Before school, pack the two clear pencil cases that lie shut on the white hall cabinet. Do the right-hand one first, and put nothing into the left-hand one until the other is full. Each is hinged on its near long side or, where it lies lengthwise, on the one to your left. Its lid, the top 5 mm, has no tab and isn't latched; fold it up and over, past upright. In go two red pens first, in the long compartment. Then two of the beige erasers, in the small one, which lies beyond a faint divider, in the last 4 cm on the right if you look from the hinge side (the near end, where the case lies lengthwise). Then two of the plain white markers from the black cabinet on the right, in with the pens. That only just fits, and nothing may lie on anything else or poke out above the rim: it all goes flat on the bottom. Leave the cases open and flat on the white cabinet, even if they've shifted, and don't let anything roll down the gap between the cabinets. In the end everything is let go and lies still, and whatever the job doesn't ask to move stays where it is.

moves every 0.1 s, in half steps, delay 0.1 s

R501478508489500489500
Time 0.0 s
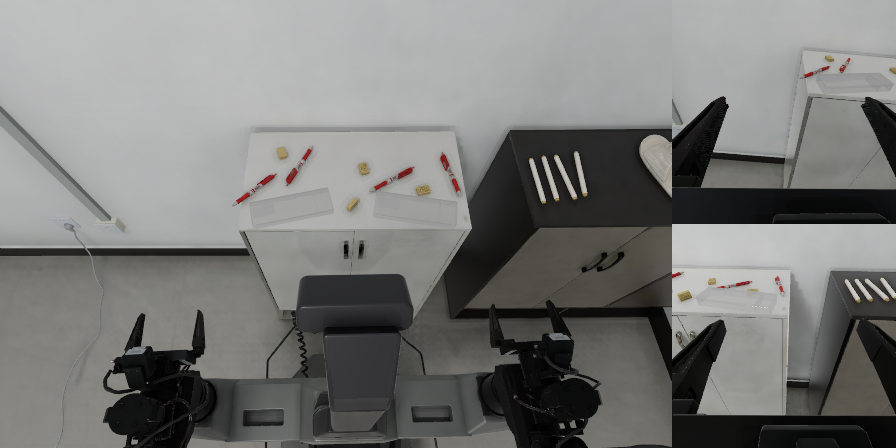C561 R586689310495501600600500505106 L421687306496502600600492504106

R500458516475498479500
R500450530467496474492
R499456540463496474492
R496464551463494474491
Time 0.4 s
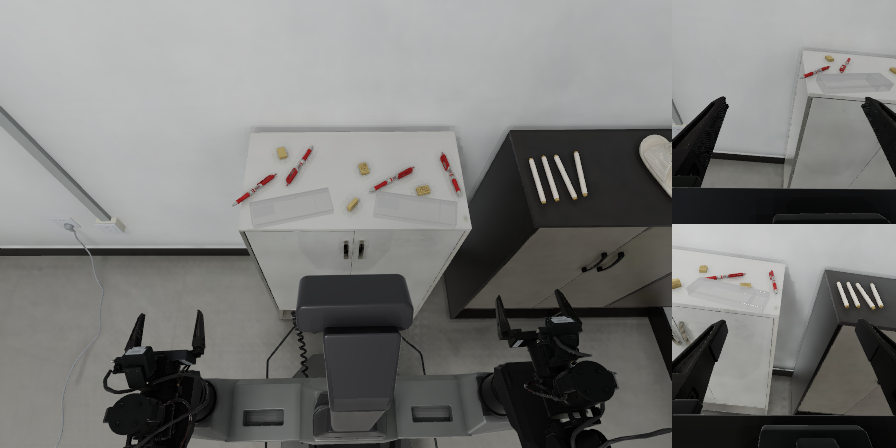C561 R586678313495516599599485508099 L421687306496502600600492504106

R499468557463494476495
R500476564463494476493
R498480569463490476495
R486490572463482478494
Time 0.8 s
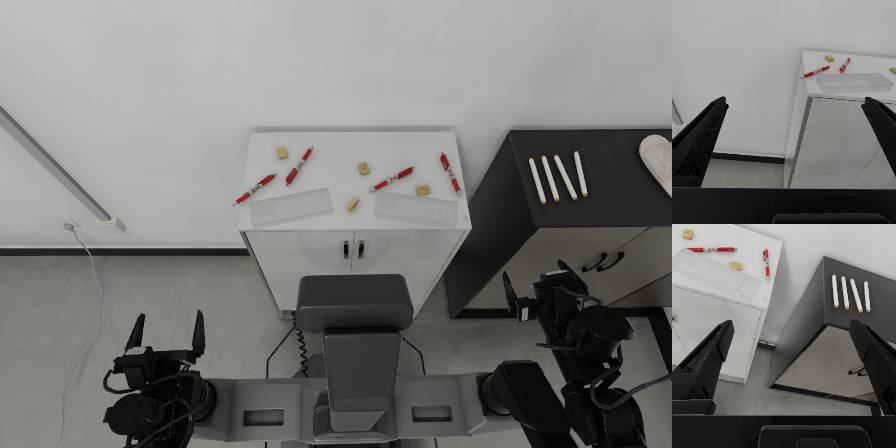C561 R587671322496534594595472515092 L421687306496502600600492504106

R491494576465486480500
R481504575466482484494
R473508574468476486500
R468516572470474487495
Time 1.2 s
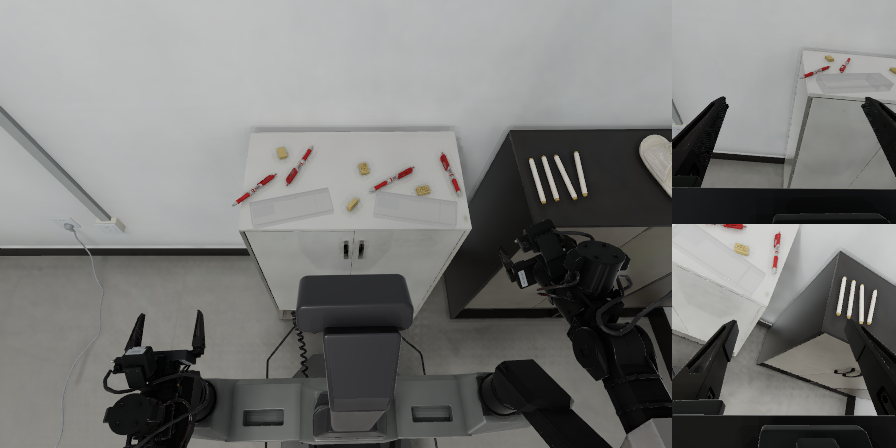C561 R584667335491552585588464531086 L421687306496502600600492504106

R468522572471474489500
R466530571471474489494
R468532568473476489500
R466538567473474491495
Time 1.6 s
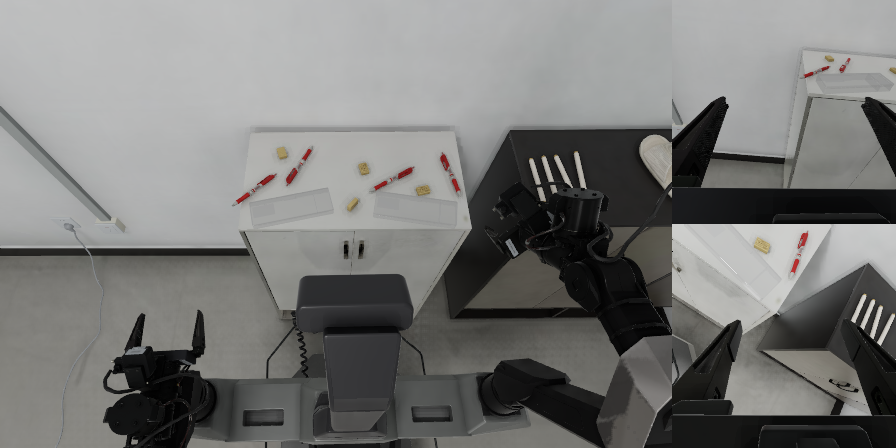C561 R578669348482565574578463551079 L421687306496502600600492504106

R465542565475474493500
R465548563475476493495
R465552559475476493500
R464554555477474493495
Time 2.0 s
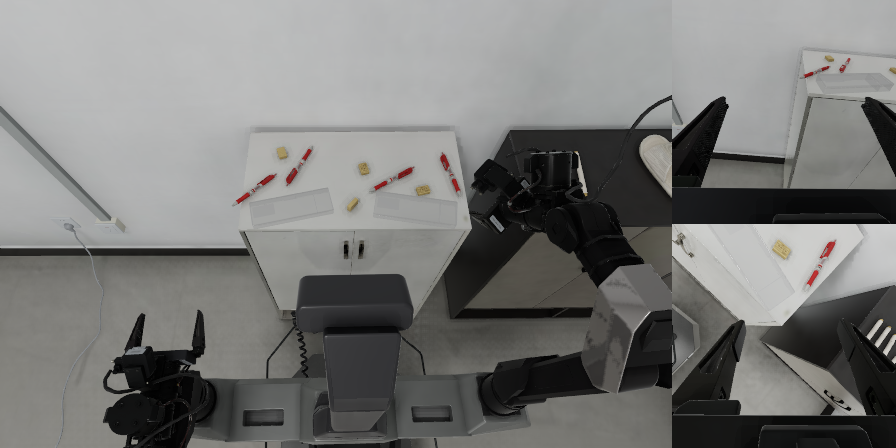C561 R572674360475575561566467568074 L421687306496502600600492504106

R464558553477476495500
R463562549477476495495
R463566545477476495500
R465570540477476497495
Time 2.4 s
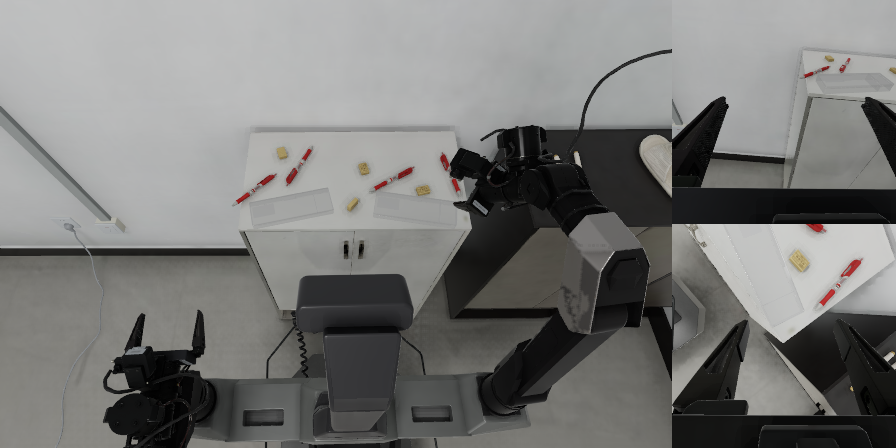C561 R565683371469584545551475582068 L421687306496502600600492504106

R464570538478478499500
R466574534480478498500
R465576530480478498500
R467578524480478498495
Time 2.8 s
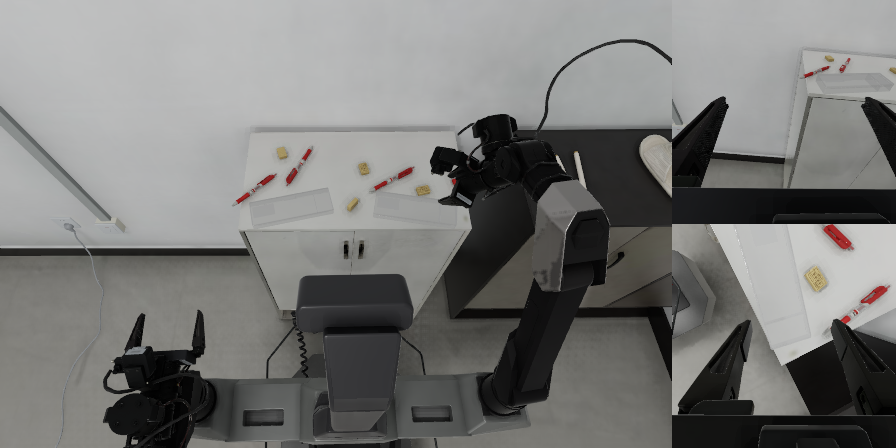C561 R558694378464588531538484591065 L421687306496502600600492504106

R468574522482480498495
R477554513486486500500
R481548506488488499500
R482546504488488499500
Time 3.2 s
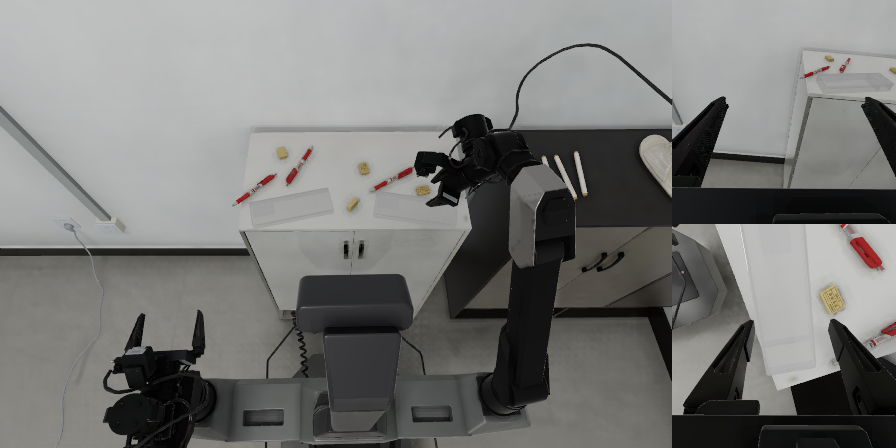C561 R554704381462590520529490595061 L421687306496502600600492504106

R483542506490490501500
R488534503492492501500
R492528499492494501500
R492524499494494501500
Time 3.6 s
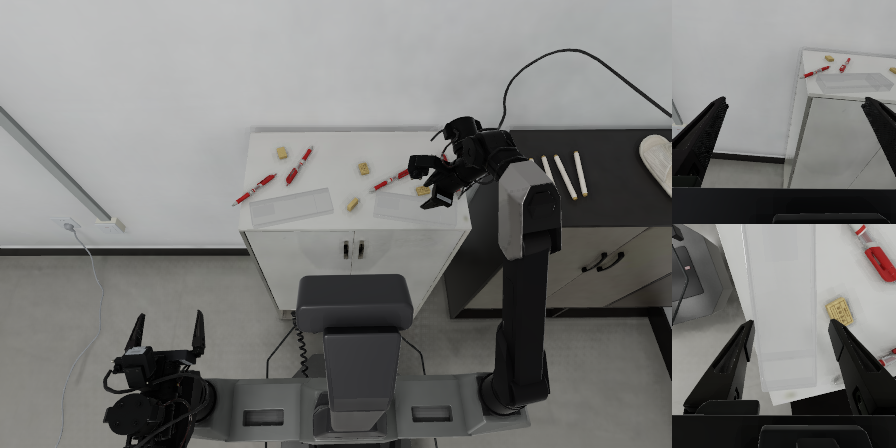C561 R551710383461591514523495597061 L421687306496502600600492504106

R490522499494492501500
R490520499494494501500
R494516499
R496516497496496500495
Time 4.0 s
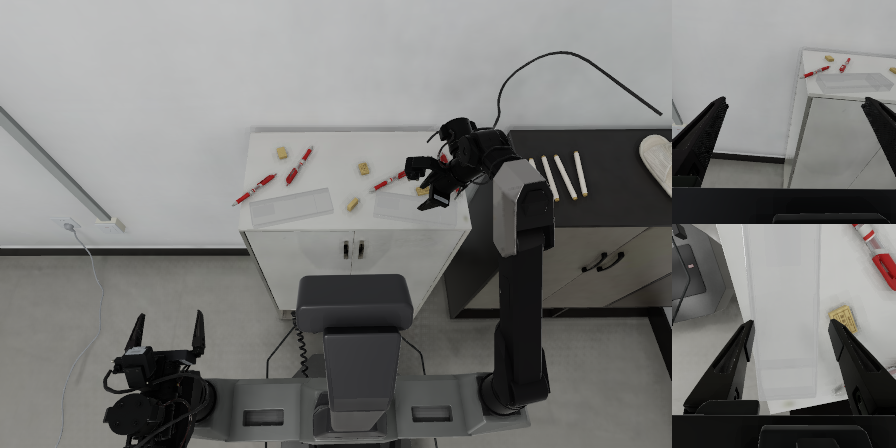C561 R550712383460591512521497598061 L421687306496502600600492504106

R494516497496494500495
R494518497496494500500
R496514497
R498508496
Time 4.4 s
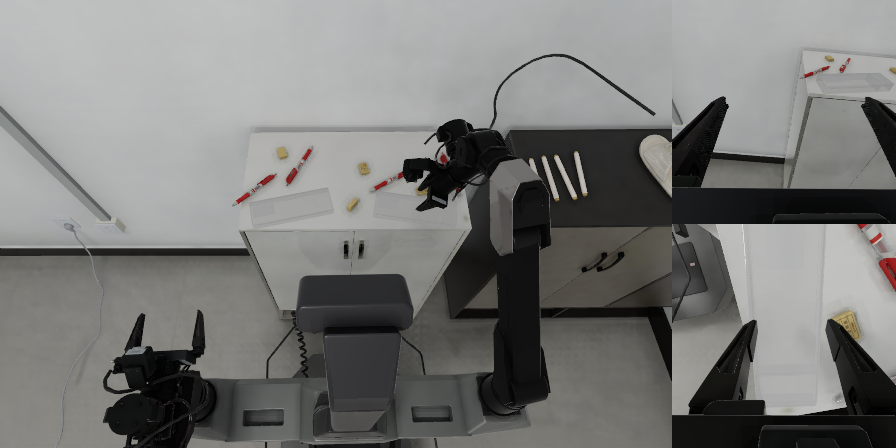C561 R549714383460591510519498598056 L421687306496502600600492504106

R498504496
R498504496
R498504496
R498504496
R500504498
hold
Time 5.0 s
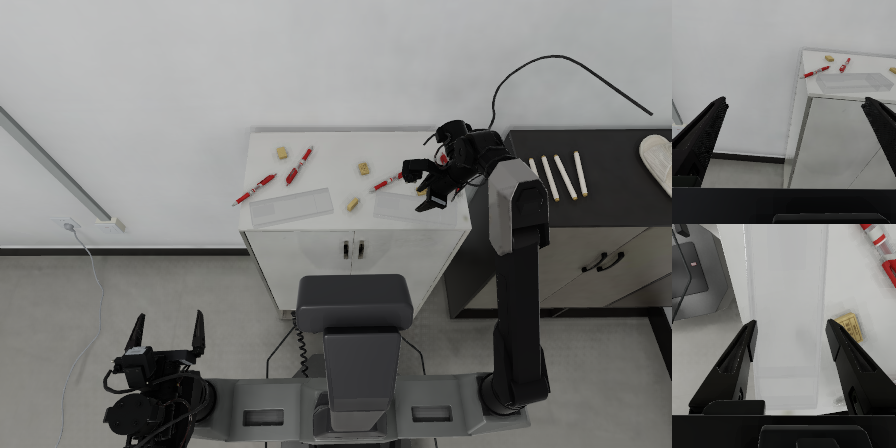C561 R549715383460591509518499598056 L421687306496502600600492504106

hold
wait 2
R502504500
R504510502
R504512502
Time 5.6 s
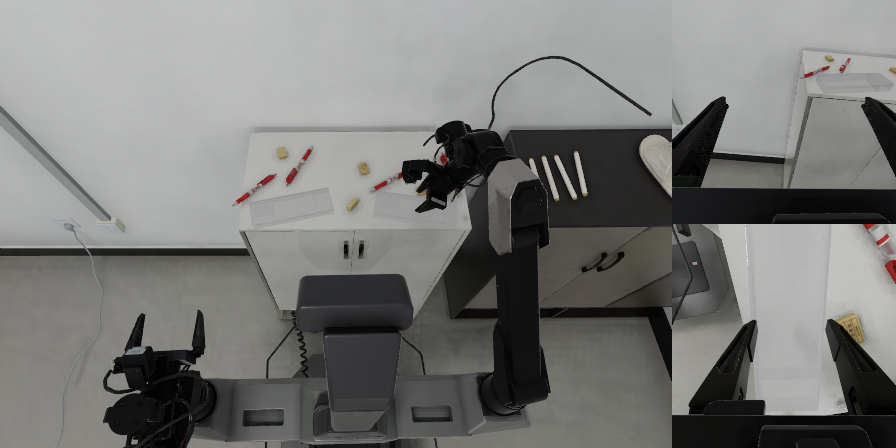C561 R549715383460591508517499598056 L421687306496502600600492504106

R504514502
R504516502
R504514502
R504512502
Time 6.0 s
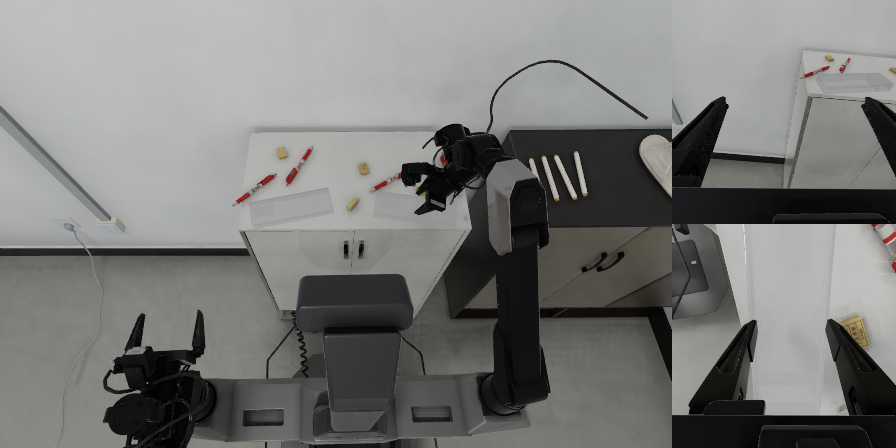C561 R549718383460591508517499599056 L421687306496502600600492504106

R502514500
R502514500
R502512500
R502510502
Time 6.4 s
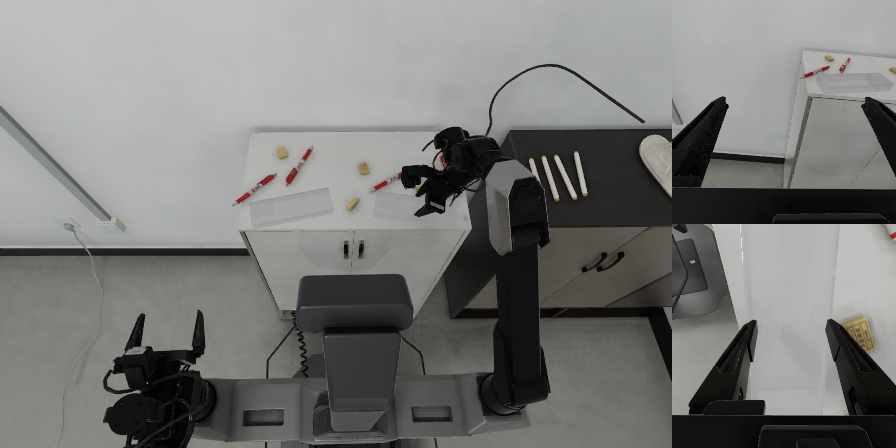C561 R549720383460591508517499599056 L421687306496502600600492504106

R502510502
R502512502
R500500500
hold
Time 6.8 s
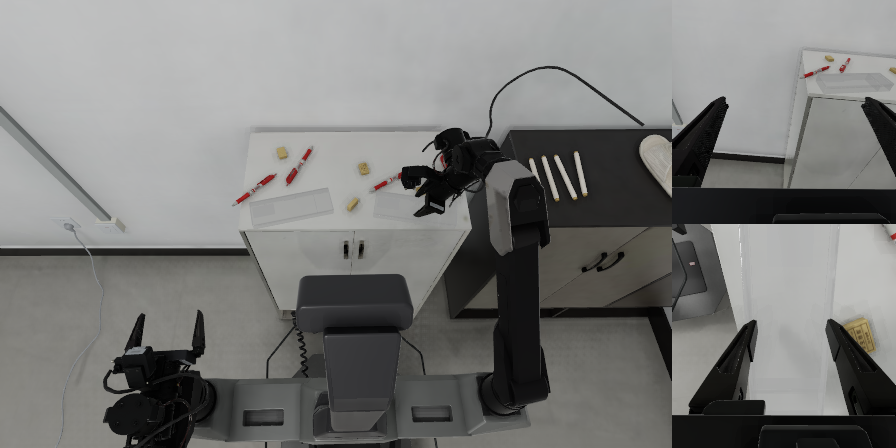C561 R549720383459591508517498599056 L421687306496502600600492504106

hold
hold
R502498500
R502494500
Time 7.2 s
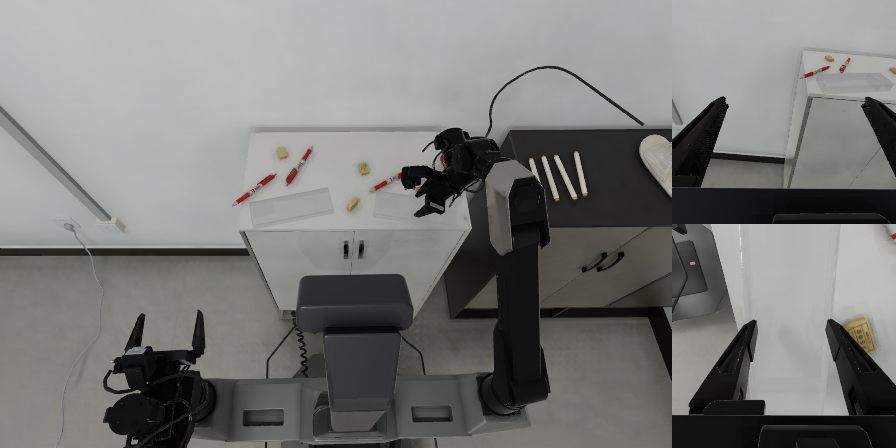C561 R549720383459591508517499599056 L421687306496502600600492504106

R500496500500500502525
R500496502502500502525
R500498502502500500514
hold
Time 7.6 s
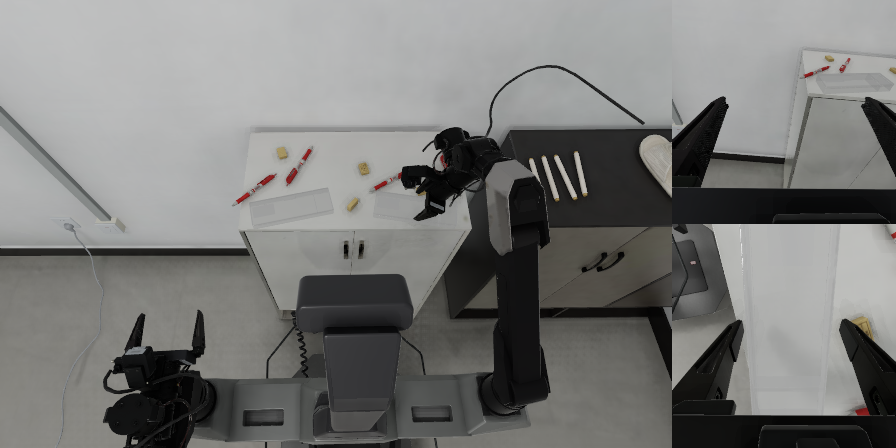C561 R549720383459591508517499599079 L421687306496502600600492504106

hold
hold
hold
R500504500
R500510500
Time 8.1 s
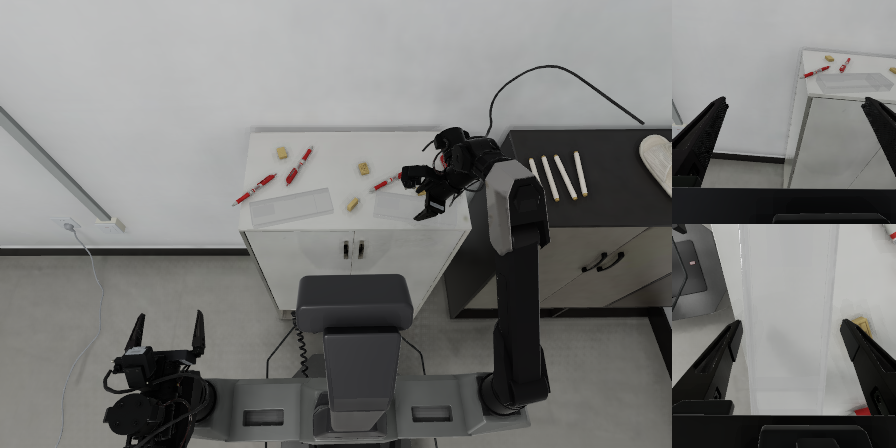C561 R549720383459591508517499599080 L421687306496502600600492504106

R500508498
R500504498
R500502500500500500479
R500500500500500500479
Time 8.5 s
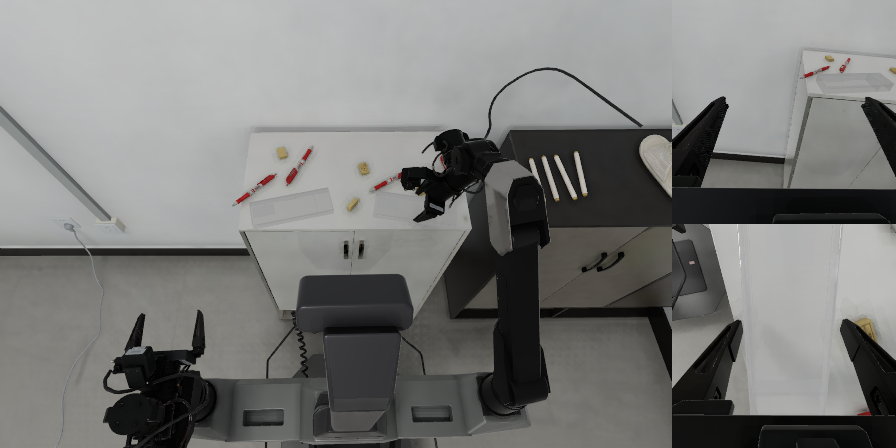C561 R549722383459591508517499599076 L421687306496502600600492504106

R500500500500500500488
R500500500500500500494
R500500500500500500494
R500500500498500500494
R500498500508500499504
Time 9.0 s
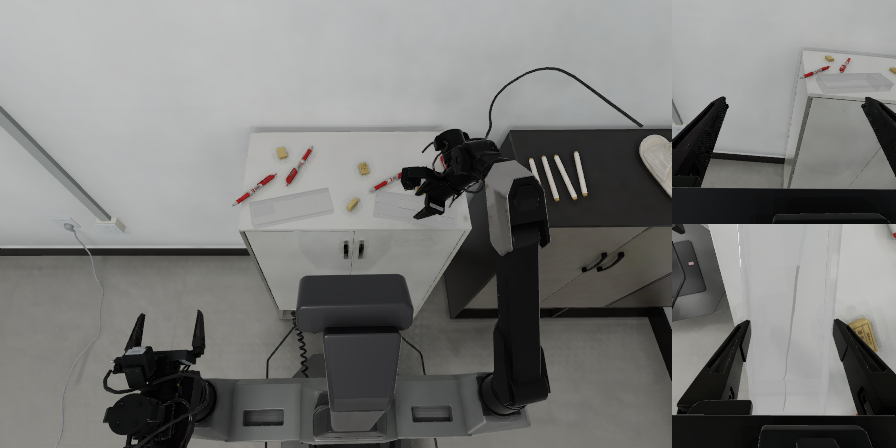C561 R549721383459591508517499599066 L421687306496502600600492504106

R500494500516500498500
R500490496526500495500
R499484494534500494500
R499484492537500494500
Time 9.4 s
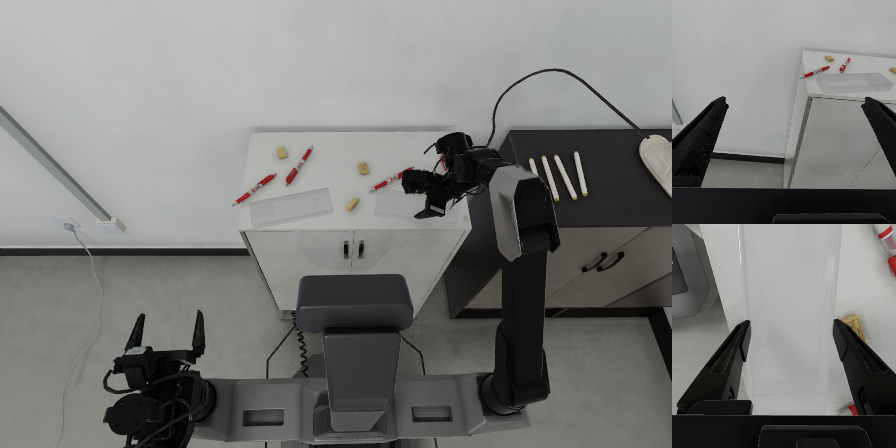C561 R550720384461589524517482597066 L421687306496502600600492504106

R499484490536500494500
R499484488536500494500
R498484486536500494500
R498484486536500494500
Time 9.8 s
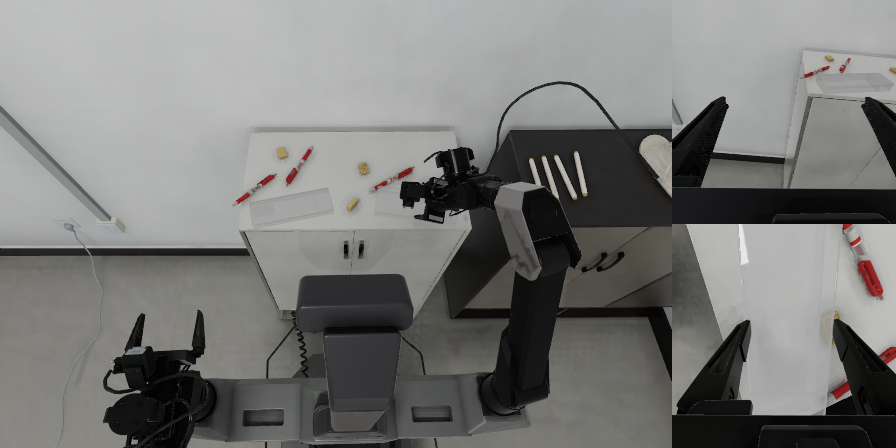C561 R550718383465583543517460590066 L421687306496502600600492504106

R496486484536498494500
R496488484536498496500
R496490484534498496500
R496492484534500494500
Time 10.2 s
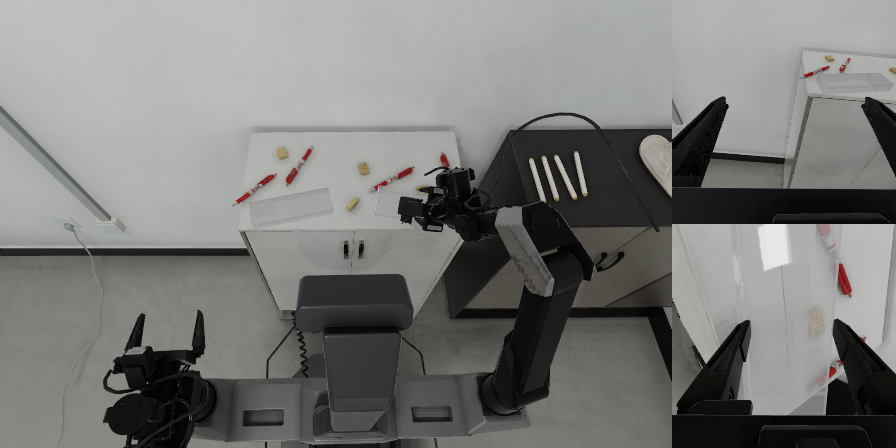C561 R550716382469571563514438577066 L421687306496502600600492504106

R496494484536500494500
R494494485536498494500
R494496485534498496500
R494500485534498496500
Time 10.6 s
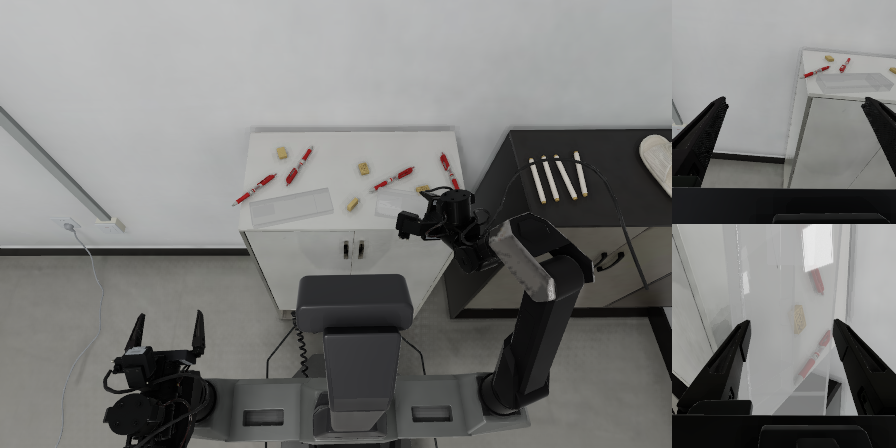C561 R549713379472551581511418556066 L421687306496502600600492504106

R496506484534498494500
R496510486526500495500
R497514488518500496500
R495512493508498497517
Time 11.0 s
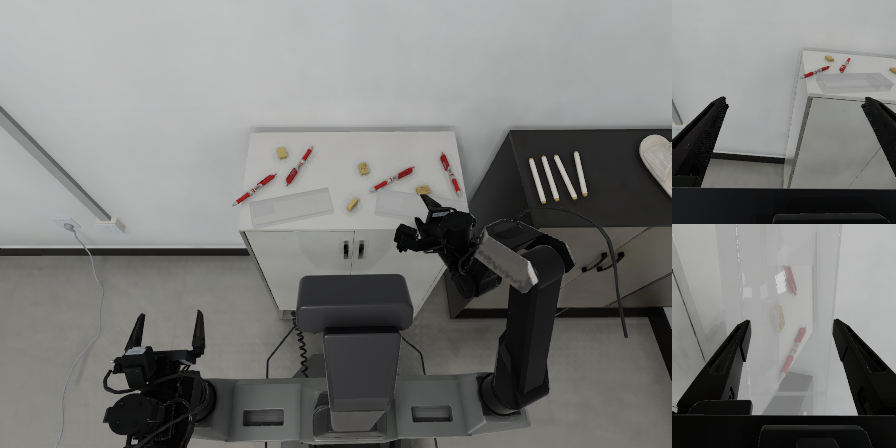C561 R549712377473535590509408539066 L421687306496502600600492504106

R496510497500498498517
R498504498500500500511
hold
hold
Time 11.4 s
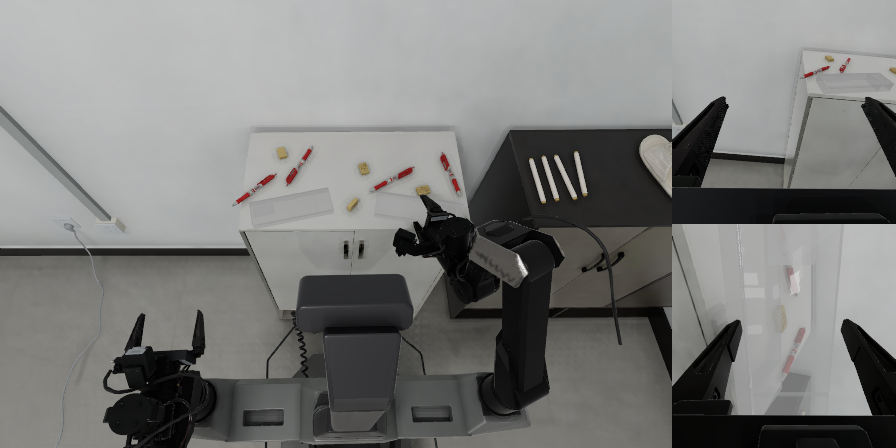C561 R549714377473534590508407537081 L421687306496502600600492504106

hold
hold
R498498504490498501507
R499496506480496504507
R499480506473494511500
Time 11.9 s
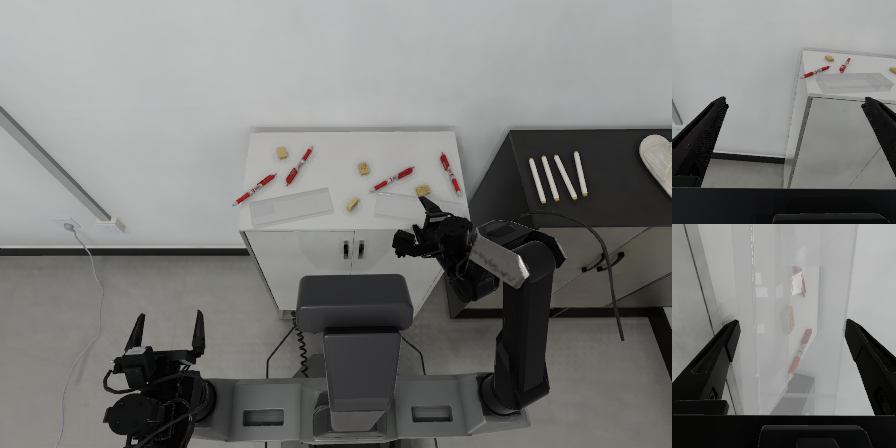C561 R548716376472540587506410543085 L421687306496502600600492504106

R503472506469494514500
R505464505468494516496
R505460509468494516500
R507462511470494516490
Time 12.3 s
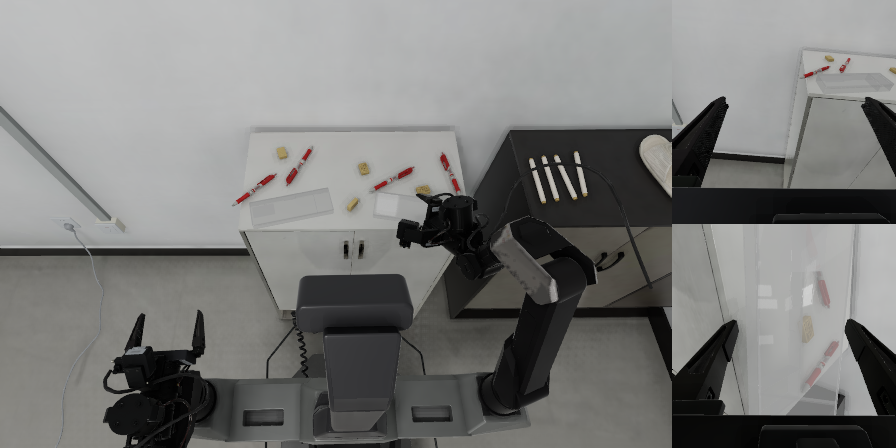C561 R547714375461560570510427568085 L421687306496502600600492504106

R508468513468494516492
R508478513466496516489
R508482515466498518492
R508490515464498518488
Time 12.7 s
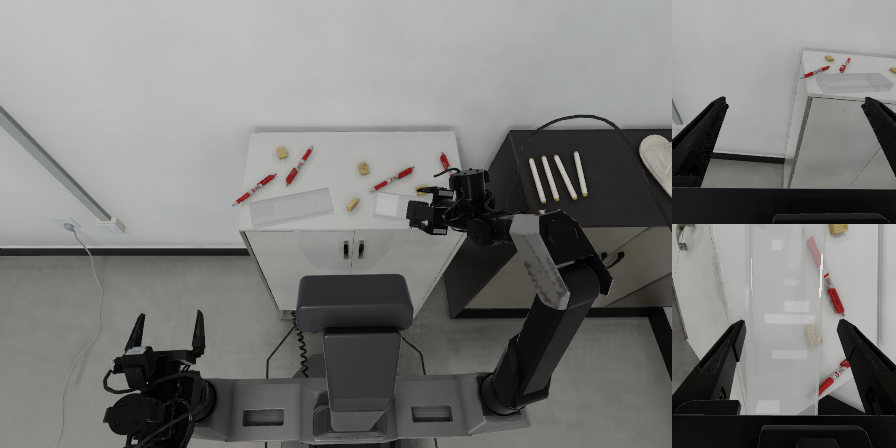C561 R547709376450569552513447583071 L421687306496502600600492504106

R510498515462496517492
R508502517464498516489
R508504517464500516492
R508508513462500517488
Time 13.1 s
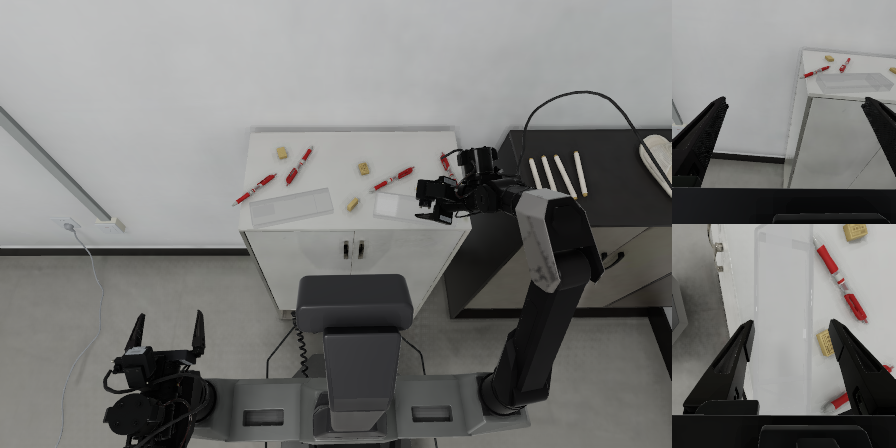C561 R547708378440573532515471595057 L421687306496502600600492504106

R508510515460500517492
R508512513460500519489
R506514513462502519492
R507518511462502517488
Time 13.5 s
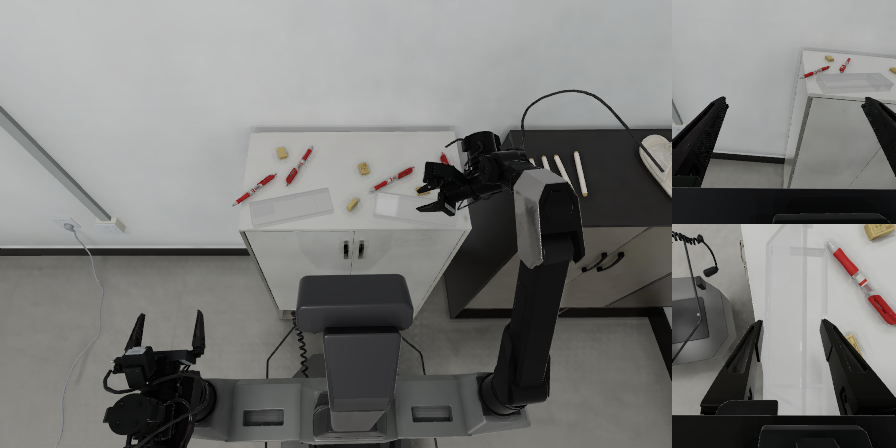C561 R548707379431571514516496599045 L421687306496502600600492504106

R505518509460502517492
R505518507460504519492
R505520505462504519500
R504518502467504514500
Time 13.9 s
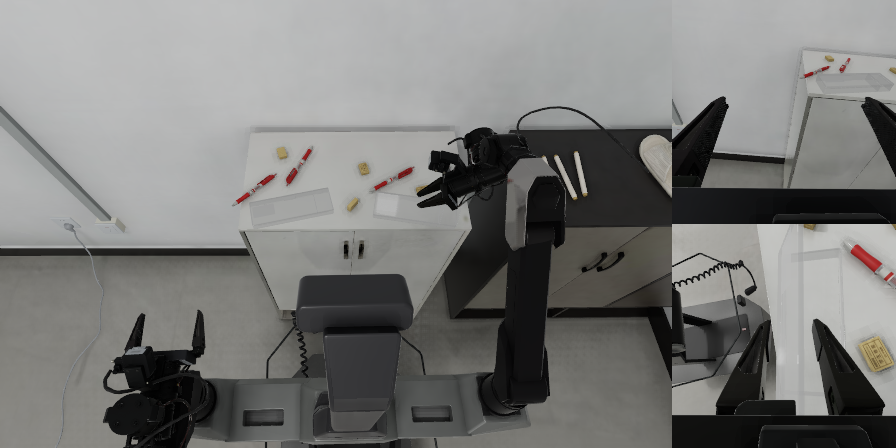C561 R548708379422563497516524596034 L421687306496502600600492504106

R504518502473504509500
R502512502487502506468
R502510504496500502468
R502504502500500500482
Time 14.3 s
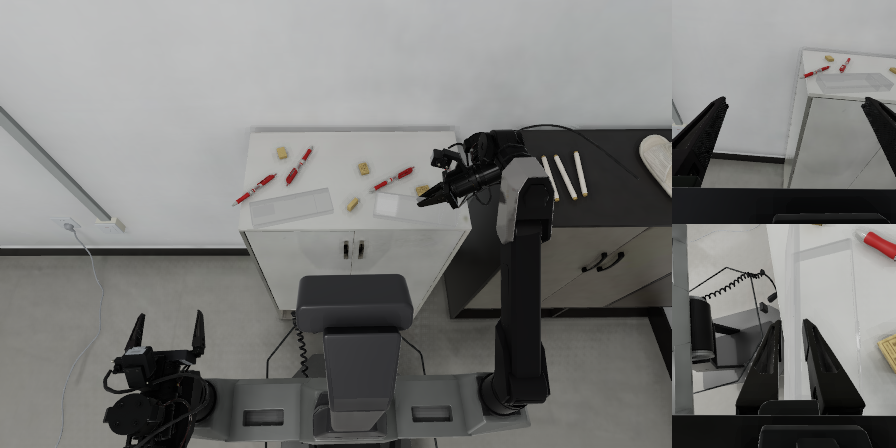C561 R548710379419557489515539591012 L421687306496502600600492504106

hold
hold
hold
hold
hold
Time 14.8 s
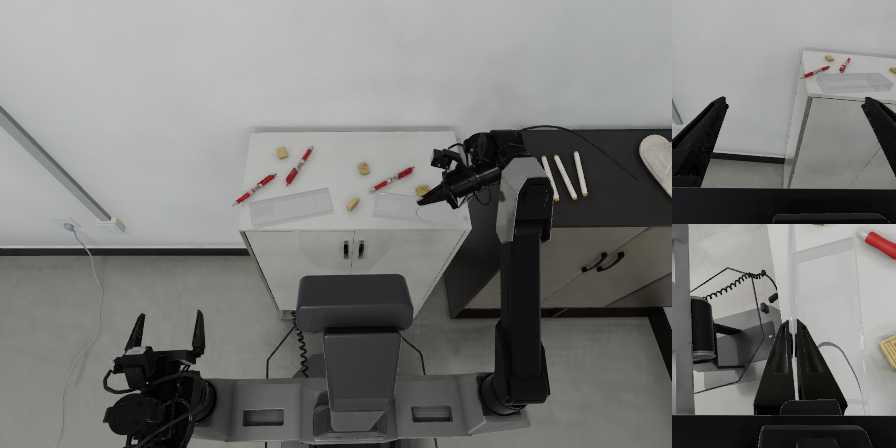C561 R548710379419557489515539591004 L421687306496502600600492504106

hold
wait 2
R500498496508500499497
R499498492516500498497
R498494486526500497497
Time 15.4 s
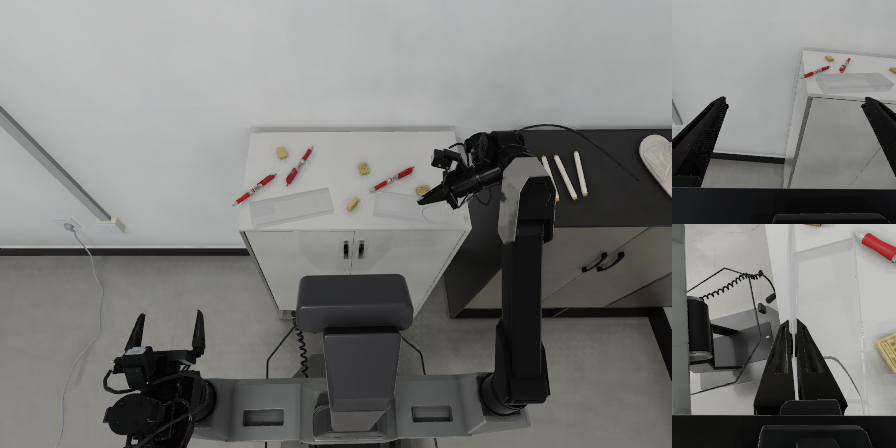C561 R548710379419557492516536592004 L421687306496502600600492504106

R496494482534500494497
R495494478537498492497
R495494476537498492496
R495496474535500492496
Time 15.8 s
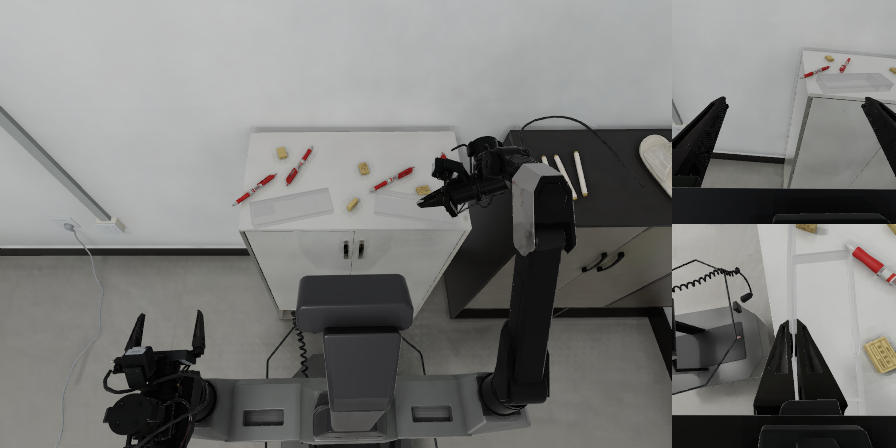C561 R548709377420560506517513598004 L421687306496502600600492504106

R497496474535500492497
R497498472533500492497
R497500472534500494497
R495500472534500494497
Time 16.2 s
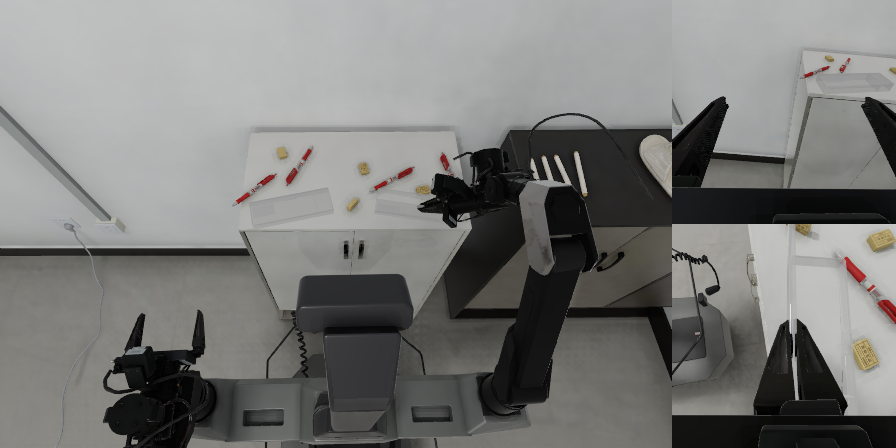C561 R548710374423560522518487598004 L421687306496502600600492504106

R495502474532500494497
R496500480520498496497
R496502480518498496497
R496504482522500495497
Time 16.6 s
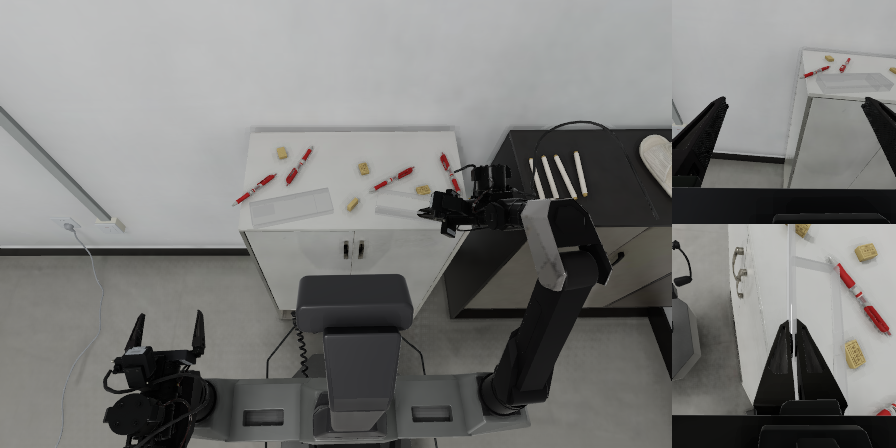C561 R548710371426558534517468593004 L421687306496502600600492504106

R496506480520500496497
R496506482518498496497
R496508482518498496497
R496506486510500497522
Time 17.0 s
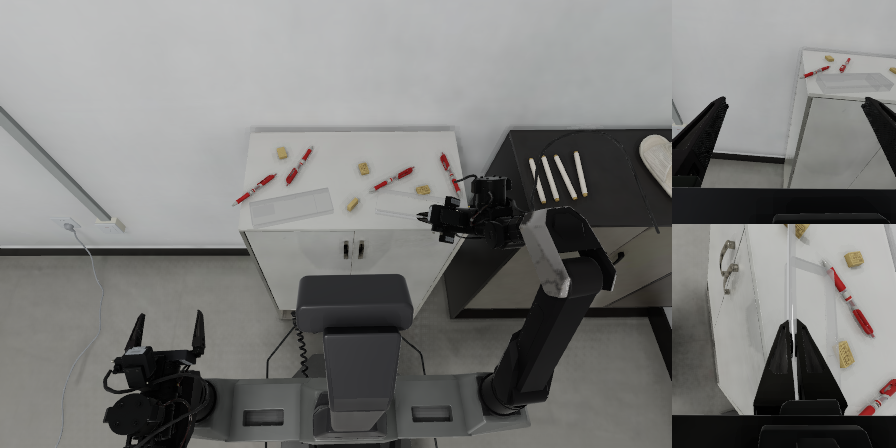C561 R547711369428554543516452586004 L421687306496502600600492504106

R495504491502498500522
R495502493498498500516
R498500496
R498500496
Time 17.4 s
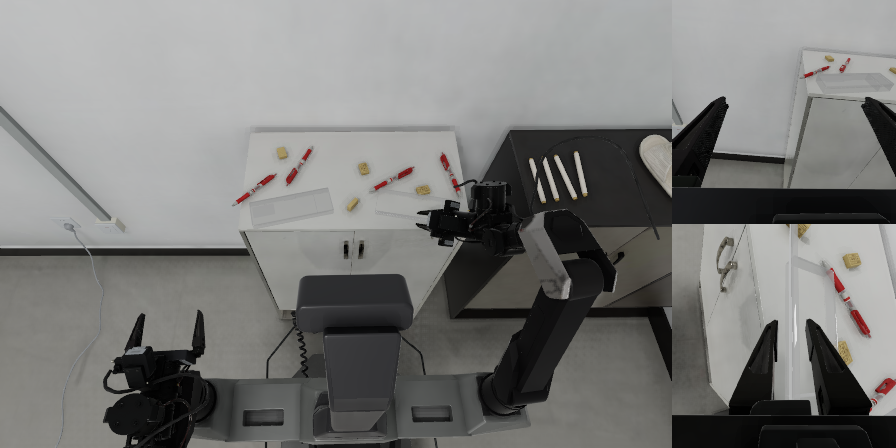C561 R547712369428553544516451586024 L421687306496502600600492504106

R497502494
R498502496
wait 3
R499480488
R495460478
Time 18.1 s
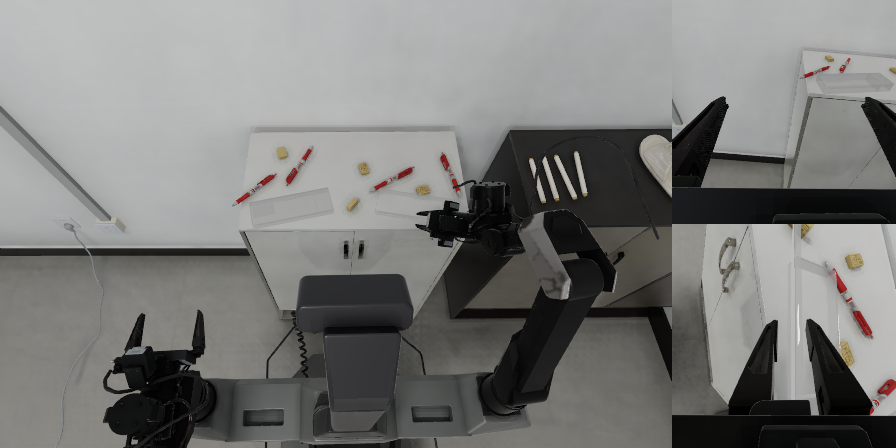C561 R547712367428555543515452587025 L421687306496502600600492504106

R501442488496514502500
R506438503491528505500
R515450524489534505500
R521466538488534503500
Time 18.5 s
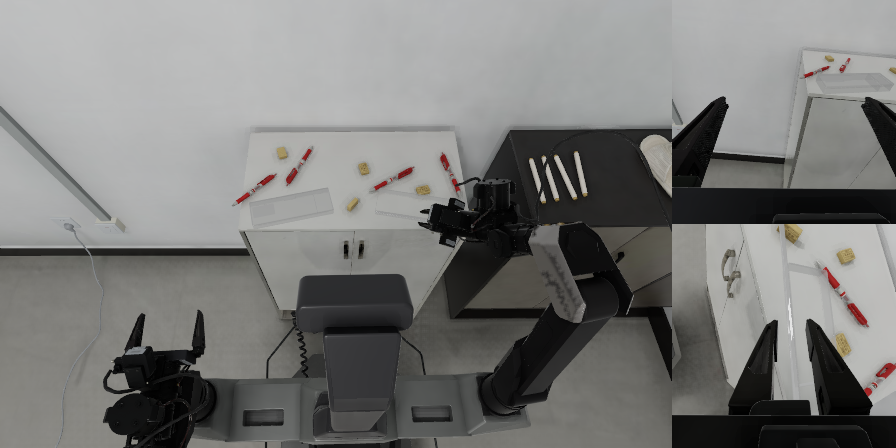C561 R548704366433556548528459587025 L421687306496502600600492504106

R530482551486534504500
R535494558484534504500
R540502564482536504506
R540508564482536504506
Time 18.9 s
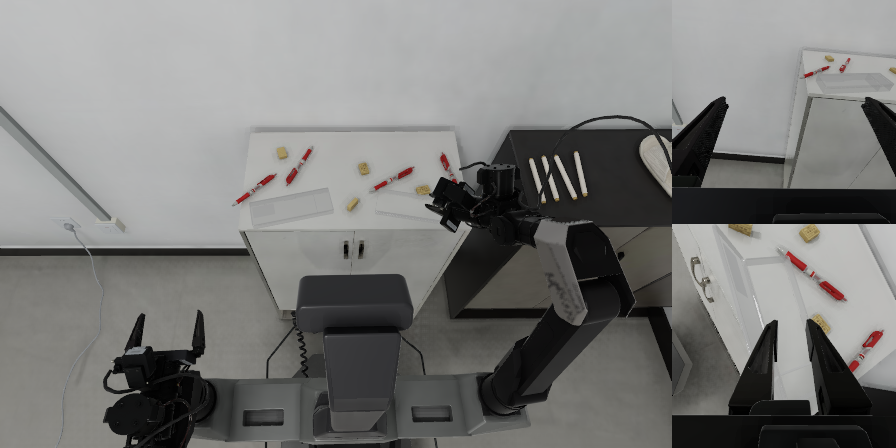C561 R553699375443559557549468581026 L421687306496502600600492504106

R540508564482536504505
R540508564482536504500
R542508564480536504500
R540510564480536504500
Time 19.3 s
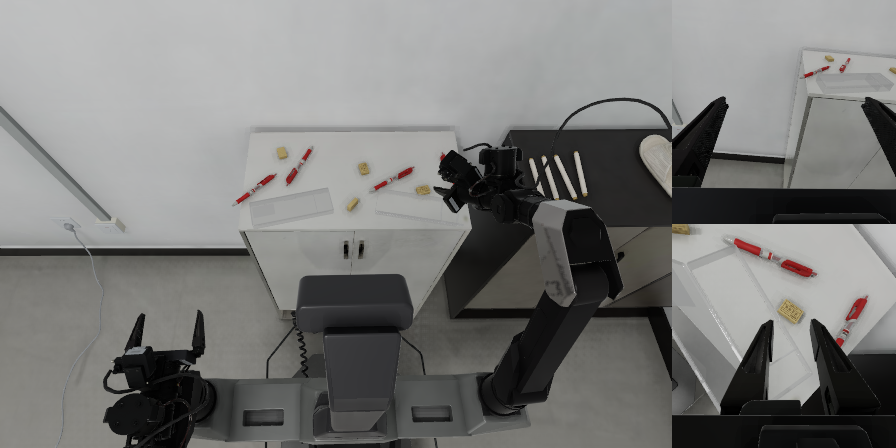C561 R560699387456565562569479570031 L421687306496502600600492504106

R537516560482536504500
R535522556482536504500
R532530553480536504500
R532534551480536504500
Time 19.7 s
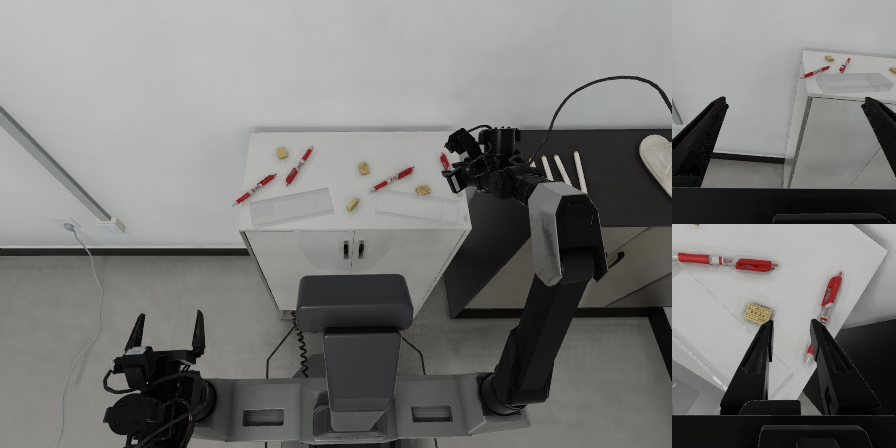C561 R568701399472572563587491549031 L421687306496502600600492504106

R530538547480534504500
R527538541482530502500
R520530530488522501500
R515528522490518503500
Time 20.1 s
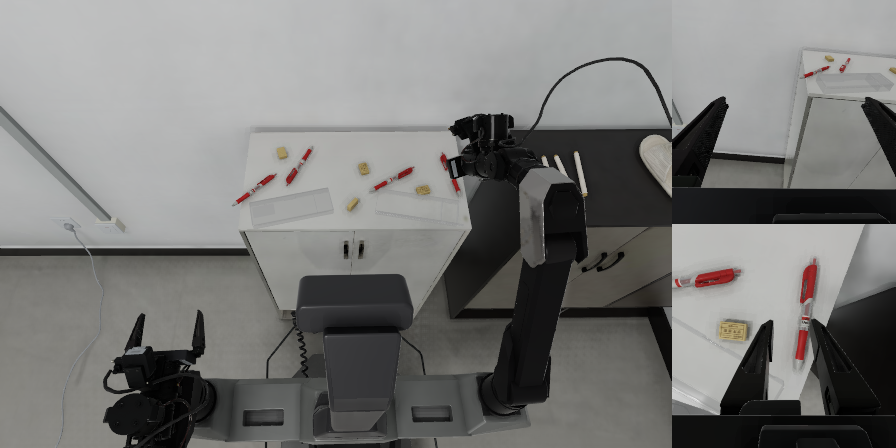C561 R572705406482578560594496533031 L421687306496502600600492504106

R515524520490516503500
R514522518492514501500
R512522515494512501500
R509518509496508500500
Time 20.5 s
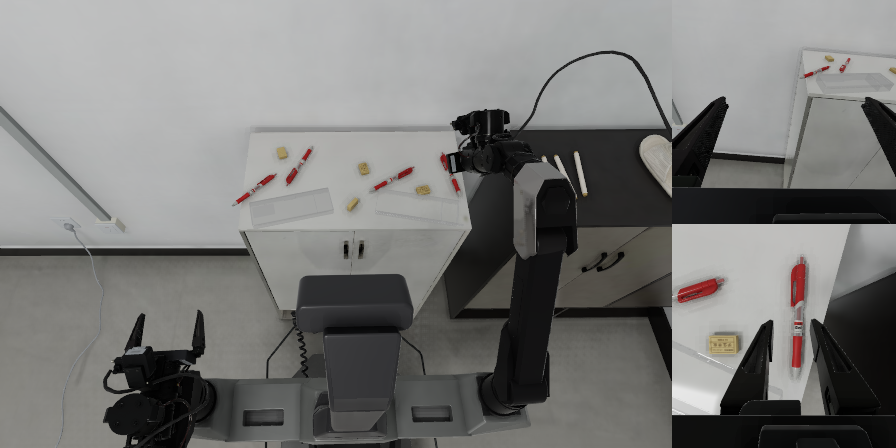C561 R574709410487580558597499523031 L421687306496502600600492504106

R507516507
R504518503
R504520503
R504518502
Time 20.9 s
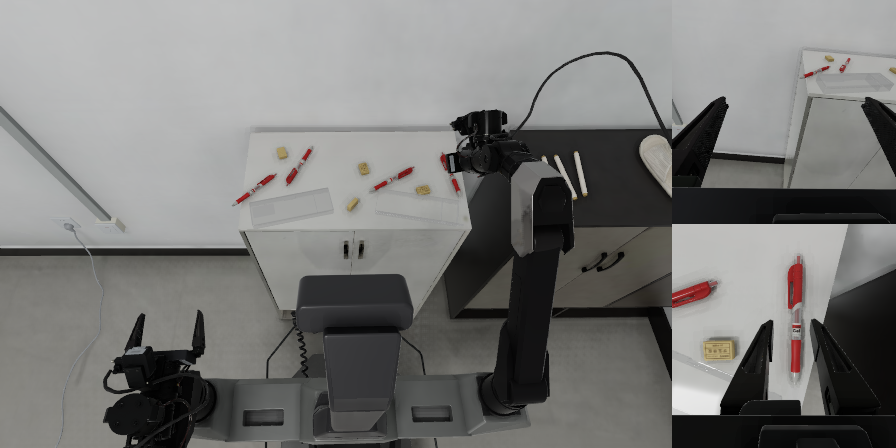C561 R574711410487581558598499522031 L421687306496502600600492504106

R504512502
R504508502
R504504502
R504504502
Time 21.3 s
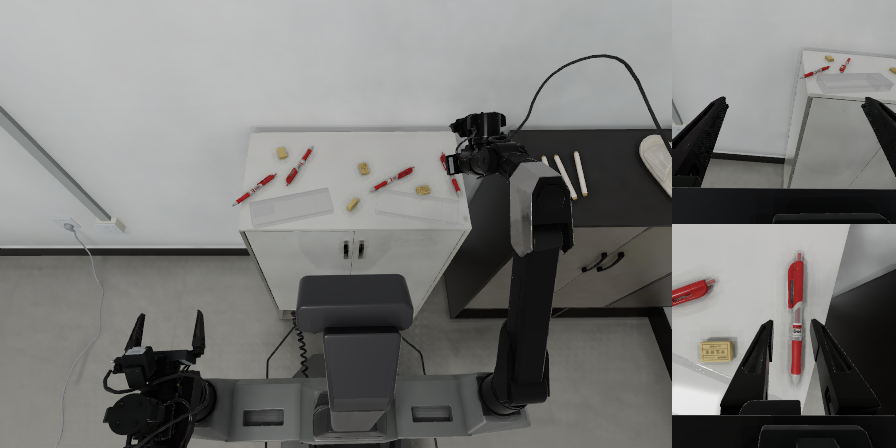C561 R574712410488581558598500522031 L421687306496502600600492504106

R504504502
R504504502
R504504502
hold
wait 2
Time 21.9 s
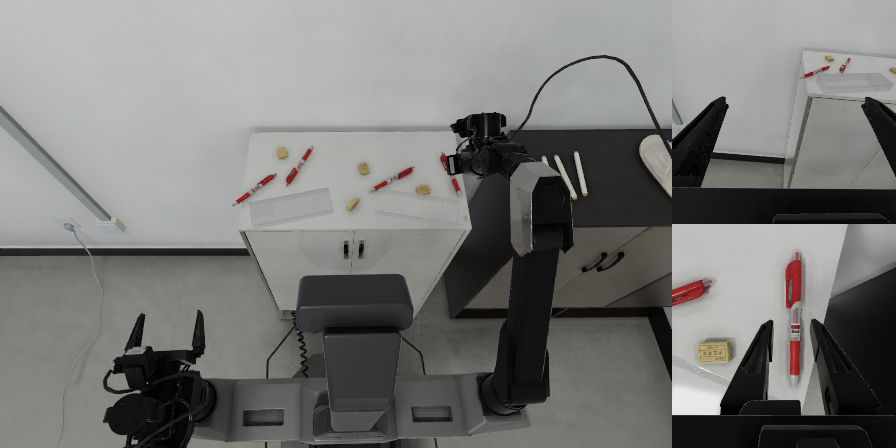C561 R575713411488581557598500521031 L421687306496502600600492504106

hold
R505514493
R509528487498502500500
R510538483
R507532487
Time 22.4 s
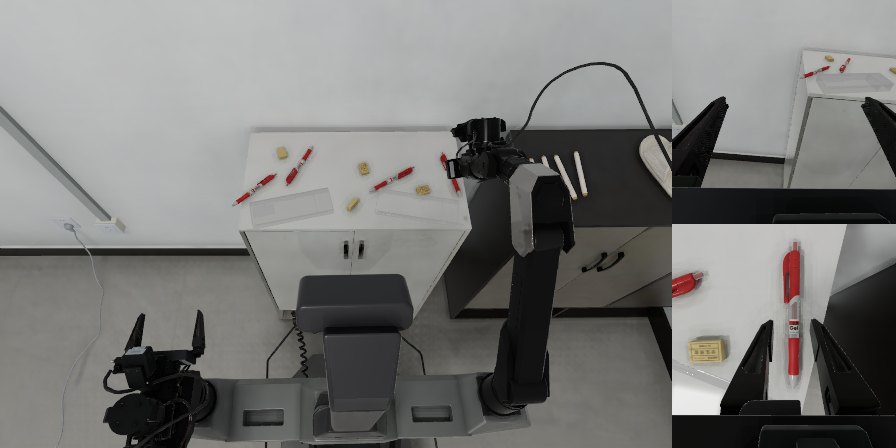C561 R576717409488581557598500520031 L421687306496502600600492504106

R505528489
R503522494
R502518496
R500514498
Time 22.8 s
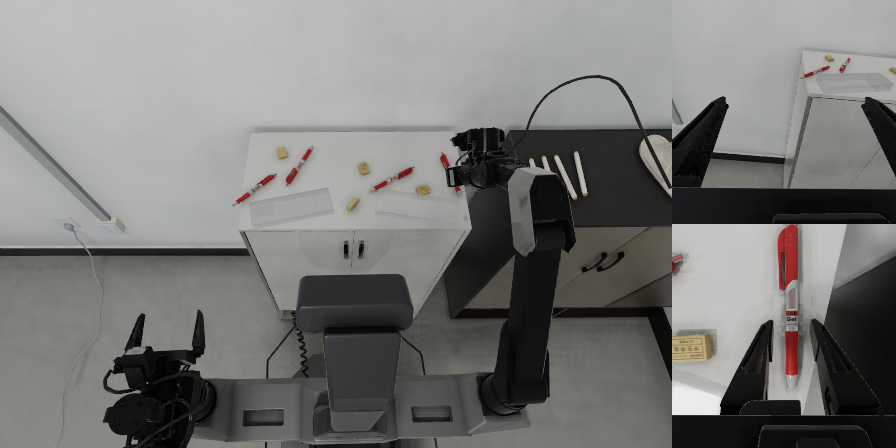C561 R577722408489582557598500519031 L421687306496502600600492504106

R500512498
R500514498
R500516498
R500516498
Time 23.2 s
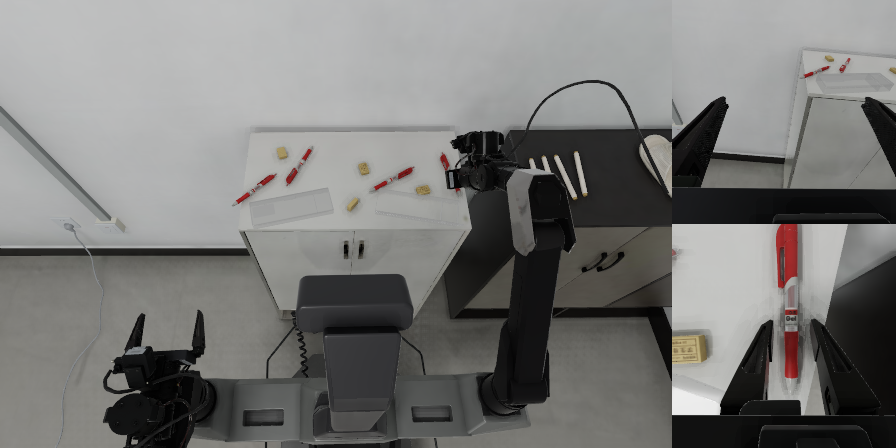C561 R577725408489581557598500519031 L421687306496502600600492504106

R498510500500500500468
R498504500500500500468
R498500500500500500482
R498500500500500500491
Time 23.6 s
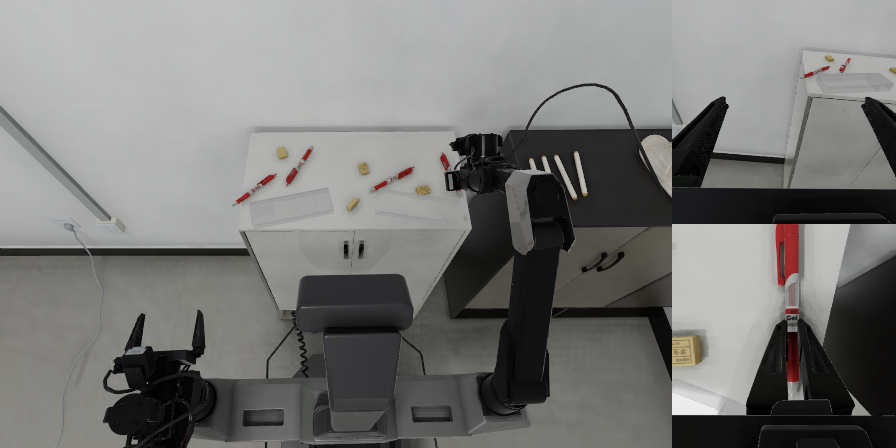C561 R577726408489581557598500519010 L421687306496502600600492504106

R498500500500500500491
R498500500500500500491
R498478498
R498458498500498500491
R487454490498484502491
R474450485501472506491
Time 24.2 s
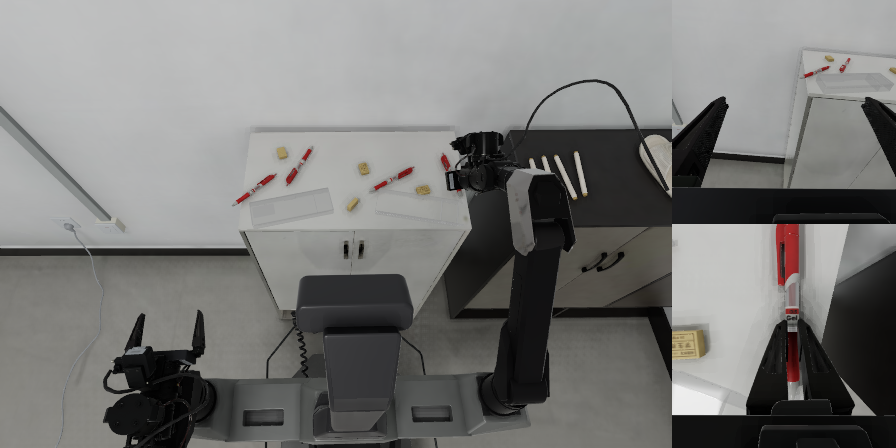C561 R577724406488583555598500521010 L421687306496502600600492504106

R469464477499466506491
R469476474499464506491
R469482474499464506491
R469484474498466504491
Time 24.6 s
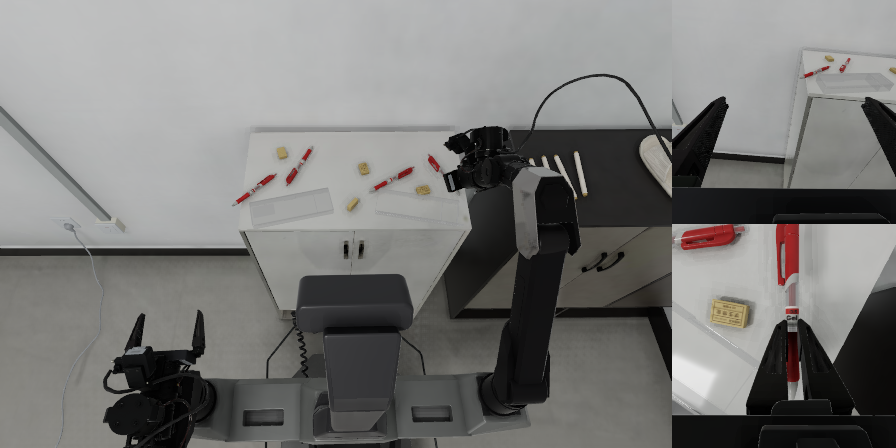C561 R569719401469583547588506547010 L421687306496502600600492504106

R469484476498466504491
R467484474497464506491
R467486474497464506491
R467488476497464506491
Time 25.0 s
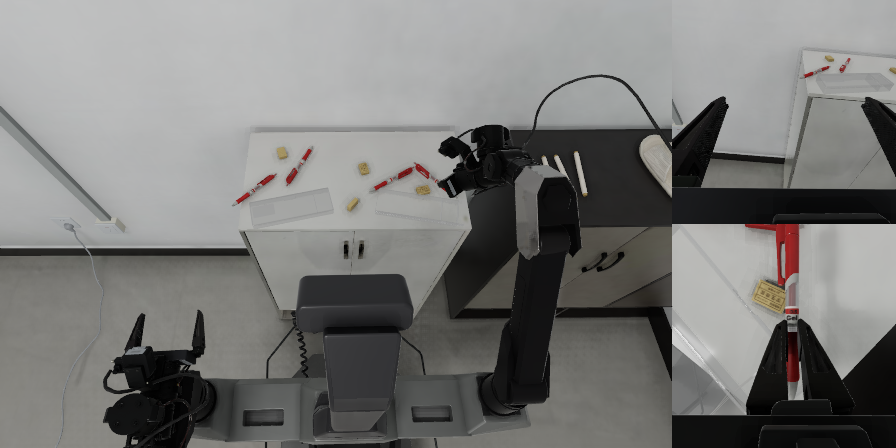C561 R563715396456582537573509568010 L421687306496502600600492504106

R467492474497464504491
R465494474497464504491
R462492472497464506491
R464494472495464507491
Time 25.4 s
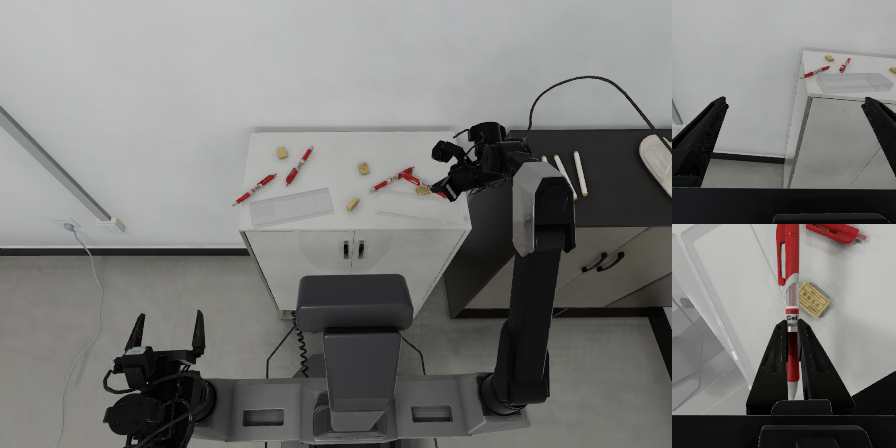C561 R557714390445581522553513584010 L421687306496502600600492504106

R467494474495464505491
R467496478497466504491
R476500485497478504491
R480504486494484503491
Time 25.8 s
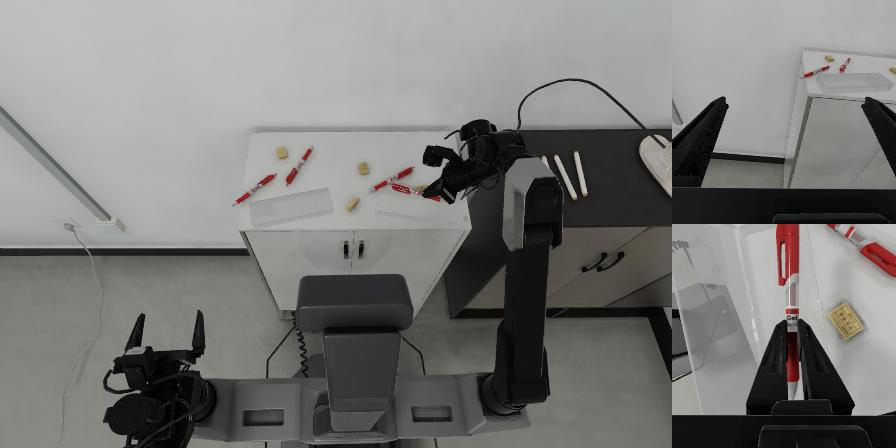C561 R552712386440579509535516592010 L421687306496502600600492504106

R484506486496484502491
R484506486496484502491
R486506488496486500491
R491508491496490500491
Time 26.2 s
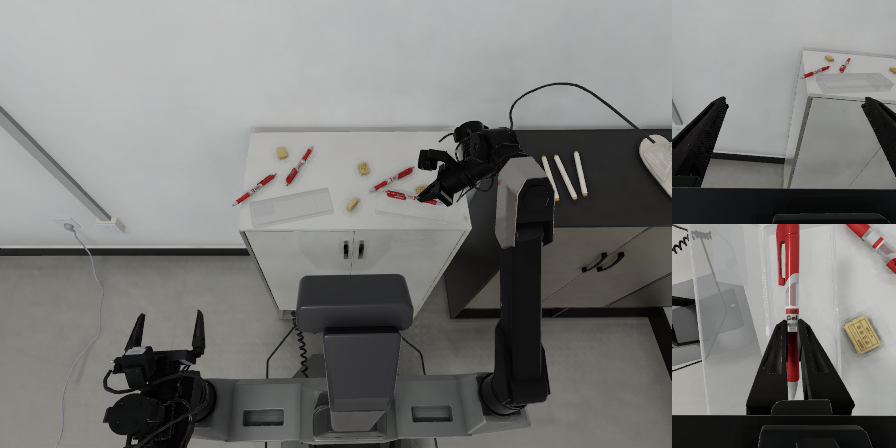C561 R549713383439579500525519595010 L421687306496502600600492504106

R493512491496494500491
R497516490496496498491
R497510492
R498504496
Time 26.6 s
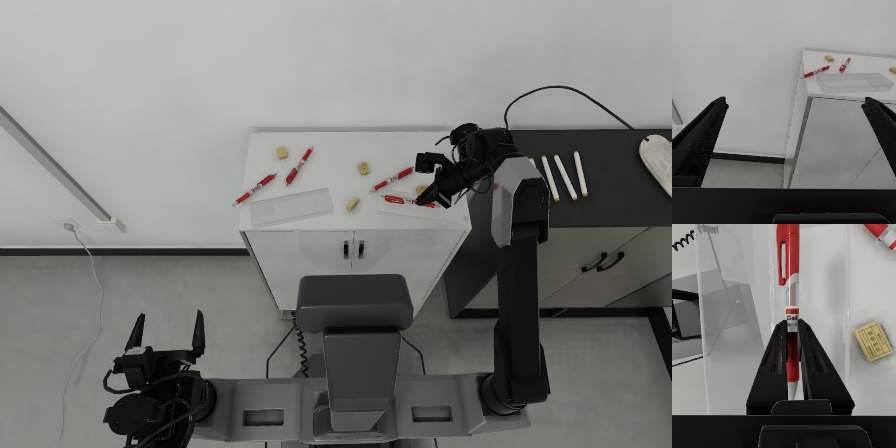C561 R548715381439579496521521595010 L421687306496502600600492504106

hold
hold
hold
R504514502495496505491
R508526501489496507491
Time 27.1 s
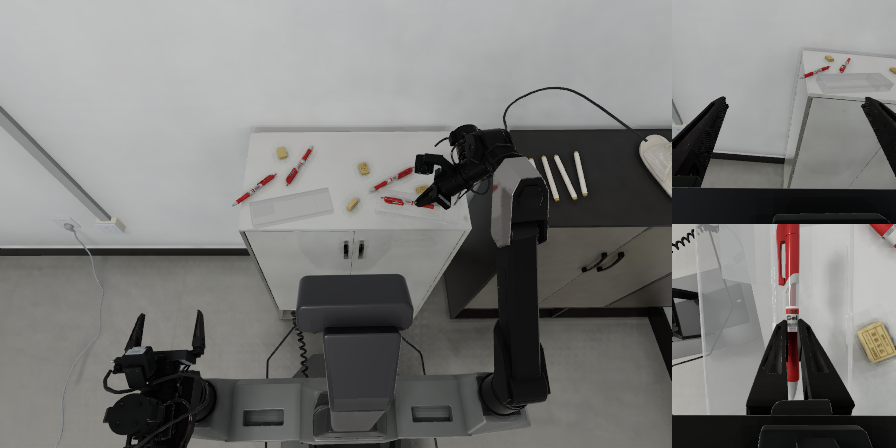C561 R548715381439579495520522596010 L421687306496502600600492504106

R510534503487500508491
R510536503490502503491
R506528503494500503491
R502522502
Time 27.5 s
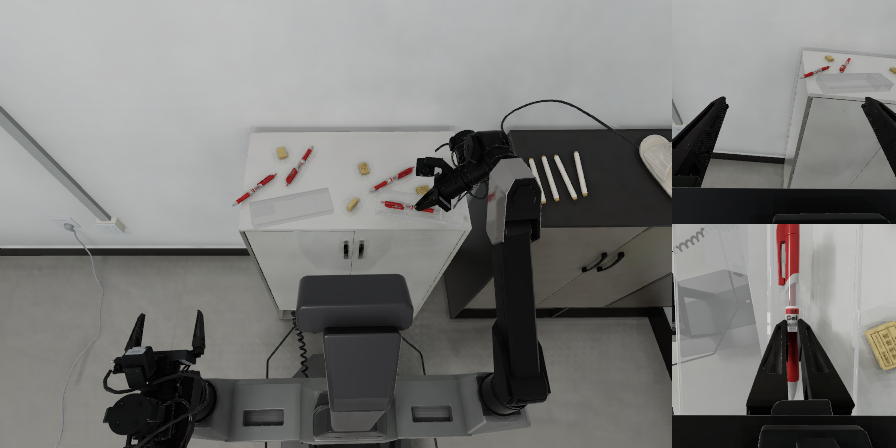C561 R549721381436576489518528594010 L421687306496502600600492504106

R502518502
R502512502
R500512496
R497512494
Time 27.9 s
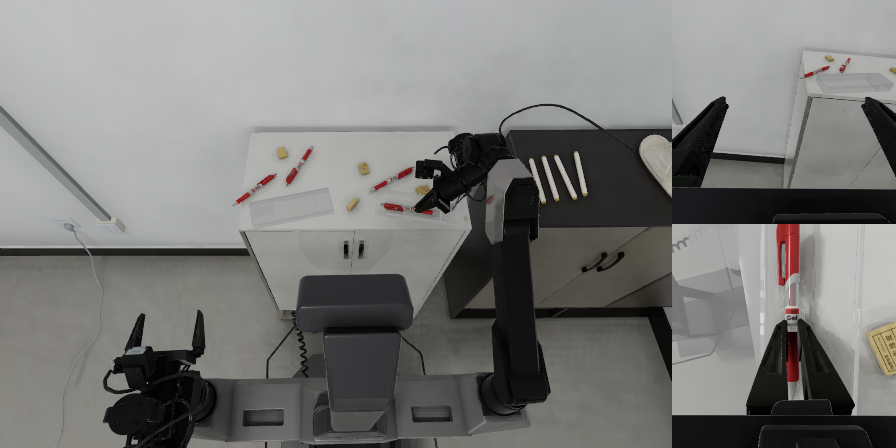C561 R549724381436576489517529594010 L421687306496502600600492504106

R495508493
R498500496
hold
hold
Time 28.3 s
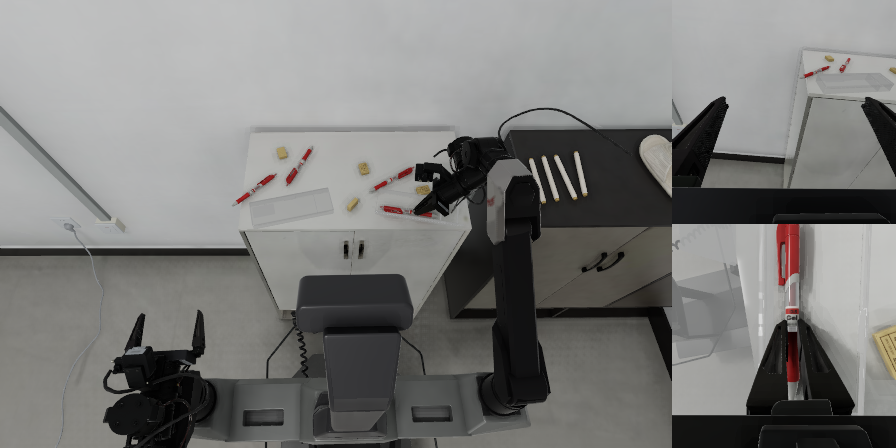C561 R549725381435575489517529594010 L421687306496502600600492504106

hold
R502500502498502500514
R502500504498502500508
R501478506502504502505
R501456506506506501500
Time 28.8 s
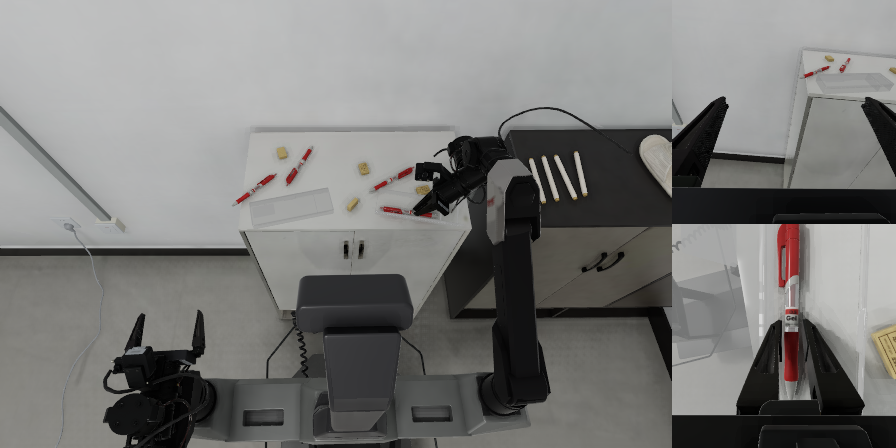C561 R549725381435575489518529594018 L421687306496502600600492504106

R499452510506520503500
R496450517506532503500
R495462513506536503500
R495470511506536503500
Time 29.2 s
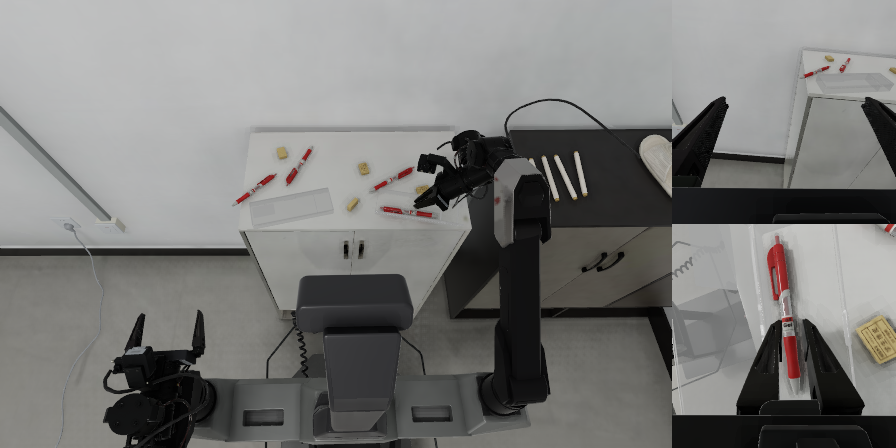C561 R548719384433574501533529590018 L421687306496502600600492504106

R495476509504536503500
R495480511502536504500
R491484509502536504500
R493486509502536502500
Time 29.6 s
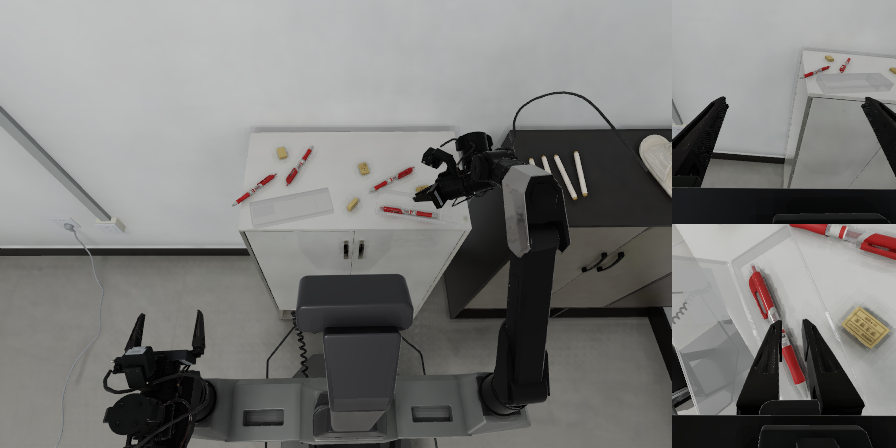C561 R548716387435572523559530575018 L421687306496502600600492504106

R491488509502534502500
R491488509502534504500
R491490509500536504500
R491490509500536504500
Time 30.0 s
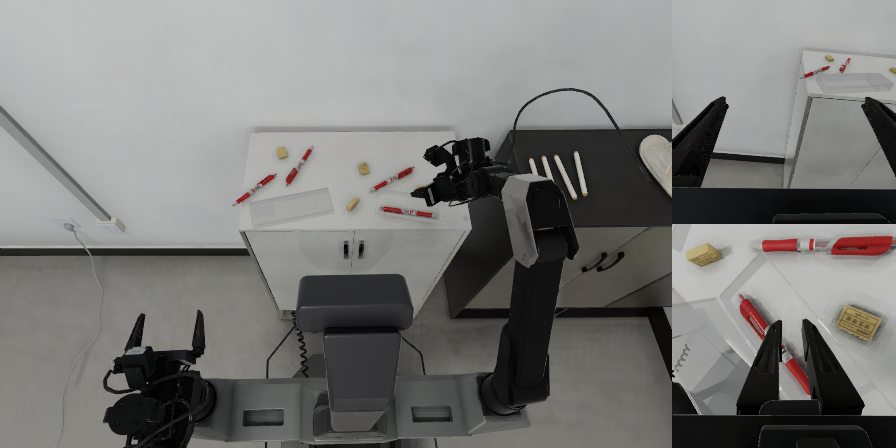C561 R547715390441572537575532558018 L421687306496502600600492504106

R491490509500534504500
R491490509500534502500
R491492509500536502504
R487490510500534504500
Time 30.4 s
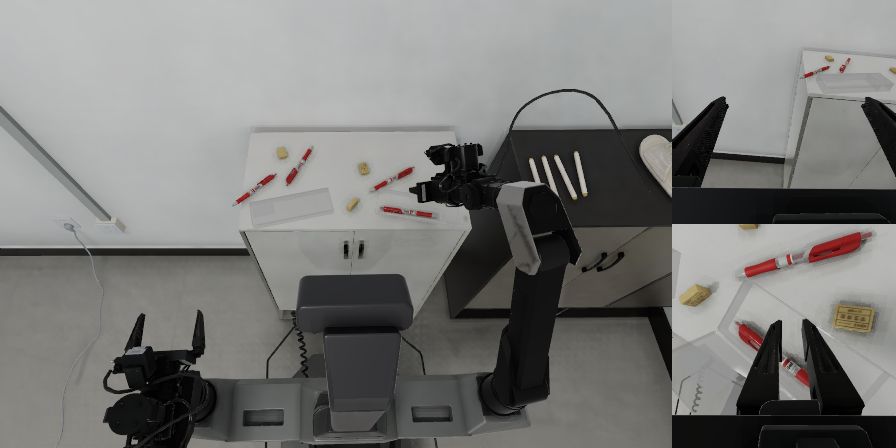C561 R547715392452571551587534535019 L421687306496502600600492504106

R489492509500534504500
R489492509500534502500
R489494509500534502500
R487494510500534504500
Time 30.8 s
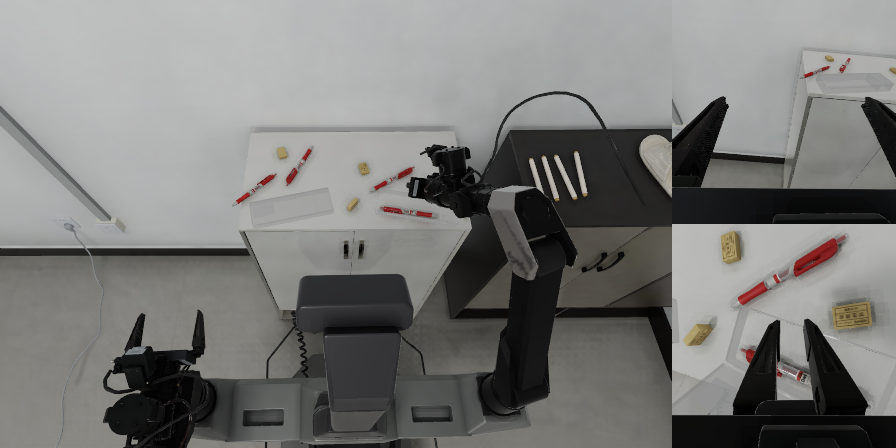C561 R546713395467571563593537507021 L421687306496502600600492504106

R489494509498536504505
R487496510498536502505
R487494512498534502500
R485500512498534502500
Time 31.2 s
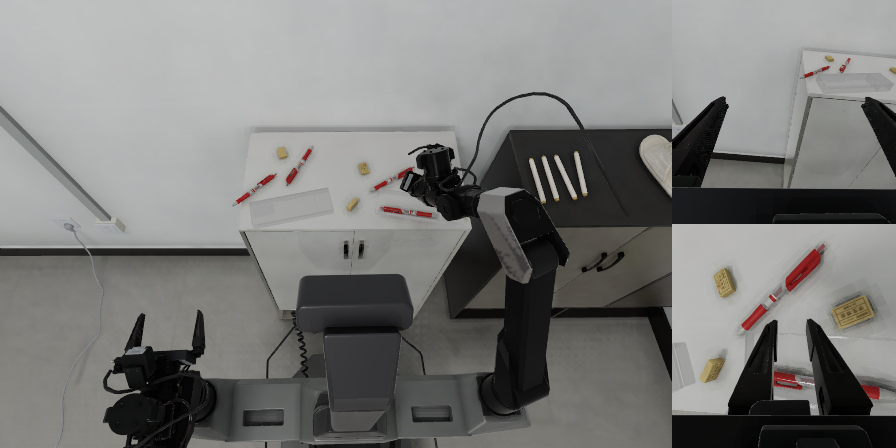C561 R545712396482570569591539484025 L421687306496502600600492504106

R487500512498534502500
R487502510496534502500
R487502512496534502500
R488502514496534502500
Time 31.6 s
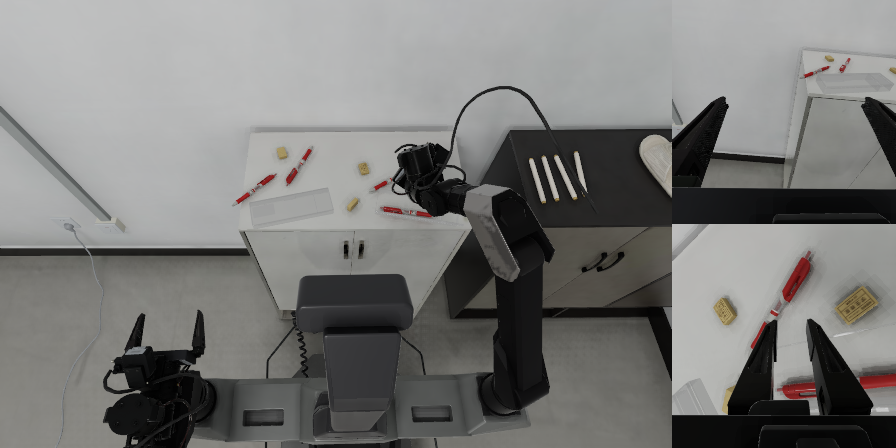C561 R544711399499571571582541460025 L421687306496502600600492504106

R487502512496534502500
R489504511496536502500
R488504514496536502500
R488506514496534502500
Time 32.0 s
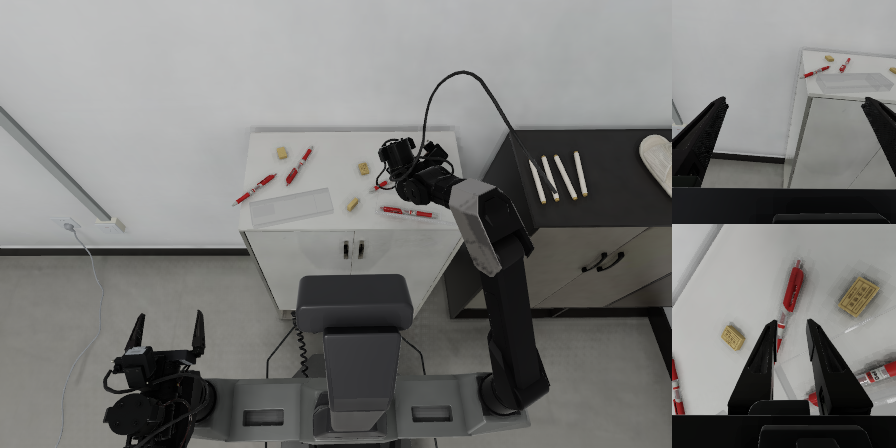C561 R543710401515572567566543439025 L421687306496502600600492504106

R487512512496534500500
R489516511496536500500
R489524509496520500500
R491532507496506498500
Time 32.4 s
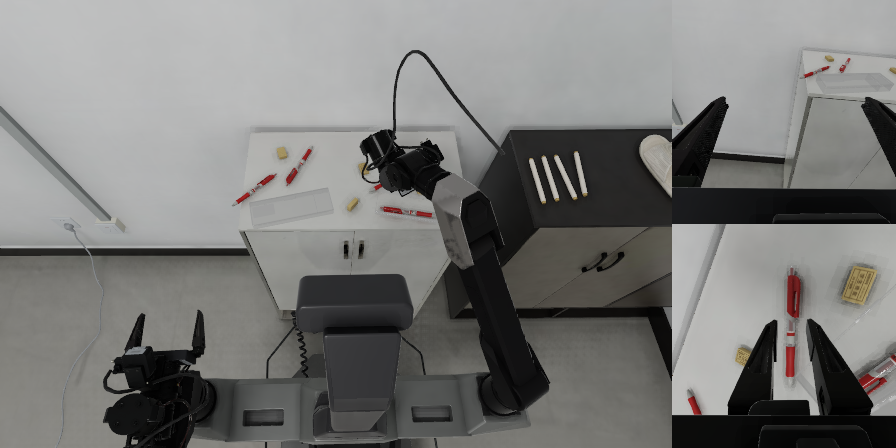C561 R541710403530573561547545424025 L421687306496502600600492504106

R498530500
R500518500
R500508500
hold
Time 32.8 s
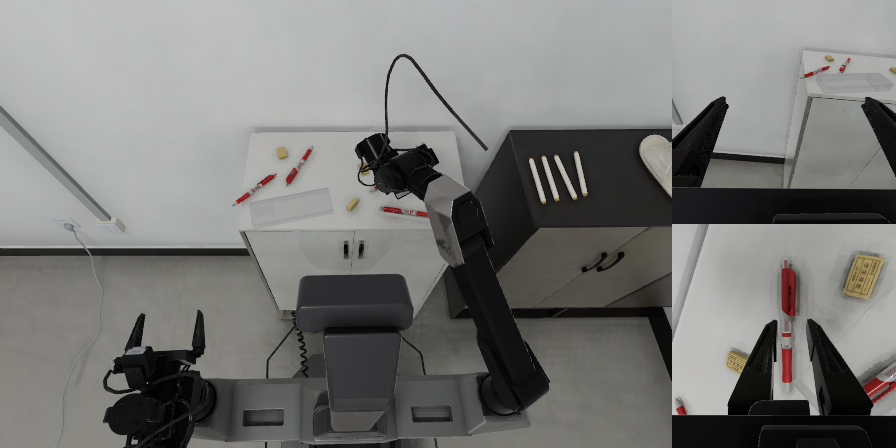C561 R541715403531575559547542422025 L421687306496502600600492504106

hold
hold
R489516507499498506500
R479530513497494510500
R485530512497494506500
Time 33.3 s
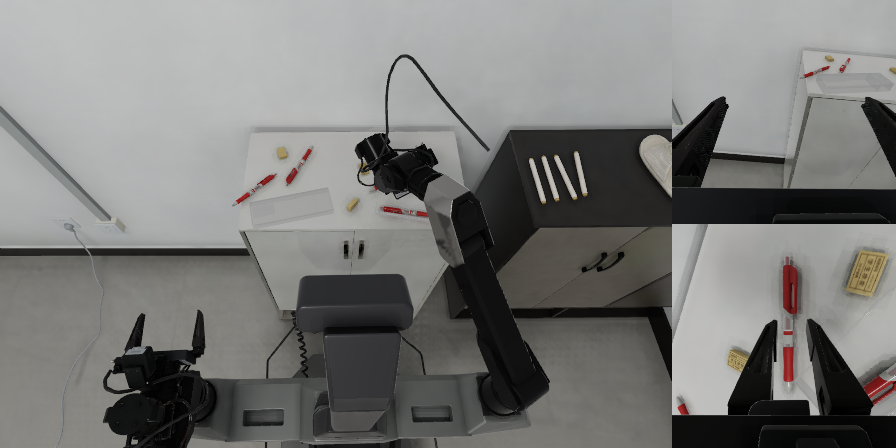C561 R540716404528575559547543423025 L421687306496502600600492504106

R491532509496496502500
R491530509
R491528509498498502500
R491524509498496502500
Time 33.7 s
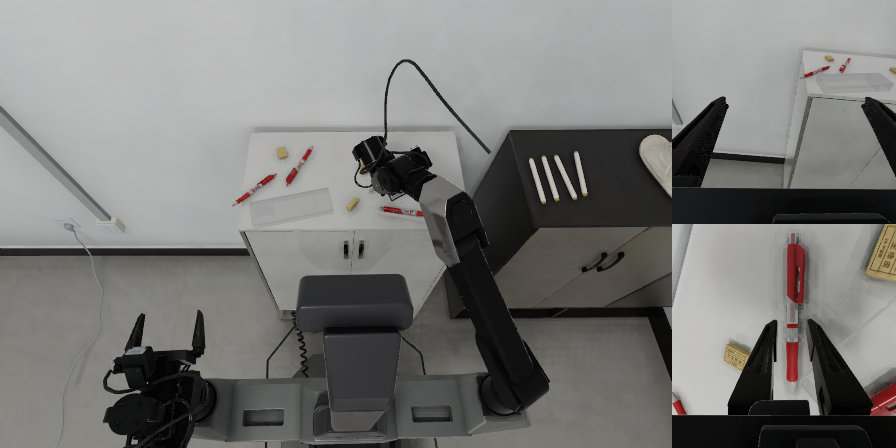C561 R537721405525577559547544423025 L421687306496502600600492504106

R497514504
R498512504
R499512506
R499516506
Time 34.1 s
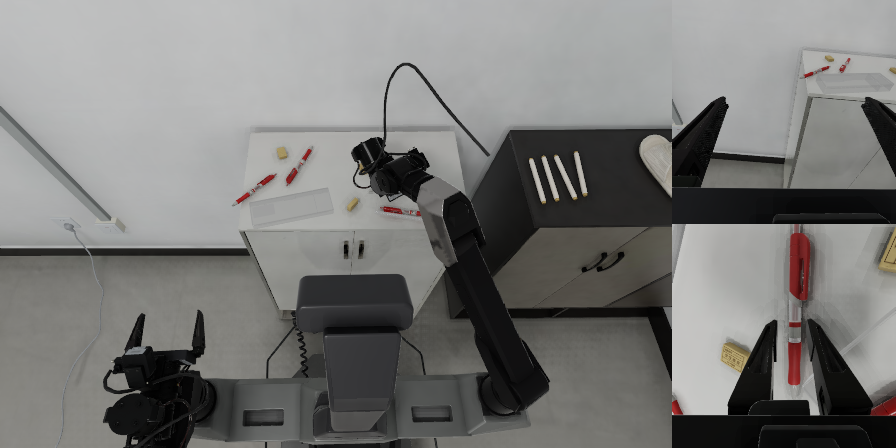C561 R536723406523577559548544424025 L421687306496502600600492504106

R499516506
R498514504498500500474
R500510504500500500474
R502510502498500500487
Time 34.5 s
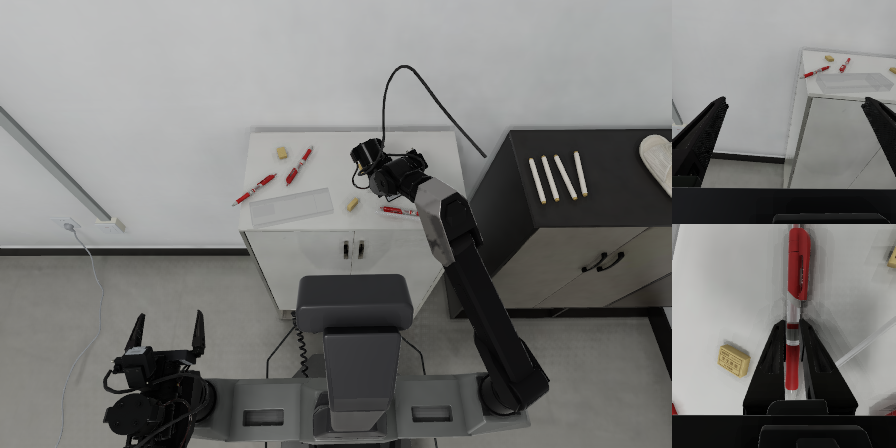C561 R535725407523577560548545424010 L421687306496502600600492504106

R502508500498500500493
R504512498
R502510498
R502508498
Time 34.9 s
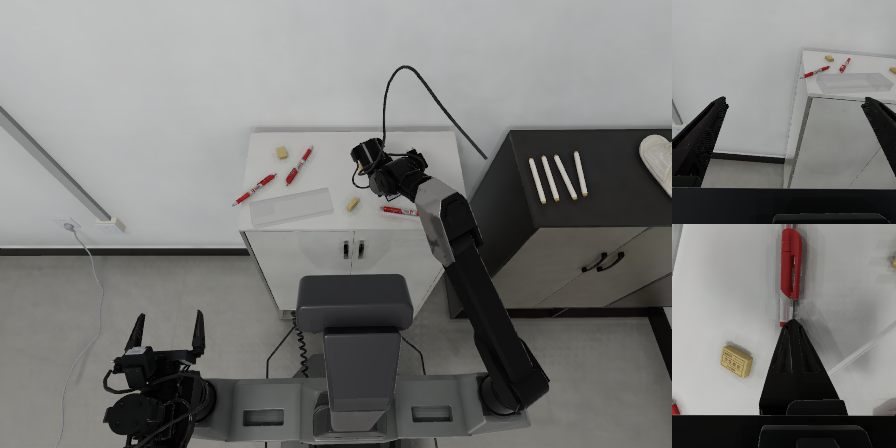C561 R535725408523577560547545424000 L421687306496502600600492504106

R502506498
hold
hold
hold
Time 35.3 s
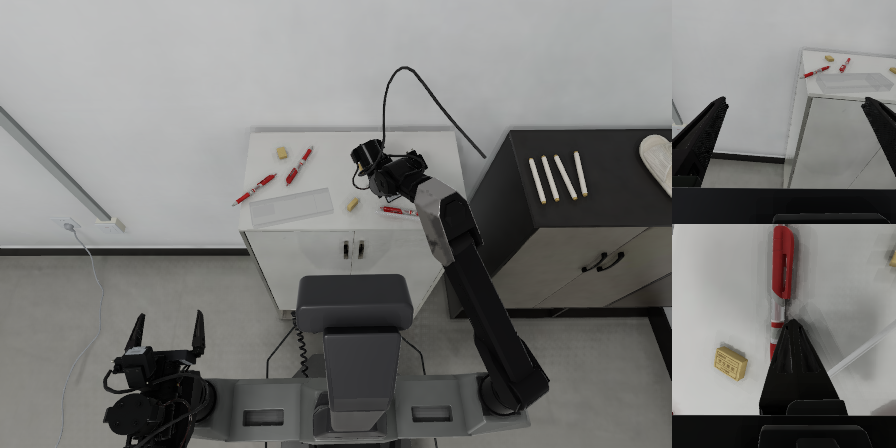C561 R535726407523577559547544424000 L421687306496502600600492504106

hold
R518498500500496496514
R534496500497492492506
R552496510499490490500
R555496524503490492500
R544494529505490491500
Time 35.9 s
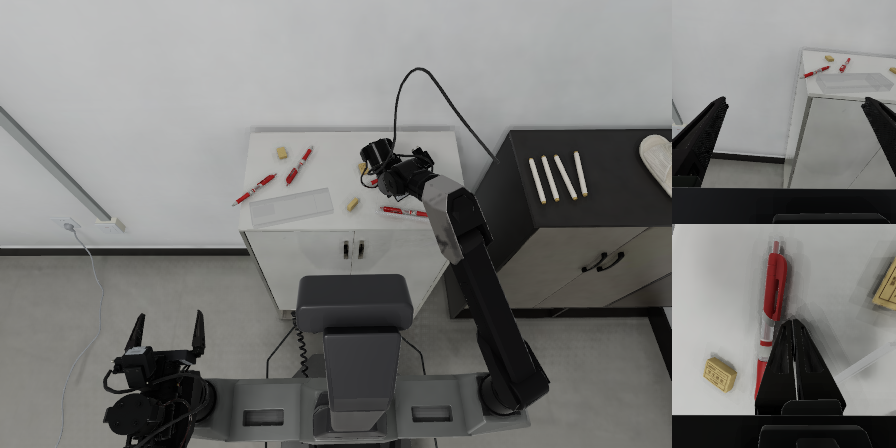C561 R543726410523576561556541428003 L421687306496502600600492504106

R530494531505488491500
R508496529505488493500
R495500527505488495500
R487502524503486494500
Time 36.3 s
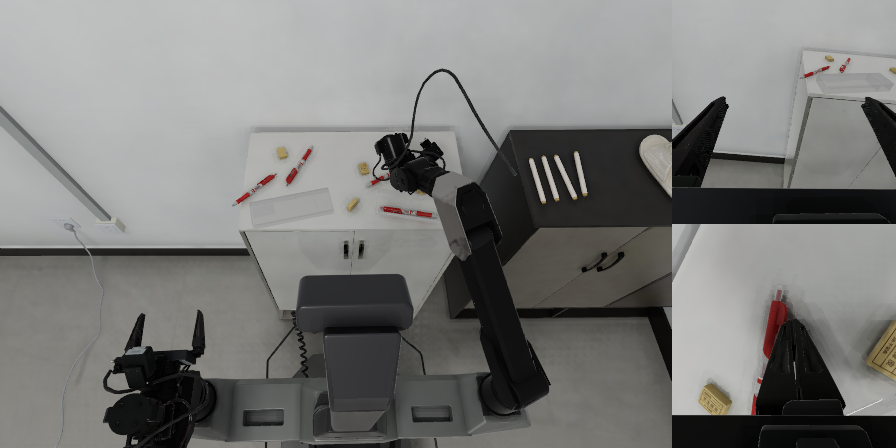C561 R547725415522573565564539434003 L421687306496502600600492504106

R485502524503486494500
R483502524505486493500
R483504522505484493500
R480502520505484493500
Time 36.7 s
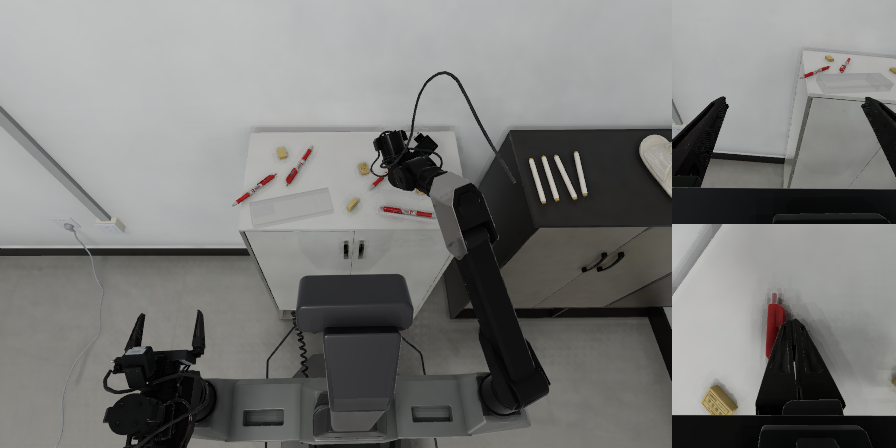C561 R545725419520571568572537441003 L421687306496502600600492504106

R480500520507484495500
R476500521507484495500
R476500517507484493500
R480488504501484490500
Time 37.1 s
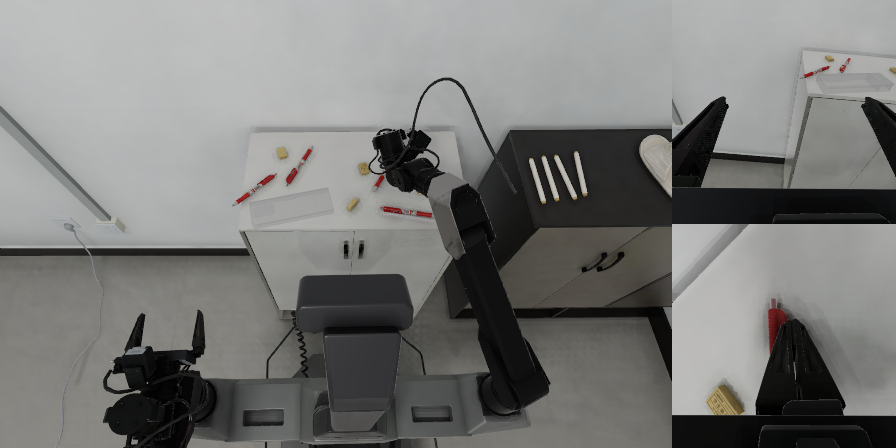C561 R541725423515567573580536451003 L421687306496502600600492504106

R487468491497484488500
R481454476493482489515
R472442465491482491515
R467444464493482495519
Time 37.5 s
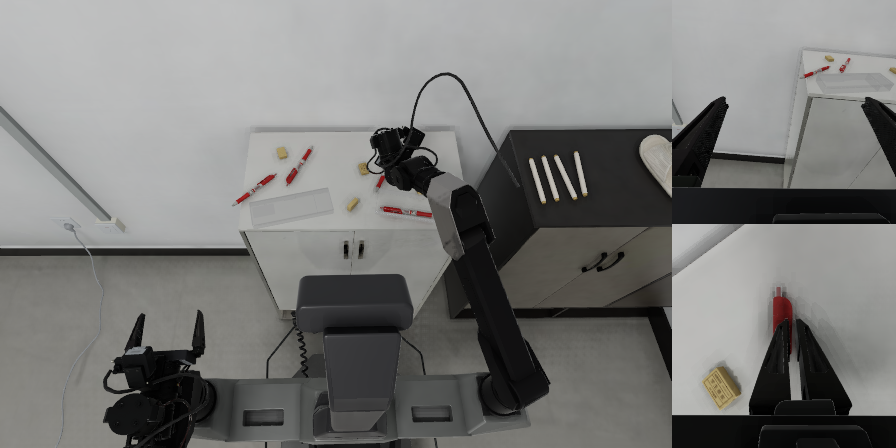C561 R539722420513570571587526459012 L421687306496502600600492504106

R470452467496484497512
R479464474496490497513
R483474478495492495508
R487484490500494498500
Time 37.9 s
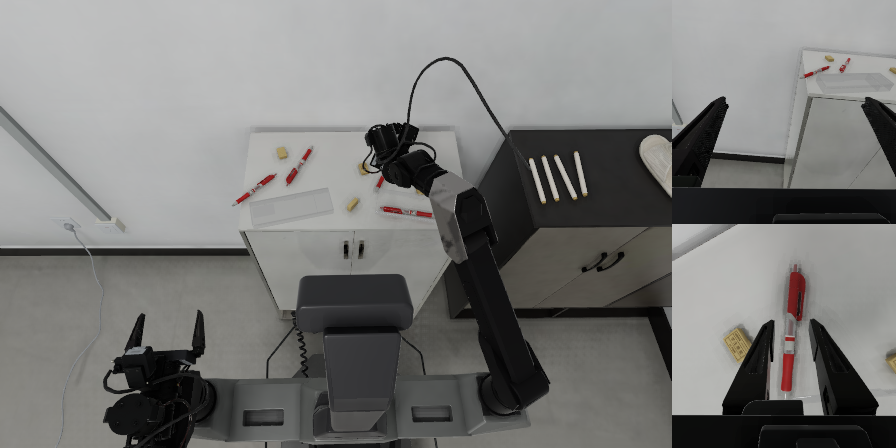C561 R534714414509573568592520466033 L421687306496502600600492504106

R492492497
R496494500
R498494500
R498496500
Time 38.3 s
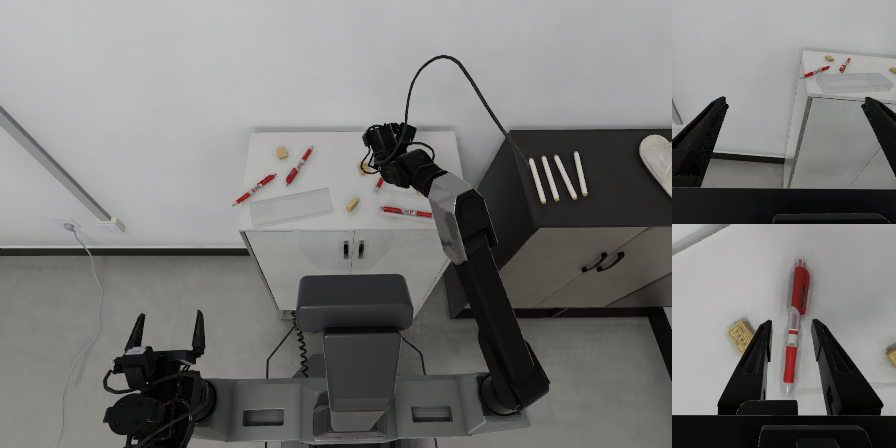C561 R534714413508573568592520467033 L421687306496502600600492504106

R498494500
R498496500
hold
hold
hold
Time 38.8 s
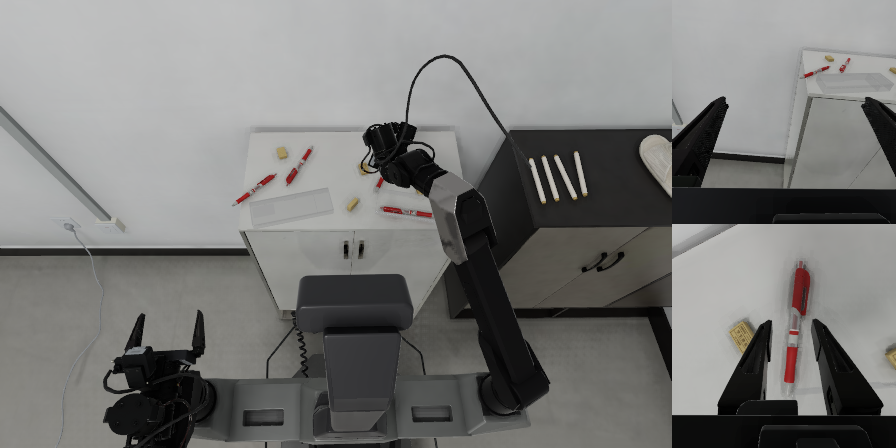C561 R533713413508573568592520467033 L421687306496502600600492504106

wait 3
R502522502496508498496
R502538502494514499500
R500542502494510497500
R498548498494506497500
R500540500496506498500
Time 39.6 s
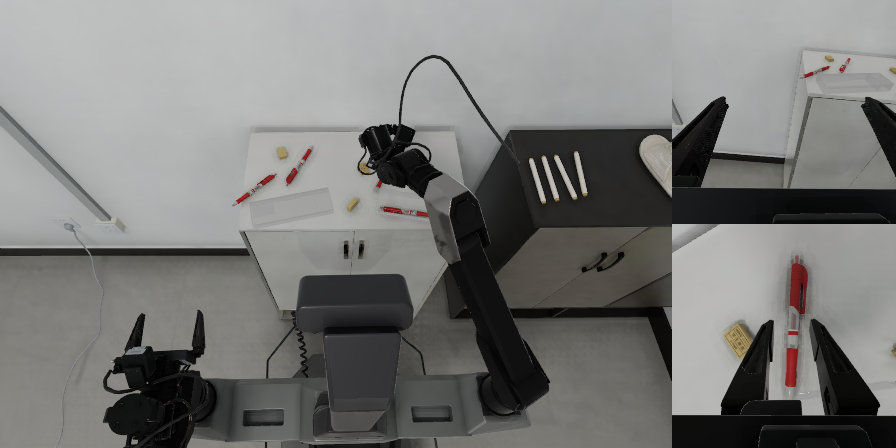C561 R533717413512574566590519462031 L421687306496502600600492504106

R500534500498506498500
R500528502
R498520502
R498516502
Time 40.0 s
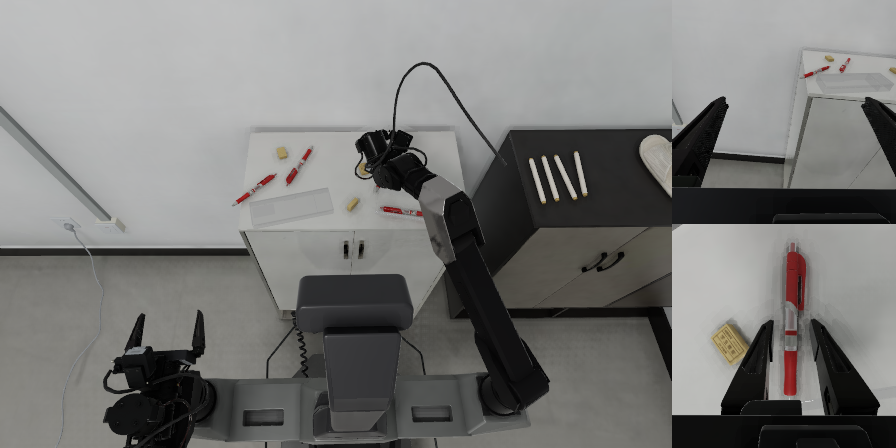C561 R533722414514575565590518460031 L421687306496502600600492504106

R500518500
R498520500
R500520500
R500514500498502500470
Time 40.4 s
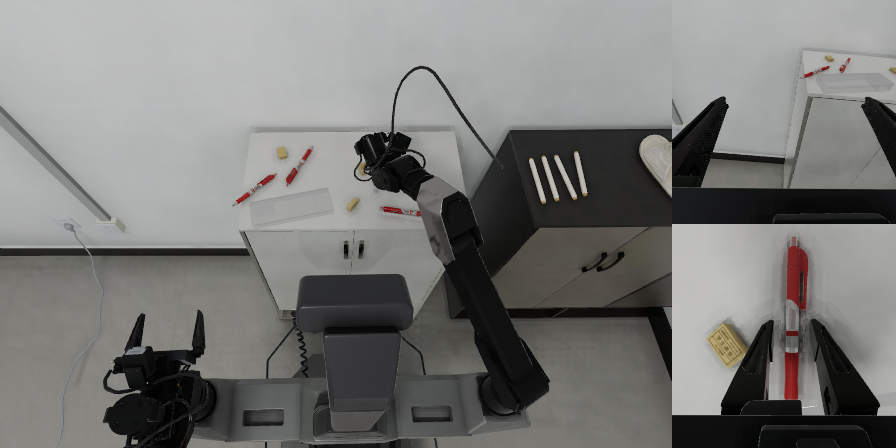C561 R533725414514574565590519460031 L421687306496502600600492504106

R502510500498502500470
R502508500498502500483
R502506500500502500491
R502506500500502498491
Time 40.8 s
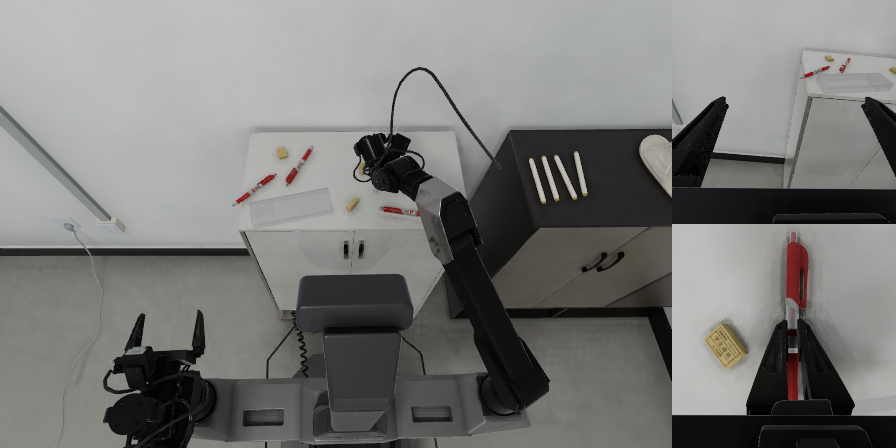C561 R532725414514575565589518459010 L421687306496502600600492504106

R502504500500502500491
R502506498
R502504500
R502504500
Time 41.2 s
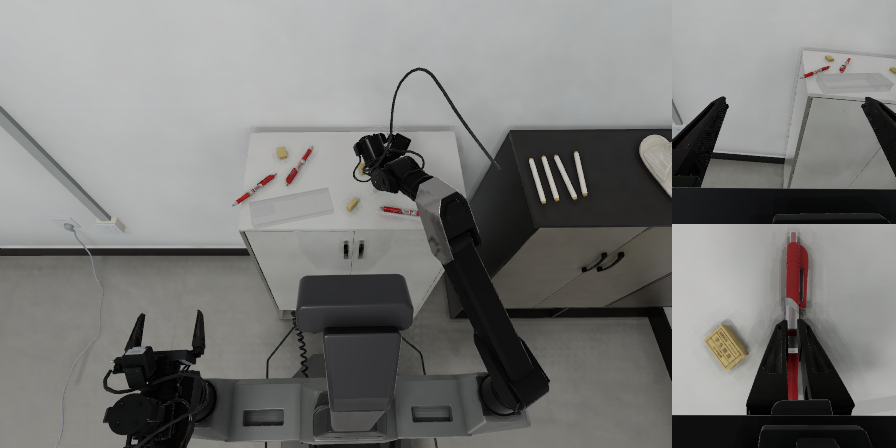C561 R533725414515574565589519459010 L421687306496502600600492504106

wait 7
R502480498502498500491
R504458498504496502491
R507442493506484501491
R509432491508474503491
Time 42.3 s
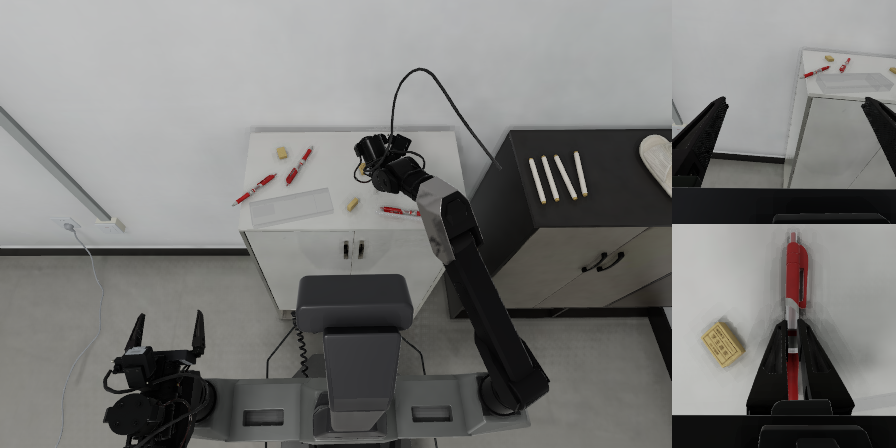C561 R533725413513575565590518461010 L421687306496502600600492504106

R514434486509468505491
R519442488509466505491
R520456485508466503491
R518464486506464501491
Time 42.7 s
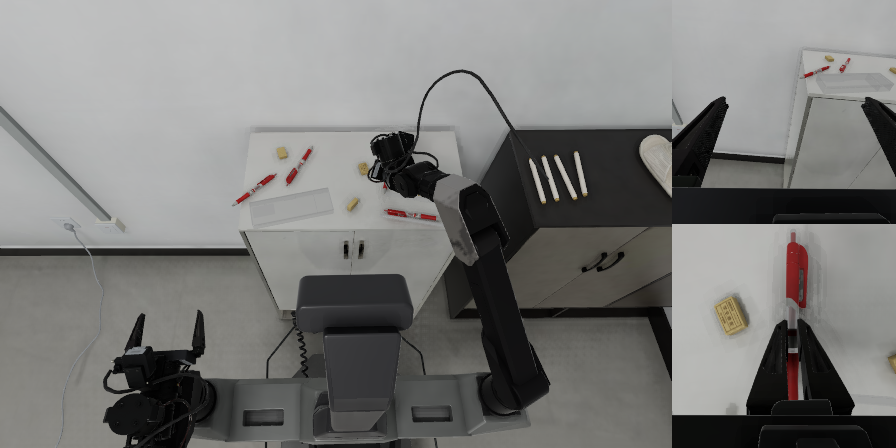C561 R534719409494574567597519488010 L421687306496502600600492504106

R516468484506464501491
R518470486506466501491
R516472486506464501491
R517472488506464501491
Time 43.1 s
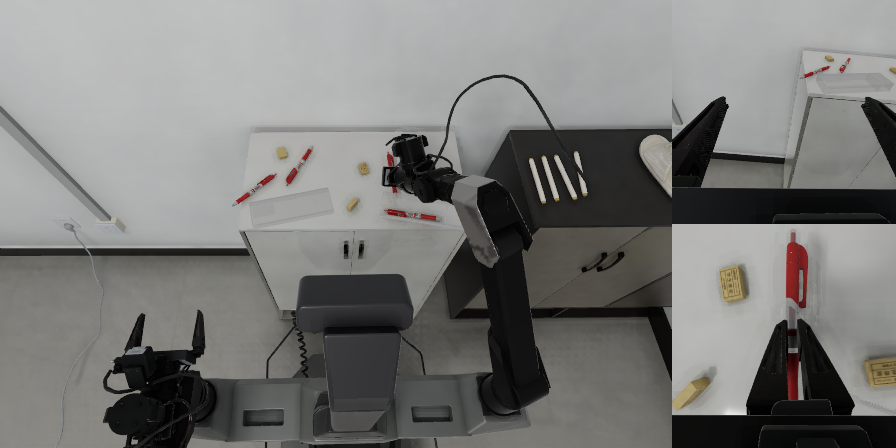C561 R536718406478574564598518512010 L421687306496502600600492504106

R519472488506466501491
R517474488506466501491
R517474488506464501491
R517476488504464502491
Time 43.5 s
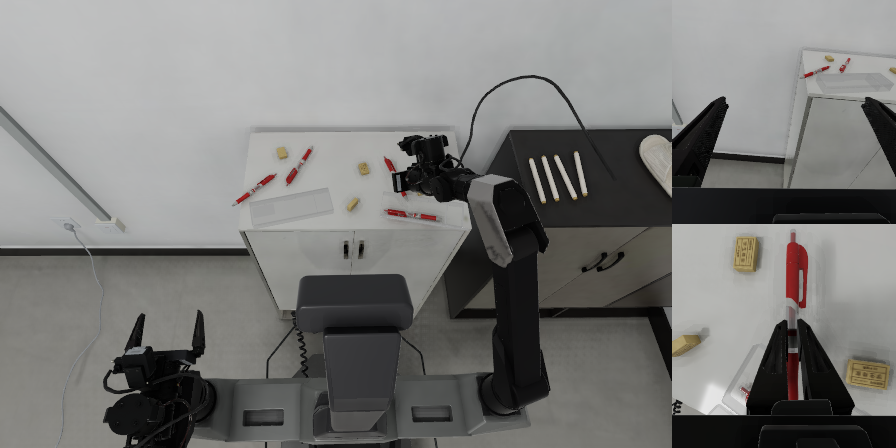C561 R538717402459573555589518542010 L421687306496502600600492504106

R518478486504466500491
R519480488504466500491
R515478488504464502491
R517478490506464501491
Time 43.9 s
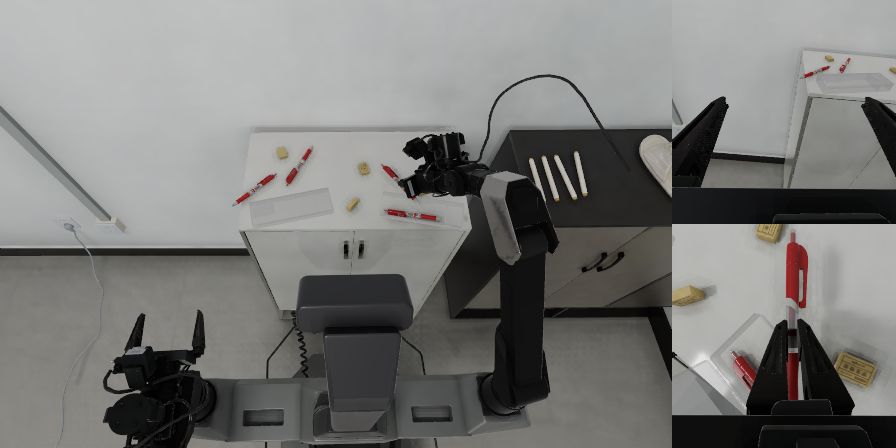C561 R540715397446573542574518564010 L421687306496502600600492504106

R517482490506466499491
R517486488502466500491
R515486488502464500491
R515488490504464500491
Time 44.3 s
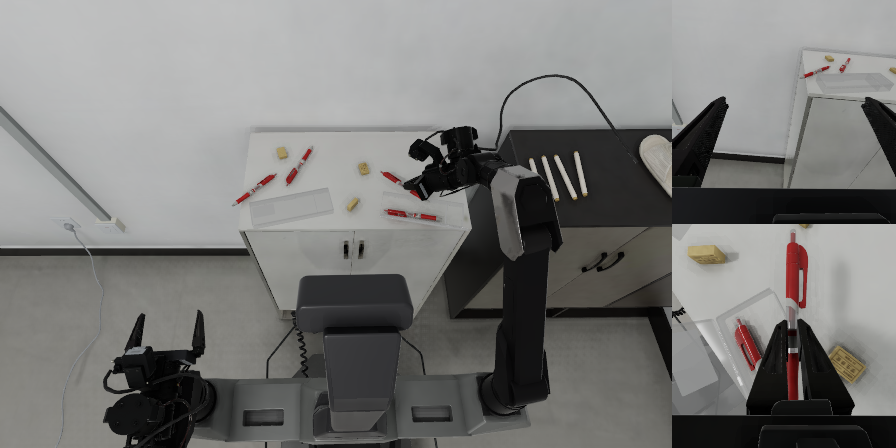C561 R542714394438573529557516580010 L421687306496502600600492504106

R515490488502464500491
R515492488502464500491
R513496488502468500491
R509502491500476498491
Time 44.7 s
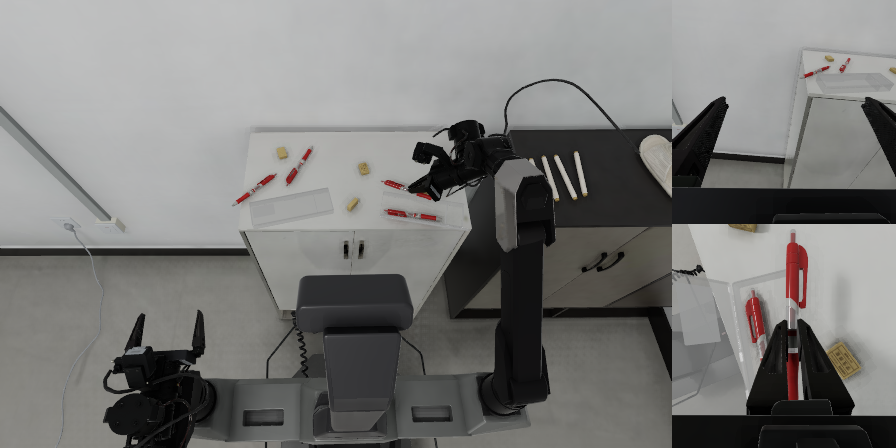C561 R545713390433573512534515593010 L421687306496502600600492504106

R507504491498480498491
R503504494498486500491
R502508498498494500491
R500508496498496498491
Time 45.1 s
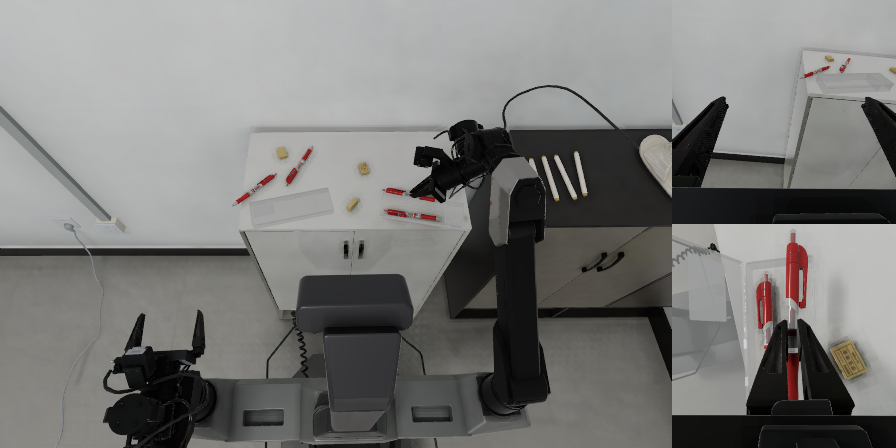C561 R546715388433574502522518596010 L421687306496502600600492504106

R500502496
R498496500
R500492502
R500490504
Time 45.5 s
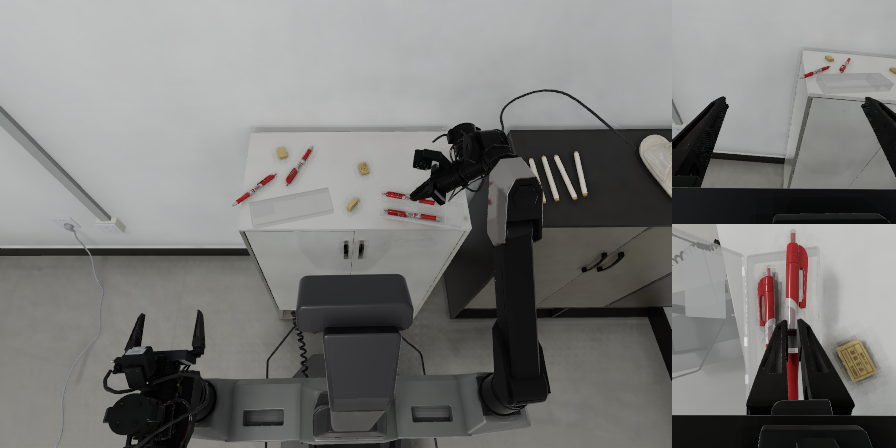C561 R546717387433574500522520596010 L421687306496502600600492504106

R500488504
R498488504
R500488504
R500492504
R500494502
hold
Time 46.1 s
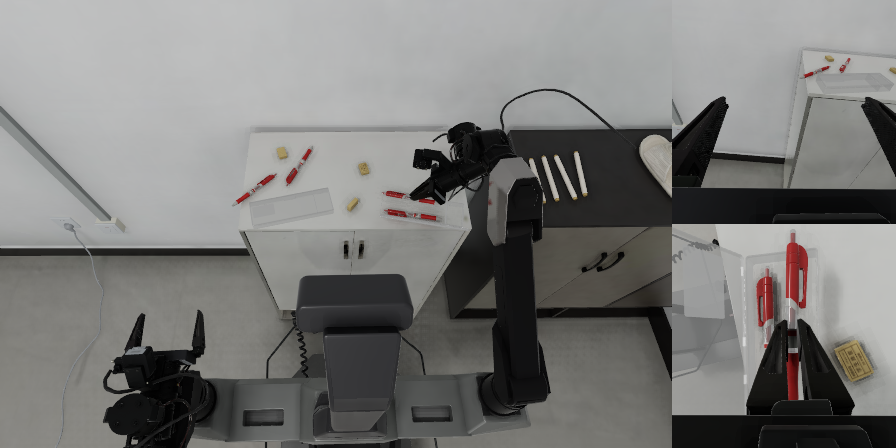C561 R546717387433574500521519596010 L421687306496502600600492504106

hold
hold
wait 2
R509510493499496506491
R518520484497494510491
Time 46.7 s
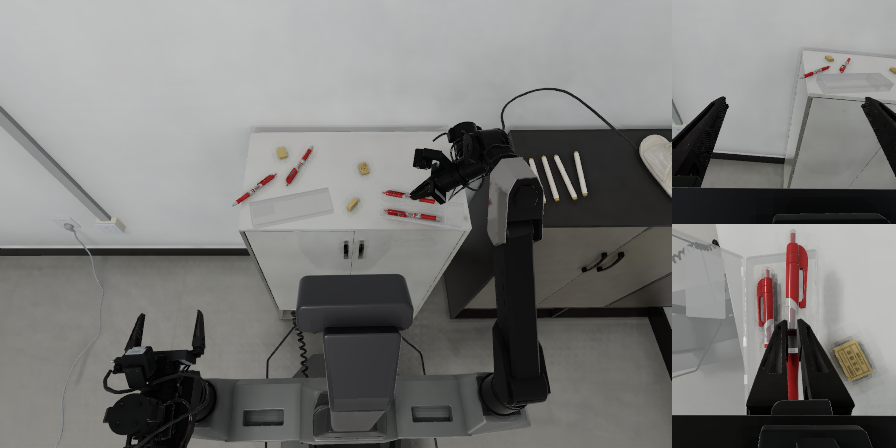C561 R546716387432574500519518597010 L421687306496502600600492504106

R520532485495498509491
R517532492495502505491
R507524495
R503520496
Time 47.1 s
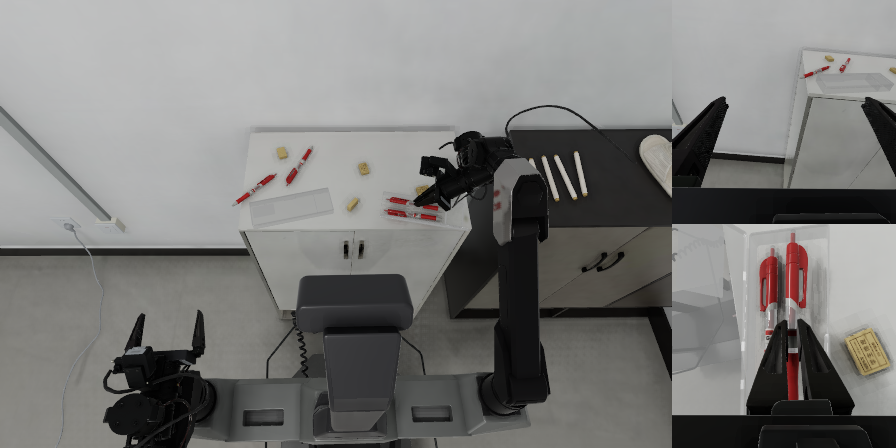C561 R549722385430571497517521596010 L421687306496502600600492504106

R500518496
R500516498
R500512498
R497508492
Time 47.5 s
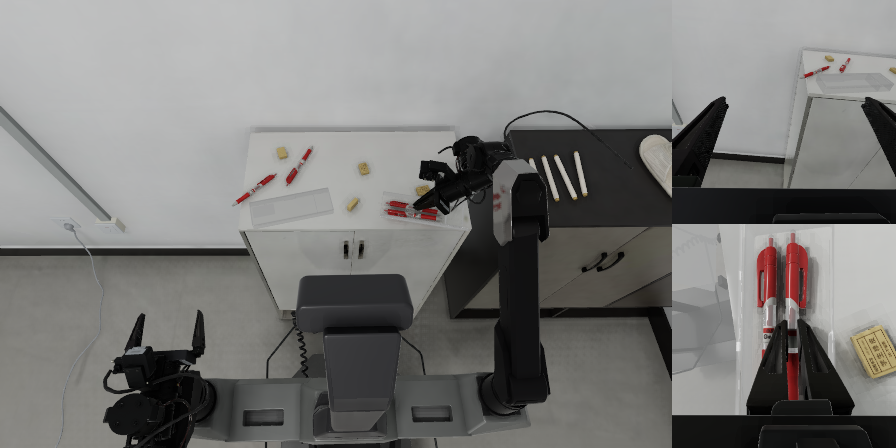C561 R549724384429571497517521596010 L421687306496502600600492504106

R495504489
R494506487
R497504490
R498504496
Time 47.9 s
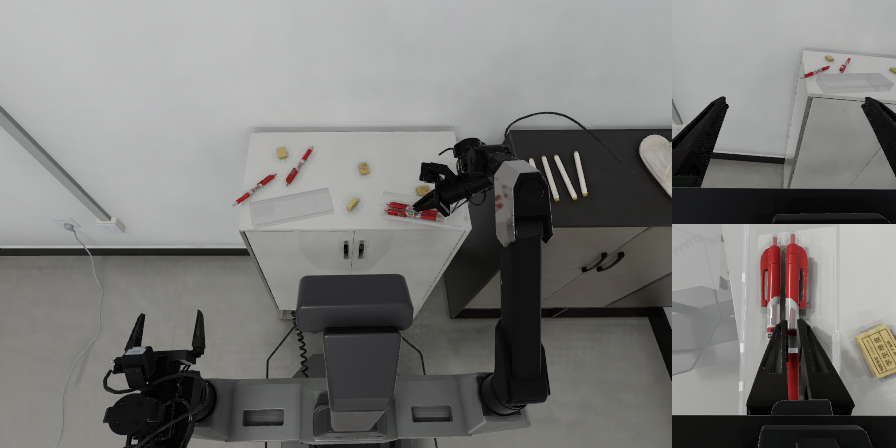C561 R549724383429571499517519597010 L421687306496502600600492504106

R498504498
R498504498
R498504498
R498504498
hold
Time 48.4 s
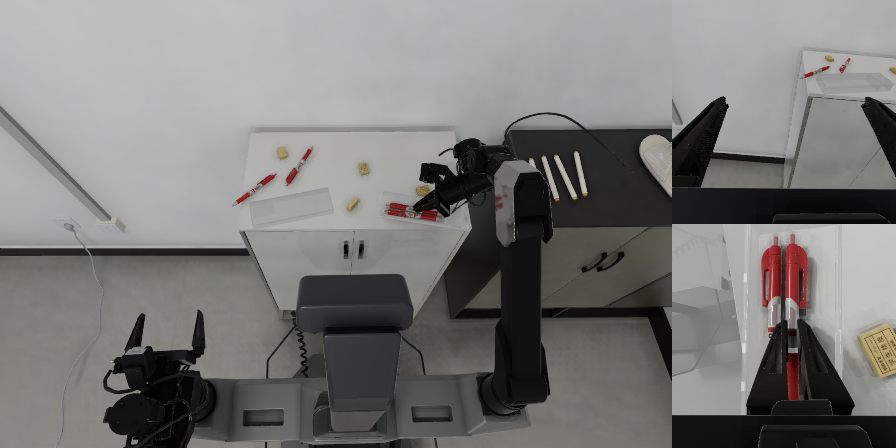C561 R549724383429570498518520596010 L421687306496502600600492504106

hold
hold
R500502502500498500514
R500502504500498500508
R501482506500500500505
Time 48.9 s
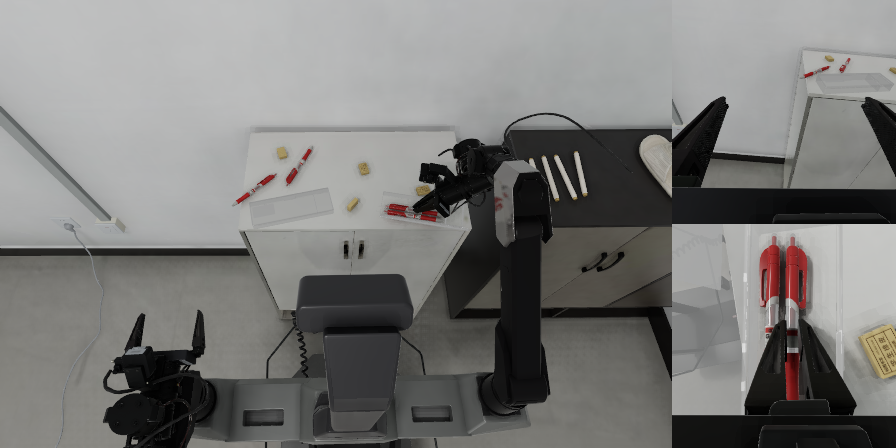C561 R549725383429571497518521596018 L421687306496502600600492504106

R503454506
R492442519506510499500
R481442530508522499500
R470458534512528499500
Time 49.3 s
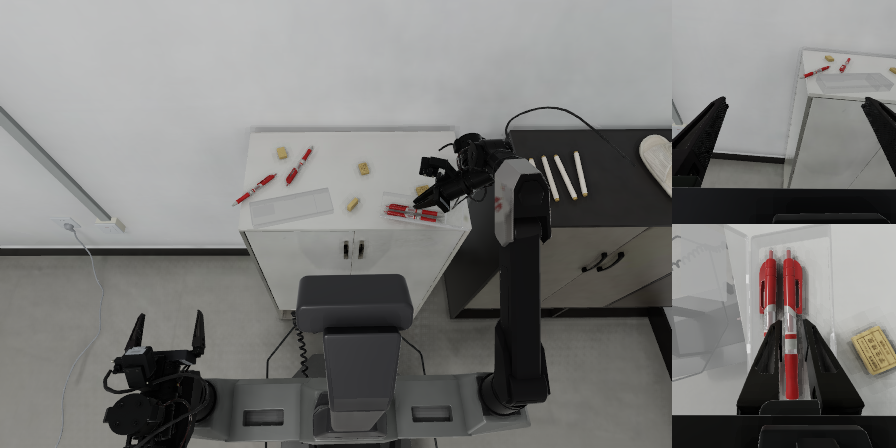C561 R548720385429571500523523595018 L421687306496502600600492504106

R464472533514532496500
R461480531514534496505
R461480531514534496505
R461478531514534496509
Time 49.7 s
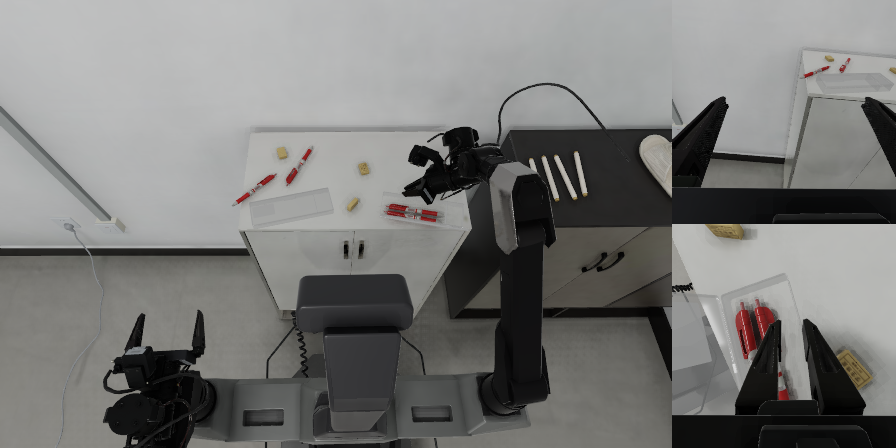C561 R541717392434572522547517587020 L421687306496502600600492504106

R459480531512532497507
R459482531512532499510
R460484533512534499507
R459486531510534497509
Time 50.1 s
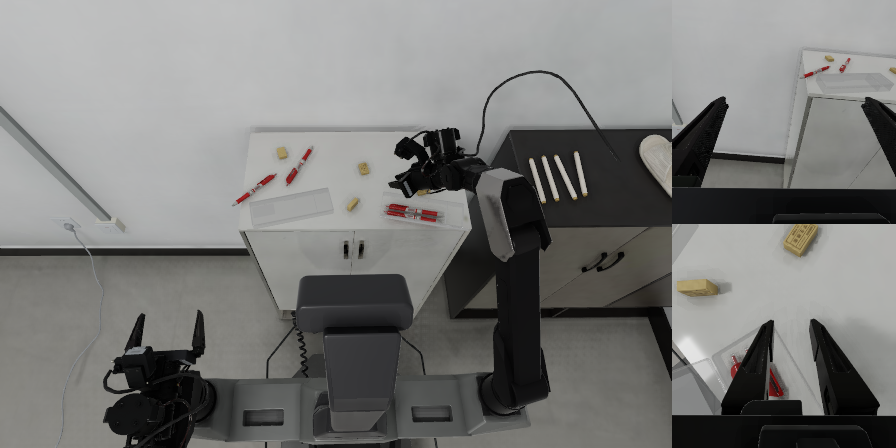C561 R533716400446572545571510569033 L421687306496502600600492504106

R457486531510532497507
R457488531510532497509
R458492535510534497507
R458494533510532497505
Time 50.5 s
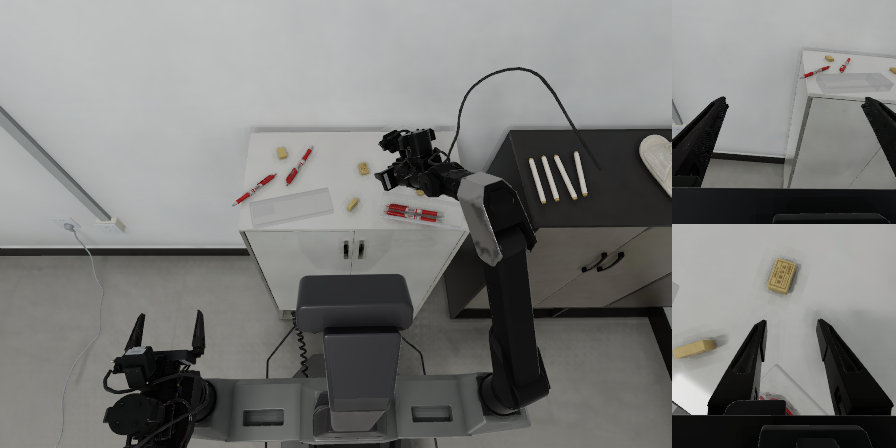C561 R528714406460570559585505552043 L421687306496502600600492504106

R461494529510528499500
R470496520506518499500
R478500517504516498500
R482500518504516498500
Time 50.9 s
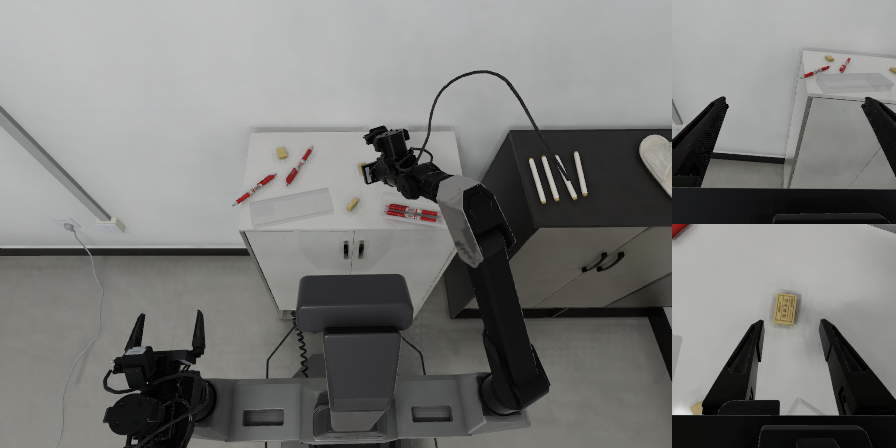C561 R521713411473567569594502535046 L421687306496502600600492504106

R484502516504514500500
R485502512502512500500
R493502507500506500500
R497504504
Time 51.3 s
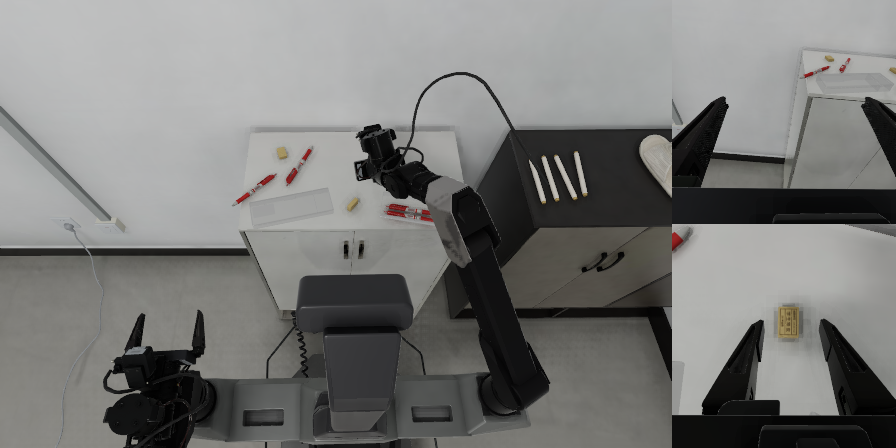C561 R519714413480566572597501526046 L421687306496502600600492504106

R500506502
R502508504
R502506502502502500500
hold
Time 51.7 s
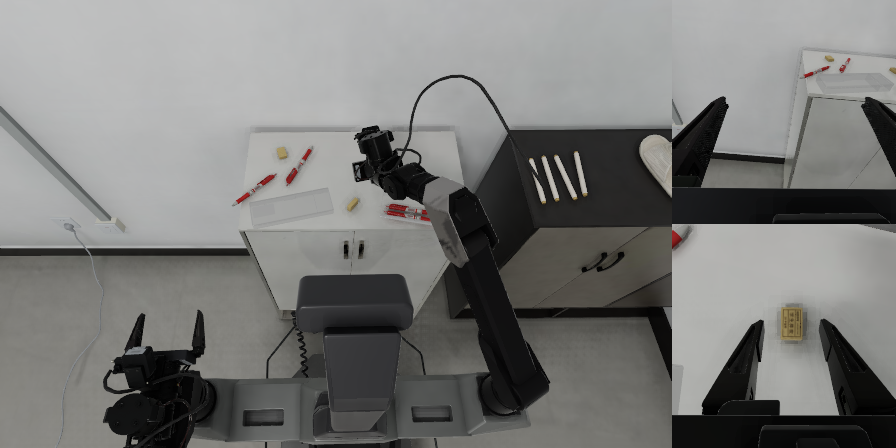C561 R518716414480566572597501526046 L421687306496502600600492504106

R502496502
R500492504
R502492504
R502496502
R502496502
R500496502
hold
R501512508500502500496
R504522514
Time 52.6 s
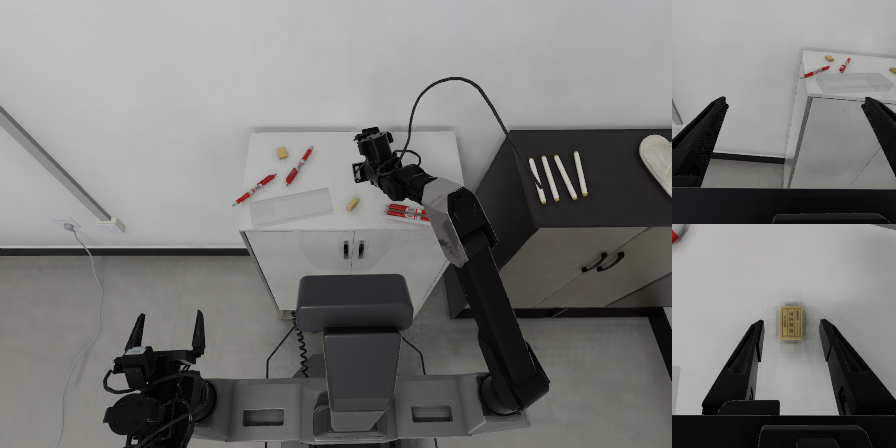C561 R518717414481566573597501525045 L421687306496502600600492504106

R503526512
R501530506
R503526506
R502522504
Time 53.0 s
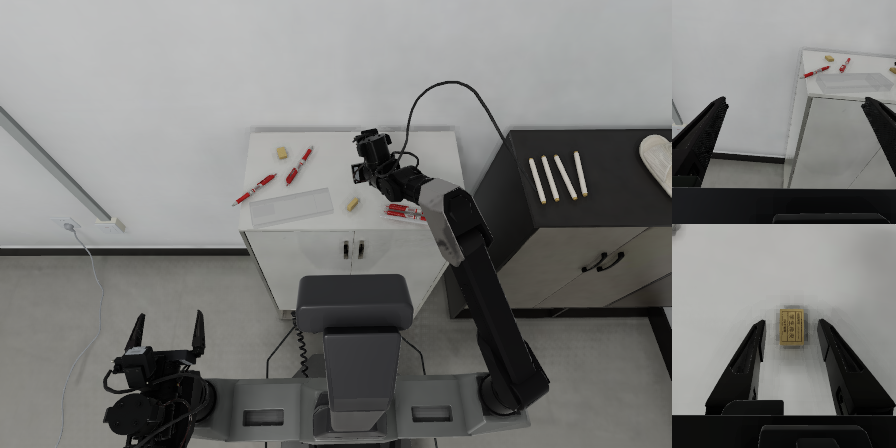C561 R518720416481566573597501525043 L421687306496502600600492504106

R502522502
R502522502
R500522500
R502522500
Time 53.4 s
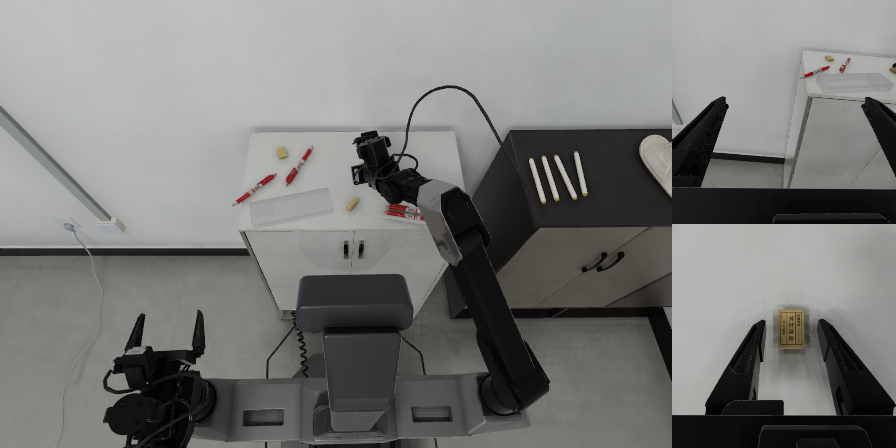C561 R518723416481565573597501524043 L421687306496502600600492504106

R502516500500500498468
R502510500500500498468
R500506498498500500481
R500504498498500500491
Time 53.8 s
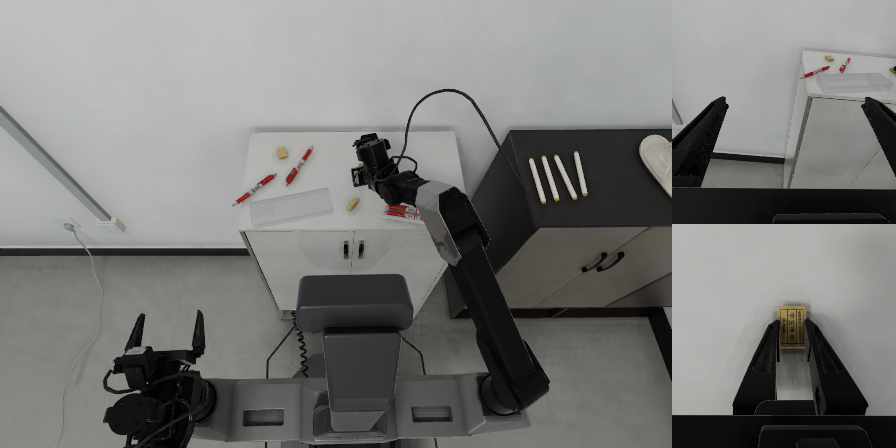C561 R518725416481566573597501524021 L421687306496502600600492504106

R500504500500500498491
R502504500500500498491
R500506498
R500504498
hold
R502482500
R502460500
R519454488496490498490
R536450480496480500490
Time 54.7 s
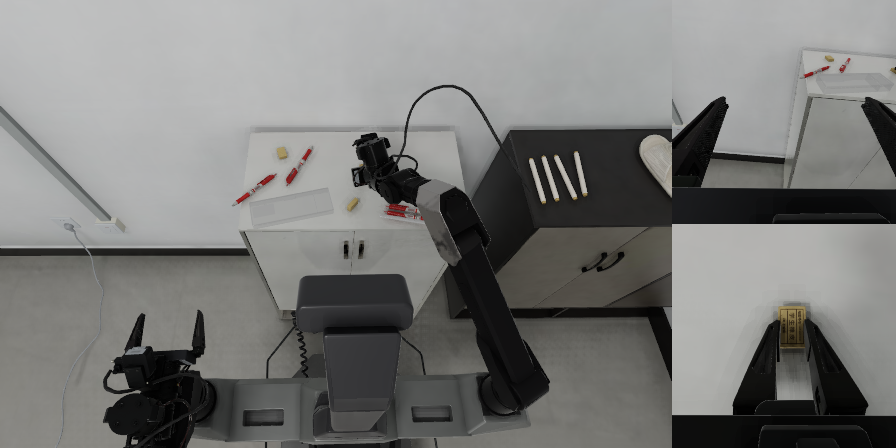C561 R518723415480568570596499528021 L421687306496502600600492504106

R557454473494478501490
R567460472494478499490
R567466470494476499490
R567468468494476499490
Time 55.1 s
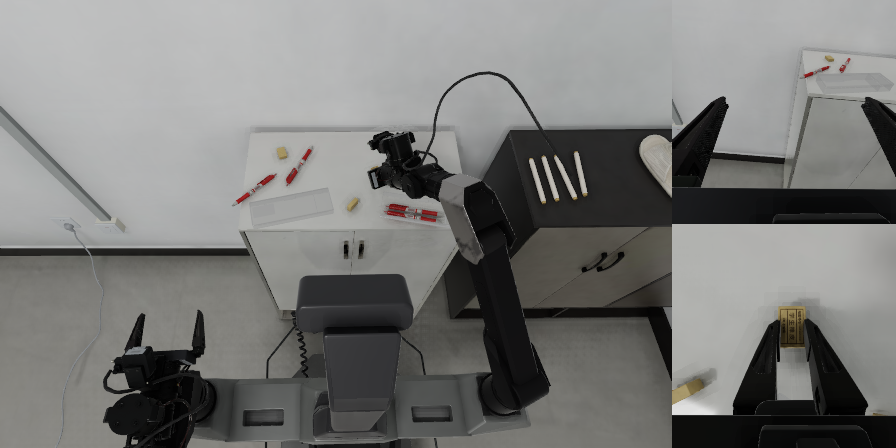C561 R527720409471573562590500543021 L421687306496502600600492504106

R566472466492476499490
R566472466492476499490
R567474468492476499490
R567474468492476497490
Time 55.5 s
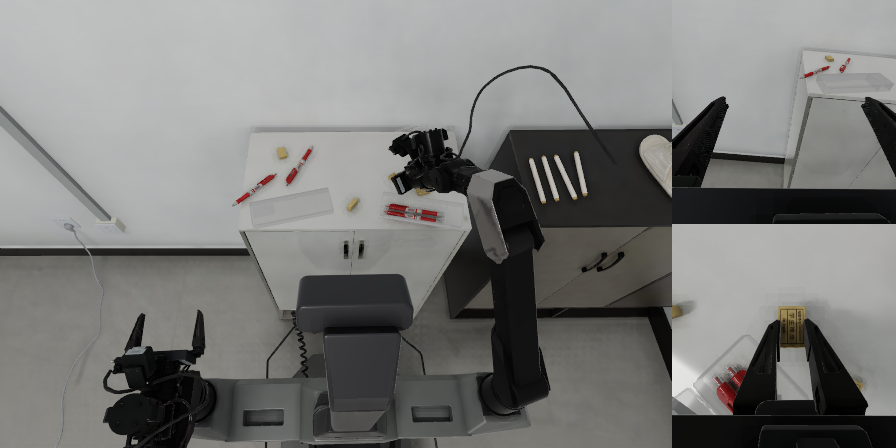C561 R540717401460578548578502562021 L421687306496502600600492504106

R567476468492476497490
R565478468492476499490
R565476470492476499490
R565478470492478499490
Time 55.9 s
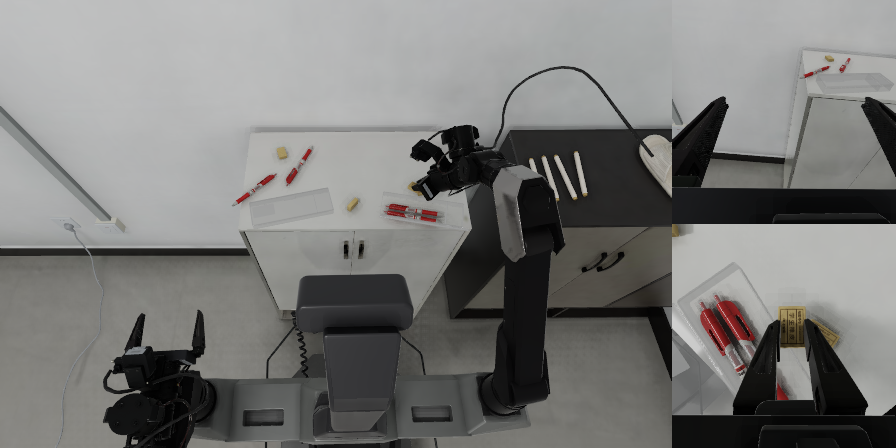C561 R552715393454583533564506576021 L421687306496502600600492504106

R563478470492476499490
R563482468492476497490
R563484470492476497490
R563490468490476497490
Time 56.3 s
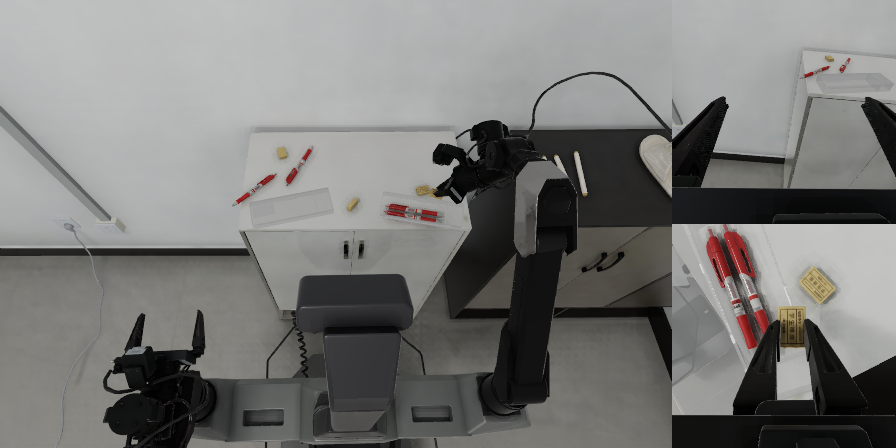C561 R562712387451585520551508586021 L421687306496502600600492504106

R540492483494488499490
R535494488494492501490
R534492482494486499490
R534492482494486499490
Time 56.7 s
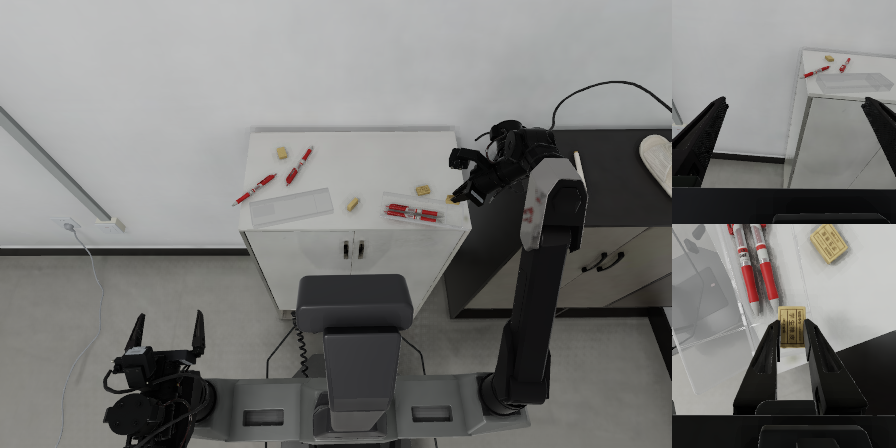C561 R571711382451587509540513591021 L421687306496502600600492504106

R523496493498494500490
R517502492496494500490
R515502488496490498490
R515502488496492498490
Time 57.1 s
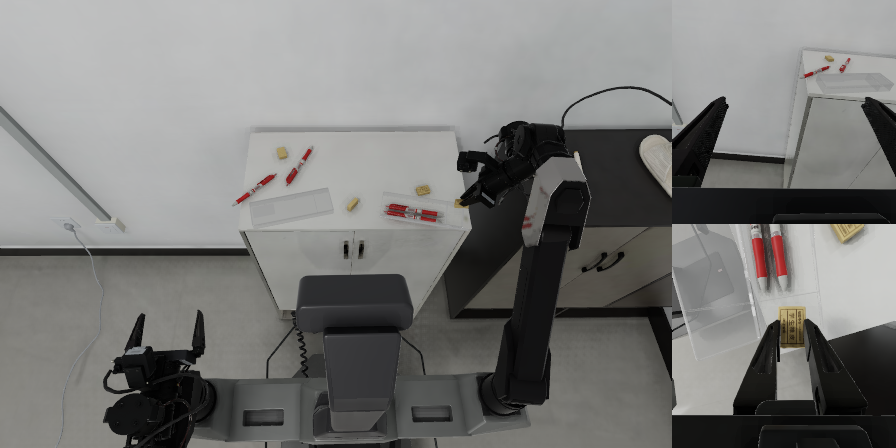C561 R575711380451587503533516593021 L421687306496502600600492504106

R515502490496494498490
R509500495
R504504498
R501508494498498500490
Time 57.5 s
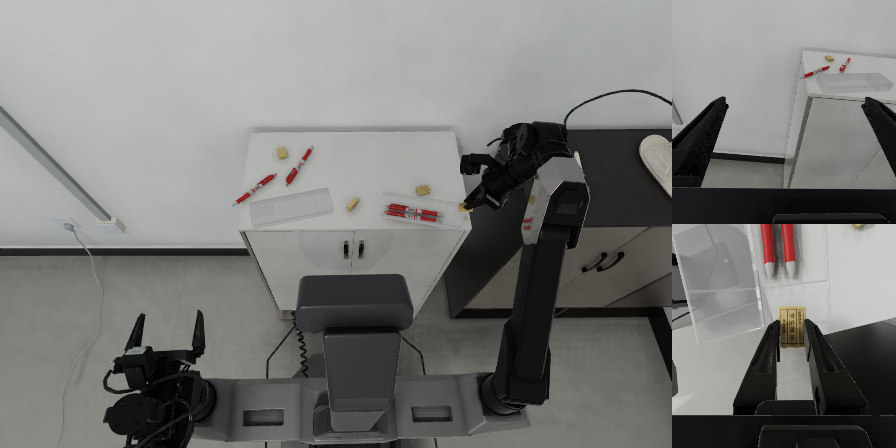C561 R577712378452587498530518594021 L421687306496502600600492504106

R499508492496496500490
R500506496
hold
hold
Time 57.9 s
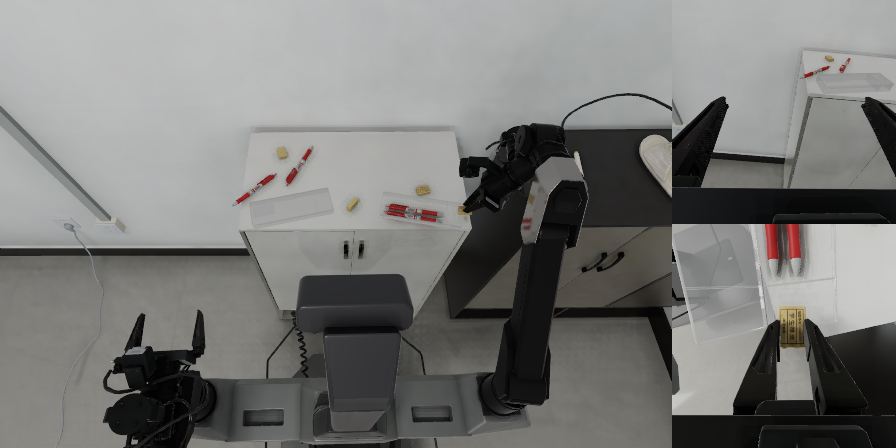C561 R577714377451587495528521594021 L421687306496502600600492504106

hold
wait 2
R490512499500500498490
R479526496
R477526495496500498490
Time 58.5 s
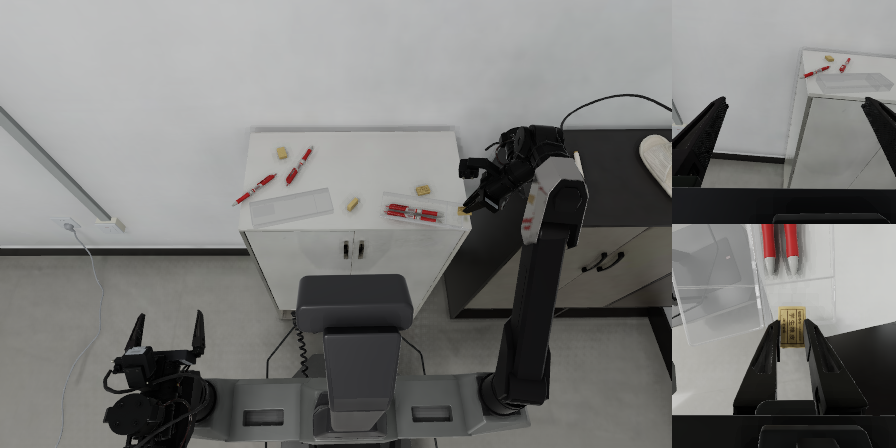C561 R576717377452588496529520594021 L421687306496502600600492504106

R477518495
R482514500
R486512498
R490510497501500510490
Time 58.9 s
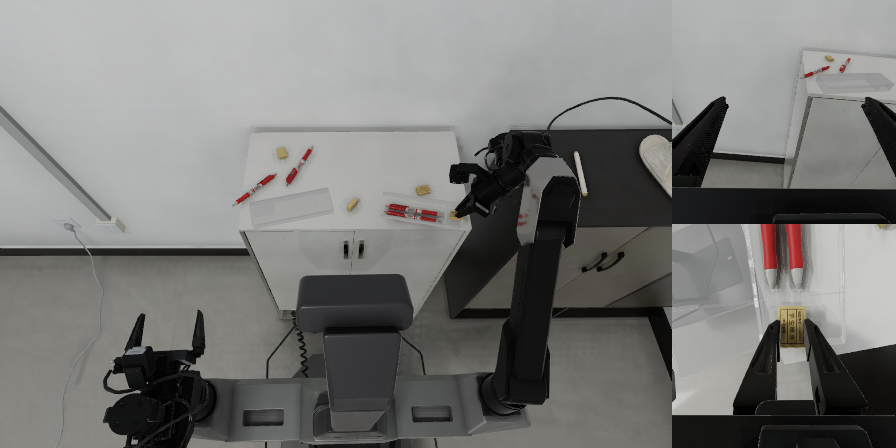C561 R573720377452588494528521593021 L421687306496502600600492504106

R492508497504500520490
R498508496504500516490
R503510496505502522490
R502508498506502532490
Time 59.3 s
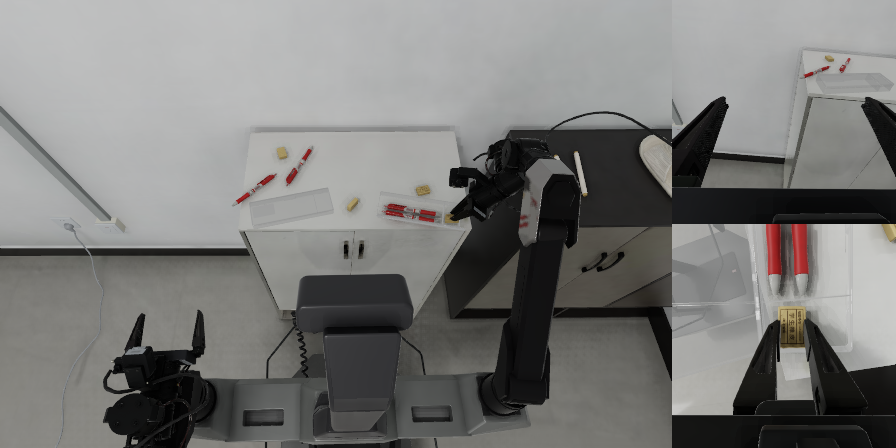C561 R571722376443582496525522594021 L421687306496502600600492504106

R505508495503502524490
R506506497499502508490
R502502500
R500500500
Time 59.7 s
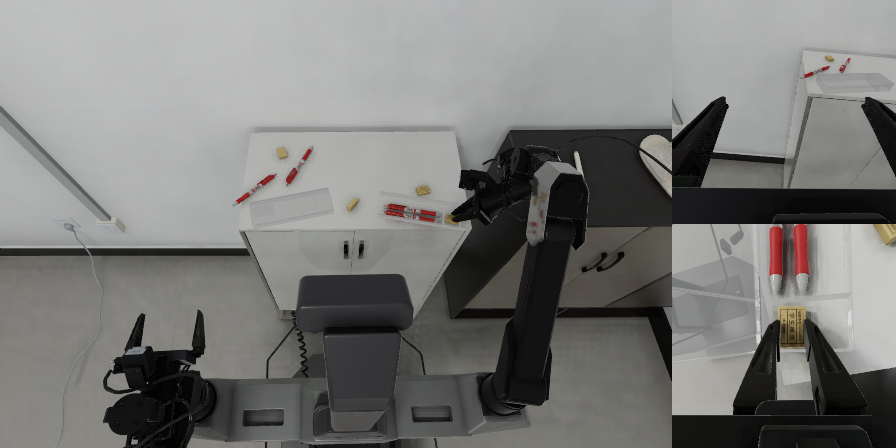C561 R572723376433575498523523595021 L421687306496502600600492504106

hold
R500502502500500500514
R501502508500502500510
R501482510500502500506
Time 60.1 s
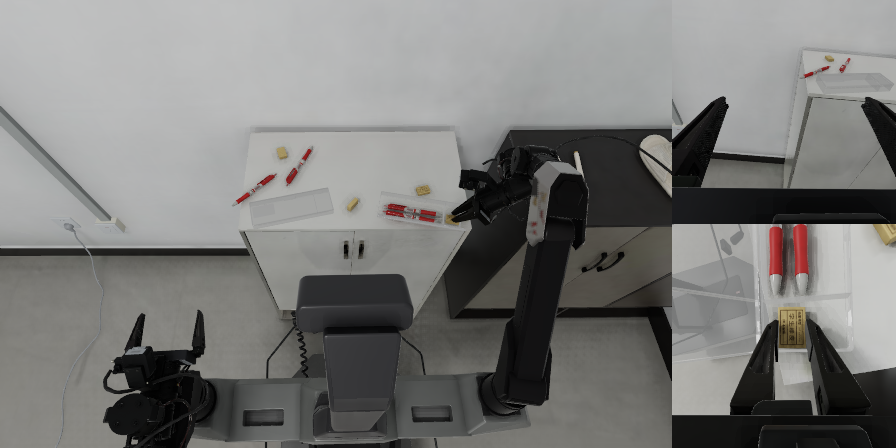C561 R572723376433575498523523595027 L421687306496502600600492504106

R503460512
R497450527506500501500
R489450542512502503500
R478472555518502502506
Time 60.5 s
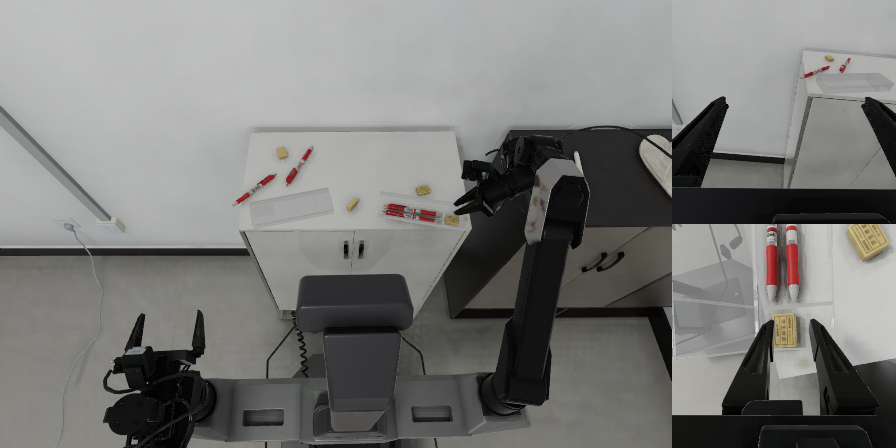C561 R572716380433574501524520595030 L421687306496502600600492504106

R471494562522502501506
R479504541514500502500
R480502533512500503507
R480500537514502502507
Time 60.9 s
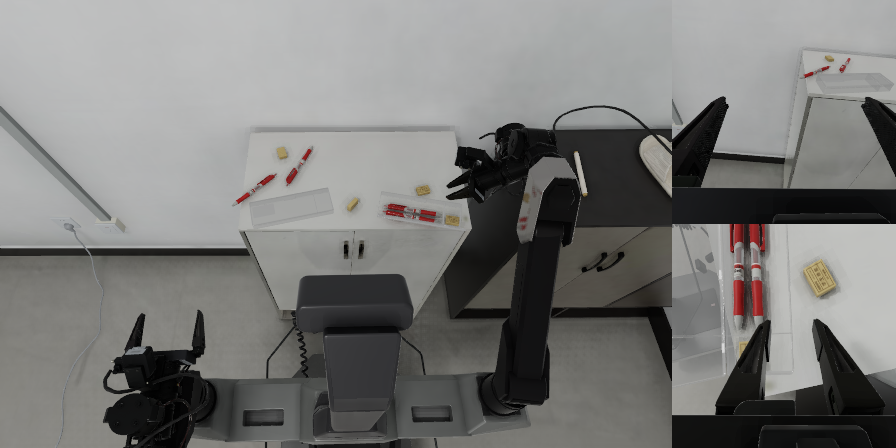C561 R568713390432573511525509597038 L421687306496502600600492504106

R482498538516502502500
R486498522508500501500
R490504517506500501500
R490506519506500501500
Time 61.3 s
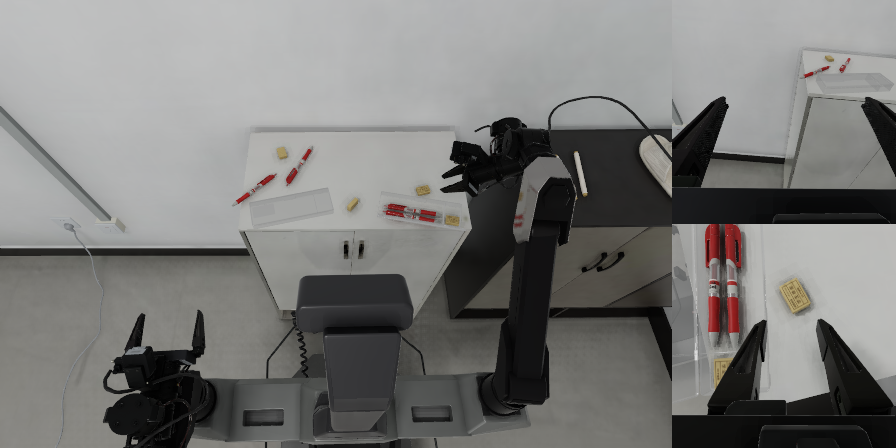C561 R565713395432571517525501597041 L421687306496502600600492504106

R488504520506500501500
R490506515
R493502511504500502500
R497508504
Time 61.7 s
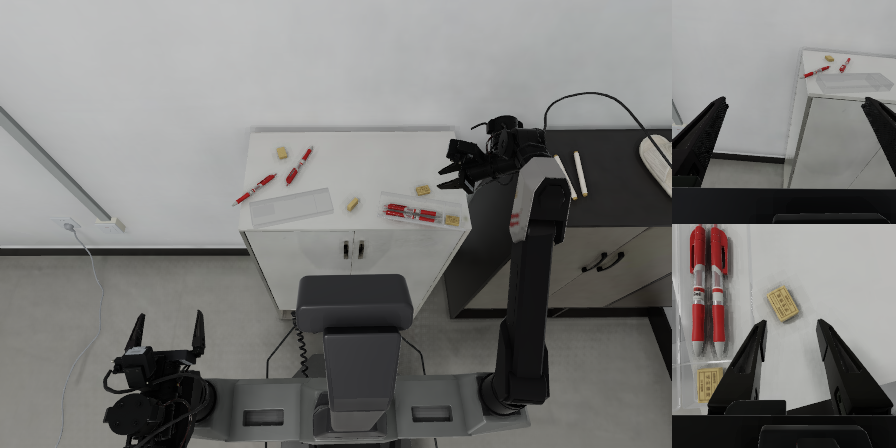C561 R564714399432570520525497597041 L421687306496502600600492504106

R498512500
R498512498498500500500
R498506500
R498504500
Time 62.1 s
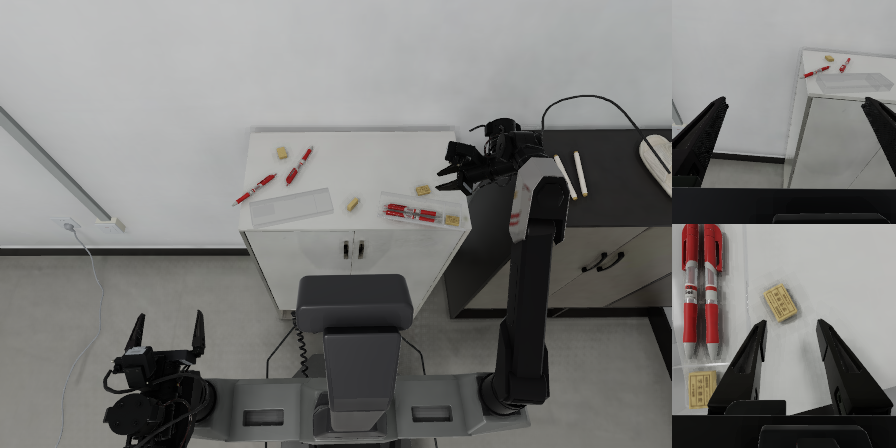C561 R564716399431570520525497597041 L421687306496502600600492504106

hold
hold
hold
hold
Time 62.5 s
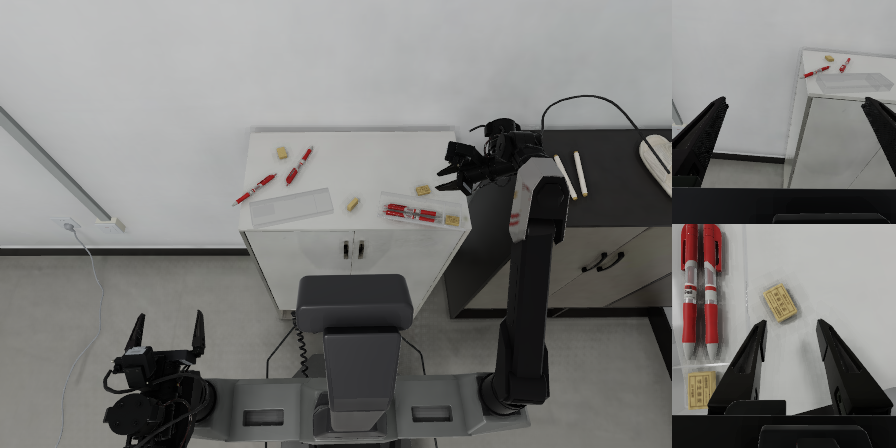C561 R564717399431570520525497597041 L421687306496502600600492504106

R494516501498498500494
R492534501496496498494
R492548501496496498494
R496548498
R500532498
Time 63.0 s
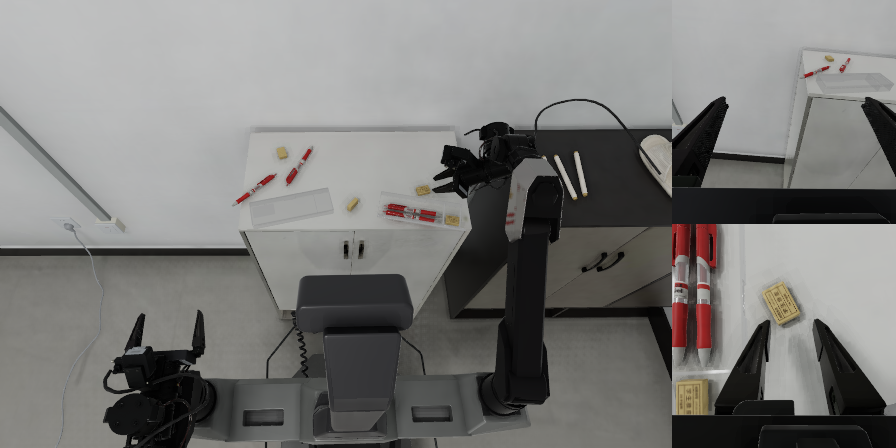C561 R562723399431570517524499597035 L421687306496502600600492504106

R492518499
R484512504
R486508504
R486504502
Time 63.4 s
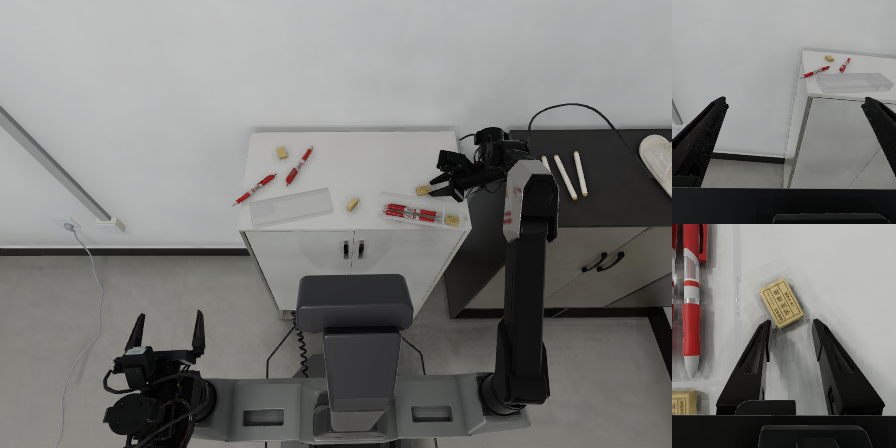C561 R560726399431571517523499597034 L421687306496502600600492504106

R488502503
R486500504
R490502503
R490502503
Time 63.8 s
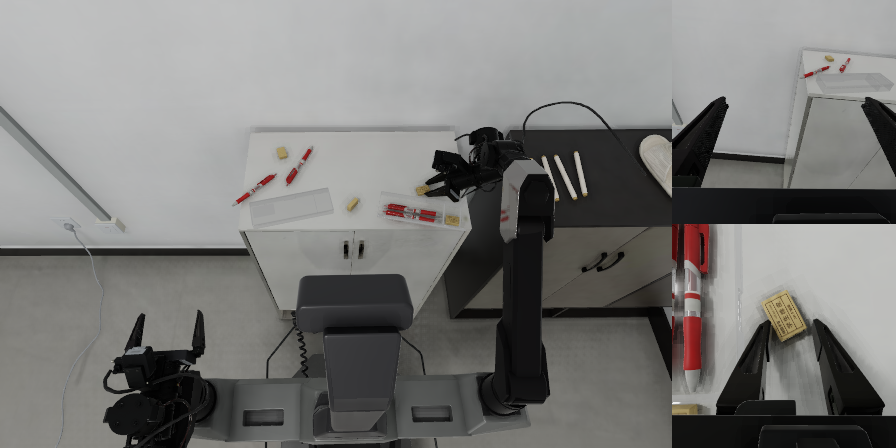C561 R558726399431571516523500597034 L421687306496502600600492504106

R489500505
R484500504
R490500503500498500477
R496500502500498500477
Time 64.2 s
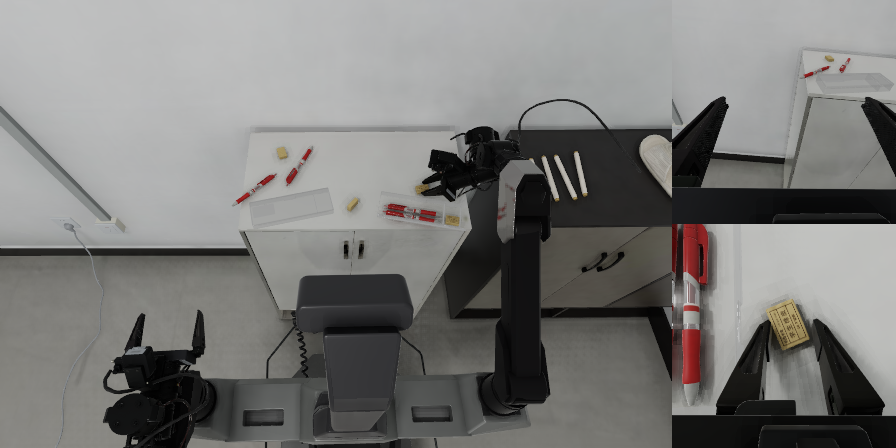C561 R556726400431571517523500597025 L421687306496502600600492504106

R500502500500500500487
R500502500500500500489
R502500500500500500489
R502500500500500500489
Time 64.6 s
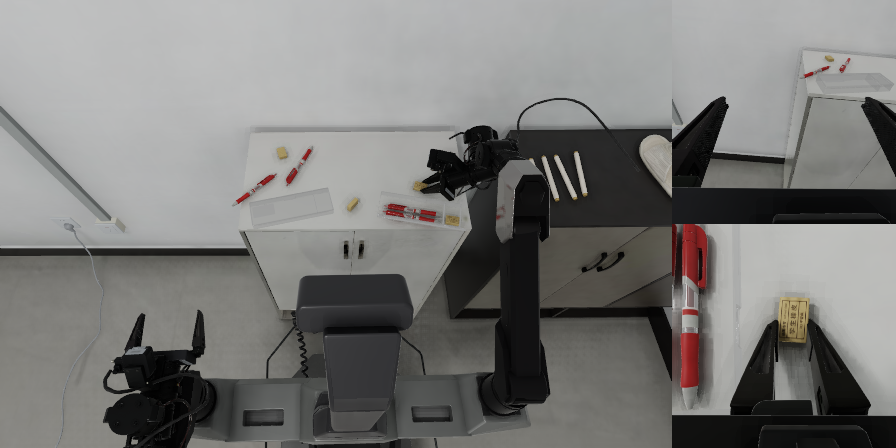C561 R556726400431570517523499597023 L421687306496502600600492504106

hold
R502480498
R502458500502502500490
R519448490503500492490
R536444478502498484490
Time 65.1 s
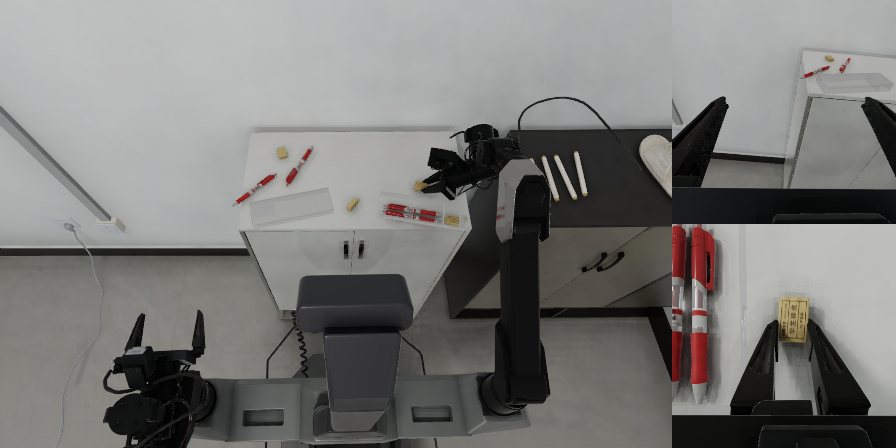C561 R556723399433572515523501597023 L421687306496502600600492504106

R549450468500498480490
R557458467500498480490
R558464465499496478490
R558466465499496478490
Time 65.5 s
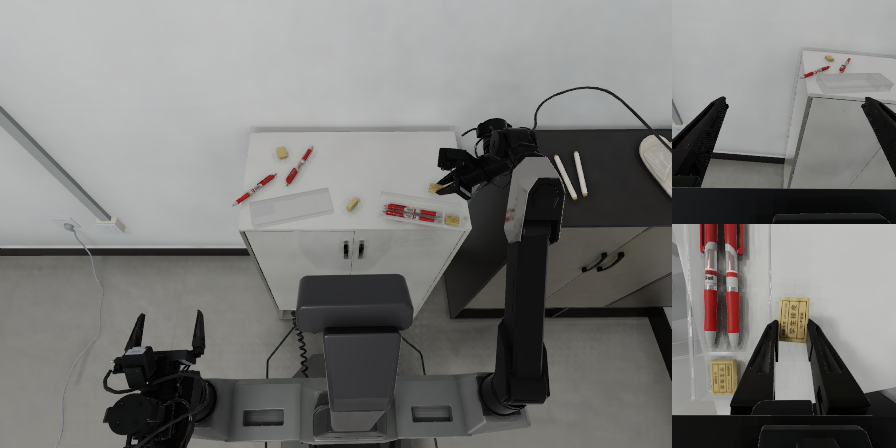C561 R565717393442581512520500598023 L421687306496502600600492504106

R534474478501500488490
R530474480501500490490
R534478478498498486490
R534478478498498486490
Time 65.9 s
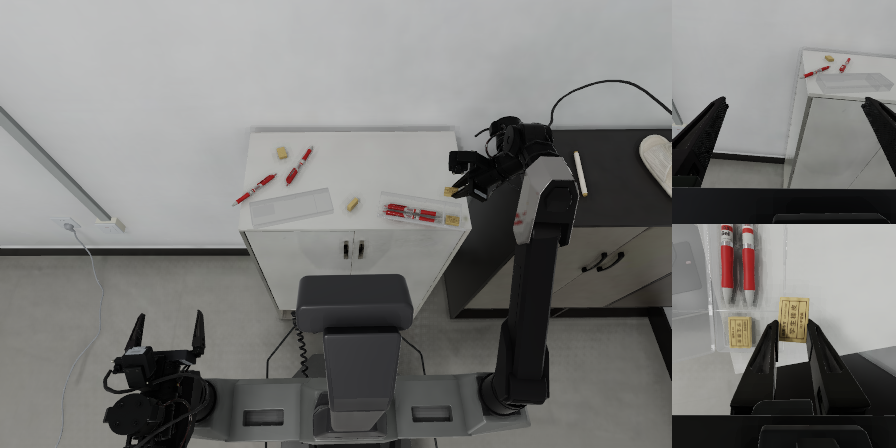C561 R573713386452588508518500598023 L421687306496502600600492504106

R523484489501500492490
R517488488501498494490
R516492484499498494490
R518494484497500494490
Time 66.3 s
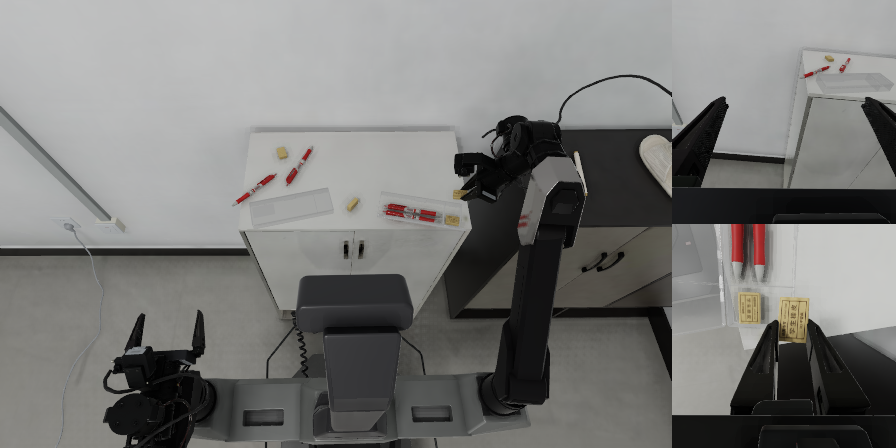C561 R576712385457590508517499599023 L421687306496502600600492504106

R516494486499498494490
R509494493
R503500494498500498490
R501506492
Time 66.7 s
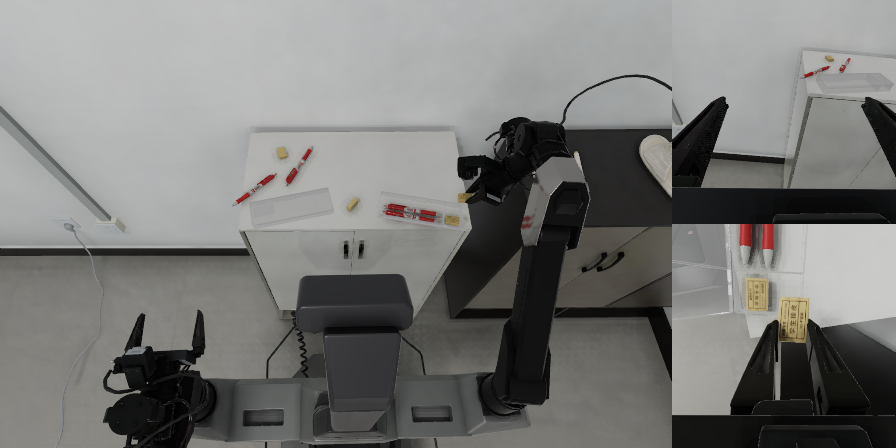C561 R579712383459591507516500599023 L421687306496502600600492504106

R501510490498498500490
R499508492
hold
R500496500
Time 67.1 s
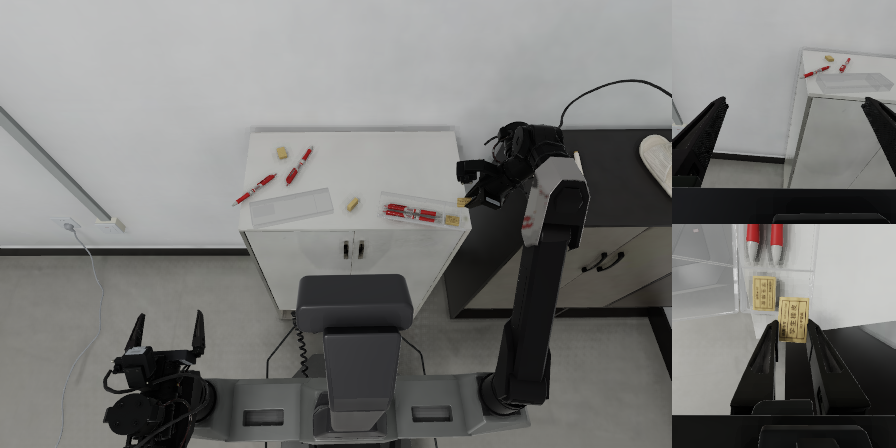C561 R579714381459591504515502599023 L421687306496502600600492504106

R500494502
R502494502
R500496502
hold
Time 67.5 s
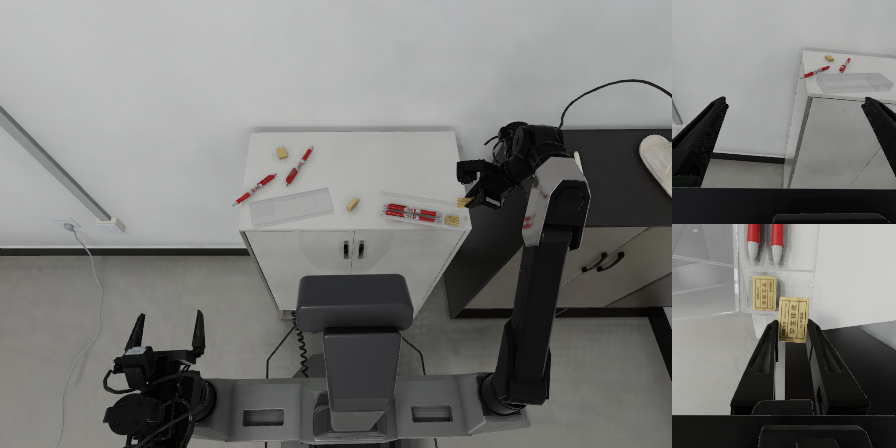C561 R579714381459591505515502599023 L421687306496502600600492504106

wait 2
R490514501506498499490
R482528502512496499490
R483524496508496499490
R483518494508496499490
R486516500508498499490
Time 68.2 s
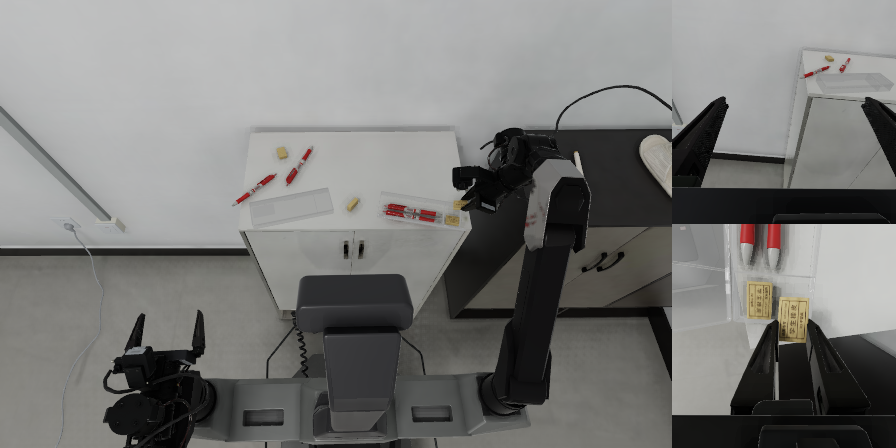C561 R577718382460591511513494599023 L421687306496502600600492504106

R485514496506498499490
R488512499
R492508499
R492510499
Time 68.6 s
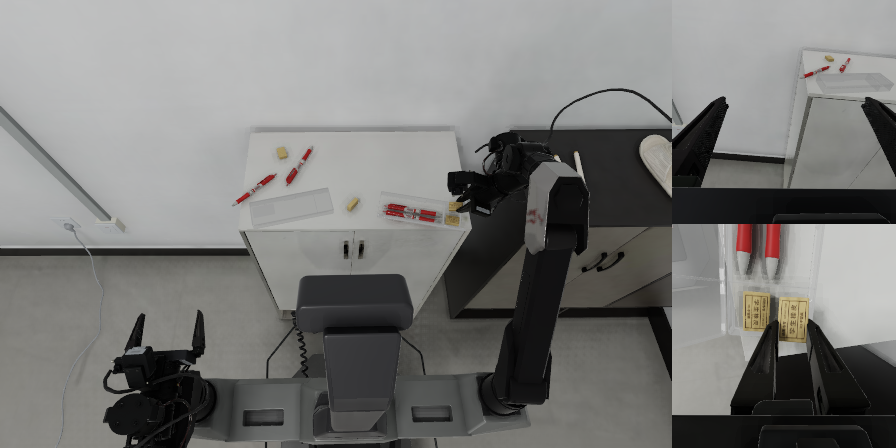C561 R575720382460591513512491599023 L421687306496502600600492504106

R490512499
R490512499
R492510501504500514490
R494510501505500528490
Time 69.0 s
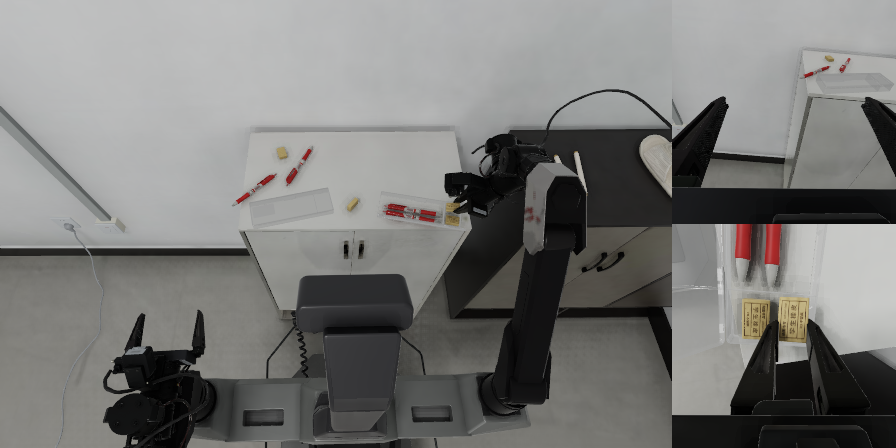C561 R573722382458590514512490599023 L421687306496502600600492504106

R500508496502500520490
R510506497
R504506498
R500504500
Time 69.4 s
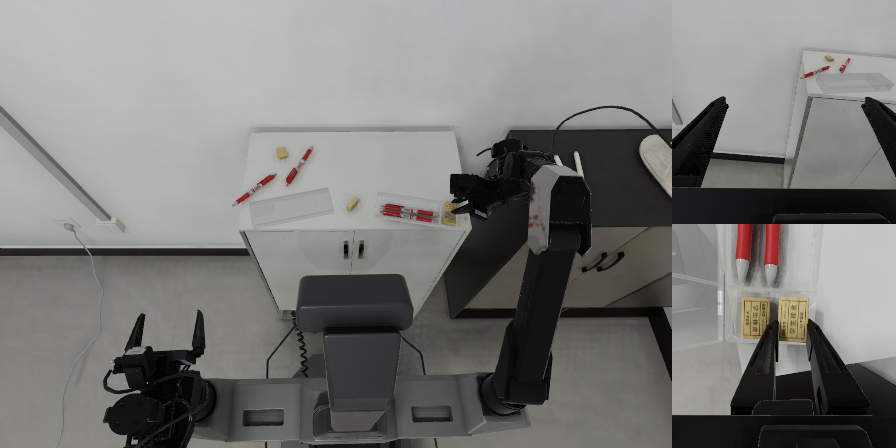C561 R572722382449584516513489599023 L421687306496502600600492504106

R500504498
R500504498
hold
R496502500
R492504501
R494506501500500498514
R498506498500502498508
R498484496
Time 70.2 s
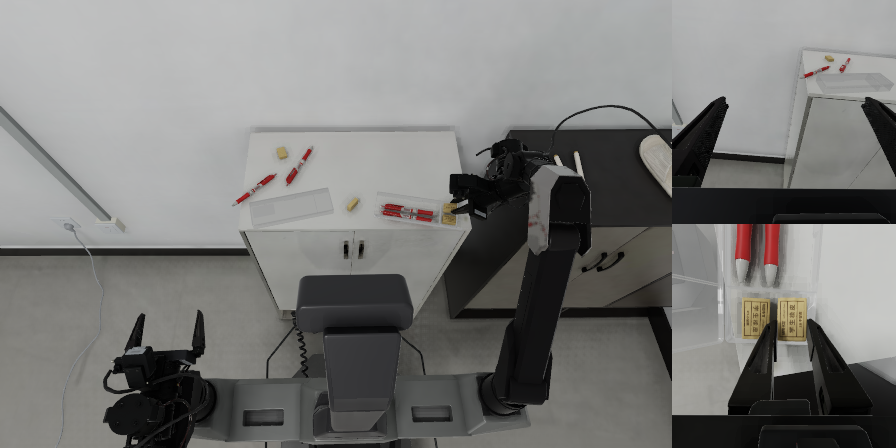C561 R572722382449584517513488598028 L421687306496502600600492504106

R498462496
R519454506500514504500
R538454518505526505500
R557468521505534505500
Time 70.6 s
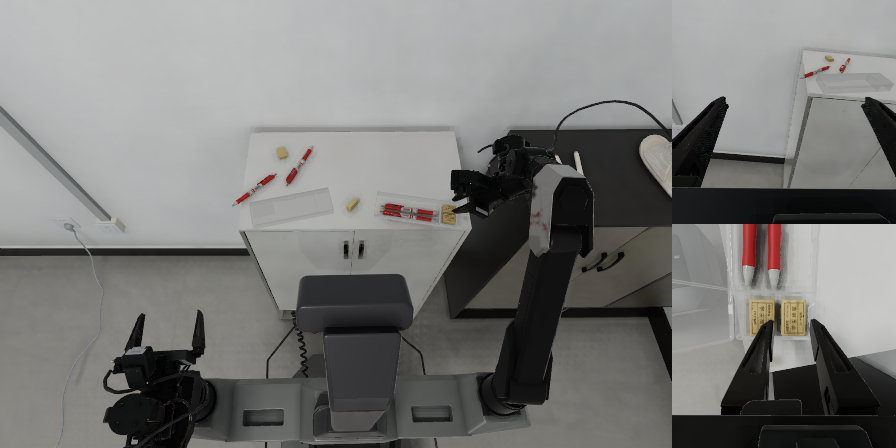C561 R573718382449584518518490598031 L421687306496502600600492504106

R565480524507538505500
R565488522507538507500
R563492519505538507500
R563490521505538507500
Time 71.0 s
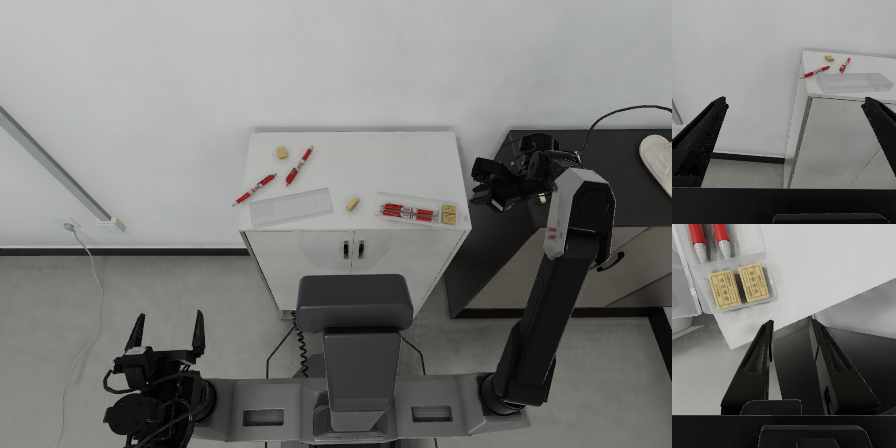C561 R586714387453581535546489588031 L421687306496502600600492504106

R561490521505538505500
R561490521505538505500
R561492521505538505500
R563492523505538505500
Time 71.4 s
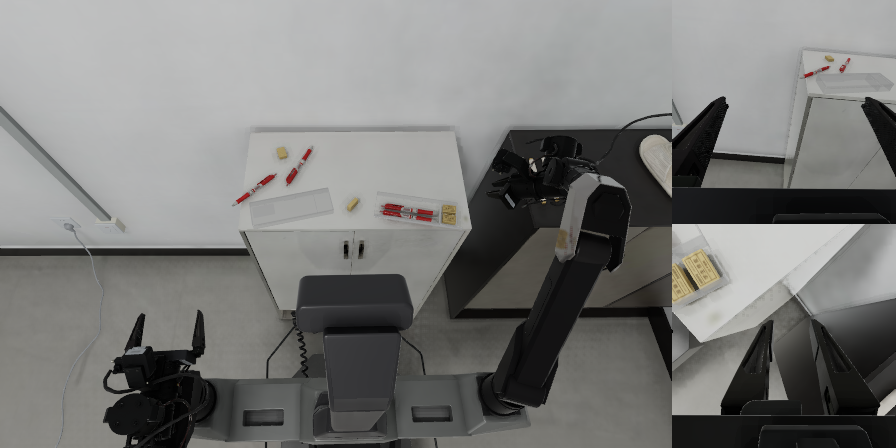C561 R596713391459578547566489575031 L421687306496502600600492504106

R561494521505538507500
R561494521505538507500
R561494519503538506500
R561492521505538505500
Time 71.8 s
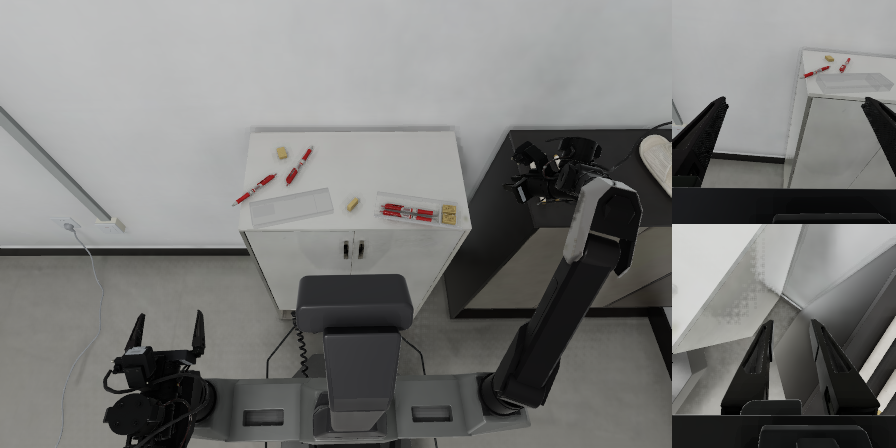C561 R609712396471575560586492551031 L421687306496502600600492504106

R561494521505538505500
R561496521505536505500
R561496521503536506500
R557498521503536506500
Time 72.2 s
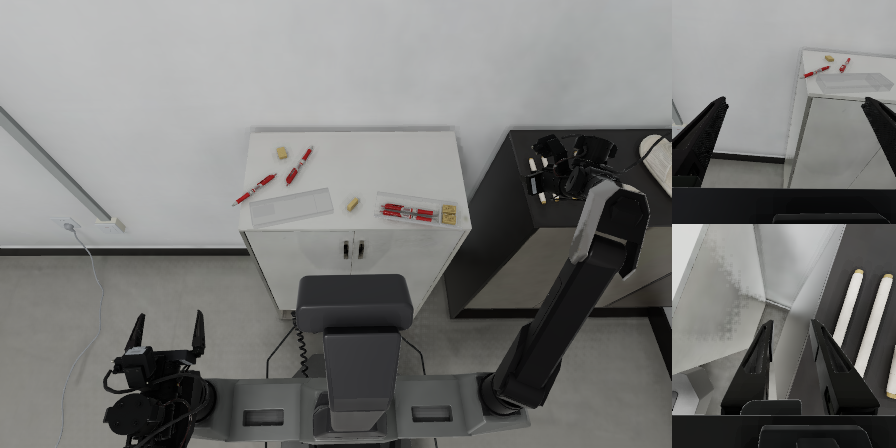C561 R621711400485573567596495527031 L421687306496502600600492504106

R551498520505530505500
R538498516502522504500
R534502512502520504500
R525502511502516504500
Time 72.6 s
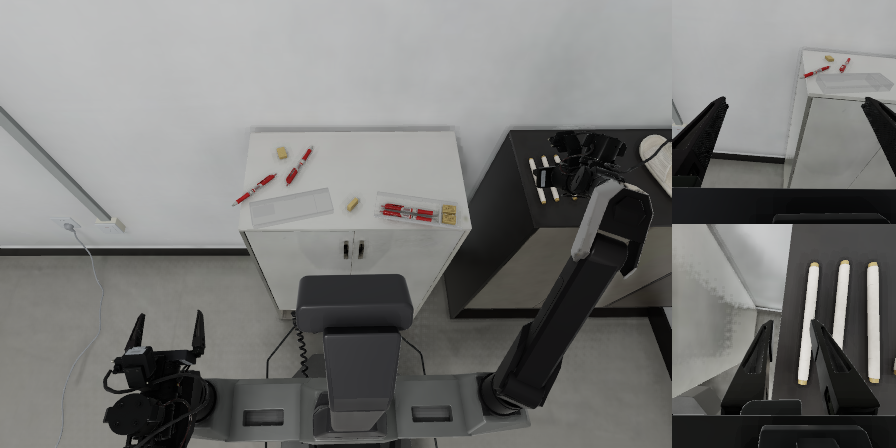C561 R628710402495571570599497511031 L421687306496502600600492504106

R523504507500512502500
R519504508500512502500
R513502507502508502500
R506508503
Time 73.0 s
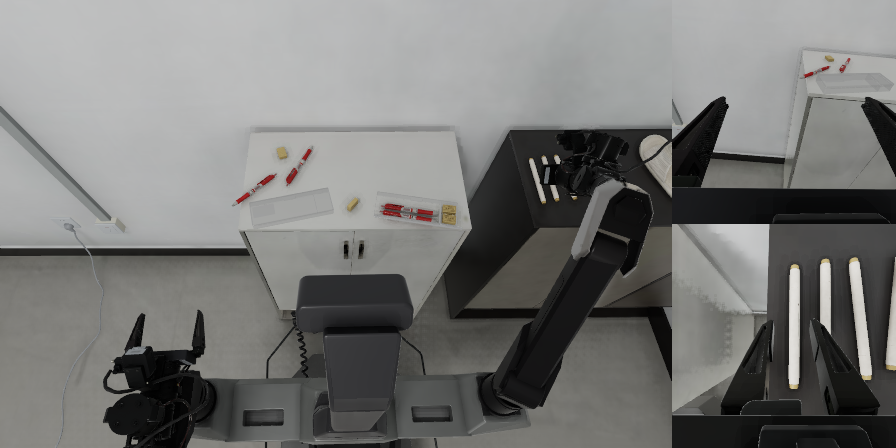C561 R632710404500570571600499502031 L421687306496502600600492504106

R504512502
R502518500
R502516500
R502510498
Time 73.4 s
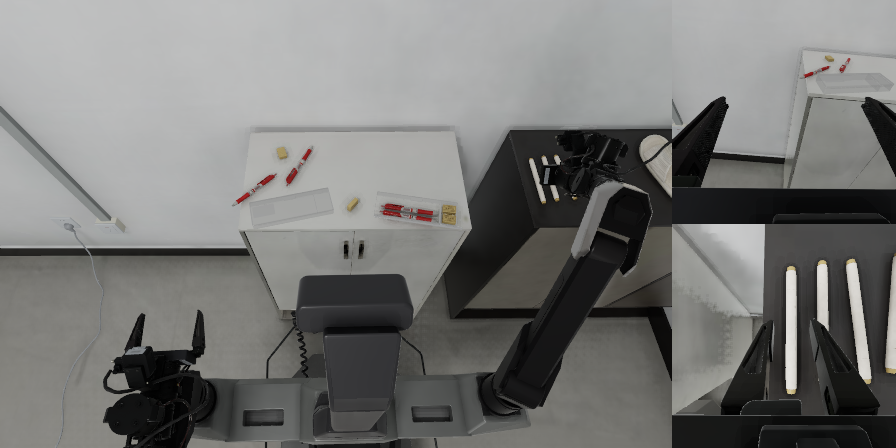C561 R633712404500570572600498501031 L421687306496502600600492504106

hold
hold
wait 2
R500516504
R499532506
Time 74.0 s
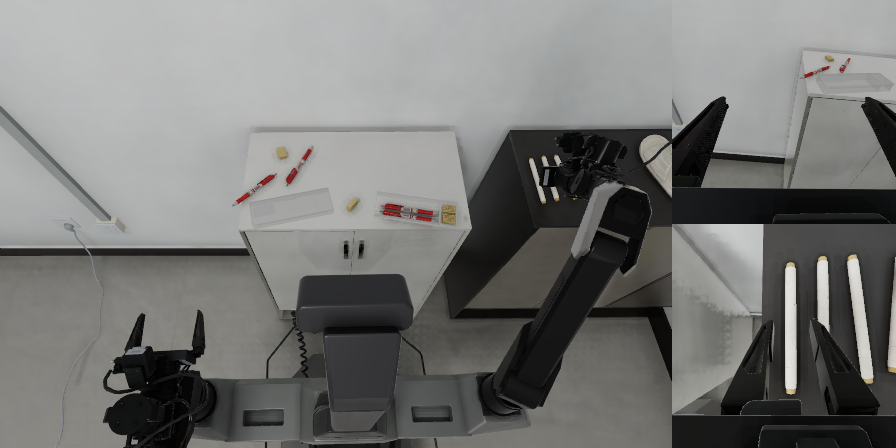C561 R633713405501569572600498501031 L421687306496502600600492504106

R497546504
R496548502
R496540502498500504500
R496522502
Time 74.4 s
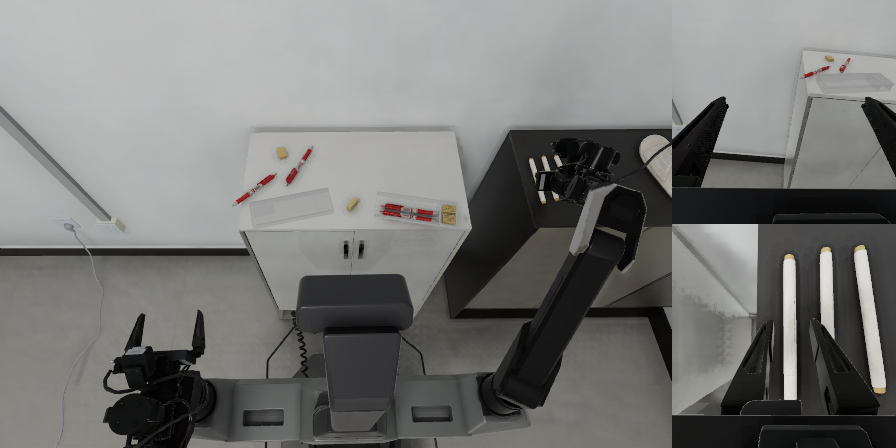C561 R634719405501569572600499500031 L421687306496502600600492504106

R496518500
R498518500
R498520500
R496518500
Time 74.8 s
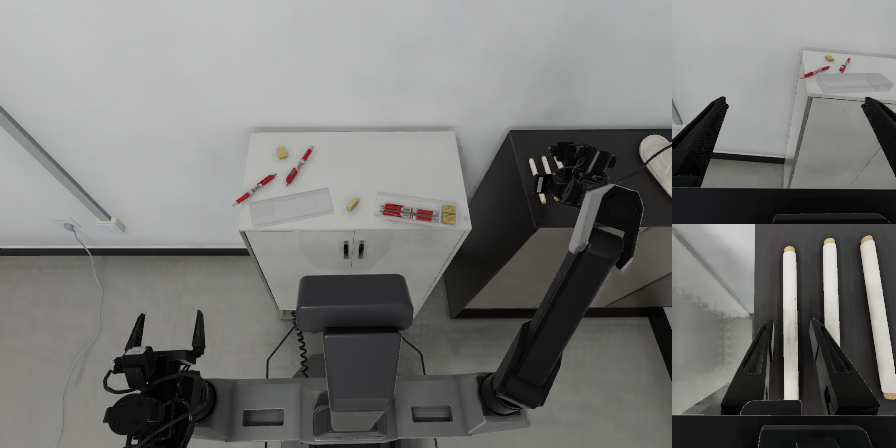C561 R634723405500569572600499500031 L421687306496502600600492504106

R496518500
R498516500
R498516500
R498512500498500500475
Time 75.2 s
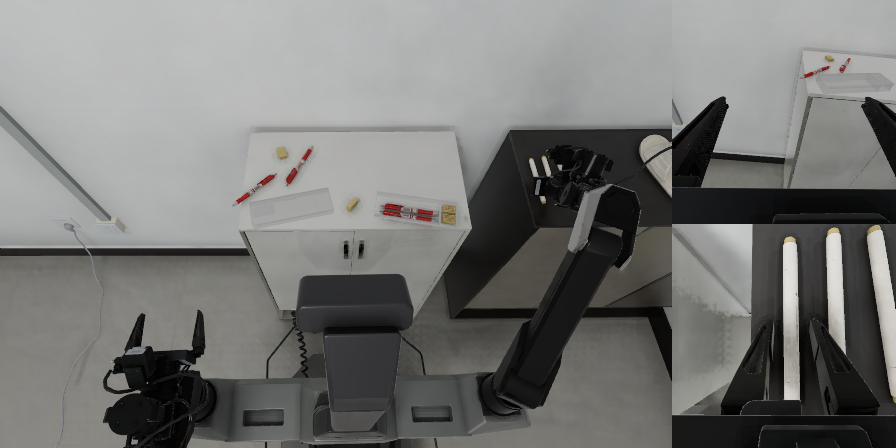C561 R634726405500570572600499500031 L421687306496502600600492504106

R498506500498500500475
R498502500500500500487
R498500500500500500495
R498500500500500500495
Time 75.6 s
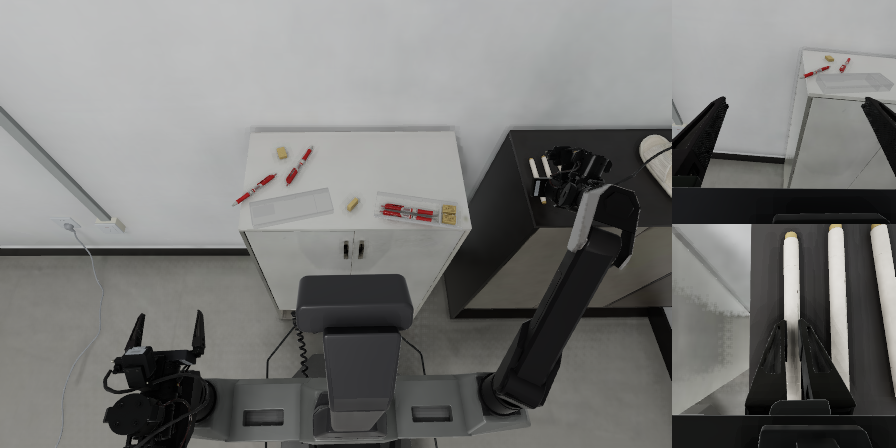C561 R634726405500570572600500500011 L421687306496502600600492504106

R498502500500500500495
R496478500
R494454501
R469454496498486502490
R447452496502476502490
R431468492500470502490
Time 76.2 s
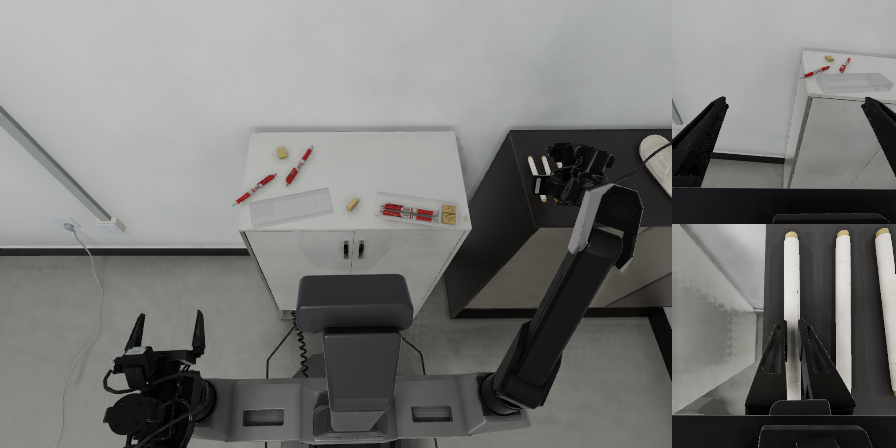C561 R630722404496571570600501505011 L421687306496502600600492504106

R422478491498468502490
R422486489498466502490
R422488489498466504490
R422488487498468504490
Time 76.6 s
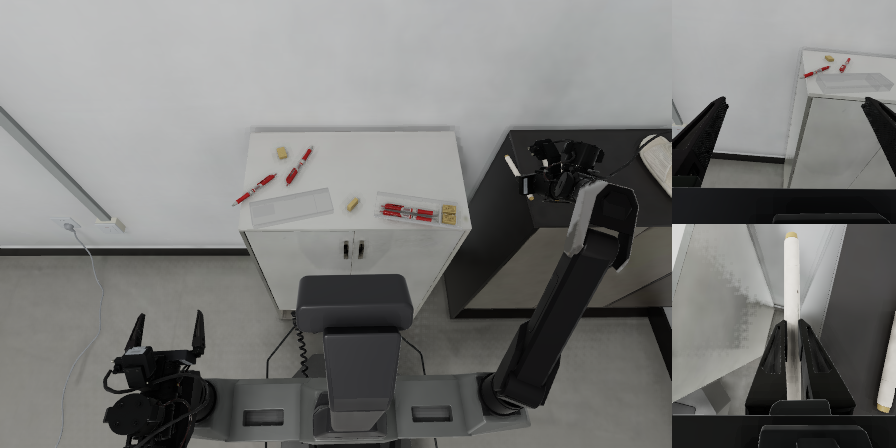C561 R616719403479572566596503527011 L421687306496502600600492504106

R422488487498468502490
R420486489498466502490
R422486489498466504490
R422486491500468504490
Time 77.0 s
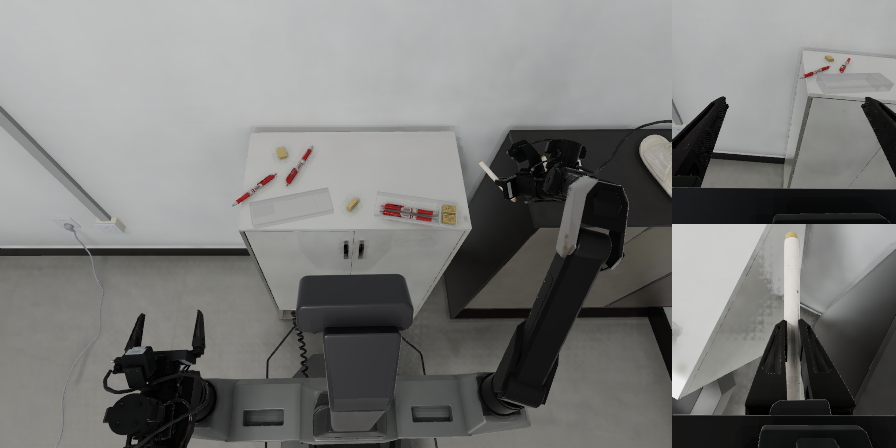C561 R601718400463573558588507548011 L421687306496502600600492504106

R424488491498468504490
R422488489498466504490
R422488491500466502490
R422494489498468502490
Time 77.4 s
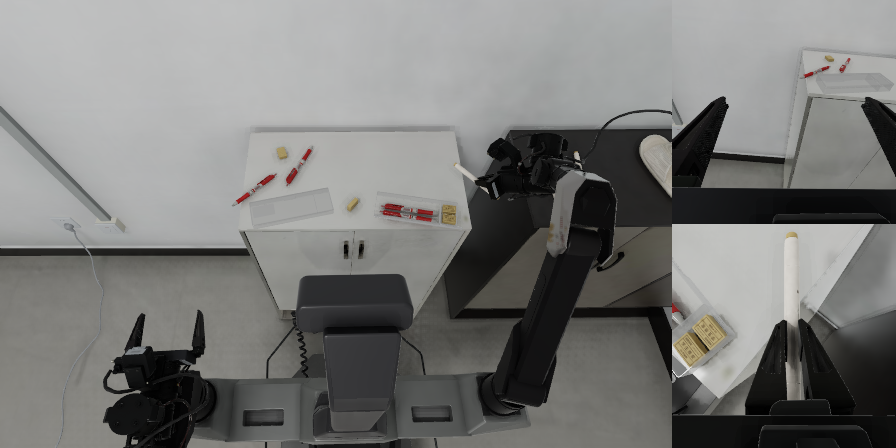C561 R586715397450572548575509566011 L421687306496502600600492504106

R420494489497466504490
R420494489497466504490
R422496489497468504490
R422496487498466504490
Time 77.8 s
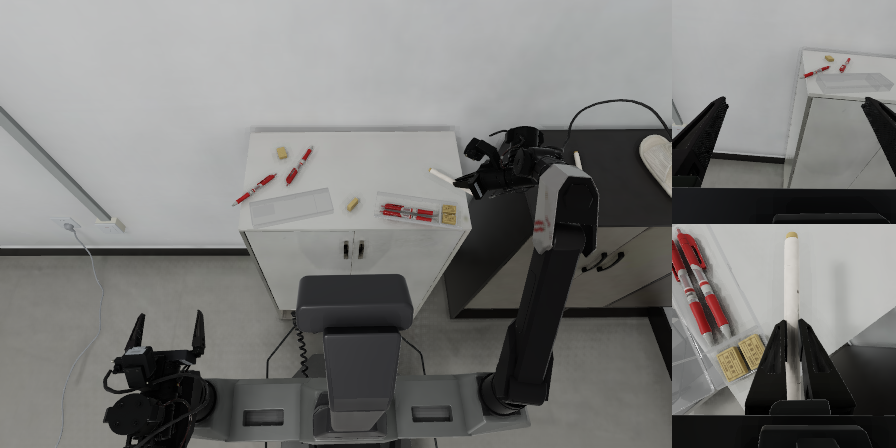C561 R572713395439571534558512581011 L421687306496502600600492504106

R422496489498466504490
R451498494498480502490
R457500495498482502490
R453498492498480502490
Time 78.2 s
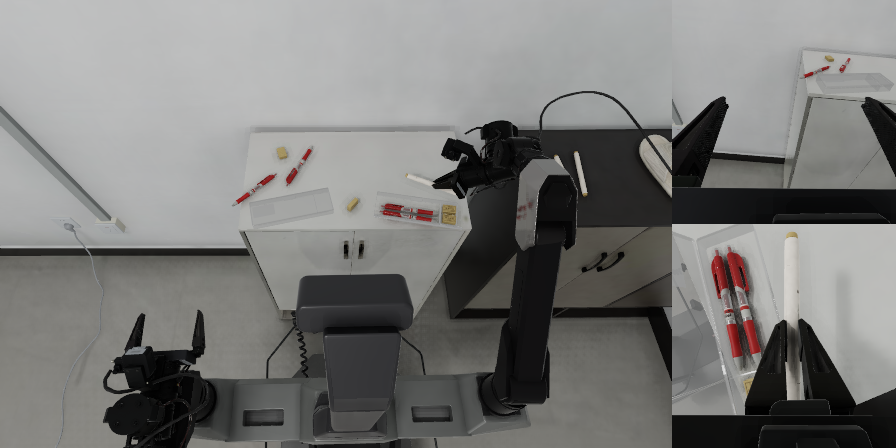C561 R559712393432571521542514590011 L421687306496502600600492504106

R453498496498480502490
R467502496498486502490
R475506497498490502490
R477506493498490502490
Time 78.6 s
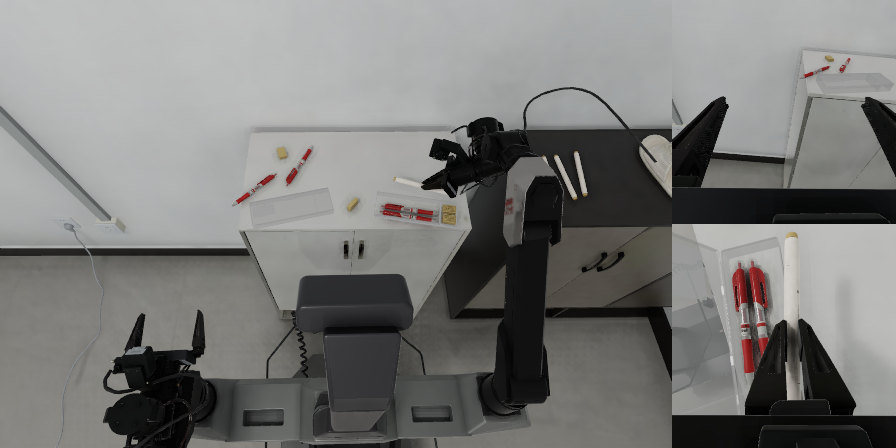C561 R552712391430570512531516594011 L421687306496502600600492504106

R477504495500490502490
R479504494500490500490
R485504496500492500490
R491508495
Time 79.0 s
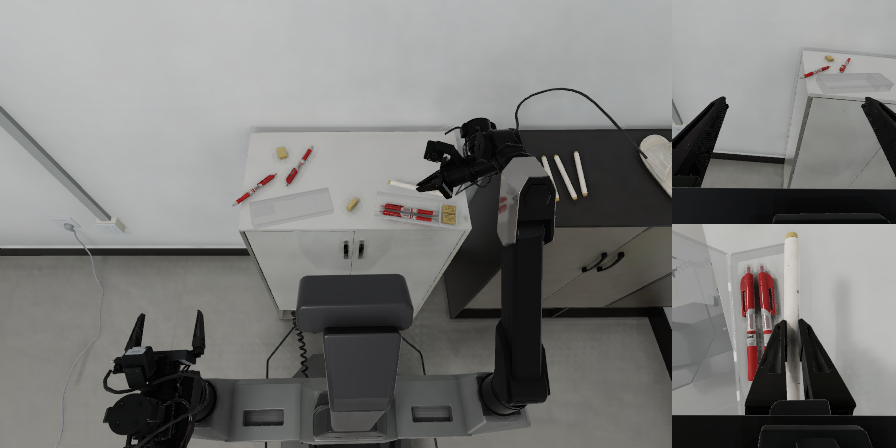C561 R549712390429570508526516595011 L421687306496502600600492504106

R495512495
R497512490498498500490
R497510492
R498502496
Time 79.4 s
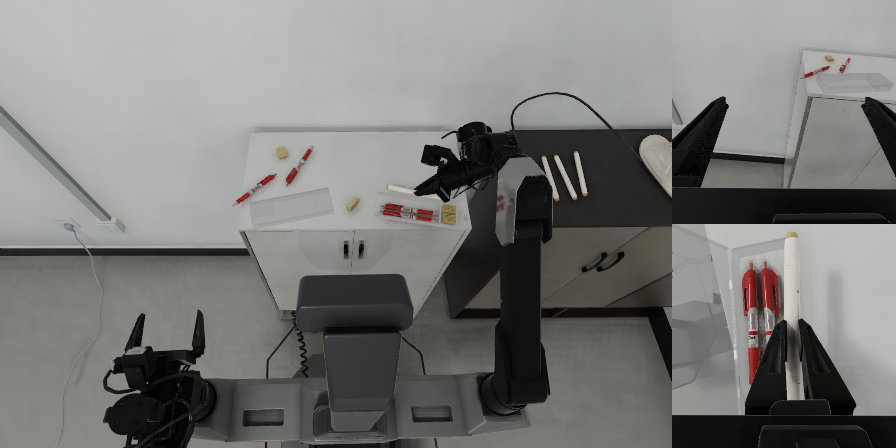C561 R548715389429570506526518595011 L421687306496502600600492504106

hold
R498494500
R498494502
R498496500
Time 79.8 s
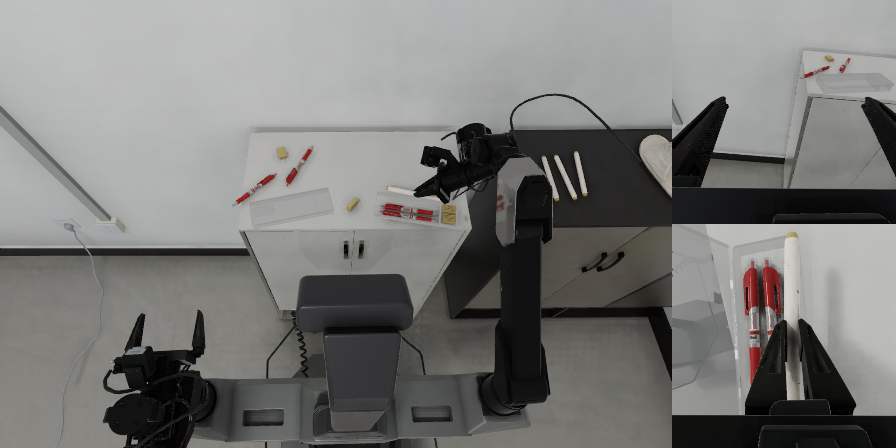C561 R548716389429570506526518595011 L421687306496502600600492504106

hold
hold
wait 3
R492516497500492500490
R485530492502486500490
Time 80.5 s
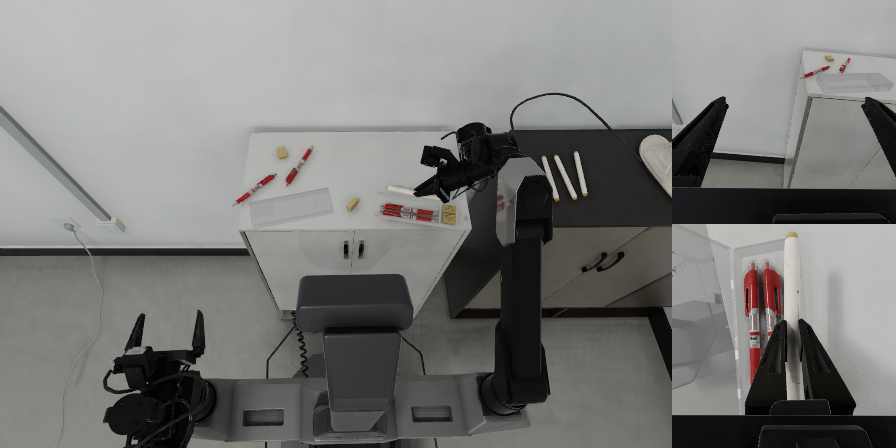C561 R548715389429570506523516596011 L421687306496502600600492504106

R487528491498490500490
R495532495496494500490
R500532498
R500532498498498498490
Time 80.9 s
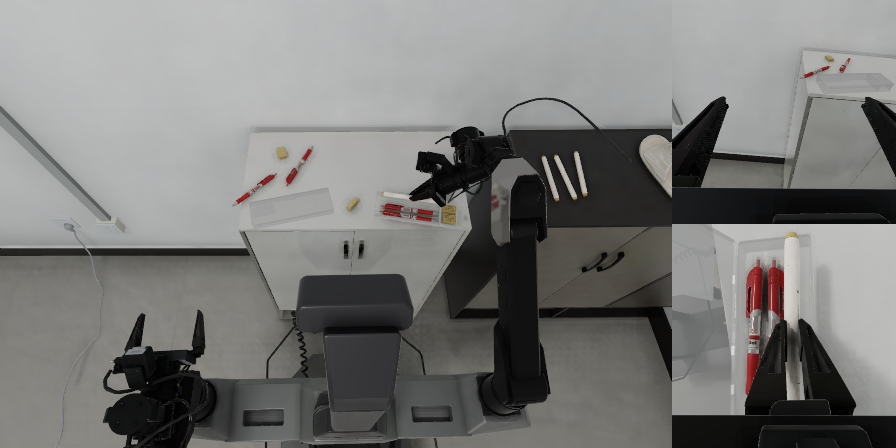C561 R546719388428570502518515597011 L421687306496502600600492504106

R502522498
R502518496
R500518496
R499518492
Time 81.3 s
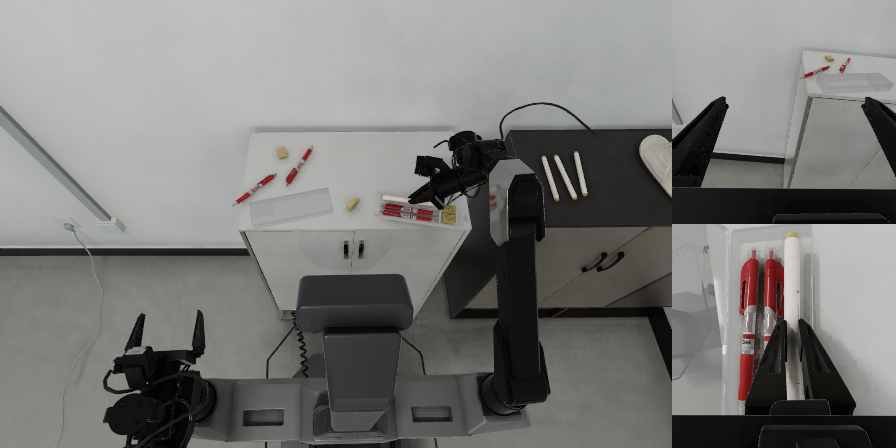C561 R546724388428570501517516597011 L421687306496502600600492504106

R499508490
R496496486
R497492492
R500494496
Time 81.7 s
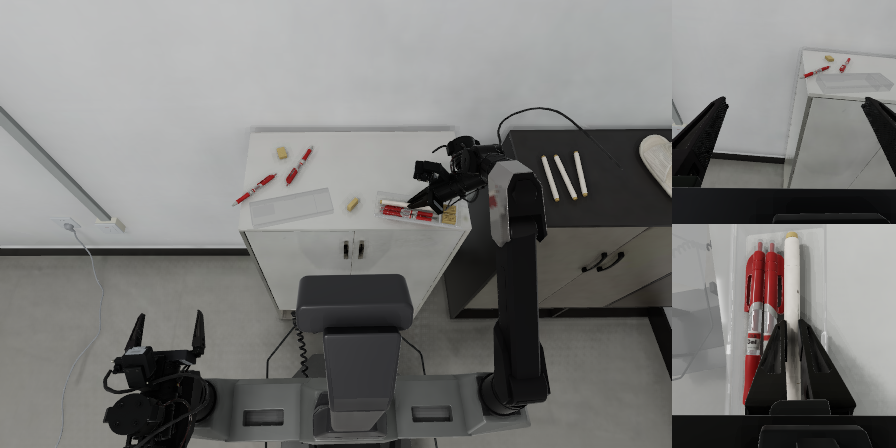C561 R545725386428570501517516597011 L421687306496502600600492504106

hold
hold
hold
hold
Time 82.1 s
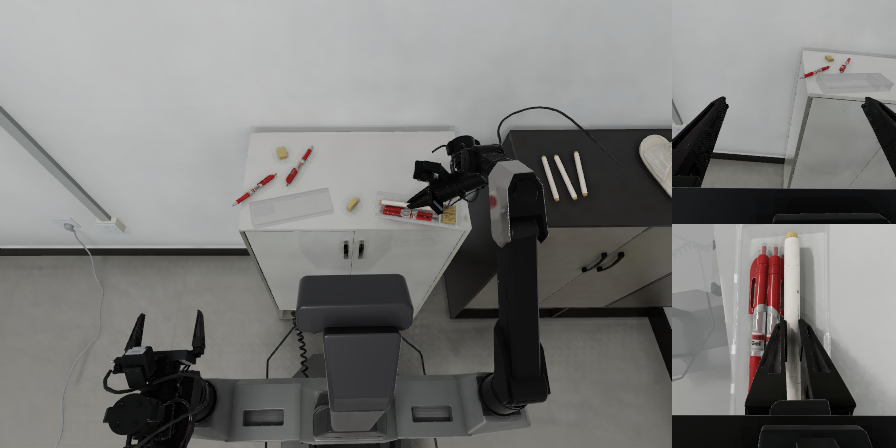C561 R545724386428570501517516597011 L421687306496502600600492504106

R502500504498500500514
R501500506498500500509
R501478506500500500506
R502460504
R525458509500510498500
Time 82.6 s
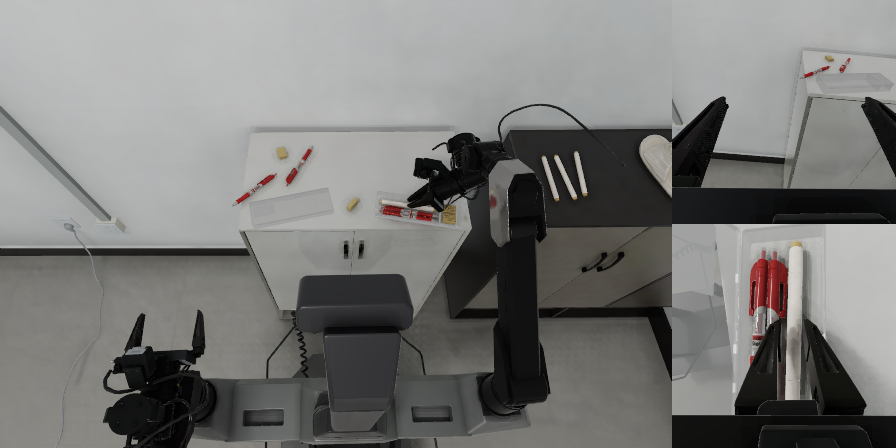C561 R545721386429570500517517597020 L421687306496502600600492504106

R548466516502520496500
R570480516501528494500
R577486517501530494500
R578490515501530494500
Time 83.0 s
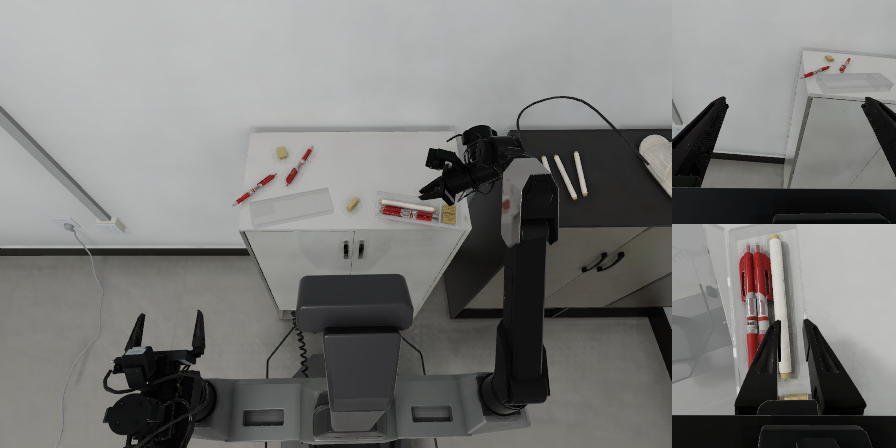C561 R555716389432572511532516593020 L421687306496502600600492504106

R577490517501530494500
R576492515501530494500
R576492515501530494500
R578492515501532494500
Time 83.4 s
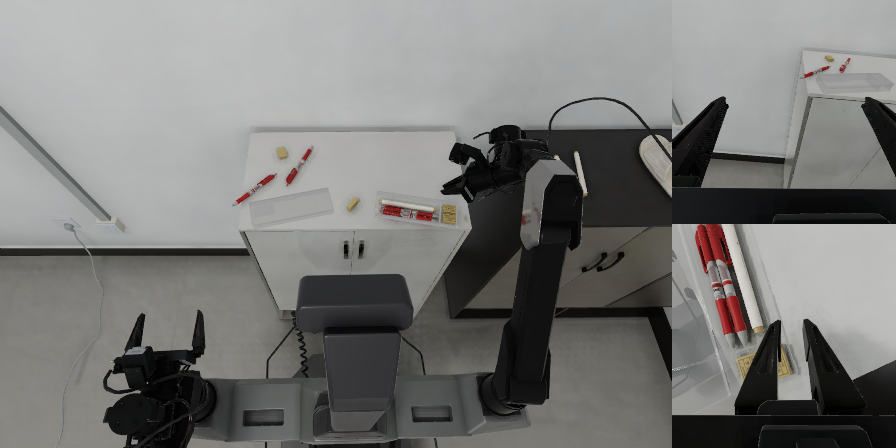C561 R570715392439575525551514585020 L421687306496502600600492504106

R578492515501530494500
R576494515501530494506
R576494515501530494506
R576496515501530494505
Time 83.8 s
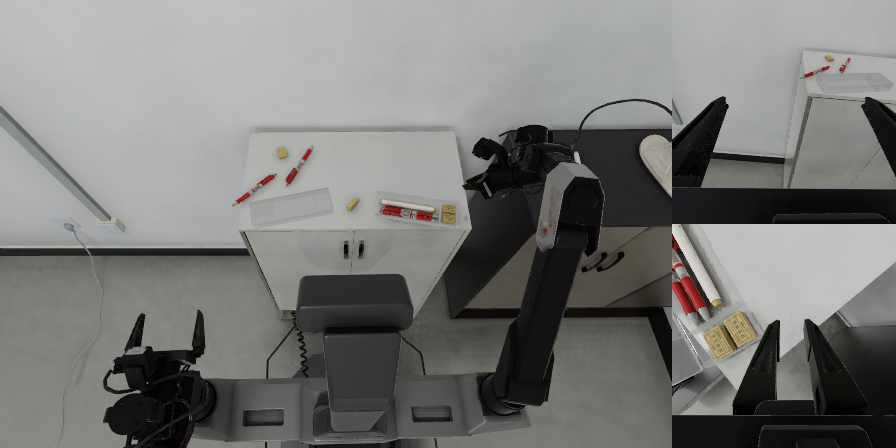C561 R584714396449577537569511572024 L421687306496502600600492504106

R578494515501530494500
R578494515501530494500
R578496515499530494500
R576496515499530494505
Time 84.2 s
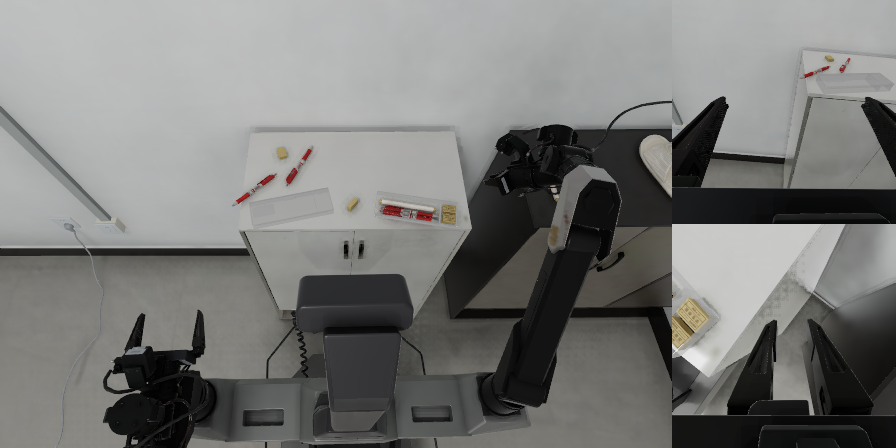C561 R599714398461580546582508556026 L421687306496502600600492504106

R577496517501530494505
R577496517501530492500
R578500515501530492500
R576500515499528494500
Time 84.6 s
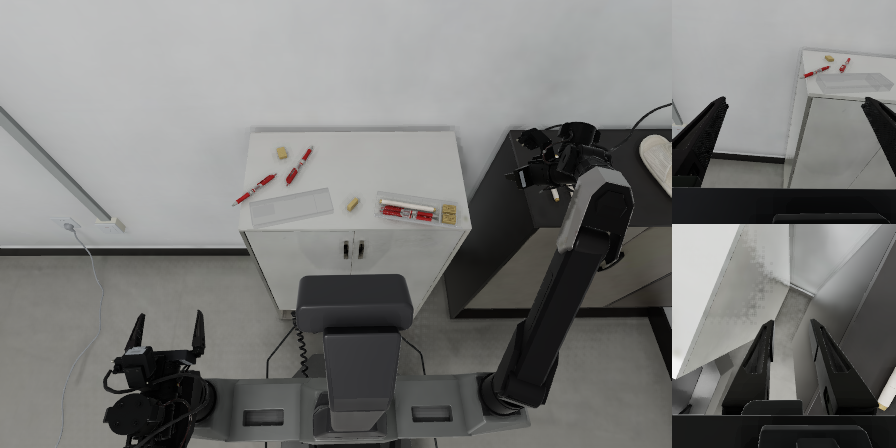C561 R611712401473581553592504540030 L421687306496502600600492504106

R576500515499528494500
R576502515499530494500
R576504513500530496500
R547506508500518498500
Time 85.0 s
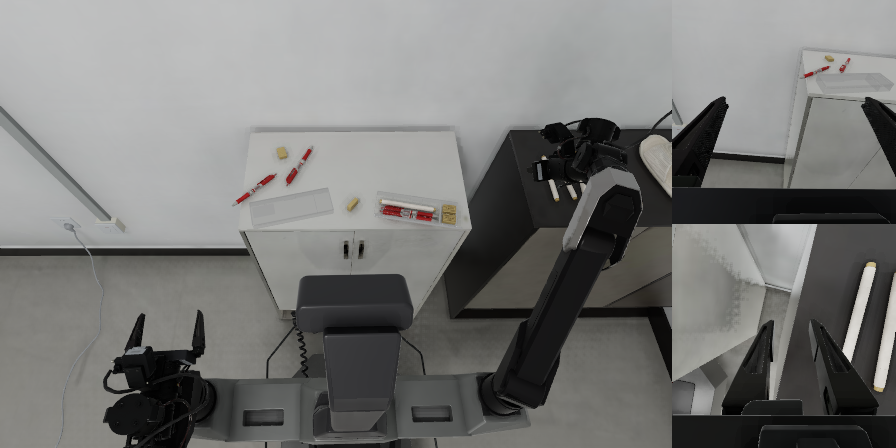C561 R627710405490581558598499518030 L421687306496502600600492504106

R543506507498516498500
R545506509498518496500
R546504511500516496500
R527508503498510498500
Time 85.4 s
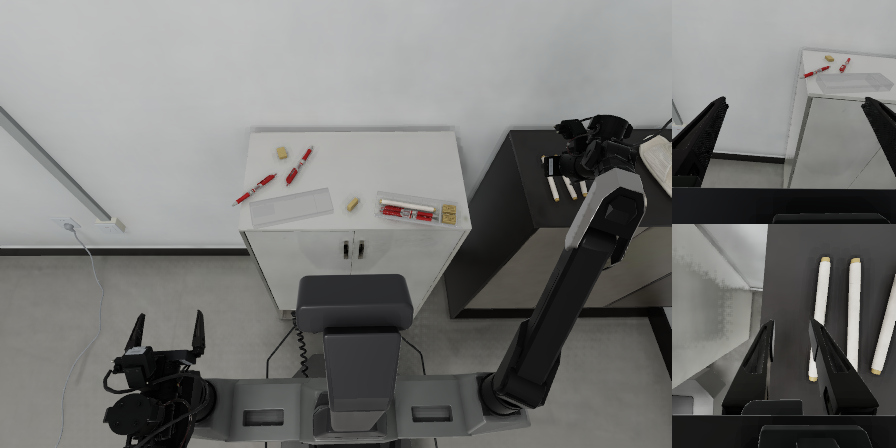C561 R634710406498581559600497508030 L421687306496502600600492504106

R524512501498508500500
R522510501498510500500
R525510503498510498500
R520510502498508498500
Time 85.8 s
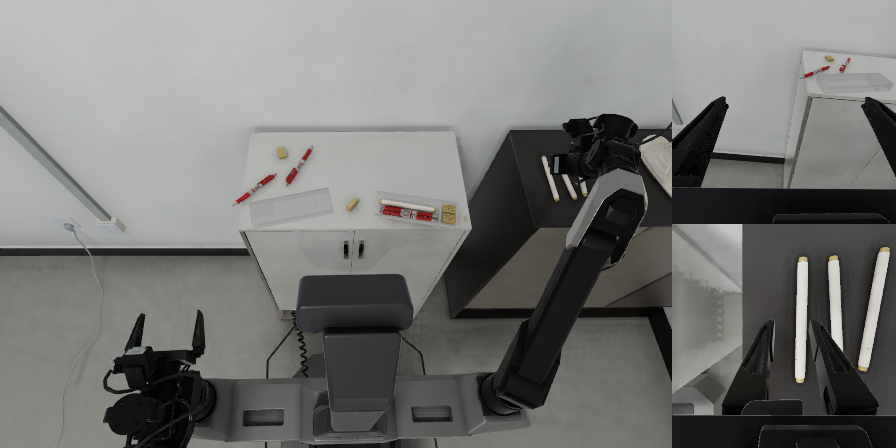C561 R640710407503581559600496501030 L421687306496502600600492504106

R514508502
R508514499
R506518499
R504520498
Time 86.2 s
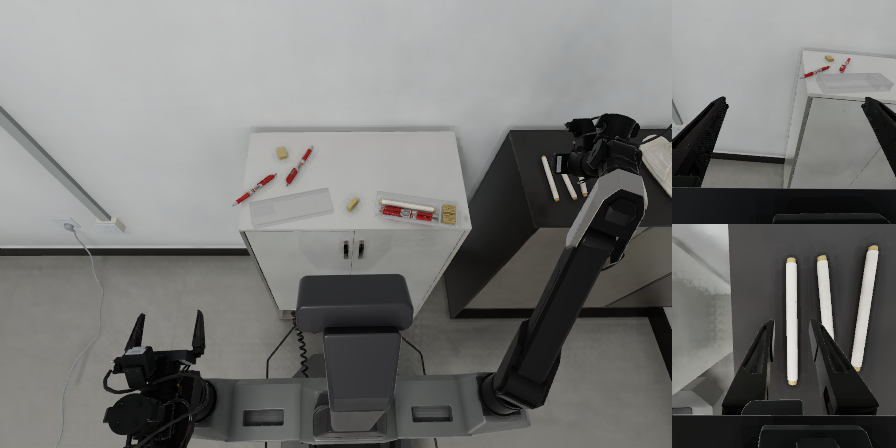C561 R641711408504581559600495499030 L421687306496502600600492504106

R502518498
R502512498
R502506498
R502504500
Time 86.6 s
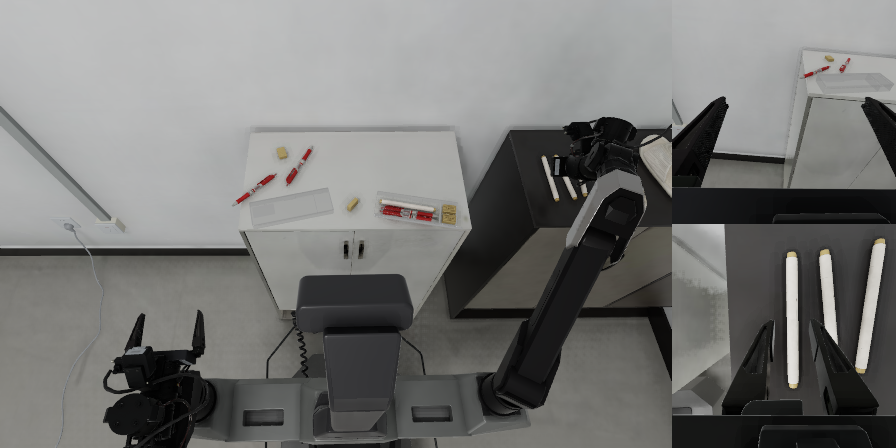C561 R641714408504581558600495499030 L421687306496502600600492504106

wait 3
R504522498494500503500
R506540497491500505500
R506544497491500505500
R502542498491500505500
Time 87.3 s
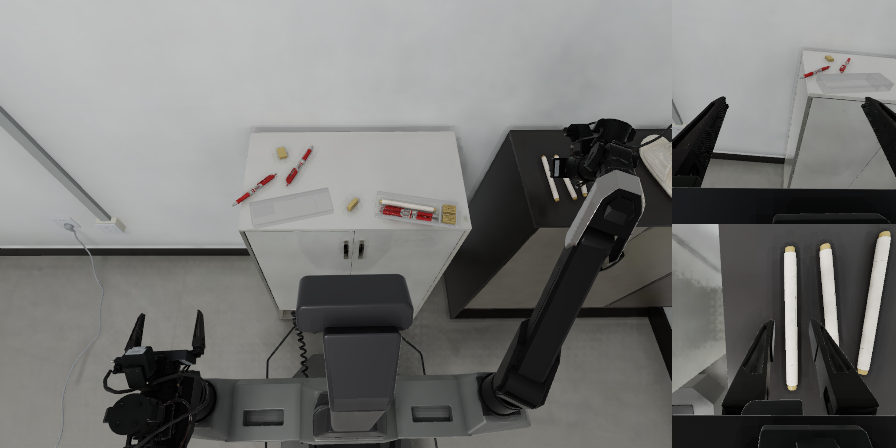C561 R642718407503583555600497499030 L421687306496502600600492504106

R500534498492498503500
R500528500
R498526500496498502500
R498518500
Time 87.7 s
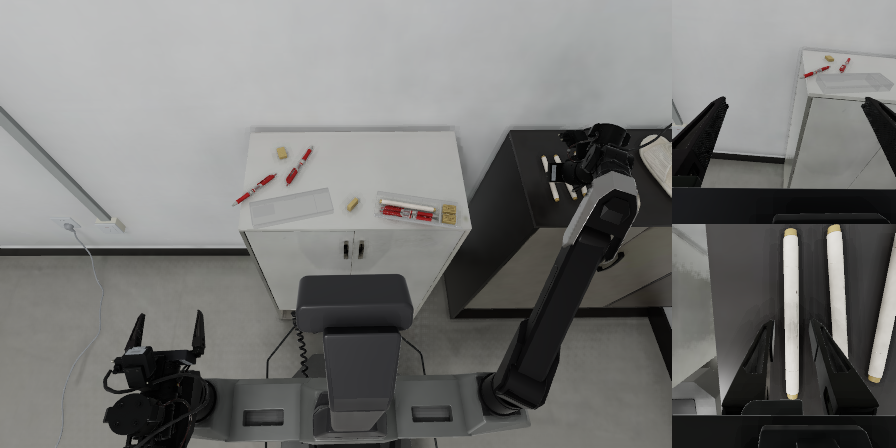C561 R642723407502585552600499499030 L421687306496502600600492504106

R498520500
R498518500
R496518500496498500500
R496516500
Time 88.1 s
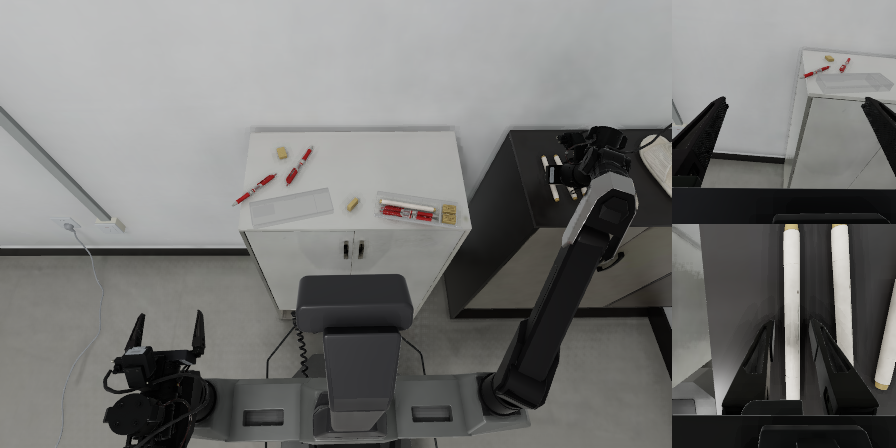C561 R642726407501586552600499499030 L421687306496502600600492504106

R498512500498498500475
R498508500500500500475
R498502500500500500487
R498502500498498500495
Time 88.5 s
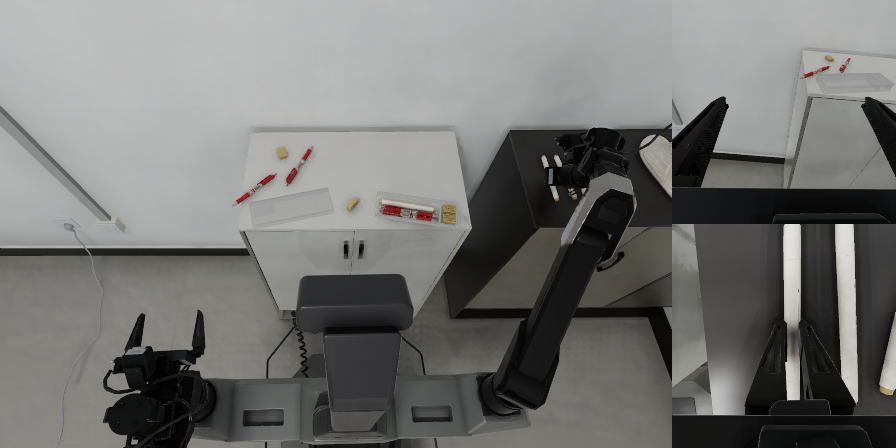C561 R643727408501586551600499499011 L421687306496502600600492504106

R498502500500498500495
R498504500500500500495
hold
hold
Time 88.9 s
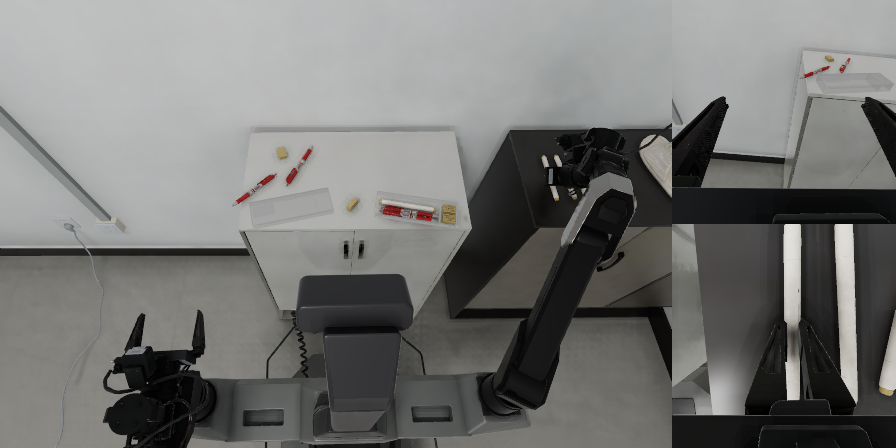C561 R643727408501586552600499499011 L421687306496502600600492504106

hold
R498480498502500500490 L501474506487500510500
R498456498504500500490 L499446512474502519500
R473452495506490497490 L499428524471502524492
R451450498509480495490 L500430534471504524492
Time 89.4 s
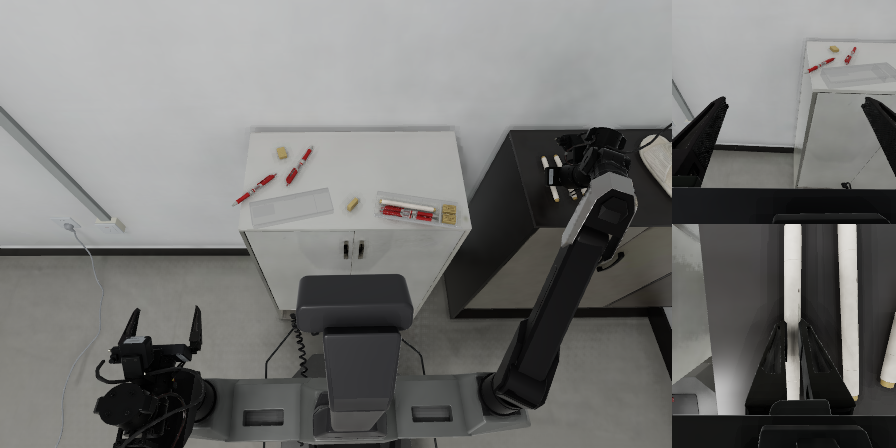C561 R642724406501586551600499501011 L421679308496514599600504504103

R431462494507472495490 L499442544468506522492
R423470493507470495490 L500444550470506520500
R422474491505470495490 L503454556470508520494
R422476491505470495490 L497458561472506519500
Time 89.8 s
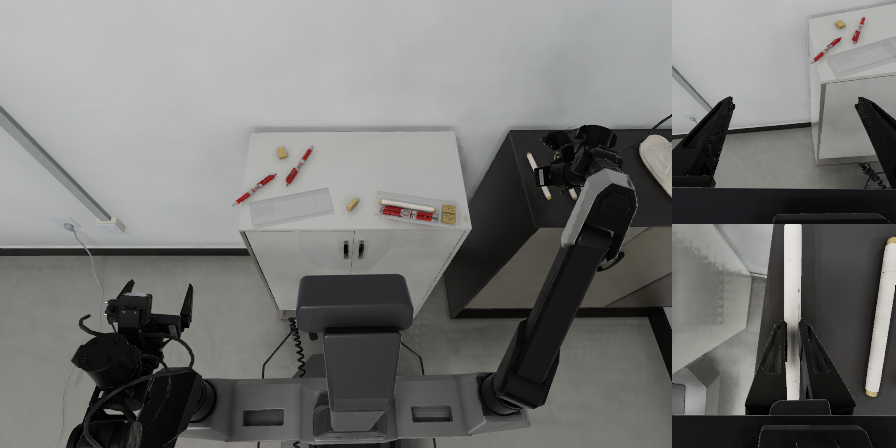C561 R628721404493585552598496520011 L421669317496533594598520497094

R423474493507470495490 L500468566474508517494
R422478491505470495490 L502472570474512517500
R422478491506470497490 L514482571476518515495
R423478493506470497490 L524486570477522511500
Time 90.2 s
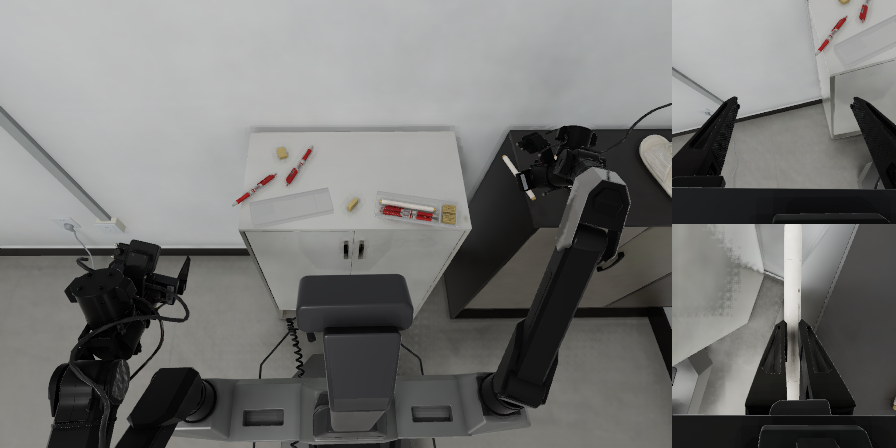C561 R614718402484584552591493540011 L422663330498549587594531485087

R424480491505470495490 L530494567479524509500
R422480491505470495490 L530498569479524509500
R422480491506470497490 L532506569479524509494
R422480491506470497490 L534510568481524506494
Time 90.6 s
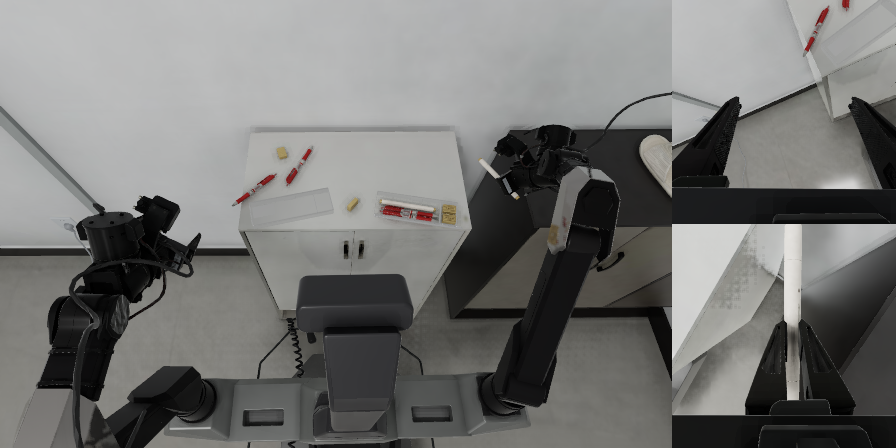C561 R600716400476584549581489557011 L427663343508561579588533465083

R422482491506470497490 L534516566481526506494
R422484489506468497490 L534518564483524506500
R422484487506468497490 L536522562483522506500
R422484487504470498490 L537526560483524506500
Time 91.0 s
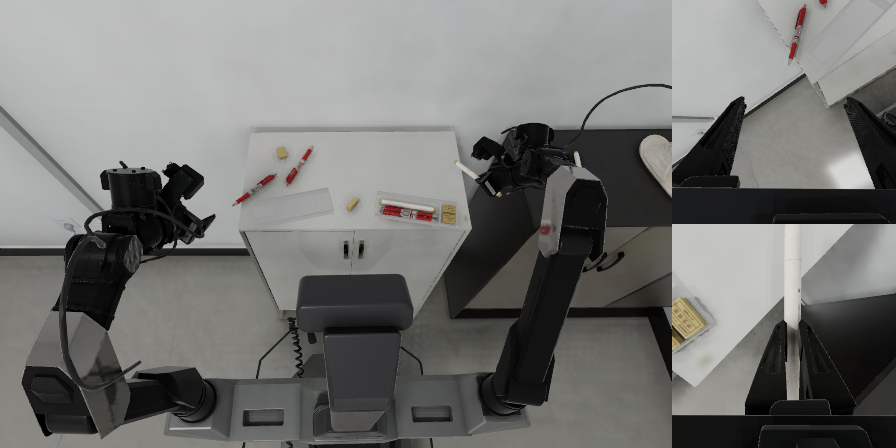C561 R587715399469583546569486571011 L433666354516570569580532449078

R422484487503470496490 L539532558484524504495
R422484489503470496490 L537536556484522504495
R420482491506470497490 L538540552484524504495
R422484491506470497490 L540542552484524504500
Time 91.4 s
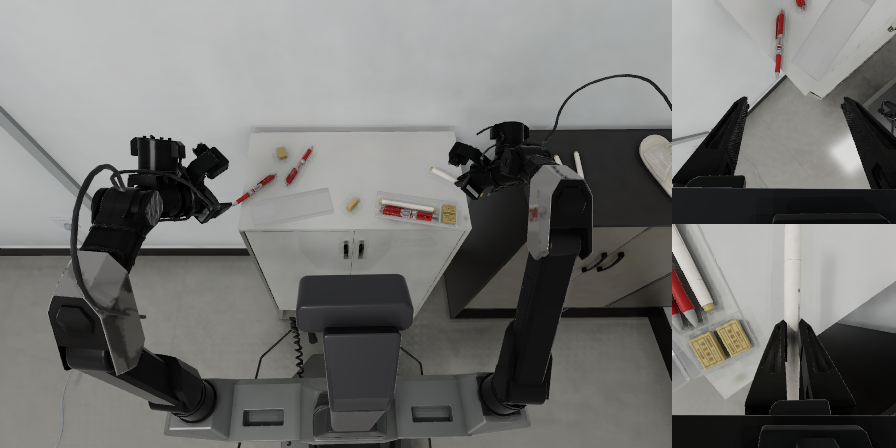C561 R573713396463584540553484583011 L440672365524578558569528434073

R422486489504468498490 L540546548484522504500
R422486489504468498490 L539548544486522504500
R422490489504470498490 L539550540486522502495
R422492489504470498490 L541552537486520502495
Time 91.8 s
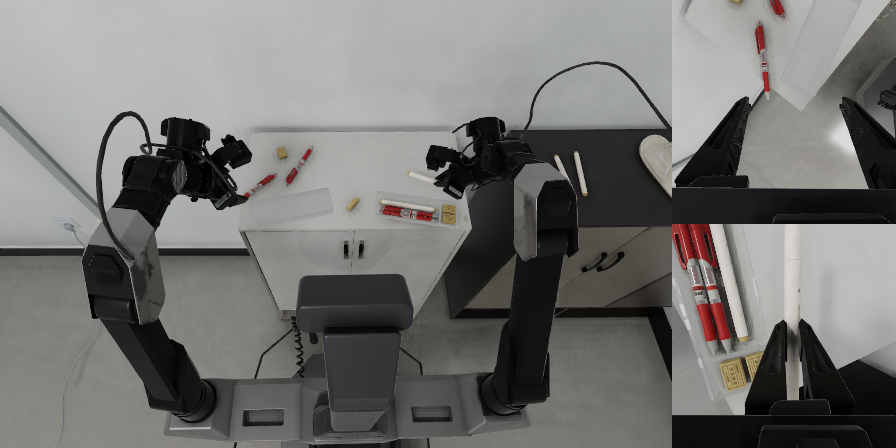C561 R557710393457584533532480593011 L448682374531584544556522420069

R434496488502474498490 L540556535486520502495
R444502489502480498490 L540558531488522501500
R466514488502490500490 L538560528488520501500
R484520488 L539560524488520499500
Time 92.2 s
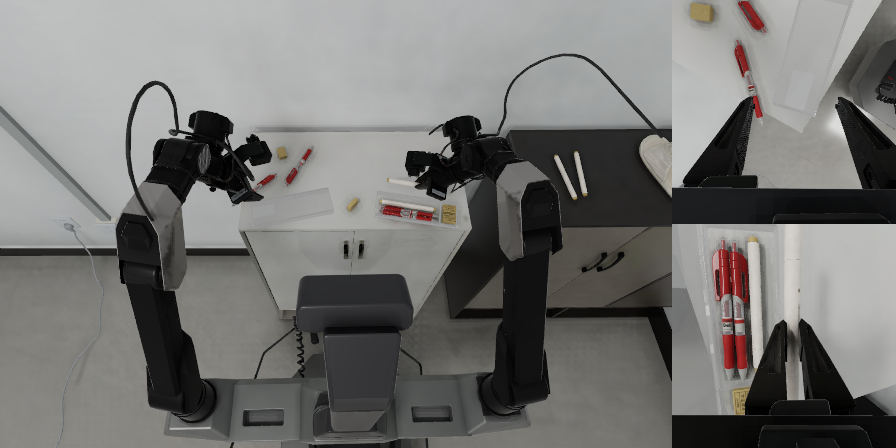C561 R547710391454584528519478596011 L455692380535588534545516412065

R495512491 L541562519488520499495
R500500496 L536560516488518501495
R498490502 L525540509492512501500
R498490502 L521532508494510499500
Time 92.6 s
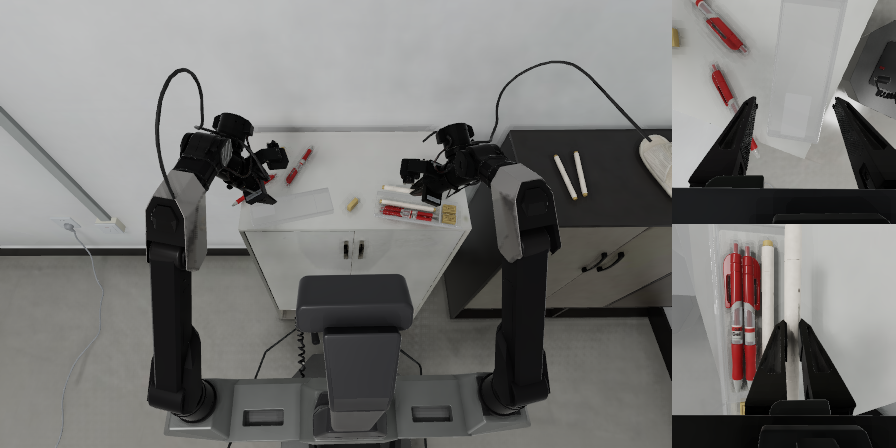C561 R546713389454584527518479596011 L462705384537590521533508406060

R498494502 L519530506496510498500
R500494502 L519530506496510498500
R500496502 L514524502496508500500
L512518503496506500500
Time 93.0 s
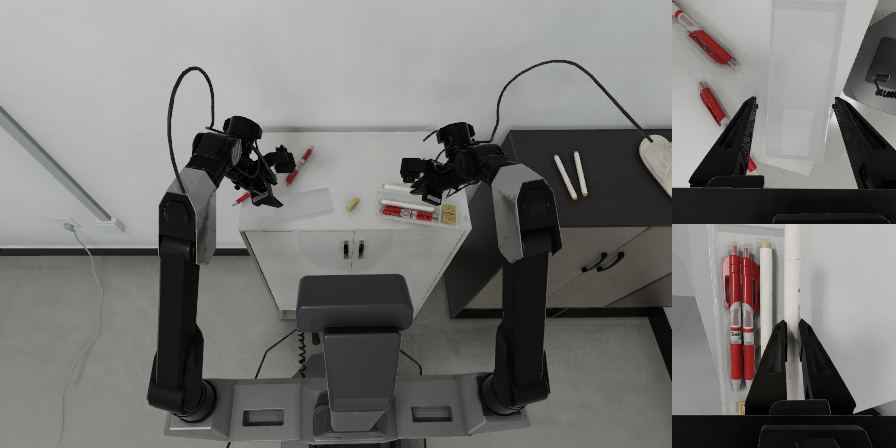C561 R546713390453584528518478596011 L465710385539591516527505404060

L512516503496506498500
L512514503
L510516501498504500500
L508510499
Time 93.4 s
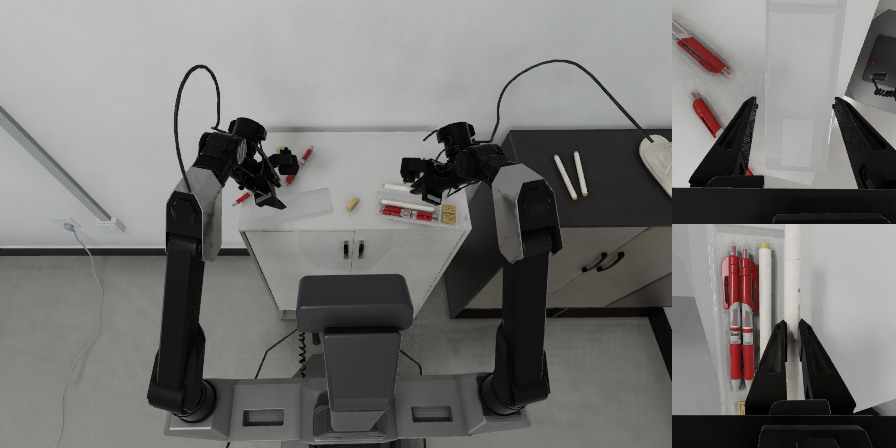C561 R546713390453584528518478596011 L466712385540591514525503403060

L508510499498504500500
L506512501
L508514501498504500500
L506508499
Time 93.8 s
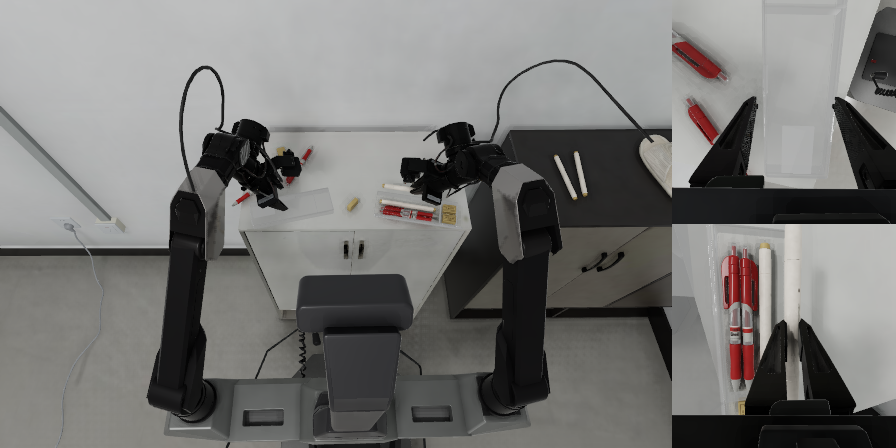C561 R546713390453584528518478596011 L467714385540591512524503403060

L504504500
hold
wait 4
R506516499
R510530501500502498490
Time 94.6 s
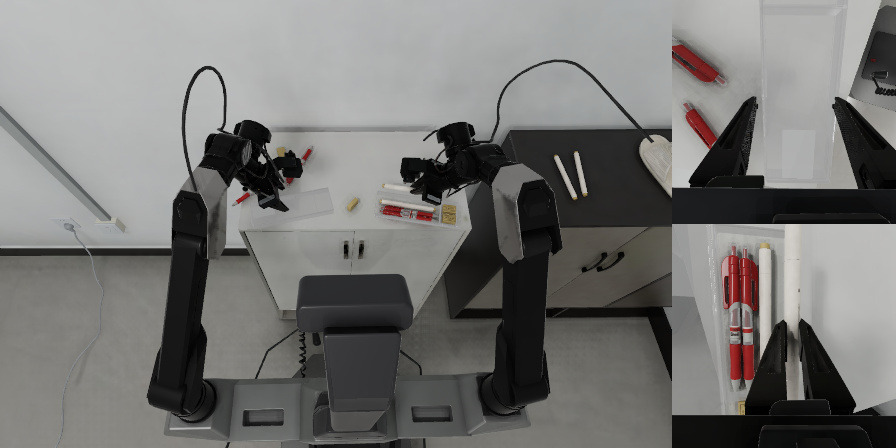C561 R546713390453584528518478596011 L468715385540591511522502403060

R512530499
R508528499
R504526500
R504526500
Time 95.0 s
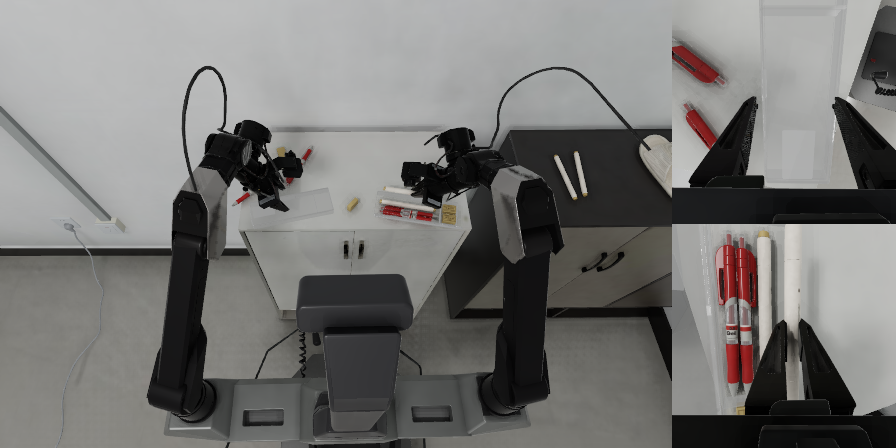C561 R547717390454584529519477596011 L468715385540591511522502403060

R504524500
R502516500
R502516498
R502516500
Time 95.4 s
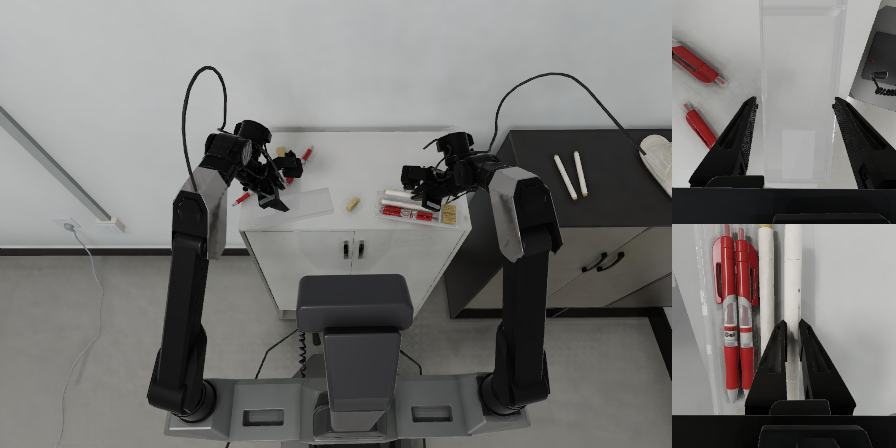C561 R547720390454584529519478596011 L468715385540591511522502403060

R502520498
R502516500
R502510500
R500506500
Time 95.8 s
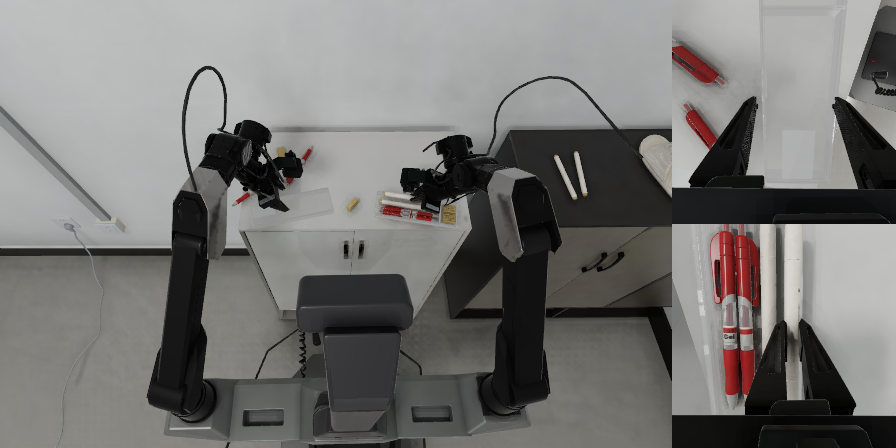C561 R547722390454584529519478596011 L468715385540591511522502403060

R500506500
R502506500
R502506500
R500506500
R500506500
R502506500
R502506500
R502504498
R502504498
R500504500
R500504500
R502504500
R502504498
R502504498
R500504496500502500514
R499504494500502500509
R501482492498500500506
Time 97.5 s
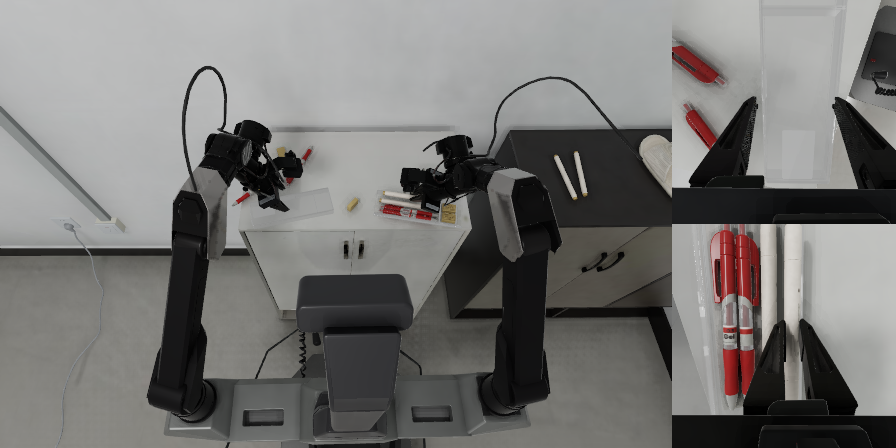C561 R547722390454583530519476595020 L468715385540591511522502403060

R501460490
R511438489493500509500
R519418494494498519500
R534414494493500523525
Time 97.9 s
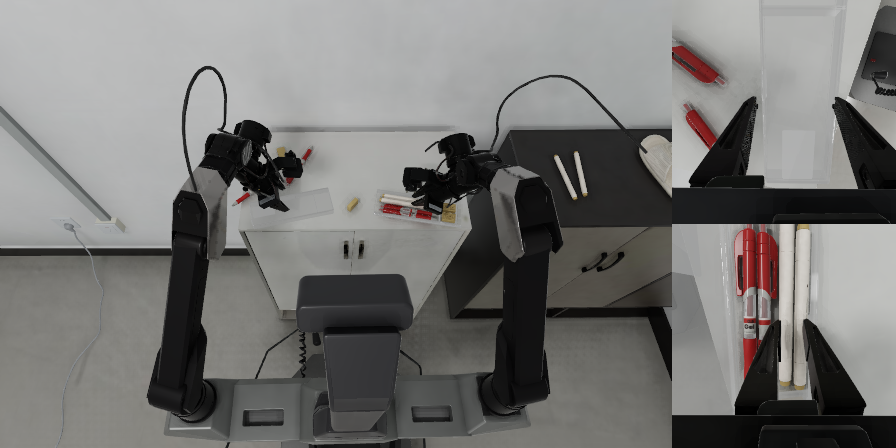C561 R549717386450584521518486597020 L468715385540591511522502403060

R537418494491500523525
R534428494492500521530
R528440499494500519518
R522456497496500515519
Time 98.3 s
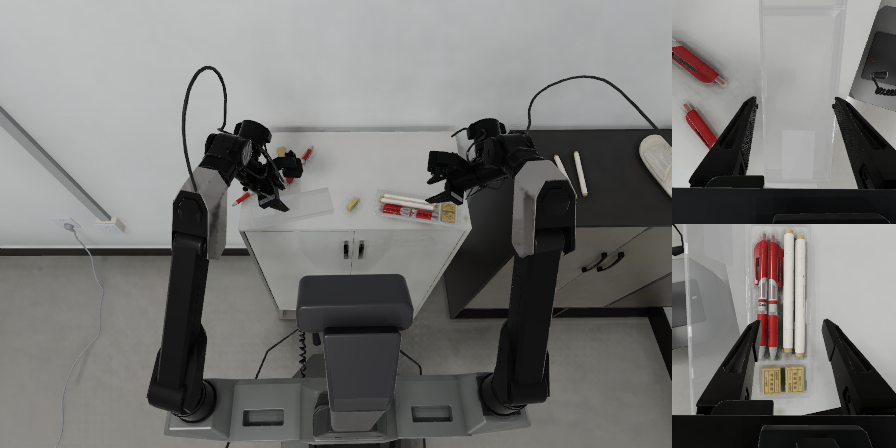C561 R555706384439578515519496598054 L468715385540591511522502403060

R516464498497500510511
R508474499501500506506
R502480502
R498484500
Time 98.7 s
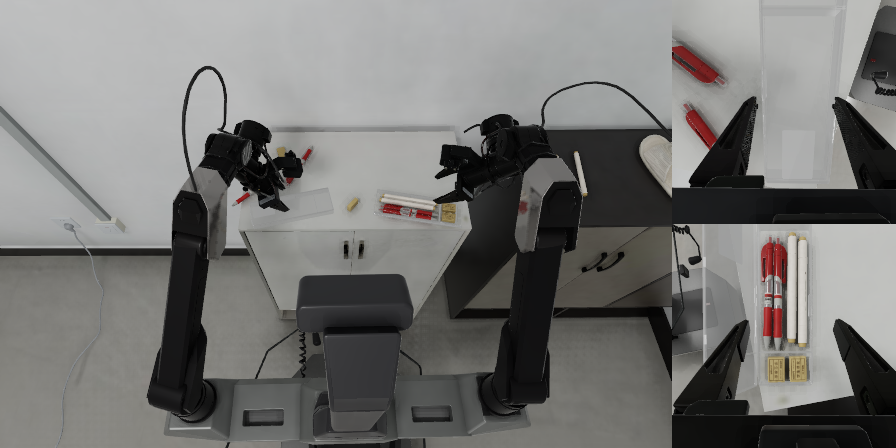C561 R558703384435575512519501598069 L468715385540591511522502403060

R496482500
R496482500
R496482500
R498486500
R498488500
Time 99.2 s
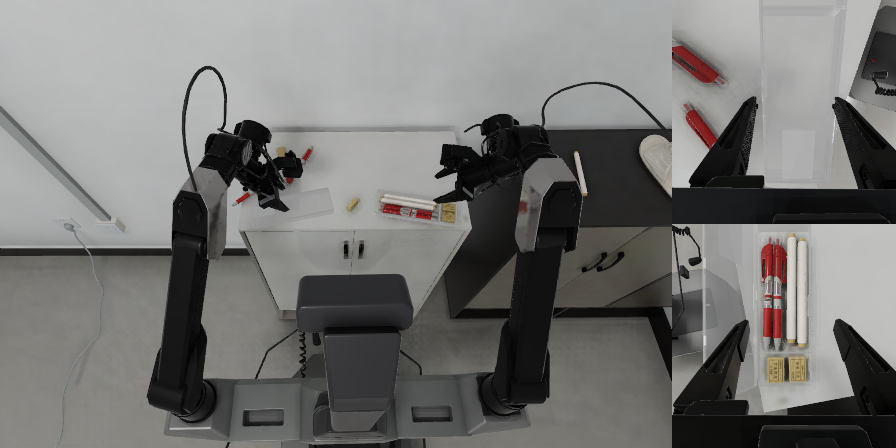C561 R558702384435575512519500598069 L468715385540591511522502403060

R498492500
hold
hold
hold
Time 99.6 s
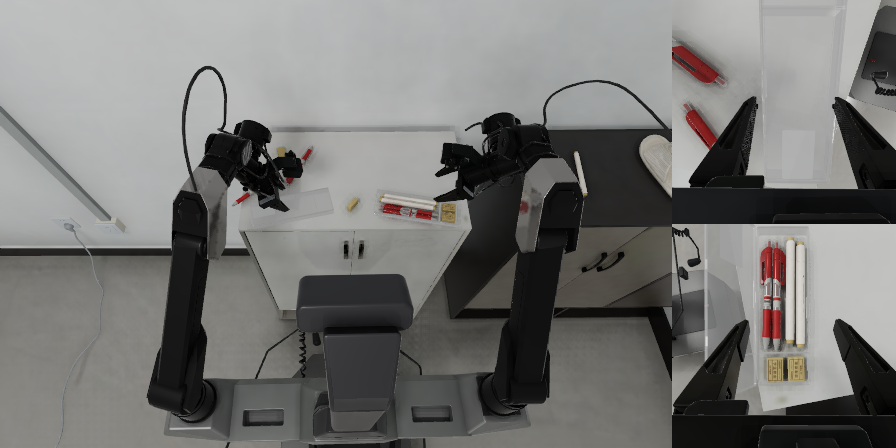C561 R558701384435575513519500598069 L468715385540591511522502403060

L504504500
L508508499
L510512497
L510512497498500500500
L508514497
L506512499498500500500
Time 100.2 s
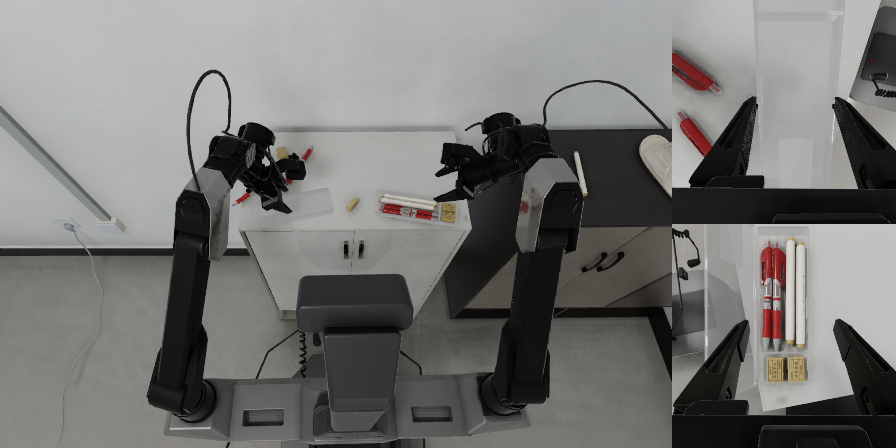C561 R558701384435575513519500598069 L470717385540591511521502402060

L504514500
L502516500
L500514500
L500514498
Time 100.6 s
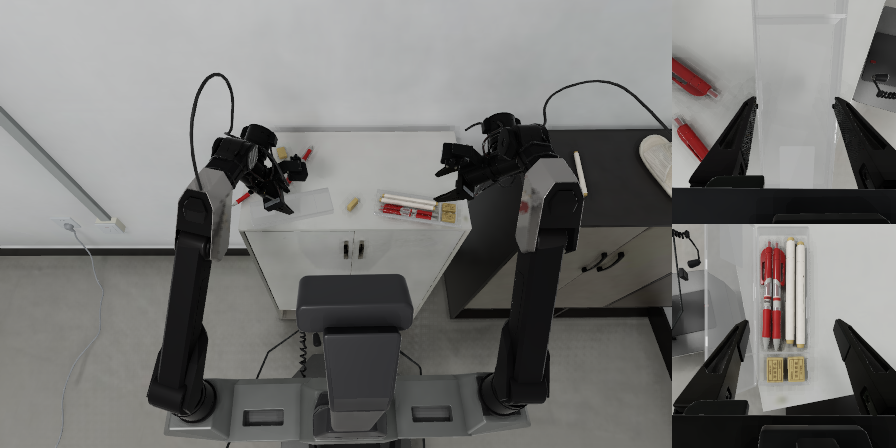C561 R558701384435575513519500598069 L470719385540591510521502402060

L500512500
L498512500
L498512500
L498514500
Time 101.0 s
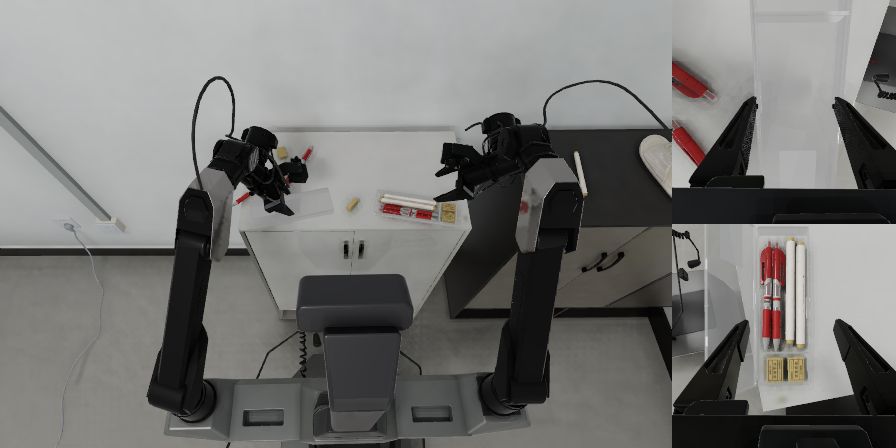C561 R558701384435575513519500598069 L470720385540591511521502402060

L498516498
L500500500500500500500
hold
hold
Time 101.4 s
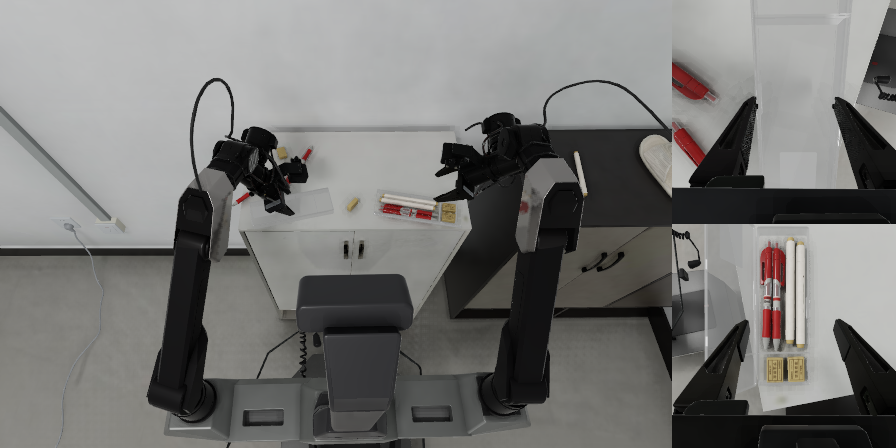C561 R558701384435575513519500598069 L471720385541590511521502402060

hold
L500498500
L500494500
L500494500500500500522
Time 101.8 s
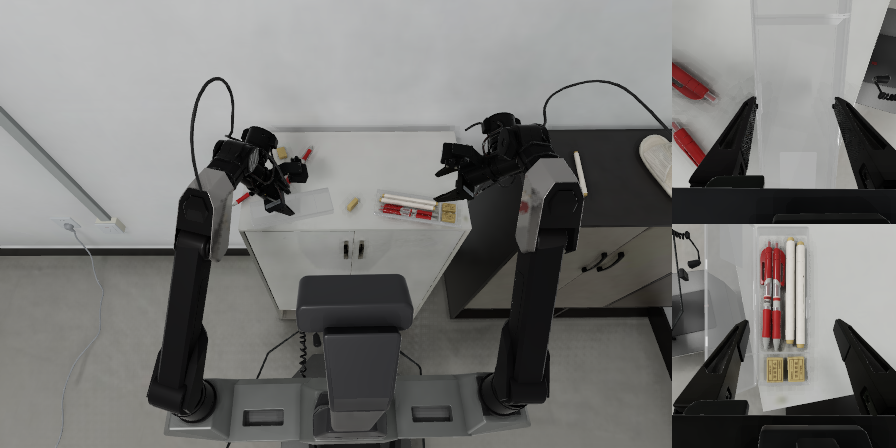C561 R558701384435575513519500598069 L471720385541591511521502402060

L500498500502500500522
L500500500500500500512
hold
hold
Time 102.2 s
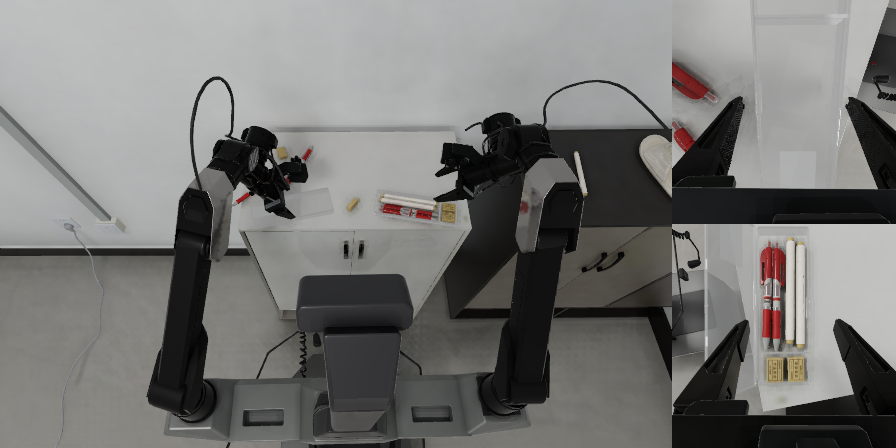C561 R558701384435575513519500598069 L471720385541591511521502402081

hold
hold
L500506500
L500510500
L500510500
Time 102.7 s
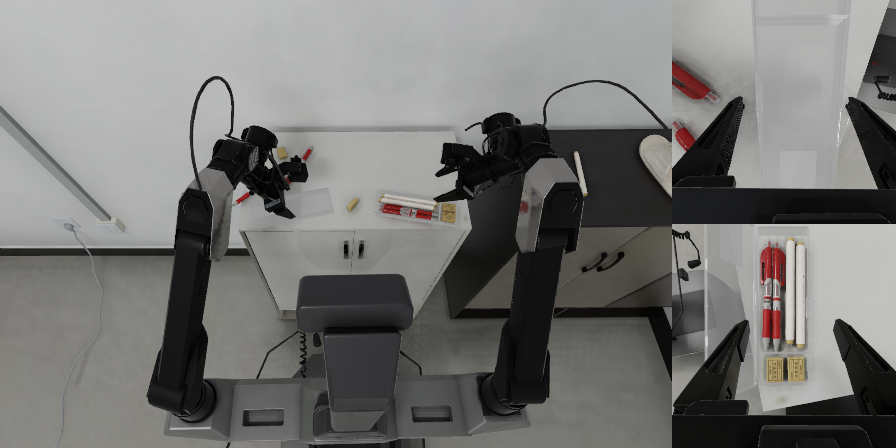C561 R558701384435575513519500598069 L471720385541591511521502402081

L500504500
L500502500500500500479
L500502500500500500479
L500502500500500500488
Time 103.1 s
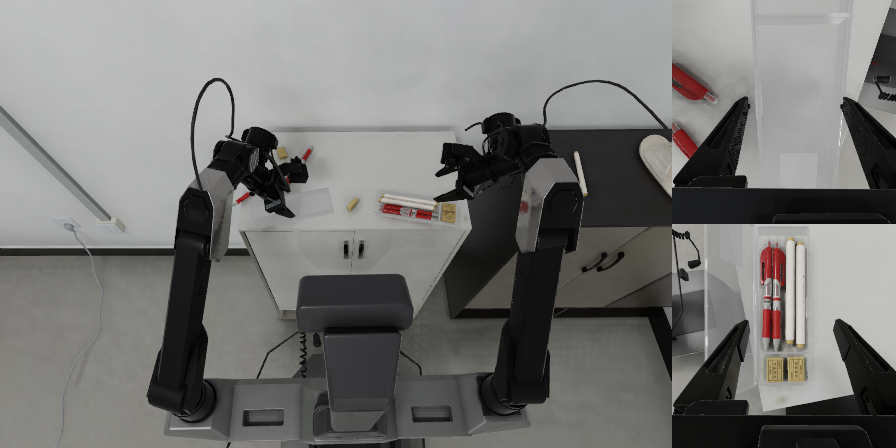C561 R558701384435575513519500598069 L471721385541591511521502402069

L500502498500500500494
L500502498500500500495
hold
hold
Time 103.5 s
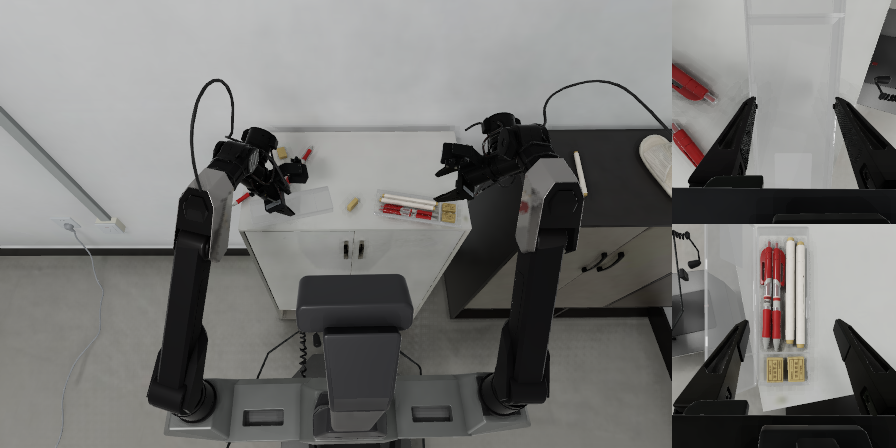C561 R558701384435575513519500598069 L471721385541590511521502402061

hold
L500500498
L500496496
L500496498500500500521
L500496500500500500521
L500496500500500500512
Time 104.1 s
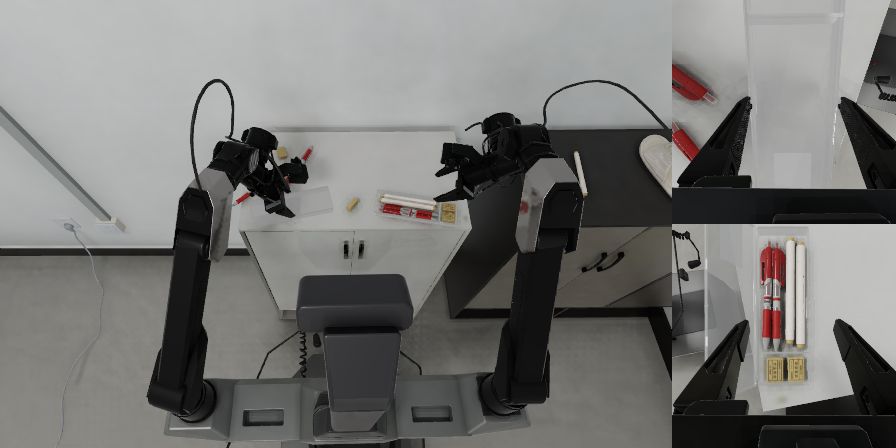C561 R558701384435575513519500598069 L471721385541590511521502402074

hold
L500494502
L500494502
L500496502
L500502502
L500508500
L500508500
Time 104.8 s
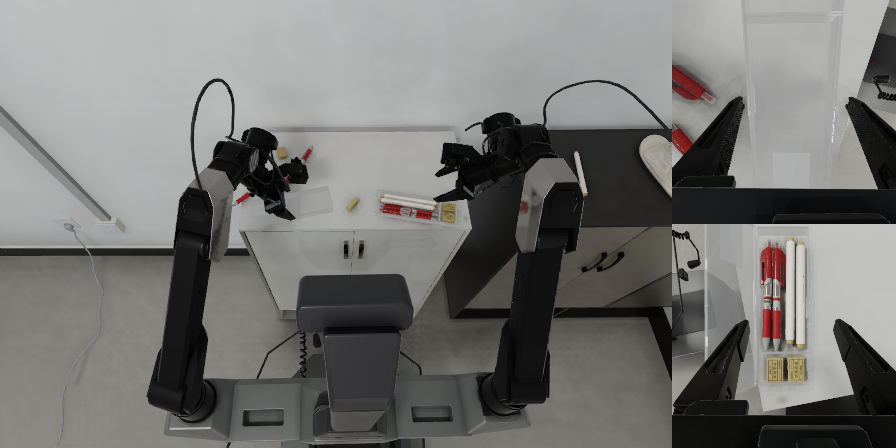C561 R558701384435575513519500598069 L471721385541591511521502402081

L500506498
L500502500500500500479
L500502500500500500479
L500502498500500500488
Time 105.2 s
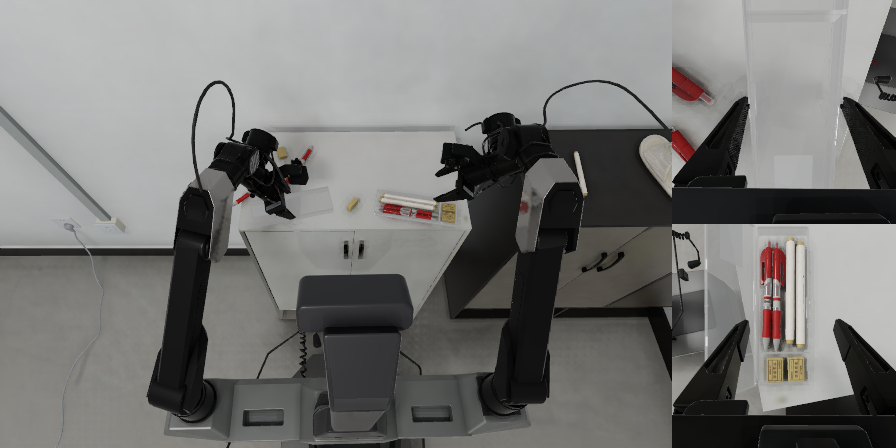C561 R558701384435575513519500598069 L471722385541591511521502402071

L500502498500500500492
L500502500500500500492
L500500500500500500492
hold
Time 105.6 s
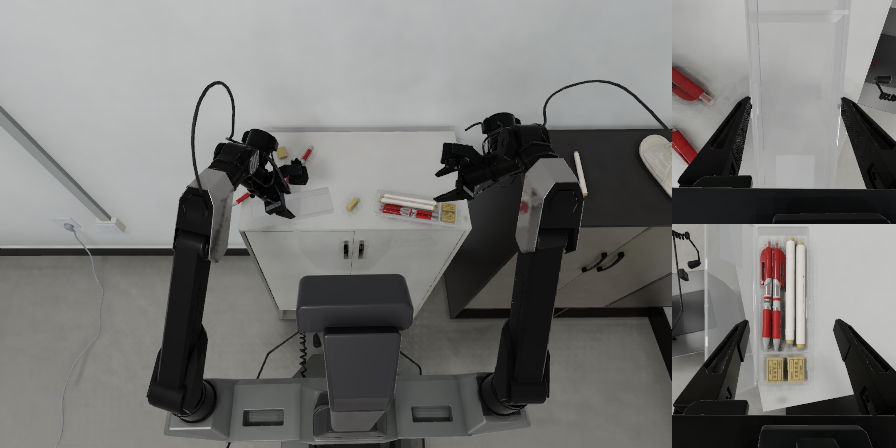C561 R558701384435575513519500598069 L471722385541591511521502402069

L500500500500500500514
L500500500500500500507
hold
hold
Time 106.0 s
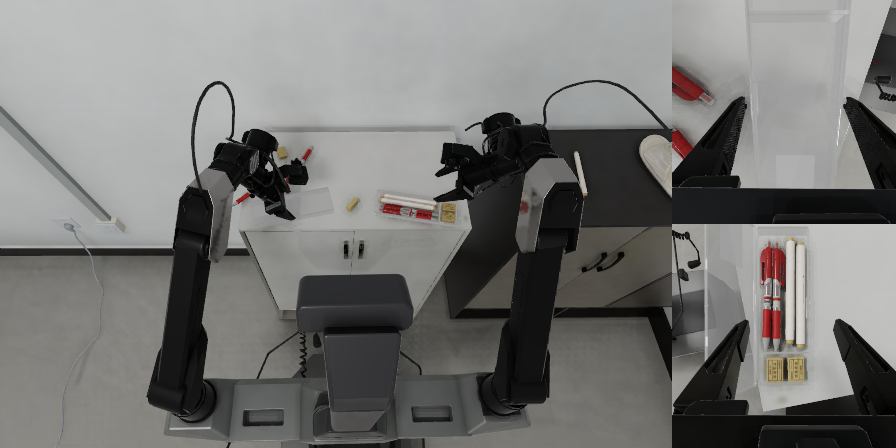C561 R558701384435575513519500598069 L471722385541591511521502402076

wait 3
L500498500
L500494500
L500496500
hold
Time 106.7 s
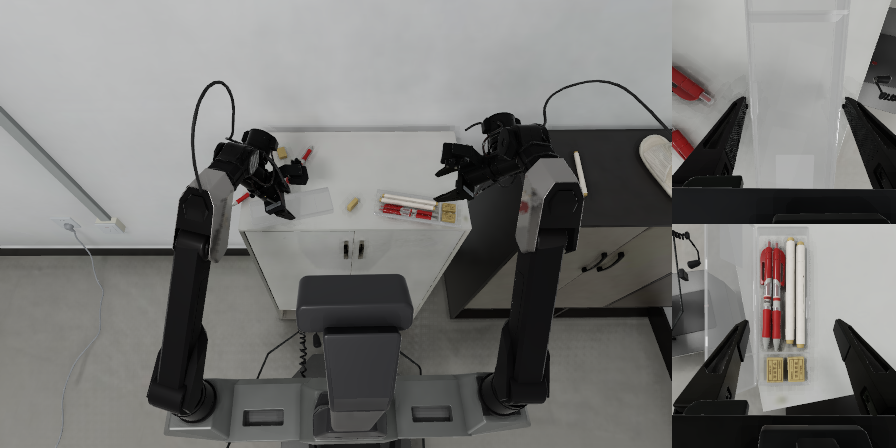C561 R558701384435575513519500598069 L471721385541591511521502402075

L500498500500500500484
L500498500500500500484
L500500500500500500491
L500498502500500500494
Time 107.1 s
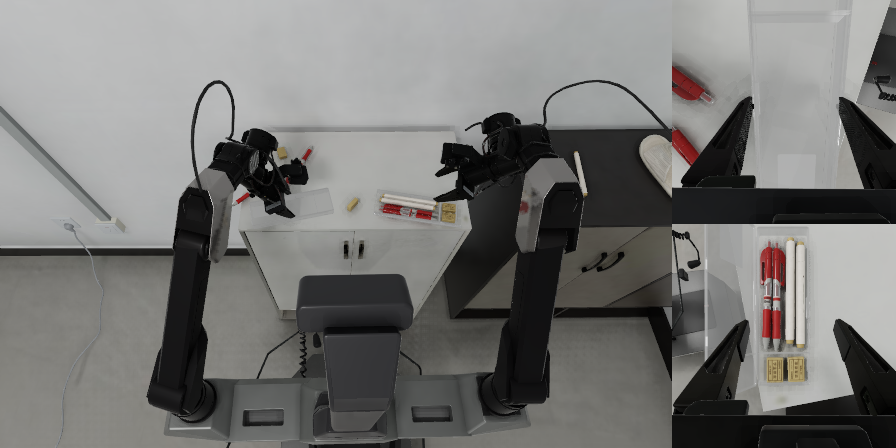C561 R558701384435575513519500598069 L471721385541591511521502402066

L500500500500500500494
L500498502500500500494
L500500500500500500504
hold
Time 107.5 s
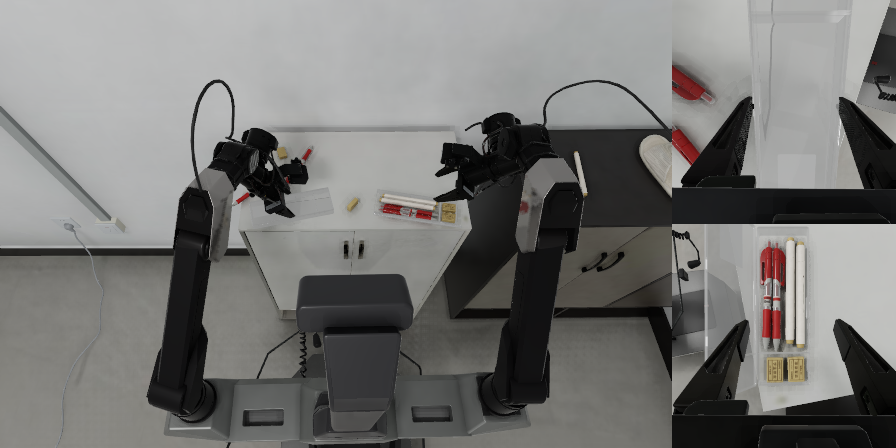C561 R558701384435575513519500598069 L471721385541591511521502402066

hold
hold
hold
L500498500508500501500
L500496498517500504500
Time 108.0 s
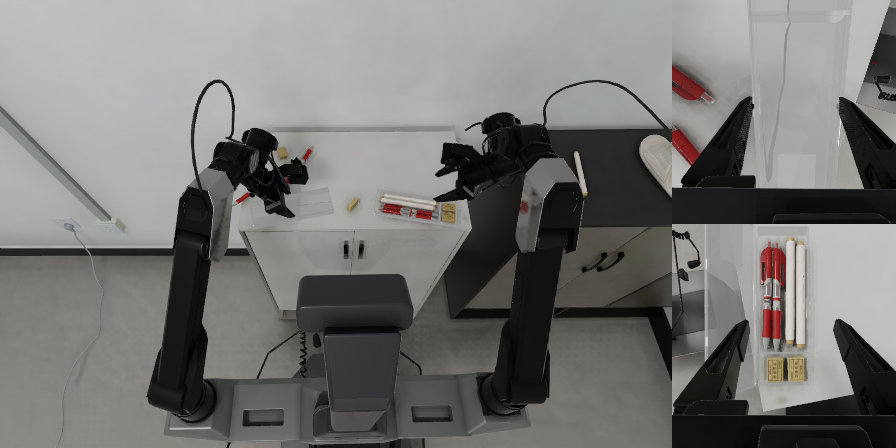C561 R558701384435575513519500598069 L471721385541590512521504402066

L502492496525500507500
L501490492531500508500
L501490490533500508500
L500490486533500508500
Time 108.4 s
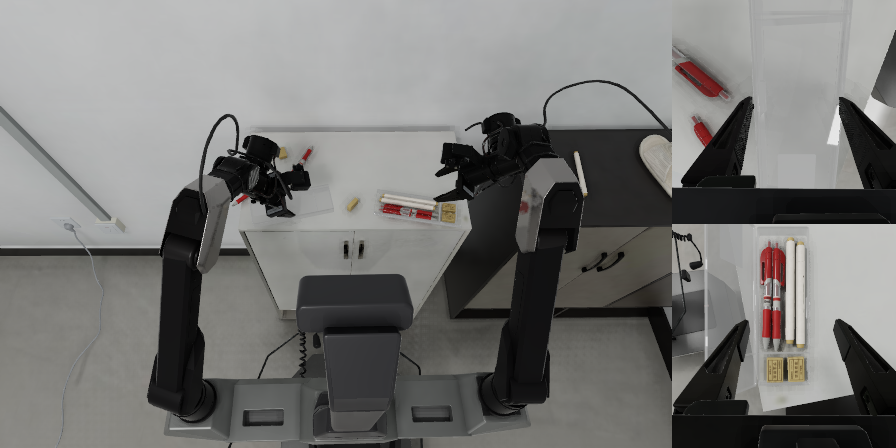C561 R558701384435575513519500598069 L471719385536588532520526406066

L502490486533500508500
L502490486533500508500
L502492486533502506500
L502492486535502508500
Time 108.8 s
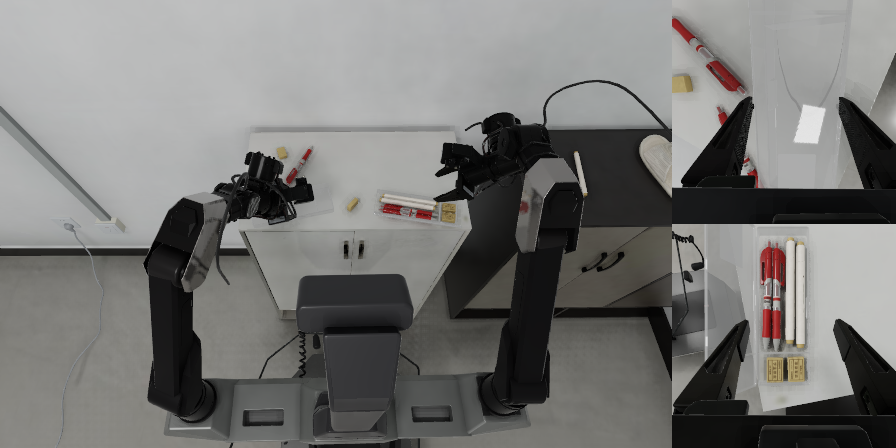C561 R558701384435575513519500598069 L471717384531579552519549415066

L502492486535500508500
L504494485533502508500
L502496486533502508500
L502496486533500508500
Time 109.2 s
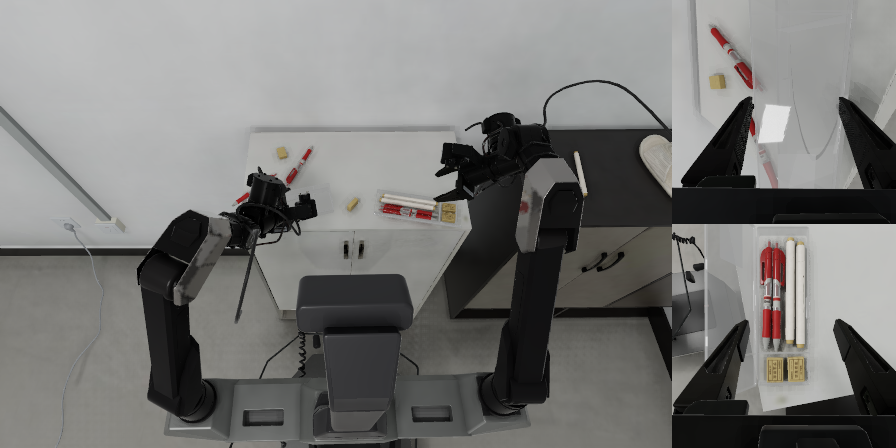C561 R558701384435575513519500598069 L471715383527567569516567428066

L502498484533500508500
L504498483533502508500
L504500483535502508500
L504504483533502508500
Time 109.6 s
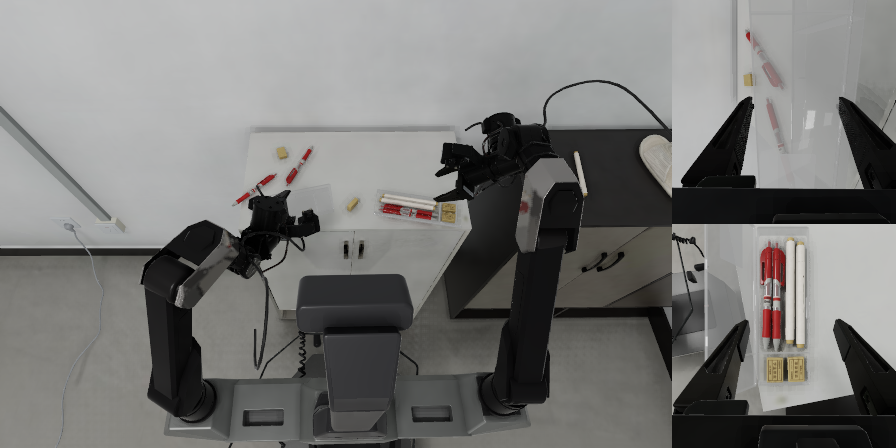C561 R558701384435575513519500598069 L472713381524549584512584448066

L502506486525500507500
L503504490521500504500
L501504494510500503517
L500506496502500502517
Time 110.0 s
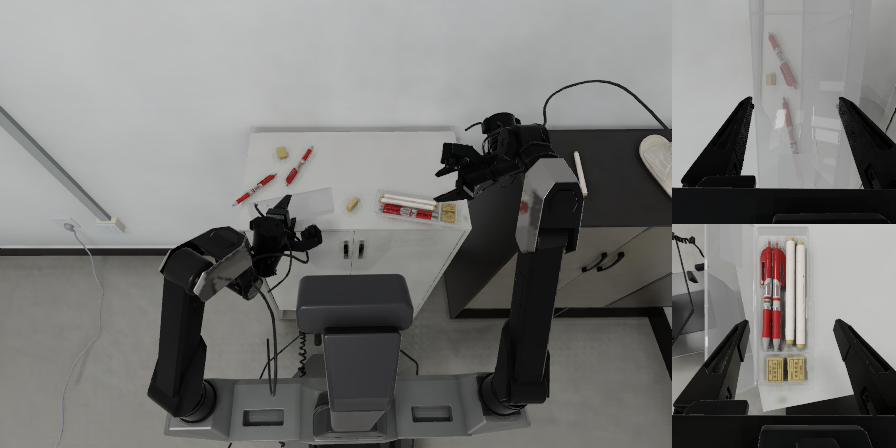C561 R558701384435575513519500598069 L472714379522534591508593463071

L500502498500500500511
hold
hold
hold
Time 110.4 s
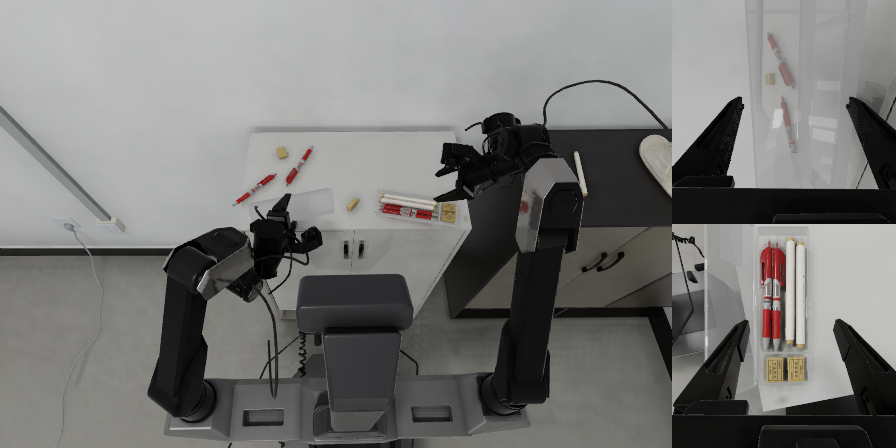C561 R558701384435575513519500598069 L472714379522534591508593463082

hold
L498498502490502497507
L499496506481502492507
L499482508474504487500
L497478506468506486500
L495472507466506484496
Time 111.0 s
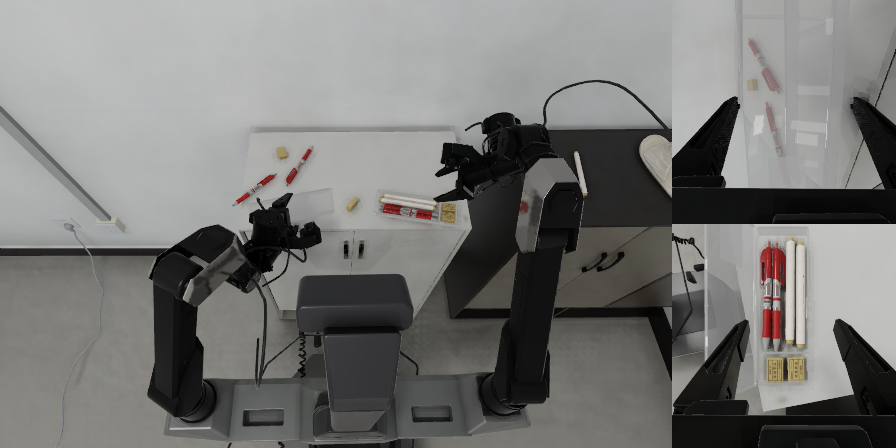C561 R558701384435575513519500598069 L473715378528548583511585448088

L495468509466506484500
L495472511466506484490
L495474511468506482492
L493480513468504482489
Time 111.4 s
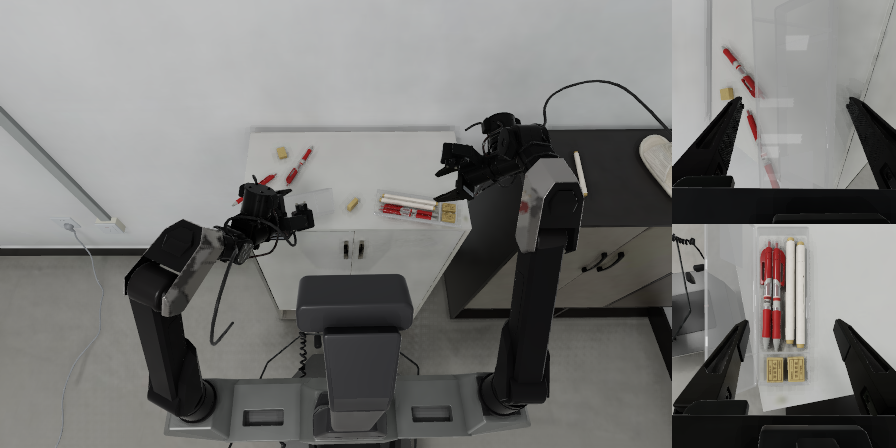C561 R558701384435575513519500598069 L473711378539564566515567427080

L492484515466504482492
L494486517466504482488
L492494517464502482492
L492496517466502482489
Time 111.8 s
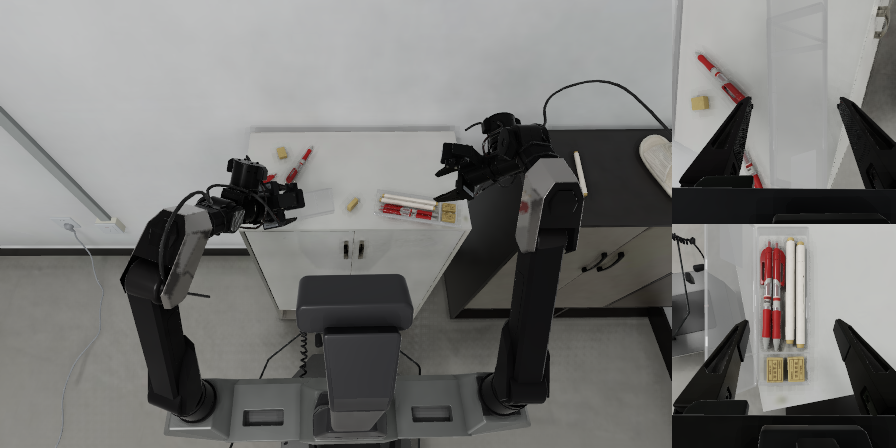C561 R558701384435575513519500598069 L473709378551572547518544412066

L492496517466500482492
L494498515463500480489
L494498517463500480492
L492502515466498482489
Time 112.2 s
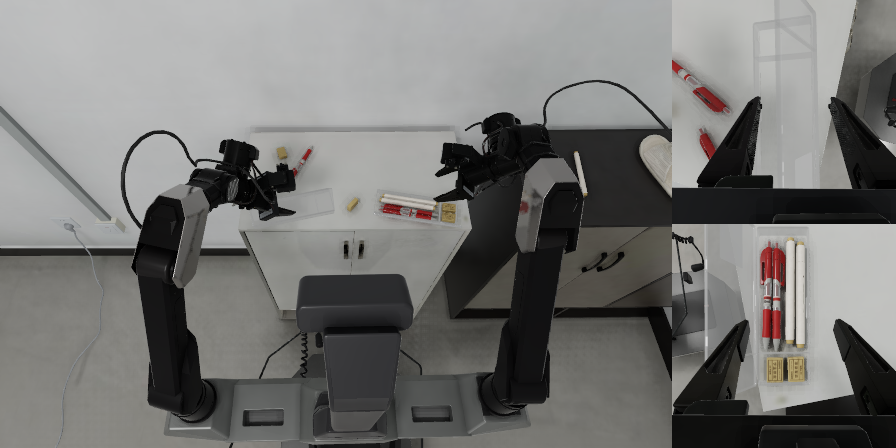C561 R558701384435575513519500598069 L473708380562574526520517404052

L494502515466498482492
L493504511465498480489
L493506511465496480492
L493506507463496480493
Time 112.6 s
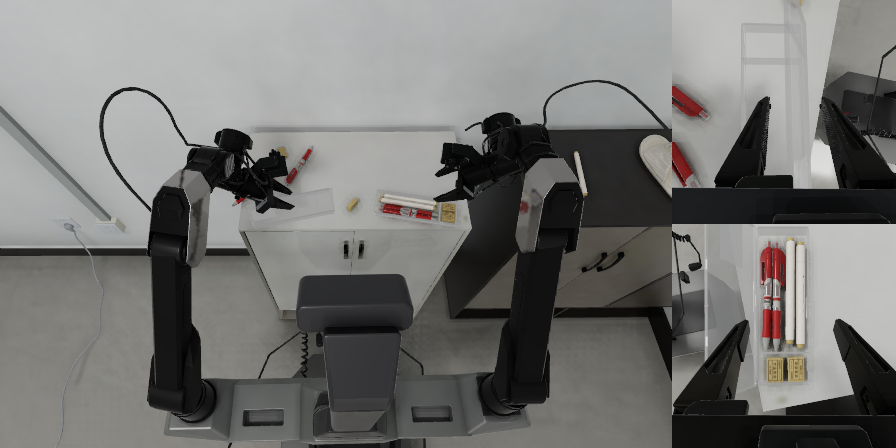C561 R558701384435575513519500598069 L473709381572569508521490403038

L497504504464496482500
L497504504470496485500
L497504504478496488500
L497502504489496493467
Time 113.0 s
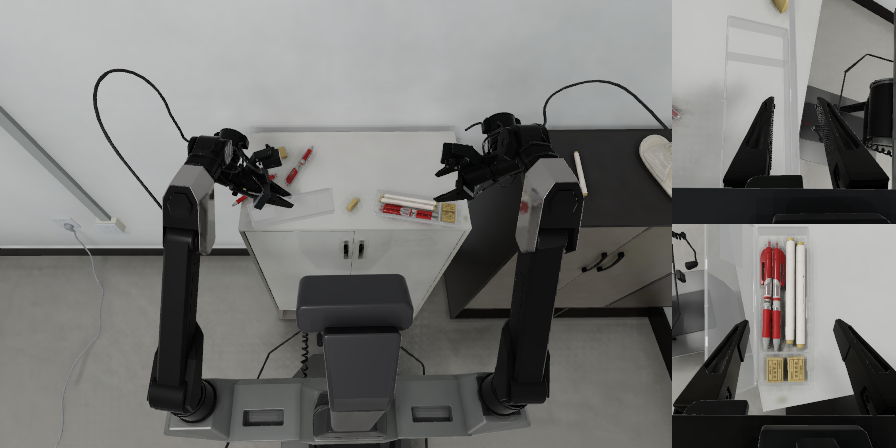C561 R558701384435575513519500598069 L473710380580560493519463409033

L497500504498498498467
L498498502500500498482
L498496502
L498496502
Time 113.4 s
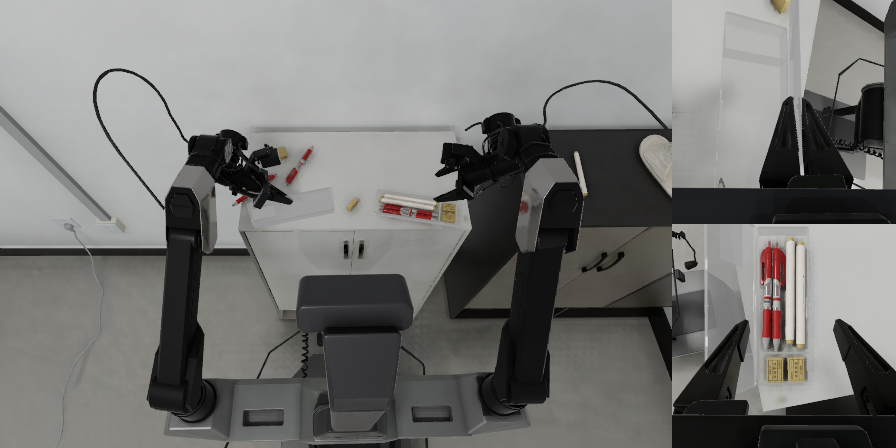C561 R558701384435575513519500598069 L472710381580559492520462410005

L496498502
L496498502
hold
hold
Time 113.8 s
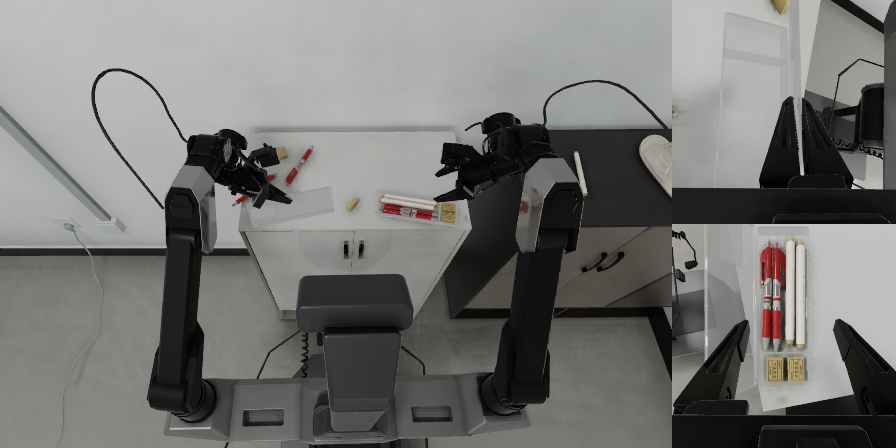C561 R558701384435575513519500598069 L472710381580559492520462410005

hold
hold
L502498496508500503497
L503496494517500504497
L504494483525500507497
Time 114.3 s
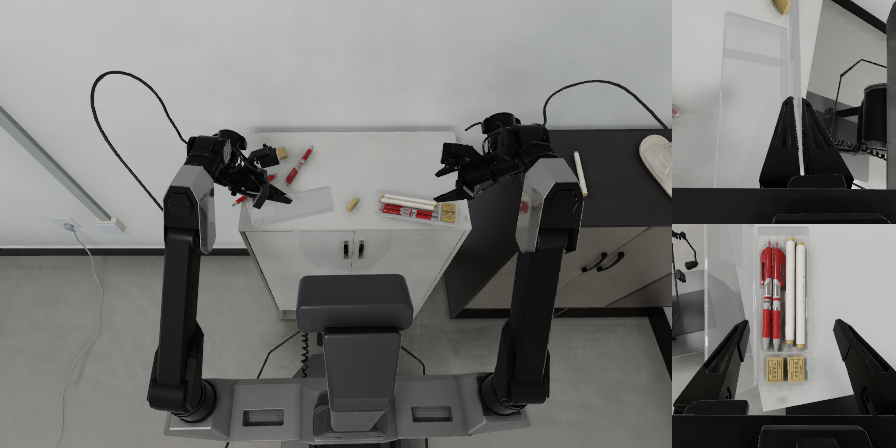C561 R558701384435575513519500598069 L472710381580559495520465409005

L504496479531500508497
L507494473533500508497
L509496473533500508497
L507498473533500508497
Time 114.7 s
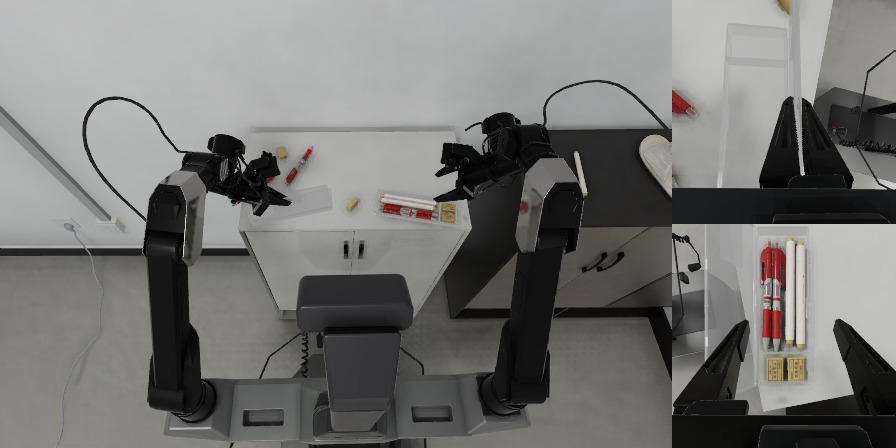C561 R558701384435575513519500598069 L472709379577563510522488403005

L507500473533502508497
L507502473533500508497
L507504475533500508497
L507504473533502508497
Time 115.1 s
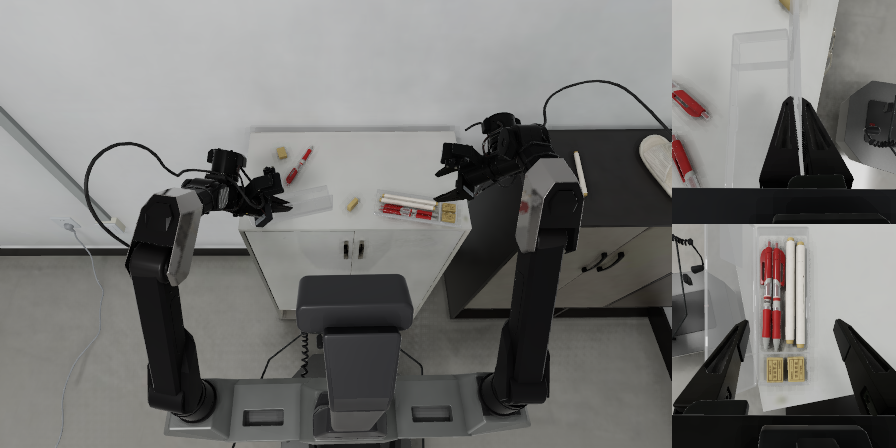C561 R558701384435575513519500598069 L473709376573563526523513403005

L507506477531502508497
L506504483519500506497
L504506483517500504497
L504506485523500505497
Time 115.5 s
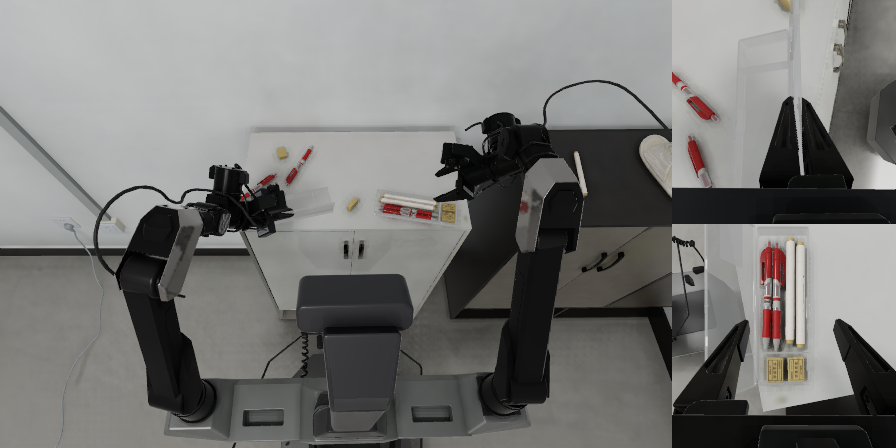C561 R558701384435575513519500598069 L473710373570560538522533408005

L504506483523502505497
L506506485519502506497
L505506487519500506497
L505502489512500503523
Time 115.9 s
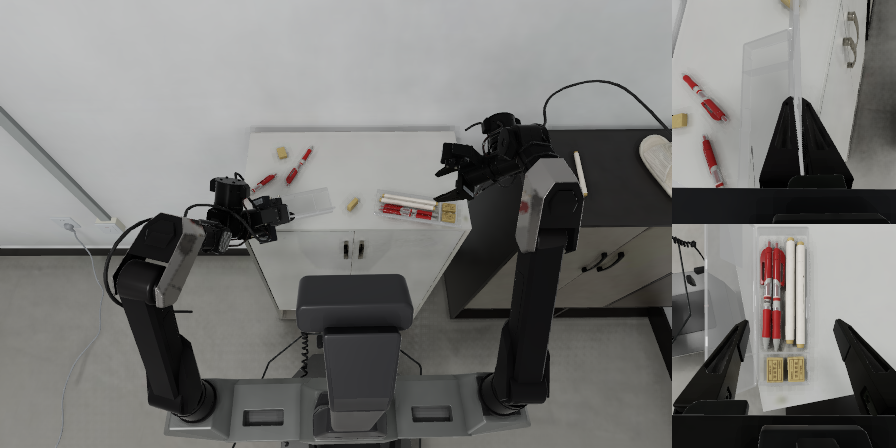C561 R558701384435575513519500598069 L474711371568557546520546413005

L503502494504500500523
L502500498500500500516
hold
hold
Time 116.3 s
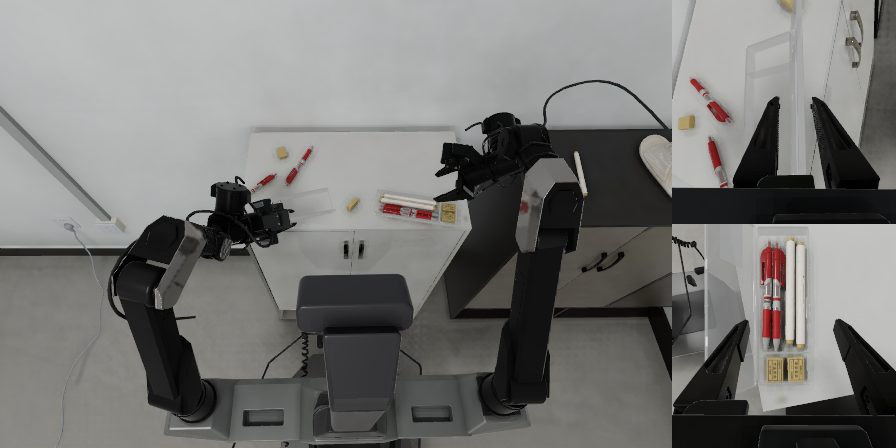C561 R558701384435575513519500598069 L474711370568556548519549415026

hold
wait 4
L501480492
L504458483
L492444499496494497500
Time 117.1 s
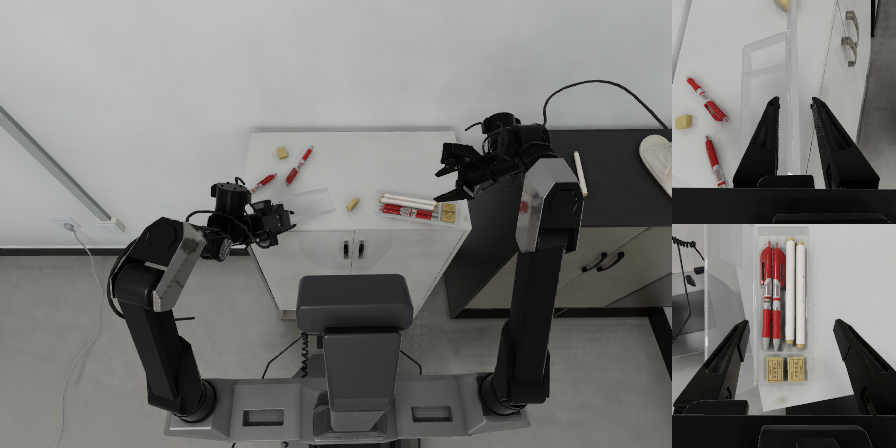C561 R558701384435575513519500598069 L474709368567557547519548414026

L478444517491486495500
L460464539485478494505
L450482552481474492505
L445494559479474492505
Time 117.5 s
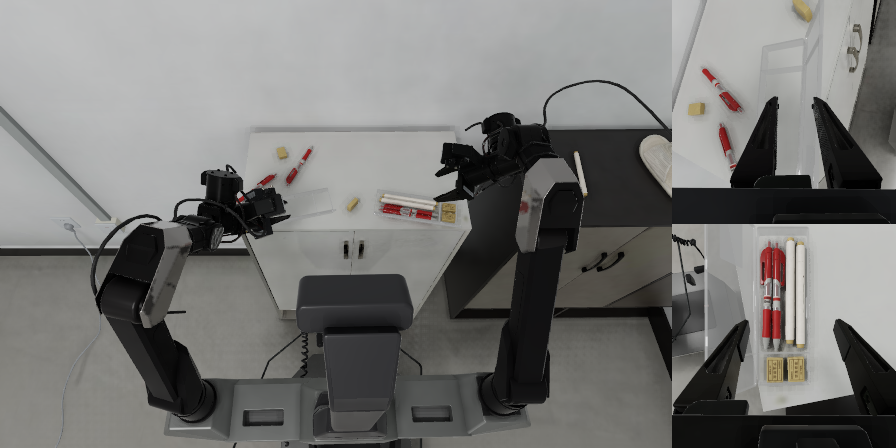C561 R558701384435575513519500598069 L469701373564559549532538413030

L447502559479474492500
L447506561479474492500
L447512559479474492500
L446518557479474492500
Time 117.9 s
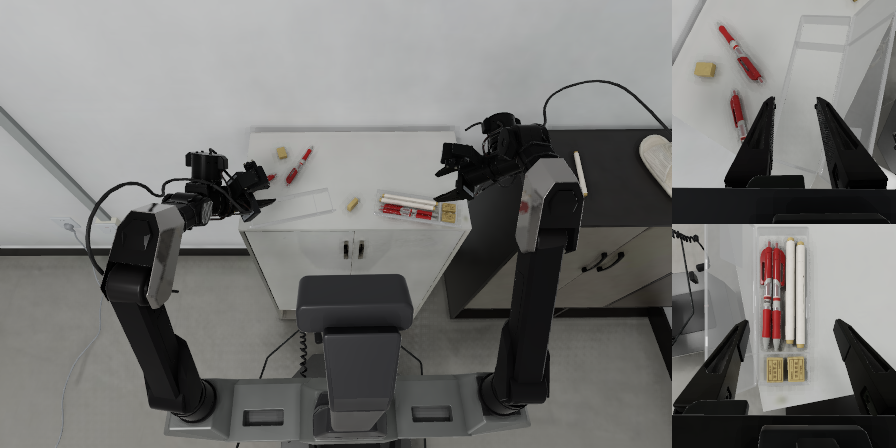C561 R558701384435575513519500598069 L460702382559563550546525415032

L446522557479476492500
L452524552481478492500
L457524545483480494500
L466520534487486495500
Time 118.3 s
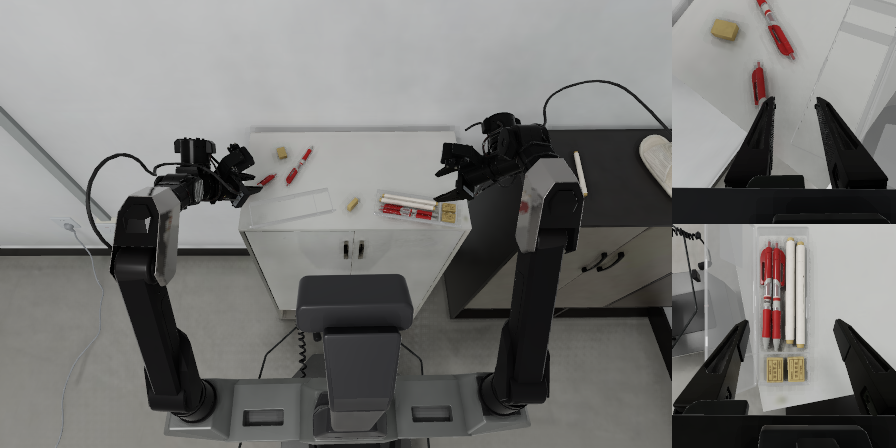C561 R558701384435575513519500598069 L451706392554567550561510421032

L480510520494492497500
L484508518496492497500
L486510516494492497500
L482512518494492499500
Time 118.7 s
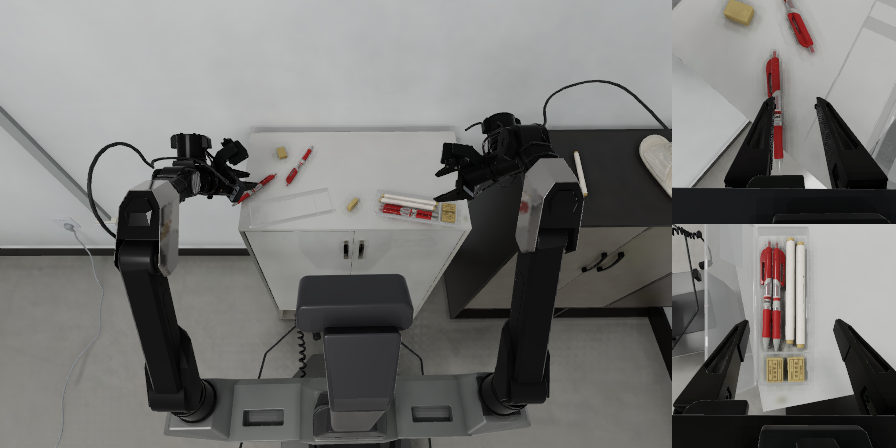C561 R558701384435575513519500598069 L447708396552569550566504425032

L484514514494494499500
L487508512
L491510507
L495514505
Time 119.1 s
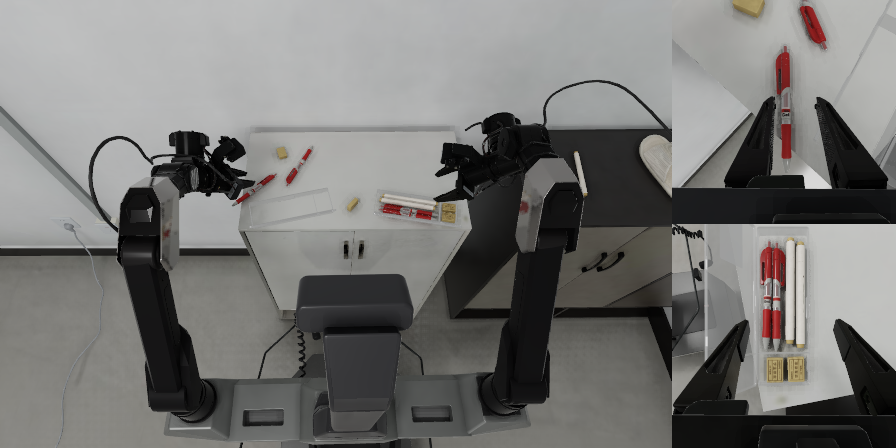C561 R558701384435575513519500598069 L445710398552570549568502426032

L496518502
L496518500
L496512500
L496504500
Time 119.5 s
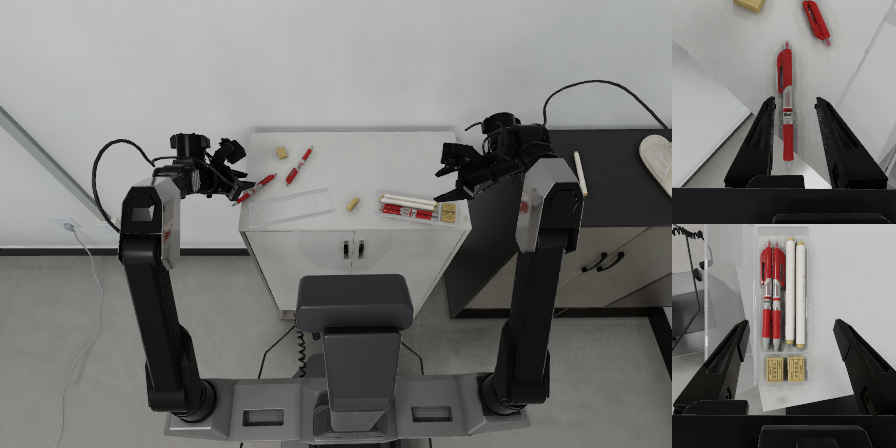C561 R558701384435575513519500598069 L445713398551570549568502427032

L496502500
L496502500
L496502500
hold
hold
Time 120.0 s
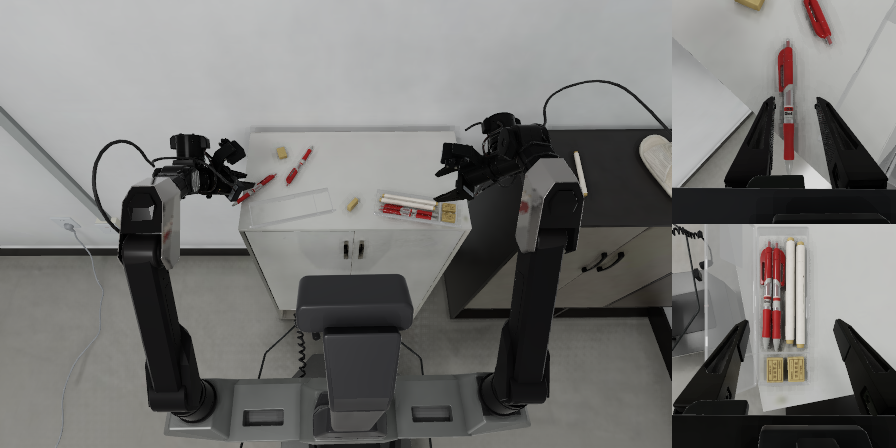C561 R558701384435575513519500598069 L445713398551570549568502427032

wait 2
L502516504498498498500
L505532507
L507542505
L506540503
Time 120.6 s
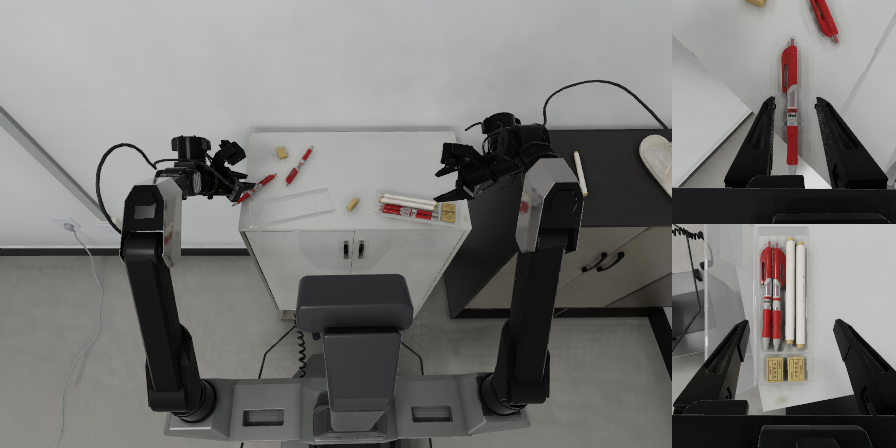C561 R558701384435575513519500598069 L444716400551570550569501428032

L506532503
L506526501
L506522499
L504518500
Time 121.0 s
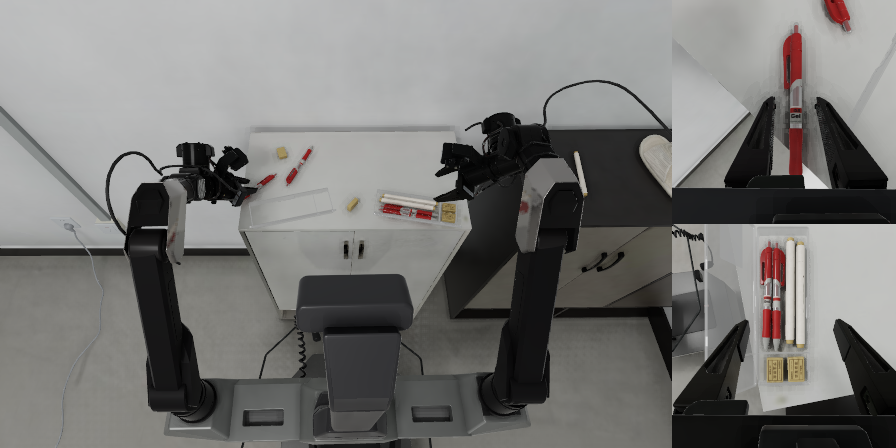C561 R558701384435575513519500598069 L445722400551570549569500428032

L504514500
L504514500
L504514500
L504514500
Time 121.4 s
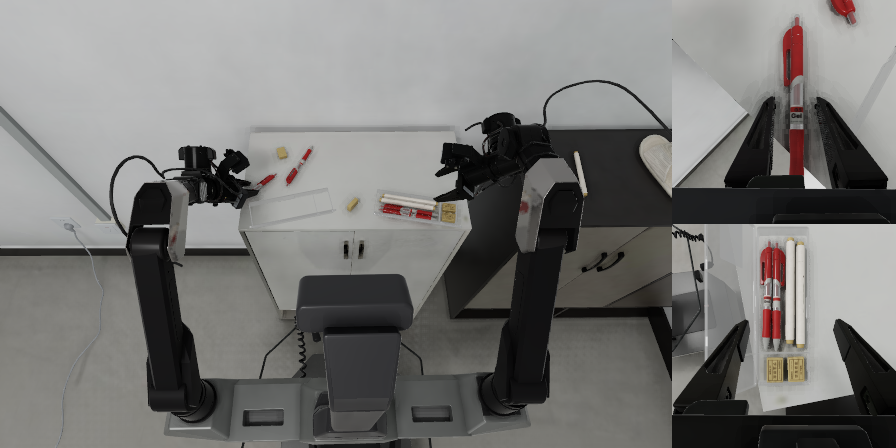C561 R558701384435575513519500598069 L445725400552570549569500428032

L504508500498500500468
L504504500500500500468
L504500500500500500482
L504498500500500500491
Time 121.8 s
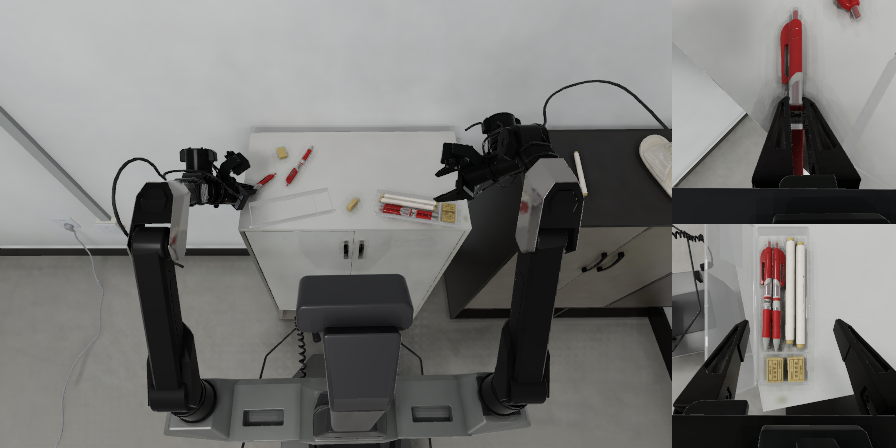C561 R558701384435575513519500598069 L445726400552570549569500428010

L504498500500500500491
L504498500500500500491
hold
hold
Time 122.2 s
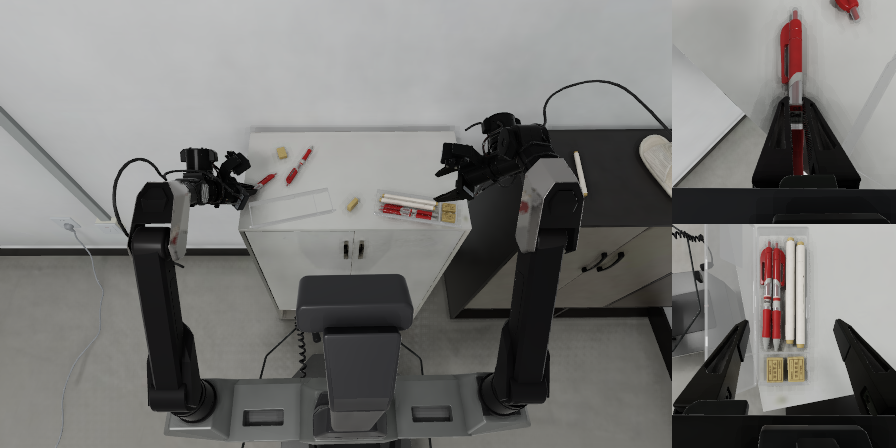C561 R558701384435575513519500598069 L445726400552570549569500428010

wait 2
L500482500
L500462500
L515450490496512497491
L530446484493522493491
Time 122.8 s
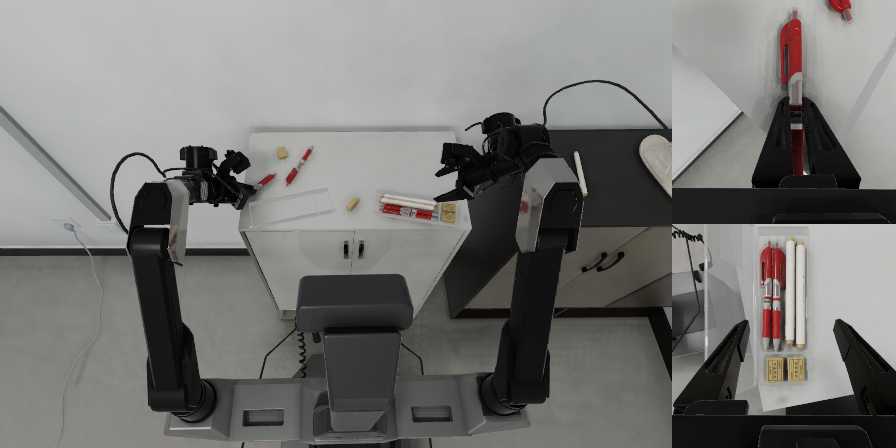C561 R558701384435575513519500598069 L446724399552571547569497427011

L542460477491526489491
L545470472489530489491
L545478469487530490491
L547482470484530488491
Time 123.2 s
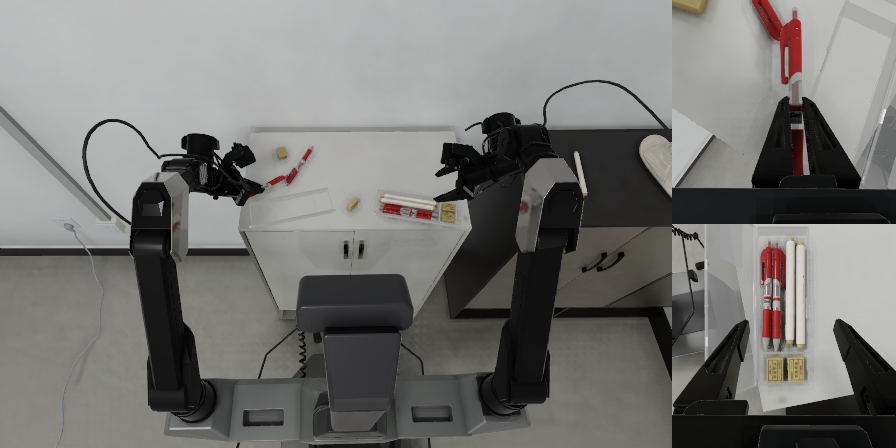C561 R558701384435575513519500598069 L454716393564570530553487416011

L543482475487528490491
L536484480489524491491
L528486485491520493491
L523492487493516495491
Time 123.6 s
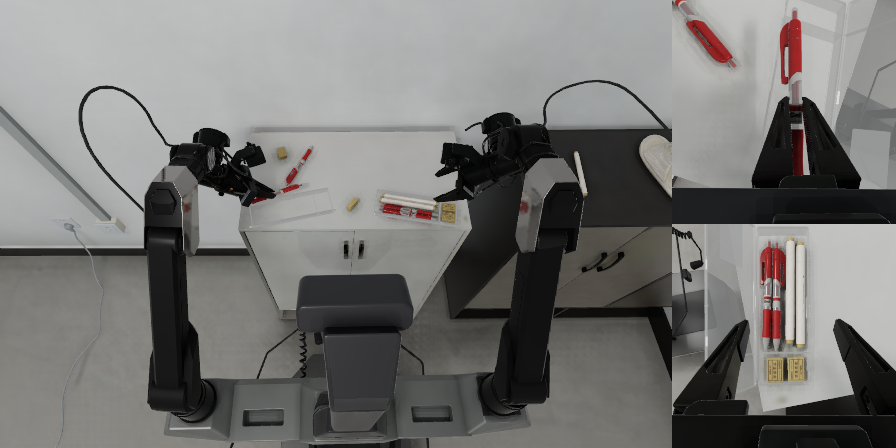C561 R558701384435575513519500598069 L461713387573568510536476410011

L519498488495514495491
L515500488496512497491
L511500493496508497491
L507504495496506498491
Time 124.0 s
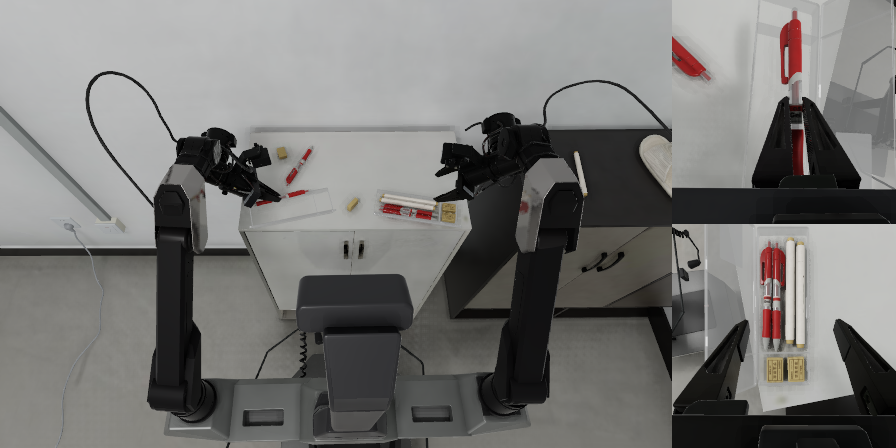C561 R558701384435575513519500598069 L465713384575566501527471408011

L505508493
L503512494498504500491
L501510494
hold
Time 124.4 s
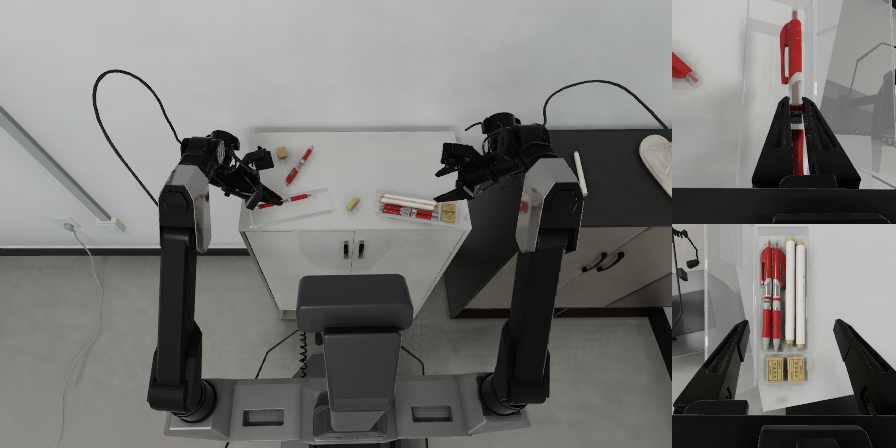C561 R558701384435575513519500598069 L466715383575566497524468408010

hold
hold
hold
L496516498498504500491
L494528497496508500491
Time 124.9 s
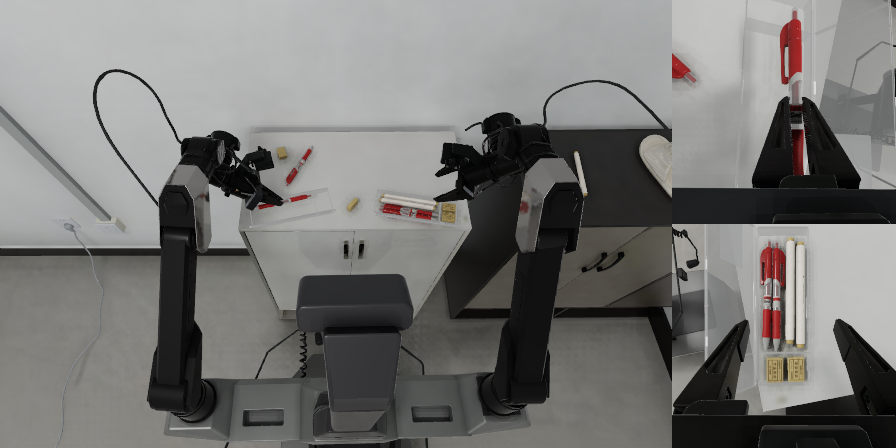C561 R558701384435575513519500598069 L466715383575566496523468408010

L492532499496506498491
L494526501
L496520500
L496514502
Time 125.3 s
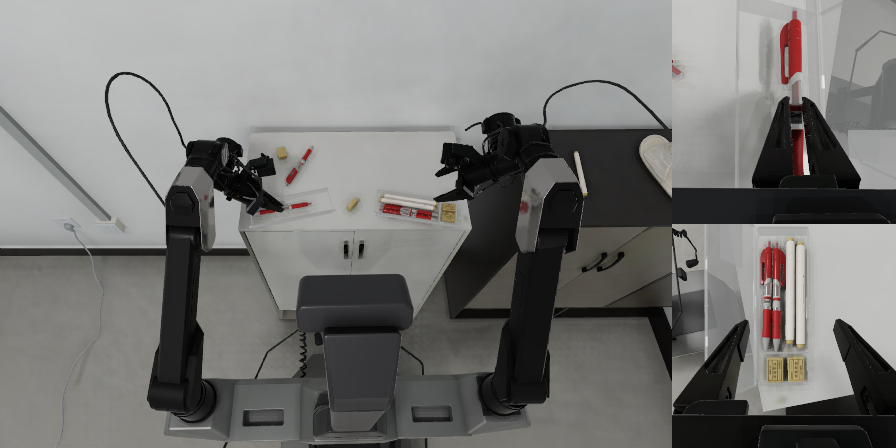C561 R558701384435575513519500598069 L466722382575566491519466408010

L496512502
L496510502
L502508498
L505508493
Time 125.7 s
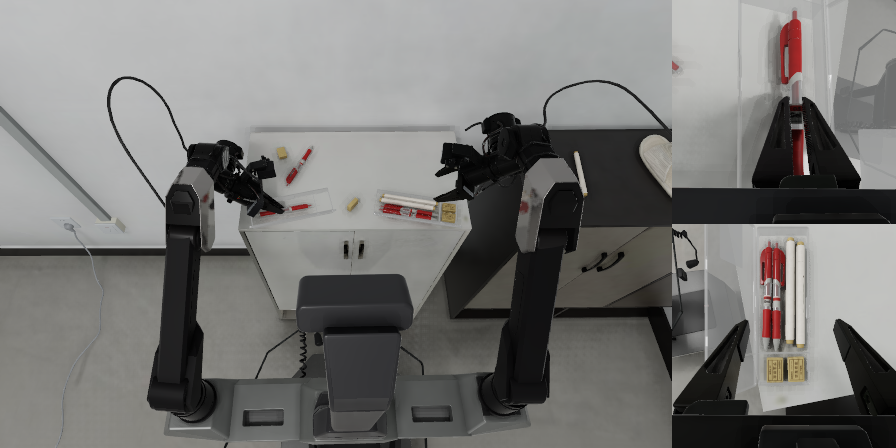C561 R558701384435575513519500598069 L465724382575566492519466408010

L507504493
L503498496
hold
hold
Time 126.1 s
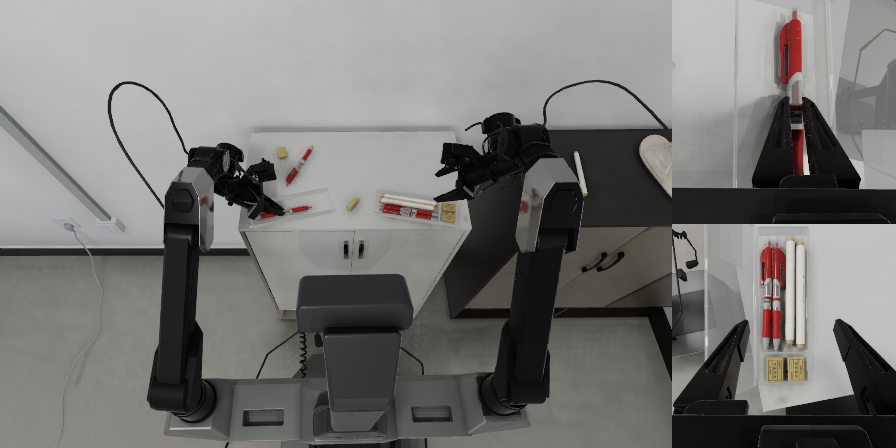C561 R558701384435575513519500598069 L466725381575566492520467408010

hold
hold
L500500502500500500514
L498500504500500500509
L499478508502498500505
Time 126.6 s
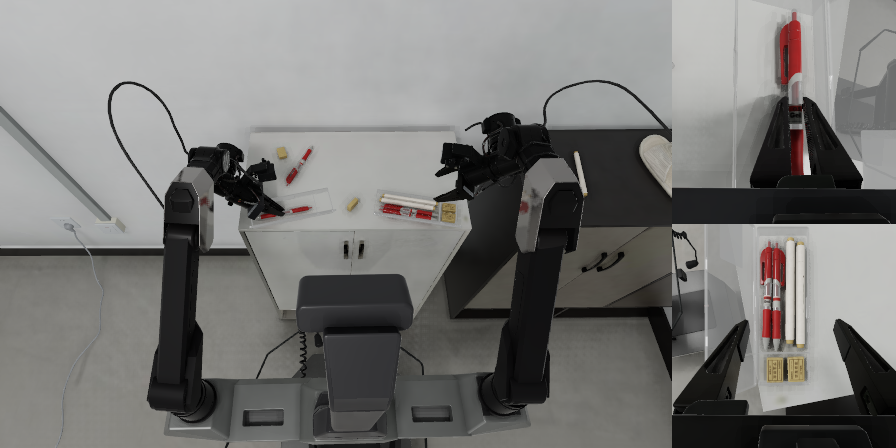C561 R558701384435575513519500598069 L466725381575566492520467408016

L499456508502496500500
L501450526506484503500
L505450544513474505500
L510466549515470508500
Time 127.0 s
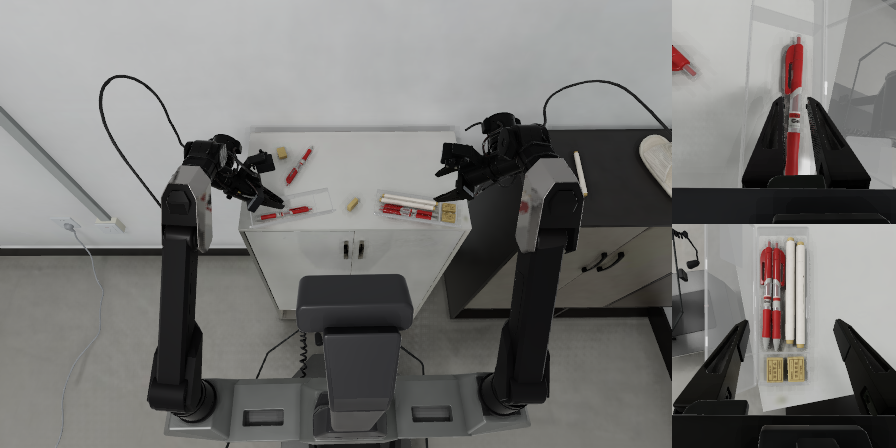C561 R558701384435575513519500598069 L466718385575567500528468409018

L512484549513468510500
L512492551513468510506
L512494551511468509506
L512494551511468509508
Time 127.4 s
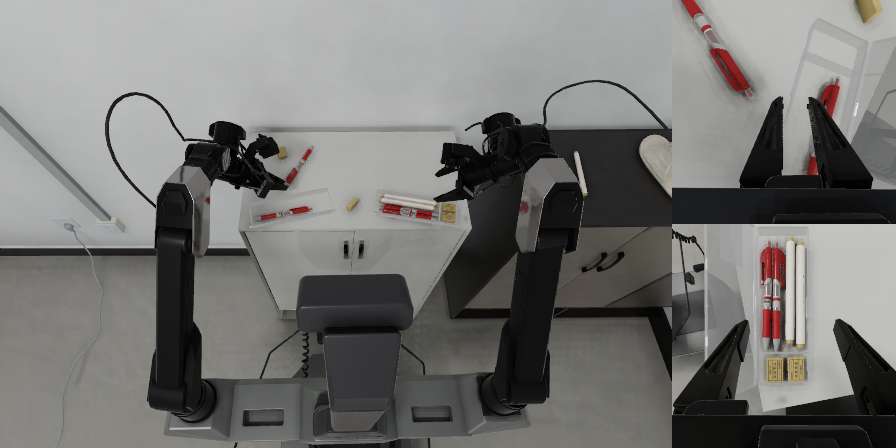C561 R558701384435575513519500598069 L468714397566571526554479418023

L512492551511466511505
L514490551513466510507
L516490550513468509505
L514492549511468509505
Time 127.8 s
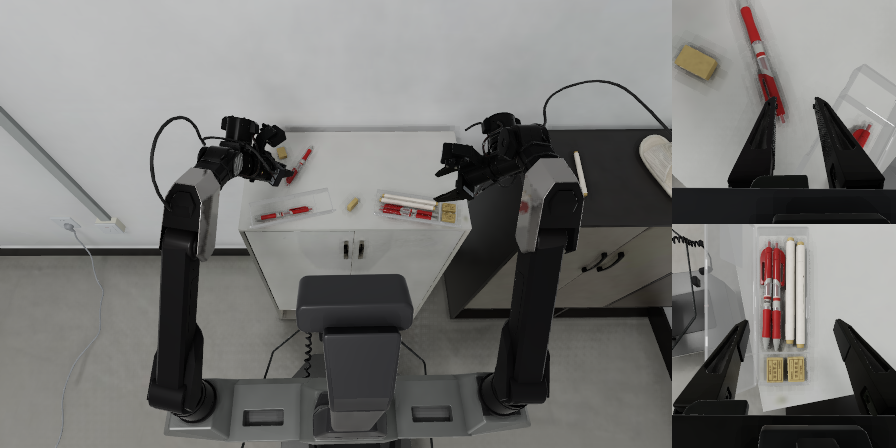C561 R558701384435575513519500598069 L470712408551572546574490434032

L512492547511472509500
L510496535509480507500
L510500529507484505500
L507502525504486503500
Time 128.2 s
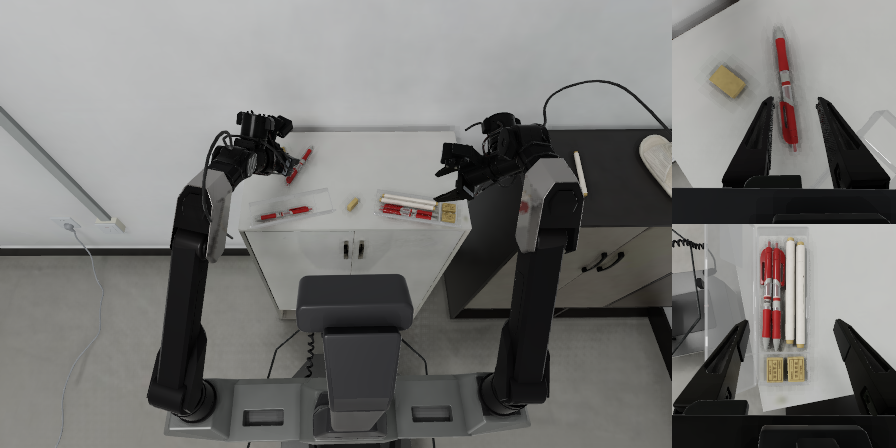C561 R558701384435575513519500598069 L471710415540571557584497446034

L507502523504488503500
L504502520502488504500
L503502512502492502500
L503508506
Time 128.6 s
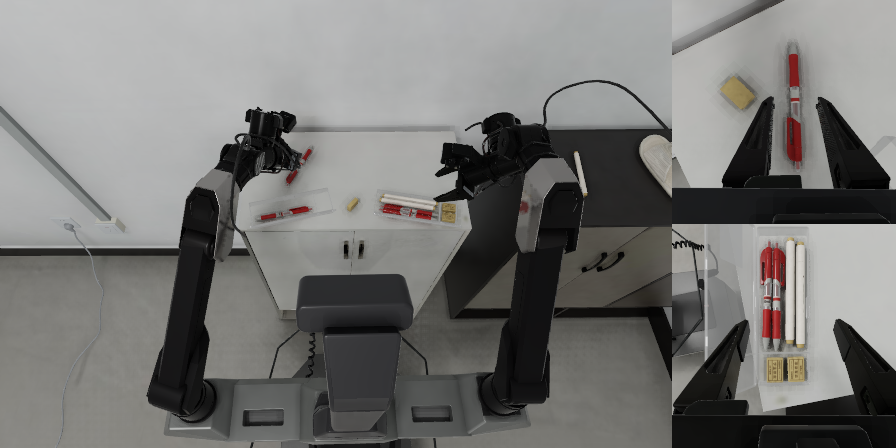C561 R558701384435575513519500598069 L473710419533571563589500453034

L498514502
L496518500
L496516500
L496510502
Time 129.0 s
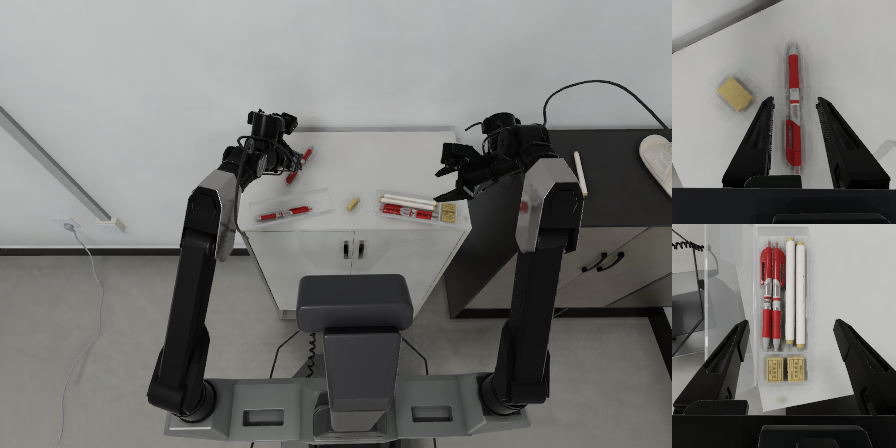C561 R558701384435575513519500598069 L473712419533570563589500454034

L496508500
L496506500
L496504500
L498502502
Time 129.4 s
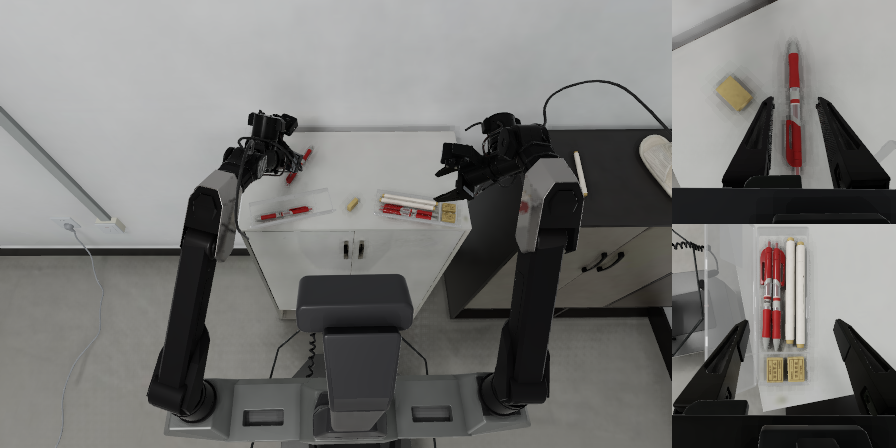C561 R558701384435575513519500598069 L473713419533570563589500454034

L496502502
hold
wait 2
L504522502500498502500
L508538503500496502500
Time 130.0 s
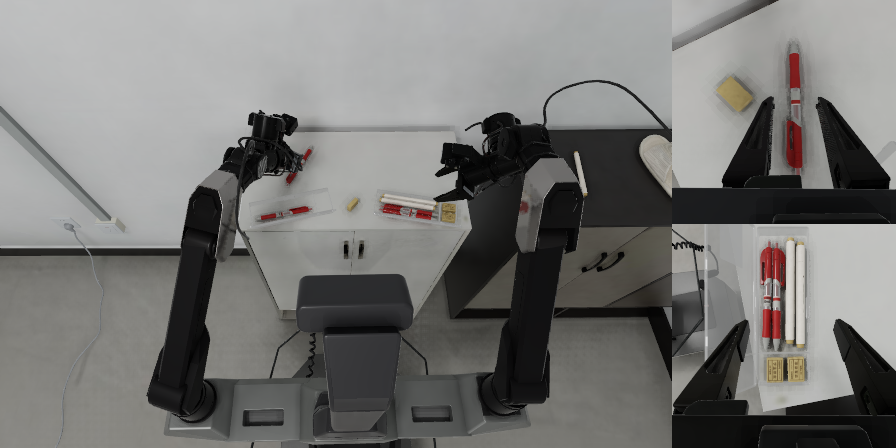C561 R558701384435575513519500598069 L473713420533570564589500454034

L508540501
L508538497498498500494
L504528500500498500494
L504526500
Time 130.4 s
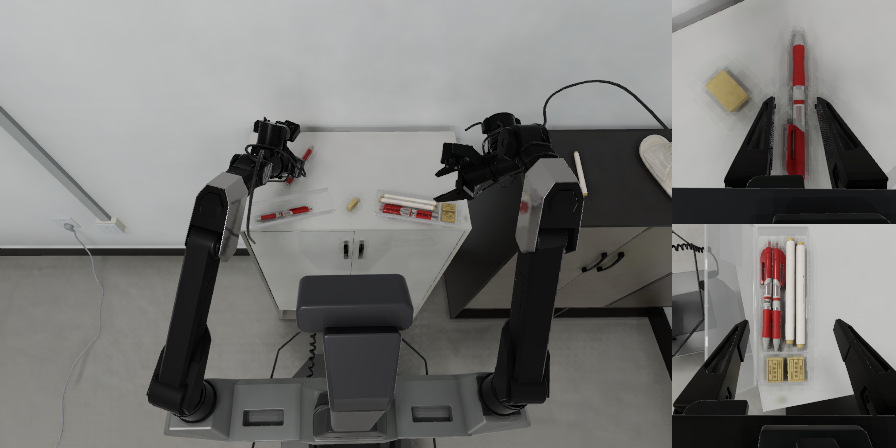C561 R558701384435575513519500598069 L473720420530570564590501456031

L504520500
L504518500
L502516498
L502516498
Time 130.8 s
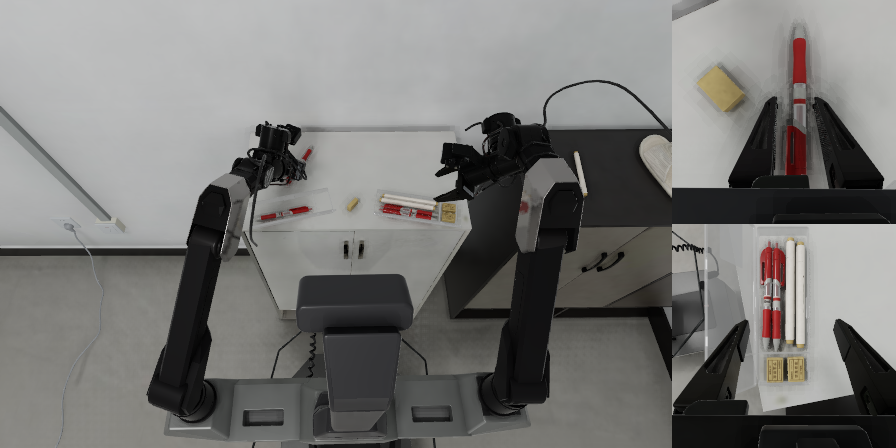C561 R558701384435575513519500598069 L474723421530570564590501456029

L502516498
L500516498
L500510498498498500472
L502506498500498500472
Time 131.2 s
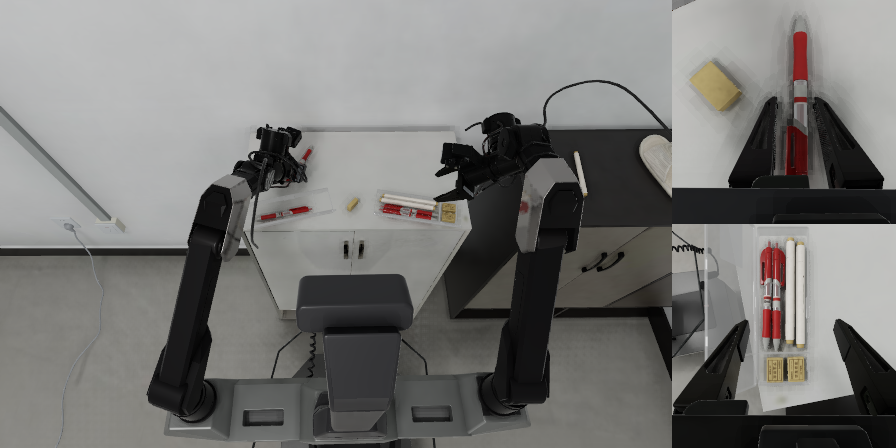C561 R558701384435575513519500598069 L474726421530570564590501457022

L502502500500500500485
L504502498500502500491
L502502498500502500491
L502502498500500500491
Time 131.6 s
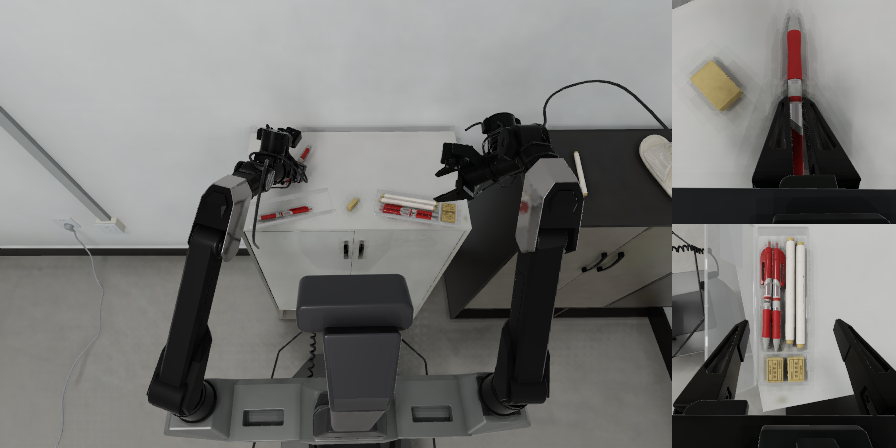C561 R558701384435575513519500598069 L473726421530570565590501457010

hold
hold
hold
L500480498
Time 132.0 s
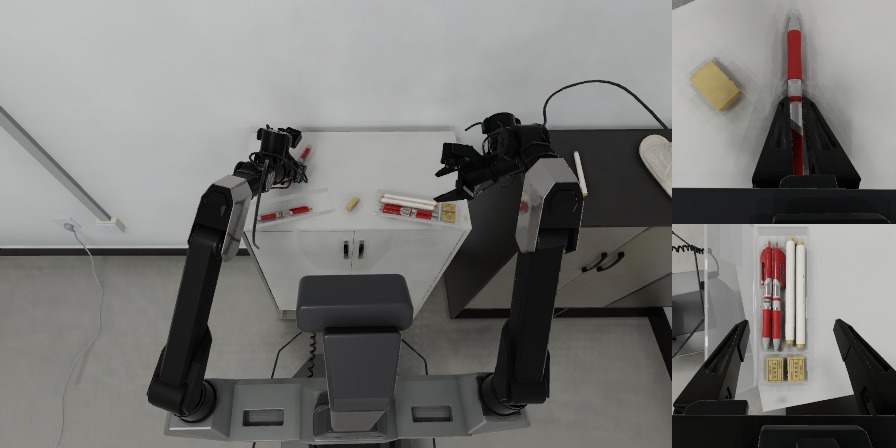C561 R558701384435575513519500598069 L474726421530570565590501457010

L500460498498502498491
L496452484498514496491
L491446473499526492491
L481460462497532492491
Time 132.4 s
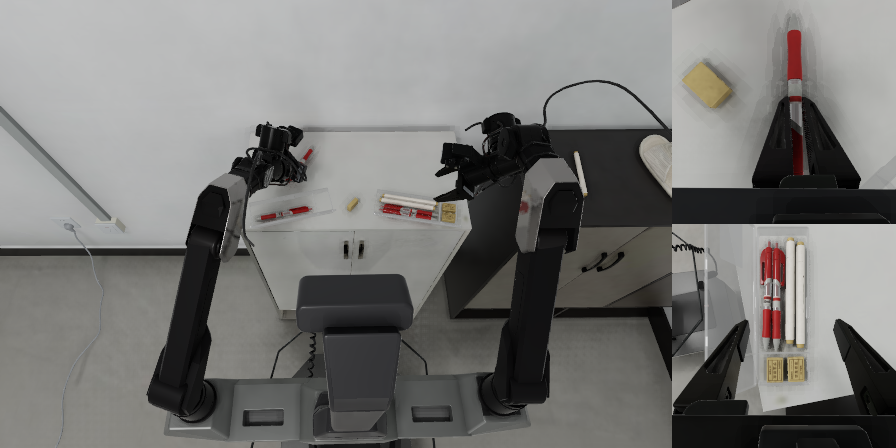C561 R558701384435575513519500598069 L476721417536571560586498449010

L471478459495530493491
L473486457493532493491
L477488456493532493491
L477486458493532493491
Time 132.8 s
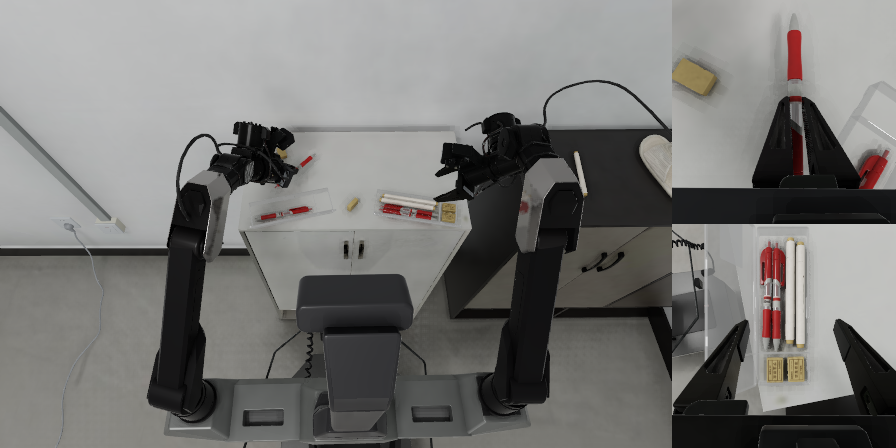C561 R558701384435575513519500598069 L473717408554571546571492430010

L477482458495532493491
L477480460495532493491
L477480462495532493491
L480482464495530493491
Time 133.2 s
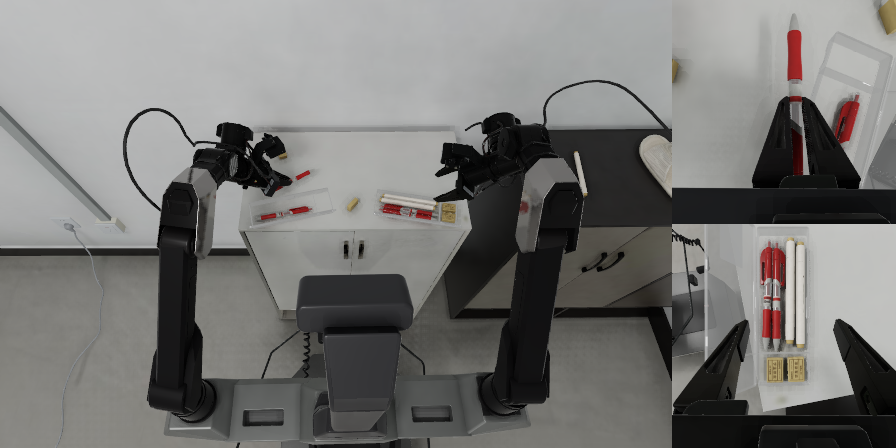C561 R558701384435575513519500598069 L470715398567570527550485414010

L480488468495526495491
L483492478496518497491
L488494485498514496491
L490496485498512496491
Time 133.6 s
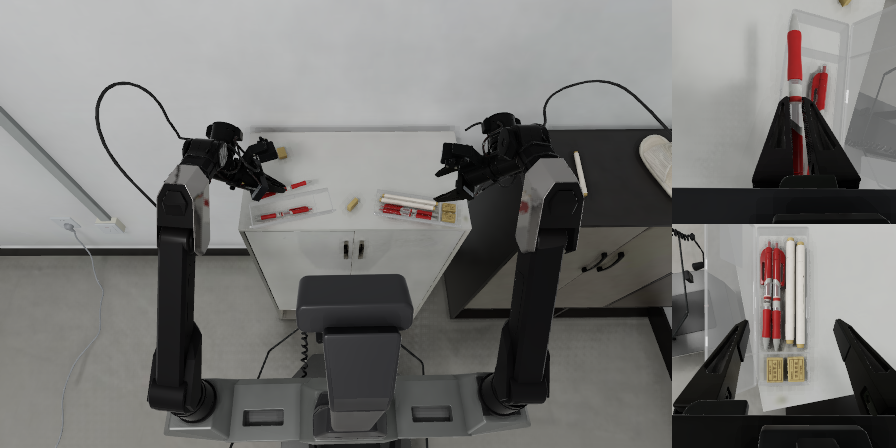C561 R558701384435575513519500598069 L467713391573568510531480407010

L492500487498510496491
L493500489500510498491
L493498495
L496502498500502500491
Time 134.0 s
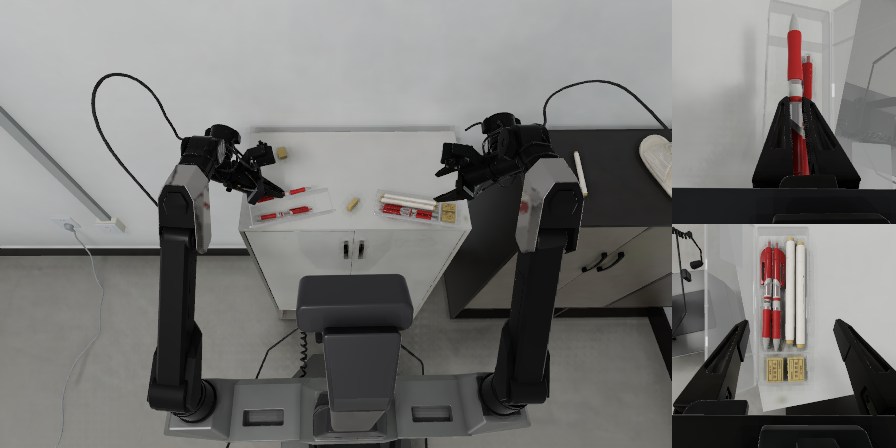C561 R558701384435575513519500598069 L466714388574567504524478406010

L496506498500502500491
L498510496
L498508498498500500491
hold
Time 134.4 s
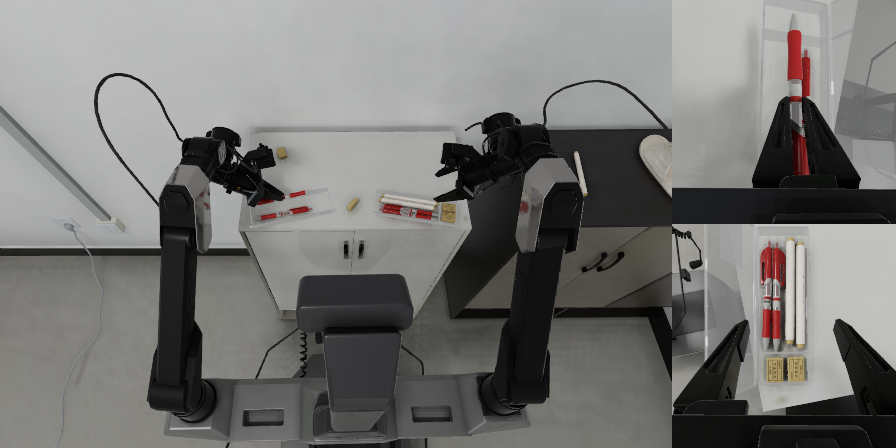C561 R558701384435575513519500598069 L466716387574567502523477406010

L498496502
L498496502
L498496502
L498496502
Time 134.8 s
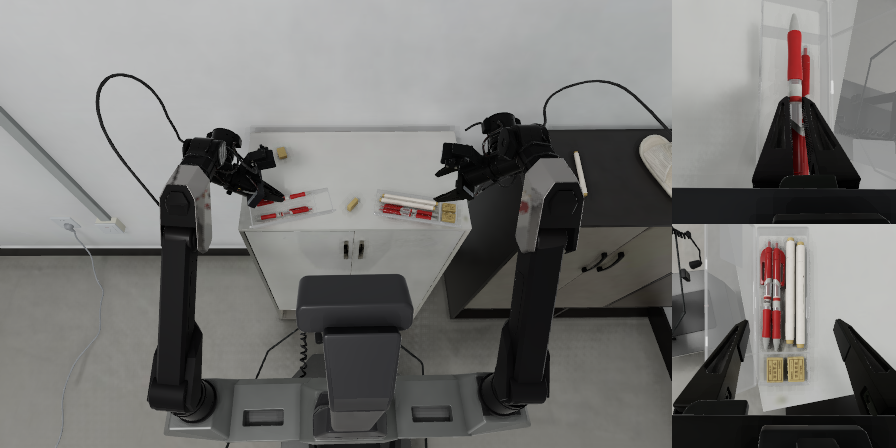C561 R558701384435575513519500598069 L466716386574567501523476406010

hold
hold
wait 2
L496516497494502499491
L495532493488504497491
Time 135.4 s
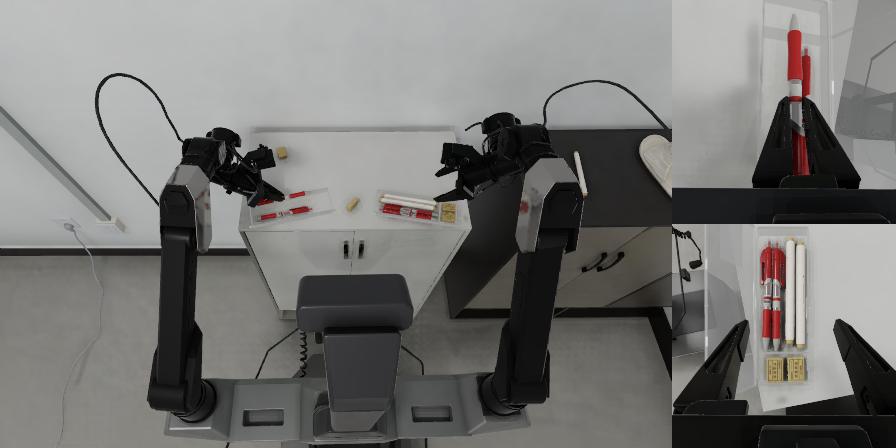C561 R558701384435575513519500598069 L466715386574567501523477405010

L495530495488502499491
L498532498492500501491
L500526500
L500522500
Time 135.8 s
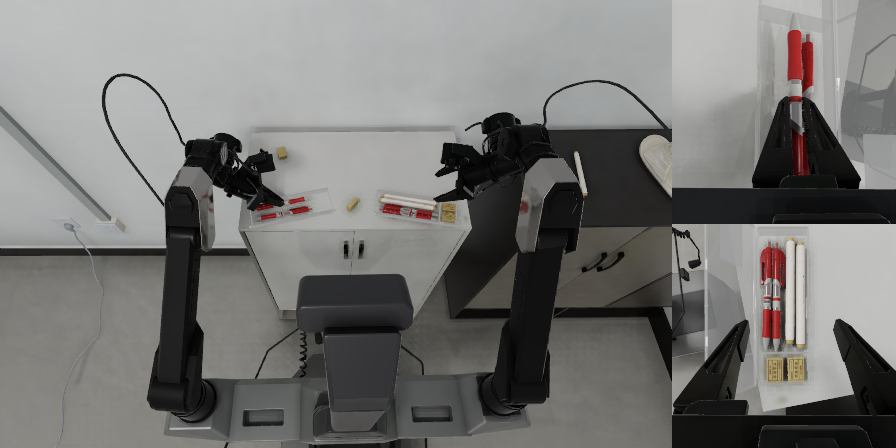C561 R558701384435575513519500598069 L465721386574567497522471407010

L501520492
L503516490
L507512487
L509506487
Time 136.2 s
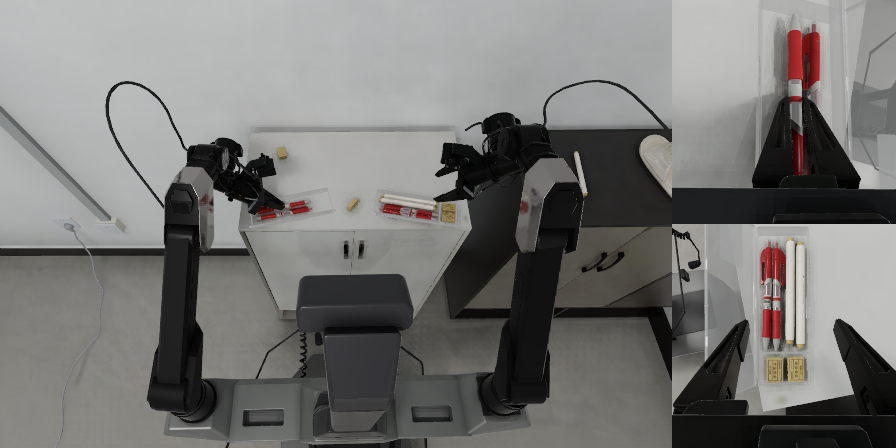C561 R558701384435575513519500598069 L465725385575567497522471407010

L508504485
L508502485
L507502489
L505502493
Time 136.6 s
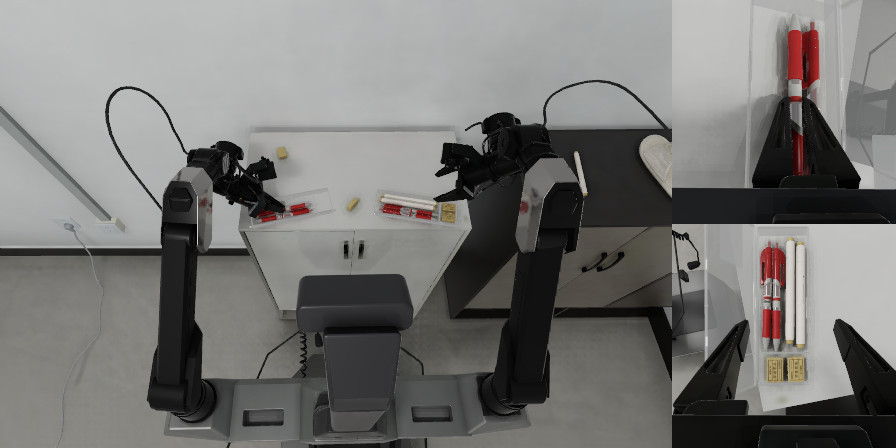C561 R558701384435575513519500598069 L466725383575567497522471407010

L504502498
L504502498
L504502498
L504502498
hold
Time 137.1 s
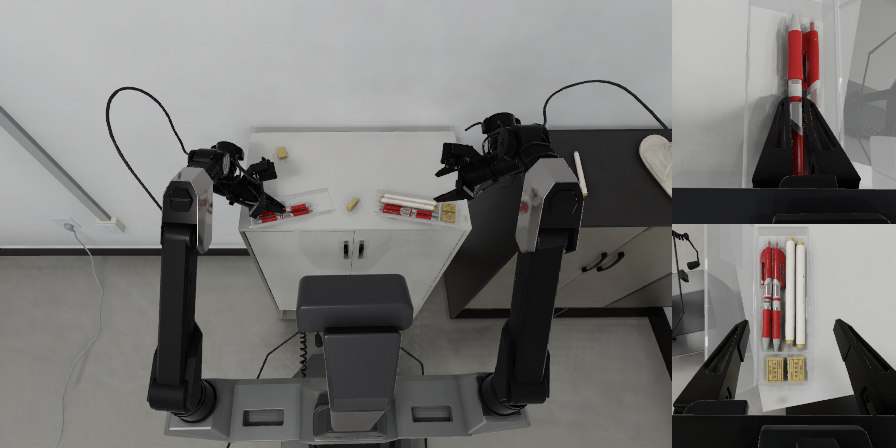C561 R558701384435575513519500598069 L466725383575567497522471407010

hold
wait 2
L500500502498500500514
L498502504498500500509
L499478508502500498505
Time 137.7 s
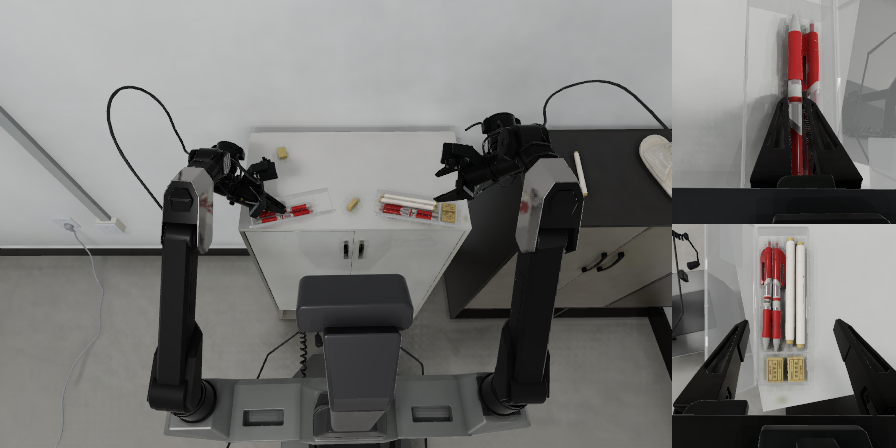C561 R558701384435575513519500598069 L466725383574567497522471407019

L497454508
L497448523506484501500
L496452537510470503500
L496472535513464505500
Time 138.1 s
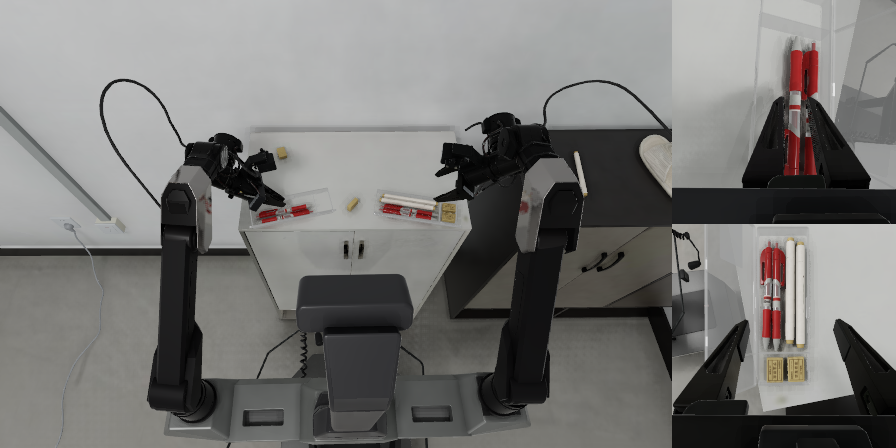C561 R558701384435575513519500598069 L466718386574567503529471409018

L496488533511464505500
L497498529508464503500
L499500528508464503500
L497500529509464505506
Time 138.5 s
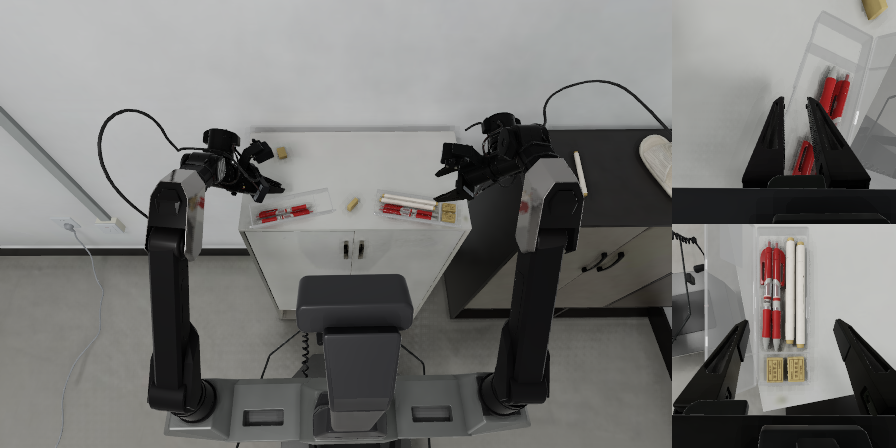C561 R558701384435575513519500598069 L465715394568568528555478419018

L500498530509466505506
L500496532511464505508
L500498532511464505505
L500498530509464505507
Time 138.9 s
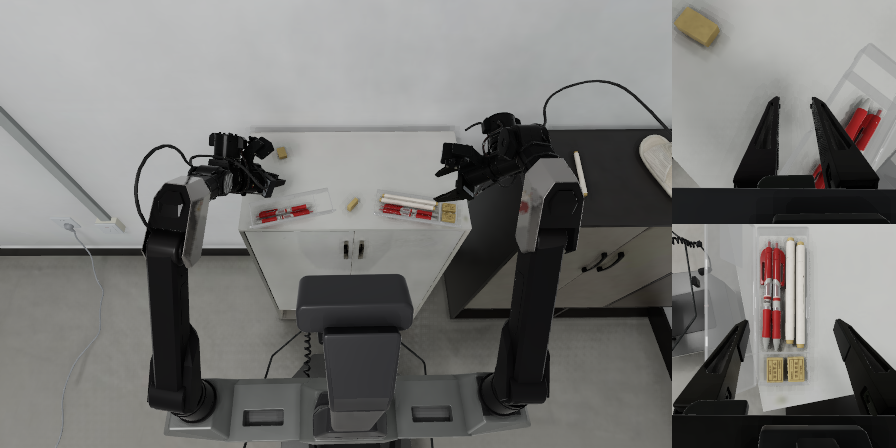C561 R558701384435575513519500598069 L464715402555568549576485436026

L500498530508464503505
L500496532508464503507
L500498532509466505505
L502498534509466505506
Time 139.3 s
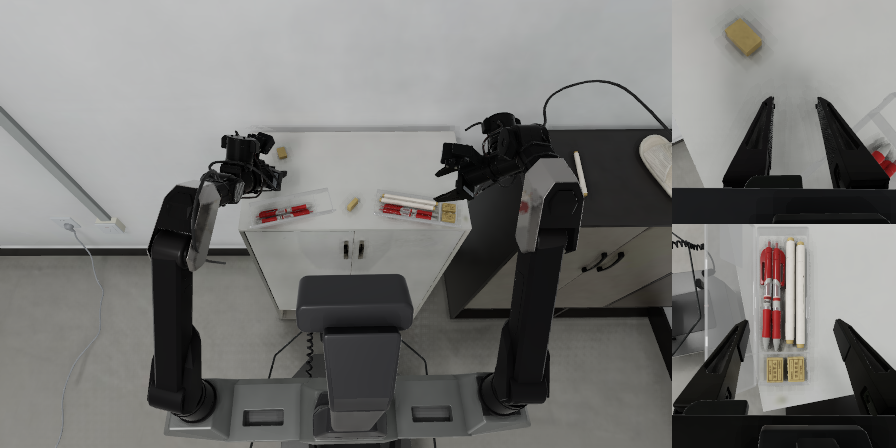C561 R558701384435575513519500598069 L463715408537566565591491459035

L502500534509464505500
L502498534509464505507
L502496536508464503505
L503496538508464503505
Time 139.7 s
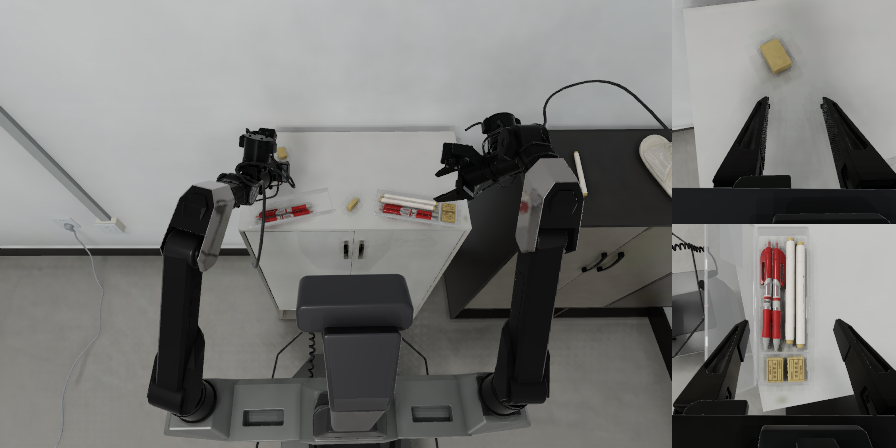C561 R558701384435575513519500598069 L462714415515563576599495485042

L502500536509464505500
L502500536509464505500
L504500534506466503500
L505500524504482502500
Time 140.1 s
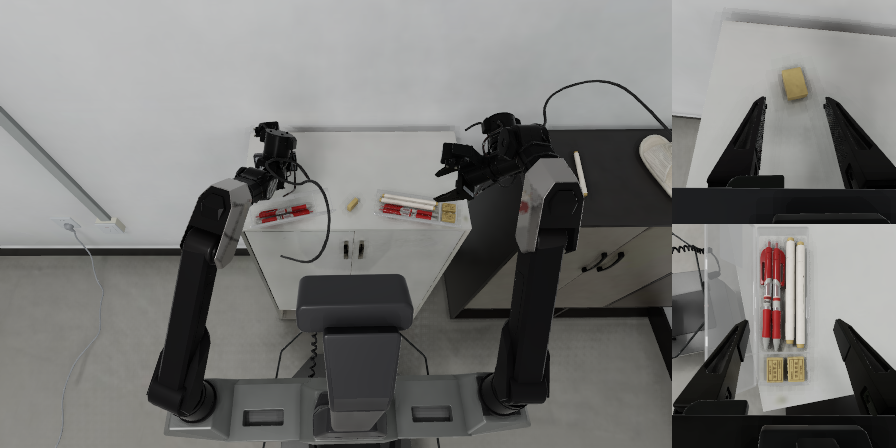C561 R558701384435575513519500598069 L461714422488558581599498516046

L504500520504484502500
L496504519504478503500
L503502522504482503500
L504506516502488502500
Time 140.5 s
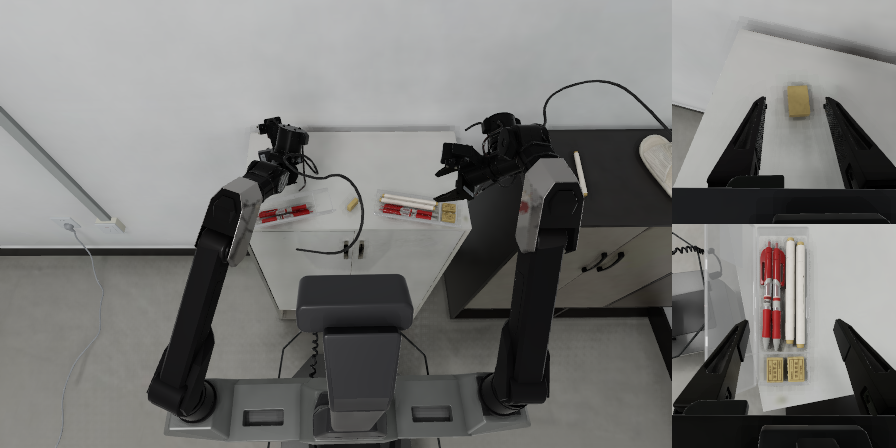C561 R558701384435575513519500598069 L461714425478556580596499527046

L501508508502494500500
L500510504
L500514502
L500514502
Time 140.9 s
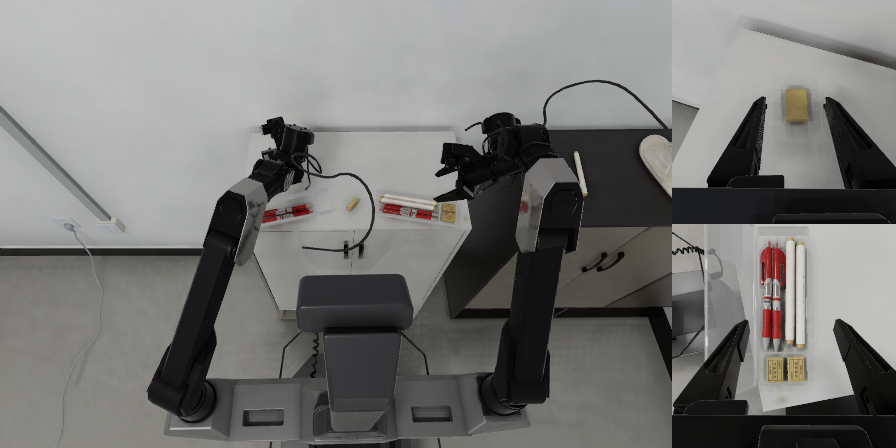C561 R558701384435575513519500598069 L461715427475555580595499531046

L498512500
L498508500
L498502500
hold
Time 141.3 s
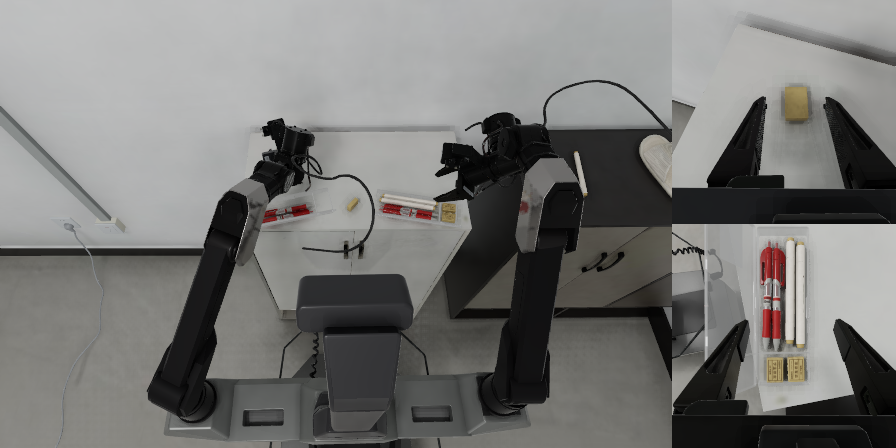C561 R558701384435575513519500598069 L461717427475555580595499531046

L493512511500498502500
L488522520
L490526521
L491526513498498502495
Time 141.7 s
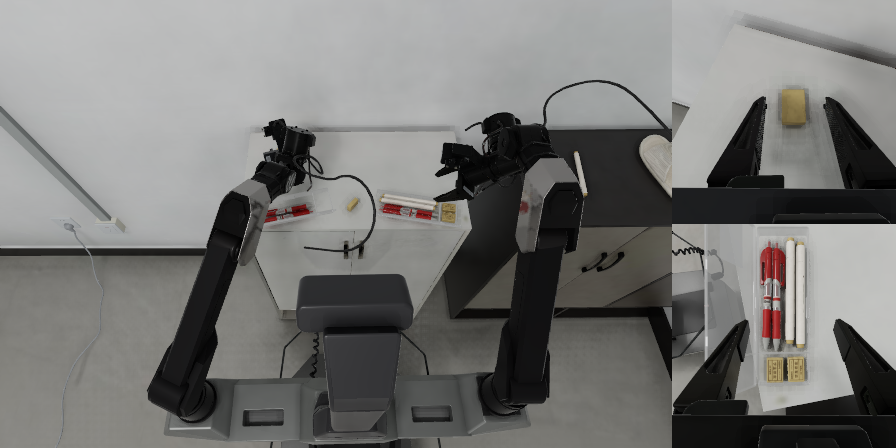C561 R558701384435575513519500598069 L461720429474554580595499531046

L491518509500498500495
L495516507
L495516507
L494518503
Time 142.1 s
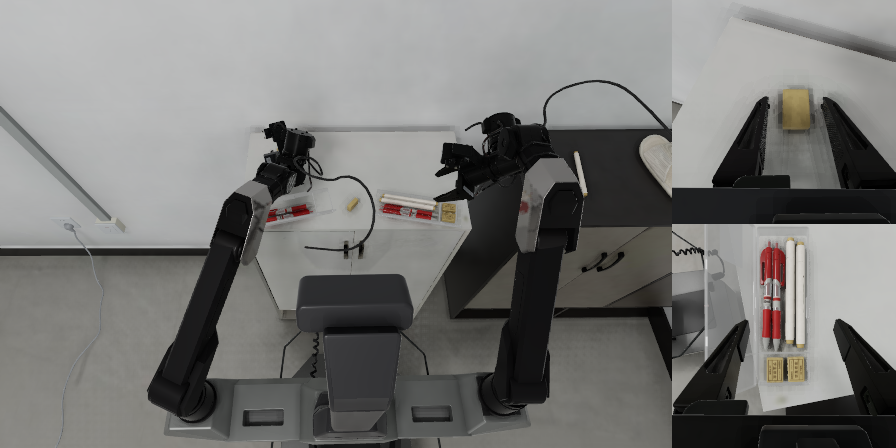C561 R558701384435575513519500598069 L461723430473554580595499532042

L494518503
L494516503
L496512500500500500470
L496508500498500502470
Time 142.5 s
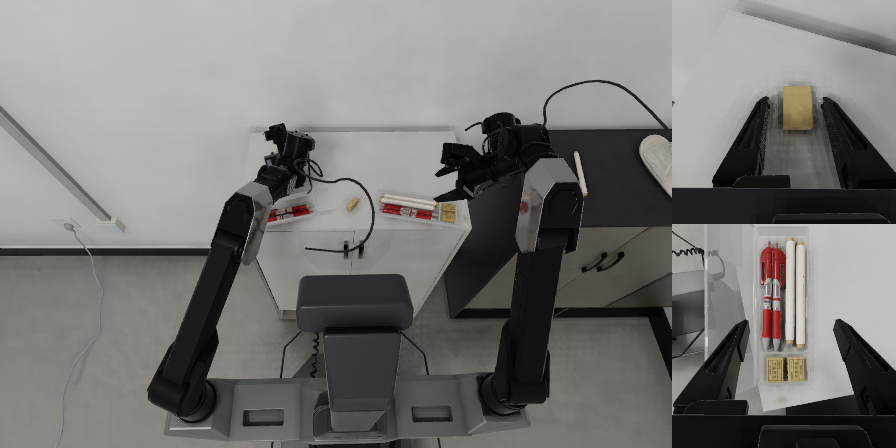C561 R558701384435575513519500598069 L460725431473554580595499532036

L496504500498500502483
L496500502500500500491
L496498502500500500491
L496500500500500500491
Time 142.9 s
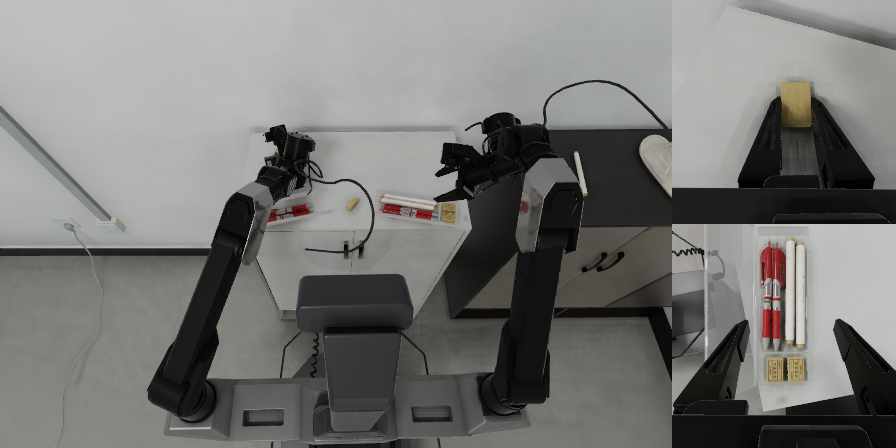C561 R558701384435575513519500598069 L460726431473554580595500532022

hold
hold
hold
L500478500500502500490
L502456500502504500490
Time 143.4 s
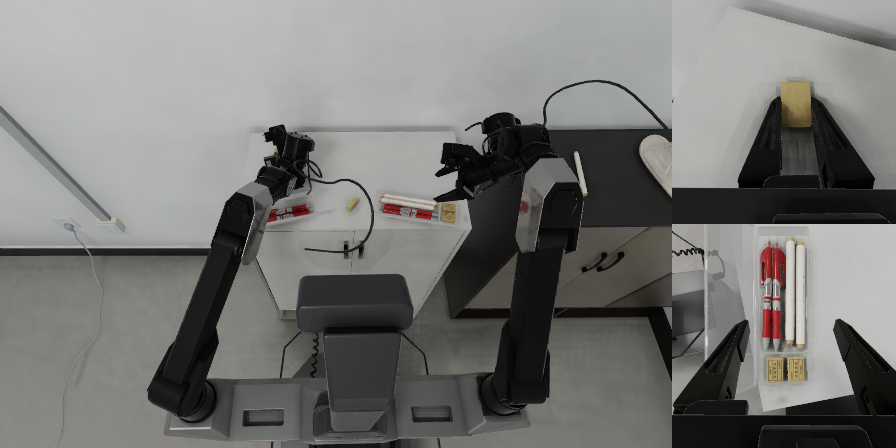C561 R558701384435575513519500598069 L460726431473554580595500532022

L511450489500518500490
L519452478498532498490
L520470465494536501490
L518486464492534501490
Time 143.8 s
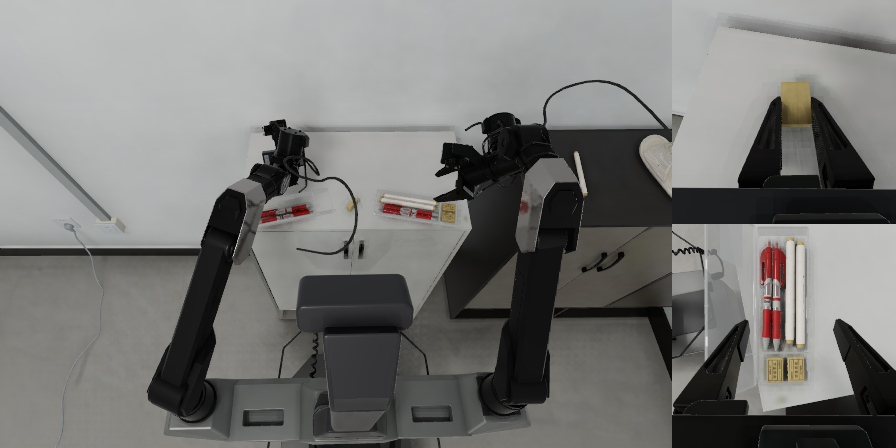C561 R558701384435575513519500598069 L463719428486556582599501516022

L520492463492534501490
L520490463492536501490
L520490463492536501490
L520486465494536501490
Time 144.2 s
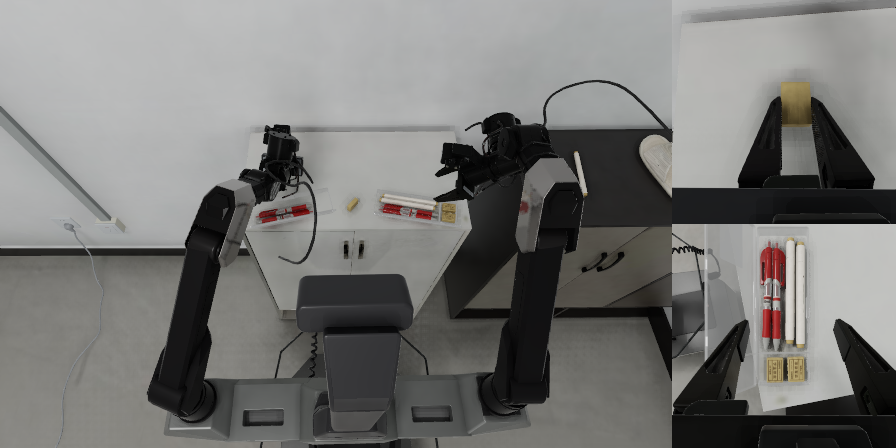C561 R558701384435575513519500598069 L468717420509562578599503486022

L520486465494536501490
L520488465492534501490
L518488466492534501490
L520488465492536501490
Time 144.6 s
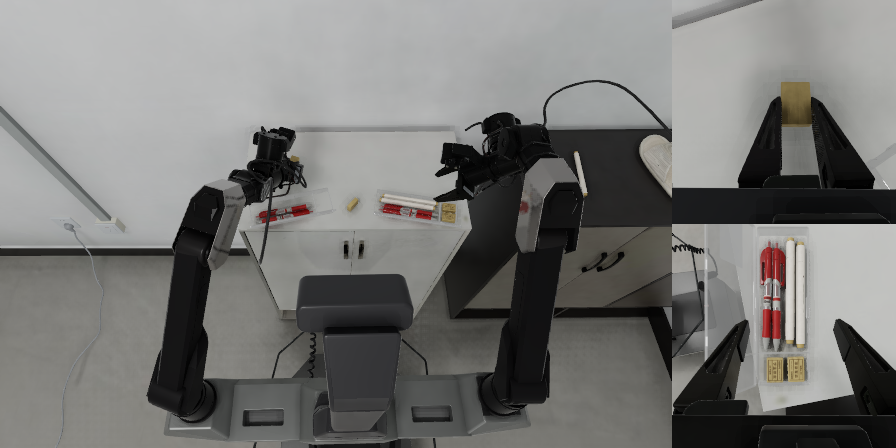C561 R558701384435575513519500598069 L472715414526565572593503464022

L520490465492536501490
L520488465492536501490
L520486467492536501490
L521482469494534501490
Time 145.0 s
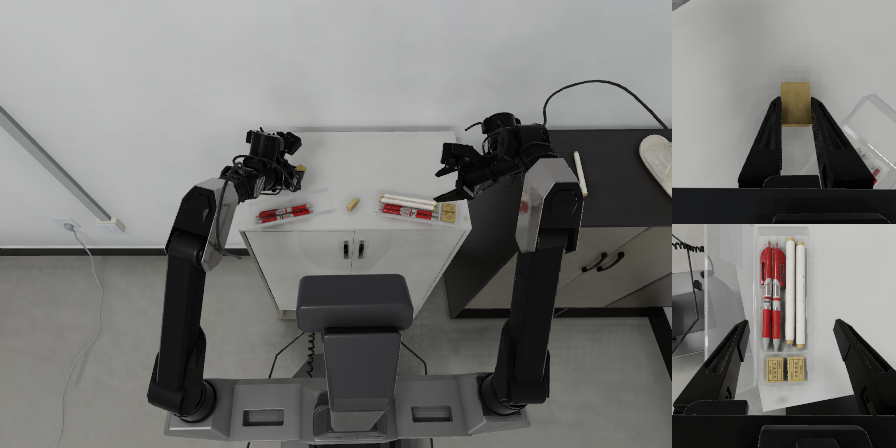C561 R558701384435575513519500598069 L476715406543570557580501440022

L521482469494534501490
L522484467492536501490
L523486469492536501490
L521488471492536501490
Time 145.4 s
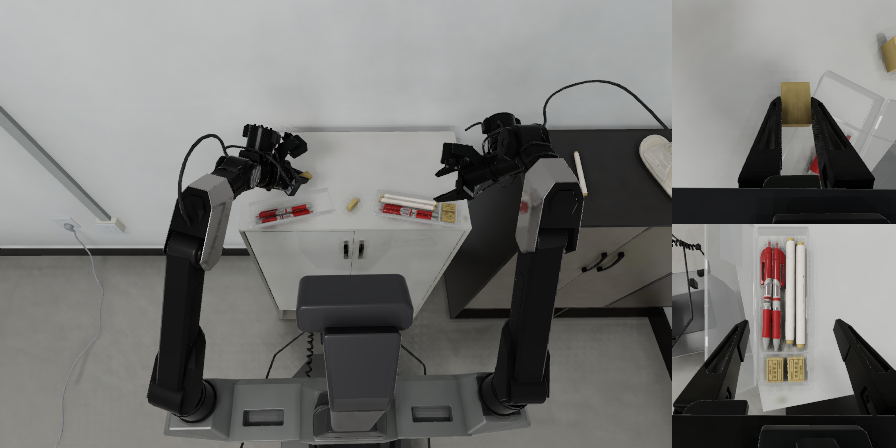C561 R558701384435575513519500598069 L480712399555573541561498421022

L523490469492536501490
L521490473494532499490
L514492484496520498490
L512498486496516500490
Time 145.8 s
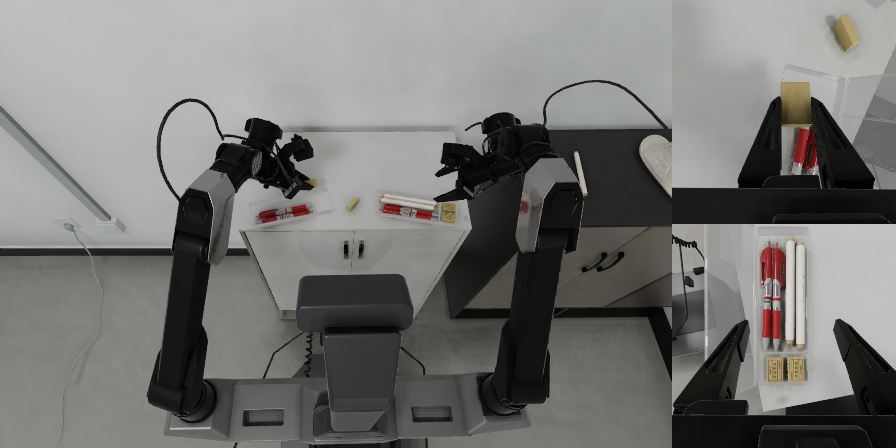C561 R558701384435575513519500598069 L484710393562575523541494409022

L512500482496516500490
L514500484496514500490
L512500486496512500490
L509504491498508500490
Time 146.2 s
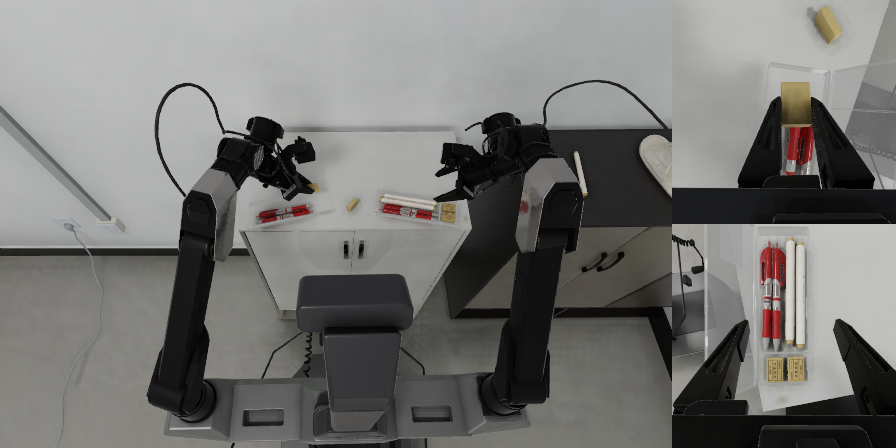C561 R558701384435575513519500598069 L485711390563576515533492406022

L509510491498506500490
L509512489
L507512489496504500490
L507506493
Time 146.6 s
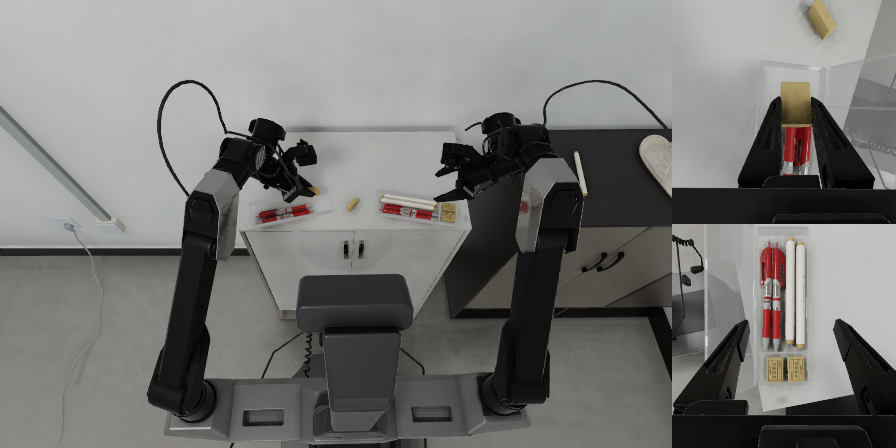C561 R558701384435575513519500598069 L485713389563577512530490405022

L506498499
L506496499
L506498497
L506498497
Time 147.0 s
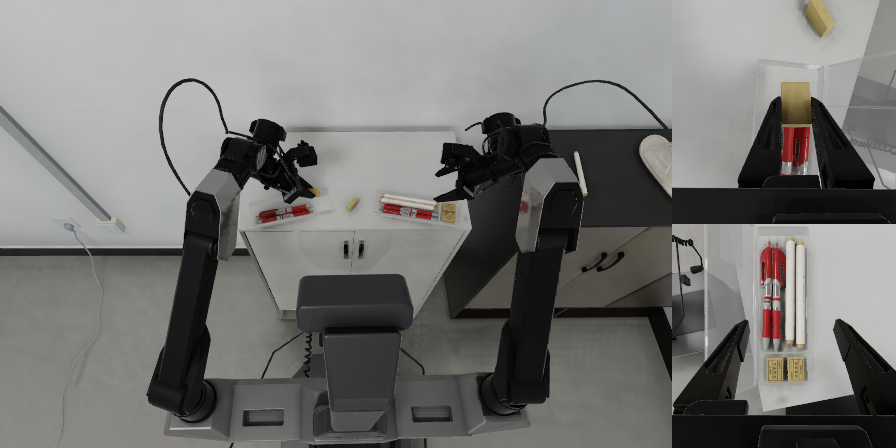C561 R558701384435575513519500598069 L485713388563577511529489405022

L506500497
hold
hold
hold
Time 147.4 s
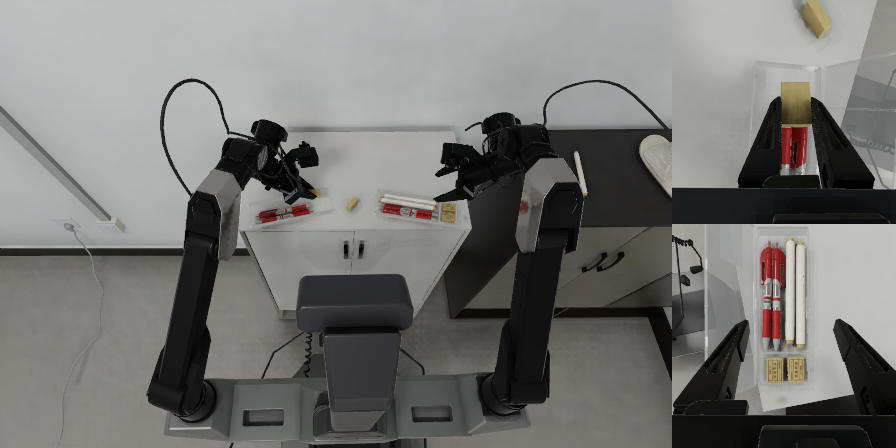C561 R558701384435575513519500598069 L486713388563577510529489405022

hold
L510516499
L518530498498502502490
L514526496
L512526499
L510522501498502502490
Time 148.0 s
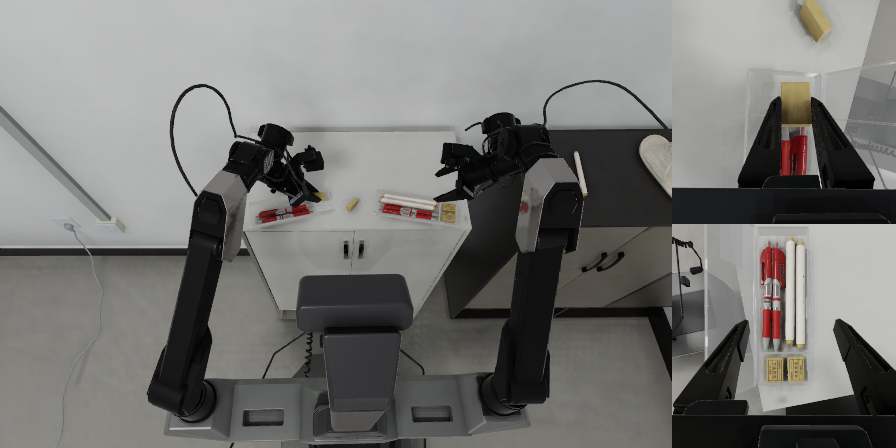C561 R558701384435575513519500598069 L489717388563577509527489404022

L510522499
L508518499
L506516499
L508514501
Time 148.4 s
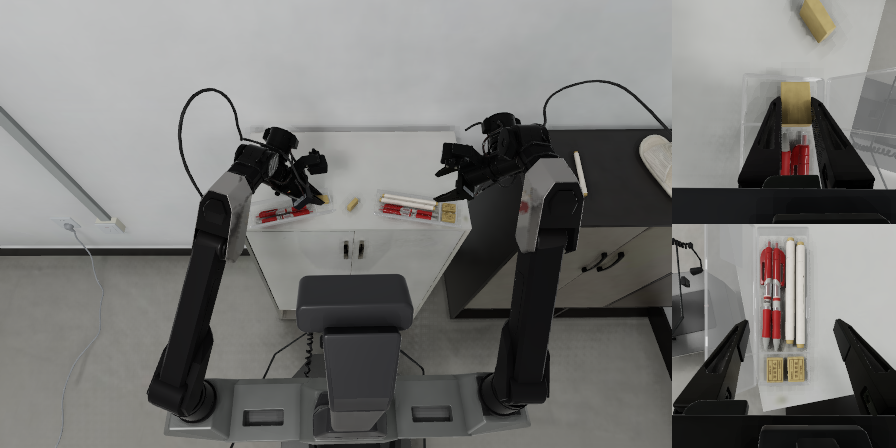C561 R558701384435575513519500598069 L491720388563578508526488404022

L506512501
L504512500491498491490
L500508500486494482490
L494510501481492478490
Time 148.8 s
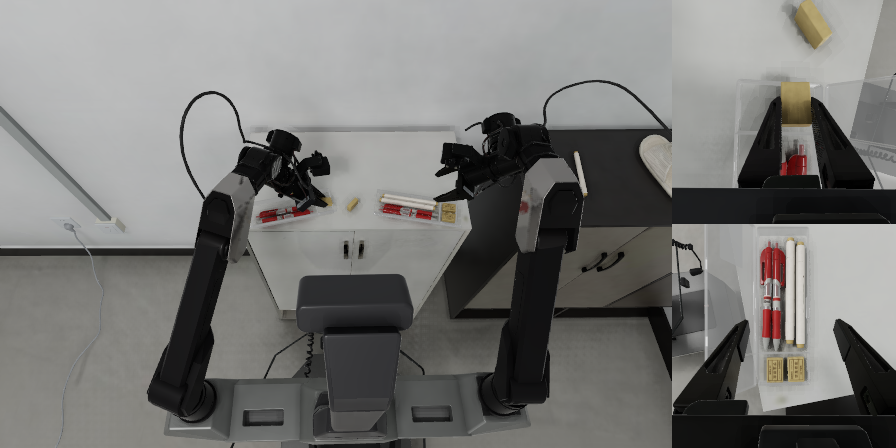C561 R558701384435575513519500598069 L493721387566575505525484405022

L488510503479490476490
L490508503486494486490
L490508503
L496502500
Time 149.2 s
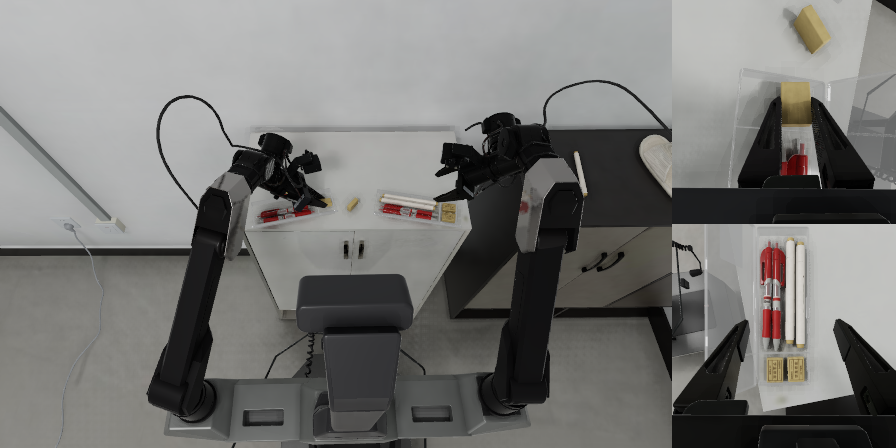C561 R558701384435575513519500598069 L492723387575566500526471408022

hold
hold
L496502502
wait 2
L498500504500500500514
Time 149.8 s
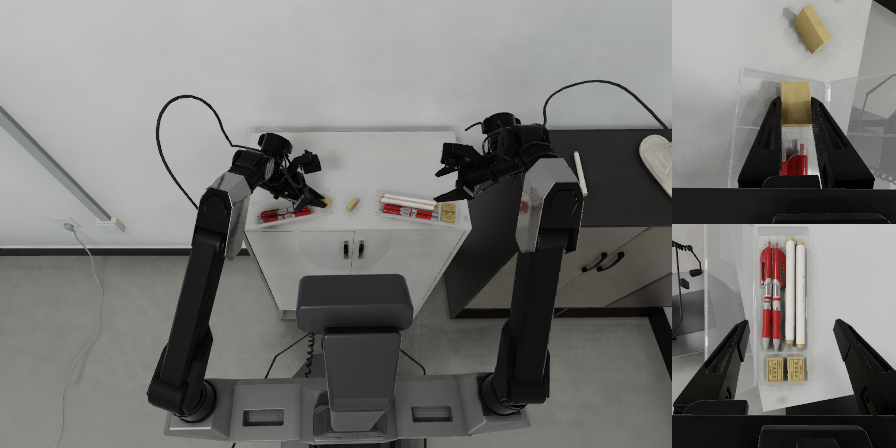C561 R558701384435575513519500598069 L492723387575566500526470408022

L497500506500500502510
L495482513504496500506
L496464515506492497500
L508452513506482501500
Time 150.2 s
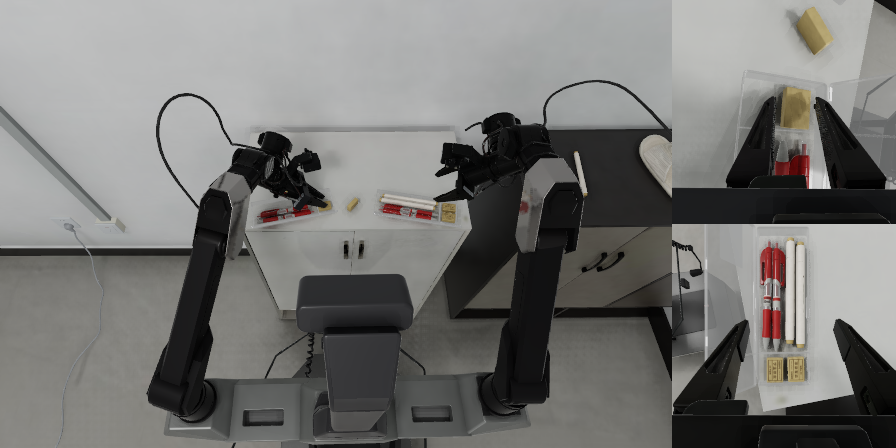C561 R558701384435575513519500598069 L492722388575566501527471408031

L523448509507476505500
L538462497503474510505
L551480486500474514505
L552490484500472514509
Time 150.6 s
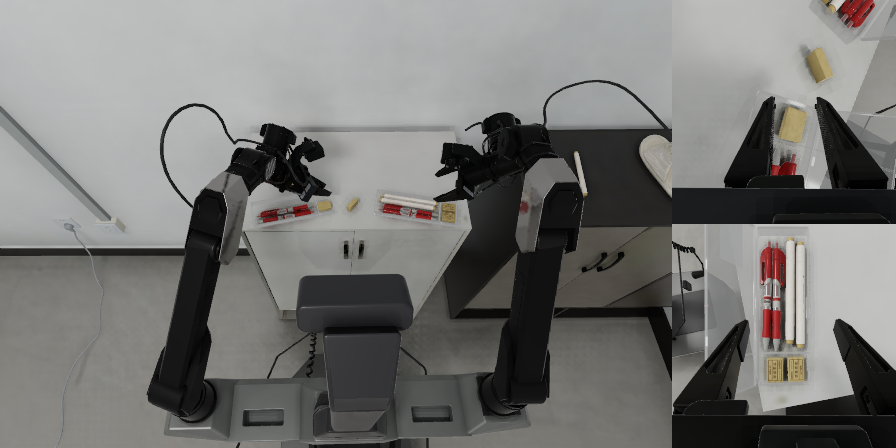C561 R558701384435575513519500598069 L496713391568571519549476417035

L553492486498472514507
L551492486498474514509
L547488488499478510506
L537488492501484508500
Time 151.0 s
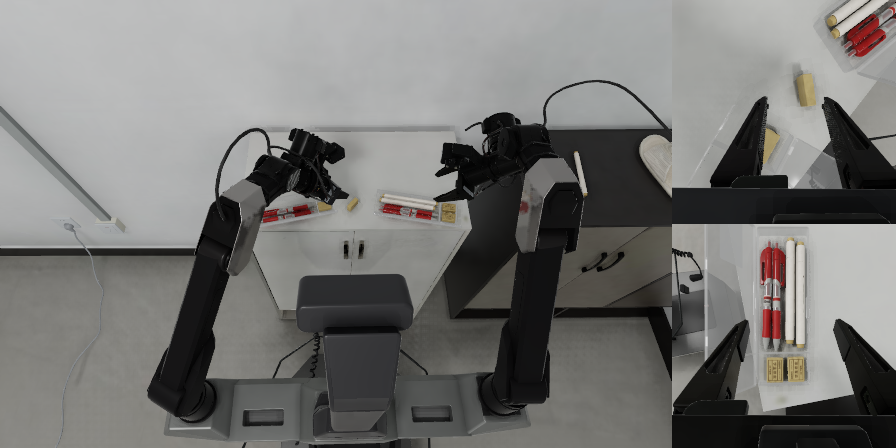C561 R558701384435575513519500598069 L505712389556577531568479429046

L527494493499488508500
L524500495499488506500
L522504495499490506500
L520502496498492504500
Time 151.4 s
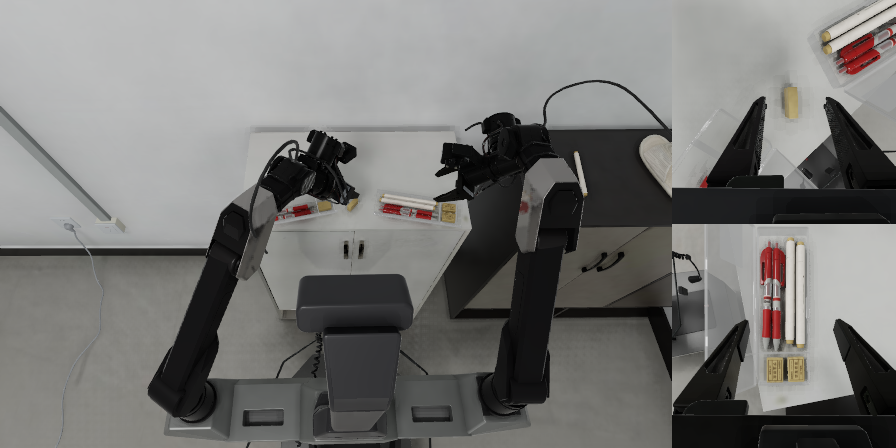C561 R558701384435575513519500598069 L509712388548580535575483436046

L514506496
L508512497498500502500
L504516498
L502512500
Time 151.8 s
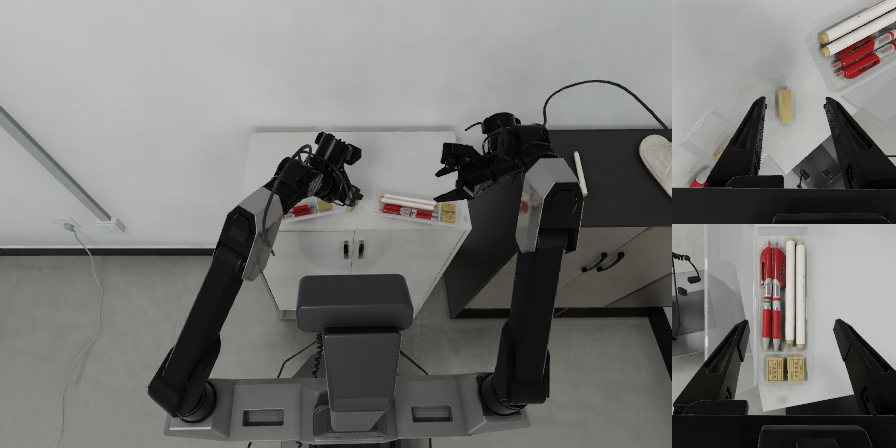C561 R558701384435575513519500598069 L510713388547581535576483438046

L502506498
hold
hold
hold
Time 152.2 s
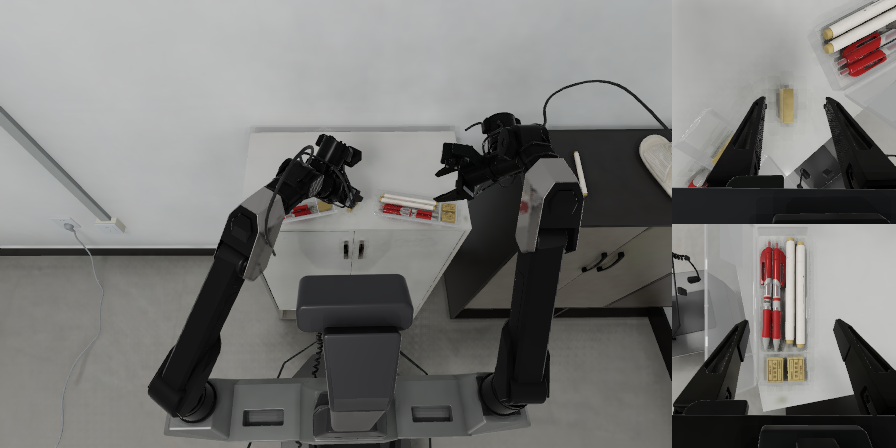C561 R558701384435575513519500598069 L510715388546582535576483438046

hold
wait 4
L511514495506504513466
L521530487513506525466
L534540480513510529473
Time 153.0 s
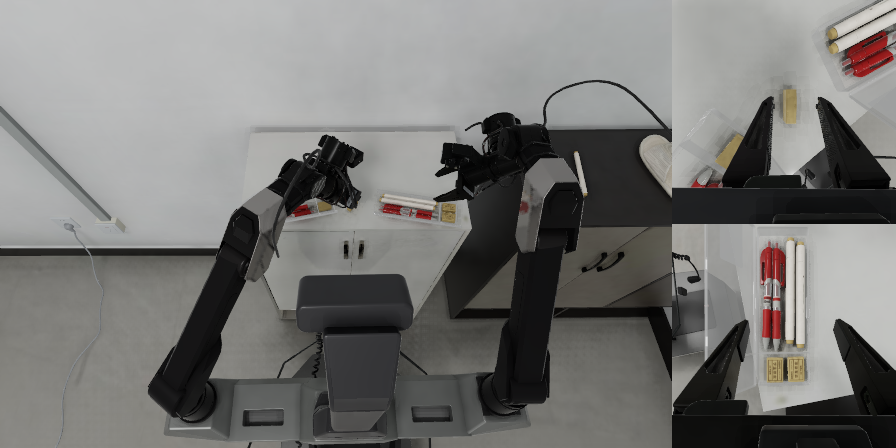C561 R558701384435575513519500598069 L511715388542583538577490437026

L530546480510512529490
L510530497499504512500
L493512511491498493500
L478500521490494487505
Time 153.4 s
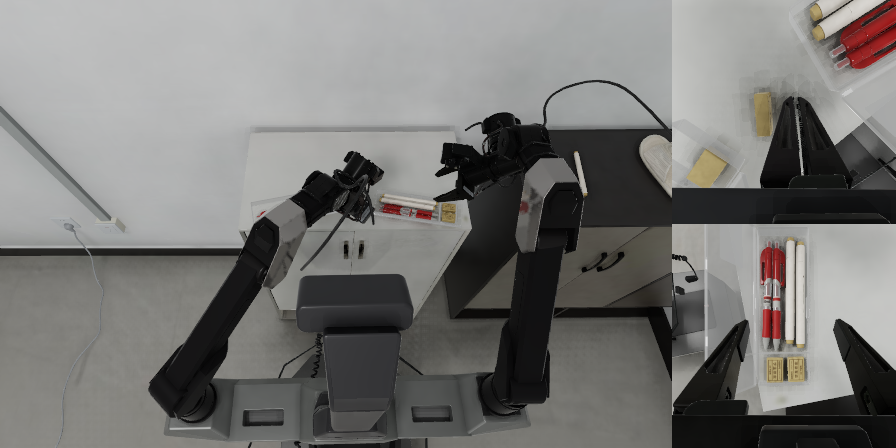C561 R558701384435575513519500598069 L516724384533587537573501432004

L473494527490492487505
L474494521488494485531
L476494517490494485530
L474504515491494489521
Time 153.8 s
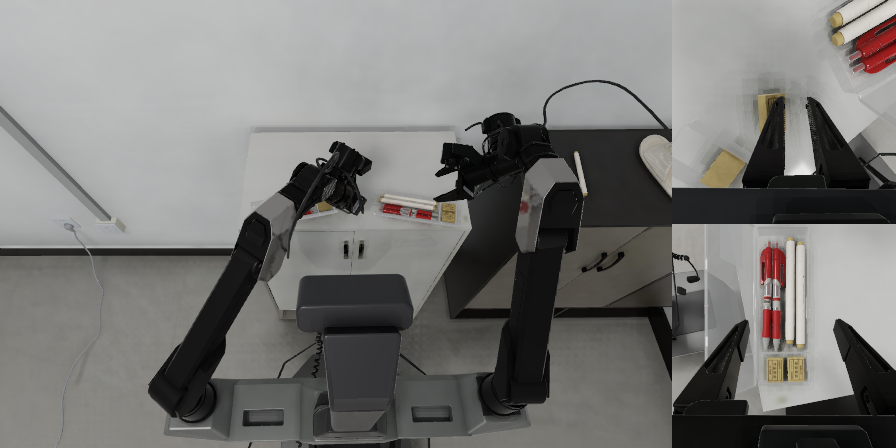C561 R558701384435575513519500598069 L512722388540586533575490435025

L477508511491496493506
L483506508495496495500
L489508507
L492514503
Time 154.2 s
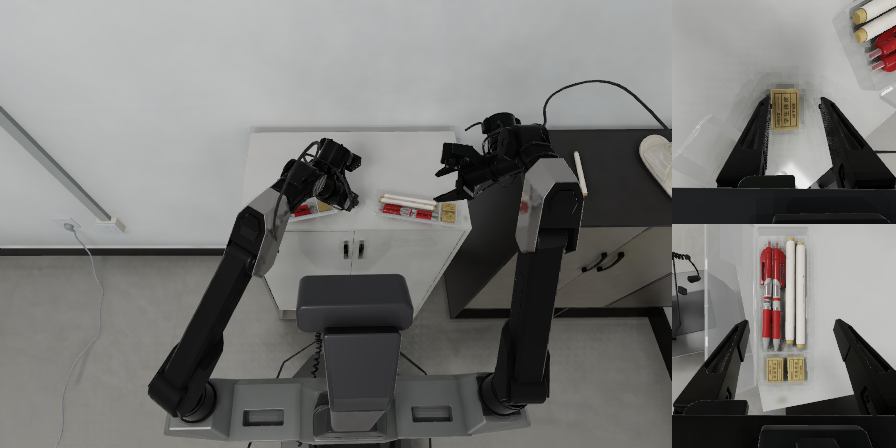C561 R558701384435575513519500598069 L509724390543585530576484437038

L492512503
L492512503
L494506503498500498473
L496506502498500500473
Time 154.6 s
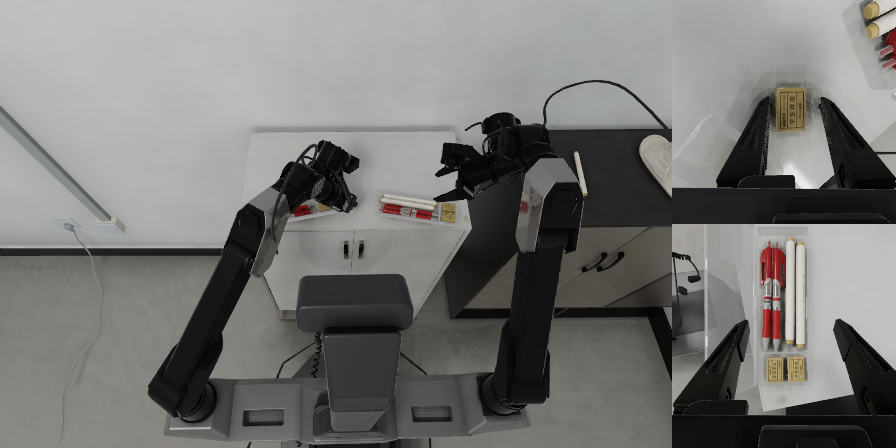C561 R558701384435575513519500598069 L508726390543585530576483437033

L496504502500498500485
L496504500500498500491
L496504500498500500491
L496504500498500500491
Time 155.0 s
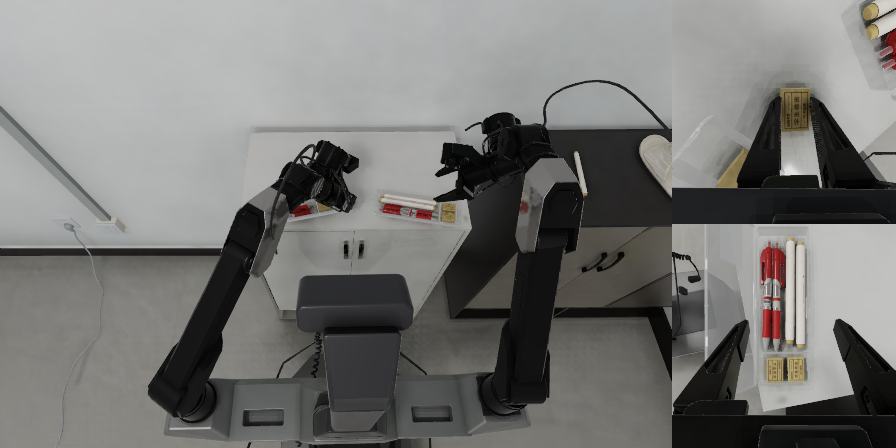C561 R558701384435575513519500598069 L508726390544585530576483437022

L496504500
L496502502
L496502500
L496502500
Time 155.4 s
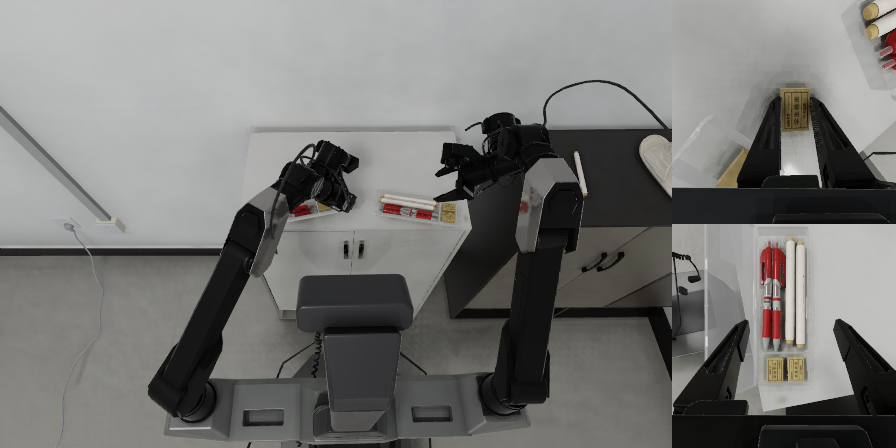C561 R558701384435575513519500598069 L508726390544585530576483437022

L498502500
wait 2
R523502503500508500500 L495480505504500498490
R543504509498518500500 L491456507507500495490
R566506512498526500500 L483448510515512490490
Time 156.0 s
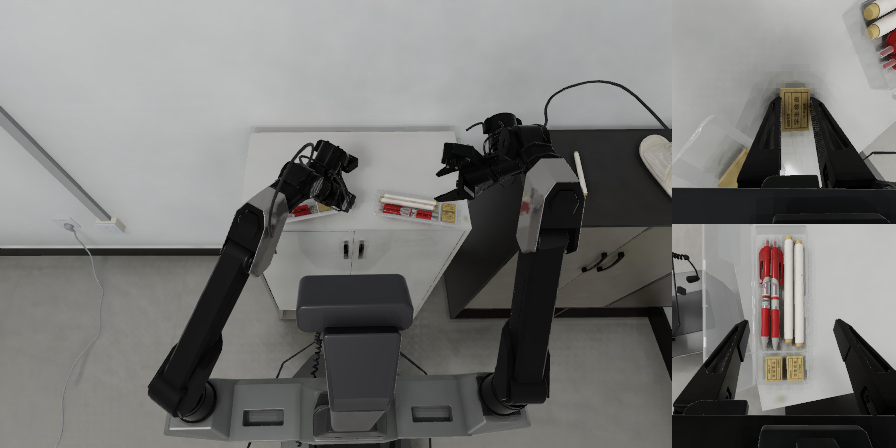C561 R561702385435575516524500597069 L507725390544585530576482438022

R574504513500528500500 L484442514523526487490
R578504513500528498500 L477456513521532487490
R578504513500528498500 L477470511517532488490
R578506513500528500496 L479476511517532488490
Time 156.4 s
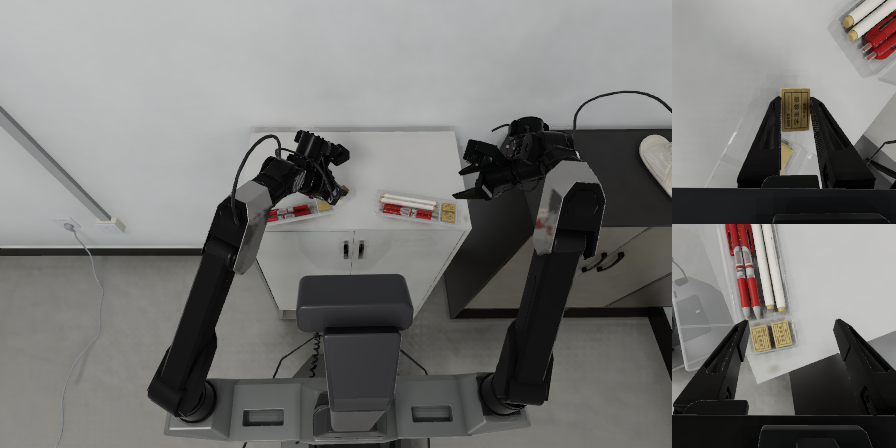C561 R574703388439575527541500591069 L503716393558576530559487421022

R578506513500528500500 L479476511517532488490
R578506513500530498493 L479474513519532490490
R578506513500530498494 L479472513519532490490
R576506511500528498492 L481476510517532488490
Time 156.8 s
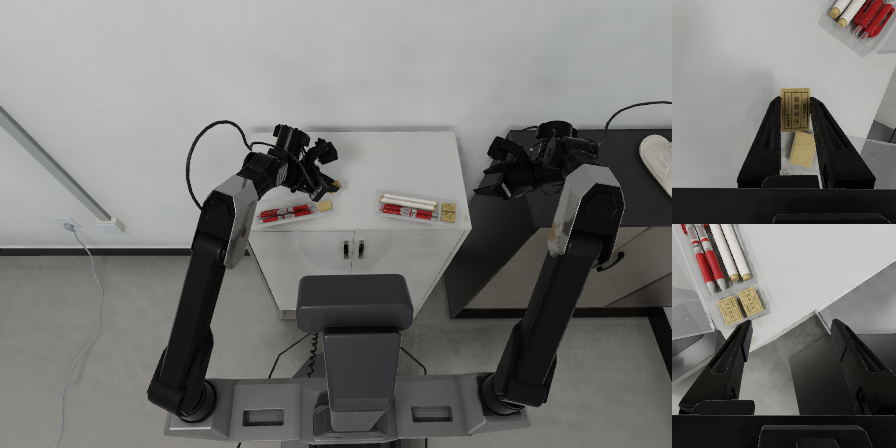C561 R587704390445575537556501583063 L499713395568569525540493409022

R576508511500528498494 L483484508515534490490
R576508513500528500492 L490500499507522495490
R578508513500528500495 L501510494500508498490
R578510513500528498493 L507506491
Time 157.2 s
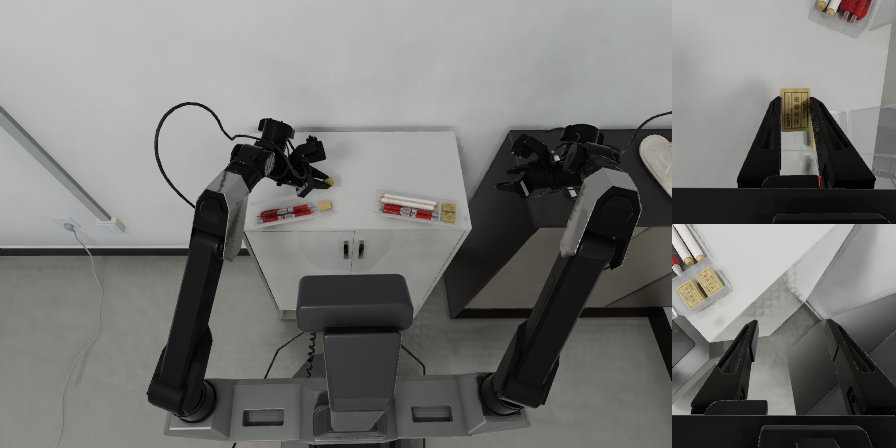C561 R601705393453575546570500571054 L495713396575565517524498403022

R578512513500528498495 L509498495
R578510513500528500492 L510494497
R578510513500528500494 L510492497
R578512513498528498492 L510492497
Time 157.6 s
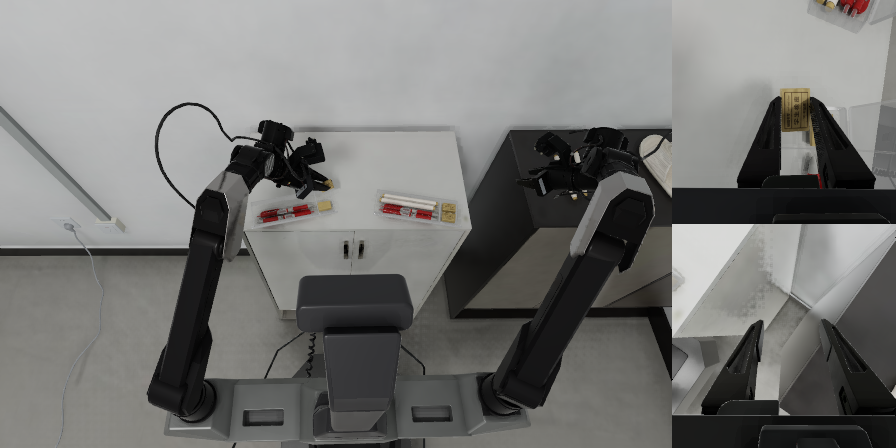C561 R617706395464575555584500554044 L494714395574565516524497403022

R578512513498528498494 L510492497
R578512515500528500493 L508494497
R578514515500528500495 L504494500
R578514513500528498500
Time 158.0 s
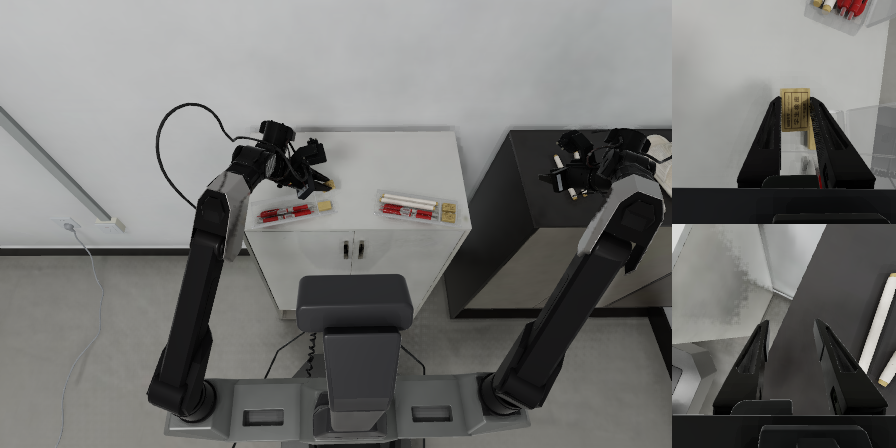C561 R632707398476576561593500537035 L495714395575564515523497403022

R576514513498528498500
R549510508498516500500
R543512507500514500500
R545514505498516500500
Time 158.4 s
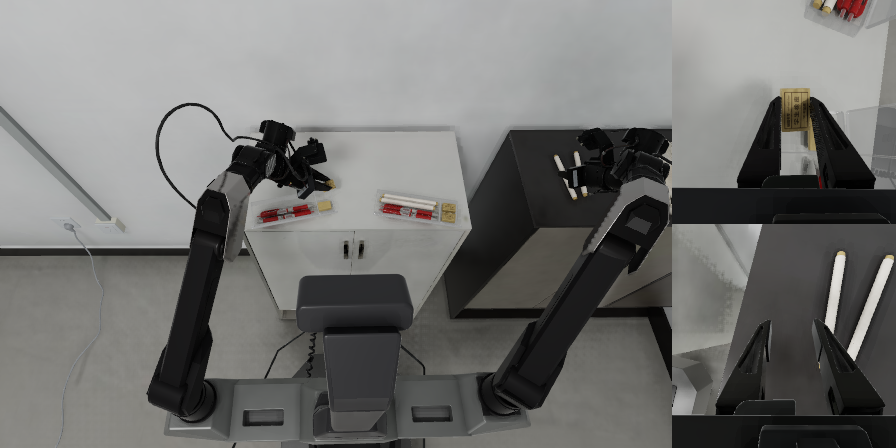C561 R642708400485576563597499525035 L496713395575564516522497403022

R545512507498516500500
R529508503500510500500
R522512501498508500500
R523510503498510500500
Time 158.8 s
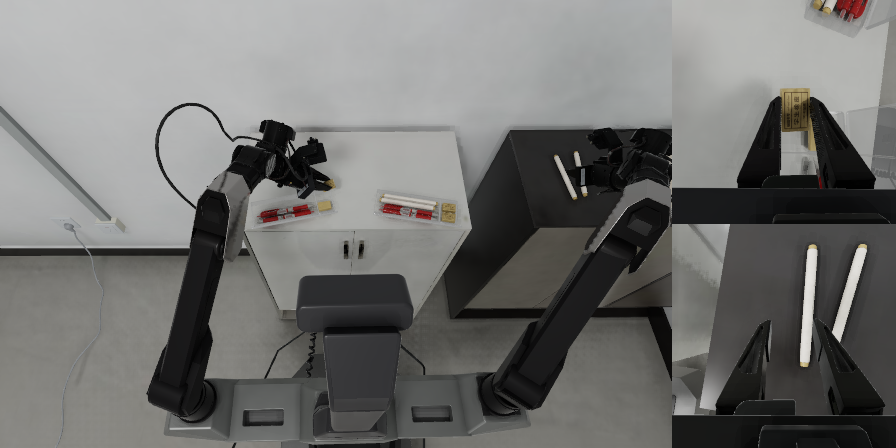C561 R649710401490576564599499516035 L496713395575564516522497403022

R525510505500510500500
R522512501500508502500
R516510500
R510512501
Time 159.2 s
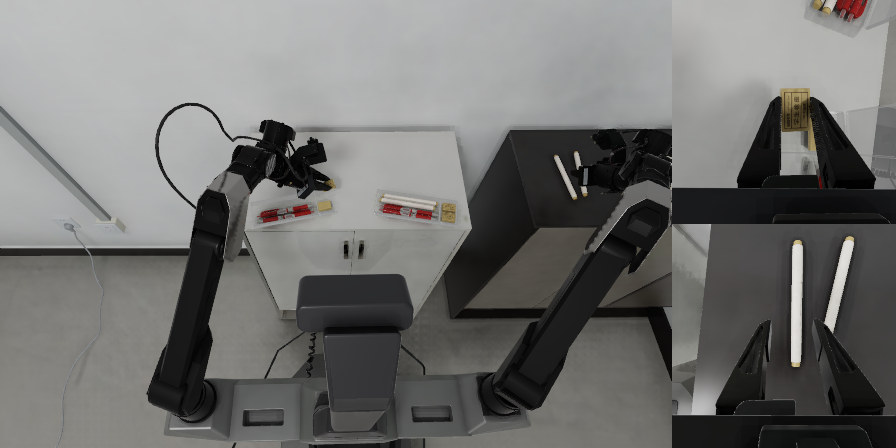C561 R652711402493576564599499511035 L496713395575564516522497403022

R504514502
R504518500
R502518498
R502512498
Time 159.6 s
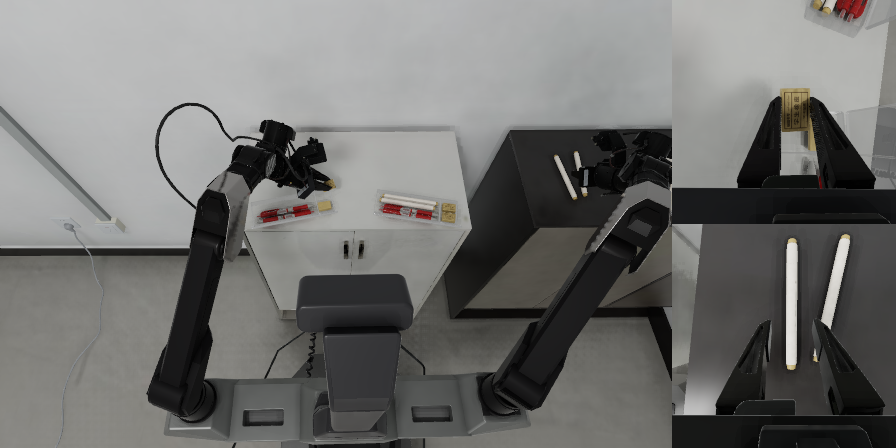C561 R653713402494576565599499511035 L496713395575564516522497403022

R502506500
hold
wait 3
R503516492 L490516497506500503490
R504530485 L481532494513500505490
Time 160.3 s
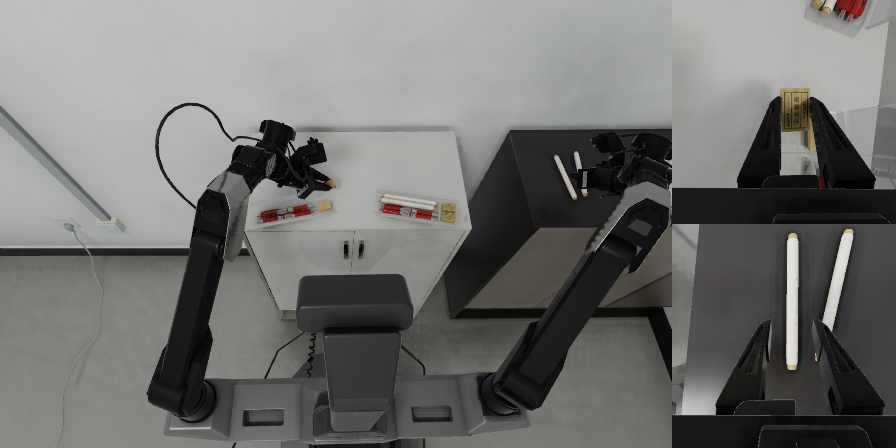C561 R653714402494576565599499511035 L496713395575564516522499402022

R502540482498502500494 L475538491511498505490
R502536484498502500494 L479532490506498503490
R501526488 L481522494504498503490
R499518494 L484516498
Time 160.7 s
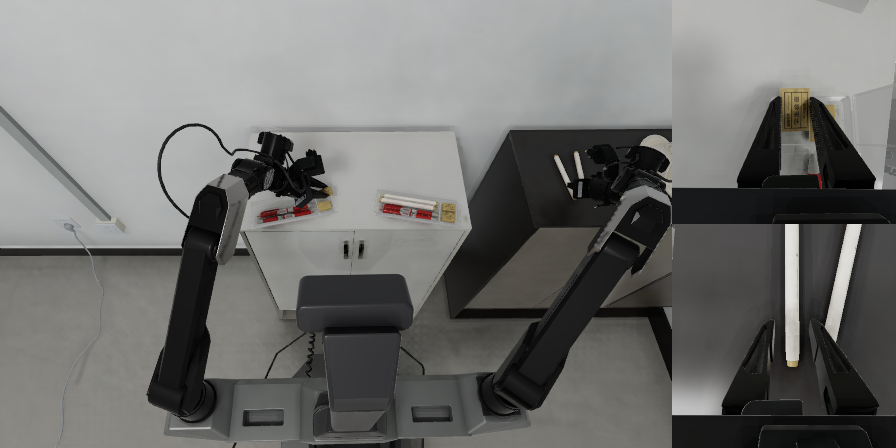C561 R654723399494577564600500509030 L493719393574564520521506402022

R500514496 L488512499500498504490
R498512498 L490510499
R498510500 L492508499
R496512500 L496512498497498508490
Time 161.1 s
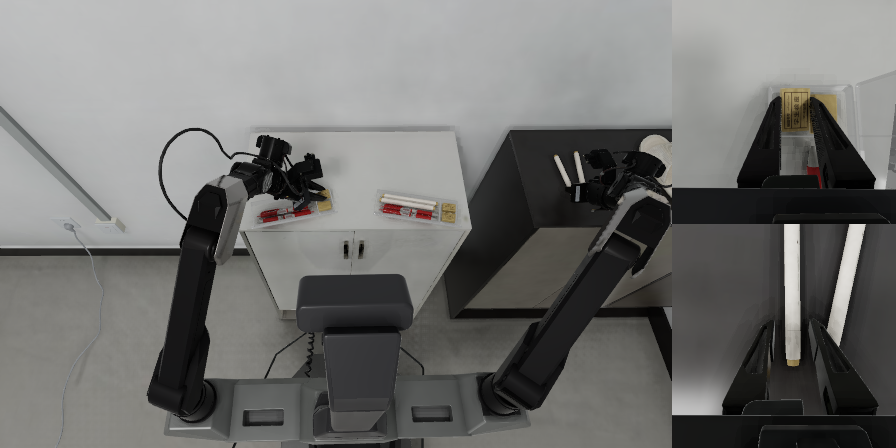C561 R654725399494577564600500509030 L492721392573565520521507403022

R496514500 L498514500498498514490
R496514500 L502510500497498512490
R498508500500500498476 L504508498499500506490
R498504500500500498476 L502504500
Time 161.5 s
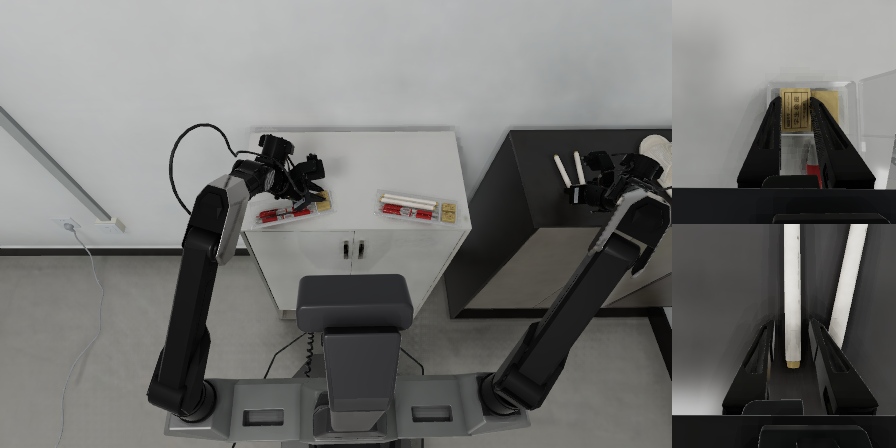C561 R654727399495576564600499509024 L491722392568570521522507403022

R498502500500498500488 L498502502
R498502498500500500495 L498502502
R498502500500500500495 L498504500
R498500500500498500495 L498504500
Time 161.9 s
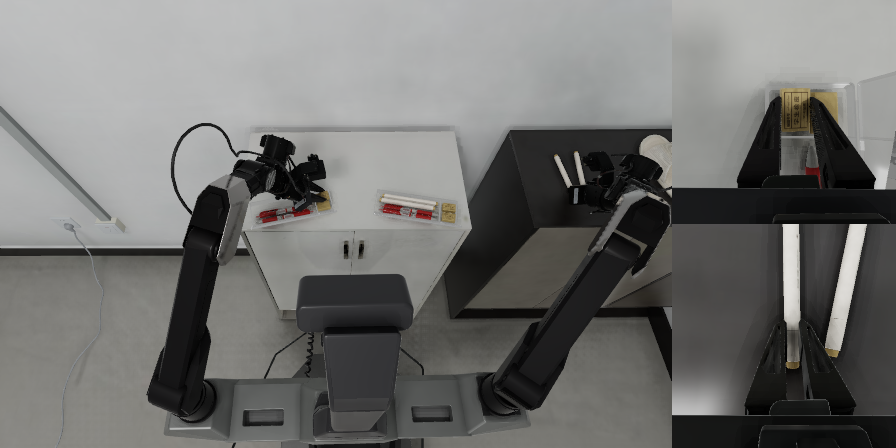C561 R654727399495576565600499509011 L492722392568570521522507403022

L498502500
hold
hold
hold
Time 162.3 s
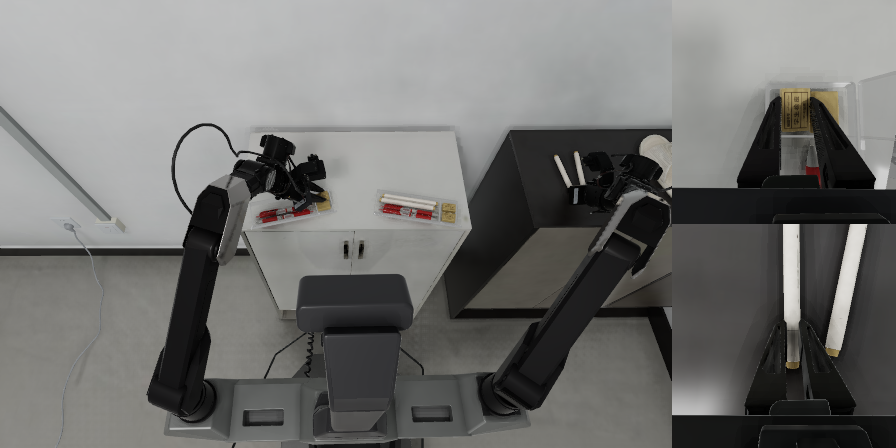C561 R654727399495576565600499509011 L492723393568571521522507403022

R498480498 L498502498500500500514
R498460498 L500502498500500500509
R476450501502502502490 L500478496498500500505
R456448503504502503490 L502454496
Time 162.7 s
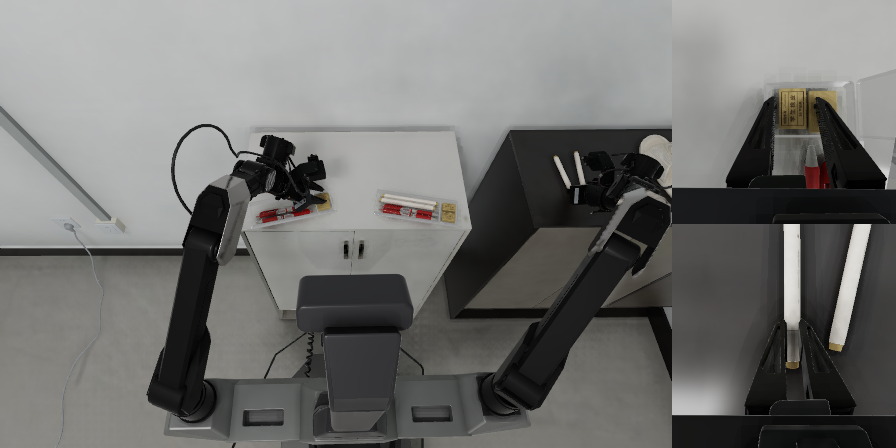C561 R653724398494577563600501508011 L491723392567571520522506403031

R434458502507500505490 L514442500497488492500
R426468501507500507490 L529436505496478482500
R423472497505500507490 L536454502493476479500
R425472499507498507490 L538472499491474477500
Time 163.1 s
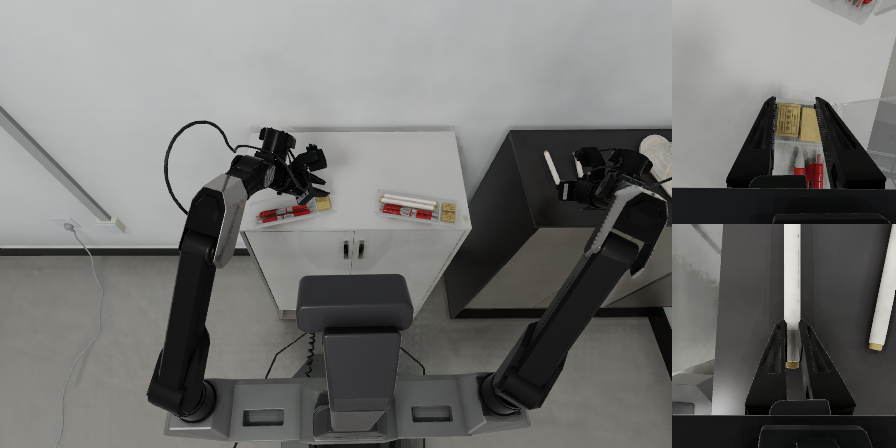C561 R640721397490576564599507507011 L495712393571566526535500406031

R426470501507498507490 L538482499489472477500
R427472499507500507490 L538484497489474479500
R425474499507500507490 L538482499489474477500
R423474499507500507490 L538480499489474477500
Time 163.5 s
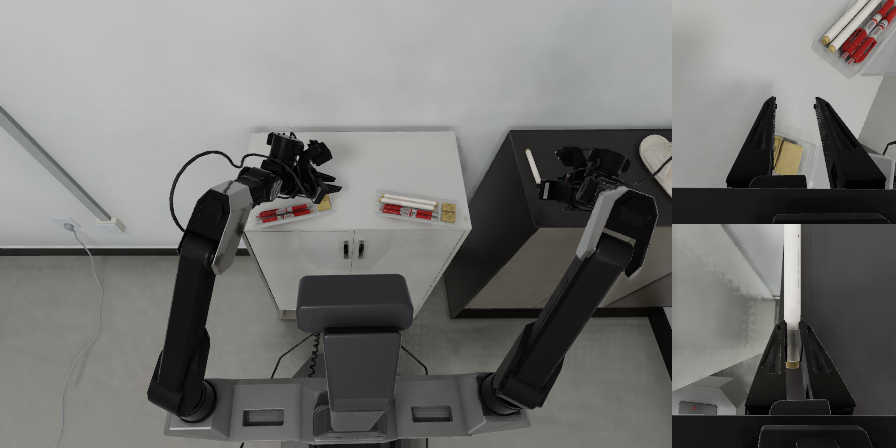C561 R626718396485574566599514507011 L502709394574557536553484417031

R425474499507500505490 L538482499489472477504
R425474499507500507490 L538482499489472477500
R423474499507500507490 L540480497491474477500
R425476499507498507490 L538480497491474477500
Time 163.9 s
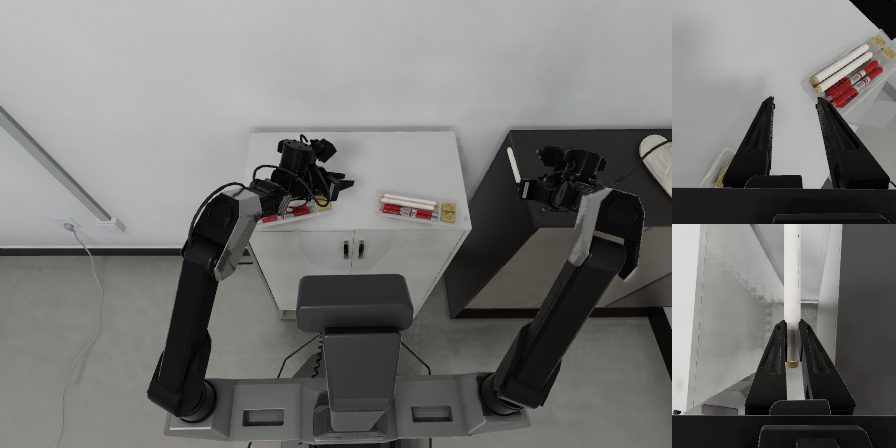C561 R612716396482571568598520506011 L509706395574548547565467432034

R423476497507498507490 L538480497489474477500
R425476497505500507490 L540480499489472477500
R423476497505500507490 L540480499489472479505
R423474499507498509490 L542480497489474477505
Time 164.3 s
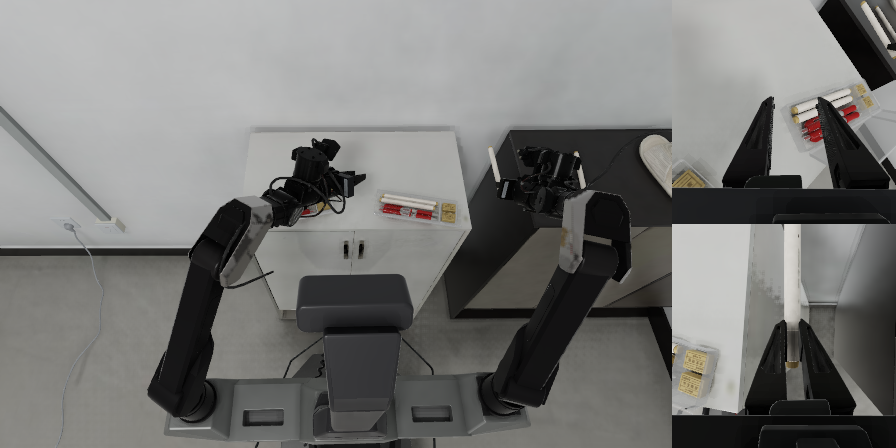C561 R598714395478569569597525505011 L516702395569541559572451450036

R423476497507498509490 L540480499489474477500
R425478497507500507490 L540480501491474477500
R423478497507500507490 L542478501491474477500
R421478497507498509490 L542478501491474477500
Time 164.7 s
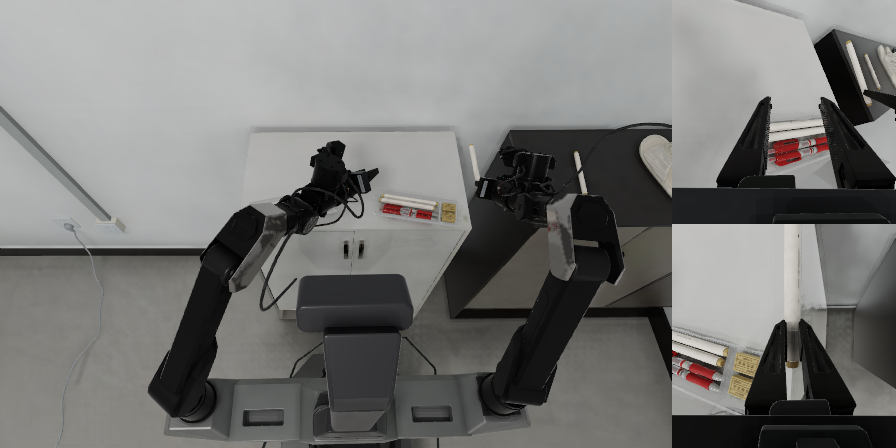C561 R586712394475567570595531505011 L521699396563537568571438468038

R421478497507498509490 L542482501489474477500
R423478495505500509490 L540486501489474477500
R423478495505500509490 L528502499494484487500
R423478497507498509490 L516518496499496494500
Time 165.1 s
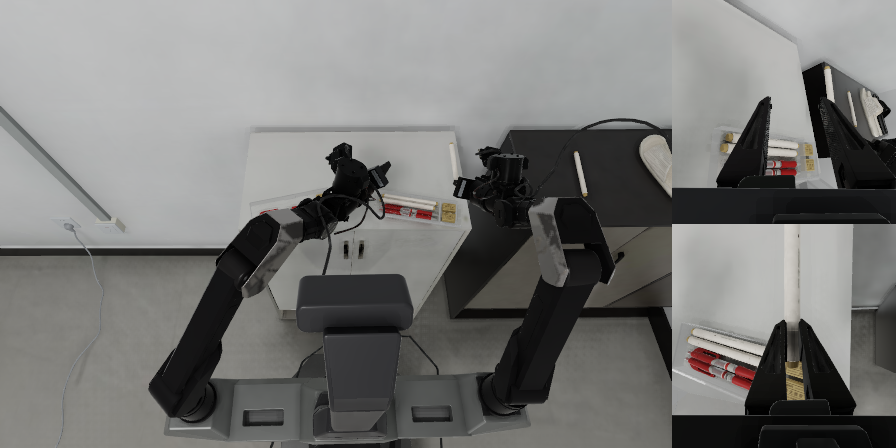C561 R570710394471563572593537504011 L529696396554533577565425486038

R421478497507498509490 L504516500
R423480495505498509490 L502508500
R421480495505498509490
R423480495507500509490
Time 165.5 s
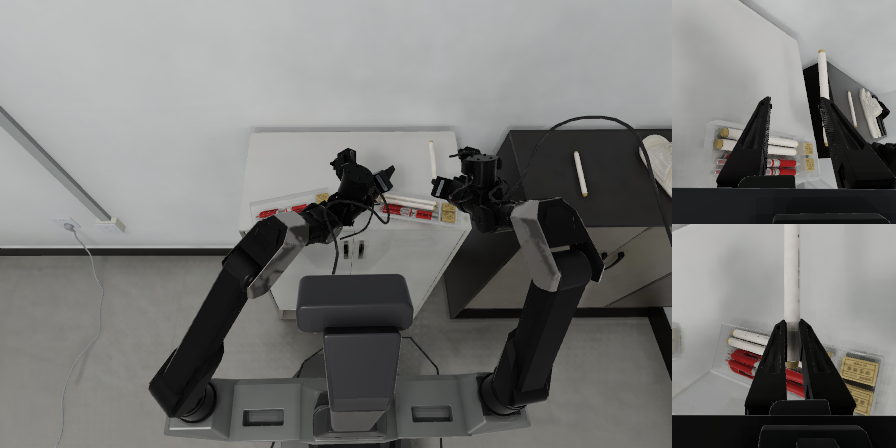C561 R558708393468560573591542505011 L530699396554533577565425486038

R449484498505498507490 L500496500
R453486497505498507490 L500496500
R458488499503502508490
R453488497505500505490
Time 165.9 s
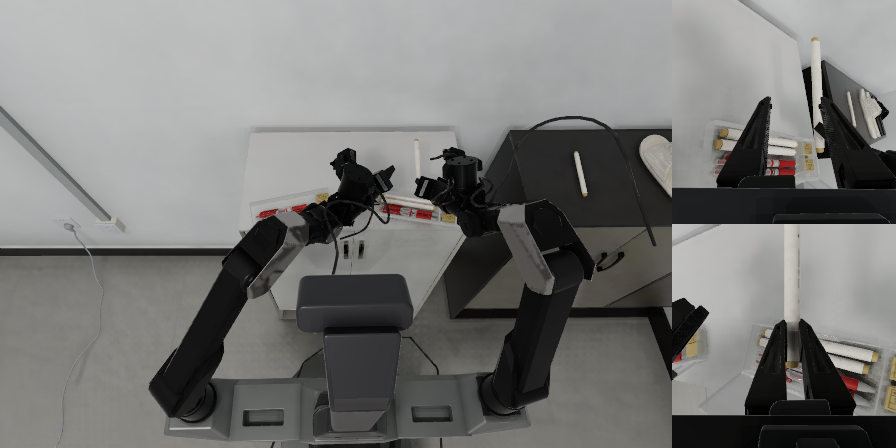C561 R548706392466557574588546505011 L530699396554532577564425486038

R458490499505498505490
R466492500505498505490
R474494501
R478494501502500504490
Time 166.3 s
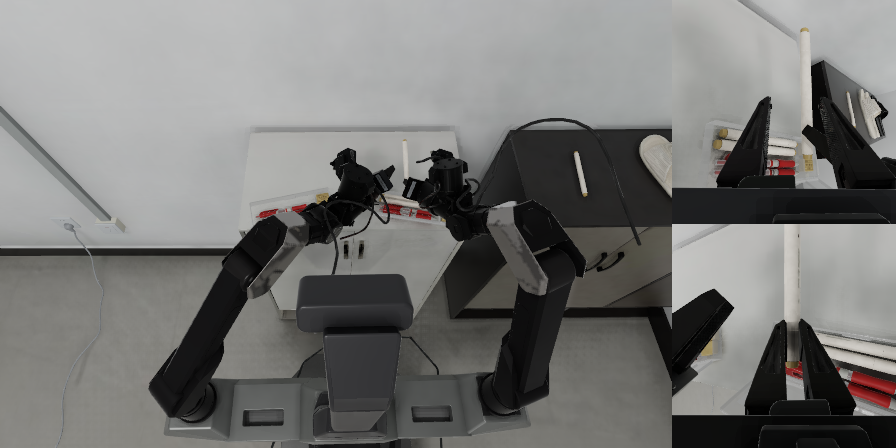C561 R541705391464555575587548507011 L530699396554532577564425486038

R484492502
R490496503
R497502504
R498508502
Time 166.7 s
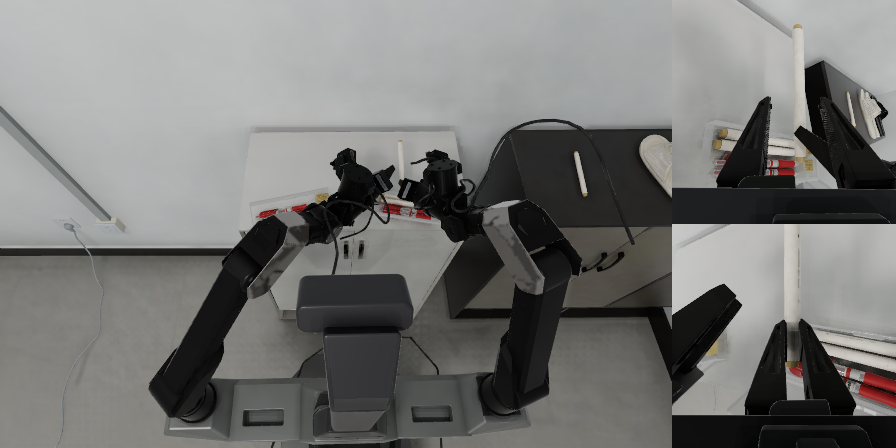C561 R539706392463555575587549507011 L530699396554532577564425486038

R498508500
R498504500
hold
R498494502
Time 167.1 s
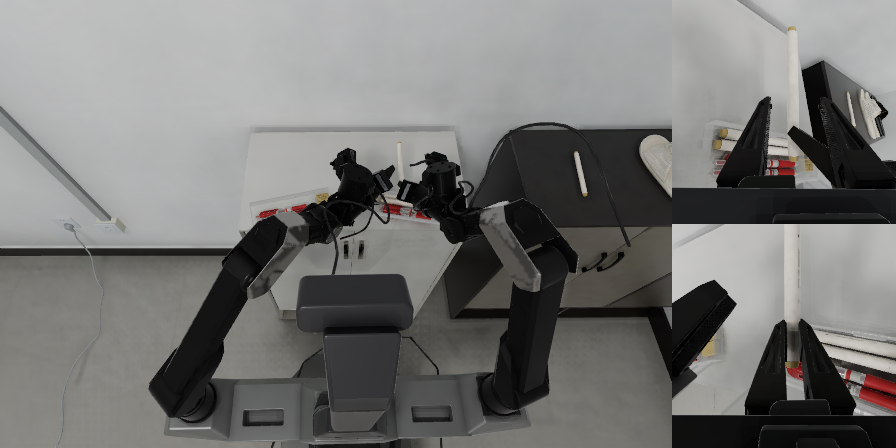C561 R538708392463555575587549507011 L530699396554532577564425486038

R498494502
R498492502
R500494500
R500496500
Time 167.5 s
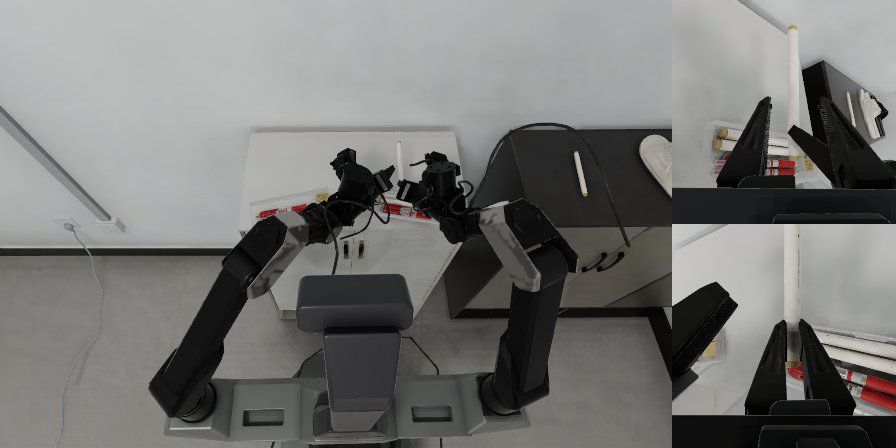C561 R538707392463554575587549507011 L530699396554532577564425486038

hold
L509506511
L519514524
L526518529498500500493
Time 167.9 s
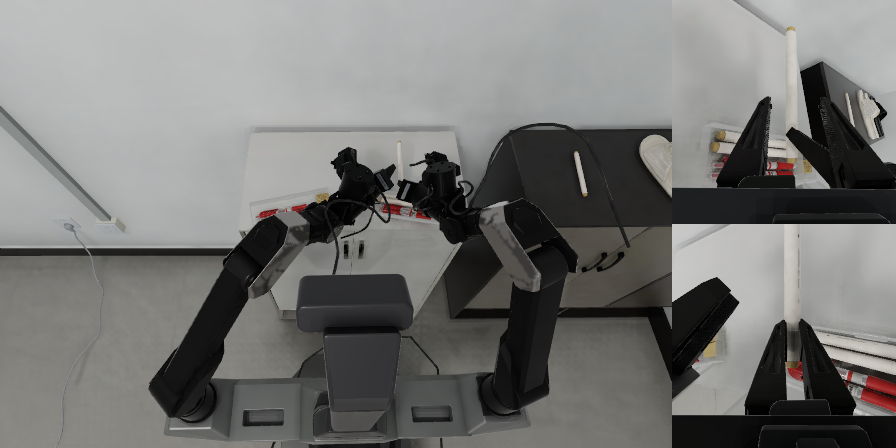C561 R538707392463554575587550507011 L532699398555531578564424486038

L523520527498500500493
L521512522500500498495
L512504513
L509506507
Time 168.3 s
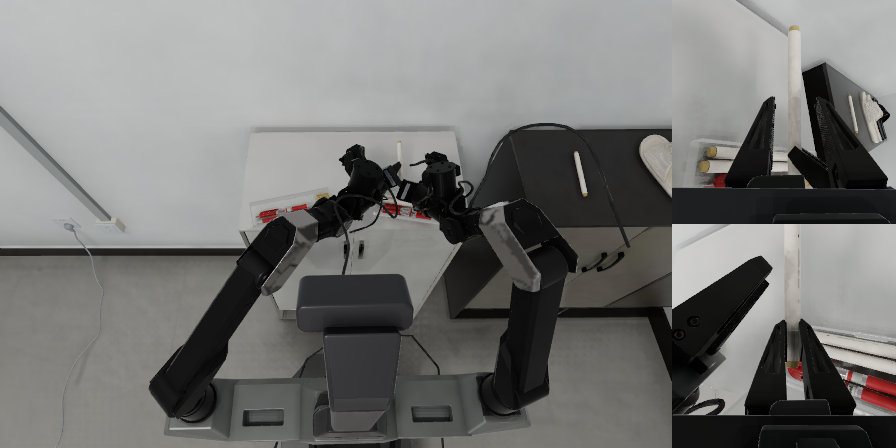C561 R538707392463554575587550507011 L536702401555532577564424487032

L511508505
L515510504
L512510503
L510508503
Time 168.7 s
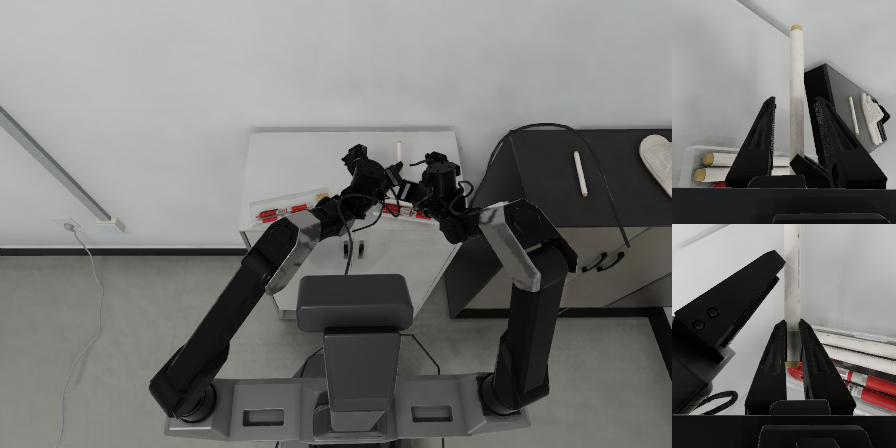C561 R538707392463554575587550507011 L537704403555532577564424487032

L512506501
L514506498
L510506499500500500469
L506502499500500500469
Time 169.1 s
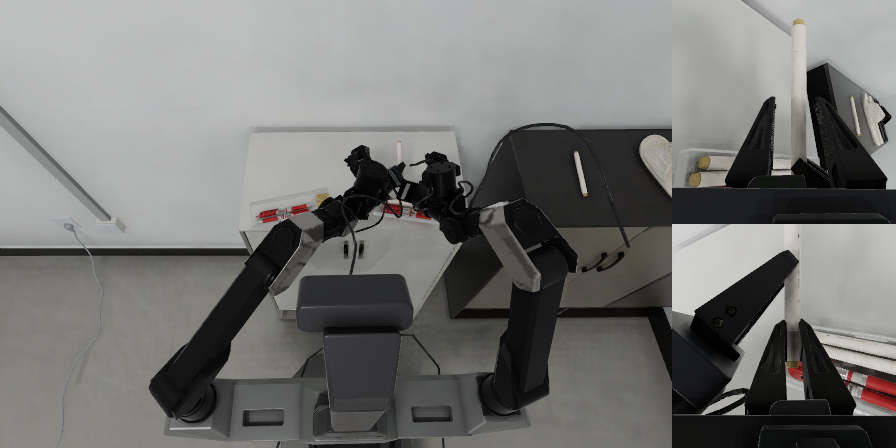C561 R538707392463554575587550507011 L539705403555532577563424487025

L502500500500500500483
L500502500500500502490
L500502500500500502490
L500502500500500500490
R500498502500502500524
R500498500500502500524
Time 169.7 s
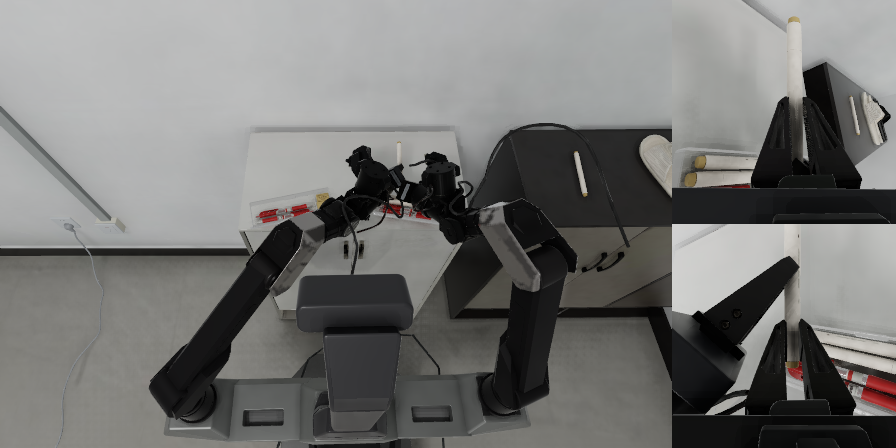C561 R538708392463554576587550507016 L539705403555532577563424487011

R500500500500500500518
hold
hold
hold
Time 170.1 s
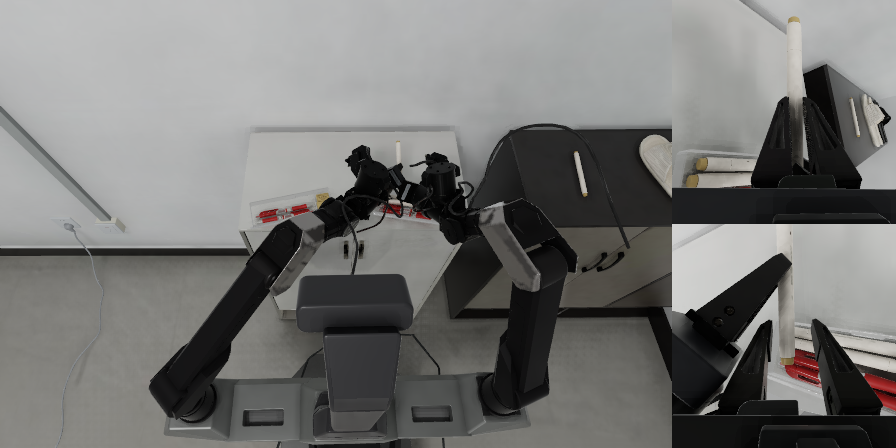C561 R539708392464555575587549506033 L539705403554532578563424487011

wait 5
R510488485500500500495
R521478469500500500495
R545472469 L478498501500500502490
R561478475500502496500 L456492501500502504490
R580492493499506492500 L436494500505512509490
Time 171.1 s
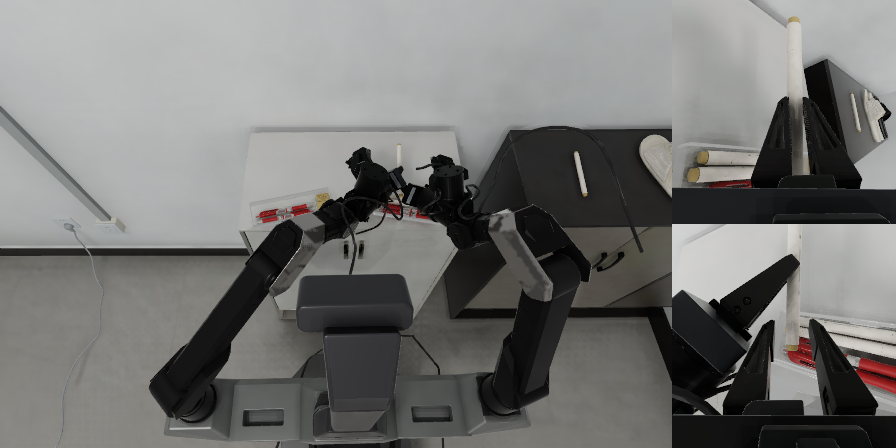C561 R542704387462554575586550508029 L539706401556533576564424486011

R583504502497506490500 L422488503510520513490
R585512506495508489500 L416494502510524515490
R583514506493508489500 L419500500510526517490
R582512508495506491500 L421500499510526517490
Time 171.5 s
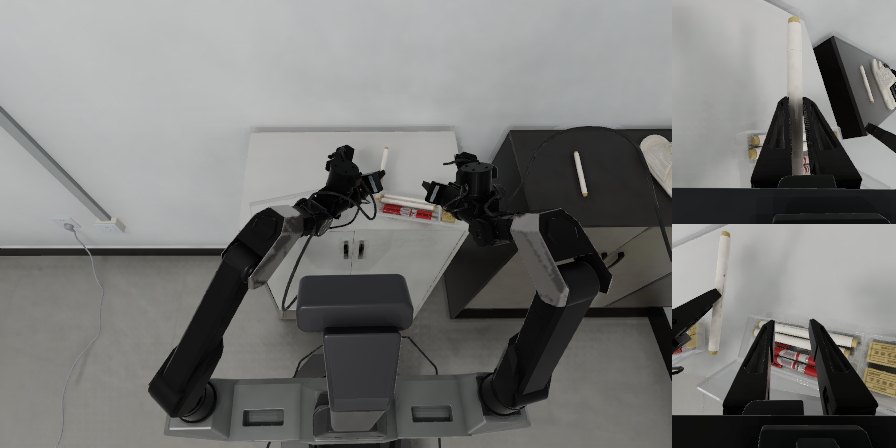C561 R556703388466556576589545507029 L526707399565536567567432470011

R582510510495506491500 L421500499510526517490
R584512510495508491500 L421498499510526517490
R582512510495508491500 L421498499510524517490
R582514508495506491500 L423498499510524519490
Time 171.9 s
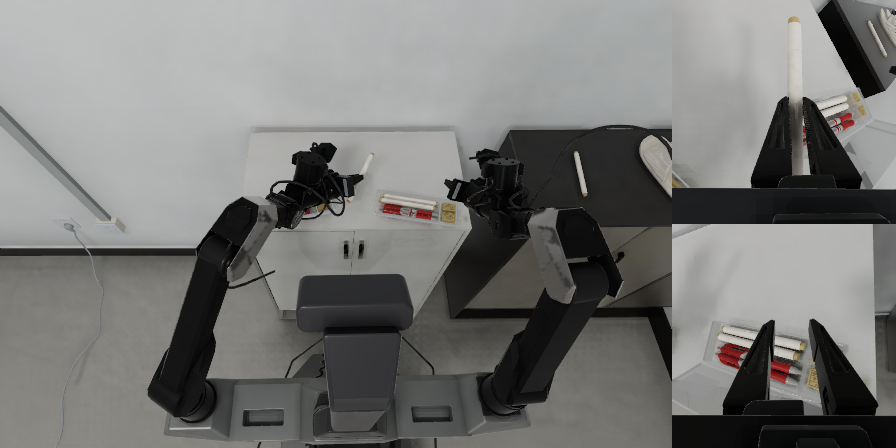C561 R571704390472559576592538504029 L512708397575541552566446448011

R582512508495506491500 L423498499510526519490
R584516508493508491500 L423498499508526517490
R582516508493508491500 L424498501508526517490
R582518508493506493500 L426494501510526517490
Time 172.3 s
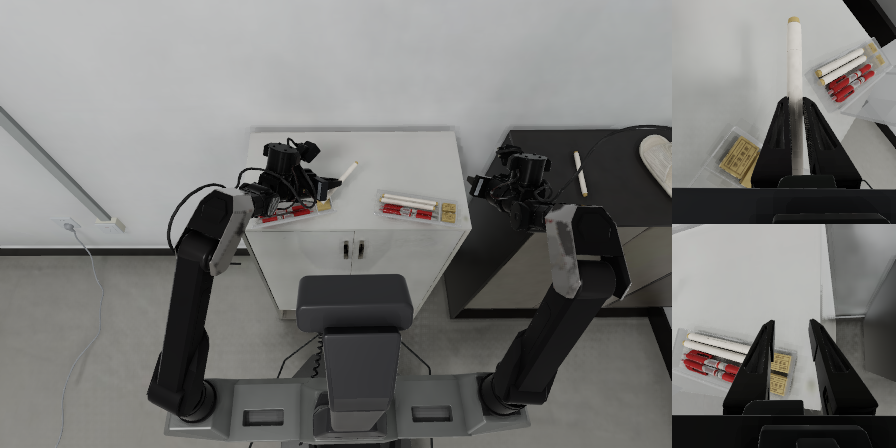C561 R584704392477561576594533502029 L500710394579548539560457433011

R581518506493506493500 L426492501512526517490
R583518506493508491500 L426494501512526517490
R581518506493508491500 L424496501510524517490
R579518507493506493500 L426496503510524517490
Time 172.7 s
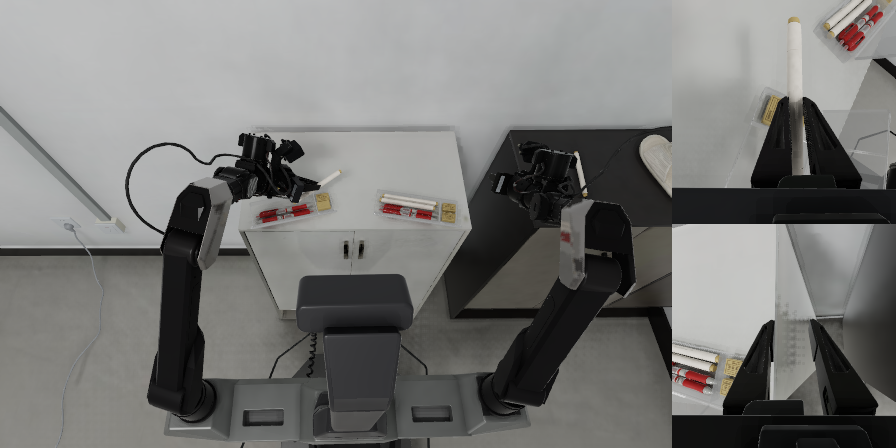C561 R598705395482563576596527500029 L487710392579555526548470417011

R581518506493506493500 L426502501508526517490
R581520506493506493500 L426500501508526517490
R581520506493506493500 L426500501510526517490
R579520505493506493500 L440504501508522515490
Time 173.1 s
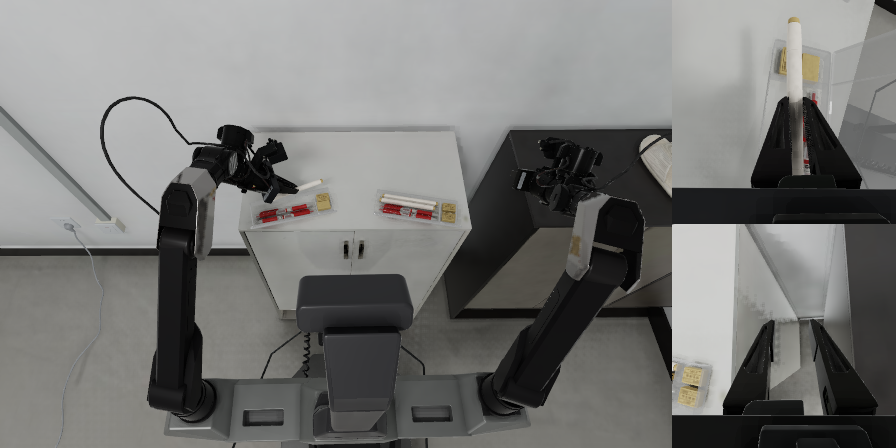C561 R612705397488565575598521498029 L473711390576564513531481407011

R579520505493506493500 L452508500503516512490
R579520505493506493504 L473516495501510508490
R579522505493506493500 L487520495498504504490
R579522503493506493500 L494512497
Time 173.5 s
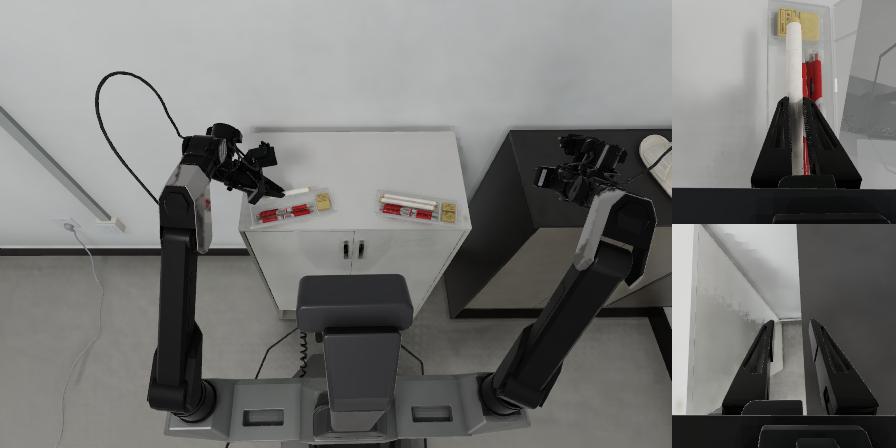C561 R626706399493566575599515496031 L467714388572569505522484404011

R579522503493506495500 L494502501
R579522505493506495500 L495500505
R579522505493506493500 L495498505
R579524505493506493500 L495498505
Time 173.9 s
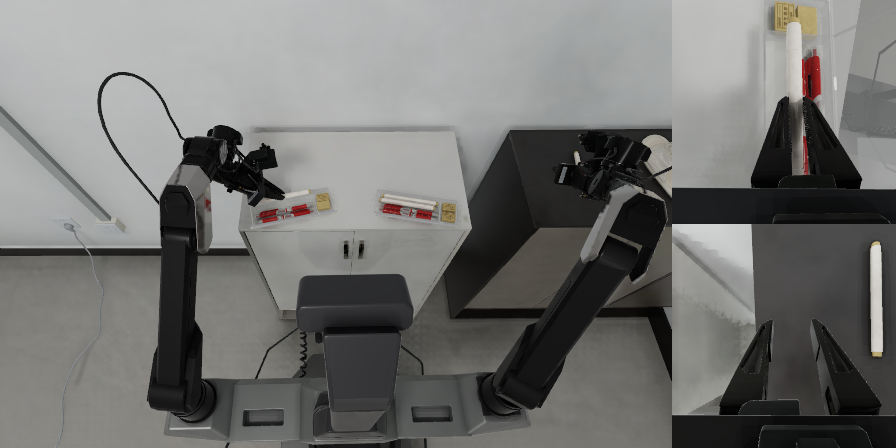C561 R640707401499567574599509494032 L467715387572569504521483404011

R577524503491506495500 L495498505
R550522498492506499500 L497498504
R544522499494504499500 L496500502
R546520499494504497500 L496498502
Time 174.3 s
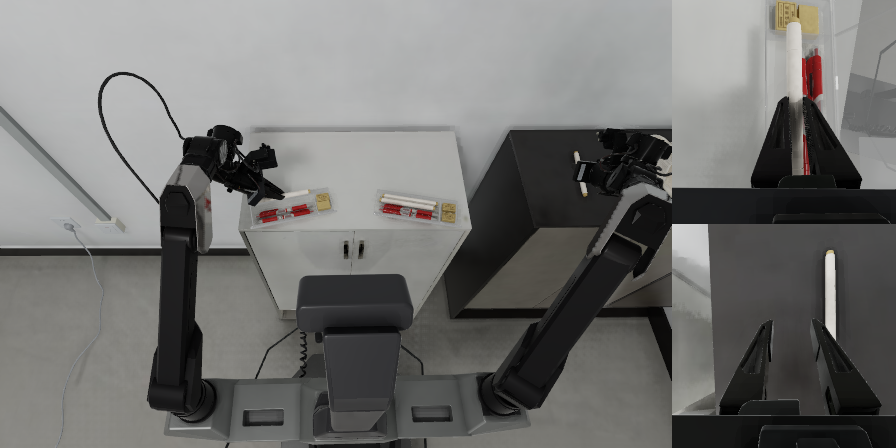C561 R652707403503568573600504491032 L466715388572569504521484404011

R548518500496504497500
R542522497494504497500
R534526496494504499500
R526524495494502499500
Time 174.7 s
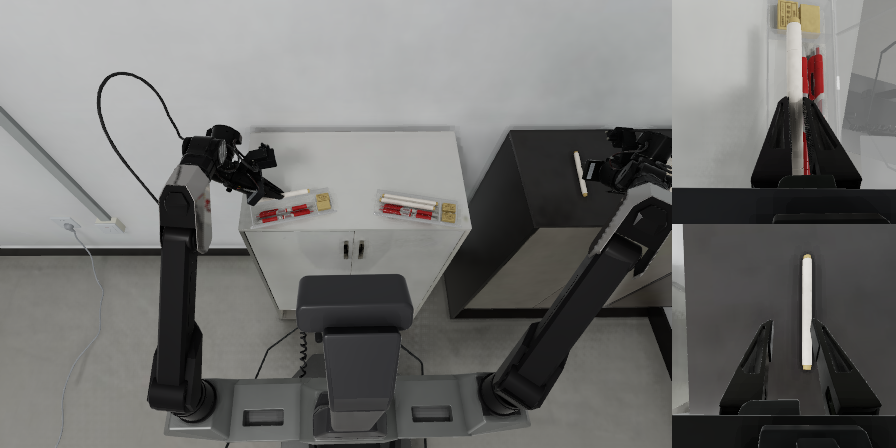C561 R658708404506568573600501491032 L466715388572569505522484404011

R521522493
R517520494
R511522493
R507528491
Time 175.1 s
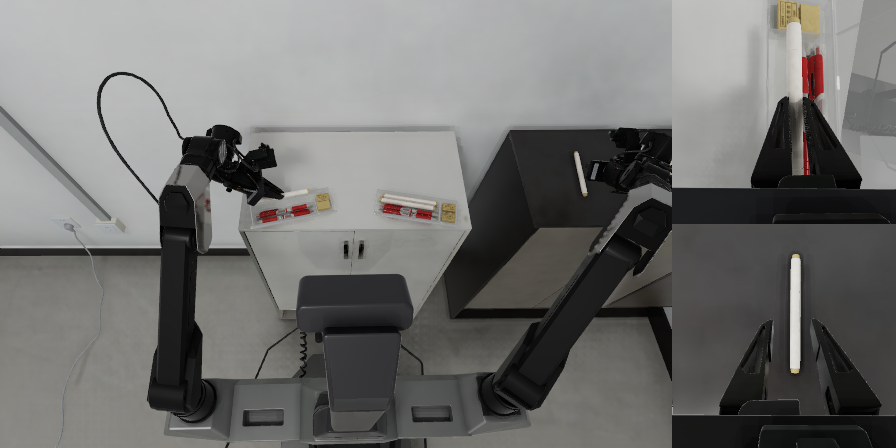C561 R662710405507569572600500490032 L466715388572569505522484404011

R505530491
R505526491
R503520492
R503514492
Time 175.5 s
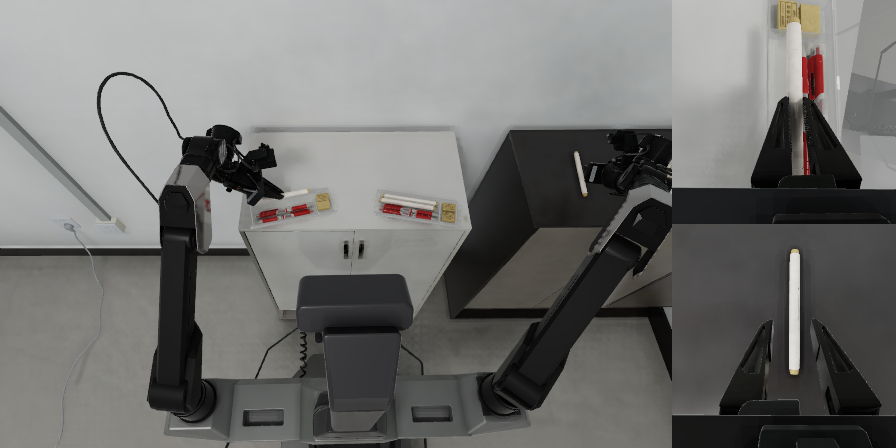C561 R662712405507569572600500490032 L466715388572569505522484404011

R503512492
R503512492
R503512494
R503508494
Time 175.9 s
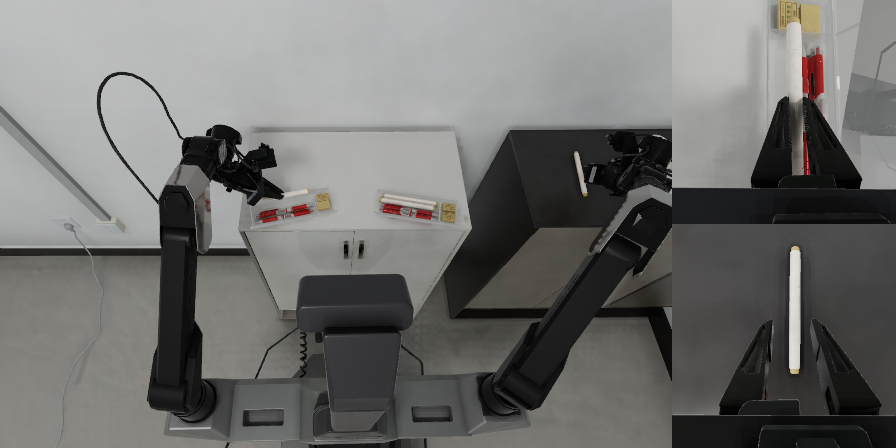C561 R662713405507569572600500490032 L466715388572569505522484404011

R502506496
R502504498
R500504498
hold
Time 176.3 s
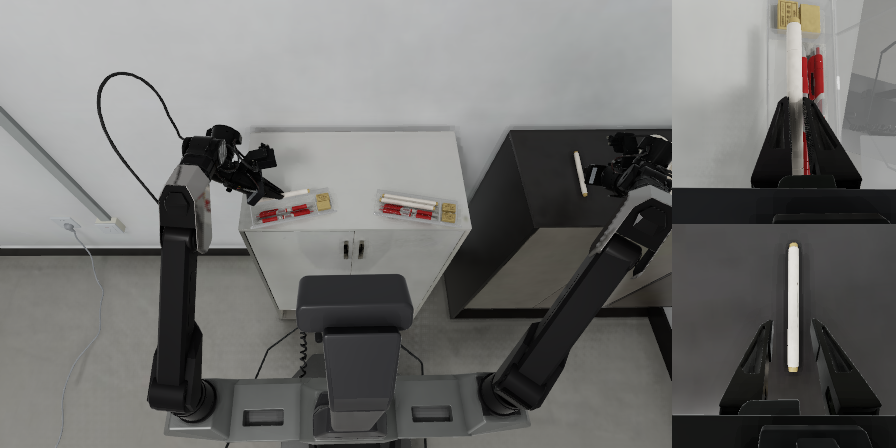C561 R662713404507570571599500490032 L466715388572569505522484404011

hold
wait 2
R503520492502502500500 L506520497
R502536484 L510536497
R500534482 L509534493
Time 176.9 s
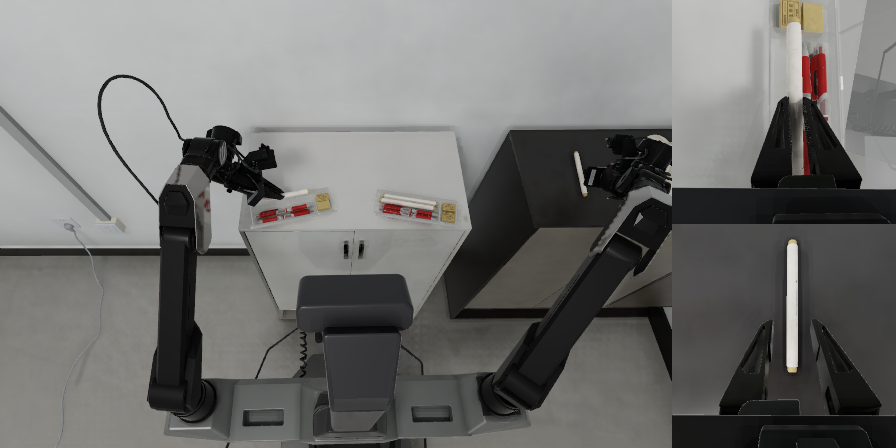C561 R663716403508569572599500489032 L466717388572569506522485403011

R499524490500502500496 L505526493
R500518498 L505522495496500498490
R498518498 L506520497
R498518498 L504518498
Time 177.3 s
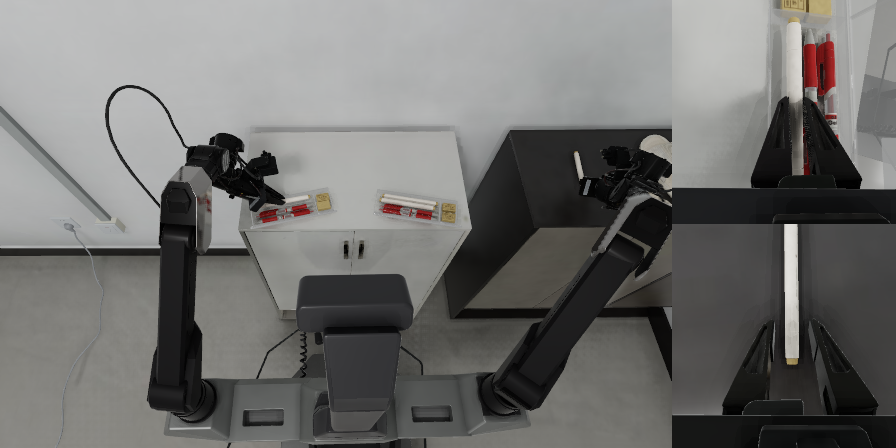C561 R663722401508570571599500489029 L466722388572569505522484404011

R498512498 L504514498
R498512500 L505506493
R498514502 L505500493
R498514502 L507500489
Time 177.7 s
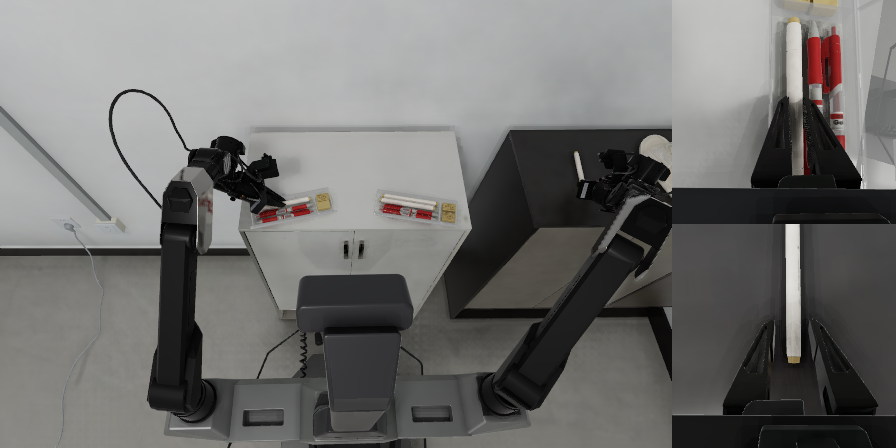C561 R663724401509569571599500489029 L466724388572569504522483404011

R496516502 L507496491
R498510502498500500477 L507496493
R498504502500500500477 L507496495
R498502502500500500488 L506498497
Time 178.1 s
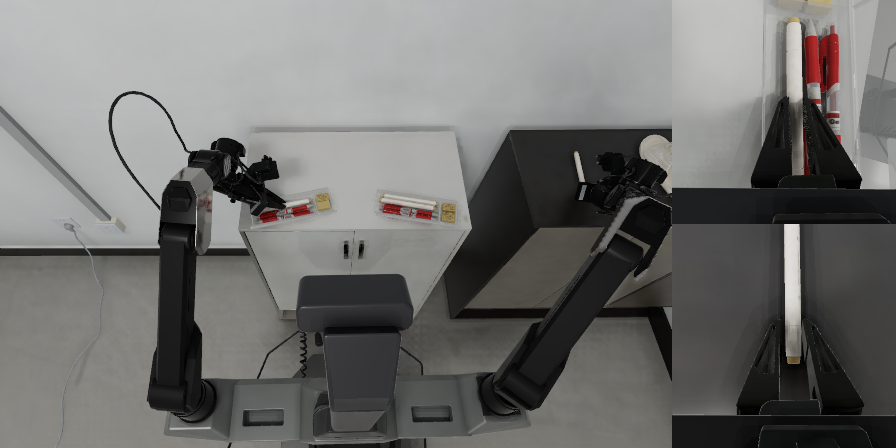C561 R663727401509570571599500488015 L466724386572569504522483404011

R498498502500500500495 L506498497
R498498502500500500495 L506498497
R498500502500500500495 L506498497
L504498500
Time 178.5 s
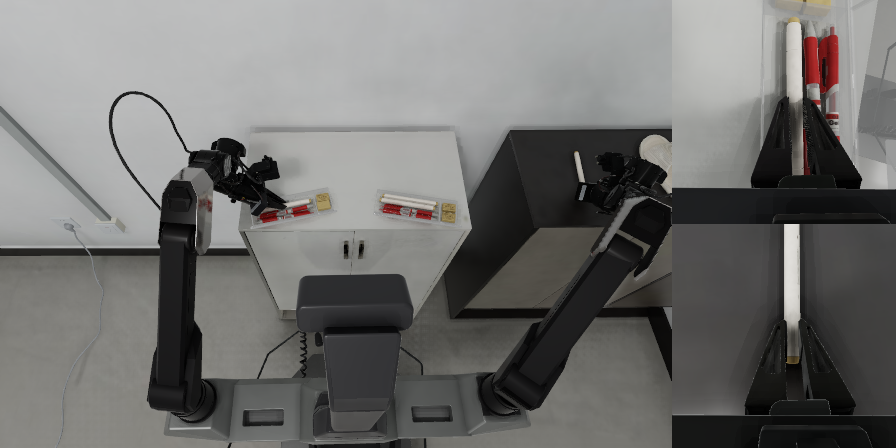C561 R663727401509570571599499488011 L467724386572569504522483404011

hold
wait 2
R500476500 L500500502502500500514
R498454500 L498500504502500500510
R474450499502498502490 L498480504500500500507
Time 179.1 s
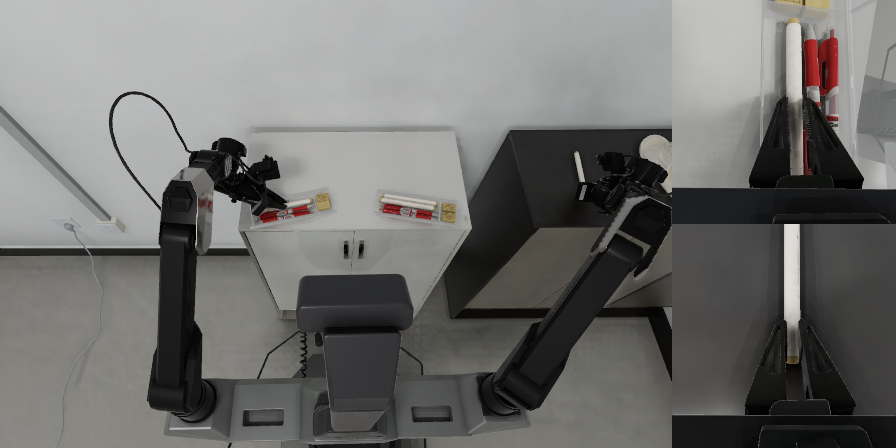C561 R663726400509571570599500488011 L467724386572569505522483404017

R450450500506498503490 L500458504
R427462497505496507490 L517446510497490494500
R421472497505496507490 L534446514493480491500
R421474497505496507490 L550456512490476487500
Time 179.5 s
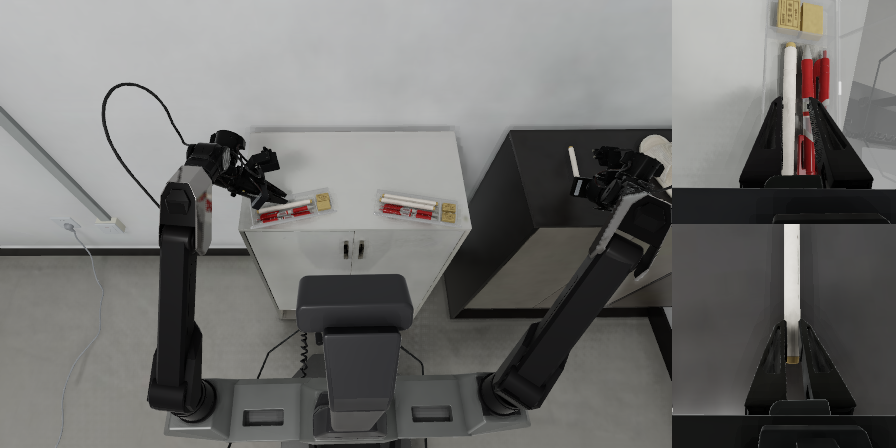C561 R654720400506570571599504488011 L469717388573568506527479406020

R419476496505496505490 L556468509488472485500
R419476496507496505490 L557476507488472485500
R419476496507496507490 L557476505488472487500
R421478495505496507490 L555474508488472487506
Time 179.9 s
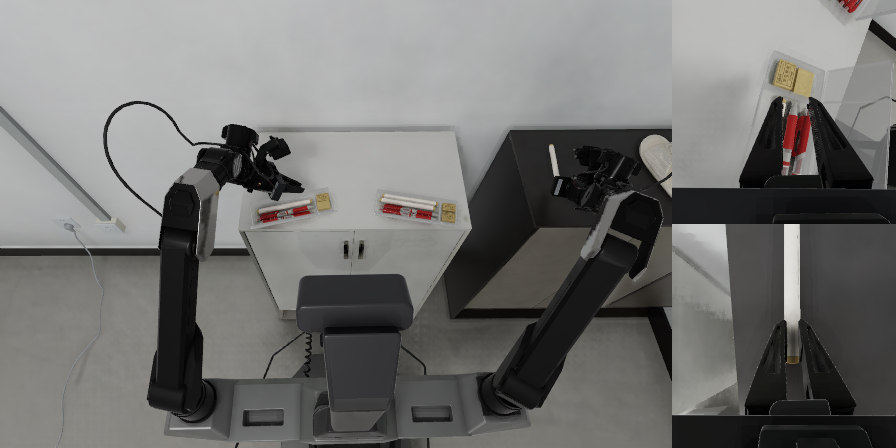C561 R637717399500568573599510490011 L481709391578560518545465418020

R421478495505496507490 L555472508488470487506
R421478495505494507490 L555474508488470487508
R421478493505494505490 L557474507488472485505
R421478493505496505490 L557474507488472485506
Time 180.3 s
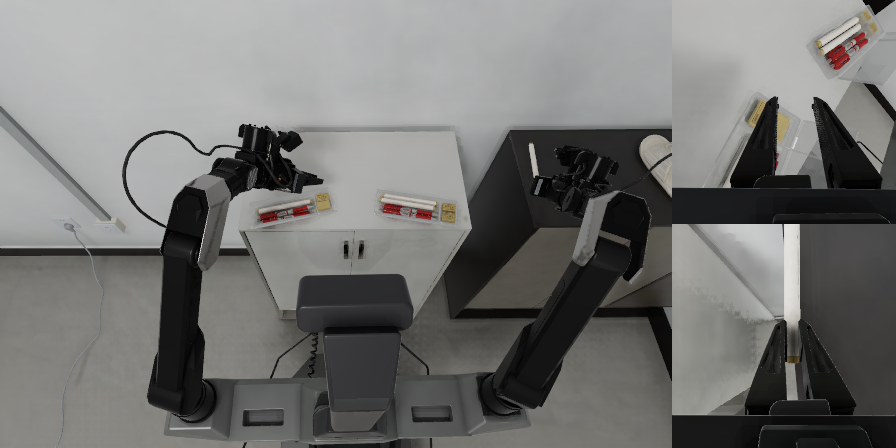C561 R625715398496567574599515492011 L491704393579555528557453432029

R419478494505496507490 L556476509488470487500
R419480496505496507490 L556474509488470487506
R421480495505496507490 L557472507488472485500
R421480493505494507490 L557472509490472485505
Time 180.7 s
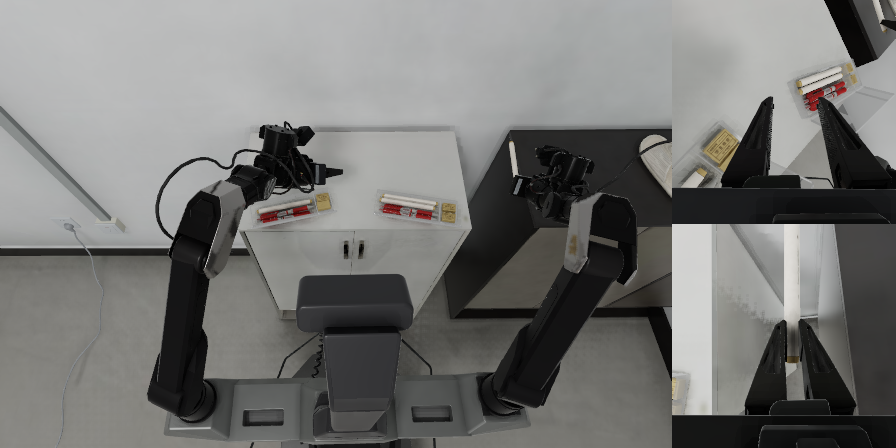C561 R609712397491565576597522494011 L503698396576550542565439455037

R421480493507494507490 L558472511490470487500
R421480493507496507490 L558470511488470487500
R418482492505496507490 L559472509488472485500
R418482492505494507490 L552480510490474487500
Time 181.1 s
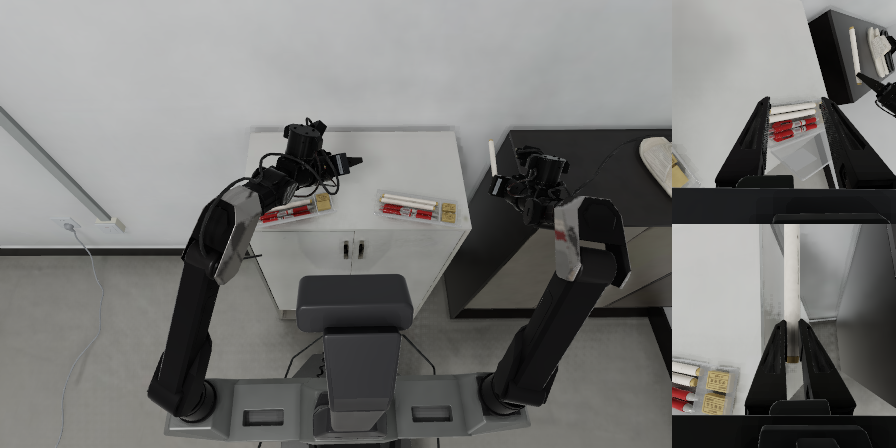C561 R594710396486562577596527496011 L514691398570546554565428476040

R419482494505494507490 L547488508491478489500
R421482493505494507490 L527506505495488495500
R418482492505494507490 L510520503
R418482492505496507490 L498522502
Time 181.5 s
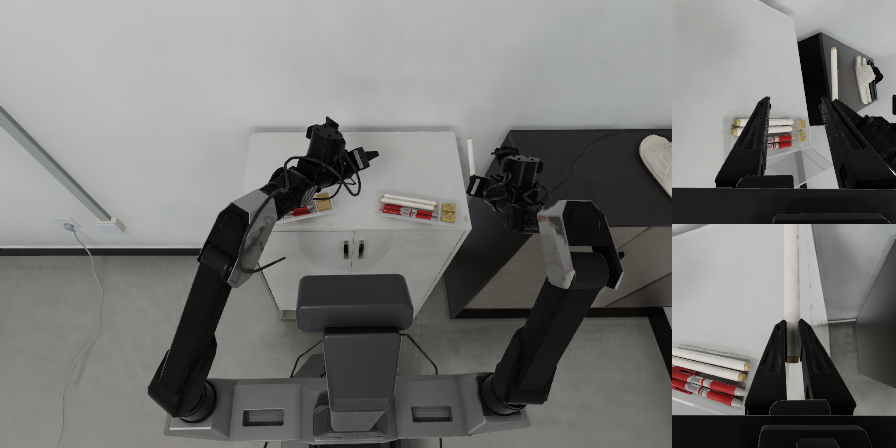C561 R580707395481559579595532498011 L521691398568544559563424484040

R418484492505494507490 L496516502
R416484492505494509490 L496506502
R420484491503496510490 L496502502
R418484492503494508490 L496502502
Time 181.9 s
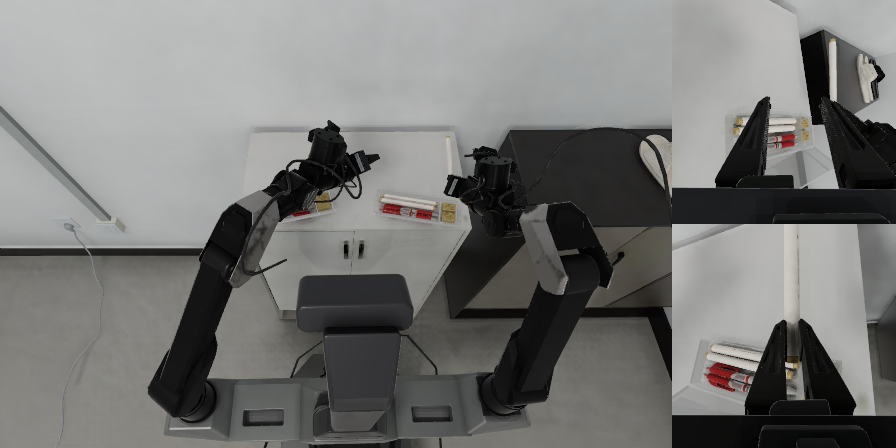C561 R567705394478556580593537500011 L521692398568545558563424485040

R418482492505494507490 L496502502
R419482494505494507490 L496502502
R419484494505494509490
R419484494505494509490
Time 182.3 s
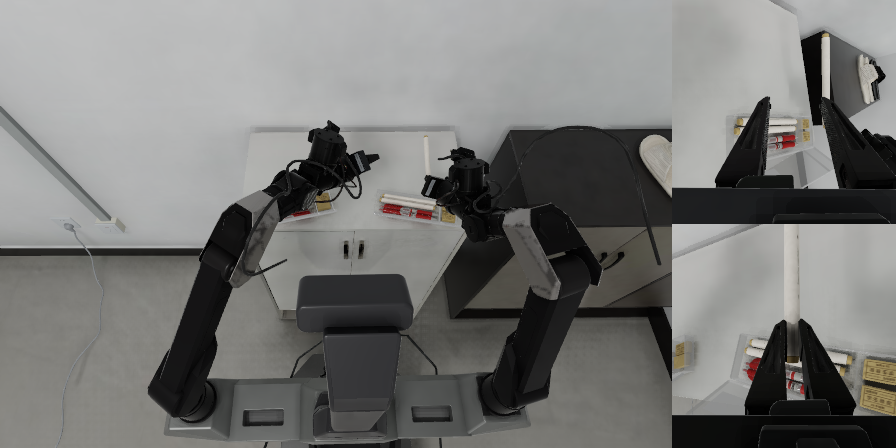C561 R551702392472552580590543503011 L521692398567545559564424485040

R419488494503494508490
R425488493503496508490
R435490494503496506490
R447494494503496506490
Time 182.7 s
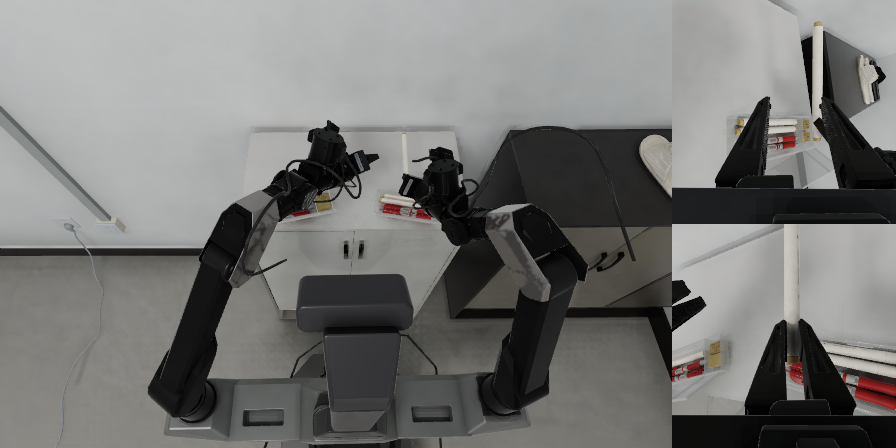C561 R539700392469550581588546506011 L521692399567545559564424485040

R457496495503496506490
R465500496
R471500497
R476498499
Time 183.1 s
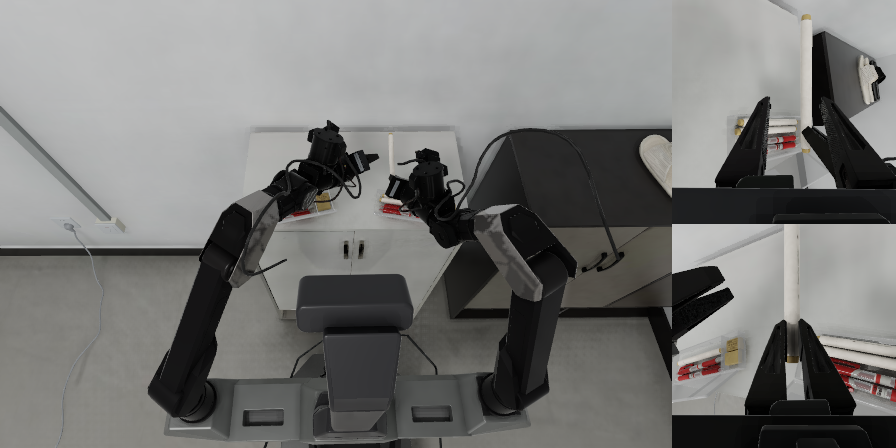C561 R532699391466548581587548508011 L521692399567545559564424485040

R482498498500498504490
R490506497
R496512498
R498518498
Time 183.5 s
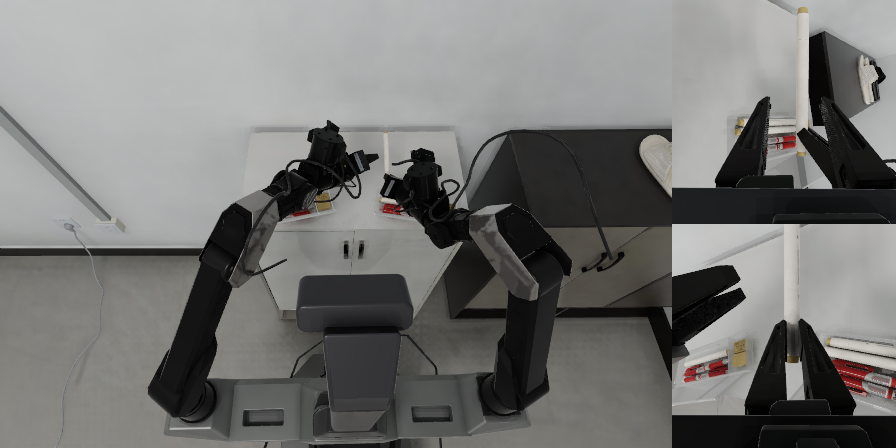C561 R529699391466546582586550508011 L521692399567545559564424485040

R498518498
R498510498
R498504498
hold
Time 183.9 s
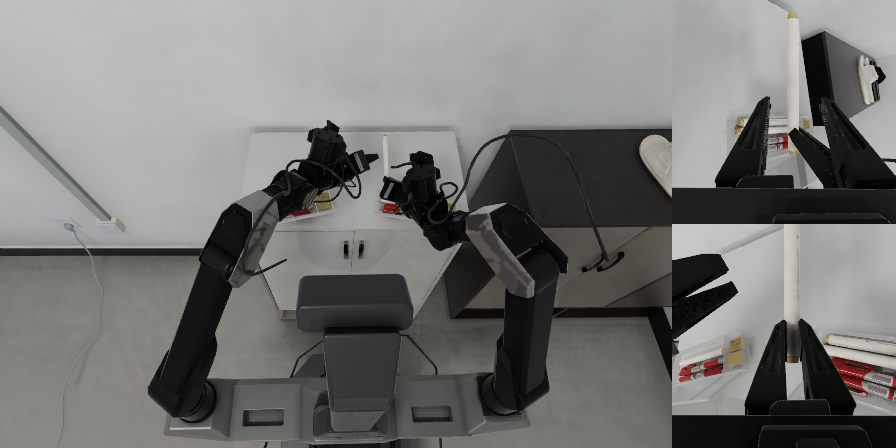C561 R529702391466547581587549508011 L521692399567545559564424485040

hold
L517512508498498500494
L528520515498498500494
L528522513
L527520507
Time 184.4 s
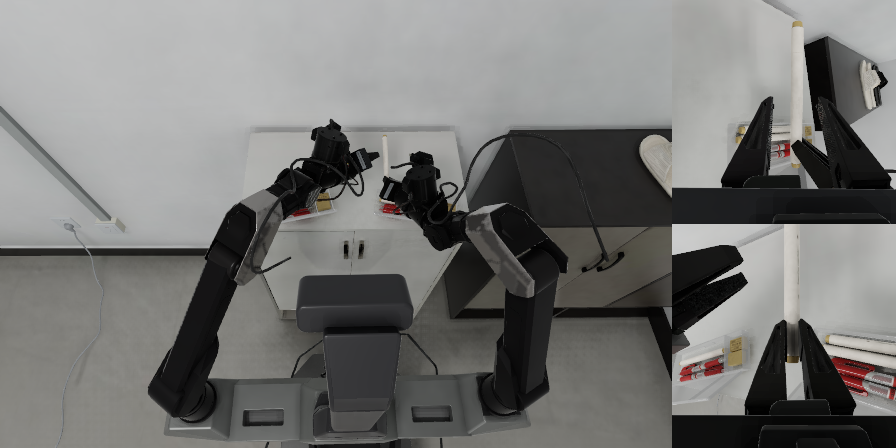C561 R529702391465547581586550508011 L522695401566545560564425487035

L527514505
L525510503500500498500
L520510502
L516508500
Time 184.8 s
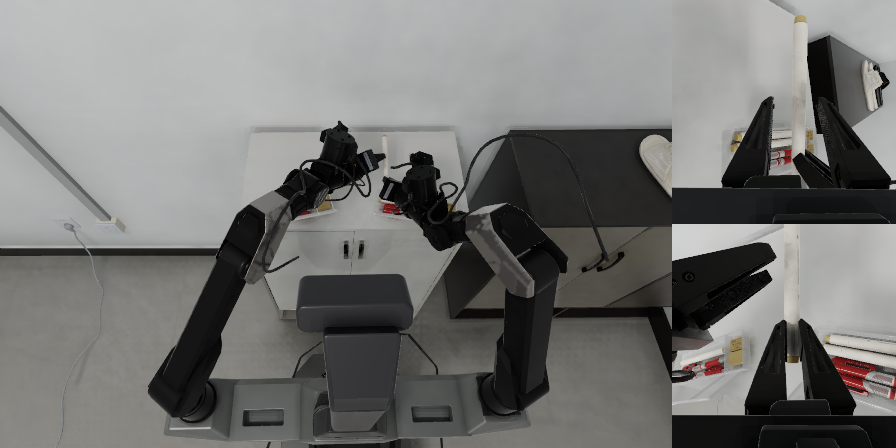C561 R529702391465547581586550508011 L526698403566545560564424487034

L514506500
L516506498
L518508498
L516510498
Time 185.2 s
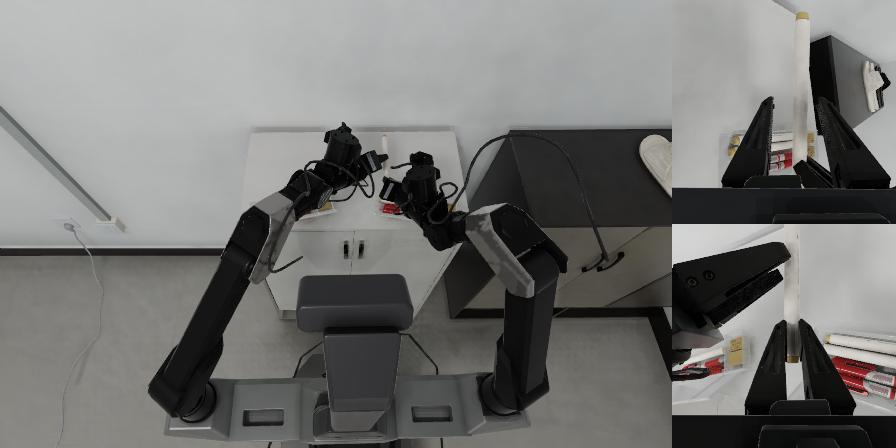C561 R529702391465547581586550508011 L528699403566545560564424487034

L512506497498500500466
L508500497498500500466
L506498497500500500480
L504502498500500500490
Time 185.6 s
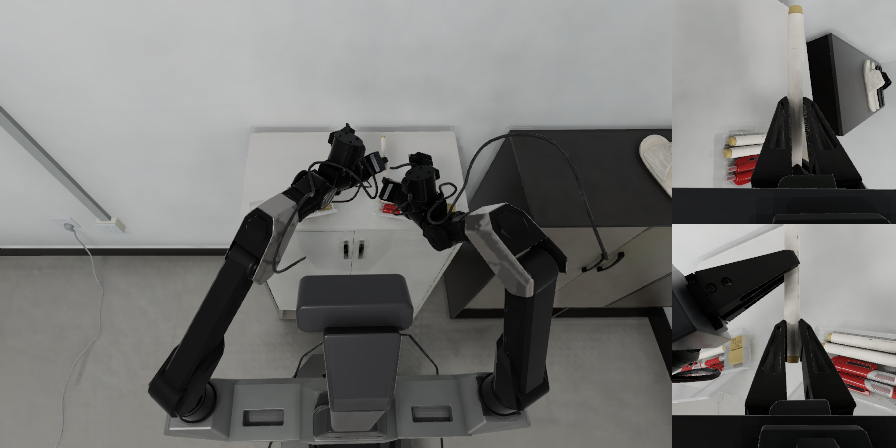C561 R528702391464547581586550509011 L529700403566546560564424487011

L502502498500500500490
L502502498500500500490
R500500502500502498518
R500500500500502498518
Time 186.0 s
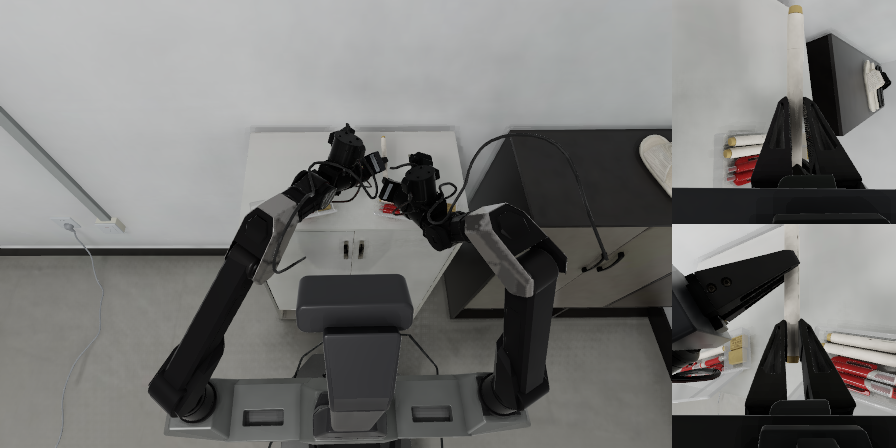C561 R528702391465547581586550508013 L530700403566546560564424487011

R500502500500500500513
hold
hold
hold
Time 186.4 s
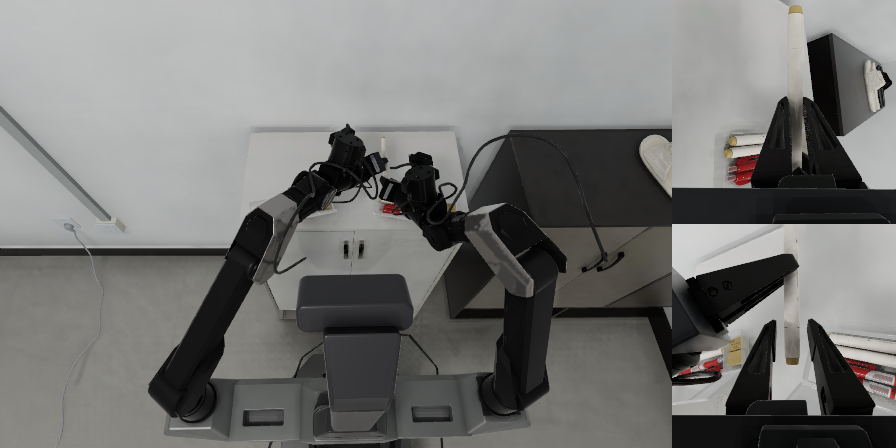C561 R529702391466547581587549508027 L530700403566546560564424488011

hold
R510484497
R519468494
R535454492500498496500 L478504501500502502490
R547450492499498490500 L458508501502504504490
R560460495496498482509 L443508499508514513490
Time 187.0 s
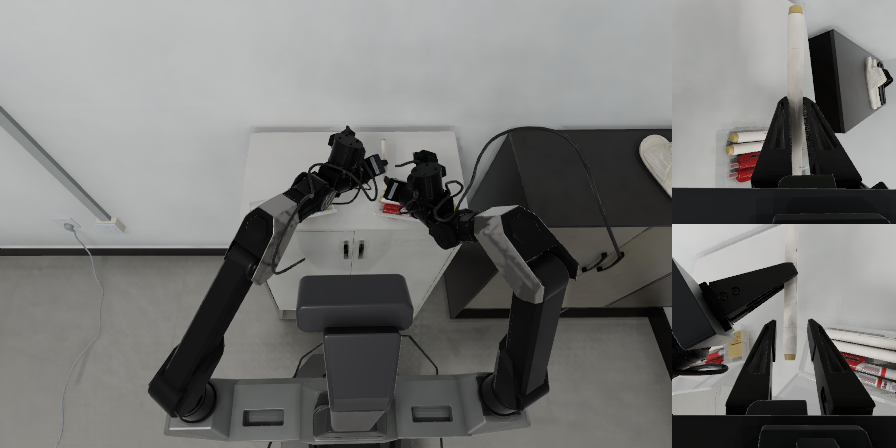C561 R532699389465550579588547509027 L529702402566547558565425487011

R566472494493496477509 L434502502513520521490
R568480494491496477522 L437502497515522522490
R566482496491494477518 L443502495515524522490
R556484497494496481520 L445506494513524523490
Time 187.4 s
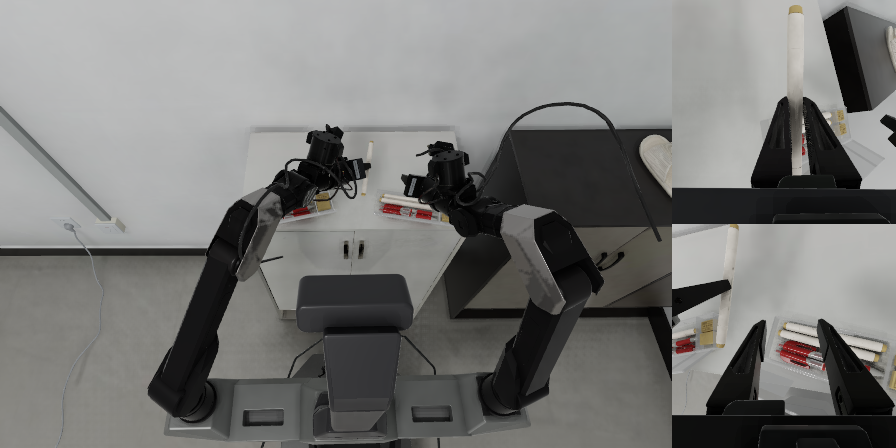C561 R545695387472561574595530511051 L517703400569551552571439466011

R548486498496498484512 L443506497513522523490
R536492496496498486513 L441504497513522525490
R528494497497498488508 L443504495513524525490
R516494500499500494505 L445502496513524523490
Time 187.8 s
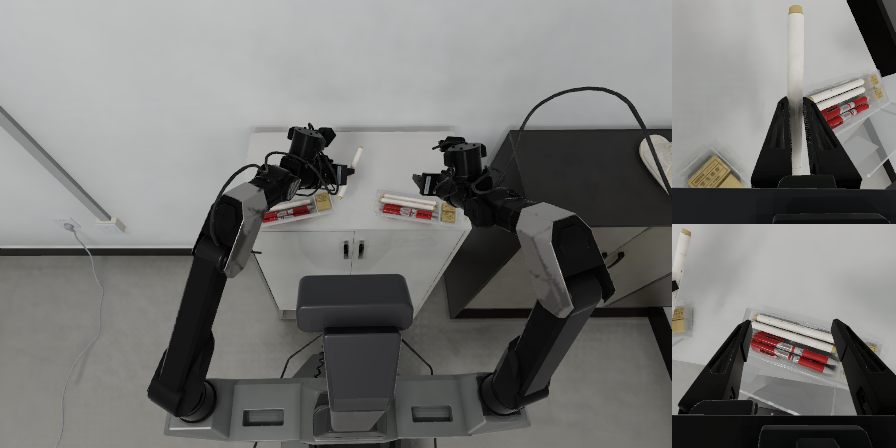C561 R552694386476566571597522512066 L508705399568558545573454450011

R508496501 L445500498515524522490
L443498499515522522490
L443498497515522522490
L445498496515524522490
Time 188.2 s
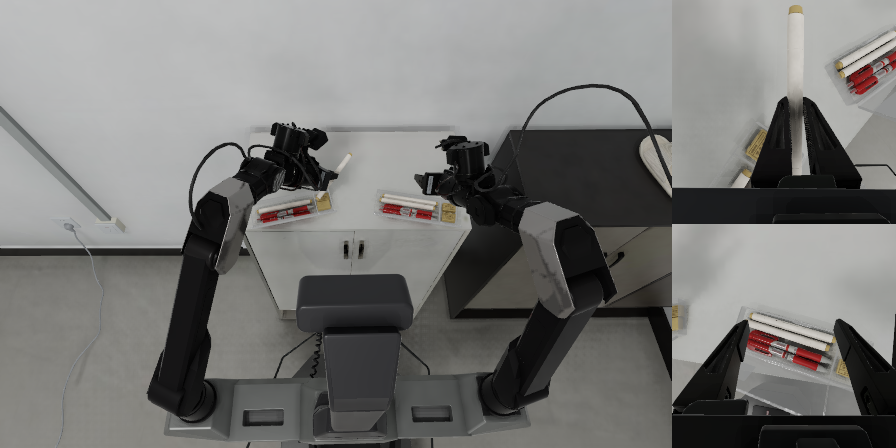C561 R553693386477566571597521512069 L498707397565565539569472433011

L445500496515524522490
L445500498515524522490
L445500498515524522490
L445498498515522522490
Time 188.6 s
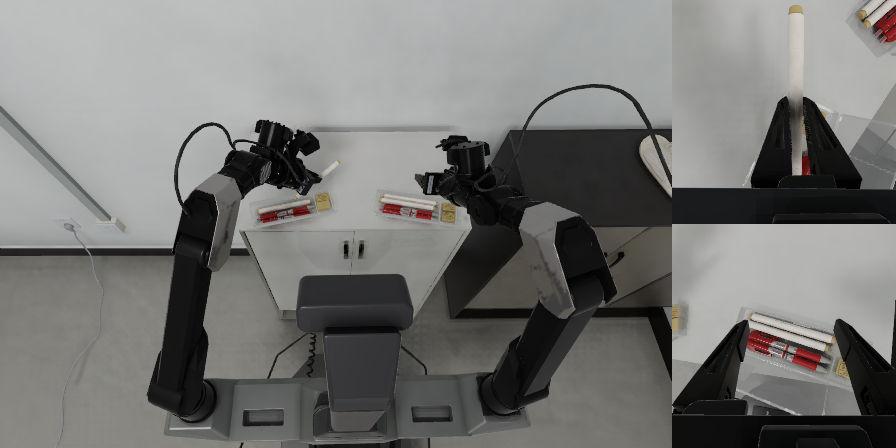C561 R553693387477566571597521512069 L488708396560572535558491419011

L445500496515522522490
L445500496515524522490
L445500496515524522490
L445500498515522522490
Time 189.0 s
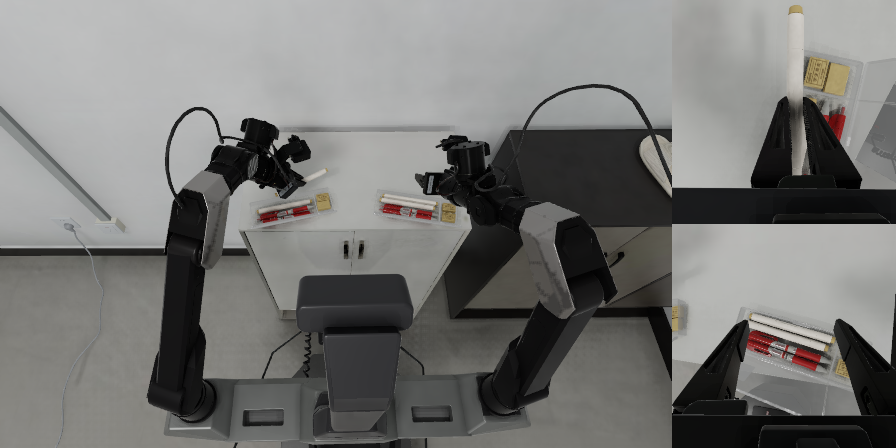C561 R553693387477566571597521512069 L478709394554578532541509409011

L449500498515518520490
L464500498510512515490
L471504495505510511490
L475506495505510509490
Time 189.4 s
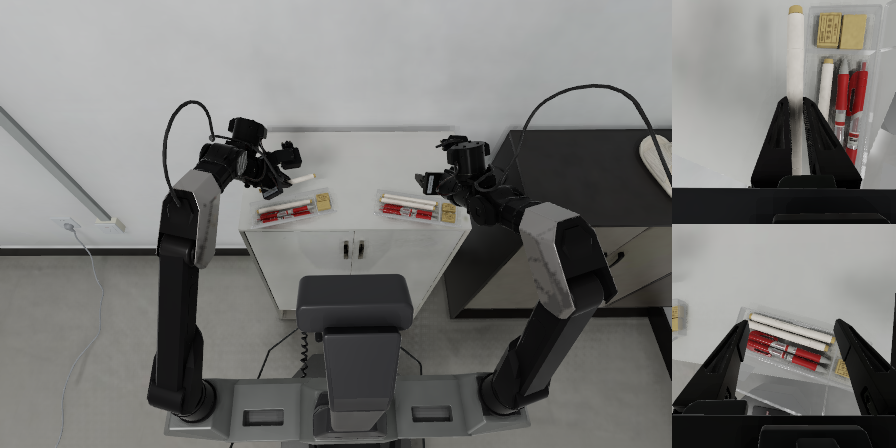C561 R553693387477566571597521512069 L470710394548582532528521406011

L475508495505508509490
L479506496505506507490
L488502499504504503490
L492504499
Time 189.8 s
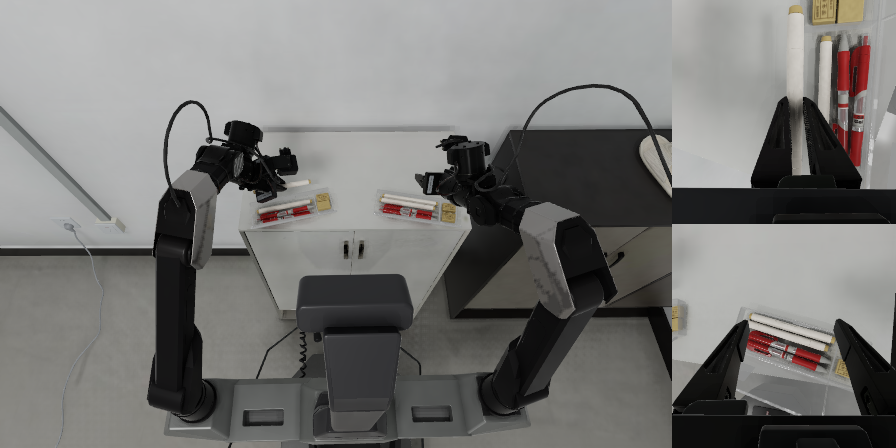C561 R553693387477566571597521512069 L467711392545583532521525405011

L496508497
L497512494
L497510494
L496504498
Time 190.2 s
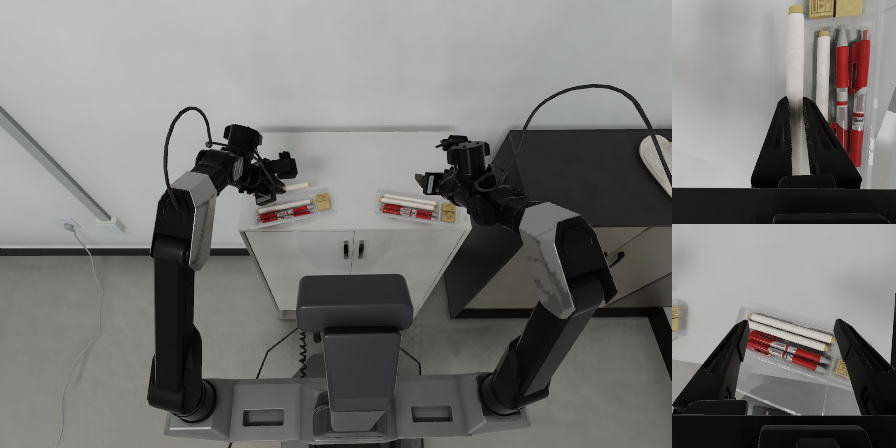C561 R553693387477566571597521512069 L467713391545583532520525405011

L496498500
L498496502
L498496502
L496498502
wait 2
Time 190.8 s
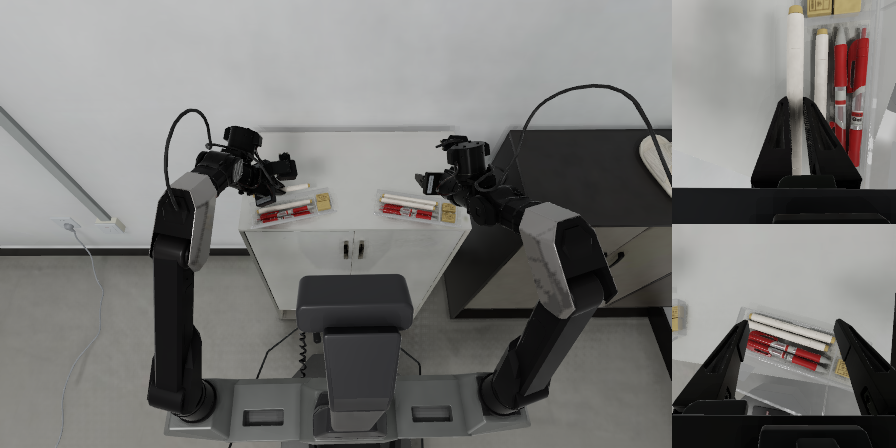C561 R553693387477566571597521512069 L467713391545583532521526406011

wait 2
L502516496500500502490
L503528492
L505528489498498502490
L503524494
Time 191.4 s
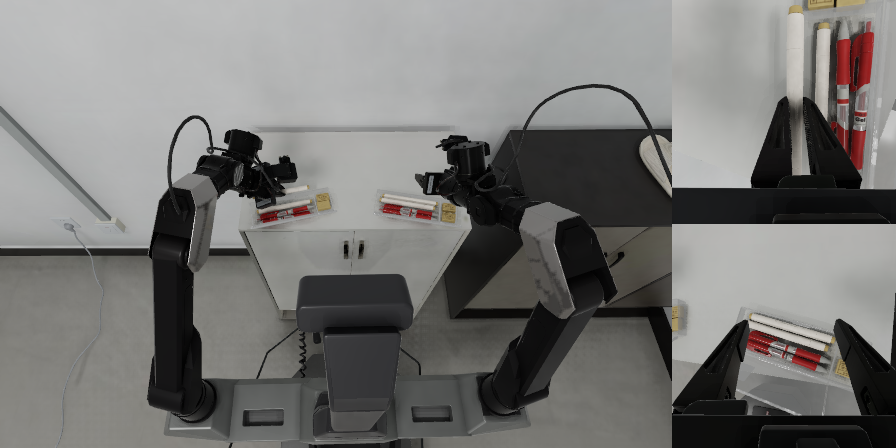C561 R553693387477566571597521512069 L466716391544584533521527406011

L506518497
L506520497
L503520496
L503512496
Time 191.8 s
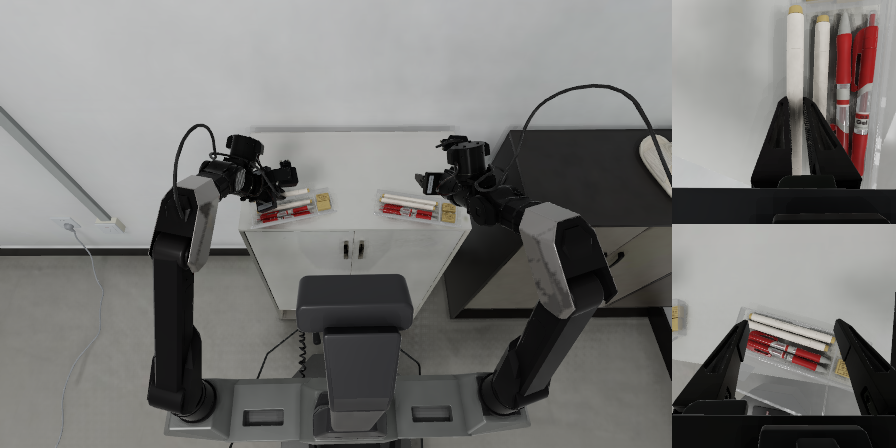C561 R553693387477566571597521512069 L466719391543583534521528406011

L504514498
L504516500
L504520498
L503514496
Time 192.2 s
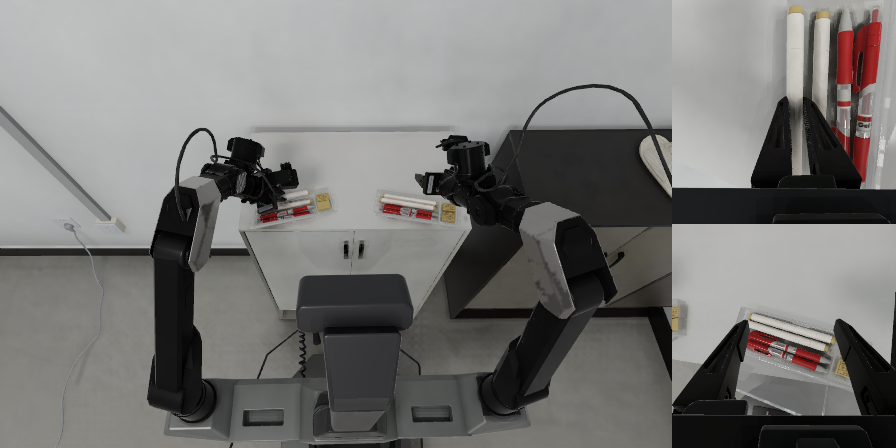C561 R553693387477566571597521512069 L466722391543583534521528406011

L504506498
L503506496
L503506496
L503506496
L503506496
L502506498
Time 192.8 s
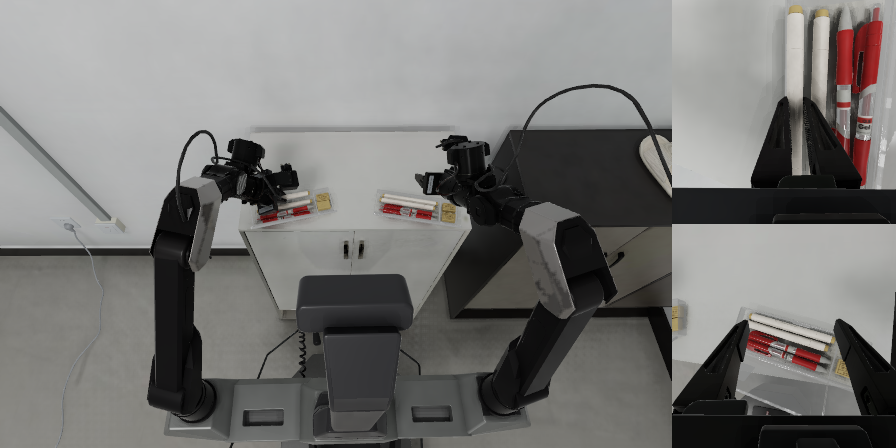C561 R553693387477566571597521512069 L466722391543583535521528406011

L502506498
L500504498
L500504498
L500504496498500500514
L501504494498500500510
L501484494498500500507
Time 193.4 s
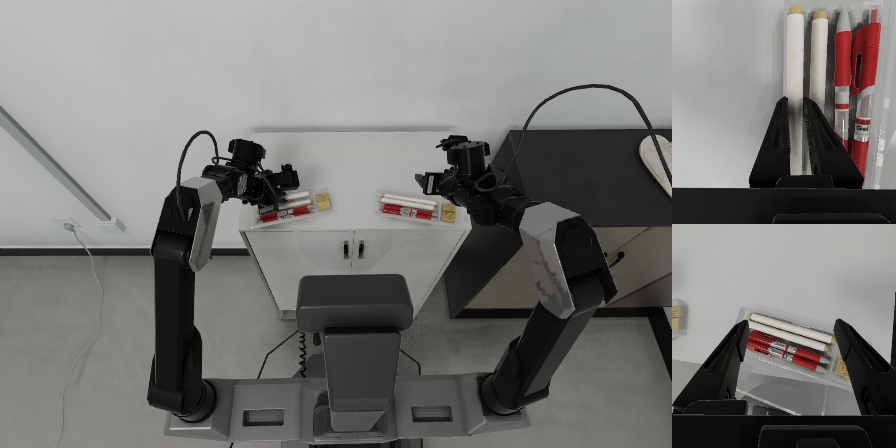C561 R553693387477566571597521512069 L466722391544583535521528406016

L501464492
L495442493493502491500
L492424501492500481500
L484420504489498475524
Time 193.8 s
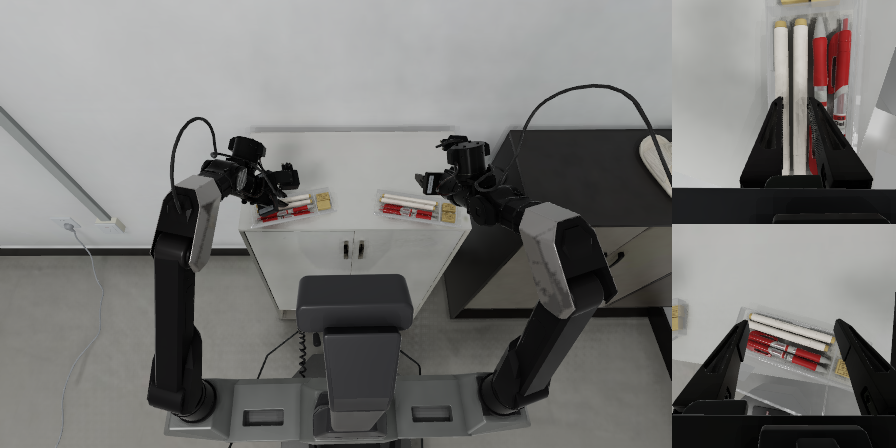C561 R553693387477566571597521512069 L467716387548584526521518404020

L478424503487498473524
L478436503489500477530
L480448504492500481518
L486458504494500487519
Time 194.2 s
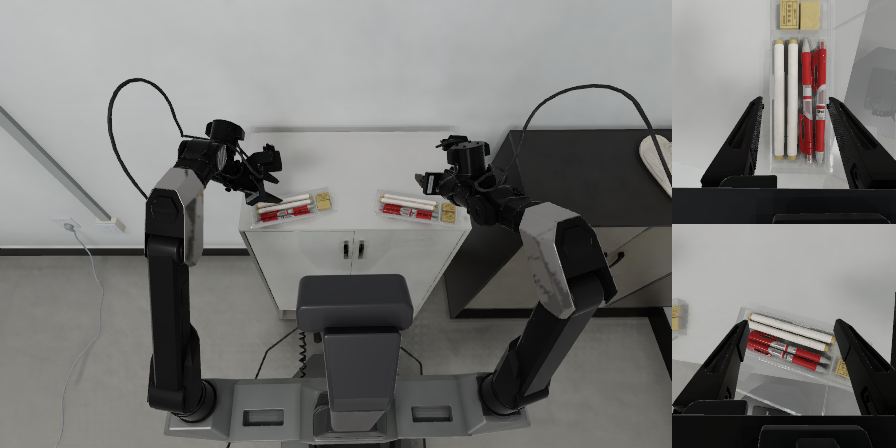C561 R553693387477566571597521512069 L465706386560578518523504403055

L489462505497500488511
L493474505499500492506
L493484507
L497488504
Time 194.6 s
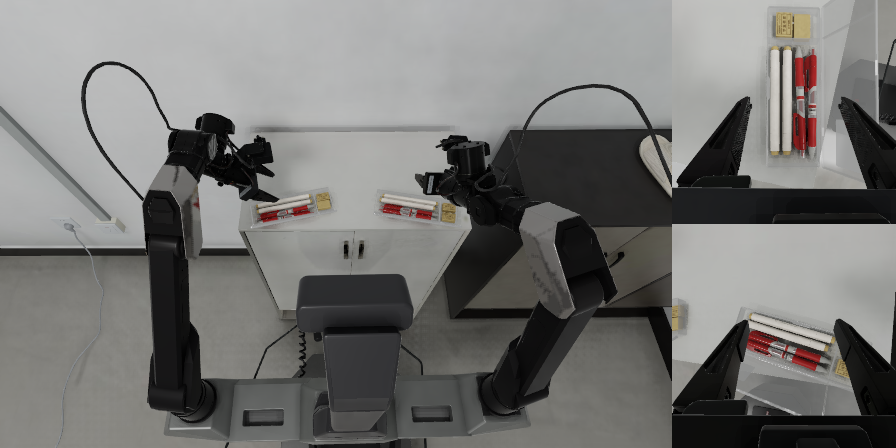C561 R553693387477566571597521512069 L463702385565575513523498403070

L497488504
L497486504
L497488504
L498490504
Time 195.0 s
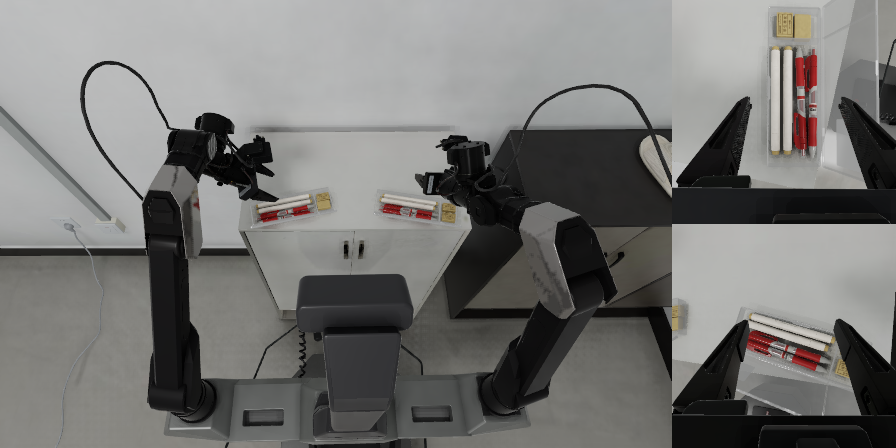C561 R553693387477566571597521512069 L463702386565574514523498403070

L498494502
L500496502
hold
hold
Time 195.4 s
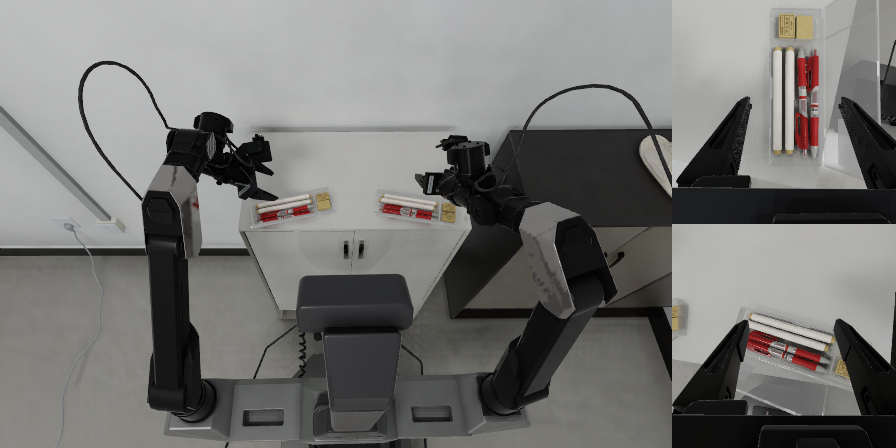C561 R553693387477566571597521512069 L463701386565574514523499403070

hold
hold
hold
hold
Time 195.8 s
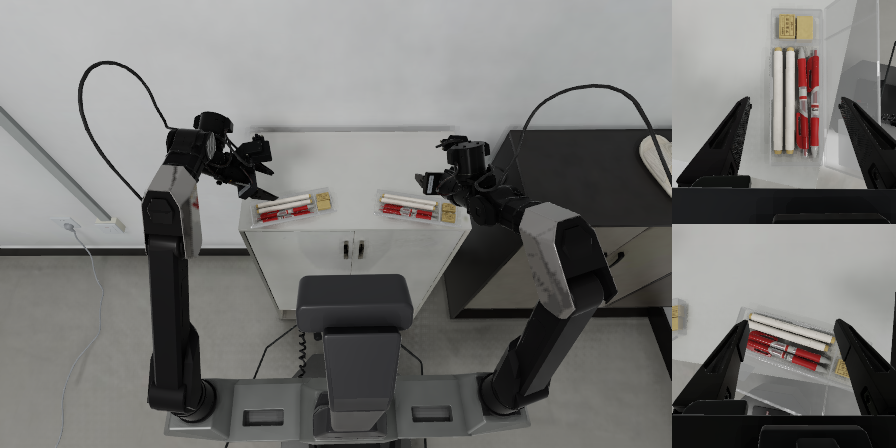C561 R553693387477566571597521512069 L463701386565574515523499403070

hold
hold
hold
hold
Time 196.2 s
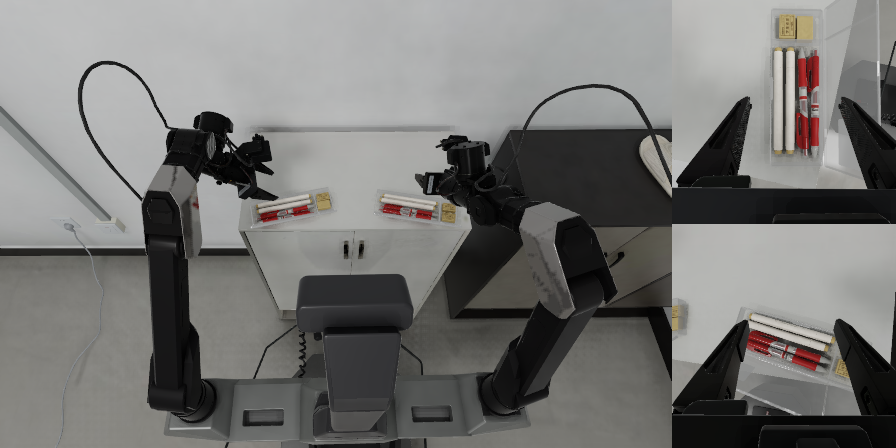C561 R553693387477566571597521512069 L463701386565574515523499403070

hold
hold
hold
hold
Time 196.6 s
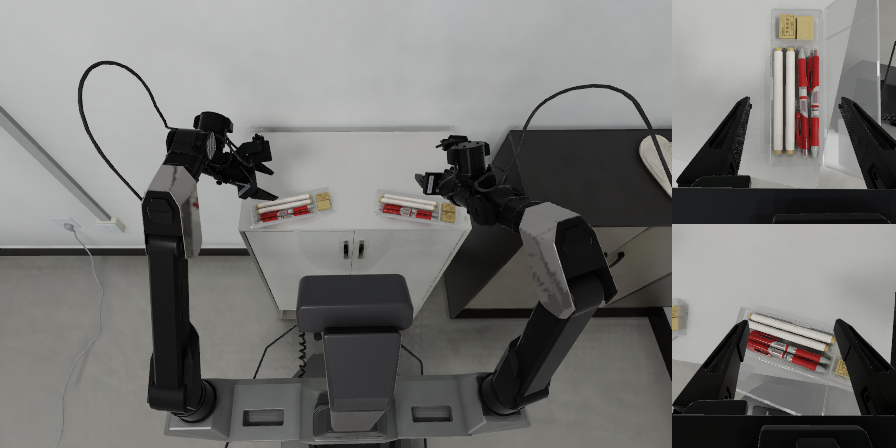C561 R553693387477566571597521512069 L463701386565574515523499403070

done
